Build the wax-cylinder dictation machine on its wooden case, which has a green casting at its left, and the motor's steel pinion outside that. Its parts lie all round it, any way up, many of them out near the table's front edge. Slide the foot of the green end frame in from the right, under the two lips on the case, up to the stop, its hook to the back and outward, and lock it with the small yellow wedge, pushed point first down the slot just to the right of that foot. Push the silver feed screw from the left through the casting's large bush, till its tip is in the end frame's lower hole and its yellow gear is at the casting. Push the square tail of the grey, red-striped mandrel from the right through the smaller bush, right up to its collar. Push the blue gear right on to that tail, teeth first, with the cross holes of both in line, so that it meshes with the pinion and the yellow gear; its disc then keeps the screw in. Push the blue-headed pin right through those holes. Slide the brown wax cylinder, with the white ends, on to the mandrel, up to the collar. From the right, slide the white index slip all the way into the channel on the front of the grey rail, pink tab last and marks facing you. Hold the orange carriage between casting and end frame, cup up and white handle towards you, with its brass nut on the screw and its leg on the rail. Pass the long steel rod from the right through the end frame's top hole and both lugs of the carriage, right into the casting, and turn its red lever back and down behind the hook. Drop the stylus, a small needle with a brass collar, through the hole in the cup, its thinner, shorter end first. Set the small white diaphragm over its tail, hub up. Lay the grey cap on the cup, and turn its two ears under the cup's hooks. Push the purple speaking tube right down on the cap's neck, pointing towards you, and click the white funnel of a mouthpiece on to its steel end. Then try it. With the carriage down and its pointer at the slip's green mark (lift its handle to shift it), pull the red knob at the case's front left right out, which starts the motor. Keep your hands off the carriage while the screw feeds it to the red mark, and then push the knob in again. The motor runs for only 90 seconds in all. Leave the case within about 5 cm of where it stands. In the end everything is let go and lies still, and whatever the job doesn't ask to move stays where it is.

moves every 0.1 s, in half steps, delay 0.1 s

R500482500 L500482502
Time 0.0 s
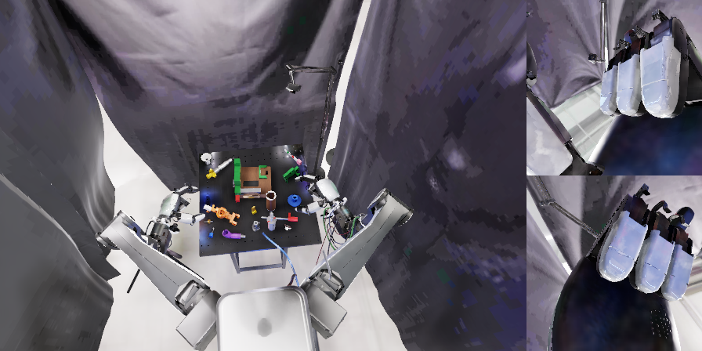C559 R531780396401509507496529404094 L431786391593519533469488594094

R500462504 L504466500
R498450504498498502500 L504454504502504504500
R498444506498496504500 L506452506502506506500
R494450502492492505500 L511460509503510510500
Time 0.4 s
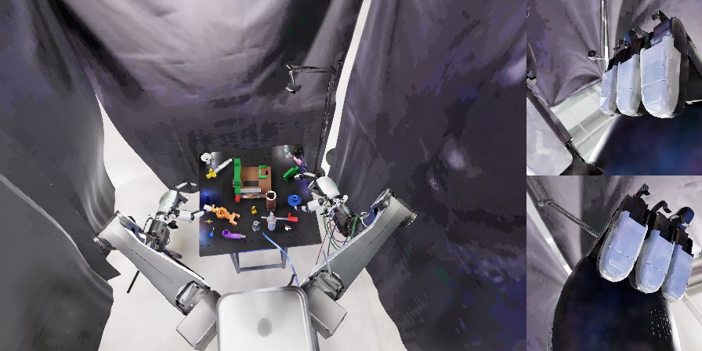C559 R530774396400507506496526404094 L431779392593519532470486594094

R490454501488488507500 L515464513505514514500
R488460501485484511500 L519474519507518519492
R486466501481482513500 L520482525510522521492
R486474501479480514500 L518488529512524525487
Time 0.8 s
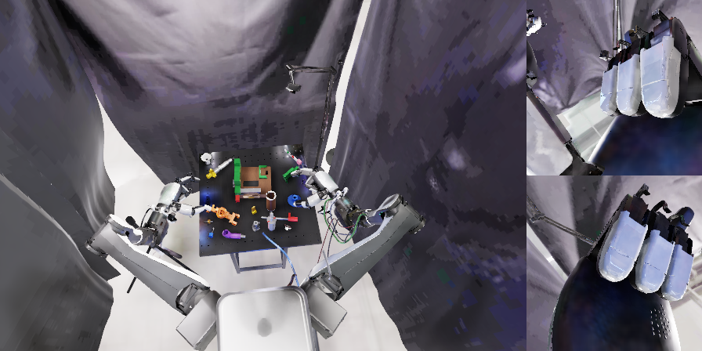C559 R527766394400499497503517402094 L434774394593525525479482596093

R486476501477480514500 L518492531514524527489
R486478503477480514500 L520496531514524529485
R484480503477480514500 L520498533514524529489
R482482503475480514500 L522500532514524529493
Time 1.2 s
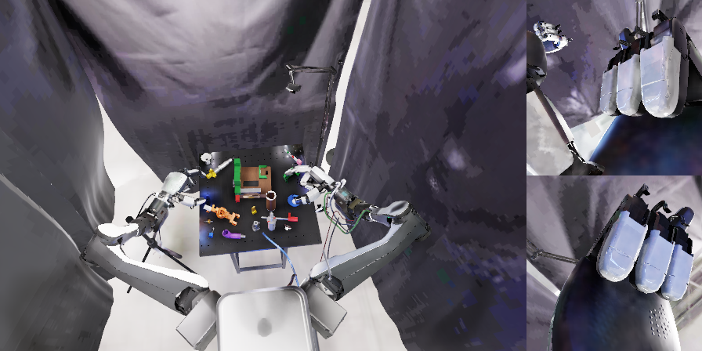C559 R522759393403482483518499402094 L438771401590542512501470595076

R478484502475480514500 L522502532514524531500
R476484500477480514500 L524502532514524531500
R478482500477480514500 L525502534516522531500
R476482502475480514500 L523504534518520531500
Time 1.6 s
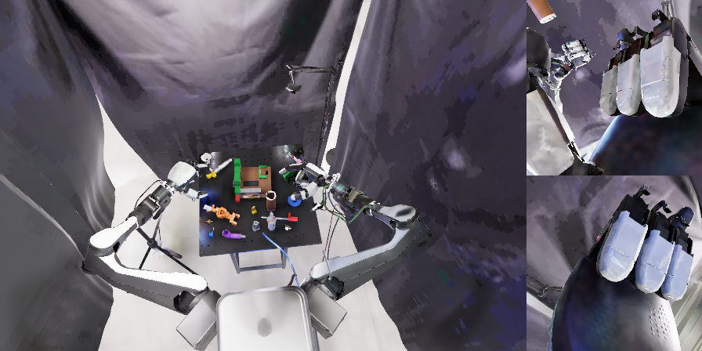C559 R519755392409468475531484406094 L441771406583556504520464591073

R474482502475480514500 L525504534516520531500
R474482502477480514500 L525502534516520531500
R472482502477480516500 L525502536518520531500
R472480502477480514500 L525502536520520531500
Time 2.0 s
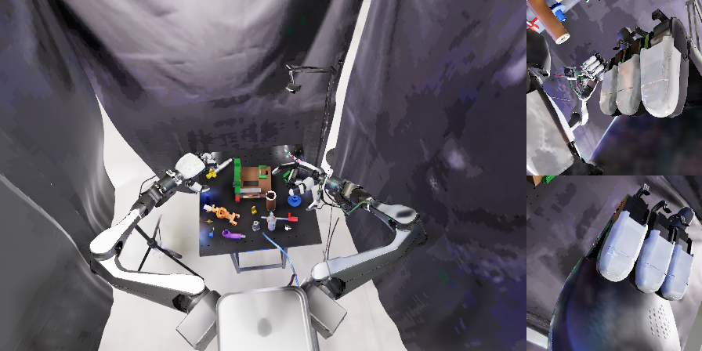C559 R514750392417451472546471416094 L445771413570571501539460583073

R470480500475478514500 L527500538520520531500
R470478500477478514500 L529500536518520531500
R470478500477478514500 L531500538518518533500
R472478500479478512500 L531498538518518533500
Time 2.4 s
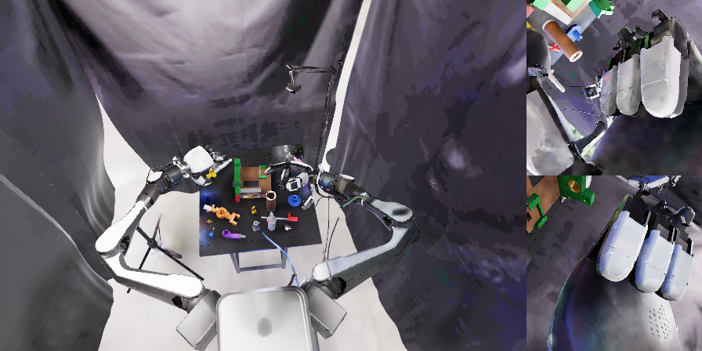C559 R509745392428437473561461431094 L449771419555583502557461572073

R474482500481480509500 L529496534518518531500
R482490501490488507500 L522498522514514521500
R486490501492490505500 L519498519511512517500
R488488503490492505500 L515498517509510515500
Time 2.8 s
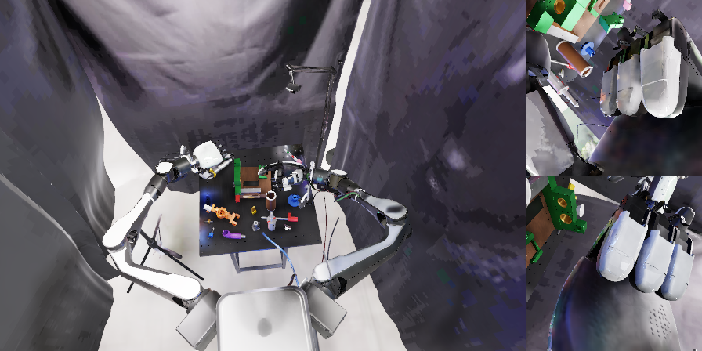C559 R504741391436427474572456446094 L453770425538592506572466561073

R488488503490492505500 L513496519509508515500
R490492503494494502500 L513498513505506512500
R494496502 L513498511505506512500
L511496513507508512500
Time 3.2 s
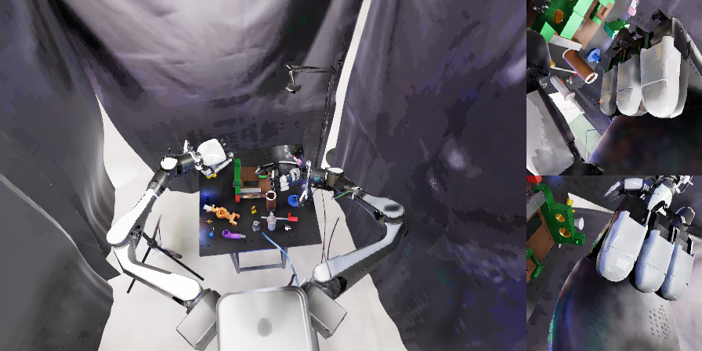C559 R502739391439424476575455452094 L454770428530595508577471557073

R500498504 L513496513509508513500
R502498504 L513496513507506512500
L511498507505504508500
L506498504
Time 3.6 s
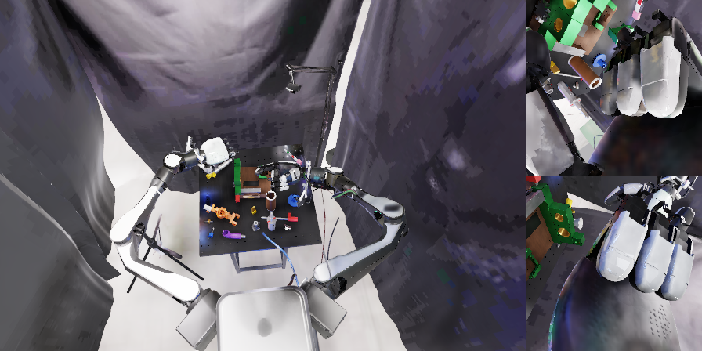C559 R502739392439424475575455452094 L455770430524596511581474553073

hold
hold
hold
R517502507508498493500 L524504478490504497492
R533502514517496487500 L543508457481506493492
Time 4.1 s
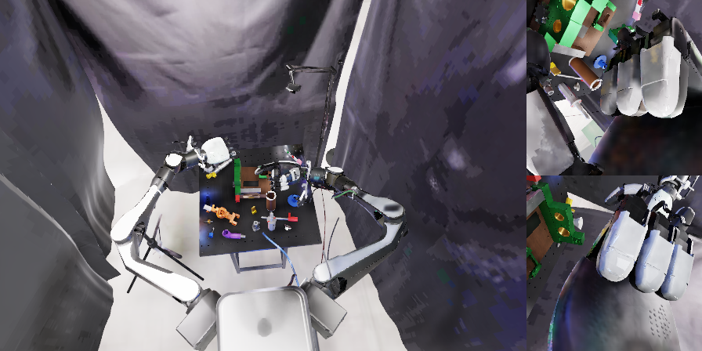C559 R503739392439424475575455452094 L456769431523597511581474553073

R527502514515498489500 L536504467488506497494
R531502516515498487500 L539504463488508497490
R539504515517496483500 L545506455482506495491
R535504513517498485500 L539506459484504495493
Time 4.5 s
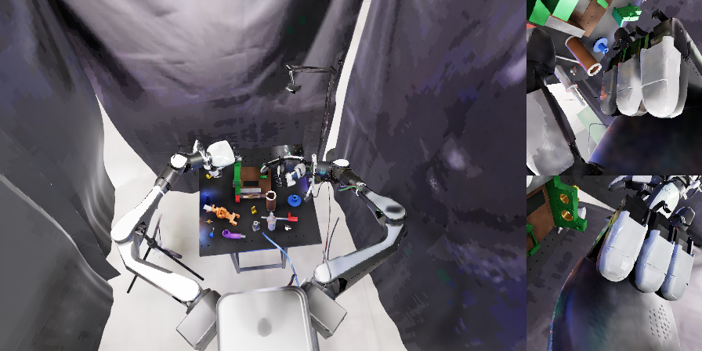C559 R508740394434433466573453450094 L463771423528596497581478554062

R537506517517498485500 L543504457484506495490
R542506519519496483500 L546506450480506496491
R544506521519498481500 L548506450482506495493
R544508521519500481500 L554506446480508496490
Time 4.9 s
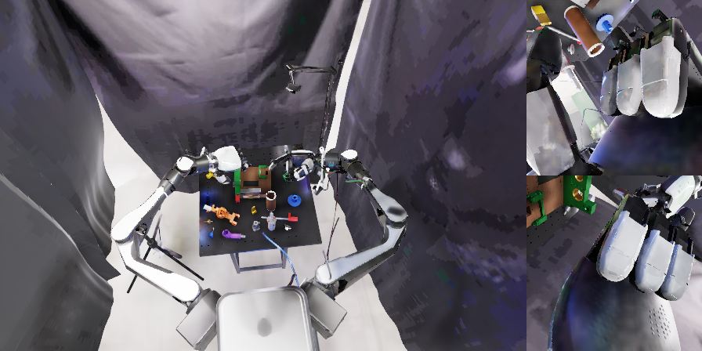C559 R516741397428446457569452446094 L471772414532593483582483555052

R546508519519498481500 L554506444478508496491
R548508520517498481500 L552508444480508496494
R546506521515500481500 L554508442480506496490
R540506519515498481500 L554508442478506496491
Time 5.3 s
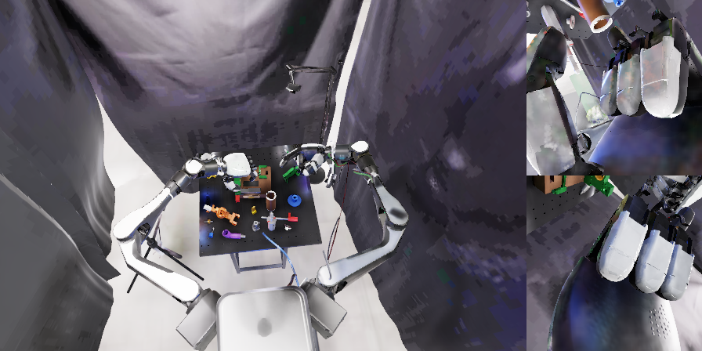C559 R524742401423459451564450441094 L479772405534589469583487554044

R537506517515498483500 L552508444478506496494
R537506517513500483500 L552510444478506496500
R535506515511500483500 L550510444480506496500
R533506516511500485500 L546508448482506497500
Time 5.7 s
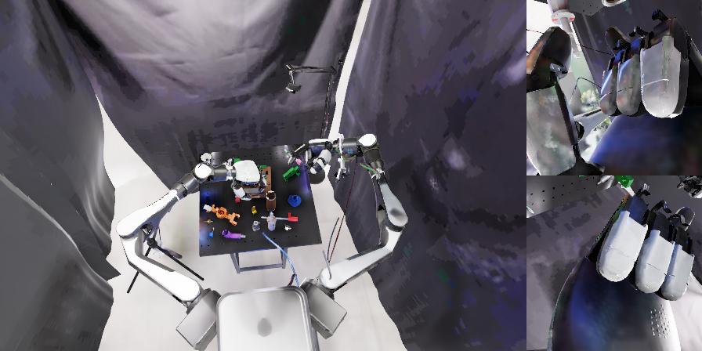C559 R532743404419475447557448436094 L489774393536581453584494554036

R517502509506500494500 L539508455484506497500
R504500504 L531508464490504499500
L524508470490502499500
L520506474492504499500
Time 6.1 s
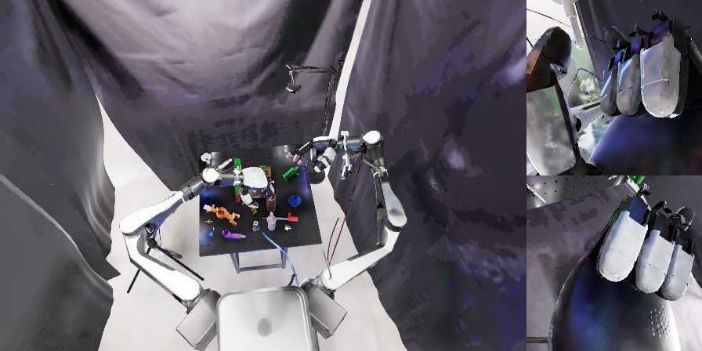C559 R536744406418481447555448434094 L496775385536574444585498552036

L513504485
L513504487
L513506485498500500500
L513508483496500500500
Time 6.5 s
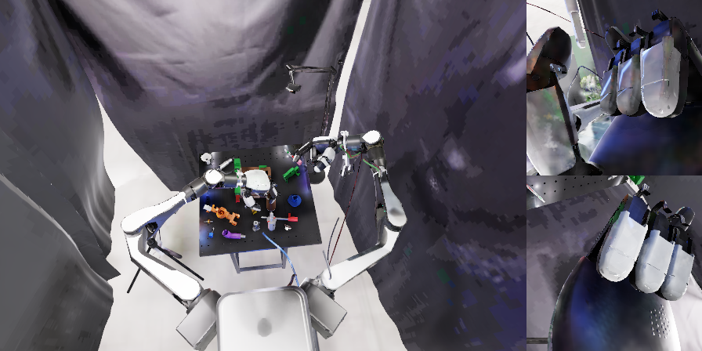C559 R536744406418481447555448434094 L498775383536573442586499552036

L511508483
L511508485496502498500
L509506487
L505504492
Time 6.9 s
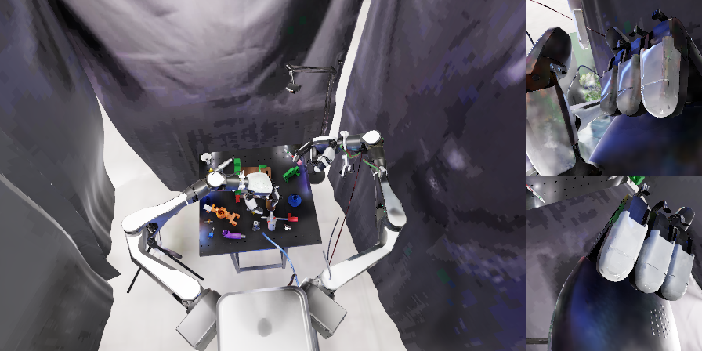C559 R536744406418481447555448434094 L500777380536571440586500551036

L504502496
L504502498
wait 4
L507510489
L513516483
L512520479498504500500
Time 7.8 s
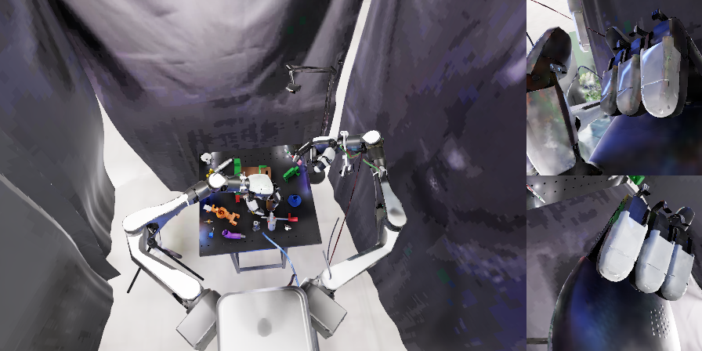C559 R536744406418481447555448434094 L501778379537571440586500552036

L511516481
L509512487
L507510489
L507512487
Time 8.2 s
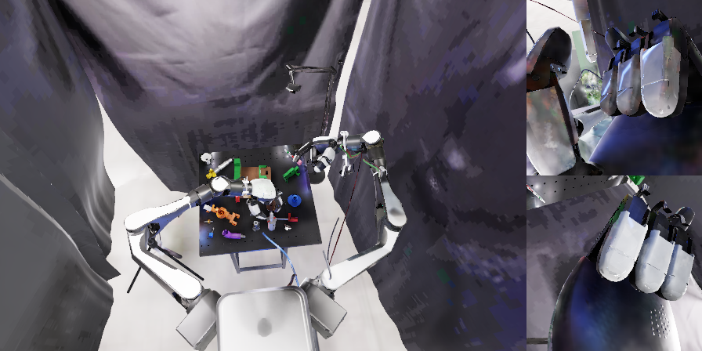C559 R536744406418481447555448434094 L503781376535571439587500550036

L505508492
L505506492
L506506494
L504506494500500500486
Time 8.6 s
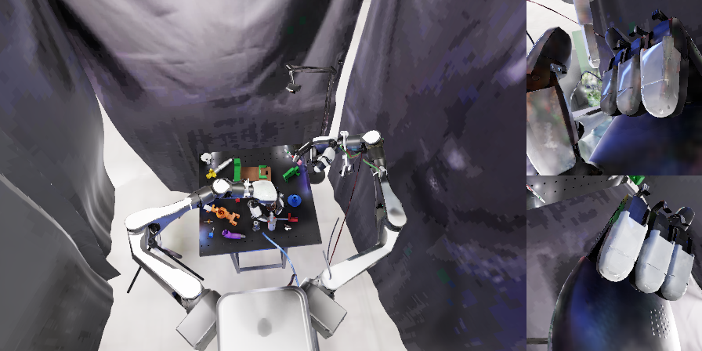C559 R536744406418481447555448434094 L504782375535570439587500550036

L502504496500500500486
L500502498500500500469
L500500498500500500476
L500500498500500500487
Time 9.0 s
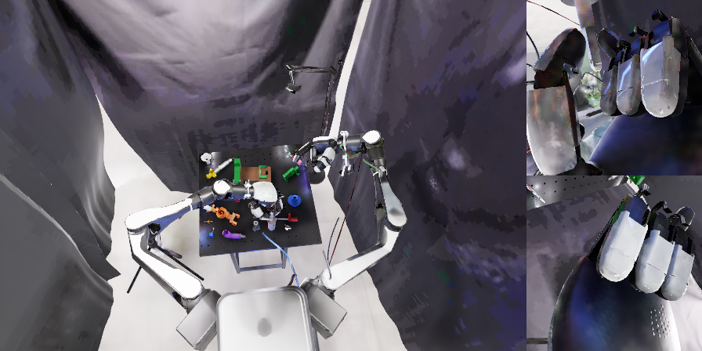C559 R536744406418481447555448434094 L504783374536571439586500550011

L500500500500500500495
L500500500500500500495
L500500500500500500495
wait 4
L500482500
L500466500500502498495
L502454502500504494495
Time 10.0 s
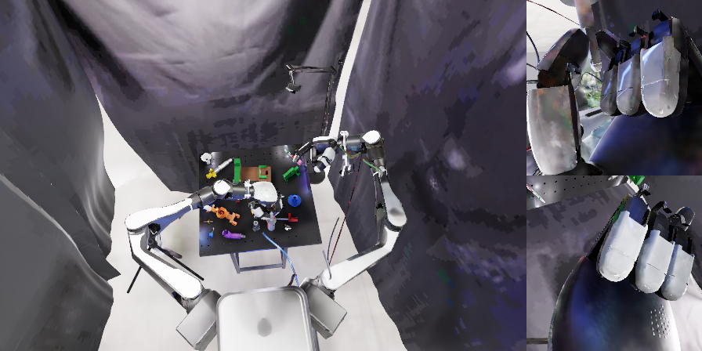C559 R536744406418481447555448434094 L504782374535570438586501550009

L502452502497504492495
R497520486496496500492 L504456502495506488495
R492538475492494503492 L504460504493508484495
R491554465486494505487 L506462506490510479495
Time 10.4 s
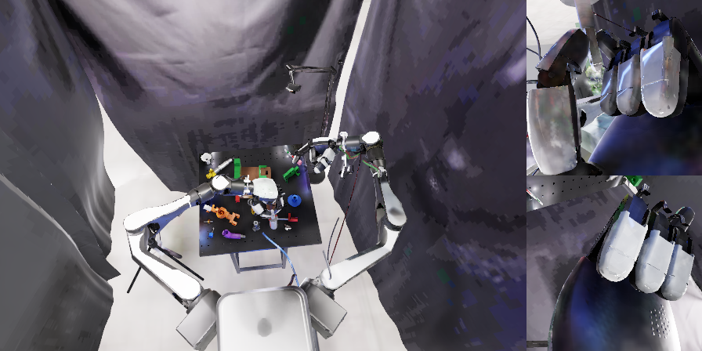C559 R535744405418480446556448435094 L505775373536568436589497546009

R493556462484494505490 L510462505488512475495
R495558460482496505486 L514464505486512471495
R491560459481496507490 L514468505488512469495
R494542470484498505493 L510476503490508477495
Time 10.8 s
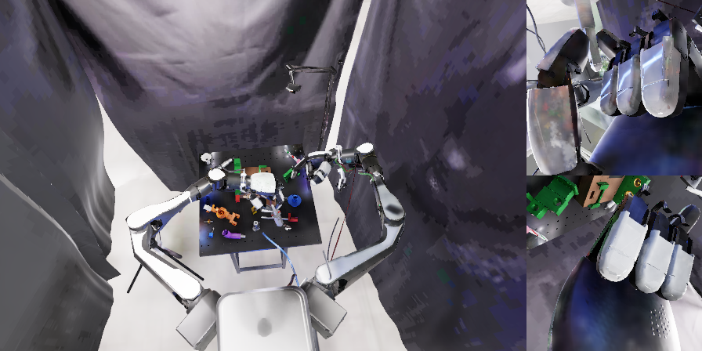C559 R533757397423472443561444444078 L507768375541558429590483539009

R492542473484500505489 L510478503490508479495
R489550467487500509491 L510474503492510475495
R491552465484498505494 L510476505492508475495
R489550463482498507490 L508478503492508477495
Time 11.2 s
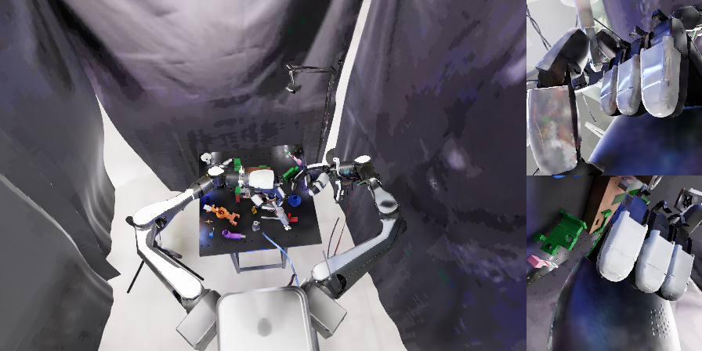C559 R533765392424465445564443448067 L508765376545549425589472535009

R489548465487500509491 L508480503492508477495
R491550465486500507494 L508480503492506479495
R492528479490500505500 L506486502495504488495
R493520482490500505491 L504486502497504488495
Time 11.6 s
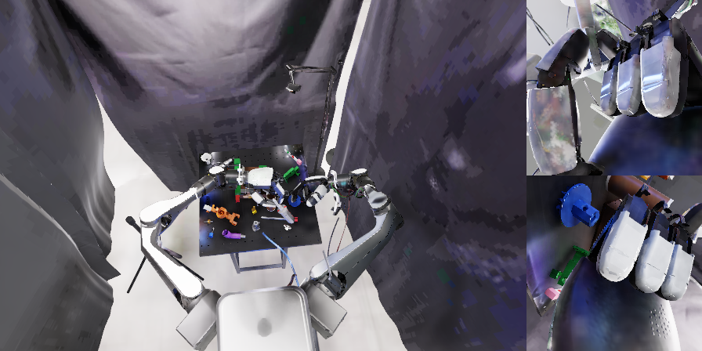C559 R532775385426458448566441454058 L509762377548539422586461533009

R495520480492502505491 L504486504497504486495
R494522478494502502493 L504484504497504484495
R495518480494500502500 L504488502497502488495
R495514486494500502500 L502488500497502490495
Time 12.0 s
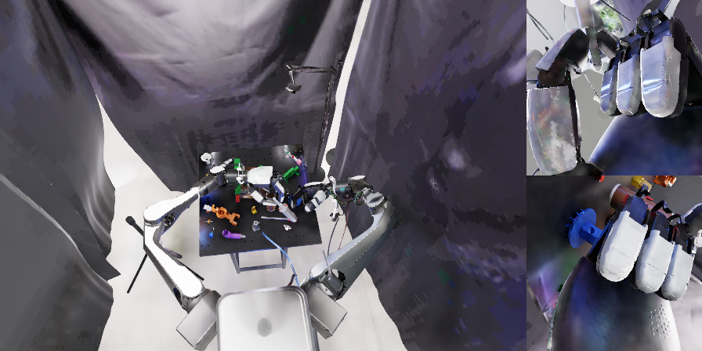C559 R531780381426453451567440456050 L510760378549534420583454531009

R495510488 L500492500498502494495
R493508486496500502500 L500494500
R491506487 L500494500
R491508487496502502500 L500492500
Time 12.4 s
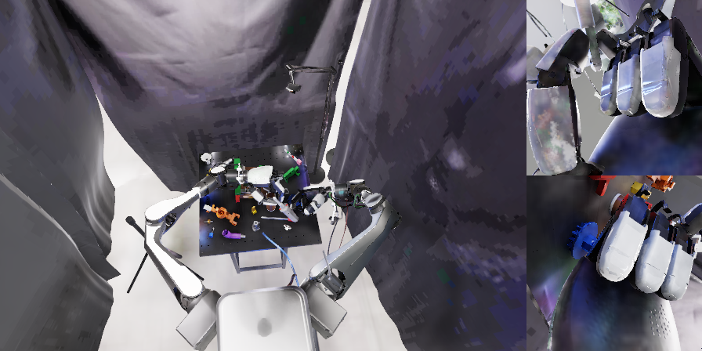C559 R530782379427451452568440457050 L510760378550533419582452531009

R493506488 L500492500
R496502494 L500492500
L500492500
L500494500
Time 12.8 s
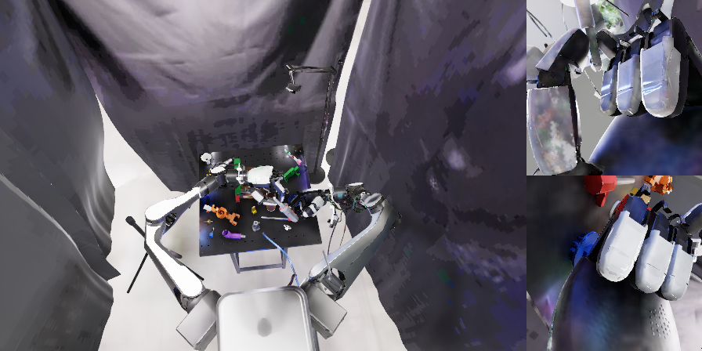C559 R529783377427450453568440458050 L510760378549533419582452531009

L500494500
hold
hold
hold
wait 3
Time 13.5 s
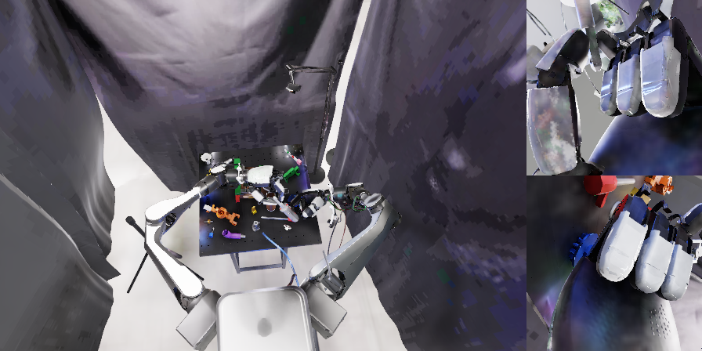C559 R529783377427450453568440458050 L510759378550532419582452531009

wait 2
R491496491
R483492485498502502500
R481488481
R489490491
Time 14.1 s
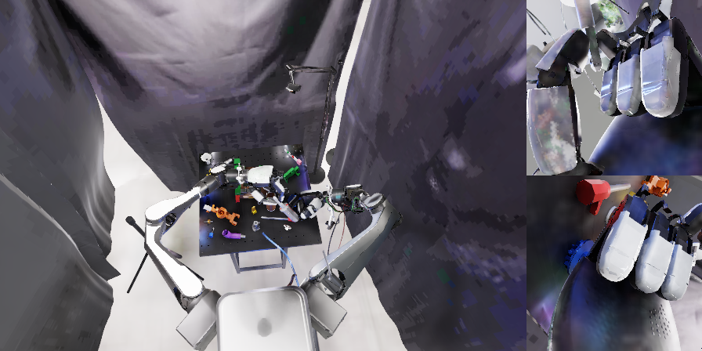C559 R526782375427449454569440458050 L510759377550532419582452531009

R494492494
R494492494
R489492493
R489490493
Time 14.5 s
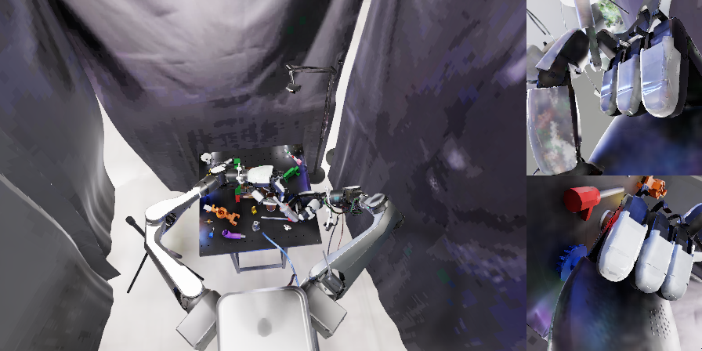C559 R524781374427448455569441458050 L510759377550532419582452531009

R494494496
R496494496
R496496496
R496496496
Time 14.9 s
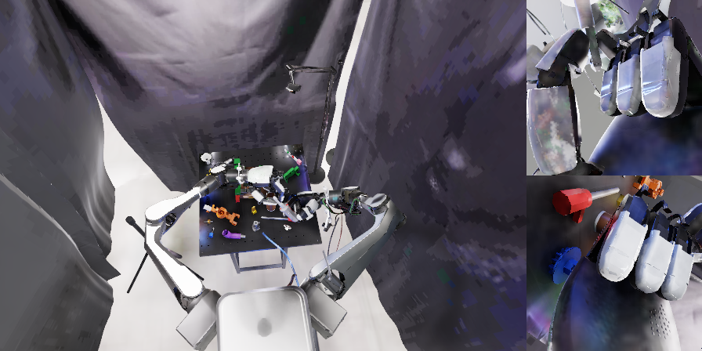C559 R523779373427448455568441458050 L510759377550532419582452531009

hold
R502500500500500500460
R502500500500500500460
R502500500500500500467
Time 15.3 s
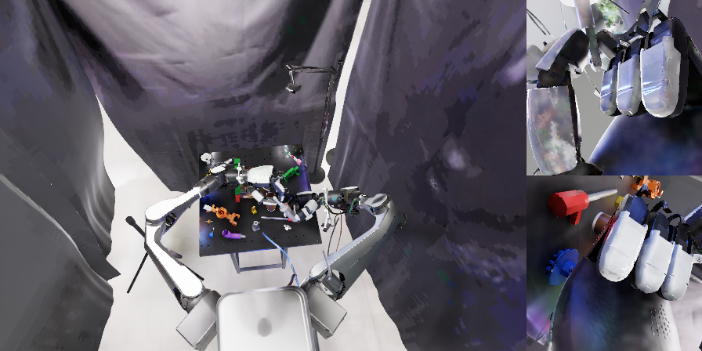C559 R522779372427448455569441458037 L510759377550532419582452531009

R502500500500500500477
R502500500500500500477
R500500500500500498477
hold
hold
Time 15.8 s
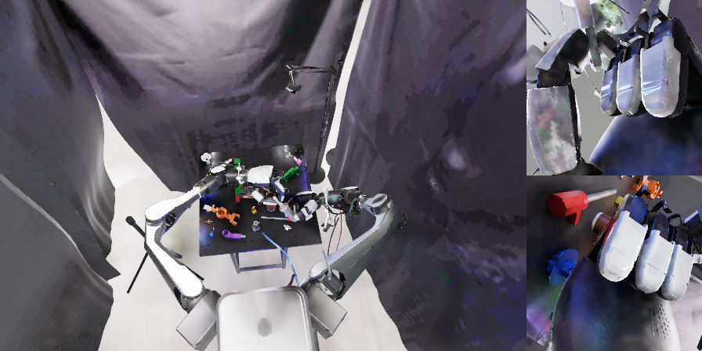C559 R522779372428448455569441458028 L510759378550532419582452531009

hold
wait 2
L500500502500500500522
L500500500500500500522
L500500500500500500516
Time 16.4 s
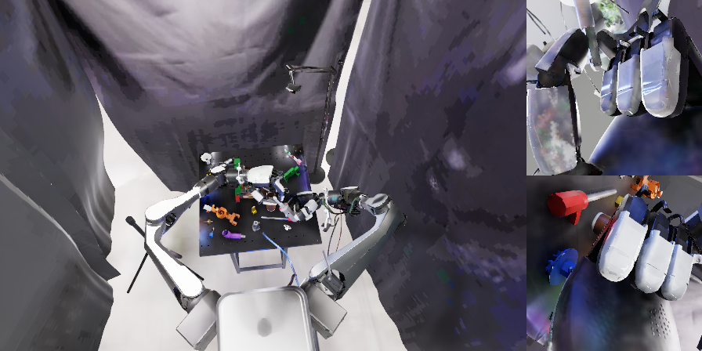C559 R522779372427449455568440458028 L510759378550531419582452531012

L500504500502500500510
L500506500502500502507
L500506500500500502506
L500506500502500502505
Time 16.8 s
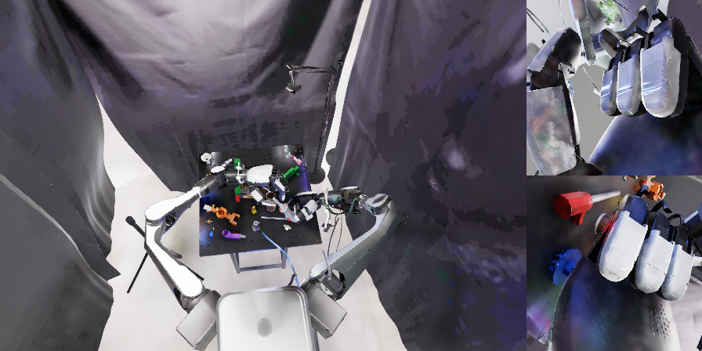C559 R523780372427450454568440458028 L510758378550530419581451532020

L500506500502500502505
L500506500
L500506500
L500508500
L500508500
L500508500
L500508500
L500508500
L500508500
L500508500
L500504500
hold
R511510513502500500490 L491496515
R520522527 L482490529502498502500
R523528540506504498490 L475488546506496506500
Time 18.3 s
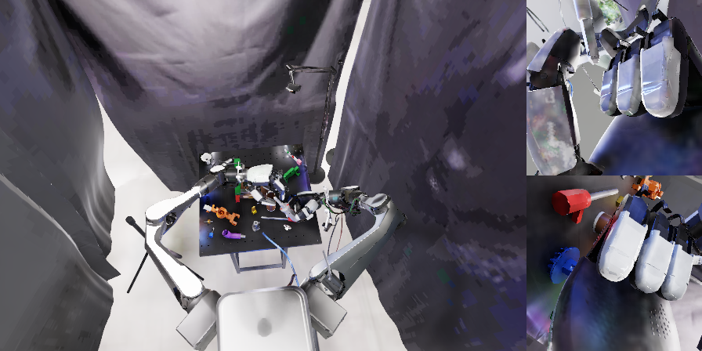C559 R523779372428449454569441458028 L510758378549531419582451531021

R517530545510506497490 L472488552509494507500
R514526553516510495490 L468496561513490513500
R511526561519512493490 L465502567513488517500
R503522568521514488490 L465506569515486519512
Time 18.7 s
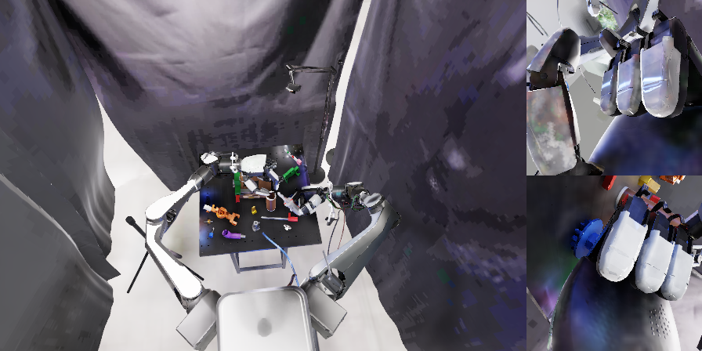C559 R527785381424454454565442451028 L505756387551537422583454532021

R497520570523516484490 L465510573518484521512
R496514550517512489490 L476508550513488517511
R492514549517510487490 L476508550513488517516
R486518557519512483490 L470512558515486519514
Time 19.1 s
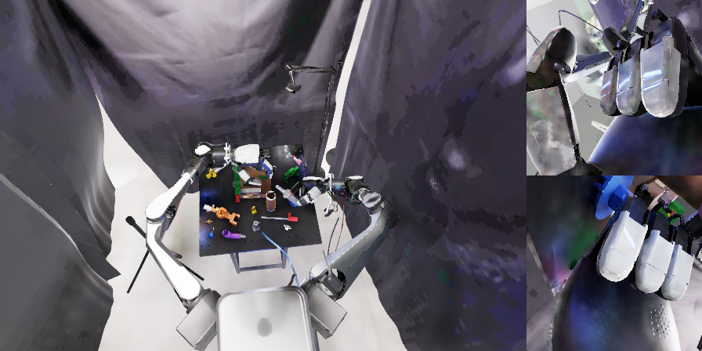C559 R528789394416468455555445437028 L498757401552552432585462536029

R488512553517512487490 L474510552513486517511
R488512553517512487490 L472510554513484517517
R484514559521512482490 L468512561516484521515
R484510553517510485490 L474508552513486517512
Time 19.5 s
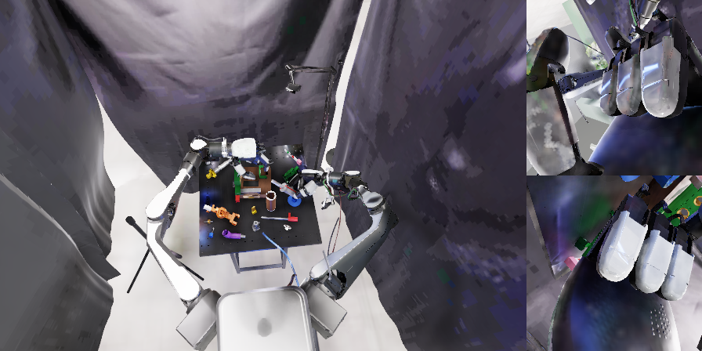C559 R525792404411483459544448427028 L493760410550564442586469540040

R486504555519512487490 L474508554515486517517
R487504563525512486490 L470512560516486521515
R488500555519512491490 L476510552513488519512
R488494557519512493490 L474508554513486519517
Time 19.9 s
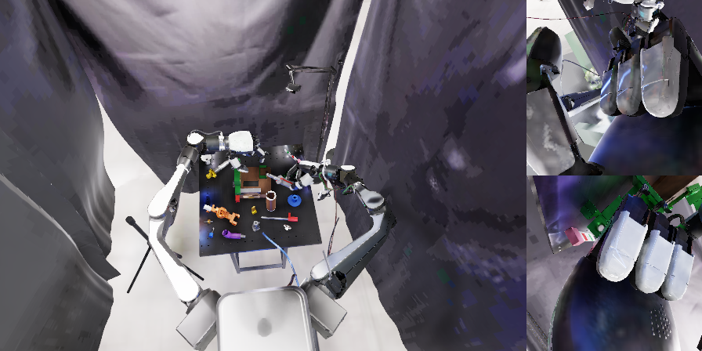C559 R523793414407496463534455418028 L488761420547574452586475545051

R491492567525514490490 L472510558516484521515
R492490559521514492490 L478508550513486517512
R495488561519516493490 L474508552513486517508
R497490568521518490490 L470510558516486521506
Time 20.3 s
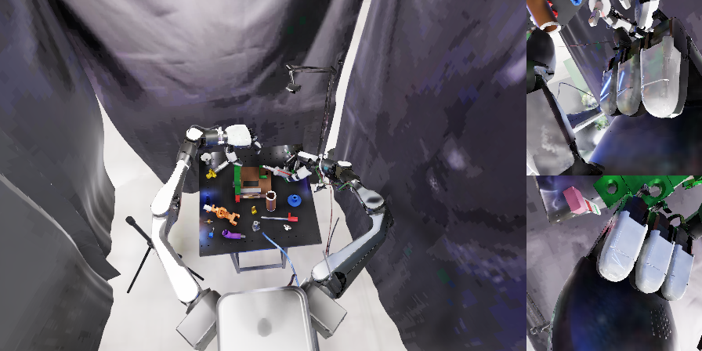C559 R521792426405508471524468409028 L482763431541584464583482552062

R496490556518516495490 L478508548513488517505
R492494555513518491490 L479506546513488517505
R489498561515522485490 L474508552513486519505
R480502558511524481490 L472508556516484521500
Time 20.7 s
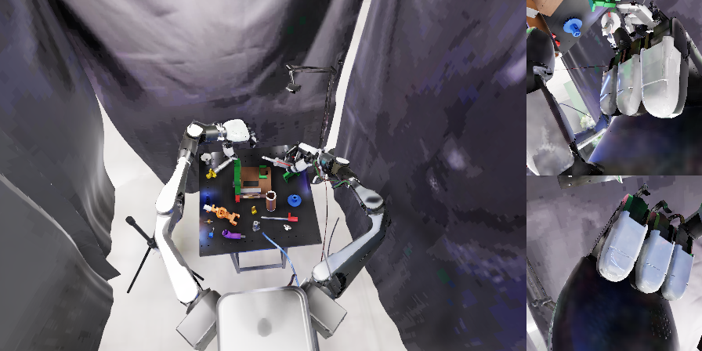C559 R522791438403520485511479403028 L477765440532591475581487558063

R473504542503524484490 L472508554516484521500
R468512522497518480490 L484504531509492513500
R465512509489518483490 L497500512502498504500
R470514498487510481490
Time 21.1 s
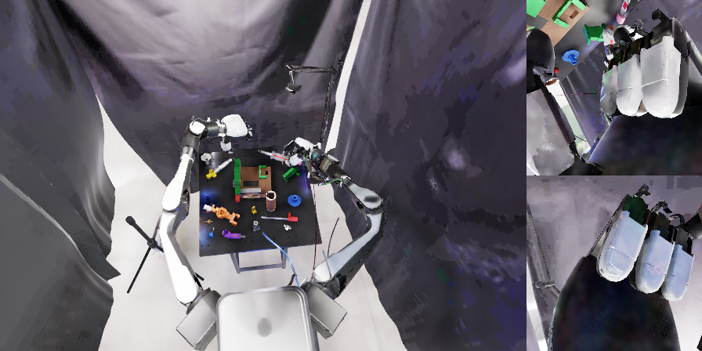C559 R519793446406534499494481402028 L472766449524596485577491564064

R475516494486504479490
R479512492481502485490
R481506491477502492490
R487500491475500494490
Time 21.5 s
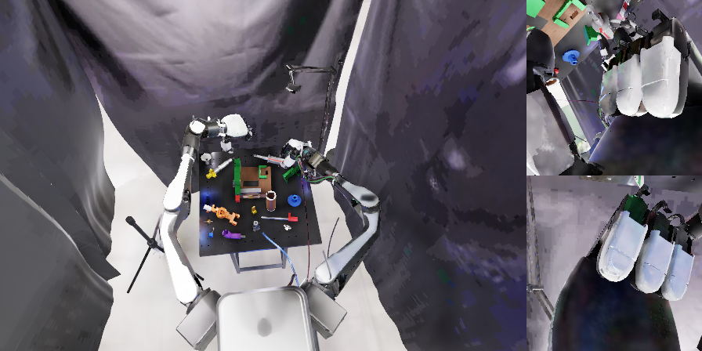C559 R516797444412548497490476404028 L472767449524596485577491563064

R489498491475496494490
R489492485473494494490
R484490477472492496490
R479490465469486494490
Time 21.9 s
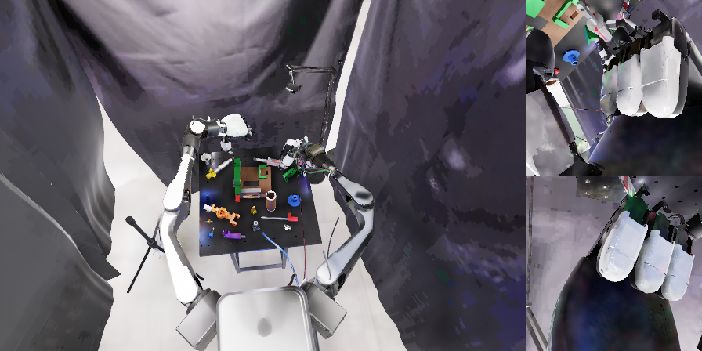C559 R516797442417553486491462408028 L472767449523596485577491563064

R475490456467484494490
R470492450467484494490
R470496450471486494490
R477498464480490496490
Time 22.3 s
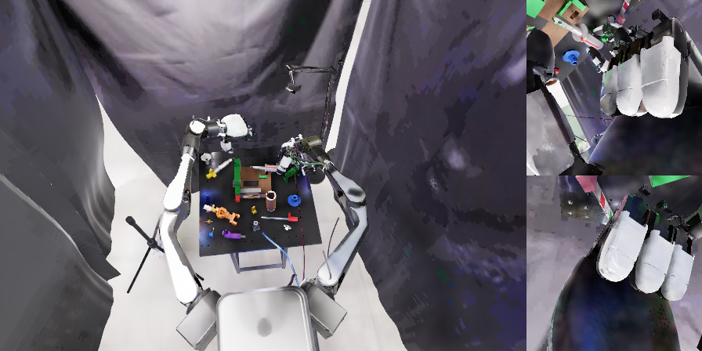C559 R512796433422552465498442418028 L472767449523596485577491563064

R480500469486492495490
R482502473488494495490
R486504475488494495490
R489502481490494495490
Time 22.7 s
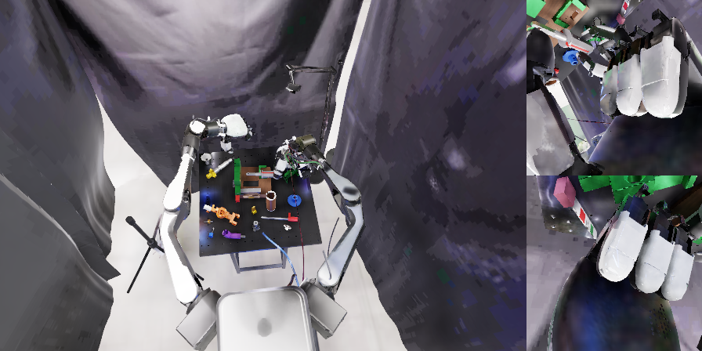C559 R509796428426551456500434425028 L472767449523596485577491563064

R487502485494496496490
R485502487494496498490
R487502487496496496490
R487502487494498496490
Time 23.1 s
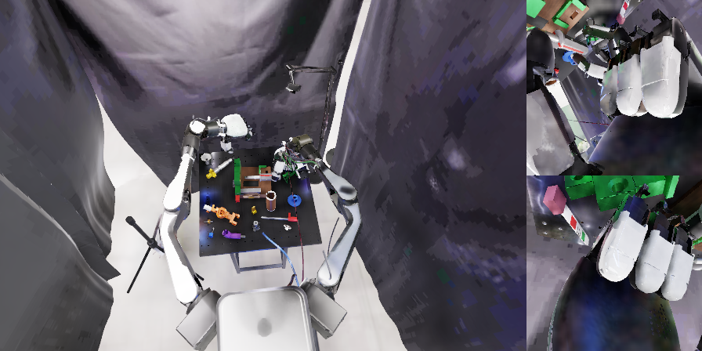C559 R507797425428550452500431427028 L472767449523596485577491563064

R489502489496498496490
R491500493
R498500496
hold
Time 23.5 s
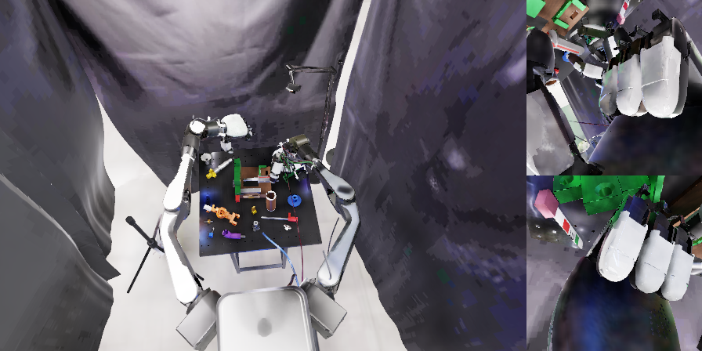C559 R505797424429550451500430429028 L472767449523596485577491563064

hold
R498494496498500502490
R496488496500502502490
R490490497
R488494497
R490498499
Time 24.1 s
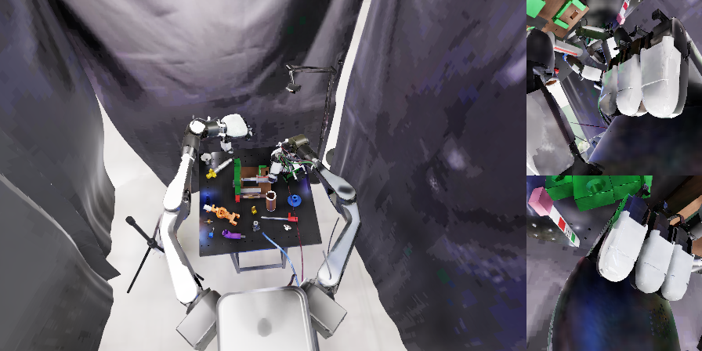C559 R504796423428549451500430429028 L472766449523596485577491563064

R486498499
R484498499
R482498499
R482498499
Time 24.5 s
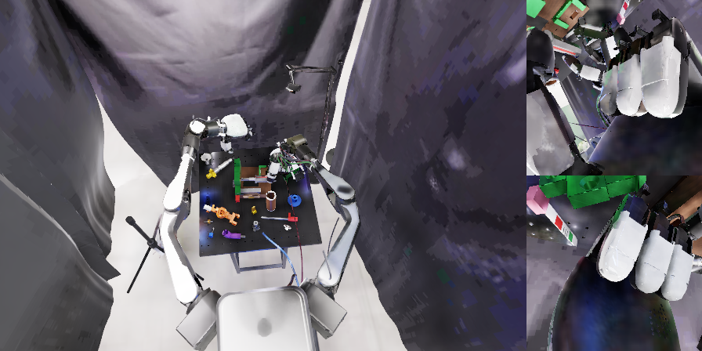C559 R502796423428550452499430429028 L472766449523596485577491563064

R484498499
R482498499
R482498499
R482498499
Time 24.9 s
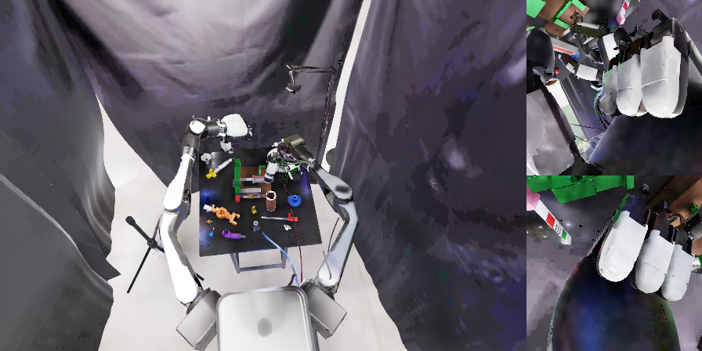C559 R499796423428550452499430429028 L472766449523596485577491563064

R484498499
R484498499
R482498499
R482498499
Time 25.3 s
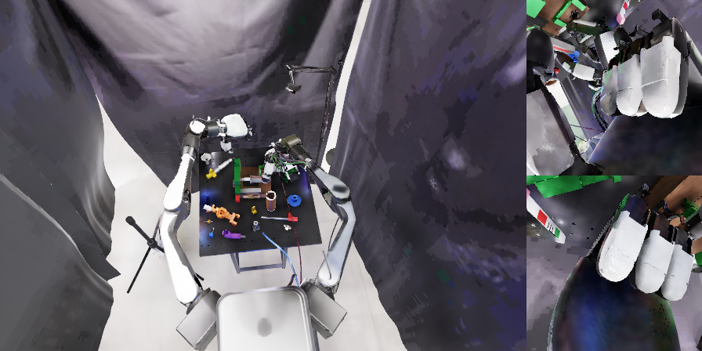C559 R497796423428550452499430429028 L472766449523596485577491563064

R482498499
R482498499
R484498499
R484498499
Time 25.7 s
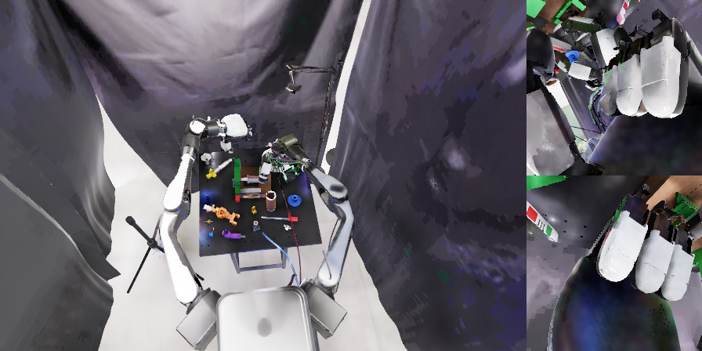C559 R494796423428550452500430429028 L472766449523596485577491563064

R484498499
R484498499
R482498497
R480498498
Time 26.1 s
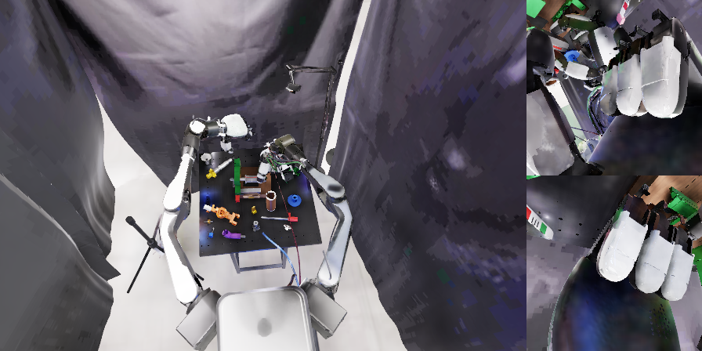C559 R492796423428550452499430429027 L472766449523596485577491563064

R482498497
R482498497
R482498497
R484498497
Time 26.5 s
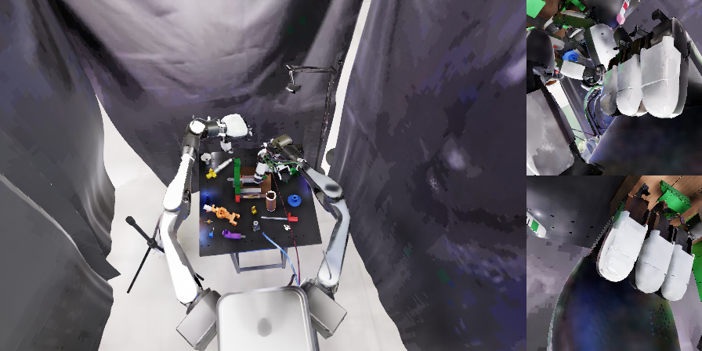C559 R489796423428550452499430429027 L472766449523596485577491563064

R484498497
R484496497
R486496497
R486494497
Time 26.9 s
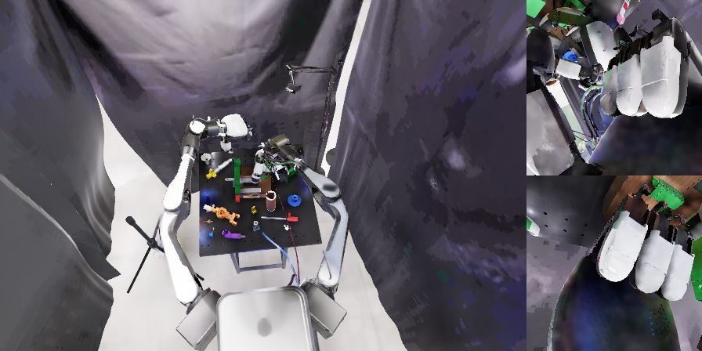C559 R486796423428550452499430428027 L472766449523596485577491563064

R488496497
R490496497
R490496497
R490496497
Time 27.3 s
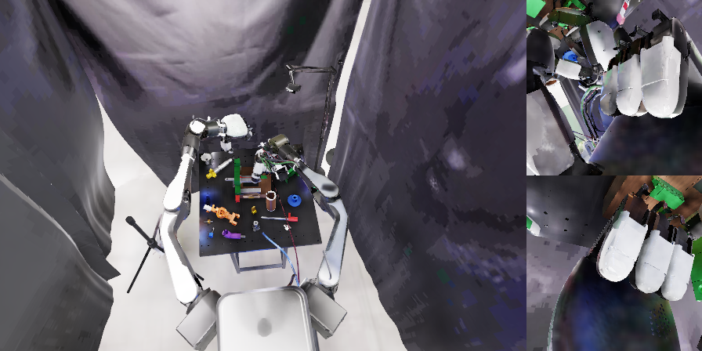C559 R486796423428550452499430429027 L472766449523596485577491563064

R490496499
R490496497
R490496497
R490496499
R490496499
R490496497
R490496497
R490496499
R490496497
R490496497
R490496497
R490496499
R490496499
R492496499
R492496499
R492496499
R490496499
R492496499
R492496499
R492496499
R492498499
R496498498
R500498498
R500498498500500500526
R500498498500500500526
R500498498500500500522
R504502500500500498513
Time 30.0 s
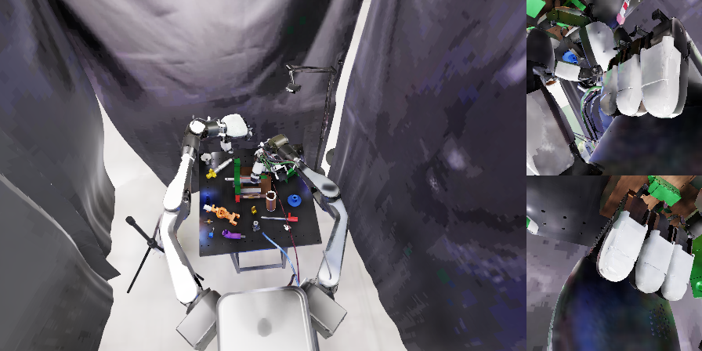C559 R486796423428550452499430429034 L472766449523596485577491563064

R508506499500500496509
R510506499500500496507
R510506499500500496506
R512506501500500496505
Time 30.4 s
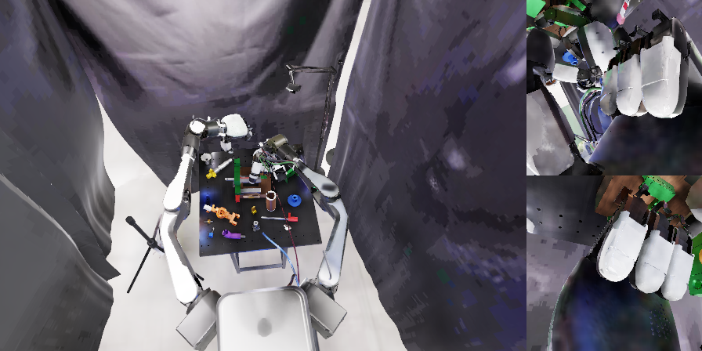C559 R484795423427549452500430429042 L472766449523596485577491563064

R512506501500500498505
R512506501500500498505
R512506501500500496505
R512506501
R512506501
R512506499
R512506499
R514506501
R514506501
R512506501
R512506501
R514506501
R512506499
R512506501
R514506501
R514506501
R514506501
R514506501
R512506501
R512506501
R512506501
R512506499
R512506499
R514506501
R514506501
R512506501
R525498510 L483484485502506496500
R537490517502498494500 L466466470505514492500
R544488521504498494500 L449454460505516490500
R546488521505496492500 L439454458505514488500
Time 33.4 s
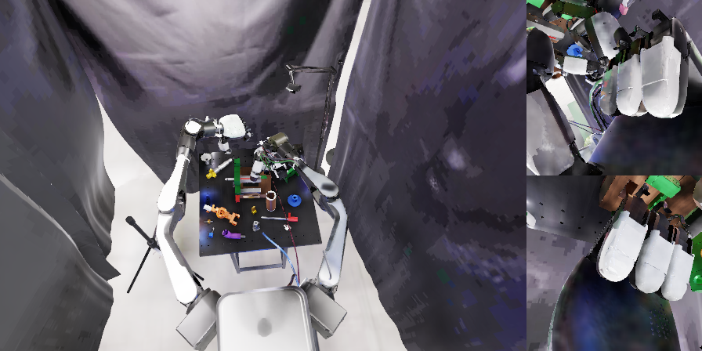C559 R486793424429550451501431428043 L470763445526596485581487558064

R537496513504498494500 L456472471503508492500
R533500512507496491500 L460474469503510492500
R537502509511490487500 L461466459505514492500
R535502507509490489500 L467466460505514492500
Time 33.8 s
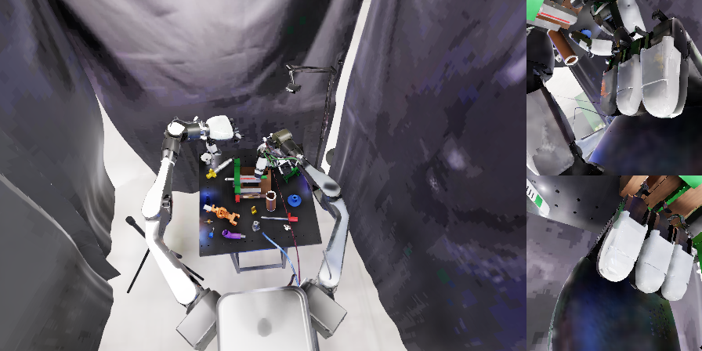C559 R491791427432554451502434425043 L462756439530594486584481550064

R535502507513488487500 L457466461507512489500
R539506509519484483500 L453464455507514489500
R533506506515488485500 L463476465504510494500
R533506506517486485495 L465474466505508492500
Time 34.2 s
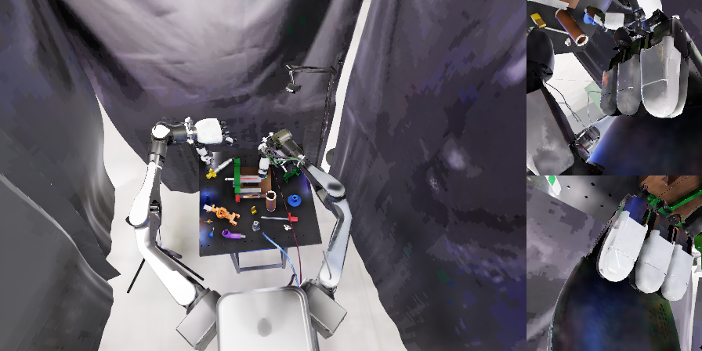C559 R494791428441564451504441419043 L455749431535593487587473541064

R538508505521482482495 L465472459507512491500
R541508507525478480493 L474478468506510494500
R545508507526478478495 L483492487
R545508507526478478500 L494500498
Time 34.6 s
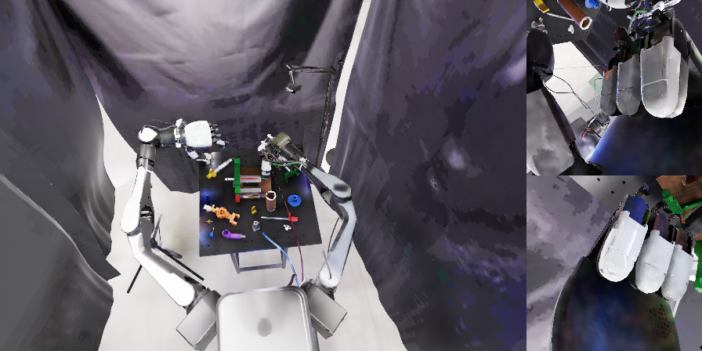C559 R498792428452574453509451413042 L451745425539591487588468535064

R545508507526478478500
R543508509526478478500
R545508507526478478500
R545508507526478478500
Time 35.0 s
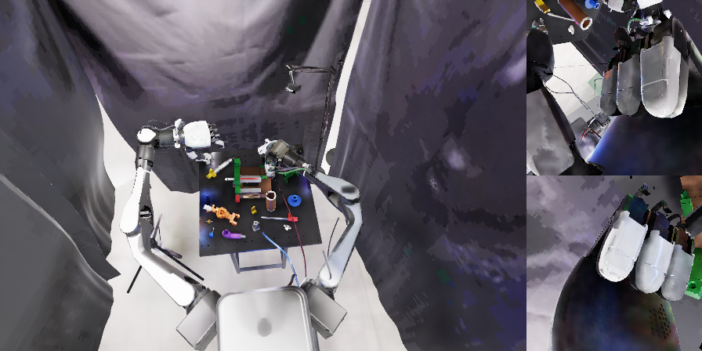C559 R503792430468586461519466408040 L450745425539591488588467535064

R545508507526478478500
R545508507528478478500
R545506507526478478500
R545506507526476476500
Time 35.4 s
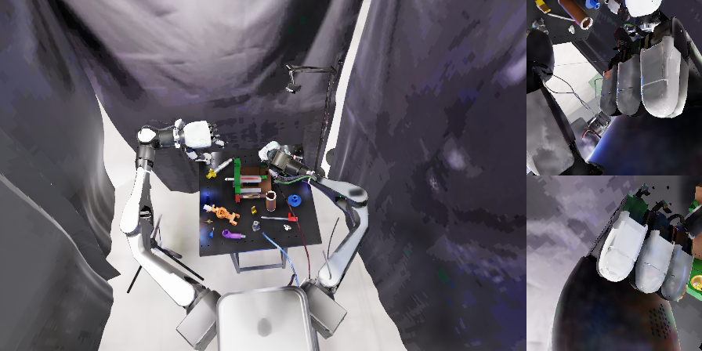C559 R508793431486596476532481407040 L450745425539591488588468535064

R545506509526478478500
R545504509526478478500
R545504509526478478500
R543504507524480478500
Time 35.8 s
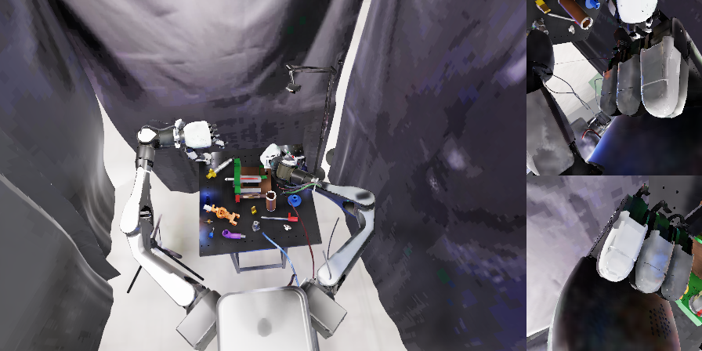C559 R513794432501600492546492411040 L450745425539591488588468535064

R538506505523480480500
R531504506515488487500
R529506506511492489500
R527508506511492489500
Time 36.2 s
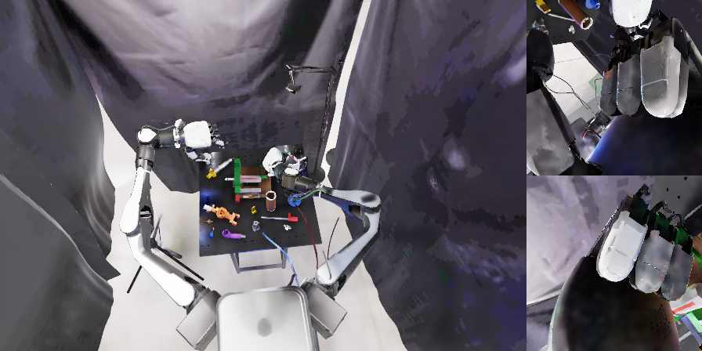C559 R517794432510599504555498417040 L450745425539591488588468535064

R522508504509492489500
R522510504507494489500
R520510504505496492500
R520512504506498494500
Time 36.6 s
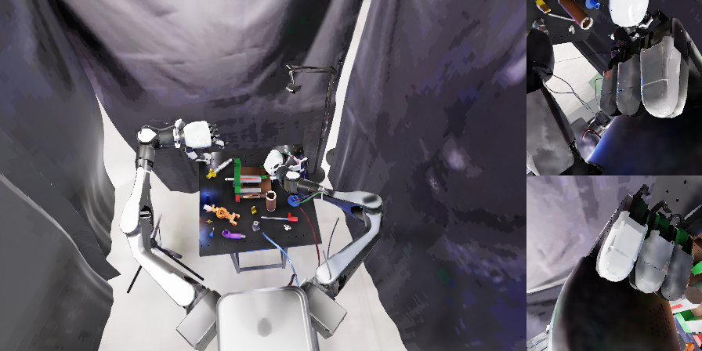C559 R519796432513599510559500420040 L450745425539591488588468535064

R516508505504498494500
R514502505504500494500
R512500503
R512500505
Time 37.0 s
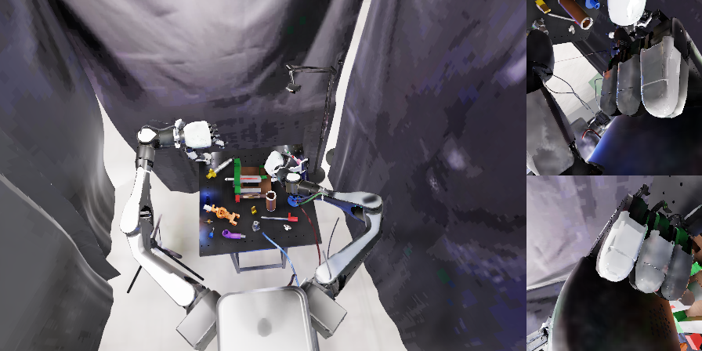C559 R519797432514598511561500421040 L450745425539591488588468535064

R512500505
R512500503
R514500503
R514500503
R512500503
R512500503
R512500503
R512500503
R512500503
R510500503
R508500503
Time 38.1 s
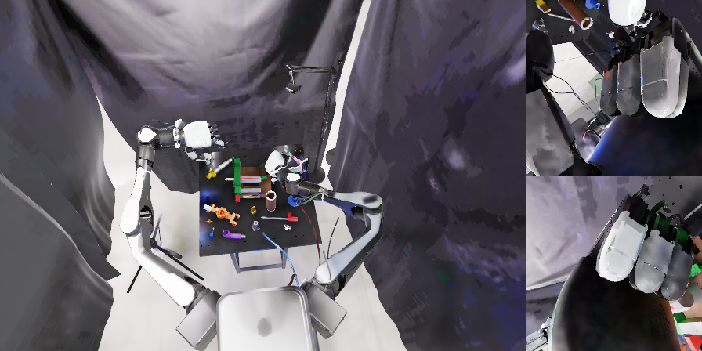C559 R520797433515598511560500420040 L450745425539591488588468535064

R504500502
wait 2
R504482500
R504466498
R507454489500504506500
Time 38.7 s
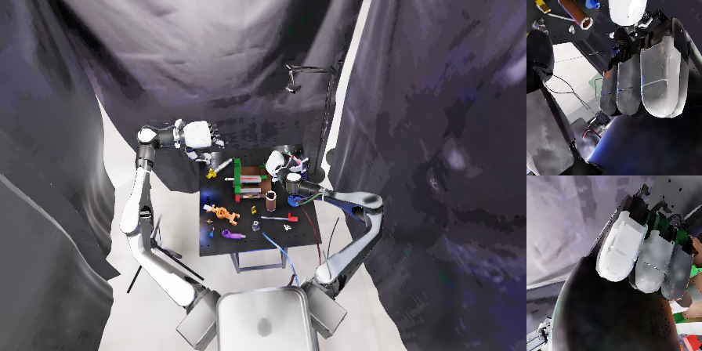C559 R521797433517598512561499420040 L450745425539591488588468535064

R513452483499506508500
R530448474499508510500
R540448469499512512500
R551452462499514512500
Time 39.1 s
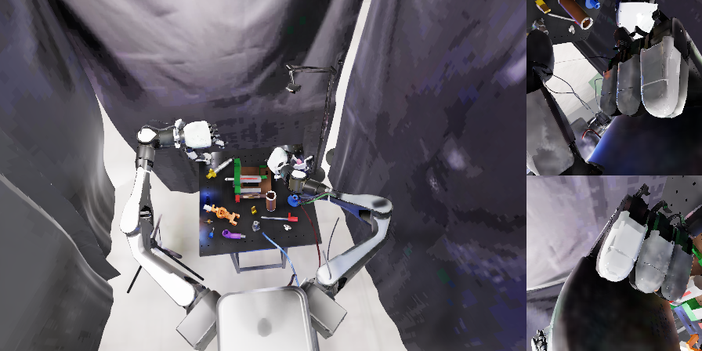C559 R522788430512599511559502419040 L450745425539591488588468535064

R555456458499514514500
R543468465499512512500
R532480478499508508500
R523488484498506504500
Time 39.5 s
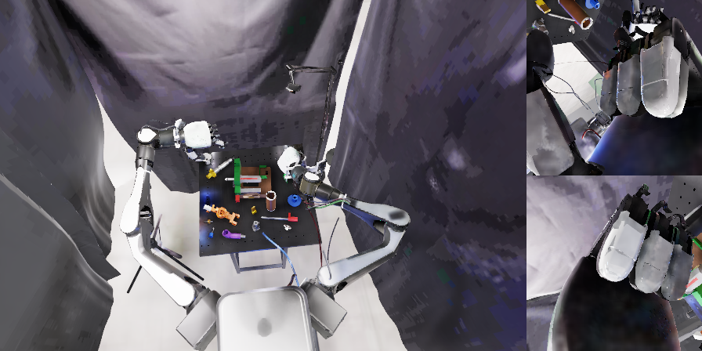C559 R532779422505599510551506414040 L450745425539591488588468535064

R513490487
R509492489500502504500
R509492489500504504500
R513492489500504504500
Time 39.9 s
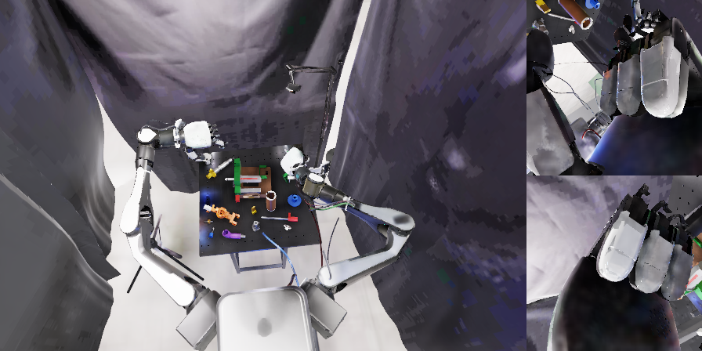C559 R533778420503600509550506414040 L450745425539591488588468535064

R511492491
R508496495
R502498498
hold
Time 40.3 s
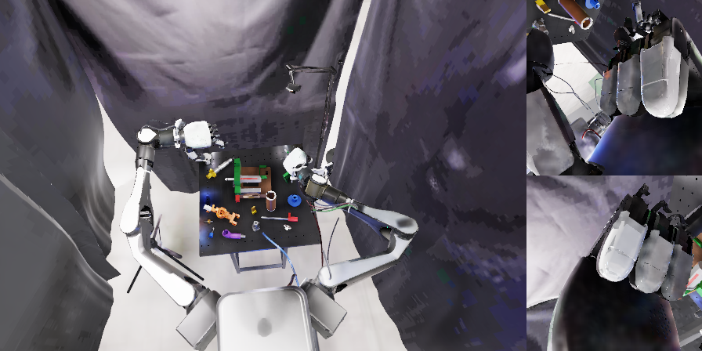C559 R535777418501600509548507413040 L450745425539591488588468535064

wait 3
R487514517502498496500
R475530536501494492500
R463542545501488486500
R455546543501486486500
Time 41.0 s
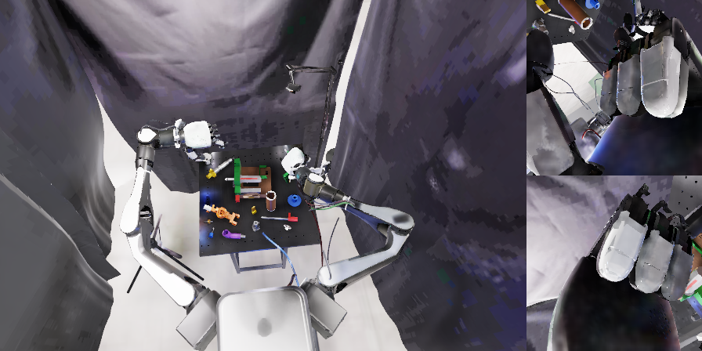C559 R534780422504599510550506413040 L450745425539591488588468535064

R455548539501488488500
R459546535501490490500
R468536524499492492500
R473530518500494494500
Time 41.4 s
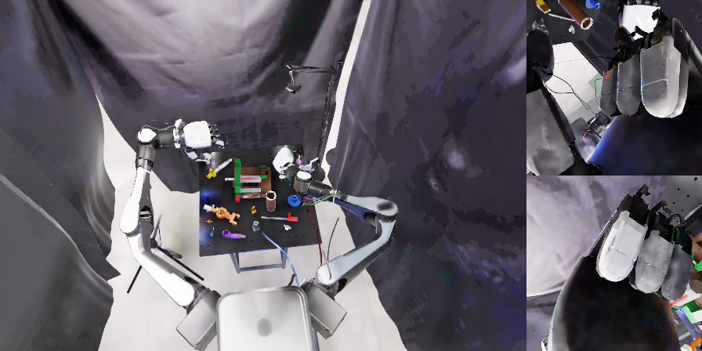C559 R527788429511599511555503417040 L450745425539591488588468535064

R479528516500494494500
R485526513502496494500
R487522511
R491518509500496498500
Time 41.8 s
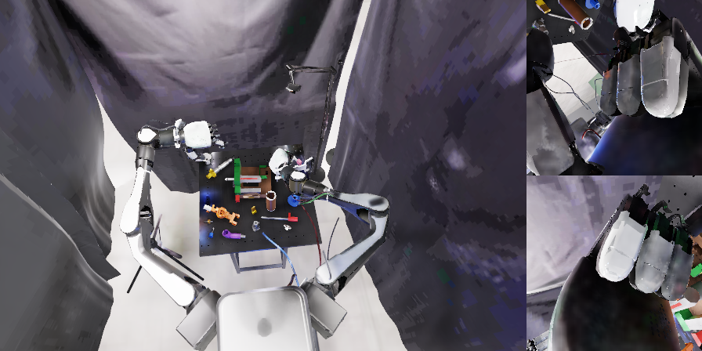C559 R524792432514598511558501418040 L450745425539591488588468535064

R492516507
R496516506500498498500
R494516506
R494516506500498496500
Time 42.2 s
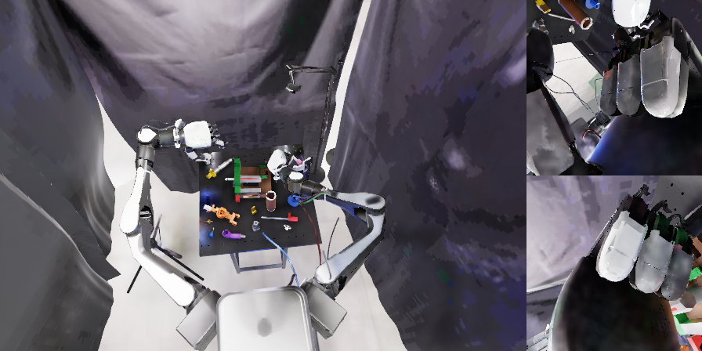C559 R523796433515598512559501419040 L450745425539591488588468535064

R496510504
R496506500
hold
hold
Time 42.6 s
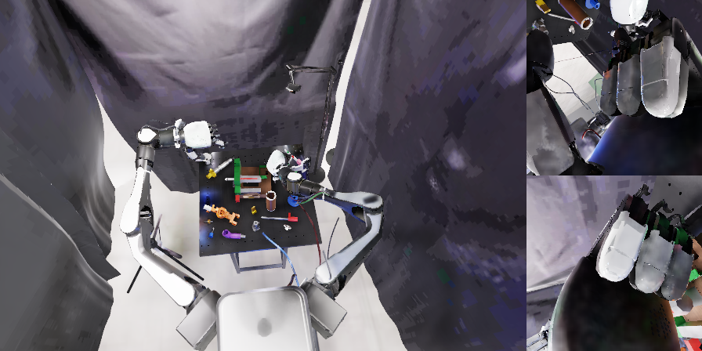C559 R522797433516598511560500420040 L450745425539591488588468535064

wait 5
R502482498
R502464496500502502500
R505452488500504506500
R513450483501506508500
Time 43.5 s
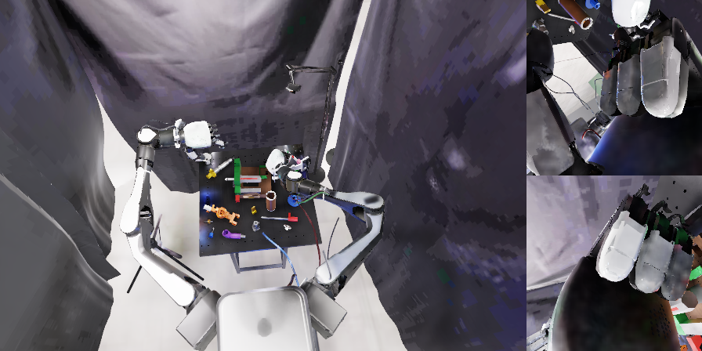C559 R521794433516598512560500420040 L450745425539591488588468535064

R530450472499508510500
R539448465499510512500
R549452458497514514500
R553456456497514514500
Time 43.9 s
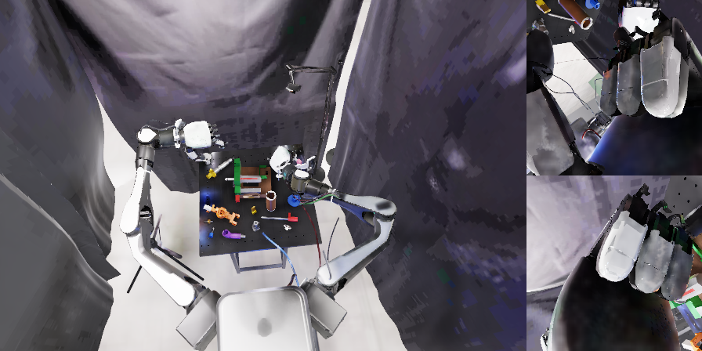C559 R525784428510599511556503417039 L450745425539591488588468535064

R543468463499512512500
R532480474501508508500
R523488482500506504500
R513490485500504504500
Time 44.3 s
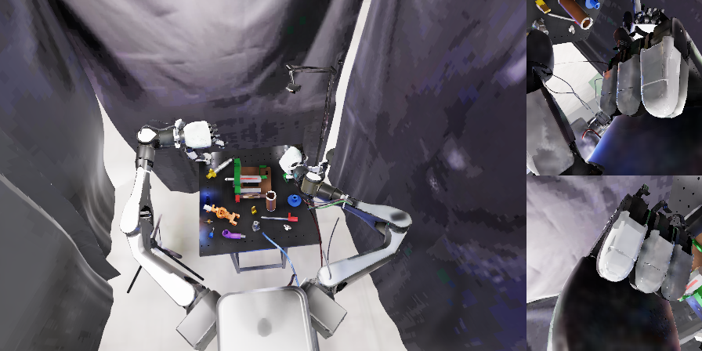C559 R533779422505599510550506414039 L450745425539591488588468535064

R511490487498504506500
R509492487
R513492489500504504500
R511492487
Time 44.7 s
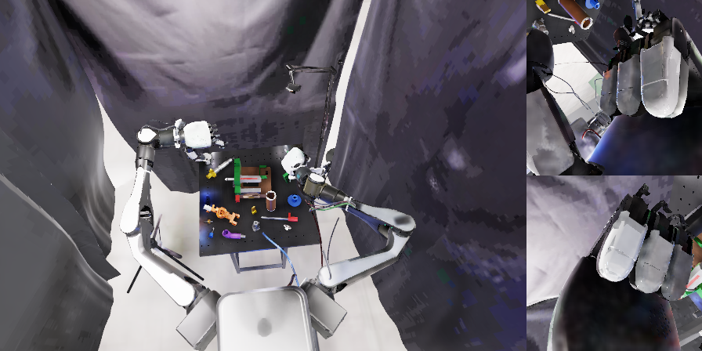C559 R534777420502600509549507413039 L450745425539591488588468535065

R505494492
R502496496
R502498500
R500498500
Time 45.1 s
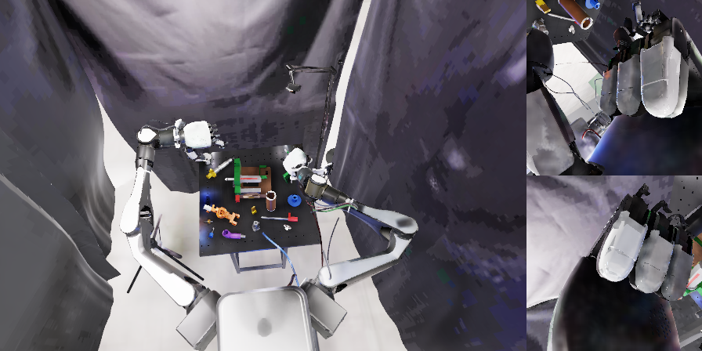C559 R535777418501600509548508412039 L450745425539591488588468535065

hold
hold
R487514515500496496500
R474530534501492492500
R463544543501490488500
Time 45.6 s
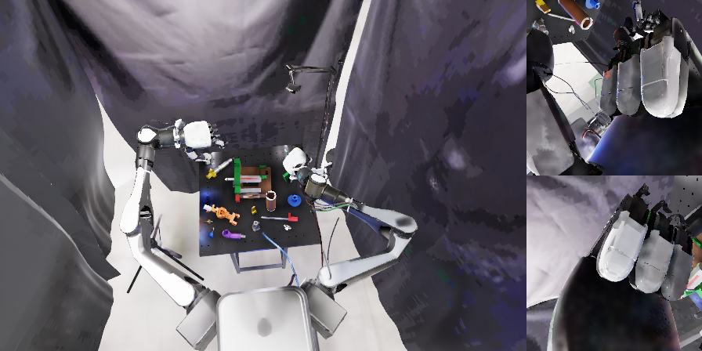C559 R535778420502600509548507413039 L450745425539591488588468535065

R455546541501488486500
R453548538501488488500
R456544533501488490500
R468534524499490492500
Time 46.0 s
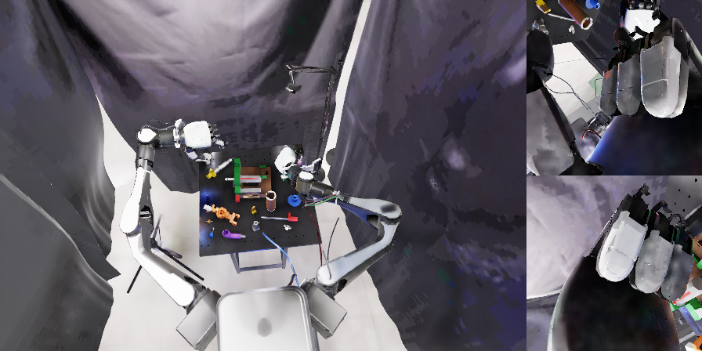C559 R528786428510599511554504416039 L450745425539591488588468535065

R475530518500494494500
R479528514500494496500
R485526513502496494500
R485520509
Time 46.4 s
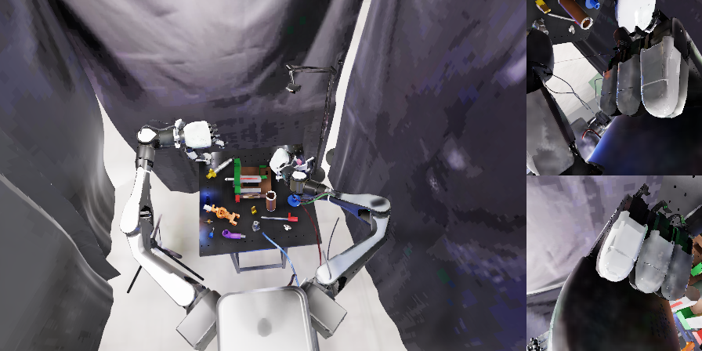C559 R525792431513598511557501418039 L450745425539591488588468535065

R488516507500496498500
R492514507
R496514506500498498500
R496516506
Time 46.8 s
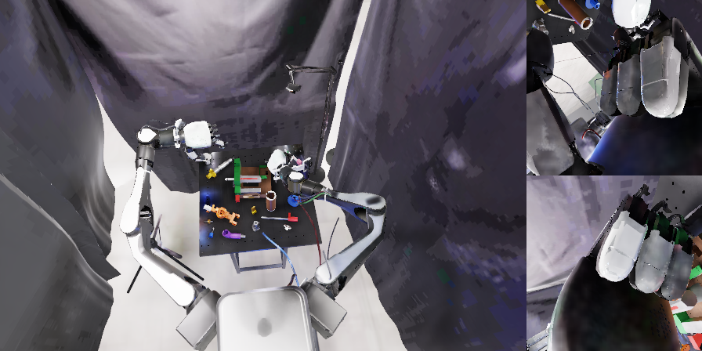C559 R522795433514598512559501419039 L450745425539591488588468535065

R492516503
R494510502
R498504500
hold
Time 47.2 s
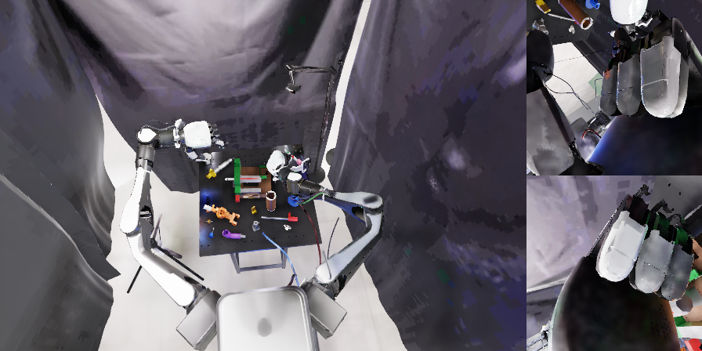C559 R522797433515598512559500420039 L450745425539591488588468535065

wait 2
R500484498
R500466494
R503452488500504504500
R513450483498506506500
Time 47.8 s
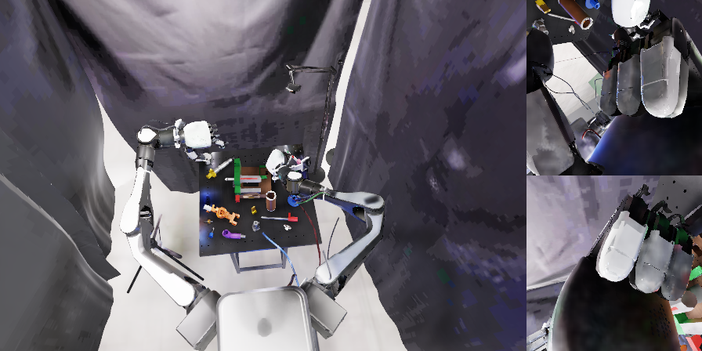C559 R521794433516598512560500420039 L450745425539591488588468535065

R528450474499508510500
R539450465499512514500
R549452458499514512500
R553456454497514514500
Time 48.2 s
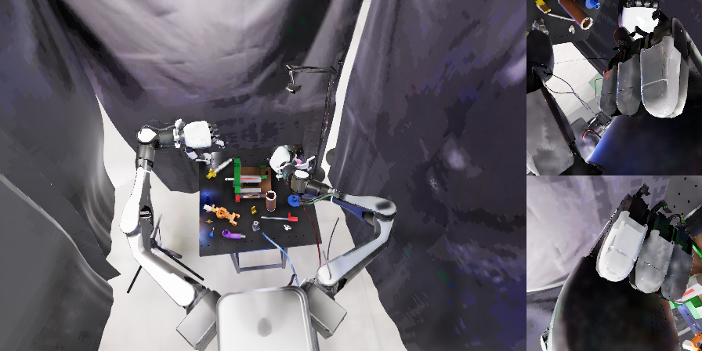C559 R525784428510599511556504417039 L450745425539591488588468535065

R543468463499510512500
R532480474499508508500
R523488482500506504500
R515490487500504504500
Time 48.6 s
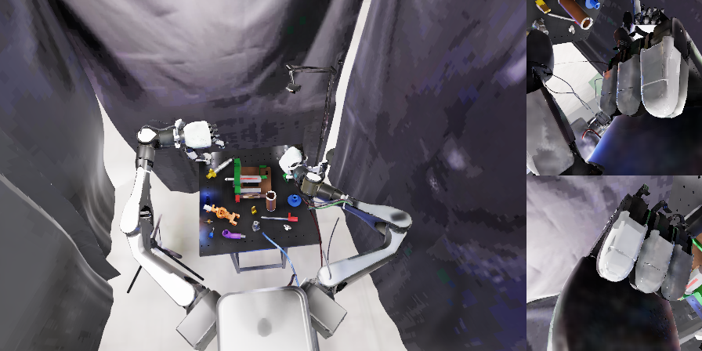C559 R533779421504599510550506414039 L450745425539591488588468535065

R509492487500502504500
R509492489500504504500
R511492489
R511492489498502502500
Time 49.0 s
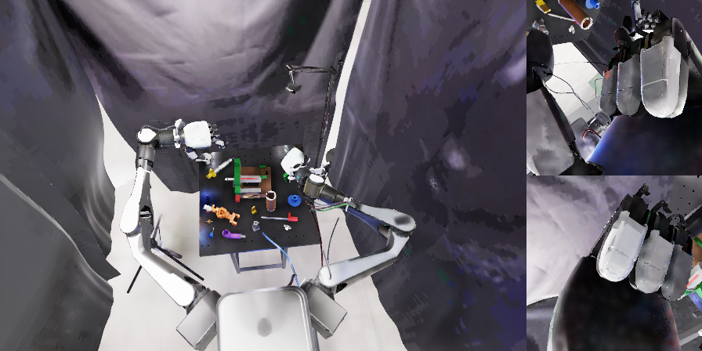C559 R534777419502600510549508413039 L450745425539591488588468535065

R508494493
R504498496
hold
hold
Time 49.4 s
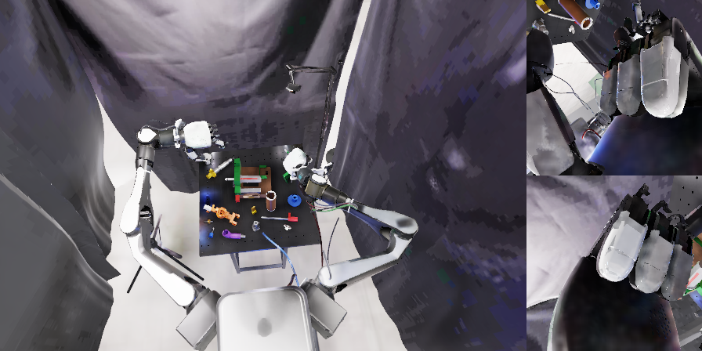C559 R535777418501600509548507413039 L450745425539591488588468535065

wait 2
R487514517502498496500
R475530536501494490500
R463542545501490486500
R453546544501486488500
R453548540501486488500
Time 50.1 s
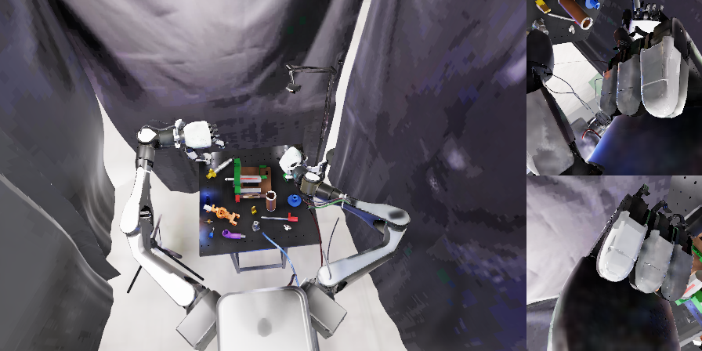C559 R533781423506599509550505413039 L450745425539591488588468535065

R461546535501490490500
R468536524501492492500
R473530520502492494500
R479526516500494496500
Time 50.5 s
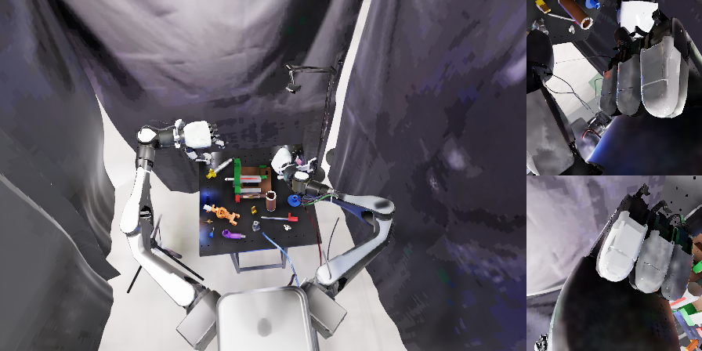C559 R526789429512599511556502417039 L450745425539591488588468535065

R483524513500496496500
R485520511500496496500
R489518509
R490516507
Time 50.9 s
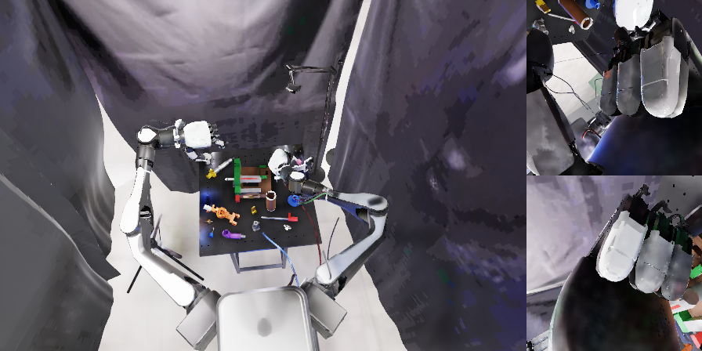C559 R523793432514598511558501419039 L450745425539591488588468535065

R494516506500498498500
R494516506
R494516504500498498500
R494510502
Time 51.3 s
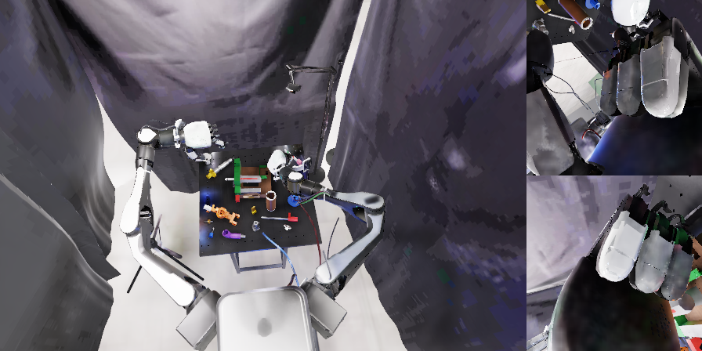C559 R523796433515598511559500419039 L450745425539591488588468535065

R496504502
hold
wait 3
R511478487500504504500
R524456472501508508500
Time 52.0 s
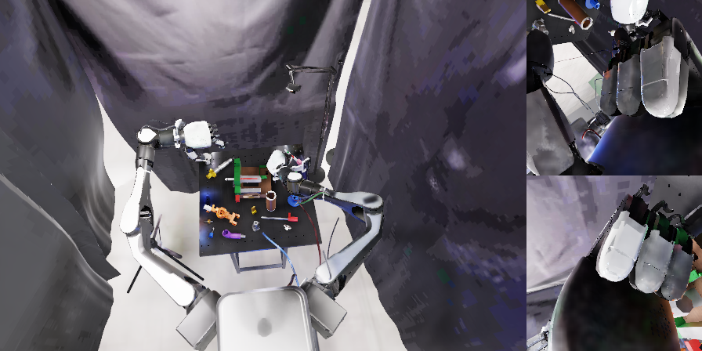C559 R522797433515598511559500419039 L450745425539591488588468535065

R537440463499510512500
R549438464499512512500
R551442460499514514500
R547444456499514514500
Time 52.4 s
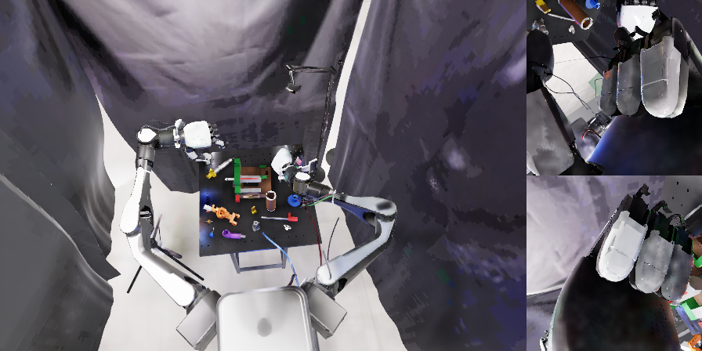C559 R527787427508599510555504417039 L450745425539591488588468535065

R543448453499512512500
R541450453499512512500
R528470470499508508500
R517488489500504504500
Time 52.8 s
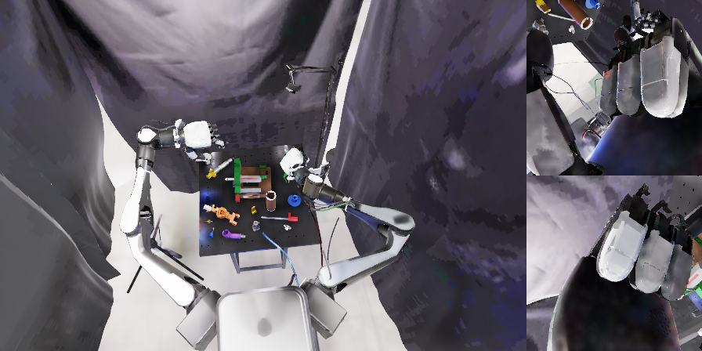C559 R533777419501600510549508413039 L450745425539591488588468535065

R508500497
hold
hold
hold
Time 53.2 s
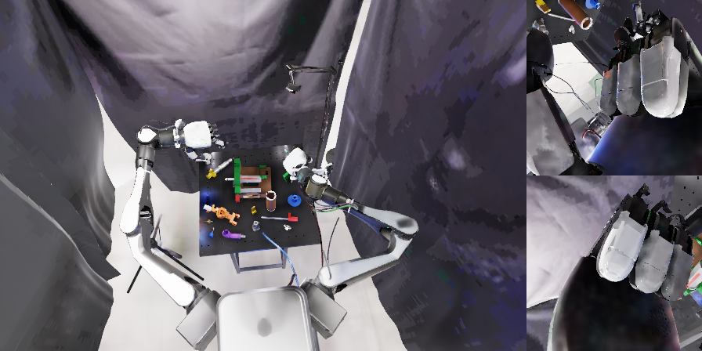C559 R535776418500600509548508412039 L450745425538591488588468535065

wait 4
R485516517500496496500
R475530536499494490500
R463542545501490486500
R455544543501488488500
R455548539501488488500
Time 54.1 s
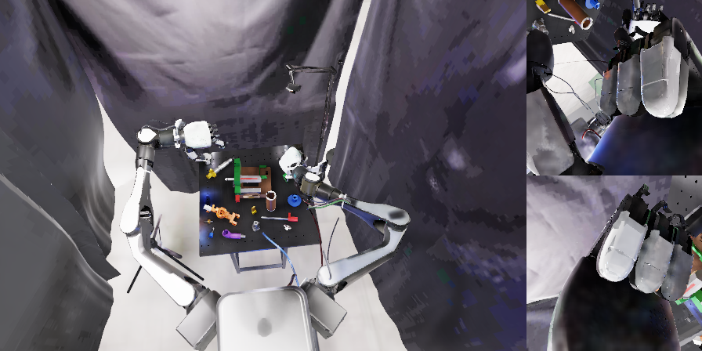C559 R532782424506599510551505414039 L450745425538591488588468535065

R461544535501490488500
R470534526501492490500
R473530520502494494500
R479526518500494496500
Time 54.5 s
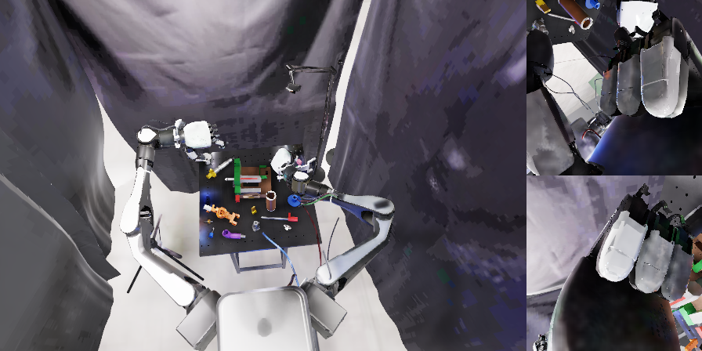C559 R525790430512599511556502417039 L450745425538591488588468535065

R485524515500496496500
R489518511500498496500
R491516509
R492516507502498498500
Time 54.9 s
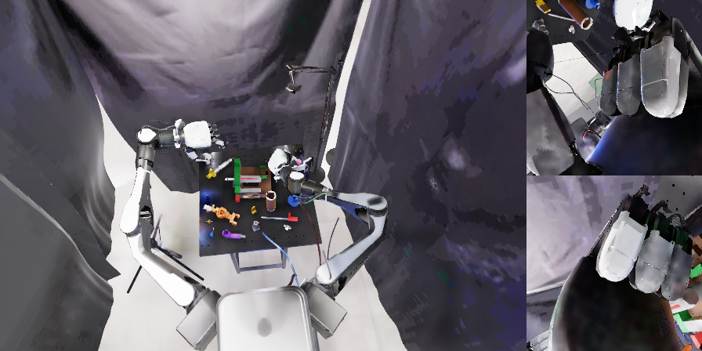C559 R523794432515598511558501419039 L450745425538591488588468535065

R494514506
R496514506500498496500
R497514508
R496510506
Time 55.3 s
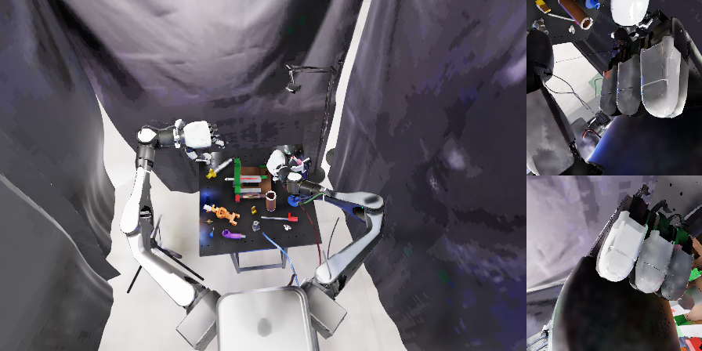C559 R522796433516598512559500419039 L450745425538591488588468535065

R498504502
hold
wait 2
R502482498
R502464496502500502500
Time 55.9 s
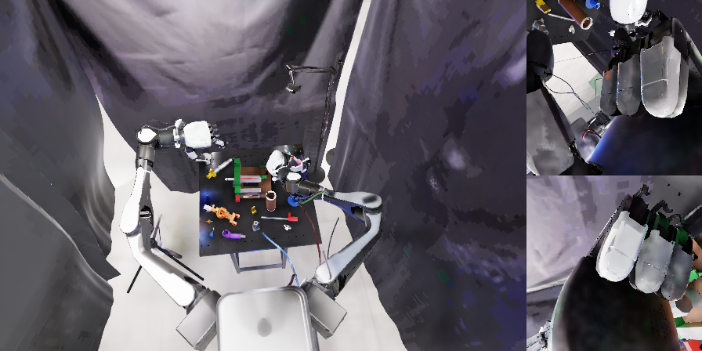C559 R522797433516598512559500419039 L450745425538591488588468535065

R505452490500504506500
R517450485500506506500
R530450474499510510500
R539448465499510512500
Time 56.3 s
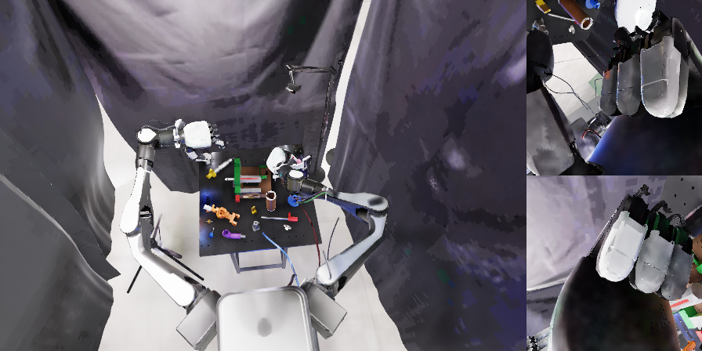C559 R522789431514598512558502419039 L450745425538591488588468535065

R549452458499512512500
R555456456499514514500
R545468465499512512500
R534480475499508508500
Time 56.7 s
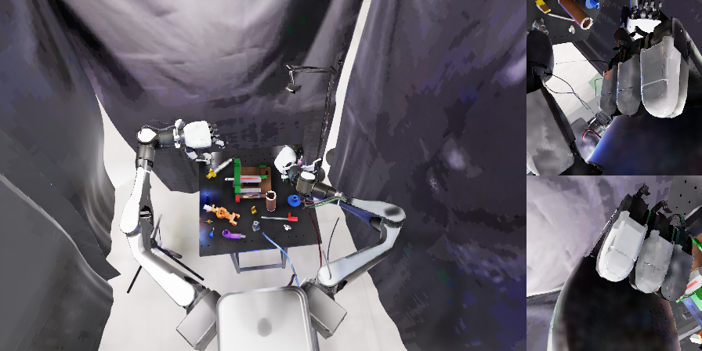C559 R529780424506599511553506415039 L450745425538591488588468535065

R523488482498506504500
R513492485498504504500
R511492487
R511492489500502504500
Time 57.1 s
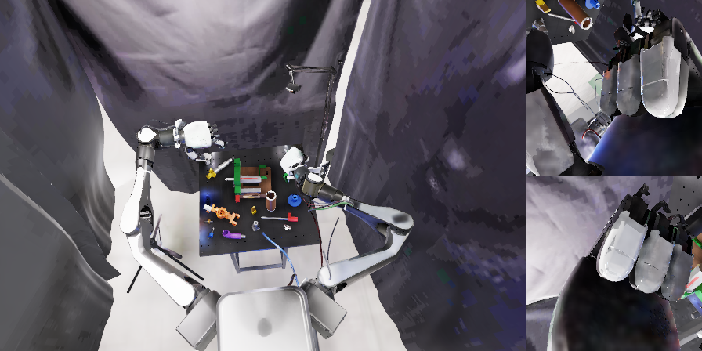C559 R533778420503600509550507413039 L450745425538591488588468535065

R513492491500504504500
R513492491
R508494493
R504498496
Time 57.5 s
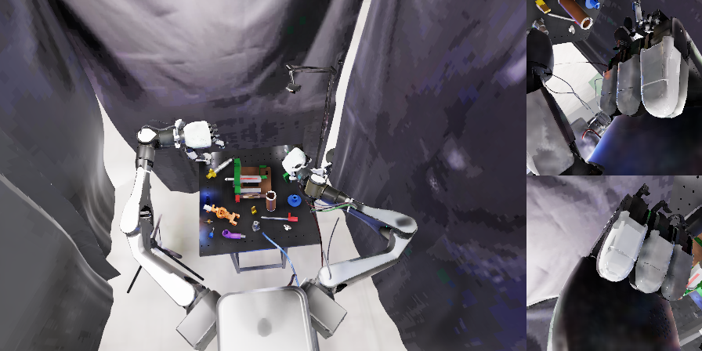C559 R535777418501600509548508413039 L450745425538591488588468535065

hold
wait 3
R489514517500498496500
R475530536501494492500
R463542545501490488500
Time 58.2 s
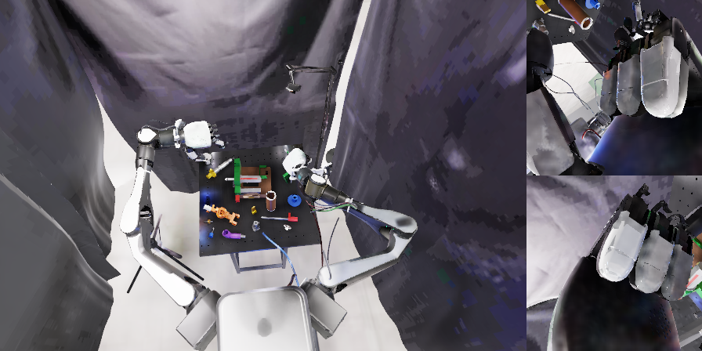C559 R535778420502600509548507413039 L450745425538591488588468535065

R453546544501486486500
R453546540501488488500
R459544535501490490500
R468536524501490492500
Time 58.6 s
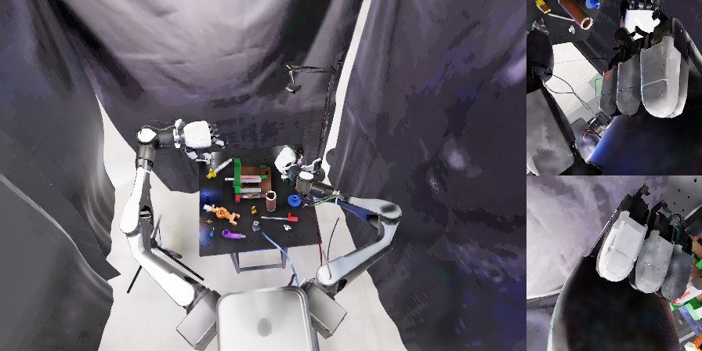C559 R529785427509599510553504415039 L450745425538591488588468535065

R473530518500492494500
R479528516500494494500
R483524515500496496500
R485520511502496496500
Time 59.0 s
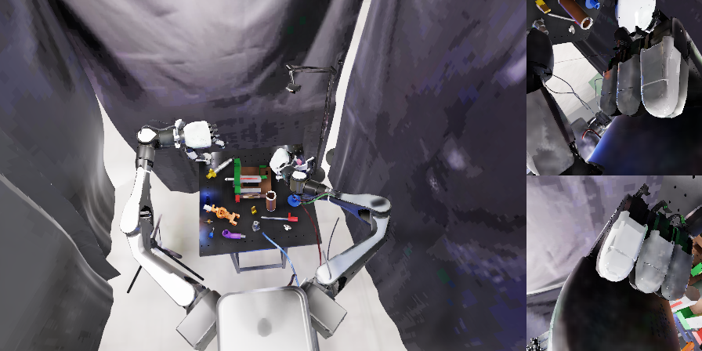C559 R524792431514598511558501418039 L450745425538591488588468535065

R489516509
R490516507
R492516507500498498500
R492516507
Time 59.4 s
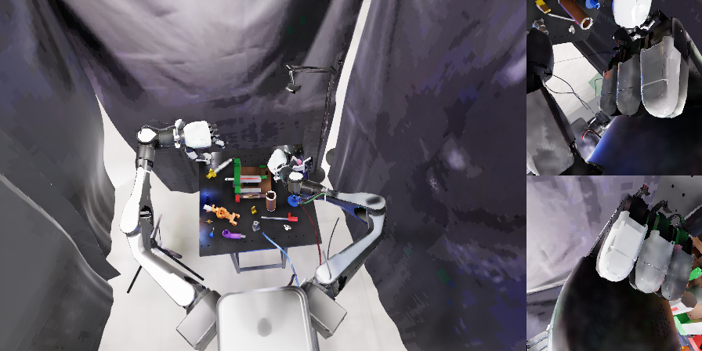C559 R523795433515598512558501419039 L450745425538591488588468535065

R492516505500498498500
R494510502
R496504502
hold
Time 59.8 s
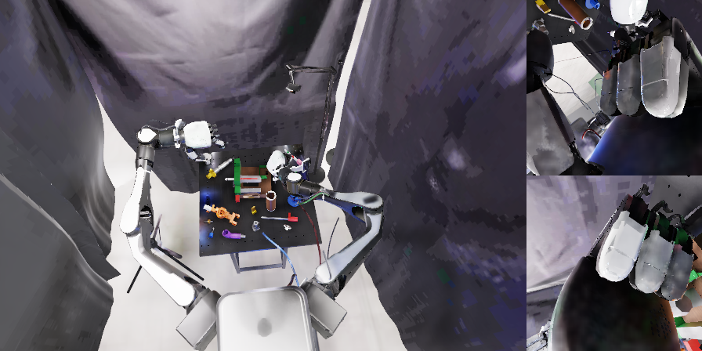C559 R522797433516598512559500419039 L450745425538591488588468535065

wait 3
R513478487498502504500
R526456474499506510500
R537442465499512514500
R549438464499514512500
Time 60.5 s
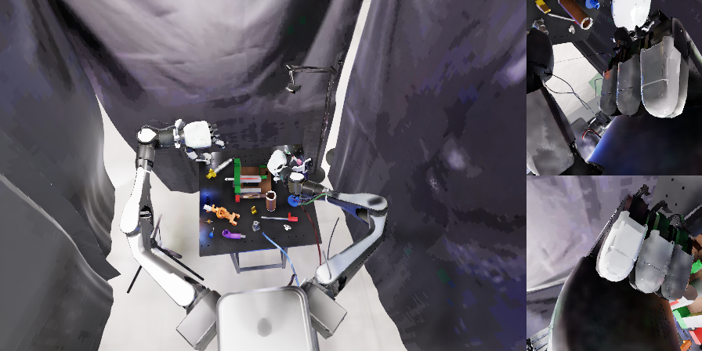C559 R523793430512599511558502419039 L450745425538591488588468535065

R549440458499514512500
R545444455499512514500
R543450453499512514500
R543452453499512514500
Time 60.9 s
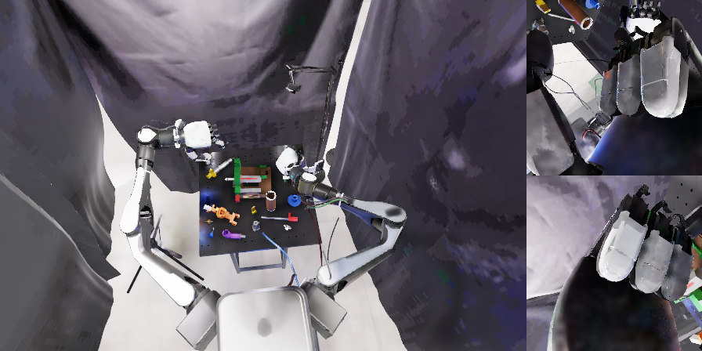C559 R530781423504599510552506415039 L450745425538591488588468535065

R530470472499508508500
R517488489
R506500498
hold
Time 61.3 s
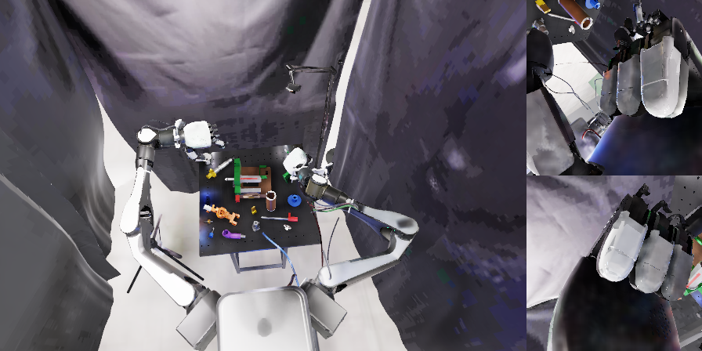C559 R535776418500600509548508412039 L450745425538591488588468535065

hold
R487516517502496494500
R474530534501492490500
R463542543501490486500
R457544541501488486500
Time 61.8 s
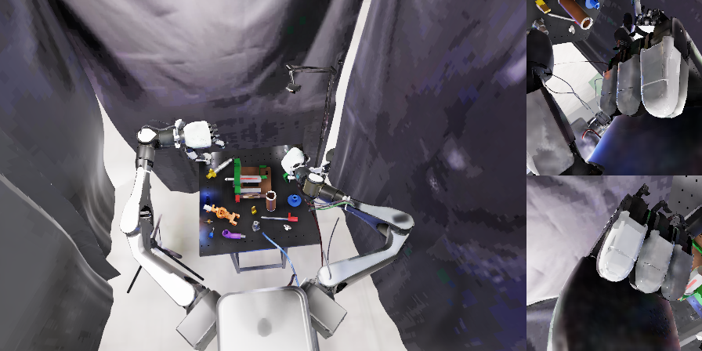C559 R534779421503599510549507413039 L450745425538591488588468535065

R455548537501488488500
R458546533501490490500
R468536524501492492500
R475530520500492494500
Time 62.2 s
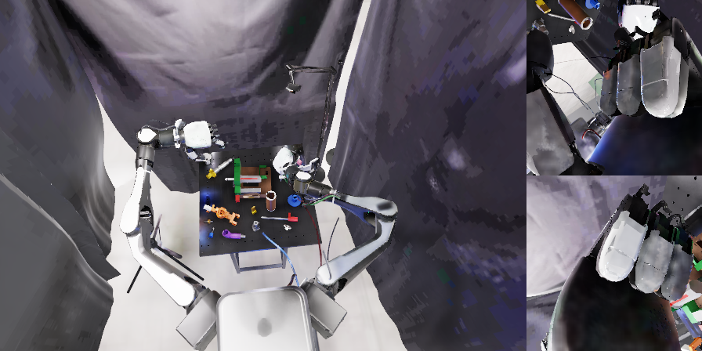C559 R527788429511599511555503417039 L450745425538591488588468535065

R481526515500494494500
R487524513500496494500
R487520509
R488516507
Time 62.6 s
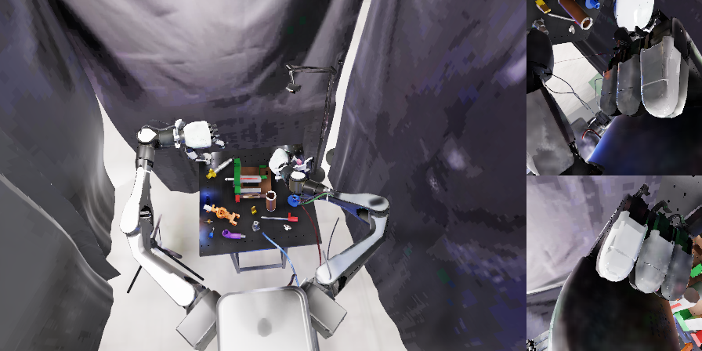C559 R524793432514598511558501419039 L450745425538591488588468535065

R492516507502498498500
R494516506
R496516504500496496500
R494514504
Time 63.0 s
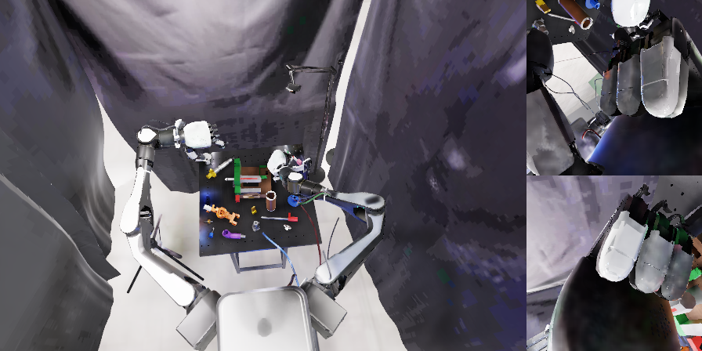C559 R522796433515598512559501419039 L450745425538591488588468535065

R496510502
R498504502
hold
hold
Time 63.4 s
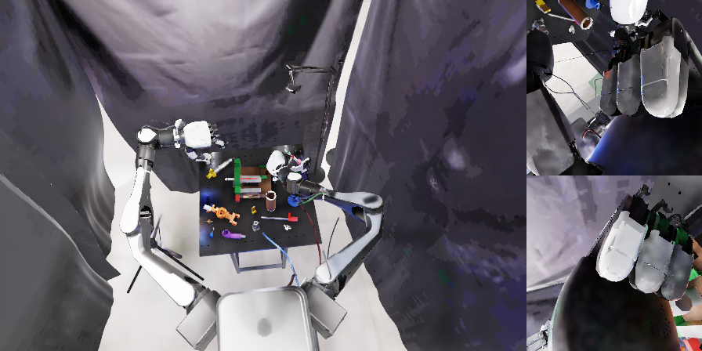C559 R522797433516598512560500420039 L450745425538591488588468535065

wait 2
R513478487500504504500
R528456474501508508500
R539440465499510512500
R551438464499514512500
R551442460499516514500
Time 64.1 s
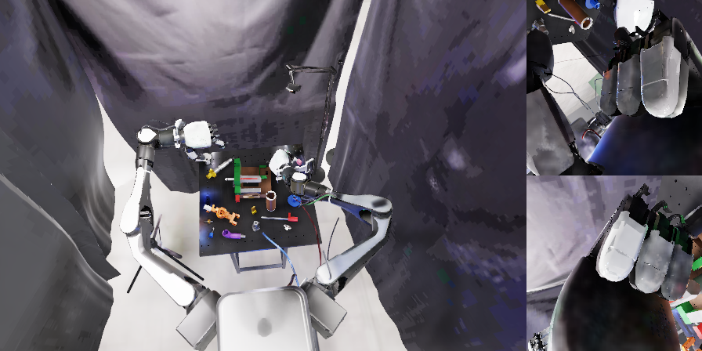C559 R525790429511599511557503418039 L450745425538591488588468535065

R547444454499514514500
R543448453499512512500
R543450453499512514500
R530472470499508508500
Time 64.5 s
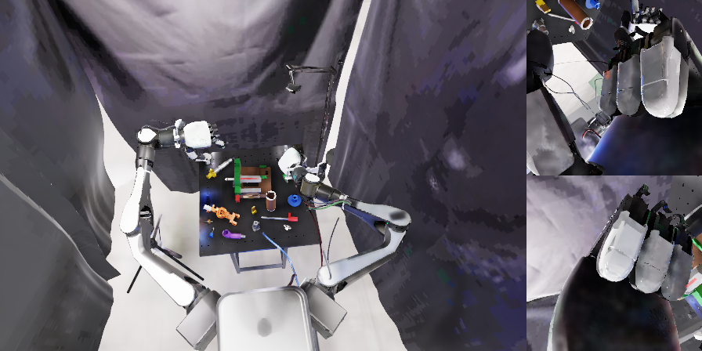C559 R531780422504599510551507414039 L450745425538591488588468535065

R517490489
R506500498
hold
hold
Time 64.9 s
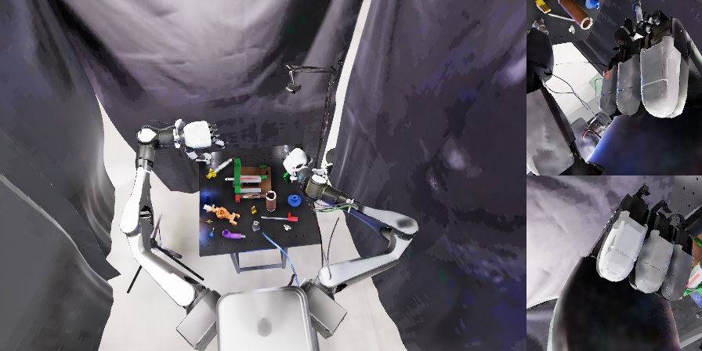C559 R535776418501600509547508412039 L450745425538591488588468535065

hold
R487516515500496496500
R474530534501492490500
R463542543501490488500
R455546543501488488500
R457548539501488488500
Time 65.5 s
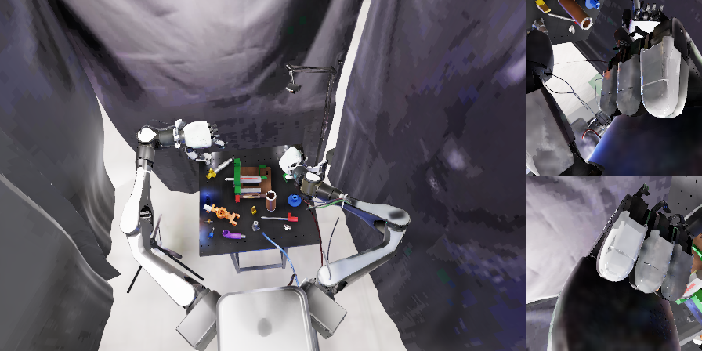C559 R532782424506599510551505414039 L450745425538591488588468535065

R460546533501490488500
R468536524501492492500
R473530518500492494500
R479526514500494494500
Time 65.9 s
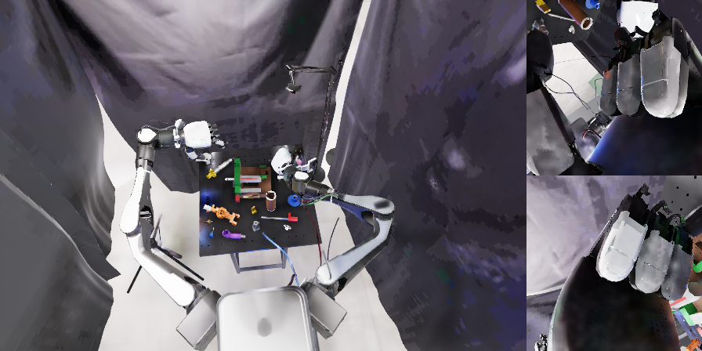C559 R525790430512599511556502417039 L450745425538591488588468535065

R485524513500496496500
R487520511
R490518507500498498500
R494516504502498496500
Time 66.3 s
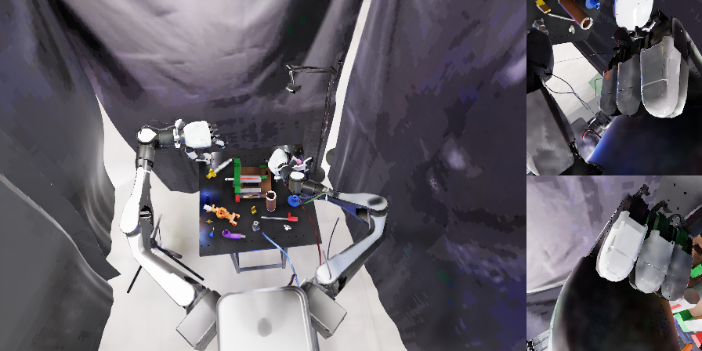C559 R523794432514598511558501419039 L450745425538591488588468535065

R494516504
R494516506500498498500
R494516506
R496510502
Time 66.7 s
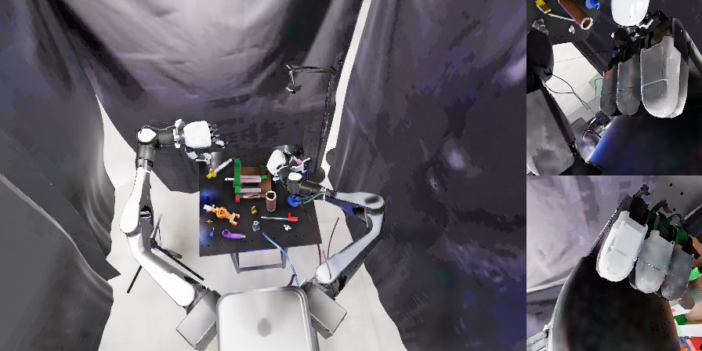C559 R522796433515598512559501419039 L450745425538591488588468535065

R498504500
hold
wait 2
R513478487500502504500
R528456474499506508500
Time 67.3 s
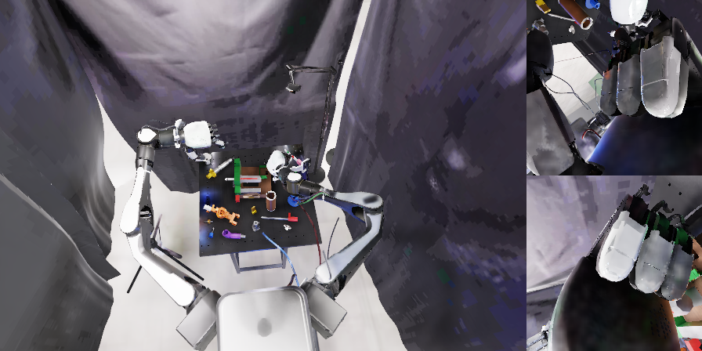C559 R522797433515598512559500420039 L450745425538591488588468535065

R539440465499510512500
R549438464499514512500
R549442460499514512500
R545444457499514514500
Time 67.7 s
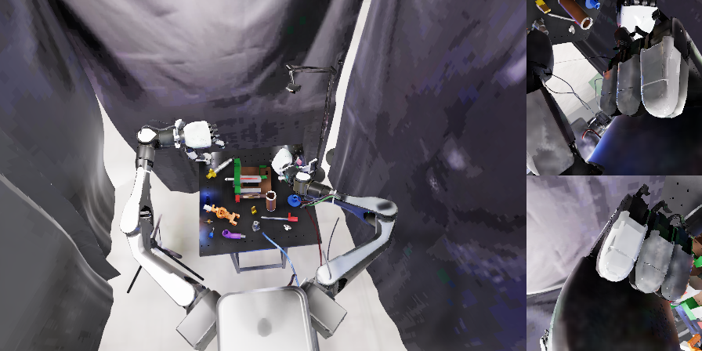C559 R527787427509599510555504417039 L450745425538591488588468535065

R543448455499512514500
R543452453499512512500
R530472470499508508500
R517490487500506504500
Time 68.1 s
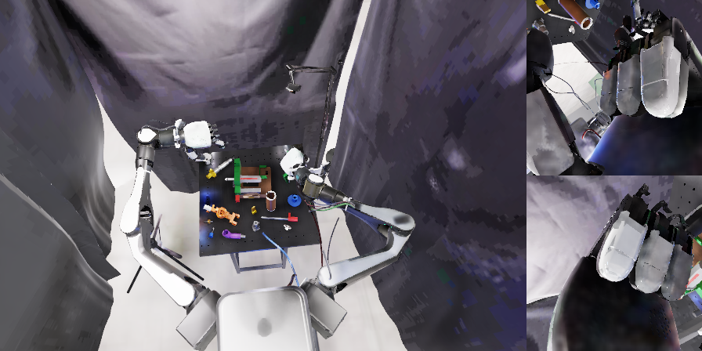C559 R534777419501600510549508413039 L450745425538591488588468535065

R506498498
hold
hold
hold
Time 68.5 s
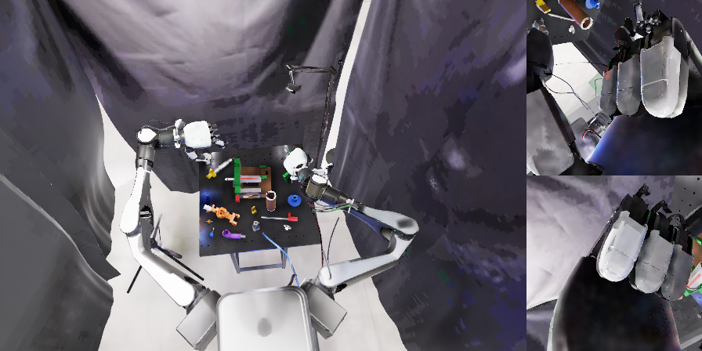C559 R535776418500600510547508412039 L450745425538591488588468535065

R487516517500496494500
R474532534499492488500
R461544543499488488500
R455546543501488488500
R457548539501488488500
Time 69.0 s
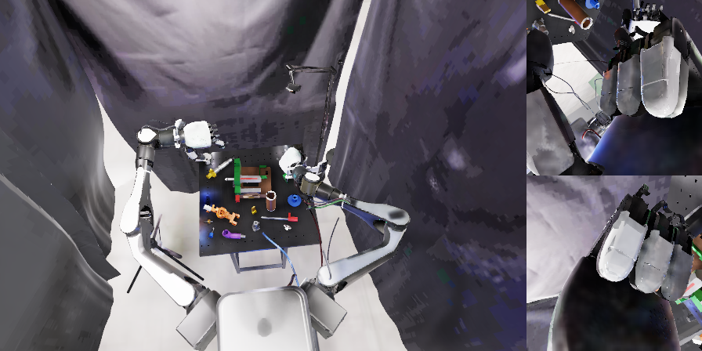C559 R531782424506599510551505414039 L450745425538591488588468535065

R460546533501488488500
R468536524501492492500
R475530520502494494500
R481526517500494494500
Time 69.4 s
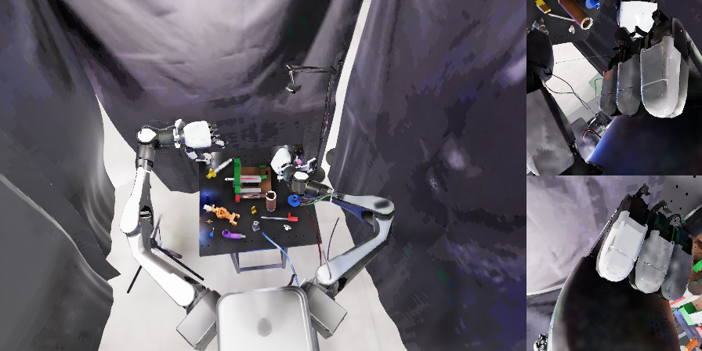C559 R525790430512599511556502418039 L450745425538591488588468535065

R485524513500496496500
R487520511
R491518509500496498500
R494516506
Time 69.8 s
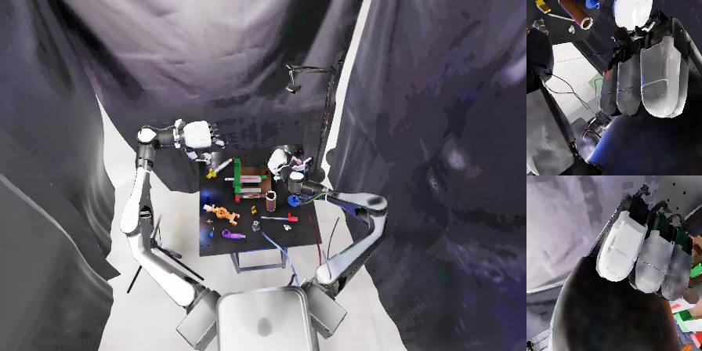C559 R523794432514598511558501419039 L450745425538591488588468535065

R496516504500498498500
R496514506
R494514506500498496500
R496510504
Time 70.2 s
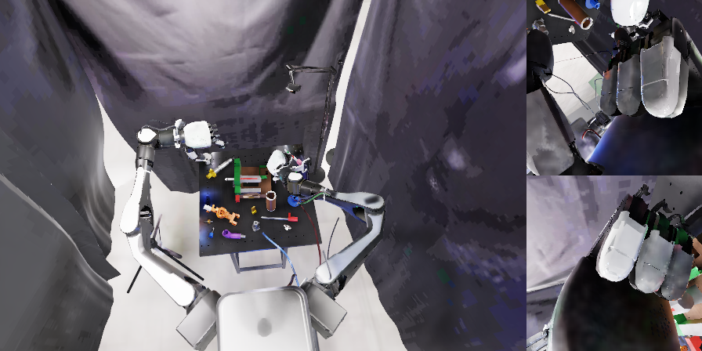C559 R522797433515598512559500420039 L450745425538591488588468535065

R498506502
hold
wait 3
R502482498500502502500
R502464494
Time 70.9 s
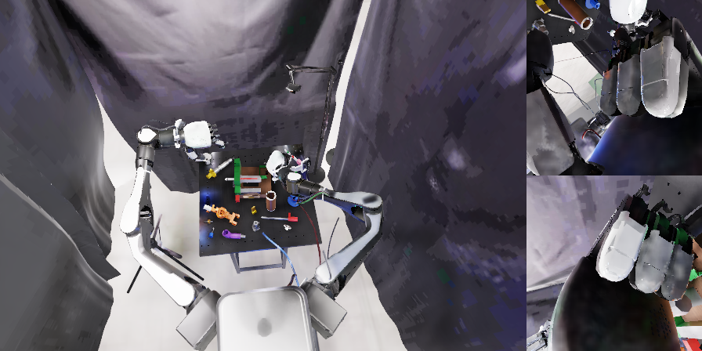C559 R522797433516598511560499420039 L450745425538591488588468535065

R505452488500504506500
R515450483501506508500
R530450474499508508500
R541448465499510510500
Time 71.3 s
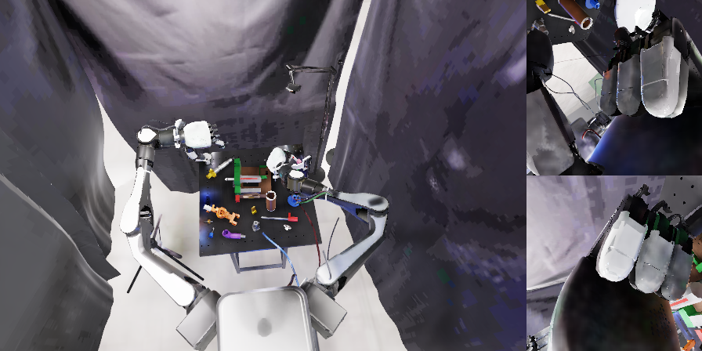C559 R522789431514598512559501419039 L450745425538591488588468535065

R549450458499514514500
R553454454499514514500
R545468463499512512500
R532482474499508508500
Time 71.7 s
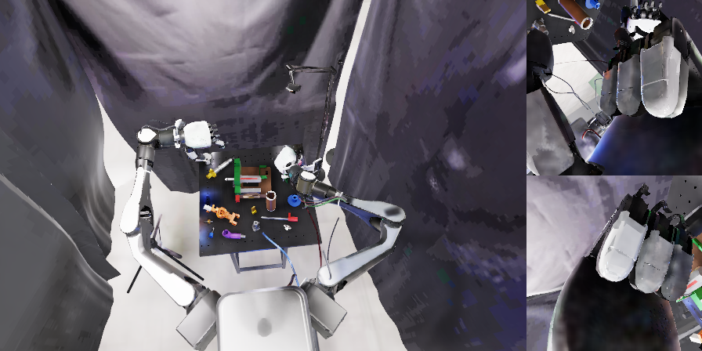C559 R528781424507599510554505416039 L450745425538591488588468535065

R523488484500506506500
R515490487500504504500
R511490487500504504500
R509490487
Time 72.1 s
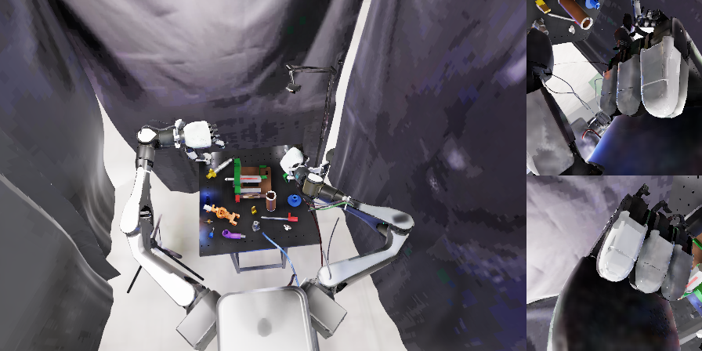C559 R533778420503599510550507414039 L450745425538591488588468535065

R513492489500504504500
R511492489
R510494493
R504498496
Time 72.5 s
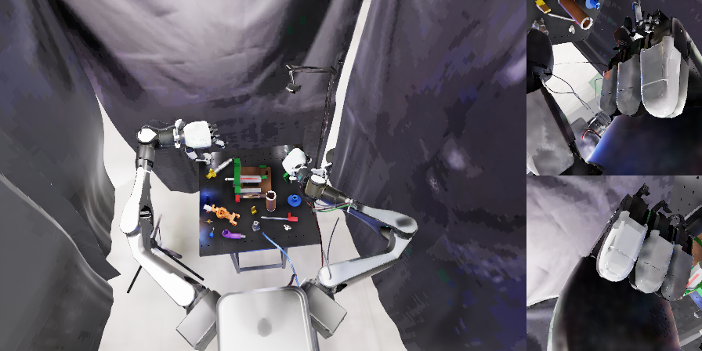C559 R535777418501600510548508413039 L450745425538591488588468535065

hold
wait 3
R487514517500496496500
R475530536499494490500
R463542545501490488500
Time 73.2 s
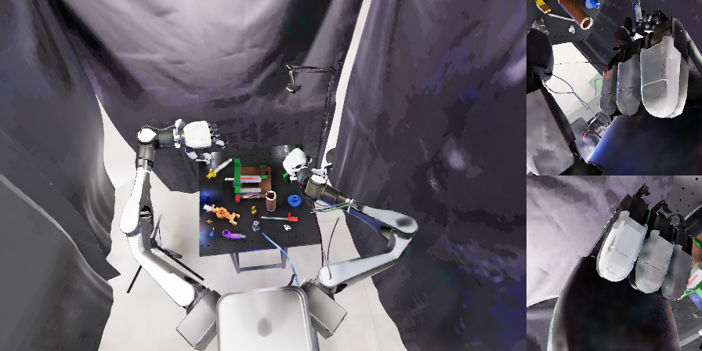C559 R535778420503600510549507413039 L450745425538591488588468535065

R453546544501488488500
R453548540501488486500
R459544535501490488500
R466534525499490492500
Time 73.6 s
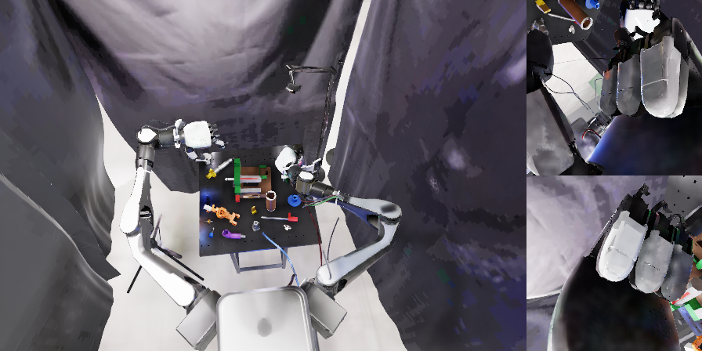C559 R529785427510599510553504415039 L450745425538591488588468535065

R473530518500492494500
R479528516500494496500
R485526515502496494500
R487520511
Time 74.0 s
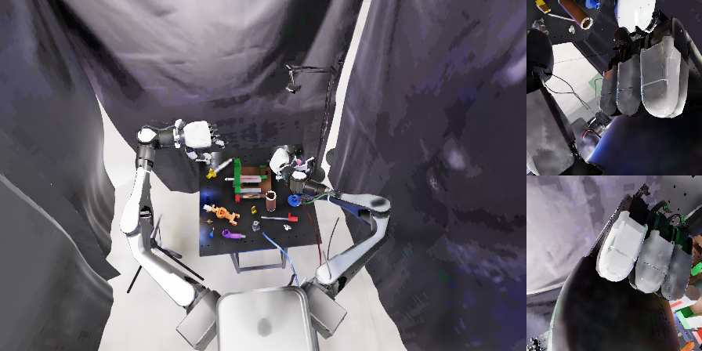C559 R524792431514598511557501418039 L450745425538591488588468535065

R486516507
R490514507500496498500
R494514506
R494516506
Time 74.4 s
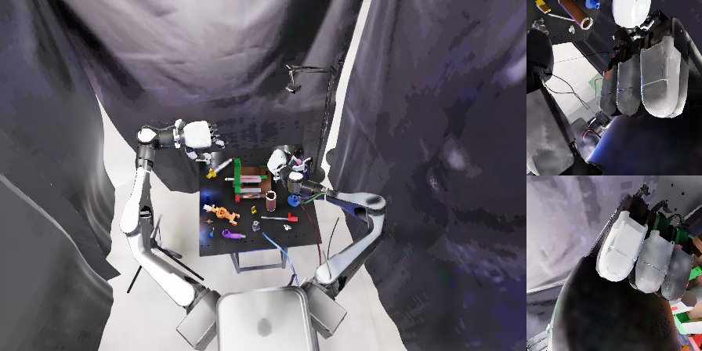C559 R523795433515598511559501419039 L450745425538591488588468535065

R494516506500498496500
R496510504
R496504500
hold
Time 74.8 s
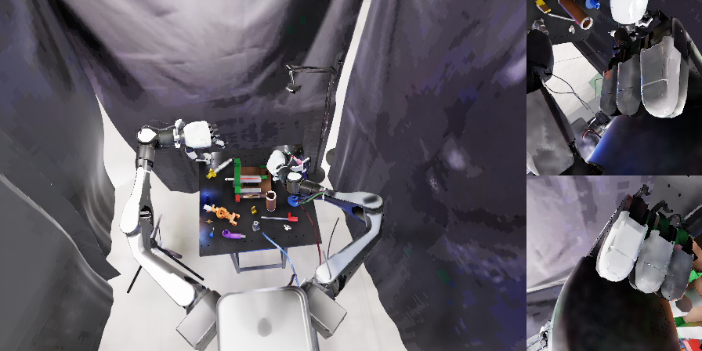C559 R522797433516598512559500420039 L450745425538591488588468535065

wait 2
R500484498500500502500
R500466496
R503454490500504506500
R513450485501508508500
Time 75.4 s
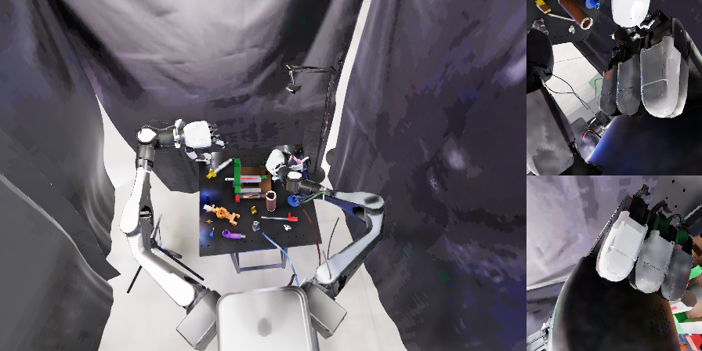C559 R521794433516598512560500420039 L450745425538591488588468535065

R530450474499510508500
R539448465499510510500
R547452458499512514500
R553454454499514516500
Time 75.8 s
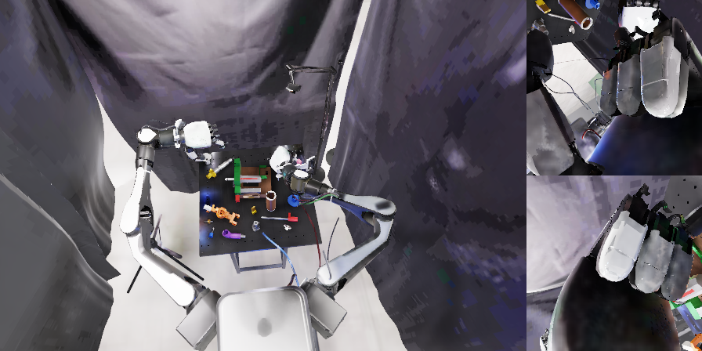C559 R525784428510599511556503417039 L450745425538591488588468535065

R545468463499512512500
R534480475499508508500
R523488484498506504500
R513490485500504504500
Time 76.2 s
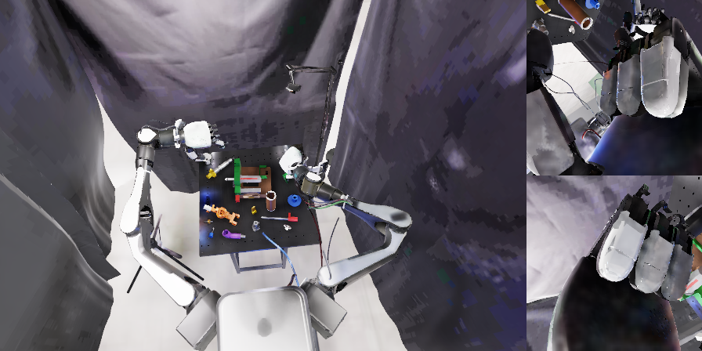C559 R533779422504599510550506414039 L450745425538591488588468535065

R509492487500504504500
R509492489
R513492489500504504500
R511492489
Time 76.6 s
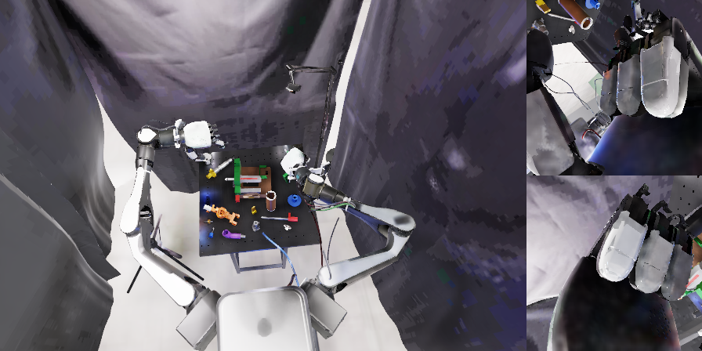C559 R534777419502600510549507413039 L450745425538591488588468535065

R508496493
R504498498
hold
hold
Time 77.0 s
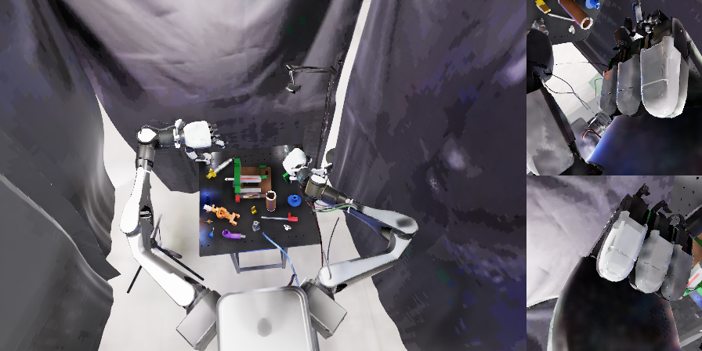C559 R535777418501600510548508413039 L450745425538591488588468535065

hold
R487514517500496496500
R475530536499492490500
R463542545501490488500
R453546544501488488500
R453548540501488488500
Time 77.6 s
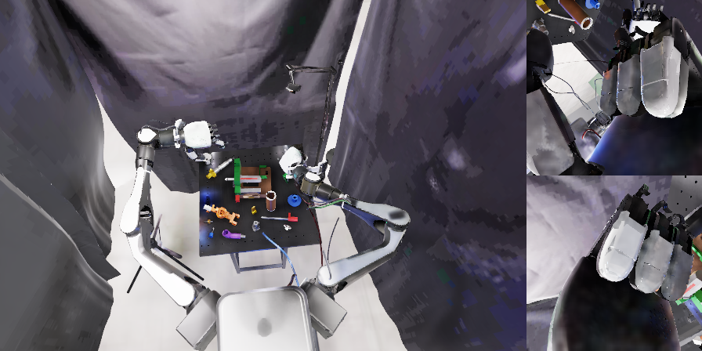C559 R533781423505599510550506414039 L450745425538591488588468535065

R459546535501490490500
R468534524501492492500
R473530520499492492500
R479526516500494494500
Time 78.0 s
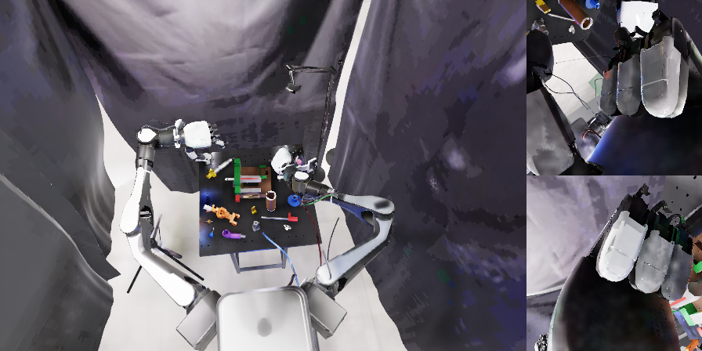C559 R526790430512599511556502417039 L450745425538591488588468535065

R483526513
R485520511502496498500
R489516509
R492516507500496496500
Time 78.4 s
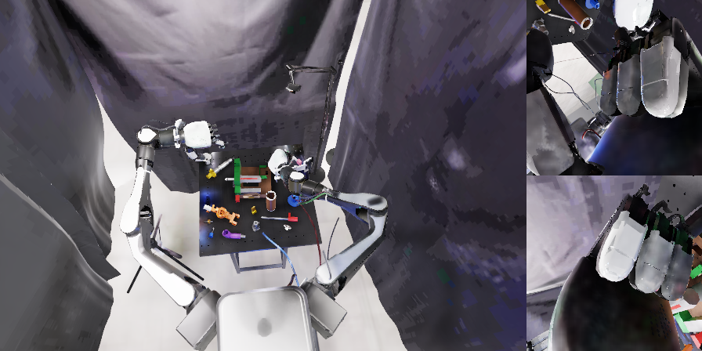C559 R523793432514598511558501418039 L450745425538591488588468535065

R494516506
R494516506
R494516506
R496510504
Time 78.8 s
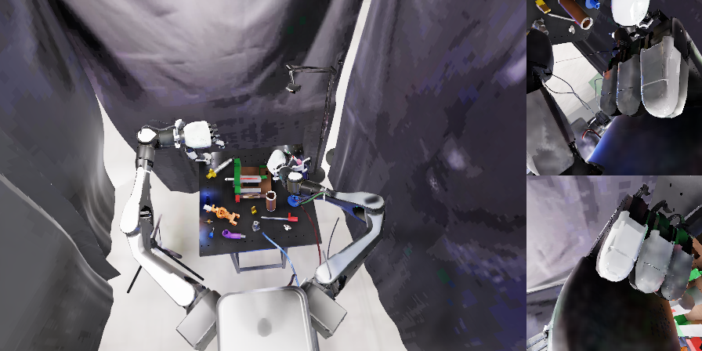C559 R522796433515598511559500419039 L450745425538591488588468535065

R496504502
hold
hold
hold
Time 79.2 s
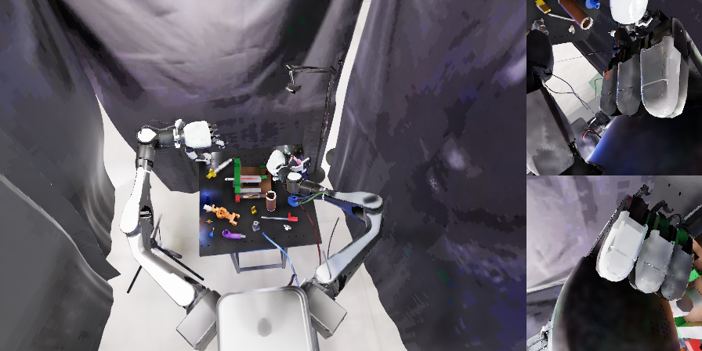C559 R522797434516598511559500419039 L450745425538591488588468535065

hold
R502514502
R504526504
R506530504
R504524504502498496500
R502518502
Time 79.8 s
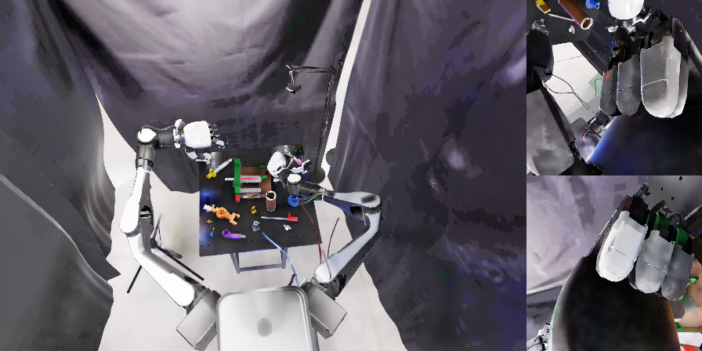C559 R523801434515598511559500419039 L450745425538591488588468535065

R500516502
R502516502
R502510502
R502510502
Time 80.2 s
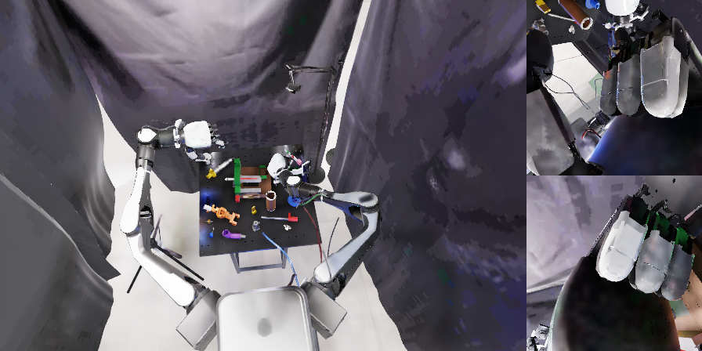C559 R523804434516598512560500420039 L450745425538591488588468535065

R500510502
R502510500
R502506500
R500502500500500500464
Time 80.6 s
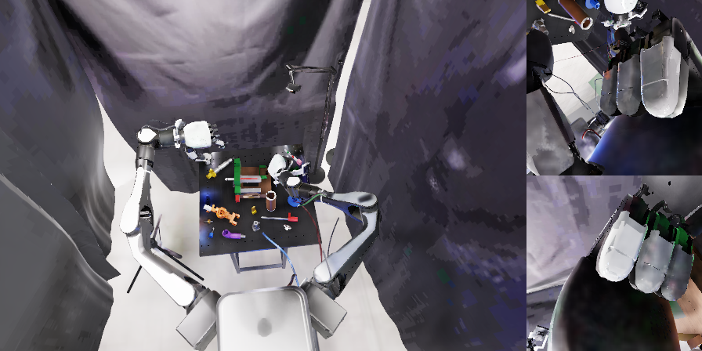C559 R523806435516598512560500420039 L450745425538591488588468535065

R500500500500500500464
R500500500500500500477
R500500500500500500493
R500500500500500500493
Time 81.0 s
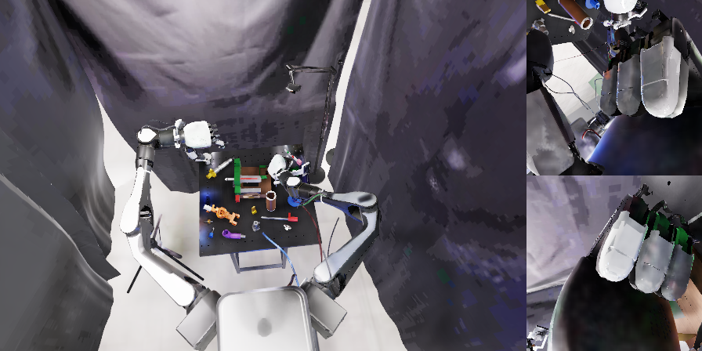C559 R523806435516598512560500420011 L450745425538591488588468535065

R500500500500500500493
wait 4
R498484500 L514500503506508504495
R498466502502500498493 L529498506513514507495
R492454503506498498493 L544496505517518509489
R492450503508496495493 L548496504519520509490
R490454499511494489493 L550498504521522510485
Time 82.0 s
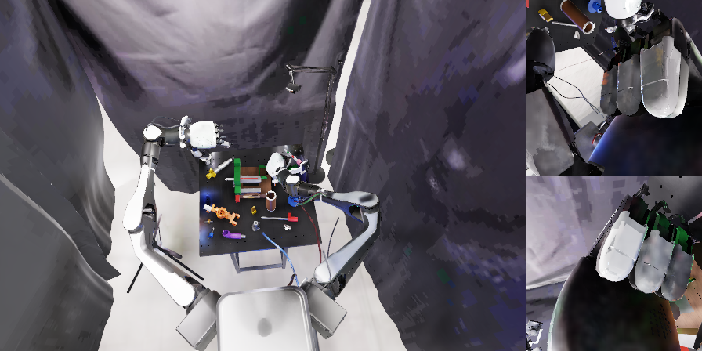C559 R522802435517598513561500421011 L454744426534594493591468526063

R484456499515492487493 L554498504521524512489
R474458498521486482493 L558496504523526512485
R468458498525484480493 L562494503523528512489
R464460499526484478493 L560496503523526510485
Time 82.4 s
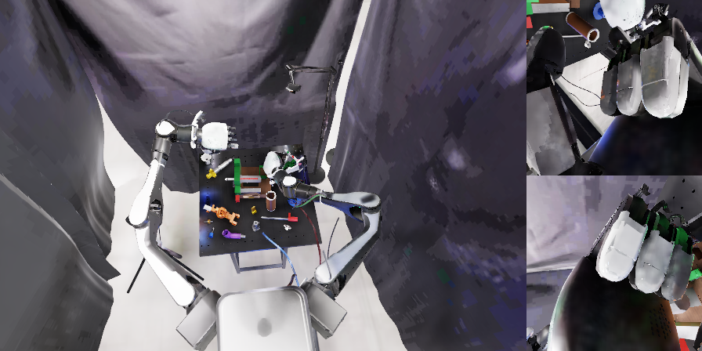C559 R520794435525594523565501424011 L463744427527596503596473507047

R460464497528482478493 L558498504523524510490
R460466497528480478493 L554500504521522510494
R460466497530480478493 L552504504519522511500
R462464497530482478493 L546508505517520509500
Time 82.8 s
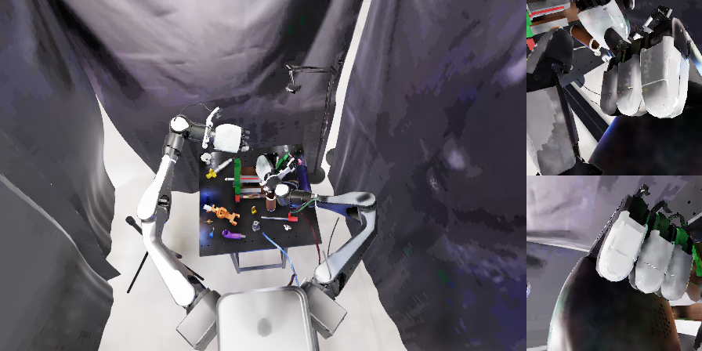C559 R512787434535582545575504434011 L475743429521596517597481485033

R462464497530482478493 L538512503513516507500
R460464495531482480493 L528516504508510505500
R462464495531482480493 L523520506506506504500
R462464495530482478493 L510514505
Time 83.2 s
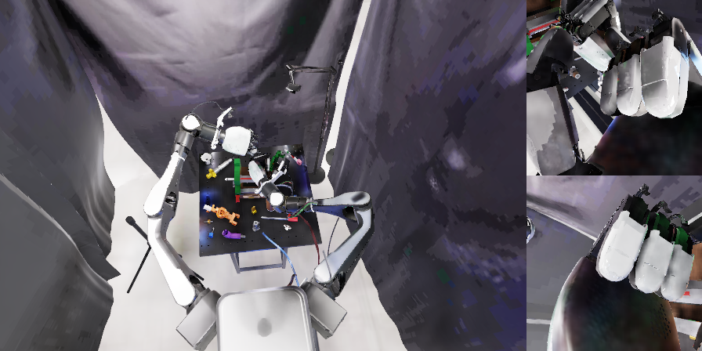C559 R505781434540566564583504445011 L482745429520595523596487474033

R462464495530484478493 L504508502
R462464495531484480493
R462464495531482482493
R464464495533482480493
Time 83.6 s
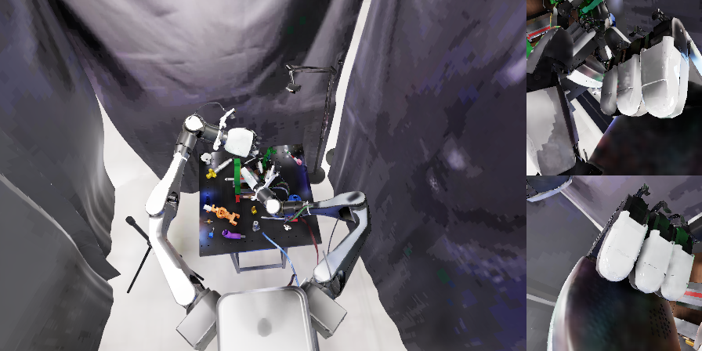C559 R498775432539546580590501456011 L483746430519595523595488473033

R464462497532484478493
R464464495531486480493
R465466493531486482493
R478476496521490488493
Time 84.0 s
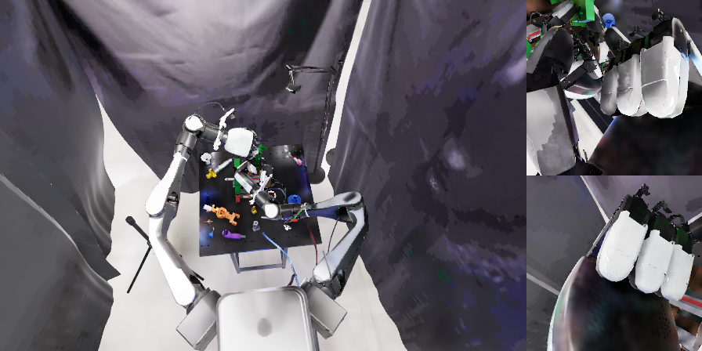C559 R491770431535527590593497465011 L483746430519595524595488473033

R479480494515492489493
R479478494517494489493
R479478492517494491493
R488484495512496495493
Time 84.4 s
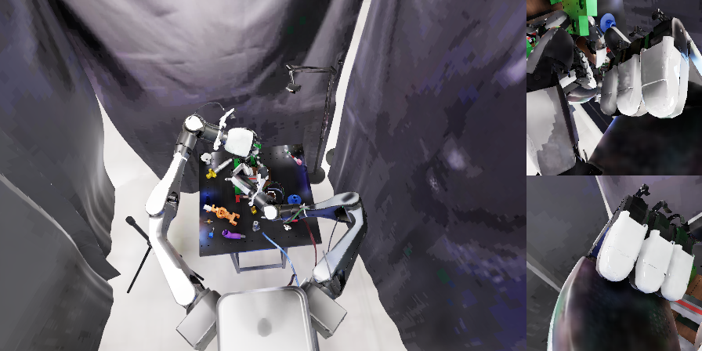C559 R487766430531513594595492470011 L483746430519595524595488473033

R490486495510496495493
R490486497510496495493
R490486495512498495493
R490484495512498493493
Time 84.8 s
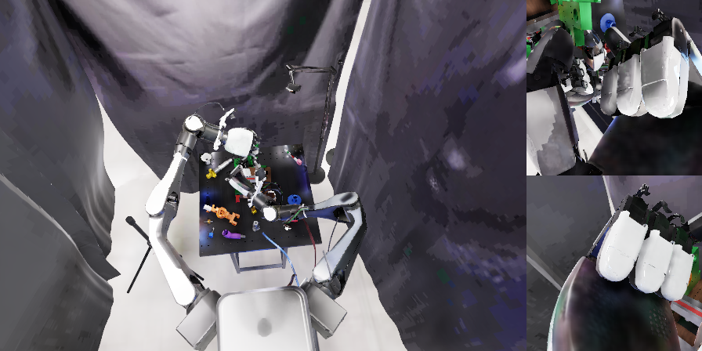C559 R484765429528505596596490473011 L483746430519595524595488473033

R487484493512498495493
R490486495510498497493
R496490496506498498493
R500492500
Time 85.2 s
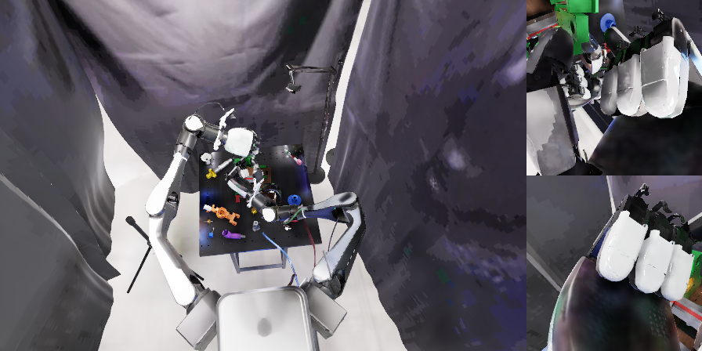C559 R482763428526500596596489474011 L483746430519595524595488473033

R500492500
R502490502
R502490502
R502490502
R502490500
R502490500
R502492502
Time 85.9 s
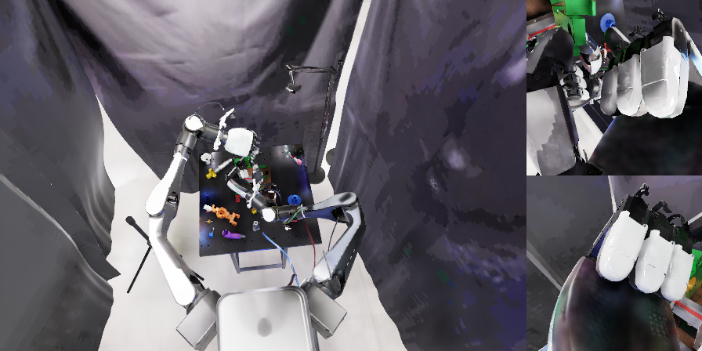C559 R482763428526500597596488474011 L483746430519595524595488473033

R502494502
R502494502
R502494500
R502494500
R502494500
R502494500
R502494500
R502496502
R500496500
R500496500
R500496500
R500496500
R502496500
R500496500
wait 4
L498514504
L499524508500502502500
L499530508
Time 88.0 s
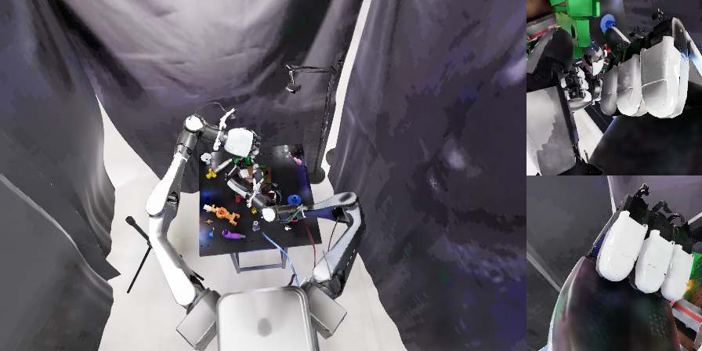C559 R482762428526499596596488474011 L483748430519595524595488473033

L500518504
L506514500
L506512502
L506514502
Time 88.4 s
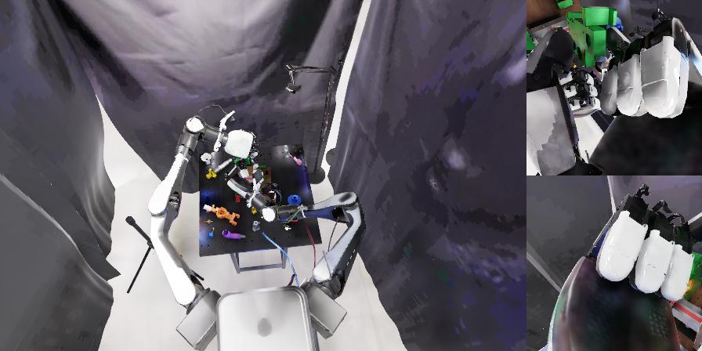C559 R482762428526499596596488474011 L482752431518595524596489473033

L504514504
L504510502
L504508502
L506508502
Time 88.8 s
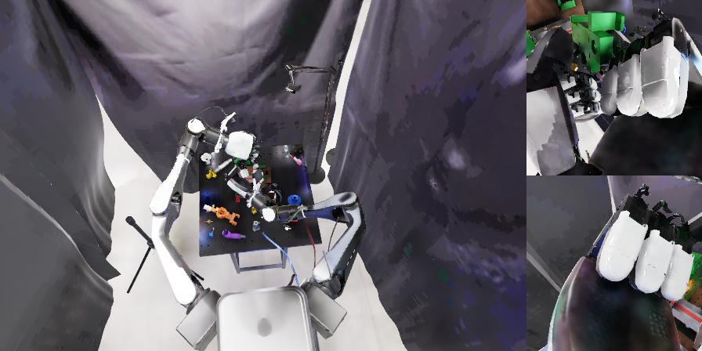C559 R482762428526499596596488474011 L482754432518596524596489472033

L506506502
L504502500
L504500500498500500469
L504498500500500500469
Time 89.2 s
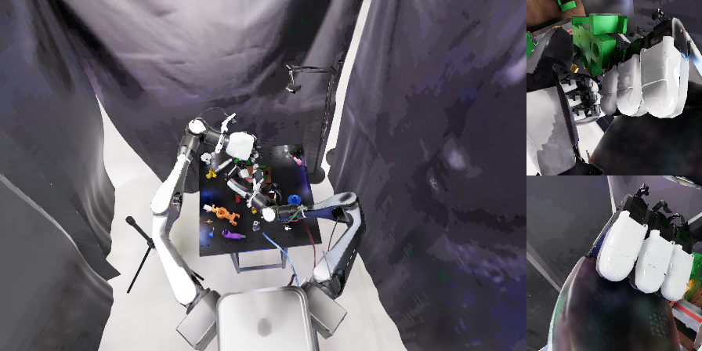C559 R482762428526499596596488474011 L483756432517596524596489472027

L504498500500500498481
L502498500500500498492
L500498500500500500492
L500500500500500500492
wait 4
R502500502500500500523
R502500500500500500523
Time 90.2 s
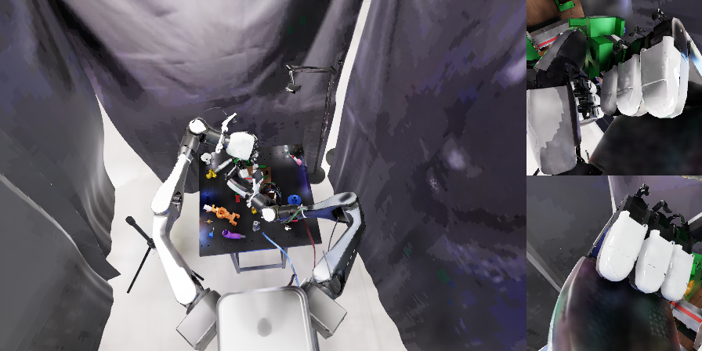C559 R482762428526498597596488474011 L483755432518596523595489472011

R502500500500500500518
R500504500500500500511
R498504500498500500508 L502494500
R496504498498500500506 L502494500
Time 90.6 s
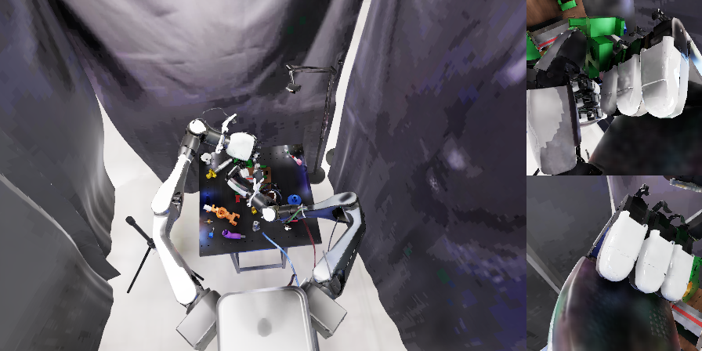C559 R482761428527497596596489473022 L483756432517596523596489472011

R498506498498498500505 L502496500
R498506498498498498505 L502496500
R498506500498500498505 L500496500
R496506498498500498505
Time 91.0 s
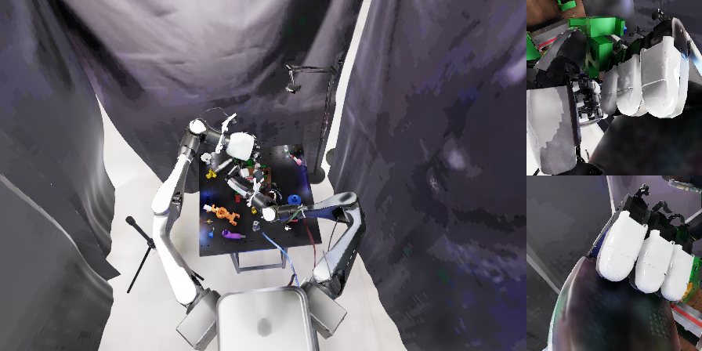C559 R482761428527497596596490473023 L483756432517596523596489472011

R496506498498498500505 L500496502
R498506500498498500505
R498504498 L504496500
R498506498 L502496500
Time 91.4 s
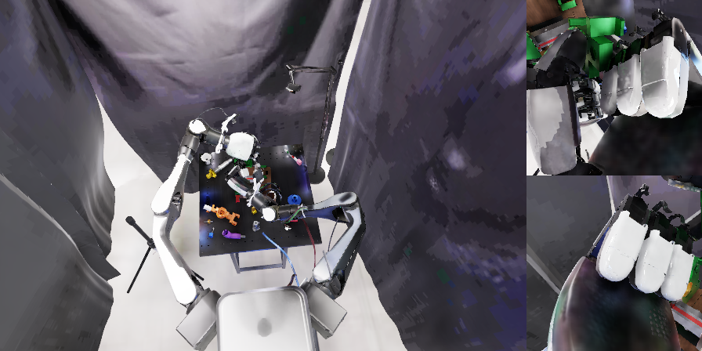C559 R482761428527498596596490473024 L483756432517596523596489473011

R496506498 L502496500
R496506498 L502496500
R496506498 L502496500
R498506498 L502496500
R498506498 L502496500
R498504500 L502496500
R498504500
R498504498
R498504498
R498504500
R498504498
R498504498
R498504498
R498504500
R498504500
R498504498
R498504498
R498504498
R498504498
R489496481
R479488461
R488480445496502500500
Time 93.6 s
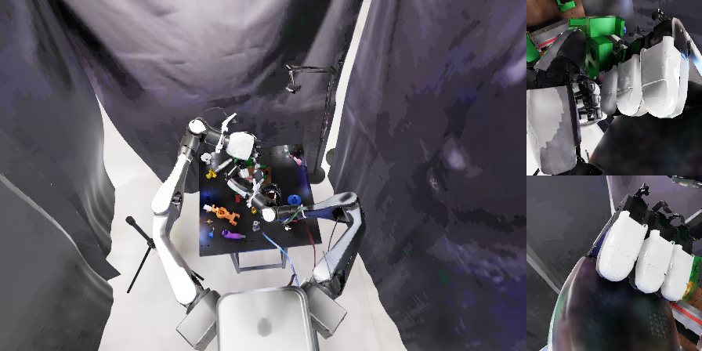C559 R482761427527497596596489473024 L483756432518596523596489472011

R501472436496504500500
R530474446494510498500 L502492500
R559478463494516496500 L502484502
R574480472494520496500 L504478502
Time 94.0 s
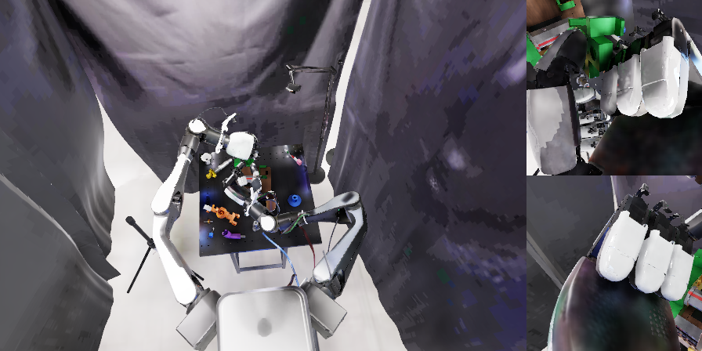C559 R481756416529497596595487471024 L483755432518596523595489472011

R577480478494522496500 L508486503500498502492
R573478479496522496500 L512494503
R573478479496522494500 L512500505500498502492
R549486486498514496500 L508500503
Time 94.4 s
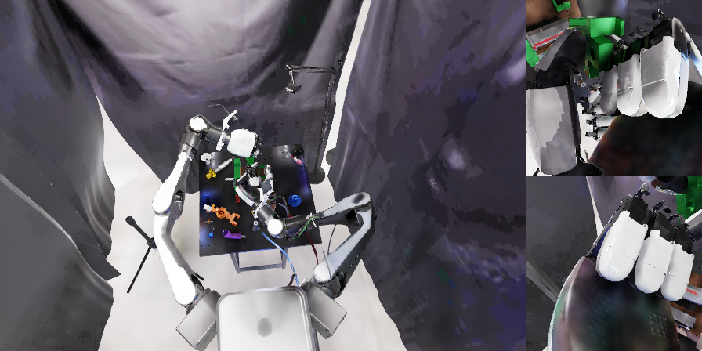C559 R497751411544499590588483456024 L485752433517596523596489473011

R551486486498514498500 L513512507500496502492
R561484481498518496500 L519524509500492504492
R568478477498522494500 L525532510498492504492
R549484486498516496500 L518524505
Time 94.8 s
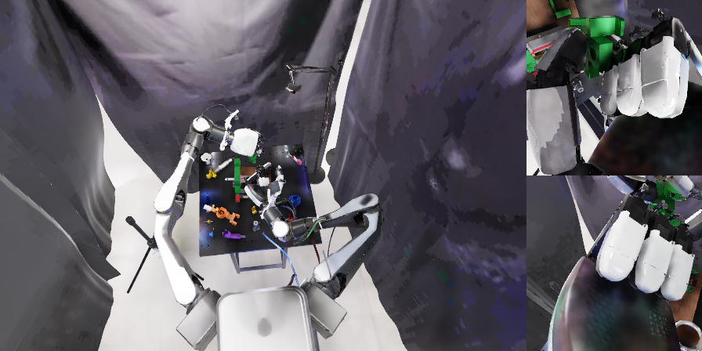C559 R508747407554498584582480447024 L487754435515596524597490477011

R549486486498514498500 L525536508498494504492
R559484484498516496500 L533554514500490504492
R559482482498518494500 L533560512500490506492
R537490491498512496500 L535564507498492506492
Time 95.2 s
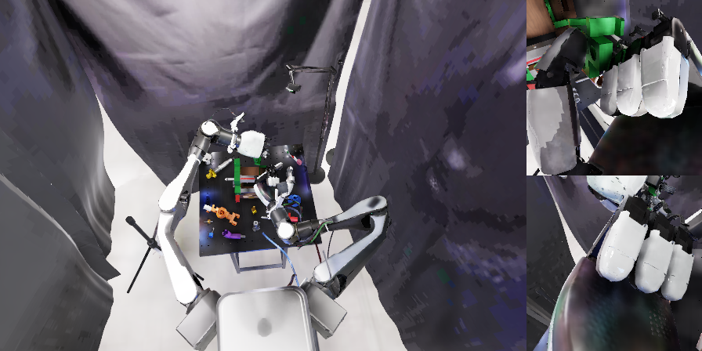C559 R518744404563498578575478438024 L491762437512596524598492483011

R512498497 L539564509498492504492
L539568509500490504492
L537572507500490506492
R496502498 L533566508500490506492
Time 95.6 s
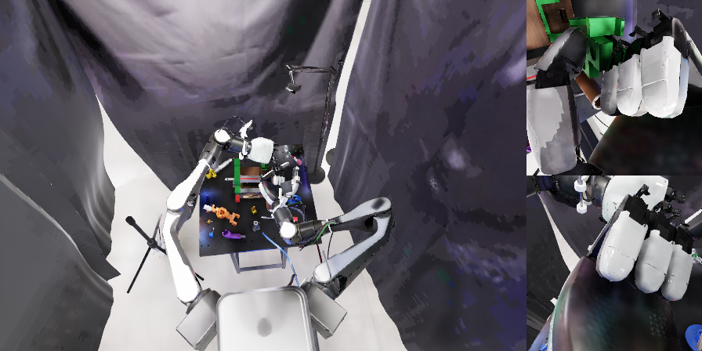C559 R522743404566497575572477435024 L498774439507597525599495489011

R496502498 L529560506500492504492
L522538502
L514532503500494502492
L510528505500494502492
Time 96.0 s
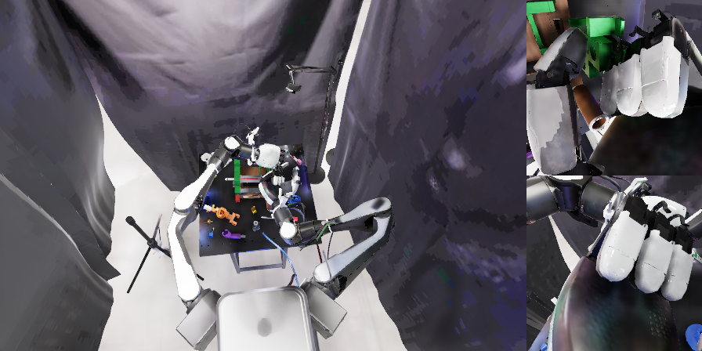C559 R522743404566497575572476435024 L503784439504597525600498493011

L508532505500494504492
L508528501
L508522501500496502492
L504518502
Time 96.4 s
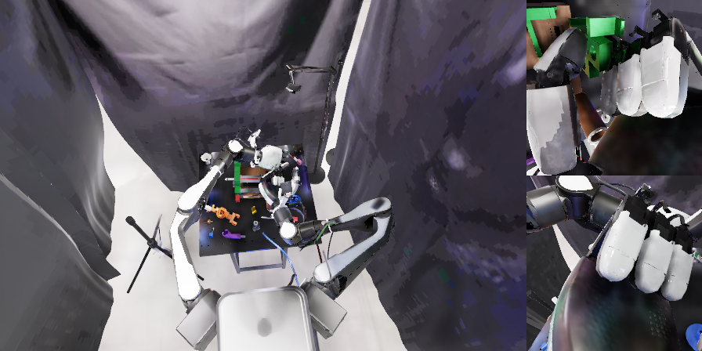C559 R521743404566498575573476435024 L504788440502597525600499496011

L500518502
L498518500500496502492
L496520502
L496516502
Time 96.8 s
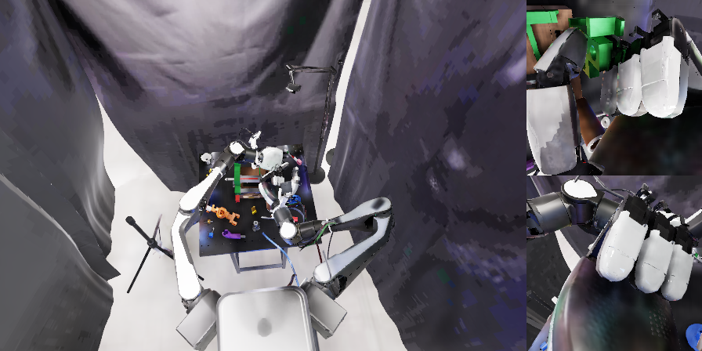C559 R521743404566498575573476435024 L504791441501597525600500499011

L498510498
hold
hold
hold
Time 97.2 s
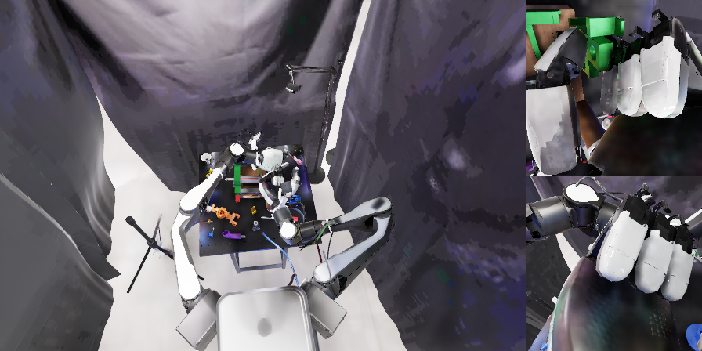C559 R521743404566498575573476435024 L504793441500597525600500499011

hold
L498502502
L494504504
L492502503
L486502501
L486502501
L482502501
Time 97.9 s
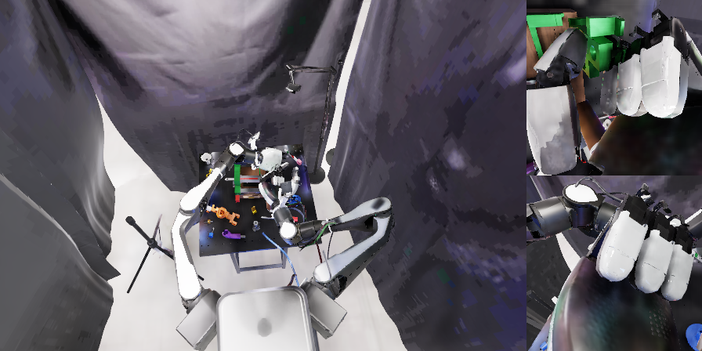C559 R521743404566498575573476435024 L503793441500597526600500499011

L480502499
L482502499
L480502499
L480502501
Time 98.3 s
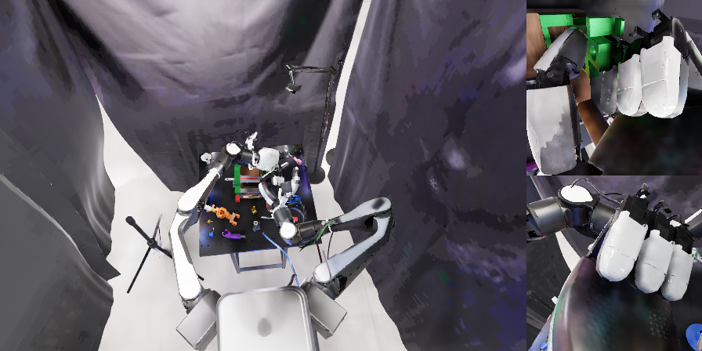C559 R521743404566498575573476435024 L500793441501597525600500499011

L480502501
L480502501
L478502502
L478502502
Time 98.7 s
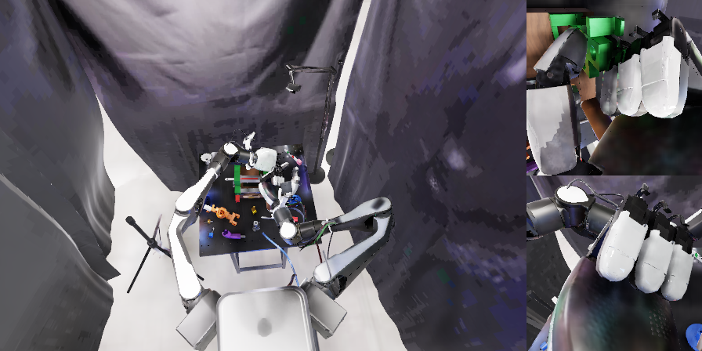C559 R521743404566498575573476435024 L498793441501597525600500499011

L480502501
L482502501
L482502501
L482502503
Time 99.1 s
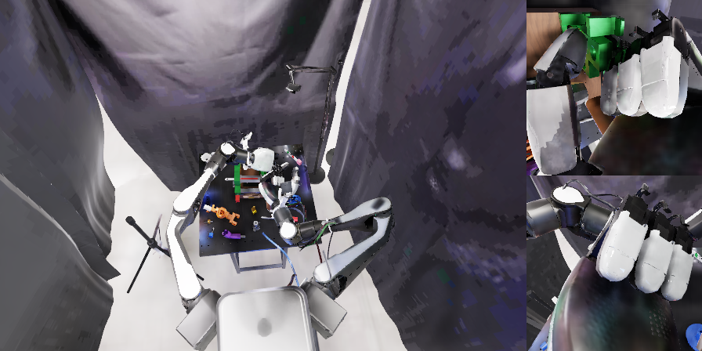C559 R521743404566498575573476435024 L495793441501597525600500499011

L484504503
L488504503
L490504501
L490504501
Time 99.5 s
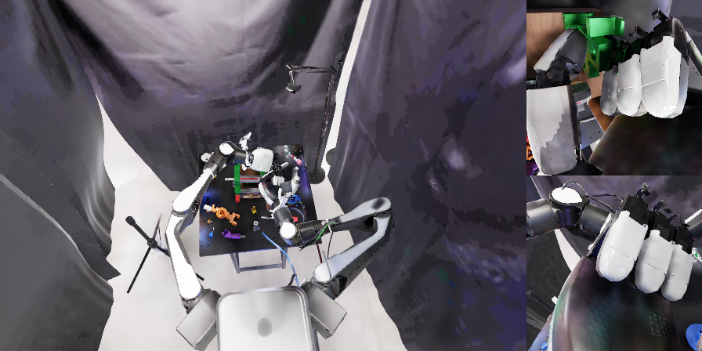C559 R521743404566498575573476435024 L495793441501597525600499499011

L490504501
L490504501
L490502501
L490504501
L490504501
L490502501
L490504501
L490504501
L490502503
L490504501
L490504503
L492502503
L490504501
L492502501
L492502501
L490502503
L490502503
L492502501
L492502501
L492502503
L490502503
L492502501
L492502501
L496502500
L498500502
L496500502500500500538
L498500502500500500538
L498502500500500500528
L498504498500500502518
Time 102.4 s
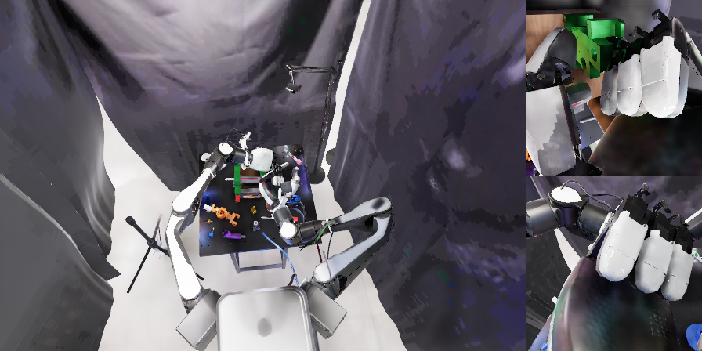C559 R521743404566498575573476435024 L494792442501597526600499499029

L498504498500500502511
L496504498500500502508
L496504498498500500506
L496504498498500500505
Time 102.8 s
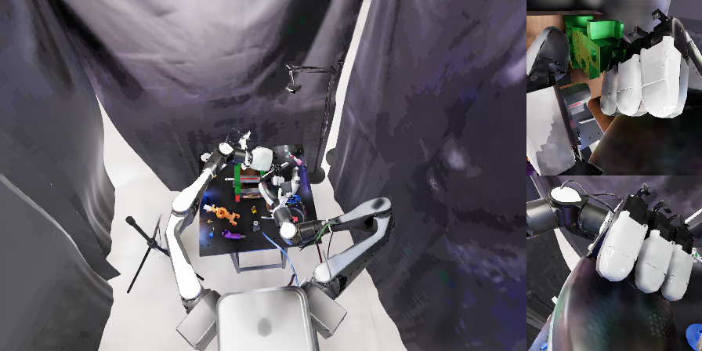C559 R521743404566498575573476435024 L494792442502597526600499499038

L498504498500502502505
L498506498500500502505
L498506498498500502505
L496506498498500502505
L498504498
L498504496
L498504496
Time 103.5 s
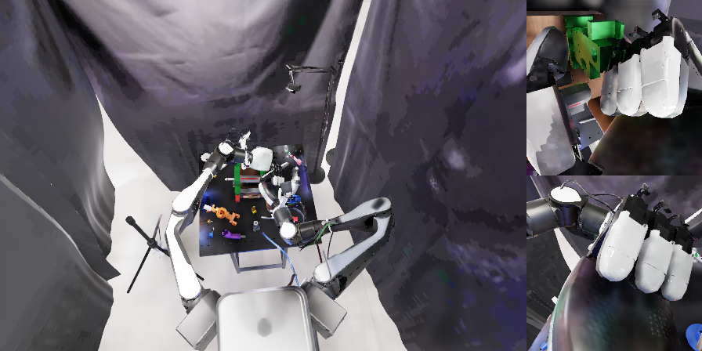C559 R521743404566498575573476435024 L494792442501597526600499500039

L498504498
L498504498
L498504498
L498504498
L498504498
L498504498
L500504496
L500504496
L498504498
L498504498
L498504498
L498504498
L498504498
L498504498
L498504498
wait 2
R492514501495502508500 L501484492
R484528499489504517500 L505466482
R472538496486506523505 L502448474
R468542496484506523505 L494440472502498498500
R464542495482506523505 L462450475500492498500
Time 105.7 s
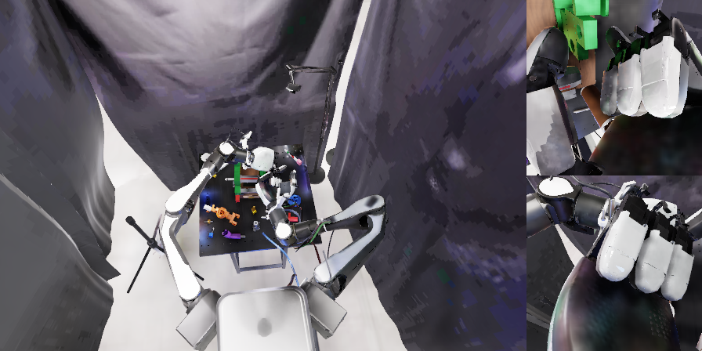C559 R519748403568511573573480435024 L496786437501597524600499500040

R465540495482506521505 L436462477500488498500
R472530496487506517505 L435476485500488498500
R474528496489506515500 L425484490500488500500
R473532494487506517500 L421486490498488500500
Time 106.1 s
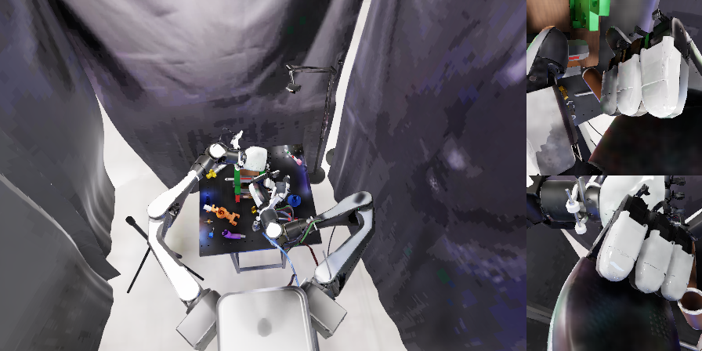C559 R513755402568528567573483433025 L487780433501597523600497506040

R471532494485506519500 L423486488498488500500
R471532494485506517500 L419486488498486500500
R471532494487506517500 L417486486498486500500
R473532494487506517500 L421486488498486498500
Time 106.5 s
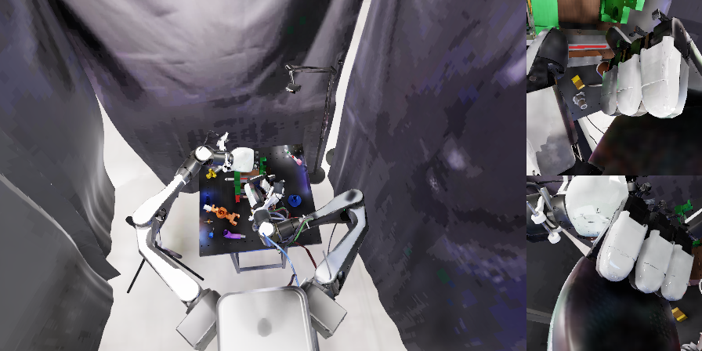C559 R509762401567543561572486432025 L474777430500598520599498513040

R473528494487506517500 L419486486496486498500
R476524496489506515500 L417486484496486500500
R478524496489506513500 L421486486498486500500
R477524494489506513500 L421488486498486500500
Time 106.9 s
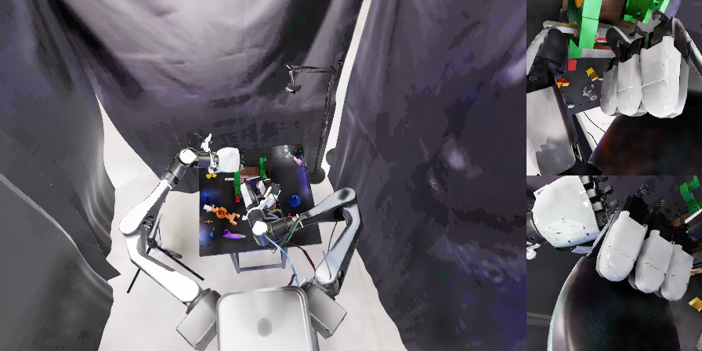C559 R505767400564554555570488430025 L462775427499598518598497521040

R479522494491504513500 L425490484498486500500
R482518495493504511500 L433490485498488500500
R488512499495504508500 L449492488498492500500
R492506501 L459492491500494500500
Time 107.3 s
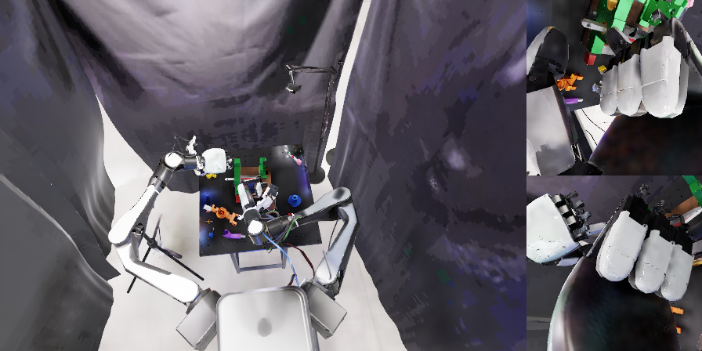C559 R501772399561563548569489428025 L448773424497599516595498530040

L465494493500494500500
L471496492
L475498494498496500500
L479498494
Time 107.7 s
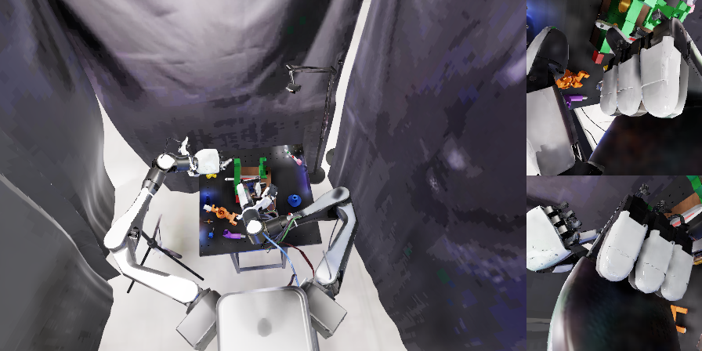C559 R500772399560564548569489428025 L442772423497599516594498533040

L482496495500496500500
L482496495
L482496495
L484498497500498500500
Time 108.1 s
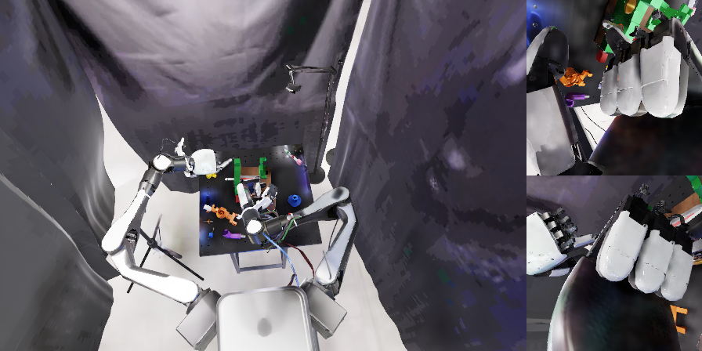C559 R500772399560564548569489428025 L439771422497599515594498534040

L492500497
L496500498
hold
hold
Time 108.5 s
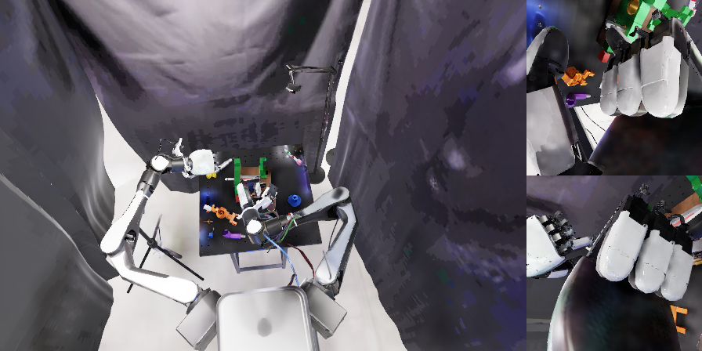C559 R500772399560564548569489428025 L437771422497599515594498535040

hold
R492514497494502506500
R482528495487506515500
R471536494483506519500
R467536492484506521500
R465542491482508521500
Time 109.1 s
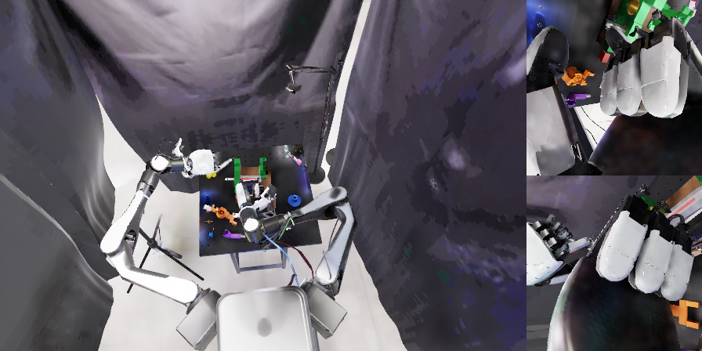C559 R497778398554574539566491426025 L437771422497599515594498535040

R463546491480510524500
R461548491480510526500
R461548491482510525500
R463550491482510521500
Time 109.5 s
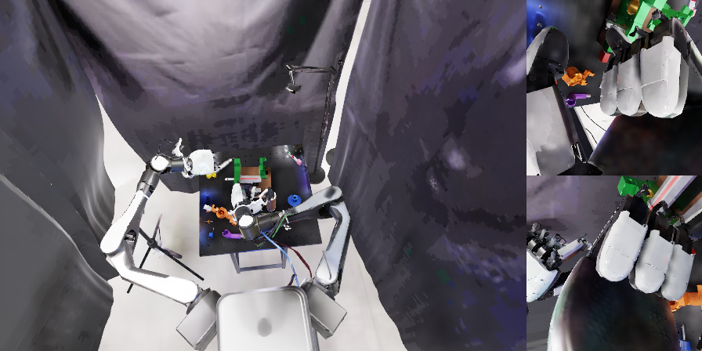C559 R490787396542588524562492422025 L437771422497599515594498535040

R465550491481510519500
R473550492485508517500
R481546493489508515500
R492528497494504506500
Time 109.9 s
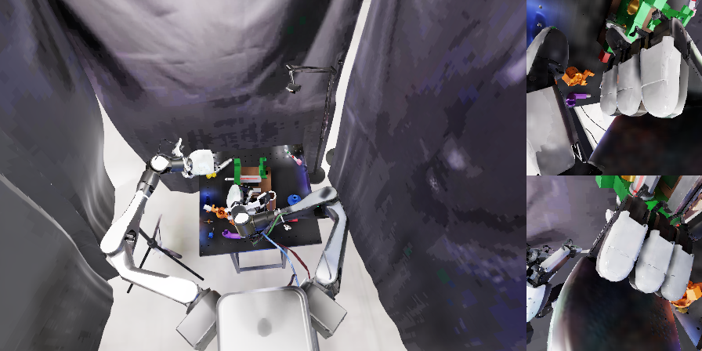C559 R484796394530595511557491418025 L437771422497599515594498535040

R496524500496502502500
R498526500496500504500
R500522500
R504520500
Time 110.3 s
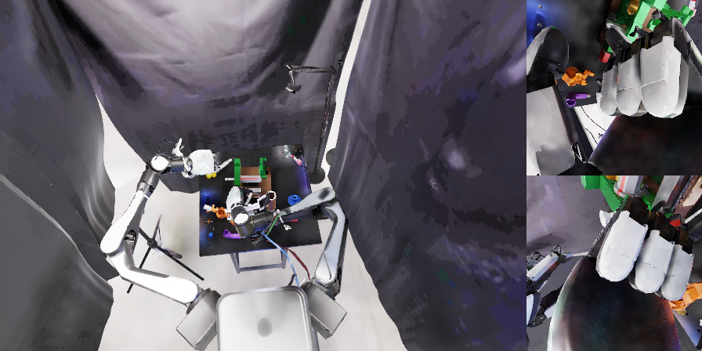C559 R483801394526596508557491418025 L437771422497599515594498535040

R504518502
R504518504
R504512502
R504510502
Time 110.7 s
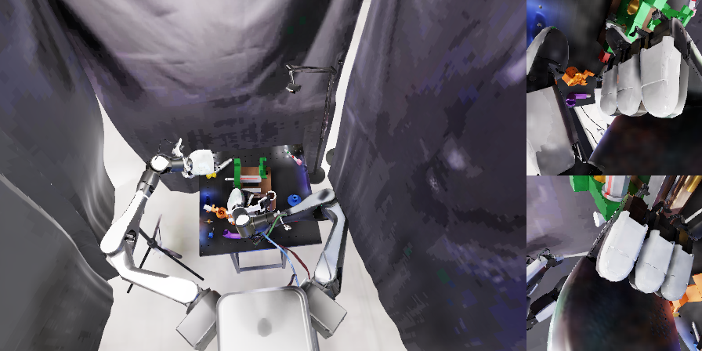C559 R484805394526596507556490418025 L437771422497599515594498535040

R504512502
R506516502
R504512502
R502506502500502500492
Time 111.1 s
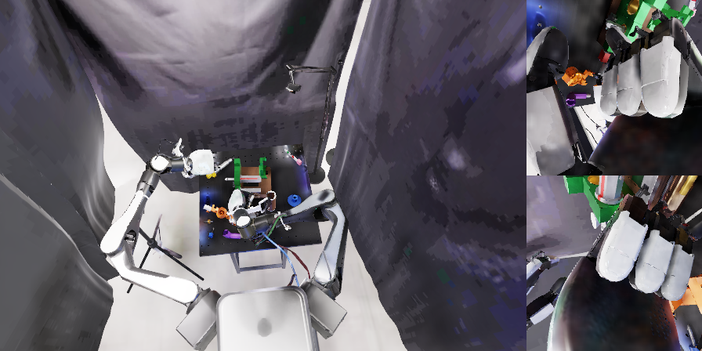C559 R484807394526596507556490418025 L437771422497599515594498535040

R502502502500502500492
R500500502500500500476
R500500500500500500479
R502500500500500500488
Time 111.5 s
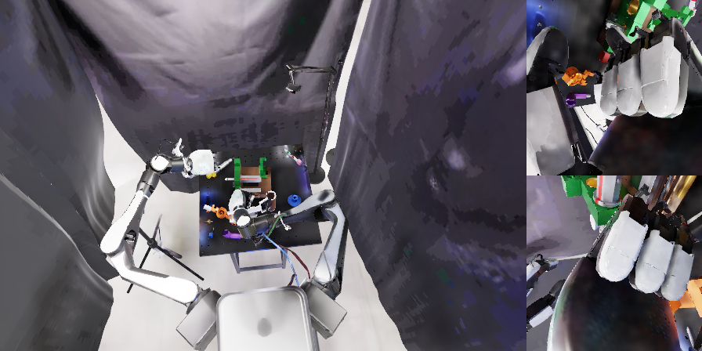C559 R485808394526596507556490418010 L437771422497599515594498535040

hold
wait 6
R498484502 L512494495502490494496
R500466502 L525486488501480488500
R498454504496502504498 L533482482505476484500
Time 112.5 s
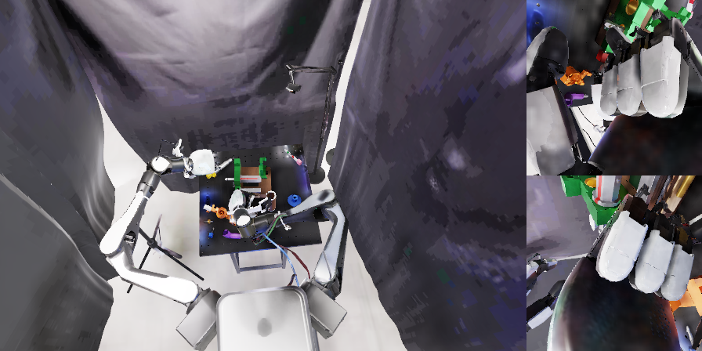C559 R485808394526596506556490418006 L438771421497599515593497537040

R502452506494506506498 L533480480507476483500
R507456508489508511498 L534480475506472479500
R507458508485508513498 L536480475506470479500
R507460510479510518498 L538480473506470477500
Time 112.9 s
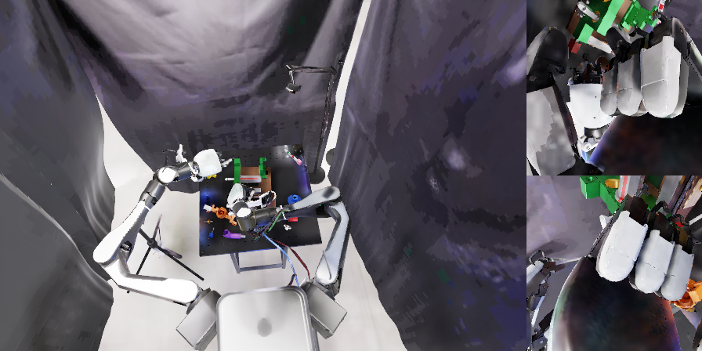C559 R484798394521598499554488417006 L446767417509598518582483555040

R507464510478512522498 L536480475510470477500
R507466510476514524498 L534482473512472473500
R509468509474516524498 L534482473512474473500
R507468512474516526498 L534484471508474467500
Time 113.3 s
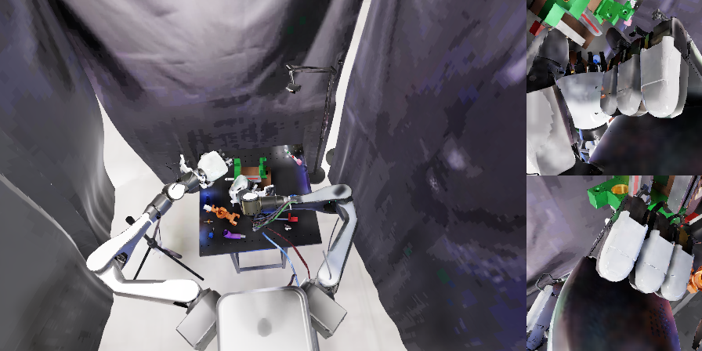C559 R484792395507598483550482416006 L454763412521594527565466568040

R505468512474516526498 L532482474510478467500
R507468512474516526498 L530482472511484465500
R507466512474516526498 L522478478520488470500
R507466512474514526498 L520476478518490471500
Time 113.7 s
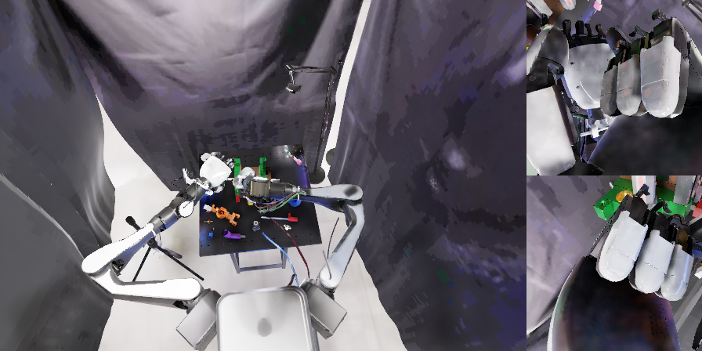C559 R484786396488593465546474415006 L462759407540585534544449574040

R505468512472516528498 L524478474511492465500
R503468510472516528498 L524478474511494465500
R505468510474516526498 L522478474511496463500
R503466510474516526498 L522480474511498463500
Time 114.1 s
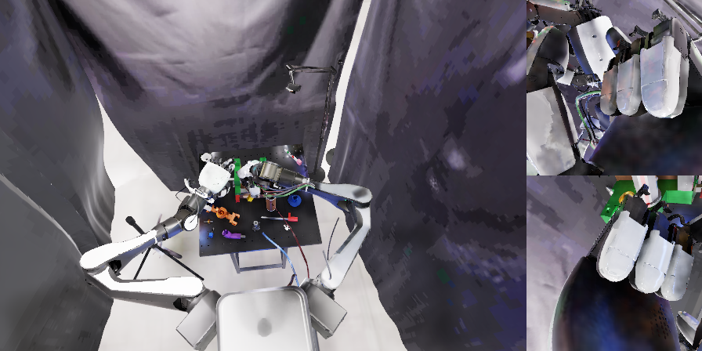C559 R485781397471583452544467416006 L466755403555572543528436572040

R503466510474514528498 L520482474511498463500
R503466510472514528498 L522484476509498465500
R505466510472516528498 L522486478508498467500
R503466510474516528498 L523490482506500471500
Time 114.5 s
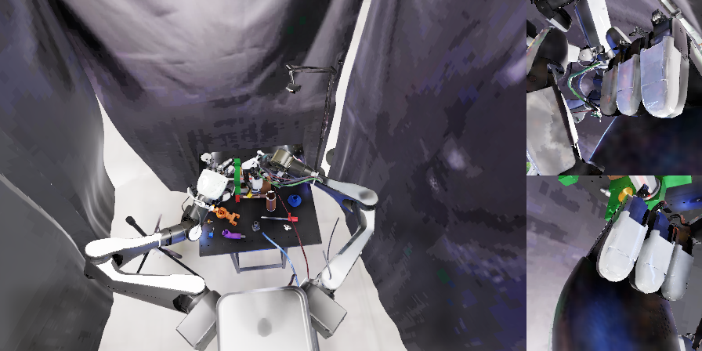C559 R485774398451564441543459420006 L470750398571551550507425566040

R503468510474516528498 L523496486506500475500
R503468510472516528498 L521502492505500482500
R505466510472514528498 L524506498501502486500
R505468510474514526498 L516504501499502492500
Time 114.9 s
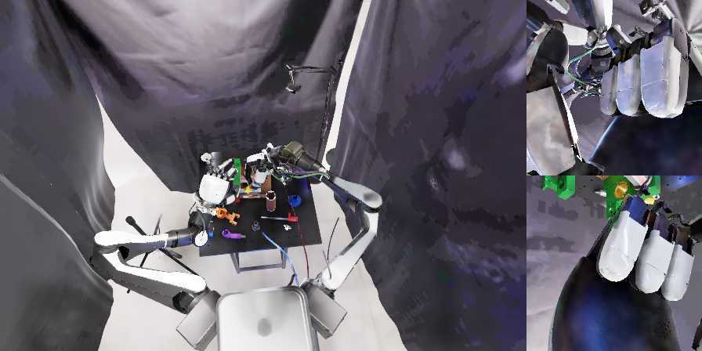C559 R485768399436543436544452424006 L474749395577538551496423563040

R503468510474516526498 L506502502
R503468510474514526498
R505470508474512526498
R505480508483510517498 L498502502
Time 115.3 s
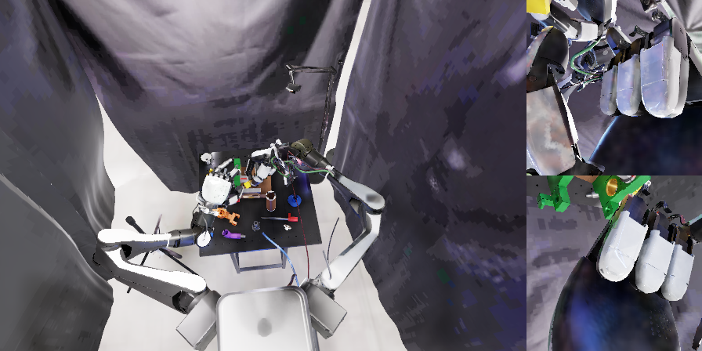C559 R485762400425519437546447429006 L476749395579536550495423564040

R503484508487508513498 L498502502
R502484506487506513498
R502482506487508515498
R502490504493506509498
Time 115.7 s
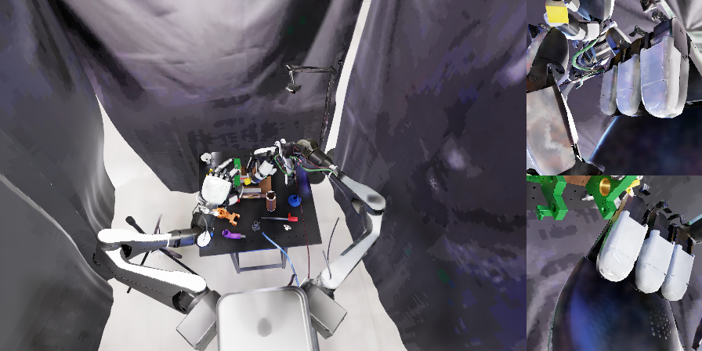C559 R485759401421507439548445432006 L476749395579536550494423563040

R502490506493506509498
R502486506491504511498
R502484506487506513498
R502488506491506509498
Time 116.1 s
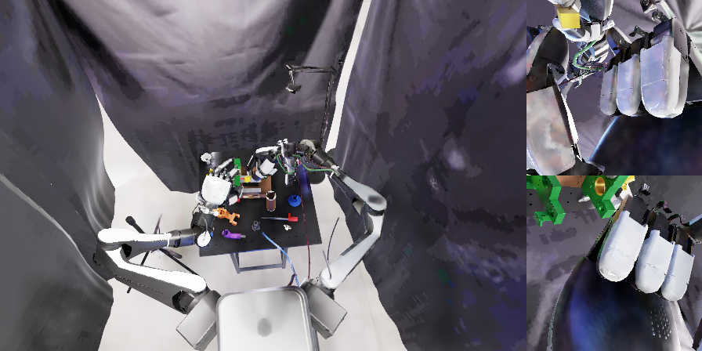C559 R485756402419497442549444434006 L476750395579536551494423563040

R502496502
hold
hold
hold
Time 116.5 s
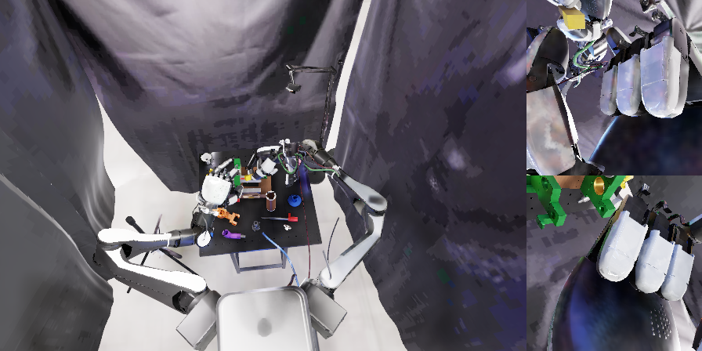C559 R486755403418494444549443434006 L476750395579536551494423563040

hold
L511504507500496502500
L519510511
L527510510500498498500
L518506505
L514504505
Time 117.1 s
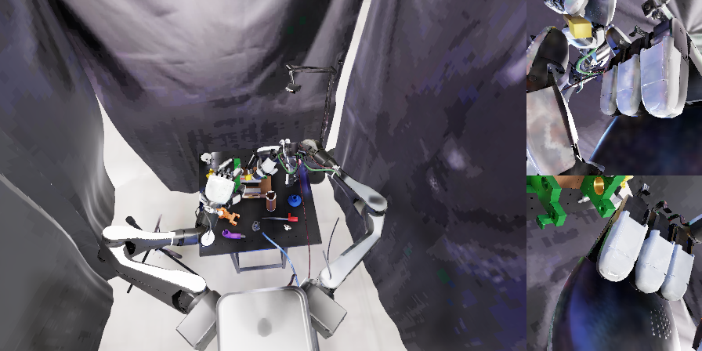C559 R486755403418493444549443434006 L478752397577537552494423563040

L513504507
L513504511500498500500
L515504509
L510502503
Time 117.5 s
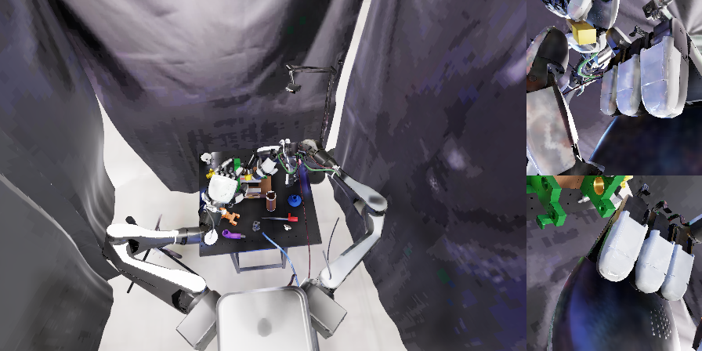C559 R486755403418493444549443434006 L480752398576537553493422563040

L508502503
L508502505
L506500506
L504500502
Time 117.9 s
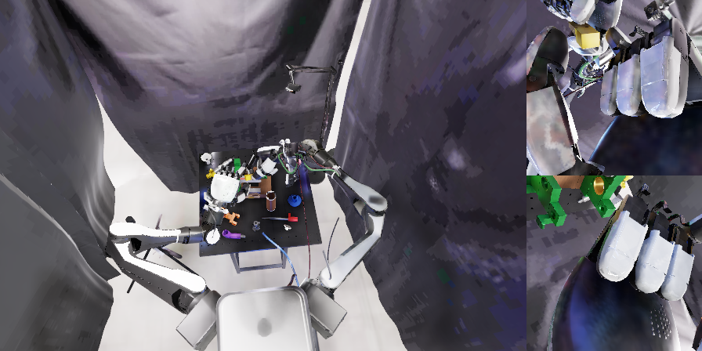C559 R486755403418493444549443434006 L482753399576536553493423563040

L502498500500500500461
L500500500500500500461
L500498500500500500477
L500498500500500500487
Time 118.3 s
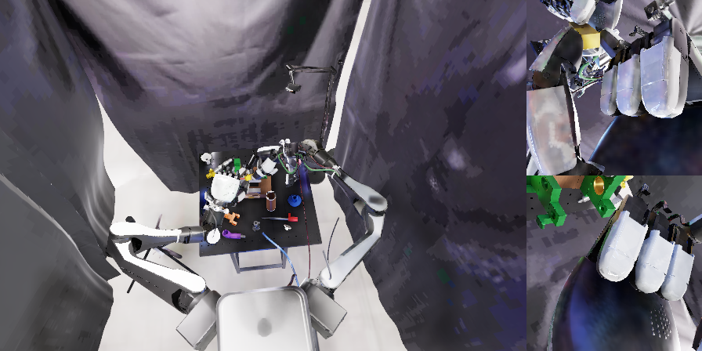C559 R486755403418493444549443434006 L482753399576536553493422563017

L500498500500500500487
L500498500500500500487
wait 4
R500500500500500500523
R500500500500500500523
R500500500500500500517
R500500500500500500511
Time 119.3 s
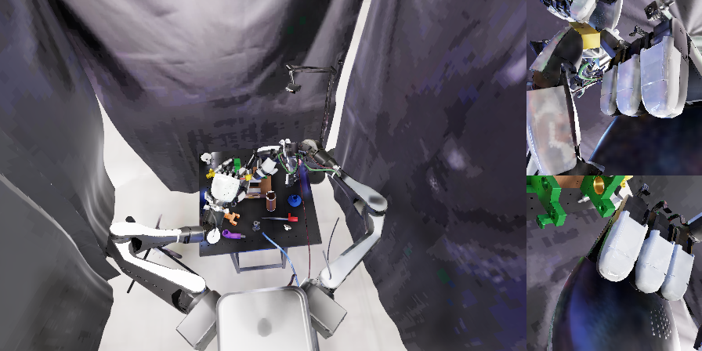C559 R486755403417493444549443434014 L482753399576537553493423563017

R500500500500498500508
R500500500500498500506
R500500500500500498506
R502502500500500498505
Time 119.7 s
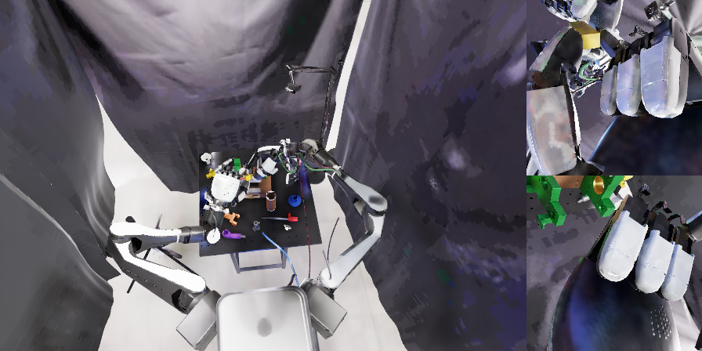C559 R486755403417492444550443434018 L482753399576537553493423563017

R502502500502500500505
R500500500500500500505
R500500500500500500505
R500502498502498500505
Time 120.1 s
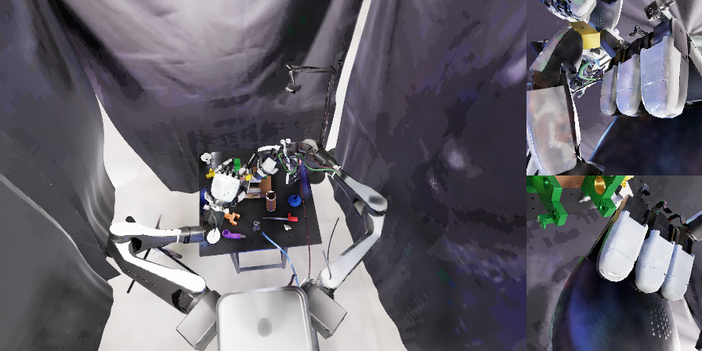C559 R486755403417493444549443434019 L482753399576537553493423563017

hold
R515502511498500500500
R530504522
R538504527492504503500
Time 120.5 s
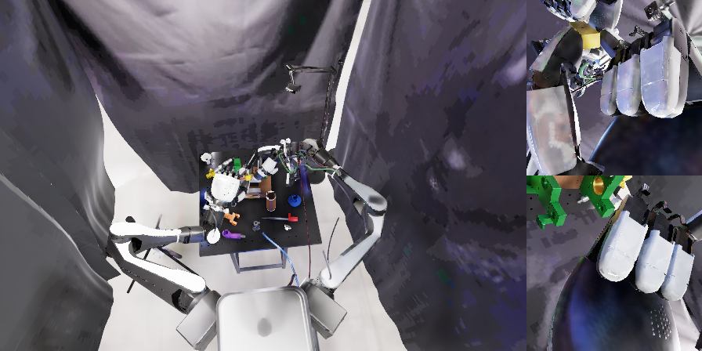C559 R487755403418492443550443435019 L482753399576537553493423563017

R540504529490506507500
R542504527485506511500 L490496495
R542504527479508516500 L477492488498498502490
R540504529475510520500 L471494490497494508490
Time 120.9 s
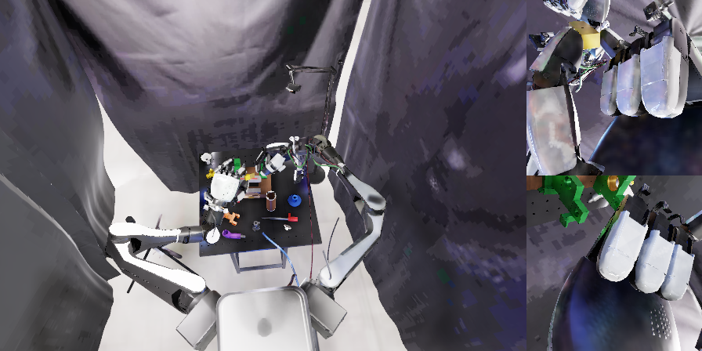C559 R494756408417486446551442437019 L482753400576537553493423563017

R538502527474510524500 L475498494495494510490
R536500527474512526500 L490508505491492513490
R534500526472512526500 L499514516487488515490
R534500526472512526500 L516522523483488517490
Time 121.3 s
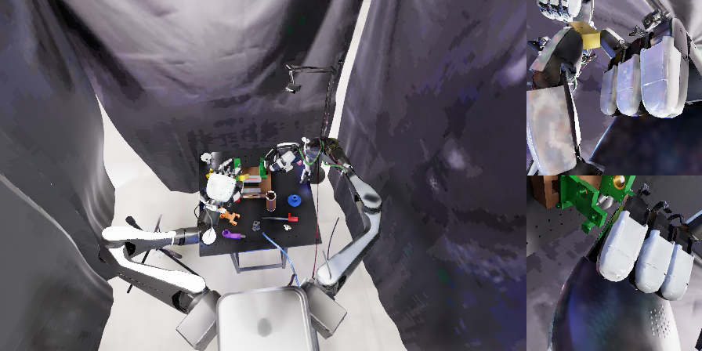C559 R503756414417462458556439444019 L476753400569545557496425566017

R534502528474512528500 L530528526479490520490
R534502528474514528500 L542532529478492522490
R534504526474514528500 L548534530478492522490
R534504524474512528500 L551536534478492522490
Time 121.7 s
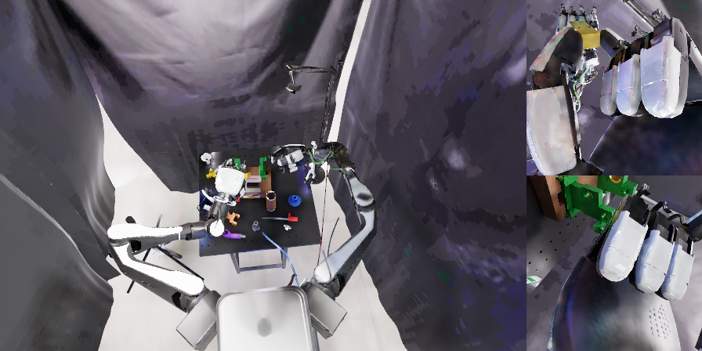C559 R509756419422443473562440449019 L479758404555561556501432573017

R534504524474512528500 L555536534476494522490
R532506524476512528500 L557534534476494522490
R532506522476510528500 L559532534476494522490
R532508522476510528500 L559532532476492524490
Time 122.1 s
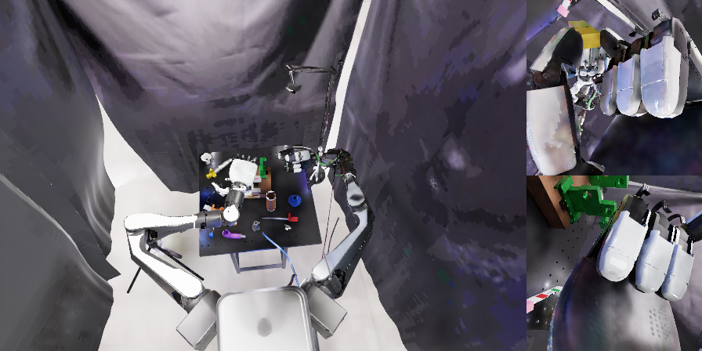C559 R517756424435424493569445453019 L486766413535580548507447584017

R532508522476512530500 L556532528478492524490
R532508522476512530500 L554534528476492524490
R534508522476510530500 L554536528476492526490
R534510520478510528500 L552534530476490524490
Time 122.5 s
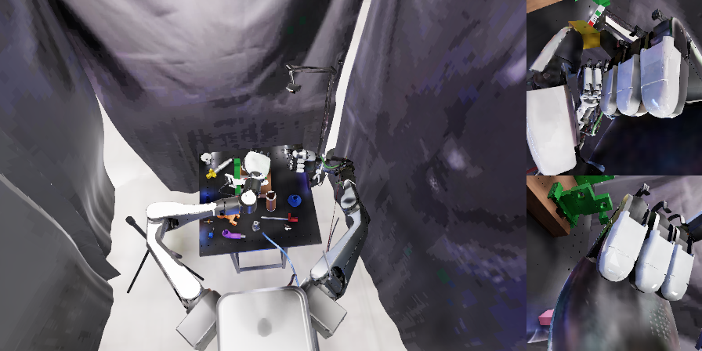C559 R524757430452413513576452456019 L492773419515592536510462592017

R532510520478510528500 L552536530476492522490
R529510518480510528500 L551536534476492522490
R529510518482510525500 L547538539477492520490
R527510516482508523500 L541536539479492518490
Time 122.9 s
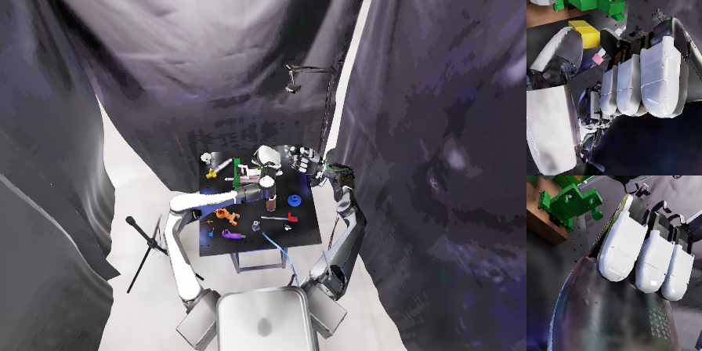C559 R531758434470409529581460457019 L498780427496598521508479598017

R525510514486508521500 L535534536481492517490
R515506507491504513500 L528520520489496509490
R504504502496502504500 L523522516490496507490
L515524517491496511490
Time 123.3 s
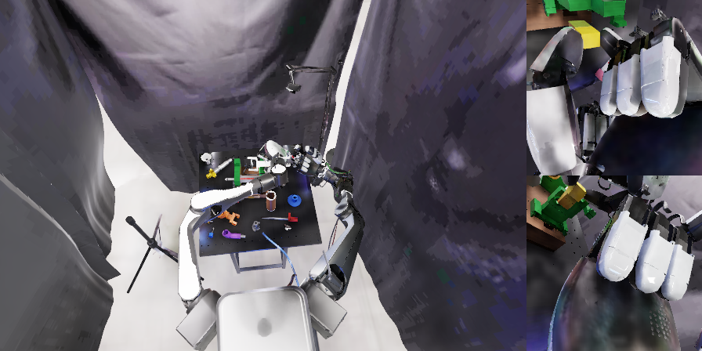C559 R535759437483409538583466457019 L501785433484598510504490599017

L513522515491496509490
L513522509492496507490
L510520505494498504490
L508518505494498504490
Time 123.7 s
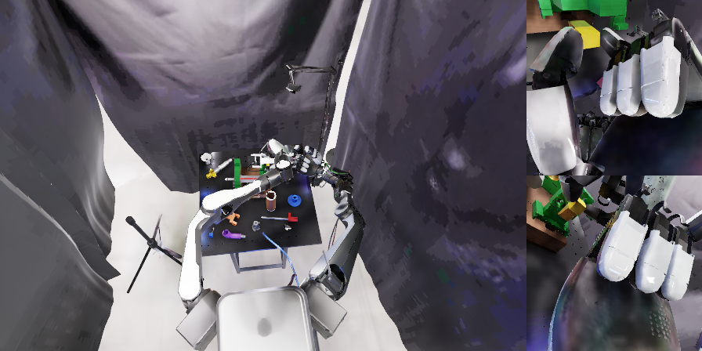C559 R535760436483409539583466457019 L502789436479598504501496600017

L506514504
L506514502496500502490
L504516500496500504490
L502516500
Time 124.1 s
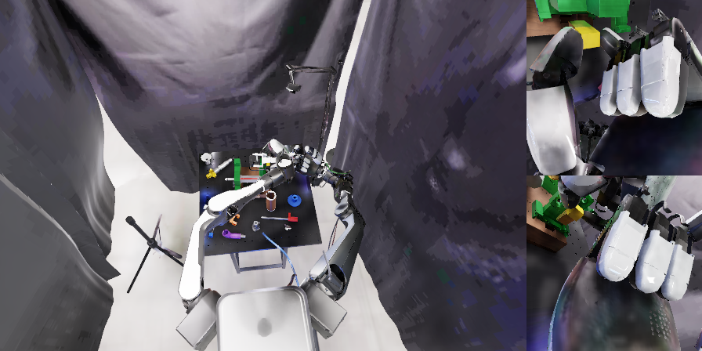C559 R535760436483409539583466457019 L502791437476597502500498600017

L502514500
L504510500
L504504500
hold
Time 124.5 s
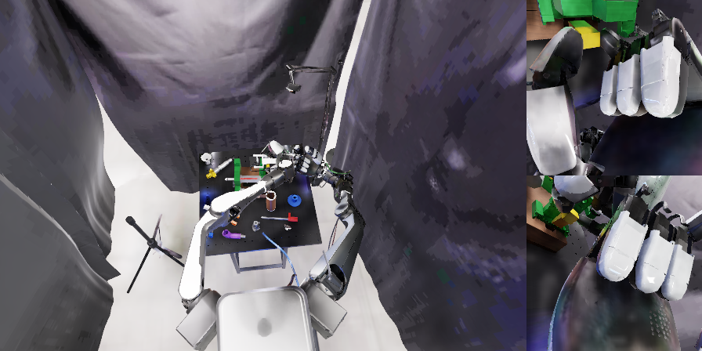C559 R535760436483409539583466457019 L502793437475597500500500600017

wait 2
L502508500
L500512498498502498490
L498514498
L496516498
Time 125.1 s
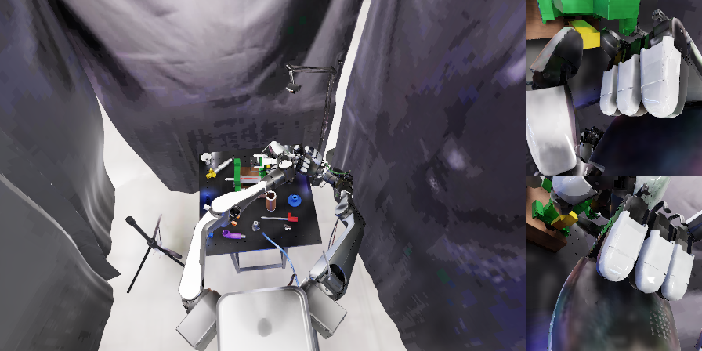C559 R535760436483409539583466457019 L503794437476597500500500600017

L494516500
L496516500
L498514500
L498516500
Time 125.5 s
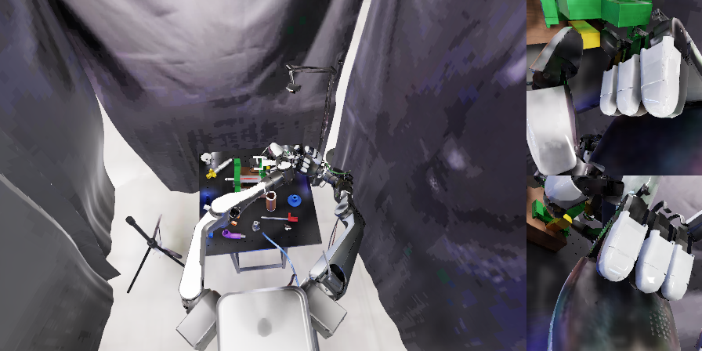C559 R535760436483409539583466457019 L502797437476597499501501600017

L498516500
L498514500
L500512500
L500508500
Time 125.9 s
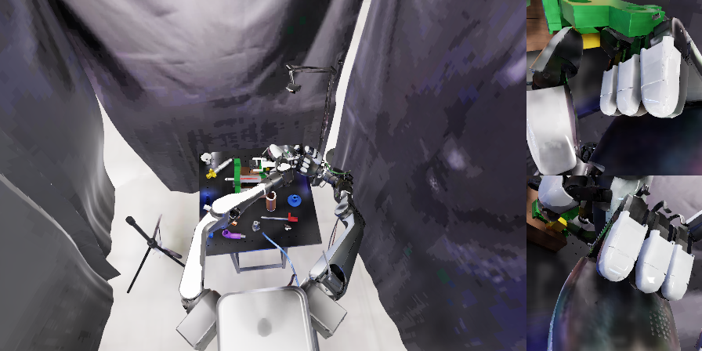C559 R535760436483409539583466457019 L502800437476597500501501600017

L500508498
L498508498
L500508498
L500508498
L500508498
L500508498
L498508498
L498508498
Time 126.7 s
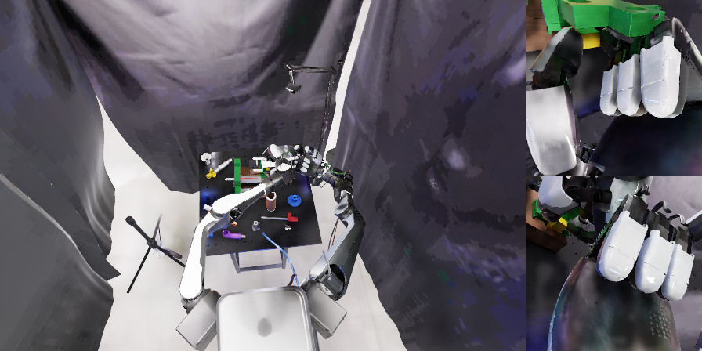C559 R535760436483409539583466457019 L502800437476597500501500600017

L500506498
L500506498
L500506498
L500506498
L498504500
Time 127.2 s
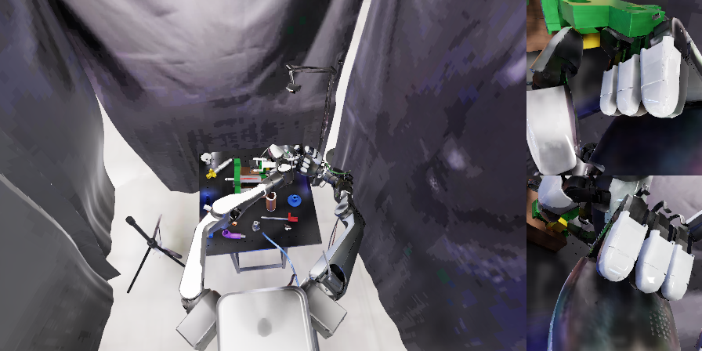C559 R535760436483409539583466457019 L502800437475597500501500600017

L500504500
L500504500
L500504500
L500504500
L500504500
L500504500500500498539
L500504500500500498539
L500504498500500498529
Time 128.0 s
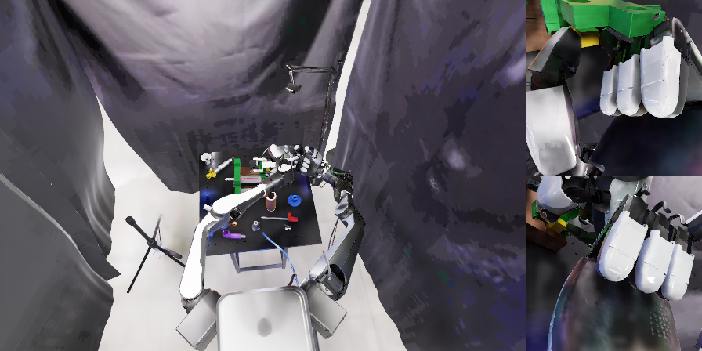C559 R535760436483409539583466457019 L502800437476597501501499600026

L500504498500500498518
L498504498498500500511
L496504498498500500508
L500504498498500500506
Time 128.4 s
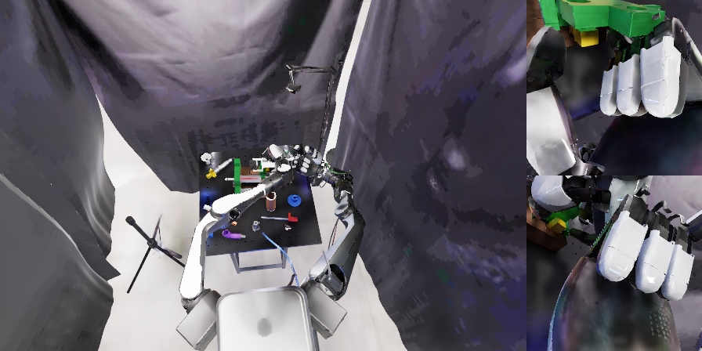C559 R535760436483409539583466457019 L502800437476597501501499600043

L500504498498500500505
L500504498498500498505
L500504498498500498505
L500504498500500498505
L500504498500500498505
L498504498
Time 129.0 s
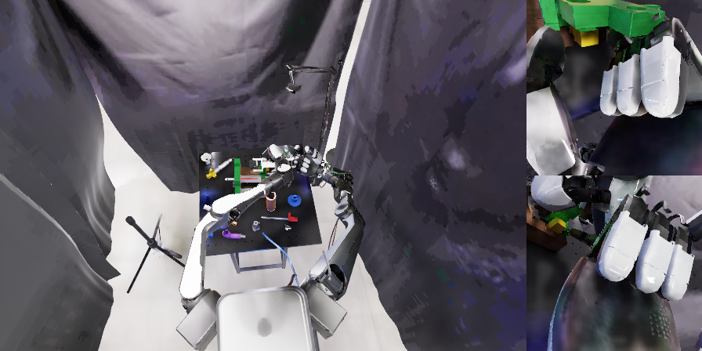C559 R535760436483409539583466457019 L502800437476597501501499600045

L498504498
L498504498
L498504498
L498504498
L498504498
L498504498
L498504498
L500504498
L500504498
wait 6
L510476499
L522450500
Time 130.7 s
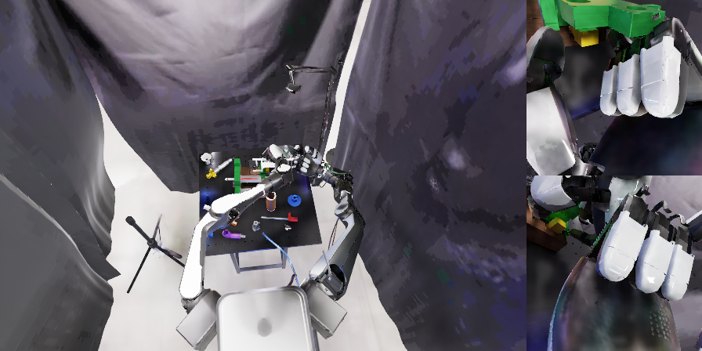C559 R535760436483409539583466457019 L502800437476597501501499600046

L525424512501500490500
L526402528507502483500
L486398531510496473500
L448406526510488467500
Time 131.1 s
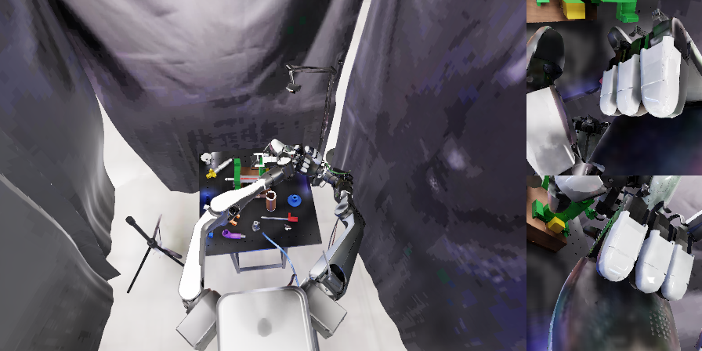C559 R535760436483409539583466457019 L506793437483598498501502600046

L411440513504482476494
L396468506503478486494
L398484498501478490500
L432486497502486494500
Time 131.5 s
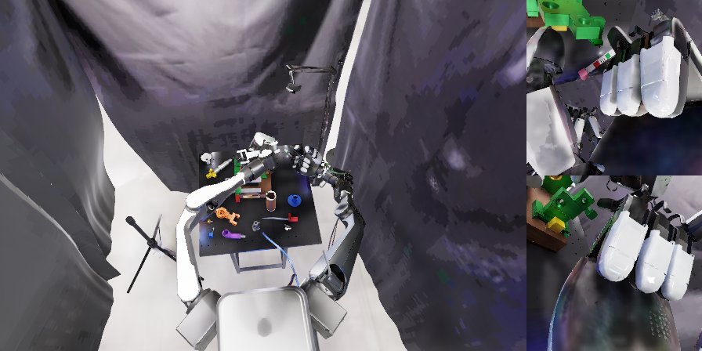C559 R535760436483409539583466457019 L493783439502600500490500600045

L438484505503486492500
L434482509503482488500
L421480512503478488500
L411480513503476486500
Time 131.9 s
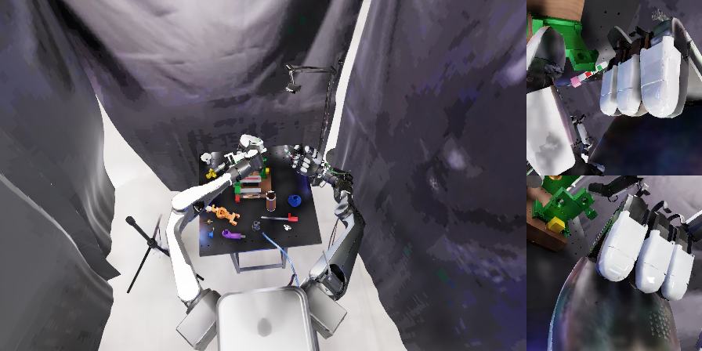C559 R535760436483409539583466457019 L482784438511599500481503598045

L409478513501474486500
L415478510499476486500
L422494504501478486500
L425508496501478486500
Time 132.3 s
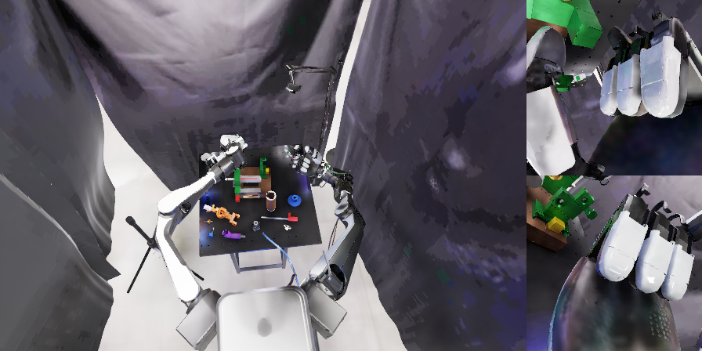C559 R535760436483409539583466457019 L467783439521598500465507593045

L425520490499478488500
L449508494500486494500
L450510498499486492500
L448518498501480488500
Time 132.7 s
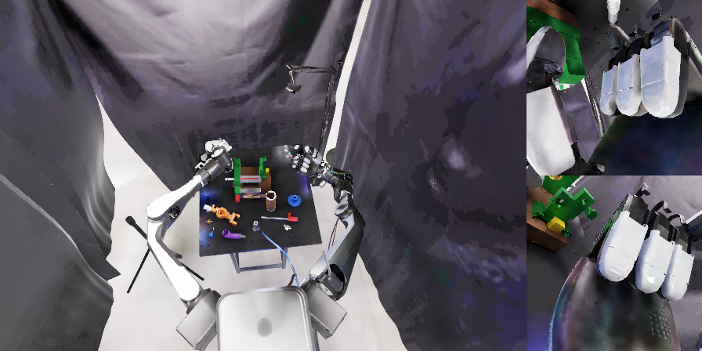C559 R535760436483409539583466457019 L455788437530596502454513588045

L444524496499478488500
L425520496495476490500
L426512498495474488500
L438504501497476490500
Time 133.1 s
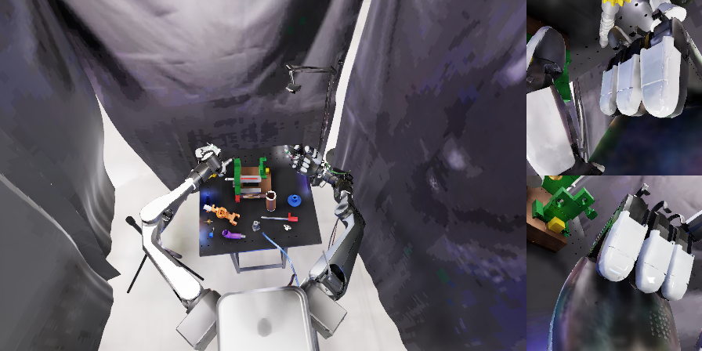C559 R535760436483409539583466457019 L446795435539592503444521580045

L442502502497478492500
L452498506498482494500
L460498505498484494500
L468496506498488494500
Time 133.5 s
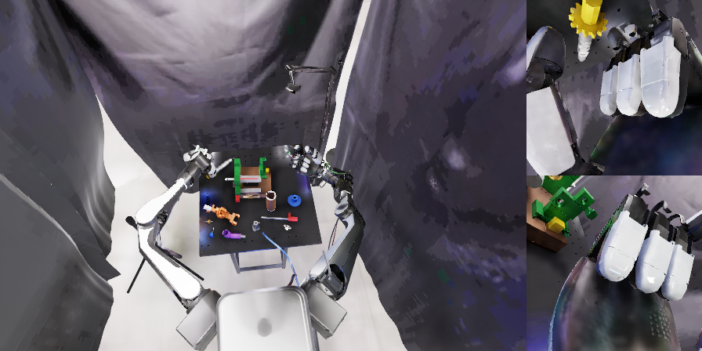C559 R535760436483409539583466457019 L436797435544590506435527571045

L474494506500490496500
L482492505502494498500
L492496505
L500502506502498500500
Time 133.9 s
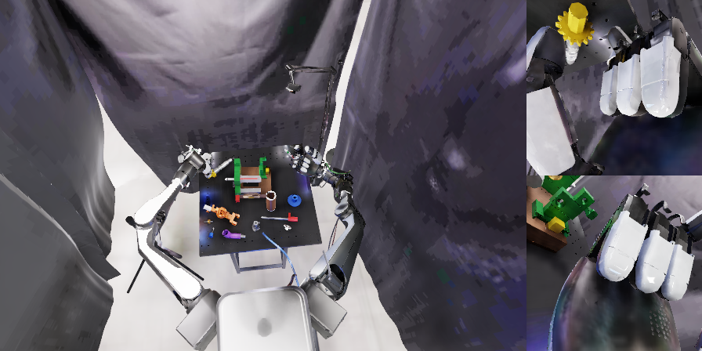C559 R535760436483409539583466457019 L432798435546588507432530567045

L502504506
L503506508500498502500
L507504508
L507498508
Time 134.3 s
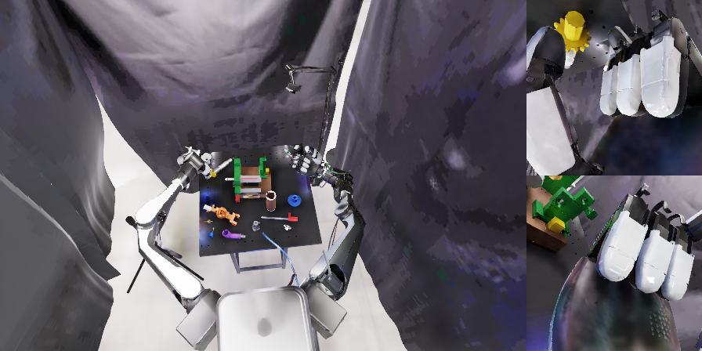C559 R535760436483409539583466457019 L431801435547588508430531565045

L506494506
L504490506
L502490506
L502490506
L502490506
L504490506
L504488506
L504490504
L502492504
L502492504
L502492504
L502492504
L502492504
L502492504
L502492504
L502492504
L502494504
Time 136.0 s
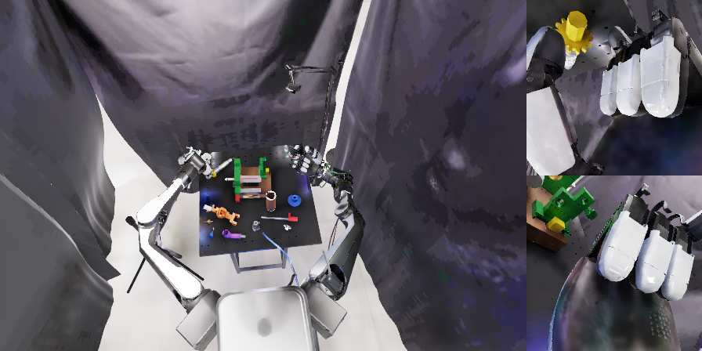C559 R535760436483409539583466457019 L431801435547588508431531565045

L502496502
hold
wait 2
L508512501500498498500
L514524503
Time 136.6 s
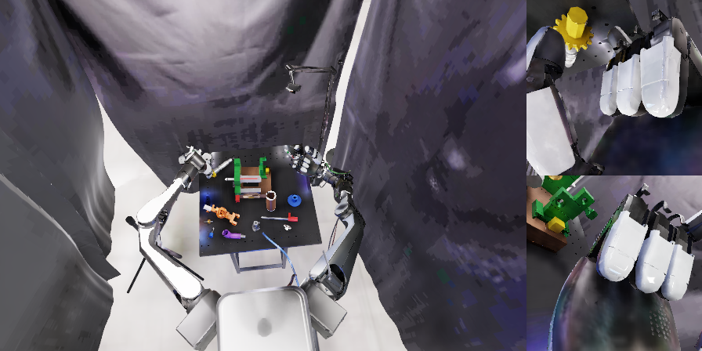C559 R535760436483409539583466457019 L432801436547588508431531565045

L514526501
L514522501498500500500
L512518501
L510518501
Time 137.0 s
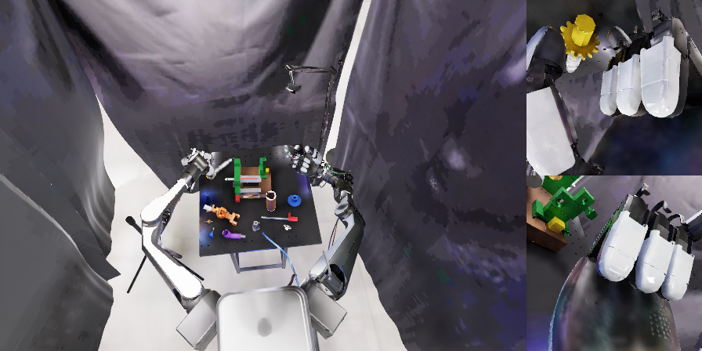C559 R535760436483409539583466457019 L434804436548588508430532564045

L508516501
L506512502
L504512502
L502512502500500500487
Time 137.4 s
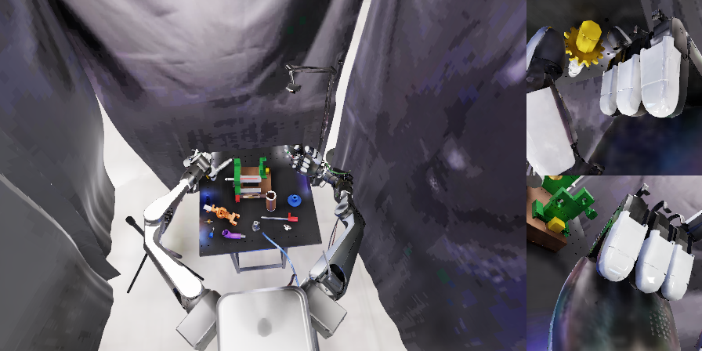C559 R535760436483409539583466457019 L436807436548588508430532564045

L500512500500500500487
L500508500500500500460
L500504500500500500467
L500502502500500500480
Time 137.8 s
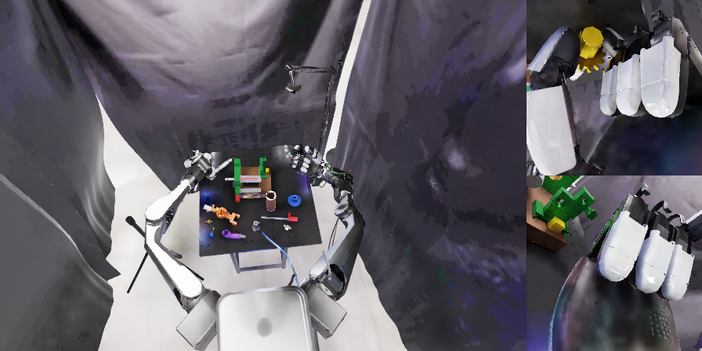C559 R535760436483409539583466457019 L436809436548588508430532564021

L498502500500500500487
L500502500500500500487
L498502500500500500487
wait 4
R481498517492500495500 L500486500
R464496533481500487500 L500470498500502498490
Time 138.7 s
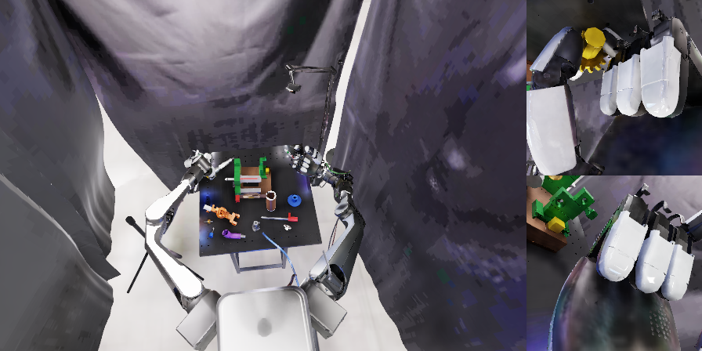C559 R535760437482410540583465457020 L436809436548588508430532564017

R453490540477500482500 L500460496500506496490
R453486540474500478500 L496458498502508494490
R451484540474502476500 L494466494499516492490
R449486536474504476500 L491474491499522490490
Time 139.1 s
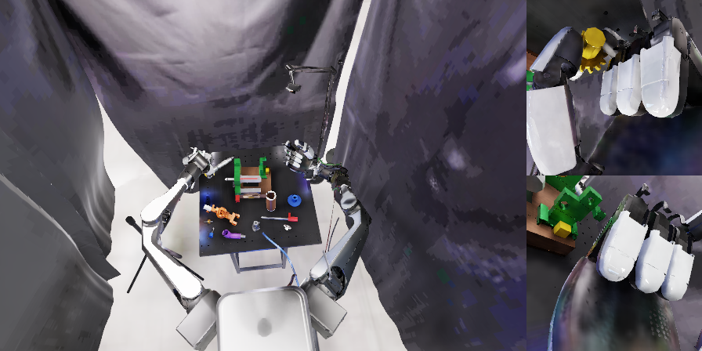C559 R525760444472421555578448465020 L435803435548588504434533568017

R448488530476506476500 L485480491503524488490
R448490526478506476500 L479486494505528486490
R454490524482506477500 L474490496507530487490
R457490521486508479500 L470490500509526487490
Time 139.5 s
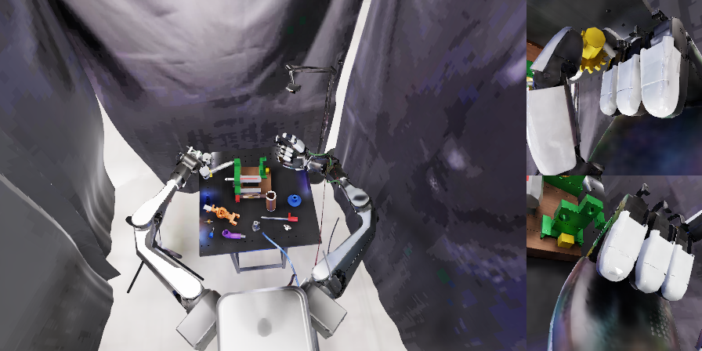C559 R514758451464438569568432474020 L433801433552585493452536580017

R461490519489510481500 L470490504511524487490
R461490517491508483500 L471488508513522487490
R461492515493508484500 L475486510513518491490
R463494515493508486500 L479484510513516491490
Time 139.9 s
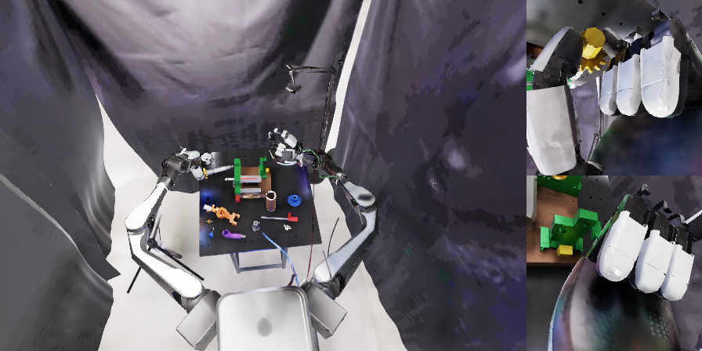C559 R507757456463450578559422478020 L428800433554583486472533590017

R461494511495506488500 L486486507514518493490
R461494509495506490500 L490486505514516493490
R456498507495504490500 L492488505514516495490
R454498505495502490500 L494490504514514497490
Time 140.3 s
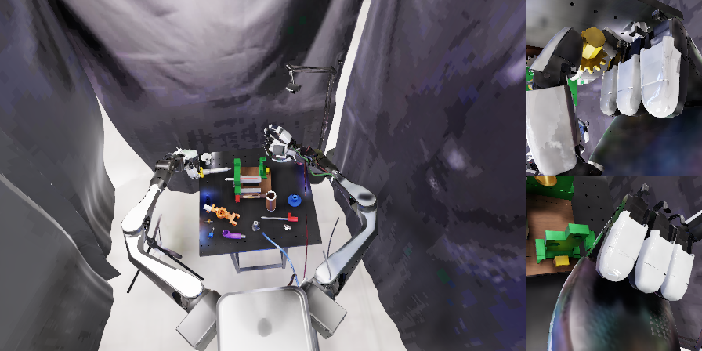C559 R502756459466458584553417480020 L424799433552584485487525596017

R456498507495504490500 L500492504514512497490
R456498507495506490500 L502492504514512497490
R452498506495504488500 L508492501512508495490
R450498504495504488500 L514492501510504495490
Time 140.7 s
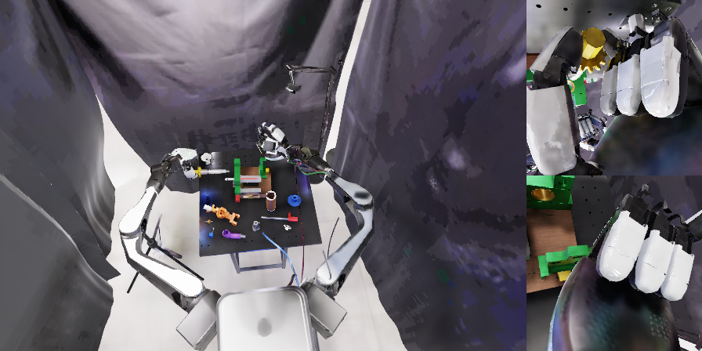C559 R495756462470465589548414482020 L423798434549587488497516599017

R450498504495506488500 L516492499508504497490
R448500504495506486500 L518492499508504497490
R444500504493508484500 L514492499
R446500504493510486500 L508494499
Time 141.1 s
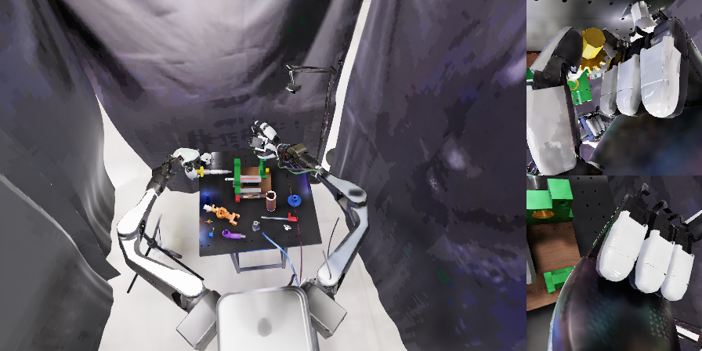C559 R488757464475473593541410485020 L425797434549587491500511599017

R458498499497504490500 L502496502
R464498499497504490500 L500496502
R474500504495510492500 L500496502
R474496504497508492500 L502496502
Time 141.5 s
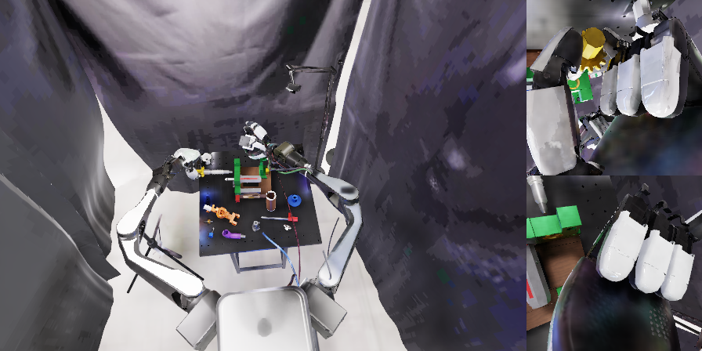C559 R480757464480478595535407486020 L426797434549587491500510599017

R480498501499504492500 L502496502
R480498501500506494500 L502496500
R482496503500508494500 L502496500
R482494503500508494500 L502496502
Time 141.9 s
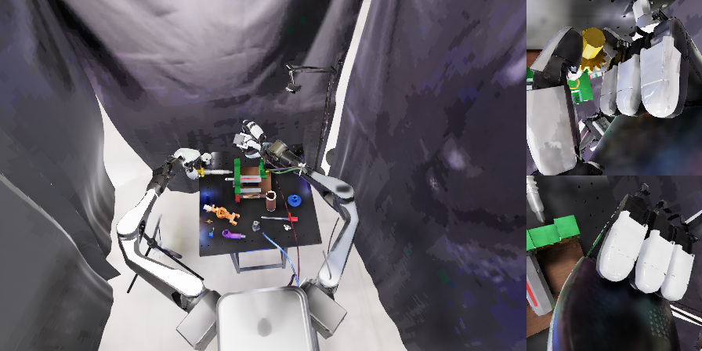C559 R478757465484480597530406486020 L426797434549587491500510599017

R480492501500508494500 L502494502
R484494499500506496500 L502496502
R488498499 L502496502
R496498500 L502496502
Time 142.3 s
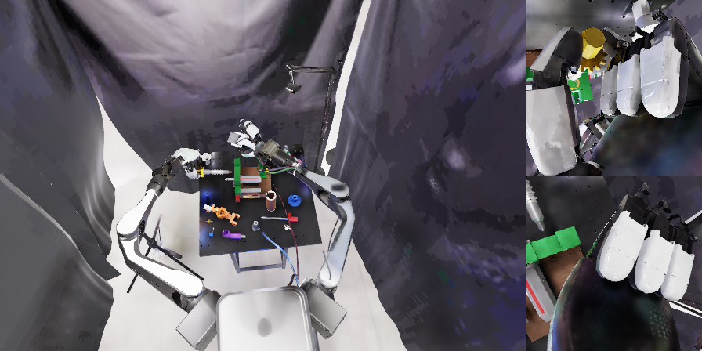C559 R475756466489481598527405485020 L426797434549587491500510599017

L502496502
L504496502
L504496502
L502496502
L502496502
L504496500
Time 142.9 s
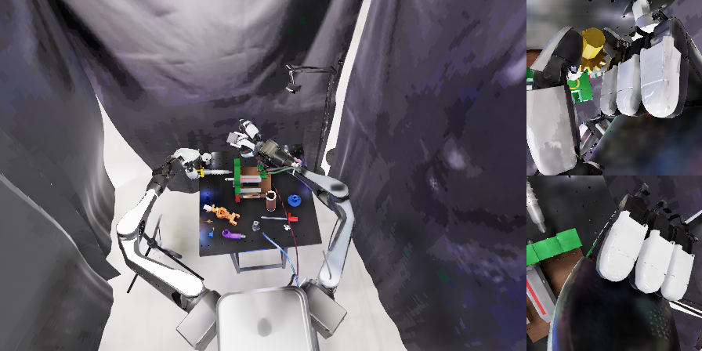C559 R475755465489481598527405485020 L426797434549587491500510599017

L504496500
L502496502
L502496502
L502496502
L504496502
L502496502
L504496502
L504496502
L504496502
L504496502
L504496502
L502496502
L502496502
L502496500
L502496502
hold
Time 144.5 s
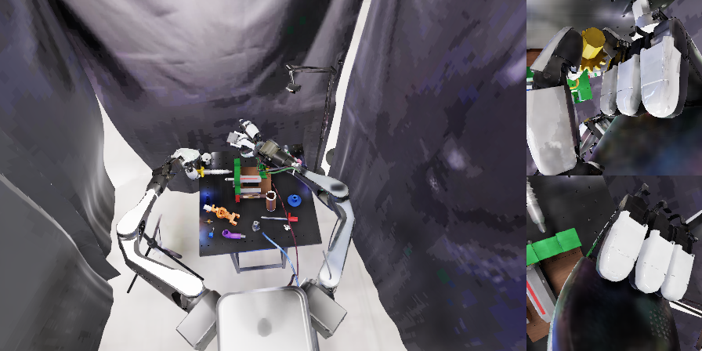C559 R475755466489481598527405485020 L426797434549586491500510599017

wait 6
L502500498
L504498496502500498490
L508498495
L510500497
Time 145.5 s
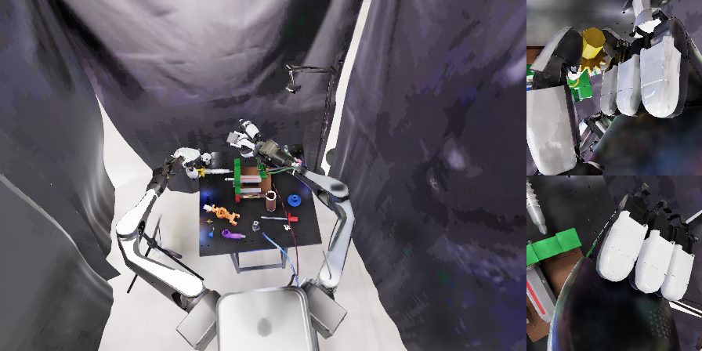C559 R475755466489481598527405485020 L427796434550586492500509600017

L510502499
L512502499
L514500501
L516500501
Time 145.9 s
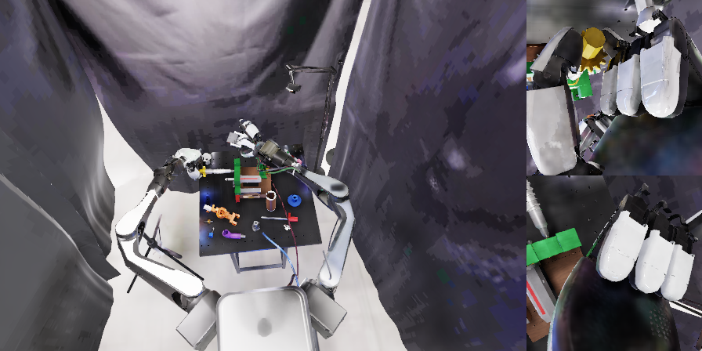C559 R475755466489481598527405485020 L428796434551586492499510600017

L516500501
L518502499
L516500501
L516500501
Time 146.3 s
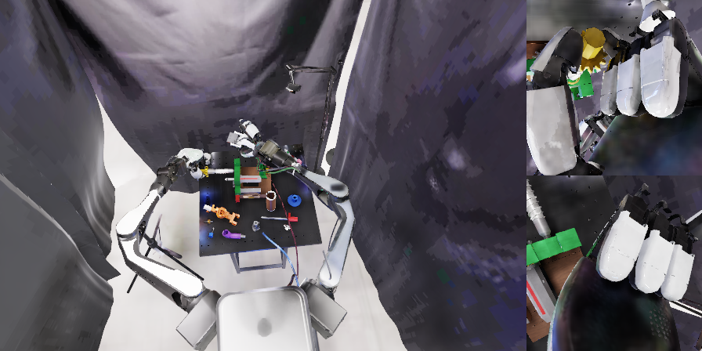C559 R475755466489481598527405485020 L431796434551586492499510600017

L516500501
L516502499
L516500501
L518500501
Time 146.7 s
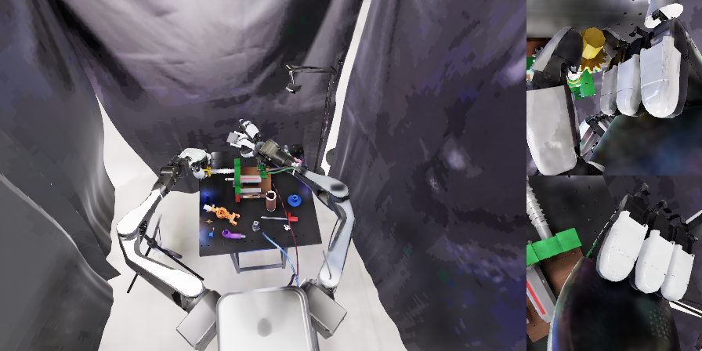C559 R475755466489481598527405485020 L434796434551586492499510600017

L516500501
L516502499
L516500501
L516500501
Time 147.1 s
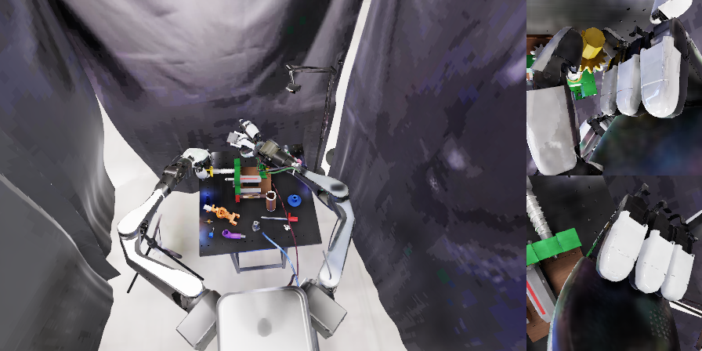C559 R475755466489481598527405485020 L436797434551586492499510600017

L518500501
L518500501
L516500501
L516502499
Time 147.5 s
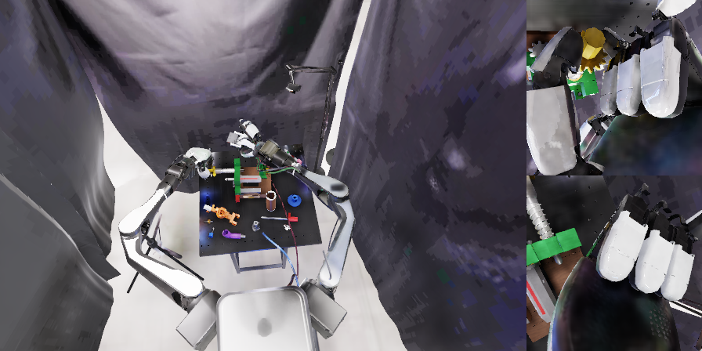C559 R475755466489481598527405485020 L439796434551586493499509600017

L518502499
L518500499
L518500499
L518500499
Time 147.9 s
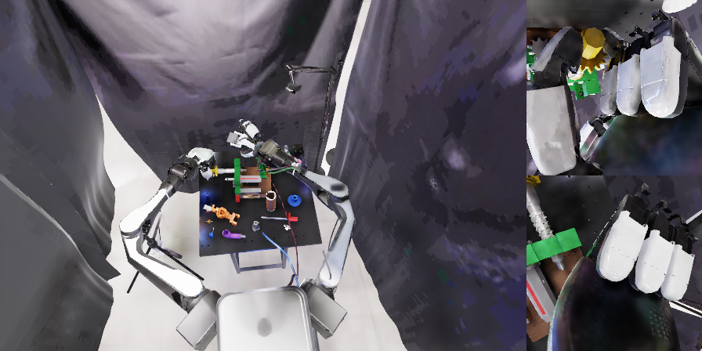C559 R475755466489481598527405485020 L442796434551586492499509600017

L516502501
L516502501
L518500499
L518500499
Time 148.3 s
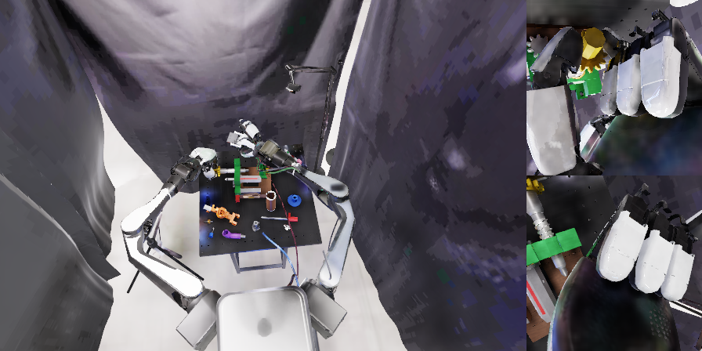C559 R475755466489481598527405485020 L444797434551586492499509600017

L516500499
L518500501
L516500499
L518500499
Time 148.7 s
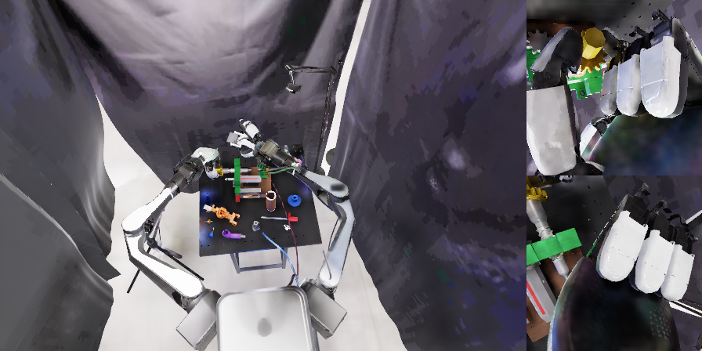C559 R475755466489481598527405485020 L447796434551586492499509600017

L518500499
L516502501
L518500501
L518500499
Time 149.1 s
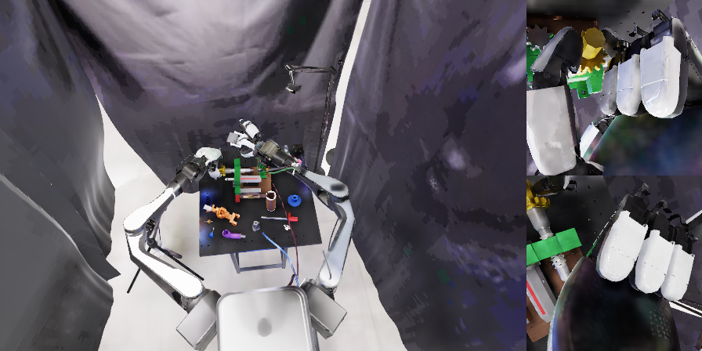C559 R475755466489481598527405485020 L450796434551586492499509600017

L516500499
L518500499
L518500501
L518500501
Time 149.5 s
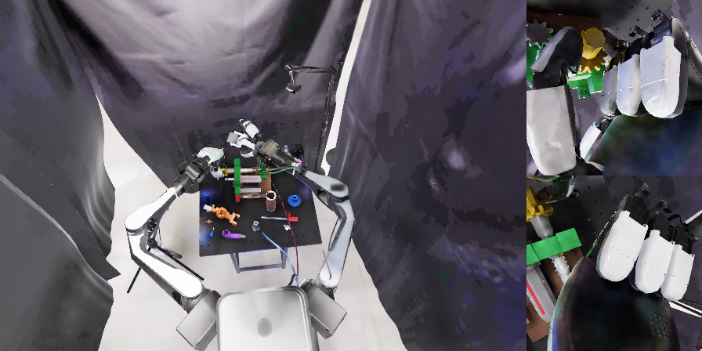C559 R475755466489481598527405485020 L452796434551586492499509600017

L518500499
L518500499
L518500499
L520500501
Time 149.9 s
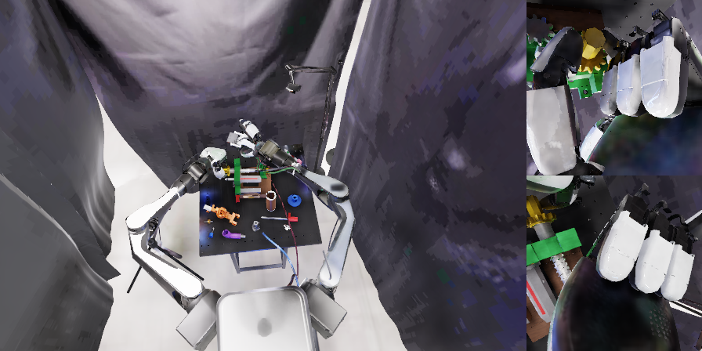C559 R475755466489481598527405485020 L454797434551586492499510600017

L524500500
L500500500500500500490
L500500500
hold
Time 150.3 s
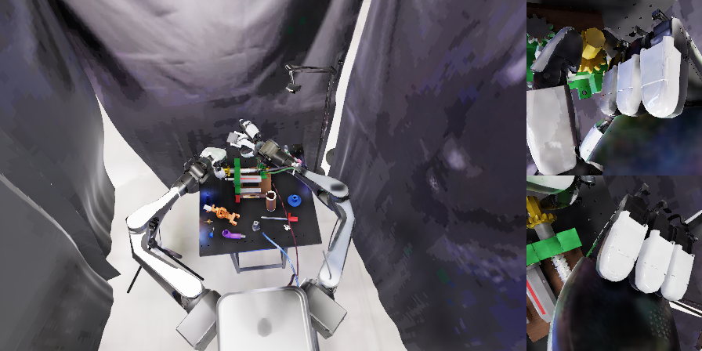C559 R475755466489481598527405485020 L455797434550586493498510599017

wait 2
L500502498
L500504498500502502490
L502504498
L504504496
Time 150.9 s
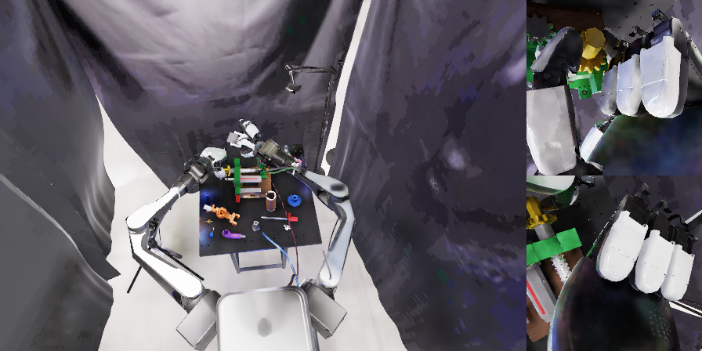C559 R475755466489481598527405485020 L455797434550586493498510600017

L506504496
L510502495
L514502497
L520502499
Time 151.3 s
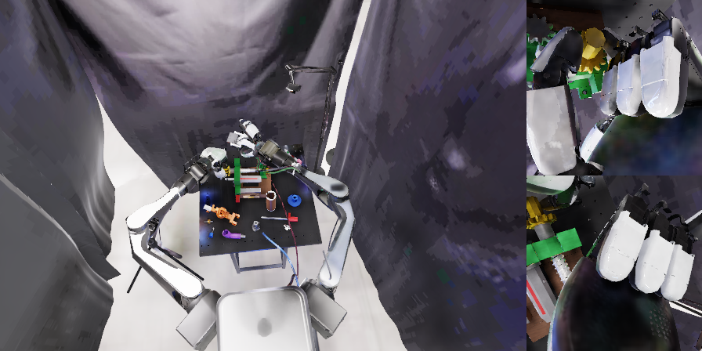C559 R475755466489481598527405485020 L455797434550586493498509600017

L522502500
L530502500
L500500500500500500490
L500500500
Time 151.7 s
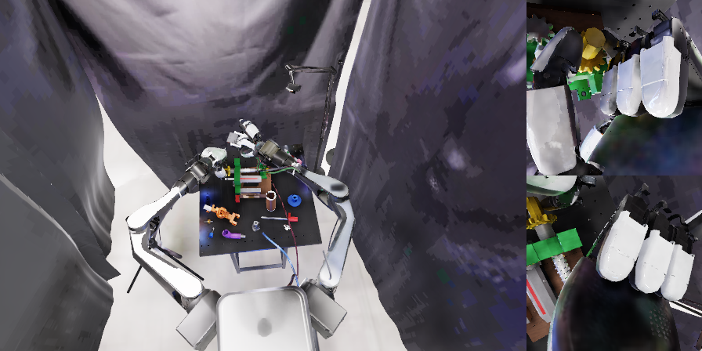C559 R475755466489481598527405485020 L455797434549587493496510599017

hold
hold
hold
L500504498
L500506498
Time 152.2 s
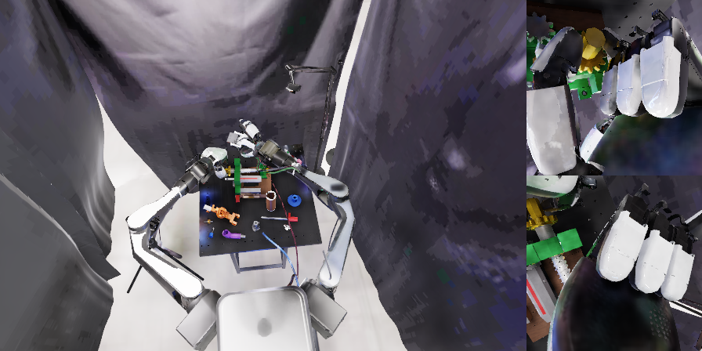C559 R475755466489481598527405485020 L455796434549587493497510599017

L500508500
L500506502
L504500504
L504494504
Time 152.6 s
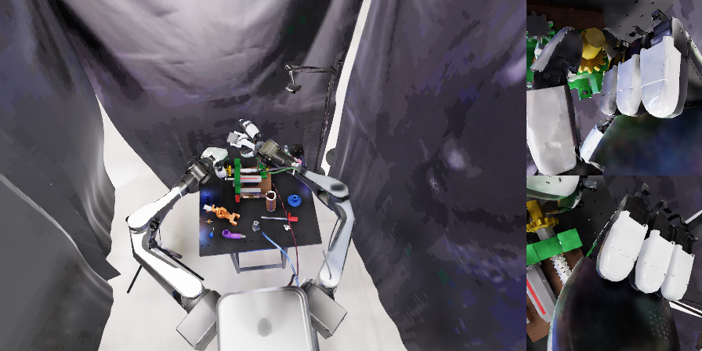C559 R475755466489481598527405485020 L456797434550586493497509600017

L502494498
L503492492
L501496492
L501500492
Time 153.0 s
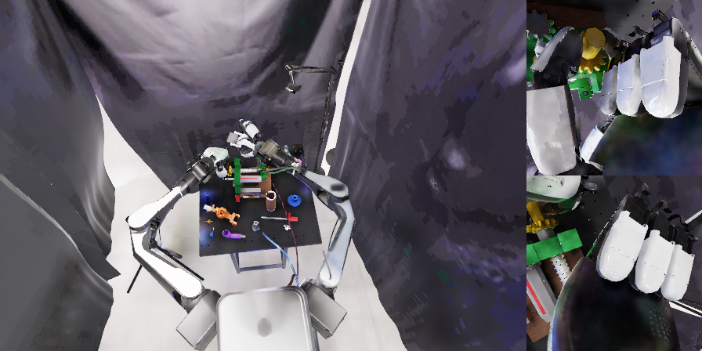C559 R475755466489481598527405485020 L456796434549587493497510599017

L504504496
L504506498
L506504502
L504500504
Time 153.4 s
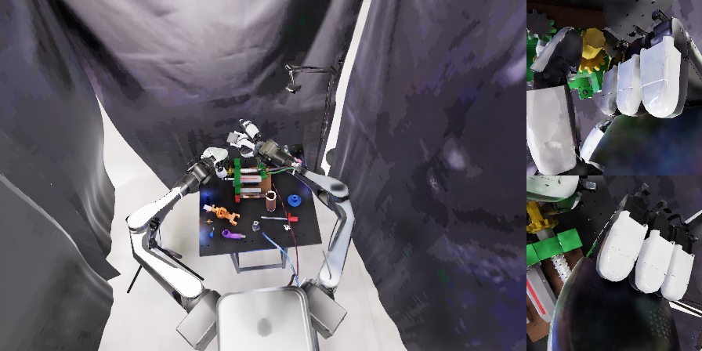C559 R475755466489481598527405485020 L456796434549587494497509600017

L510502501
L516502501
L518502499
L520502499
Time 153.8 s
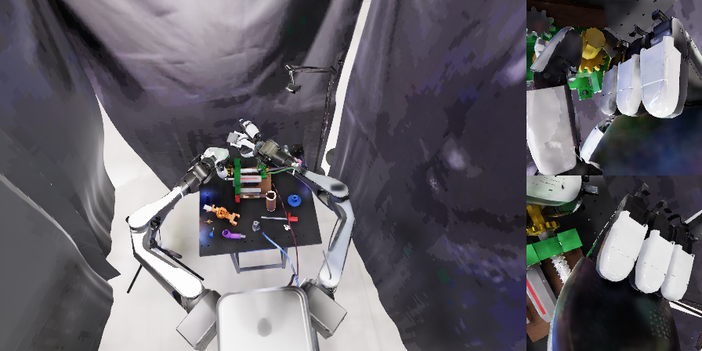C559 R475755466489481598527405485020 L457796434549587493496510599017

L522502498
L518502499
L514500499
L514500499
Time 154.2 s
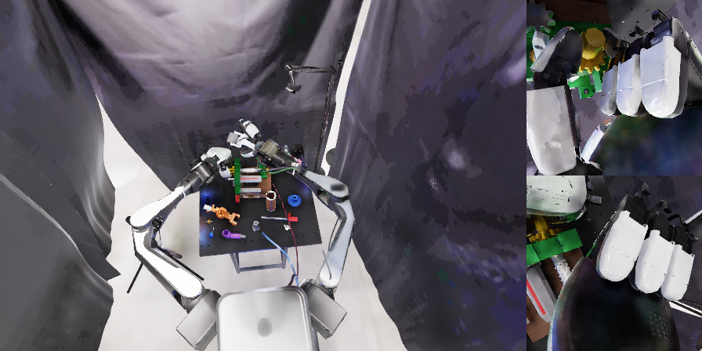C559 R475755466489481598527405485020 L460797434550586493496510599017

L516498499
L516498499
L516498499
L516498499
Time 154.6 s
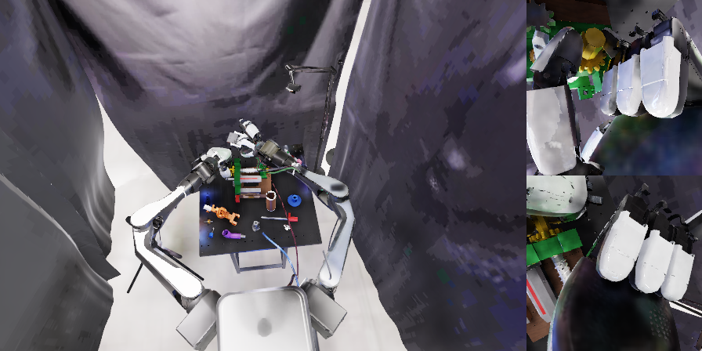C559 R475755466489481598527405485020 L460797434549587493495510599017

L516498499
L514498499
L514500499
L514500499
L514500497
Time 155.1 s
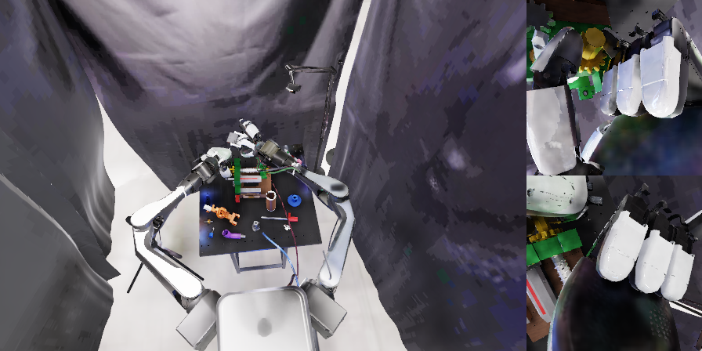C559 R475755466489481598527405485020 L460797434549587493495510599017

L508500499500502500490
L500500500500500500490
hold
L502500500500500500514
L502500500500500500513
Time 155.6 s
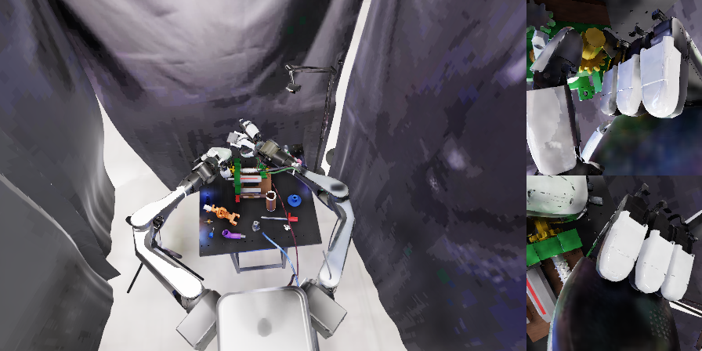C559 R475755466489481598527405485020 L460797434548587494495510599017

L502500500500500500509
L498502500500500502506
L498502498500500500505
L498502498500500500505
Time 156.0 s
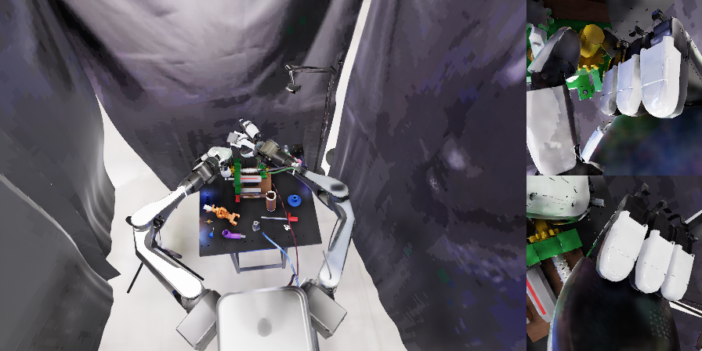C559 R475755466489481598527405485020 L460796434548587494495509599019

L498502498498500500505
hold
hold
hold
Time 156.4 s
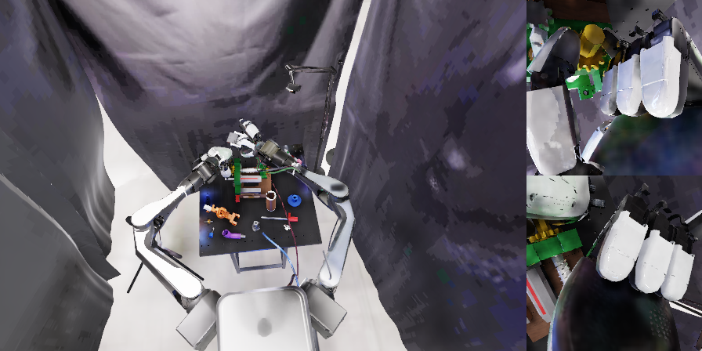C559 R475755466489481598527405485020 L460796434548587494496510599020

hold
hold
hold
L492482503
L488464505
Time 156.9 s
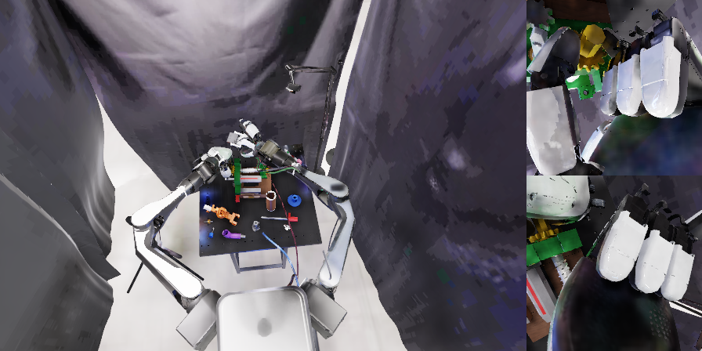C559 R475755466489481598527405485020 L461796434548587493496510599020

L484448497506502502500
L477446488508504505500
L477458464513512515510
L480468449516516521510
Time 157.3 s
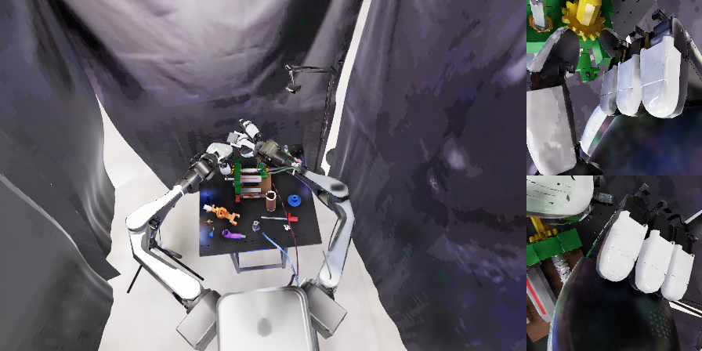C559 R475755466489481598527405485020 L461787432547588494501507600021

L499482438518520525515
L513492435518520529513
L509498457512514521511
L523502464511516519514
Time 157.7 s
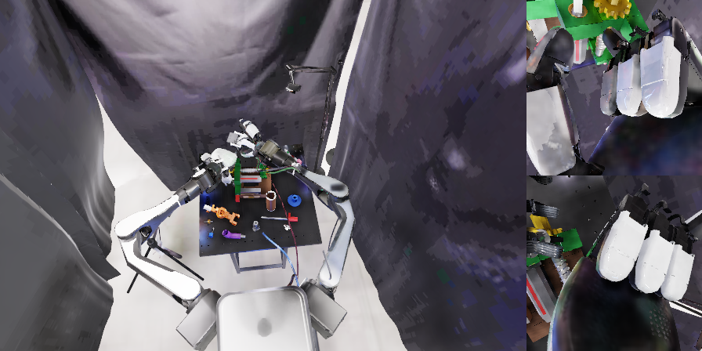C559 R475755466489481598527405485020 L464784421534594498514497599030

L535504463514518523513
L526504472511514519510
L544504471511520517508
L550506470514524523506
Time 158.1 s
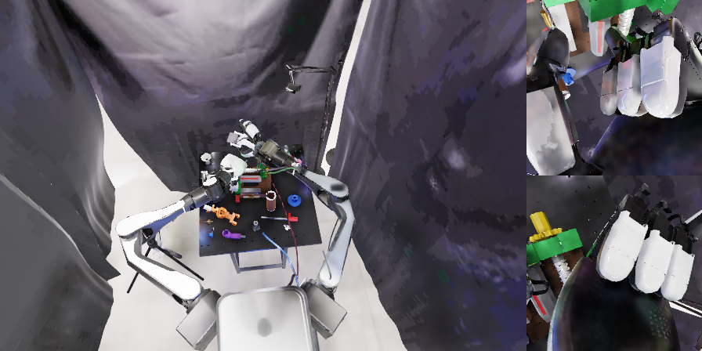C559 R475755466489481598527405485020 L471784415523597502525492596038

L535504479509516519505
L546504470509518517505
L549502464514520525505
L534502473511514519505
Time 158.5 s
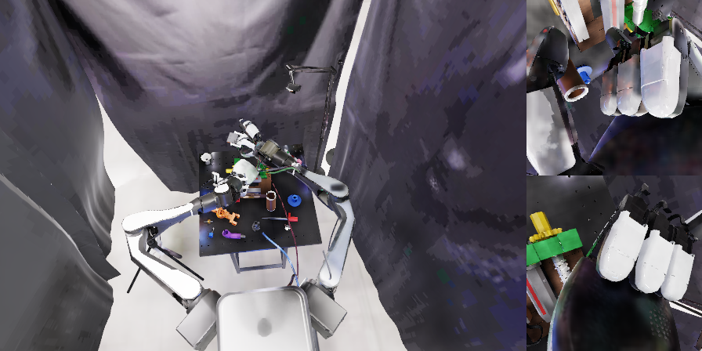C559 R475755466489481598527405485020 L478784410513599506537490593039

L546496466513514517500
L545488465520514521500
L536488469517510519500
L551488464515516515500
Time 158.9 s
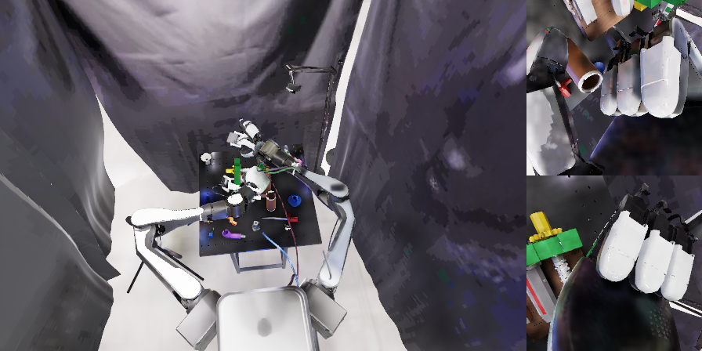C559 R475755466489481598527405485020 L486784404500599515546487588039

L554484466517518519500
L544486475515514515500
L556494474513518517500
L562498477516522523500
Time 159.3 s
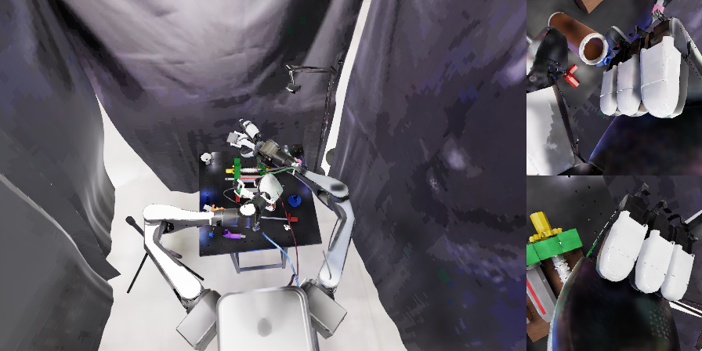C559 R475755466489481598527405485020 L497781397491596526559485579039

L547500484511516515500
L553508488509516515500
L554516496514518523500
L544514497509512517500
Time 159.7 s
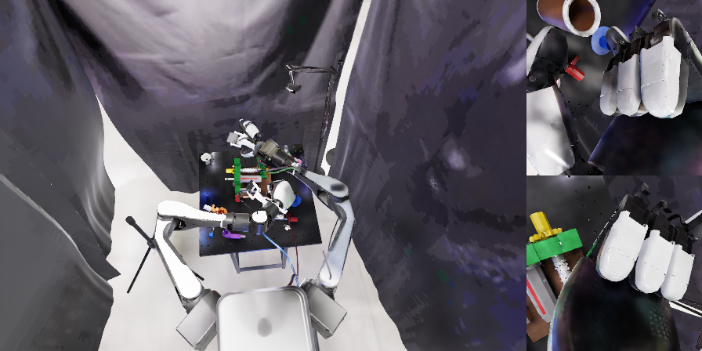C559 R475755466489481598527405485020 L507781394482592535571487570039

L552522494511512515500
L556526502516512521500
L548526504513510519500
L556530502513512517500
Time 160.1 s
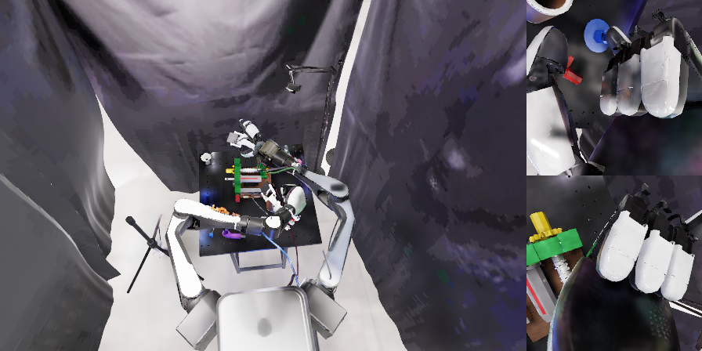C559 R475755466489481598527405485020 L517785394474586544578491562039

L557532510517512519500
L553536512515510517500
L545534509511508513500
L533528510511506511500
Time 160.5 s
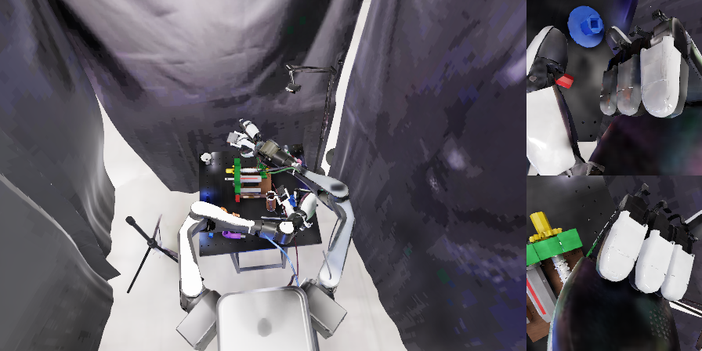C559 R475755466489481598527405485020 L526791395469579553583495556039

L523522512511504509500
L517518513509504509500
L513514511507502508500
L505508508
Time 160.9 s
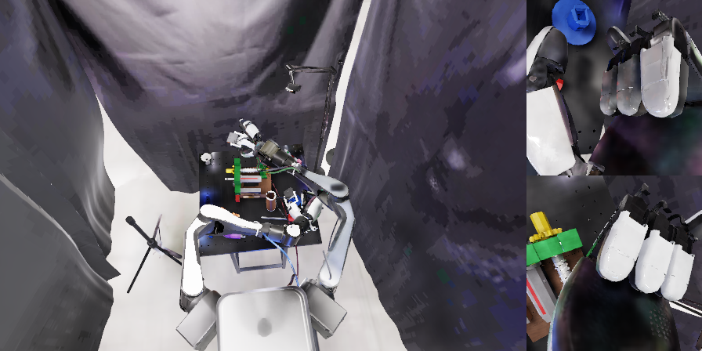C559 R475755466489481598527405485020 L532796396466574559586498552040

L501508510504500504500
L497510512
L495514516504500504500
L495514516504500504500
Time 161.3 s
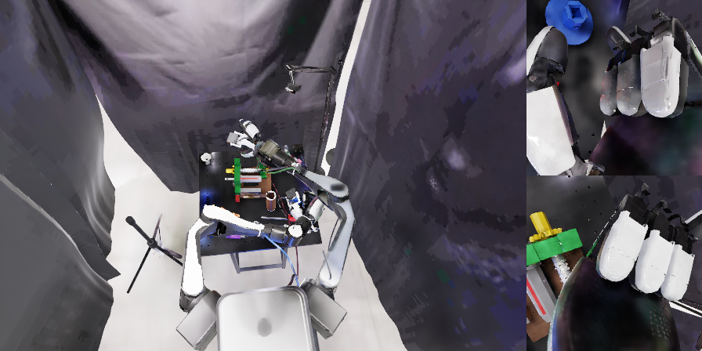C559 R475755466489481598527405485020 L534798397466573560586498551040

L495510514
L495504510
L494502506
L494500506
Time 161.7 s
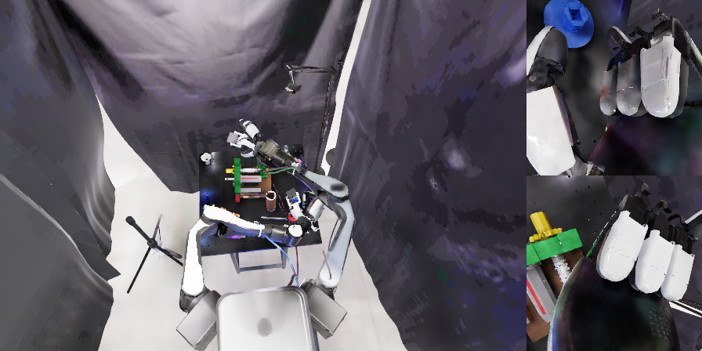C559 R475755466489481598527405485020 L534799398466572560586499550040

L492500507
L492500507
L493500509
L493500509
L492500507
L492500507
L492500507
L492498507
L492498507
L494500506
L494500506
L494500504
L494500504
L494500504
L494498506
L494498506
L496500504
L496500504
L496500504
L496500504
L494498504
L496498502
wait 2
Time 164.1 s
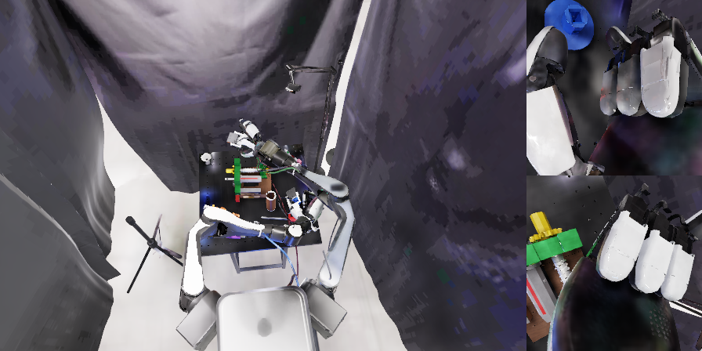C559 R475755466489481598527405485020 L533799398465571561586499550040

hold
L491510511
L487518519502498502500
L485520519
L487518517
L491514515
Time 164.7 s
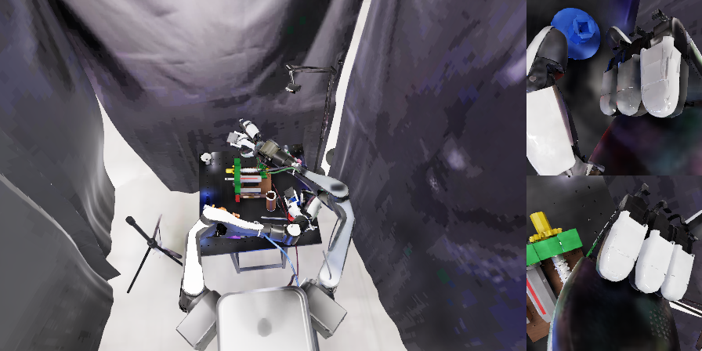C559 R475755466489481598527405485020 L531802401464570561586499551040

L493512513
L493512511
L495512508
L495510508
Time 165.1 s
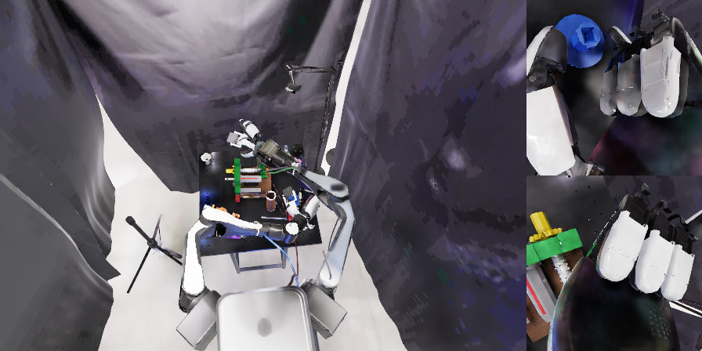C559 R475755466489481598527405485020 L530804403464570562586499551040

L496510506498498500492
L498510504500498500492
L500506502500500500462
L502504498500502500463
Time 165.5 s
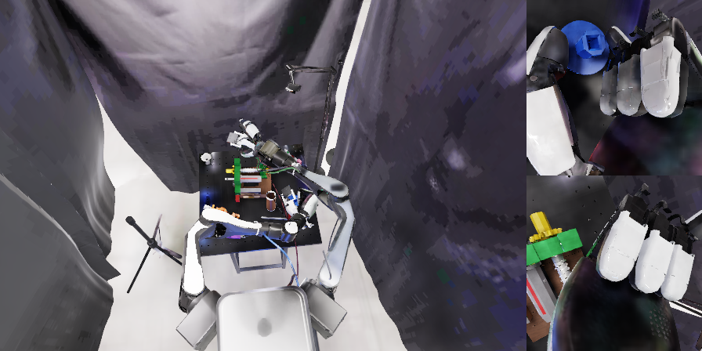C559 R475755466489481598527405485020 L529806405463570561585499552031

L504502498500502500477
L504502498500500500484
L504502498498500500484
L502502498498500500484
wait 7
L502480498
L502458498500500498490
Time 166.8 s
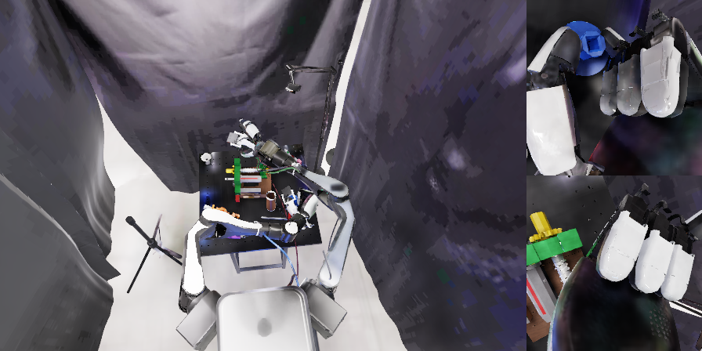C559 R475755466489481598527405485020 L529806405463570561585499552020

L495438490502500494490
L487422485503500492490
L485448489504500494490
L475456484503500492490
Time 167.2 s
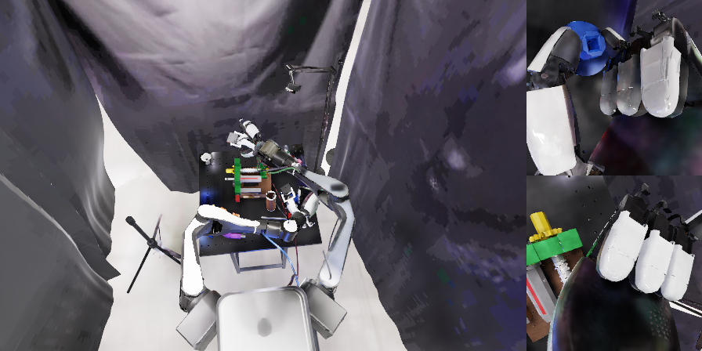C559 R475755466489481598527405485020 L529797402466572561586498552020

L466454470501498488490
L457448467503498486490
L456442469505498484490
L449444468503496482490
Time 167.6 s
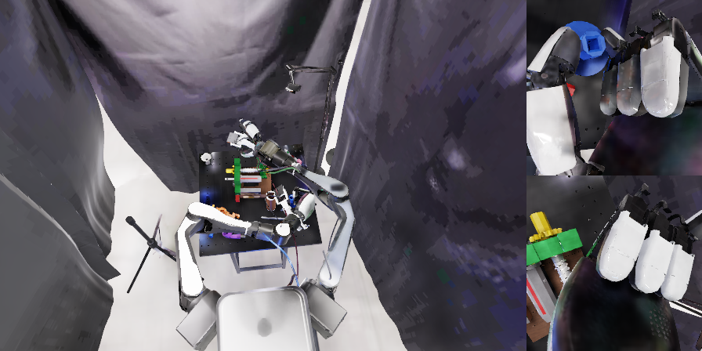C559 R475755466489481598527405485020 L524788395472575560585490552020

L443444468502496480490
L461460483503496488490
L455464489503494484490
L447460486500492476490
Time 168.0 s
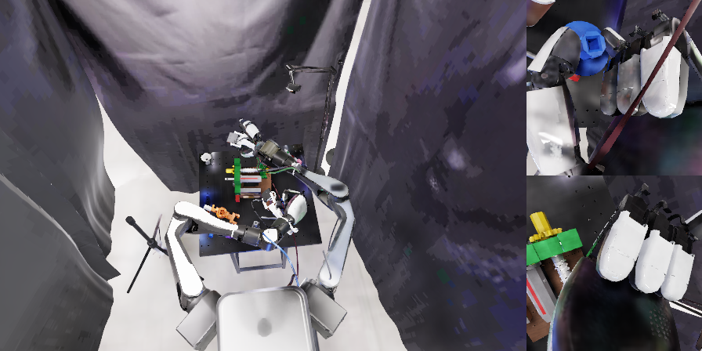C559 R475755466489481598527405485020 L517781389479577560583481553020

L443456488502494478490
L437464511502490476490
L428470529500486470490
L444480530503490482490
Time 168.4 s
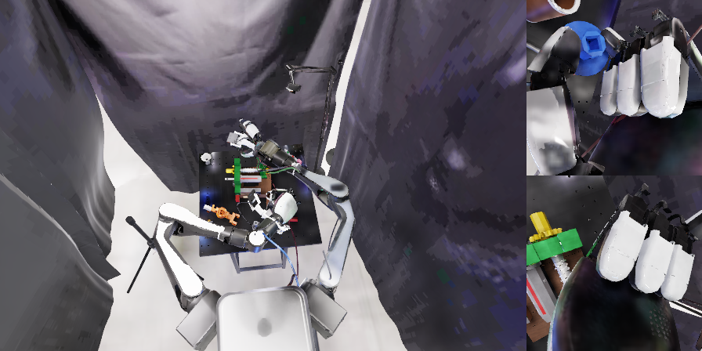C559 R475755466489481598527405485020 L508775388493582557575467558020

R504500500504496494496 L447492544503492490490
R512500499509494487500 L456502551497494486490
R514500499511496487500 L452504558497492488490
R520500499513496485494 L439506567495488490490
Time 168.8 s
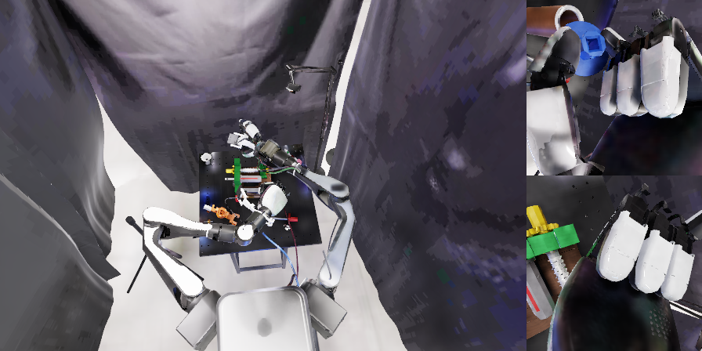C559 R475755465486479597524404483020 L502774393501584554569460561020

R520502497515492481494 L437510565491490489490
R518502497513494485500 L446508552491494491490
R524502496517492481494 L441504539493490486490
R525504492520488474495 L440504523488488477490
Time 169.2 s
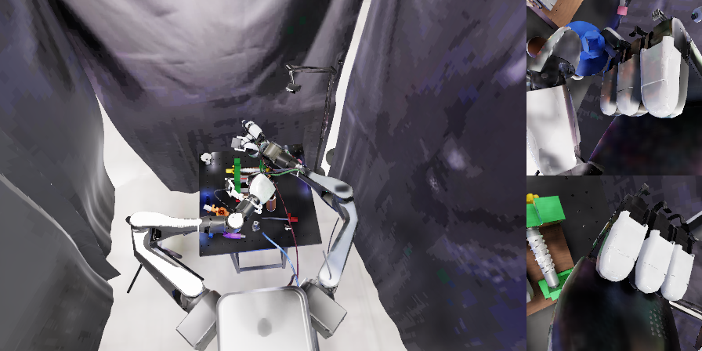C559 R478755465479472594514404475016 L492777403504587548562460567020

R529506490522488472489 L435504515492486475490
R531508490524488472492 L431506511496484474490
R529510486524486470500 L429504517500486478490
R527512484522484468500 L430502523502488480490
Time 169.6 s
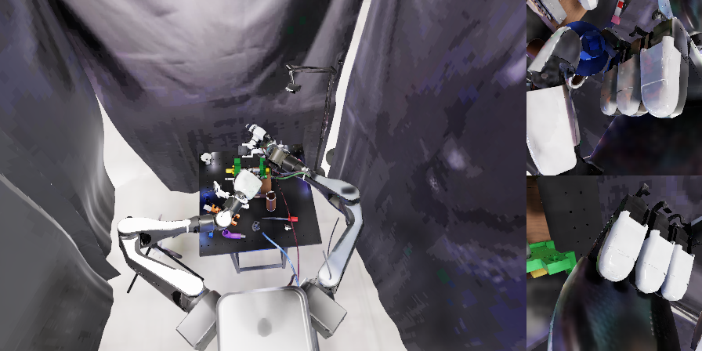C559 R483756463464463586498409460000 L481779406521589541545454576020

R523514484520486468500 L428500527501494482490
R523516486520488470500 L426500530497496484490
R513512491513492481500 L444498524
R511512491511492483500 L449496518498496496490
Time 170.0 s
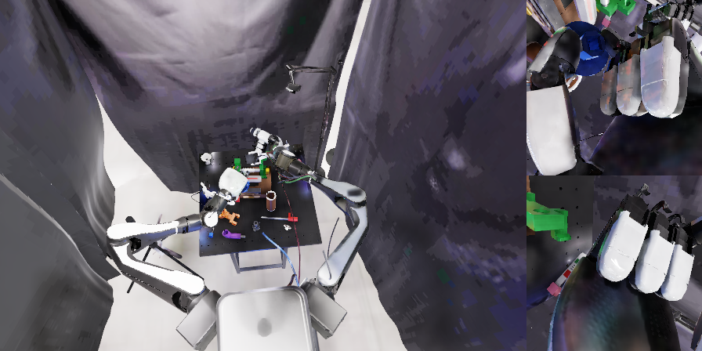C559 R487759460449461577485416447000 L471779409533586539535450579020

R509512489512490479500 L459498511491498489490
R509512489512490479500 L455500511489498491490
R510508493507496489500 L463500513
R508506495505496492500 L467500511500496498490
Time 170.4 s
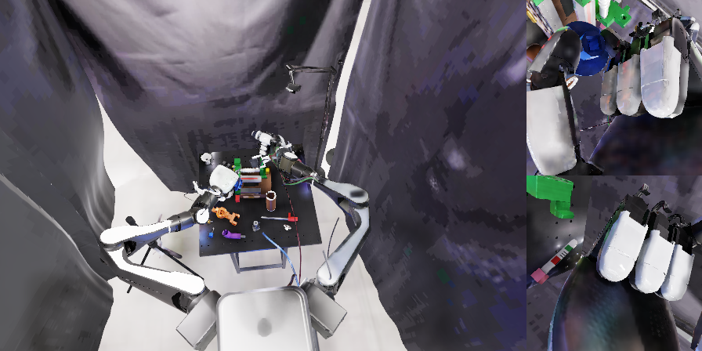C559 R488761458440462570478423440000 L465780411540586533531453583020

R504506494505496490500 L476500506498496494490
R504506494505496490500 L476502506498496494490
R504508494505496492500 L475500508498494494490
R506508496505496492500 L477500508500494496490
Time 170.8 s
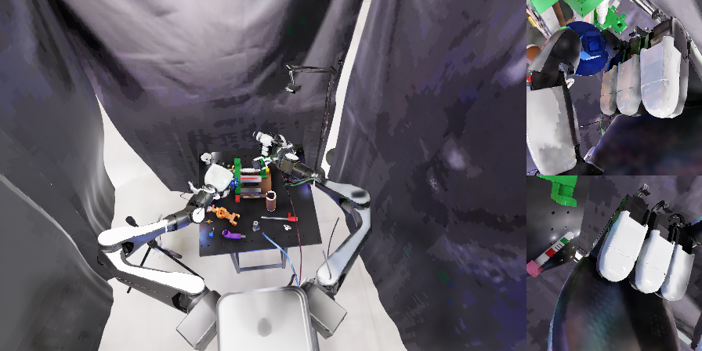C559 R489762457436463568475427437000 L461780411543584532526455585020

R506508496505496492500 L478500506500496494490
R504504496505496492500 L478500506500496494490
R502504496504498494500 L482500505
L488496505
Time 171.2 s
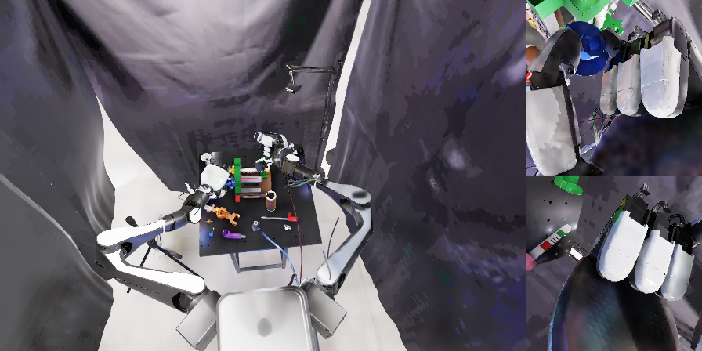C559 R490763457433465565473430434000 L459781412546583531522455587020

L496496502
L496496502
L496498502
L496498502
L496498502
L498498502
L496498502
L496496502
L498496502
L498498502
hold
L498498502
L496496502
L496496502
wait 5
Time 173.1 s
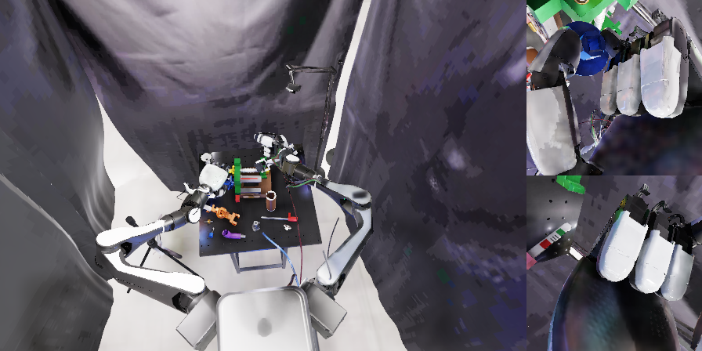C559 R490763457432465565472431433000 L458781412546583532522455586020

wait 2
R506506494509494487500 L477510508497496490490
R513514487516488475500 L455518515497492480490
R519520485520486470500 L435528521499492482490
R523520486522486470500 L436532523501494484490
R521522484522484468500 L446540524499498486490
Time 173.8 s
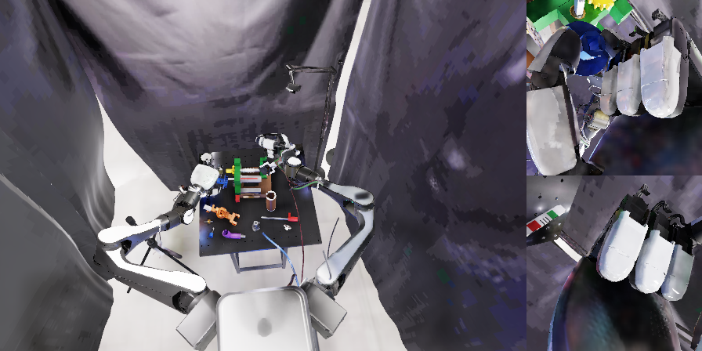C559 R492766454423470556468443424000 L450784415557576532511454588020

R519522483520484468500 L458546527493502484490
R519524481520484468500 L478548532489502483490
R521526480520484466500 L491548539487498485490
R521528480520484466500 L510536531487496489490
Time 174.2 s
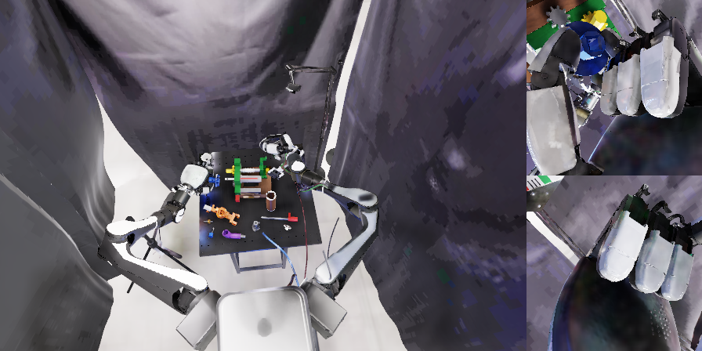C559 R495770451412480543466462414000 L442791421565570529505458591020

R521526480520482468500 L524526520489498493490
R520528474520482468500 L523512508496500494490
R522530470520480468500 L516506503
R519534464518478471500 L506504500
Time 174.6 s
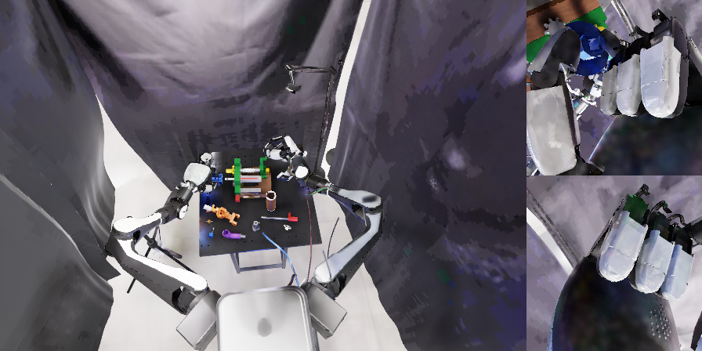C559 R499776446405495530471481406000 L445795424568569526503463593020

R521536460516478469500
R517542453516476469500
R514542447514474471500
R508548445514474471500
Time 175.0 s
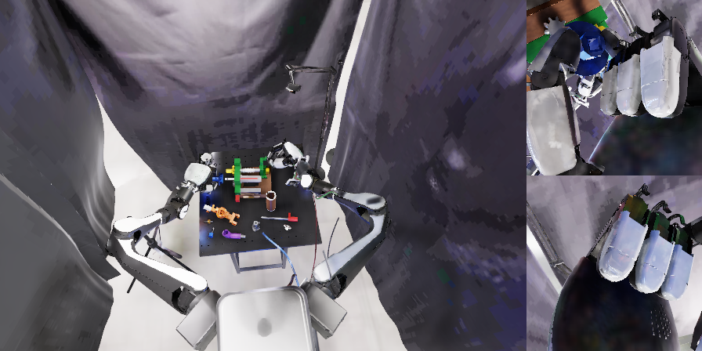C559 R502781440402509518482494402000 L445795424568568526503462593020

R502550446516474471500
R492550450516476475500
R485544455516476479500
R488526473511486487500
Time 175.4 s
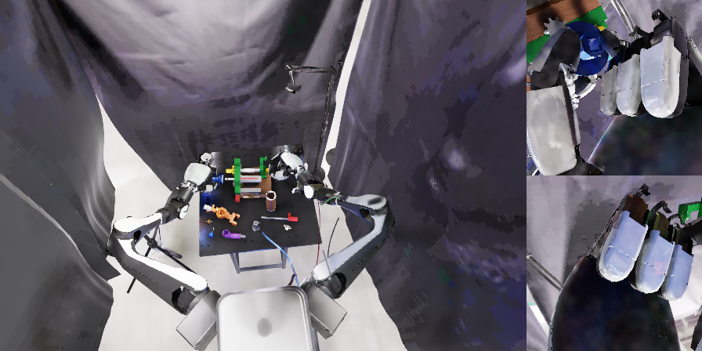C559 R503792428404528502501508400000 L445795424568568526502462593020

R478520480509488491500
R472518480510488493500
R475518482508490495500
R475514486504494498500
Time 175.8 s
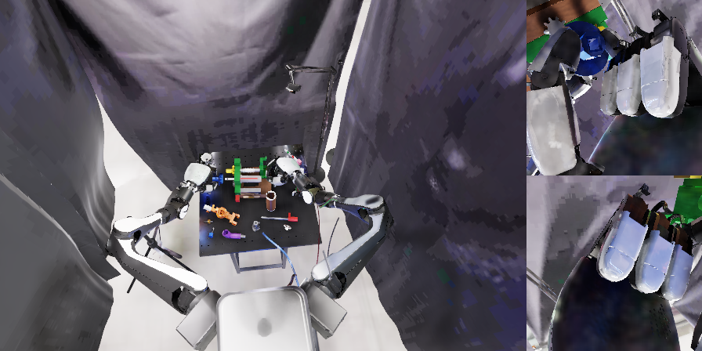C559 R499795424406534496509514401000 L445795424568568526502462593020

R477508492504496498500
R475504492
R479502494502496500500
R481500493
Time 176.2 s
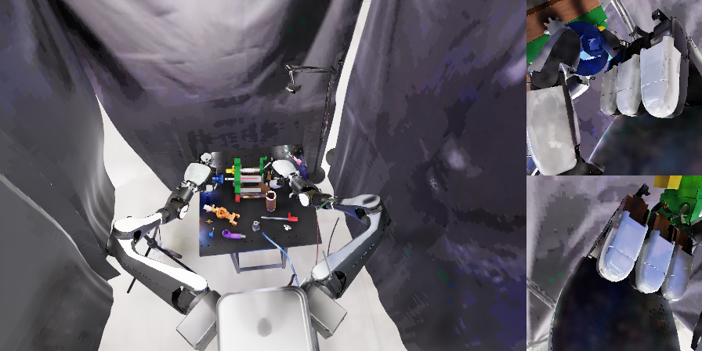C559 R496798422407536494512516402000 L445795424568568526502462593020

R484498497
R480496498
R475498494
R477498492
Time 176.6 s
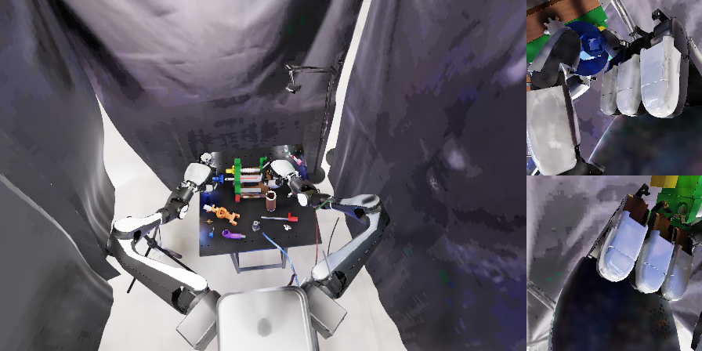C559 R495797423407537495512517402000 L445795424568568526502462593020

R479498490
R479498490
R479498490
R479498490
R479498490
R479498490
R479498490
R481498491
R481498489 L502504500498498500490
R479498490 L502508500
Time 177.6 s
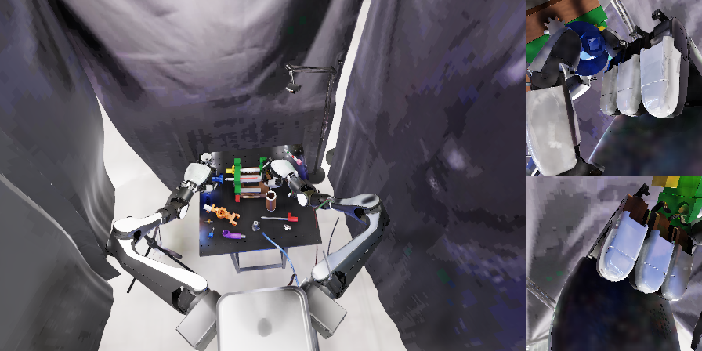C559 R495797423407537496511517402000 L445795424568568526502462593020

R479500490 L510508497
R481498489 L518506497
R479498490 L518504499
R481498491 L516502499
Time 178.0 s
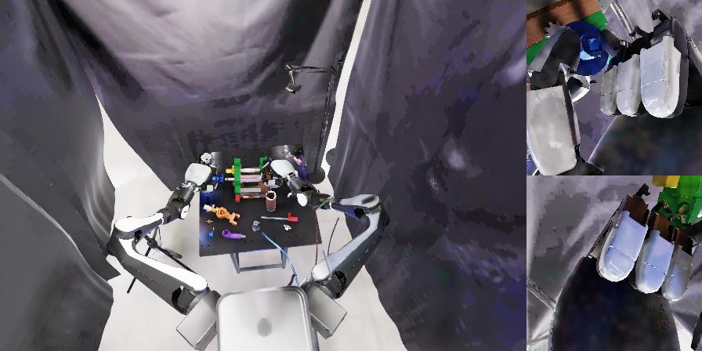C559 R495797423407537496511517402000 L445796424567569527501463593020

R479498490 L516500497
R481500489 L514500495
R481498489 L514500495
R479498490 L512502497
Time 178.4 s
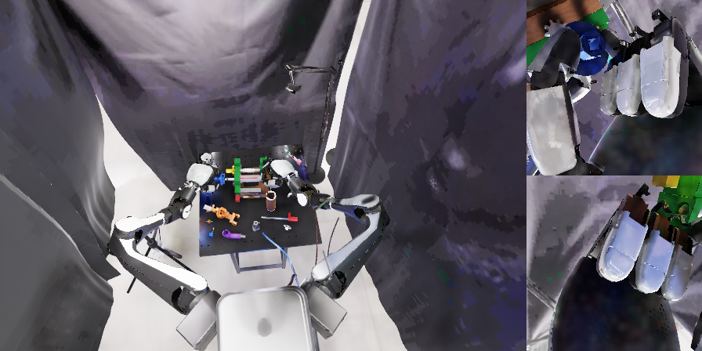C559 R495797423407537496511517402000 L447796424568569527501463593020

R481498491 L512504499
R481498489 L510502501
R481498489 L510500503
R481500489 L510496503
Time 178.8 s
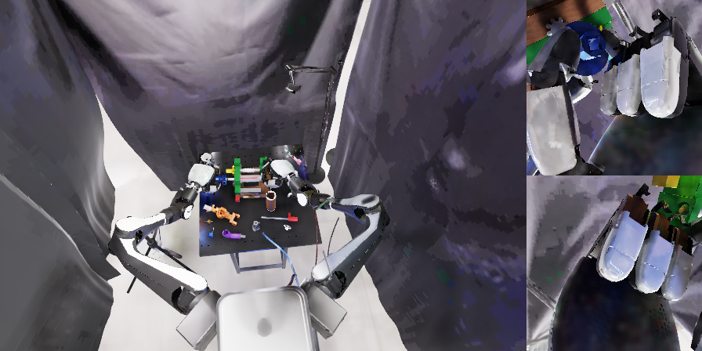C559 R495797423407537496511517402000 L448797424568568527501463593020

R479498490 L510496499
R481498491 L512496497
R481500491 L512496495
R481498489 L512498497
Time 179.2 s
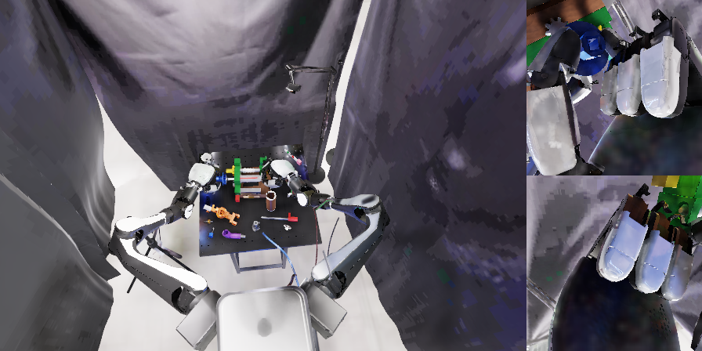C559 R495797423407537496511517402000 L449797424567569527501463593020

R481498489 L514500499
R481498489 L518500499490500497490
R481498489 L520500499478500498490
R481500491 L524498498470500498490
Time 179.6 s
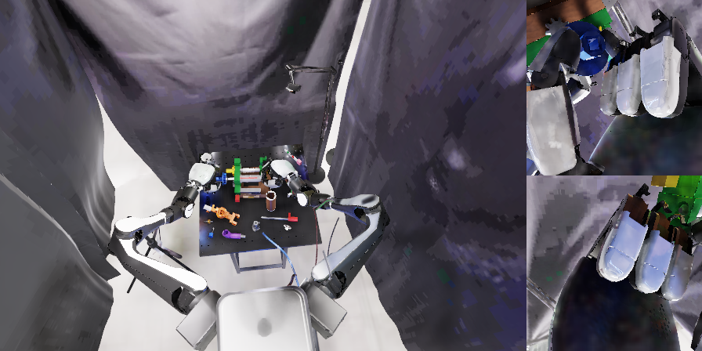C559 R495797423407537496511517402000 L449797425567570525500467595020

R481500491 L528498496468502496490
R481500491 L532498496471502494490
R481500489 L536498495473502494490
R481500489 L540498495473504494490
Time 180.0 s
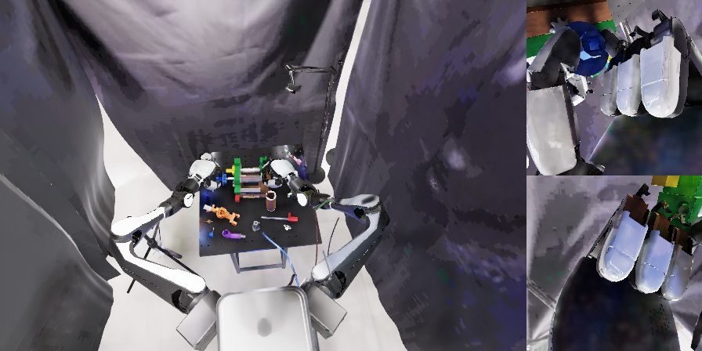C559 R495797423407537496511517402000 L449797425565575512498486599020

R481500489 L500500500500500500490
R481500489 L500500500500500500490
R481500489
R481500489 L508498499
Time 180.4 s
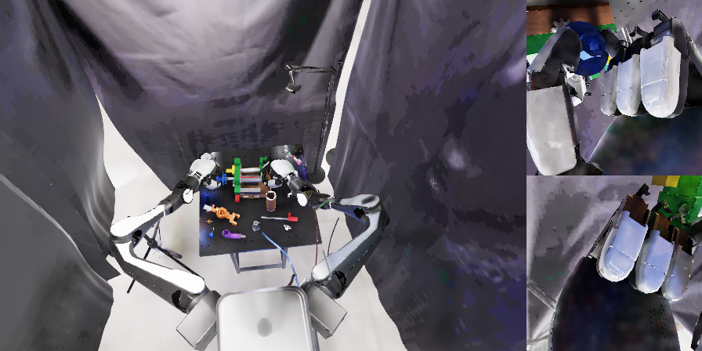C559 R495797423407537496511517402000 L449797425565576509497491600020

R481500489 L508500497
R481500489 L508500497
R483500489 L508500497
R483500489 L506496496508504497490
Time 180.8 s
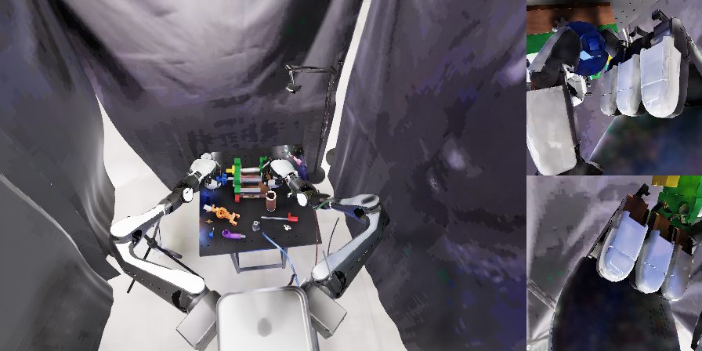C559 R495797423407537496511517402000 L449797424565576507498492600020

R481500489 L504492494514506497490
R481500489 L502494496512504501490
R483498489 L504494496506502502490
R483498489 L508496495
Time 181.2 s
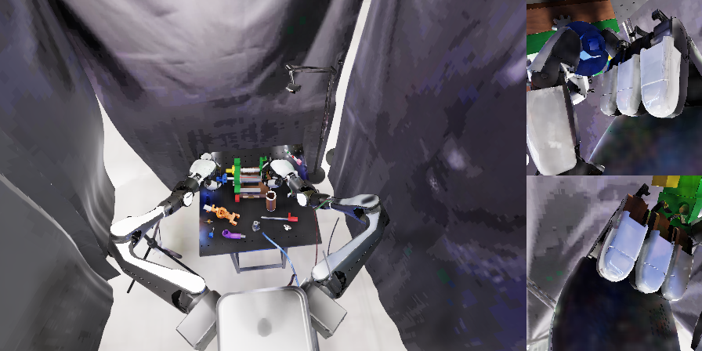C559 R495797423407537496511518402000 L449796424566575511500486599020

R483500489 L510496495
R483500489 L512498497
R483498489 L514500497
R483498489 L516500497
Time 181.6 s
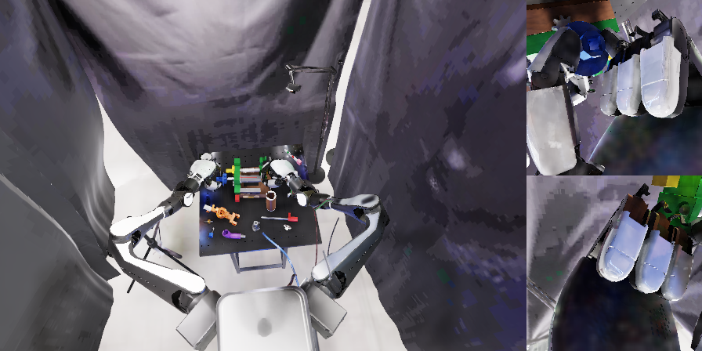C559 R495797423407537496511518402000 L449796424565575511499486599020

R483500489 L516502499
R483500489 L514500501
R483498489 L512498501
R483500489 L514498499492502499490
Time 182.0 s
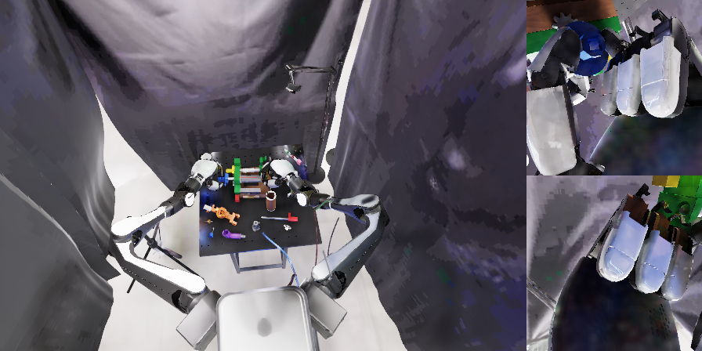C559 R495797423407537496511518402000 L451797424566574511499486599020

R483500489 L516498499482500499490
R483500489 L520498497478500498490
R483500489 L524496496475500492490
R483498489 L528496496473500492490
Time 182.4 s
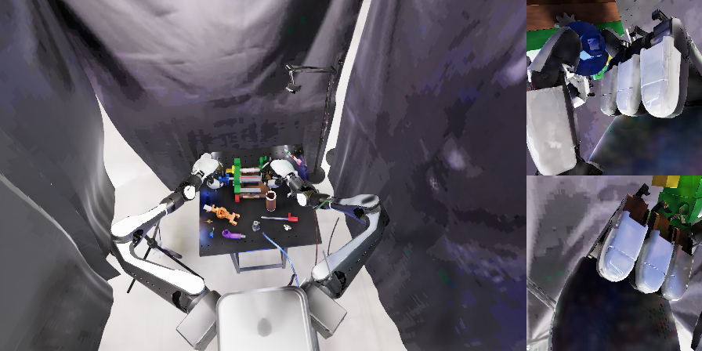C559 R495797423407537496511517402000 L451796424564577504500495600020

R483498489 L534496495473498490490
R483498489 L540496493473498490490
R483498489 L544496493477498490490
R483498489 L548496492481500489490
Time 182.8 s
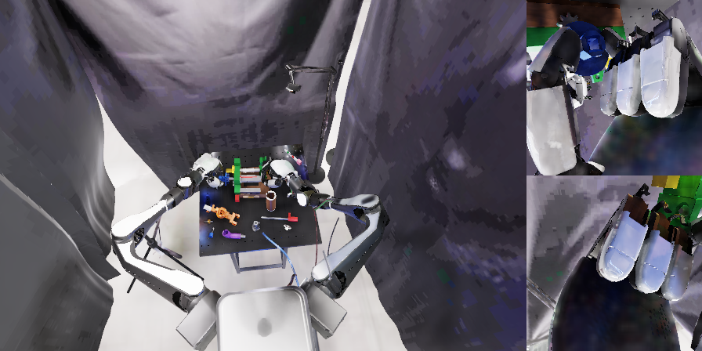C559 R495797423407537496511517402000 L452796424563578498499504600020

R483498491 L552496494485500489490
R483498491 L554496494489502487490
R483498489 L550496494495502488490
R483498489 L546496495499506492490
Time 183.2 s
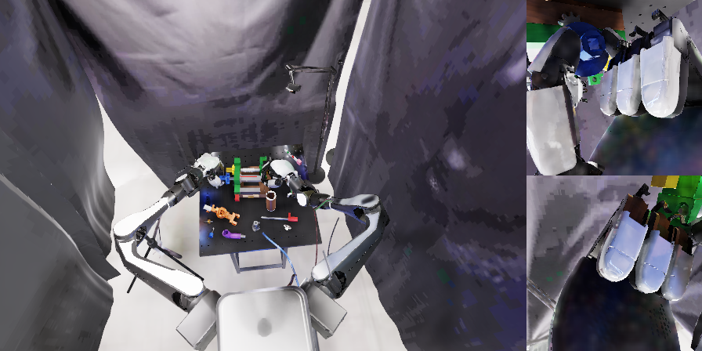C559 R495797423407537496511517402000 L452797425564577495495510599020

R483498489 L544496493500508494490
R483498489 L546494493499508492490
R483500489 L546496493499508492490
R485500491 L544496493499508492490
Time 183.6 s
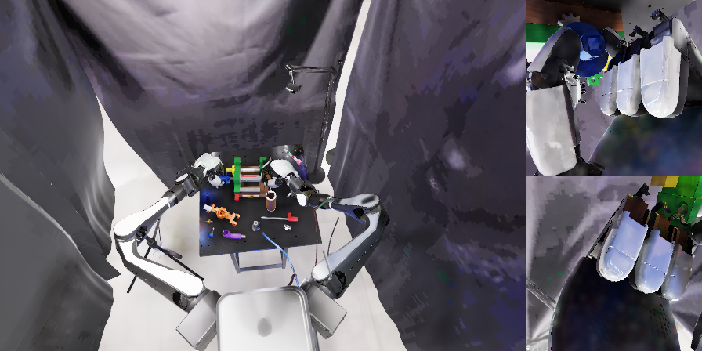C559 R495797423407537496511517402000 L452797425563577496494510599020

R485498491 L544494493499508492490
R485498491 L544496493499508492490
R485500491 L546496493499508492490
R485500491 L544494493499508492490
R485500491 L538494493501508492490
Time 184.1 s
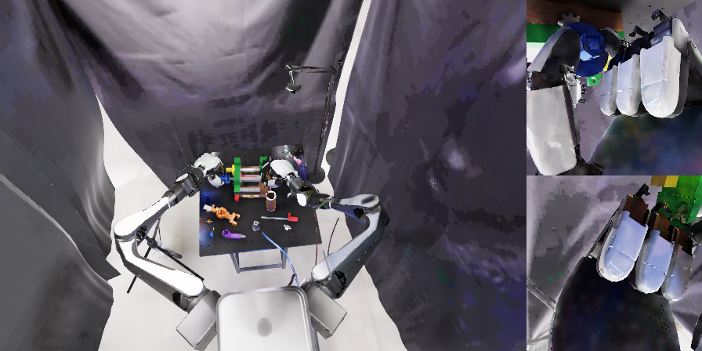C559 R495797423407537496511517402000 L452797425563577495494511599020

R485498491 L534494495501510492490
R485498491 L528496496501510492490
R485500491 L524494496501508490490
R485498491 L518494497501508492490
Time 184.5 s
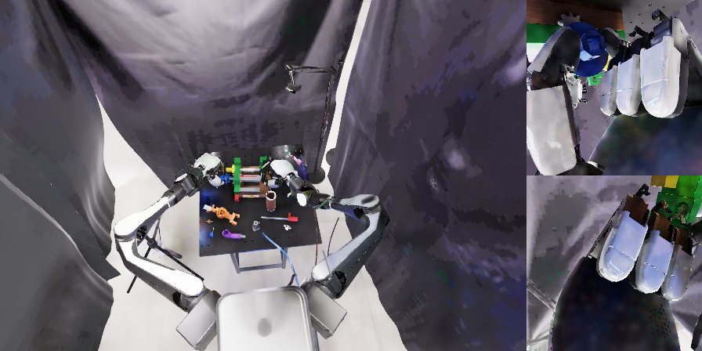C559 R495797423407537496511517402000 L452797425564577495496510599020

R485498491 L512494497502508494490
R485498491 L510494497502506494490
R485500491 L512492497502504494490
R485500491 L514492497504504494490
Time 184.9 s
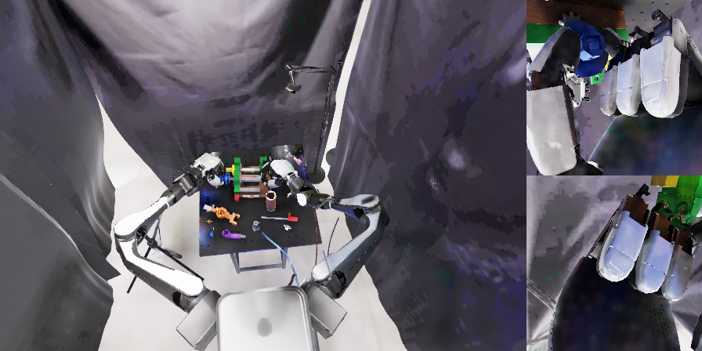C559 R495797423407537496511517402000 L452797425564576493499509600020

R485498491 L518492497508504495490
R485500491 L522492496510504497490
R485498491 L526494498512506499490
R485498491 L530498498510508499490
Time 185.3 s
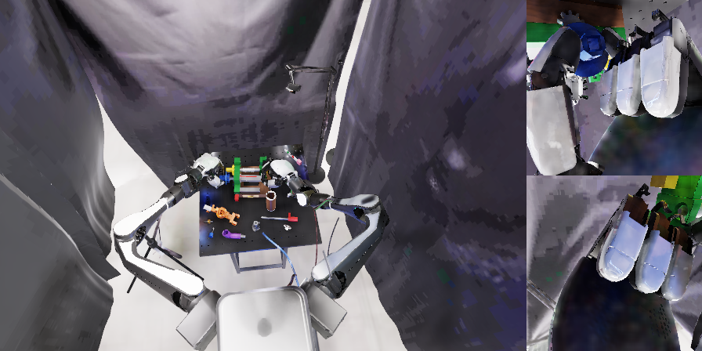C559 R495798423407537496511517402000 L452797425566575496497507600020

R485498491 L534498497508510501490
R485498491 L536498495506508500490
R485498491 L532498496502506498490
R485498491 L532496494
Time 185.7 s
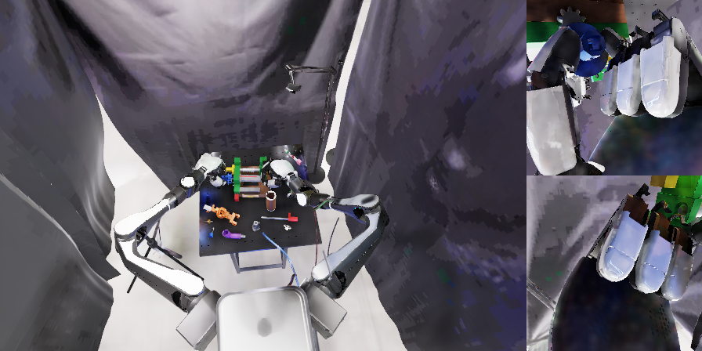C559 R495797423407537496511517402000 L454797425565576498499503600020

R487498491 L536496493
R487498491 L536496493500504496490
R485498491 L534496493500506496490
R487498491 L536496493500506496490
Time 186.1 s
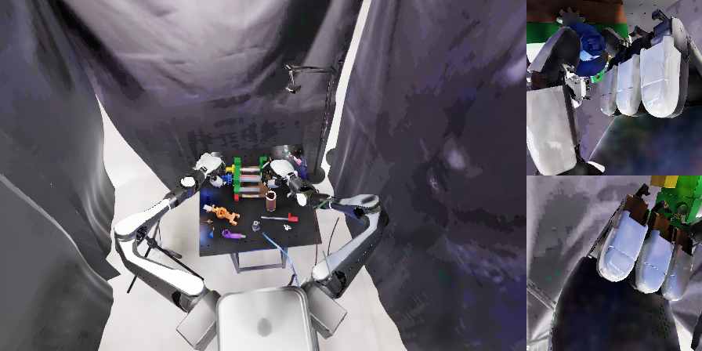C559 R495797423407537496511517402000 L454797425565576499498503600020

R487498491 L536496493500506494490
R485498491 L536496493500506494490
R485498491 L534496493500506496490
R487498491 L536496493500506494490
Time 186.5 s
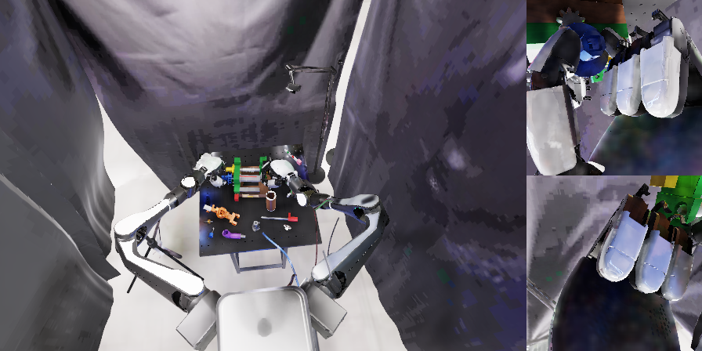C559 R494797423407537496511517402000 L454797426564577499498502600020

R487498491 L536496493500506494490
R487498491 L534496493500506496490
R487500491 L534496493498506494490
R487498493 L536496493498506494490
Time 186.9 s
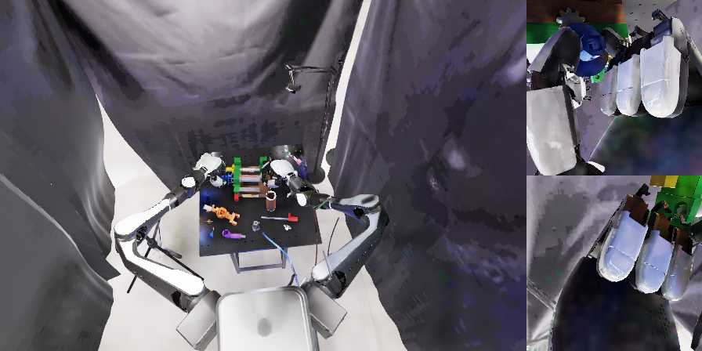C559 R494797423407537496511517402000 L454797426564577499498502600020

R485498491 L534496493498506494490
R487500491 L536496493500506494490
R487498491 L536496493500506494490
R487498491 L534496493500506494490
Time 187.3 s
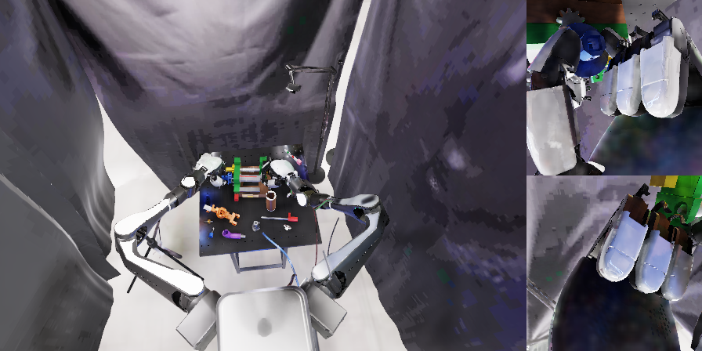C559 R494797423407537496511517402000 L454797426564577499498502600020

R487500491 L533496491498506494490
R487498493 L533496491498506494490
R487498491 L536496493498506494490
R487498491 L534496493500506494490
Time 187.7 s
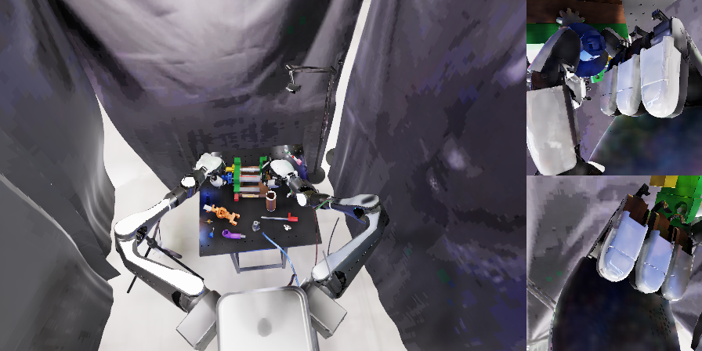C559 R494797423407537496511517402000 L454797426564577499498502600020

R487500491 L535496491500506494490
R487500491 L535496491500506494490
R487498491 L533496491498506494490
R487500491 L533496491498506494490
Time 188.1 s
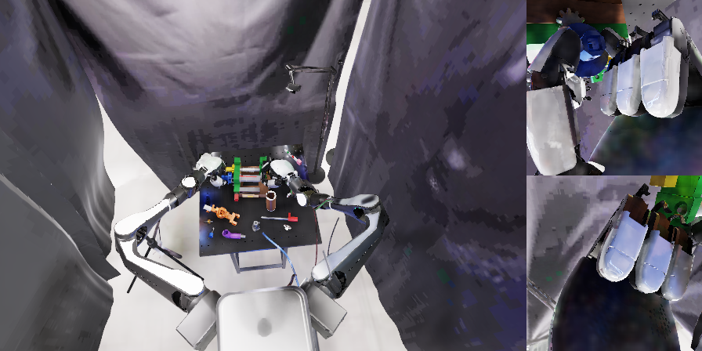C559 R494797423407537496511517402000 L454797426564577499498502600020

R487500491 L536496493498506494490
R487500491 L536496493498506494490
R487498493 L533496491500506494490
R487498493 L535496491500506494490
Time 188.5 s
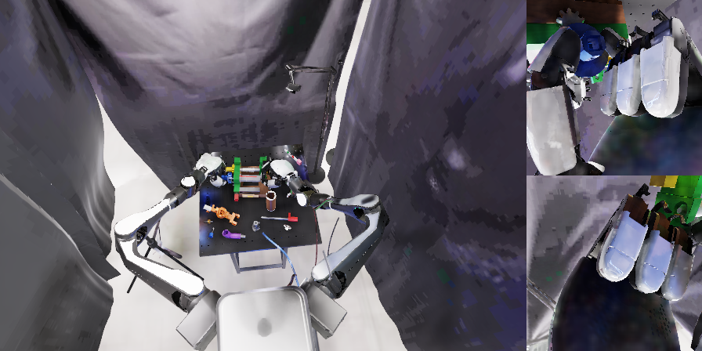C559 R494797423407537496511517402000 L454797426564577499498502600020

R487500491 L533496491500506494490
R487500491 L533496491498506494490
R487498491 L533496491498506494490
R487500491 L535496491498506494490
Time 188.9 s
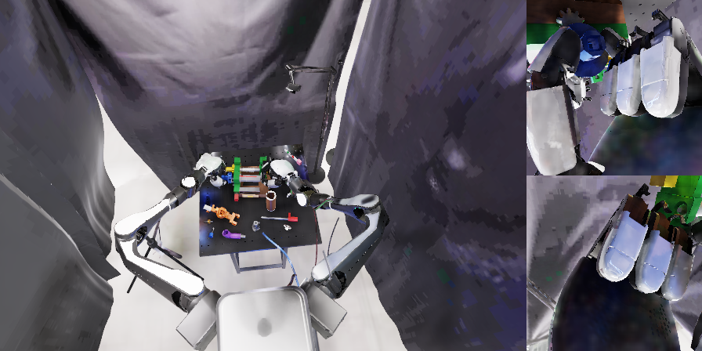C559 R494797423407537496511517402000 L454797426564577499498502600020

R487500491 L535496491498506494490
R487500491 L535496491497506492490
R487498491 L535496491499506492490
R487498491 L533496491500506494490
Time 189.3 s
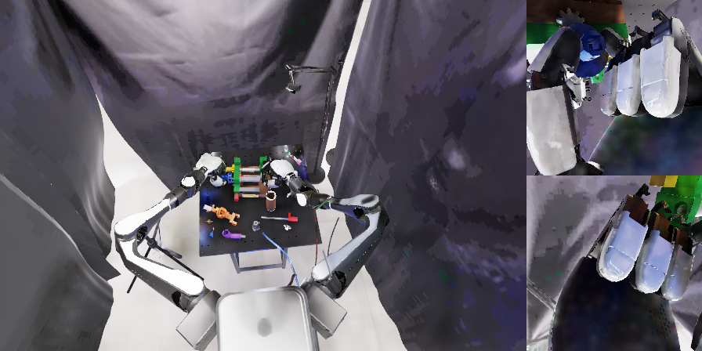C559 R494797423407537496511517402000 L454797426564577499498502600020

R487500491 L533496491498506494490
R487500491 L533496491498506494490
R487500491 L535496491498506494490
R487500491 L533496491498506494490
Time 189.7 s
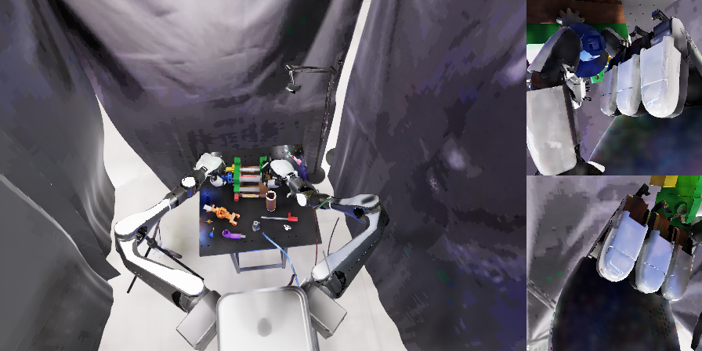C559 R494797423407537496511517402000 L454797426564577499498502600020

R487500491 L535496491500506494490
R487500491 L533496491500506494490
R487500493 L533496491498506494490
R487500491 L533496491498506494490
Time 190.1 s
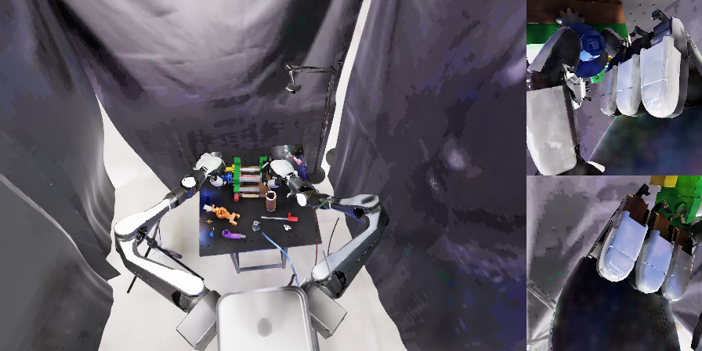C559 R494797423407537496511517402000 L454797426564577500498502600020

R487500491 L535496491497506492490
R487500491 L535496491499506492490
R487500491 L534496493500506494490
R487500491 L533496491498506494490
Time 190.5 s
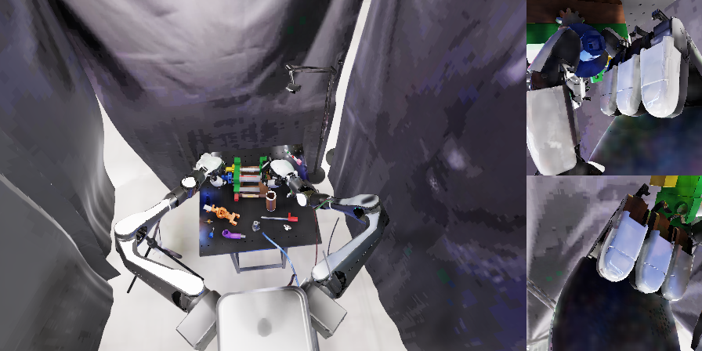C559 R494797423407537496511517402000 L454797426564577500498502600020

R487500491 L535496491498506494490
R487500491 L533496491498506494490
R487500491 L533496491498506494490
R487500491 L535496491500506494490
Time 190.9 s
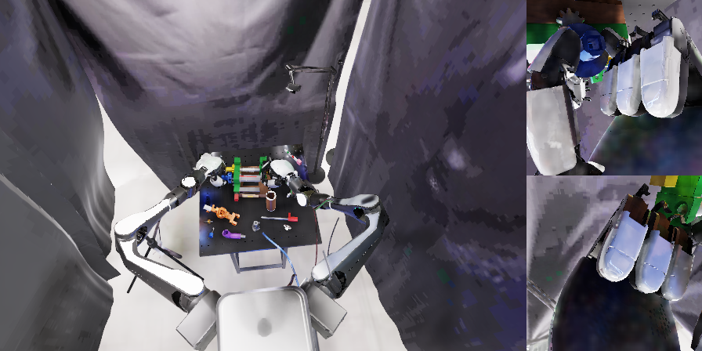C559 R494797423407537496511517402000 L454797426564577500498502600020

R487500491 L533496491500506494490
R487500491 L533496491498506494490
R487500491 L533496491498506494490
R487500491 L535496491497506492490
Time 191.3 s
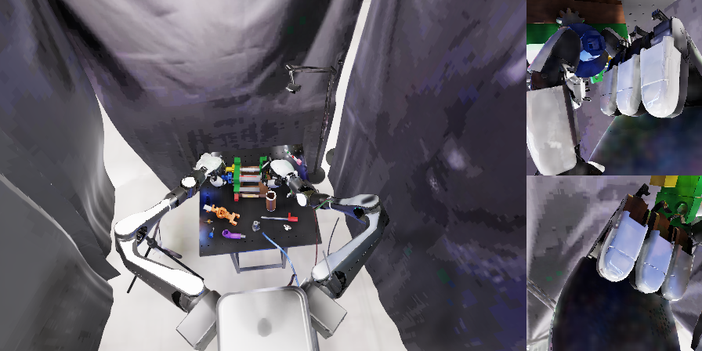C559 R494797423407537496511517402000 L454797426564577500498502600020

R487500491 L533496491500506494490
R487500491 L533496491500506494490
R487500491 L533496491498506494490
R487500491 L533496491498506494490
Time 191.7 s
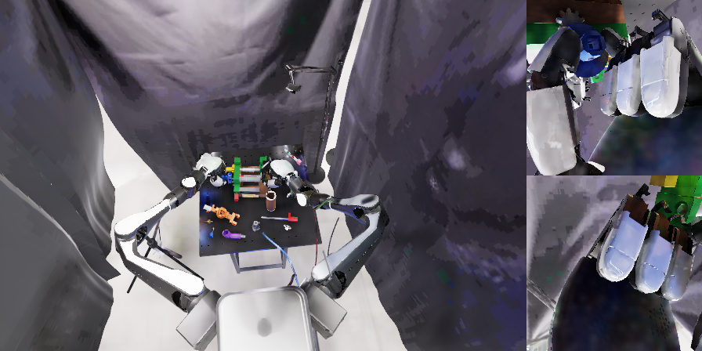C559 R494797423407537496511517402000 L454797426564577500498502600020

R487500491 L535496491497506492490
R487500491 L533496491498506494490
R487500491 L533496491498506494490
R487500491 L535496491497506492490
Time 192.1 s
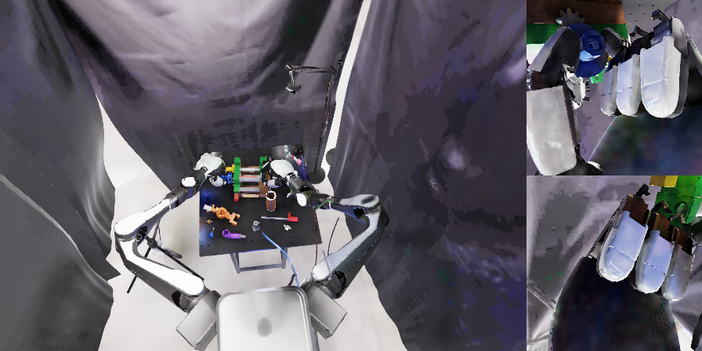C559 R494797423407537496511517402000 L454797426564577500498502600020

R487500491 L533496491499506492490
R487500491 L533496491500506494490
R487500491 L533496491498508494490
R487500491 L533496491498508494490
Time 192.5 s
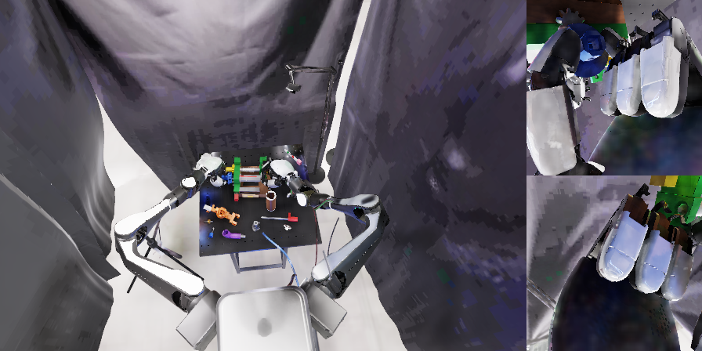C559 R494797423407537496511517402000 L454797426564577500498502600020

R487500491 L533496491498506494490
R487500491 L533496491500506494490
R487500491 L535496491500506494490
R487500491 L533496491500508496490
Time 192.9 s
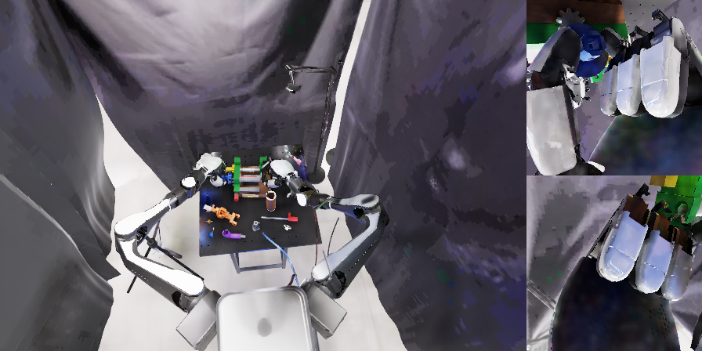C559 R494797423407537496511517402000 L454797426564577500498502600020

R487500491 L533496491498506494490
R487500491 L533496491498506494490
R487500491 L533496491498506494490
R487500491 L533496491498506494490
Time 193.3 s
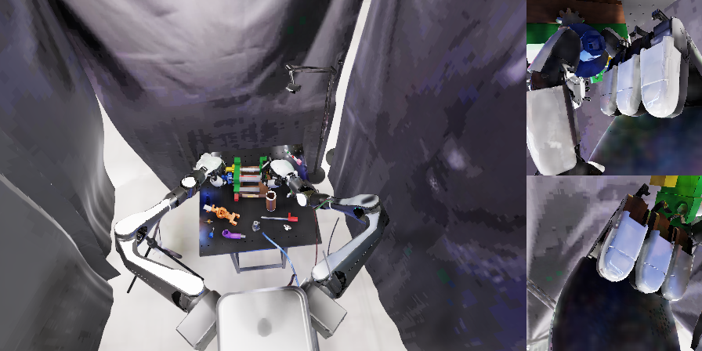C559 R494797423407537496511517402000 L454797426564577500498502600020

R487500491 L533496491500506494490
R487500491 L533496491500506494490
R487500491 L533496491498508494490
R487500491 L533496491498508494490
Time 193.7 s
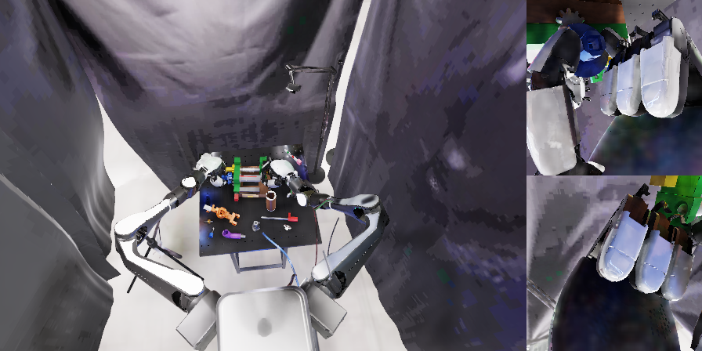C559 R494797423407537496511517402000 L454797426564577500498502600020

R487500491 L533496491498506494490
R487500491 L533496491500506494490
R487500491 L535496491500506494490
R487500491 L533496491500506494490
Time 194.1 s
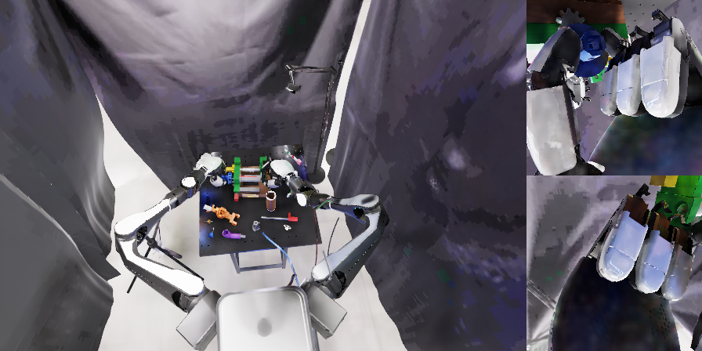C559 R494797423407537496511517402000 L454797426564577500498502600020

R487500491 L533496491498506494490
R487500491 L533496491498508494490
R487500491 L535494491498506494490
R487500491 L533496491500506494490
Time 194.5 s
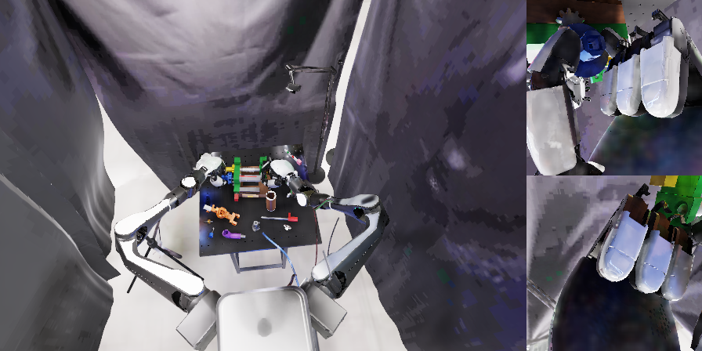C559 R494797423407537496511517402000 L454797426564577500498502600020

R487500491 L535496491500506494490
R487500491 L533496491498508494490
R487500491 L535496491498508494490
R487500491 L533496491498506494490
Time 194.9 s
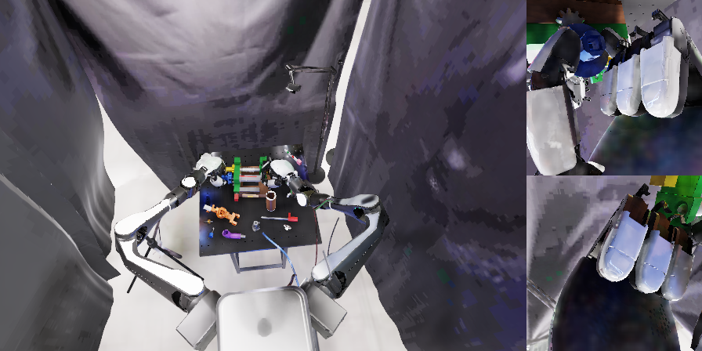C559 R494797423407537496511517402000 L454797426564577500498502600020

R487500491 L533496491500506494490
R487500491 L535496491500506494490
R487500493 L533496491500506496490
R487500491 L533496491498506494490
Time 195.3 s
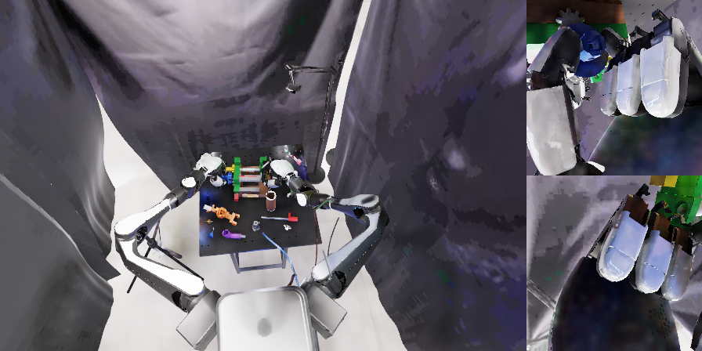C559 R494797423407537496511517402000 L454797426564577500498502600020

R487500491 L533496491498508494490
R487500491 L533496491498508494490
R487500491 L533496491498506494490
R487500491 L533496491500506494490
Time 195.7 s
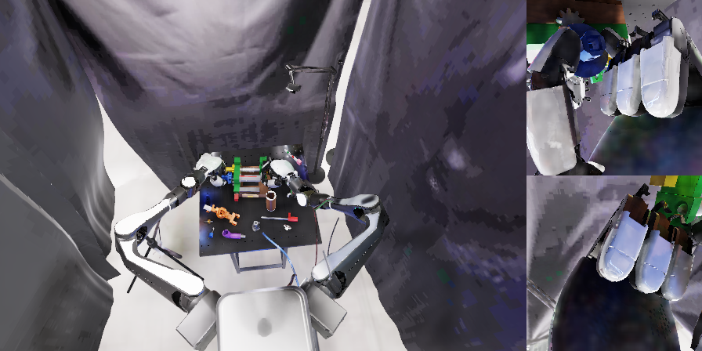C559 R494797423407537496511517402000 L454797426564577500498502600020

R487500491 L535496491500506494490
R487500491 L533496491500506494490
R487500491 L533496491498506494490
R487500491 L533496491498508494490
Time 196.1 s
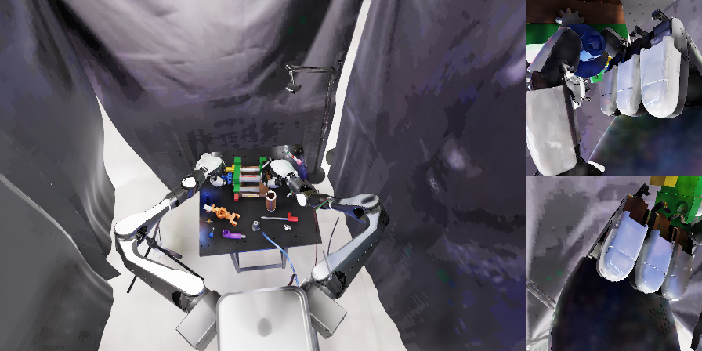C559 R494797423407537496511517402000 L454797426564577500498502600020

R487500491 L529496492498508494490
R487500491 L521496492500510494490
R487500491 L518496493500510494490
R487500491 L512496493500510496490
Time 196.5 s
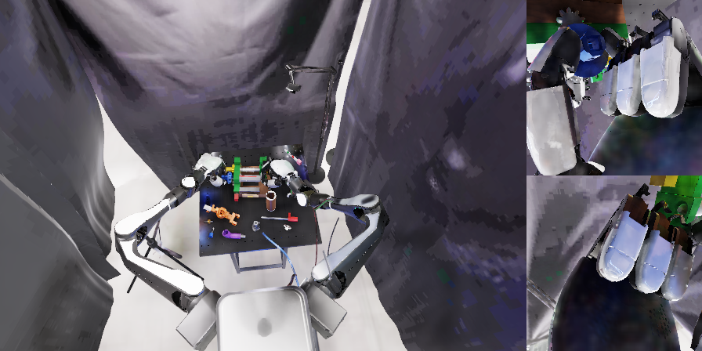C559 R494797423407537496511517402000 L454797426565576499499502600020

R487500491 L508496493502510496490
R487500493 L512496493500508496490
R487500493 L513496491502508500490
R487500493 L517496491
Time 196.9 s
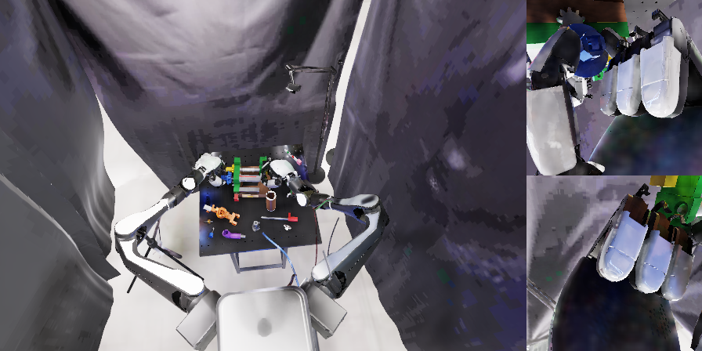C559 R494797423407537496511517402000 L454797426566575498501502600020

R487500493 L521496490
R487500491 L525498492
R487500491 L530500494498504496490
R487500493 L534500493498504494490
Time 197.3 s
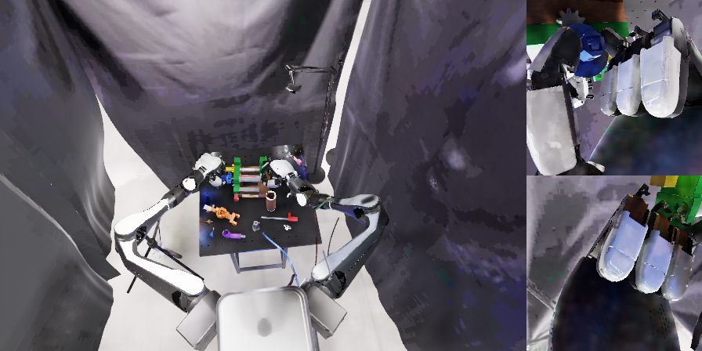C559 R494797423407537496511517402000 L454797426565576498502501600020

R489500493 L538498493498504494490
R487500491 L538498493498504496490
R487498493 L537498491498504494490
R489500493 L537498489495504492490
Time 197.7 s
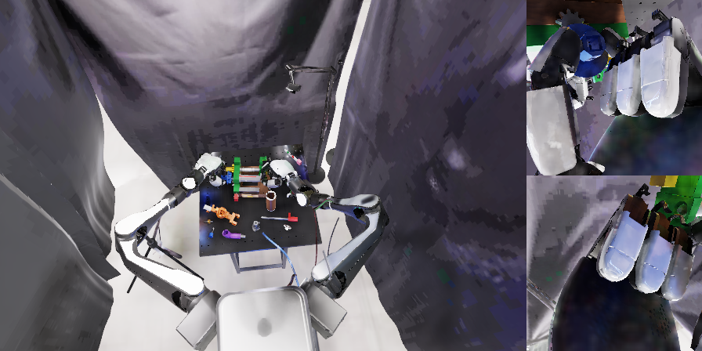C559 R494797423407537496511517402000 L454797426564577498501501600020

R489500493 L535498491498506494490
R489500493 L535498491498506494490
R489500493 L535498491498506494490
R489500493 L535498491498506494490
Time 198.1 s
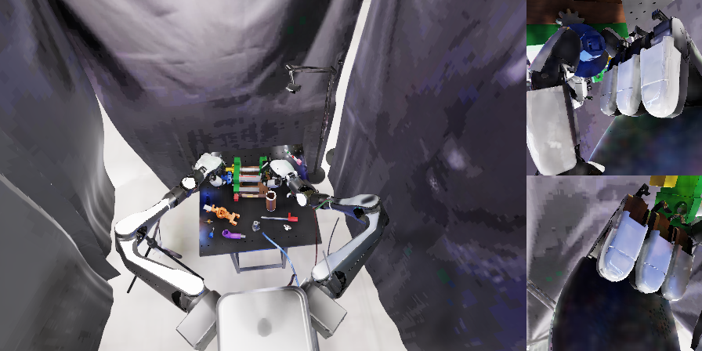C559 R494797423407537496511517402000 L454797426564577499501501600020

R489500493 L535498491498506494490
R489500493 L529498492498506494490
R489500493 L523496492498506494490
R489500493 L519496493498508494490
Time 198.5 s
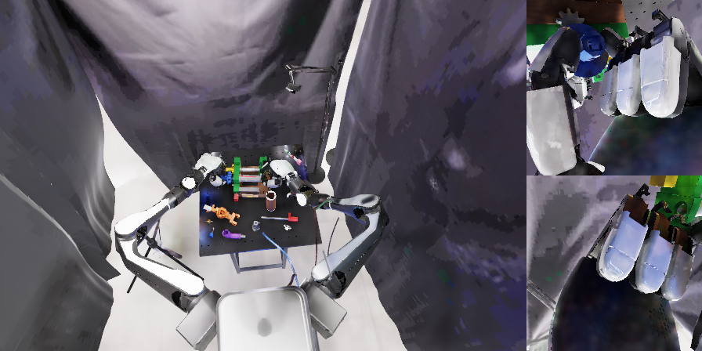C559 R494797423407537496511517402000 L454797426565576498501501600020

R489500493 L514496493498508496490
R489500493 L510498493500506496490
R489500493 L513498491500506496490
R489500493 L513498489
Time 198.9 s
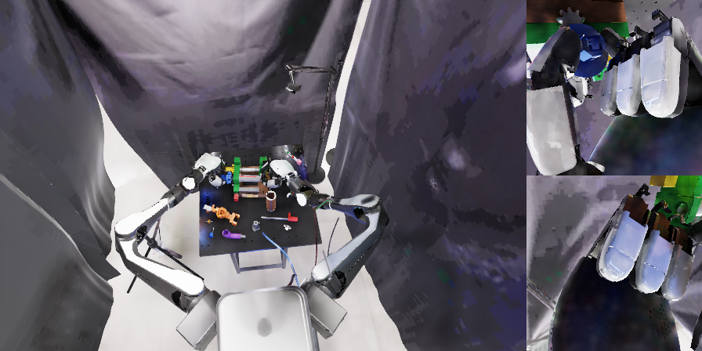C559 R494797423407537496511517402000 L454797426566575497502502600020

R489500493 L515502491
R489500493 L516508495
R489500493 L518504499
R489500493 L518500501
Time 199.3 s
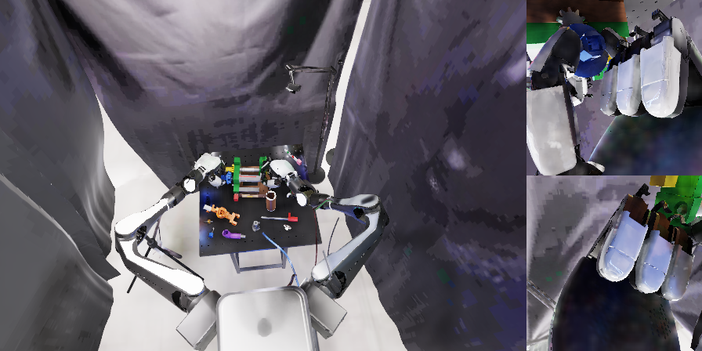C559 R494797423407537496511517402000 L454797426567575497502502600020

R489500493 L520494499
R489500493 L524492496
R489500493 L523494492
R489500493 L525494488
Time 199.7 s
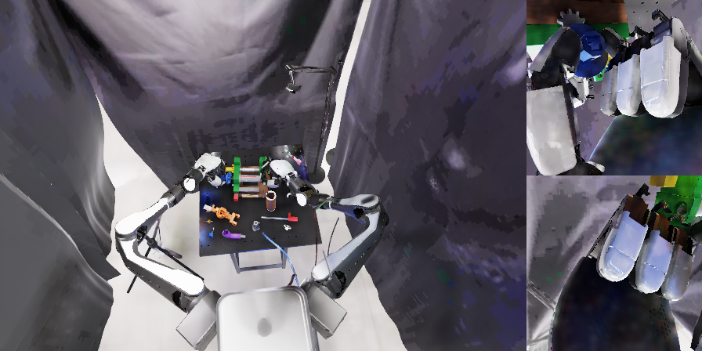C559 R494797423407537496511517402000 L454797426565576496504502600020

R489500493 L527498488
R489500493 L527500490
R489500493 L532500494
R489500493 L534500495
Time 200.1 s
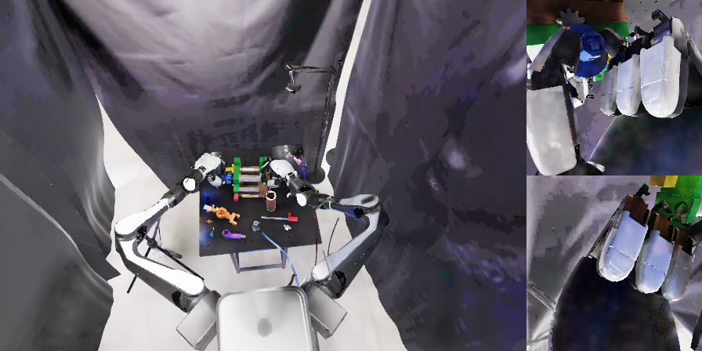C559 R494797423407537496511517402000 L454797426565576497503501600020

R489500493 L536500495
R489500493 L540498493498504496490
R489500493 L540498493498504496490
R489500493 L539498491498504494490
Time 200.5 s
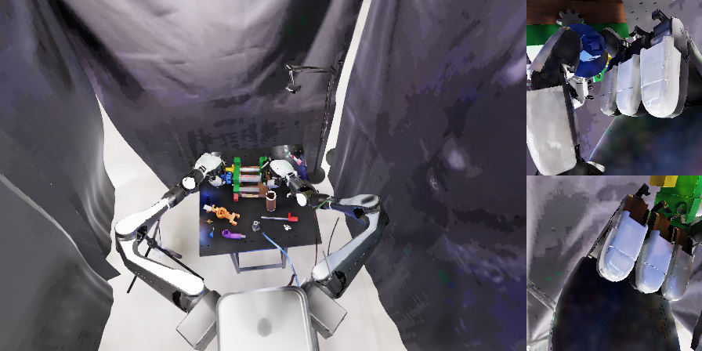C559 R494797423407537495512517402000 L454797426564576497503501600020

R489500493 L539500491498504494490
R489500493 L539500491498506494490
R489500493 L537500491498506494490
R489500493 L537500491498506494490
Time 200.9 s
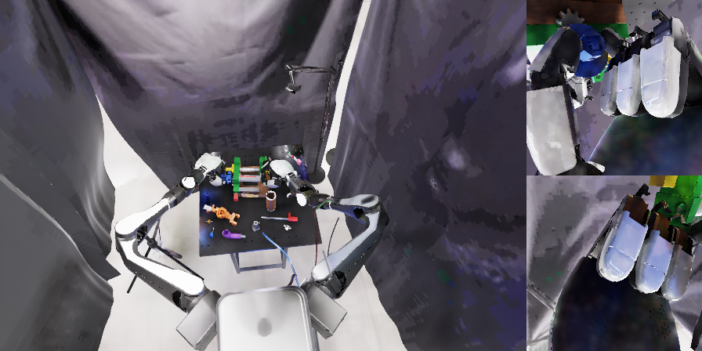C559 R494797423407536495512517402000 L454797426564577498502501600020

R489500493 L537498491498506494490
R489500493 L537498491498506494490
R489500493 L530500494498506494490
R489500493 L524498494498504496490
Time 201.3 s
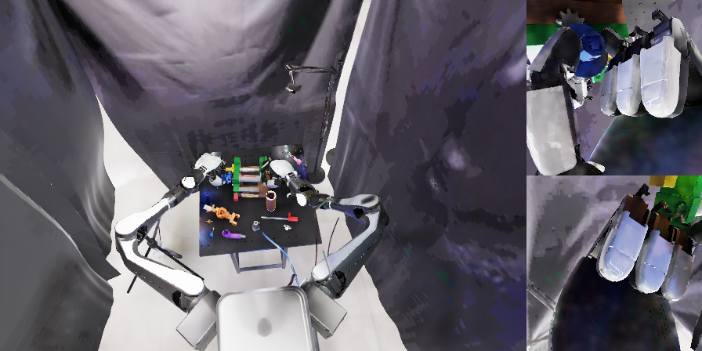C559 R494797423407536495512517402000 L454797426564576498502502600020

R489500493 L520498497
R489500493 L514498497
R489500493 L510500497
R489500493 L510500497514506495490
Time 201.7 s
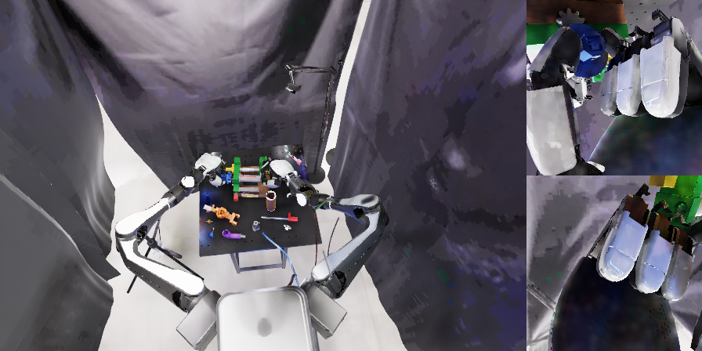C559 R494797423407536495512517402000 L454797426565576497502502600020

R489500493 L508500499526506496490
R489500493 L508498499540510501490
R489500493 L508498499548512502490
R489502491 L510496499552512502490
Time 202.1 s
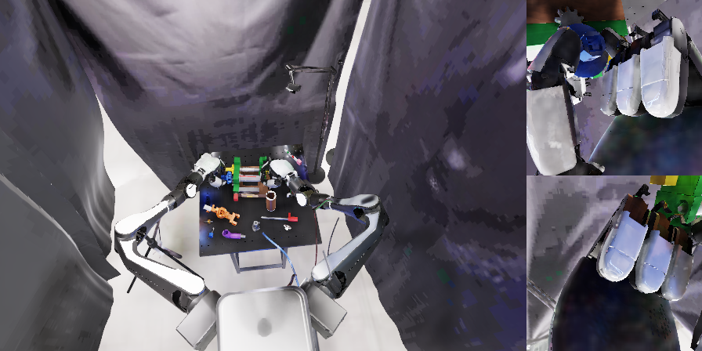C559 R494797423407536496511518402000 L454797426568573505500493600020

R489502491 L512496497546510503490
R491502493 L510498497536504499490
R491502493 L510500497534502497490
R491502493 L512500497520502499490
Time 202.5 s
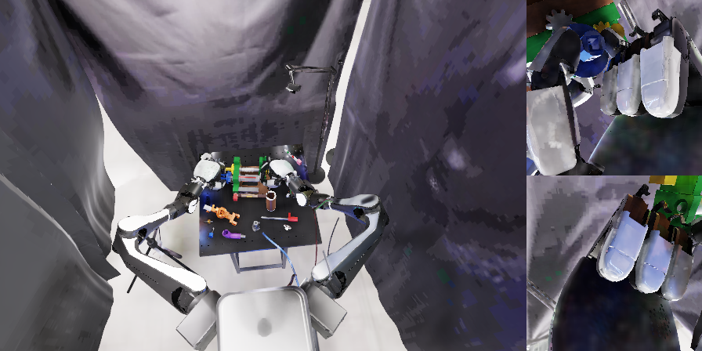C559 R494797423407536495512518402000 L454797427568570524504465593020

R491502493 L512500495508502499490
R494502494 L512500497
R493502492 L512500497
R491504493 L512500497
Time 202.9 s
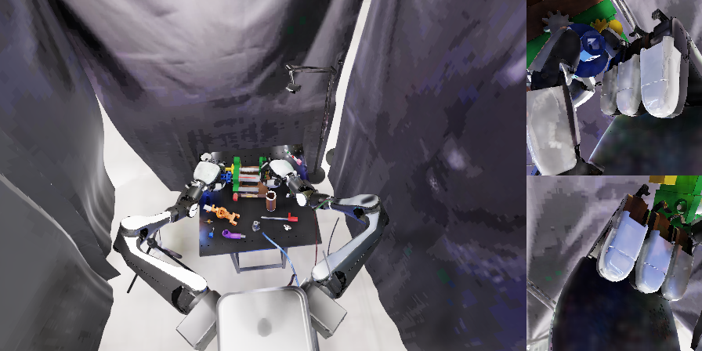C559 R494797423407536495512518402000 L454797427568568528504459591020

R491504493 L512500497
R494502494 L512500495
R494502494 L512500495
R491504493 L512502495
R494502494 L512502497
R494502494 L510500497
R492502495 L512500497
R491502493 L512502497
R494502494 L510500497
R491502493 L510500497
R491504493 L512502495
R494502494 L512500497
R491502493 L510500497
R492502495 L510500497
R494502494 L512502497
R491502493 L512500497
R493504492 L510500497
R493502492 L510500497
R492502495 L512500497
R492502495 L510500497
R494502494 L516500497
R491502493 L524500496498504498490
R491504493 L524500494
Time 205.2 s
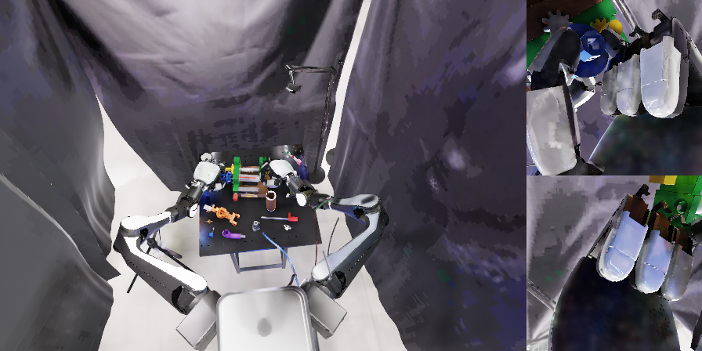C559 R494797423407536495512518402000 L454797427567568528504459591020

R492502495 L526500494
R494504494 L530500494
R494504494 L532500494
R494504494 L532502494500504496490
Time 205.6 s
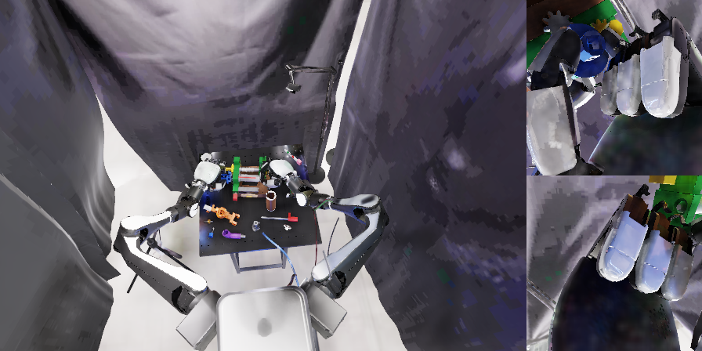C559 R494797423407536495512518402000 L454797427567569528504459591020

R494504494 L532502494500506496490
R494504494 L531500492500506496490
R494504494 L531500492500506496490
R494504494 L531500492500506496490
R494504494 L531502492498506496490
R494504494 L531500492498506496490
R494504494 L531500492500506496490
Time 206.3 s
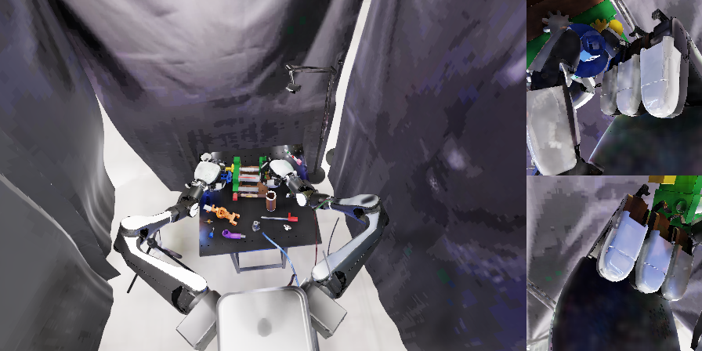C559 R494797423407536495512518402000 L454797428567569528503459591020

R494504494 L531500492500506496490
R494504494 L531502492500506496490
R494504494 L531502492506506496490
R494504494 L533502489512506497490
R494504494 L533502489514506497490
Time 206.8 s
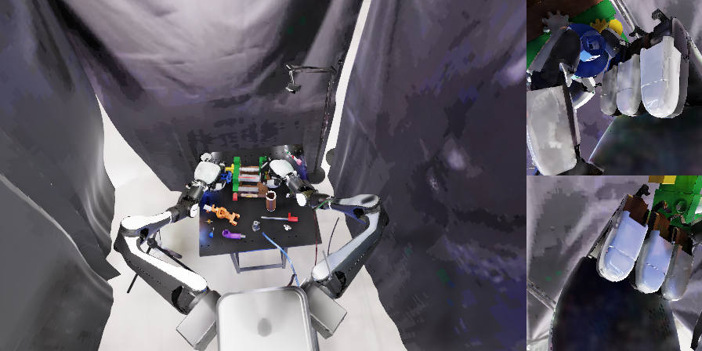C559 R494797423407536495512518402000 L454797428567568530503457590020

R494504494 L533502489514506497490
R494504494 L533502489502506496490
R494504494 L533502489488506497490
R494502494 L531502490480506498490
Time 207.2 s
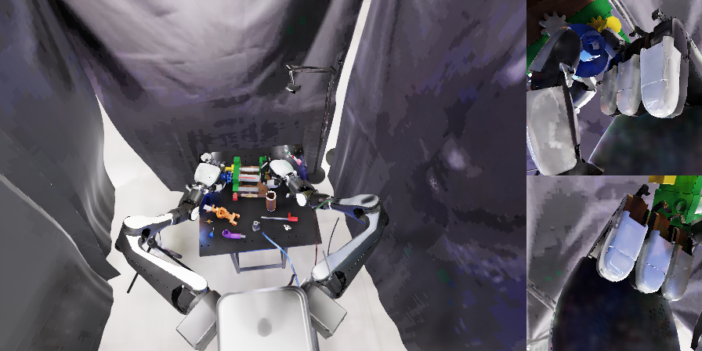C559 R494797423407536495512518402000 L454797428566567534503452588020

R494504494 L531502490478506498490
R494504494 L533502489478506498490
R494504494 L533500489478506498490
R494504494 L531500490492506497490
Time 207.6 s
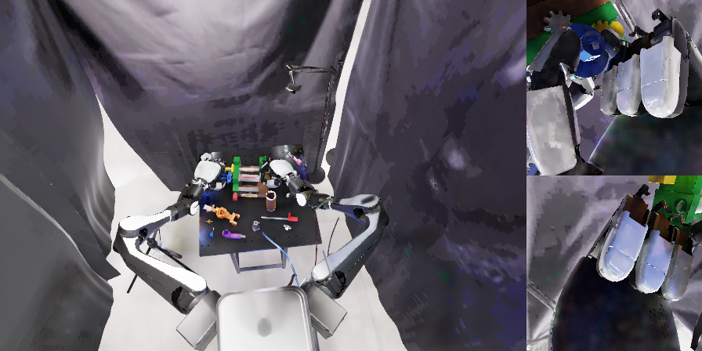C559 R494797423407536495512518402000 L454797427566571526503463593020

R493504492 L531500490506506496490
R494504494 L533502489512506495490
R494504494 L533502489514506493490
R494504494 L533502489508508495490
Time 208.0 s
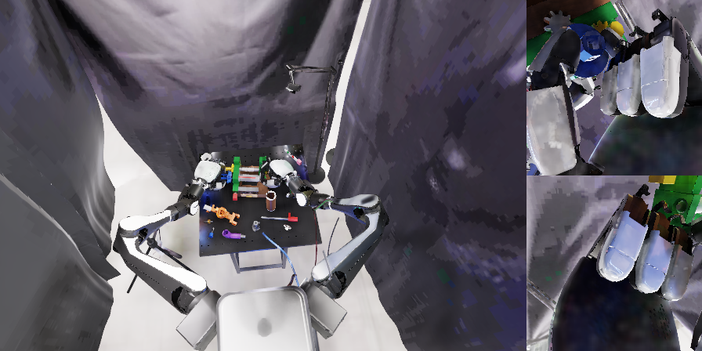C559 R494797423407536495512518402000 L454797427566570527503462592020

R494504494 L533502489504508496490
R494504494 L531502490500506496490
R494504494 L531502490500506496490
R494502494 L533502489500506496490
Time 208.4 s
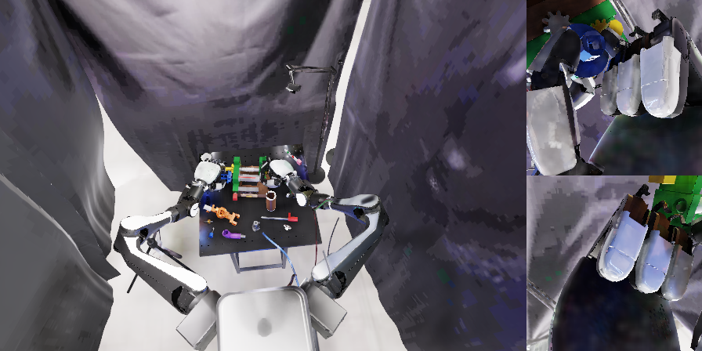C559 R494797423407536495512518402000 L454797427566569529503459591020

R494502494 L533502489500506496490
R494504494 L531502490500506496490
R494504494 L533502489498506496490
R494504494 L523502492498506496490
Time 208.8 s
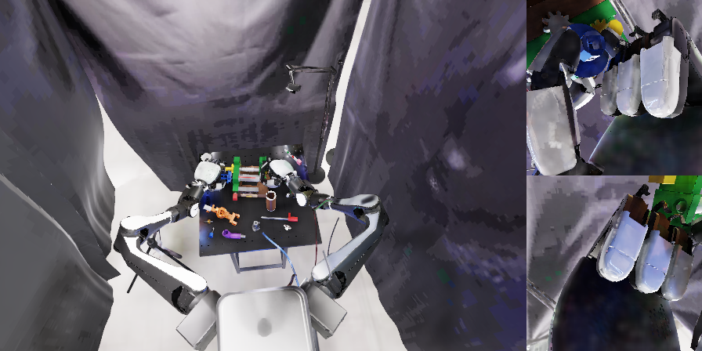C559 R494797423407536495512518402000 L454797427566569529503459591020

R494504494 L512502495498506498490
R494504494 L508500497500506498490
R494504494 L504500498
R494502494 L504502498
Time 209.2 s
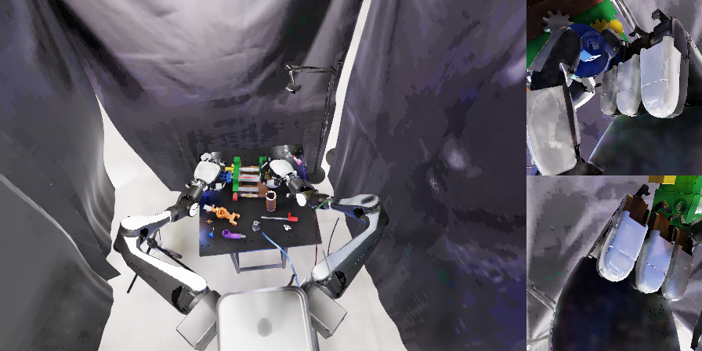C559 R494797423407536495512518402000 L454797428567569528504459591020

R494504494 L506502498
R494504494 L508500497490502501490
R494502494 L508500497480502501490
R494502494 L506500498478502502490
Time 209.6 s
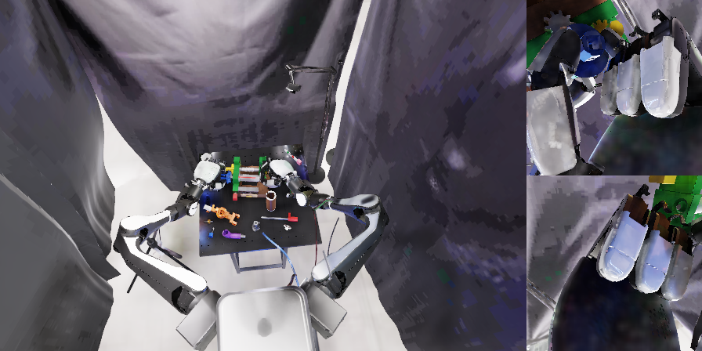C559 R494797423407536495512518402000 L454797428567570525505463593020

R494504494 L508500495480504501490
R494504494 L514500495488504499490
R494502494 L520500495
R494502494 L520500495
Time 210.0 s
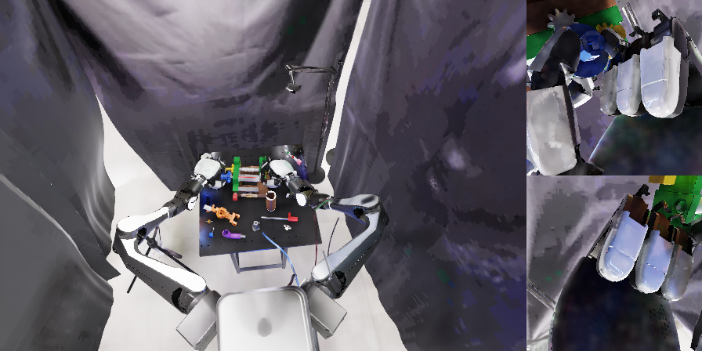C559 R494797423407536495512518402000 L454797427567572517505473596020

R494502494 L523500492
R494502494 L527500490
R494502494 L529500490504506498490
R494502494 L531500490508506497490
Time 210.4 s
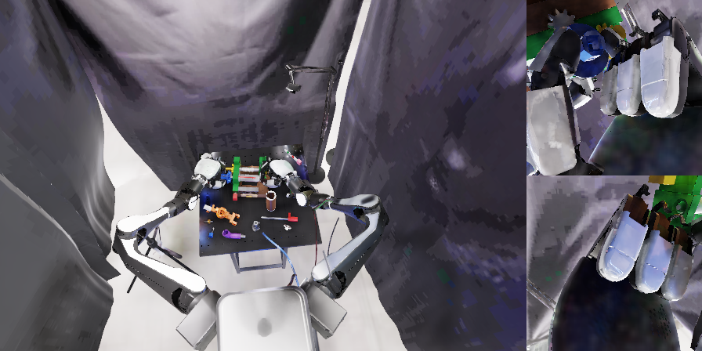C559 R494797423407536495512517402000 L454797427566573518505472596020

R494504494 L531502490510504495490
R494502494 L531502490510504495490
R494502494 L531502490510504495490
R494502494 L533502489510504495490
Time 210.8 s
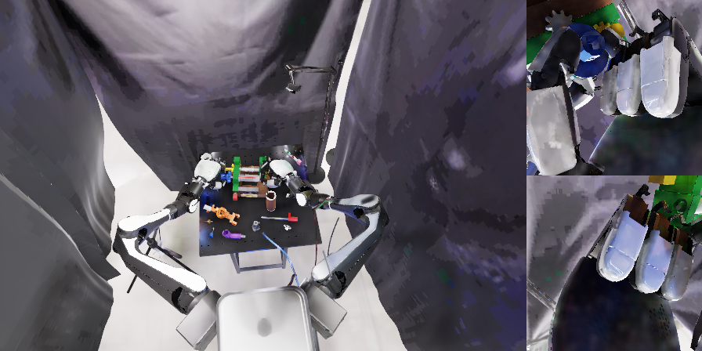C559 R494797423407536495512517402000 L454797428566572523504466594020

R494502494 L533502489510504495490
R494502494 L533502489510504495490
R494502494 L531502490510504495490
R494502494 L533502491510506495490
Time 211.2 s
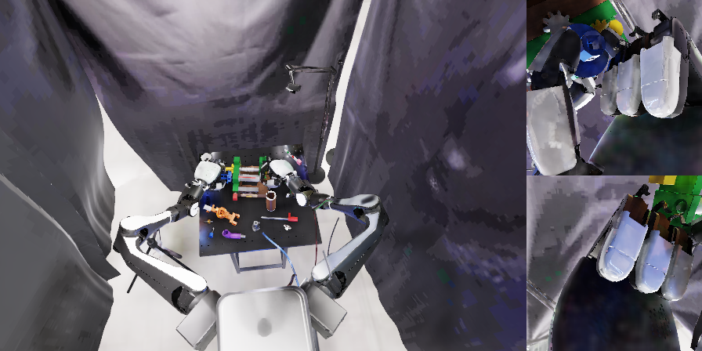C559 R494797423407536495512518402000 L454797428565570528504460591020

R494502494 L531502492502506496490
R494502494 L531502492496506496490
R494502494 L531502492496506496490
R494502494 L531502492496506496490
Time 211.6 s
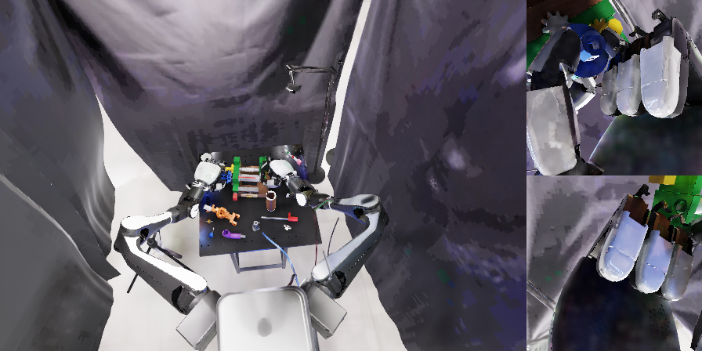C559 R494797423407536495512518402000 L454797428566569531503457590020

R494502494 L531502492498506496490
R494502494 L531500492498506496490
R494502494 L531502492498506496490
R494502494 L531502492500506496490
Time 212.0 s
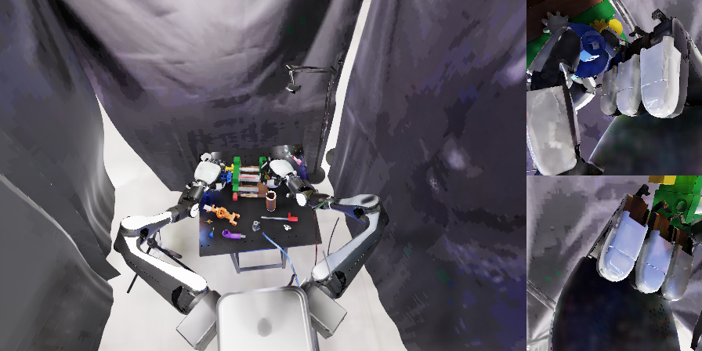C559 R494797423407536495512518402000 L454797428565569530503458591020

R494502494 L531502492500506496490
R494502494 L531502492498506496490
R494502494 L531502490496508496490
R494502494 L531502490494512496490
R494502494 L531502488494510496490
R494502494 L531502486496510498490
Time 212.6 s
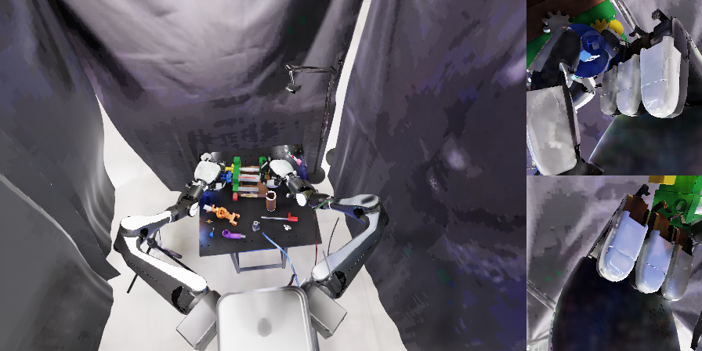C559 R494797423407536495512518402000 L454797428566569528504459591020

R494502494 L531500486494508498490
R494502494 L531500486492508497490
R494502494 L531502486492506497490
R494502494 L533502485496506496490
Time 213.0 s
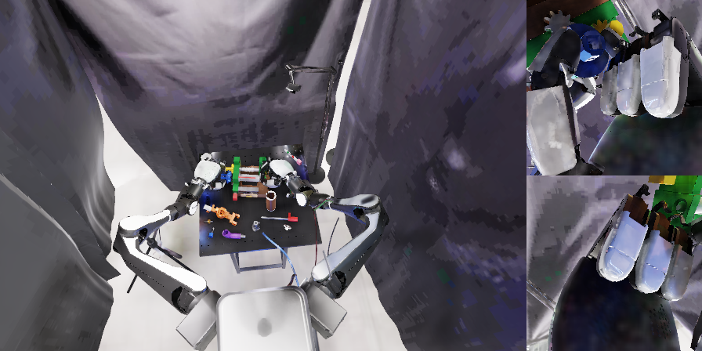C559 R494797423407536495512518402000 L454797428566571525505462592020

R494504494 L533502485502506496490
R494502494 L531502486506508496490
R494502494 L531502486504508494490
R494502494 L533504485500508496490
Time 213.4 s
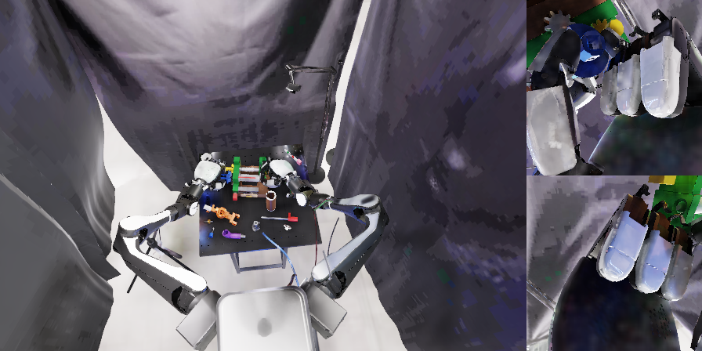C559 R494797423407536495512518402000 L454797427566570527505460592020

R494502494 L533504485498506496490
R494502494 L531504486498506496490
R494502494 L533502485498508496490
R494502494 L531504486498508496490
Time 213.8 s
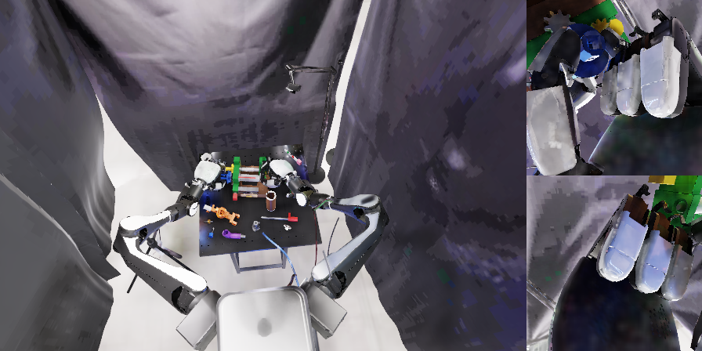C559 R493797423407536495512518402000 L454797427566570527505460591020

R494502494 L531502486498508496490
R494502494 L531502486498506496490
R494502494 L533504485498506496490
R494502494 L533504485498508496490
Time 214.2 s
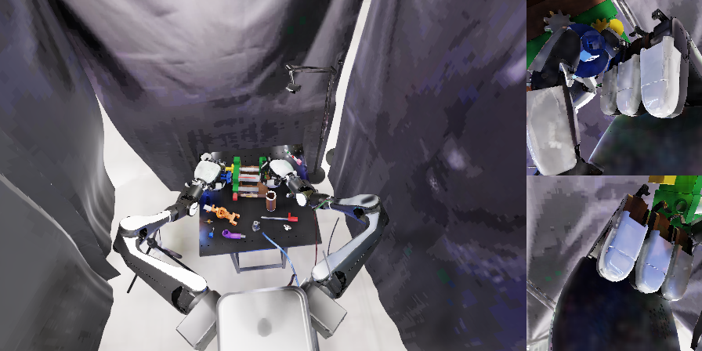C559 R493797423407536495512518402000 L454797427566570527505460591020

R494502494 L531502486498508496490
R494502494 L531502486498508496490
R494502494 L531504486498506496490
R494502494 L531504486498506496490
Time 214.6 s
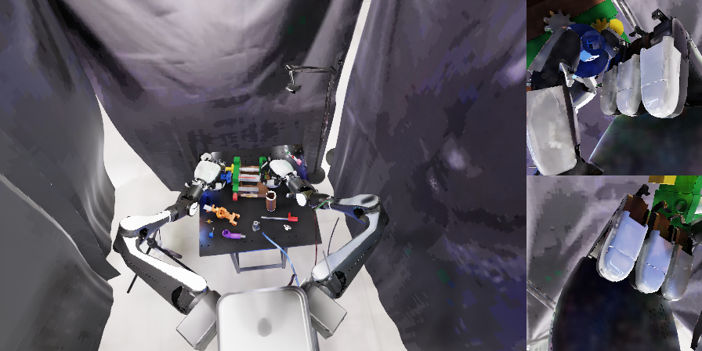C559 R493797423407536495512518402000 L454797427566570527505460591020

R494502494 L533502485498508496490
R494502494 L531504486498508496490
R494502494 L531504486498508496490
R494502494 L531502486498506496490
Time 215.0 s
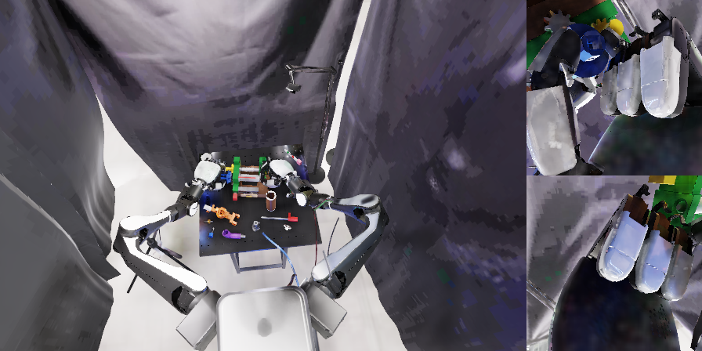C559 R493797423407536495512518402000 L454797427566570527505460591020

R494502494 L531502486498506496490
R494502494 L533504485498508496490
R494502494 L531504486498508496490
R494504494 L531502486498508496490
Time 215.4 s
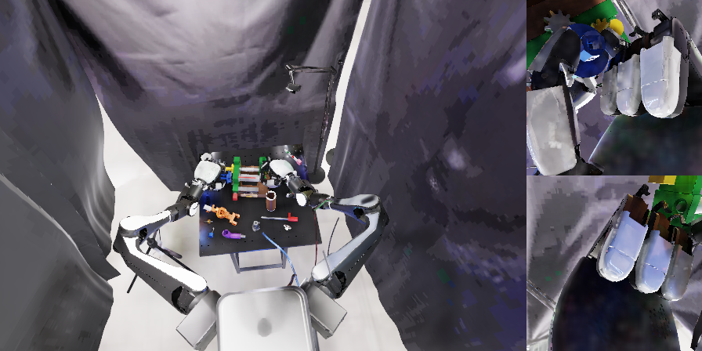C559 R493797423407536495512518402000 L454797427566570527505460591020

R494502494 L531502486498506496490
R494502494 L531504486498506496490
R494504494 L533504485498508496490
R494502494 L533502485502510496490
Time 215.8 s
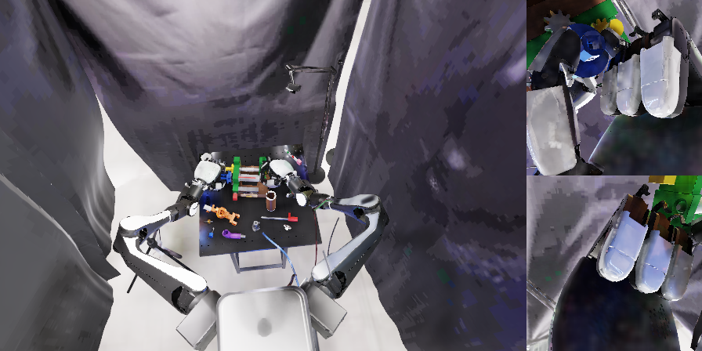C559 R493797423407536495512518402000 L454797427566570527505460591020

R494502494 L533502487508512495490
R494502494 L533502487512512493490
R494502494 L535504487514510495490
R494504494 L535504487516510495490
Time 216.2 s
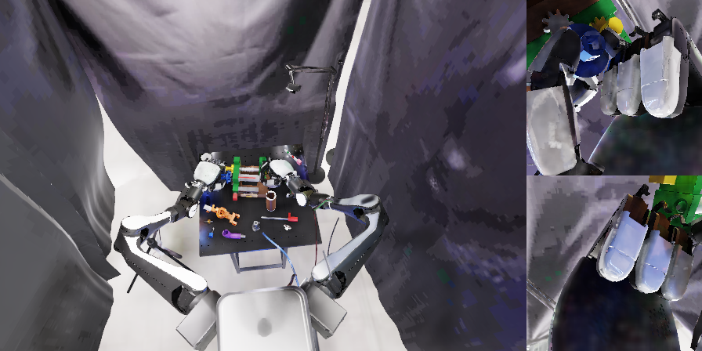C559 R494797423407536495512518402000 L454797428567568529507456589020

R493504492 L535502487516510495490
R493502492 L533502487510508495490
R494502494 L535504485506508496490
R494504494 L535504485504508496490
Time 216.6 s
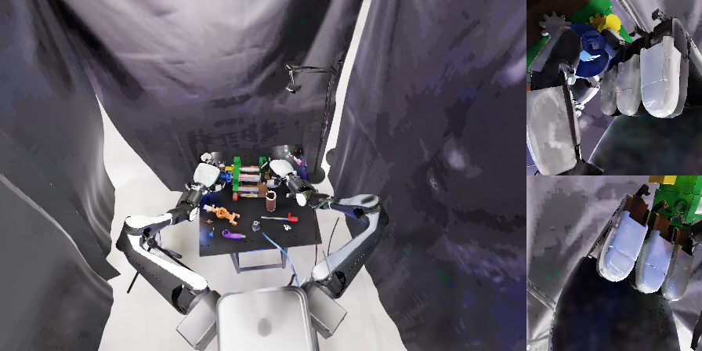C559 R494797423407536495512518402000 L454797428568565535507447585020

R494502494 L535502485502508496490
R494504494 L533502485500508498490
R494502494 L533504485498508498490
R494502494 L535504485498508496490
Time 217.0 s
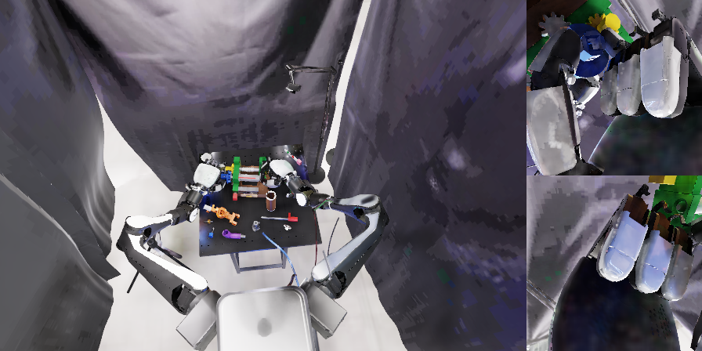C559 R494797423407536495512518402000 L454797428568564536507446584020

R494502494 L535502487500508496490
R494502494 L533502487500508496490
R494502494 L533504485498508496490
R494502494 L535504485498508496490
R494502494 L533502485498508496490
R494502494 L533502485498508498490
R494504494 L535502485498508496490
R494502494 L535502487500508496490
R494502494 L533502487500508496490
R494502494 L533504485498508496490
R494502494 L533504485498508496490
R494502494 L535502485498508496490
R494502494 L535504485498508496490
R494502494 L533502485500508496490
R494502494 L533502487500508496490
R494502494 L535504485498508496490
R494502494 L535504485498508496490
R494502494 L533502487498508496490
R494502494 L533502487498508496490
R494502494 L533502485500508496490
R494502494 L525502490500506496490
R494502494 L518504495500506496490
R494502494 L510502497500504496490
R494502494 L504502500500500498490
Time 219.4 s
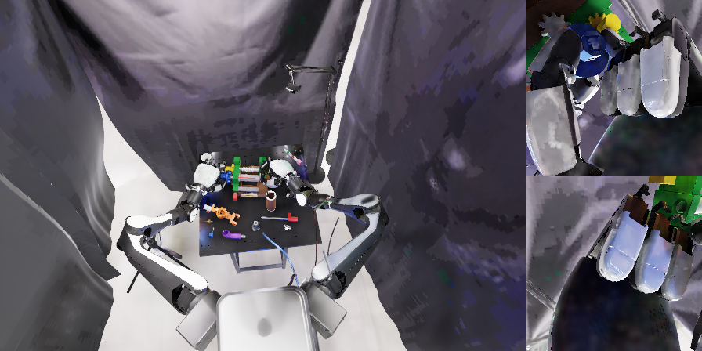C559 R493797423407536495512518402000 L454797428569563536507446584020

R494504494 L504502498498500500490
R494504494 L506502498496500500490
R494504494 L506500498488500501490
R494504494 L506500498482500501490
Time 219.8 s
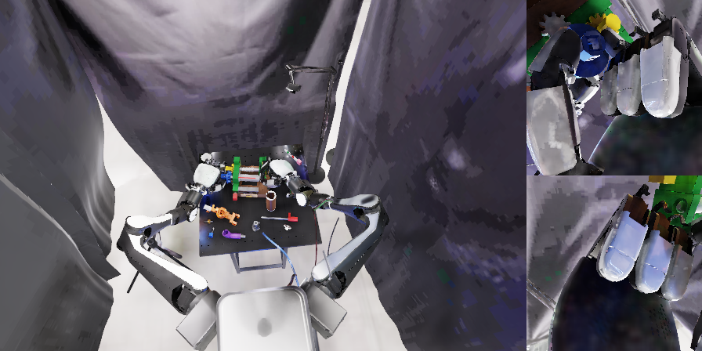C559 R493797423407536495512518402000 L454797428569563535507446584020

R494504494 L508500497484500501490
R494504494 L510500497490500501490
R494504494 L516500495
R494504494 L521502492
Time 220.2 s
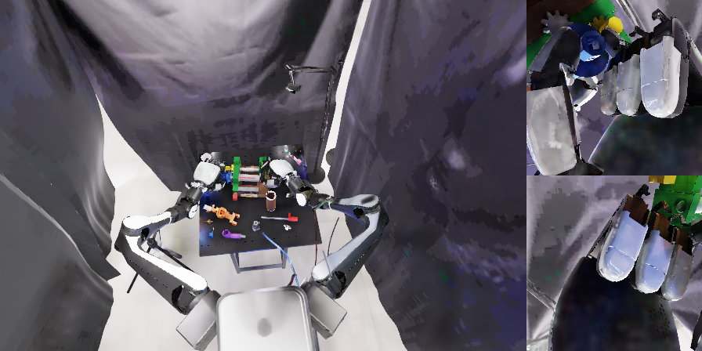C559 R493797423407536495512518402000 L454797428568567530506454589020

R494504494 L523502490
R494504494 L527502490
R494504494 L531502488
R494504494 L533502487498506496490
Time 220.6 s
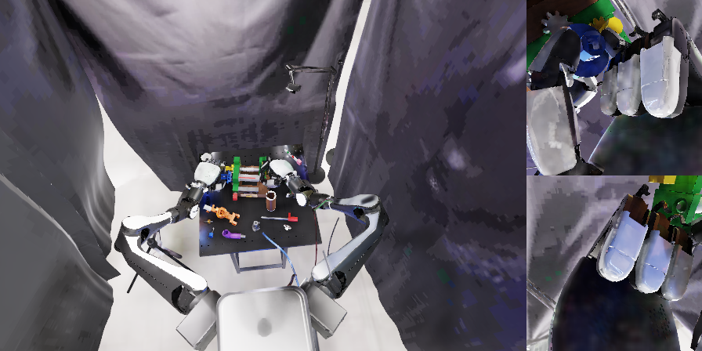C559 R493797423407536495512518402000 L454797428566568531505454589020

R494504494 L533502487496506496490
R494504494 L531502488492506497490
R494504494 L531502488490506497490
R494504494 L531502488490506497490
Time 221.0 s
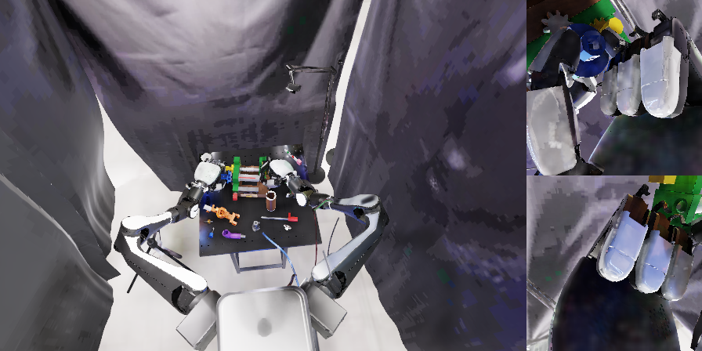C559 R493797423407536495512518402000 L454797427566569530504456590020

R494504494 L531502490490506497490
R494502494 L533502489490506497490
R494502494 L531502490494506496490
R494502494 L531502492498506496490
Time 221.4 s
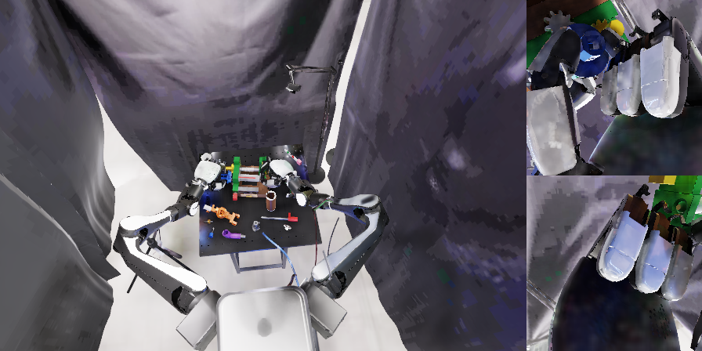C559 R493797423407536495512518402000 L454797427566570527504461592020

R494502494 L531502492498506496490
R494502494 L531502490498506496490
R494502494 L531502492498506496490
R494504494 L531502492498506496490
R494504494 L533502489498506496490
R494502494 L531502490498506496490
R494502494 L531502492500506496490
R494504494 L533502491500506496490
R494504494 L533504489498506496490
R494502494 L531502490506506496490
R494502494 L529502490512506495490
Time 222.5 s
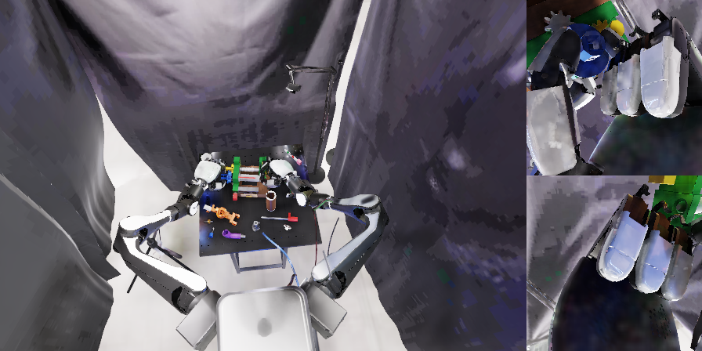C559 R493797423407536495512518402000 L454797427566570527504461592020

R494504494 L529502490516506495490
R494502494 L529502490516506495490
R494502494 L523502492508506495490
R494504494 L520502495504506496490
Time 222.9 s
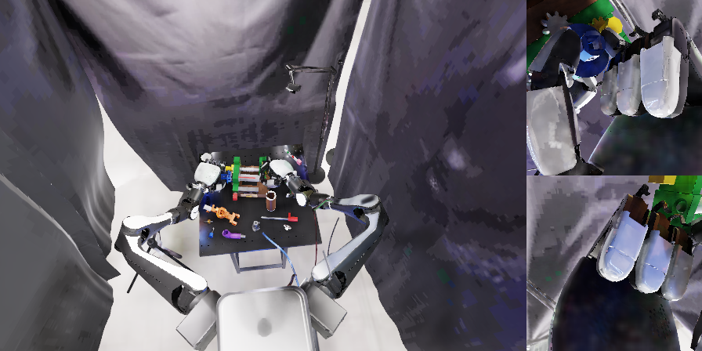C559 R493797423407536495512518402000 L454797428566567533504453588020

R494504494 L512502497502506498490
R494504494 L508500499500506498490
R494502494 L504500502
R494502494 L504500500
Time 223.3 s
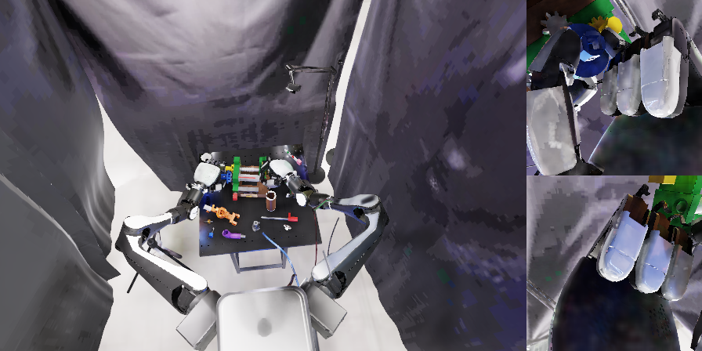C559 R493797423407536495512518402000 L454797428568566532505452588020

R494504494 L500500500
R494504494 L496500500
R494504494 L496500500
R496504494
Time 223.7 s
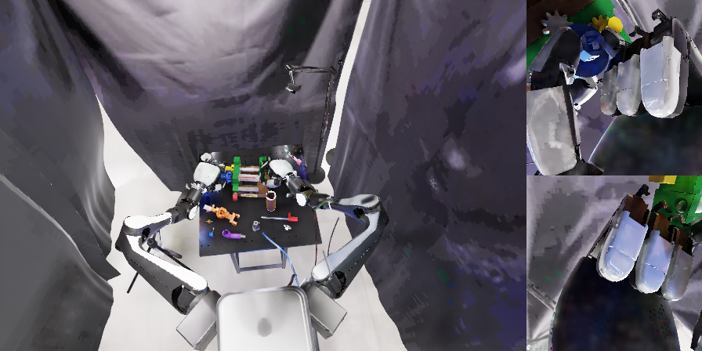C559 R493797423407536495512518402000 L454797428569566531506452588020

R493504492
R493504492
R493504492
R495504492
R493504492
R493504492
R496504494
R493504492 L498500500496498500490
R493504492 L496500500492498499490
R494504494 L494498500488498501490
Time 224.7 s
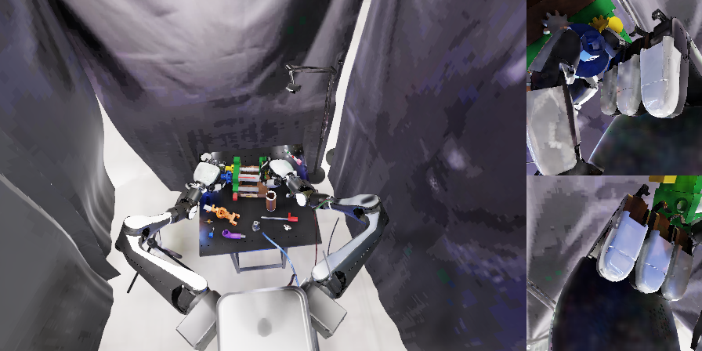C559 R493797423407536495512518402000 L454797428569566530506453588020

R493504492 L494498502484498501490
R493504492 L500498500488498501490
R496504494 L502500500
R496504494 L510500499
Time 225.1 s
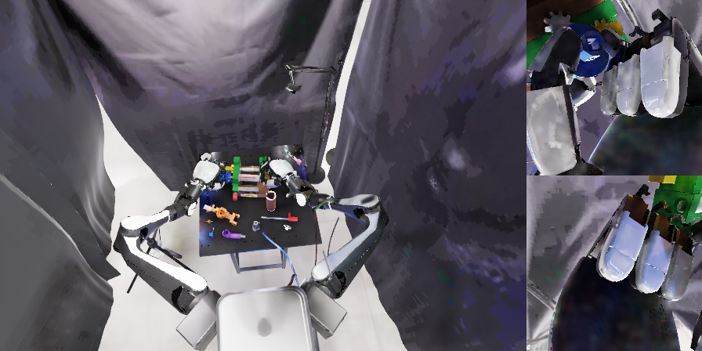C559 R493797423407536495512518402000 L453797428568568526506460591020

R493504492 L518500497
R493504492 L520500495
R496504494 L524500494
R496504494 L518502497
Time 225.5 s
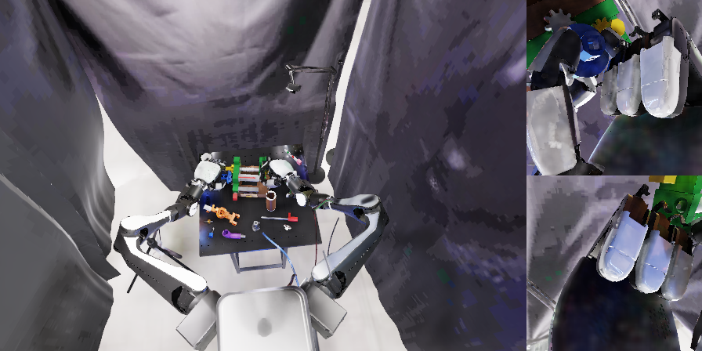C559 R493797423407536495512518402000 L454797427567569526505460592020

R496504494 L520502495
R496504494 L524500494
R493504492 L525500492
R494504494 L525502492
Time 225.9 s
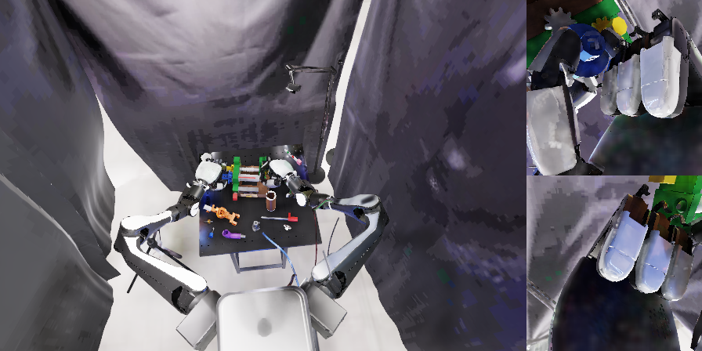C559 R493797423407536495512518402000 L455797427567569527505460591020

R496504494 L522502494
R496504494 L520502495
R494504494 L520502495
R494504494 L518502495
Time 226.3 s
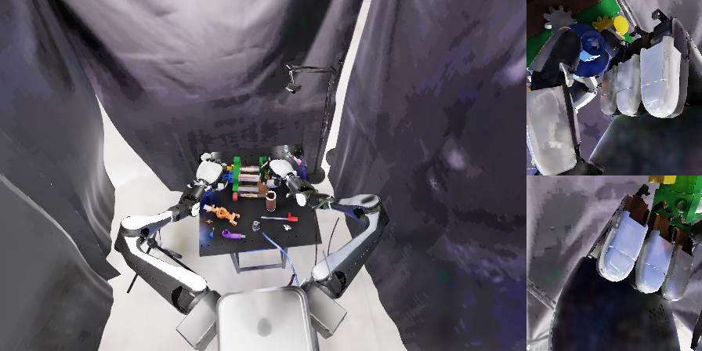C559 R493797423407536495512518402000 L456797427567569527504460591020

R493504492 L518500495
R493504492 L516500495
R494504494 L516502495
R494504494 L516502495
R493504492 L516500495
R493504492 L516502495
R496504494 L516502495
R496504494 L516500495
R494504494 L516500495
R494504494 L516502495
R496504494 L516502495
R496504494 L516500495
R494504494 L516500495
R494504494 L516502495
R493504492 L516502495
R496504494 L516502495
R494504494 L516500495
R493504492 L516500495
R496504494 L516502495
R496504494 L516502495
R494504494 L516500495
R494504494 L512500497
R496504494 L508500497
R496504494 L508500497498502498518
R494504494 L508500497498500500518
R494504494 L510500497500500500514
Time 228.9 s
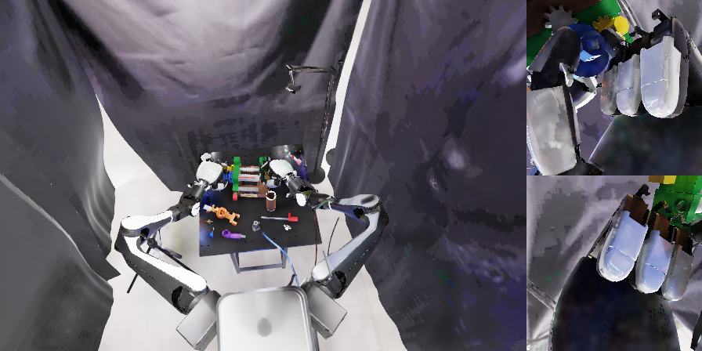C559 R493797423407536495512518402000 L457797427567569527504460592022

R493504492 L504502498500500500508
R493504492 L498504498498500500506
R496504494 L498504500498500500505
R494504494 L498504500498500500505
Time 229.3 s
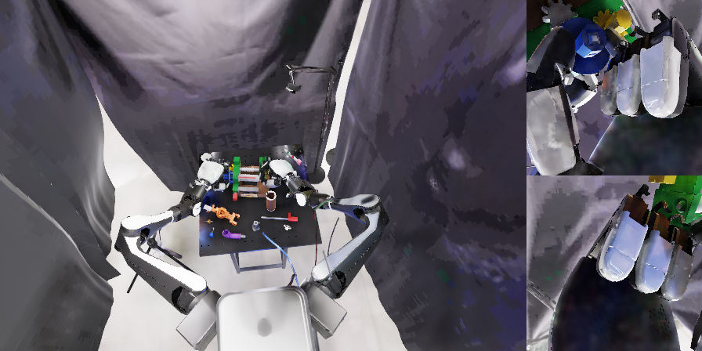C559 R493797423407536495512518402000 L458796427568569527504460591027

R493504492 L498504500500500500505
R494504494 L498504498500500502505
R496504494 L500504498
R496504494 L498504498
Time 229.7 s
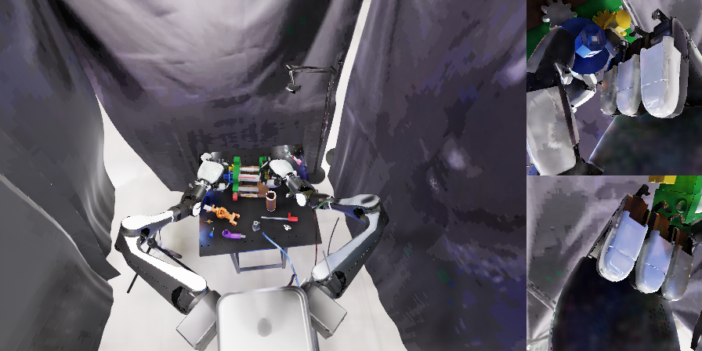C559 R493797423407536495512518402000 L458796427568568527504460592027

R493504492 L500504498
R494504494 L500504498
R494504494 L500504498
R493504492 L500504498
R496504494 L498504498
R496504494
R513502489 L488488495
R531500484 L475474492498500502500
R551494478500504498500 L461470487497498508500
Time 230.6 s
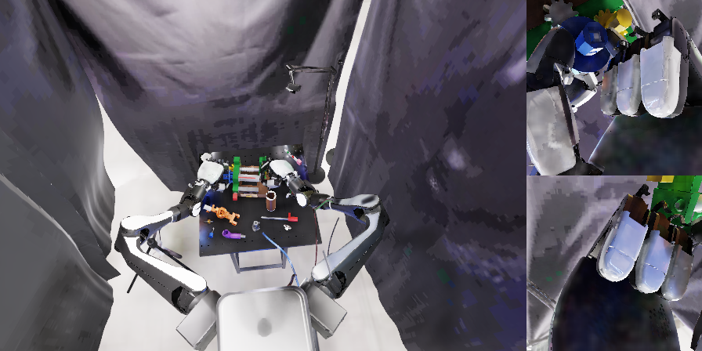C559 R493796422406534494513517402000 L457796426568569526505460592028

R571488483502508498500 L447468488499496514500
R587476485504516500500 L441476482498494520507
R600466491506520498500 L438484479496494524507
R584466498506520498500 L452490481495494516507
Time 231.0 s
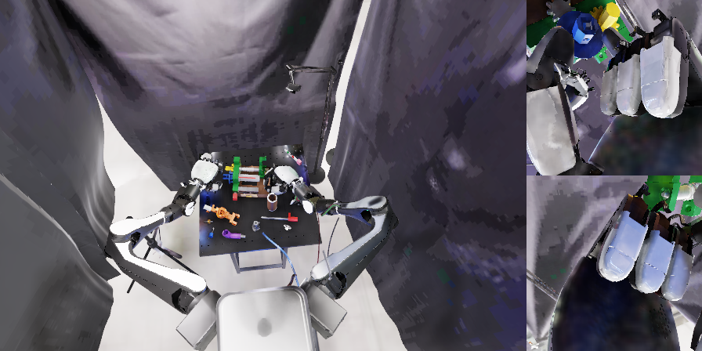C559 R499794413405531494512516402000 L450791423560576526508462592029

R576464492506520498500 L454494479493496519509
R579458486506522500500 L450500474494498525508
R575462482504520500500 L456500473494498523507
R579458484504524498500 L451502468492498525506
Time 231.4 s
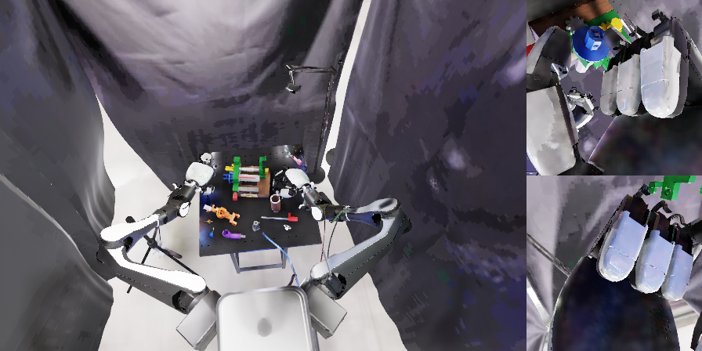C559 R507788408404529501504517402000 L443791419549584524512467594033

R579454480506526498500 L449506462490500529505
R565462485506522498500 L458506469492500523505
R565462483506524498500 L455508465490502523505
R571454479506526498500 L451512458486506531505
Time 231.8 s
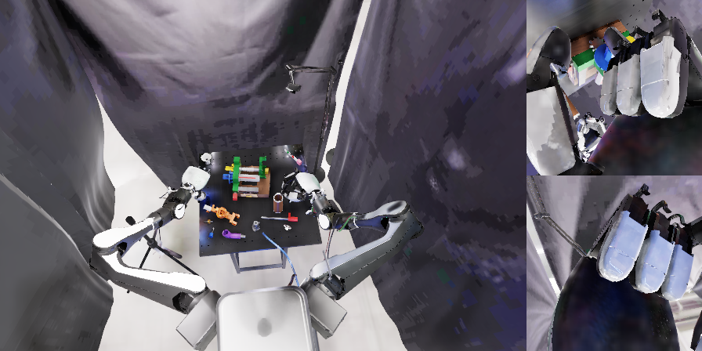C559 R515781402404527512493517402000 L435793413534592519518474595034

R557468486504520496500 L463508467490504521505
R543482507506512494500 L467508466489504517500
R531492516504508494500 L455514461488510529500
R527496514504506494500 L452520451484514531500
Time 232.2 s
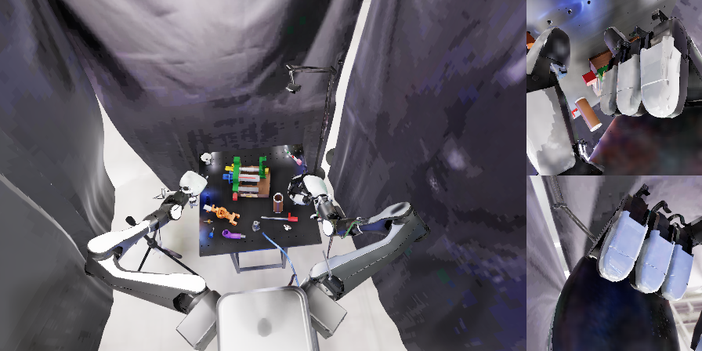C559 R521776397406525521483518403000 L427795405515598510528486595035

R525496514504506494500 L452520449482516529500
R525496516504506494500 L454520449482520531500
R525496514504506494500 L458518451484520529500
R525496514504506494500 L464516453484522527500
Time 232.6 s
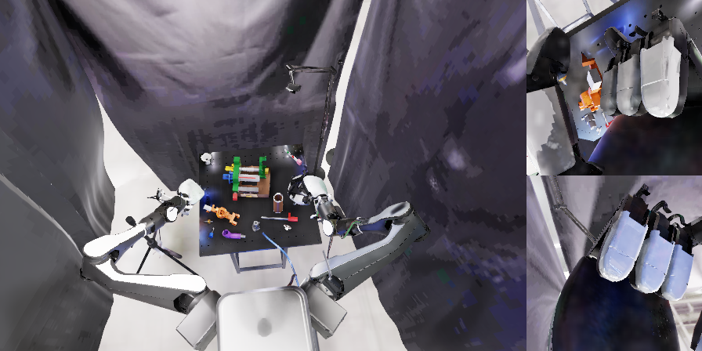C559 R521776397406526521484518403000 L420799396494600499541503591035

R525496514504506494500 L468514452484526527500
R525496514504506494500 L474510454486530523500
R525496514504506496500 L483508455487532519500
R525496516504506496500 L494506452487530511500
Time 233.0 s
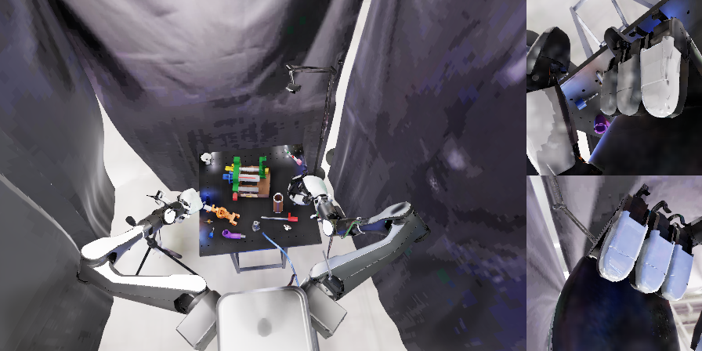C559 R521776397406526521484518403000 L415802388474596494558521579035

R525498514504506494500 L502504452486530507500
R525498514504506494500 L509500453488532505500
R525496514504506494500 L511498457492536505500
R525496516504506494500 L517496459494536502500
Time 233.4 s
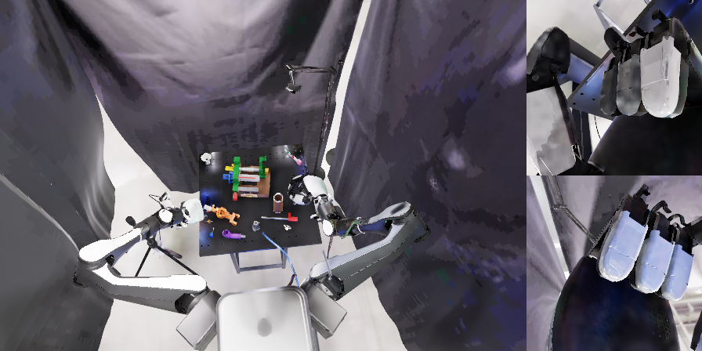C559 R521776397406526521484518403000 L416802381466594495572529563035

R525496516504506494500 L523494460494534500500
R525498514504506494500 L527492464496536498500
R525498514504506496500 L528492468500538496500
R525496514504506496500 L530494470500538494500
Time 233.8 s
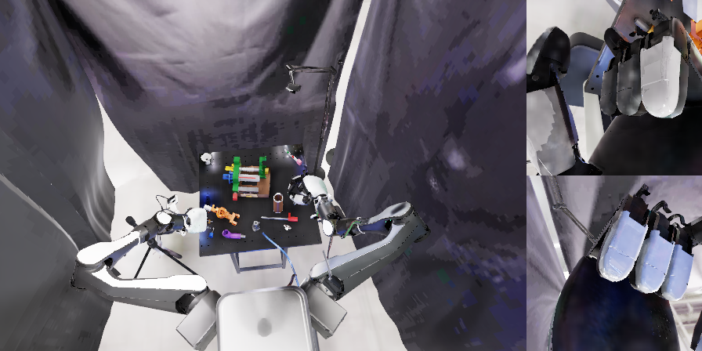C559 R521776397406526521484518403000 L421801374465593505587531538035

R525496514504506494500 L532496470499536492500
R525496516504506494500 L534496473501536490500
R525498516504506494500 L536498475501536488500
R525498514504506494500 L537500479503534488500
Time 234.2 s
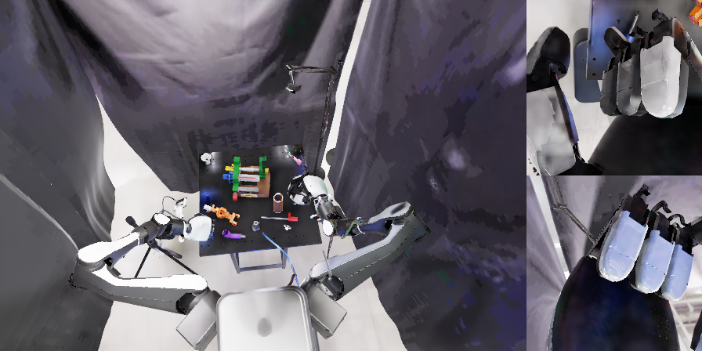C559 R521776397406526521484518403000 L429800369473595516596526513035

R525496514504506494500 L537502481505534486500
R525496514504506494500 L537504483505530484500
R525496516504506494500 L529506486503522486500
R525496514504506496500 L519506491501516490500
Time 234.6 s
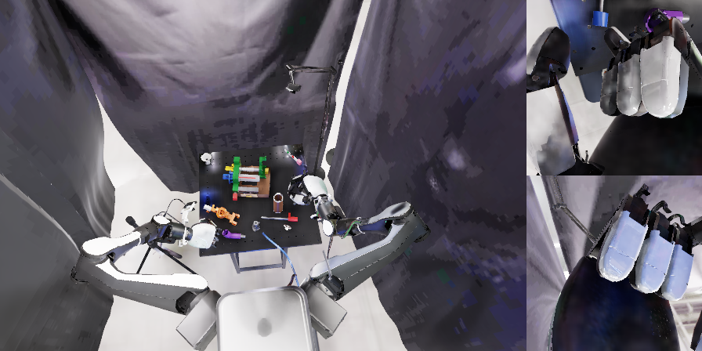C559 R521776397406526521484518403000 L436800366485596525598517492035

R525496514504506496500 L516508495501512492500
R525496516504506494500 L512508499501510492500
R525498514504506494500 L512508499502510494500
R525498514504506494500 L508506499502506496500
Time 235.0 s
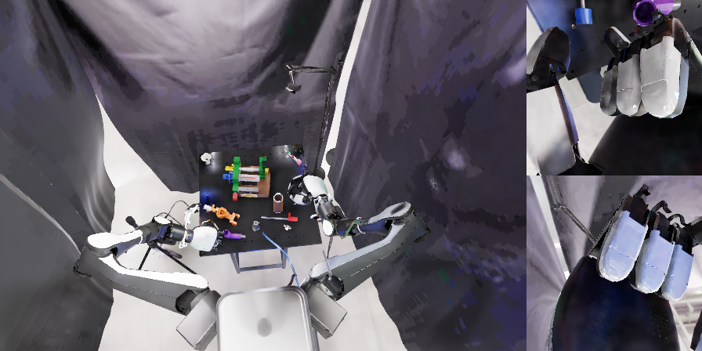C559 R521776397406526521484518403000 L440801364495596528598510482035

R525496514504506494500 L504508502502504496500
R525496516504506494500 L502512502502504496500
R525496514504506496500 L502514504502504496500
R525498514504506496500 L502510502
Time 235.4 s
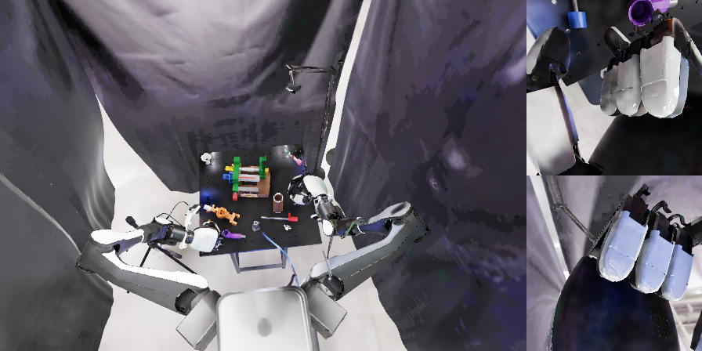C559 R521776397406526521484518403000 L442803365499595530597508478035

R525496514504506494500 L500504502
R525498514504506494500
R525496514504506494500 L496500502
R525496514504506494500 L496500502
R525496514504506494500 L496500502
R523498514502506496500 L496500502
R523496514502506496500 L496500502
R525496514504506494500 L496500502
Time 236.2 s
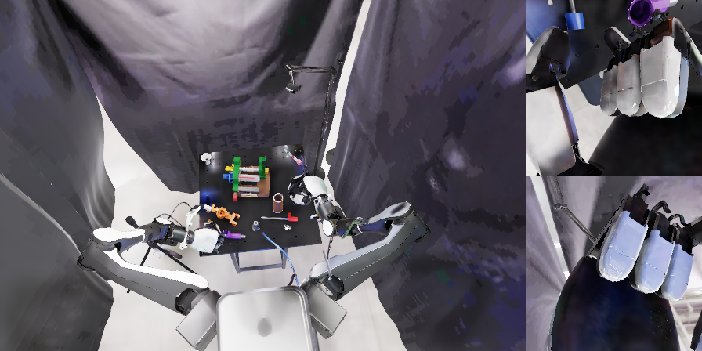C559 R521776397406526521483518403000 L443804364500595530597507477035

R525496516504506494500 L496500504
R525496514504506496500 L496500502
R525496514504506494500
R525496514504506494500
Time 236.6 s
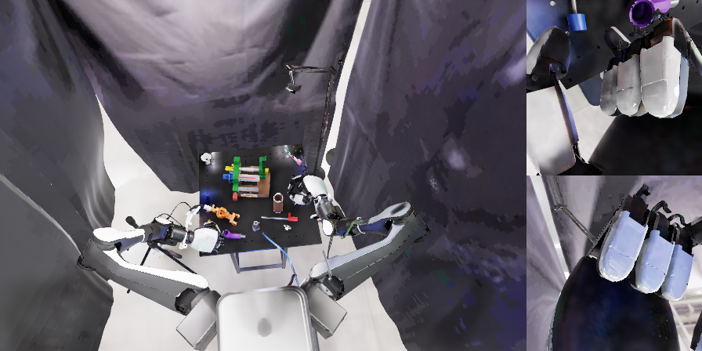C559 R521776397406526521483517403000 L442804365500595530597507477035

R525496514504506494500
R525496514504506496500
R525496514504506496500
R525498514504506494500
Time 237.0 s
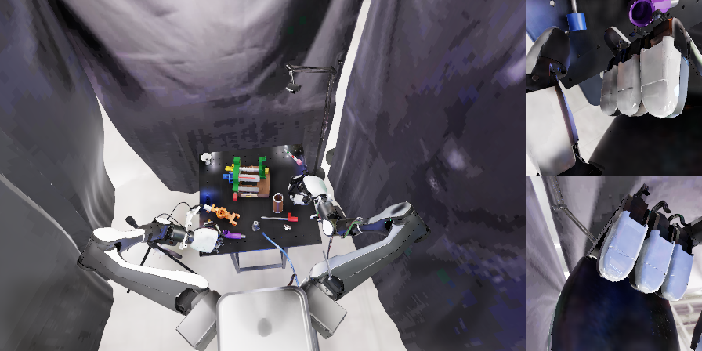C559 R521776397406526521483517403000 L442804365500595530597507477035

R525498514504506494500
R525496516504506494500
R525496516504506494500
R525498514504506494500
R525496514504506496500
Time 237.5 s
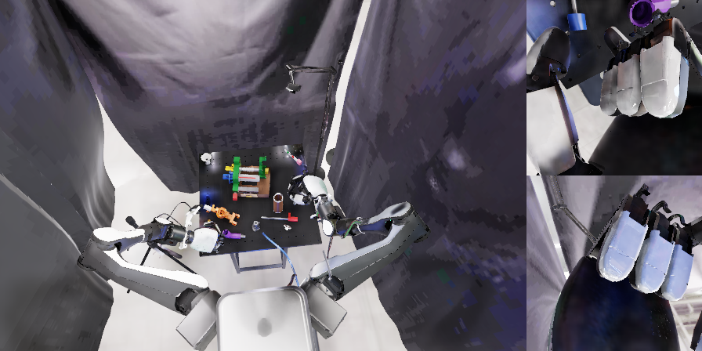C559 R521776397406526521483518403000 L442804365500595530597507477035

R525496514504506494500
R525496514504506494500
R525496514504506494500
R525498514504506496500 L500514506
R525498514504506496500 L499524512
R525496514504506494500 L501522510
R525496514504506494500 L503520508
R525496514504506494500 L502520506
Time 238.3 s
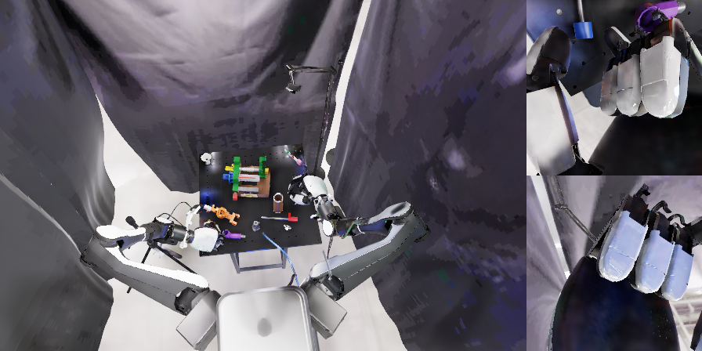C559 R521776397406526521483518403000 L442807366500595530597507477035

R525496514504506494500 L500520504
R523498514504506494500 L502518504
R523498514504506496500 L502514504
R523496514504506496500 L502514502498502500492
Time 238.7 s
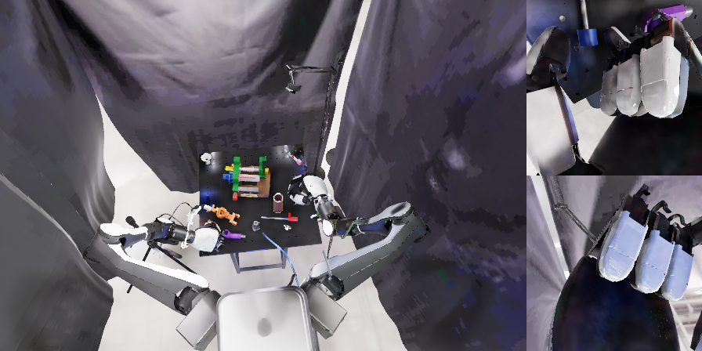C559 R521776397406526521483518403000 L442810367501595530597507477035

R525496514504506494500 L500516500498502502492
R525496514504506494500 L500514500500500502495
R525496514504506494500 L502510498500500500468
R525498514504506494500 L500510498500500500469
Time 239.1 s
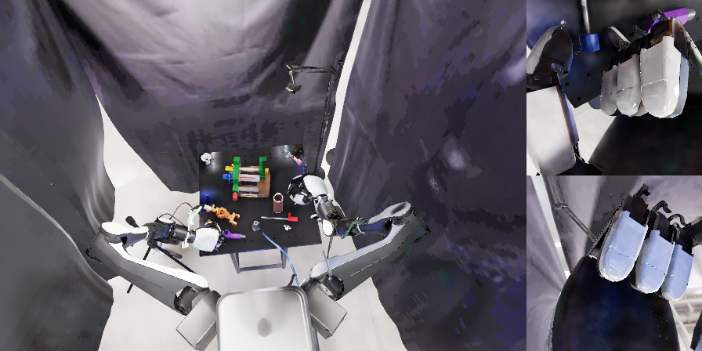C559 R521776397406526521483518403000 L442812368501595530597506477026

R525498514504504496500 L498506500500500502483
R525496514502504496500 L498504500498500502489
R525498514504506494500 L498504500498498502489
R525498516504506494500 L498504500500500502489
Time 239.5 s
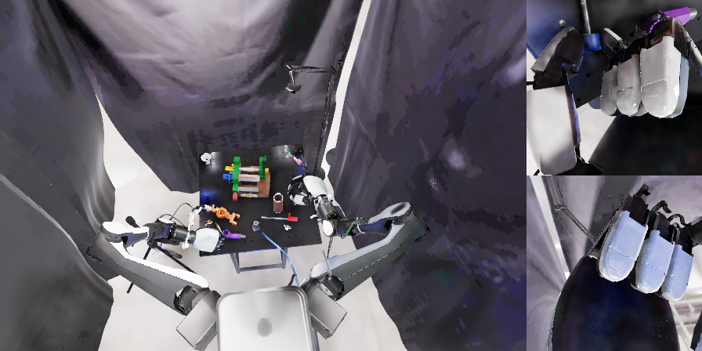C559 R521776397405525521483517403000 L443812368501595530597506477015

R525496516504506494500
R525496514504506494500
R525496514504506494500
R525496514504506494500
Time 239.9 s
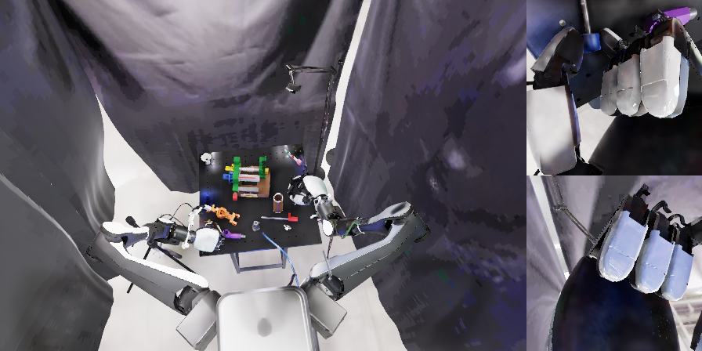C559 R521776397406526520484517403000 L443812368501595530597506477015

R525496516504506494500
R525496516504506494500
R525496516504506496500
R525496516504506496500
R525498514504506494500
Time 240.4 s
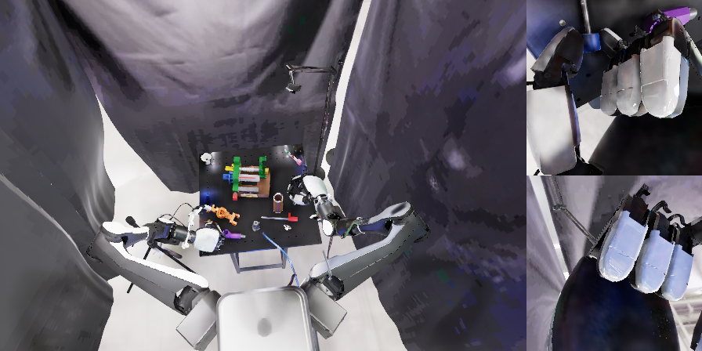C559 R521776397406526520484517403000 L443812368501595530597506477015

R525496514504506494500
R525496514504506494500
R525496514504506494500
R527496516504506494500
R527496516504506494500
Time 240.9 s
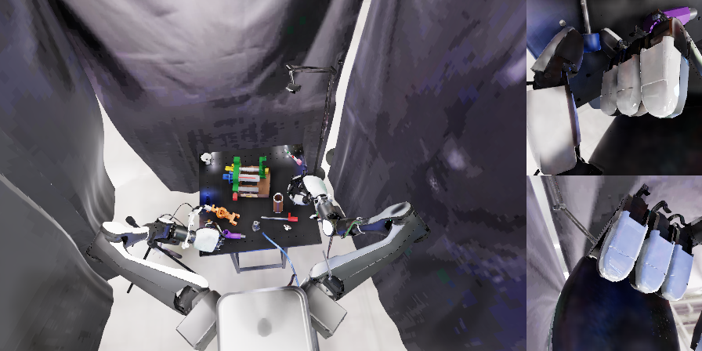C559 R521776397406526520484517403000 L443812368501595530597506477015

R525496516504506494500
R525496516504506496500
R525496514504506496500
R525498514504506494500
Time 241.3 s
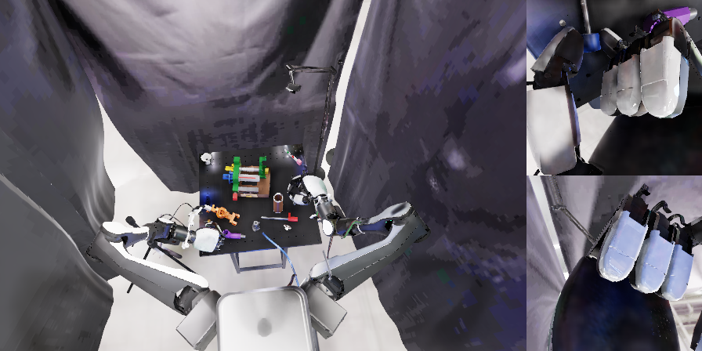C559 R521776397406526520484517403000 L443812368501595530597506477015

R525498514504506494500
R525496514504506494500
R525496514504506494500
R527496516504506494500
R527498516504506494500
R525498514504506496500
R525496514504506496500
R525496514504506494500
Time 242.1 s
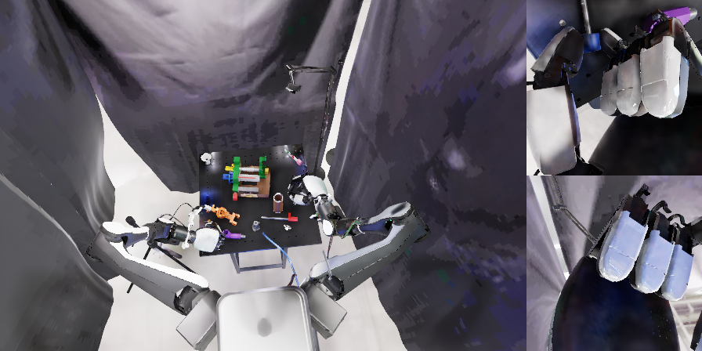C559 R521776397406526520484517403000 L443812368501595530597506477015

R525496514504506494500
R525496514504506494500
R510490525496508502500 L500484504
R495482535491510511500 L500466506500498498490
R479474538485508519500 L501452510500494494490
R473474536482508521500 L501444514497490490490
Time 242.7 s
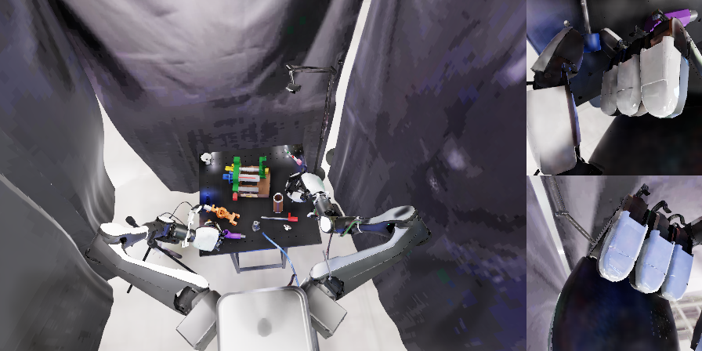C559 R517774399404521521481511402000 L441810369499596529597507478015

R467470537480506524500 L503444518495486486490
R461466537478504528500 L504446524493484482490
R482480529485504515500 L503464516495490486490
R482480529485504515500 L503468520495486484490
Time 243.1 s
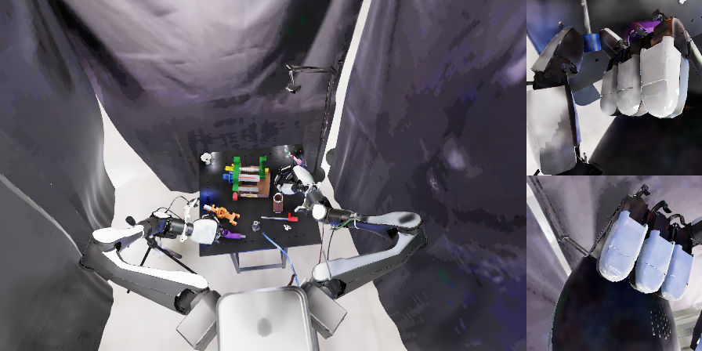C559 R507768403402507518481494402000 L442802371504597524599499487015

R472474532480504522500 L502466524491480481490
R482476531485506519500 L504470522495484482490
R476478528483504519500 L504470524495482480490
R470476532480504522500 L506468526490478477490
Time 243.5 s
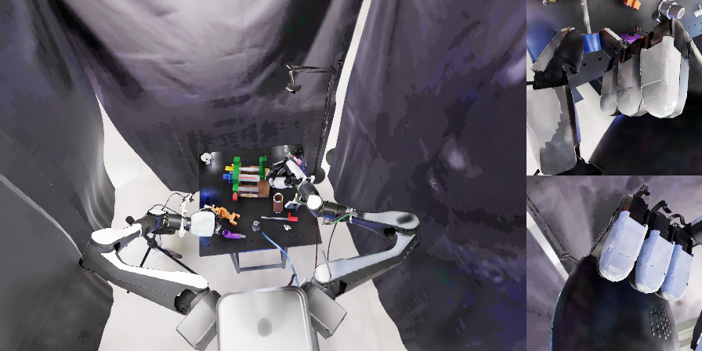C559 R499763406401496517484481403000 L442798375510597520599490499015

R482478531485504519500 L504474522493484482490
R476478530483502519500 L506476524493484482490
R470476534478502522500 L512474527488478477490
R482478533483506517500 L512476521493484481490
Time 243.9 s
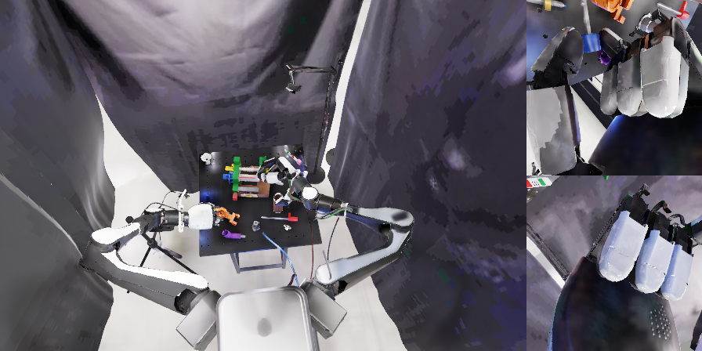C559 R491759408402486515489469405000 L442795379517597516598482511015

R476478530481504517500 L514478525493484481490
R468474534476502522500 L516476529488480477490
R480478534481504517500 L514480525493484481490
R476480532481504517500 L514480527493484481490
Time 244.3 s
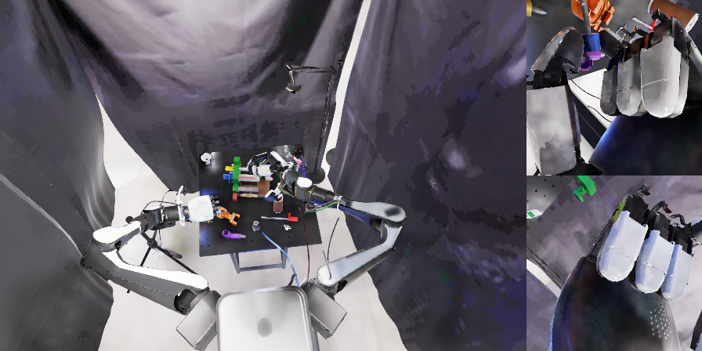C559 R483753412405474517496456410000 L444792383527596511592471526015

R468476534477504520500 L518480533486480475490
R480482534483504515500 L516482529491486481490
R476480530481502517500 L514482531493486481490
R469476536475502520500 L517478535488482475490
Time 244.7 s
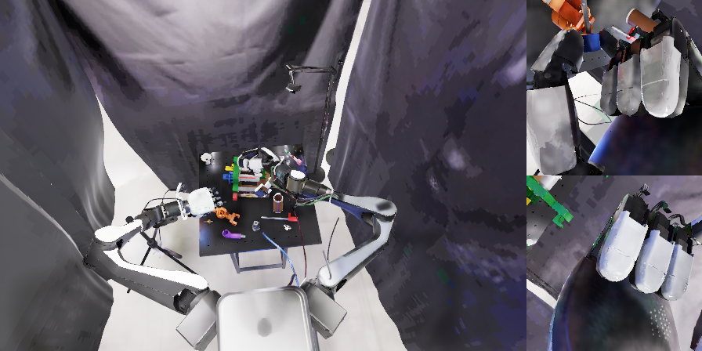C559 R473747415409463519505445417000 L446790389538592507584463541015

R483480535481504515500 L514480527492486479490
R474478532479502518500 L514482531492486479490
R466474535476502522500 L517480537486484473490
R481484536481504515500 L514482529492488479490
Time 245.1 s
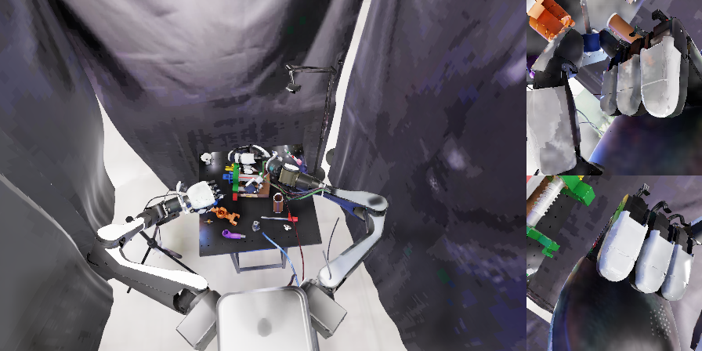C559 R465742418414455523514435426000 L449789394549587503573457553015

R478482530483502513500 L513482533492486479490
R474478534477502518500 L517480539488482473490
R473472542475504520500 L520478549485480467490
R469472536477502520500 L520476551485480467490
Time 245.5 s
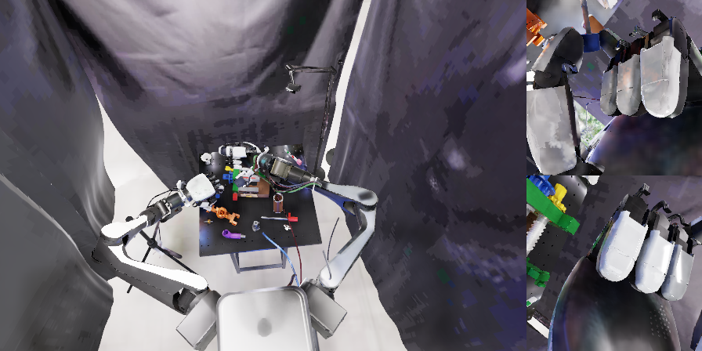C559 R457736422419448528524428435000 L451787401561579501560453565015

R486488527485504511500 L520476551485480467490
R506502522492504505500 L520476551485480467490
R518510521498506498500 L518478547486482469490
R524510524498508498500 L515480541488484473490
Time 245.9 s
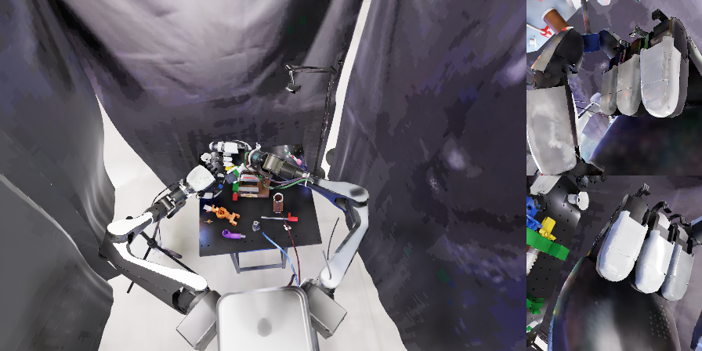C559 R450732422423444530531425441000 L454785409574567502542451576015

R524510522498506498500 L512484531493488481490
R524510522498506498500 L510486527495492482490
R526510522498506498500 L508486523497492484490
R526510522498506498500 L506488524499492488490
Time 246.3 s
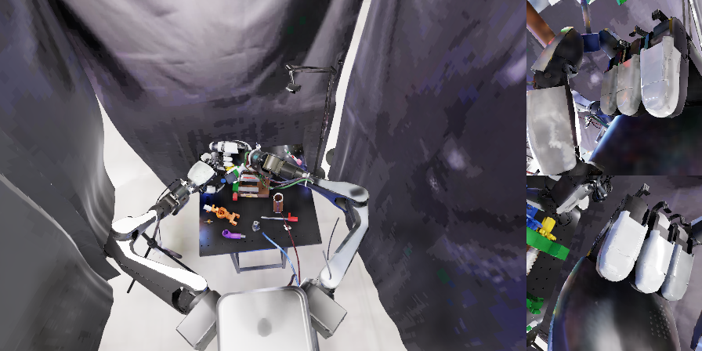C559 R450732422423444530531425441000 L456784415583556503528454584015

R524510524498508498500 L505488518499494490490
R524510524498508498500 L505490516499496490490
R524510522500506498500 L503492516499496490490
R524510522498506498500 L503494518499496490490
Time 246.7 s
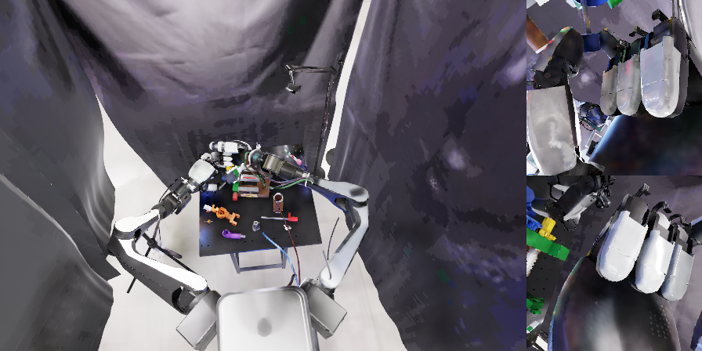C559 R450732423423444531531425441000 L457784418585552504523455587015

R524510522498506498500 L503492514501496492490
R526512522498506496500 L501490510504498496490
R526510522498506498500 L498488506
R526510524498508498500 L496488504
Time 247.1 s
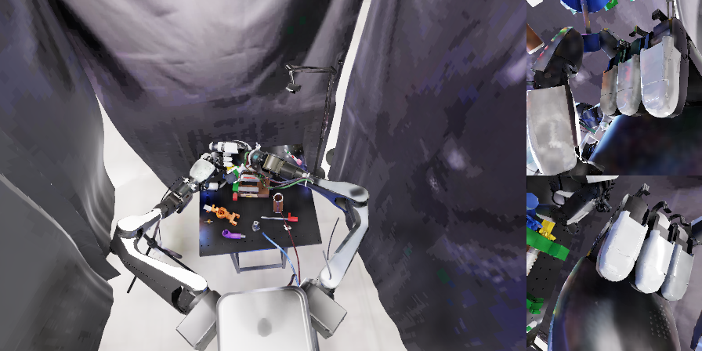C559 R450732422423444530531425441000 L458785420587550505520456588015

R524510524498508498500 L498486504
R524510522498506498500 L498486504
R524510522498506498500 L498486502
R526510522498506498500 L498488502
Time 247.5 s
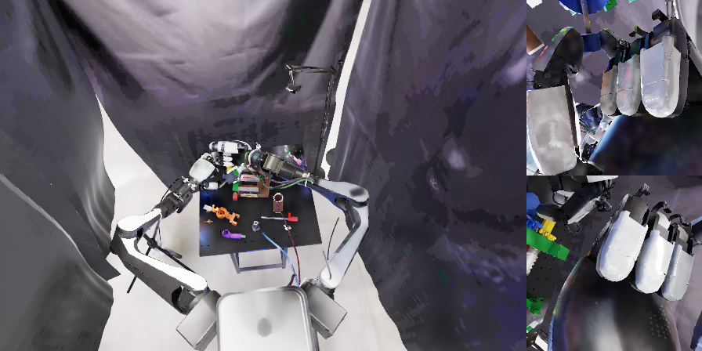C559 R450732422423444531531425441000 L457785420587550505520456588015

R526510524498506498500 L498486502
R524510524498508498500 L498486504
R524510524498508498500 L498486504
R524512522500506496500 L498486502
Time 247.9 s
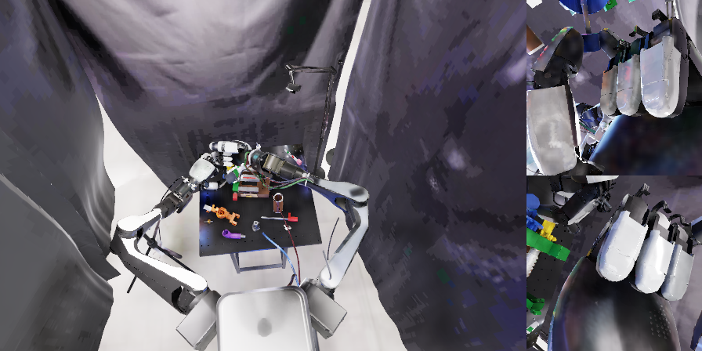C559 R450732423423444531531425442000 L457785420587550505520456588015

R524510522498506498500 L498488502
R526510522498506498500 L498486504
R526510522498506498500 L498486504
R524510522498508498500 L498486502
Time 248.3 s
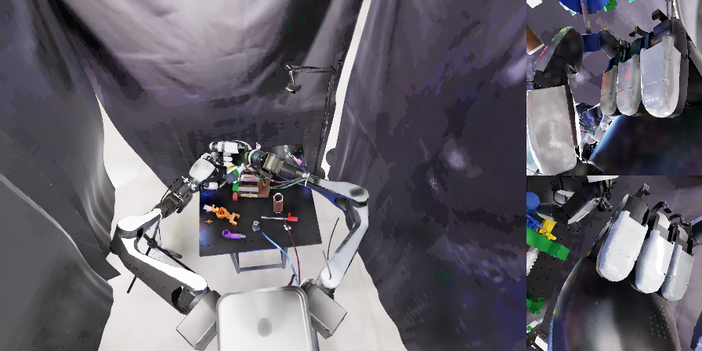C559 R450732422423444530531425441000 L457785420587550505520456588015

R524510522498508498500 L498486502
R524512522500506496500 L498486502
R524512522498506498500 L498488504
R524510522498506498500 L498488504
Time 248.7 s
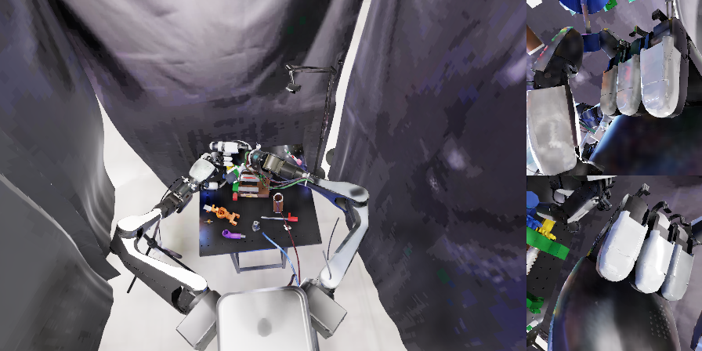C559 R450732423423444531531425441000 L457785420587550505520456588015

R524510522498506498500 L498490502
R524510522498506498500 L498490502
R524510522498506498500 L498490502
R524510522498506498500 L498490502
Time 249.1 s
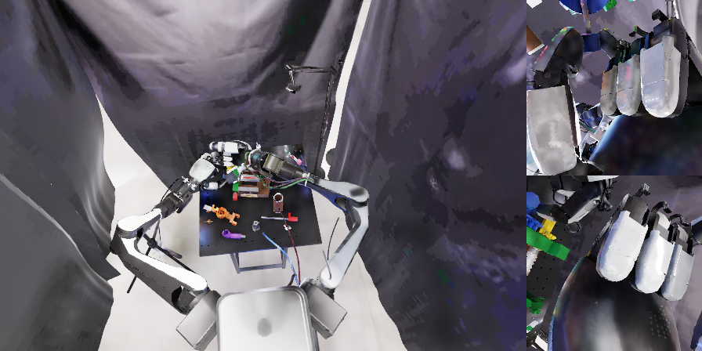C559 R450732422423444531531425441000 L457785420587550505520456587015

R524510522498506498500 L500490502
R526510522498508498500 L500490502
R526510524498508498500 L498492502
R524510522500506498500 L498492502
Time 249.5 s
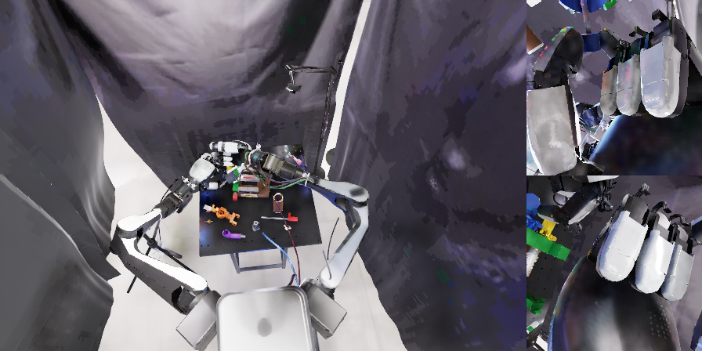C559 R450732423423444531531425442000 L458784420587549505520456587015

R524510522498506498500 L498494502
R524510522498506498500 L498494502
R524510522498506498500 L500494502
R524510522498506498500 L498494502
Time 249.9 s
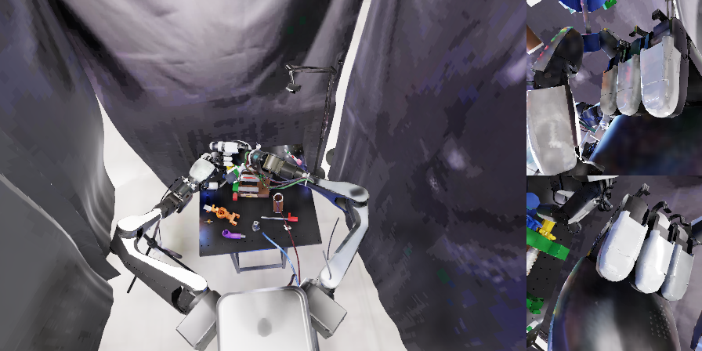C559 R450732423423444531531425441000 L458784420587549505520455587015

R524510522498506498500 L496496502
R524510522498506498500 L492498505504500498490
R524510522500508498500 L492498505
R524510522500508498500 L496498502
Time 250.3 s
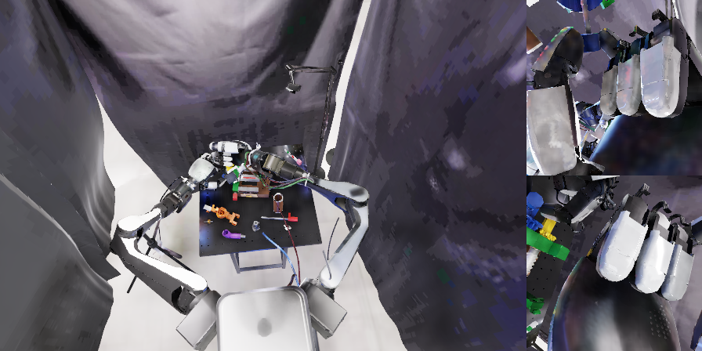C559 R450732422423444531531425441000 L457784421587549506520454587015

R524510522500506496500
R524512520498506496500 L502496502
R524510522496506498500 L502496502
R524512522498506498500 L500496502
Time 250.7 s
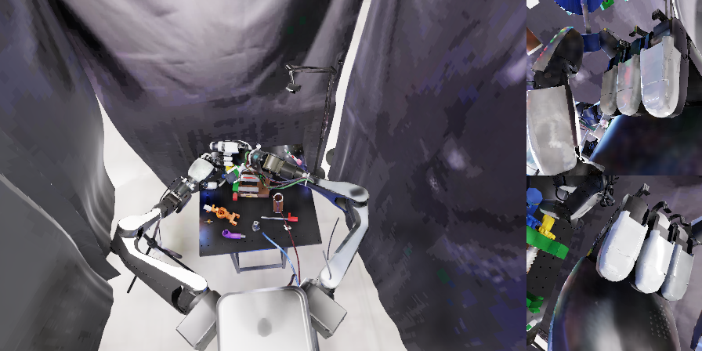C559 R451732423423444531530425441000 L456784421587549506520454587015

R524510522498506498500 L500496500
R524510522498506498500 L500494500
R524510522498506498500 L500494500
R524510522498506498500 L498494502
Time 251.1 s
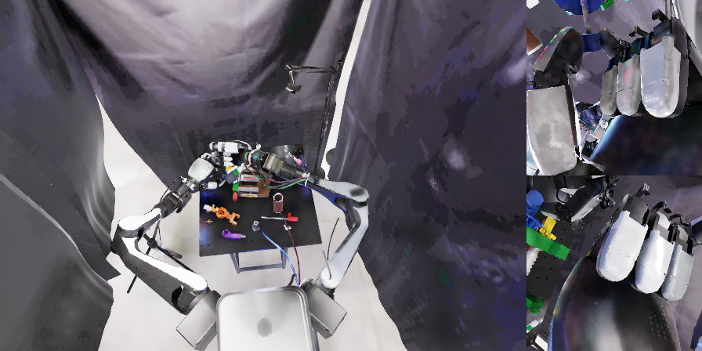C559 R450732423423444531531425441000 L457784421587549506520454587015

R526510522498508498500 L500496502
R526510522498508498500 L500496502
R524510522500506498500 L500494500
R524510522498506498500 L500496500
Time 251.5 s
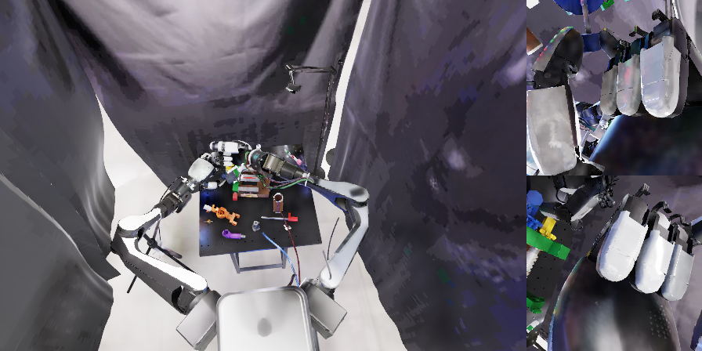C559 R451732423423444531531425441000 L457784421587549506520454587015

R524510522498506498500 L500494502
R524510520498506498500 L500494502
R524510522498506498500 L500496500
R524510522498506498500 L500496500
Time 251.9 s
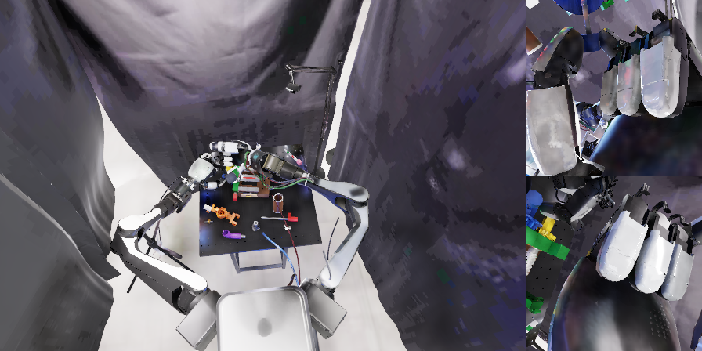C559 R450732423423444531531425441000 L457784421587549506520454587015

R524510522498506498500 L500496500
R524510522498506498500 L500494502
R524510522498508498500 L500494502
R524510524498508498500 L498496500
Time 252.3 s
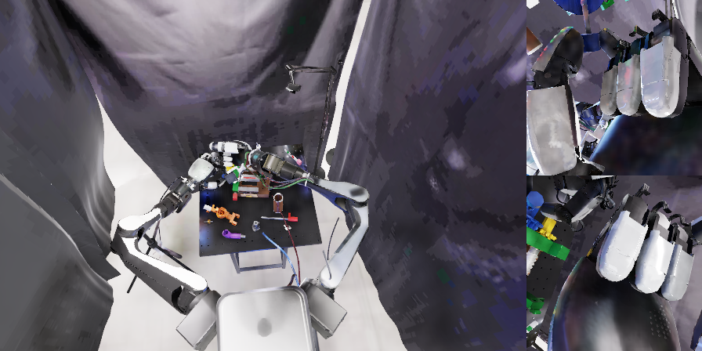C559 R450732422423444530531425441000 L457784421587549506520454587015

R524510522500506496500 L500496500
R524510522498506498500 L500494500
R524510522498506498500 L500494502
R524510522498506498500 L500496502
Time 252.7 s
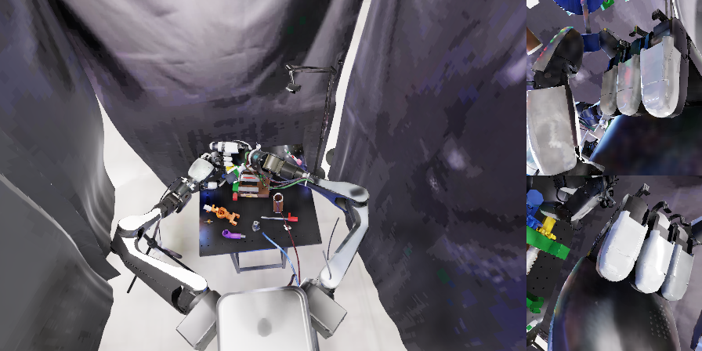C559 R450732423423444531531425441000 L457784421587549506520454587015

R524510522498506498500 L498496502
R526510522498506498500 L500502502
R526510522498508498500 L500506506
R524510524498508498500 L502506506504500498490
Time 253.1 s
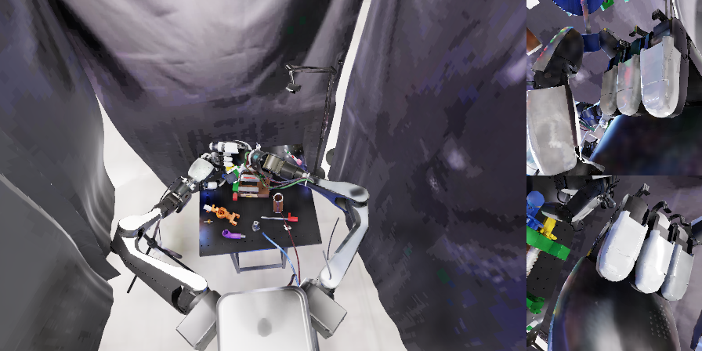C559 R450732422423444531531425441000 L456785421587549506520454587015

R524510522500506498500 L502508506
R524512522498506498500 L502510506
R524512522498506498500 L501510508
R524510522498506498500 L501510508
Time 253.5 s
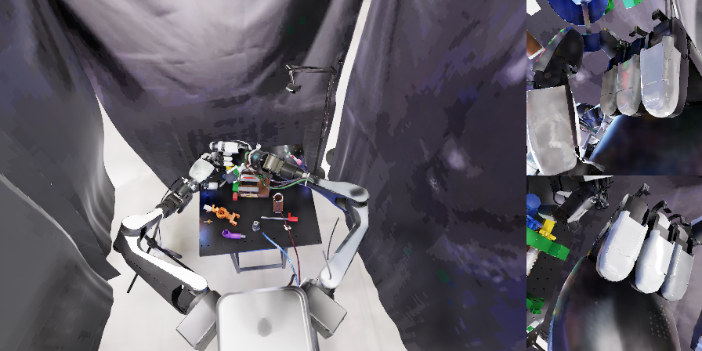C559 R451732423423444531531425441000 L457787422587548506520453586015

R524510520498506498500 L501510508
R524510522498506498500 L501512508
R524510522500506498500 L503514508
R524510522498506498500 L503514508
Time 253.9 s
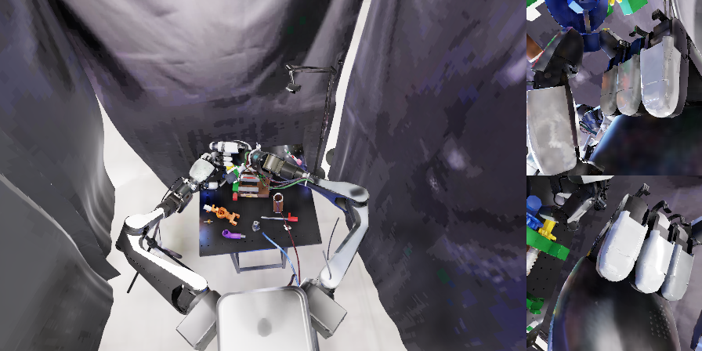C559 R450732422423444531531425441000 L457789423588548507519452586015

R526510522498506498500 L503512508
R526510524498508498500 L502510506
R524510524498508496500 L502510506
R524510522500506496500 L502510506
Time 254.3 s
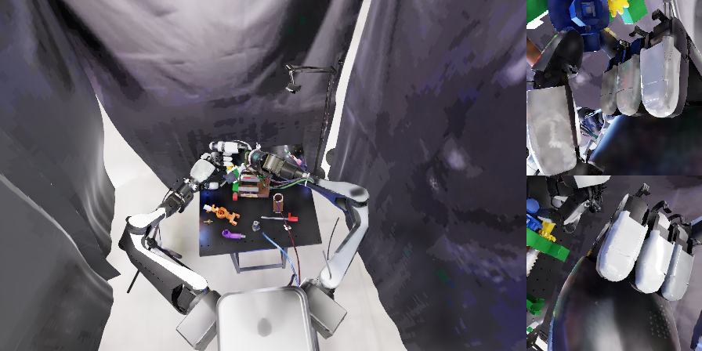C559 R450732423423444531531425441000 L457791424588548507519453586015

R524512522498506498500 L502510504
R524510522498506498500 L500508502
R524510522498506498500 L500508502
R524510522498508498500 L500506502
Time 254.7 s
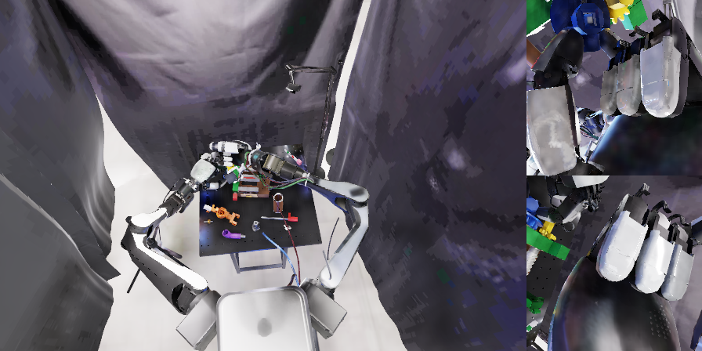C559 R450732422423444530531425441000 L457792425588547507519452586015

R526510524498508498500 L500506502
R524510522500506498500 L500504502
R524510522498506498500 L500504502
R524510520498506498500 L500504502
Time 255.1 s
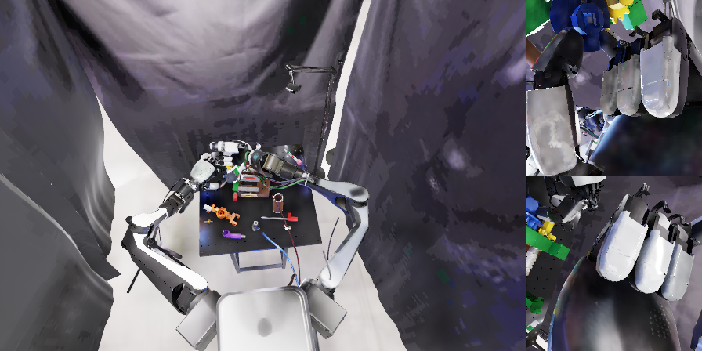C559 R451732423423444531531425441000 L457792425588547507519452586015

R524510522498506498500 L500504502
R524510522498506498500 L500504502
R524510522498506498500 L500504502
R524510522498506498500 L500504500
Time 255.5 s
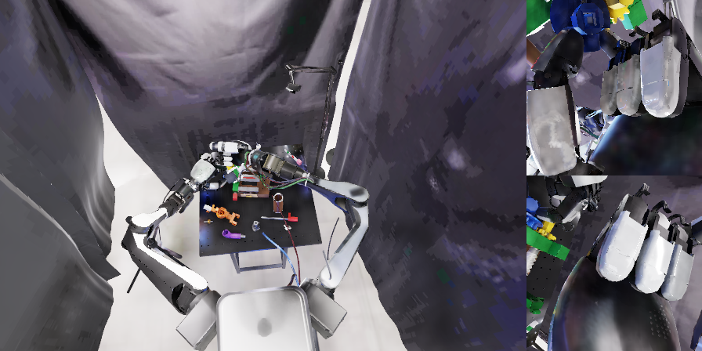C559 R450732423423444531531425441000 L457792425588547507519452585015

R524510522498506498500 L500504500
R524510522498508498500 L500504500
R524510522498508498500 L502504500
R524512522500506496500
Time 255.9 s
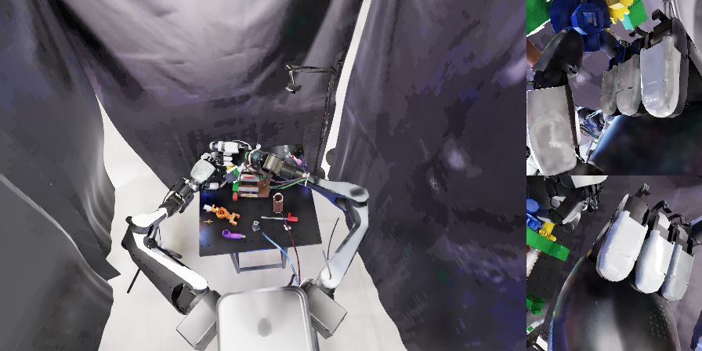C559 R451732423424444531531425441000 L457792425588547507519452585015

R524512522500506496500
R524510522498506498500
R524510522498506498500
R524510522498506498500
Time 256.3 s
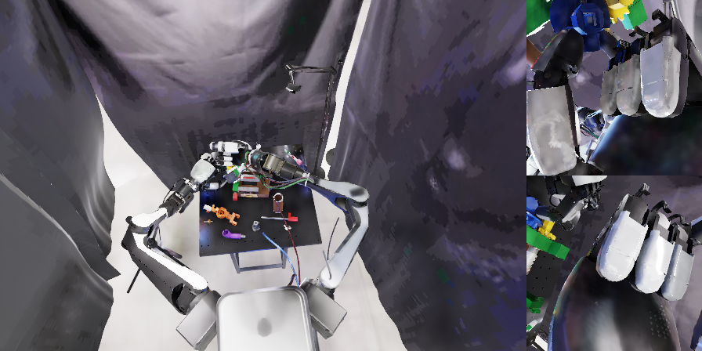C559 R451732423423444531531425441000 L457792425588547507519452585015

R524510522498506498500
R526510522498506498500
R526510522498508498500
R524510522498508498500
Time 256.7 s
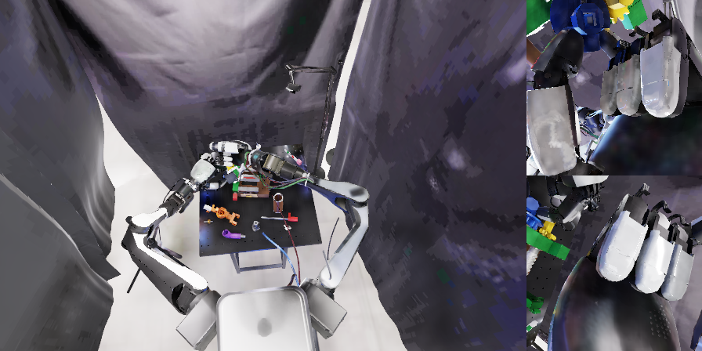C559 R450732423423444531531425441000 L457792425588547507519452585015

R524512522498506498500
R524512522498506498500
R524510522498506498500
R524510520498506498500
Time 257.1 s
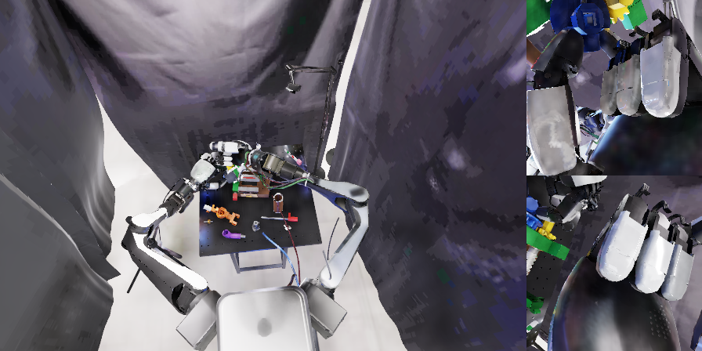C559 R451732423423444531531425441000 L457792425588547507519452585015

R524510522498506498500
R524510522500506498500 L500498500
R524510522498506498500 L500494502500500500490
R524510522498506498500 L498496502500500500540
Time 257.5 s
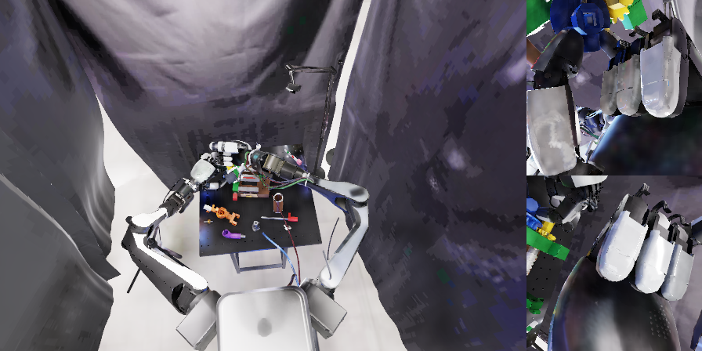C559 R450732422423444531531425441000 L457792425588547507519452585015

R524510522498508498500 L498496500500500498540
R524510522498508498500 L500496500500500498530
R524512522500506496500 L500492498502500498519
R524512522498506496500 L500490498502500498512
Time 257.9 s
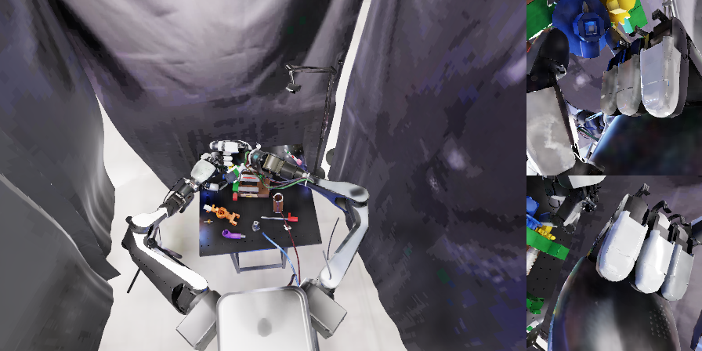C559 R451732423423444531531425441000 L457793425587548507519453586039

R524510522498506498500 L500490500502502496508
R524510522498506498500 L500490500502502496506
R524510522498506498500 L500490498502502498505
R524510522498506498500 L498490498502500498505
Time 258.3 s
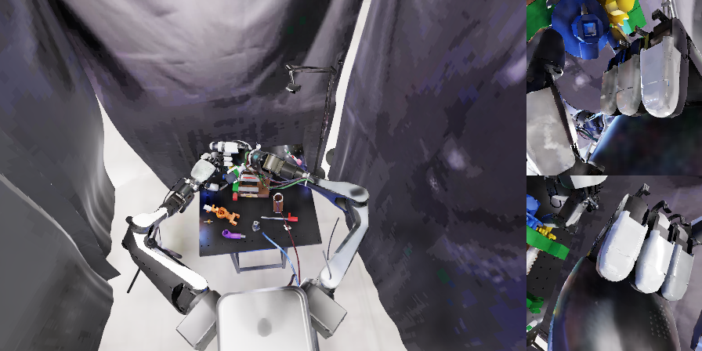C559 R450732423423444531531425441000 L457793426588548507519453586044

R524510522498506498500 L498490498502500496505
R526510522498508498500 L500490498502500496505
R526510524498508498500 L500490498
R524510522500506498500 L498490498
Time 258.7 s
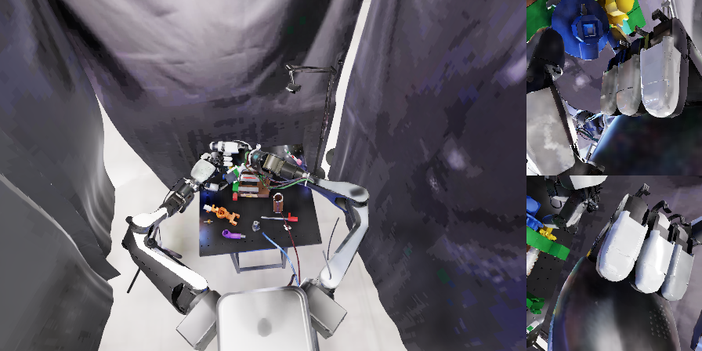C559 R451732423423444531531425441000 L457793426587548508519452586044

R524510522498506498500 L498490498
R524510522498506498500 L500490498
R524510522498506498500 L500490498
R524510520498506498500 L498490498
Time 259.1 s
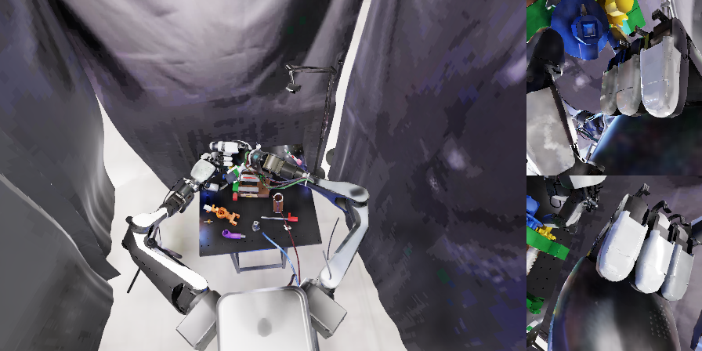C559 R451732423423444531531425441000 L457793426587548508519452586045

R524510522498506498500 L498490498
R524510522498506498500 L500490498
R524510522498506498500 L498490498
R524510522498508498500 L498490498
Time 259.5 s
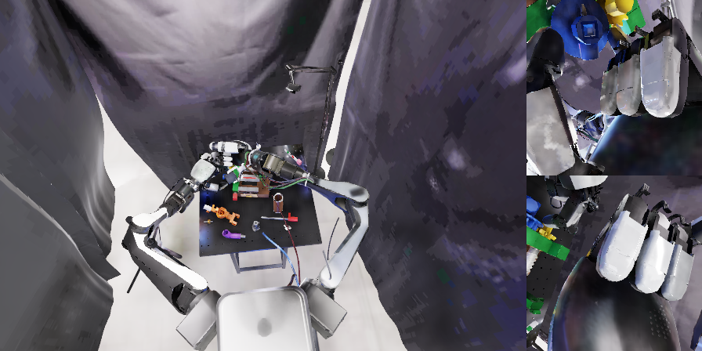C559 R450732422423444531531425441000 L456793426587548508519452586045

R524510522498508498500 L500490498
R524512522500506496500 L500490498
R524512522500506496500 L498490498
R524510522498506498500 L498488498
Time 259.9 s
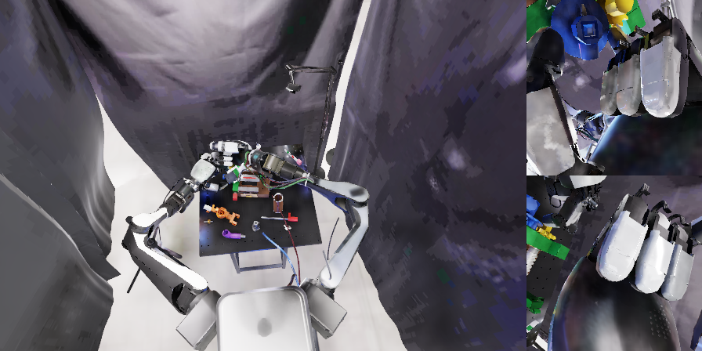C559 R451732423423444531531425441000 L456793426587548508519452586045

R524510522498506498500 L498488498
R524510522498506498500 L500490498
R524510522498506498500 L500490498
R526510522498506498500 L500490498
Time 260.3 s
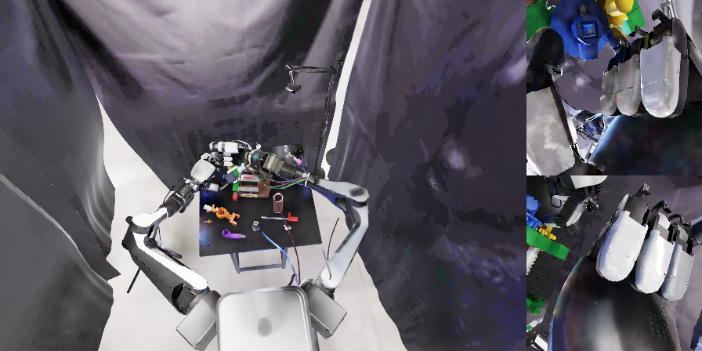C559 R450732423423444531531425441000 L456793426587548508519452586045

R526510522498508498500 L500490498
R524510522498508498500 L500490498
R524510522500506498500 L500492498
R524510522498506498500 L498494498
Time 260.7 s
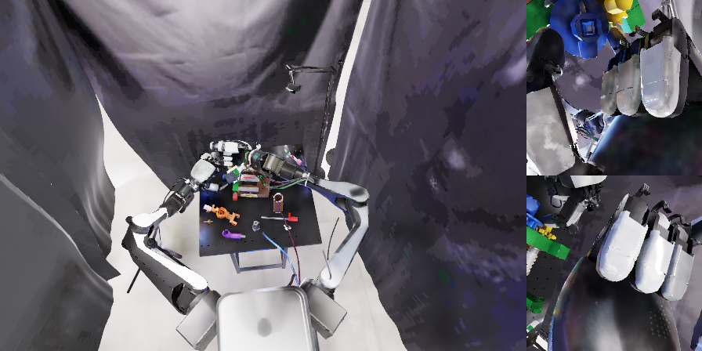C559 R451732423423444531531425441000 L457793426588548508519452586045

R524510522498506498500 L498496500
R524512522498506498500
R524510522498506498500
R524510520498506498500
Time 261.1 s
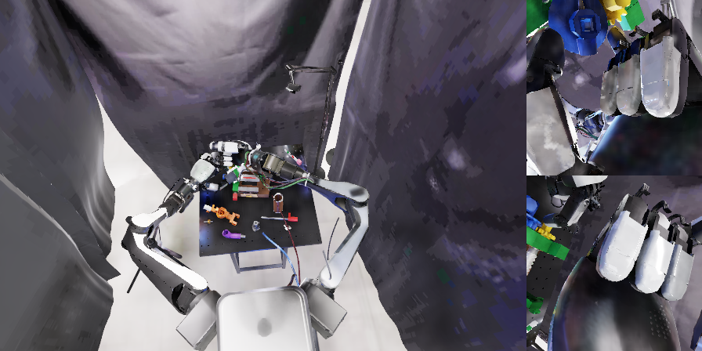C559 R450732423423444531531425441000 L456792426588547508518452586045

R524510522498506498500
R524510522498506498500
R554508520494510494500 L492488499
R584508518487512491500 L484478497
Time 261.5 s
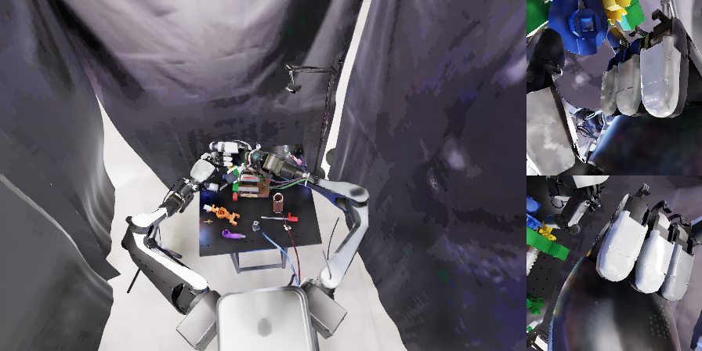C559 R450732422423444530531425441000 L456792426588547508518452586045

R578506522490514495500 L484482497
R586506524488514495500 L492482497498498502500
R593510515487512491500 L504480494494498502500
R581506514488512495500 L506482494
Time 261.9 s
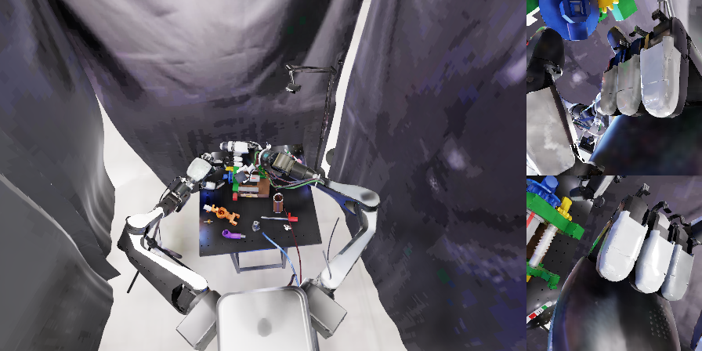C559 R460732422422449536526421444000 L454789425588547508518452586045

R587506516488514495500 L516484493494498500500
R595510509485512491500 L525486490490494501500
R595508505483512493500 L535484487490496499500
R601508508484514495500 L549486482488498499508
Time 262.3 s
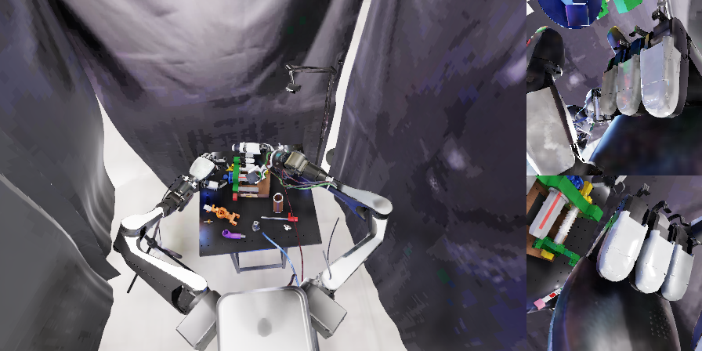C559 R472732420421456542520416450000 L458786423587548507516457589045

R603510504483512493500 L559488480484496501508
R600510503483512493500 L560486477484496501507
R602508502482512495500 L566488471482500499510
R602510498482512495500 L568490467482502499510
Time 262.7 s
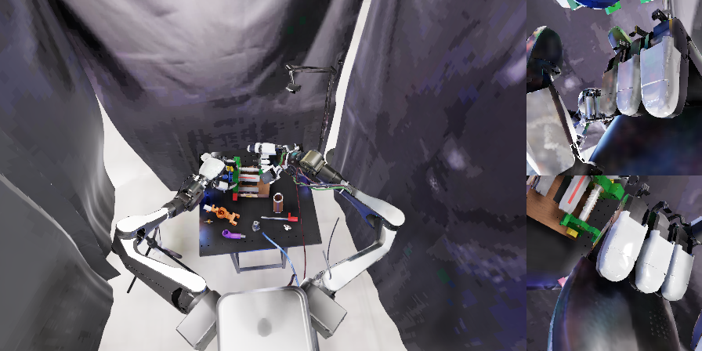C559 R486732418420463548514411456000 L468784420587550505514465593048

R600510499482512495500 L568492467482502499508
R598510495482510495500 L570492465482504499511
R600510493482508495500 L569492463482504499510
R592510493484508497500 L565494463484506497508
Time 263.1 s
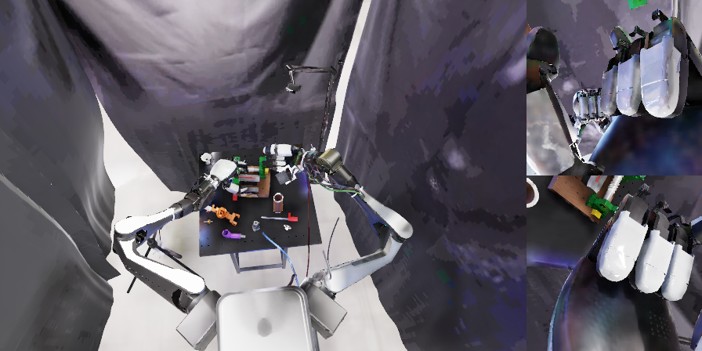C559 R498731416421470553510408463000 L478783416586552501515474595053

R592512493482510499500 L567494457482506495506
R595514489482508499500 L565496457484506497505
R578514494484506499500 L551494464486504495505
R572516495484506501500 L544498467488502495505
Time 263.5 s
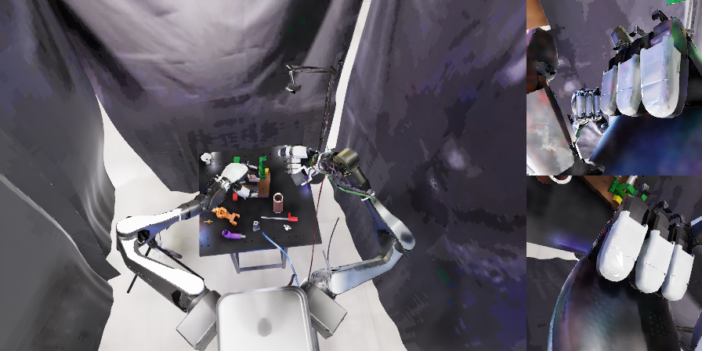C559 R513731412421478557506404471000 L491782408586551493518484597057

R568516491484506501500 L536500469488502497500
R563514489486504503500 L534500469488502495500
R548514494490504503500 L525498480492502497500
R530514500492506503500 L523502482494502498500
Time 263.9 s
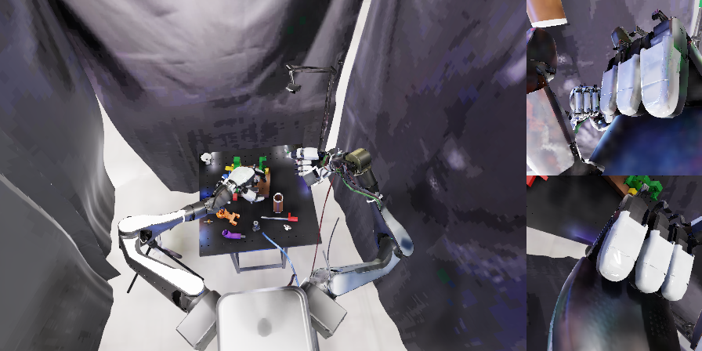C559 R521732410421482558506403477000 L496782404586550489518490598058

R520512502494504502500 L521502482494500498500
R516512503 L523504480494500498500
R516510501 L521502482494500498500
R516510501 L517502487
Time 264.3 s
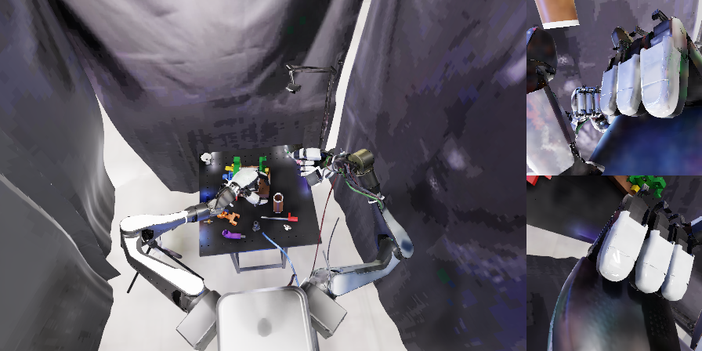C559 R523732410422482559506403478000 L499783401586549487518495598058

R516512501 L517502489
R516512503 L517504489498502498500
R516512503 L517506489
R516510503 L511506491
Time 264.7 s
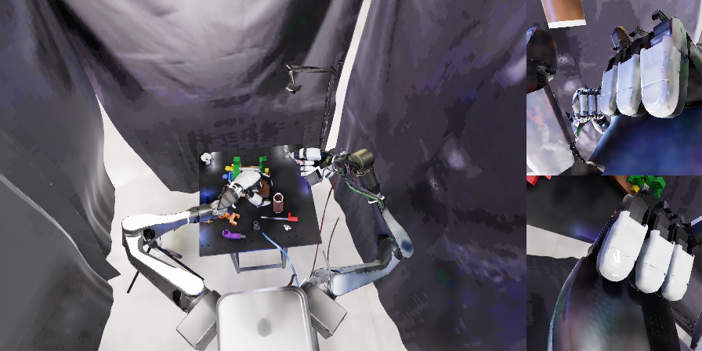C559 R523732410422482559506403478000 L502784400586548487517495598058

R516510501 L508504493
R516512501 L504502496
R516512501 L502500498
R516512503
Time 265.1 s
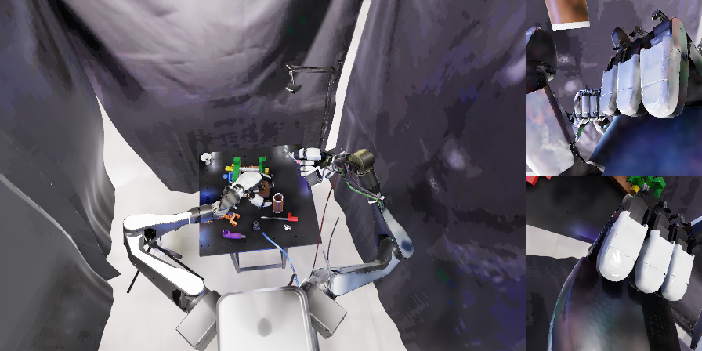C559 R523732410422482559506403478000 L503784399587548486518496598058

R516512503
R516510501
R516512501
R516512501
R516512503
R516510503
R516510503
R516512501
R516512501
R516512501
R516512503
R516512503
R516510501
R516512501
R516512501
R516512503
R516510503
R516510503
R516512501
R516512501
R516512501
R516512501 L514510497498500500500
R516512503 L524516494
R516512503 L527518492
R516510501 L524516494
R516510501 L516512501
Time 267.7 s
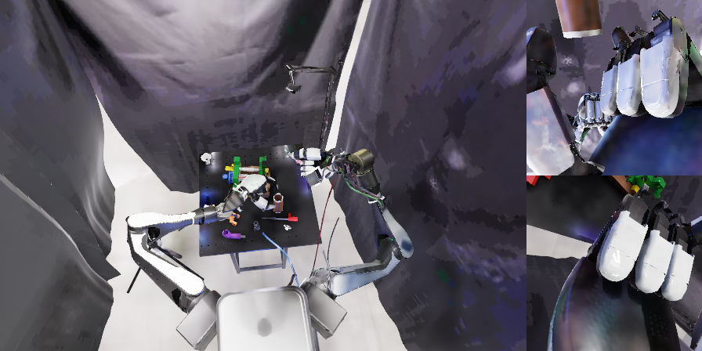C559 R523732410422482559506403478000 L507786397587548484519497598058

R516512501 L512510501
R516512503 L512510499
R516512503 L508508501
R516510501 L508506501
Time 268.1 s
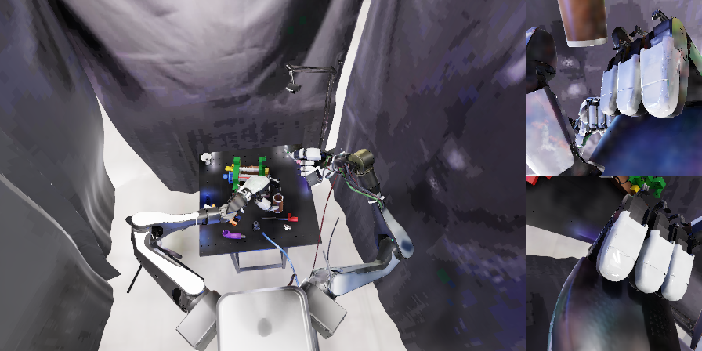C559 R523732410422482559506403478000 L510788396587548485519497598058

R516512501 L508506503
R516512501 L504506502500498500492
R516512503 L502506502500498500492
R516510503 L498504504500498502460
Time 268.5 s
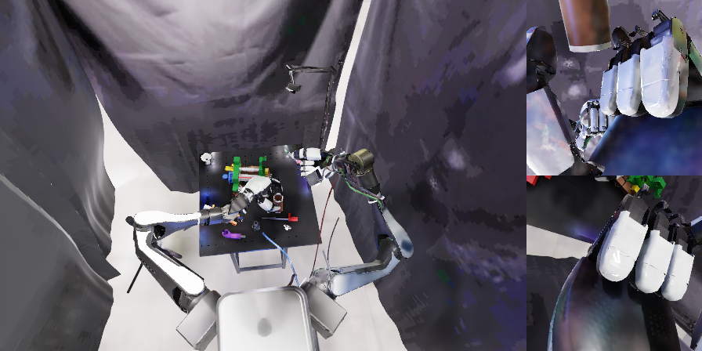C559 R523732410422482559506403478000 L512789396587547485519497598058

R516510503 L498502502500500502460
R516512501 L498500502500500500460
R516512501 L498500504500498500466
R516512501 L498500504500498500466
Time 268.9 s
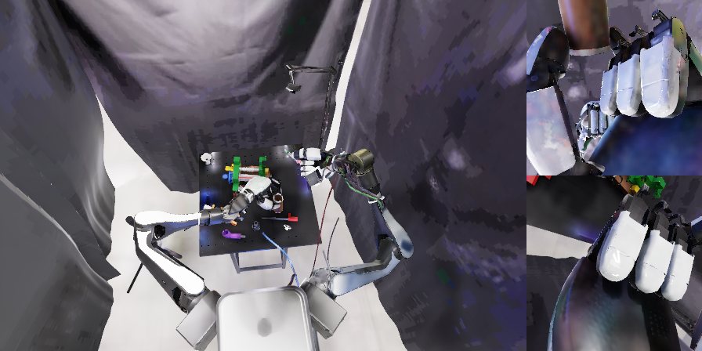C559 R523732410422482559506403478000 L511789396586548485519497598038

R516512503 L498500502500500500466
R516512503
R516510503
R516512501 L498500504
R516512501 L498500504
R516512501 L498500502
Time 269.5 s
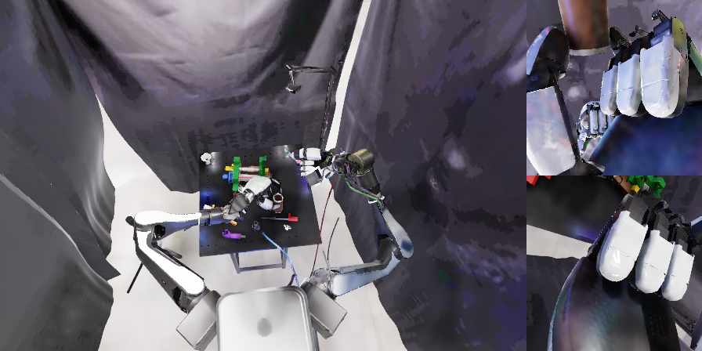C559 R523732410422482559506403478000 L511789396586548485518498598038

R516510503
R516510503 L498500504
R512510501
R512508501
R512508501
R510508501
R510508501
R510508501
R510508501
R510508501
R510508501
R510506501
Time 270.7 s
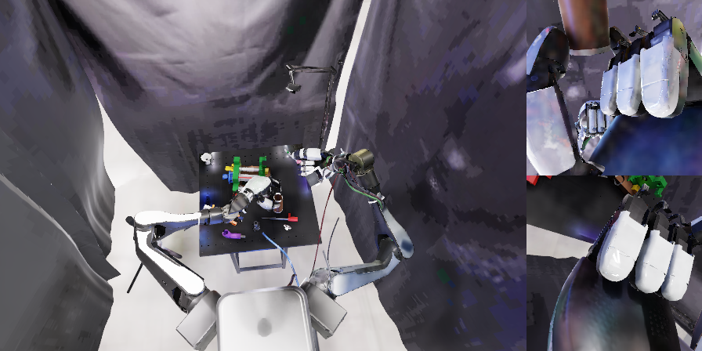C559 R523733410422482560506403478000 L511789396586548485518498598038

R510504501
R506502500
R504504500
R504502500
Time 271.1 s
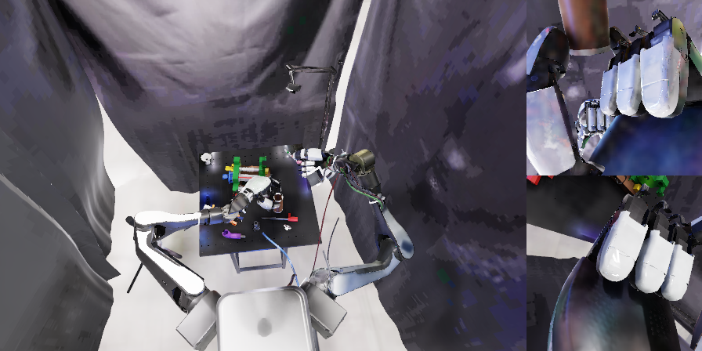C559 R524733410422482560506402479000 L511789396586548485518498598038

R504502500
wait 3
L502484500
L506468502
L520460504
L532460504
L554470502
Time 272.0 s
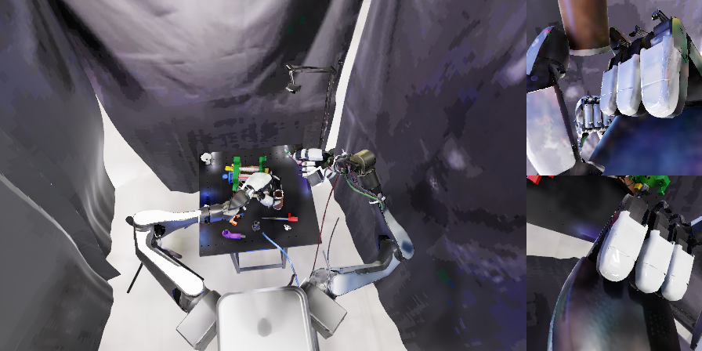C559 R525734410422483560506402479000 L512785398585550486518497598038

L572478503
L582490502
L578498502
L566500499
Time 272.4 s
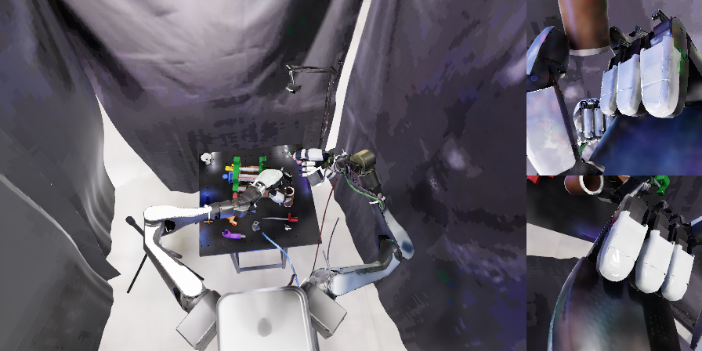C559 R525734410422483560506402480000 L524782399586549486518497598038

L556504498
L544504499
L536506499
L530504498
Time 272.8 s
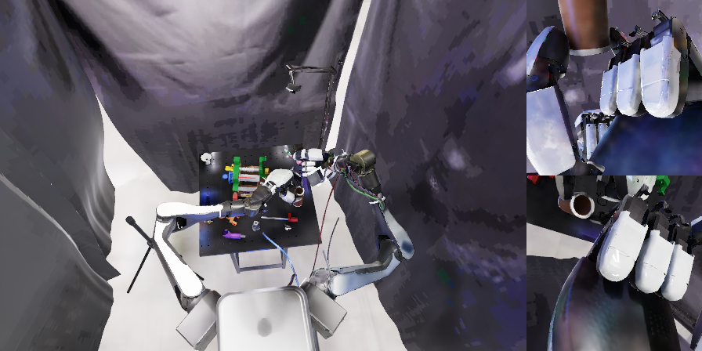C559 R525734410422483560506402480000 L533783400586549485518497598038

L522502498
L516504497
L512508499
L514510499
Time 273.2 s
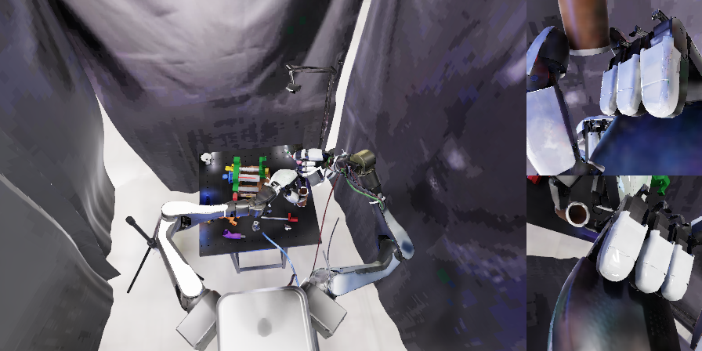C559 R525734410422483560506402480000 L537784400586548485519498598038

L514510499
L514508497
L510504497
L504500498
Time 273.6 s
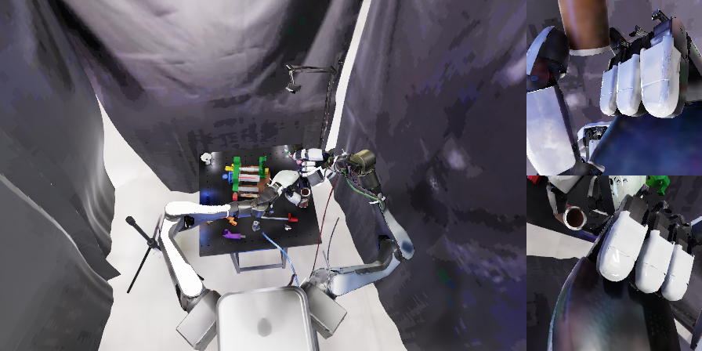C559 R525734410422483560506402480000 L539786400586549485518498598038

hold
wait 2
L500504500
L500508502
L500512502
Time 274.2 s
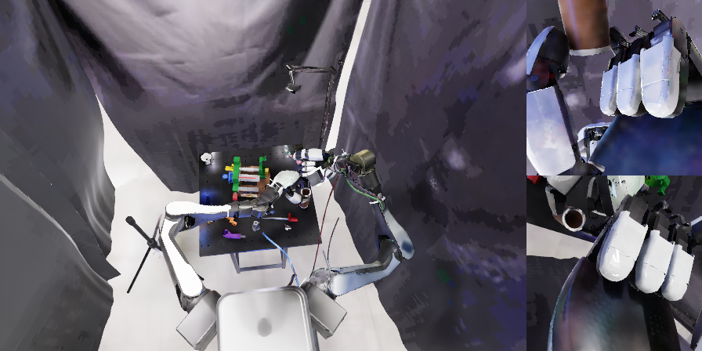C559 R525734410422483560506402480000 L539786400586548485518498598038

L500514502
L502512498
L502510498
L502508498
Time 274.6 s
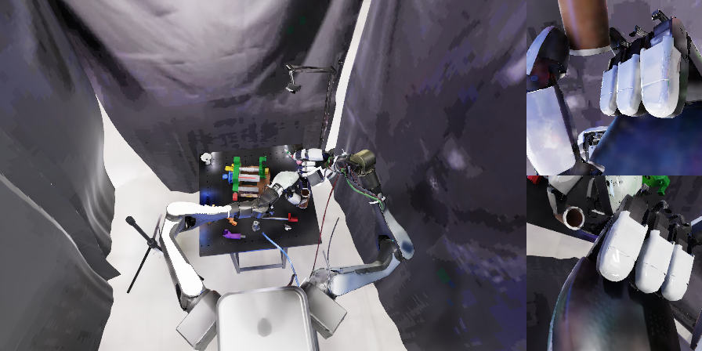C559 R525734410422483560506402480000 L538788400586548485518498598038

L502510500
L502508500
L502504498
hold
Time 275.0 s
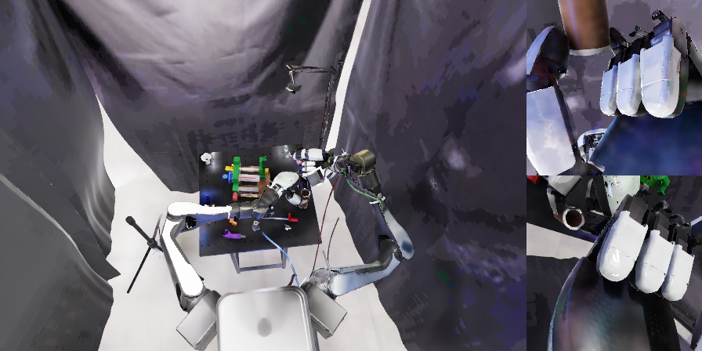C559 R525734410422483560506402480000 L539789401586548486518498598038

hold
L502500498500500500530
L502500498500500500530
L502500498500500500524
L500502498500500500515
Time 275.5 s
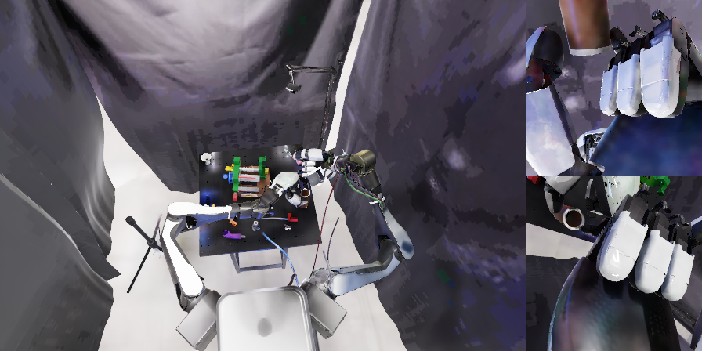C559 R525734410422483560506402480000 L539789400586548485518498598050

L500502498500500500509
L500500500500500500507
L500502498500500500505
L500502498500500500505
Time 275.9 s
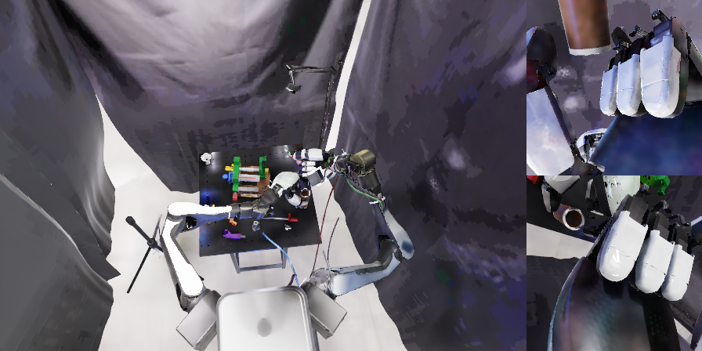C559 R525734410422483560506402480000 L539789401586548486518497598057

L500502498500500500505
hold
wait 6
R503514510501496488514 L482492503
R505528518502494478509 L464482507
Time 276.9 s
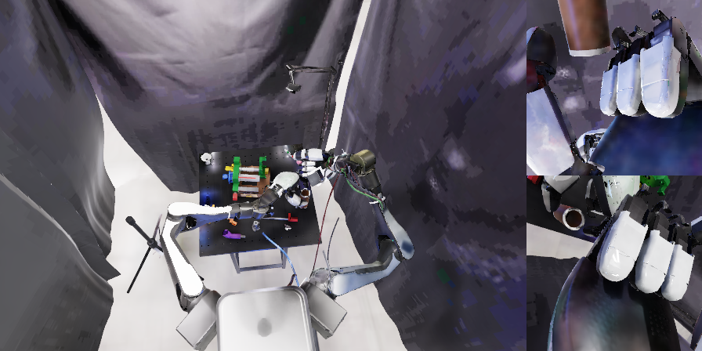C559 R525734410422483560505402480000 L538790400586548486518497598058

R508538525502494472513 L445476510504500498500
R504538526502490470511 L433474515506498498500
R506538528502490470517 L421478512510498499500
R506538528502490470514 L416480508510500499500
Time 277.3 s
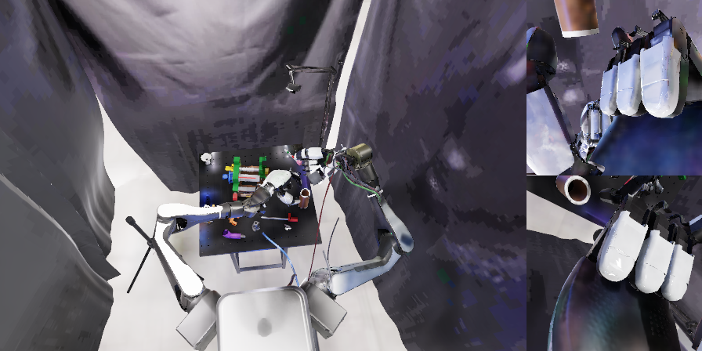C559 R527740413417495556491403478006 L531786401587547486518496598058

R504530522500492478511 L430486505508500501500
R501530520500494478515 L428488505508500501500
R504532522502492474514 L426484502510502499500
R503532520502492474511 L426486500510504503500
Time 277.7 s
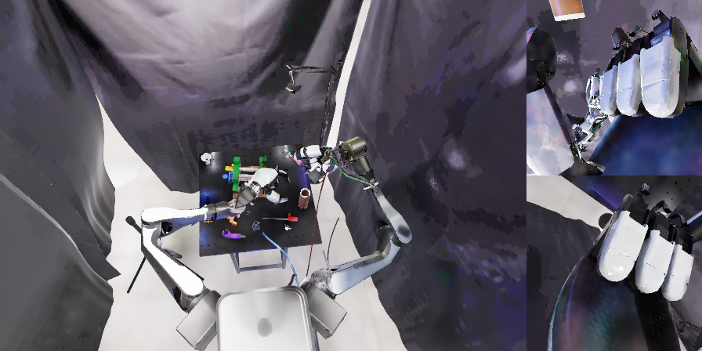C559 R529748418414510550475406476018 L517782402588545488518490598058

R504530522502492476516 L420486506510500505500
R504534522500490474514 L418484504510500505500
R504532524500492476511 L422488502510500505500
R502532524502492476508 L418490502511498507500
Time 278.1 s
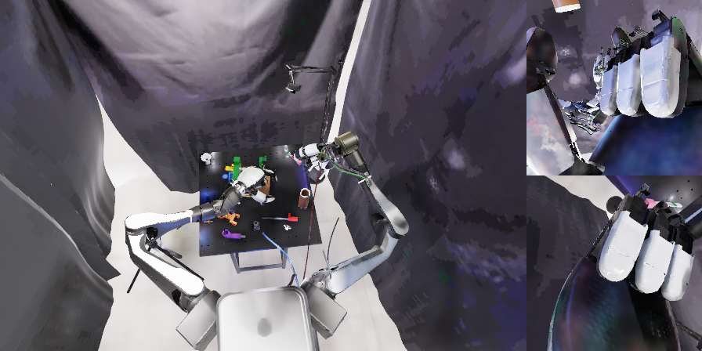C559 R530753422414523546462411474027 L506779401588546489520485597058

R504532522502490474506 L416492498511498507500
R504532522502490474506 L420492498508496505500
R504530522502492476505 L417494496511494507500
R502532522502490476505 L417494490510492505500
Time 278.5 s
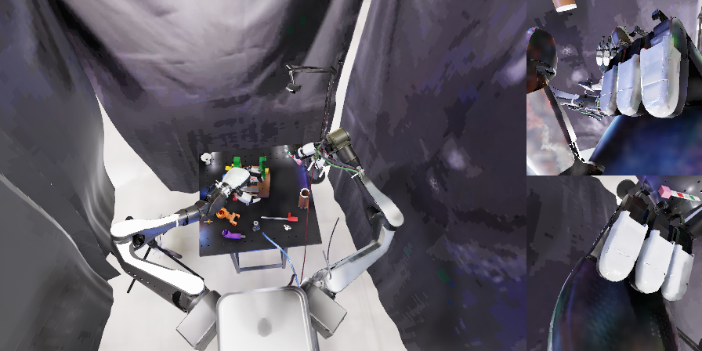C559 R532760426417537541449419471030 L492777401587548492520480596058

R502532522502490474505 L417494488510490505500
R502532522502492474505 L417492488510490505500
R502532522502490476505 L417490488510488503500
R502532522500490476500 L417490486510488505500
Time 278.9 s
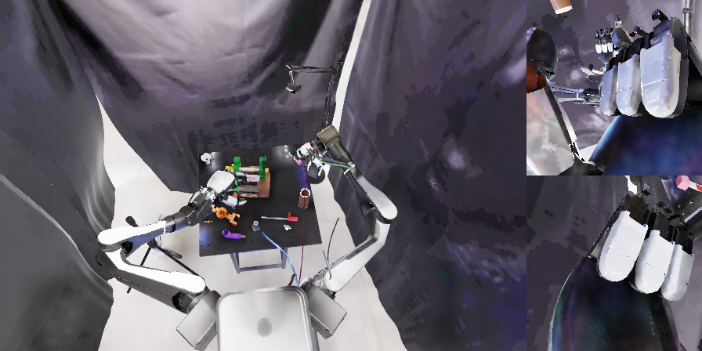C559 R534767430423552536437430466031 L476775398587550500514474595058

R504534524502490474500 L417490484510488505500
R502534524502490474500 L417488484510488505500
R500532522502490476500 L421490486510488505500
R502534524502490474500 L421486486510490505500
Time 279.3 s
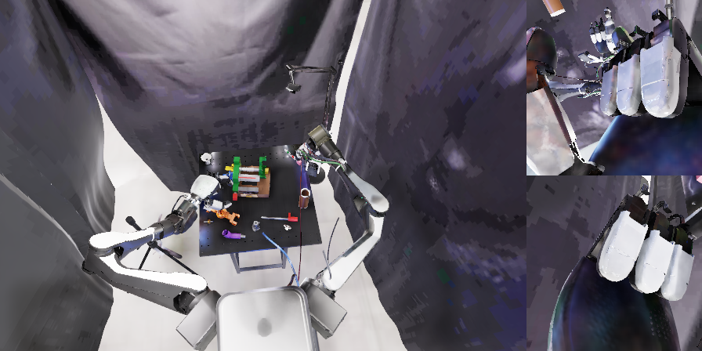C559 R536773433429563533429440462031 L463774395586551509509469595058

R504540526502488470500 L423484484510492505500
R500532522500490476500 L439486489508494505500
R500534522500488474500 L441484488508494505500
R504542528502486468500 L437480483510496505500
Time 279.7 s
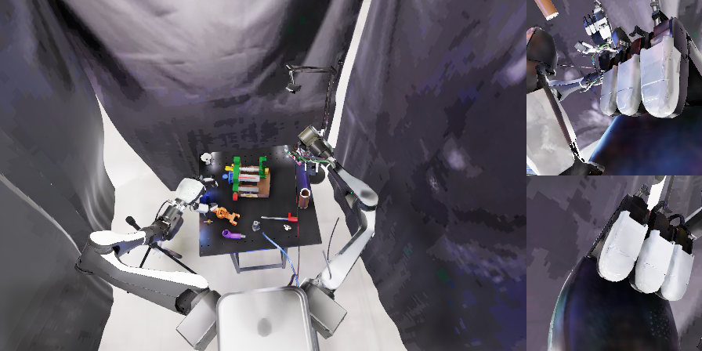C559 R538780438441575528422455457031 L449771392584552517504463593058

R504550532503486464500 L451488490507496508500
R500550532503484462500 L478492498504498506500
R498550530501484464500 L496496500
R498550530501484464500
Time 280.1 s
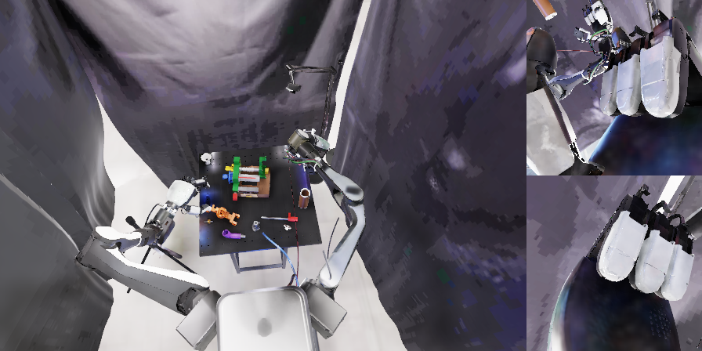C559 R541788443456586525418472450031 L443769390583553520504460592058

R498548528501486466500
R496542522502486472500
R493530515501490482500
R495526512501492486500
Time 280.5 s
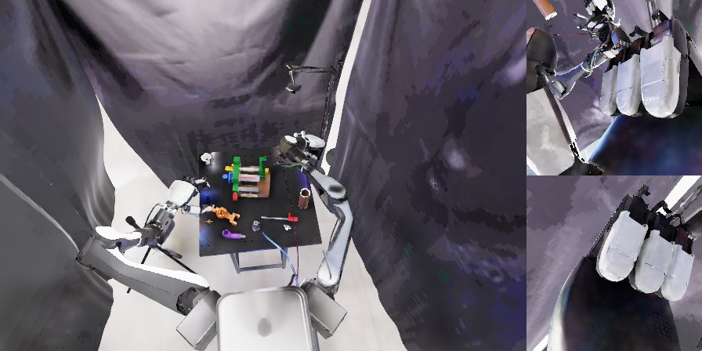C559 R542798449475594523419492442031 L443769390583553520504460592058

R497524510501494486500
R499524508499494488500
R494518506499496492500
R492516507502496494500
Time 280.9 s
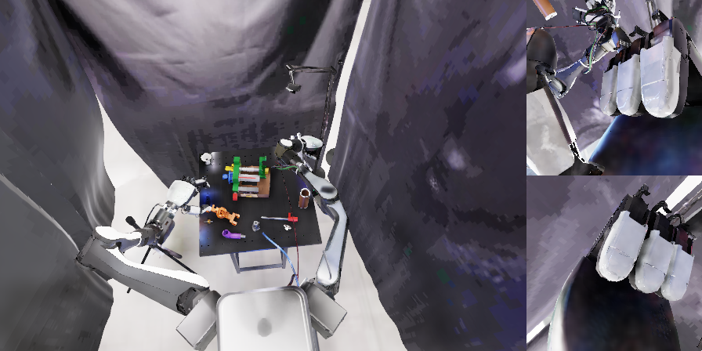C559 R543801450482596522420499440031 L443769390583553520504460592058

R494516504500496494500
R496518502
R494518504500496496500
R494512502
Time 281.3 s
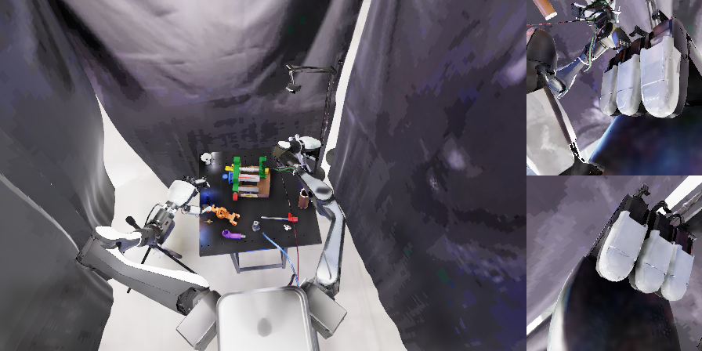C559 R543804451484596522421501439031 L443769390583553520504460592058

R494506500
R496502500
hold
hold
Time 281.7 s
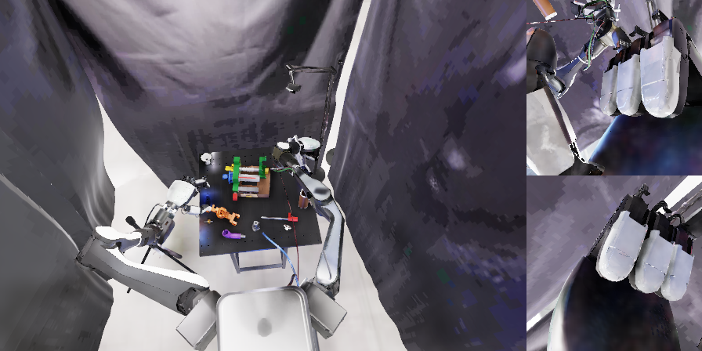C559 R542805452485597522422502438031 L443769390583553520504460592058

hold
R498488498
R498474498
R494476498
R494480500
R490500503502498500500
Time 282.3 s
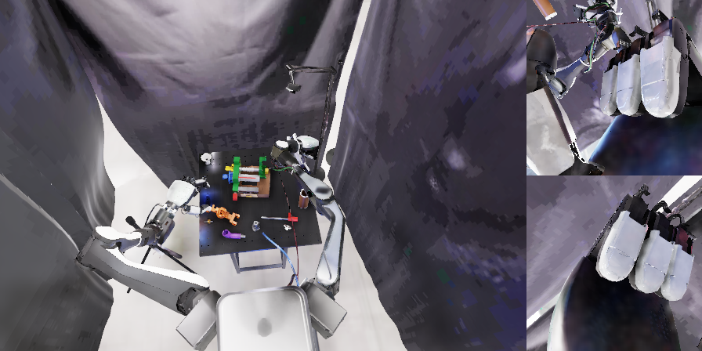C559 R541802452485596522422502437031 L443769390583553520504460592058

R484514505
R482526507
R481532507
R484524505
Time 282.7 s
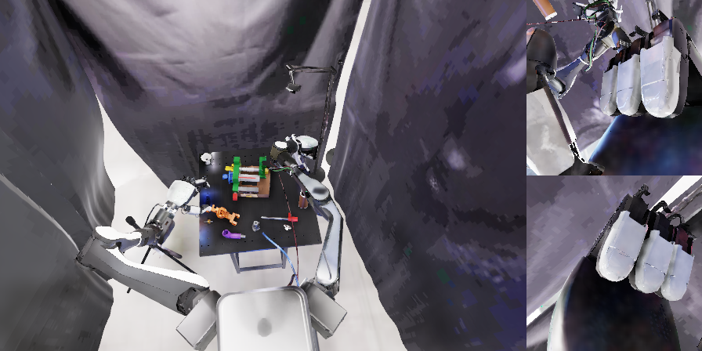C559 R540804452486596522423503437031 L443769390583553520504460592058

R486522503
R490520505500498502500
R492520505
R494514500
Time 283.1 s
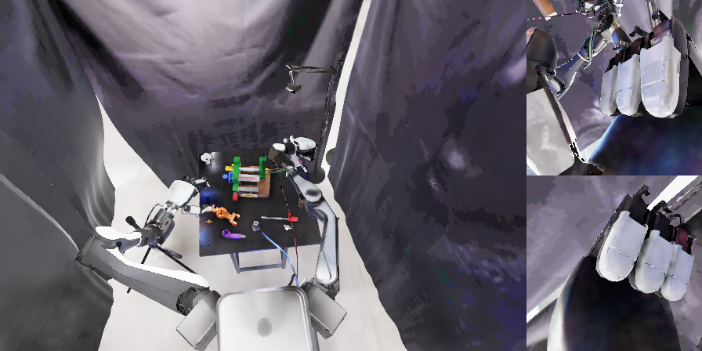C559 R538808454485596522423503436031 L443769390583553520504460592058

R494512500
R494514502
R494516502
R494512500
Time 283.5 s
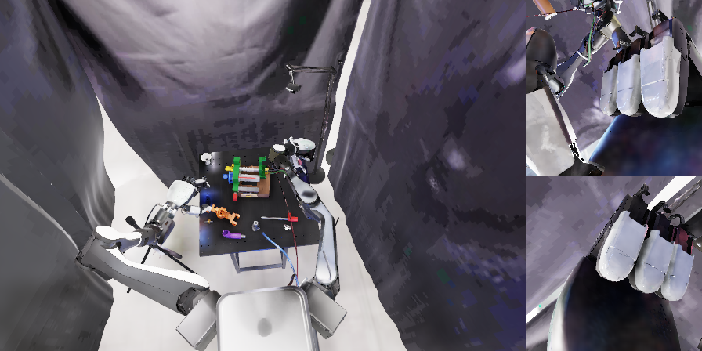C559 R538811454485596523423503436031 L443769390583553520504460592058

R494510498500500500492
R494510498500500502492
R494510498500500502470
R496508498500498502473
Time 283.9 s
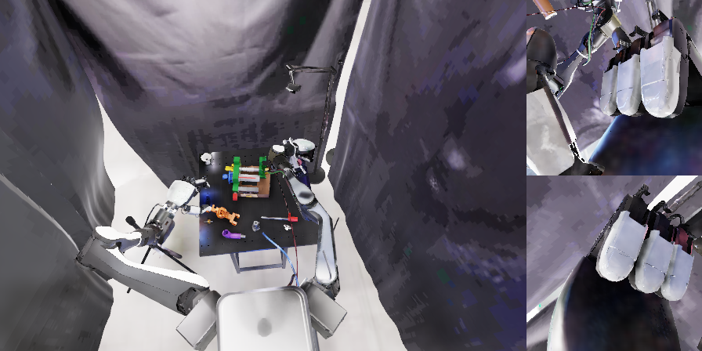C559 R537812454485596523423503436025 L443769390583553520504460592058

R500506498500500500485
R500504498498500500493
R500504498498500500493
R498504498500500500493
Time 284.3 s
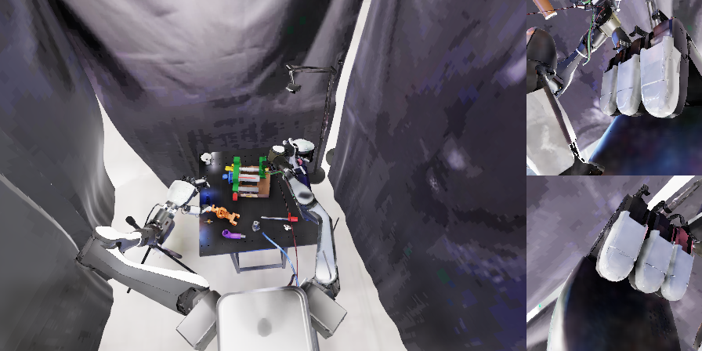C559 R537812455485596523423503436012 L443769390583553520504460592058

R498504498
R500504498
R500504498
R500502498
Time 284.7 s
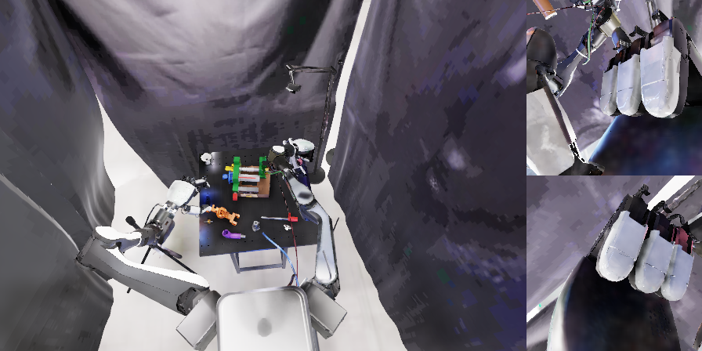C559 R537812455485596523423504436012 L443769390583553520504460592058

R500504498
R500504498
R500504498
R500504498
R498504496
R498504496
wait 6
R500486500
R500472500498498500493
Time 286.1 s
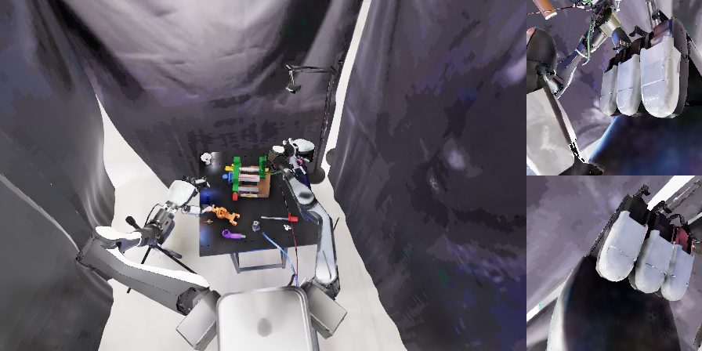C559 R537812454485596523423504436012 L443769390583553520504460592058

R500464502498494500493
R505460508500490502493
R512464505500484500493
R516470503500480498493
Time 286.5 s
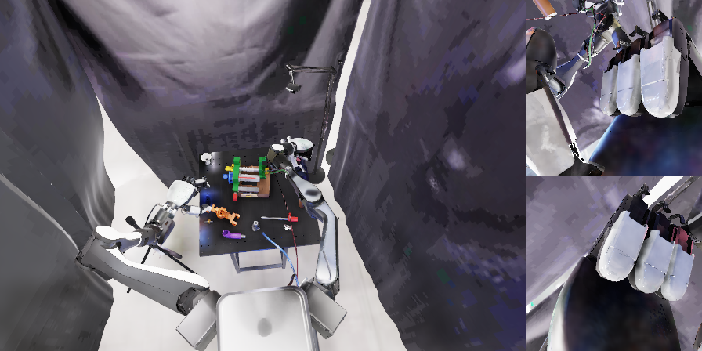C559 R535808453482596520427501431012 L443769390583553520504460592058

R518480497500474500493
R516486495500470500493
R517492491500466500493
R519494487502464500493
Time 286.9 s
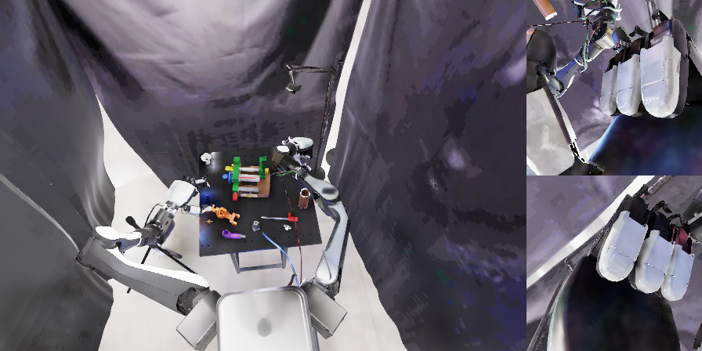C559 R536806452479597515441499419012 L443769390583553520504460592058

R521496480502464500493
R521494480502462500493
R520494478502462500493
R518494477502464502493
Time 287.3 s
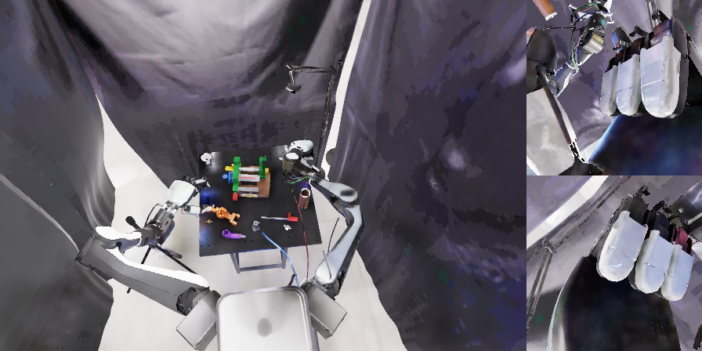C559 R537807447475597508464499407012 L443769390583553520504460592058

R516494475502464502493
R516492475504464500493
R514494475504466500493
R514496477504470500493
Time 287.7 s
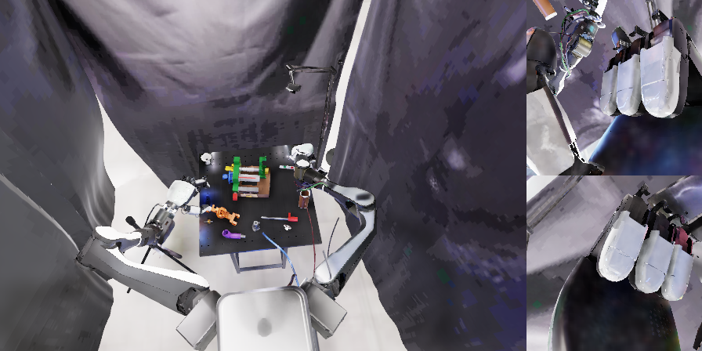C559 R538807441473596502488499401012 L443769390583553520504460592058

R511494487502482500493
R509496491502486500493
R506500494502488500493
R503502492502486500493
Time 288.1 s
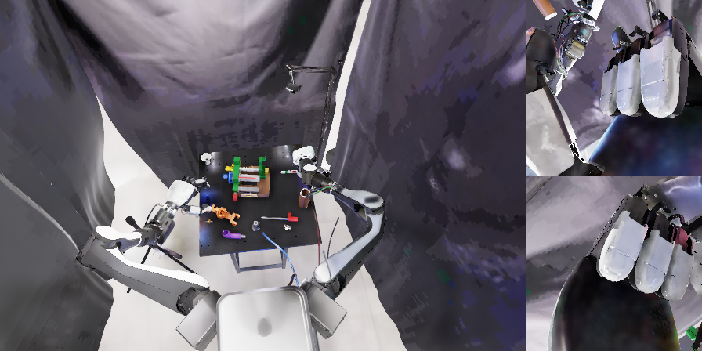C559 R539807438473596500500500400012 L443769390583553520504460592058

R504504494502490500493
R504506496502492500493
R502508498502494500493
hold
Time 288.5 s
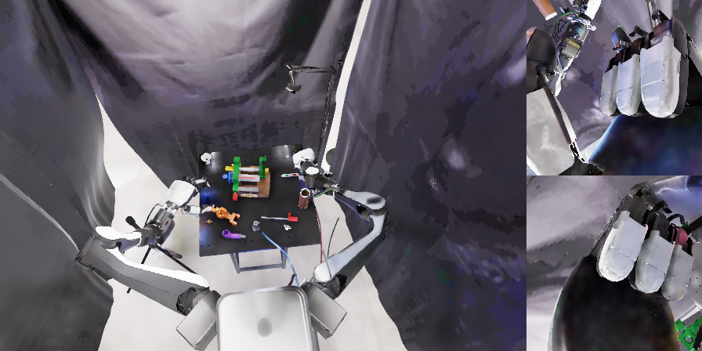C559 R540809436472596498507500400012 L443769390583553520504460592058

hold
R500496504
R500496504
R500496504
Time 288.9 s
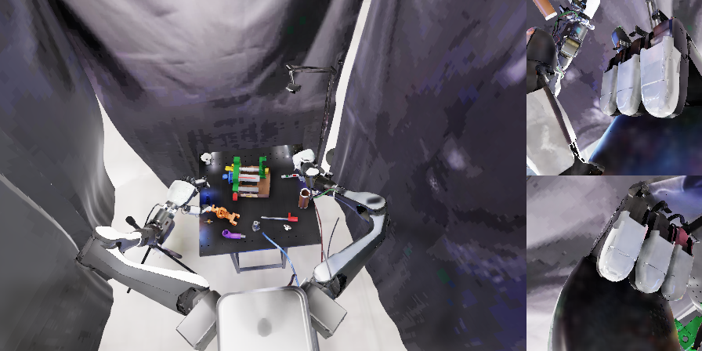C559 R540810436473596498508500400012 L443769390583553520504460592058

R500496502
R500496502
R500496502
R500496504
R500496504
R500496504
R500498502
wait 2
R500496504
R500496502
hold
R500504502
R500510500500502500493
R500514500
R500516500
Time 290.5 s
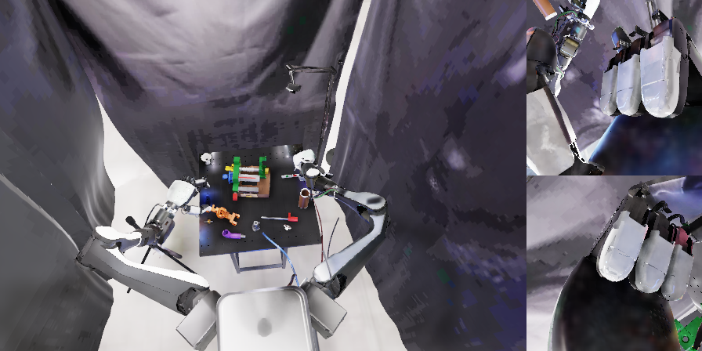C559 R540811436472596498507500400011 L443769390583553520504460592058

R498512500
R500506502
hold
hold
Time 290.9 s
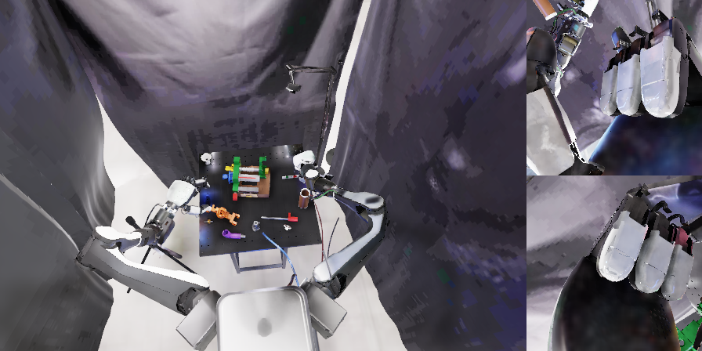C559 R540812436473596498507500400011 L443769390583553520504460592058

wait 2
R498502500500500500530
R500502500500500500530
R500502498500500500522
R500502496500500500514
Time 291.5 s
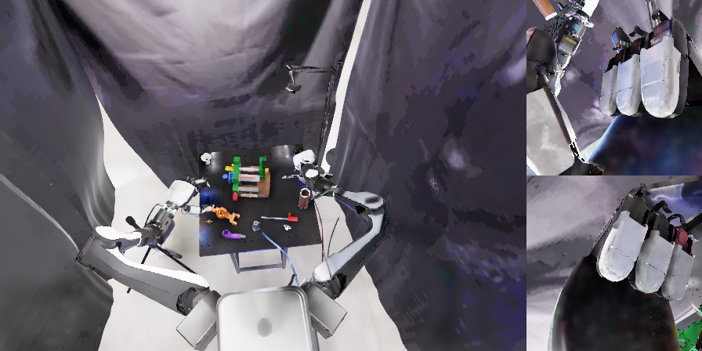C559 R541812437473596499507501400023 L443769390583553520504460592058

R500504496498500500510
R500504494498500500508
R498504494498500500506
R498504494498500500506
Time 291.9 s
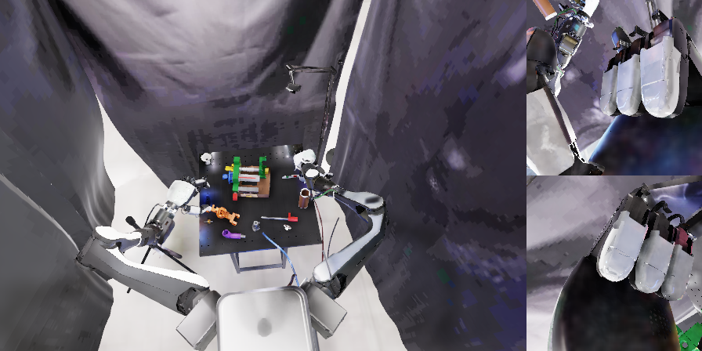C559 R541812437473596500507502400030 L443769390583553520504460592058

R498506494498500500506
R498506494498500500505
R498506494498500500505
R498504494498500500505
R498504494498500500505
R498506494498500500505
R498506494498500500505
R498504494498500500505
R498506494498500500505
R498506494498500500505
R498506494498500500505
R498506494498500500505
R498506494498500500505
R504486494498500502505 L521512512498496502496
R509468491500500502505 L542524523498492504500
R515452489502504506505 L564528527496492502492
R527442490506506504505 L578528524492494501493
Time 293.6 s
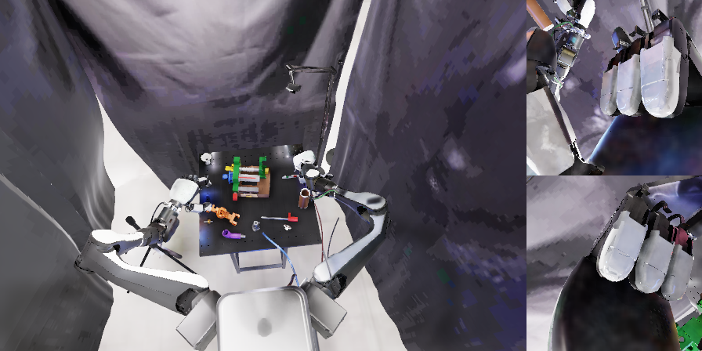C559 R540810435472596498508500400030 L445772394578557525502459591058

R530454494506506502505 L565518515492498497495
R533452483508506505505 L565514517492500499490
R538444473511506507505 L566518525494498504491
R534448475510506505500 L562512519494500498494
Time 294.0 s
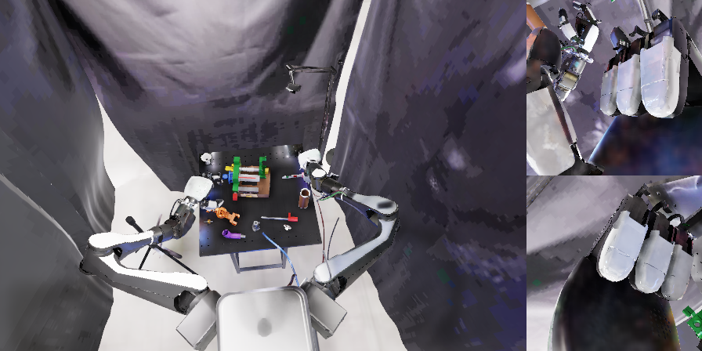C559 R544802431469595502505503400031 L456776399574562526500461592050

R542448473512508503500 L563516515492502499491
R541446463513510507500 L564520519492502503492
R539446461513508507500 L564516519492500501494
R543446461514508505500 L570518521492500501500
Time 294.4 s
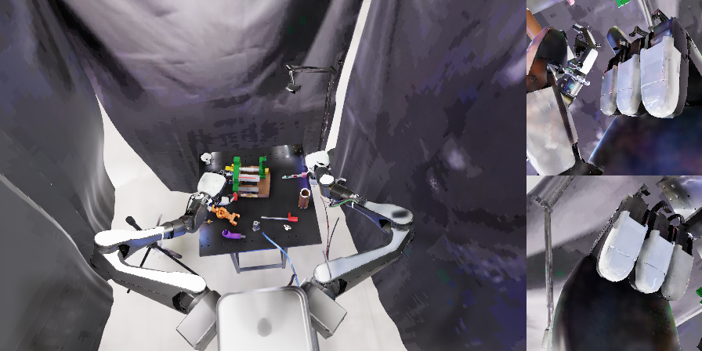C559 R549795425465593508500508400031 L465778402573564524501464593041

R543444459517510507500 L576518524492498503500
R535452463512508505500 L568516521492500501500
R534456465512506503500 L574514519490500499500
R530456466512506505500 L574518527492498505500
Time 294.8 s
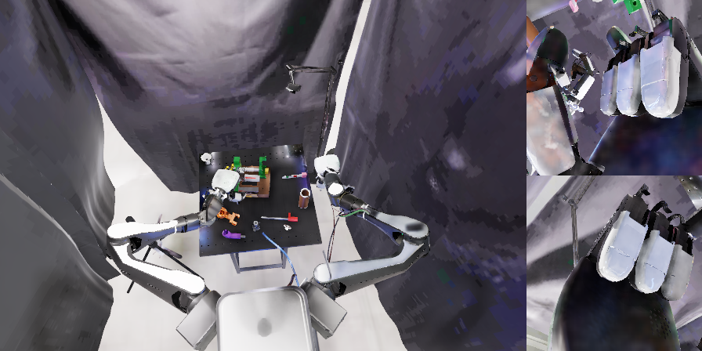C559 R555785416460590518494517402031 L477783407569569522501469595040

R526458466512504503500 L574514527492498503500
R521472480508504501500 L580518522490500503500
R516486495 L580520524488502505500
R508492501 L582520528486502505500
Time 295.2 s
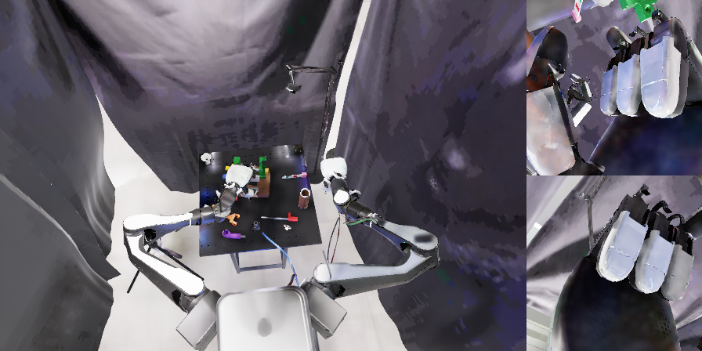C559 R558780411458588523491521403031 L488786413564574520501473596040

R502494502 L561512515490502501500
R502494502 L561512513492500501500
R500496502 L564518523492496505500
R500496502 L576520530492496505500
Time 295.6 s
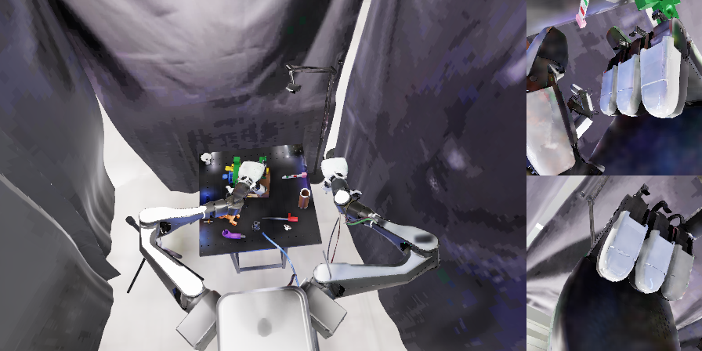C559 R558780411458588524490522403031 L499790417561578516501479598040

R500496502 L563512517
R500494502 L567514513494498502500
R500494502 L568516521492492507500
R500494502 L580516526492488507500
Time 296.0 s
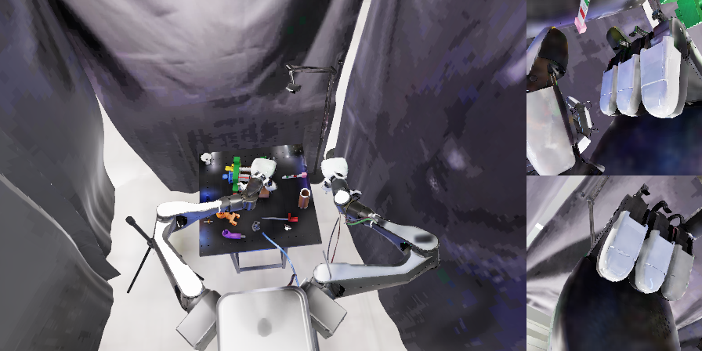C559 R558780411458588524490522403031 L509793422557581515498483599040

R500494504 L567510511496494502500
R500494504 L571512505492496503500
R502496502 L569516515490494507500
L570514519490492507500
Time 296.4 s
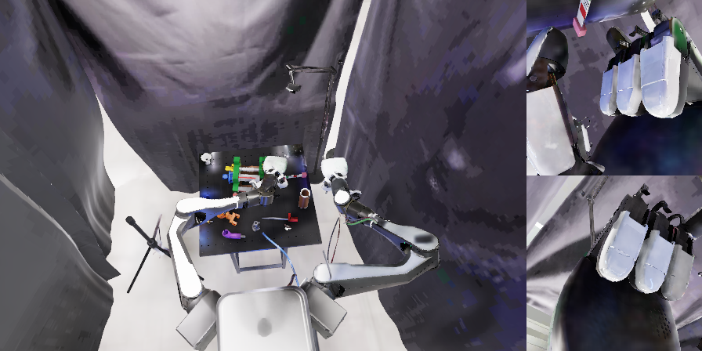C559 R558779411458588524491522403031 L519796425553584514494486599040

L571514517488496503500
L565516515486498501500
L553514516490500501500
L543512517492500499500
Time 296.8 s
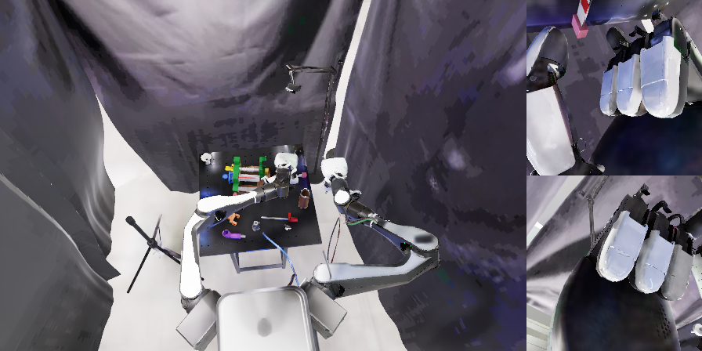C559 R558779411458588524491522403031 L529799430548587510490494599040

L533510516494502496500
L527508514494502496500
L523506510
L517502507
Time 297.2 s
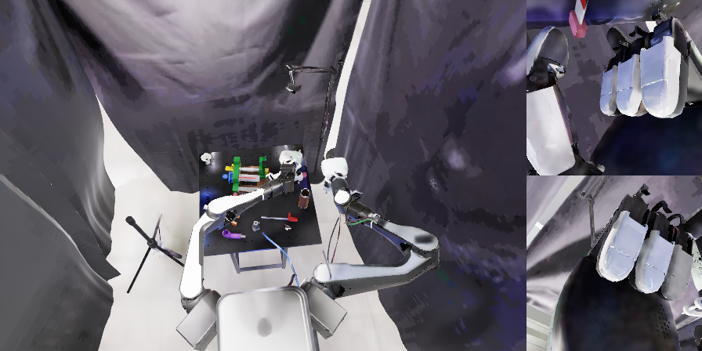C559 R558779411458588524491522403031 L534802434549587506491498600040

L514504505498500496500
L514508503
L512510505
L514512503
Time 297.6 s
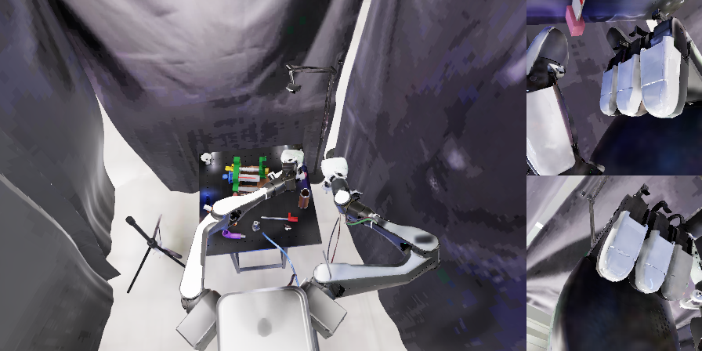C559 R558779411458588524491522403031 L536803435550586505490499600040

L512510499
L508506497
L504502498
hold
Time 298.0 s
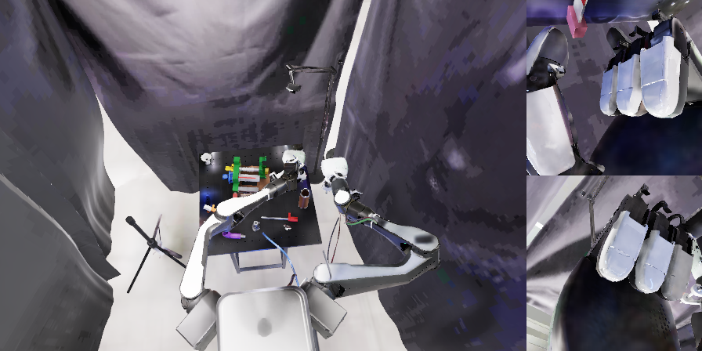C559 R558779411458588524491522403031 L538804436550586505490500600040

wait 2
L508512499
L514522499
L518526497
L520524495
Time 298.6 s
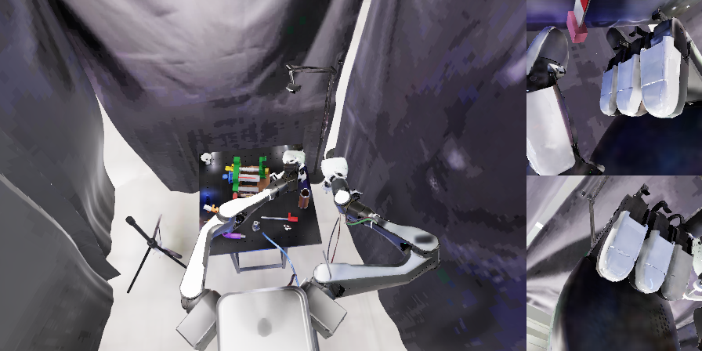C559 R558779411458588524491522403031 L539806436550586505490500599040

L518516497
L514514499
L512514499
L510510497
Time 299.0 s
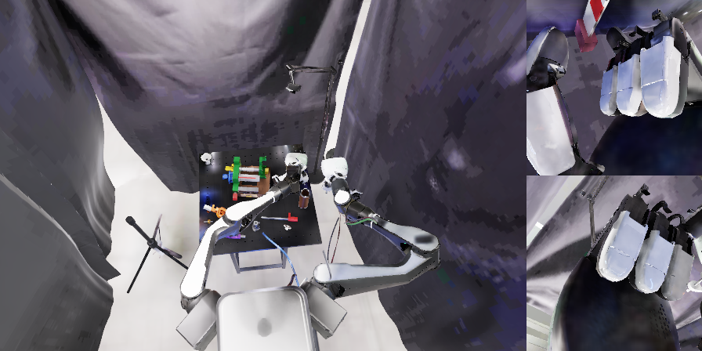C559 R558779411458588524491522403031 L541809436550586505490500600040

L510508497
L510508497
L508506499500502500487
L504506498500502500487
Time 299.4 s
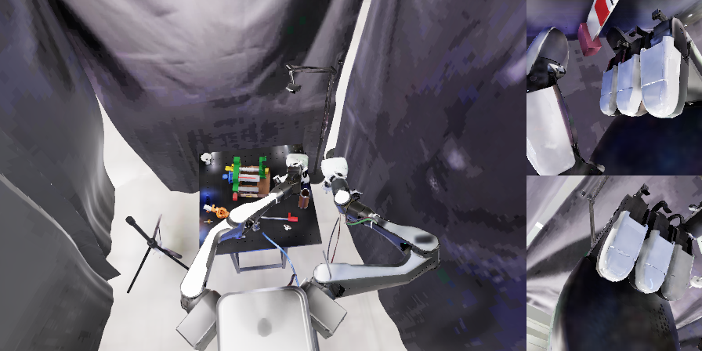C559 R558779411458588524491522403031 L542811436550586505490500600038

L502506498500502500465
L502504498500500500472
L502502498500500500485
L500500498500500500492
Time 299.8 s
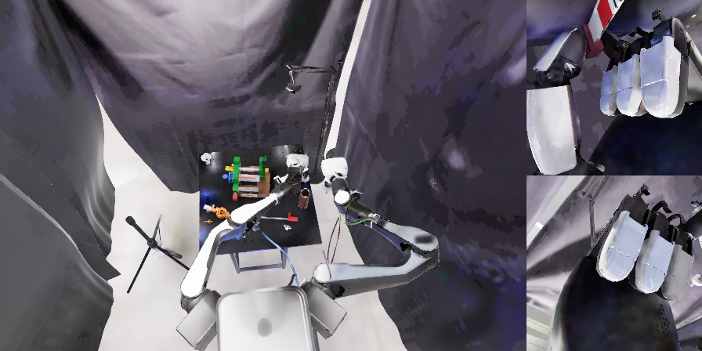C559 R558779411458588524491522403031 L542812436550586504491500600011

L500500500500500500492
L500500500500500500492
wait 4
R497496512499508508500 L500484500
R496490524495516514500 L498468500
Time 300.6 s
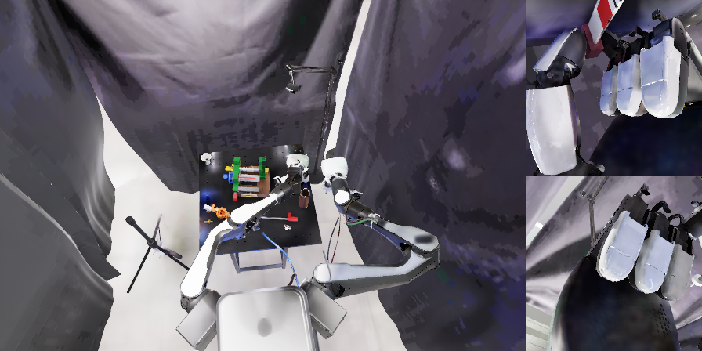C559 R558779411458588524491522403031 L543812436550586505491500600011

R492486533494520523500 L494460498500502500493
R484486533492520529500 L490456499
R482486533488520529500 L479464492500504500493
R481482536486522531500 L473472484500504500493
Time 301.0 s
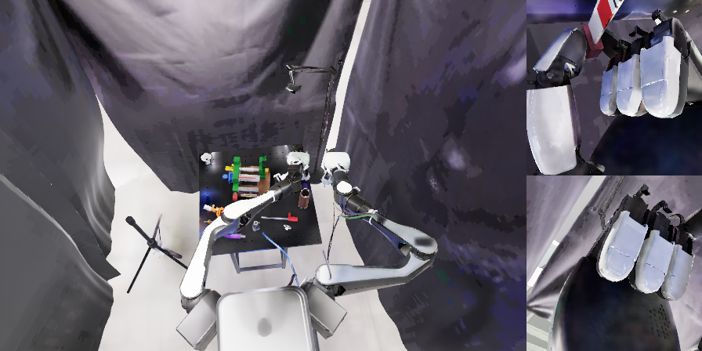C559 R558776417450583526476516404031 L542805434550586503493500600011

R476480534484522533500 L464478475502506500493
R476480534482522531500 L455482467502506500493
R476480532480522530500 L447488460502508502493
R474478530480522530500 L440492454502508502493
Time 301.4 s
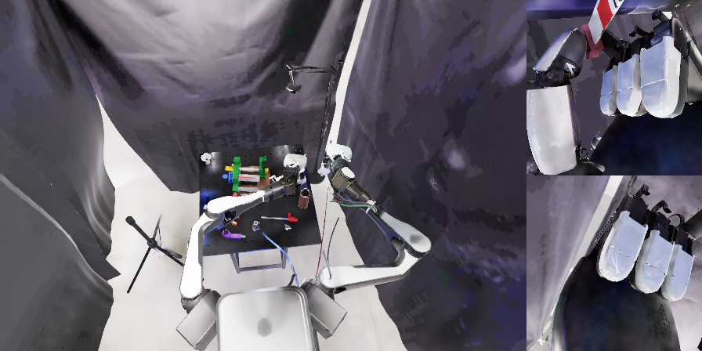C559 R556772423439575527459499409031 L538802427551586501498500600011

R466476529480520530500 L436500451502508500493
R464474529478520528500 L434506447500506500493
R471484518485512517500 L452506470
R463480519485510515500 L456504473500502502493
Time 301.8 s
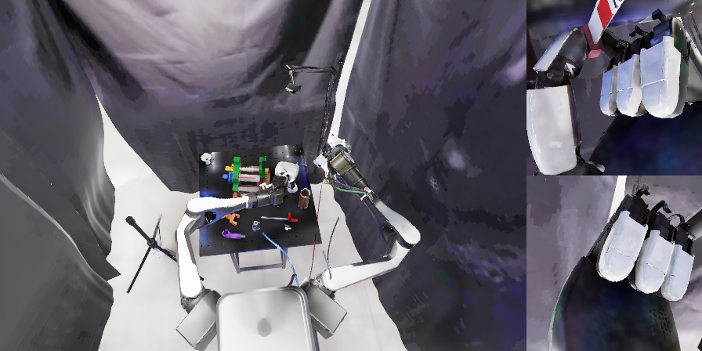C559 R551768429430566527449480417031 L529802417551586498504500600011

R451476520479514520500 L459504467500504500493
R440468527476518526500 L457506465
R424466528478514526500 L456512473498502500493
R443478518485508515500 L469506488
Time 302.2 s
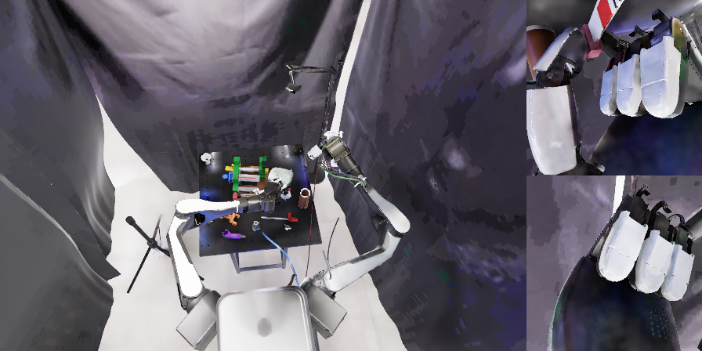C559 R546764432425560527444464425031 L523803411551586497506500600011

R443482516487508515500 L484500499
R435482519483512519500 L494500500
R445484518485510515500
R435486519487510515500
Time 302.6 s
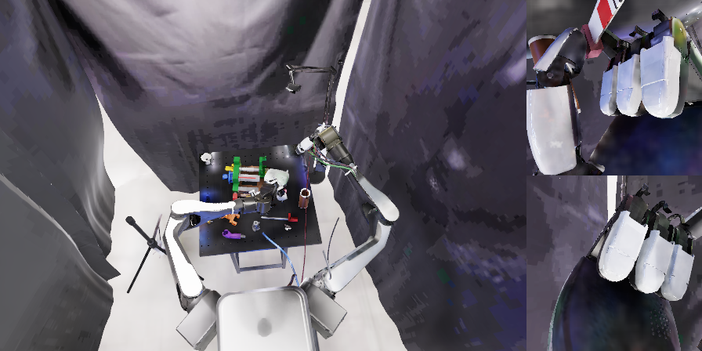C559 R534760436420552528444448436031 L519803410551586497506500600011

R425490520487514517500
R433492515489512515500
R431498513489512515500
R425500514489516517500
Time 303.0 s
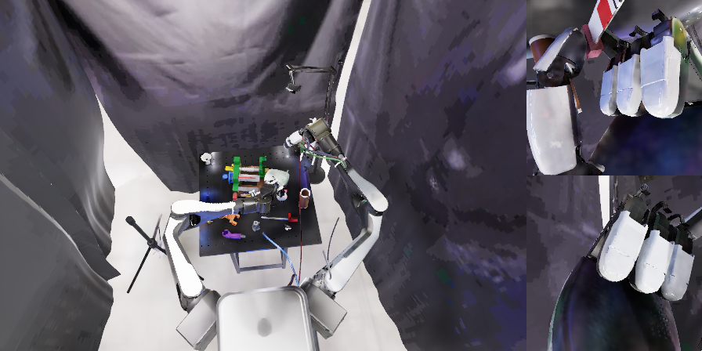C559 R523758440417546532445438444031 L519803410551586496506500600011

R435502511489514515500
R428502507491512515500
R422502508491516517500
R432504503491514515500
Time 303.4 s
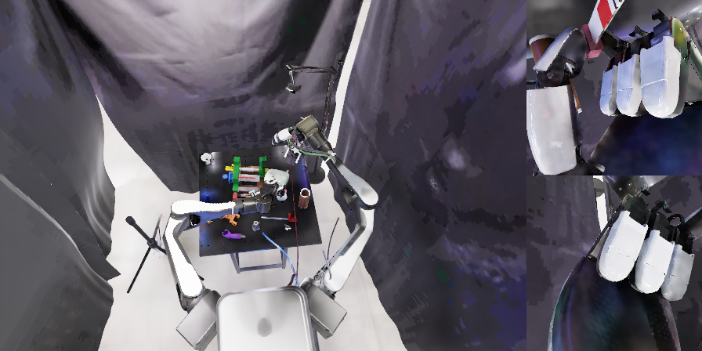C559 R510757443417536541447427457031 L519803410551586496506500600011

R430504499491514515500
R426504504491518517500
R436506501493514515500
R430506497493512517500
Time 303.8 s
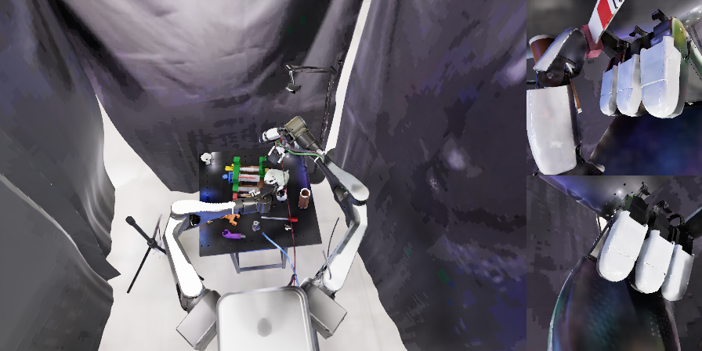C559 R497758445419529551451419468031 L519803410551586496506500600011

R424504502493516519500
R436506501495514514500
R430506497495512514500
R424506500493516519500
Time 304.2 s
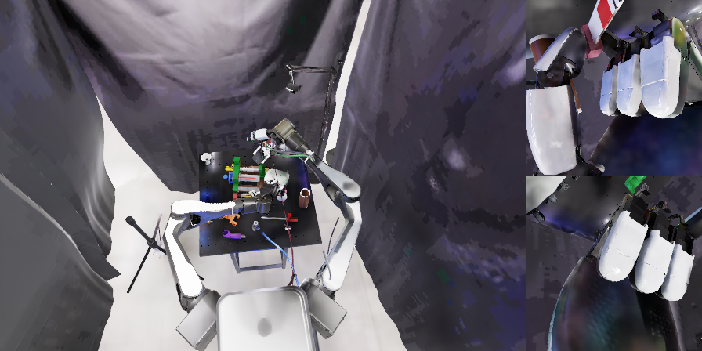C559 R486758446422522558457413475031 L519803410551586496506500600011

R438506499495512514500
R439506495495510512500
R448506498495512512500
R454506497495510512500
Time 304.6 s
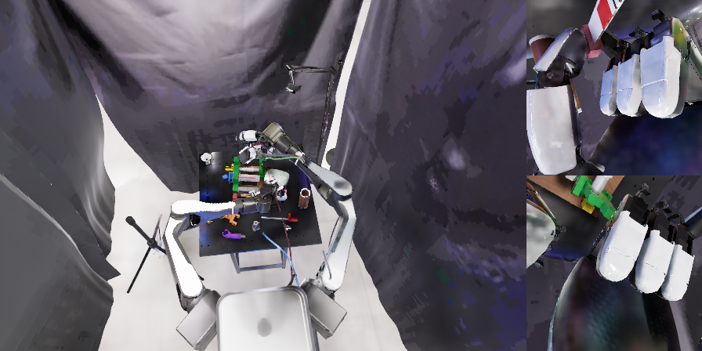C559 R474758446428515567466408484031 L519803410551586496506500600011

R466506497497506508500
R470504496496504506500
R474504498496504504500
R476504498498504504500
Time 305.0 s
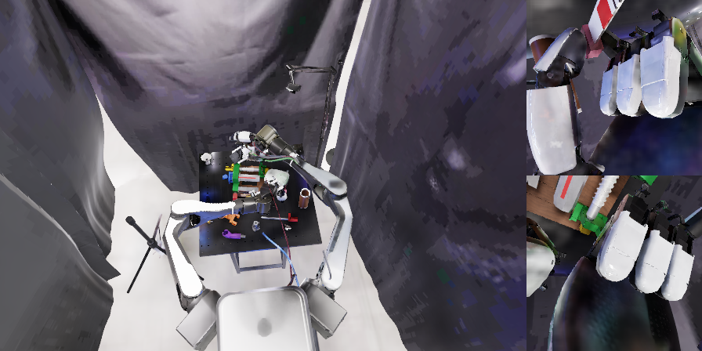C559 R468759447431513571470405488031 L519803410551586496506500600011

R478504498498504504500
R480504496498504504500
R480506496498504504500
R480506496498502504500
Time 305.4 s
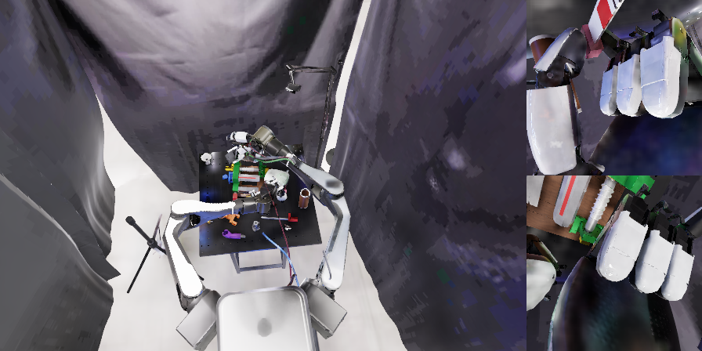C559 R465759447433511573473404489031 L519803410551586496506500600011

R484504495
R490502497
R496502498
hold
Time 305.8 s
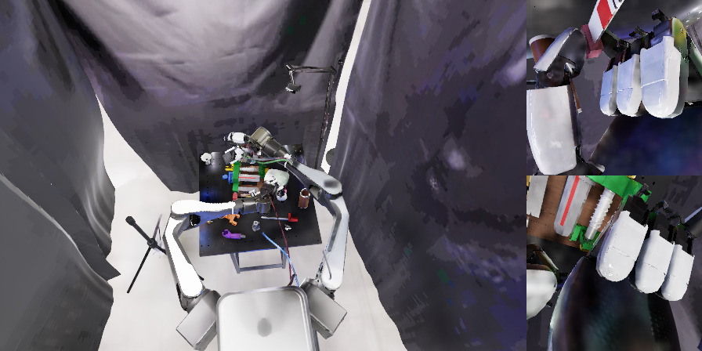C559 R463759446433510574474404490031 L519803410551586496506500600011

hold
L498498500
L496496500504500500493
L490498501
L486500501
L482502501
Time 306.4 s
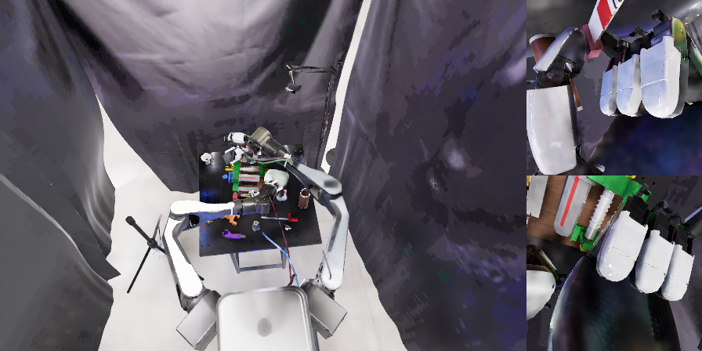C559 R463759446433510574474404490031 L518803410551586498507499600011

L482500503
L482500501
L486500501
L484500501
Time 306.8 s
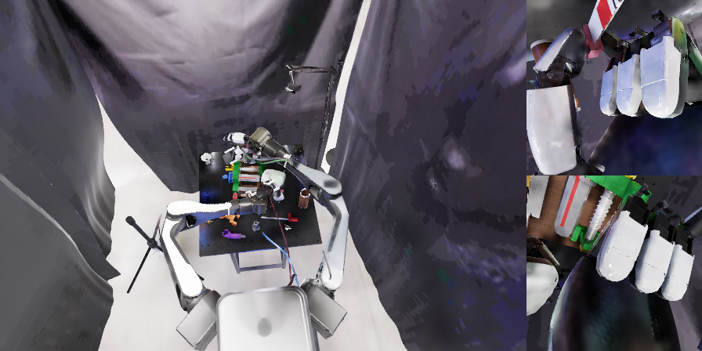C559 R462760446433510574474404490031 L515803410551586498506499600011

L484500501
L484502501
L480502503
L476502504
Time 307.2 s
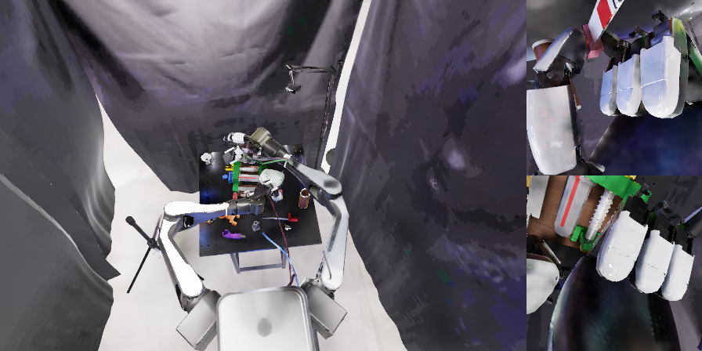C559 R462760446433510574474404490031 L514803410552586498508498600011

L476502506
L474502506
L476500506
L482500503
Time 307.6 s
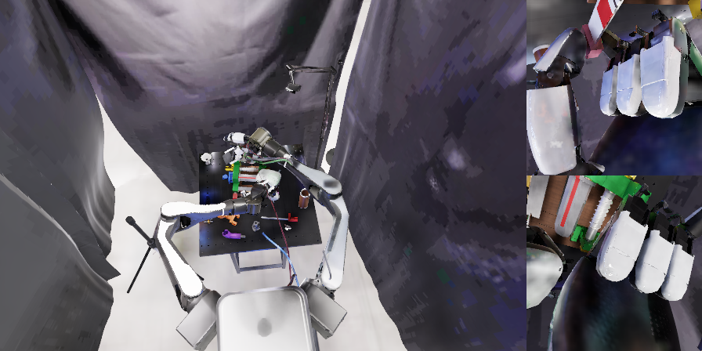C559 R462760446433510574474404490031 L511803410551586498507498600011

L484500501
L484500501
L484500501
L482502501
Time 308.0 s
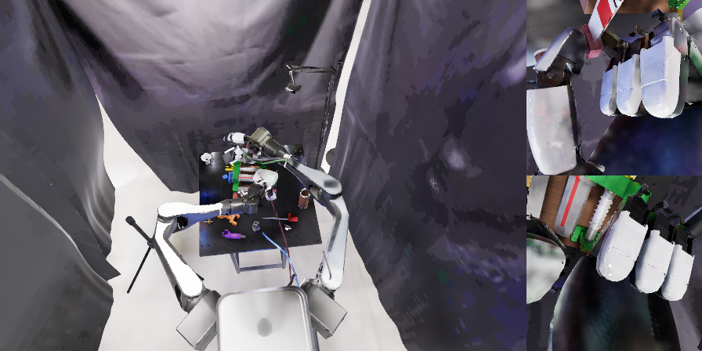C559 R462760446433510574474404490031 L508803410551586498506499600011

L482500501
L484500501
L484500501
L482500501
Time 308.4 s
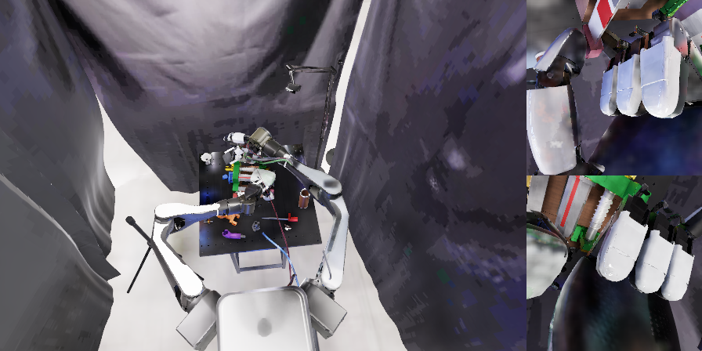C559 R462760446433510574474404490031 L505803410551586498507499600011

L482500503
L480500503
L480500503
L482500503
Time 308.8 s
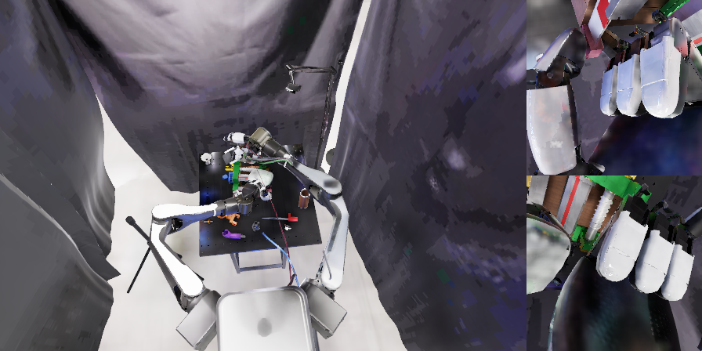C559 R462760446433510574474404490031 L502803411551586498507499600011

L482500503
L482500501
L484500501
L484500501
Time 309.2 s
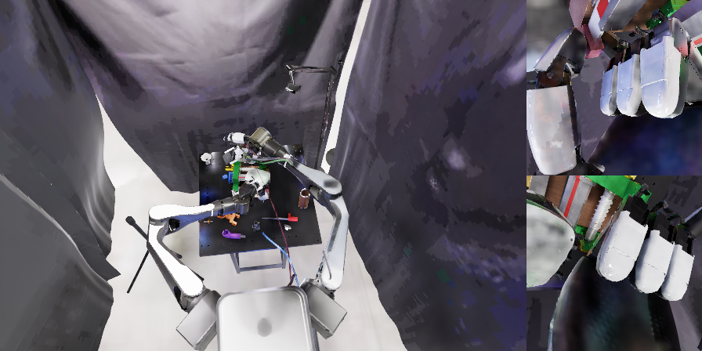C559 R462760446433510574474404490031 L499803411551586498506499600011

L482500501
L482500503
L482500503
L482500503
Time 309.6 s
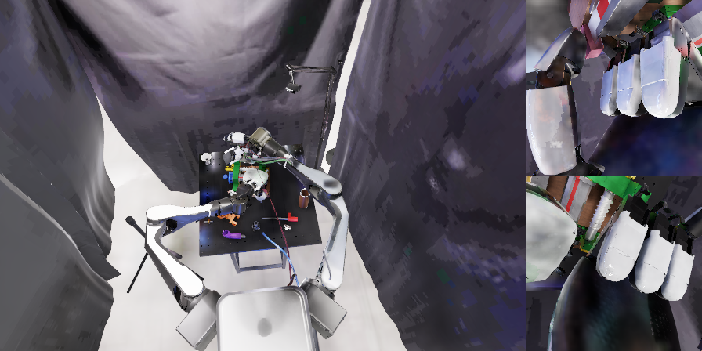C559 R462760446433510574474404490031 L498803411551586498507499600011

L484500501
L486500501
L486500501
L486500503
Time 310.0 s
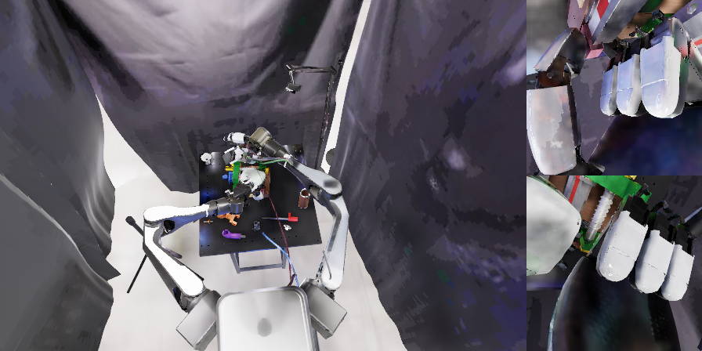C559 R462760446433510574474404490031 L495803411551586498506499600011

L488500503
L486500505
L488500505
L488500505
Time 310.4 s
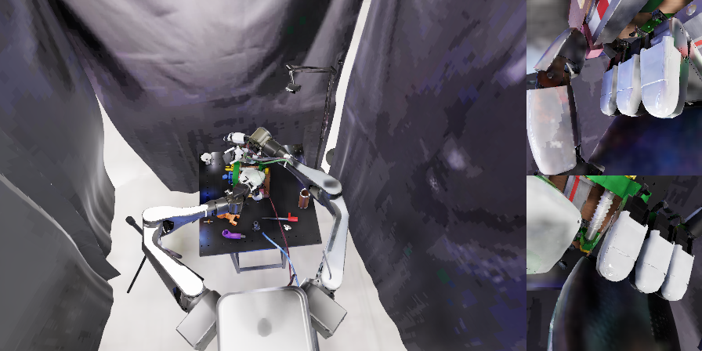C559 R462760446433510574474404490031 L494803411551586497508499600011

L488500505
L488500505
L488500505
L490500505
L500500500500500500493
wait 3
L498500500500500500527
L498500500500500500527
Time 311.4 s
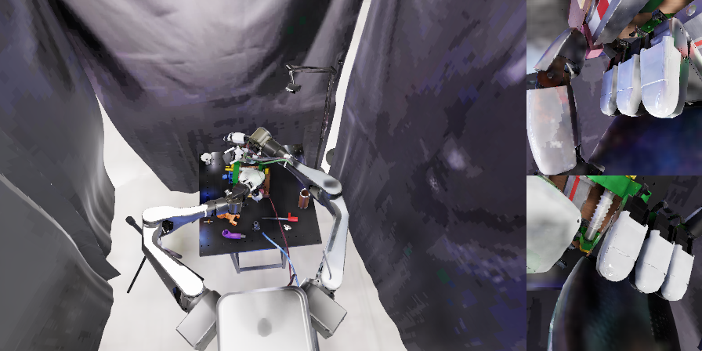C559 R462760446433510574474404490032 L494803411552586497508499600011

L498500500500500500520
L506502498500502500512
L508502497500502500508
L508502497500502500506
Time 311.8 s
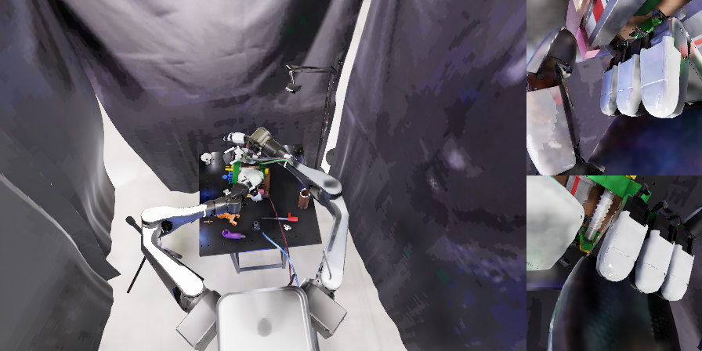C559 R462760446433510574474404490032 L493803411551586498507499600026

L508502495498502500505
L508502495498502500505
L508500497500502498505
L510500495500502498505
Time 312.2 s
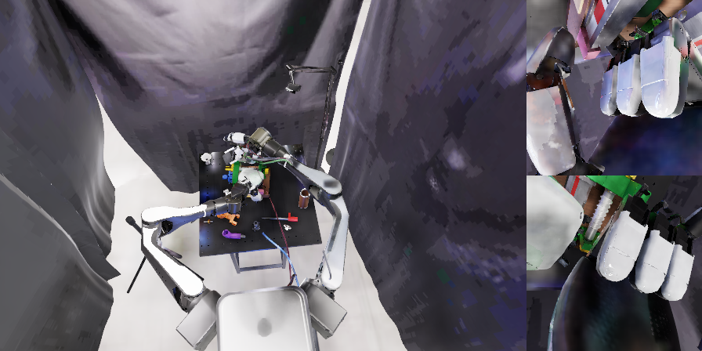C559 R462760446433510574474404490032 L493803411551586497507499600027

L510500495
L508500495
L508500497
L508500497
L508500497
L508500497
L508500497
L508500497
L508500495
L508500495
L508500497
L506500498
L506500498
L506500498
L508500497
L508500497
L506500498
L506500498
L506500498
L504500498
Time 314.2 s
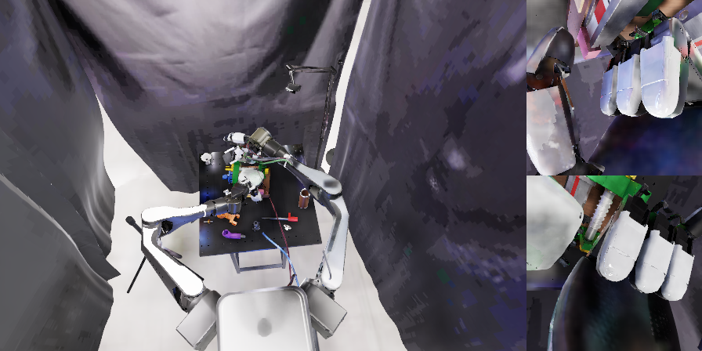C559 R462760446433510574474404490032 L493803411551586497507499600028

hold
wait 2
R530502502498500500500
R560504503
R557504506
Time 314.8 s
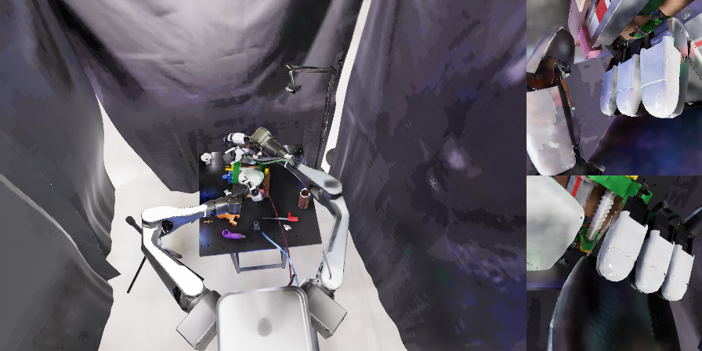C559 R464760445432511573475404491032 L493803411551586497507499600028

R567504507498502498500 L504486494
R572504503496500496500 L505474488500498498500
R562504499 L505474488
R566502501 L505476488502496496500
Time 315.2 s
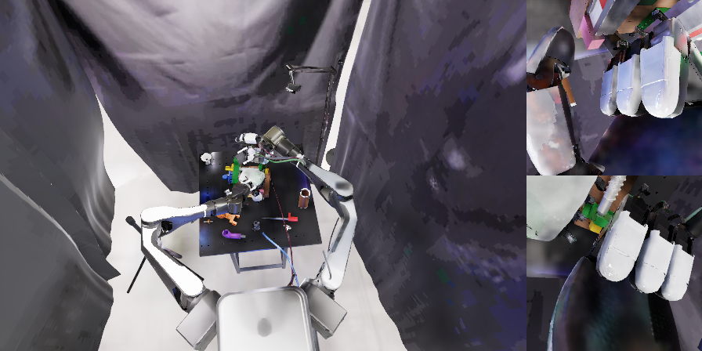C559 R475761446433513573473404493032 L495801410552585497508499600028

R574504498498500498500 L507476487500494494500
R578504498 L513476485500496494500
R584506498496502498500 L523476484501494490500
R584506496 L529476484501492486500
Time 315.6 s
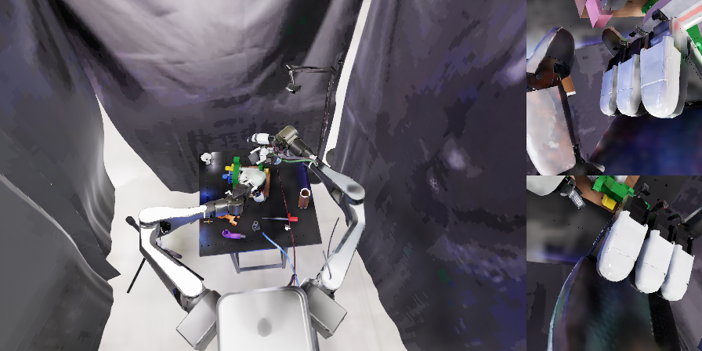C559 R488762445432515572472404494032 L497796407555583499504499600028

R582506494496502498500 L531478486501494488500
R584506494 L541478485501492486511
R584506494496500498500 L547480486503490482511
R584506494 L551482484503492482509
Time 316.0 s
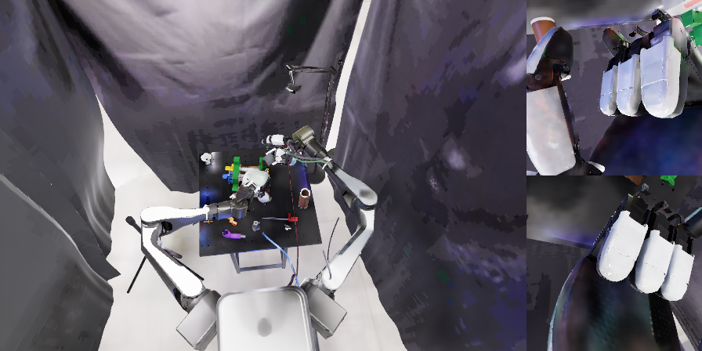C559 R500763444432518571470405495032 L502793405563578502498499600030

R584504496496504498500 L553484484503492482515
R586506494 L553486484502490480513
R582506492498502500500 L553486484502492480511
R582506492498502498500 L553488484503492482515
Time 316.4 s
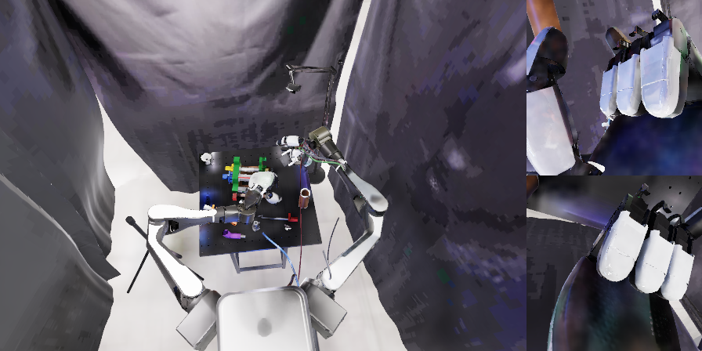C559 R517765442432521570469405497032 L512788403574566509489498599040

R584506494 L551488486503492482514
R582506494496502498500 L551490486503492482511
R584506494 L545494487503494486515
R586506494 L541496489501494488514
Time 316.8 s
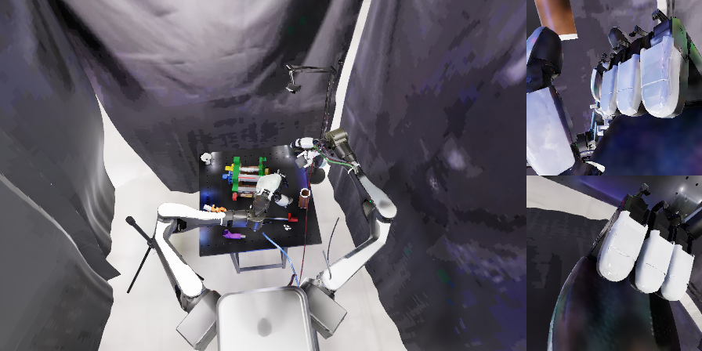C559 R531766440431523569467406498032 L522786400582555515484498599049

R582506492498504500500 L536496493501494488511
R584506492 L532498496501496490508
R583506490498502498500 L528502496502498494506
R577506490 L524504498502498496505
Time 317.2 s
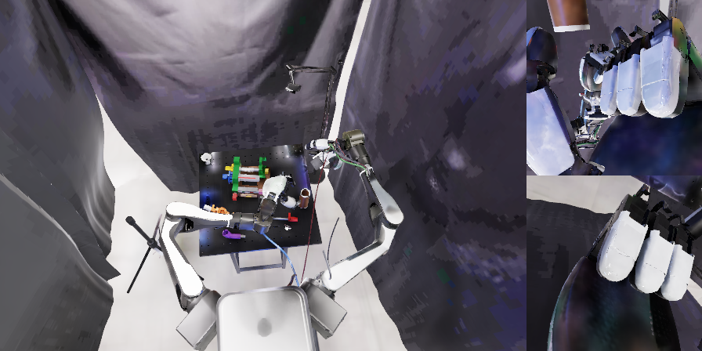C559 R545767439431524568466406499032 L529785399586549518480499598057

R576508492498504500500 L514504499
R568508491 L506502500
R558506492498504500500
R540502495 L498500504
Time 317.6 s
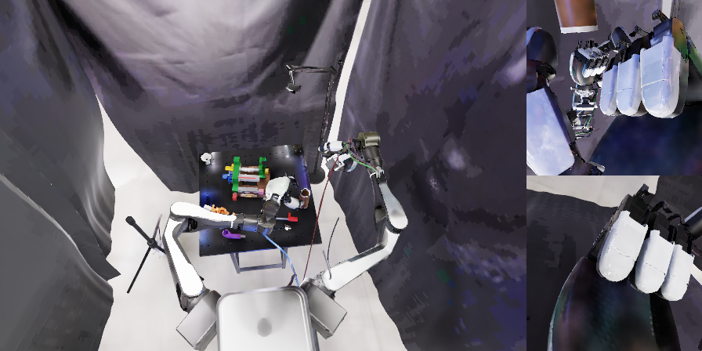C559 R557769437432526568465406500032 L531785398586547518480499598058

R532502496
R528502496
R526502496
R524502496498502500500
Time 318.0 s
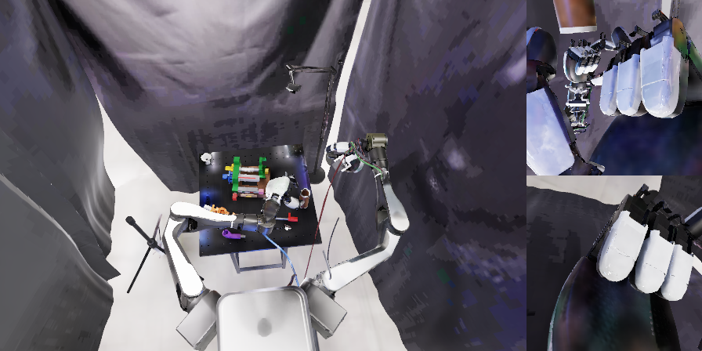C559 R564769436432526569465406501032 L531785399586547518480499598058

R522502494
R518502497
R518502497
R520502497
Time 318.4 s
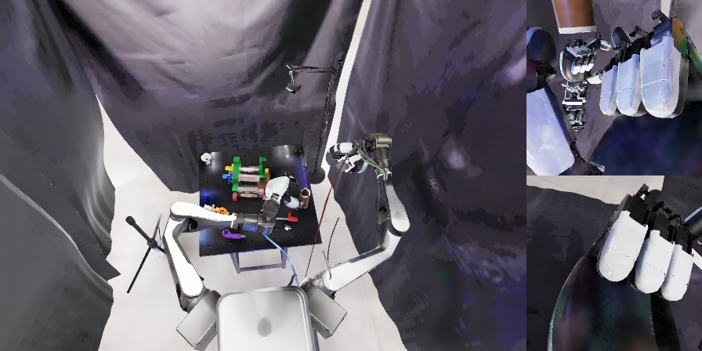C559 R566770435432526569465406502032 L531785399586547519480499598058

R514502497
R508500499
hold
hold
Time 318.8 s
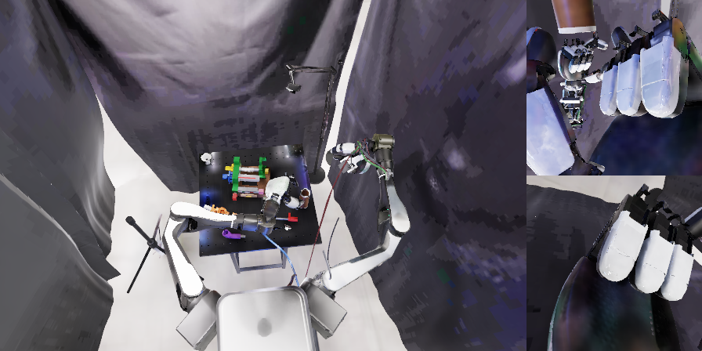C559 R569770435433526569466406502032 L531785399586547519480499598058

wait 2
L512508501
L522512504
L526514504498500498500
L524512500
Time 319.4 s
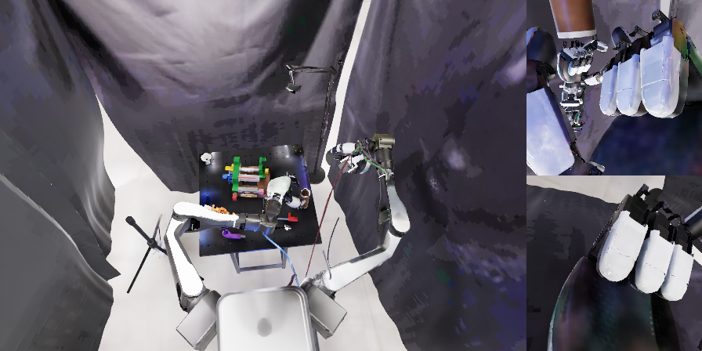C559 R569770435432526569466406502032 L533786400586547519479498598058

L518510501
L516510499
L516510499
L516510499
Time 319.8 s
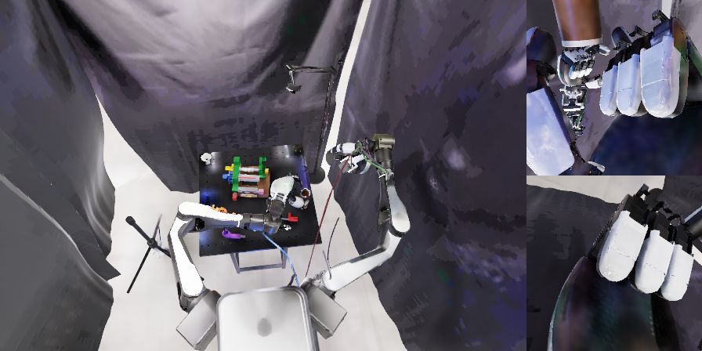C559 R569770435432526569466406502032 L536788401586547519478499598058

L514508501
L510506499500500500492
L504504498500500500492
L502504498500502500460
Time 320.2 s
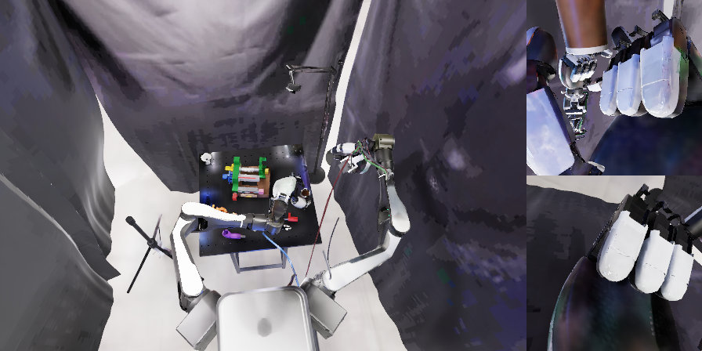C559 R569770435432526569466406502032 L538789401586547519479499598057

L500502500500500500460
L498502500500500500460
L500502500500500500466
L500502500500500500466
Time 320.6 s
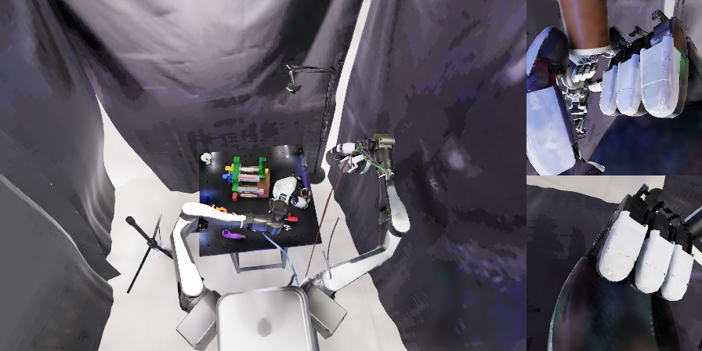C559 R569770435432526569466406502032 L539789401586547519479499598038

L500502500500500500466
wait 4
L498478500
L498456502
L511440507506504502490
L523434512512508499490
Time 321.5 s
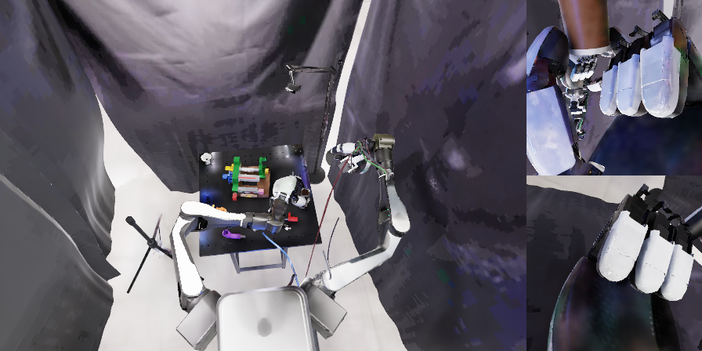C559 R569770435432526569466406502032 L538786401586548519479499598038

L543452515518516501490
L559468516524524504490
L569478513529530506490
L569480509529530506490
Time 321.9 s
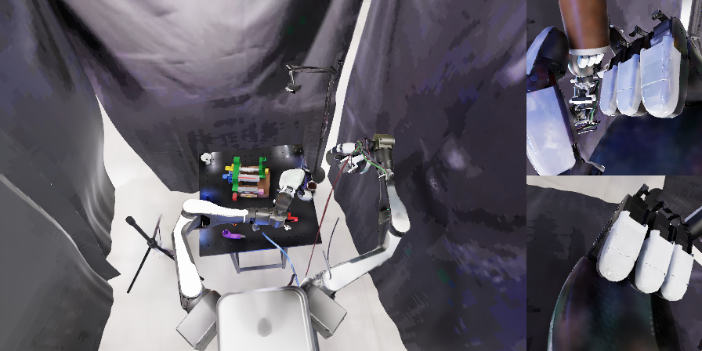C559 R569770435432526569466406502032 L545779403586548516488489599038

L564486501527530508490
L560490498527532510490
L552492494525532512490
L546494495525532514490
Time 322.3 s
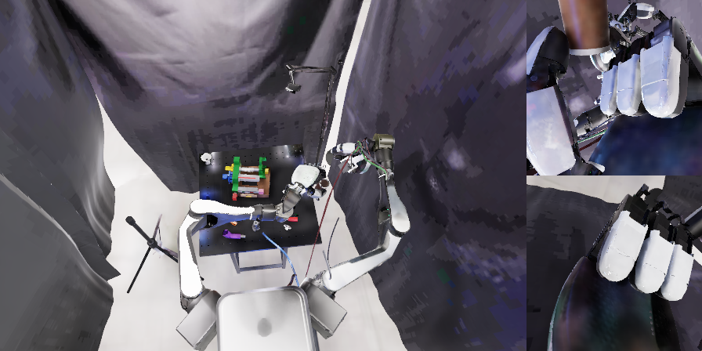C559 R569770435432526569466406502032 L558777404586551506512469594038

L534498493523532516490
L526500494521532516490
L510504495519530519490
L498508496518530521490
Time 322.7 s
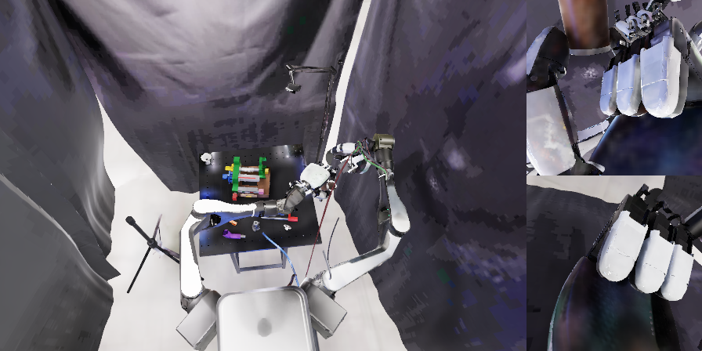C559 R569770435432526569466406502032 L564778403579560495536460584038

L484512501516530521490
L473516512516528523490
L478518522518522523490
L492518525520518521490
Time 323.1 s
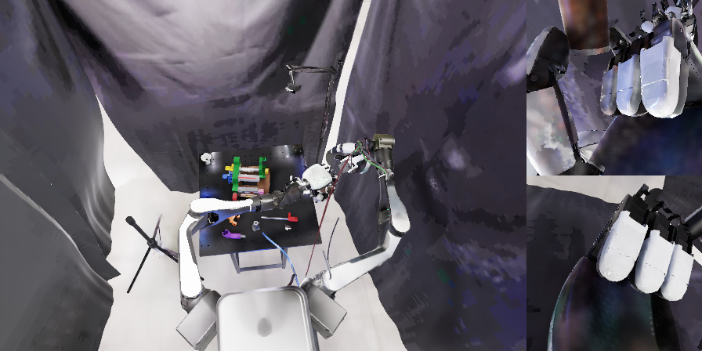C559 R569770435432526569466406502032 L562782401568572485558460571038

L509518519518516521490
L523520510518518523490
L532518504516516525490
L531520508520514529490
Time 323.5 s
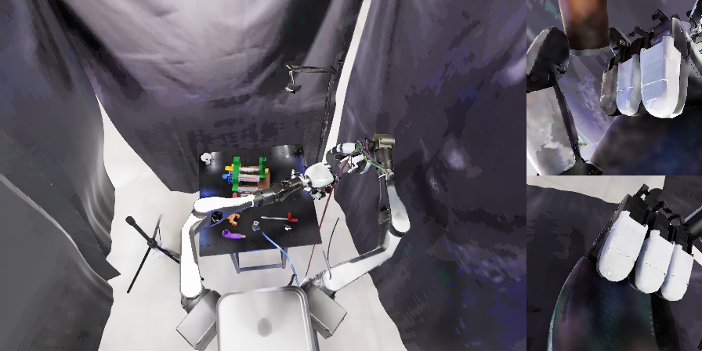C559 R569770435432526569466406502032 L562787404556581484571463561038

L529516506514508527490
L523516506514506527490
L515510509512500527490
L507506512510496527490
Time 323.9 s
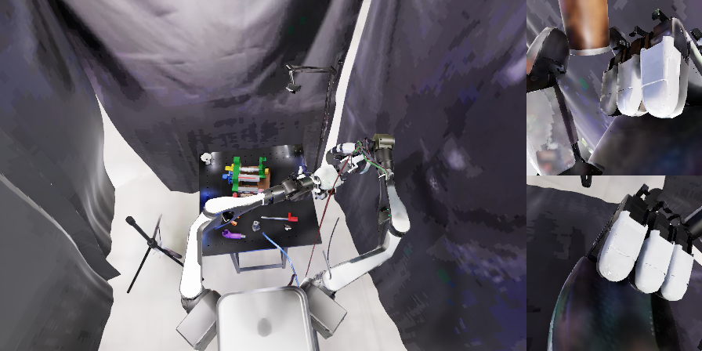C559 R569770435432526569466406502032 L566793406538592489579473555038

L496496520514488529490
L486490525520486531490
L472486528522480530490
L466482525522476528490
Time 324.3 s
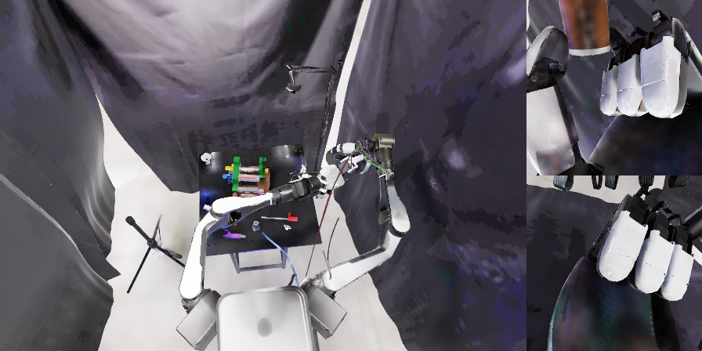C559 R569770435432526569466406502032 L564794408524597494579484560038

L465492519522474528490
L471500510522474526490
L482510503520476525490
L488518501520478525490
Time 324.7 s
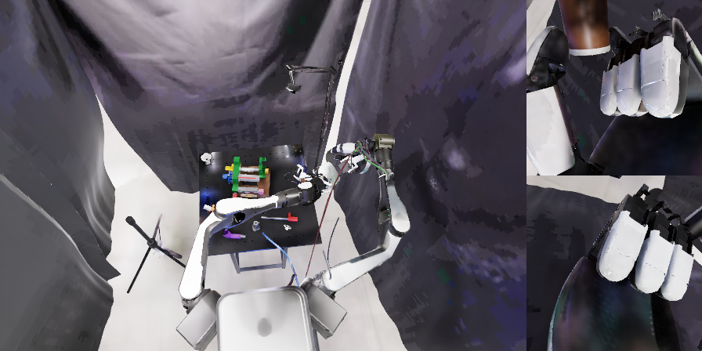C559 R569770435432526569466406502032 L555794413502599511566490574038

L488520503518476525490
L481518509518474525490
L473508512518472521490
L467500515518470521490
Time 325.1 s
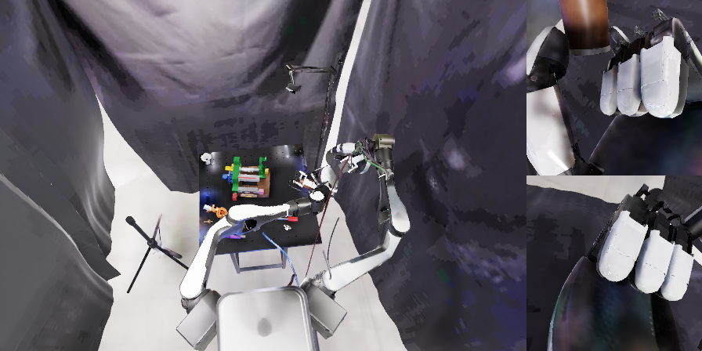C559 R569770435432526569466406502032 L552799414486597519556492583038

L455494515515468519490
L445492516513466517490
L437488517509466515490
L431484517507466514490
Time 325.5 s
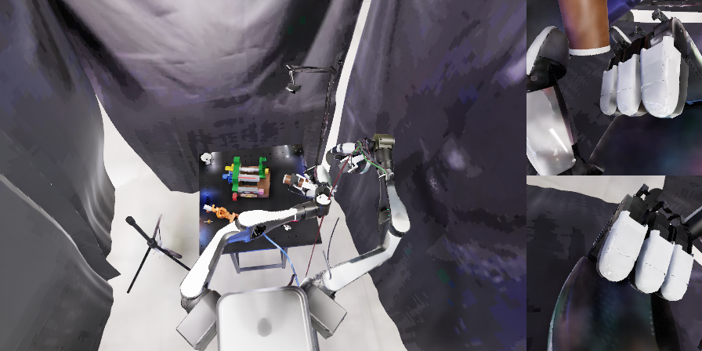C559 R569770435432526569466406502032 L543800417469592523538490592038

L451484512505476510490
L457484509505480508490
L462484507502482506490
L464484507502484504490
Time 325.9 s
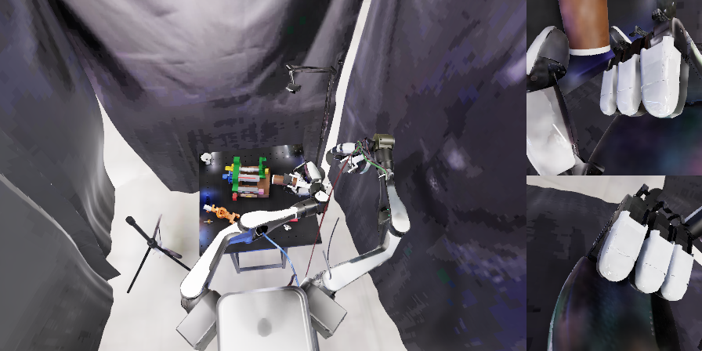C559 R569770435432526569466406502032 L530799420458589518520489597038

L469486508502486504490
L477488508502490502490
L478488506502492502490
L482490505
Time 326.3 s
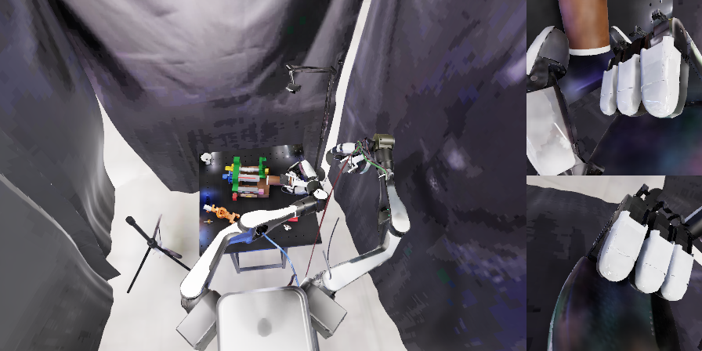C559 R569770435432526569466406502032 L526798420455588515512489599038

L482490507
L484490505502498500490
L482490505502496502490
L482490507
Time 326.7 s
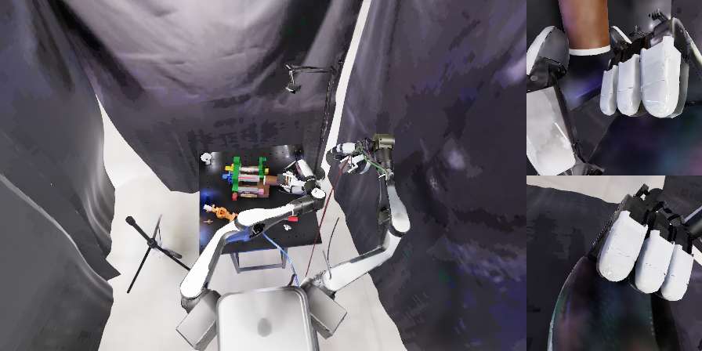C559 R569770435432526569466406502032 L522797420454588514509489599038

L488490507
L494492504
L498492504
L500492502
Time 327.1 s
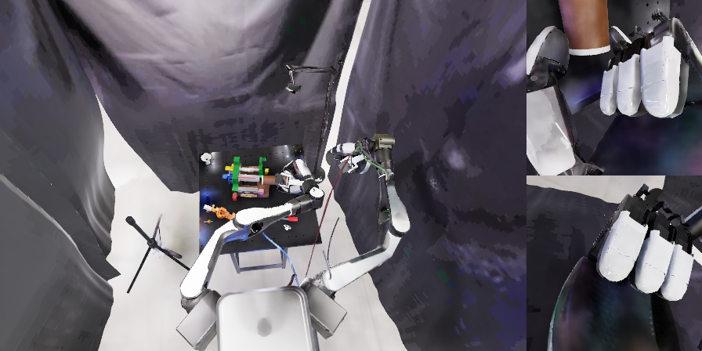C559 R569770435432526569466406502032 L520797421453587514508489599038

L500492502
L500492502
L500492504
L498492504
L500492504
L500494504
L500494502
L500494502
L500494502
L500494502
L500494502
L500494504
L500494502
L500494502
L500494502
L500494502
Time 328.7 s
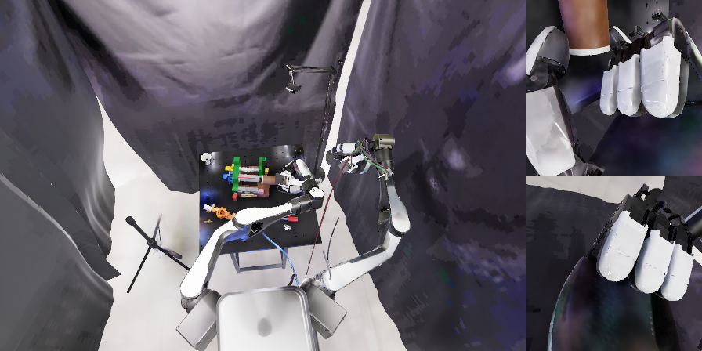C559 R569770435432526569466406502032 L520797421453587514508489599038

L500494502
L500496502
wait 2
L498496504
L496494506502502498490
L494494504
L488496505
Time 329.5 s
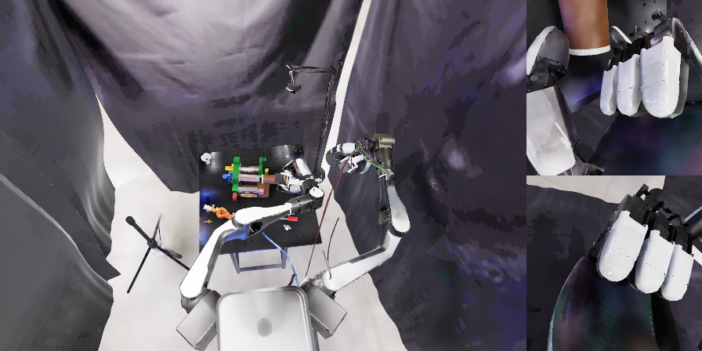C559 R569770435432526569466406502032 L520796421454587515509488599038

L490498505
L494498502
hold
hold
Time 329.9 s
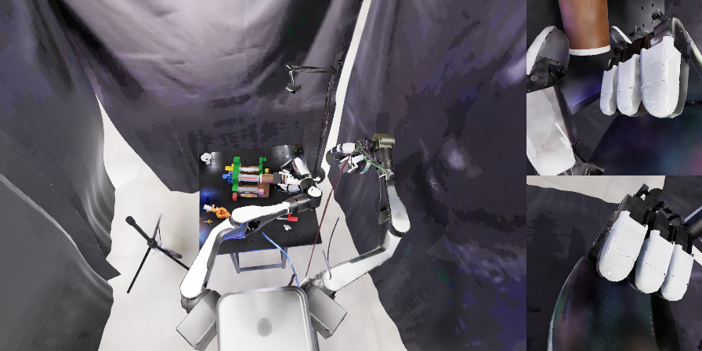C559 R569770435432526569466406502032 L519796422454587515509488599038

hold
hold
L498500500
L494500502
L488500503
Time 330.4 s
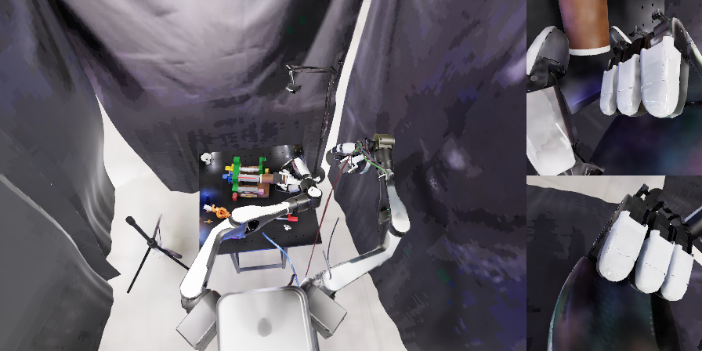C559 R569770435432526569466406502032 L519795422454587515509488599038

L484500501
L484500501
L484500503
L482502503
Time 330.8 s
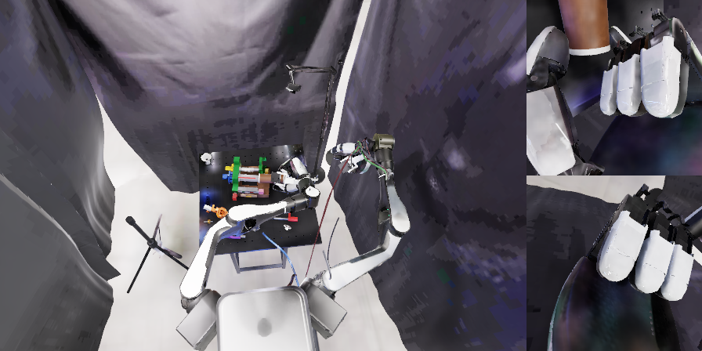C559 R569770435432526569466406502032 L517795422454588516509487599038

L482502501
L480502501
L480504501
L482502503
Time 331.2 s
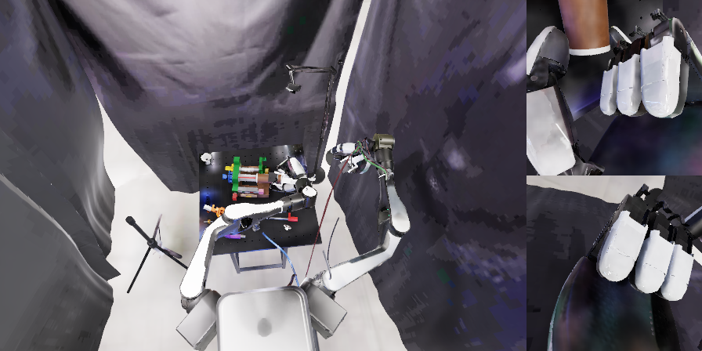C559 R569770435432526569466406502032 L514795422455588516509487599038

L482502503
L482502501
L484502501
L482502501
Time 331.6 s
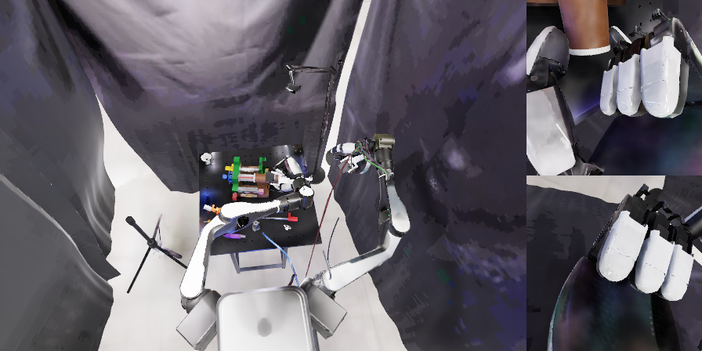C559 R569770435432526569466406502032 L511795422454588516509487599038

L482502501
L482502501
L480502503
L480502503
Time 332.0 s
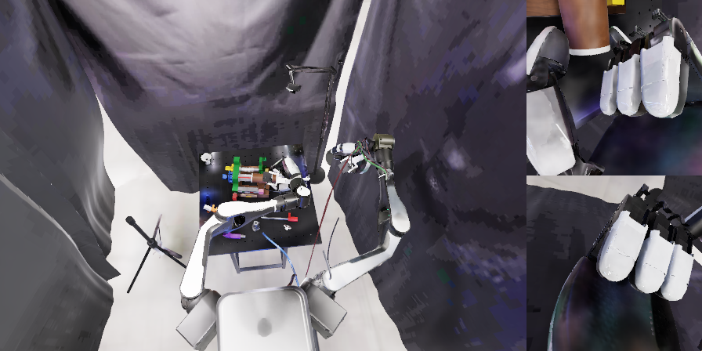C559 R569770435432526569466406502032 L509795422454588516509487599038

L482502501
L482502501
L482502501
L482502503
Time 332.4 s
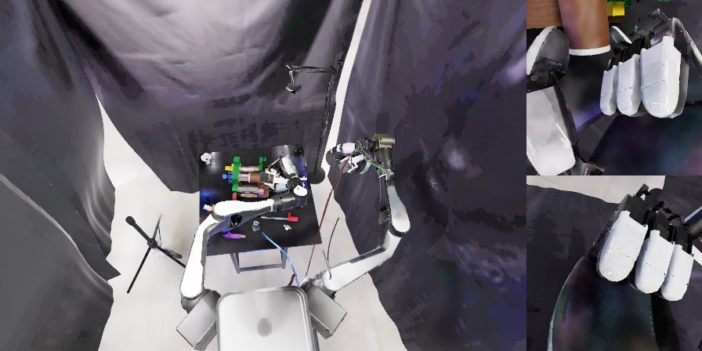C559 R569770435432526569466406502032 L506795423454588515509487599038

L482502503
L480502501
L482502501
L480502503
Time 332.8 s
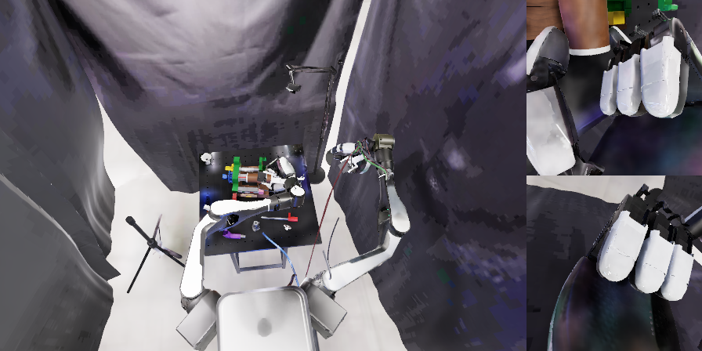C559 R569770435432526569466406502032 L504795423455588515510488599038

L480502503
L482502501
L478502504
L476502506
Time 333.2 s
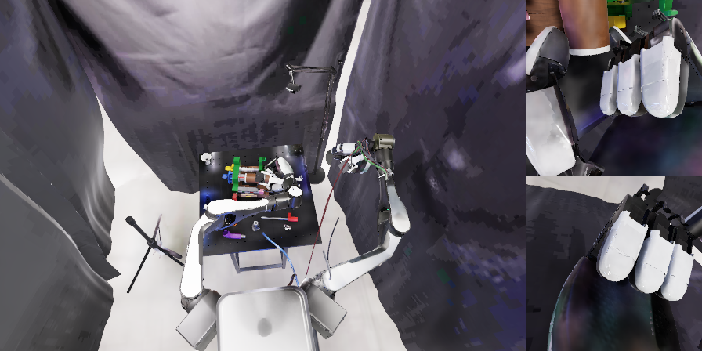C559 R569770435432526569466406502032 L503795423455588516510488599038

L472502506
L469502508
L465502509
L461502509
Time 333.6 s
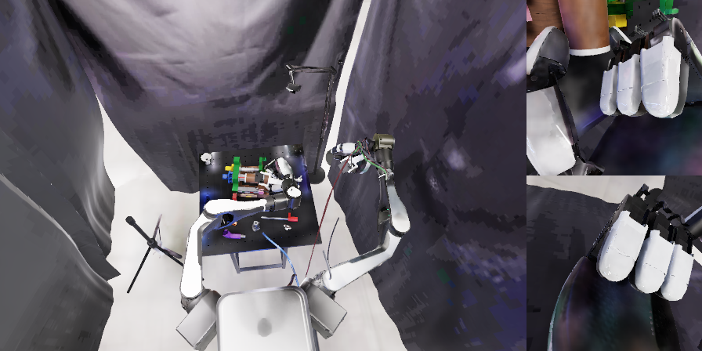C559 R569770435432526569466406502032 L503795422457589517512488598038

L500500500500500500490
hold
hold
hold
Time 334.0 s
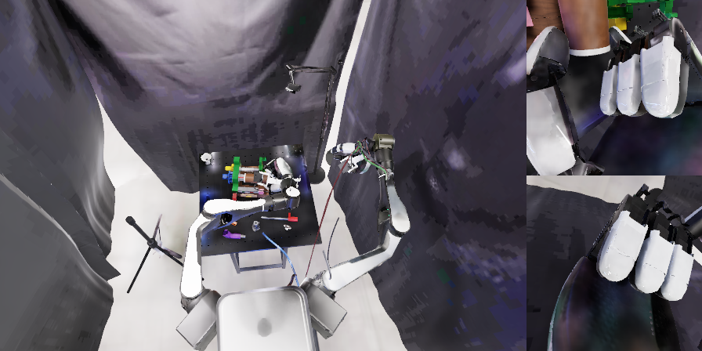C559 R569770435432526569466406502032 L502795422457589517512487598038

hold
L500504504
L501506510500498502490
L503504510
L500504506
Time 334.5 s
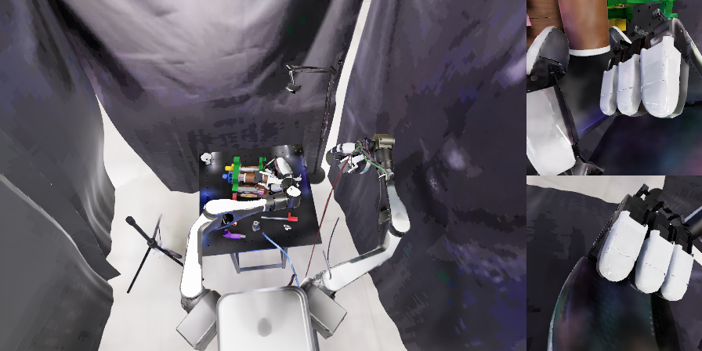C559 R569770435432526569466406502032 L502795423456588516511488599038

L498504506
L494502504
L492502505
L486502505
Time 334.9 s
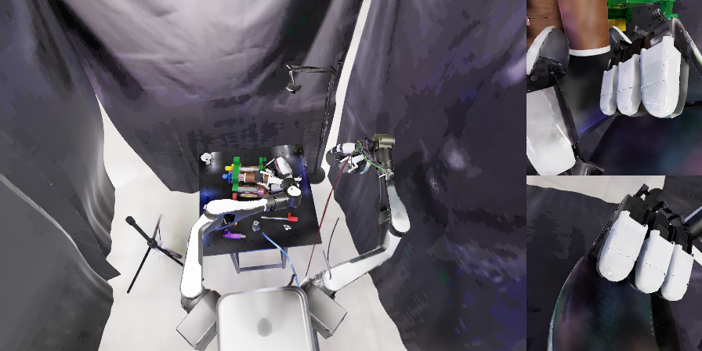C559 R569770435432526569466406502032 L502795423455588516511488599038

L482502505
L478500506
L475502508
L471502508
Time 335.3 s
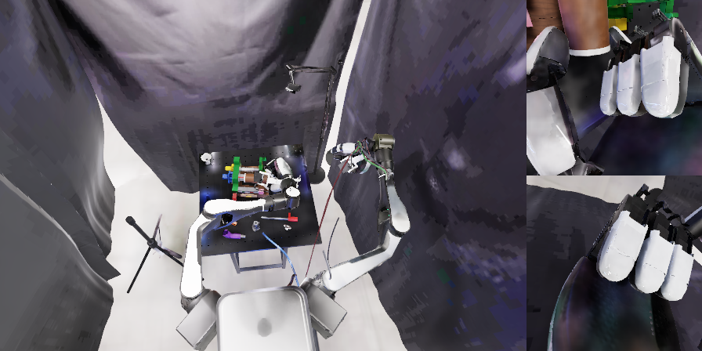C559 R569770435432526569466406502032 L502795422457589517513488598038

L469502510
L465500511502496504490
L463500511502494504490
L467500509
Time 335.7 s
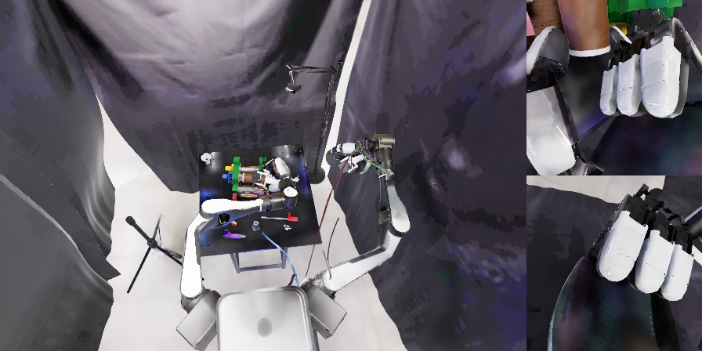C559 R569770435432526569466406502032 L500796423457589517513487598038

L482500503
L490498503
L492500503
L492500503
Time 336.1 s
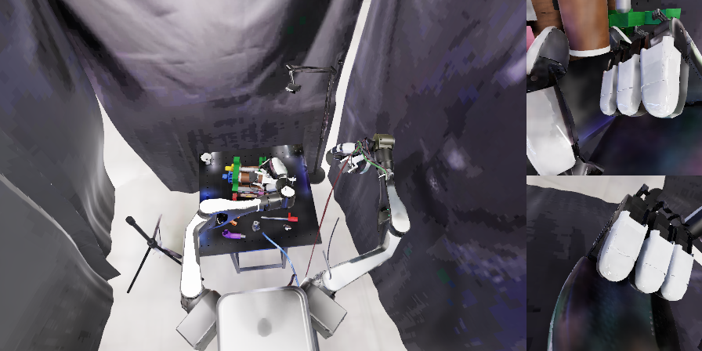C559 R569770435432526569466406502032 L497796423456588517512487598038

L492500503
L492500503
L492500503
L492500503
L492500503
L494498502
L494498502
L494500502
L494500502
L494498502
L494498502
L494500502
L494500502
L494498502
L496498502
L494498502
L494500502
L494500502
L494500502
L494498502
L494498502
L496500502500498500518
L496500502500500500518
L494500502500500502514
L494500502500498502509
L496498502500498500507
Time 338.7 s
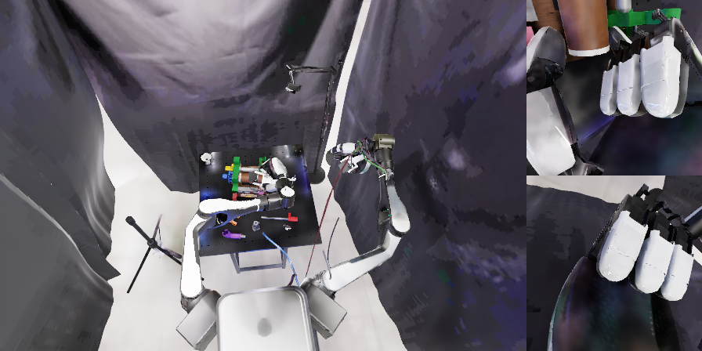C559 R569770435432526569466406502032 L497796423456588517512487598043

L494498504500498500506
L494500504500498500506
L494500502500498500506
L494500502500500500506
L494500504500500500505
L494500504500498500505
L494500504500498500505
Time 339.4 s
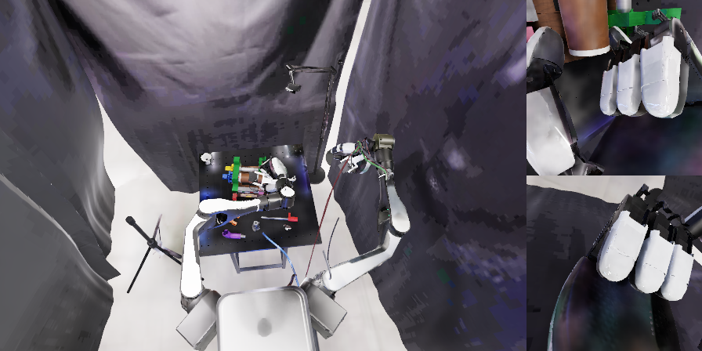C559 R569770435432526569466406502032 L497796423456588517512487598044

L494500504500498500505
L494500504500498500505
L494500504500498500505
L494500504500498500505
L496500502500500500505
L496500502500500500505
R471506490490504503510 L498484502500498500505
R445510482481508507510 L500468500500498500505
R426514473477506508515 L492458499500498500505
R418512474477504510513 L486454499500498500505
R438510479482502505511 L486466501498498500505
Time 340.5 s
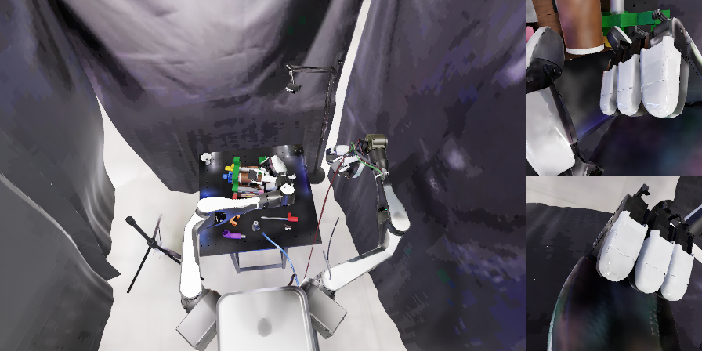C559 R561772432437532571471406516039 L496791423456589515511489599045

R442510476482504505515 L472472500496498498505
R434514475478506506513 L467480494492500497500
R432514471476504506510 L471482490490500495500
R428514471478504506514 L463484491488500495500
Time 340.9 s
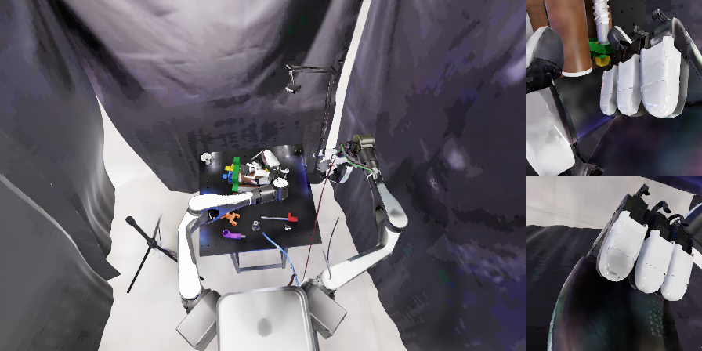C559 R551774428439537570476407528048 L489785424454588513508490599045

R424514470477506508513 L451486492486500495500
R427514467477506508511 L447488490483500493500
R428514469476506506508 L441490490483498493500
R427516467476506506507 L439490491481498491500
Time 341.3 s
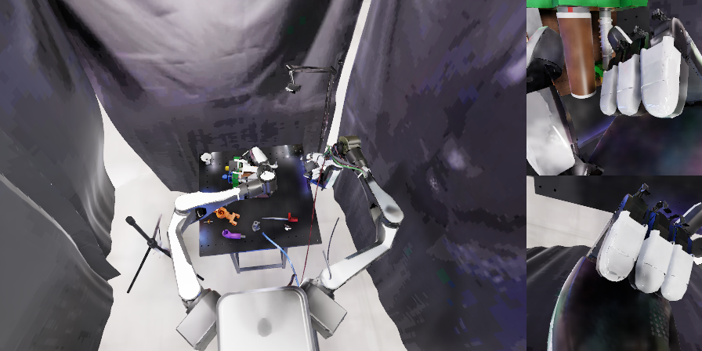C559 R537776423442546567483413546056 L476781423455589503505499600046

R425514467476506506506 L439492491481498491500
R425514467477506508505 L437492491481498491500
R425514467477506508505 L437492489481498491500
R427514467476506506505 L439494489483498491500
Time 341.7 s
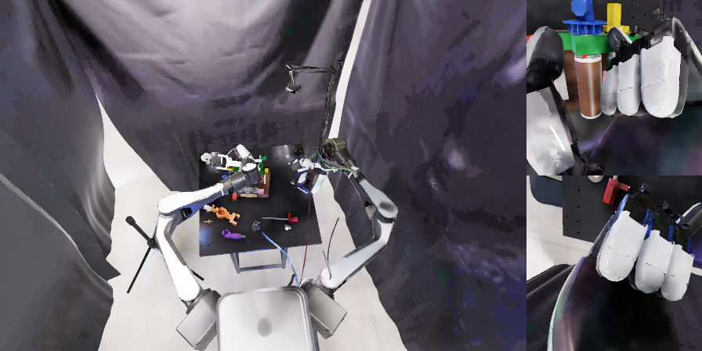C559 R524779418445554563491421560057 L462779422458590491503511599046

R425514467476506506505 L439494489483498489500
R425514465476506506505 L439492491481498489500
R427514465477506508505 L441492490483498489500
R425512465477506508505 L441492490483496489500
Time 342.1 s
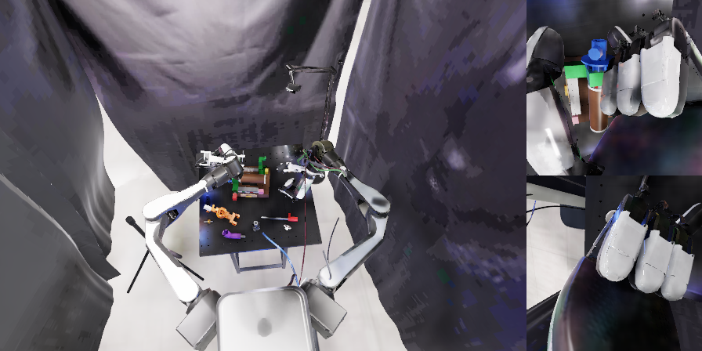C559 R513782413447561558497430571057 L450777421460590481502521598046

R425514467474508506505 L439494491483496489500
R428512469476506506505 L443494492485496489500
R425512467477506508505 L449494494487498489500
R425514467474508506505 L453494493487498489500
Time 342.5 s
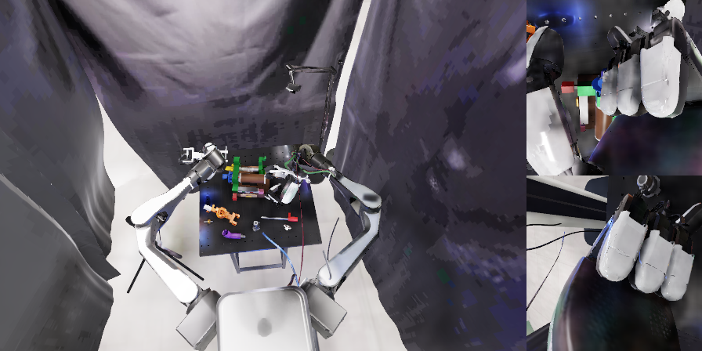C559 R498784406447569550506444583057 L434775419465588469500533594046

R430514471476508506505 L459494493489498489500
R428512469476508506505 L461494493489498491500
R426512469474510506500 L461496493489498491500
R430512469476510506500 L467496494489500491500
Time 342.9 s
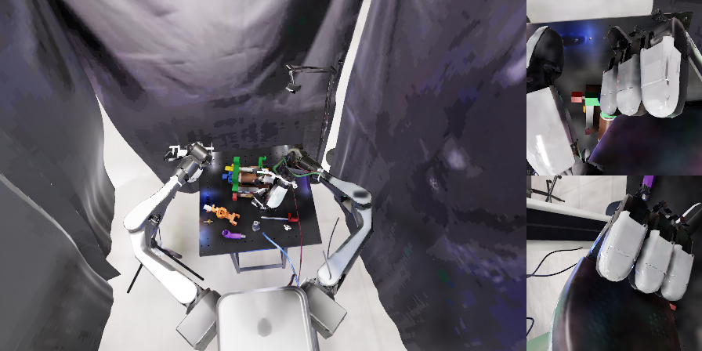C559 R487786402448574543513457589058 L424774418468587463500539592046

R430512469476508506500 L488498497495500492500
R429514467476510506500 L508500499500500494500
R434514471478508506500 L518500503
R431514469476508506500 L522500502
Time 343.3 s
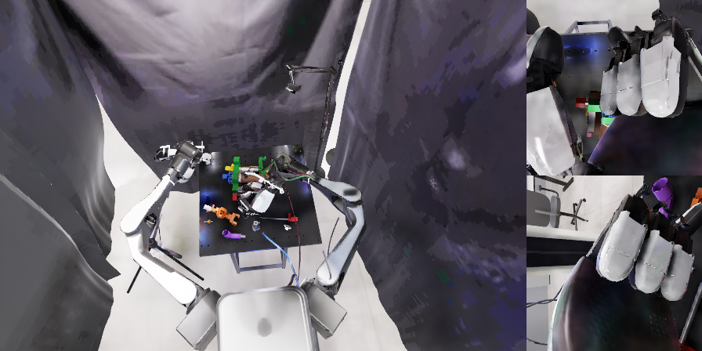C559 R473789396448579533522474594058 L417773417472586458499543590046

R436516471476510504500 L524500502500504496500
R442514474480508505500 L522500502
R452514478484504503500 L522500504
R463514483486506501500 L522500504
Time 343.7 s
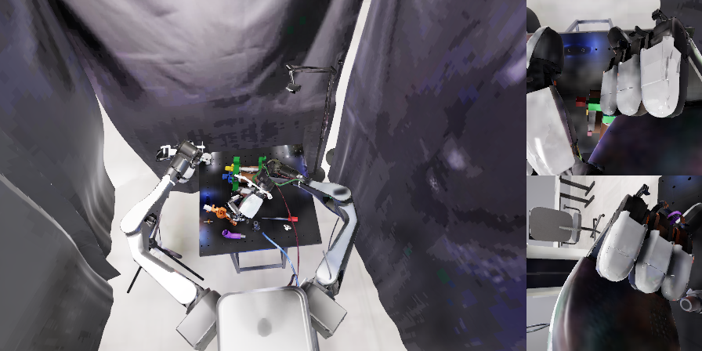C559 R462791391448581525528489595058 L417773417472586458499544590046

R469512486490504501500 L522500502
R475510488492502503500 L522500502
R483508491494502500500 L522500502
R488510495494502500500 L520500502
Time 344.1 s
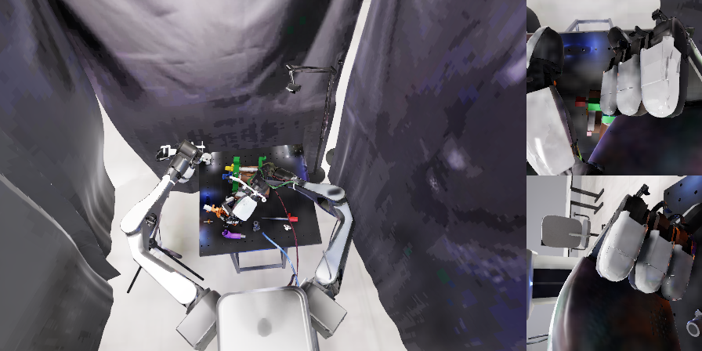C559 R457793389447582521530495595058 L417773417472586458499544590046

R488510495 L520500502
R488512495496502500500 L516500503
R487512493496502500500 L514500503
R488512495496502500500 L514500503
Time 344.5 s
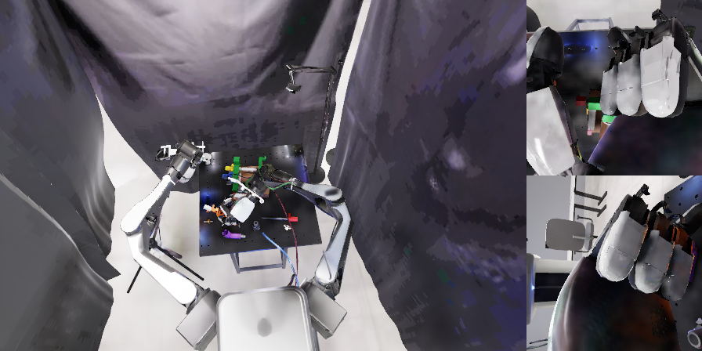C559 R455795388448583519531498595058 L418773417472586458499544590046

R492508497 L512500501
R496504498 L508500501
hold
hold
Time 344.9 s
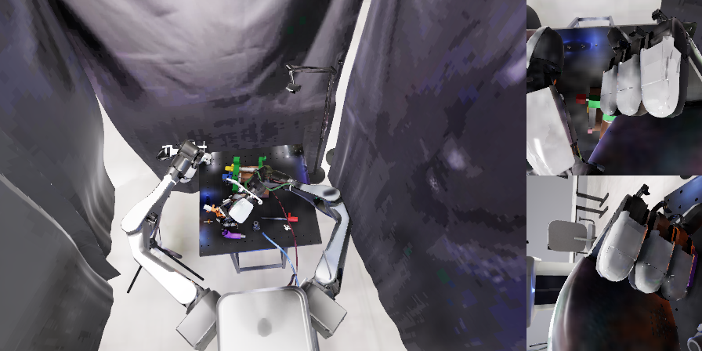C559 R454796387448583519532499595058 L419773417472586458500544590046

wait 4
R496514500
R492524501
R492528501498502500500
R492524499
R494520500
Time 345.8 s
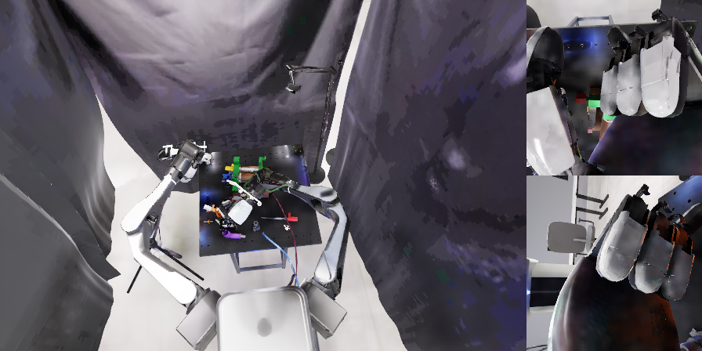C559 R452800388447583519533499594058 L419773417472586458500544590046

R494516500
R494514500
R496510498
R498508498
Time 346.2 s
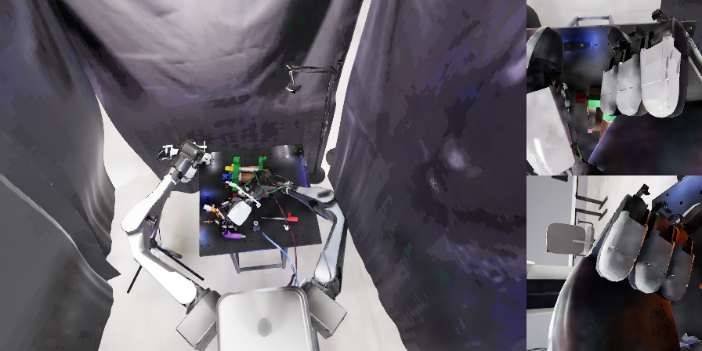C559 R452803388448583519533499594058 L419773417472586458500544590046

R498508500
R498508500500500500492
R500506498500500500492
R500502498500500500460
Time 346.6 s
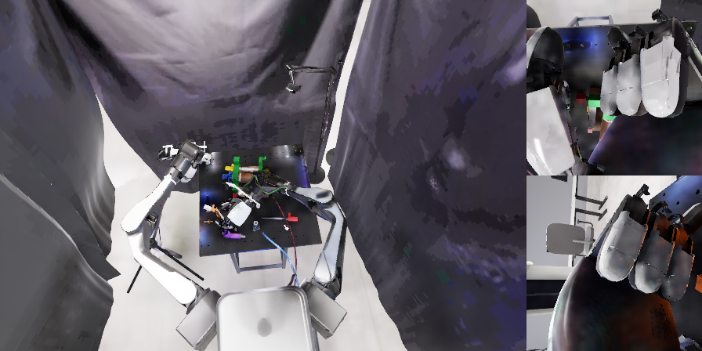C559 R451804388448583519533499594057 L419773417472586458500544590046

R500500500500500500460
R500500500500500500460
R500500498500500500466
R500498498500498500466
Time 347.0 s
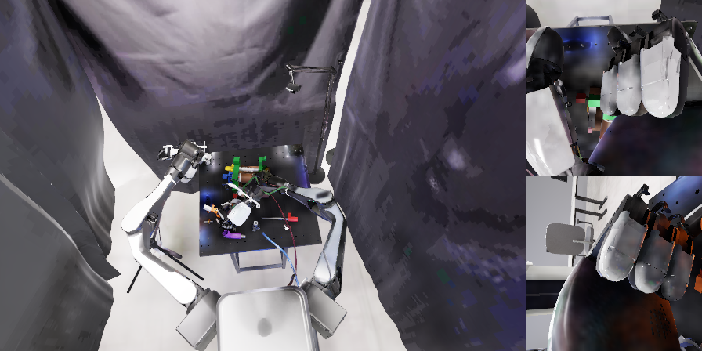C559 R451805388448583519533499594039 L419773417472586458500544590046

R500500500500500500466
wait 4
R500482502
R500464504502498500490
R501450508506494504490
R501444516511494507490
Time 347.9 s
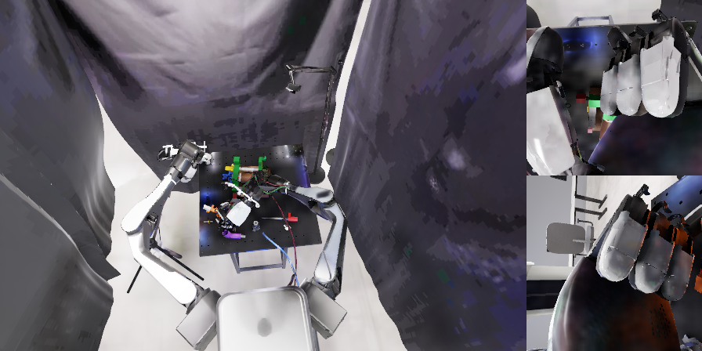C559 R451802388448583519532499595039 L419773417473586458500544590046

R506450522517492509490
R508454525521488510490
R512460527527484510490
R514466531531484510490
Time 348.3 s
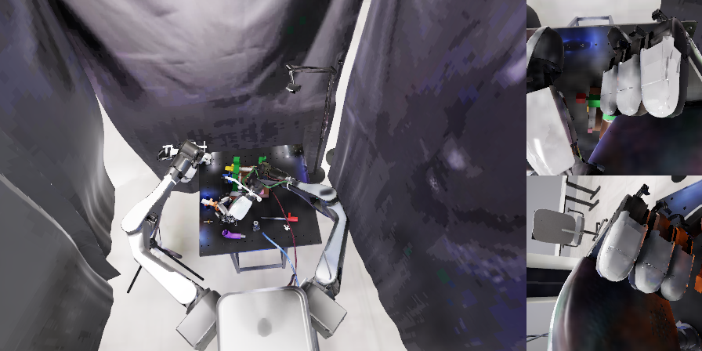C559 R451794391442578524527491596039 L419773417473586458500544590046

R518472531533484508490
R520476529533482506490
R520478525534480503490
R520480525534482503490
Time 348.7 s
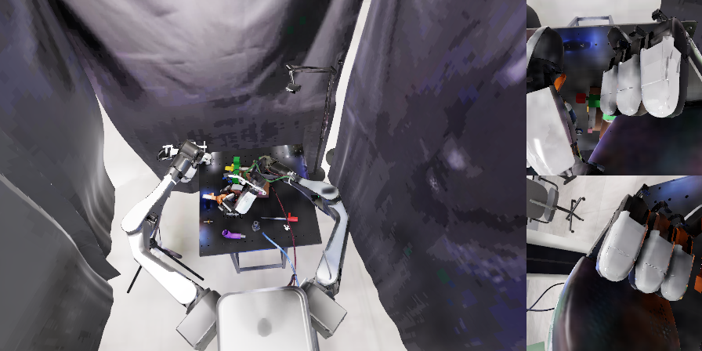C559 R454788397433567533514468594039 L419773417473586458500544590046

R520480523534482503490
R520478523534480503490
R518476521533480506490
R515472519533478506490
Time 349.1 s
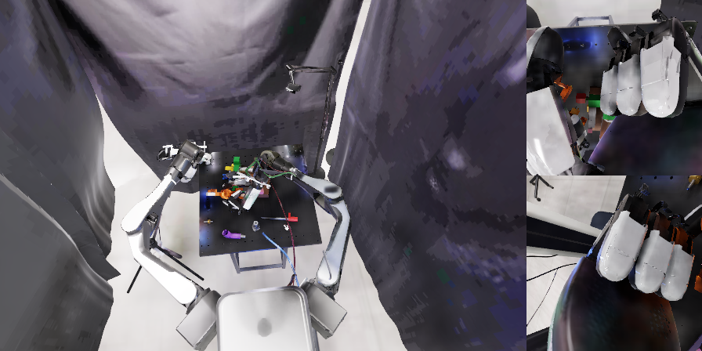C559 R458786400427557538504449586039 L419773417473586458500544590046

R518472521531478508490
R520470523529476508490
R522472524527476508490
R522472524527474510490
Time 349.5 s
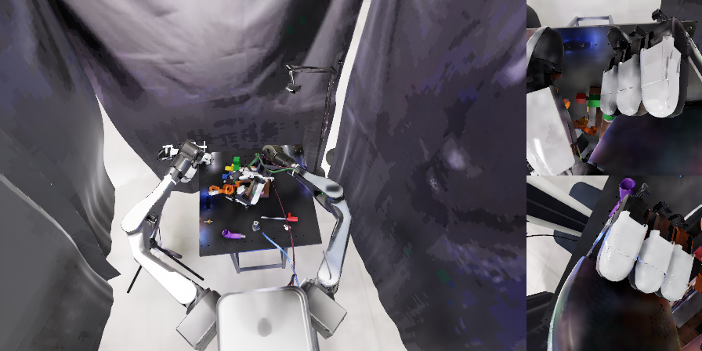C559 R461780404417543534493430571039 L419773417473586458500544590046

R526476522525474508490
R525480518525474506490
R531484518524472504490 L524502494497494490496
R535488517524472502490 L547504486495490480500
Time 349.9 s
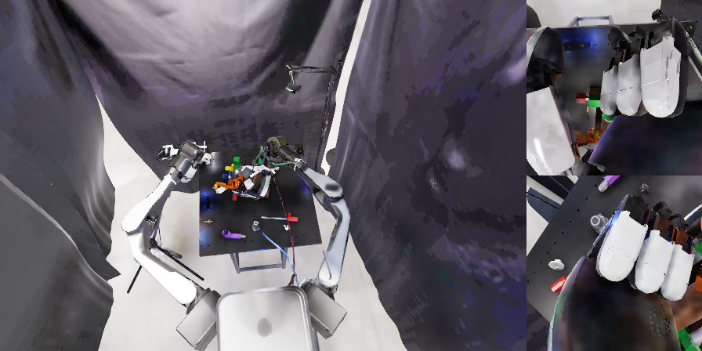C559 R467777407408533523484418555039 L420774417474587458500544590046

R540494519524474498490 L567504483492488475491
R543498517524474496490 L573502481492486475492
R527498512516484497490 L545500487495492484494
R525496510514488495490 L545500489495492484490
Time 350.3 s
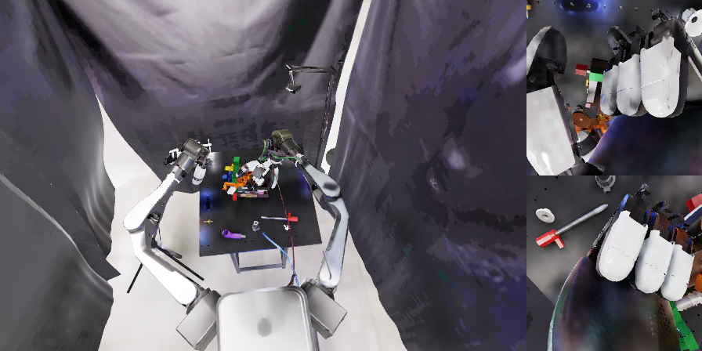C559 R475776410405531510475410537039 L433774414492588453500548588041

R531496510518480495490 L559500484492488479491
R531496512516484495490 L553498484493490481494
R533498516518486493490 L559496486492490479500
R539496513519482491490 L565496483490488477500
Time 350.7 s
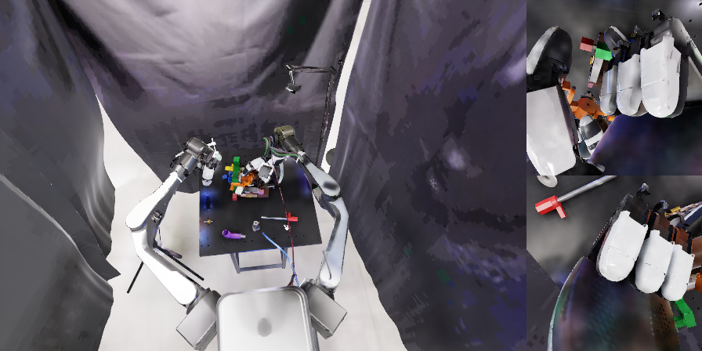C559 R481777412406534502468408523039 L443774411508586449500551586033

R533494514518484493490 L555496486493490481500
R535494513518484493490 L557496486492492479500
R541496517519482491490 L565496485492488475500
R539496515517486491490 L557496488492490479500
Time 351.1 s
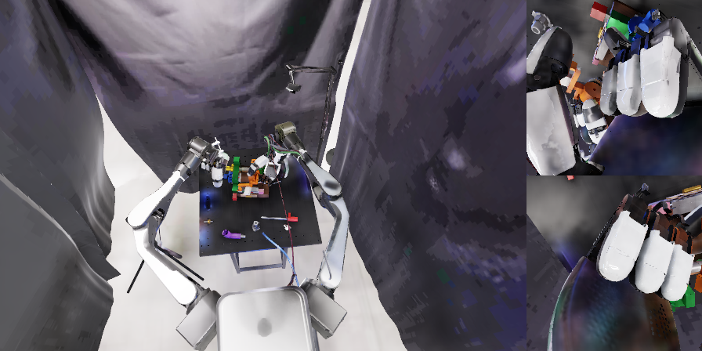C559 R486777413408538495461408509039 L453774408523581446501555583033

R539496517517486491490 L557496488494492478500
R543496517519480491490 L565496485492488475500
R535496515516484493490 L553498486492492479500
R537498517515484491490 L553498486492492479500
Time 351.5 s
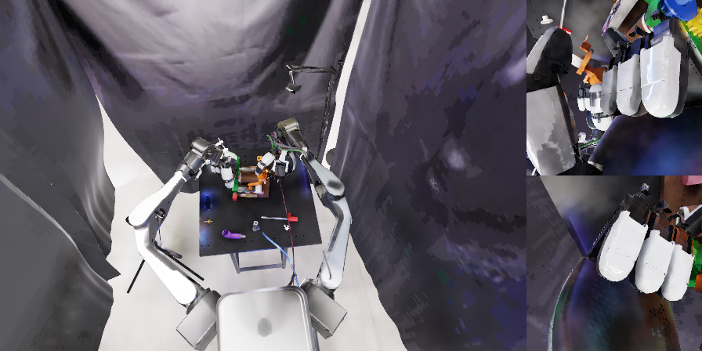C559 R496777417412546488455411490039 L467772406543571445504560580033

R546498521519478489490 L563496483492488473500
R535496517515486491490 L549498486494490478500
R536494519513488491490 L549496486492490479500
R540496519515480489490 L555496486490486473500
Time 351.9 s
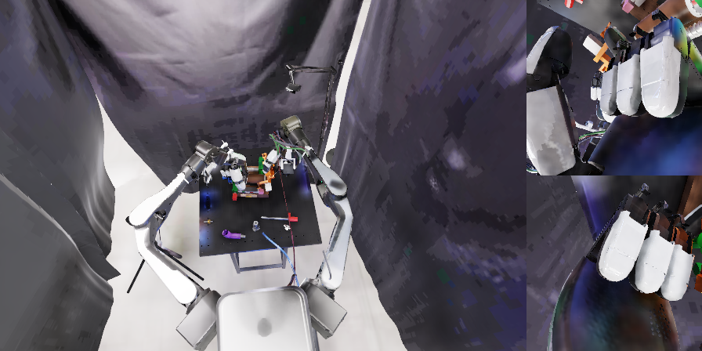C559 R503777420418554482451416475039 L479771403558560445509562578033

R527496516512486493490 L539498489493490481500
R525494518512488493490 L541500485492492479500
R531494518513484491490 L551496486492486473500
R523494514510490493490 L537498487493490481500
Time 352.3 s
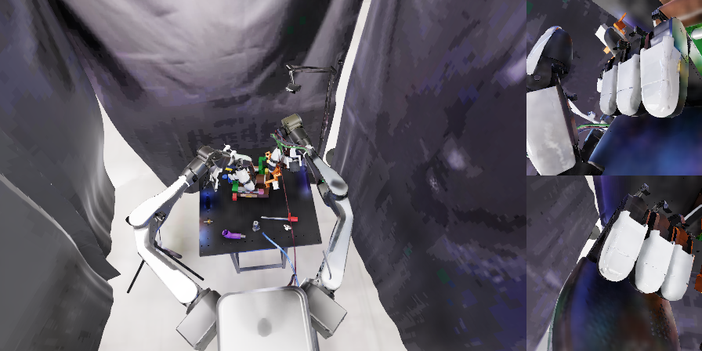C559 R509777423424560477450422463039 L488770401572546448513565575033

R511496507 L533498485493492484500
R502496502 L535498487493490481500
L535500487493490481500
R498496500 L521500490495494488500
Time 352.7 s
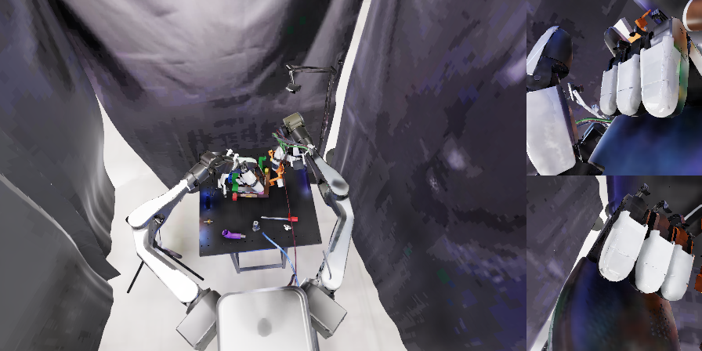C559 R512776424426563477449424459039 L496769398581533451517567572033

R498496498 L514500493497496490500
R498496500 L516498495495494490500
L516500493495494490500
R498496500 L514500493497496492500
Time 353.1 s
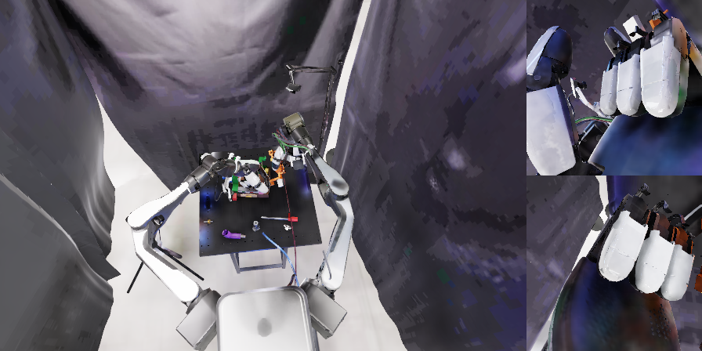C559 R512776424426563477449424459039 L500768397585525453519568571033

R498496500 L512500493497498492500
R498496500 L510500495495496492500
R498496500 L510500495495496492500
R498496500 L508502495498496494500
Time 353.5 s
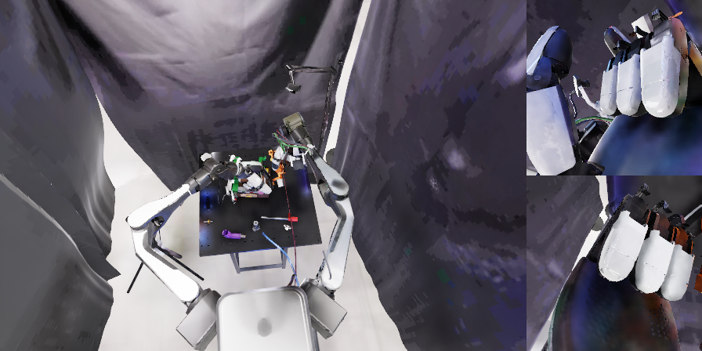C559 R512776424426563477449424459039 L503768396587519455521568570033

L504502498
hold
L496502502
hold
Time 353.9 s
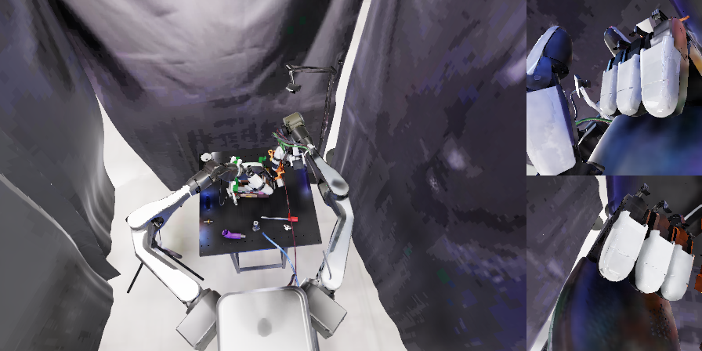C559 R512776424426563477449424459039 L504767395588516456522568570033

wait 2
L521496490493494488500
L547492480486488473500
L558490472483488467500
L560488469483490467500
L558486472483490467500
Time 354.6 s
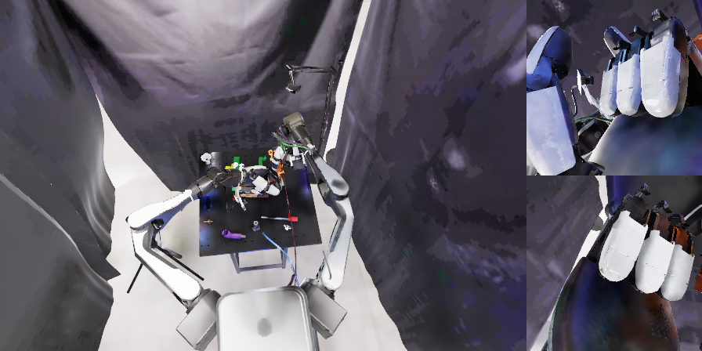C559 R512776424426563477449424459039 L511766393593500462527570566033

L560484473483490465500
L558482474483490465500
L558482476481490465500
L557482480481490465500
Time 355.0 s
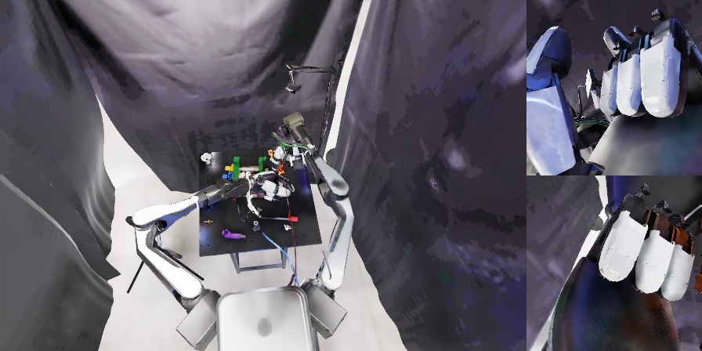C559 R512776424426563477449424459039 L522762389592471473539569561033

L557482484481490465500
L553480488481490465500
L552482492479490465500
L548486496479488465500
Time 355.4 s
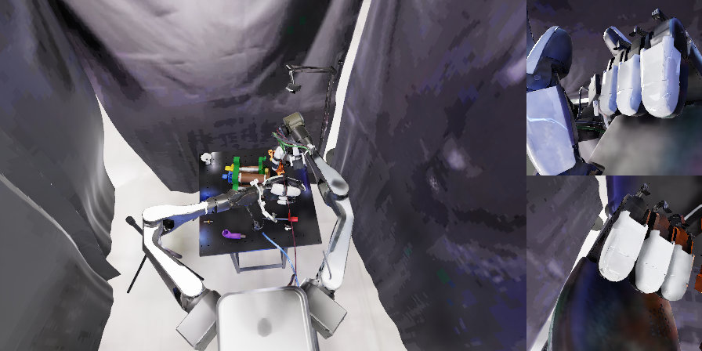C559 R512776424426563477449424459039 L531758388586451485549567557033

L546492497486488469500
L538494505482484471500
L533492514478482472500
L527496518476480472500
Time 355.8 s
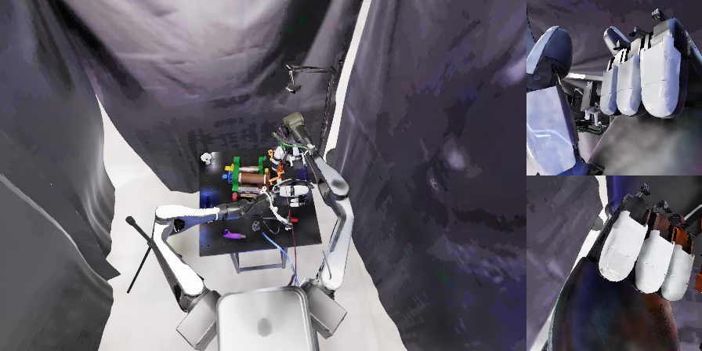C559 R512776424426563477449424459039 L538756388573432500558562553033

L523500518476478474500
L517506519474476478500
L511508517474476478500
L503510516472476480500
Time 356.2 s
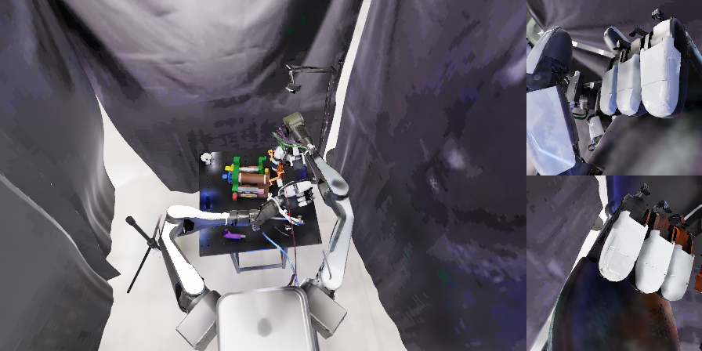C559 R512776424426563477449424459039 L542755394556421526560560553033

L501512512473476482500
L493514511471474482500
L490514505471476484500
L488516501471476484500
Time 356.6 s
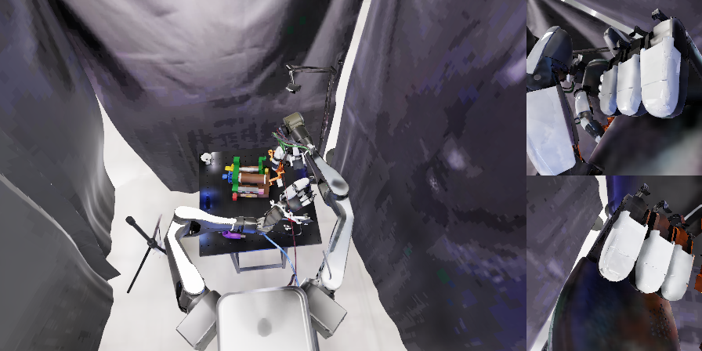C559 R512776424426563477449424459039 L540758398540422549558562553033

L484518499471476484500
L482522497471474486500
L480524496471474486500
L480526496471476486500
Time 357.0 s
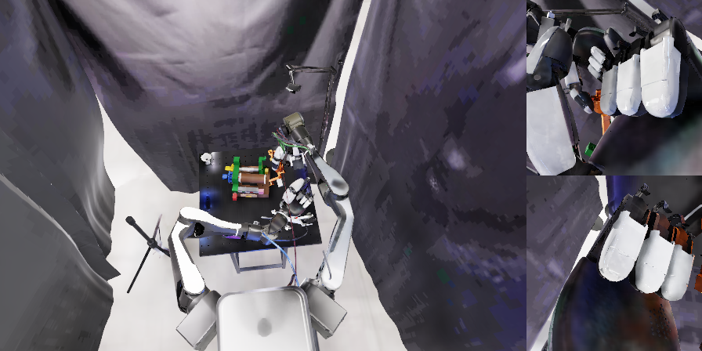C559 R512776424426563477449424459039 L535761399521430569555566550033

L479528494473476486500
L480532496473474486500
L480534498473474486500
L482536497473476486500
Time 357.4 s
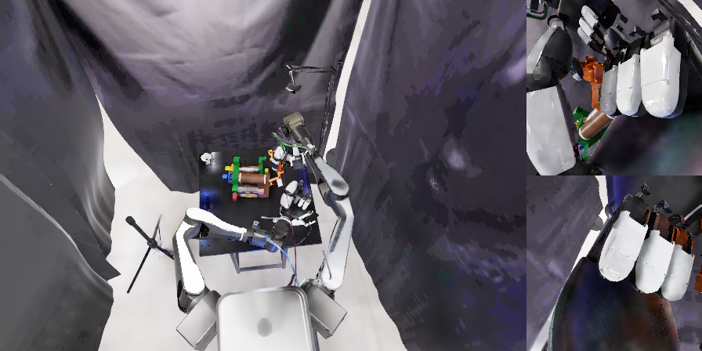C559 R512776424426563477449424459039 L529767399500444583553570548033

L480538499473474486500
L480538501473474488500
L480538501475474488500
L480536501479476488500
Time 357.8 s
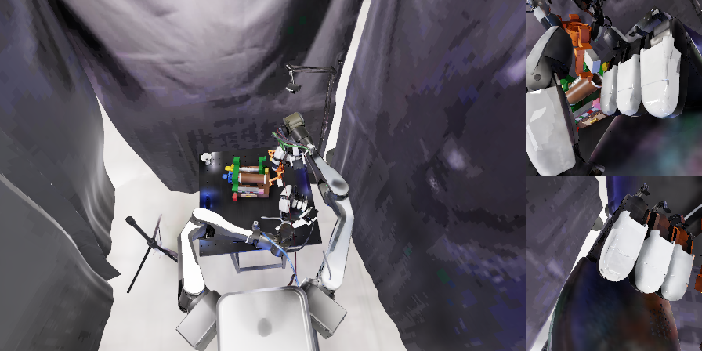C559 R512776424426563477449424459039 L525774399482459590553573544033

L484530501483480489500
L490522503487486493500
L492516505490488495500
L490512505492488497500
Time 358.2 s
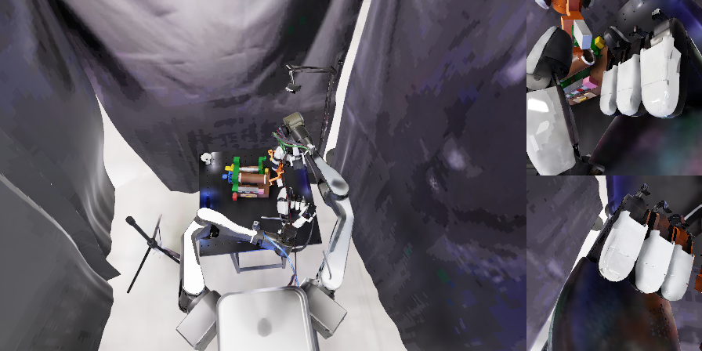C559 R512776424426563477449424459039 L521780400467473590552574542033

L490510505492490497500
L494508502494494496500
L494504506496496496500
L493504511498496498500
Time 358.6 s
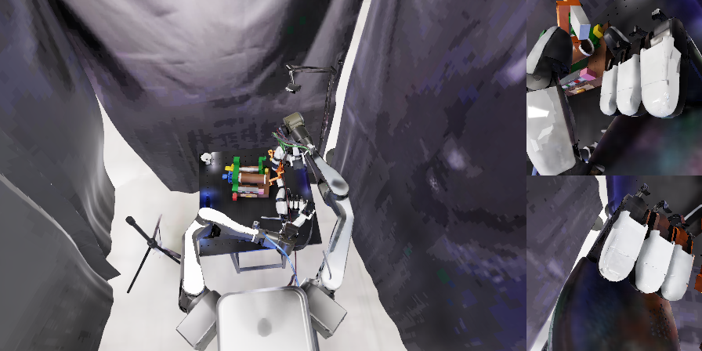C559 R512776424426563477449424459039 L519783400460479589551575541033

L491502513498494498500
L493502511
L496500506
hold
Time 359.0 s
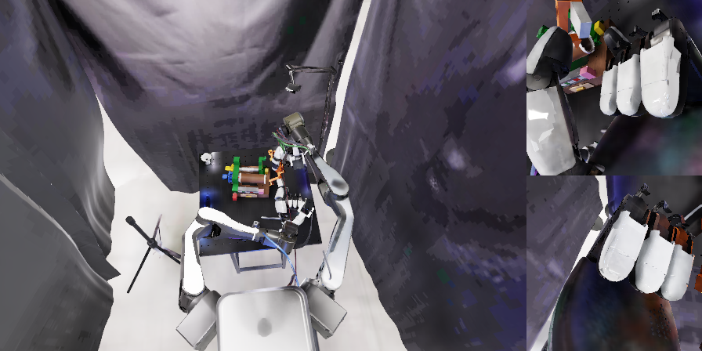C559 R512776424426563477449424459039 L518783402457480588551575541033

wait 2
L497498514
L492498523500498500500
L488496527
L491498519500496500500
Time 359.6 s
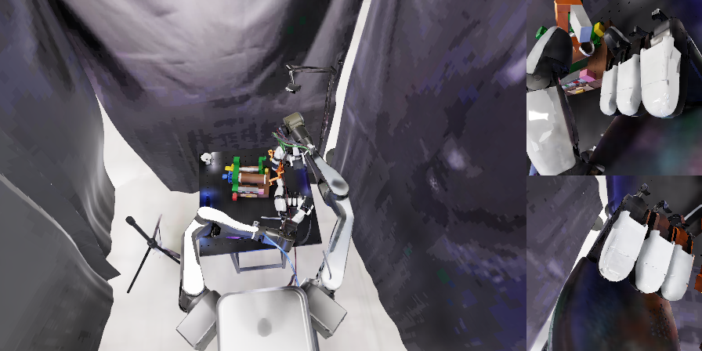C559 R512776424426563477449424459039 L517783404456481588551575542033

L495498514
L497498512
L495496512
L493496515
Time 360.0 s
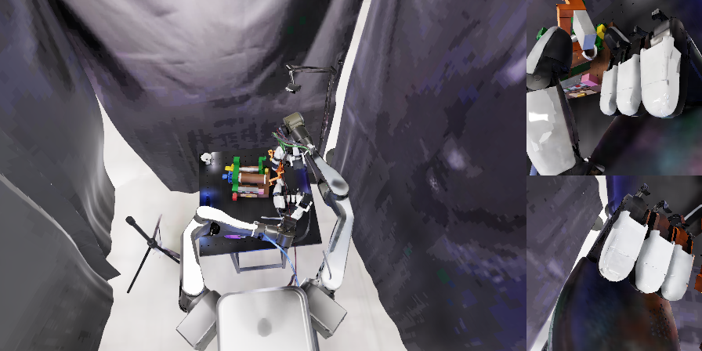C559 R512776424426563477449424459039 L516783407455481587551575542033

L493496515
L493496513
L497498508
L498498504
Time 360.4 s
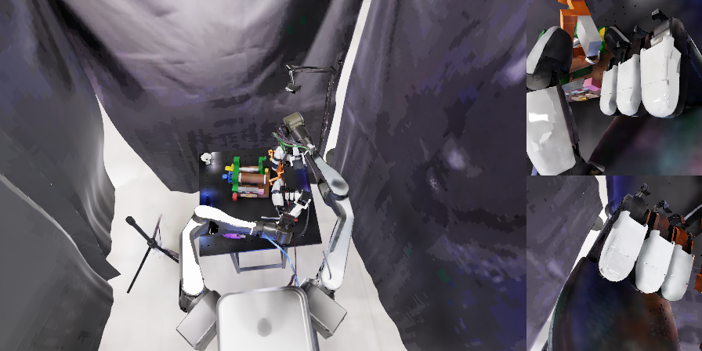C559 R512776424426563477449424459039 L514783409455481587551575542033

L500500500500500500469
L502498500500500500469
L502498500500500500481
L502500500500500500493
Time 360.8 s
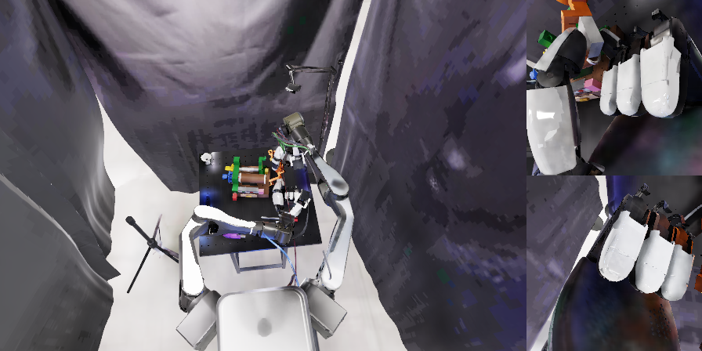C559 R512776424426563477449424459039 L514783410455481587551575542011

L502500500500500500493
L502498500500500500493
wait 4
R500500500500502502524
R500500498500502502524
R500500500500500500520
R500500500500498500512
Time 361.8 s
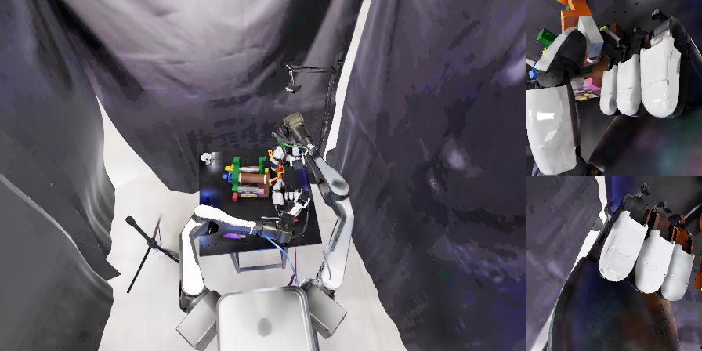C559 R511776424425562477449424459046 L514783410454482587550576542011

R502500500500500500508
R502502500500500500506
R502502500500500500506
R502502500502500498505
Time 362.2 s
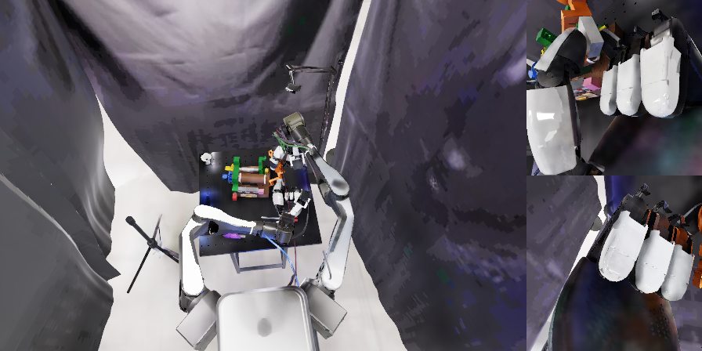C559 R511776424425562477450424459051 L514783410455482587551576542011

R502502500502500498505
R502502500500500500505
R504502502500500500505
R504502502500500500505
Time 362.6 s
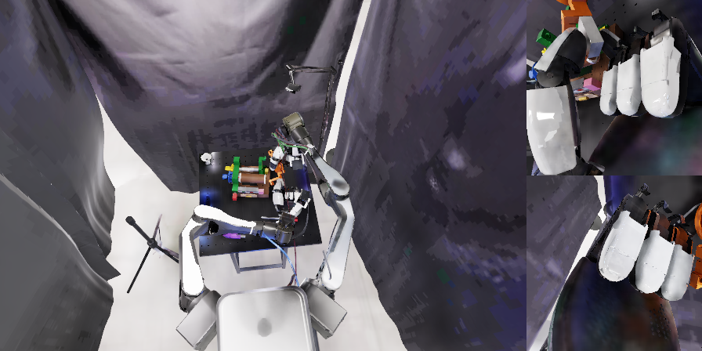C559 R511775424425562477450424459051 L514783410455482587551575542011

R502502502500500500505
R502502500500500500505
R502502500500500498505
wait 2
R504502502
R504502502
hold
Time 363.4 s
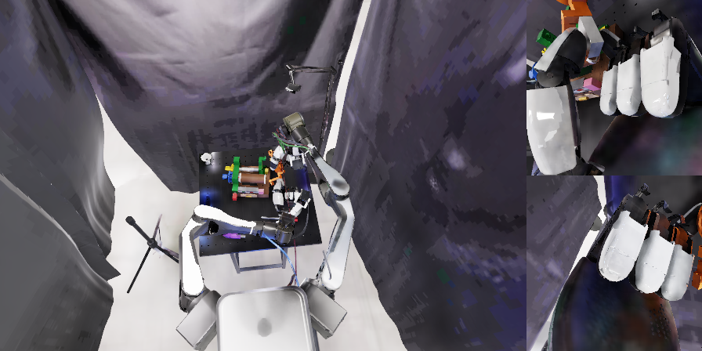C559 R511775424425562477450424459052 L514783410455482587551575542011

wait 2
R512492503 L481510493
R527482506502500502500 L463518487
R537478509504498504500 L447522484500502496493
R543480507504496504500 L439522487498506494493
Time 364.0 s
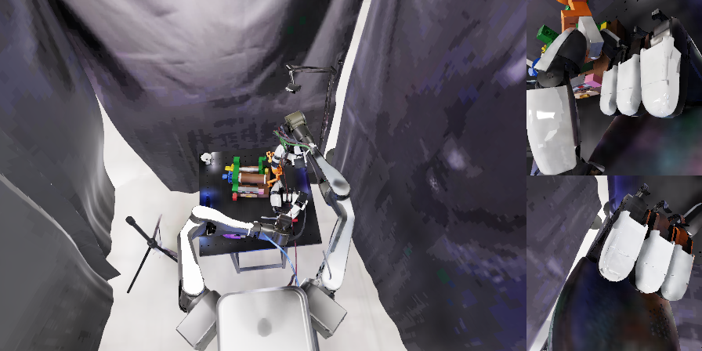C559 R513773425425562476451424458052 L511785408455482588552575542011

R548486502506494506500 L441502492493514486493
R550490498511492509500 L446486500491520481493
R555496490515488513500 L448472508486520477493
R561500483515486515500 L449468514484518477493
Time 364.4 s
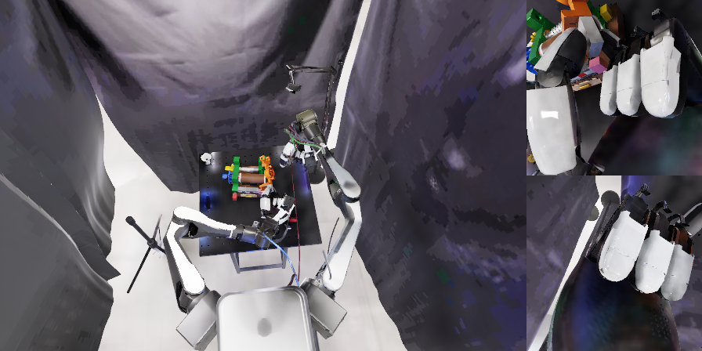C559 R521771425424560475457425450052 L503786405464492593564571530011

R558502478515486515500 L449468518484518475493
R554504478517488515500 L449472520484518475493
R548504474517488515500 L447478518484518477493
R546504472517488513500 L445480518486518477493
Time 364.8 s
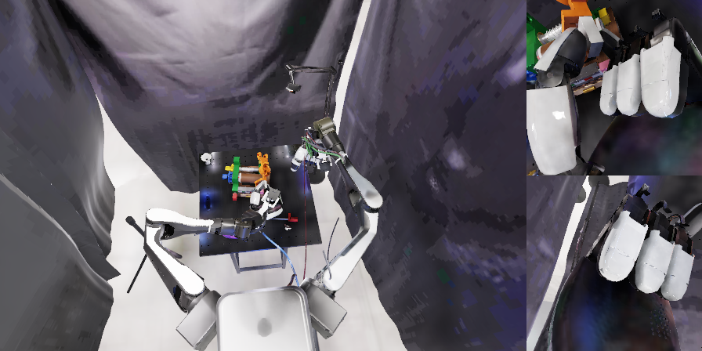C559 R529771421422556472469427440052 L498782407477506597576563514011

R531504482511494509500 L447484514486516477493
R516502493 L447488514488514475493
R506500500 L449492512488512471493
L451496512488510471493
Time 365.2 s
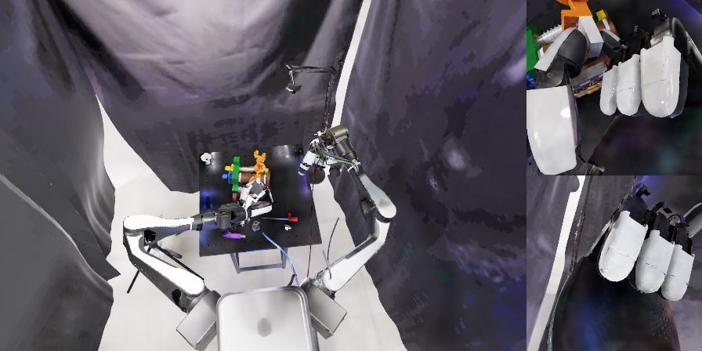C559 R536771418420553473476430433052 L491779408493517598586551497011

L449502512485504467493
L452502508487504465493
L460502503493500464493
L462504503491494461493
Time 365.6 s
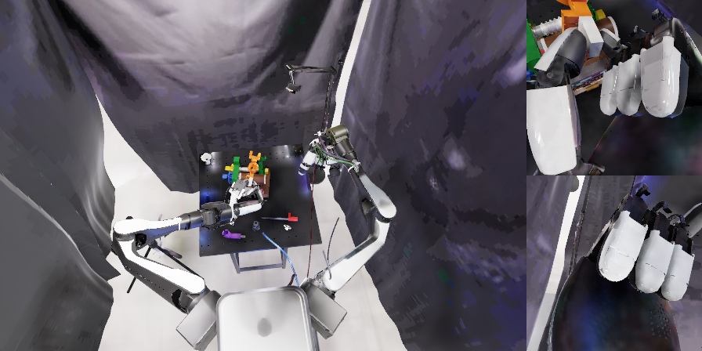C559 R536771418420553473476430433052 L483778409506523597595528487011

L464510503487490463493
L470508502494492470493
L476506502494492476493
L484504503497494484493
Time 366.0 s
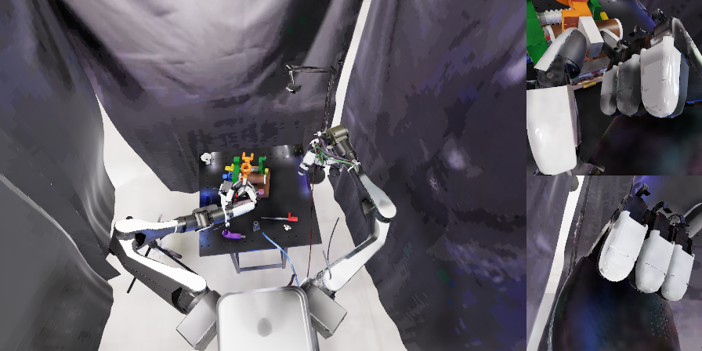C559 R536771418420553473476430433052 L477780409507527596599507491011

L492506503499498490493
L494510500500498494493
L494514500498498494493
L494514500498498494493
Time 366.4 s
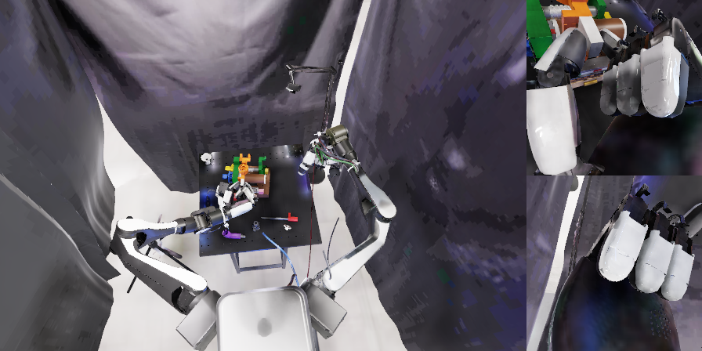C559 R536771418420553473476430433052 L476782409507527596600502492011

L496506502
L498500502
L498496502
L498496502
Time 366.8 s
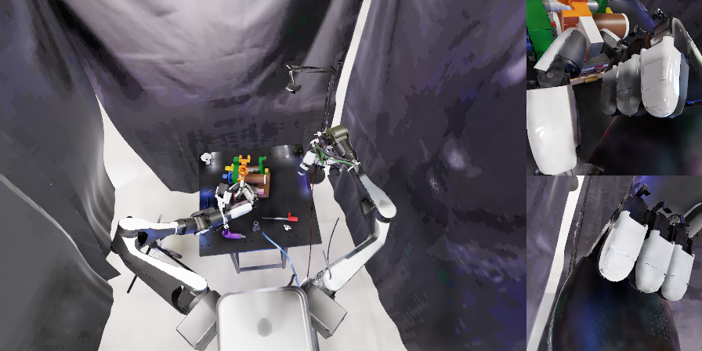C559 R536771418420553473476430433052 L475784409507528596600501493011

L498496502
L498496502
L498496502
L498496502
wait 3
L500502504
L500504506500500502493
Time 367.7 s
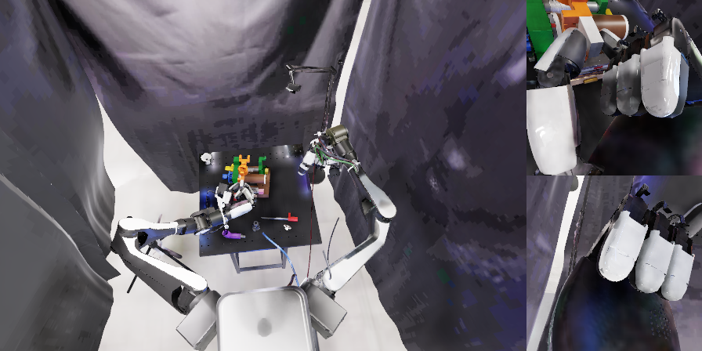C559 R536771418420553473476430433052 L475783409507528596600500493011

L500510504
L502514502
L502514500
L500516500
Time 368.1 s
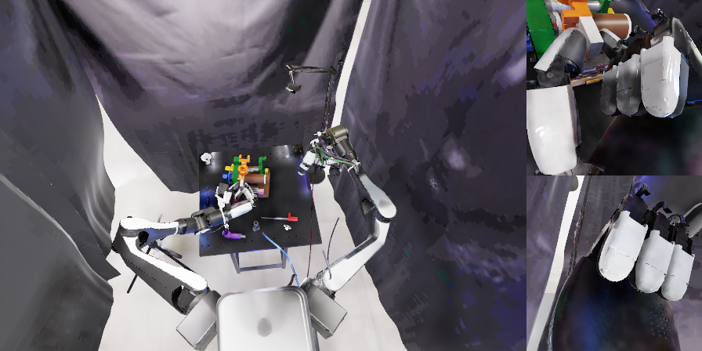C559 R536771418420553473476430433052 L475784410507528596600501493011

L500516500
L500516500
L500516500
L500516500
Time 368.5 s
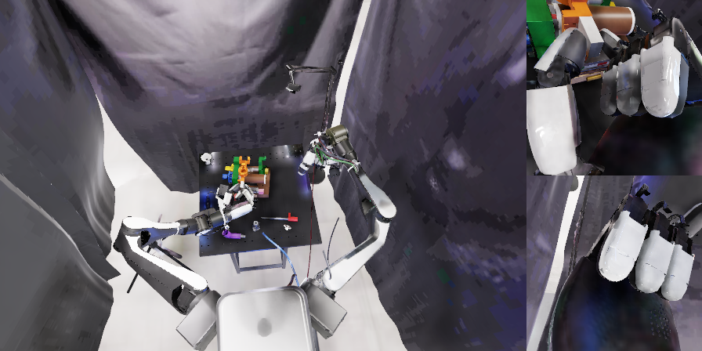C559 R536771418420553473476430433052 L475788410507528596600501493011

L500516500
L500514500
L500512500
L500508500
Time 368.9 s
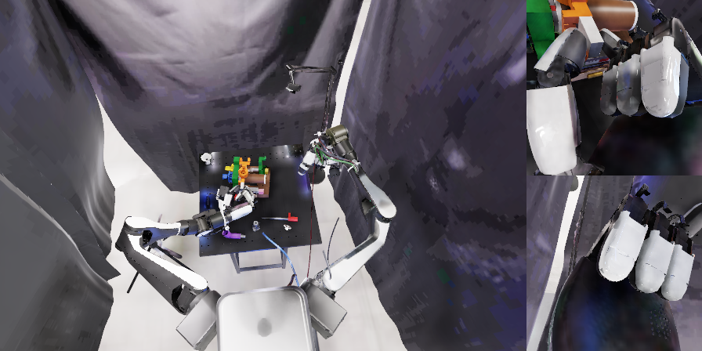C559 R536771418420553473476430433052 L475790410507527596600501493011

L500508500
L500508500
L500506500
L500506500
L500506500
L500506500
L500506500
L500504500
L500504500
L500500500
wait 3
R501516490508500495496
R503532482516500493500
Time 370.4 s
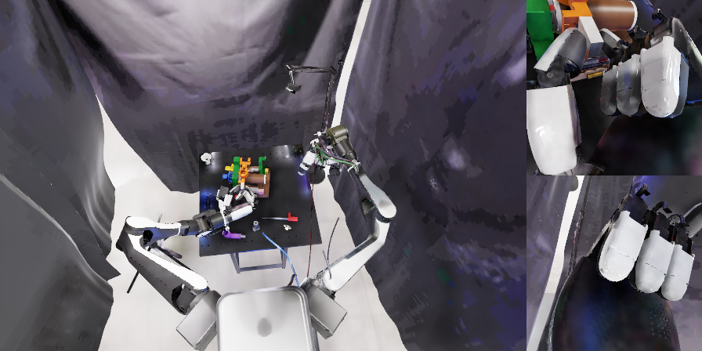C559 R535771418420554473476431432052 L475790410507527596600500493011

R506544469521500490500
R515550465525500488500
R519554458529498488492
R517556455531498488492
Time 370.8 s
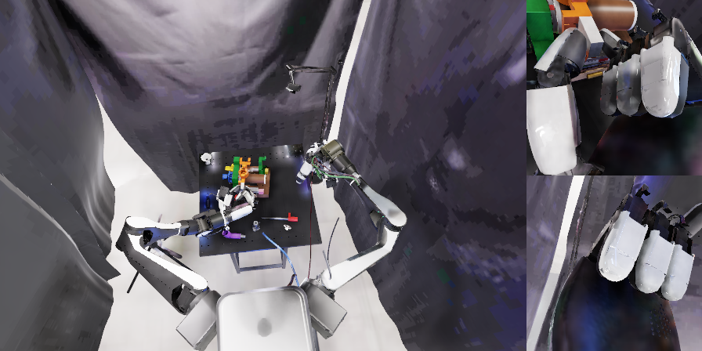C559 R534779413423561482473443422051 L475790410507527596600501492011

R514552449531496490495
R514548447531492490500
R512542447527490490500
R512540447525488490500
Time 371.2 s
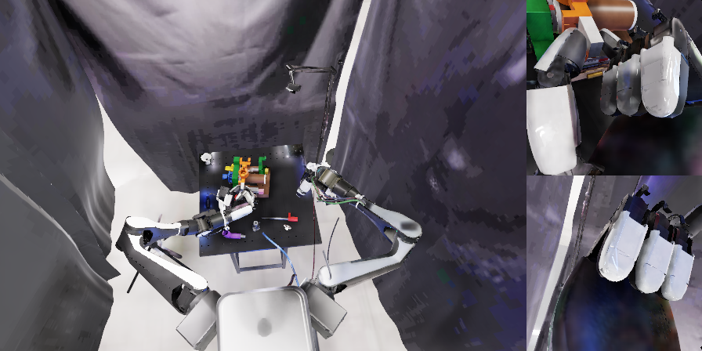C559 R534789404426567494472461412046 L475790410507527596600501492011

R510534451521488490500
R510532451517486491500
R511528459513486491500
R513526461511486489500
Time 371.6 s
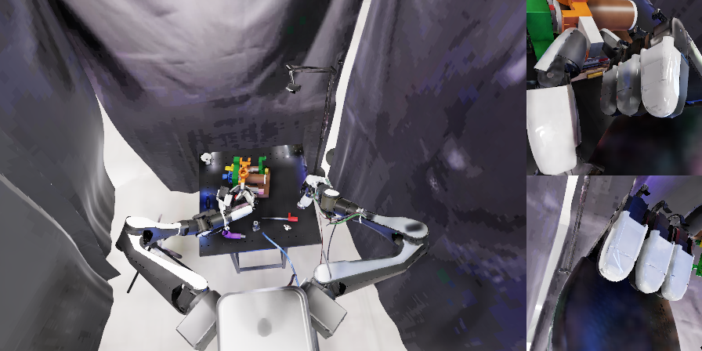C559 R535795395428569499477474406046 L475790410507527596600501492011

R511524465511488491500
R509524465511488491500
R510524469509486491500
R508522473507488491500
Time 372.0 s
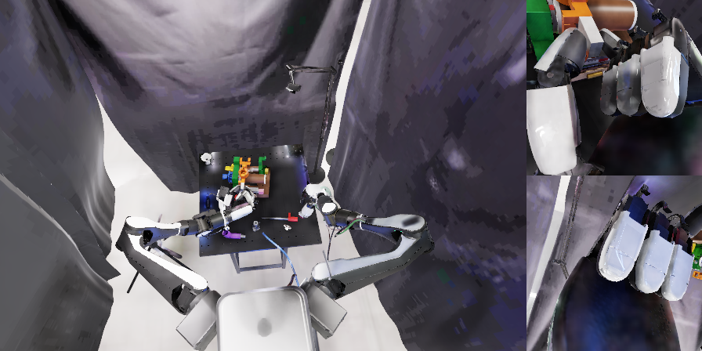C559 R535799389429570499481480404046 L475790410507527596600501492011

R507516483506492494500
R501512488504494496500
R499512490504494498500
R497512490
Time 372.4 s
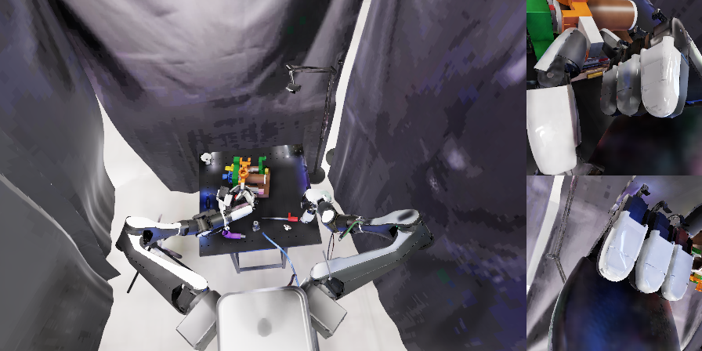C559 R536802385431573498486485402046 L475790410507527596600501492011

R497510492
R493510492502498500500
R491510493
R491514493502496500500
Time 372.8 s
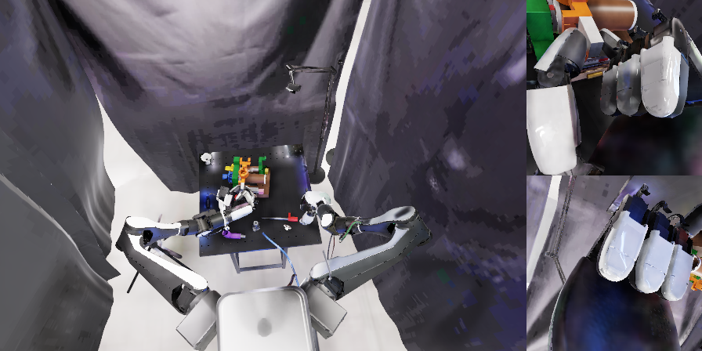C559 R536804384431573499487486402046 L475790410507527596600501492011

R492510495
R498506496
hold
hold
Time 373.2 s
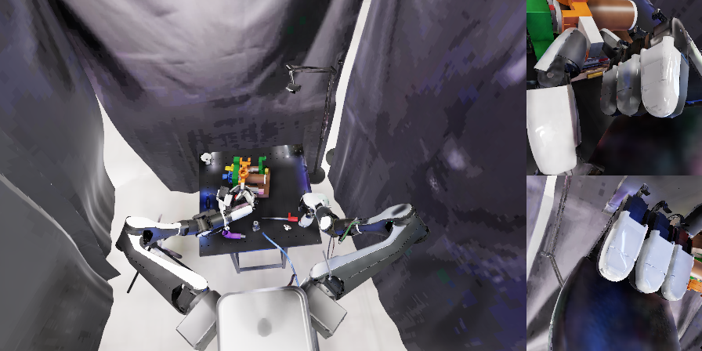C559 R534805383431573498489487401046 L475790410507527596600501492011

hold
R490512501
R482522501
R478524498500498500500
R482522497
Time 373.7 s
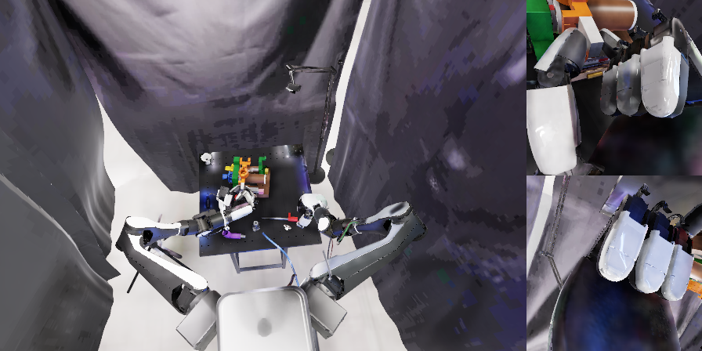C559 R532807383431572498489487401046 L475790410507527596600501492011

R486516501
R488514501
R488512501
R490512501
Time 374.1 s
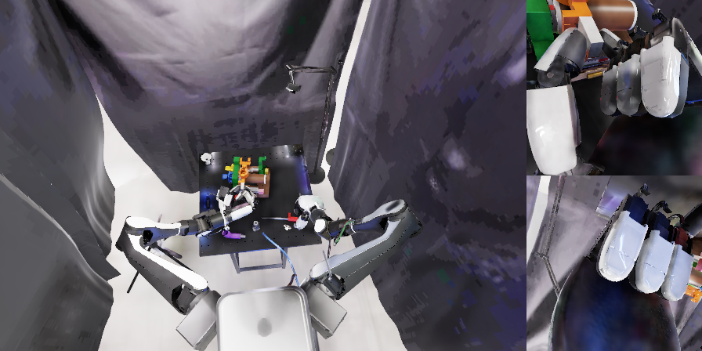C559 R530810383431573498490487401046 L475790410507527596600501492011

R492510501
R496510500500500498487
R498512498500500498487
R498512496498500500460
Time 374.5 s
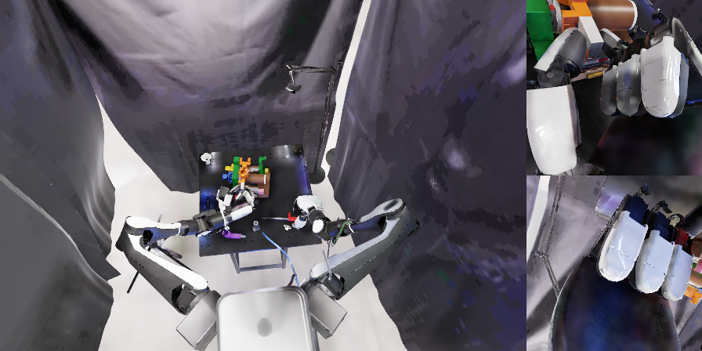C559 R528811384432573499489489401040 L475790410507527596600501492011

R498510494498500500466
R498506494498498500480
R500504496498498500486
R500504496498500500486
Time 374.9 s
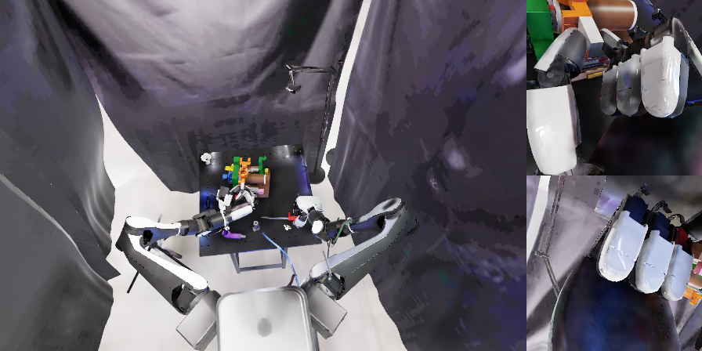C559 R528812384432573499489489401018 L475790410507527596600501492011

R500504496498500500486
R500504496
R500504496
R500504496
R500504496
R500504496
R500504496
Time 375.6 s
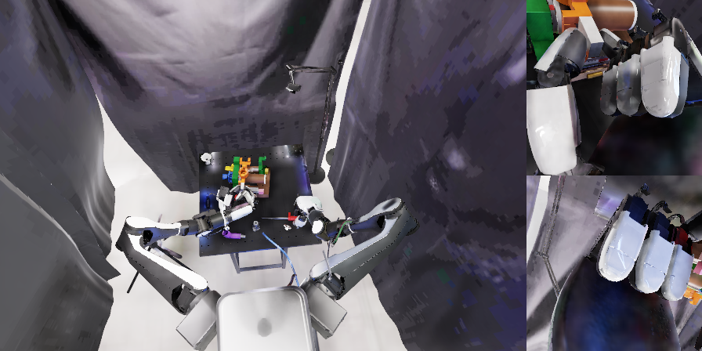C559 R528812384431573499489489401018 L475790410507527596600501492011

R500504496
R500504496
R500504496
R500504496
R500502496
R500502496
R500502496
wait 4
R502486502
R502468506502500498490
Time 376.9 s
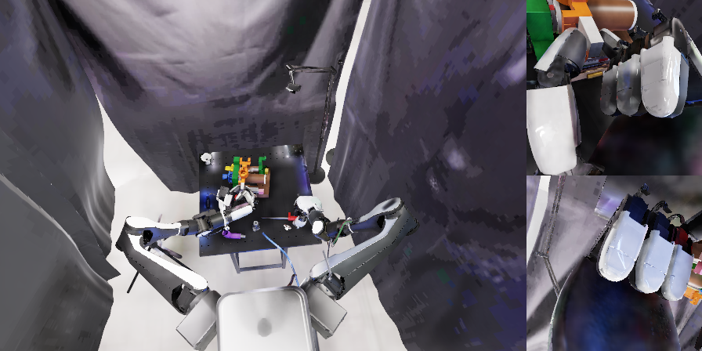C559 R528812384432573499490489401018 L475790410507527596600501492011

R507456519508502499490
R509448535514504501490
R523448560522506498490
R530448574528506498490
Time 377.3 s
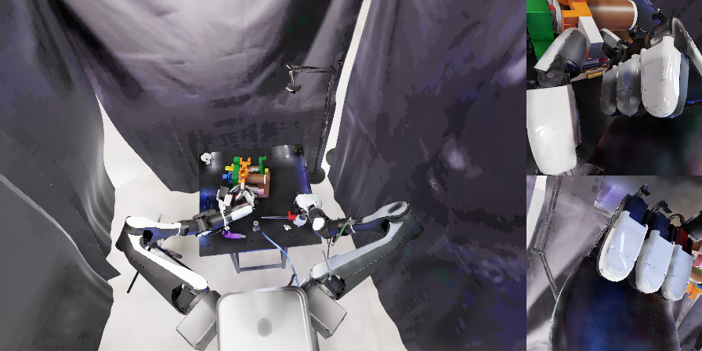C559 R529807384433574498491489401018 L475790410507527596600501492011

R534456582532506498490
R536460586534506495490
R529468570530504496490
R525470570532504498490
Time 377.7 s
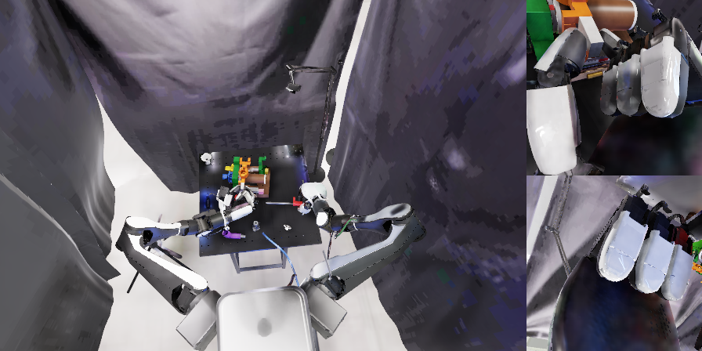C559 R534801397435575512489506401018 L475790410507527596600501492011

R522470575534502497490
R517474563530500498490
R515472567534500497490
R514470575540498497490
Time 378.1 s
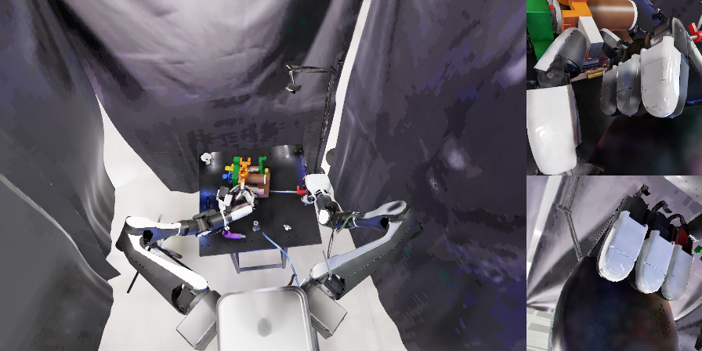C559 R538798408436573525488523403018 L475790410507527596600501492011

R506476556530500500490
R502476554530498500490
R498472560538496501490
R495470571544494501490
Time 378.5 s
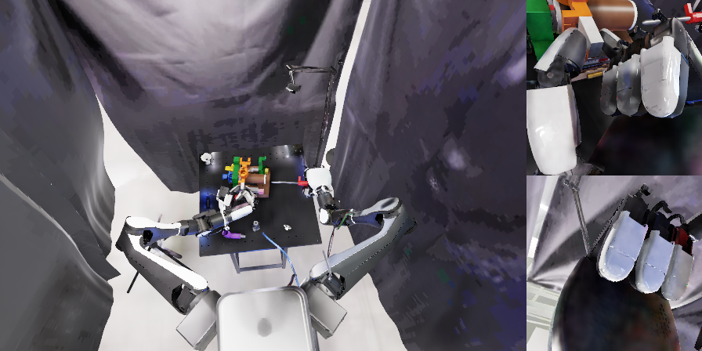C559 R540796418437568537490540409018 L475790410507527596600501492011

R493468569544494501490
R489476543530494502490
R485478535526494504490
R483476537528494504490
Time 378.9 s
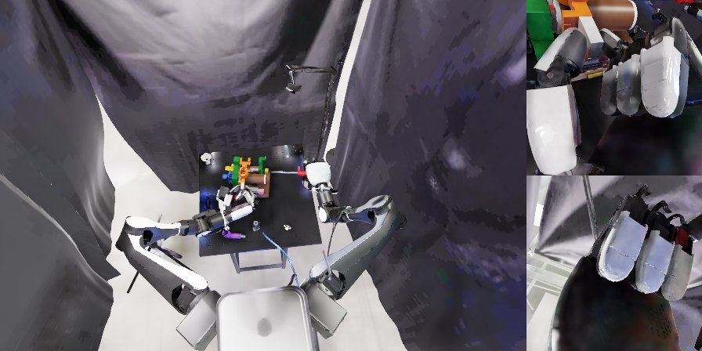C559 R540794428436560548494558419018 L475790410507527596600501492011

R489474537528496504490
R486476529524496504490
R484476523520496504490
R484478521518496505490
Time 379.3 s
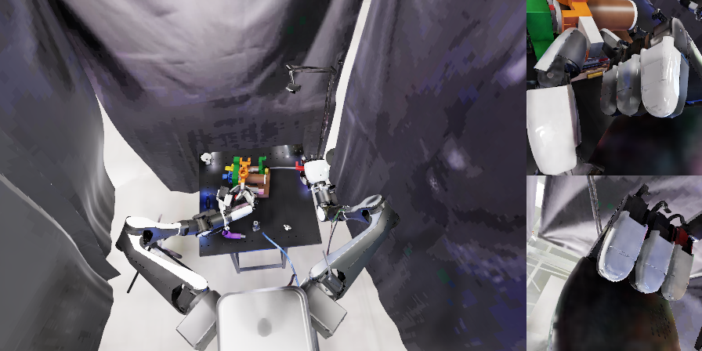C559 R538792434435553554495568427018 L475790410507527596600501492011

R487478517516496505490
R487476515514496503490
R485476513514498503490
R483474513514498505490
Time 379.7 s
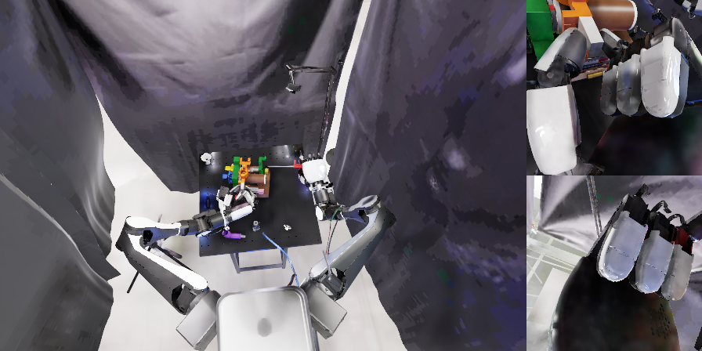C559 R536793436434550556496572430018 L475790410507527596600501492011

R485474511514498505490
R489478509510498503490
R494478506508498503490
R496476504508498503490
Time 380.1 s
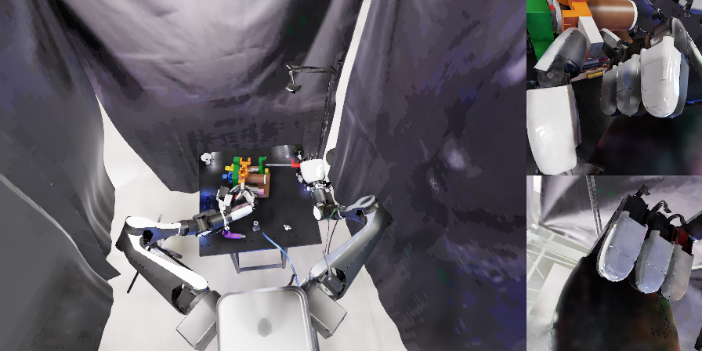C559 R534792437433548557496574433018 L475790410507527596600501492011

R498476504508498503490
R500476504508498503490
R500478504506500504490
R500478504506500504490
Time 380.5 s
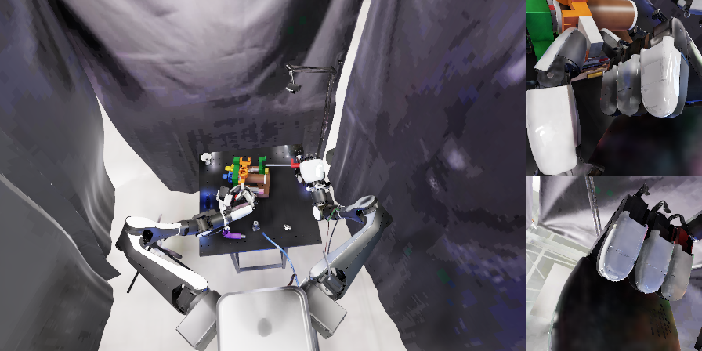C559 R533792437433548557496574433018 L475790410507527596600501492011

R498478504508498503490
R500476506508498501490
R500478504506500504490
R498478504506500504490
R500476504508500503490
R498476506508498503490
R498476506508498503490
R498478504506500502490
R498478504506500504490
R498478504506498504490
R498476504508498503490
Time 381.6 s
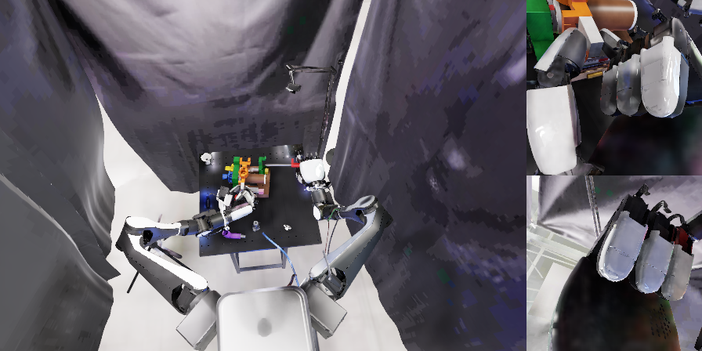C559 R534792438434548557497574433018 L475790410507527596600501492011

R498476504508498503490
R500476504508500503490
R498478504506500504490
R498478504506500504490
R498478504506498504490
R498476504508498503490
R500476504508498503490
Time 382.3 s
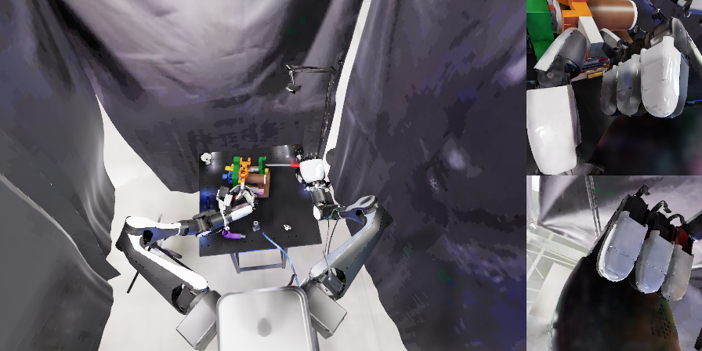C559 R534792438433548557496574433018 L475790410507527596600501492011

R498464504513500507490
R496452506515502511490
R494456506515502511490
R494468504511500507490
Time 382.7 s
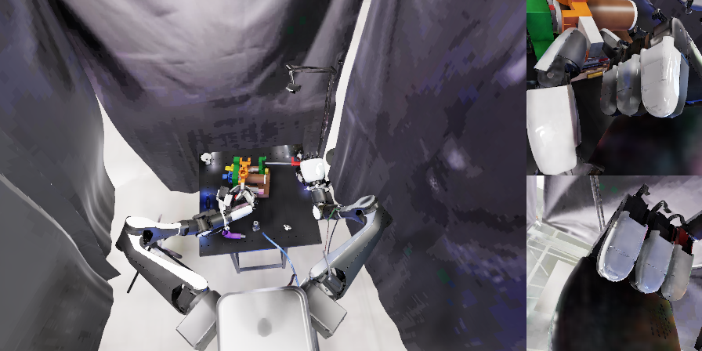C559 R534790438433544559494576436018 L475790410507527596600501492011

R496476502508498503490
R498478502506498504490
R498478504506500504490
R498478502506500504490
R496478502506498504490
R496478502506498504490
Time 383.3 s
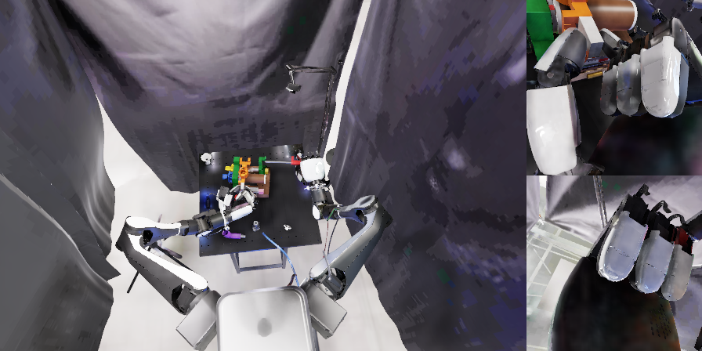C559 R533789438432543560493577436018 L475790410507527596600501492011

R498478504508498503490
R498478504508498503490
R498478502508500503490
R498478502506500504490
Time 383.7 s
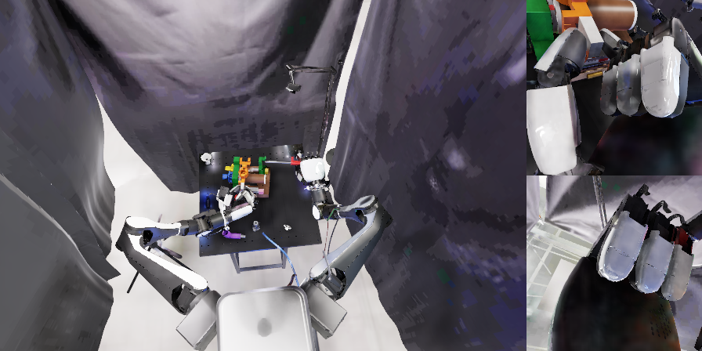C559 R533789438432543559493577436018 L475790410507527596600501492011

R498478502506498504490
R498478504506498504490
R498478504508500503490
R498478502508500503490
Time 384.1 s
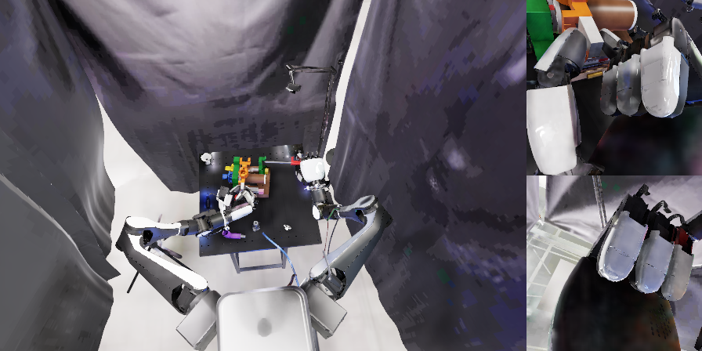C559 R533789438432544559493577436018 L475790410507527596600501492010

R498476502506498504490
R498476502506498504490
R498478504506498504490
R498476504508500503490
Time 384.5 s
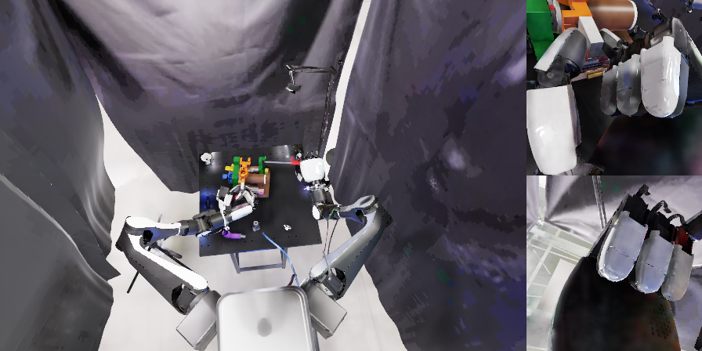C559 R533789438432544559493577436018 L475790410507527596600501492010

R498476504508500503490
R498476504508498503490
R498476502508498503490
R498478502506500504490
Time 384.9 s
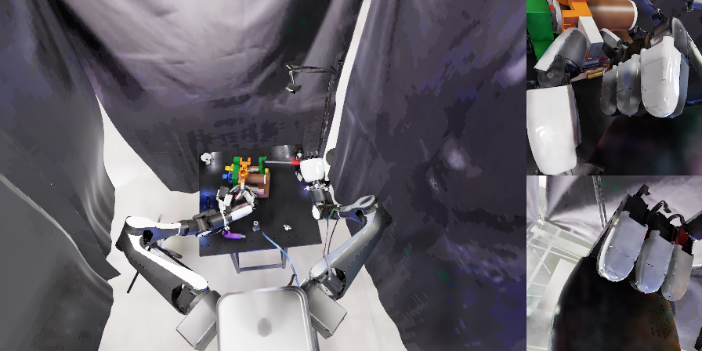C559 R533789438432544560493577436018 L475790410507527596600501492010

R498478502506500504490
R498478504506498504490
R496478502506498504490
R498476504508498503490
R498476504508500503490
R500476504508500503490
R498478502506498506490
R498476504508498503490
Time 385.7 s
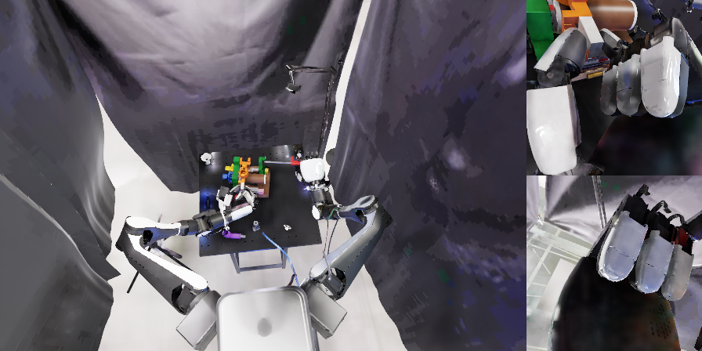C559 R533789438432544559493577436018 L475790410507527596600501492010

R498478504508500503490
R498478502506500504490
R500478502506500504490
R498476504508498503490
R498478504508498503490
R498478504506498504490
R500478504506500504490
R498478502506500504490
R498478502508498503490
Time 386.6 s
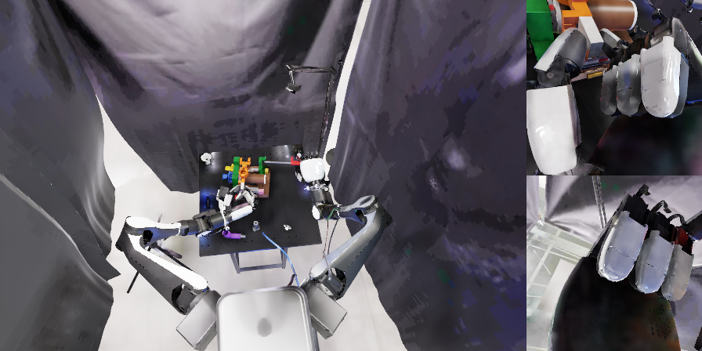C559 R533789438432543559493576436018 L475790410507527596600501492010

R498476504508498503490
R498478504508500503490
R498478502506500504490
R498478502506500504490
R498476504508498503490
R494476504510498503490
R490478505508498503490
R486478505508498503490
R482476503508498503490
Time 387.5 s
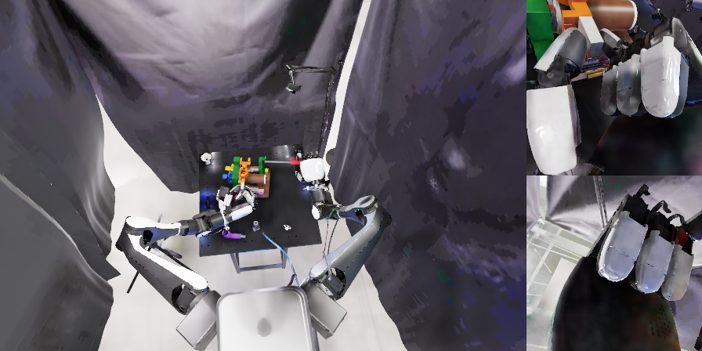C559 R533789438432543560493577437018 L475790410507527596600501492010

R482478503508498503490
R482478503506498506490
R482478503506500506490
R482478503506500504490
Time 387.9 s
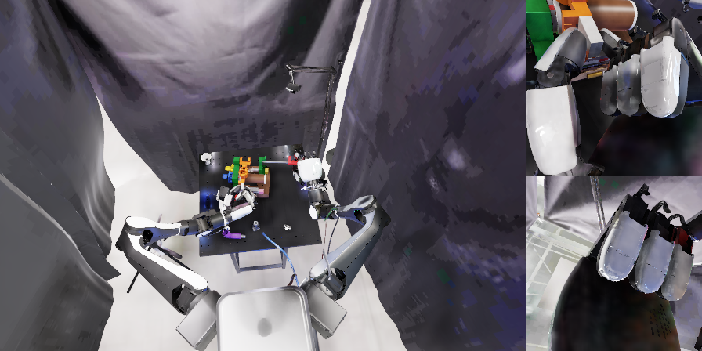C559 R530789438432543560493577437018 L475790410507527596600501492010

R482476503506498504490
R482478503506498504490
R484478505508498503490
R482478503508498505490
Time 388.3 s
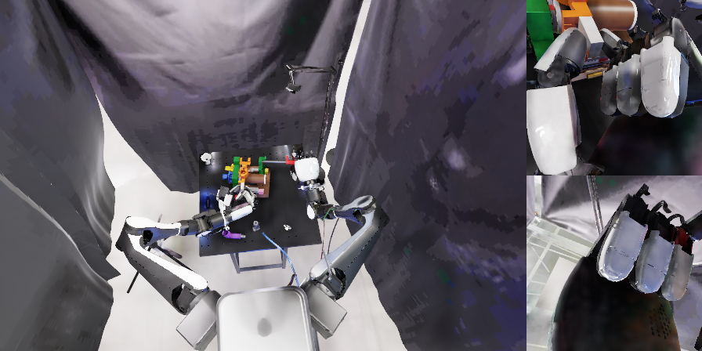C559 R528788439432543560494577437018 L475790410507527596600501492010

R482478503506500506490
R482478503506500504490
R482476503506498504490
R484476503506498504490
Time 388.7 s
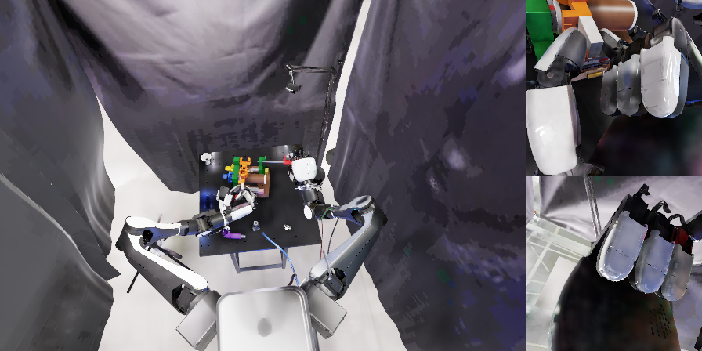C559 R525788439432543560493578437018 L475790410507527596600501492010

R484478505506500504490
R482478505508500505490
R482478503508498505490
R482478503506498506490
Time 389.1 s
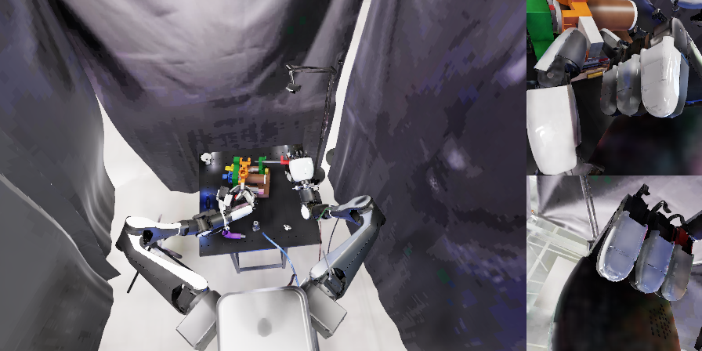C559 R522788439432543560493578437018 L475790410507527596600501492010

R482476505506500504490
R482478503506500504490
R482478503506498506490
R484476505506498506490
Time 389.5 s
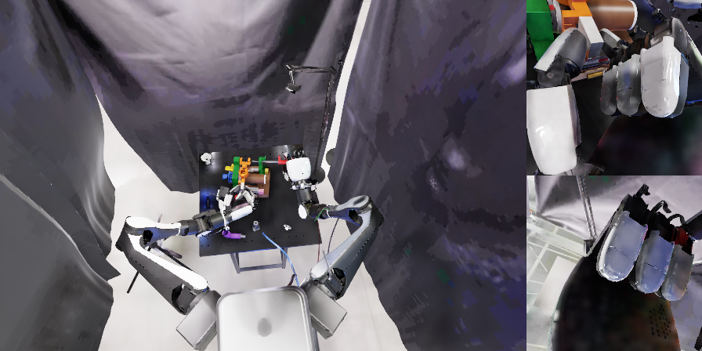C559 R519788439432543560493577437018 L475790410507527596600501492010

R484476505508500503490
R482476503508500503490
R482478503506498506490
R484478505506498506490
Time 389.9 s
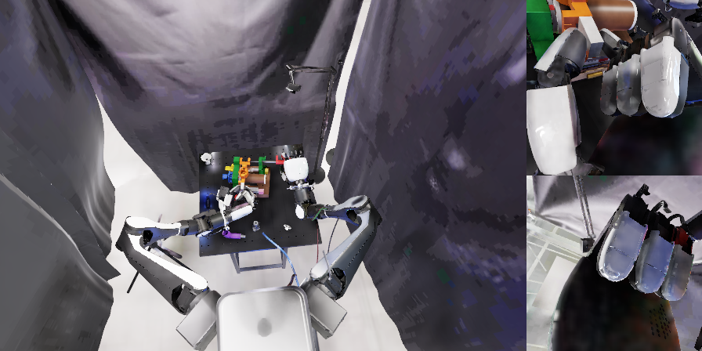C559 R517788439433543560493577437018 L475790410507527596600501492010

R482476503506498504490
R478476504506498504490
R500500500500500500490
R500500500
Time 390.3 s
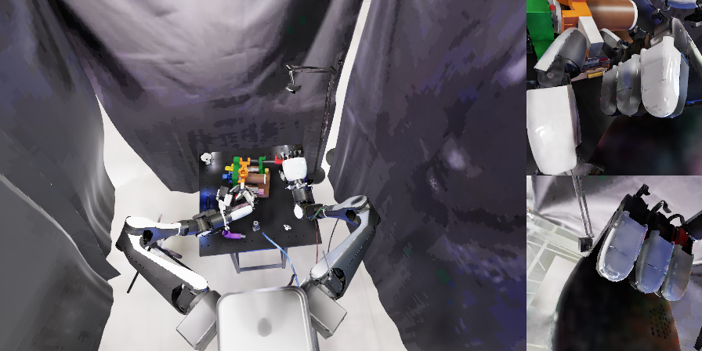C559 R516788439433543561493578437018 L475790410507527596600501493010

R498494500
R496492500
R496492500
R496494498504496500490
R496494494504496498490
R495494492
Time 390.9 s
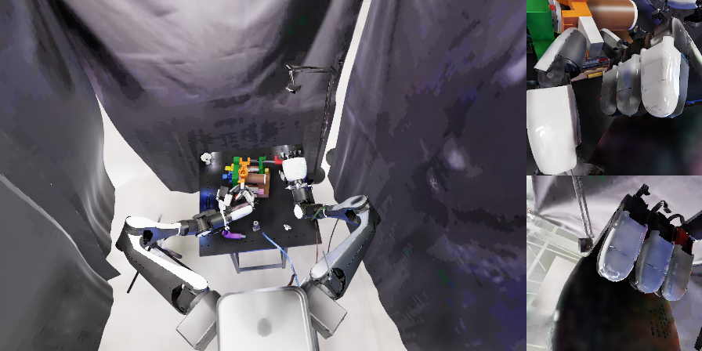C559 R516788439433543561494578437018 L475790410507527596600501493010

R495494490
R494490496
R492488503
R492492505
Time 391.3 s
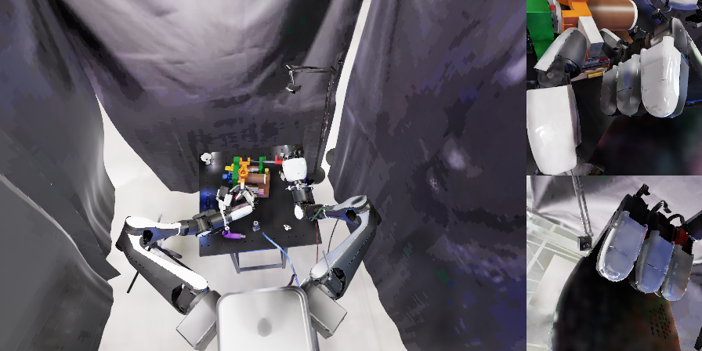C559 R516788439434544560495578437018 L475790410507527596600501493010

R492496505
R490498501
R490502497
R490498495
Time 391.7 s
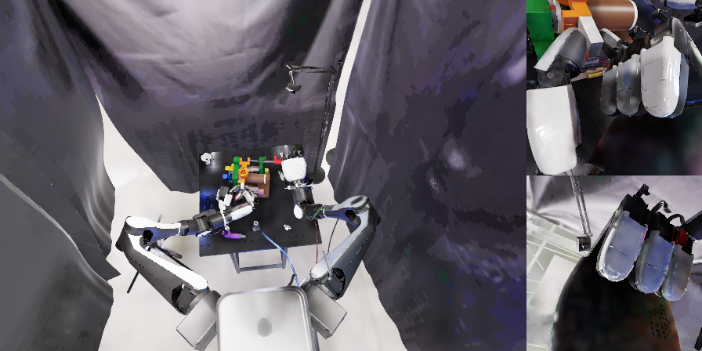C559 R515788439433544560494578438018 L475790410507527596600501493010

R489496491
R492494495
R492492497
R486492501
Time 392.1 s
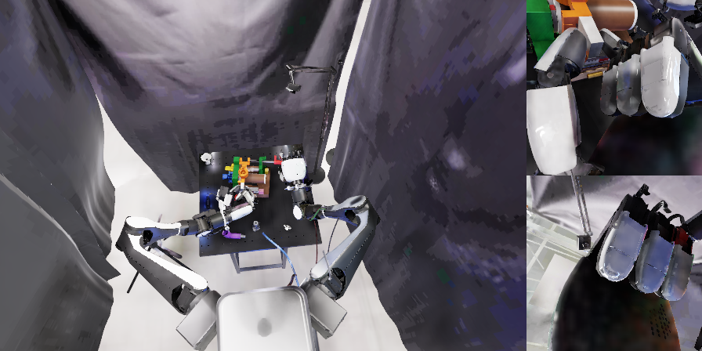C559 R515788439434544561494578438018 L475790410507527596600501493010

R480492503
R478494506
R476494504
R478494502
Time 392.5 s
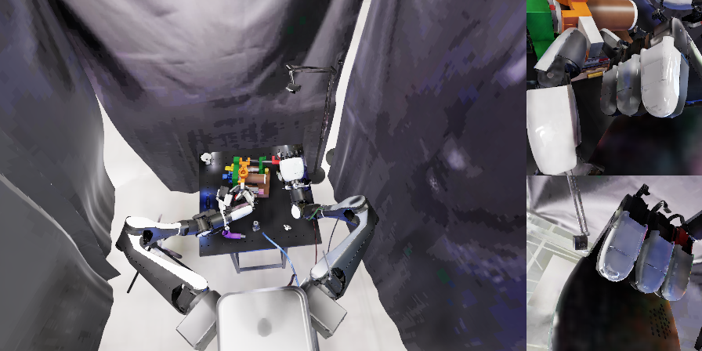C559 R513789439434544560495578437018 L475790410507527596600501493010

R480494501
R480492501
R478492500
R480492499
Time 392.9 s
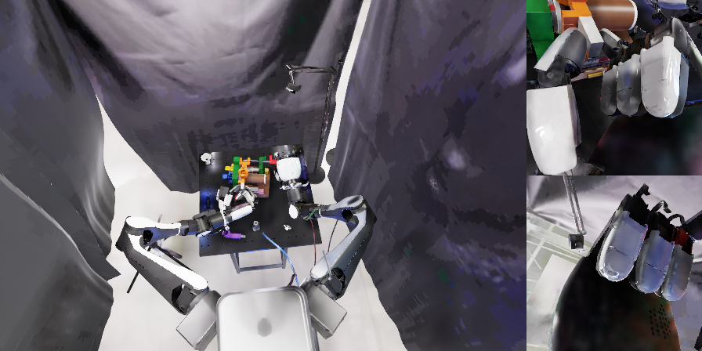C559 R510789440433544560495578437018 L475790410507527596600501492010

R480494501
R478494502
R478494500
R480492499
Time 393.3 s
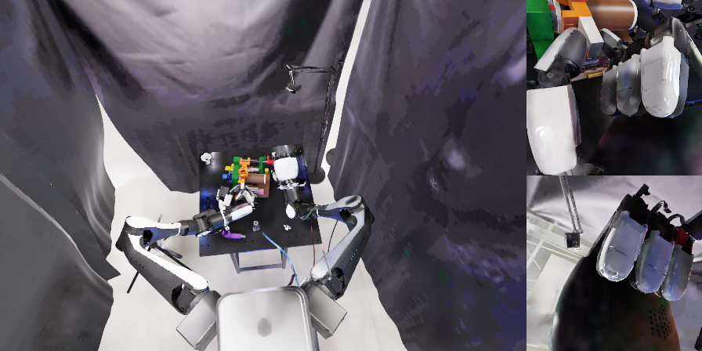C559 R507789440434544560495578438018 L475790410507527596600501493010

R478492500
R476494500
R474494500
R472494498500496504490
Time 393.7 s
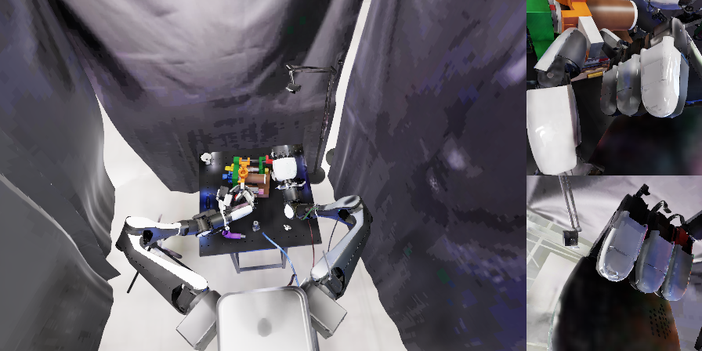C559 R506788440435544561495578438018 L475790410507527596600501493010

R472494498
R474496496
R471496494
R467496492500494504490
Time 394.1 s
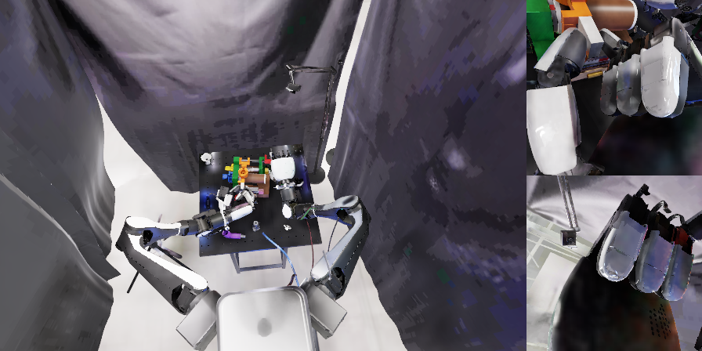C559 R505789440435544562495579438018 L475790410507527596600501493010

R467494492500494504490
R467494490500494504490
R467494490498494504490
R469494492498492504490
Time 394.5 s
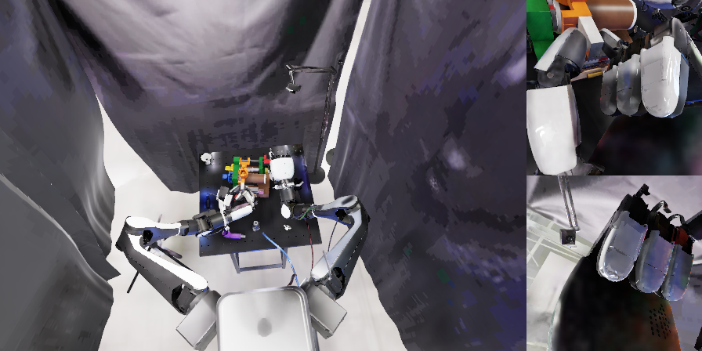C559 R504789441436545563494579439018 L475790410507527596600501492010

R469494492500492506490
R469494492500492506490
R469494490500492504490
R473494492500492504490
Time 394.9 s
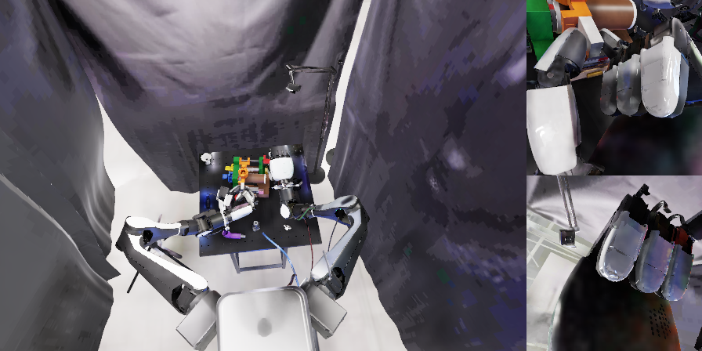C559 R504789441436545563494578438018 L475790410507527596600501492010

R473494492500492504490
R475494492500494504490
R477494492500494504490
R477494492500494504490
R477494492500492504490
R477494492500492504490
R477494492500494504490
R477494492500494504490
R477494492500494504490
R477494492500494504490
R477494490500494504490
R479494490502494504490
R479494492502494504490
R477492492502492504490
R477492492502492504490
R479492492500494504490
R479494492500494504490
R479492492502494504490
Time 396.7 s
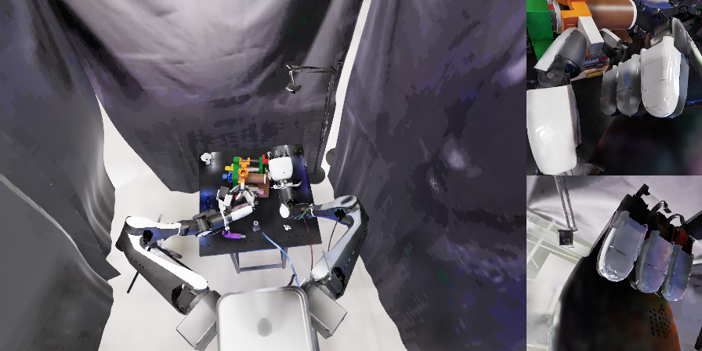C559 R503789441436545562494578438018 L475790410507527596600501492010

R479492492502494504490
R479492492502494504490 L500500500502500500539
R479492492502494504490 L500500500500500500539
R479492492502494504490 L498500500500500500531
R481492493500494504490 L498498500502500500518
R481492493500494504490 L498498500502500500511
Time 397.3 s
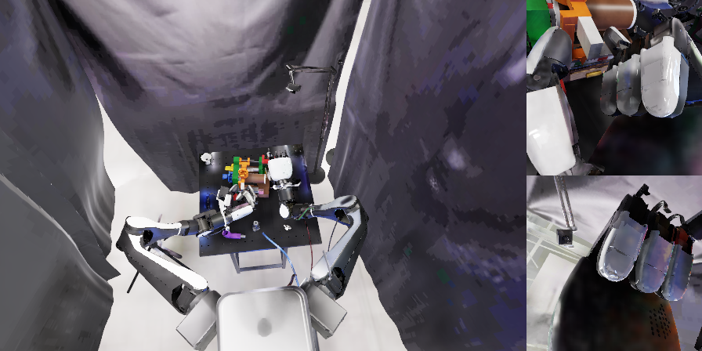C559 R502789440435545562495578438018 L476790410507527596600500493034

R483494493500494504490 L498500500502500500508
R483494493500494504490 L498500500502500502506
R483494493502496504490 L498500500500500502505
R483494493 L498500500500500500505
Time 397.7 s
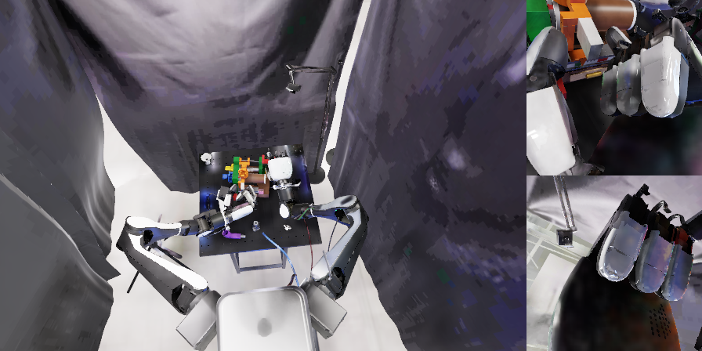C559 R502789440435545562495578438018 L476790410507527596600500493039

R483494493500494504490 L498498498502502500505
R483494493500494504490 L498498498502502500505
R483494493 L496498500502500502505
R483494493
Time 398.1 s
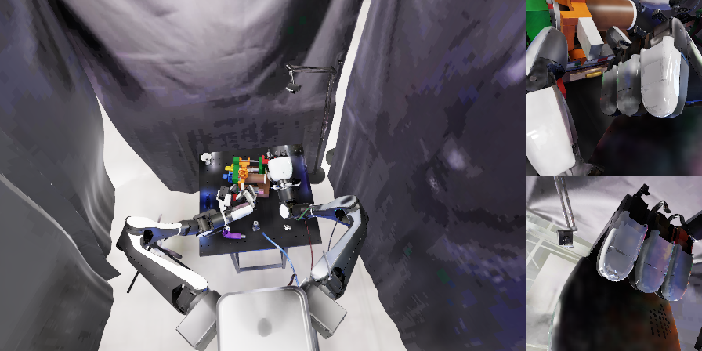C559 R502789440435544562494578438018 L476790410507527596600500493039

R483494493
R483494493
R485496493
R486496495
R488496495
R488496495
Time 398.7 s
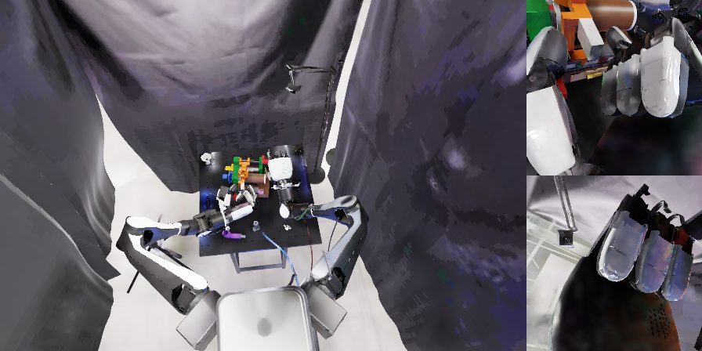C559 R502789440435544561494578438018 L475790410507527596600500493039

R488496495
R488496495
R488496495
R488496495
R490498495
R492500499
R496502502502496500490
R494502498
R492502495
R491498493
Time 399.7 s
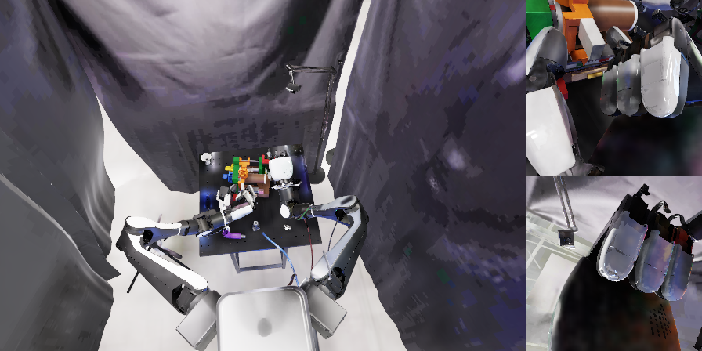C559 R502789440434543561494578438018 L475790410507527596600500493039

R489492493
R490492497
R488494503
R488496505
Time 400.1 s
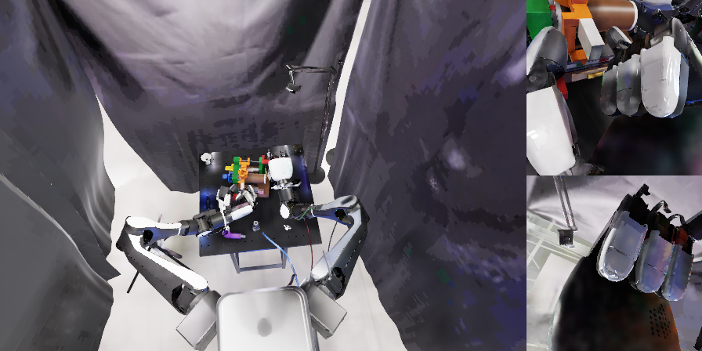C559 R502788440434544561495578438018 L475790410507527596600500493039

R486500505
R486502501
R488504497
R487500493
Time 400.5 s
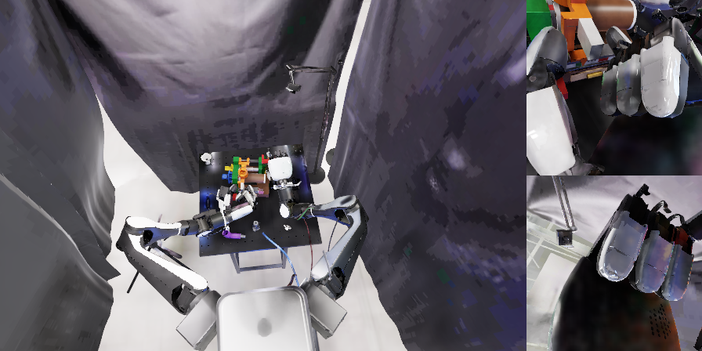C559 R502789441434544561495578438018 L475790410507527596600500493039

R487498493
R487498493
R488498495
R488500495
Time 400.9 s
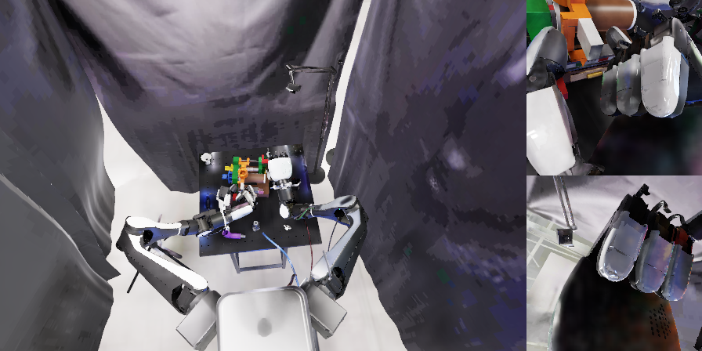C559 R502788440434544561495579438018 L475790410507527596600500493040

R490500495
R488498495
R488498495
R488500495
R488500495
R492496497484496503490
R496494500468494504490
R496494500462496505490
R496492498462496503490
R496492498460498503490
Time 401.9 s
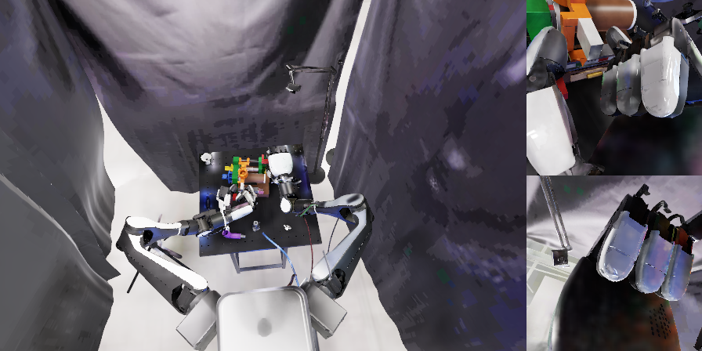C559 R502788441433553551494565424018 L475790410507527596600500493040

R496492500460498505490
R496494498460498505490
R496494498460498505490
R494494498460500505490
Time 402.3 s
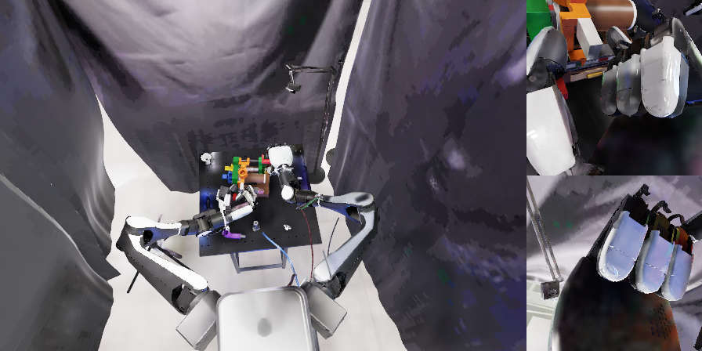C559 R502788440432564535494543410018 L475790410507527596600500493040

R494494500458500507490
R494492500458500507490
R494492500459500509490
R494494500459500509490
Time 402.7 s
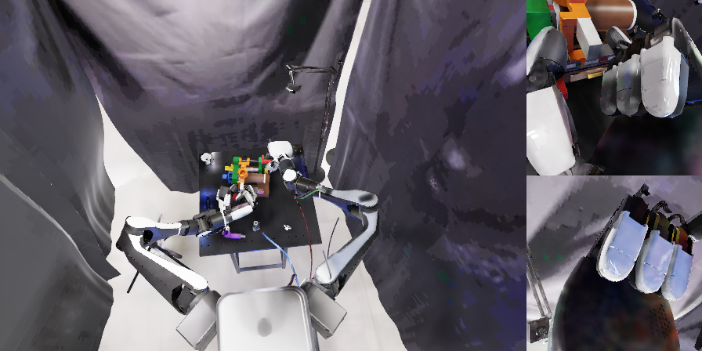C559 R502788440432571517494518402018 L475790410507527596600500493040

R494492500457500511490
R494492500473502510490
R494492500485504511490
R494492500493504509490
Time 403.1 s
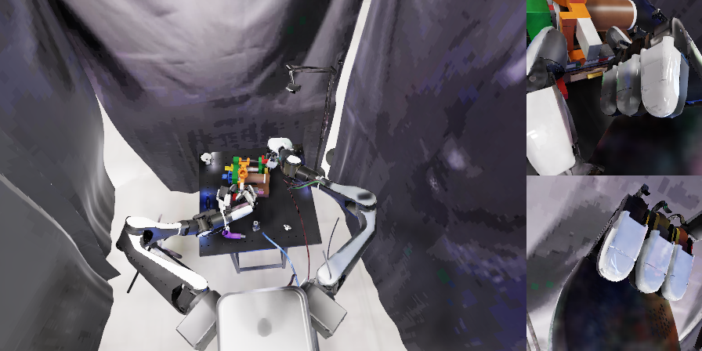C559 R502788440431573503494499400018 L475790410507527596600500493040

R496494502496502506490
R496494502496502506490
R496494500496502506490
R496494500496502506490
R496494500496502506490
R496494500496502506490
R494494500496502506490
R496494500496502506490
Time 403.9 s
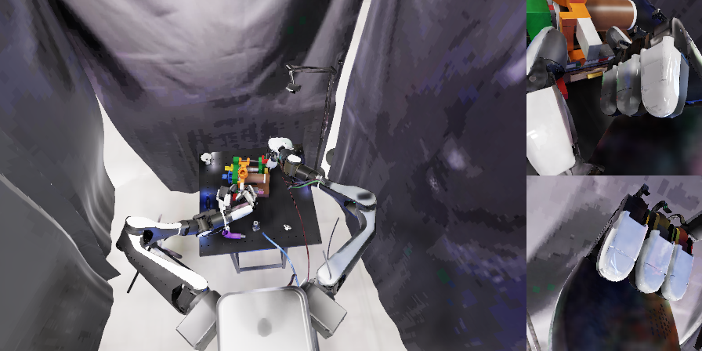C559 R502788440431572503494497400018 L475790410507527596600500493040

R496494500
R496494500
R496494500
R496494500
R496494502
R496494502
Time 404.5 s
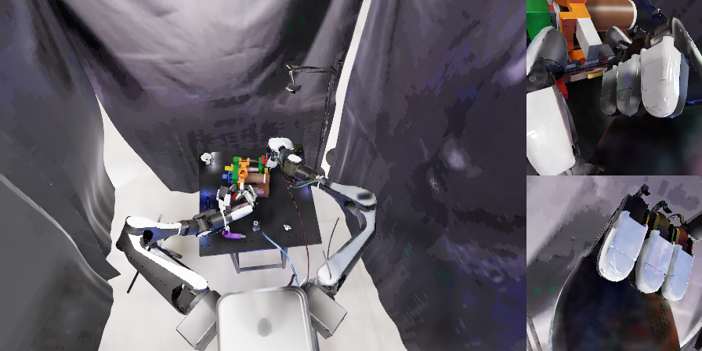C559 R502788440430571502493496400018 L475790410507527596600500493040

R496496500
R496496500
R496496500500498502514
R496496500500498502513
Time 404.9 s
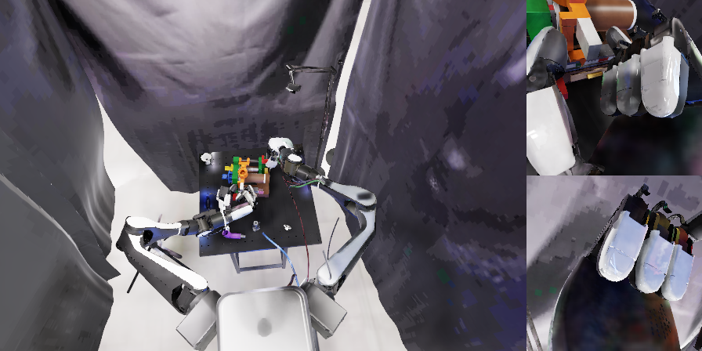C559 R502788440430571502493496400018 L475790410507527596600500493040

R496496500500498502510
R502500502502500500506
R510506501500502498505
R510508499500500496505
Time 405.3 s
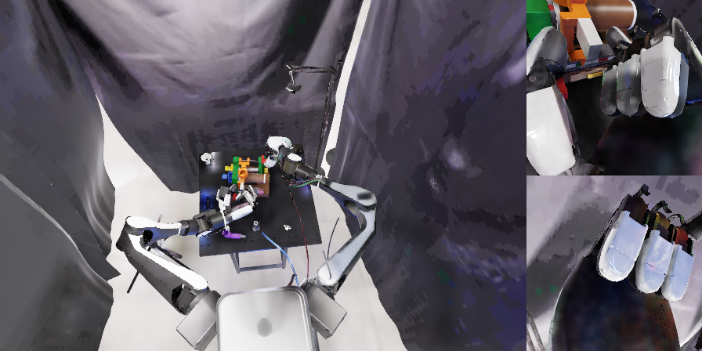C559 R500786441427569502493496400020 L475790410507527596600500493040

R510508499500500496505
R510508499500500496505
R510508499500500496505
R510508499500500496505
R510508499500500496505
R510508499
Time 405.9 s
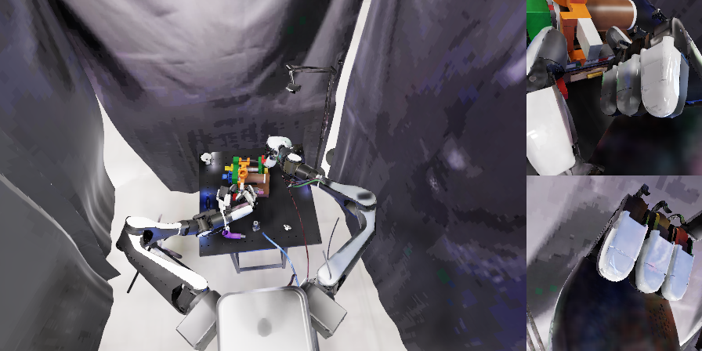C559 R500786441427569502493496400020 L475790410507527596600500493040

R510508499
R508508499
R508504499
R506504500
R506504502
R506504502
R506504502
R506504502
R506504502
R506504502
R506504502
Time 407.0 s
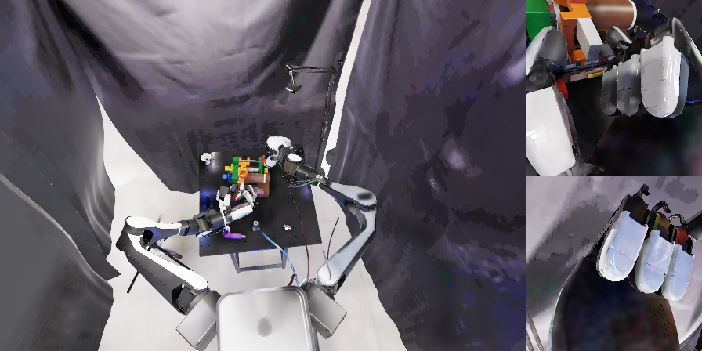C559 R500786440428569502494497400020 L475790410507527596600500493040

R504504502
R504504502
R506504502
R506504500
R506504500
R506504502
R506504502
R506504500
R516486501 L501492484
R528470500498504500500 L500484468502502500500
R538452499498510502500 L501480458504506502500
R550442500498514504500 L503478456508508501500
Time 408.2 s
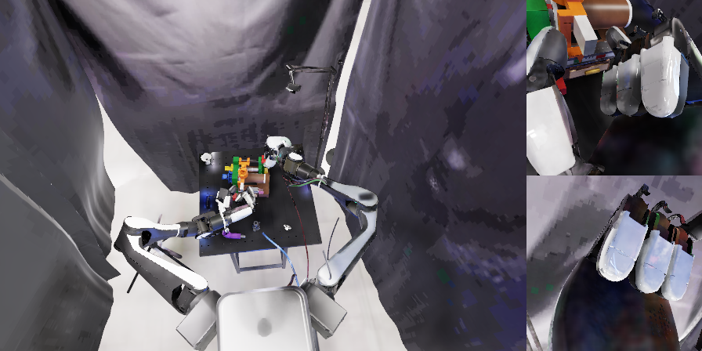C559 R499785439427569500496495400021 L475789408507526596600501493040

R560438494498516504500 L505478458512510503496
R561438487496518506500 L509482459514512505500
R549454490496516504500 L508488471512510505500
R547456484494518506500 L510490471514514505500
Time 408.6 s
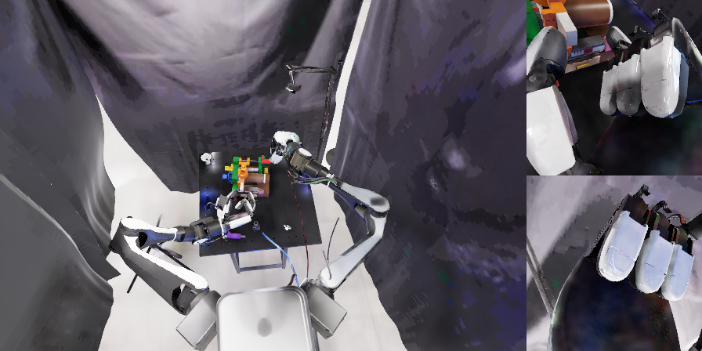C559 R506772437425566504489493401021 L476785399513517598599505486040

R550450476492518507500 L513488465521518506500
R541460483494514506500 L510492473516514505500
R545462481494516506500 L512494473518516505490
R550458472492520507500 L518488467527522508490
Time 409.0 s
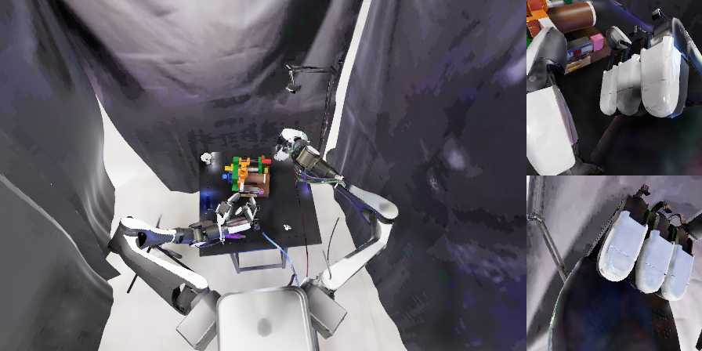C559 R511763432422562507482489402021 L479783394523506597597512477039

R539468481494514506500 L521488460531526510493
R526490496498508502500 L517490465529524510500
R520504501498506498500 L516490469529524510500
R516504503 L516488471531524512500
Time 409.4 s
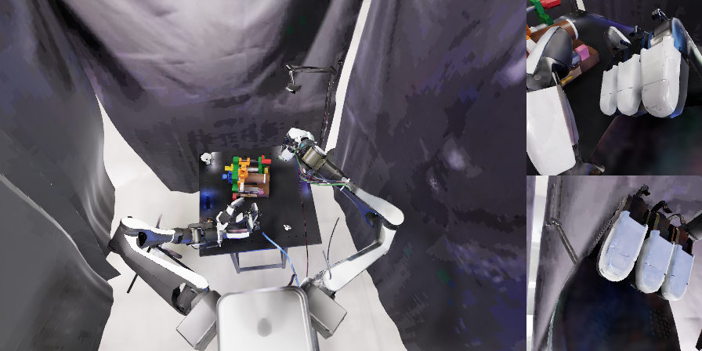C559 R515758429420559510477485404021 L482780387538489592591524465032

R514502503 L514486471531524512500
R514502503 L512484471531524512500
R514502503 L506486469531524514500
R514502503 L502488468531524514500
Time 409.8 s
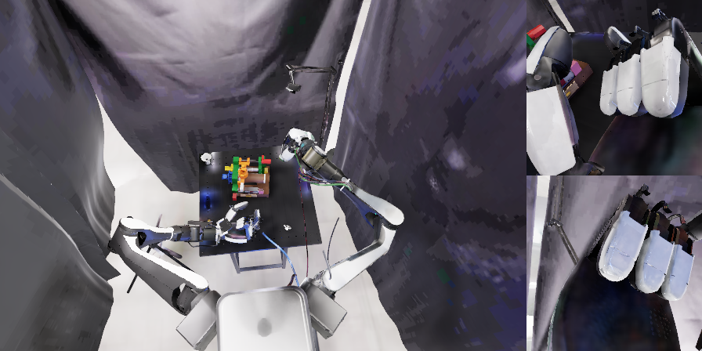C559 R515758429420559511476485404021 L485778381553477582583537457032

R514502503 L499490464529524514500
R514502503 L499492462527526514500
R510502503 L497494458527528514500
R506502502 L495498454527530512500
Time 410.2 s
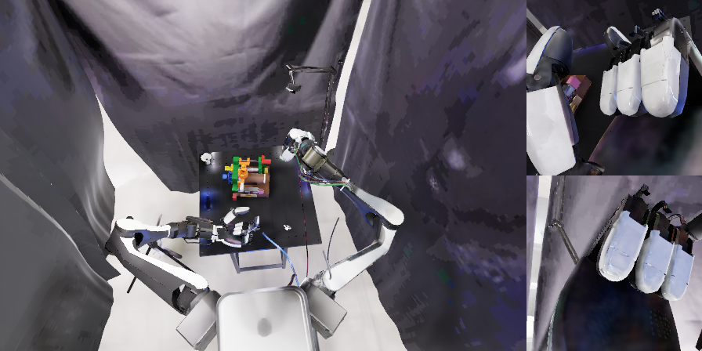C559 R516758429420560511476485404021 L486776374568468566571553453032

R504500502 L494502452525530512500
R504500502 L494504450525530510500
R504500502 L498506452525530508500
L501510454525530506500
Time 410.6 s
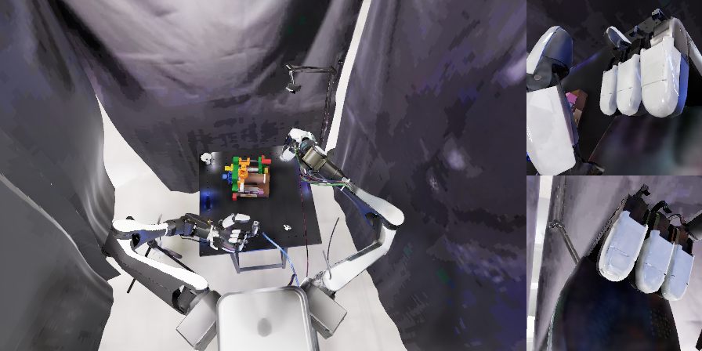C559 R516759429421560511475484404021 L485777363584464542554568450032

L505512458526530504500
L509512461528530502500
L517514465530528500500
L520514466530526498500
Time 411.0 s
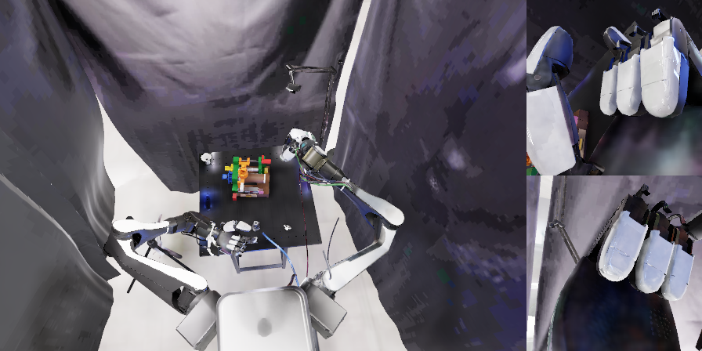C559 R516759429421560511475484404021 L486779354591461517542578454032

L520518468530524500500
L520518470530522500500
L515512483520514501500
L509510485518512501500
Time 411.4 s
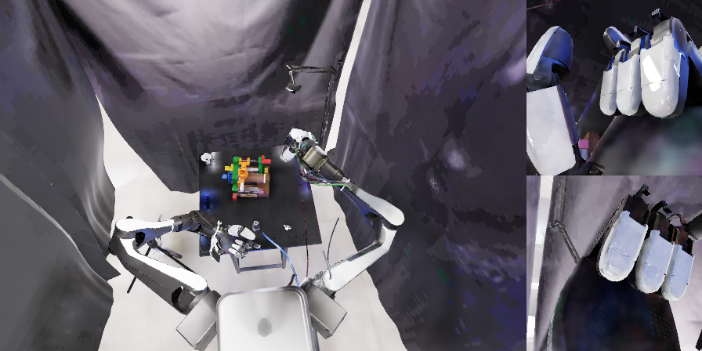C559 R516759429421560511475484404021 L489782349592460495536587465032

L505512482522512502500
L504512480520512504500
L503508482516510503500
L499506486516508503500
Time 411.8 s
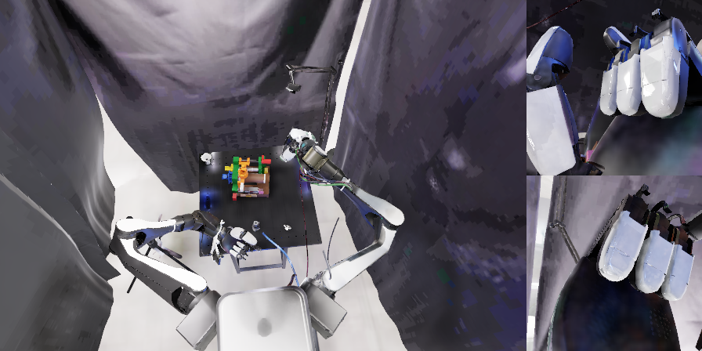C559 R516759429421560511475484404021 L489785346592463484532591473032

L497506488516506505500
L497506488514508505500
L495506488514508503500
L498504494510504501500
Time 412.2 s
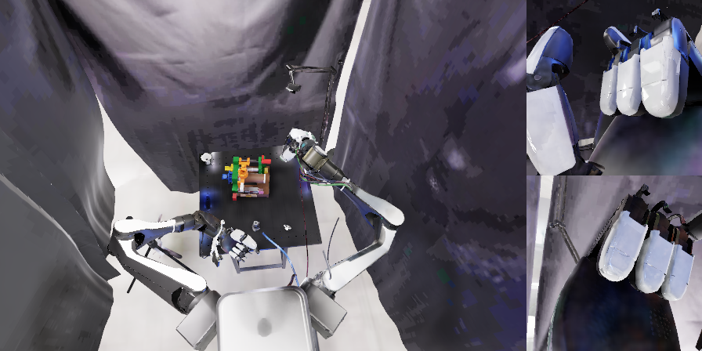C559 R516759429421560511475484404021 L489786343592468475527594481032

hold
hold
hold
hold
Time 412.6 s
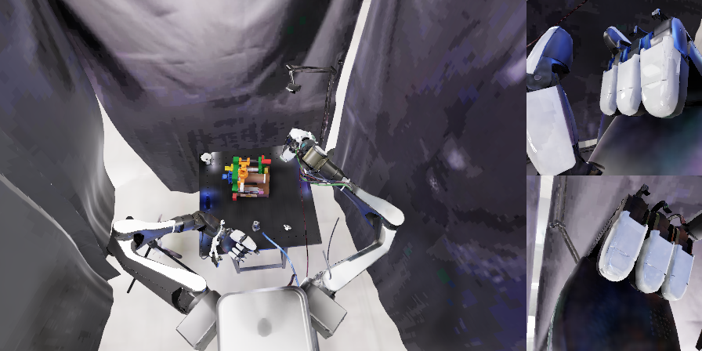C559 R516759429421560511475484404021 L489787342591470473527595484032

L491506489514506505500
L480514477527512512500
L468514474533514516500
L464512479535514515500
L461510487537514515500
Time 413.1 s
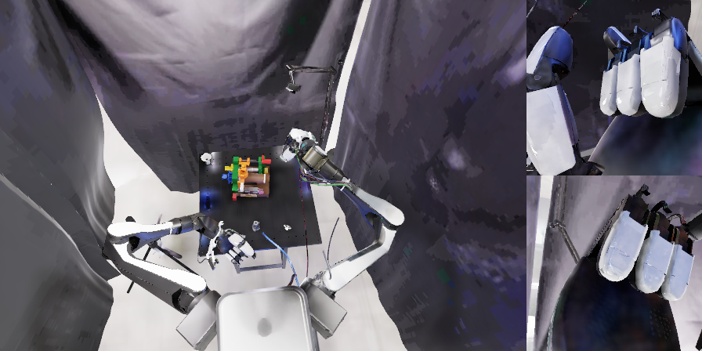C559 R516759429421560511475484404021 L486789339591480463520598496032

L459510491537514513500
L460508499537514513500
L462506507535514513500
L465504519537514513500
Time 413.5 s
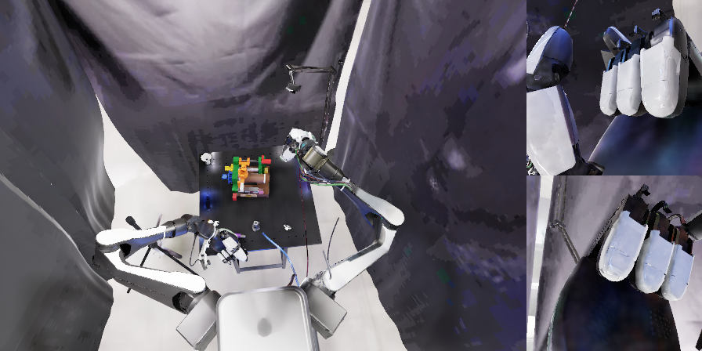C559 R516759429421560511475484404021 L478791336587499451511598518032

R498500500 L468504524537514513500
L470504534535516511500
L475506542533518512500
L480506552533520512500
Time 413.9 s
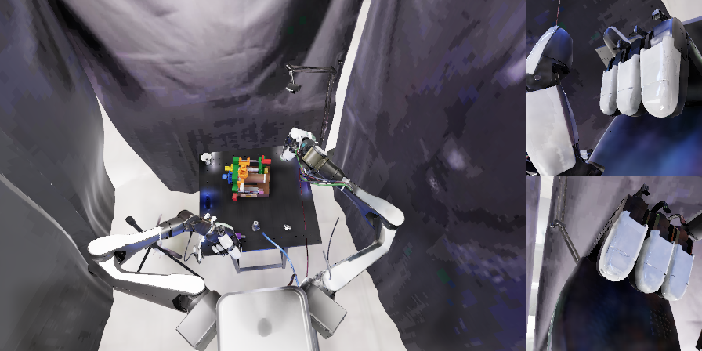C559 R516759429421560511475485404021 L473792341581519445507591541032

L482506555533522514500
L487506561531522514500
L489508561529522516500
L488510559527522518500
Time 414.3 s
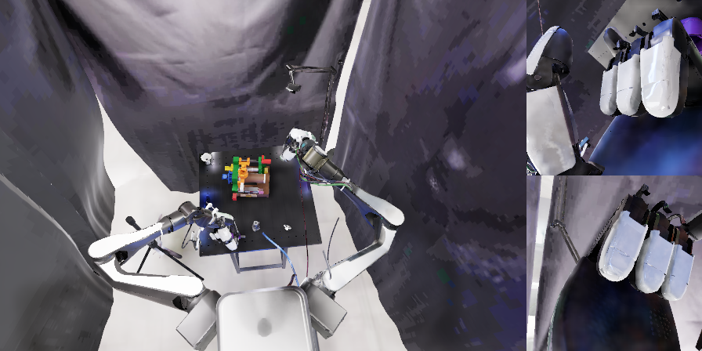C559 R516759429421560511475485404021 L468793352568541440506579561032

L488510557526524520500
R500500500502498500500 L488512553524524522500
L488514551522524522500
L485516543520522525500
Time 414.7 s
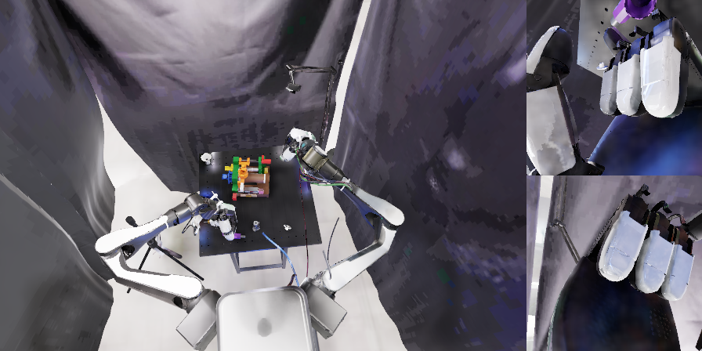C559 R516758429421560511475485404021 L466795361554558439507569572032

L481516542520520527500
L477516538520522529500
L474516534520520531500
L472516532520518531500
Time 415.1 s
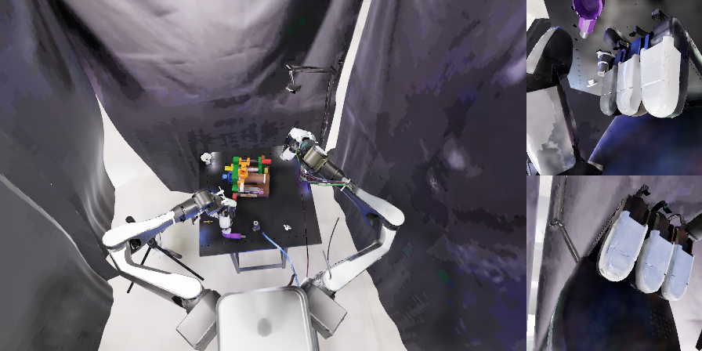C559 R516758429421560511475485404021 L460798370530576443506558581032

L470516528520518531500
L468514526520518531500
L468514522520518533500
L470510522522518530500
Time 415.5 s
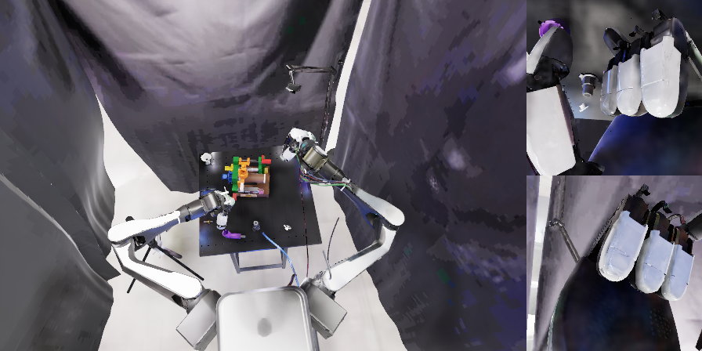C559 R516758429421560511475485404021 L453801377507588453504546589032

R498500500 L473506520520518529500
L485504511511512517500
L487502509511510515500
L485502511513510517500
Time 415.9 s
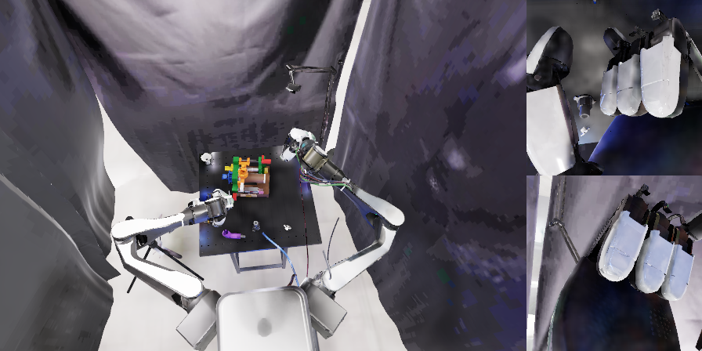C559 R516758429421560511475485404021 L449802381489593464507536593032

L487502511513508515500
L490504507511508513500
L490506505511508511500
L492506505509506509500
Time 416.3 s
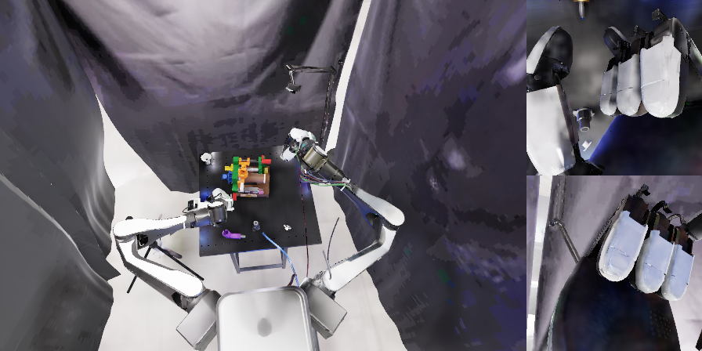C559 R516758429421560511475485404021 L446802383478594474509529595032

L492510503507506508500
L492512501504504506500
L494512498502504504500
L498506498
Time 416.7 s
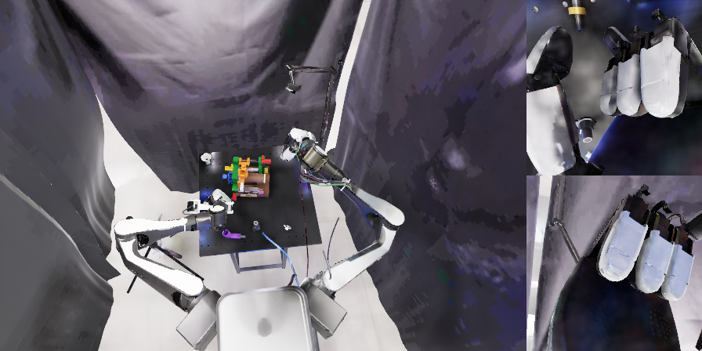C559 R516758429421560511475485404021 L444804384473594479510525596032

hold
hold
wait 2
L496514494500502502500
L491526493500504502500
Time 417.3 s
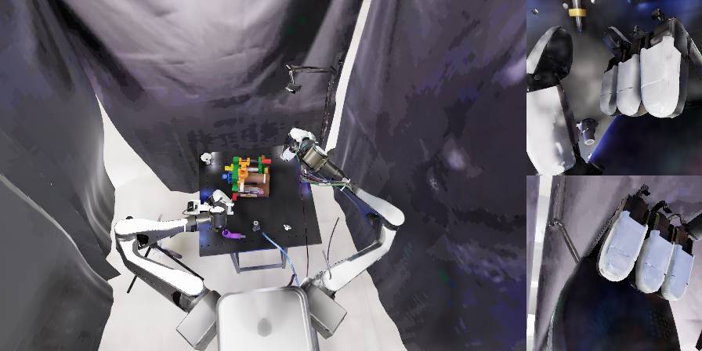C559 R516758429421560511475485404021 L444805384472594480511524596032

L491522493
L494518494
L492516499
L492516497
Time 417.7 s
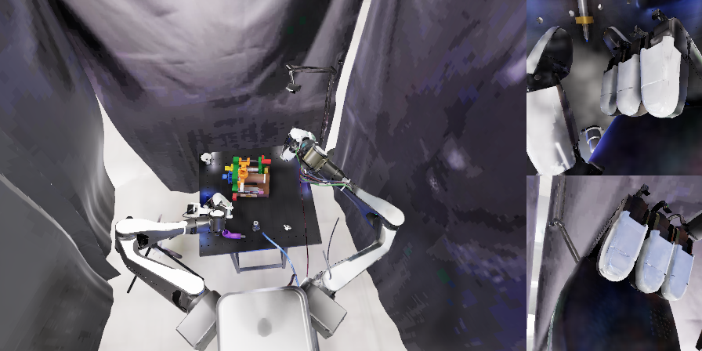C559 R516758429421560511475485404021 L443808382471594480513524596032

L494514496
L496510498
L496514498500502500487
L496518498500500500487
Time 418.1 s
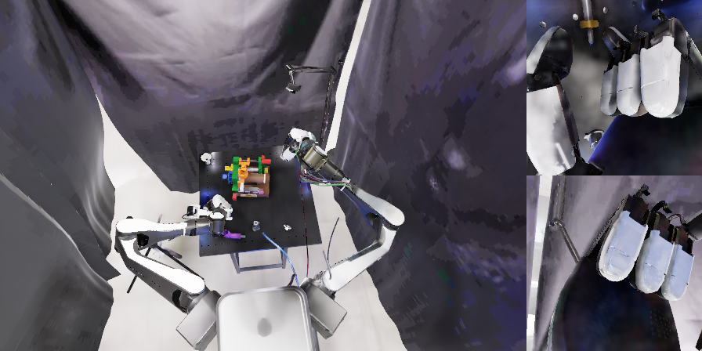C559 R516758429421560511475485404021 L442810382471594481513524596031

L496520498498498500491
L496516494
L495514492496498500482
L495514490496498500482
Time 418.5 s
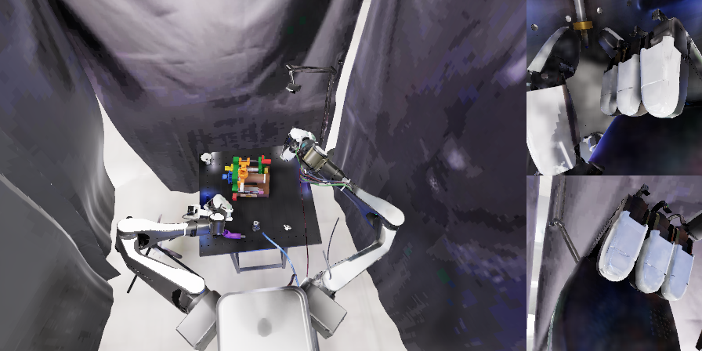C559 R516758429421560511475485404021 L442811383470594484515521597015

L495510490496498500490
L500506494
L500506494
L498506494
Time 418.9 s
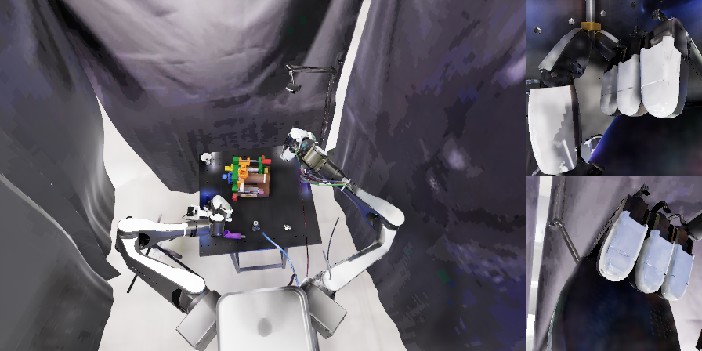C559 R516758429421560511475485404021 L442812383470594483515522596003

L498506494
L500506494
L500506494
L498506494
L498506494
L498506494
L500506494
L500506494
R490496497498490496500 L500488496
R481494493497480490500 L502470498
R469488494497474490500 L506458504502500504500
R461484493497470490500 L509450511509504507500
R459482491497468490500 L515452515511508513500
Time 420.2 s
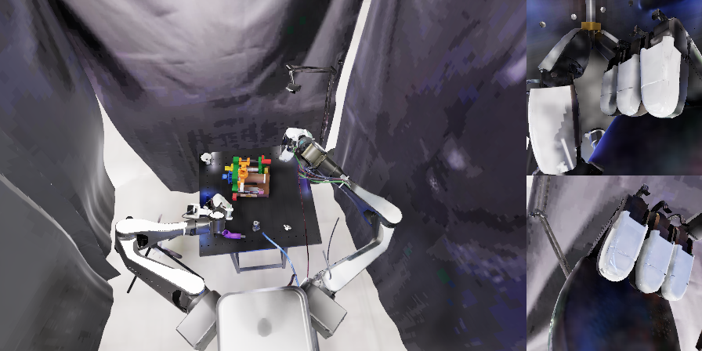C559 R514758428426567500488486402021 L442808382469593482514523596003

R457482491497466490500 L521452518513510517500
R455482491497466488500 L532454522518514521500
R455480491497466488500 L540454525520518523500
R453480489497464488500 L544456527522518524500
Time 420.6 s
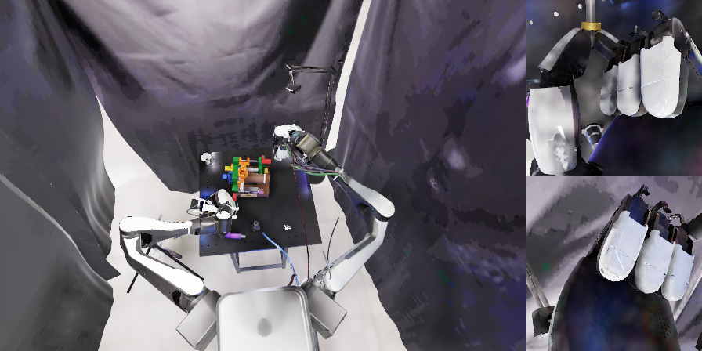C559 R508756426435574482510485402021 L445799386456589493519517597003

R453480489495464488500 L546456527524518524500
R455480489495464488500 L546456527524518524500
R455480487495464486500 L546458527524518526500
R453482487495464486500 L546458527524518526500
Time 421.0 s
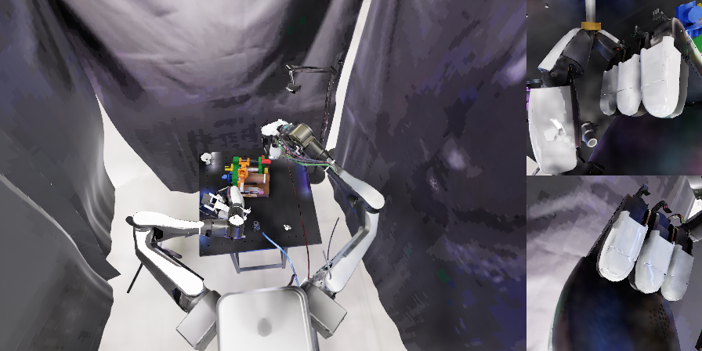C559 R502753425451580466532480407021 L452791390441579512529507596003

R453482487497464486500 L546458527522518526500
R453480487497464488500 L546460525522518524500
R455480485495464488500 L546460527524516524500
R455482485495464488500 L544458525524516526500
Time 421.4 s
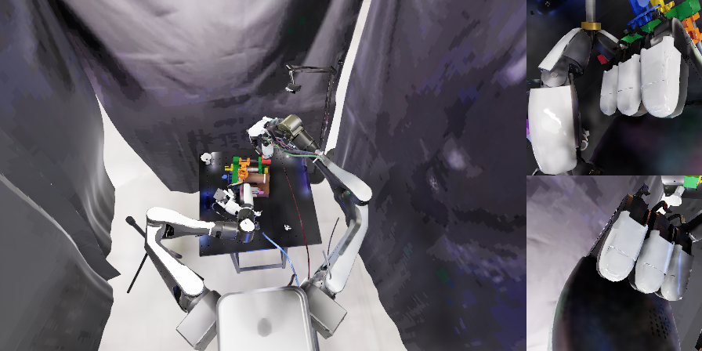C559 R495750423470584455552475418021 L460783396430564531540499592003

R455482485495464486500 L544458525524516526500
R455482485497464486500 L544460525524516524500
R453482485497462486500 L542458525524516526500
R455482483495462486500 L542458525524516526500
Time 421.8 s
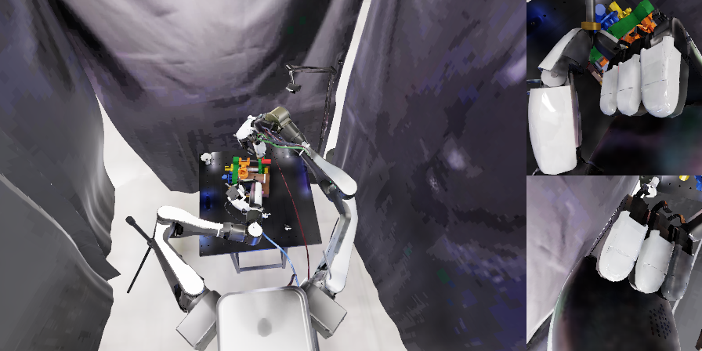C559 R489748421492585449568467434021 L467775401424544548551494586003

R454482481495464486500 L542458525524514526500
R456486481497466488500 L542460523524514524500
R460488481497470490500 L538462521522514522500
R471492484498480494500 L525474514513510515500
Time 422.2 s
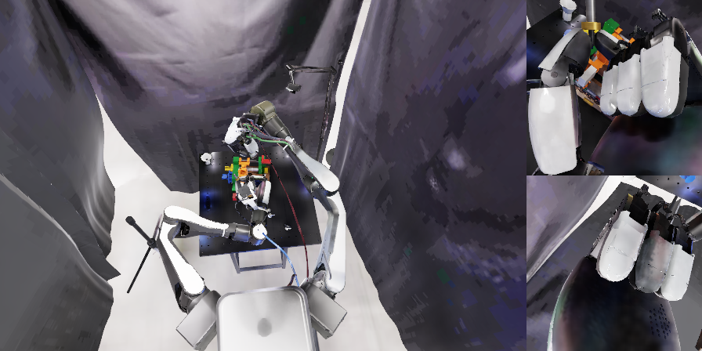C559 R484746420510585448577460451021 L474768405423524559559492580003

R481496487498486496500 L521478512513508513500
R485500489498486496500 L519478513513506513500
R489502491498488496500 L519478511513506513500
R491502493500492496500 L515484507509504509500
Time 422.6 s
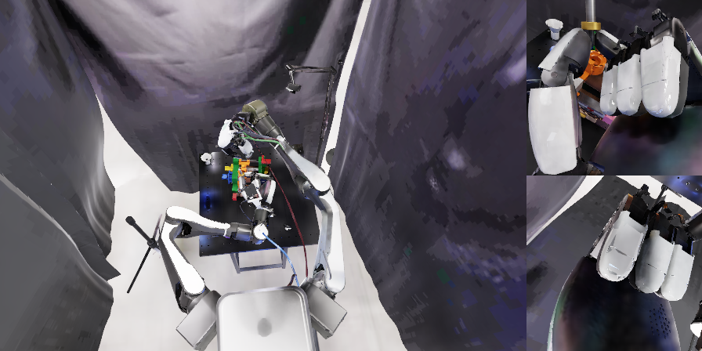C559 R479745417521583449582457462021 L479763408425509566565492575003

R495502492 L511486507507504508500
R495502492500496498500 L511486507507504508500
R498504494 L511484507509504507500
R498506494498496500500 L511484507509504507500
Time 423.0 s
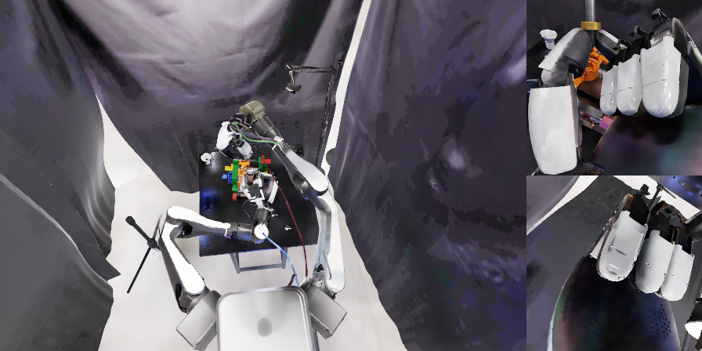C559 R478745416523583449582455465021 L481761409427503568568492573003

R498506494500494500500 L510484505509504507500
R500504494 L508488503506502506500
R500502496 L504492504
L502494502
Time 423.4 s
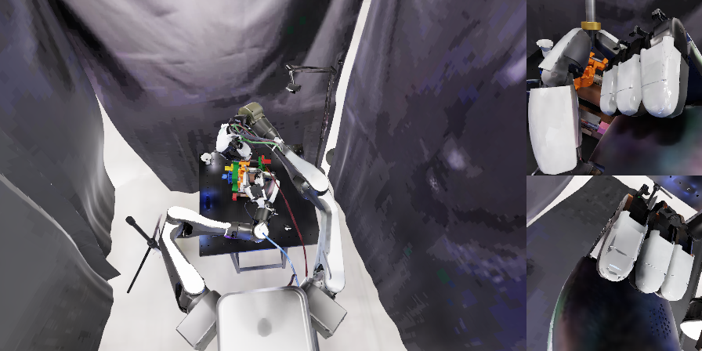C559 R478746415526583450583455467021 L482759409429497570570492571003

L500494502
L500494500
L500494500
L500494500
L500494502
L500494502
L500496500
hold
L500496500
L500496500
L500496502
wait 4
R504512496496502502500
R506522494494504504500
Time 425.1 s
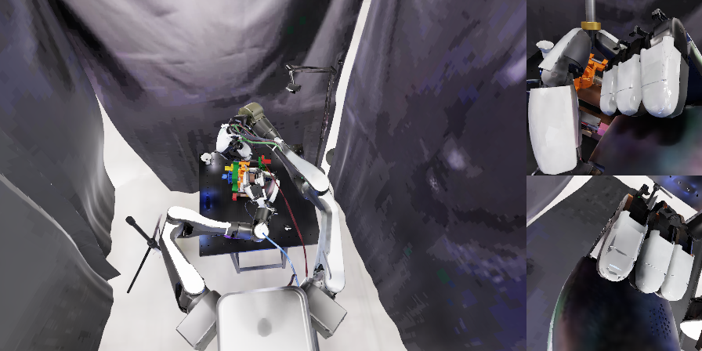C559 R478746415525583450583455467021 L483759410429496570570492571003

R510526493494504506500
R510518497
R508512497
R506512496
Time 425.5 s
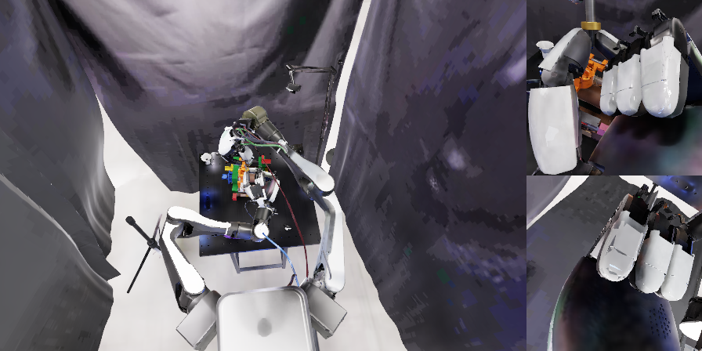C559 R479750414522582447584457467021 L483759410429496570570492571003

R503512492498502502500
R506514494
R506512496
R506510496
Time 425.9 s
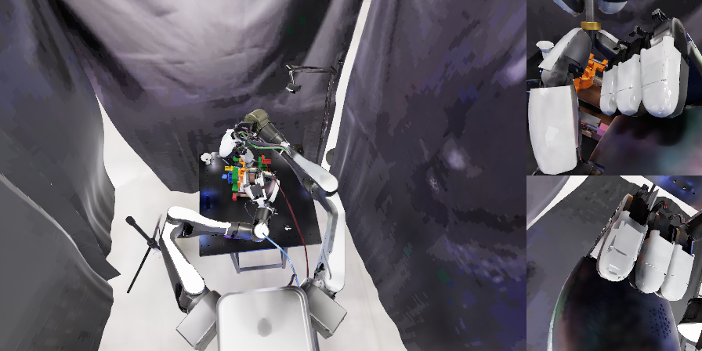C559 R479752412521582446584457467021 L483759410429496570570492571003

R504506496
hold
R502500502500500500477
R500500502500500500477
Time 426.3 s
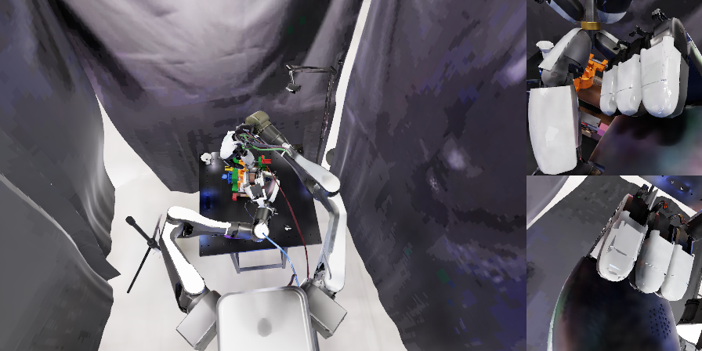C559 R480754411520582446584457467021 L483759410429496570570492571003

R500500500500500500487
hold
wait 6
L500500498500500500523
L500500498500500500523
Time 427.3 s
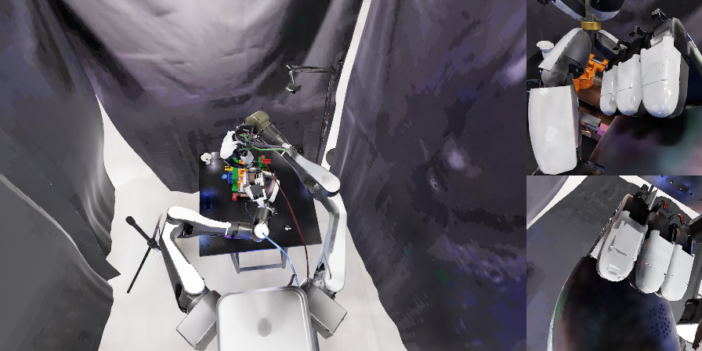C559 R480754411520582446584457467007 L482759410429496570570492571004

L500500500500500500517
L500502500500500500511
L500502500500500500507
L500502500498500500506
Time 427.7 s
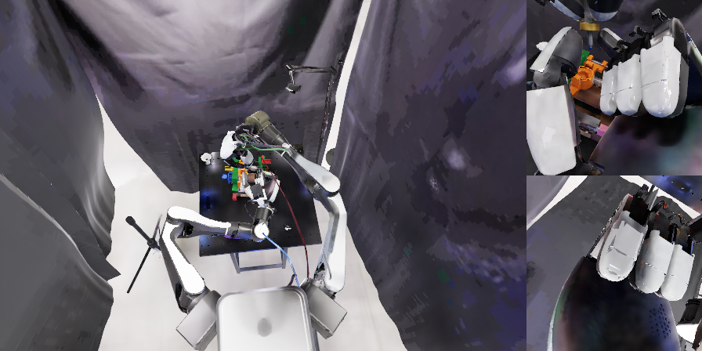C559 R480754411520582446584458467007 L483758410429495570570492571016

L498502500498500500505
L498502500500500500505
hold
L498504500
L498504500
L498504500
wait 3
R495488510 L514502493
R490478521 L525502484498498500500
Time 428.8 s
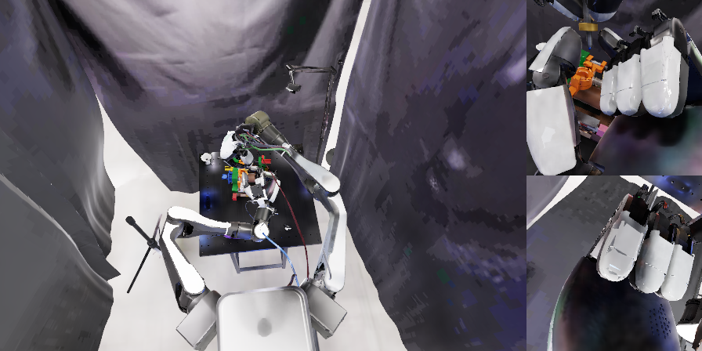C559 R480754411520582446584457467007 L483758410429495570570492571017

R486480527504500504498 L537508483498494502500
R482484523507498508498 L541514487498492502500
R482504525509494513498 L542522495498488504500
R482520529513494517498 L542528501499484508500
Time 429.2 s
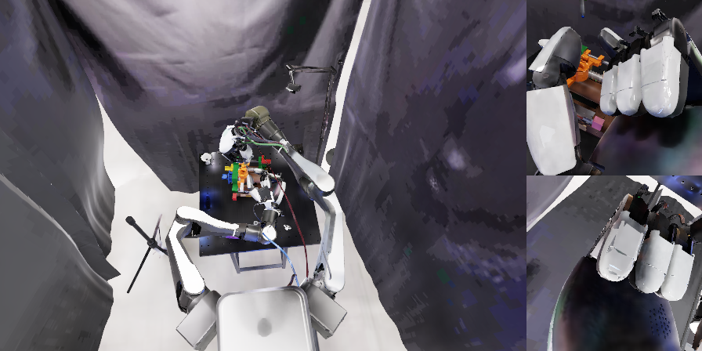C559 R478751417519584449586461467007 L488760407426493567567494574017

R484542527516494523498 L543538509497478510516
R494558529518494525498 L541546513497476512516
R502562524518496527498 L539546513497476512525
R503556518518498523498 L535540509497478510520
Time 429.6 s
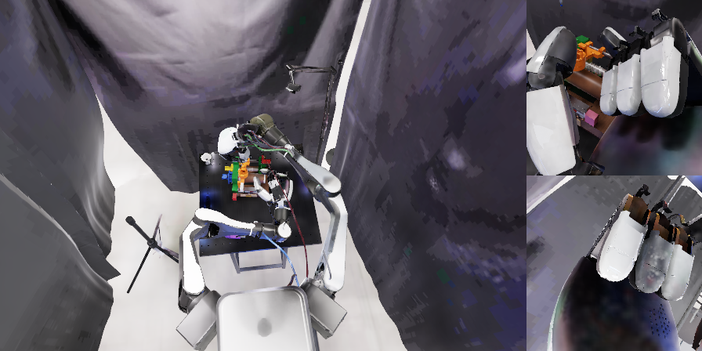C559 R474759422509592461593478469007 L494767410417488555555499583027

R505538512511500517498 L527530506497484508515
R505532508509502513498 L522524502499488508522
R503526508509502511498 L516522503498490506519
R500524506509500511498 L512522503498490506515
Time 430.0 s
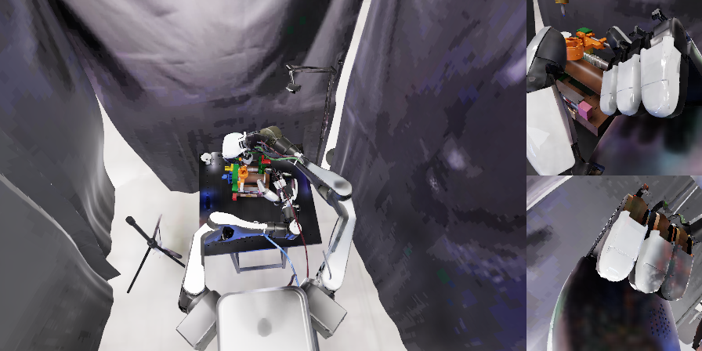C559 R474766424500595468594490468007 L498772412413484546547503588041

R500520504507500508498 L512516503498492504510
R502516504502502506498 L510512501498492504519
R502514504502500504498 L510510501498494504517
R500514502504500504498 L508510501498494504514
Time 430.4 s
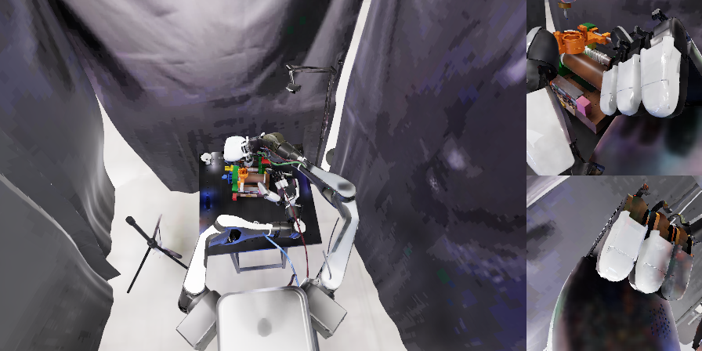C559 R474771425495596473595496469007 L499775413411481541540505591054

R502516502504502504498 L508512501498494504509
R502516502502502504498 L508514501498494502507
R502508502 L508508499498496502505
L506504498498498500505
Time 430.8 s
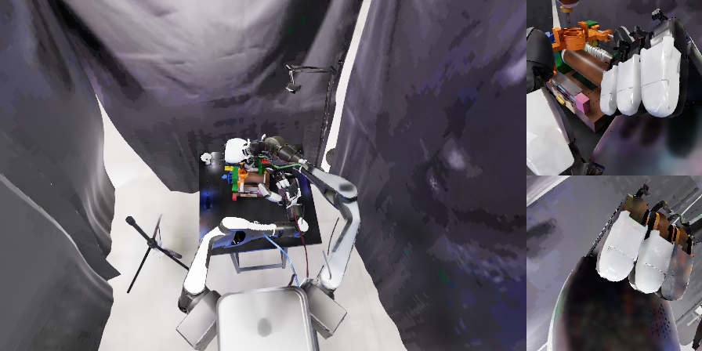C559 R474773425493597475595499469007 L500777413409479537536507593063

L504500498500500500505
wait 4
R502502500
R504504500
R504510500
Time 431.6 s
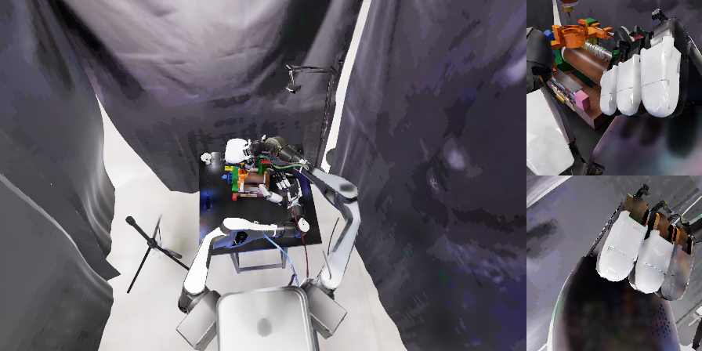C559 R474774425492596475595499468007 L501778413409479536536507593064

R502514500
R502516500
R502516500
R500516500
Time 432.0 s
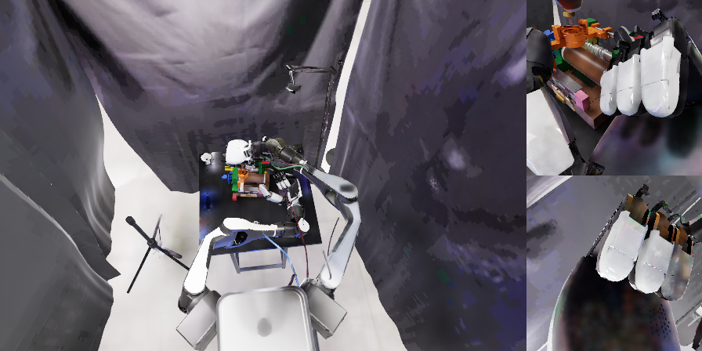C559 R475776425492597475595500468007 L501778413409479536536507593064

R500516500
R502516500
R500516500
R500516500
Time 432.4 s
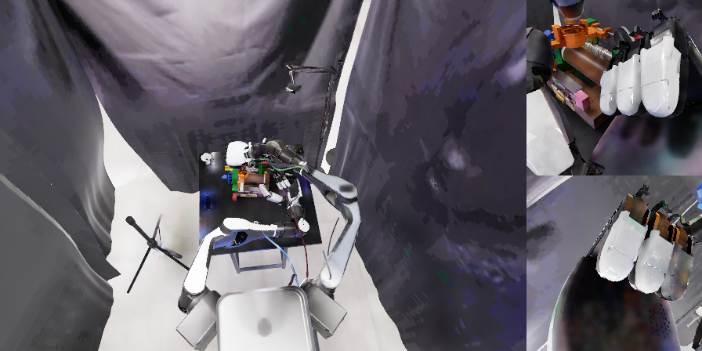C559 R475779425492597475595500468007 L501778413409479536536507593064

R500512500
R500508500
R500504500
hold
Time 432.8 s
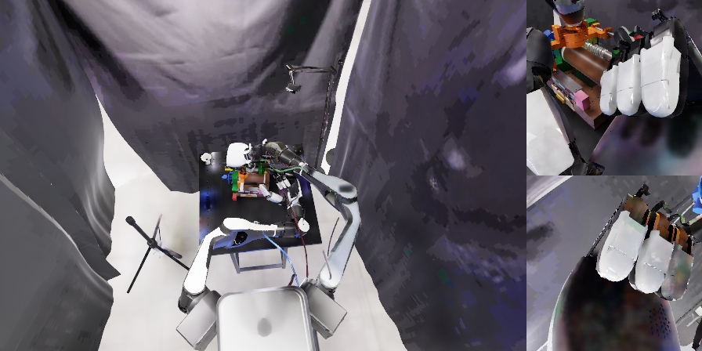C559 R475780425492597475595500468007 L501778413409479536536507593064

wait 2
R500502500500500500526
R500502500500500500526
R500502500500500500519
R500502500500500500513
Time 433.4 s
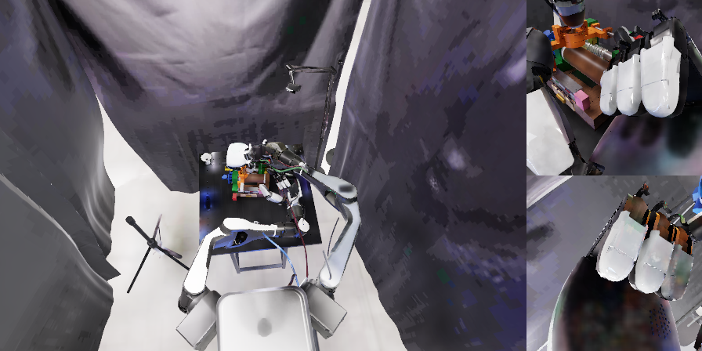C559 R475780425492597475595500468014 L501778413409479536536507593064

R500502500500500500509
R502502500500500500507
R502500500500500500506
R500500500500500500505
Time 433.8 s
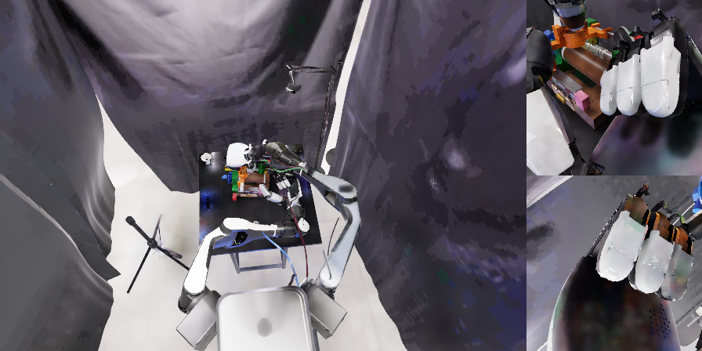C559 R474781425492597475595500468022 L501778413409479536536507593064

R502500500500500500505
R502500500500500500505
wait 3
L488486499508508497500
L476472496518514495500
L462464479520518495500
L453464463518518495500
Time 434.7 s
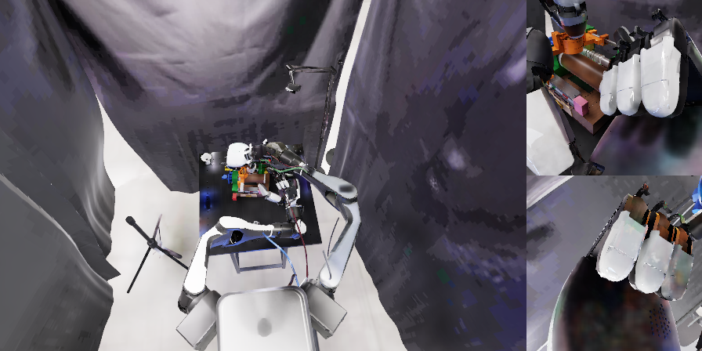C559 R475781425492597475595500468022 L499774412411479541542500591064

R500486502 L448480448506516498500
R502470504 L444492442496512502500
R502470506 L455500457494506502500
R508472501 L444502474494504504500
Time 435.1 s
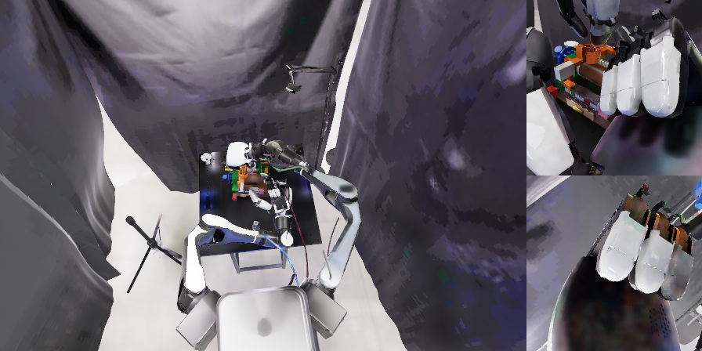C559 R475779425492596474595500469022 L493771403416478549551496586064

R516476497500504498500 L431500483494504506500
R520478497 L423498486496502506500
R525488486502504500511 L417496490497500508500
R532500474502508500511 L415494494495498508500
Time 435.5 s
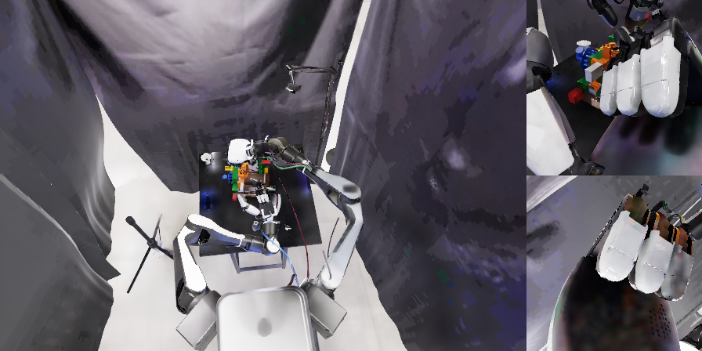C559 R477774425492596475594500467022 L482772398418477552553502585064

R540506469502510498510 L413492494494498506500
R545516465504510498514 L414494500491498509500
R547524460506512500513 L414498502485498509500
R549530456506512500510 L416498504483496509500
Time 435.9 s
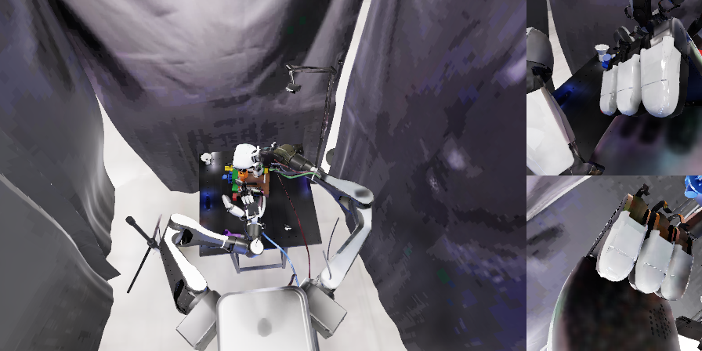C559 R483775417489597476592500460031 L466771397419476553553509584064

R551534456506512500514 L414500506481496511500
R549534456506514502513 L414504508481498511500
R549534456506514502511 L415506510481500511500
R551534456508512501515 L414508506479498514500
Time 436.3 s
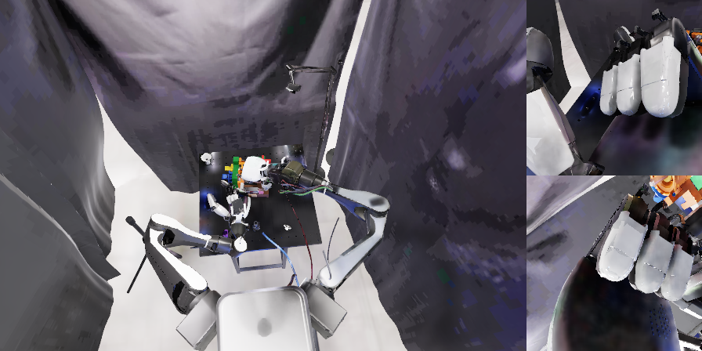C559 R491782408486597479588502452040 L452772398420477556551524582064

R551534454508510503513 L414510502479498516500
R547532460506508502511 L424510500481498513500
R549532462506506504508 L424506500481500513500
R551532460506506506506 L422502502479502512500
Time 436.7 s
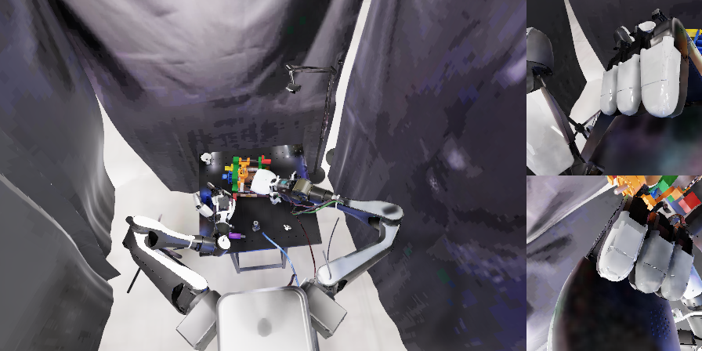C559 R498788399483597481585505447048 L439774399422478559549538579064

R546528466504504504505 L434498501483500509500
R550526470504502502505 L458494499492498505500
R549526464500500506505 L484496499
R542520467498502506505
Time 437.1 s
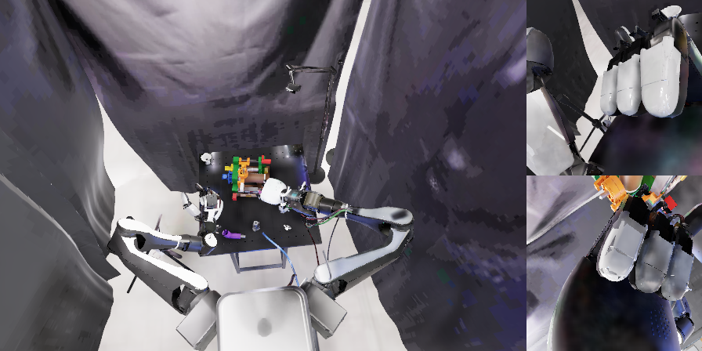C559 R507794391478596483583510446050 L427775399423480561546549574064

R544518469494500502505
R540516469490498503500
R542516475498492496500
R537514481498494496500
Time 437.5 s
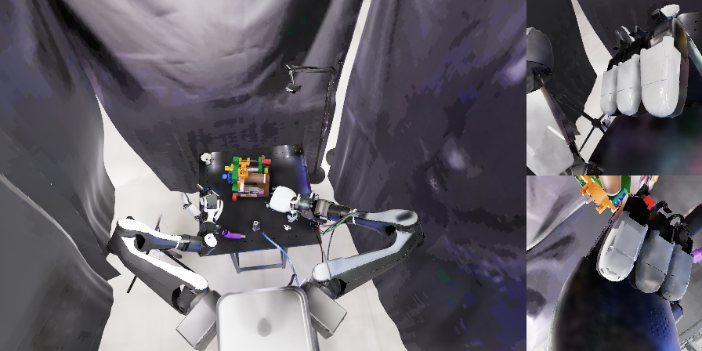C559 R514798384475594477583509445050 L427775399423481561547549574064

R527512482496496498500
R521512484496496498500
R517510489
R513508491498498498500
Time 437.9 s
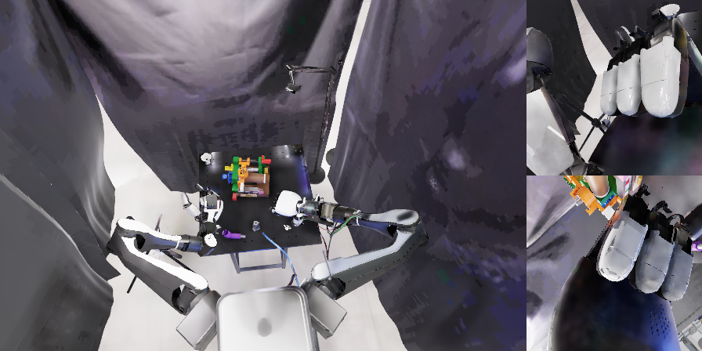C559 R519800380477593473585506448050 L428775399423481561547549574064

R509510491
R506512494
R503514492496500500500
R501512492
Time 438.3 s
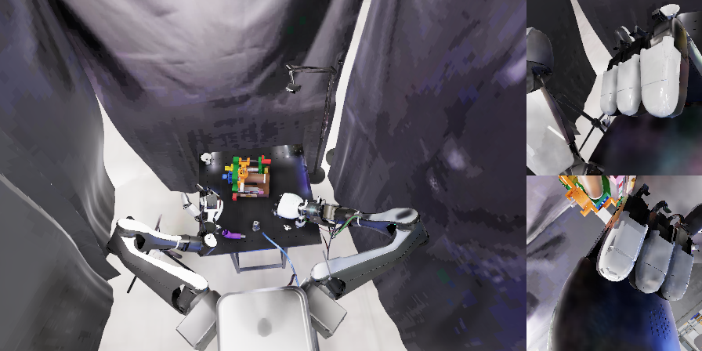C559 R521802379478594473586505448050 L428775399423481561547549574064

R502508496
R502504498
hold
hold
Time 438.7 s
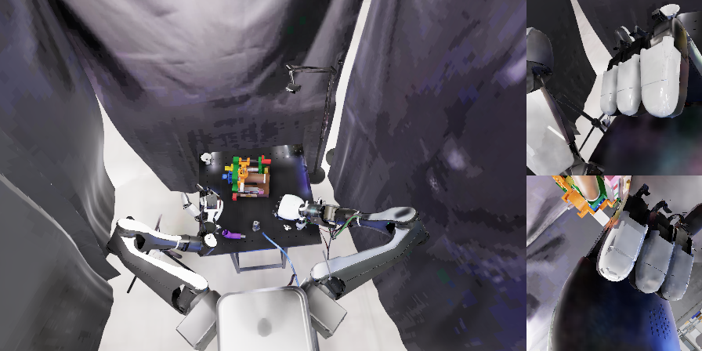C559 R521803378478593471586505448050 L427775399423481561547549574064

hold
R496514498
R494526494
R491530489
R491524489
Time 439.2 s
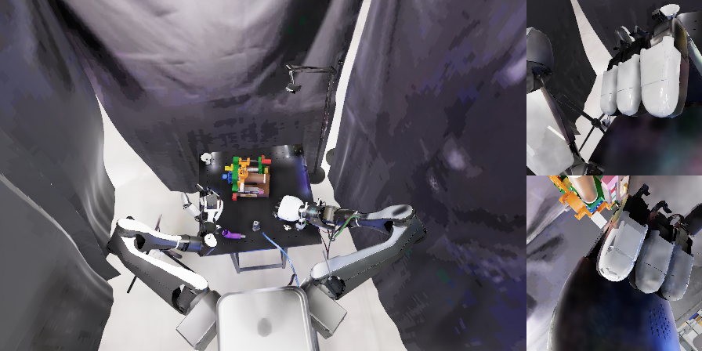C559 R521806377478594473586505449050 L428775399423481561547549574064

R491518493
R494516494
R494516494
R496510494
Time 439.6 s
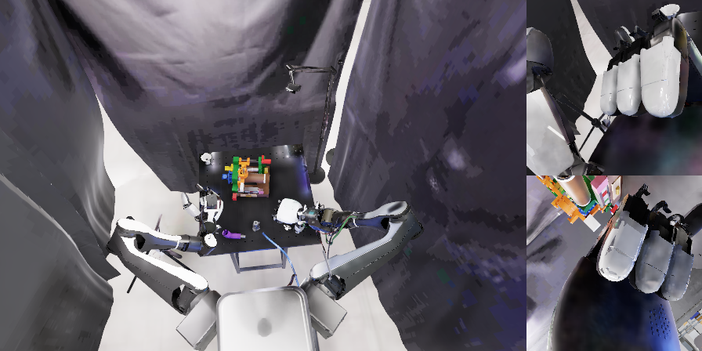C559 R520809376478593472586505448050 L428775399423481561547549574064

R496508494
R496510496
R498508496498500500492
R496508496498498498492
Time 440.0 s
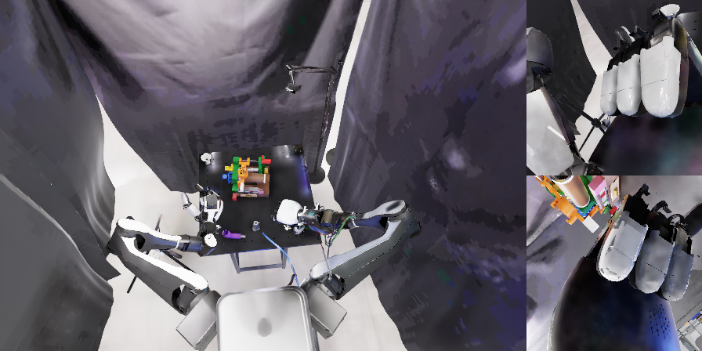C559 R520811376477593472585505448051 L428775399423481561547549574064

R496508496498498498460
R496508496498498498460
R494506496500498500465
R496504496500500500477
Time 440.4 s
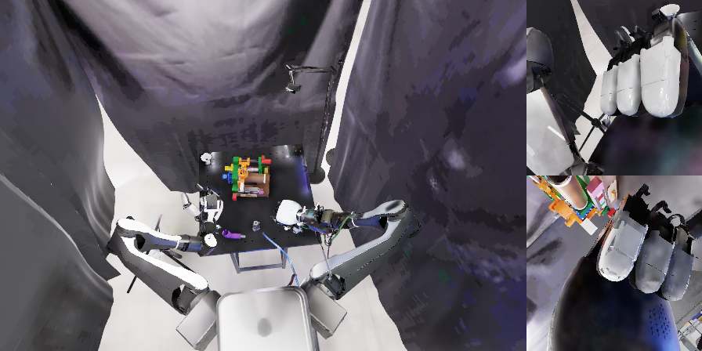C559 R520811376478593471585504448028 L428775399423481561547549574064

R500504496500500500477
R500504496498500500477
R500504496
R500502498
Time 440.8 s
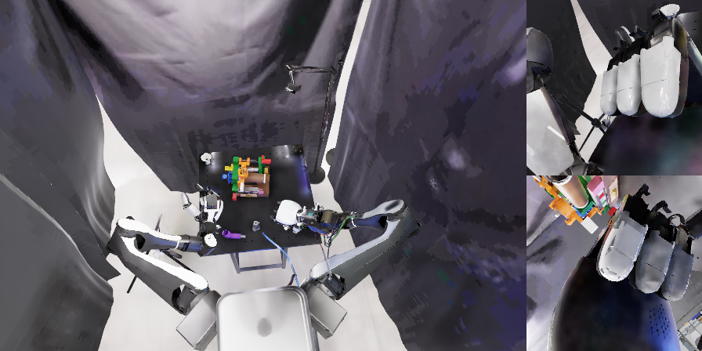C559 R519811376477593472585505448028 L428775399423481561547549574064

R502502498
R500502498
hold
hold
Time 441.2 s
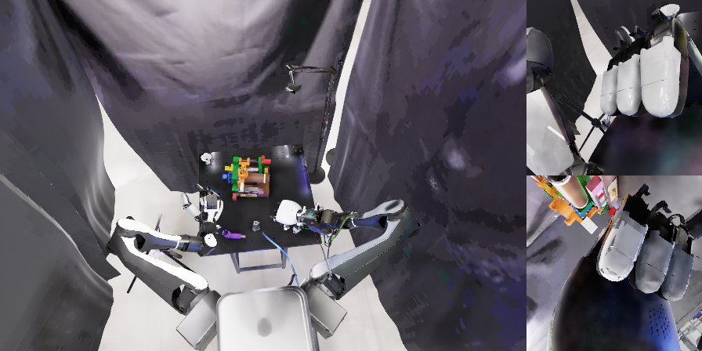C559 R519812376477593471585505448028 L428775399423481561547549574064

hold
R502504498
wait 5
R498484500 L519506517499504490496
R496466500498500502490 L539512533499510480500
R496456506500500506490 L554512548498514472490
R495450514503502508490 L556510554498516470491
R497464514502502506490 L541504539499510480494
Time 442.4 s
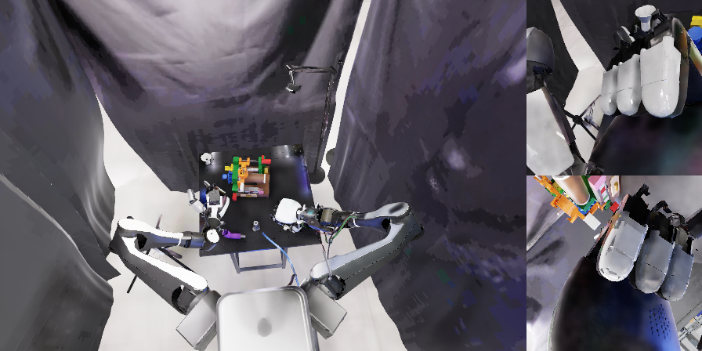C559 R518807375475591468585504447028 L435777405426493567558542569061

R493464517499504512490 L539494541497512480490
R487462517493506519490 L546490551494514472491
R491468519499504514490 L533490540496510478493
R490468523497506518490 L525480540496510478490
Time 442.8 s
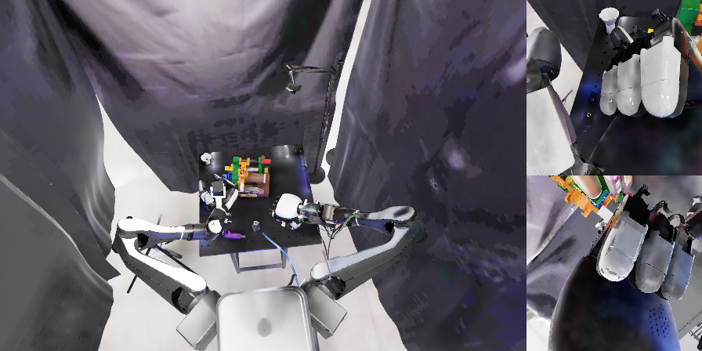C559 R516802376468588464583508444028 L443777412432506573570535563052

R482462523490508527490 L532478546492512473491
R476456530486508533490 L534466550493516466486
R476456532484508533490 L528466546493516464490
R474458532484506533490 L521472543494518468493
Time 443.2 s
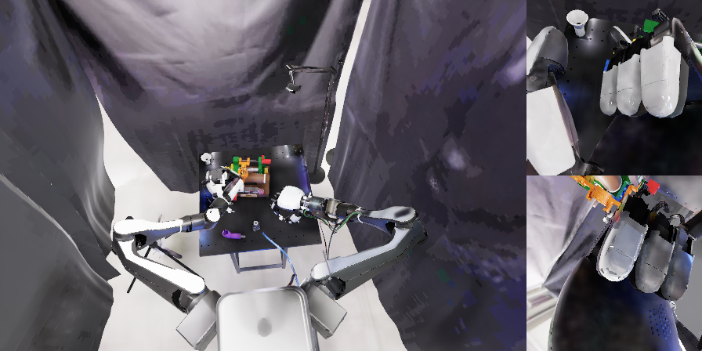C559 R514796380453579460577515438028 L450774420441522578581523555040

R472458532484506533490 L519476541494518472500
R472456532485506535490 L517484537490516477500
R470454530483506535490 L517490537489516481500
R472454530481506536490 L513490537487514483500
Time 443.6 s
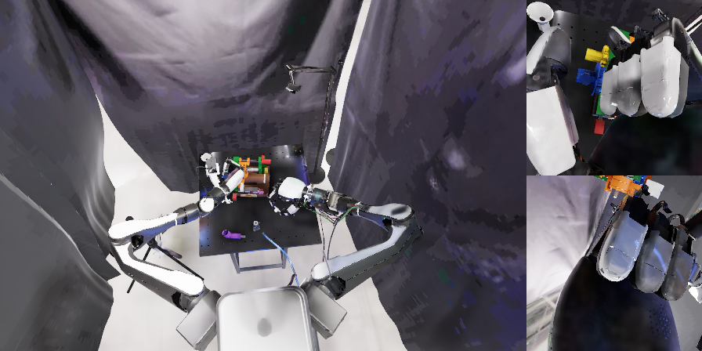C559 R509788386433558453568523431028 L455771428459543581590506542035

R472454532482506533490 L509486539487514487500
R472454532482506533490 L507470540483512487500
R472454530481506536490 L507456540481512487500
R472454530481504536490 L507438534479510486500
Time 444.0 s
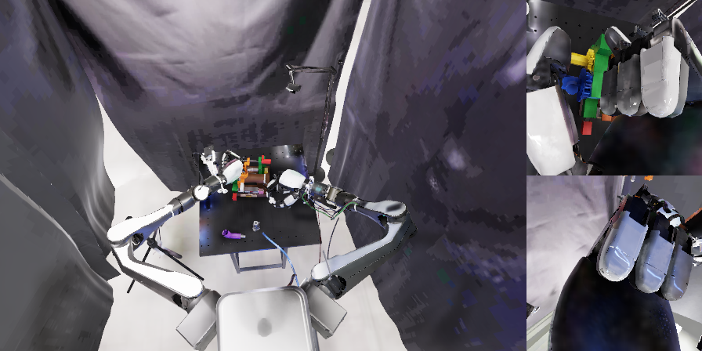C559 R504780392420534450559526424028 L458768434472557577594500534035

R472454530481504536490 L504426530479510490500
R474456530482504533490 L509418517479510490500
R474456530484504531490 L515418509477510490500
R481468519490502523490 L514440505485510493500
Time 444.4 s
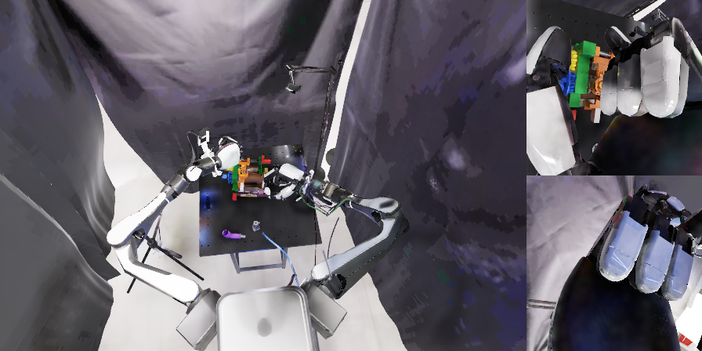C559 R500773397414508450550526418028 L459755438483572567596496529035

R483470517490502523490 L524442498486510495500
R484466521486504525490 L531442488477510494500
R484466521488504523490 L535436489484512495500
R483468519490502523490 L545440489486512495500
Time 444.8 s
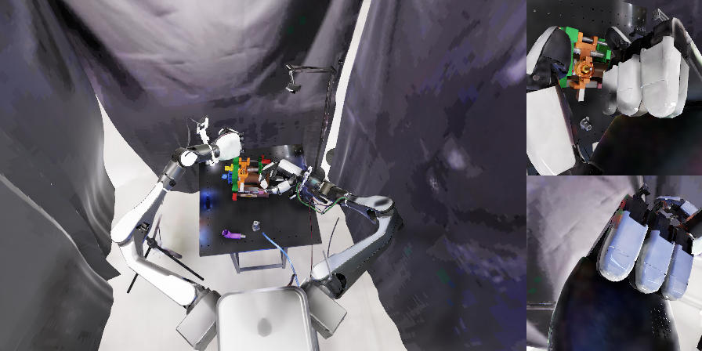C559 R496768401413490452544524414028 L463744436490581557597495524035

R481464519488502525490 L553450482480514496500
R483466519488502525490 L557452482482514495500
R481464519488502525490 L567462479481516493500
R482460523486504527490 L574476474477518492500
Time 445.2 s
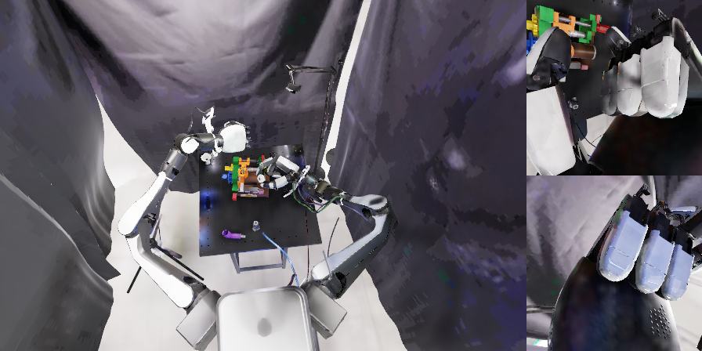C559 R493763405415473456540522411028 L471736433497588547598494517035

R483464519488504523490 L565484479481516493500
R482462521486502527490 L558490476479518494500
R480456528482502531490 L554494468475522492500
R476454532481504536490 L535492461471526492500
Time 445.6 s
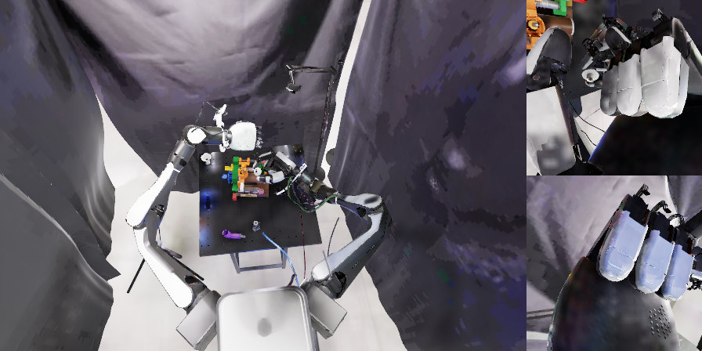C559 R490757409420454462534517408028 L482734428506594533599491507035

R478456528482504533490 L519486460475526494500
R483468517490502523490 L506488475484516497500
R487472513491502519490 L501488482490512499500
R491472515491502519490 L497490482492512499500
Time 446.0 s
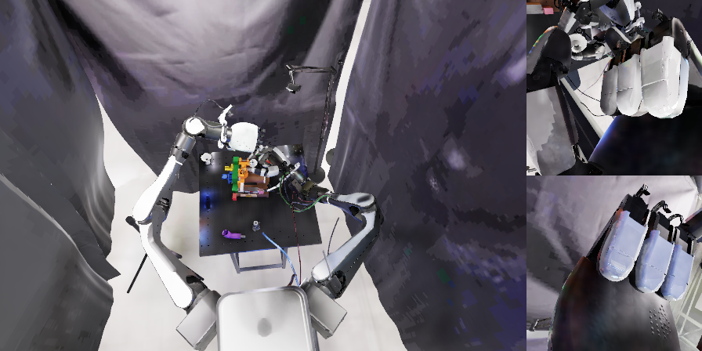C559 R486751414428437470530511405028 L485733421513598517599488494035

R493472517491502517490 L495490480492514499500
R495478510495502512490 L497490486494510498500
R497480508497502512490 L500496494496506498500
R497480508497500512490 L502500496
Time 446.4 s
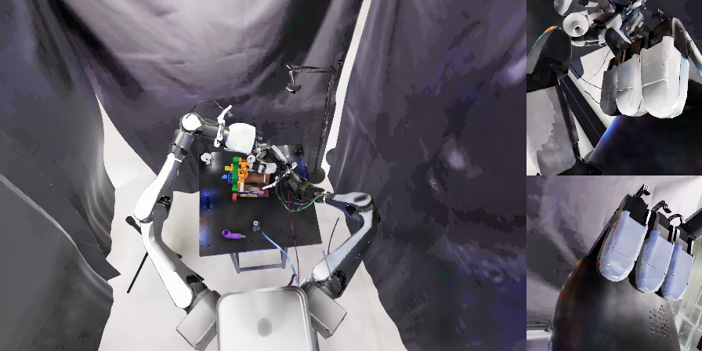C559 R484748417434429475528508404027 L484732418514598511599488488035

R495478508495500512490 L502502498
R495478508495502512490 L500506498500502500500
R497480508497502510490 L500506498
R498484504499500508490 L500504498
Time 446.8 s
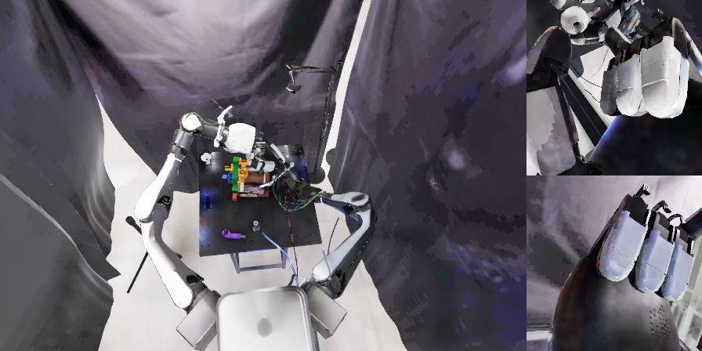C559 R483746418438424478527506404027 L484732418514598511598487487035

R502488502
R504490502
R504490502
R504492502
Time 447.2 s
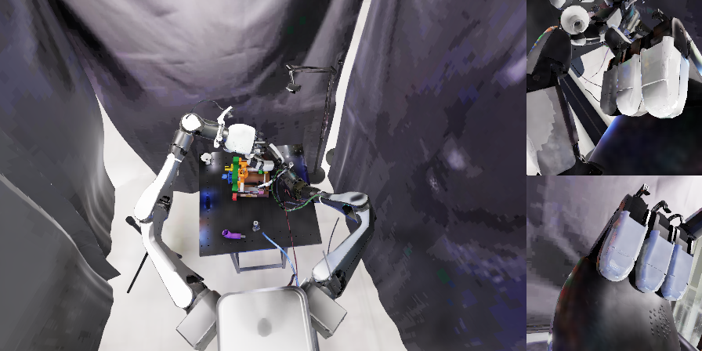C559 R483745419440423479527505404027 L484733418514598510598488487035

R504490502
R504490502
R504490500
R504490500
R504490500
R504490500
R504490502
R504492502
R502496500
hold
R502496500
R502496500
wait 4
L502512502498502498500
L502522502
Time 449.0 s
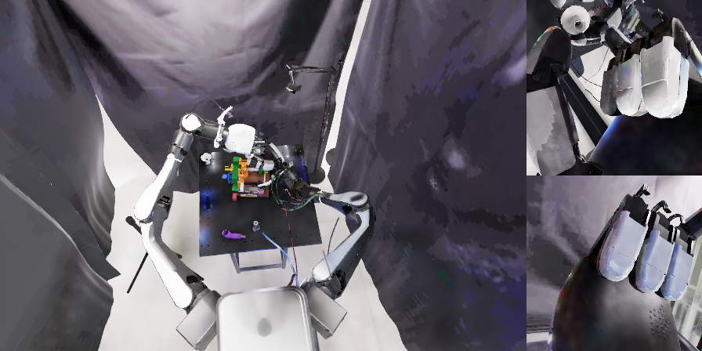C559 R483744419441422479527506404027 L484733418515598511598487486034

L502526502496500498500
L498516502
L498512504
L500512504
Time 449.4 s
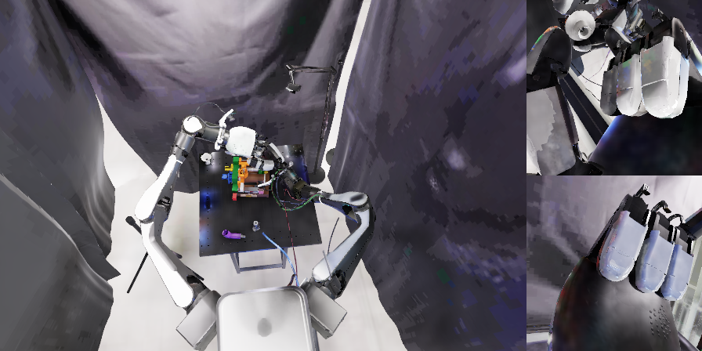C559 R483744419441422479527506404027 L484737418515598509598486485034

L502516504
L500516502
L502512502
L502510502
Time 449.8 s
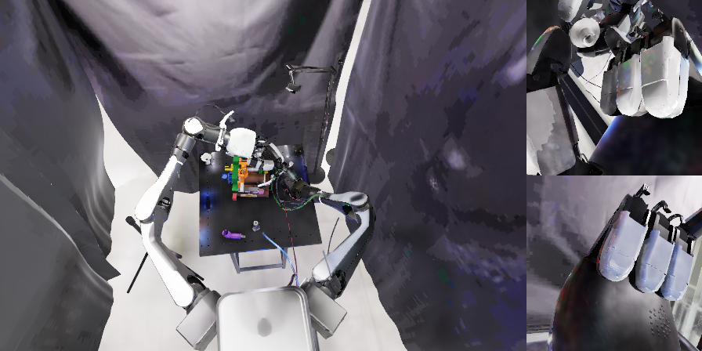C559 R483744419441422479527506404027 L485739418516598509598486486034

L502506502
hold
L500500500498498500467
L500500500498498500467
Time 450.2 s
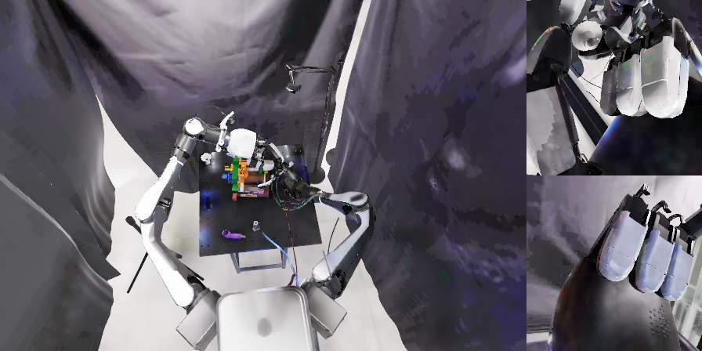C559 R483744419441422479527506404027 L485741419516598509598486486028

L500500500500500500480
R500498502500500500484 L500502498500500500492
R502496504 L498504496498500500492
L500504498498502502492
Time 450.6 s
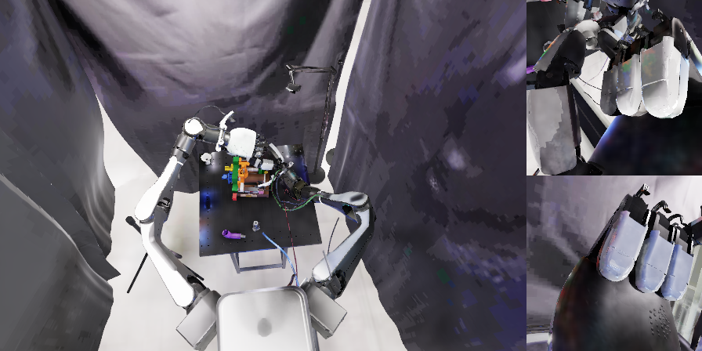C559 R483745418440423479527506404000 L485740419517598509598484487012

L500504498
L500504496
L500504496
L500504498
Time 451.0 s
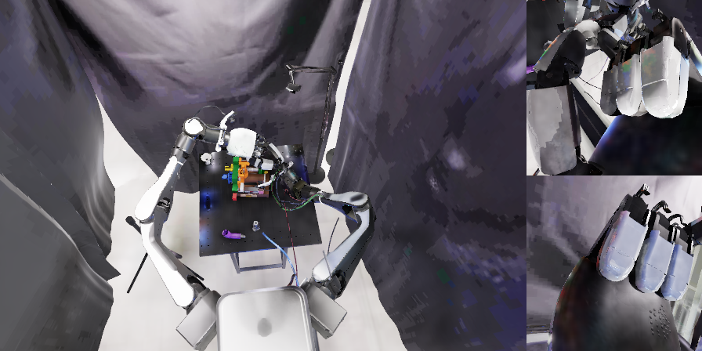C559 R483745419440423479527506404000 L485740419517598509598484486012

L500504498
L500504496
L500504496
L500504498
L500504498
L500504498
L500504496
L500504496
L500504496
L498504498
L498504498
L498504498
L500506496
L500504496
L498504498
L498504498
L498504498
L500504496
L500504496
L500506496
L498504498
L498504498
L498504498
R500500500500500500540 L500506496
R500500500500500500540 L500506496
R500500498502500500540 L498506500
R498498494502500502530 L494508504
R497498492502498502521 L493510509
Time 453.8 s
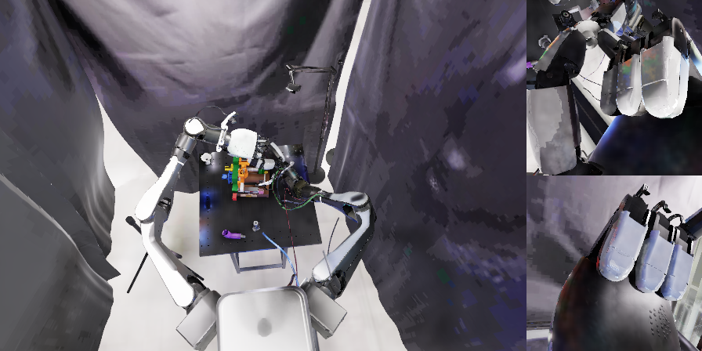C559 R484745420439423481525504403030 L487739416519598506597483484012

R497496490502498502514 L491510511502496504492
R495496490502498502510 L489512511502496504492
R495496492502498502508 L489512511502496504492
R497496492502498502506 L489512511502496504492
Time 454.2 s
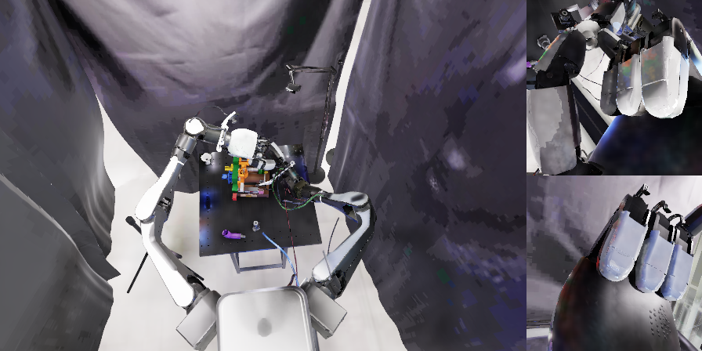C559 R484745420439423481525505403042 L487739416519598507597482484012

R497496492502498502506 L491512511502496506492
R496500494500498500505 L490512507
R496510498498498496505
R496512500498498496505
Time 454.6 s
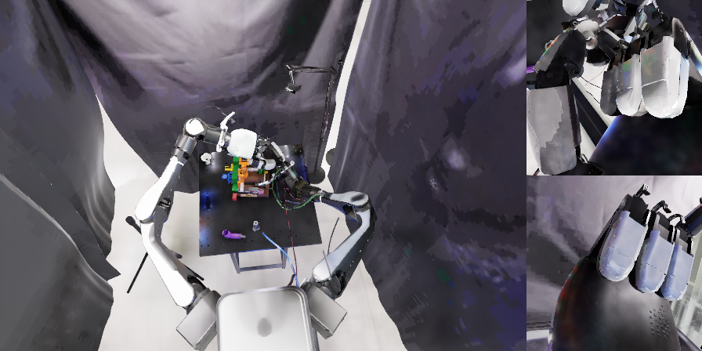C559 R484743419442422479525507404043 L485741418516598509598486486012

R496512500498500496505
R494512500498500496505
R496512500498500496505
R496512500
R496512498
R496512500
R496512500
R496512500
R496512500
R496512500
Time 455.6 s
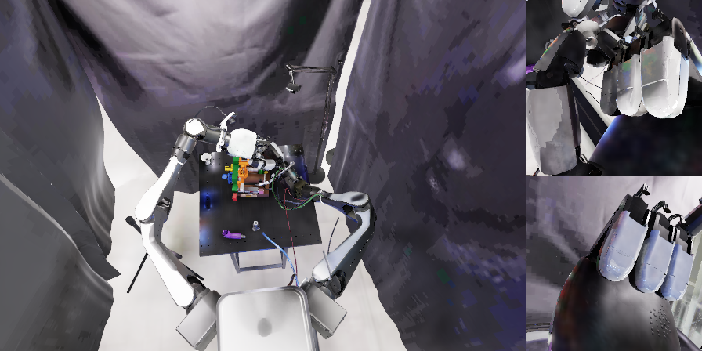C559 R484743419442422479526507404044 L485741418516598509598486486012

R496508500
R498506498
R498504498
hold
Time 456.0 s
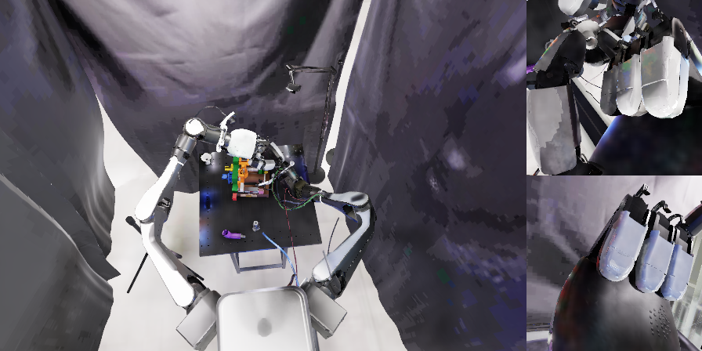C559 R484743419441422479526507404044 L485741418516598509598486486012

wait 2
R512512501
R524522502500498498500
R528528494502494498500
R527526484504492496500
R523522462504488494500 L498488500
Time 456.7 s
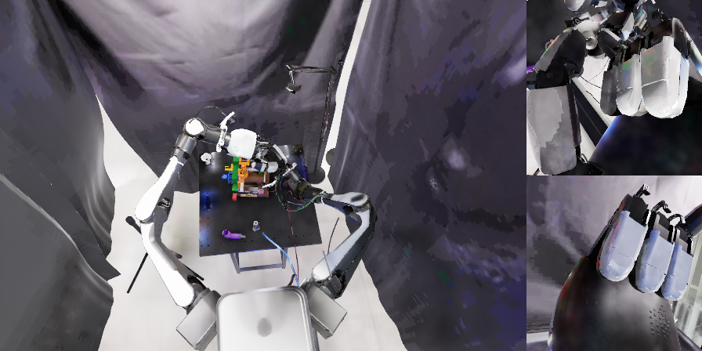C559 R487747418441422478529506405044 L485741418516598509598486486012

R520518446503484492500 L496476498
R515508433503480492500 L494480502500500500492
R511500427503478492500 L494490504498500502492
R507498439502482494500 L496500504
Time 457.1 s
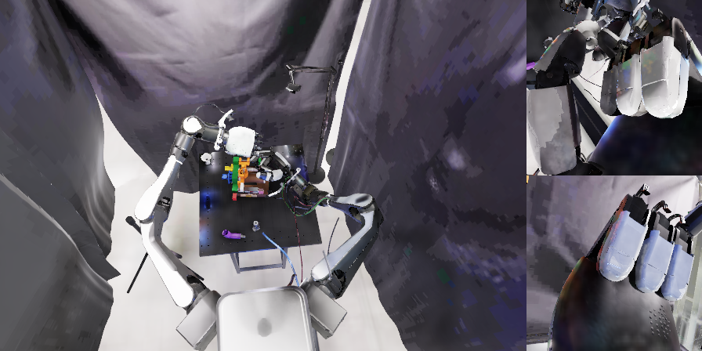C559 R490750407441425469540506409044 L484738418516598508598485486012

R507496439502482494500 L495516508498498504492
R505494431502480494500 L495530510498498506492
R505492433504482494500 L493538513496498506492
R505492435504482496500 L491552515496498506492
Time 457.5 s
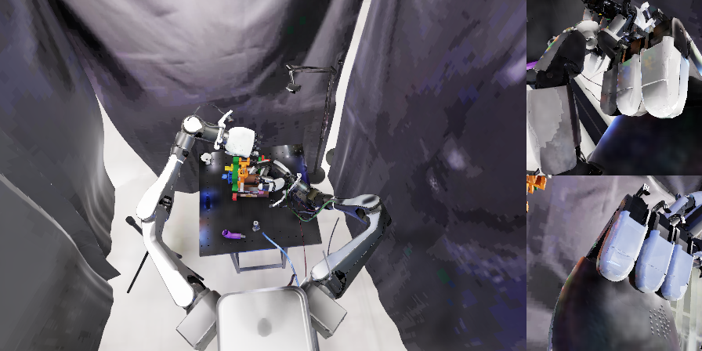C559 R490750395443428461552505415044 L483741420513599506598488488012

R507490433504482496500 L489564519495496508492
R506492441502484496500 L491564515495496508492
R506492445502486496500 L491564517496496506492
R506494445502486494500 L491568515496498506492
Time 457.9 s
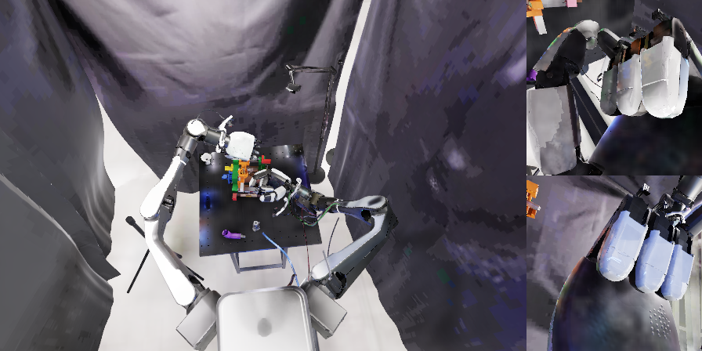C559 R491748383446430454561505421044 L480751422508600504599492490012

R506494449502486496500 L491566515494496506492
R504496472502492498500 L493560511494496506492
R501500492 L497548510498498504492
L499540508498498504492
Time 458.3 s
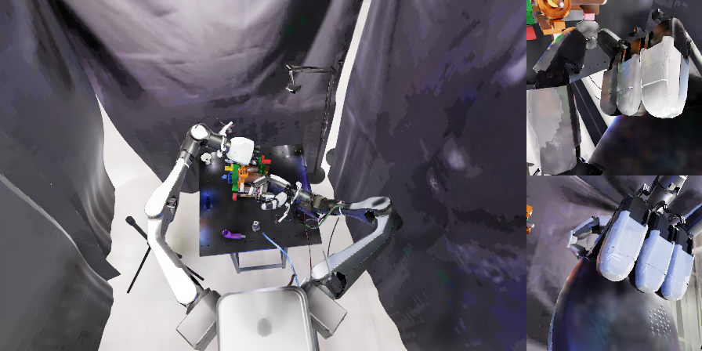C559 R491747375448432448568504426044 L478764425503600501600497492012

L498532506
L500518504
L500514502
L502516502500500502492
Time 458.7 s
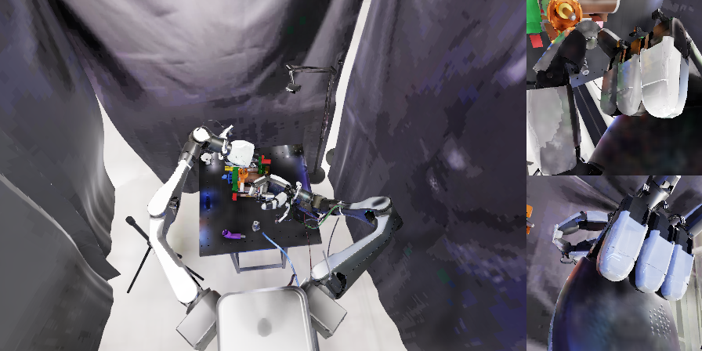C559 R491747375448432448568504426044 L477770426501600500600499493012

L500518502
L500518502
L500516504
L500516504498500502492
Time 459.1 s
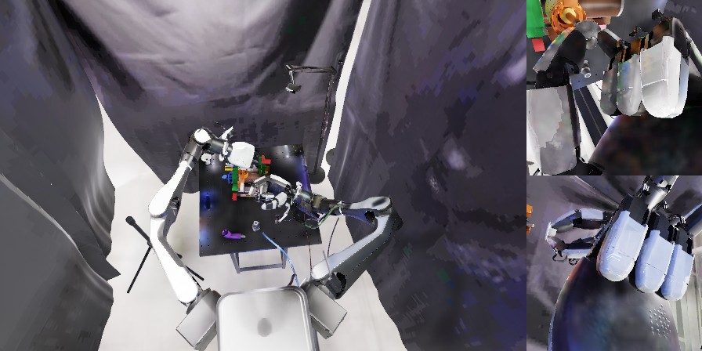C559 R491747375448432448568504426044 L477773426501600500600499493012

L500512502
L502506500
L502504500
L504502500
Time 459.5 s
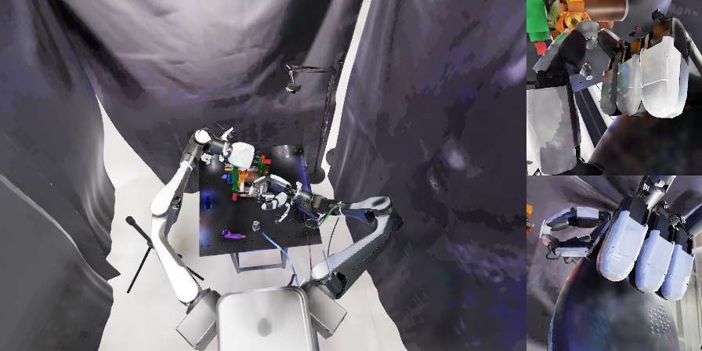C559 R491747375448432448568504426044 L476775427500600500600500494012

hold
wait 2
L502506498
L502512498
L500514498
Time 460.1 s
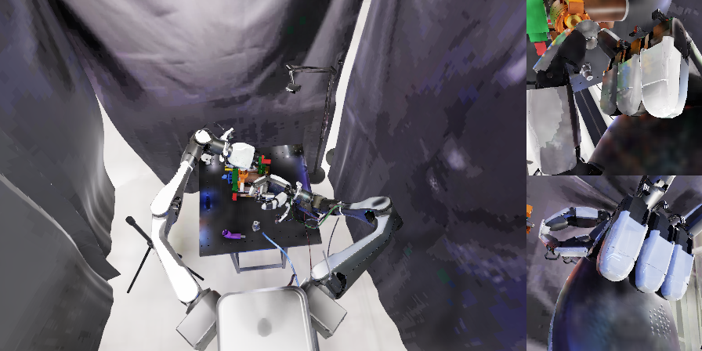C559 R491747375448432448568504426044 L477775427500600500600500494012

L498514498
L500514498
L500514500
L496514498
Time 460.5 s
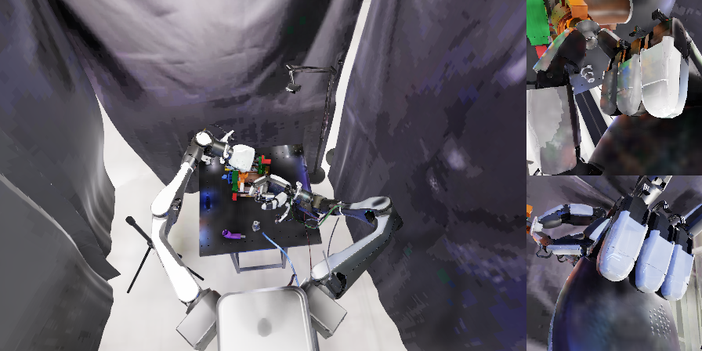C559 R491747375448432448568504426044 L477778427500600500600500493012

L494512496
L492512497
L494508498
L496506498
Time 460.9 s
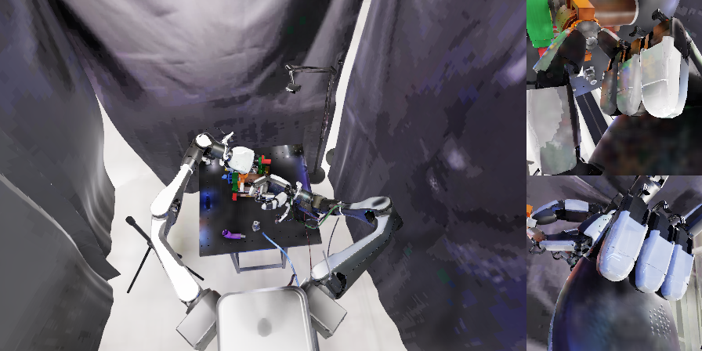C559 R491747375448432448568504426044 L476780426500600500600500493012

L498504498
hold
hold
hold
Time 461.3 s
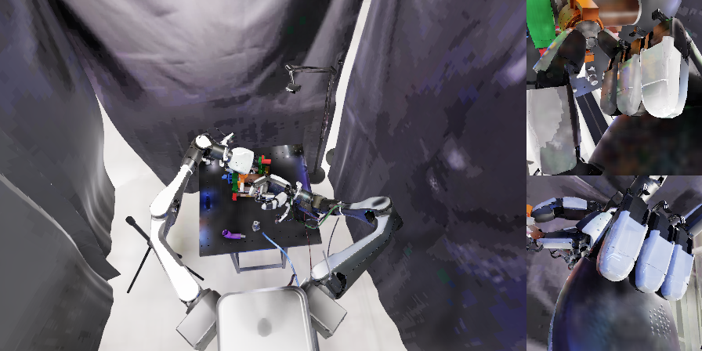C559 R491747375448432448568504426044 L476781426500600499600500493012

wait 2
L500500500500498500540
L500500500498498500540
L500500500498500500531
L500500500500500502518
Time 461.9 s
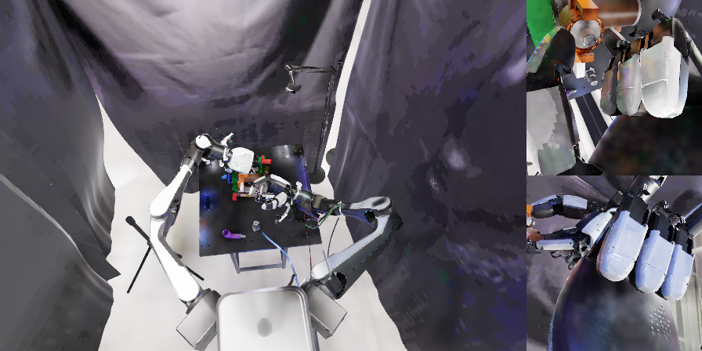C559 R491747375448432448568504426044 L476781426500600500600500494027

L500500500500500500512
L500498500500500500508
L500498500500500500506
L500500500500500500506
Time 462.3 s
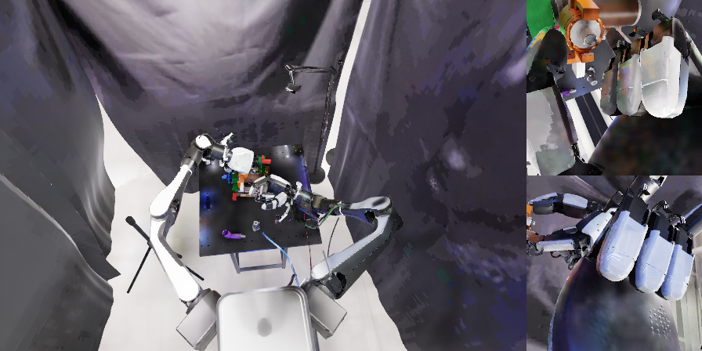C559 R491747375448432448568504426044 L476781426500600499600500494040

L500500500500500500505
L500500500500500500505
L500500500500500500505
L500500500500500500505
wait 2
R500510500507500491500 L496482500
R498520500515500483500 L494464498498498500500
R498526502518502477496 L486450497498496498500
R498528504520502474500 L480448496498494494500
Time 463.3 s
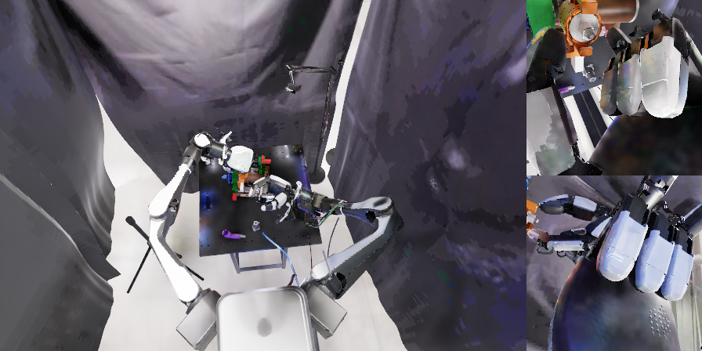C559 R491750374444438445568503427044 L475777426500600498600500496042

R500532504522502472500 L461448487493488492500
R500534504524502472500 L445448482491484491500
R500522504515502483500 L457466491495490492500
R500520504515502483500 L453472487493488492500
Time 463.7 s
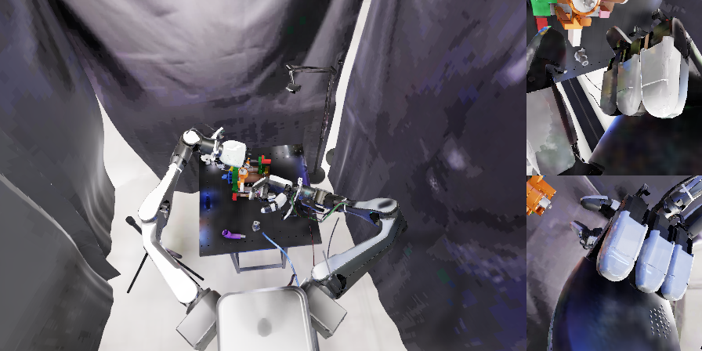C559 R491756375434456439567502426044 L470769423505600494600495502042

R498526502518502479500 L448468478489484489500
R500522502515502481500 L452468481493486488500
R500524502516502479500 L443468482493482488500
R500530502522502474500 L438468475489480489500
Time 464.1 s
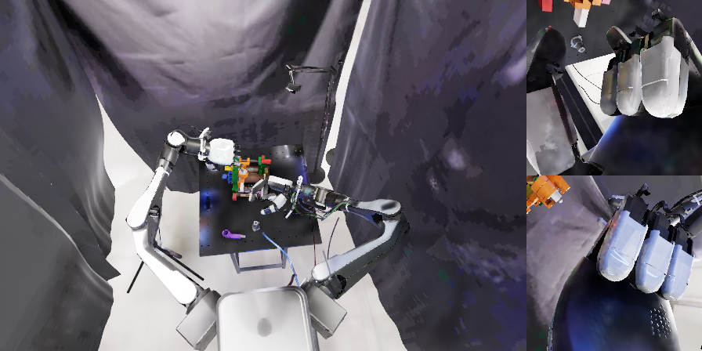C559 R491761376428473436567501425044 L461762419513598489599488512042

R500520502515500483500 L456478481493486490500
R500522502515500481500 L455478483493486490500
R498532504522502474500 L450474476491484489500
R500538504526502470500 L465480483495490490500
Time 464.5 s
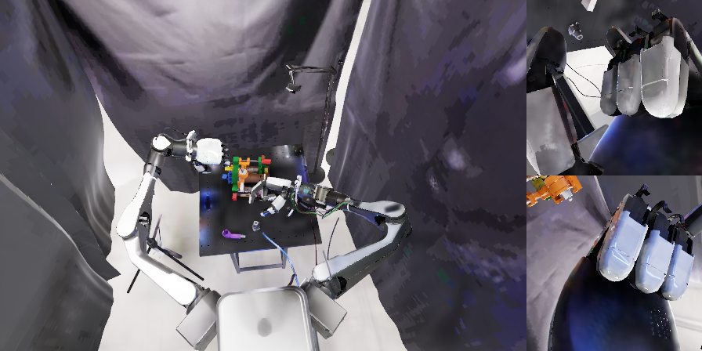C559 R490766376425492434566501425044 L452758415521597484596483523042

R500538504526502470500 L479492494500494496500
R500538504526502470500 L494500498
R498536502524502470500
R498536502524502470500
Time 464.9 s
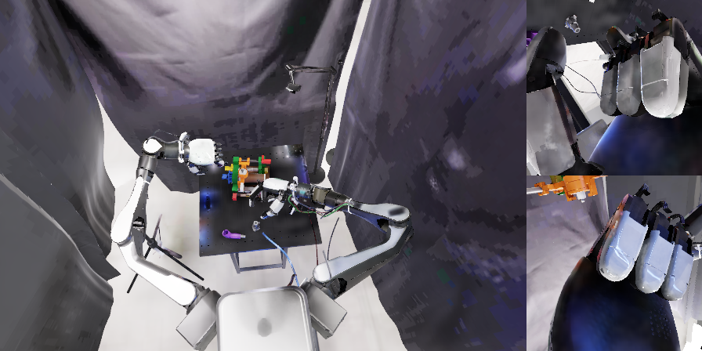C559 R491774377426520436566501424044 L449756414525596484594480527042

R498536502526502470500
R498536502524502470500
R496534502522502468500
R496534500522502468500
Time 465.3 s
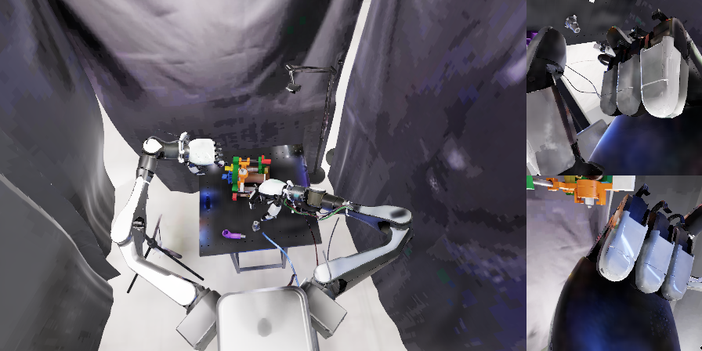C559 R491781378431543442565500424044 L449756414525596484594480527042

R494536500524500470500
R494536498524500472500
R496536502528500472500
R501538508534496469500
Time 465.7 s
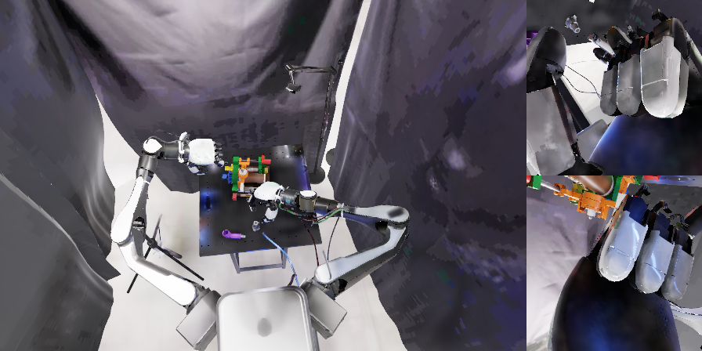C559 R491789379443566452563497422044 L449756414525596484594480527042

R500536506528494472500
R496522498513496485500
R492518495507498491500
R496518498507498491500
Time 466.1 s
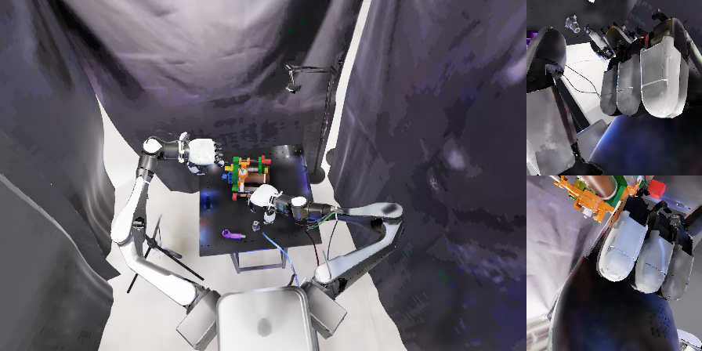C559 R492795381455581462564500423044 L449756414525596484594480527042

R496520498507498489500
R496512496506498494500
R494512494504498496500
R494514496504498496500
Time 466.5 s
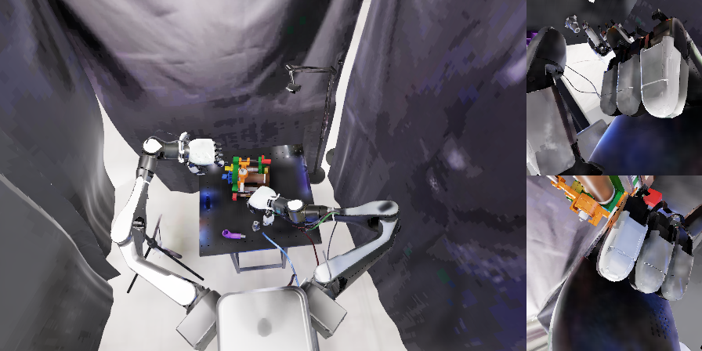C559 R492798381460585466565500424044 L449756414525596484594480527042

R494516496504498496500
R494512496
R496506496
hold
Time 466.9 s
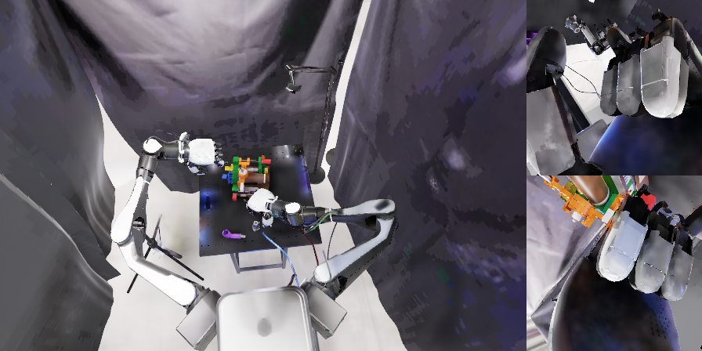C559 R491800380462586467565500424044 L449756414525596484594480527042

hold
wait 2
R492512495
R487522491
R485526489
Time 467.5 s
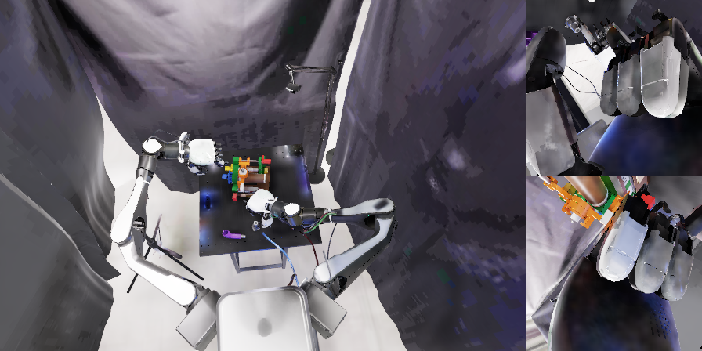C559 R490801379461586467565500424044 L449756414525596484594480527042

R492514495
R494512498
R494512498502498500500
R494516496
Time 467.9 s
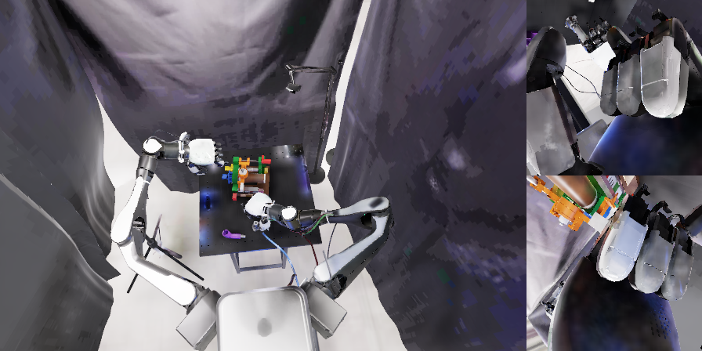C559 R488804378462586466566500425044 L449756414525596484594480527042

R494514494
R496510496
R496508498
R496508498
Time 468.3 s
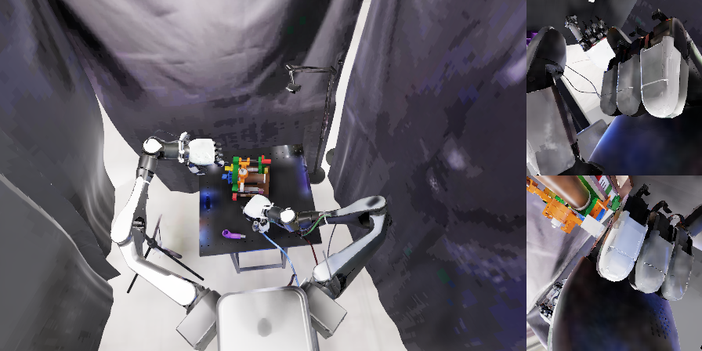C559 R487807377462586466566500425044 L449756414525596484594480527042

R498508500
R500506500
R500502502500500500460
R500500502500500500460
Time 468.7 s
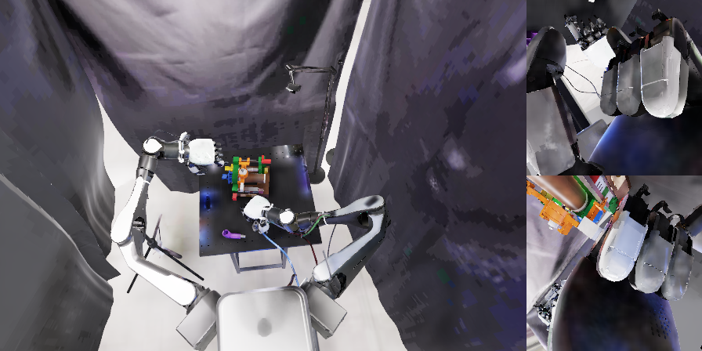C559 R487808376462586467566500425038 L449756414525596484594480527042

R500500502500500500473
R500500502500500500486
R500500500500500500486
R500500500500500500486
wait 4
R500480502 L499522492488498501511
R500460504500502500490 L499544482478496502511
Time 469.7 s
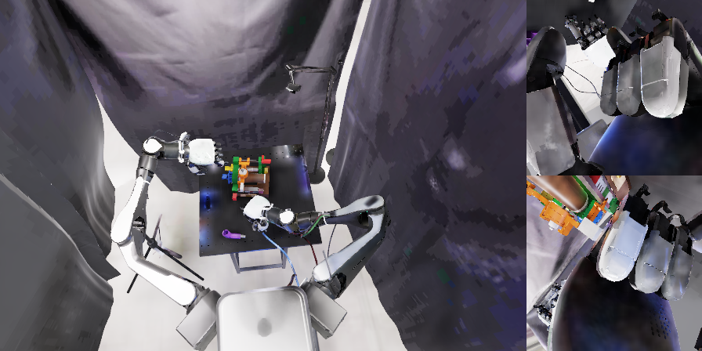C559 R487808377463587467566500425018 L449756413525595483594480527043

R495440514500506504490 L498562474472494504517
R494432525500510506490 L494564472472492504515
R491436541500514504490 L494556476476492504518
R490440551500516504490 L492550479478492504515
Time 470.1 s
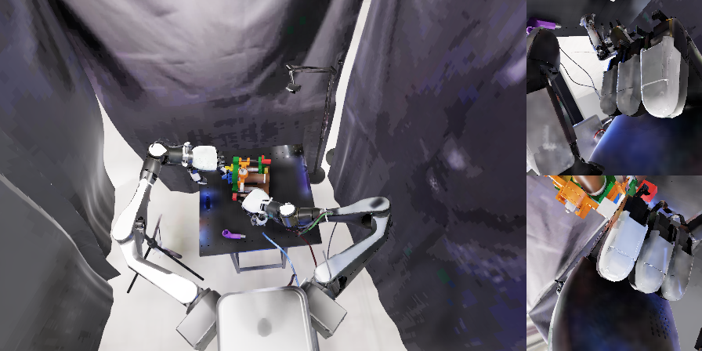C559 R486797380461587469564501423018 L449767409523592467594488533054

R488448549498516506490 L495542480480494503512
R488452551500518504490 L495538482482494501508
R488454555500518502490 L495534484484494501506
R488450559500516502490 L497536484482494503505
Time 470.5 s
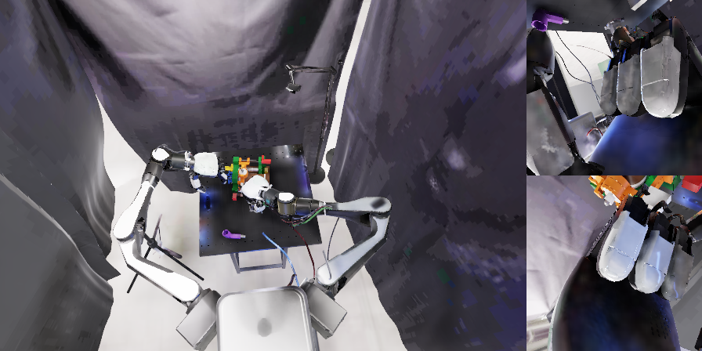C559 R485788391457586474555503417018 L448775404523587457592495538063

R491466539498510504490 L497524490488496503505
R489468539498512502490 L500510496
R488464549498516500490 L500502500
R482452557500516500490
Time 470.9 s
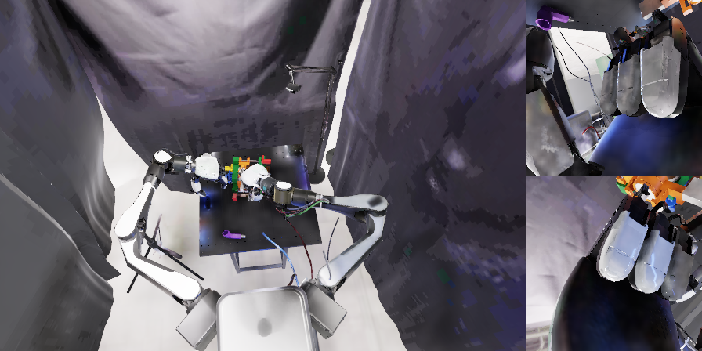C559 R484782398454586477548502412018 L448779402522585451592499540064

R487466539500510500490
R481472538498512500490
R476470548496514500490
R472466556498514500490
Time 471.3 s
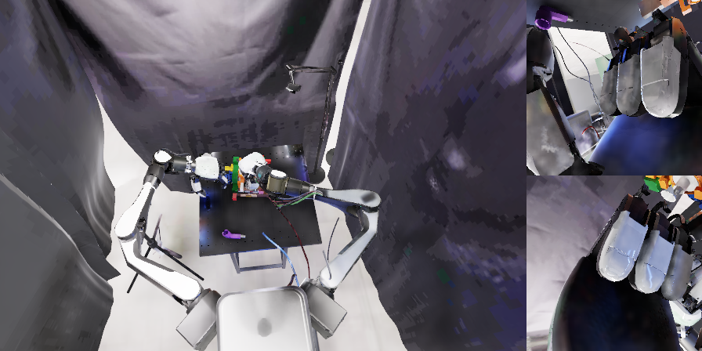C559 R481775409453586481538501408018 L448778403523584451592499540064

R479474540500510502490
R480486532500508500490
R482492531498508500490
R482492531498508500490
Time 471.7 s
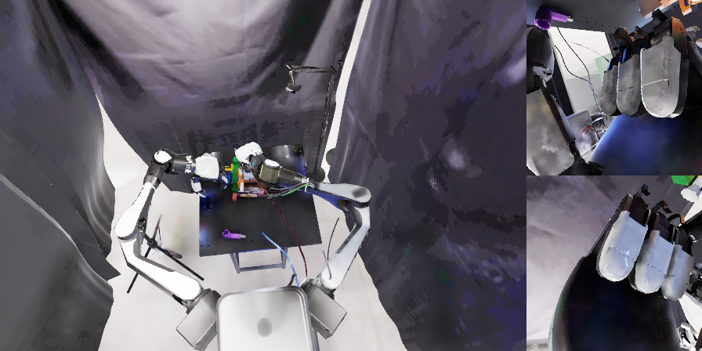C559 R478771416451586484532501405018 L448778403523584451592499540064

R486492527500506500490
R488494521500506500490
R489494515
R491498511
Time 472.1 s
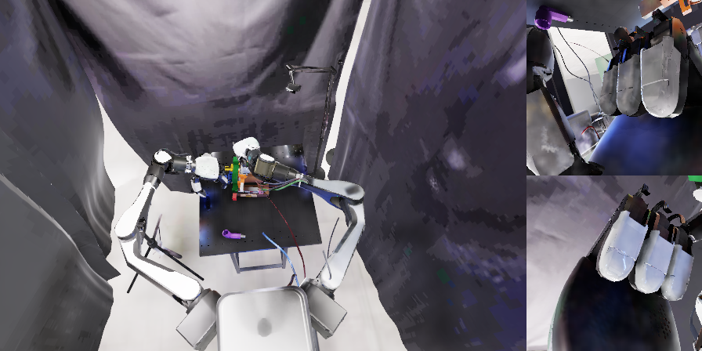C559 R476770422451586486527500404018 L448778403523584451592499540064

R493502511500502500490
R493506513500504500490
R493508513
R495508508
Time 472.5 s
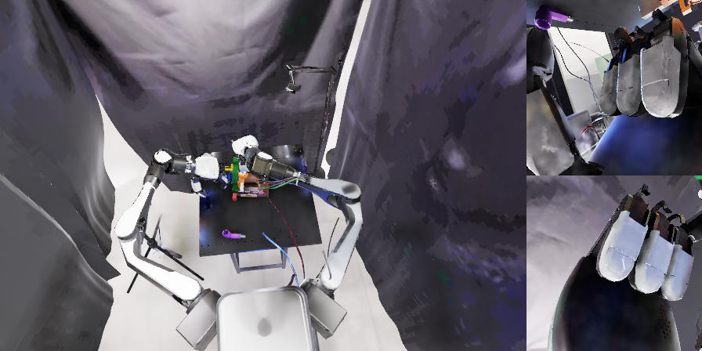C559 R475770425450586487525500403018 L448778403523584451592499540064

R496502504
hold
hold
hold
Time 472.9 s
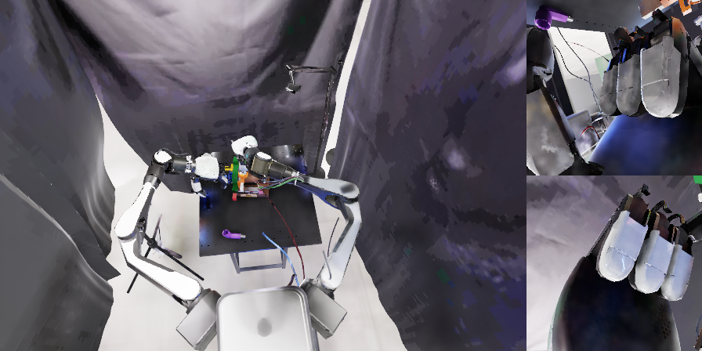C559 R474772425451586487525500403018 L448779403523584451592499540064

R500504502500502500490
R500510500
R500514500
R502518500
R500516500
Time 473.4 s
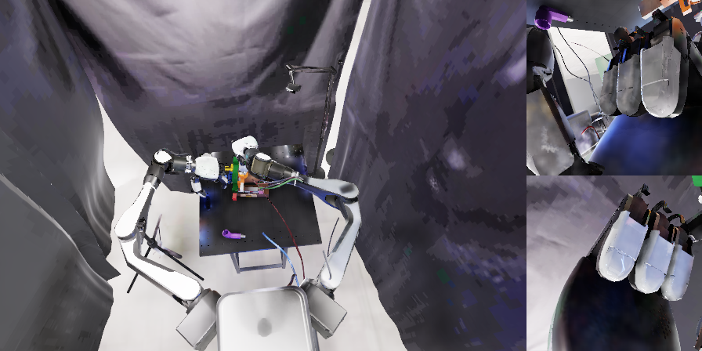C559 R474773426450586488524500403018 L448779403523584451592499540064

R500514500
R500512500
R500512500
R500512500
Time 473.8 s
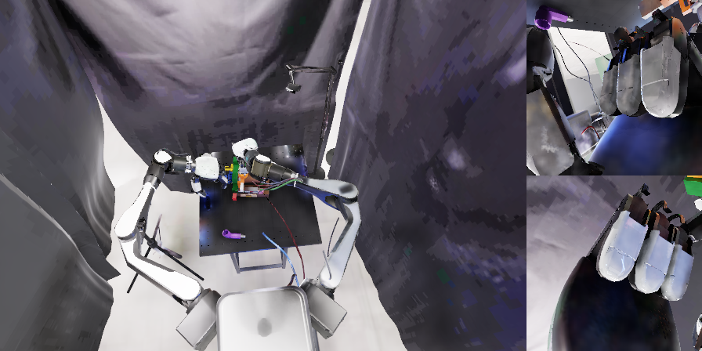C559 R474776425451586488524500403018 L448779403523584451592499540064

R500512500
R500510500
R502508500
hold
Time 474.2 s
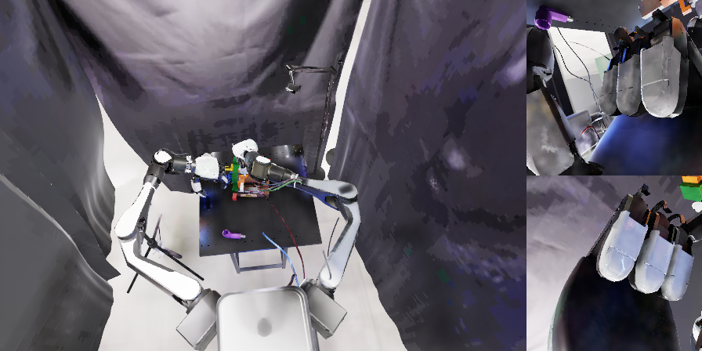C559 R474777426450586488524500403018 L448779403523584451592499540064

hold
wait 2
R500500500498488500490
R500502502498474500490
R498500500496468502490
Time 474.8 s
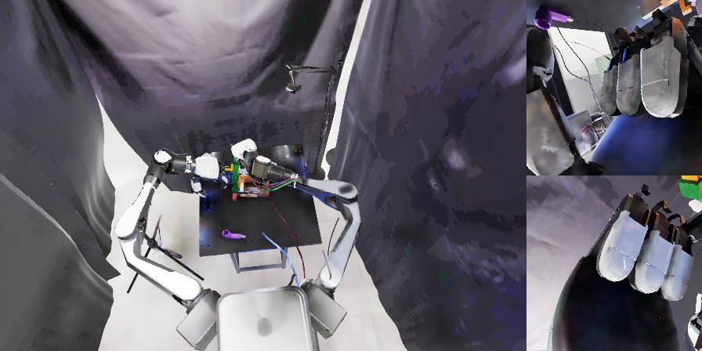C559 R474777426452587487528500404018 L448779403523584451592499540064

R502500500496468502490
R502500500496468504490
R502502500496470504490
R500502500496470504490
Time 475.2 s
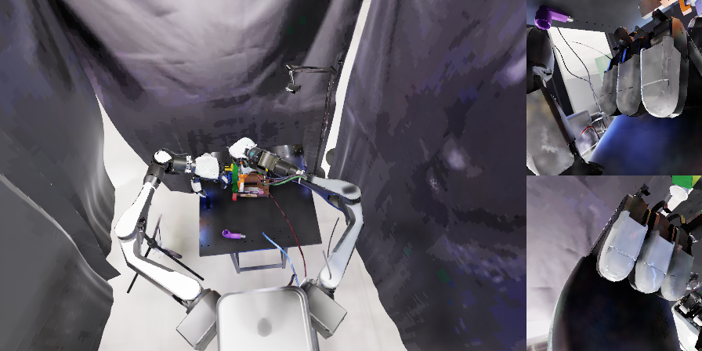C559 R473777425459587474553500416018 L448779403523584451592499540064

R500500498494468504490
R500500498492470505490
R500502498492472505490
R500502498492470503490
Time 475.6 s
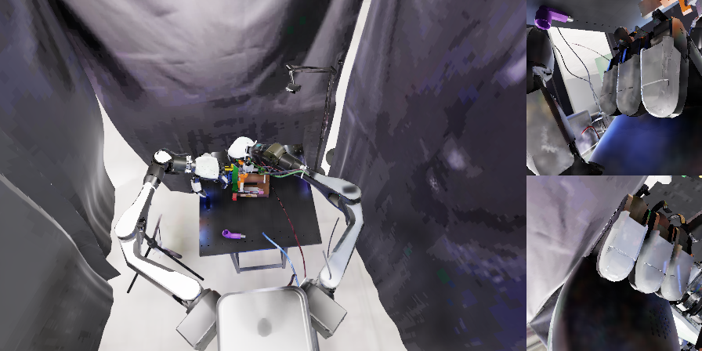C559 R473777425466587465573500431018 L448779403523584451592499540064

R500502498492468503490
R500502498494468502490
R500502498494468502490
R500502498496482500490
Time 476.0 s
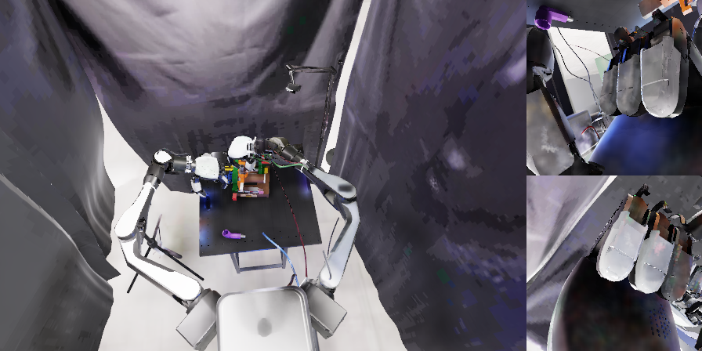C559 R474777425475587456587500450018 L448779403523584451592499540064

hold
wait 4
R498502500
R496502498
R496502498
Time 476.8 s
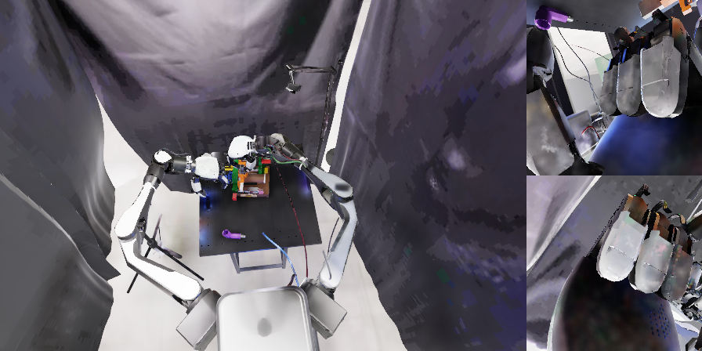C559 R474777425477586454589499455018 L448779403523584451592499540064

R496502498
hold
hold
hold
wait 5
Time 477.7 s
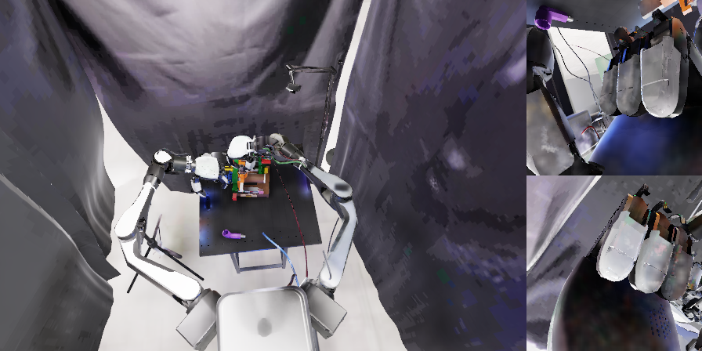C559 R474777425477586454589499454018 L448779403523584451592499540064

hold
R502502500500500500540
R502502500500500500540
R502500500500500500532
R500492500498500502519
R498490500498500502512
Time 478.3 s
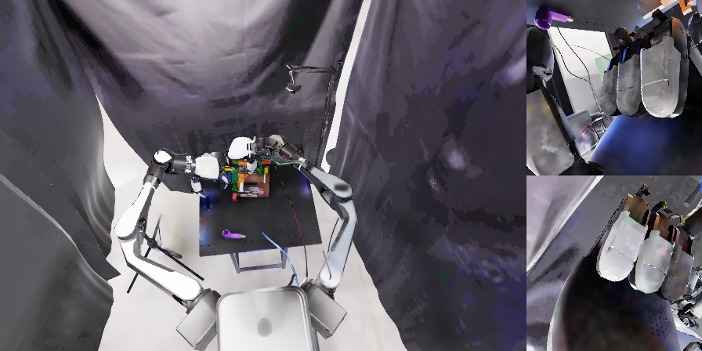C559 R474779426478586455589498454042 L448779403523584451592499540064

R498490500498500502508
R498490498498500502506
R500488498500500502505
R500488500500500502505
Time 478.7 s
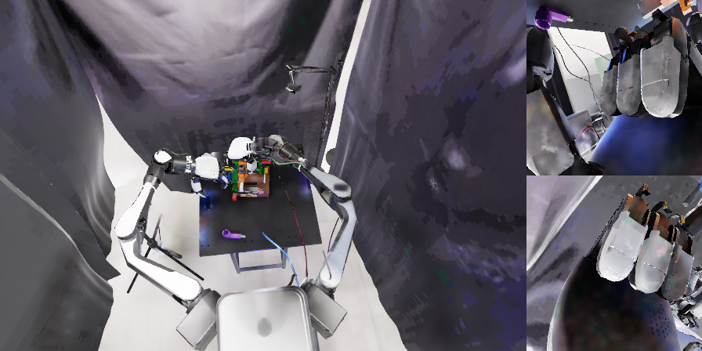C559 R474779425479586455589498454046 L448779403523584451592499540064

R500488500498500504505
R498488500498500504505
R500490498498500502505
R500490500500500502505
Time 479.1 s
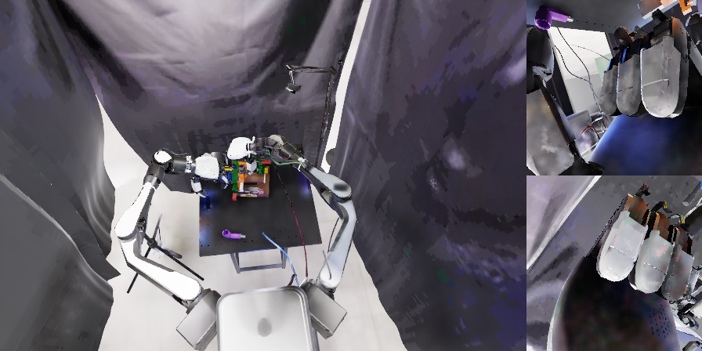C559 R474779425479586454589498455047 L448779403523584451592499540064

R500490500
R500490500
R500490500
R500488500
R500488500
R500490500
R500490500
R500490500
R500490500
R500488500
R500488500
R500490500
R500490500
R500490500
R498490500
R500490500
R500488500
R500488500
R500490500
R500490500
R500490500
R500490500
R502474504 L472496500504496496500
R505460510 L444490500506494494500
R500456504496500500500 L420488498505490492500
R496462494494502498500 L413488496507488491500
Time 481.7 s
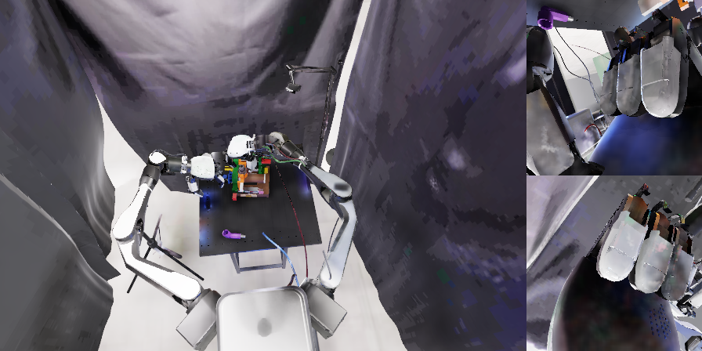C559 R474776425478586454590499455047 L445777403526585453591495541064

R481484463490498495500 L417488494506488494500
R467500440487496493500 L423484494508490493500
R472504450492494495500 L448488496506492496500
R474510450492496497500 L455490493504494496500
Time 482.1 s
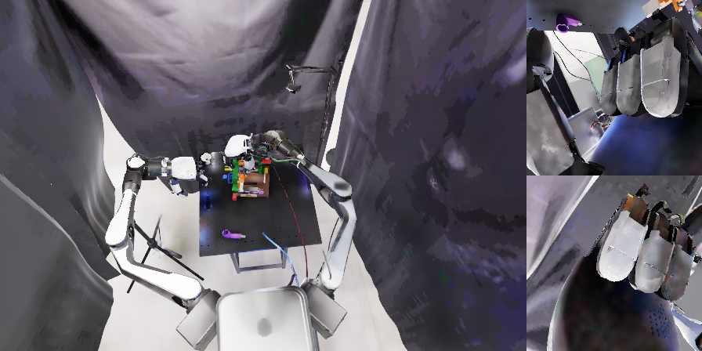C559 R472772421479583449588493453047 L430775403532586460588488546064

R476518444488500495500 L455490493506494496500
R477524440487498493500 L451488494506494494500
R479530437488498495500 L466492497504496498500
R479534437486500495500 L484496497
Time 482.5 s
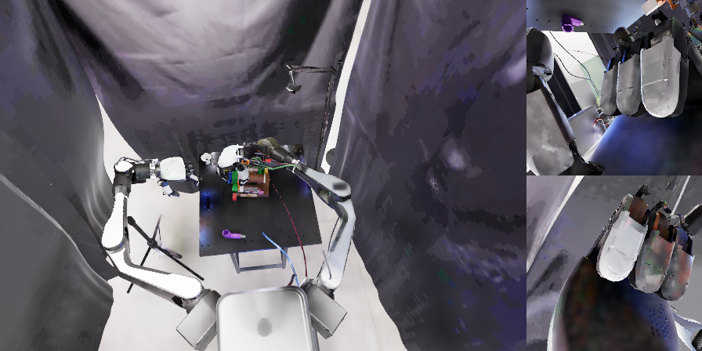C559 R466776409483579441588486456047 L420773402537586465585483550064

R483536437486500495500
R485538439486500495500 L504500498
R483540439486502497500
R485542439486502497500
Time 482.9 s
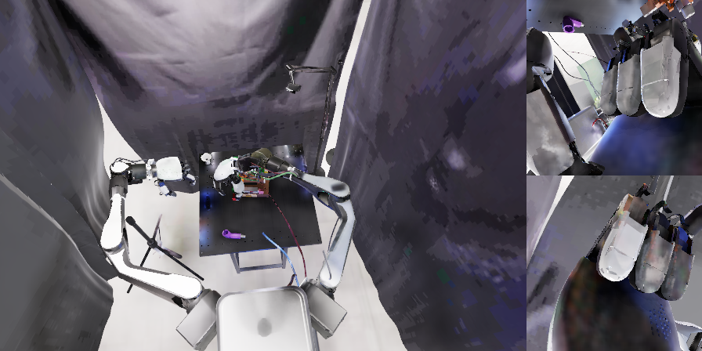C559 R463782398484573434588479456047 L419773402538586466584483551064

R486542441486502497500
R486544441486502497500
R486542447488502495500
R490538453490502495500
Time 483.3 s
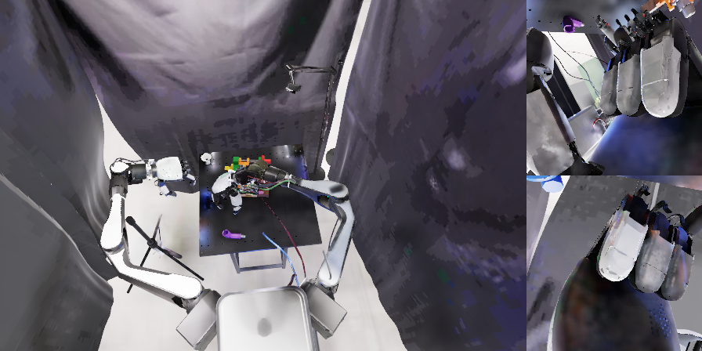C559 R460792386484565426585472456047 L419773402538586466585483551064

R491530463494502496500
R494524470494502498500
R496520476496502498500
R499516482
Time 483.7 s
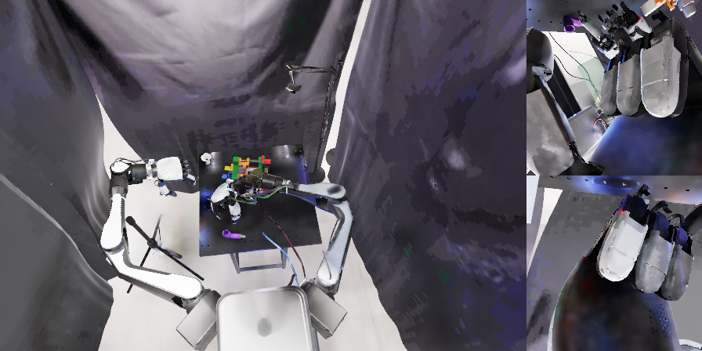C559 R459797379484562423584468456047 L419773402538586466585483550064

R499512484498502498500
R497508486
R499508488
R499508486
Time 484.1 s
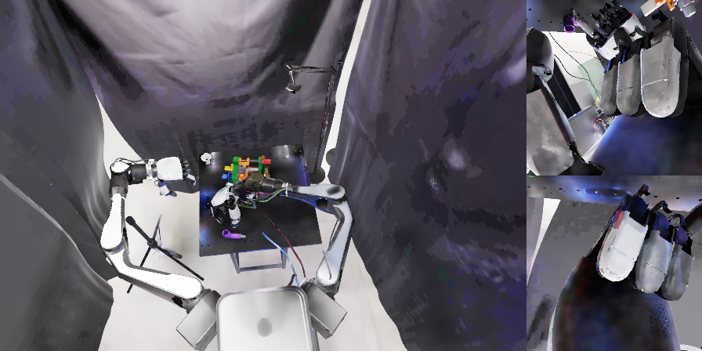C559 R459800376483561422583466455047 L419773402538586466585483550064

R499508486
R499506490
R498502494
R498500498
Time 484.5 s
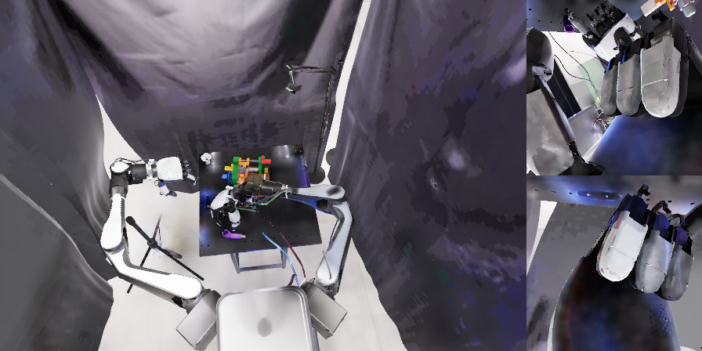C559 R459802374484561422583466456047 L419773402538586466585483550064

hold
hold
R497506488
R496512478498502500500
R496516474
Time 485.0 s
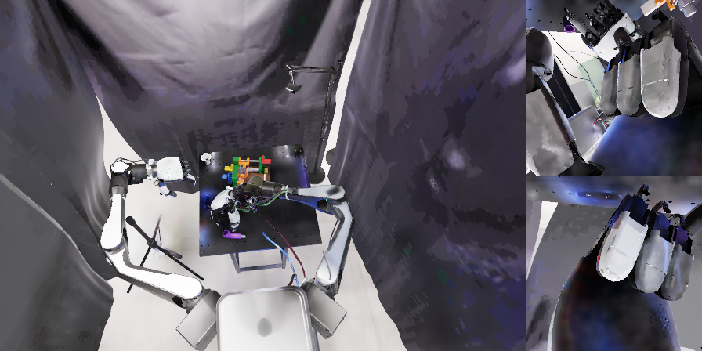C559 R458802373483561422583466455047 L419773402538586466585483550064

R498514478
R497510486
R497508486
R497508486
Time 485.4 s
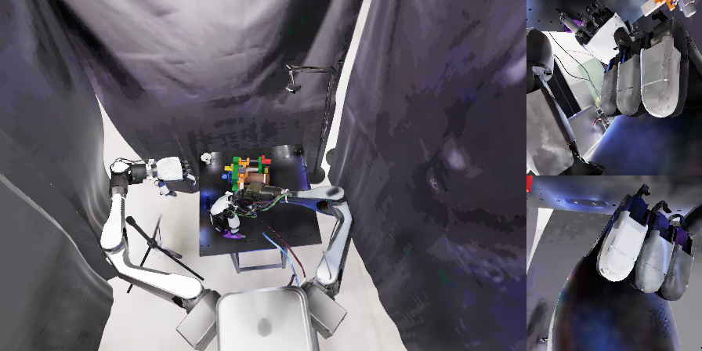C559 R458805369483560422582465455047 L419773402538586466585483550064

R497504490
R497504492
R495504492
R497504492498498500489
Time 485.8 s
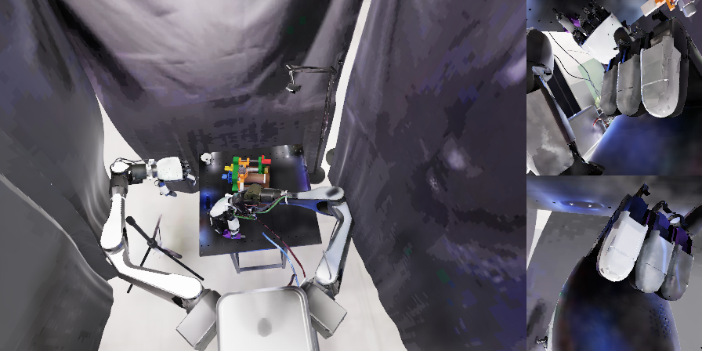C559 R458806368483560422582466455047 L419773402538586466585483550064

R500502494498498500489
R498500496498500500460
R498500500500500500460
R500500500500500500473
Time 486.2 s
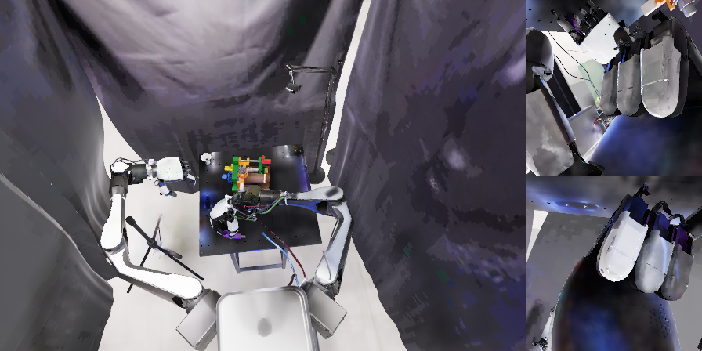C559 R457807366484560422583465456028 L419773402538586466585483550064

R500500500500500500479
R500500500500500500479
R500500498500500500479
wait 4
R500482502 L526488502500504502496
R500464502502500498490 L552478504502508506500
R498458502504498498490 L571468507507512508489
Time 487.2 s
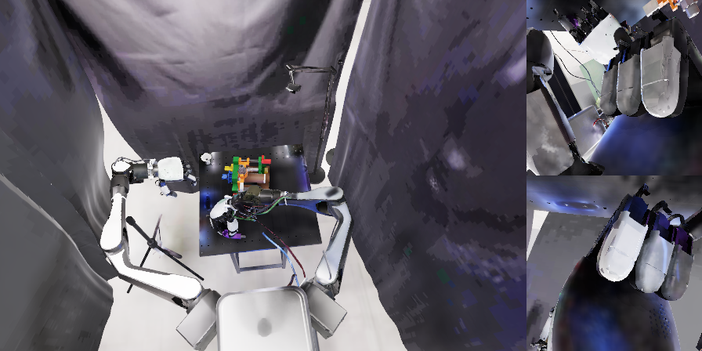C559 R457807366484560422583465456026 L420773401536586465585485550064

R498460506508494497490 L573464507507512510490
R502472504506496496490 L559470506507510510494
R502476504509496491490 L559466508509510511489
R502478506513494489490 L561462507509510513491
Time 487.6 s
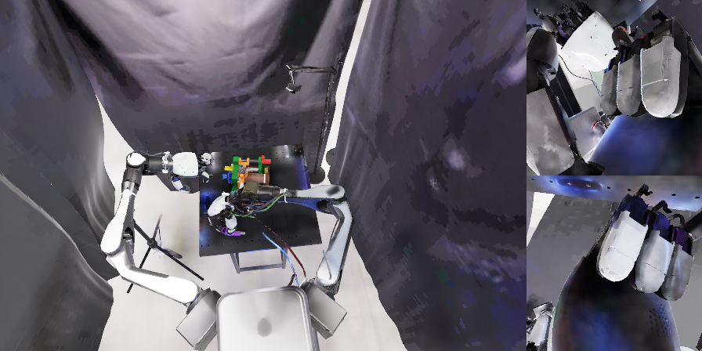C559 R457800367487563423583465457026 L433766402529589465589488543057

R501478510515492489490 L563460509509510513493
R499480508515492489490 L567458507509510513489
R499482510519492487490 L567456507509510515490
R501484510519492487490 L565458507509510513493
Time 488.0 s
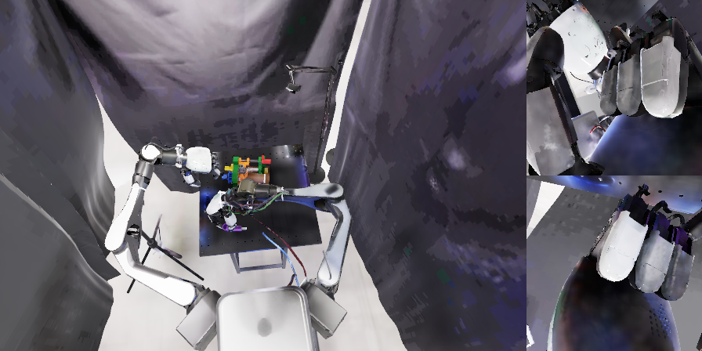C559 R459796370496571430581462456026 L445759403518593467593496537044

R501484512521490484490 L569462505511510515500
R501484514523490482490 L570464501511508515500
R499486510521492484490 L564468499511508513500
R497484512523492484490 L562478497511506511500
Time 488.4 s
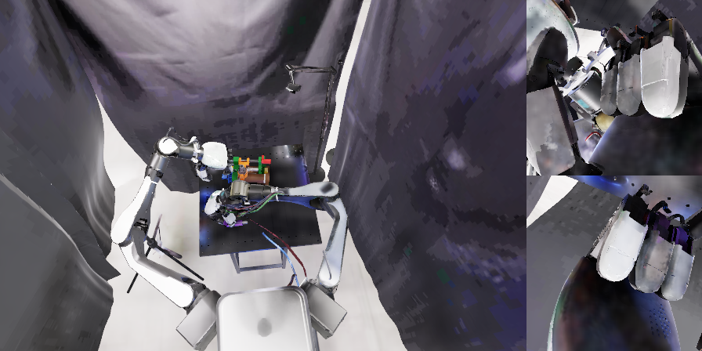C559 R460794373507581441579459455026 L457752403507595471595503532041

R501482514529490480490 L560484496511504511500
R501480516532490478490 L546498495507504510500
R499480514532488478490 L532506496504504506500
R499480514532488478490 L514508499
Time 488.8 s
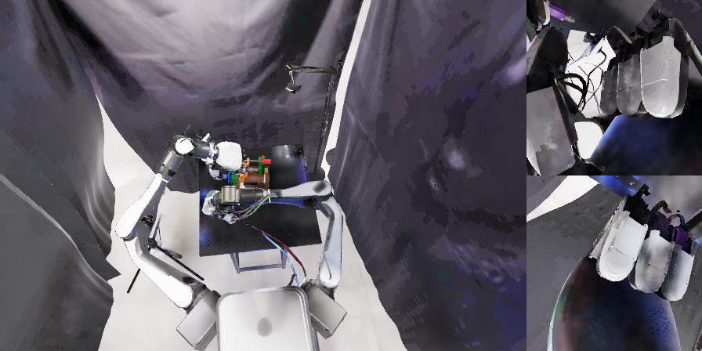C559 R461792376522588458576458451026 L467750402500597476595508530041

R499480514534490477490 L502506500
R499480516534490477490
R499480516532490476490
R499482516532490476490
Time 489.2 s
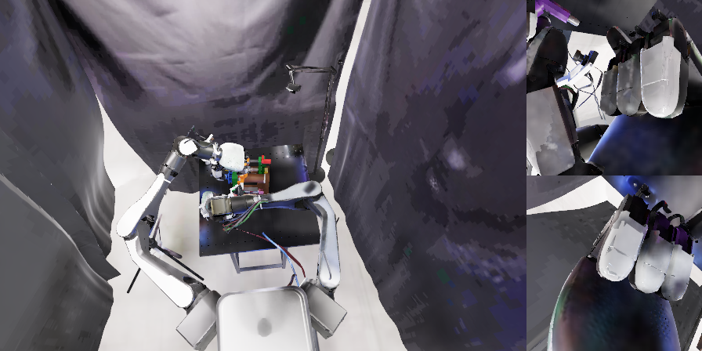C559 R461789380536591477573458446026 L468751402499597476595508529041

R499482514532490478490
R501482514532490478490
R501482516532490476490
R501482516532490476490
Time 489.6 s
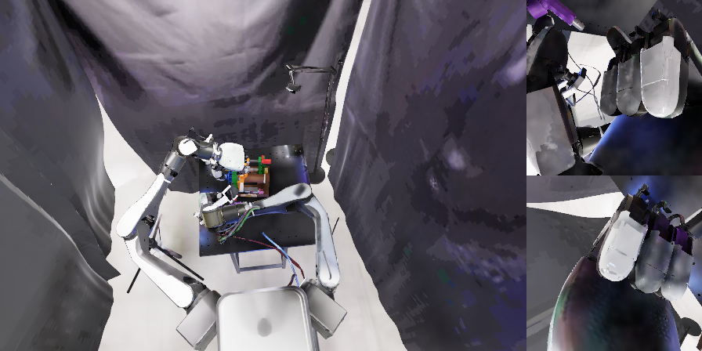C559 R462785384552585503570459442026 L468751402499597476595508529041

R501482514532492478490
R501482514532492478490
R501482514532492478490
R501482514532492478490
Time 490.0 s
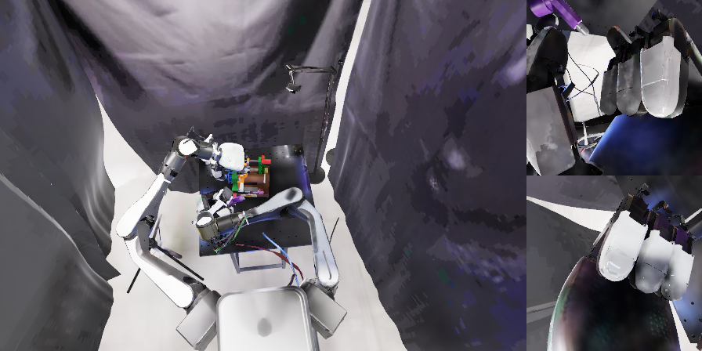C559 R463782387564573524568461438026 L468751402499597476595508530041

R501480514534492477490
R503480516532492478490
R503480516532492478490
R503482516533494480490
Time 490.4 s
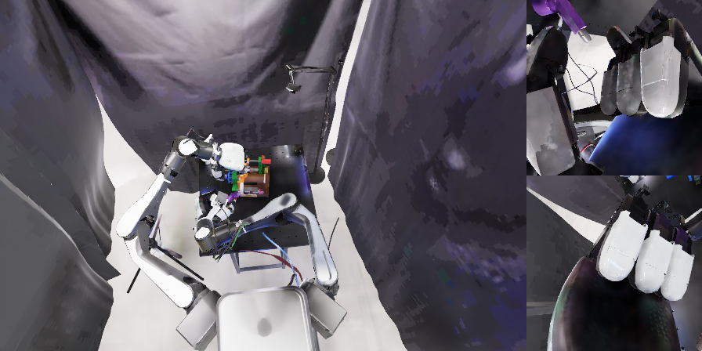C559 R463779391572554543566465434026 L468751402499597476595508530041

R503482516533494480490
R505482516532494478490
R505482516532494478490
R507482516532494478490
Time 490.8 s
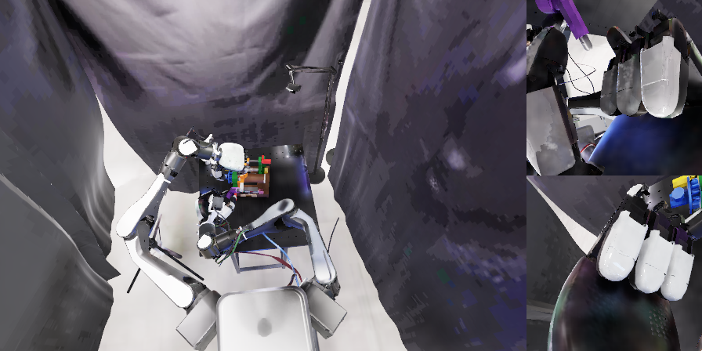C559 R464775394576532557565469430026 L468751402499597476595508530041

R505480516532494478490
R507480518533494480490
R507480518535494479490
R505482518533492480490
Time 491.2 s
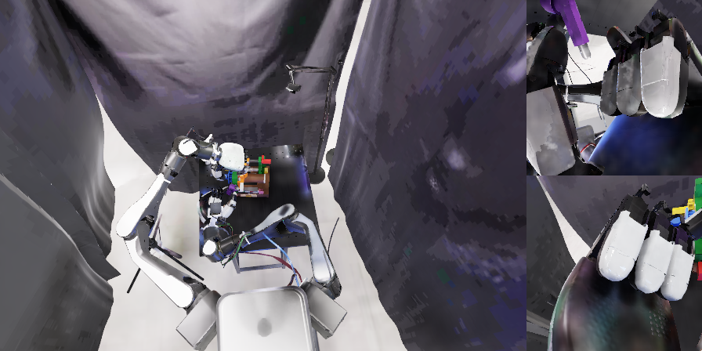C559 R464772397575507565565475428026 L468751402499597476595508530041

R509482517529496480490
R509486513521498486490
R507488512519498489490
R505484512521496484490
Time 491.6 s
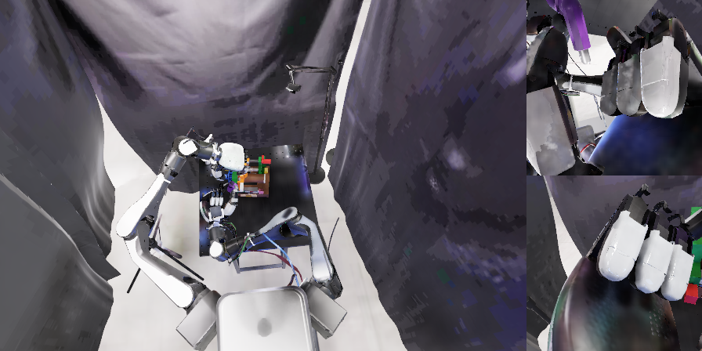C559 R465770399573488568565479427026 L468751402499597476595508530041

R505488512517496487490
R507490512519496487490
R507488510521496484490
R505490508515498491490
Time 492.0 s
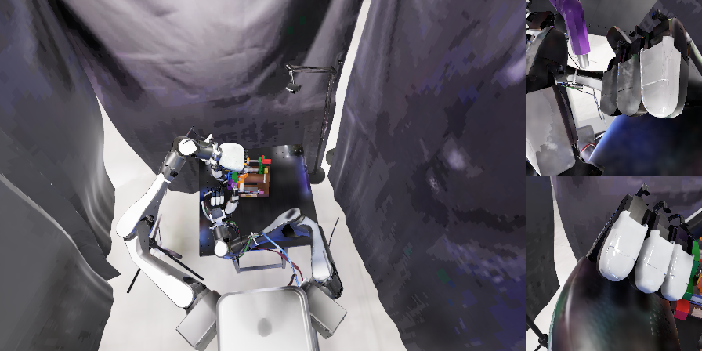C559 R465768400568471568566483427026 L468751402499597476595508530041

R504494506506502498490
R502496502
R500494502
R500494502
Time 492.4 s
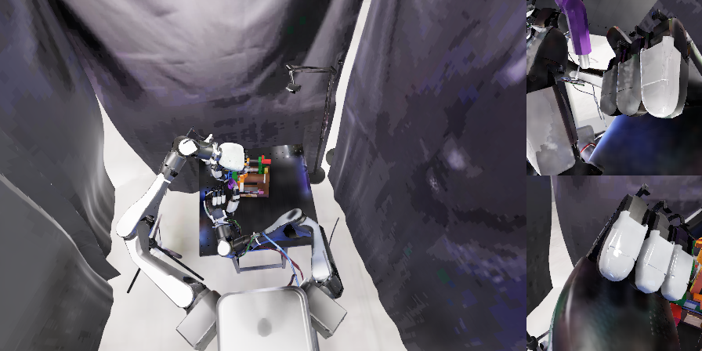C559 R466768401567467567565483426026 L468751402499597476595508530041

R500494502
R500494502
R502496502
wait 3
L500514498498500502500
L500526496496498504500
L500530494496498506500
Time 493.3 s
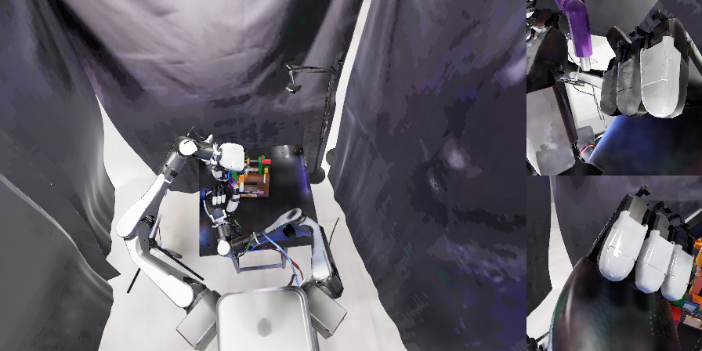C559 R466767401567466566565484426026 L468752402498597476595509530041

L500518496
L502512496
L500512496
L500516496
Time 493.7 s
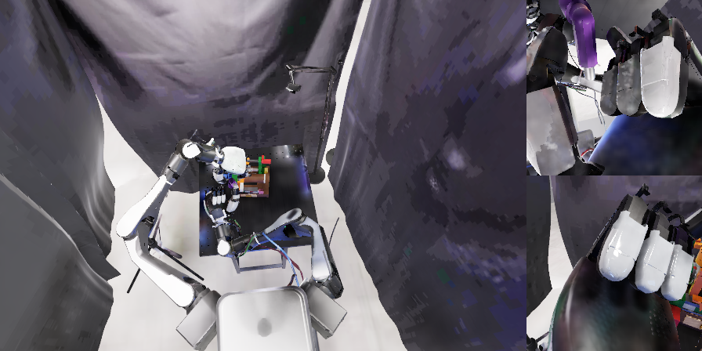C559 R466767401567466566565484426026 L468756401496597475595512530041

L498516496
L500512498
L500510498
L500510496
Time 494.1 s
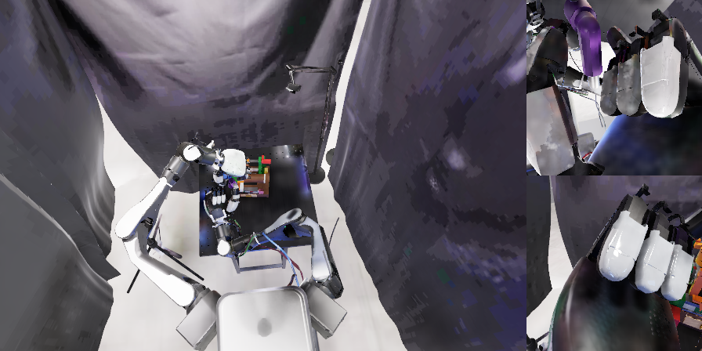C559 R466767401567466566565484426026 L468758401496597475594512531041

L500506496
hold
L500500500498500500461
L500500500498500500461
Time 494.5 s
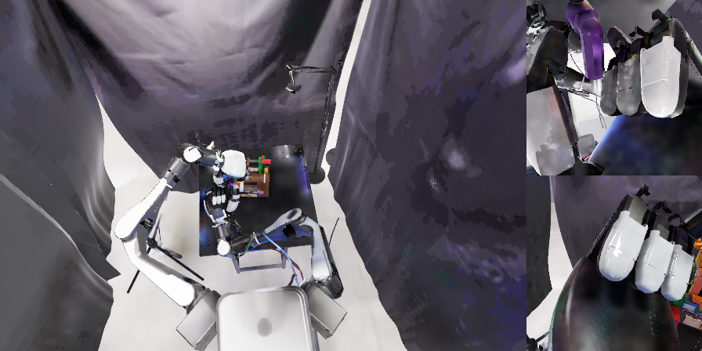C559 R466767401567466566565484426026 L468760400496597475594512531033

L502500500500502500477
L500500500500502500485
L500500500500502500485
L502500500500502500485
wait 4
R498500500500498500523
R498500500500498500523
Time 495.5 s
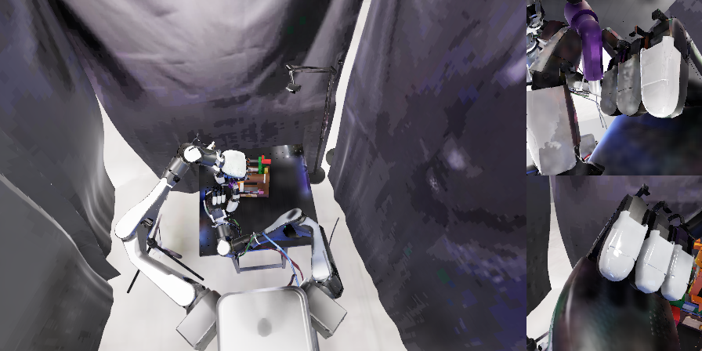C559 R466767401567466566565484426026 L468760400496597475594512531018

R498500500500500500519
R500500500500500498512
R500500498500500498508
R500500498500500498506
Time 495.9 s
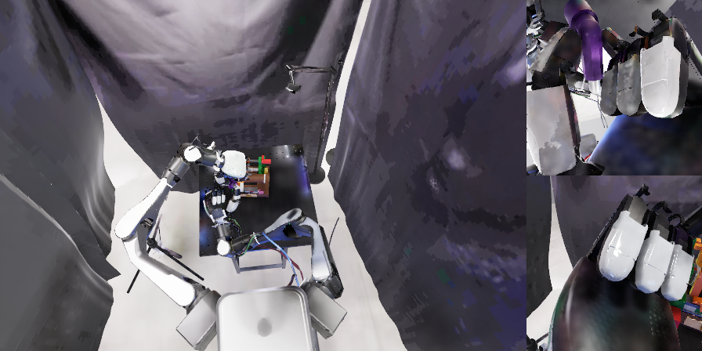C559 R466767401567466566565484426036 L468760400495597475595513530018

R500500500500500500505
R500500500500500500505
R498500500500500498505
R498500498500500498505
R500500498500500498505
R500500498500500500505
R500500500500500500505
R483502483500500498505 L500486506
R468502468 L501472512
R467516462496496500500 L503466520504504500490
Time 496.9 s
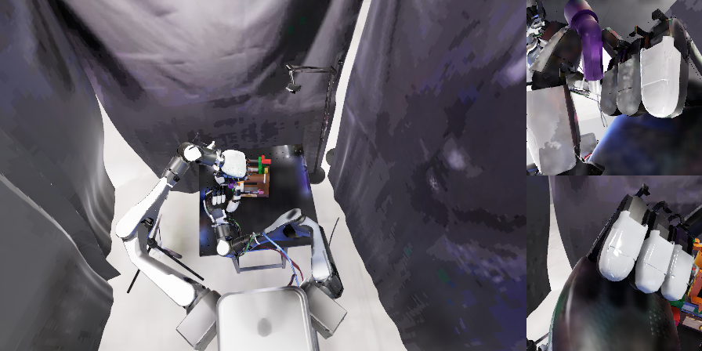C559 R465767400568466565564484425038 L468759401495596474595513530018

R473528464490492501500 L506468526506508500490
R515534483488492499500 L508480527508514497490
R552536500488492497500 L510488531508516495490
R565528511490496497500 L510494525506512498490
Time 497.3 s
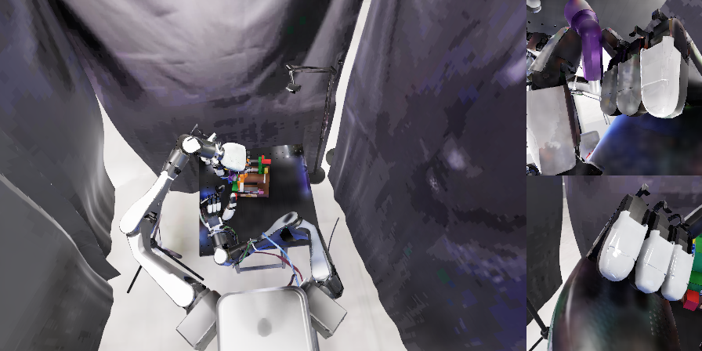C559 R461770395565470570568482429038 L468754405495597478596511525018

R575510514498498494500 L510502527506512498490
R577494510504496494500 L512508529508516495490
R581486508506496494500 L513512533508518495490
R557492508 L507508519504510498490
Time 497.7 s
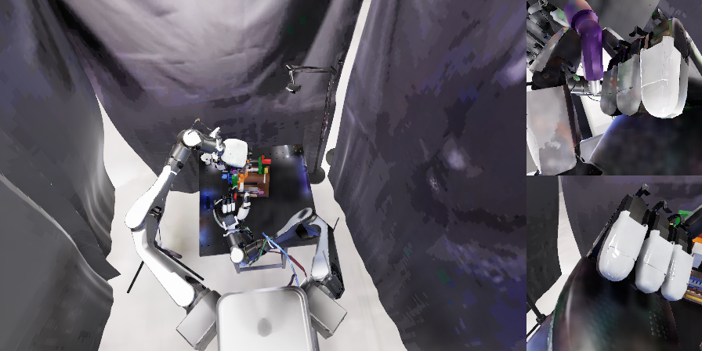C559 R476773396561471573570478432038 L470754412496599486599506514018

R555486510508500495500 L509510519504510498490
R559478510512500495500 L512512525508514495490
R571472511516500493500 L514516531510516495490
R576470524516504493500 L512516525508514495490
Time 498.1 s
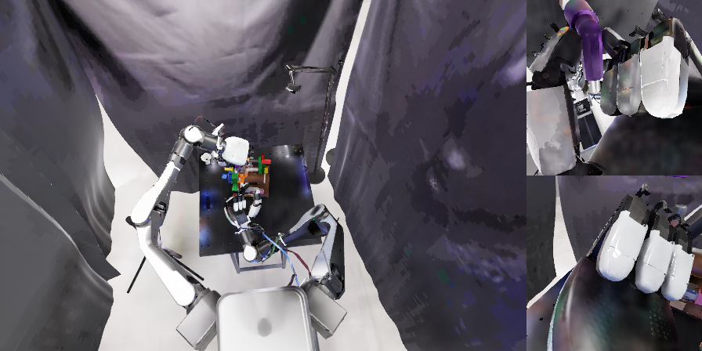C559 R486769398560465572571481432038 L472756417497600492600503505018

R575468533516506493500 L512516521506512496490
R571466535516508493500 L511516519506512496490
R546478523510506495500 L507510512504506498490
R545478517508504493500 L505510508502504498490
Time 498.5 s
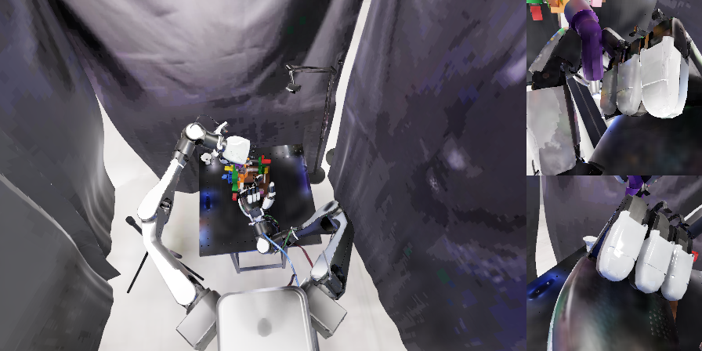C559 R498765403561458567568485428038 L473759421500600498600500497018

R553474516508502493500 L505512508502506498490
R566466519507502491500 L505516510502506498490
R549474516506502494500 L504512506
R549474516506502494500 L504506502
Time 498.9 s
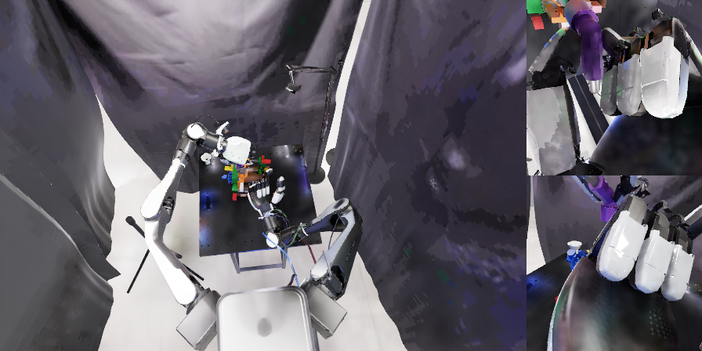C559 R509759406561452563566486426038 L474761423501600499600499494018

R551472516508502493500
R555470516507502491500
R549474514508504493500
R539480511506502494500
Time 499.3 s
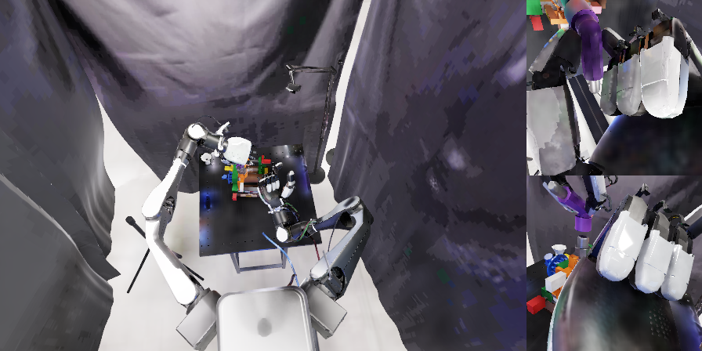C559 R518754409560448560565488425038 L475762423501600499600499493018

R531482508504502494500
R525486506
R523488506502500496500
R518490505
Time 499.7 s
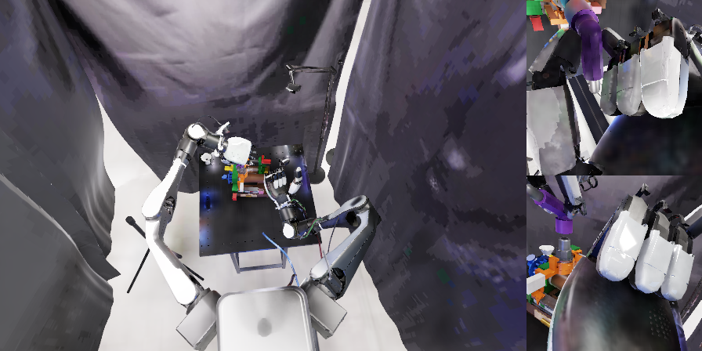C559 R524751411560446559564488424038 L475762423501600499600499493018

R514492503502500496500
R512492503
R512494503502502498500
R512492503
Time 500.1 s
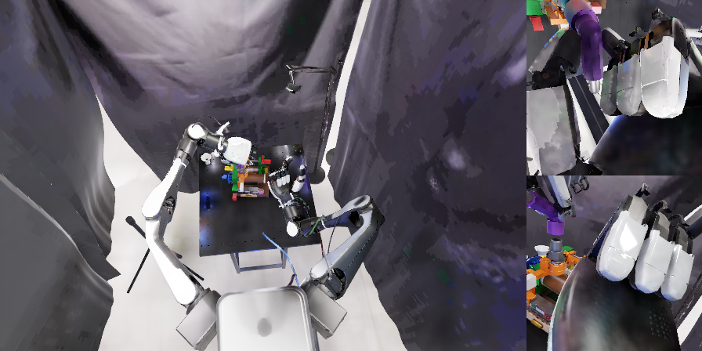C559 R526749412559444558564488424038 L475762423501600499600499493018

R508496501
R506498500
hold
hold
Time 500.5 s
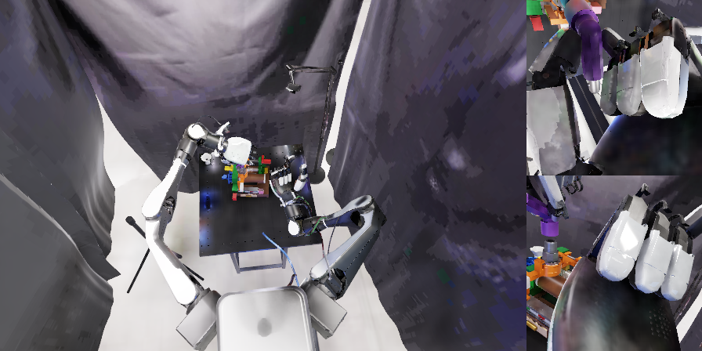C559 R528749413560444557563488423038 L475762423501600499600499493018

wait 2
L500502500496500500490
L500508500
L502514500
L502516500
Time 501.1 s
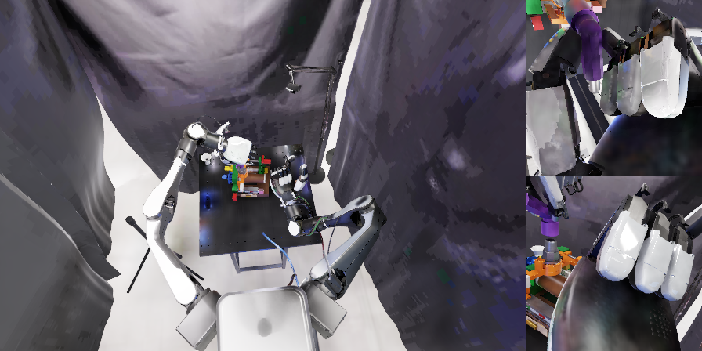C559 R528749412559444557563488423038 L474763423501600498600499493018

L500514500
L500514500
L502512500
L502514500
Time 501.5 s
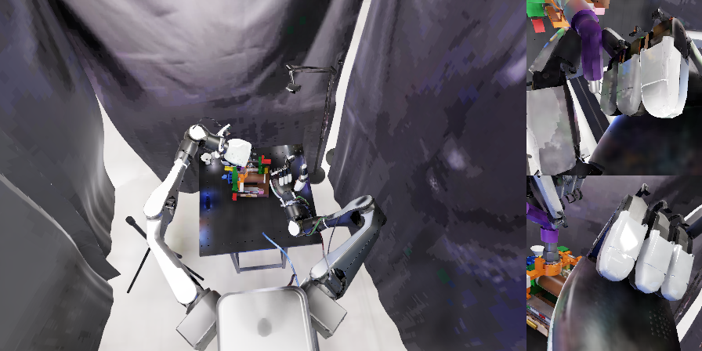C559 R528749412559444557563488423038 L475765423501600497600499493018

L498516500
L498516500
L498514500
L500512500
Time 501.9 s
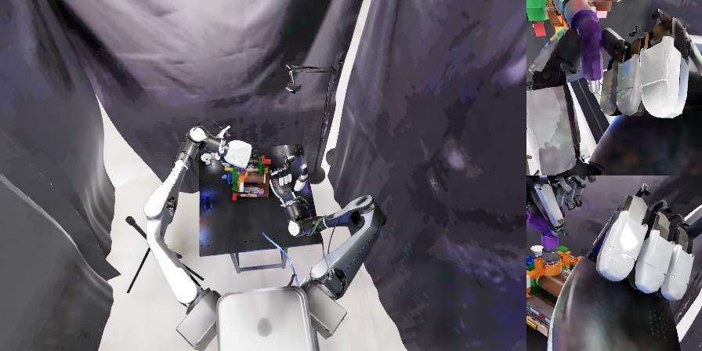C559 R528749412559444557563488423038 L475768423501600497600499493018

L498512500
L496512498
L496508498
L496508498
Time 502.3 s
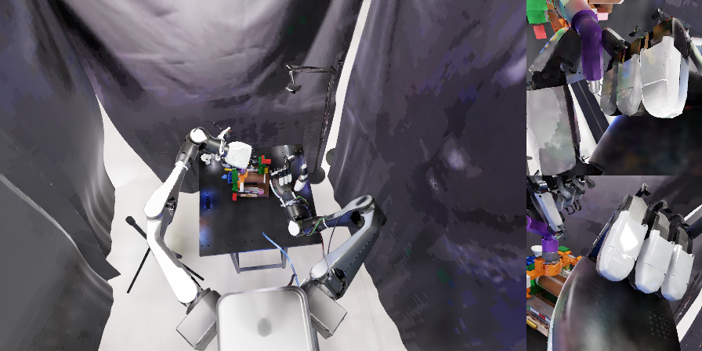C559 R528749412559444557563488423038 L475770423502600498600498493018

L498508498
L498506498
L498506498
L498506498
L498506498
L498506498
L498506498
L498506498
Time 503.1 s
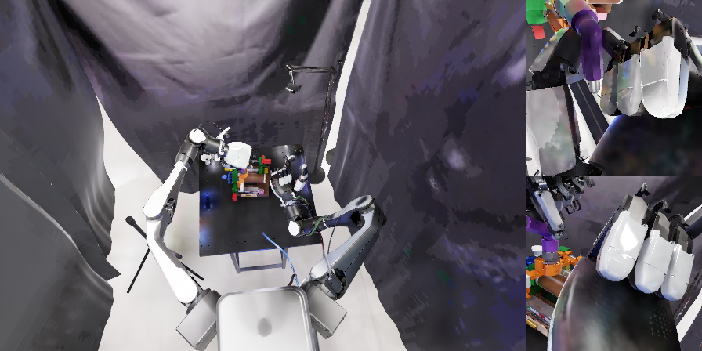C559 R528749412559444558563488423038 L475770423503600498600497493018

L498506500
L498504500
L498504500
L498504500
L498504500
L498504500
L498504498
L498504500
L498504500
L498504500
L498506500
L498504500
L496504500
L496504500
L498504500
L498504500
L496504500
L498502500
L500498500
L498500500500500500539
L500500500500500500539
L500500500500500500531
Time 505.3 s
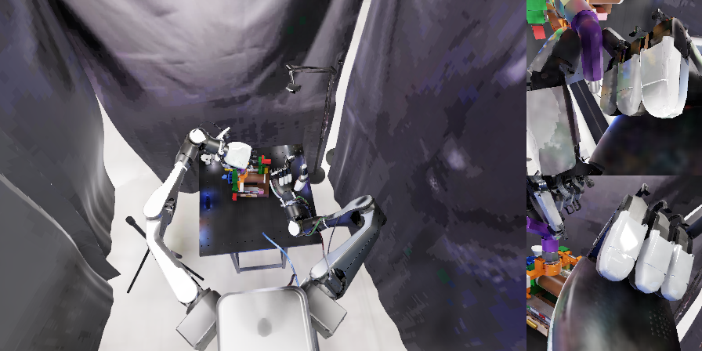C559 R528749412559444558563488423038 L474770423502600498600498494027

L502494500500500498519
L502492502500500498512
L502494502502500498508
L502494502502500498506
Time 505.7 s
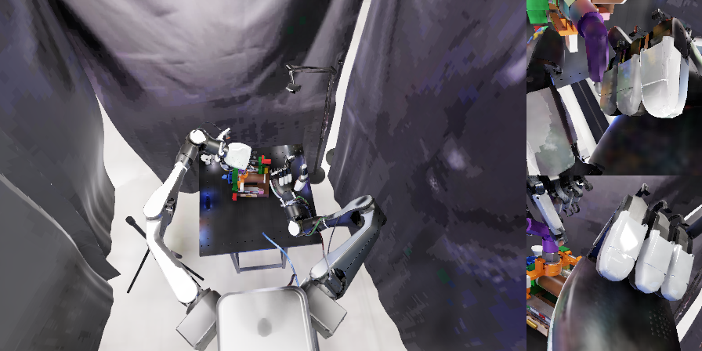C559 R528749412559444558563488423038 L474771423501600497600498493046

L502494502500500498505
L502494502500500498505
L502494502500500498505
L502494502502500498505
L502494502502500498505
L502494502500500498505
L500494502
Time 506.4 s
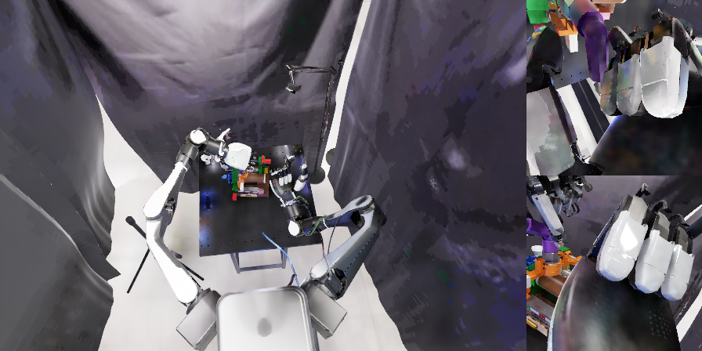C559 R528749412559444558563488423038 L474771423501600497600498493047

L502492502
L502492502
L502494502
L502494502
L502494502
L502492502
L502492502
L502494502
L502494502
L502494502
L502496502
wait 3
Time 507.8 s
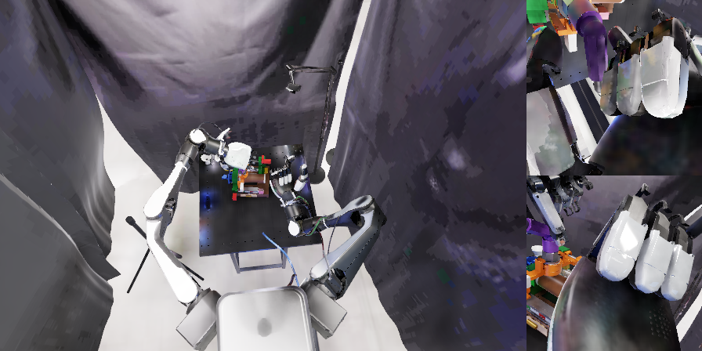C559 R528749412559444558563488423038 L474770423502600497600498493047

L500484502502498500500
L498468506
L493464515508496497500
L490470521512494495500
L482486533516490493509
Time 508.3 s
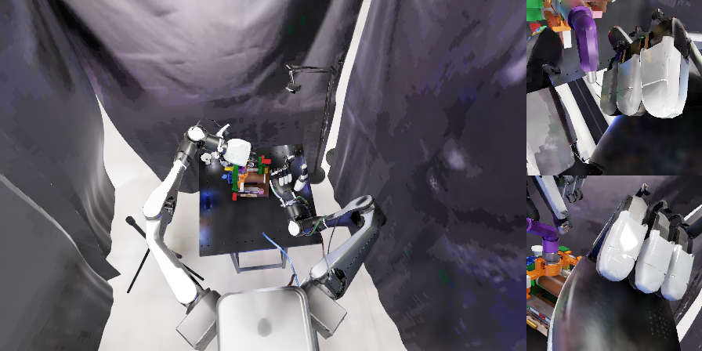C559 R528749412559444558563488423038 L475765425504600500600496494048

L471498544519484493509
L462514553525480490513
L456526555527478492511
L464524531514484495509
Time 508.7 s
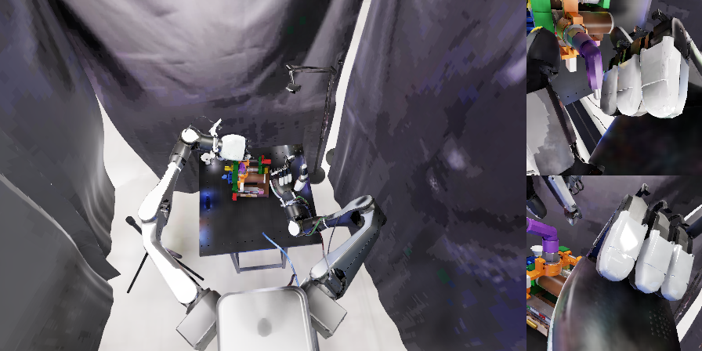C559 R528749412559444558563488423038 L470764434509598517600491502054

L460526527516484497512
L457530535526482496511
L464528525518484499509
L451534518518484501506
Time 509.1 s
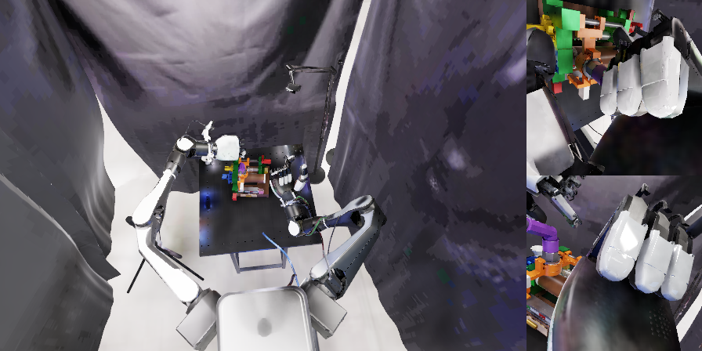C559 R528749412559444558563488423038 L465768441510594531599487509060

L444538522528482500505
L435548513526480504505
L426552504525480506505
L428550499523484510500
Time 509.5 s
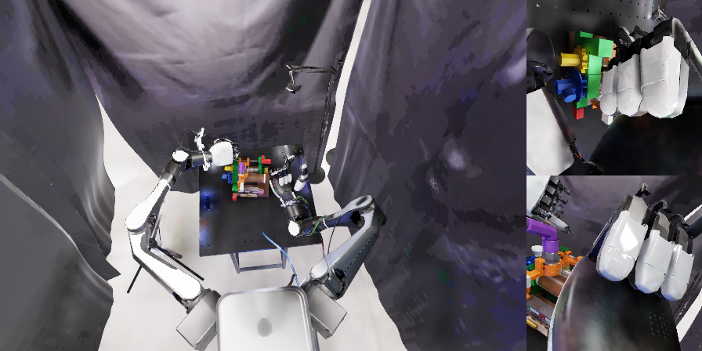C559 R528749412559444558563488423038 L456775445504587549598486517062

L430554497519484511500
L452536498511488507500
L456538501507490508500
L459536511511494511500
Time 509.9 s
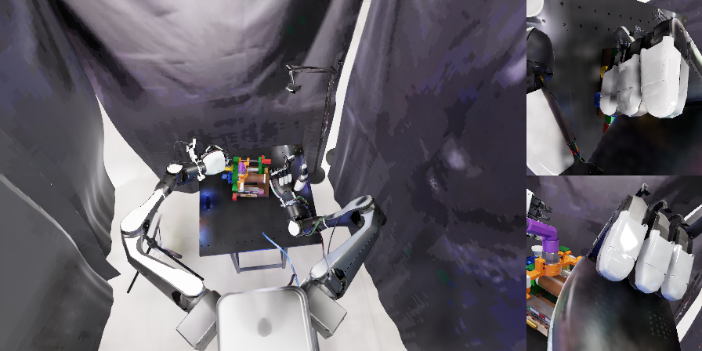C559 R528749412559444558563488423038 L444784446493579561597490523063

L463540509507494510500
L469536510505496508500
L477530512504496506500
L481526509504498506500
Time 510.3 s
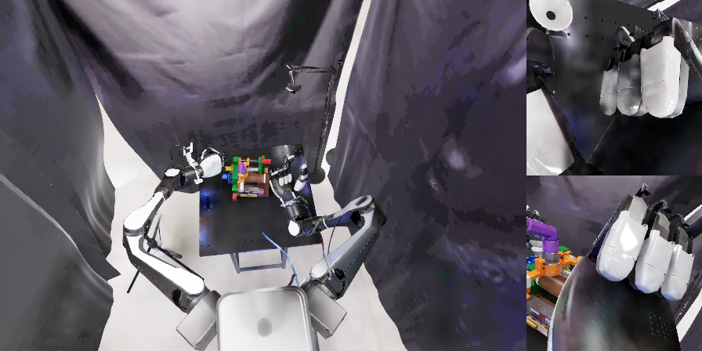C559 R528749412559444558563488423038 L437790448486573567597495525063

L486524507504498506500
L492516505
L494514504
L496512506
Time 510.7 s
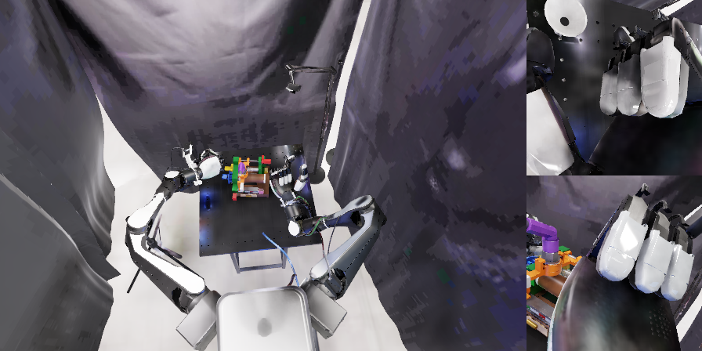C559 R528749412559444558563488423038 L435793450484570569596497526063

L492514507502500502500
L494514506
L494516504500500502500
L496512504
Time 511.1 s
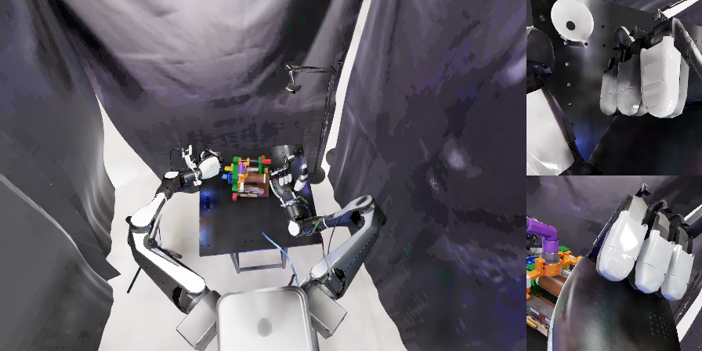C559 R528749412559444558563488423038 L433795451483569570596497526063

L498508502
hold
hold
hold
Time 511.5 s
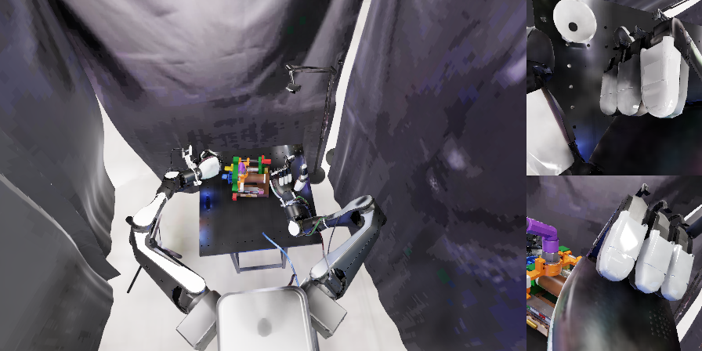C559 R528749412559444558563488423038 L433796452482569570596498526063

hold
L497510508
L495518518
L496522520
L501520516
L505518512
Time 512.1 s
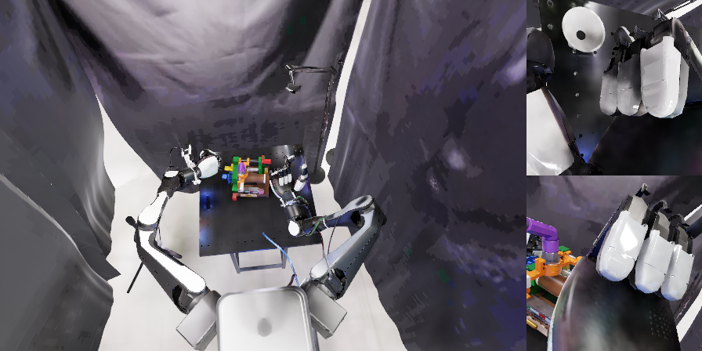C559 R528749412559444558563488423038 L431799455482569570596498527063

L503514512
L501514512
L501510508
L502510504
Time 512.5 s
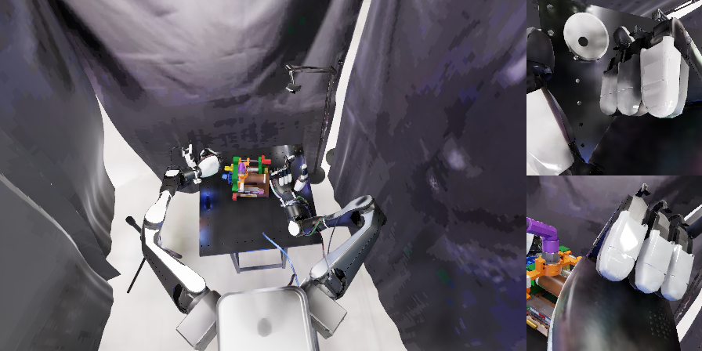C559 R528749412559444558563488423038 L431801457482569570596498526063

L502508506
L500508504500498500492
L500506502500498500492
L502504500500500500460
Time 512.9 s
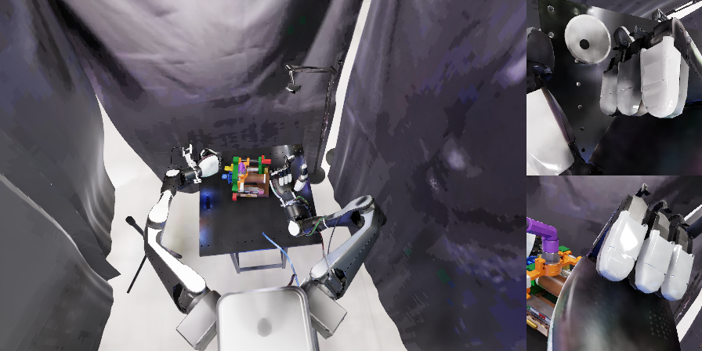C559 R528749412559444558563488423038 L431802458482569570596498527062

L502502500500500500460
L502502500500500500460
L500500500500500500462
L500500500500500500462
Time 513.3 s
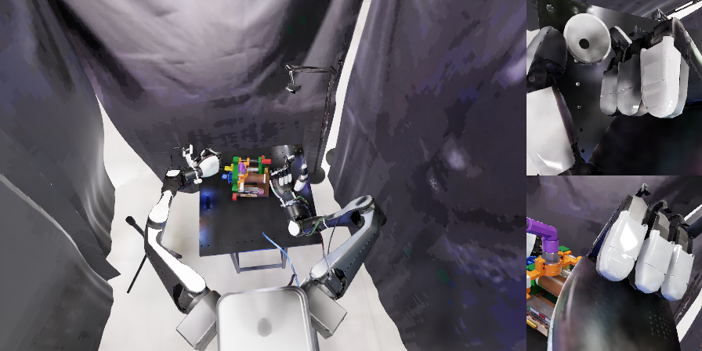C559 R528749412559444558563488423038 L432803458482569570596498527042

L500502500500500500462
hold
hold
hold
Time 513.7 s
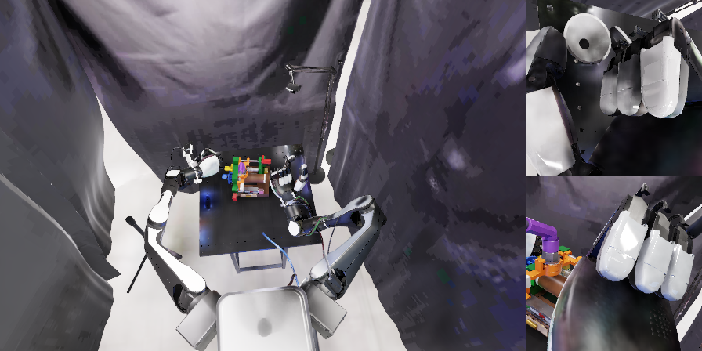C559 R528749412559444558563488423038 L431803458482569570596498527042

hold
L502482498
L502466498500502502490
L502450498504504506490
L500444496509504507490
L503446488513508511490
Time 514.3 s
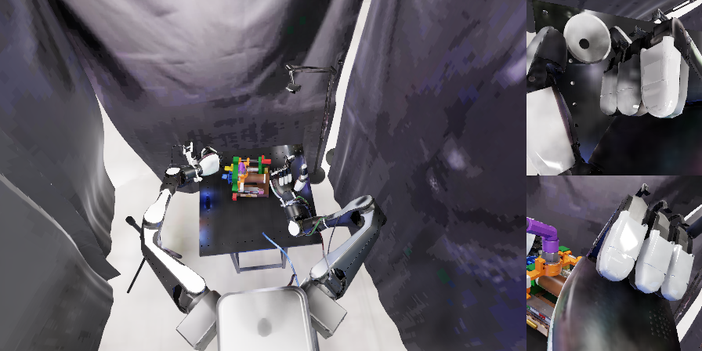C559 R528749412559444558563488423038 L433799457482568571597499525042

L507448481517512513490
L510450471519516517490
L511452465519520517490
L511456459519524517490
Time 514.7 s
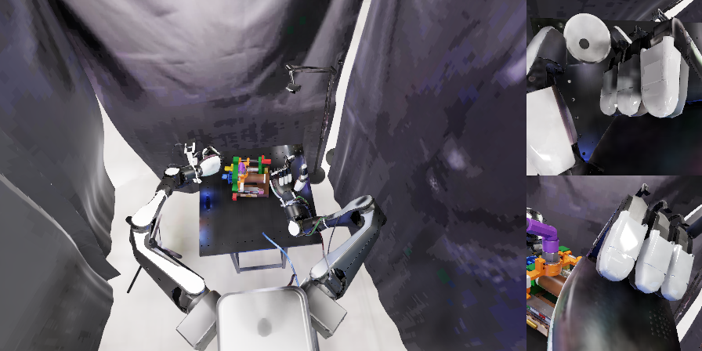C559 R528749412559444558563488423038 L436789453483557580599507516042

L511458457521524516490
L513458453521526518490
L516460449521526518490
L520460446521526518490
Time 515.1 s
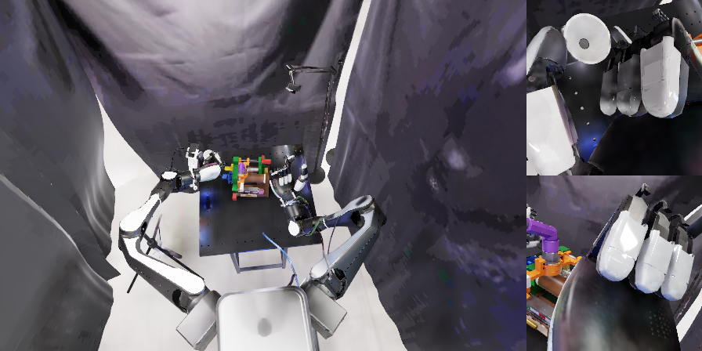C559 R528749412559444558563488423038 L440781445492543590598518500042

L522460442521524516490
L526460440523524516490
L528460440523522516490
L515474463515512511490
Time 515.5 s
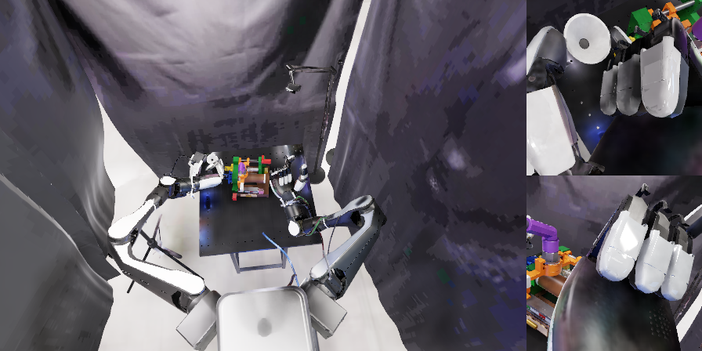C559 R528749412559444558563488423038 L445775436503530595595530487042

L519474464517512511490
L531468458523516516490
L522476466515512511490
L523474462517512511490
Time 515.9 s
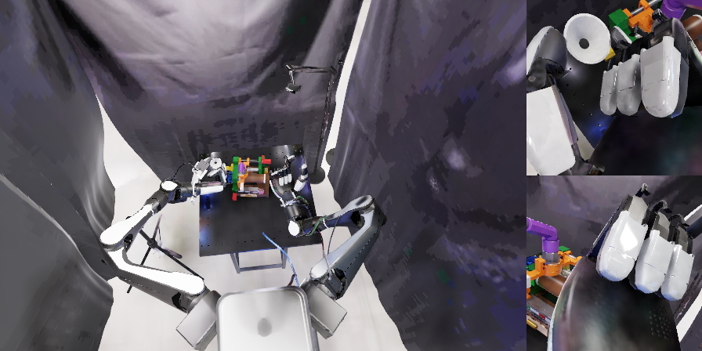C559 R528749412559444558563488423038 L451770427513517598589541481042

L529468454523516514490
L517474465517512509490
L519474456515512507490
L522472446517516509490
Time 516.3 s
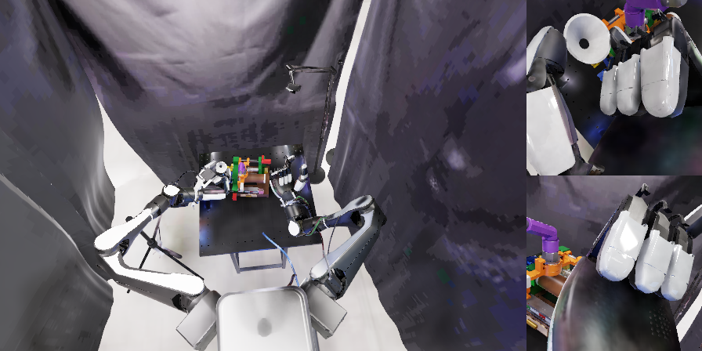C559 R528749412559444558563488423038 L456766419521507597584550478042

L516472451517514509490
L520476446515516507490
L524476440517518507490
L522480446514516505490
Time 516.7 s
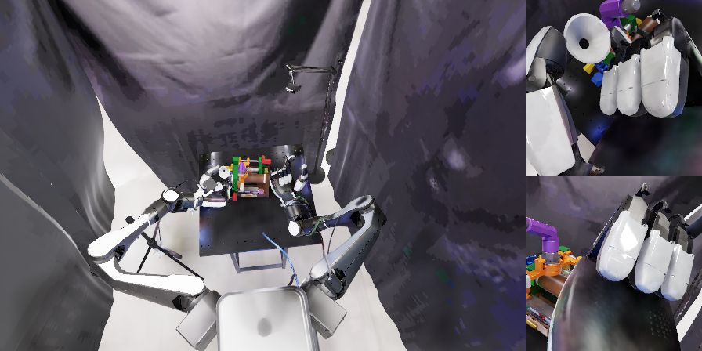C559 R528749412559444558563488423038 L461761409532497595578557475042

L525486454512516503490
L527490460512516503490
L525492464510516501490
L518494475506512502490
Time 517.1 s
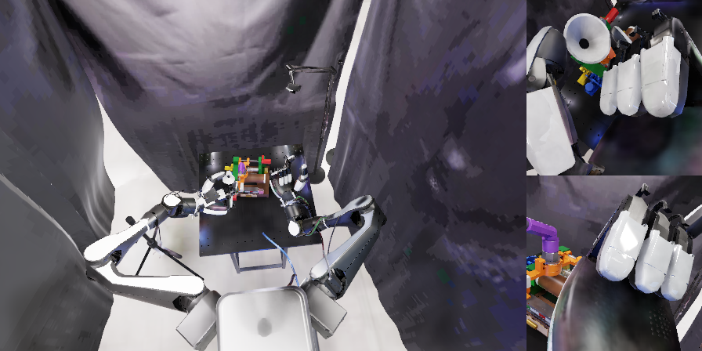C559 R528749412559444558563488423038 L466758401543489590573562472042

L517496485504508502490
L519496489506508502490
L521496488508510499490
L519498491506510500490
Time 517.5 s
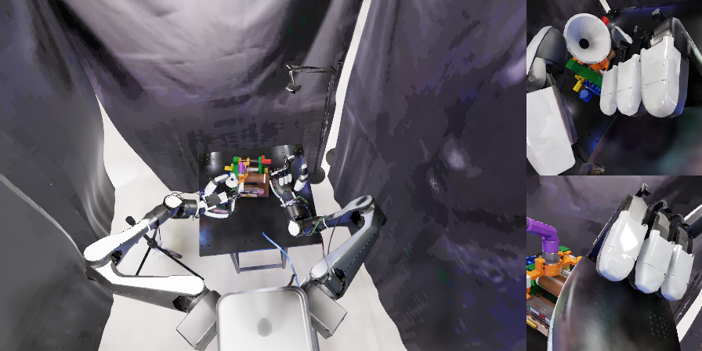C559 R528749412559444558563488423038 L468758398548487587571564470042

L514500493504506500490
L514500497504506500490
L514502501504506500490
L514504505504506500490
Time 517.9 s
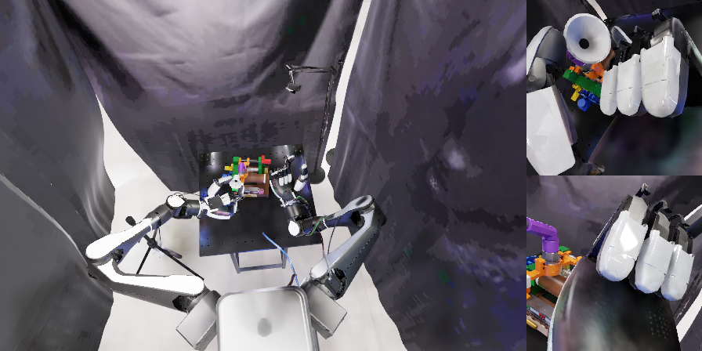C559 R528749412559444558563488423039 L472758396553484583569565469042

L512502503
L506500502
hold
hold
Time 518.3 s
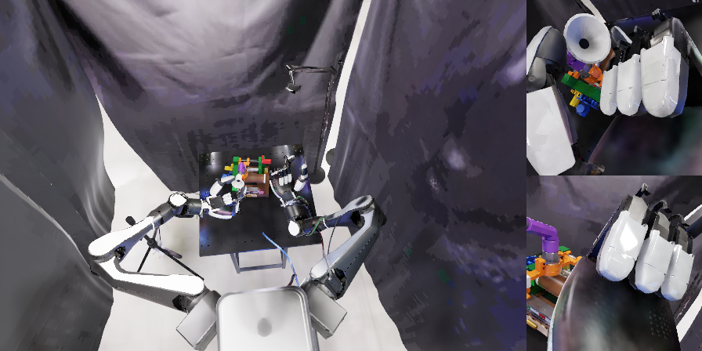C559 R528749412559444558563488423039 L474759397555483582568566468042

hold
L502500502502500500490
L502500504504500500490
L503504508
L501506514
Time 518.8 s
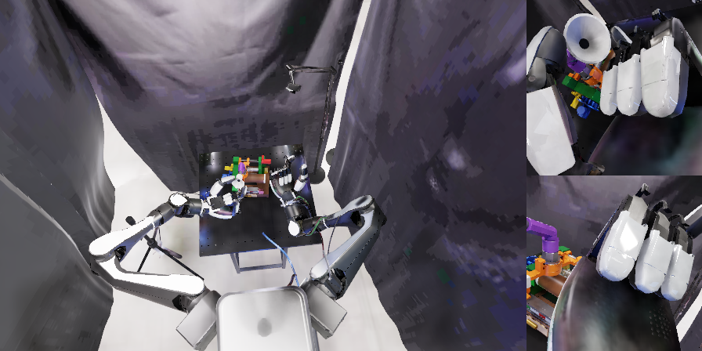C559 R528749412559444558563488423039 L474758397556481581568566468042

L499506514
L501506514
L501506514
L503506512
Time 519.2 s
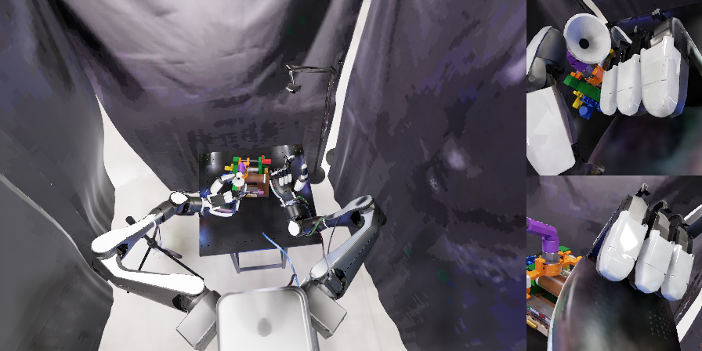C559 R528749412559444558563488423039 L474760400555481581568566469042

L503506512
L503506514
L501504514
L501504512
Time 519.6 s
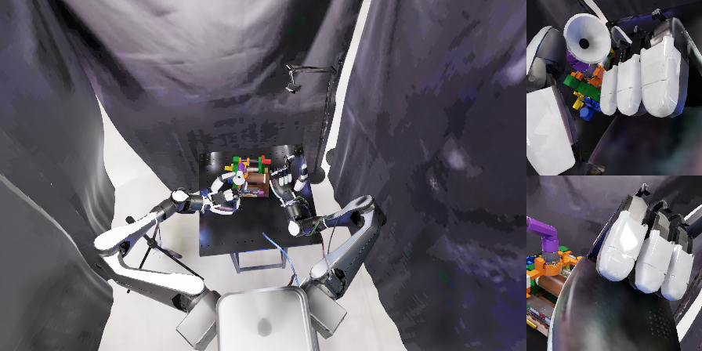C559 R528749412559444558563488423039 L474761402555481581568566469042

L501504510
L499504512
L497504514
L497502510
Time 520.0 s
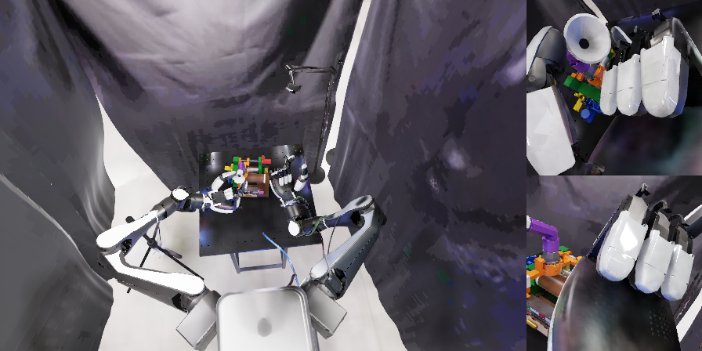C559 R528749412559444558563488423039 L474761404556481581568566469042

L498502506
L500500504
L498500504
L498500504
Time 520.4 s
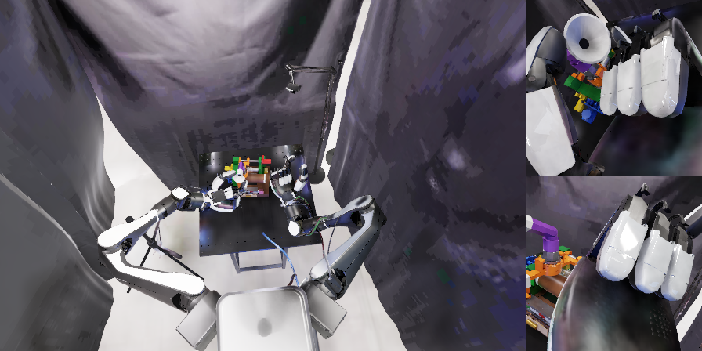C559 R528749412559444558563488423039 L474762404556481581568566469042

L498502504
L498500504
hold
L498500504
L498502504
L498502504
hold
L498500504
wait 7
L498500502500500500540
L498500500500500500540
L498500500500500500531
L502500494500502500520
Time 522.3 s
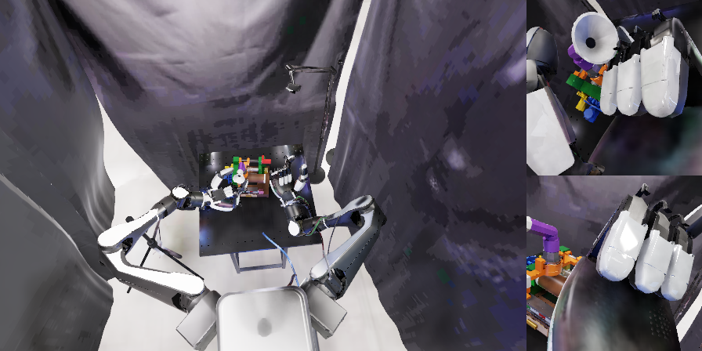C559 R528749412559444558563488423039 L474762406554481582569566470061

L503500492500504500512
L505500492500504498508
L503500492500504498506
L505500492500504500505
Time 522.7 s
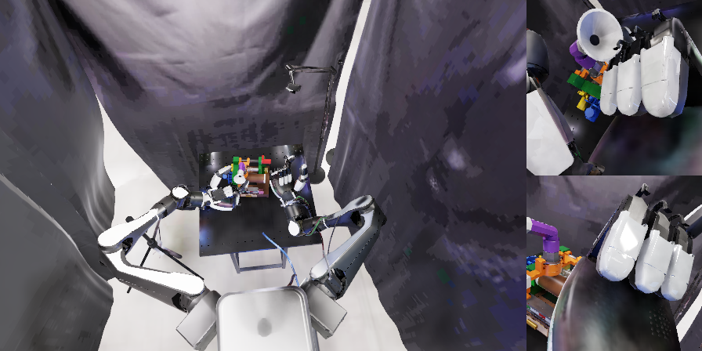C559 R528749412559444558563488423039 L473762406554481582569566470072

L505500490500504500505
L505498490
L505498490
L505498490
L505498490
L505498490
L506498494
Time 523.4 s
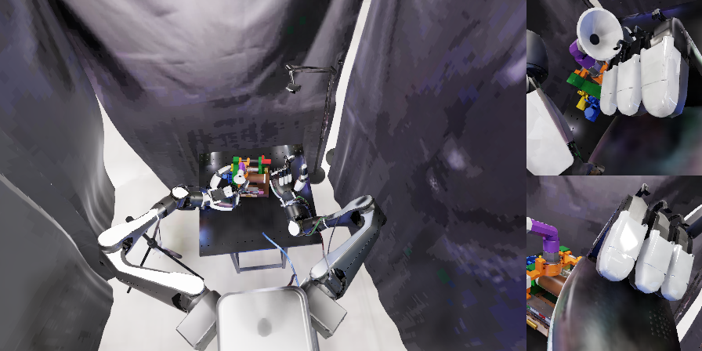C559 R528749412559444558563488423039 L473762406554481582569566470073

L502500496
hold
hold
L497500482
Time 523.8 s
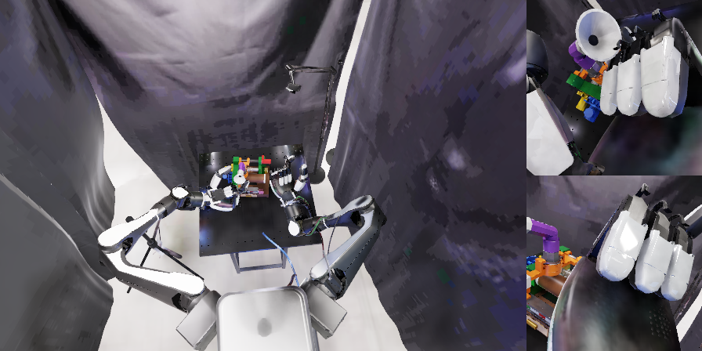C559 R528749412559444558563488423039 L473762406555481582569566470073

L489502467498500498500
L485506461492496497500
L483508465490494495500
L486516475485490493496
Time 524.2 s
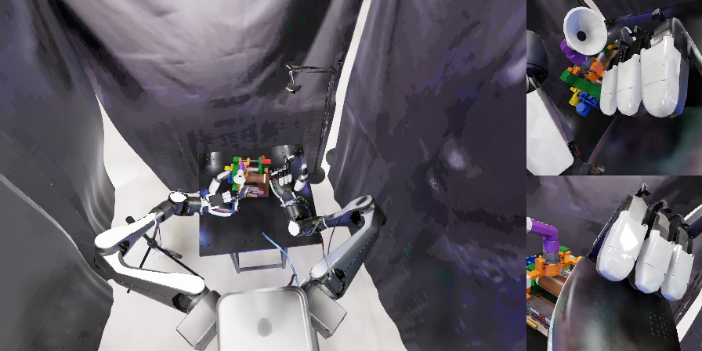C559 R528749412559444558563488423039 L472762400554482582570564468073

L487524481479486492500
L491532489475484488490
L493536492471482486491
L494542498469480486486
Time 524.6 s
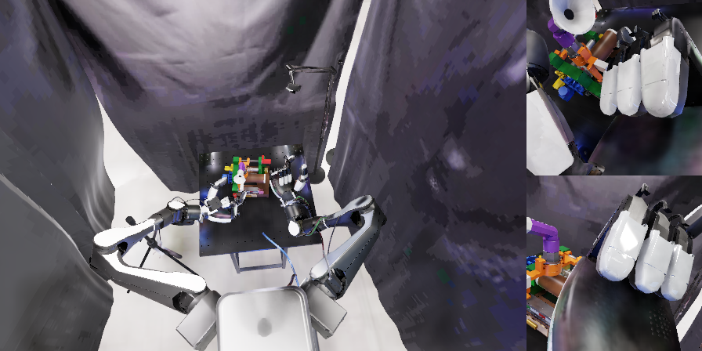C559 R528749412559444558563488423039 L470767397545490589577555467070

L498544498469480484490
L498546498467480482485
L498548498467480482489
L498548498467480484485
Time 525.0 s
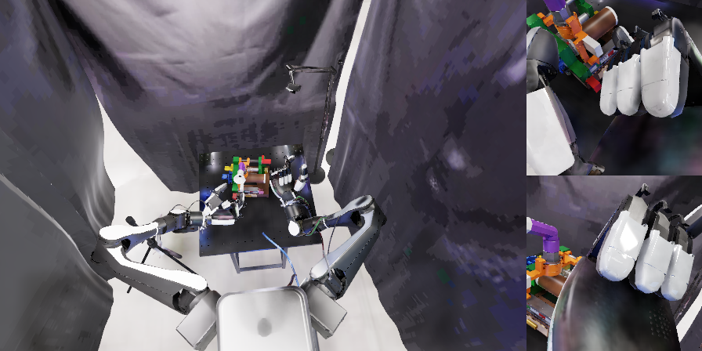C559 R528749412559444558563488423039 L468774397534503594586541468057

L500548496467480484490
L500548496469480482494
L500548496469480482500
L500550496469478482500
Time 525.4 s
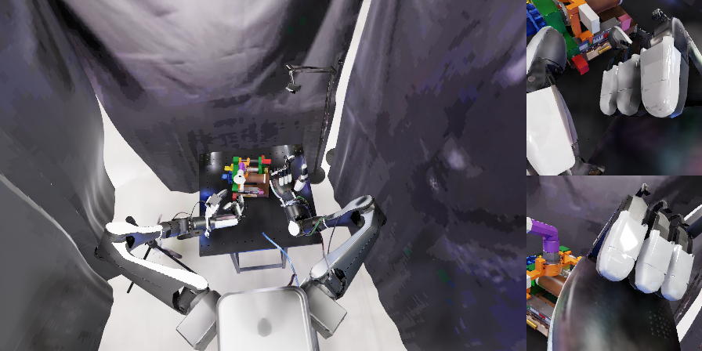C559 R528749412559444558563488423039 L466784398519522596594524475043

L500548496471478482500
L502546496471480482500
L502540498475484486500
L504528500483490489500
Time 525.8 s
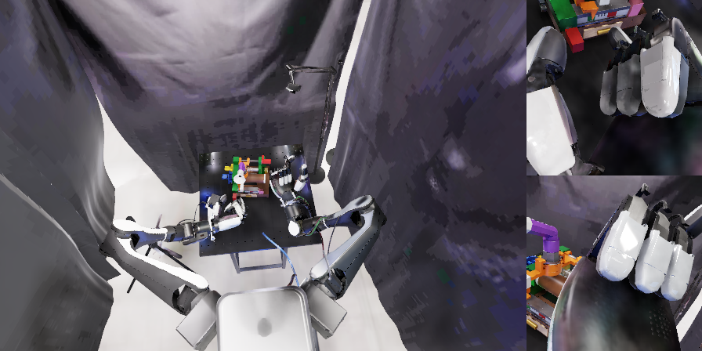C559 R528749412559444558563488423039 L465792398510537593598511485043

L502522502487492493500
L502520502489492493500
L500520504492492495500
L500516502494496496500
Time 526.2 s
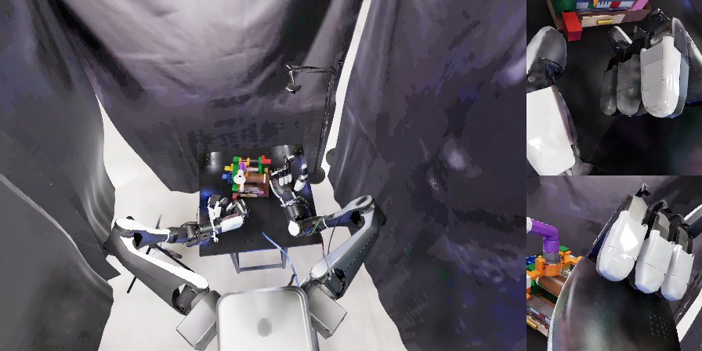C559 R528749412559444558563488423039 L466796397507545589600503491043

L502514506496498496500
L501512508496496496500
L501514510496496498500
L503512508496498498500
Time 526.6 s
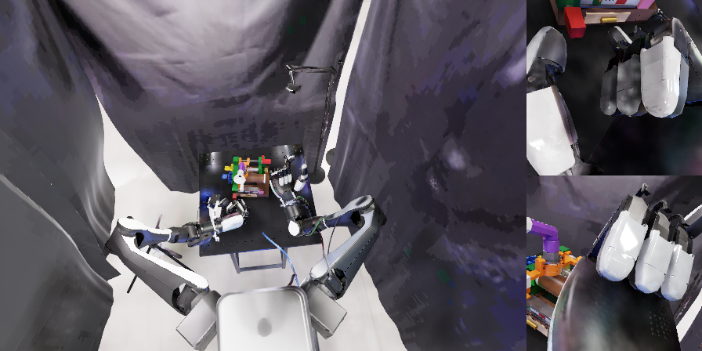C559 R528749412559444558563488423039 L466799399505548588600501494043

L502506504
hold
hold
hold
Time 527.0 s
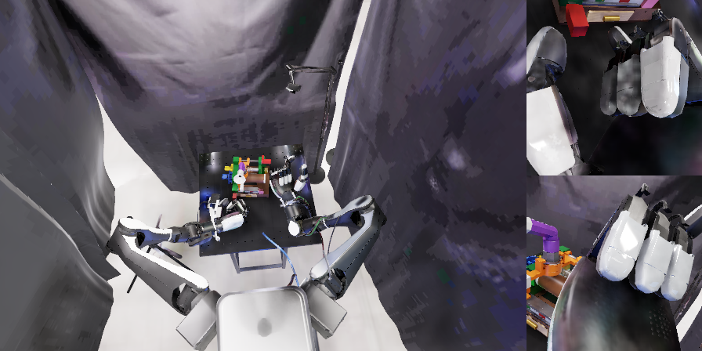C559 R528749412559444558563488423039 L466800399504550587600500495043

L501506514
L502512524
L502514528
L503508516
L503508512
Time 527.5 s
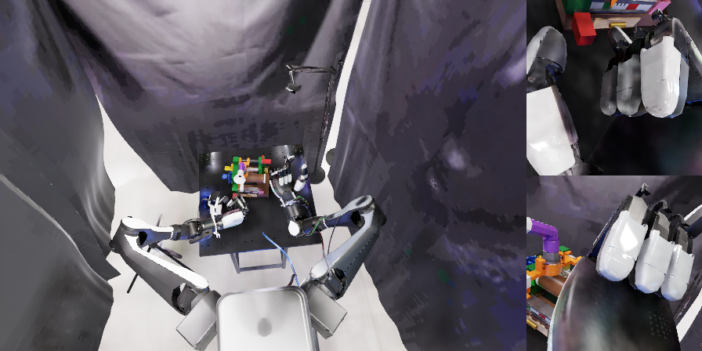C559 R528749412559444558563488423039 L465802403504550587600500495043

L503508512
L501508514
L503508514
L503506510
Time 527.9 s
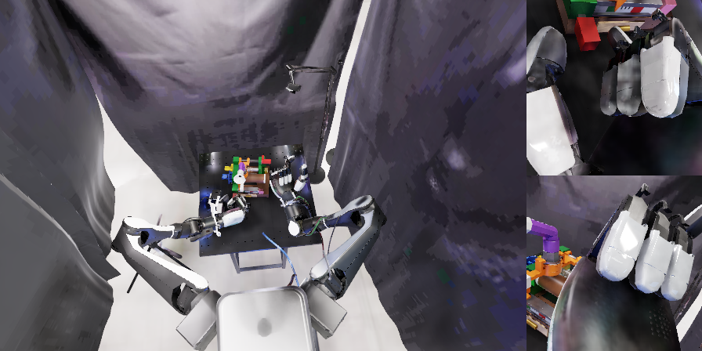C559 R528749412559444558563488423039 L466804405504550586600500495043

L503504510
L503504510
L501504508
hold
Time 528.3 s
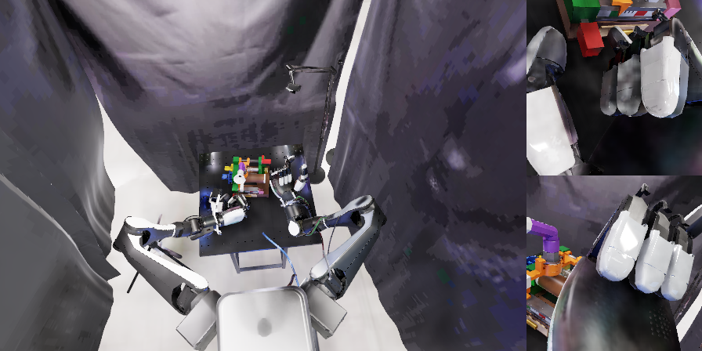C559 R528749412559444558563488423039 L466805407504550587600500495043

L502500500500500498460
L502500500500500498460
L500500500500500500473
L500500500500500500489
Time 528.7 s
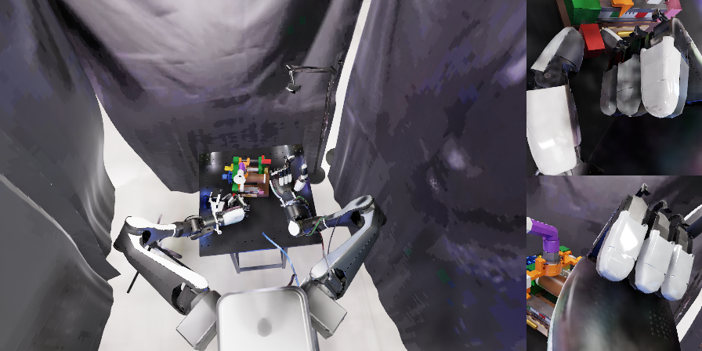C559 R528749412559444558563488423039 L466805407504550587600499495015

L500500500500500500489
L500500500500500500489
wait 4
L499502492
L501502484
L499500486
L499502486
L499502484
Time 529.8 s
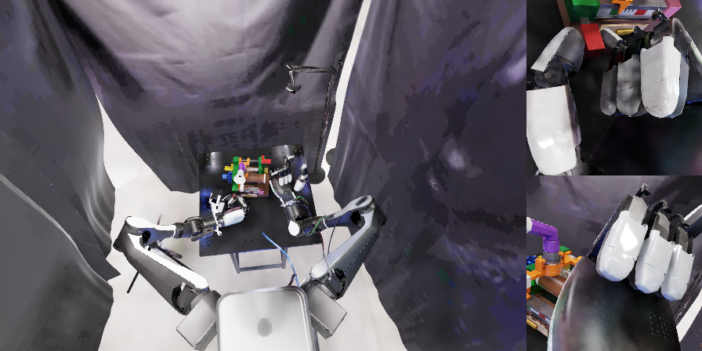C559 R528749412559444558563488423039 L466805406504549587600500496015

L499502482
L499502484
L499504482
L499504484
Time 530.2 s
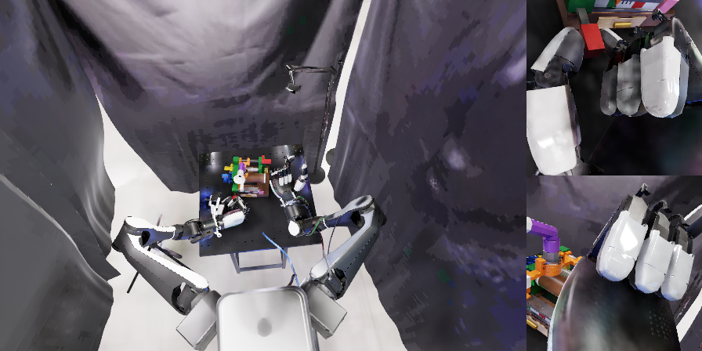C559 R528749412559444558563488423039 L466805404504549587600500496015

L499504488
L499504490
L499502490
L499502490
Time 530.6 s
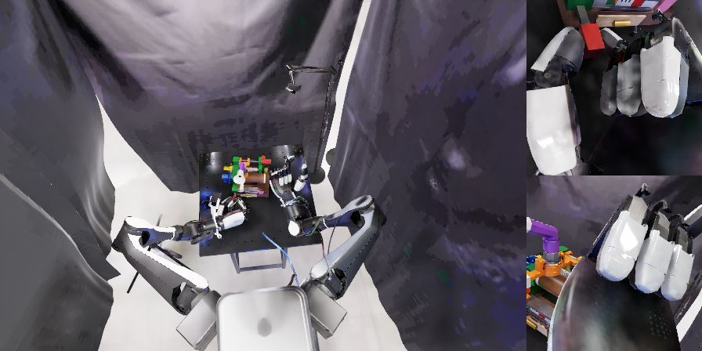C559 R528749412559444558563488423039 L466805404504549587600500496015

L499502490
L499502492
L499502492
L499502492
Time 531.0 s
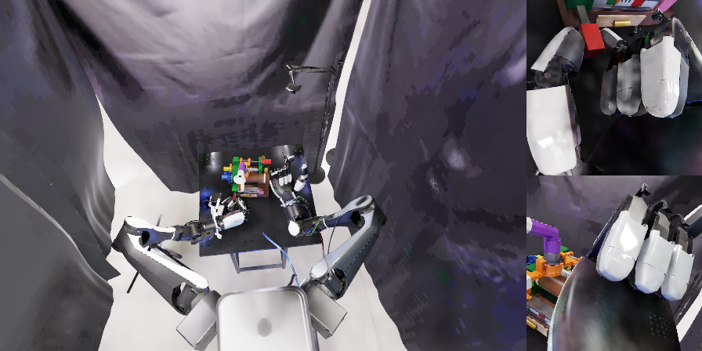C559 R528749412559444558563488423039 L466805403503549587600500496015

L499502492
L499502490
L499502490
L499502492
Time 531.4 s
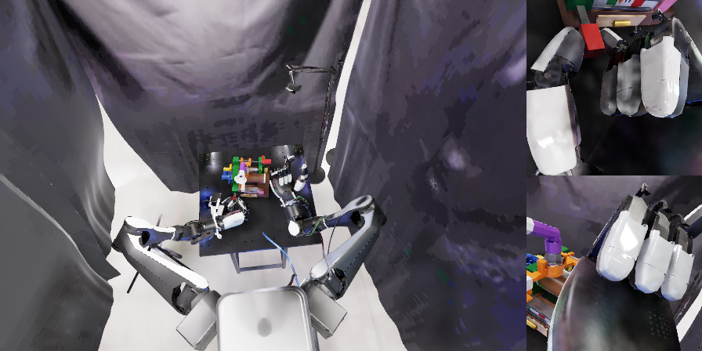C559 R528749412559444558563488423039 L466805403503549587600500496015

L499502492
L499502492
L499502492
L499502492
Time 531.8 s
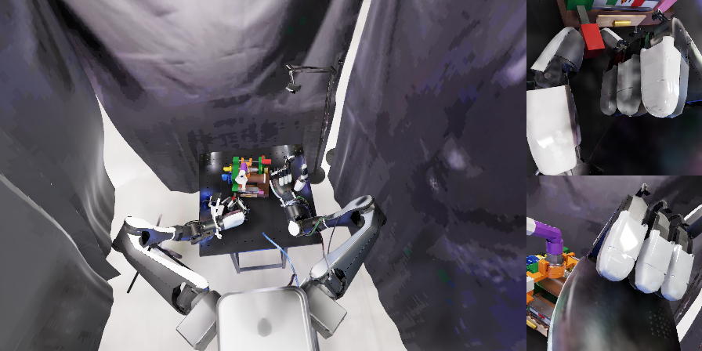C559 R528749412559444558563488423039 L466805403503549587600500496015

L499502492
L499502492
L499502492
L499502492
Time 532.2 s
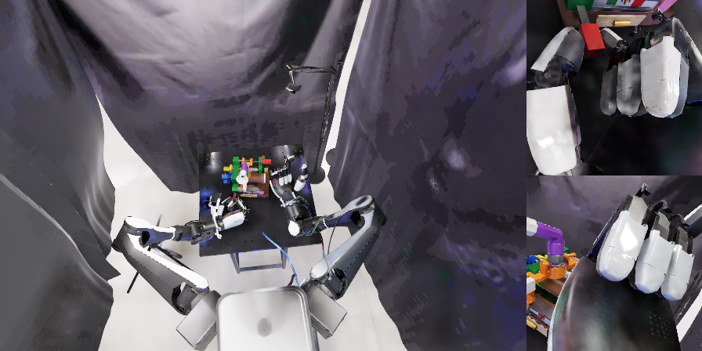C559 R528749412559444558563488423039 L466805403503549587600500496015

L499502492
L499502492
L499502492
L499502492
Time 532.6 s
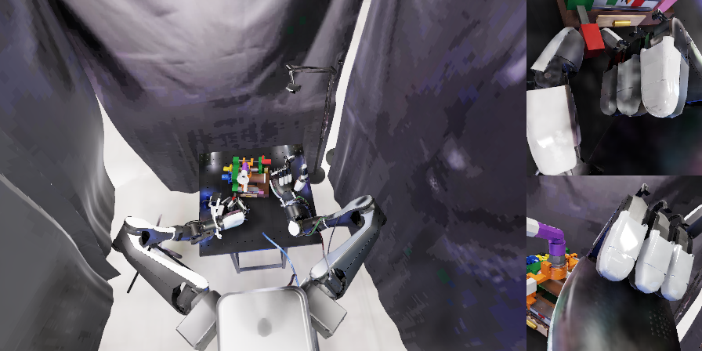C559 R528749412559444558563488423039 L466805403503549587600500496015

L499502492
L499502492
L499502492
L499502492
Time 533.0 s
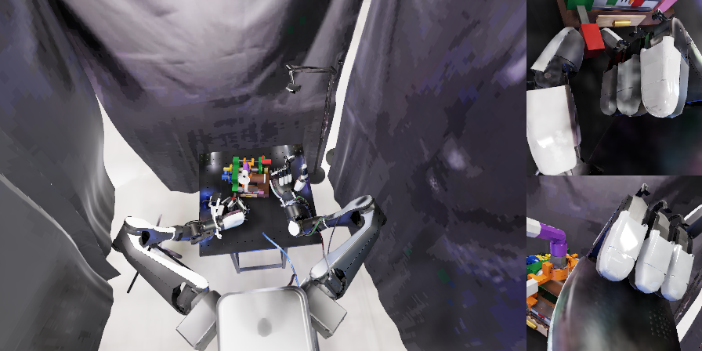C559 R528749412559444558563488423039 L466805403503549587600500496015

L499502492
L499502492
L499502492
L499502492
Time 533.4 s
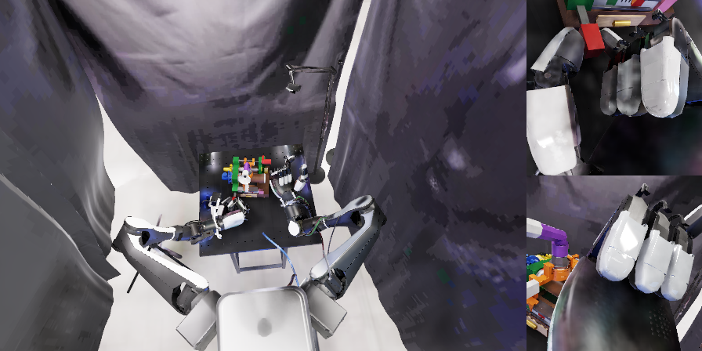C559 R528749412559444558563488423039 L466805403503549587600500496015

L499502492
L499502492
L499502492
L499502492
L499502492
L499502492
L499502492
L499502492
L499502492
L499502492
L499502492
L499502492
L499502492
L499502492
L499502492
L499502492
L499502492
L499502492
L499502492
L499502492
L499502492
L499502492
L499502492
L499502492
L499502492
L499502492
L499502492
L499502492
L499502492
L499502492
L499502492
L499502492
L499502492
L499502492
L499502492
L499502492
L499502492
L499502492
L499502492
L499502492
L499502492
L499502492
L499502492
L499502492
L499502492
L499502492
L499502492
L499502492
L499502492
L499502492
L499502492
L499502492
L499502492
L499502492
L499502492
L499502492
L499502492
L500502498
L500502504
L501502510
L501502514
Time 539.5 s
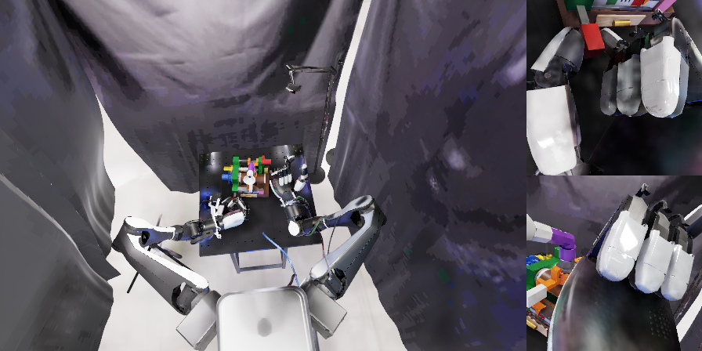C559 R528749412559444558563488423039 L466805404504549587600499496015

L503502516
L503502516
L503502510
L503502512
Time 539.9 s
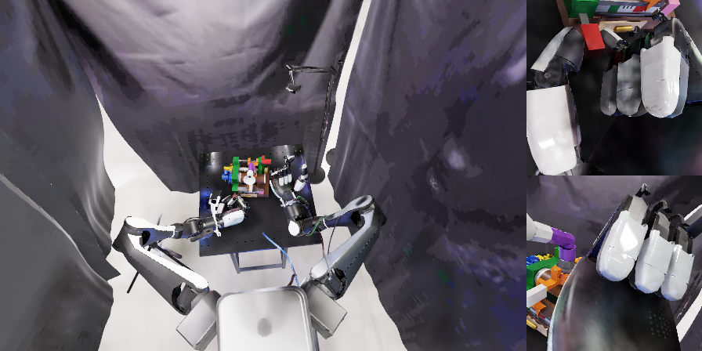C559 R528749412559444558563488423039 L466805406505550587600499495015

L505502518
L505502516
L503502512
L503502508
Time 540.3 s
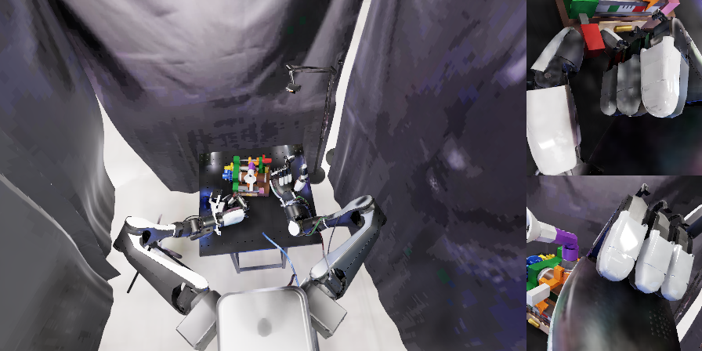C559 R528749412559444558563488423039 L466805407506549587600499494015

L501502508
L501502508
L503502508
L501502508
L501502508
L501502508
L501502514
L501502520
L501502518
L501502512
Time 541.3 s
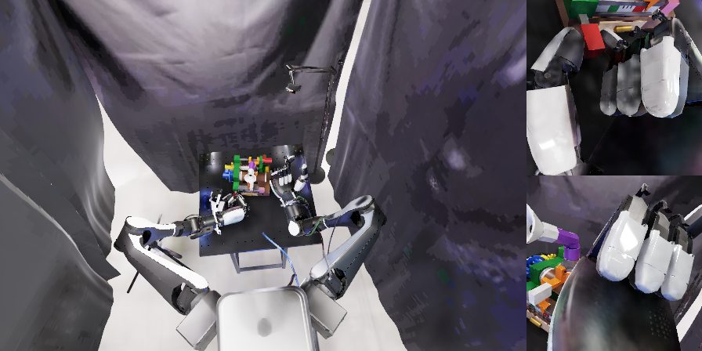C559 R528749412559444558563488423039 L466805408506549587600499493015

L499502510
L499502508
L499502508
L499502508
L499502508
L499502508
L500500504
L502500502500500500490
L502500502500500500539
L500500502500500500539
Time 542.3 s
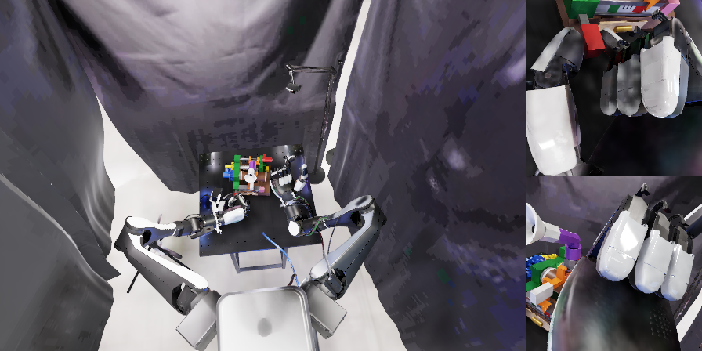C559 R528749412559444558563488423039 L467805408506549587600500493016

L500500502500500500531
L500500502500500500518
L500500500500500500511
L500500500500500500508
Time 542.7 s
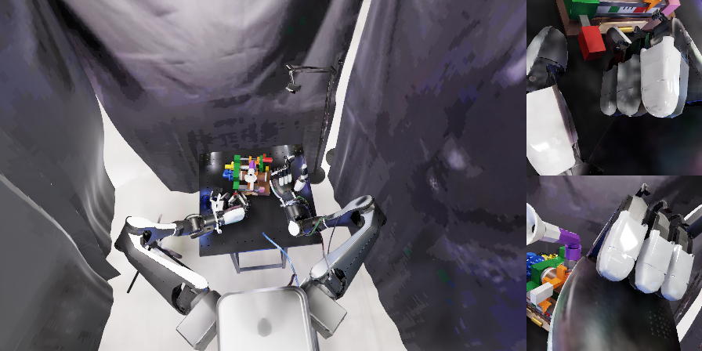C559 R528749412559444558563488423039 L467805408506549587600499493041

L500500500500500500506
L500500500500500500505
L500500500500500500505
L500500500500500500505
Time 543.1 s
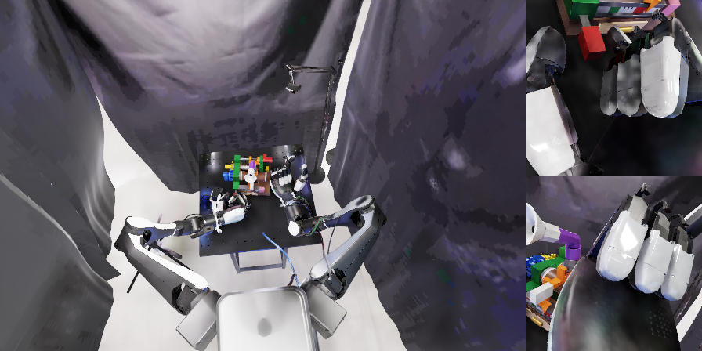C559 R528749412559444558563488423039 L467805408506549587600499493043

L500500500500500500505
L500500500500500500505
hold
hold
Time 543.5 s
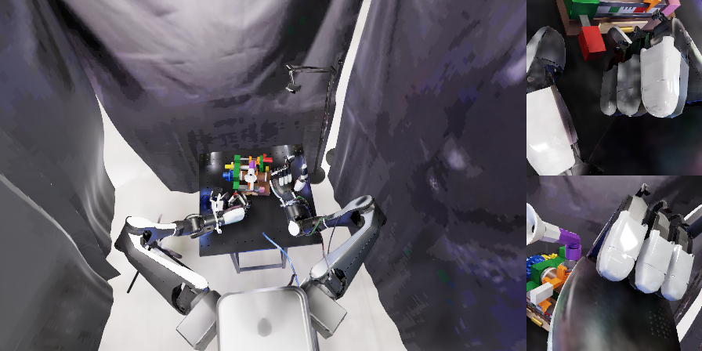C559 R528749412559444558563488423039 L467805408506549587600499493043

hold
hold
hold
hold
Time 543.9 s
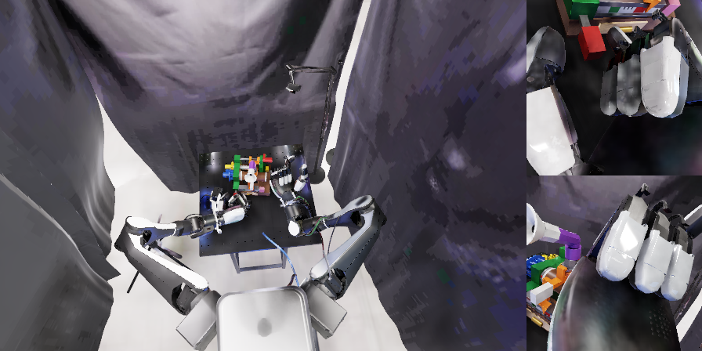C559 R528749412559444558563488423039 L467805408506549587600499493043

hold
hold
L495492486
L492484471
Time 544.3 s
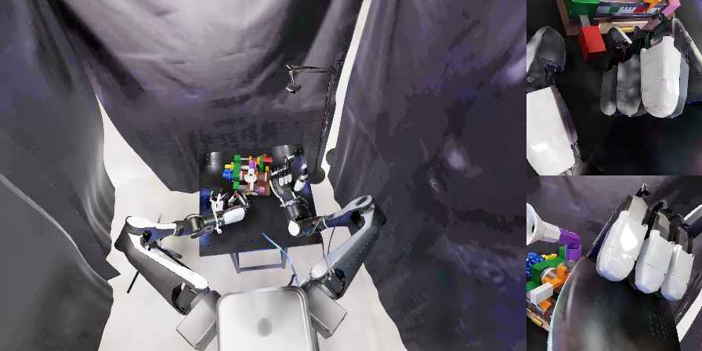C559 R528749412559444558563488423039 L466805408506549587600500494043

L479476461
L471470458500498498500
L451462462500494500500
L439458460500494500500
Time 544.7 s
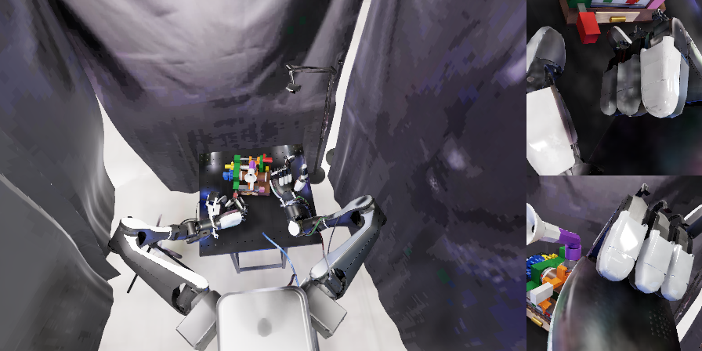C559 R528749412559444558563488423039 L464801402506549587600499493043

L423448464502494502500
L413444466502492502500
L409438469502490502500
L407436469504492504500
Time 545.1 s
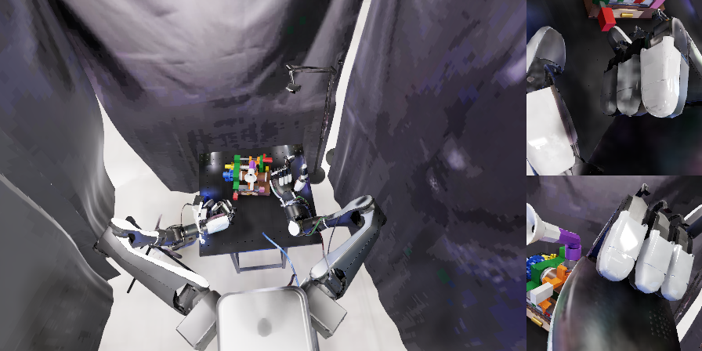C559 R528749412559444558563488423039 L450792394503549587600499498044

L416436472504494504500
L422440476502494504500
L434440479502494504500
L440442480502496504500
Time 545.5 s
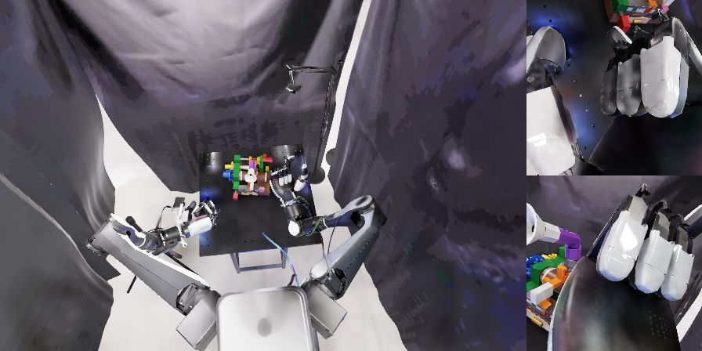C559 R528749412559444558563488423039 L437782389499547588600499501044

L465464489
L486484497
hold
hold
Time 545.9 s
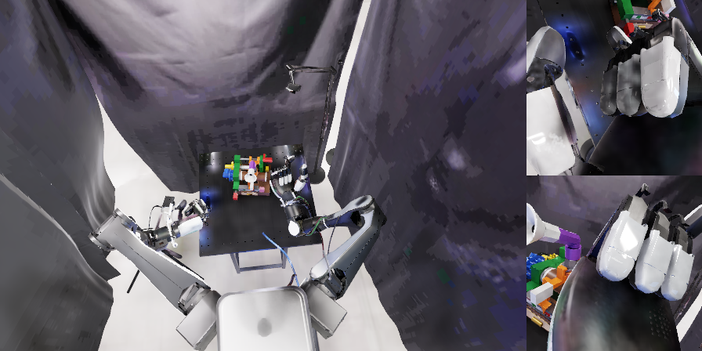C559 R528749412559444558563488423039 L429775387497546589600501503044

hold
hold
hold
hold
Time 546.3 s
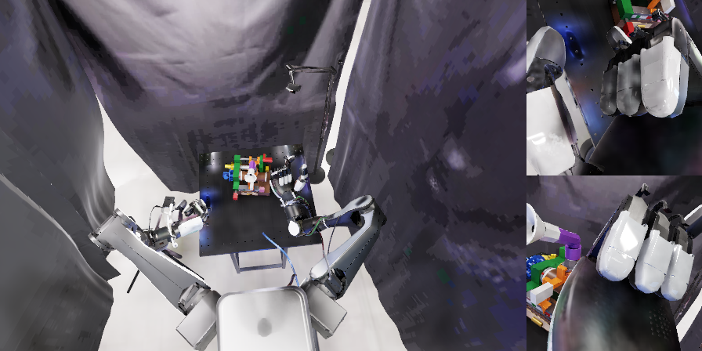C559 R528749412559444558563488423039 L430775386497546589600501503044

hold
hold
hold
hold
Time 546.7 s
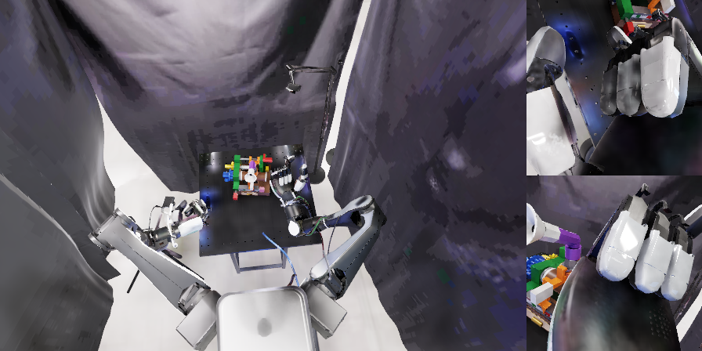C559 R528749412559444558563488423039 L430775386497546589600501503044

hold
hold
hold
hold
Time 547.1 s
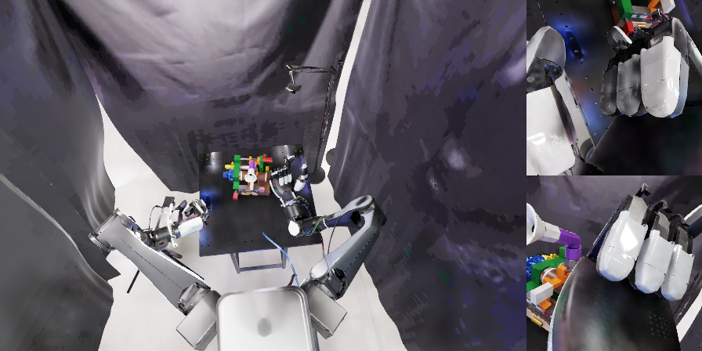C559 R528749412559444558563488423039 L430775386497546589600501503044

hold
hold
hold
hold
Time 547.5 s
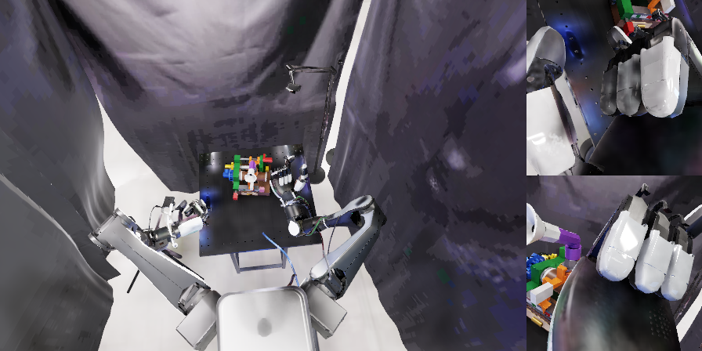C559 R528749412559444558563488423039 L430775386497546589600501503044

hold
hold
hold
hold
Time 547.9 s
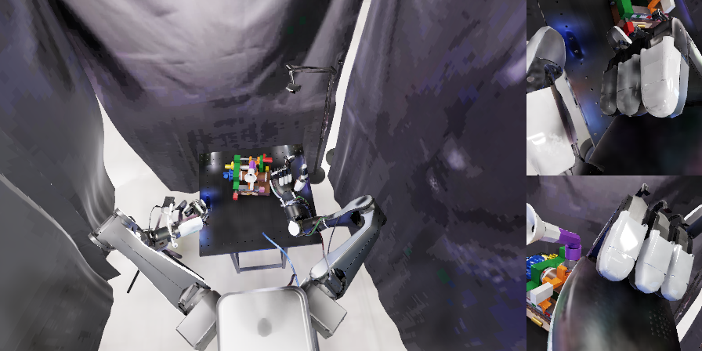C559 R528749412559444558563488423039 L430775386497546589600501503044

hold
hold
hold
hold
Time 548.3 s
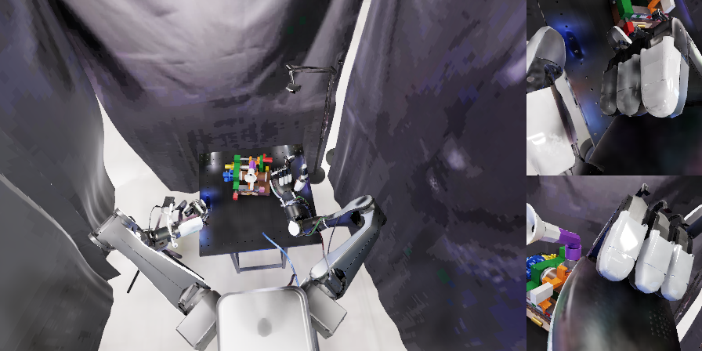C559 R528749412559444558563488423039 L430775386497546589600501503044

hold
hold
hold
hold
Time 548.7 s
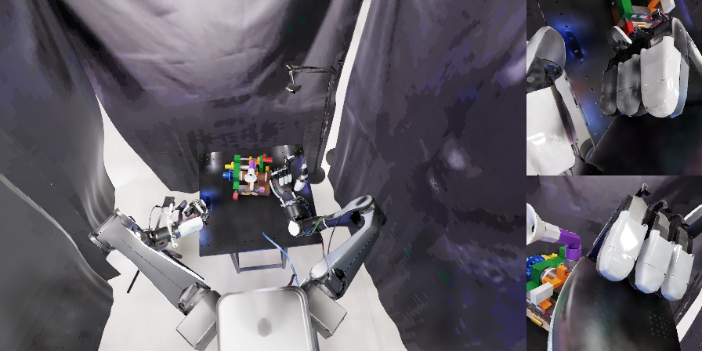C559 R528749412559444558563488423039 L430775386497546589600501503044

hold
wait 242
L519522507500500498494
L537544515500500496494
L533540512
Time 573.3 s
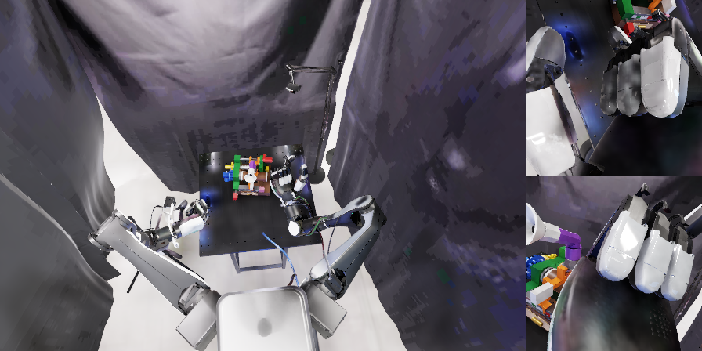C559 R528749412559444558563488423040 L431777387497546589600500503044

L537544511496500496487
L543546517498502496488
L545546517498502496492
L551548516498502494487
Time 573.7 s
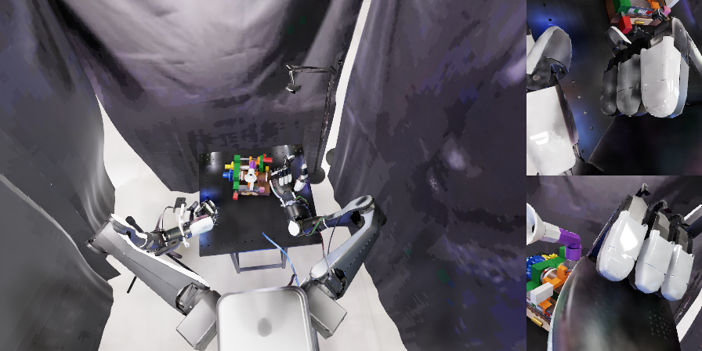C559 R528749412559444558563488423040 L438785390498548588600498503034

L556548520498502496489
L562552521496502494492
L541536513
L543534513496500496488
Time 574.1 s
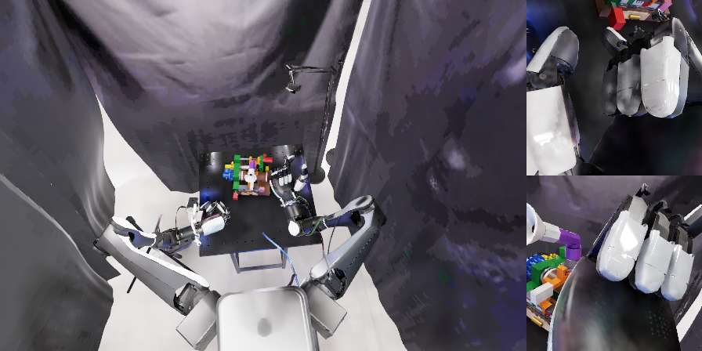C559 R528749412559444558563488423040 L448793393501550587600496501023

L550538520498500498488
L556542522498500498493
L539530511
L535524509496502498489
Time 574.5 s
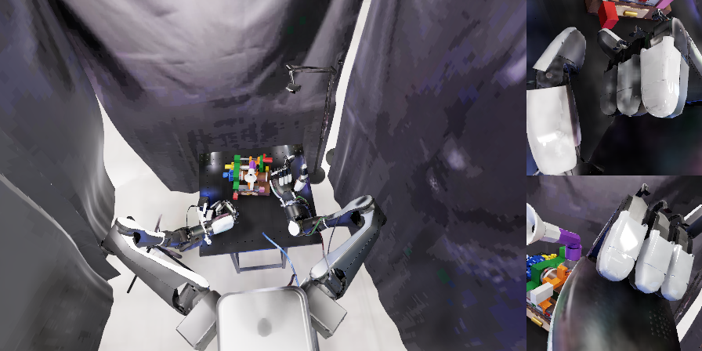C559 R528749412559444558563488423040 L455799396501550586600495502012

L531520514498500498489
L529520516498500498495
L529518512
L519512509
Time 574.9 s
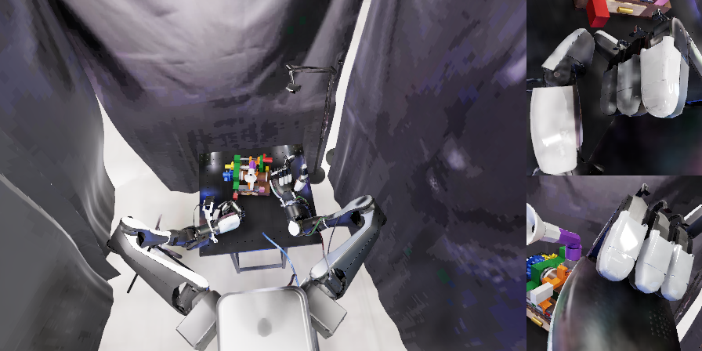C559 R528749412559444558563488423040 L461803399502552585600494501000

L515510509
L513508511
L513508511
L513506511
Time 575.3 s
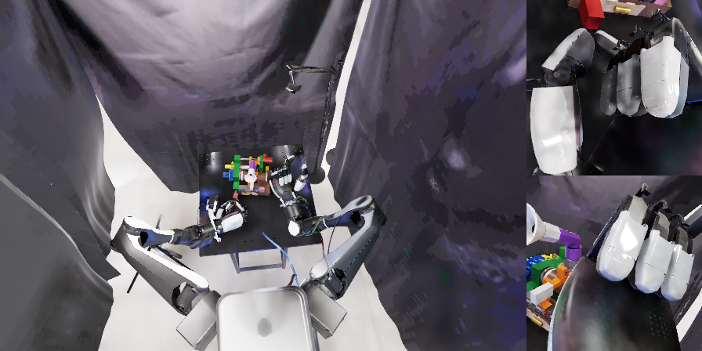C559 R528749412559444558563488423040 L464804400502552585600494501000

L511508511498498500500
L509506511
L505504508
L502502504
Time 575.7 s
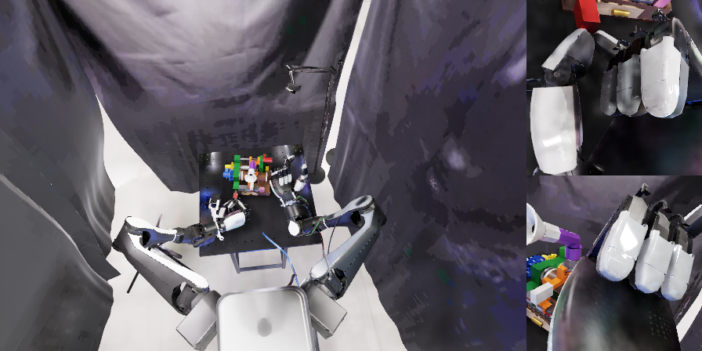C559 R528749412559444558563488423040 L466805402502553585600494502000

hold
hold
hold
hold
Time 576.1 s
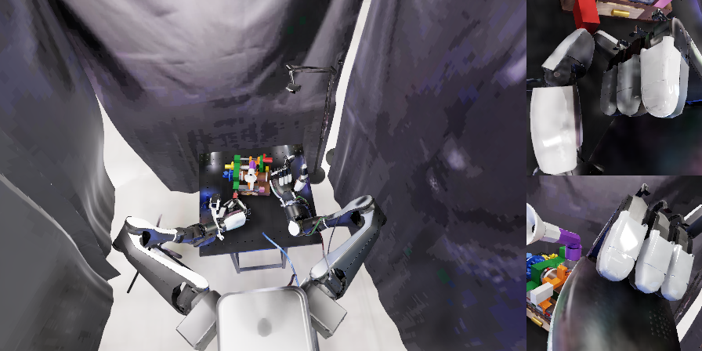C559 R528749412559444558563488423040 L466806402502553585600494502000

hold
L498500506
L499500512
L501500510
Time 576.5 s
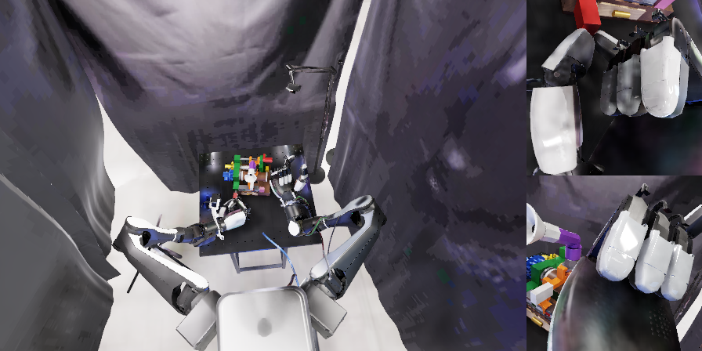C559 R528749412559444558563488423040 L466806403501553585600494502000

L501500512
L501500518
L501498518
L496496520
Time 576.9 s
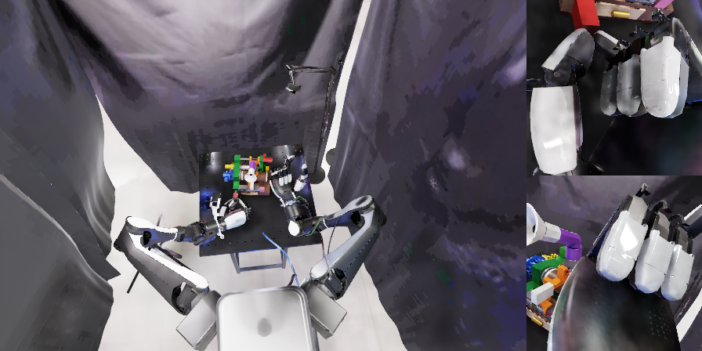C559 R528749412559444558563488423040 L467806403503554584600494501000

L496496524
L496496520
L497498510
L495498508
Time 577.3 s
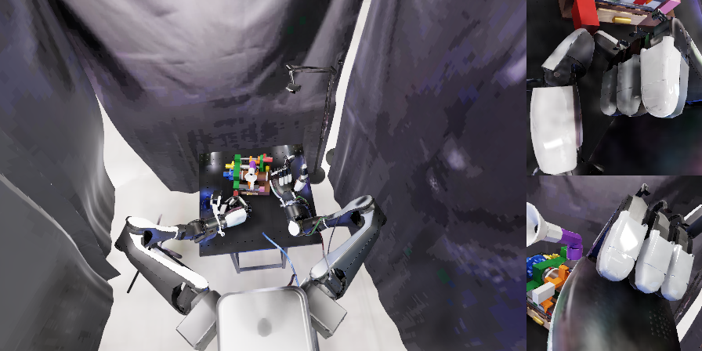C559 R528749412559444558563488423040 L467806406502554584600494501000

L495498508
L495496508
L495496510
L495498508
L495496508
L495496508
L494496494
L490496479502500500500
L488496473500504502500
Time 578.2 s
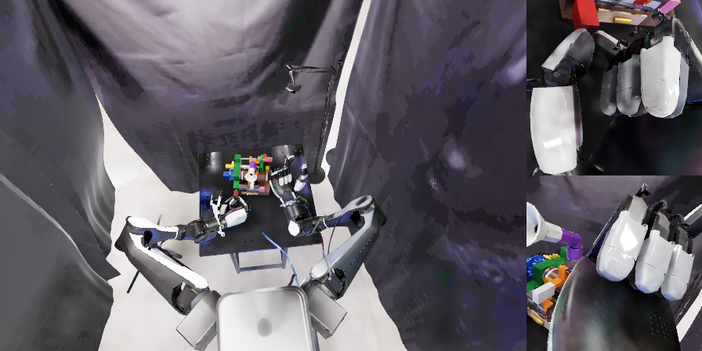C559 R528749412559444558563488423040 L467806405502553585600494502000

L486496475500508502500
L483490489502512504500
L480486501504516506500
L473484518507520512500
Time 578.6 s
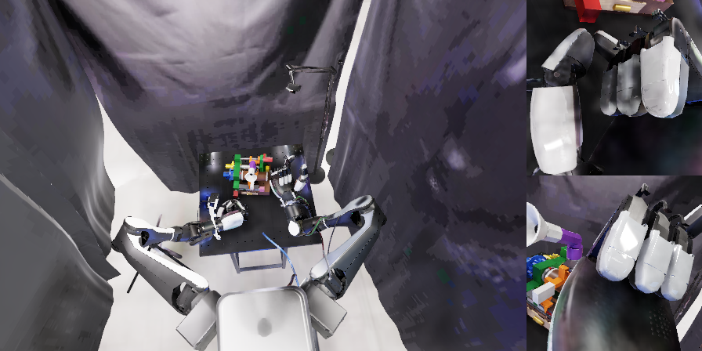C559 R528749412559444558563488423040 L465806402505554584600495498000

L464484531509522513500
L461484543511526515500
L462488549511528517500
L466494557513528519500
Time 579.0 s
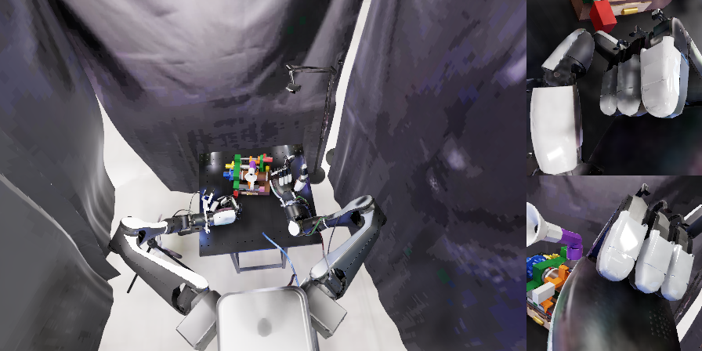C559 R528749412559444558563488423040 L460804405515553584598501482000

L470498558511528519500
L482506555507526518500
L488508549507522516500
L495508536505518510500
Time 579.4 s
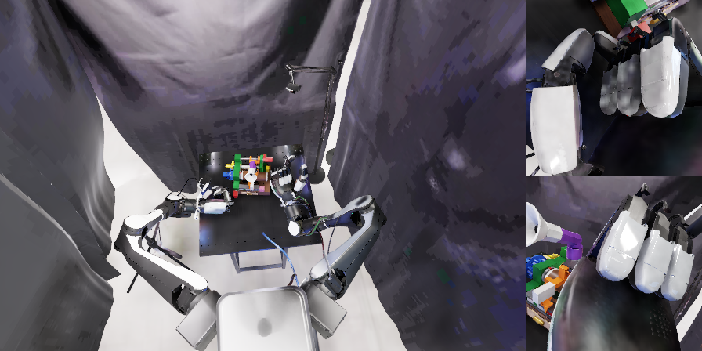C559 R528749412559444558563488423040 L453803418523550583592516465000

L502510526502514506500
L504510524500512506500
L503508520500508504500
L503506516500506504500
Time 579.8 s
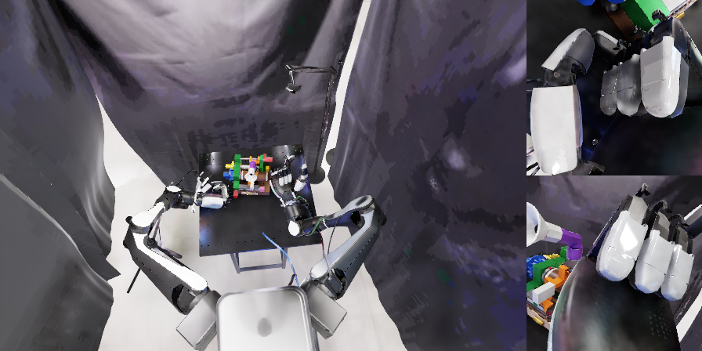C559 R528749412559444558563488423040 L452805423527550582588521458000

L505506514498506502500
L505504514
L505504514500504502500
L505506512
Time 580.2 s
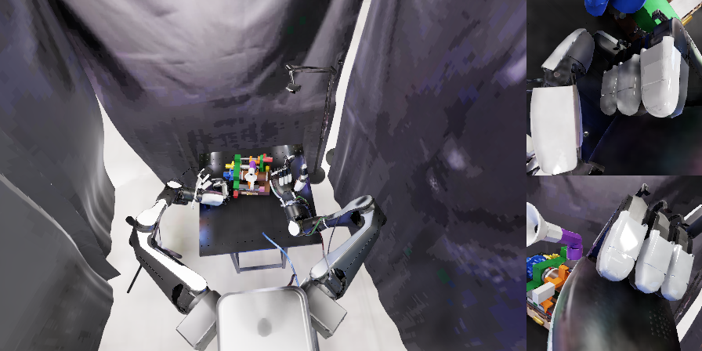C559 R528749412559444558563488423040 L452805427528551581587522456000

L505504508
L504502502
L504502498
hold
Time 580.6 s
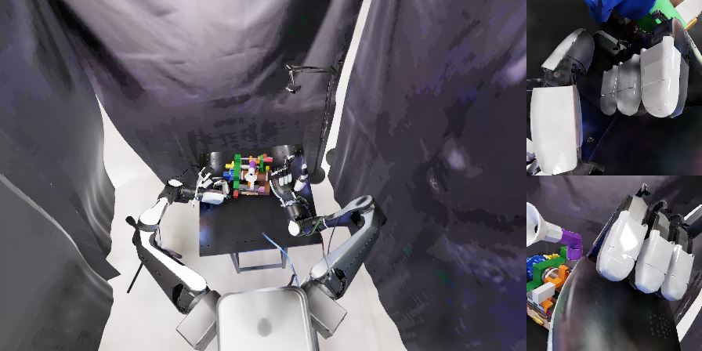C559 R528749412559444558563488423040 L453806428529551581586523455000

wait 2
L504502502
L508502505
L509500511
L509500513
L505500512
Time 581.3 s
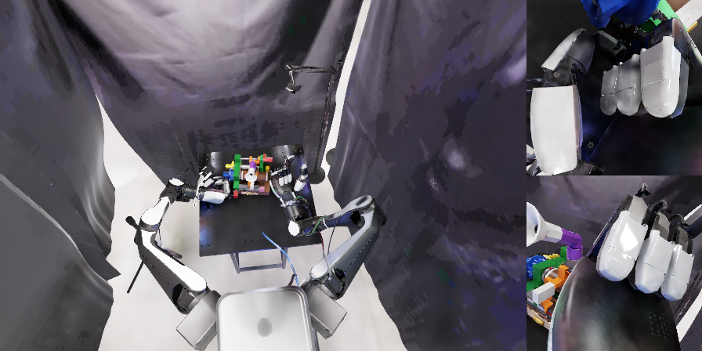C559 R528749412559444558563488423040 L454806429529551581586523455000

L505500512
L507498514
L505498510
L504496504
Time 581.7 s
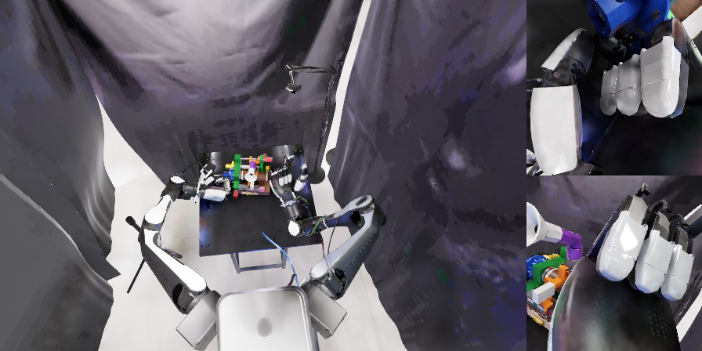C559 R528749412559444558563488423040 L454806432529551581586523455000

L502496500
L502492500
L500492500
L498490500
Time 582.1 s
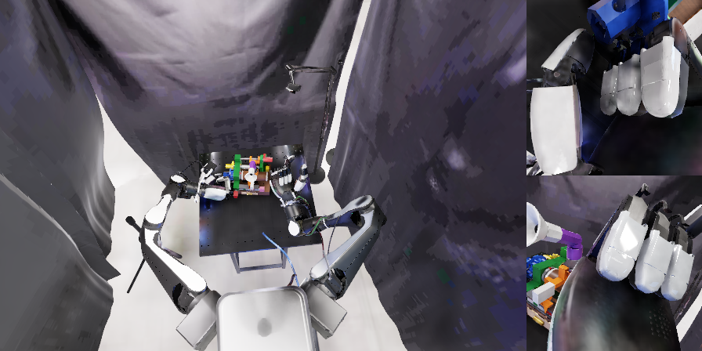C559 R528749412559444558563488423040 L455805432529551581586523455000

L498490500
L498490500
L498490500
L498494500
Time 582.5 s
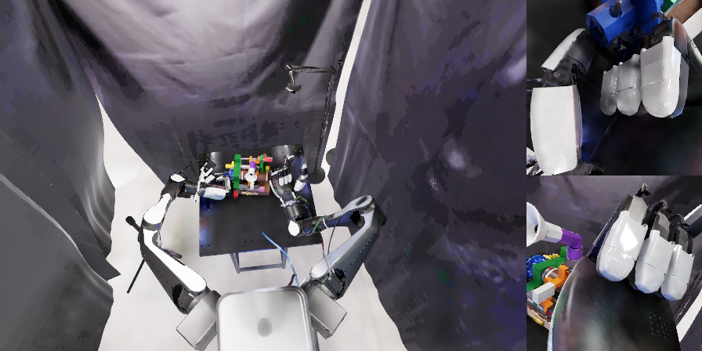C559 R528749412559444558563488423040 L455804432529551581586523454000

L498496500
hold
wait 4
L498496500
L500492500
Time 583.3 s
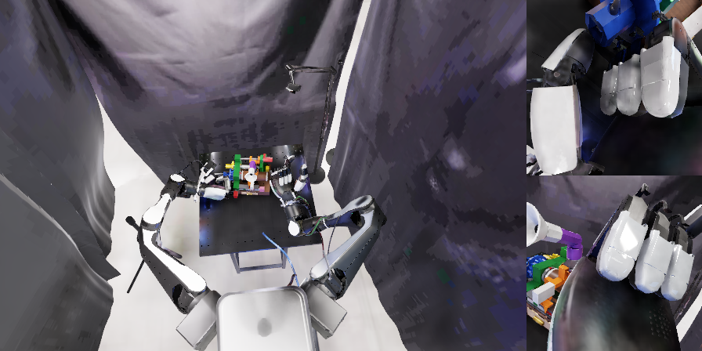C559 R528749412559444558563488423040 L455804432529552580586523454000

L500494500
L498494502
L498502504
L498512504
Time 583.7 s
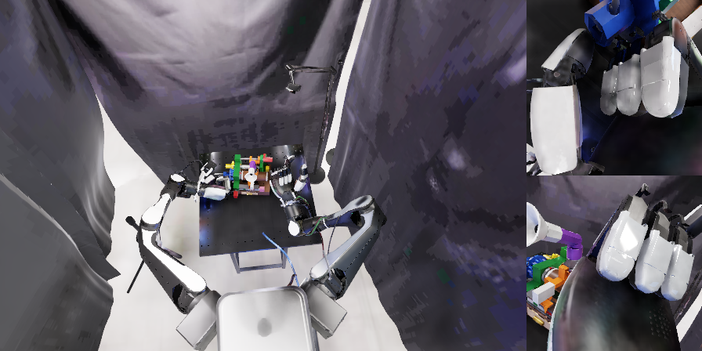C559 R528749412559444558563488423040 L455804432529552580586524454000

L502518502
L500524502
L499520486
L496514474
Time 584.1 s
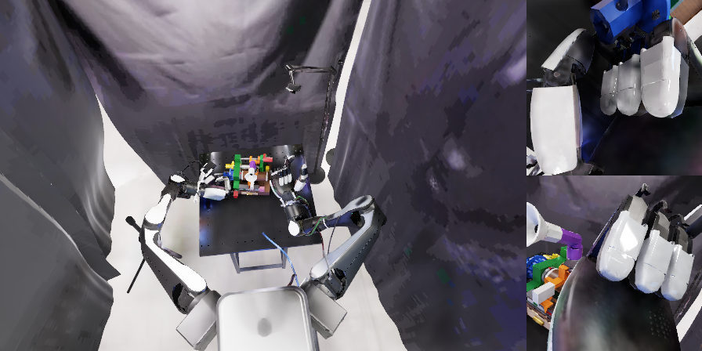C559 R528749412559444558563488423040 L454805433529551581586523455000

L489504463
L483498457
L477492456
L477490460
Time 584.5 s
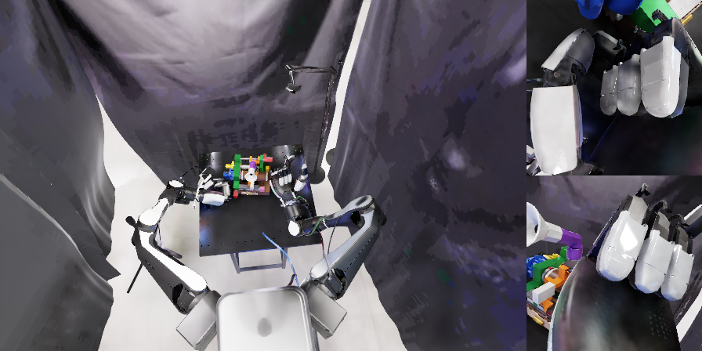C559 R528749412559444558563488423040 L453806426530551581586523454000

L480490467
L481484463
L481476455
L483482467
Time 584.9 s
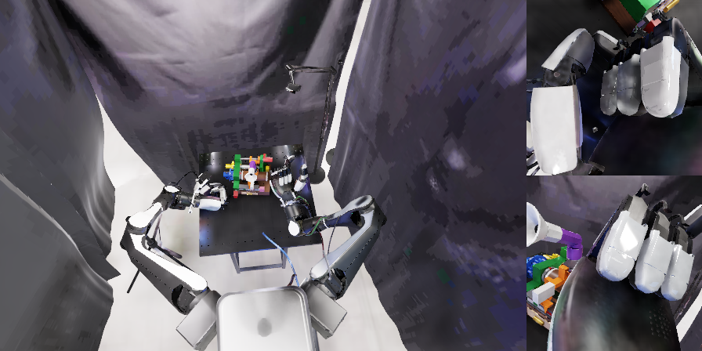C559 R528749412559444558563488423040 L451804418529551581586523454000

L487492487
L494500500
hold
hold
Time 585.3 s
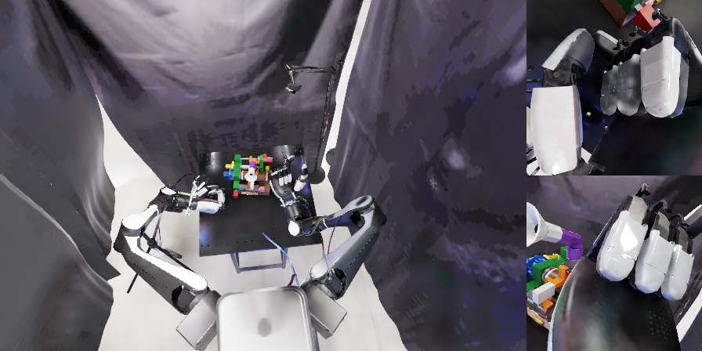C559 R528749412559444558563488423040 L449801416529551581586523454000

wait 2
R514512499496504506494
R530526498491510515494
R542538497486516521487
R542542495482516523489
R545548491480516526484
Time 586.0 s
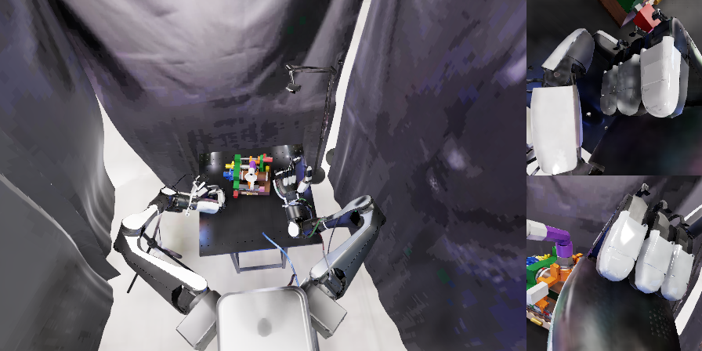C559 R534753412569454556558490420034 L449802416529551581586523454000

R549552490478518526489
R532534494485512515493
R532534494485510513490
R544544493481512519491
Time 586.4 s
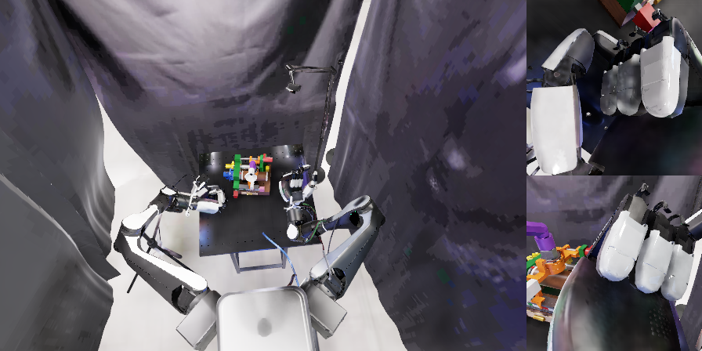C559 R542762411580472553552488416020 L449802415529551581586523454000

R538536493485512513494
R540532495483512513489
R548540494479512520490
R540532495483510513500
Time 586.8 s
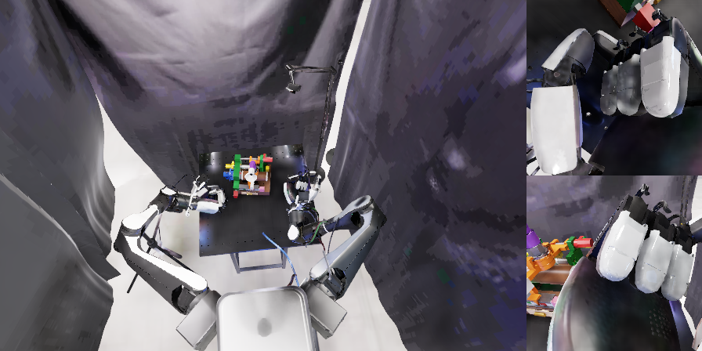C559 R550770410586489550548483414003 L449802415529551581586523454000

R542532495483512513500
R548542494479514520500
R538532495485510513500
R542530495485512513500
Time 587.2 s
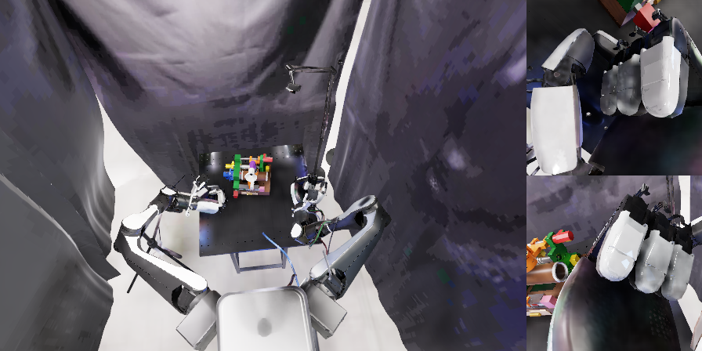C559 R558777409590505543543478413000 L449802415529551581586523454000

R548542492481516519500
R540532493485514515500
R540530493487516515500
R545540491486520521500
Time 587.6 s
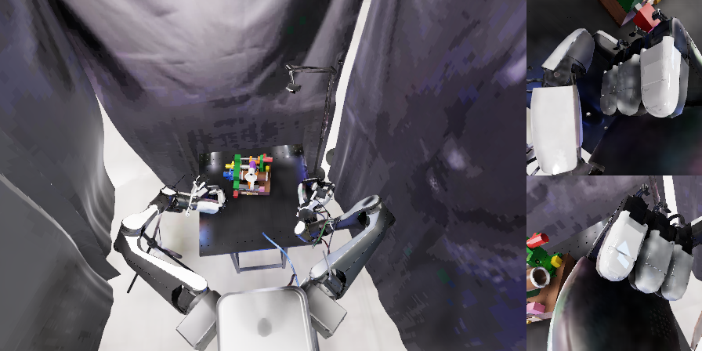C559 R566785407592519533538473411000 L449802415529551581586523454000

R534528493489514515500
R536526493491516515500
R542536493490524521500
R547544490488530521500
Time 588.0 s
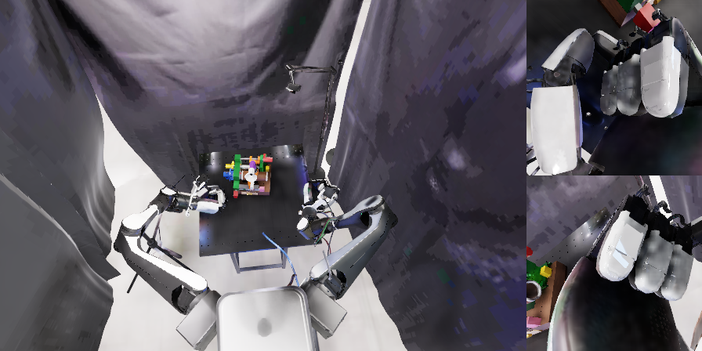C559 R571790406592532523533471410000 L449802415529551581586523454000

R546542493490532521500
R538542495492534521500
R532542496492534523500
R526540496492534523500
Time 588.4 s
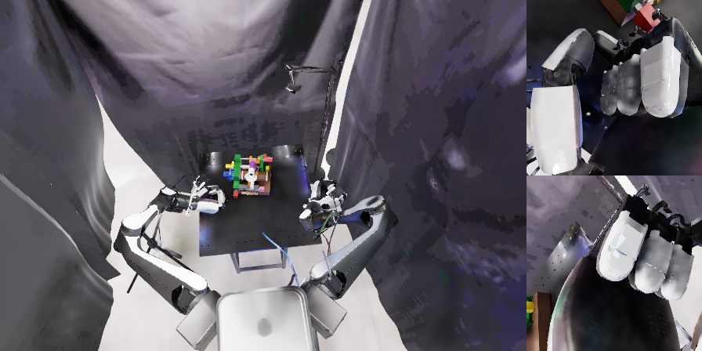C559 R581800404588548497515467407000 L449802415529551581586523454000

R516542497490532523500
R510538497490532523500
R504538496488532525500
R498534494488528527500
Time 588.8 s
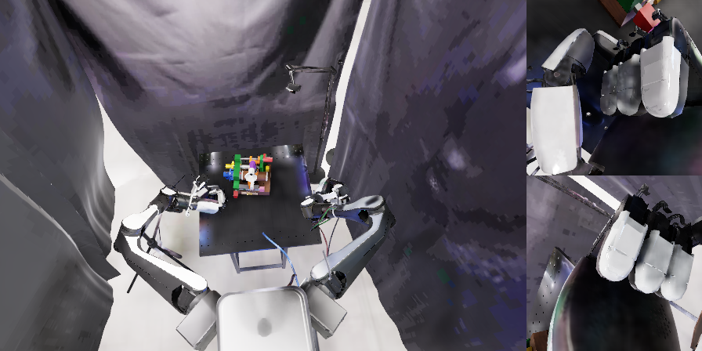C559 R584806403579558478501463407000 L449802415529551581586523454000

R494530494488526527500
R496518496491516519500
R494512498493514519500
R490512497492514521500
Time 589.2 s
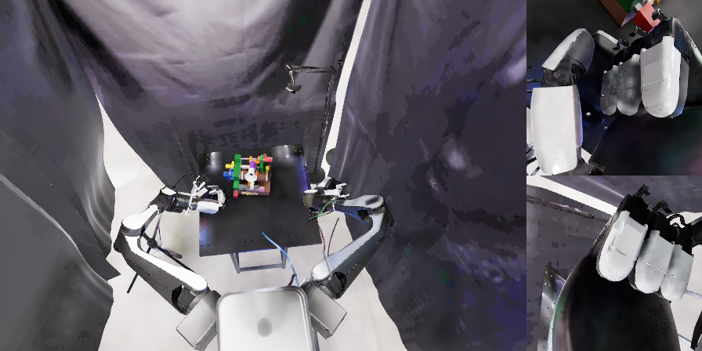C559 R583813401562568460493455411000 L449802415529551581586523454000

R490512497492514521500
R492508499493514519500
R490506499495512518500
R488506501496512520500
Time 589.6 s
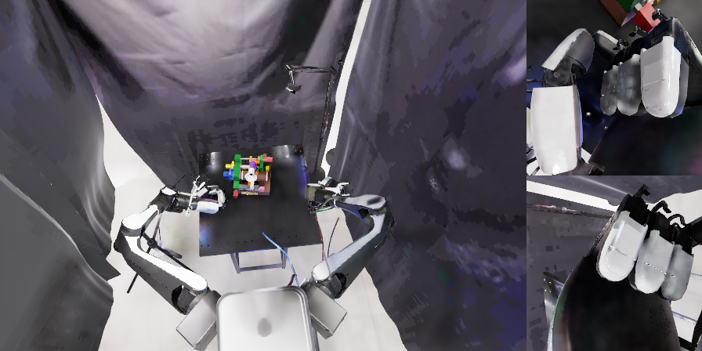C559 R581815400549572452492448415000 L449802415529551581586523454000

R490504501495510518500
R496502500499506510500
hold
hold
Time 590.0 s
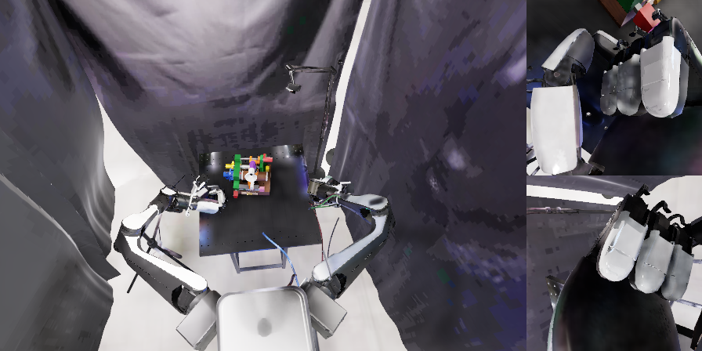C559 R579816400540575448493446416000 L449802415529551581586523454000

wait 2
R490500501497508514500
R476500502494514529500
R469496508497518536500
R469492510497518538500
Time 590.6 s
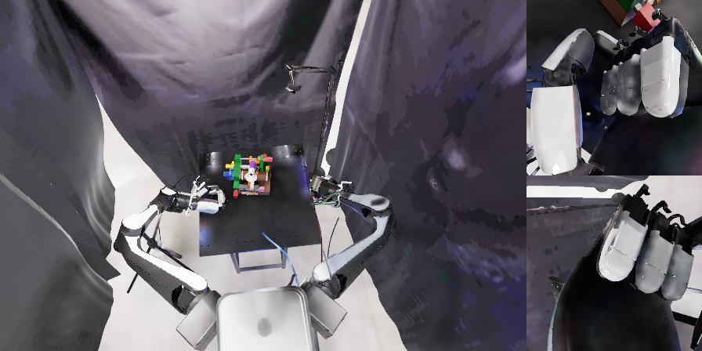C559 R576816400531577444495443418000 L449802415529551581586523454000

R469486512499518538500
R465482515501520538500
R465476519501522538500
R465472521501522536500
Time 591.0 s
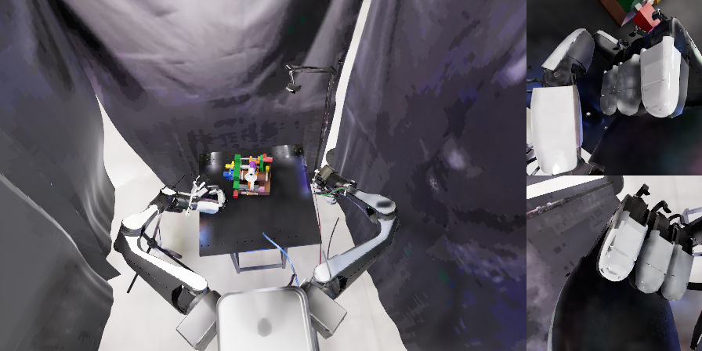C559 R570814402504581441500441419000 L449802415529551581586523454000

R468468524503524534500
R466468525500526532500
R466470527500530530500
R464472529498532526500
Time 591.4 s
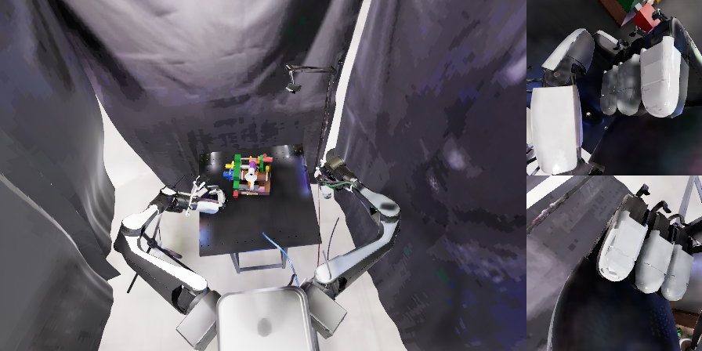C559 R562808407473578444500442419000 L449802415529551581586523454000

R462476527496532524500
R456482527496532522500
R446488526496530522500
R440492527496530522500
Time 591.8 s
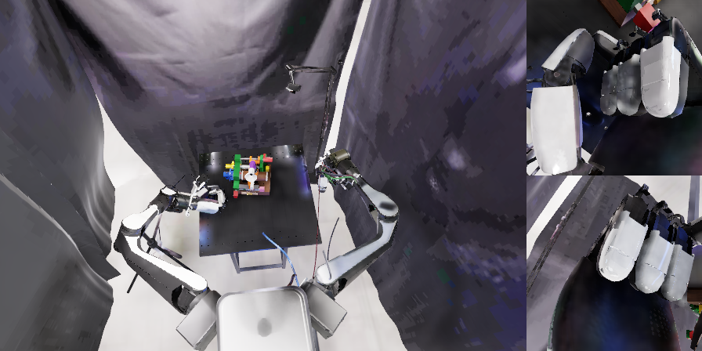C559 R555803412448571452491439421000 L449802415529551581586523454000

R432494523494528525500
R427498521494524527500
R423498516494520531500
R421500510492516531500
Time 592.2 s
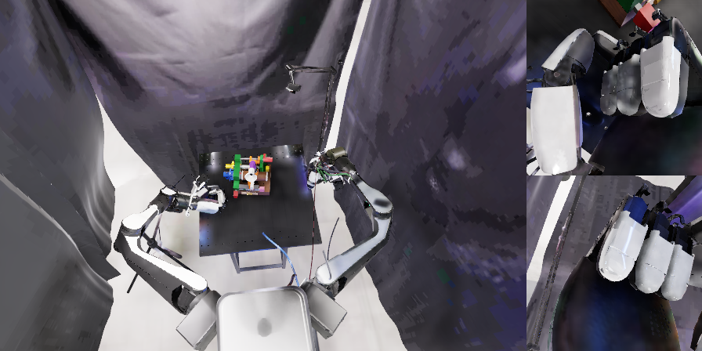C559 R542802417428558462487435426000 L449802415529551581586523454000

R446500504496510520500
R446498502496508522500
R436496499494510529500
R452498500494508523500
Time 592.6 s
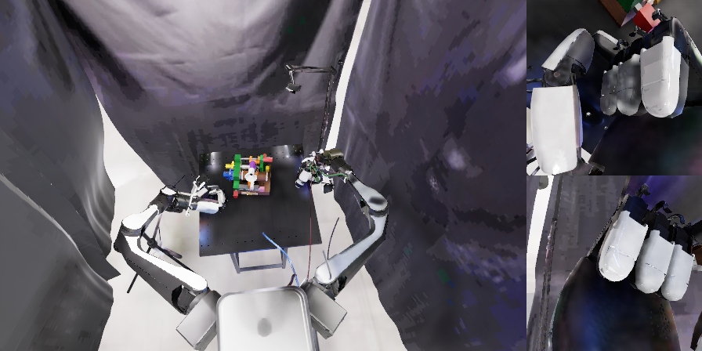C559 R530801418416543467492430429000 L449802415529551581586523454000

R448496498494508525500
R436490499494512533500
R432488501493514537500
R436488501493514537500
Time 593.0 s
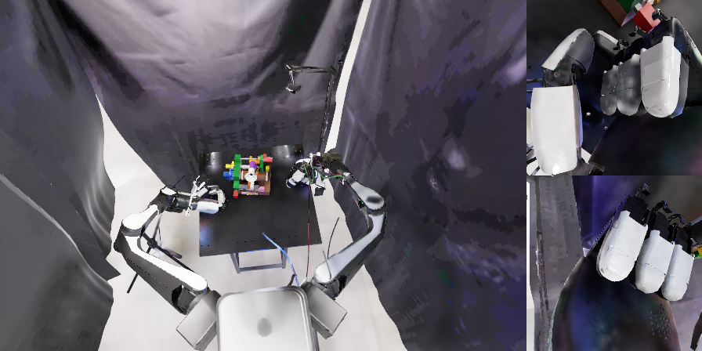C559 R520800418407524473501427432000 L449802415529551581586523454000

R456492499494508523500
R464492505496510520500
R466492507496512522500
R470494506495512518500
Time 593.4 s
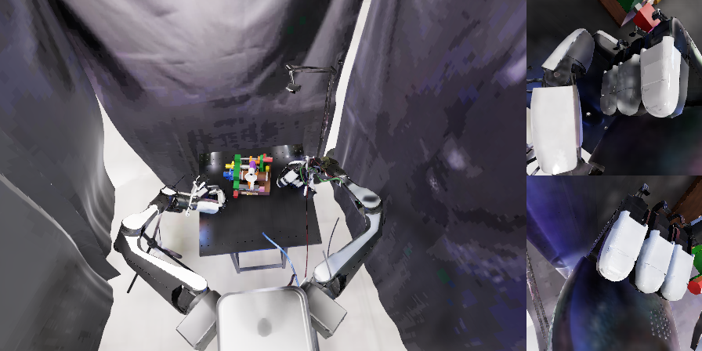C559 R511798418403508477509425434000 L449802415529551581586523454000

R474496506497510514500
R476496506499508512500
R478498504497508510500
R484500501497504508500
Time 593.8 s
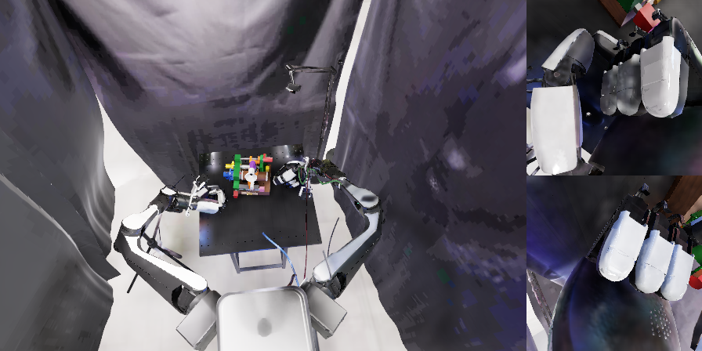C559 R507796420401497486512425434000 L449802415529551581586523454000

R484500501498502506500
R482500501498504506500
R482500503498504504500
R486502501498502504500
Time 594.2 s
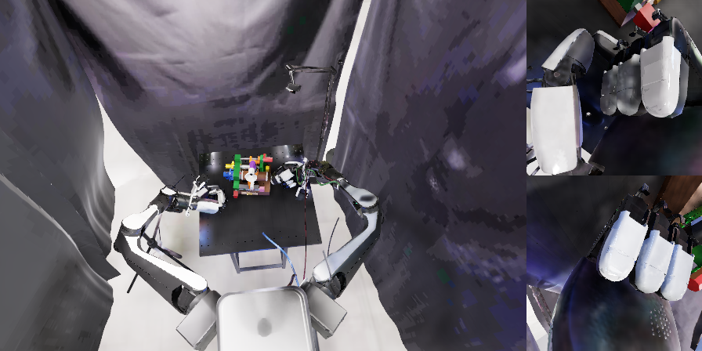C559 R504796421401492490513425435000 L449802415529551581586523454000

R488502499
R494502498
hold
hold
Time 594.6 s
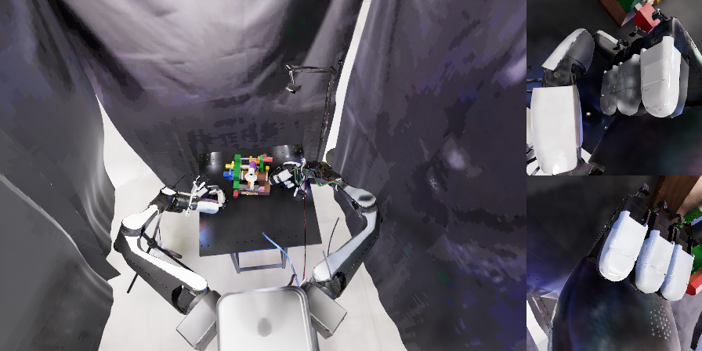C559 R502796421401490490514425436000 L449802415529551581586523454000

hold
R494502500
R488502501
R482502499
R480500498
R480500499
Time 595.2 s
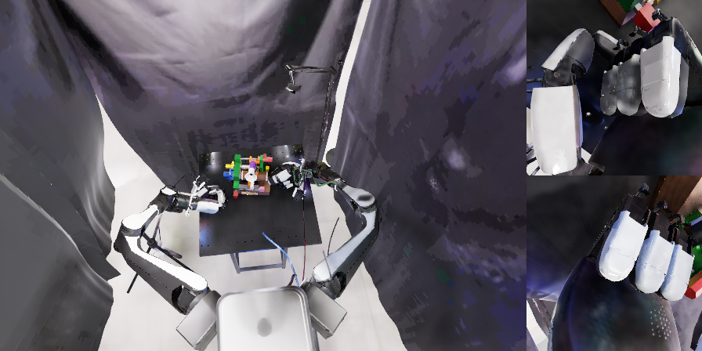C559 R501797421401490490514425436000 L449802415529551581586523454000

R480500499
R484500497
R488498497
R490498497
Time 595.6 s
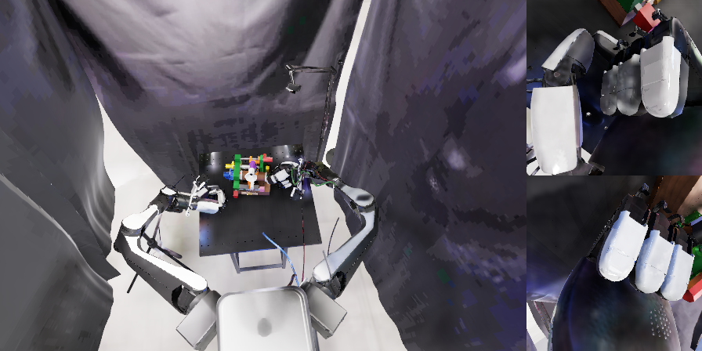C559 R500797422401491491513425435000 L449802415529551581586523454000

R492498497
R492498497
R492498497
R492498497
R492498497
R492498497
R492498497
R494500496
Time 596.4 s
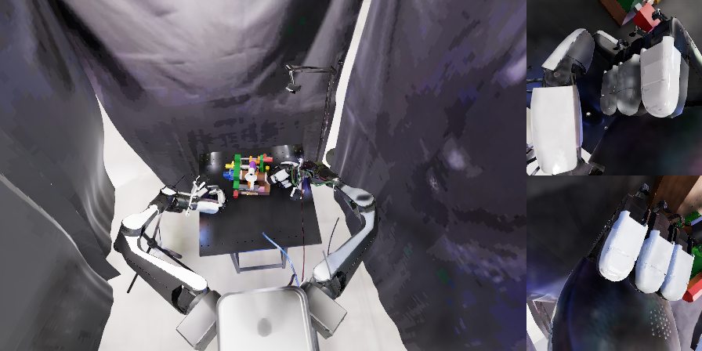C559 R500797422401491490513425435000 L449802415529551581586523454000

R494498496
R494498496
R494498496
R494498496
R494498496
R494500496
R494500498
R494500498
R494500498
R494500498
R494500498
R494500498
R494500498
R494500498
R492500499
R490498499
R492498497
R492498497
R492498497
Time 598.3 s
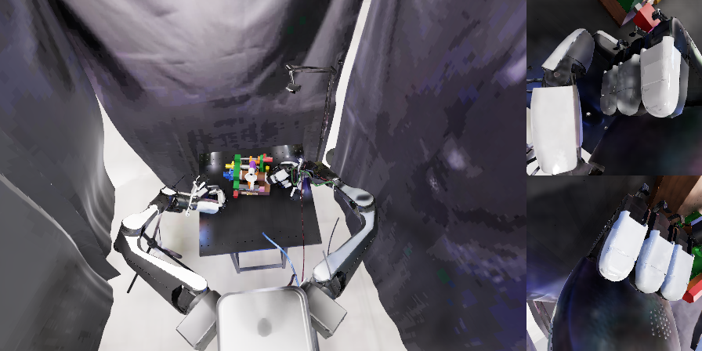C559 R500797422401492491512425435000 L449802415529551581586523454000

R492498497
R492498497
R492498497
R492498497
R492498497
R504498496 L494496496
R516498495 L489490493
R538496495 L477480490500502502514
R558496496 L469472488500502500509
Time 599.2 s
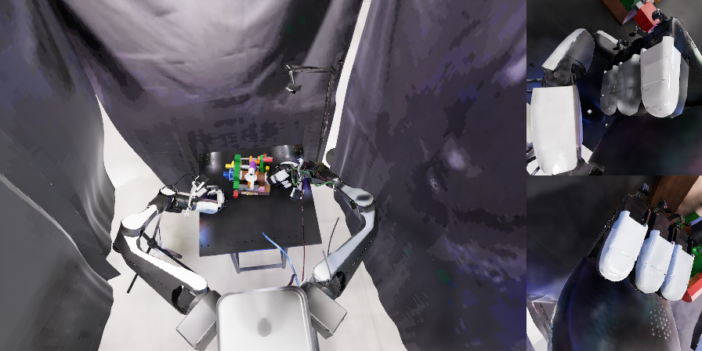C559 R500796421401490490515425435000 L448801415529552581586523454000

R582490498500504496514 L459464489500500500518
R594486503502504494512 L457460489500500500516
R581486510504506494510 L469470492500500500513
R571484511502506496525 L473474494502500500524
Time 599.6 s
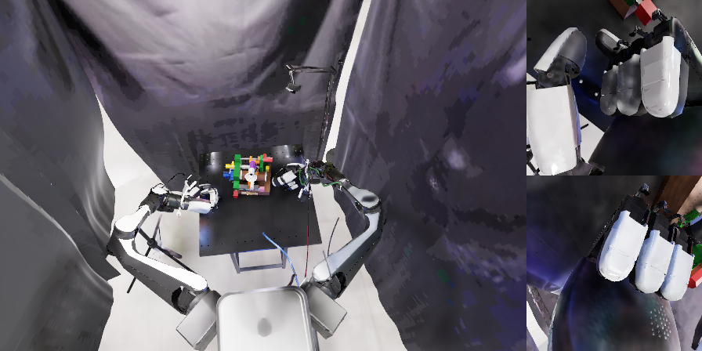C559 R508794418401488488517424437004 L441795413529552580586523454010

R565482507502504496524 L480476496502500500521
R560482503502502496519 L483478493500500500517
R553486506504502494512 L484480497500500500511
R549486508504504494523 L488486497500500500518
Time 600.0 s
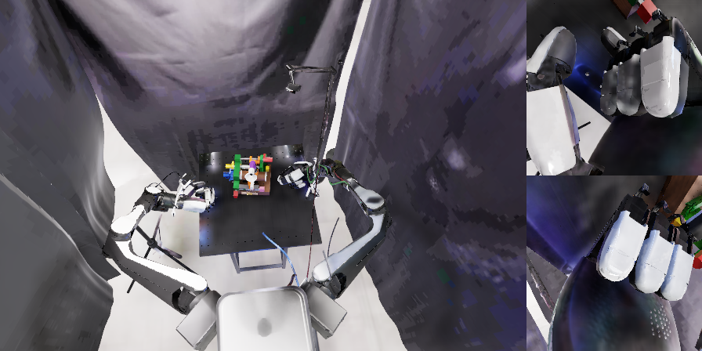C559 R514791418401487488517424437021 L438791412529551581586523454026

R545486507504504494522 L490490499500500500516
R541486507504504494517 L492492499500500500513
R536490505504502494511 L494492498500500500509
R534490503502502496508 L494494498500500500506
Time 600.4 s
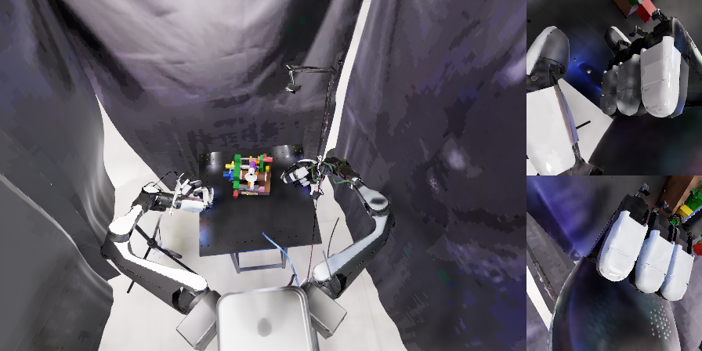C559 R518789419401488490516424437035 L437790412530551581586523454036

R534490503502502496506 L494494498500500500505
R535492505504502496505 L494494498500500500505
R531496506504504496505 L496494498500500500505
R527500506502504494505 L498496498500500500505
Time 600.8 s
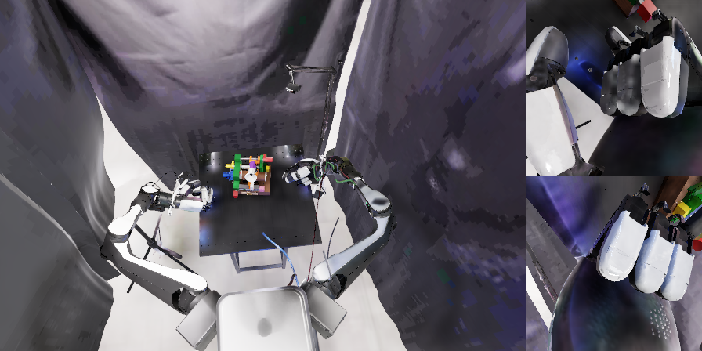C559 R520787418401488489516424437038 L436789412529551581586523454038

R525500506502502494505
R522502504504502494505
R522502504504502496505
R525502506504502496505
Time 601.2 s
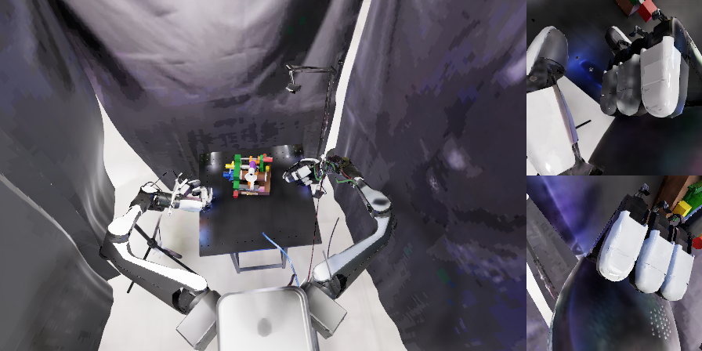C559 R520786418401488489516424437039 L435789412529551581586523454038

R523502506
R522502504502502494500
R525502506502504494500
R524504504502502494500
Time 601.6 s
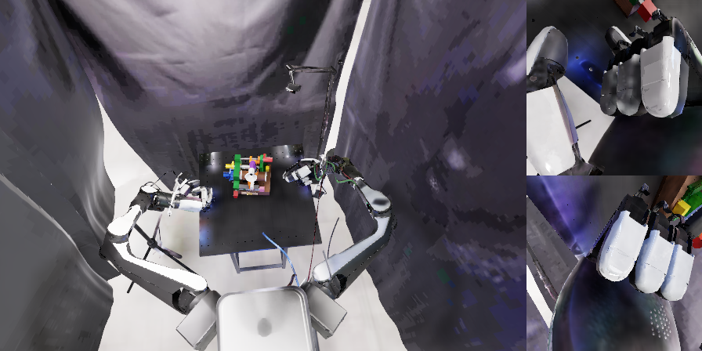C559 R520786418401488489516424437039 L435789411529551581586523454038

R523502506504502496500
R523502506504502496500
R525502506502504494500
R525502506502504494500
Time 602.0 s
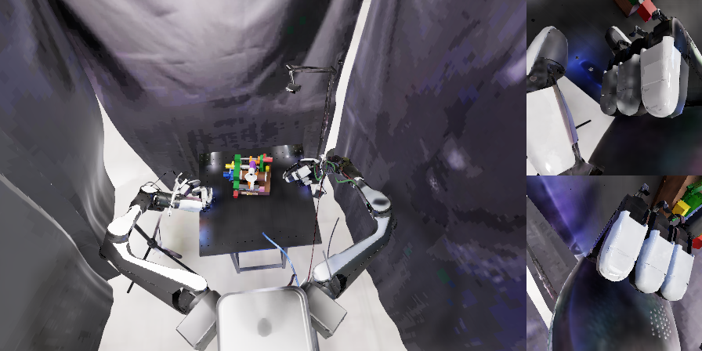C559 R520786418401488489517424437039 L435789411529551581586523454039

R524504504504502494500
R523502506504502496500
R523502506504502496500
R523502506502502496500
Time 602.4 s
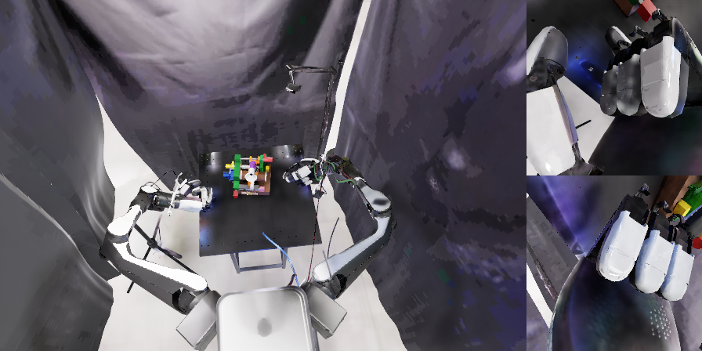C559 R520786418401488489516424437039 L435789411529551581586523454039

R523502506502504494500
R525504506502504494500
R524504504504502494500
R522502504504502496500
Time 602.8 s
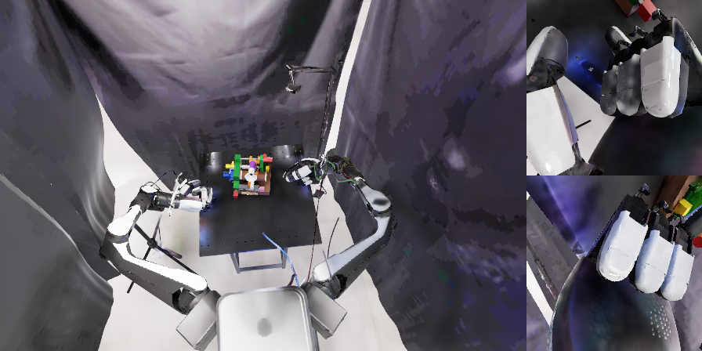C559 R521786419401488490516424437039 L435789411529551581586523454039

R522502504504502496500
R522502504502502494500
R522504504502502494500
R522504504504502494500
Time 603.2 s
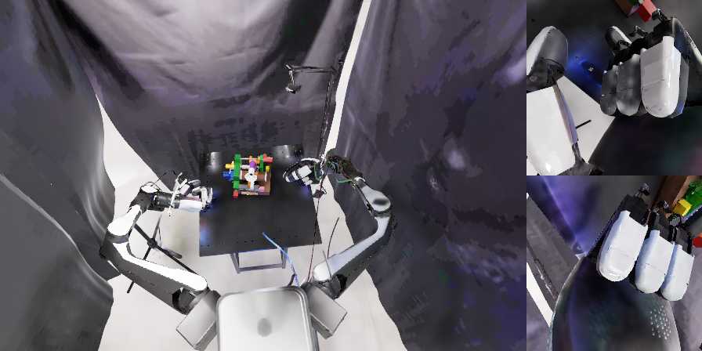C559 R521786419401488490516424437039 L435789411529551581586523454039

R522502504
R522502504502502496500
R523502506502502496500
R523502506502502494500
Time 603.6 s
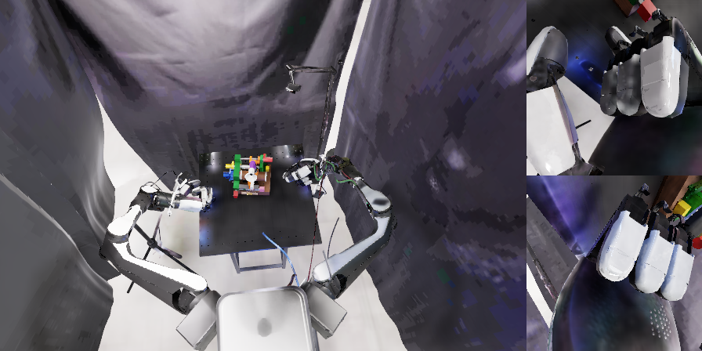C559 R520786418401488489516424437039 L435789411529551581586523454039

R525504506504502494500
R524502504504502494500
R523502506504504496500
R523502506502504496500
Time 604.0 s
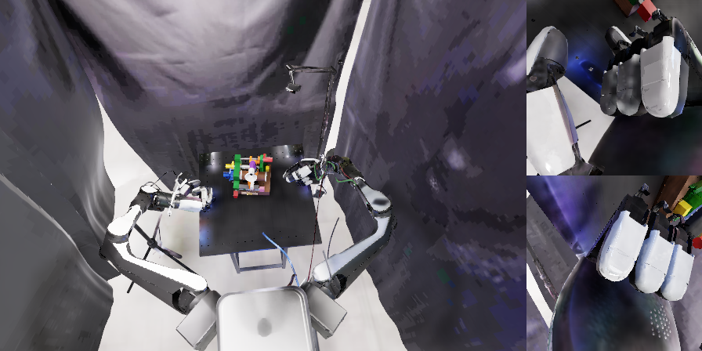C559 R521786418401488489516424437039 L435789411529551581586523454039

R523502506
R524504504502502494500
R524504504504502494500
R522502504504502494500
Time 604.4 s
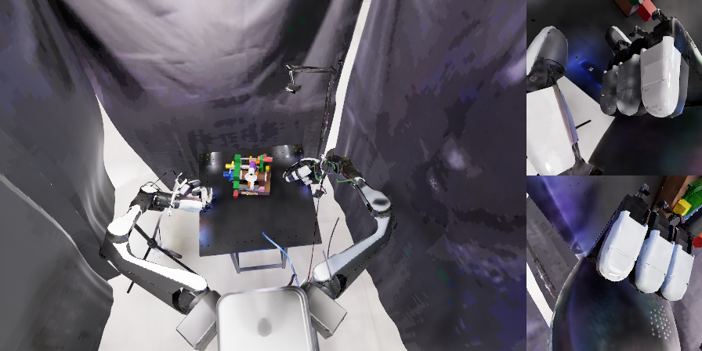C559 R520786419401488490516424437039 L435789411529551581586523454039

R522502504
R522502504
R523502506
R523502506
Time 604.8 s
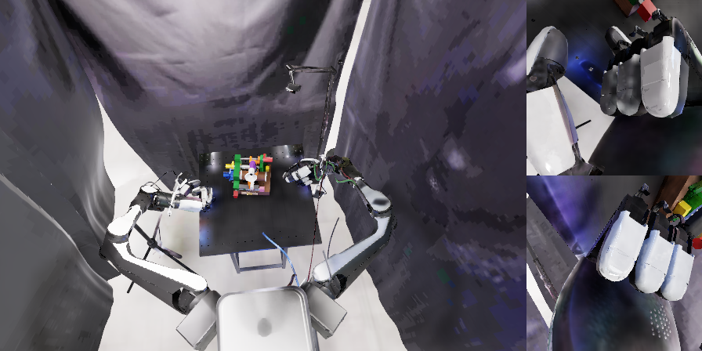C559 R520786418401488489516424437039 L435789411529551581586523454039

R523502506
R523502506
R523502506
R523502506
R524502504
R518500505
R512500503
R510502501
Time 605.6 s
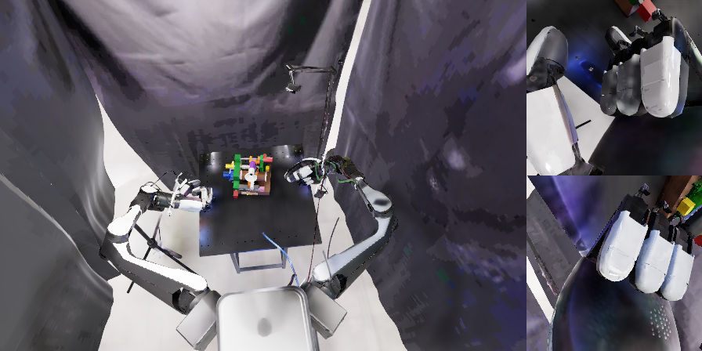C559 R522786419401490490515425436039 L435789411529551581586523454039

R508502501
R508500503
R506502502
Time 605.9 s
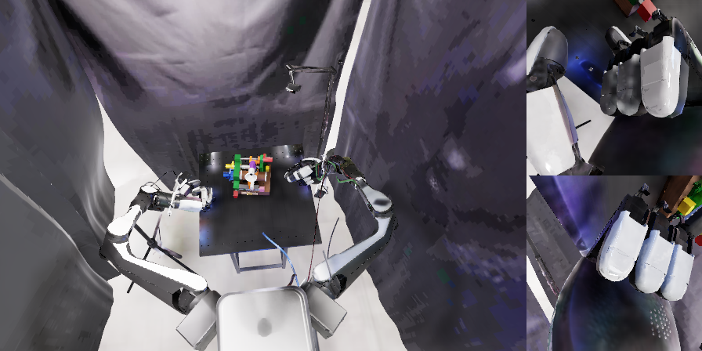C559 R522786419401490490515425436039 L435789411529551581586523454039

done
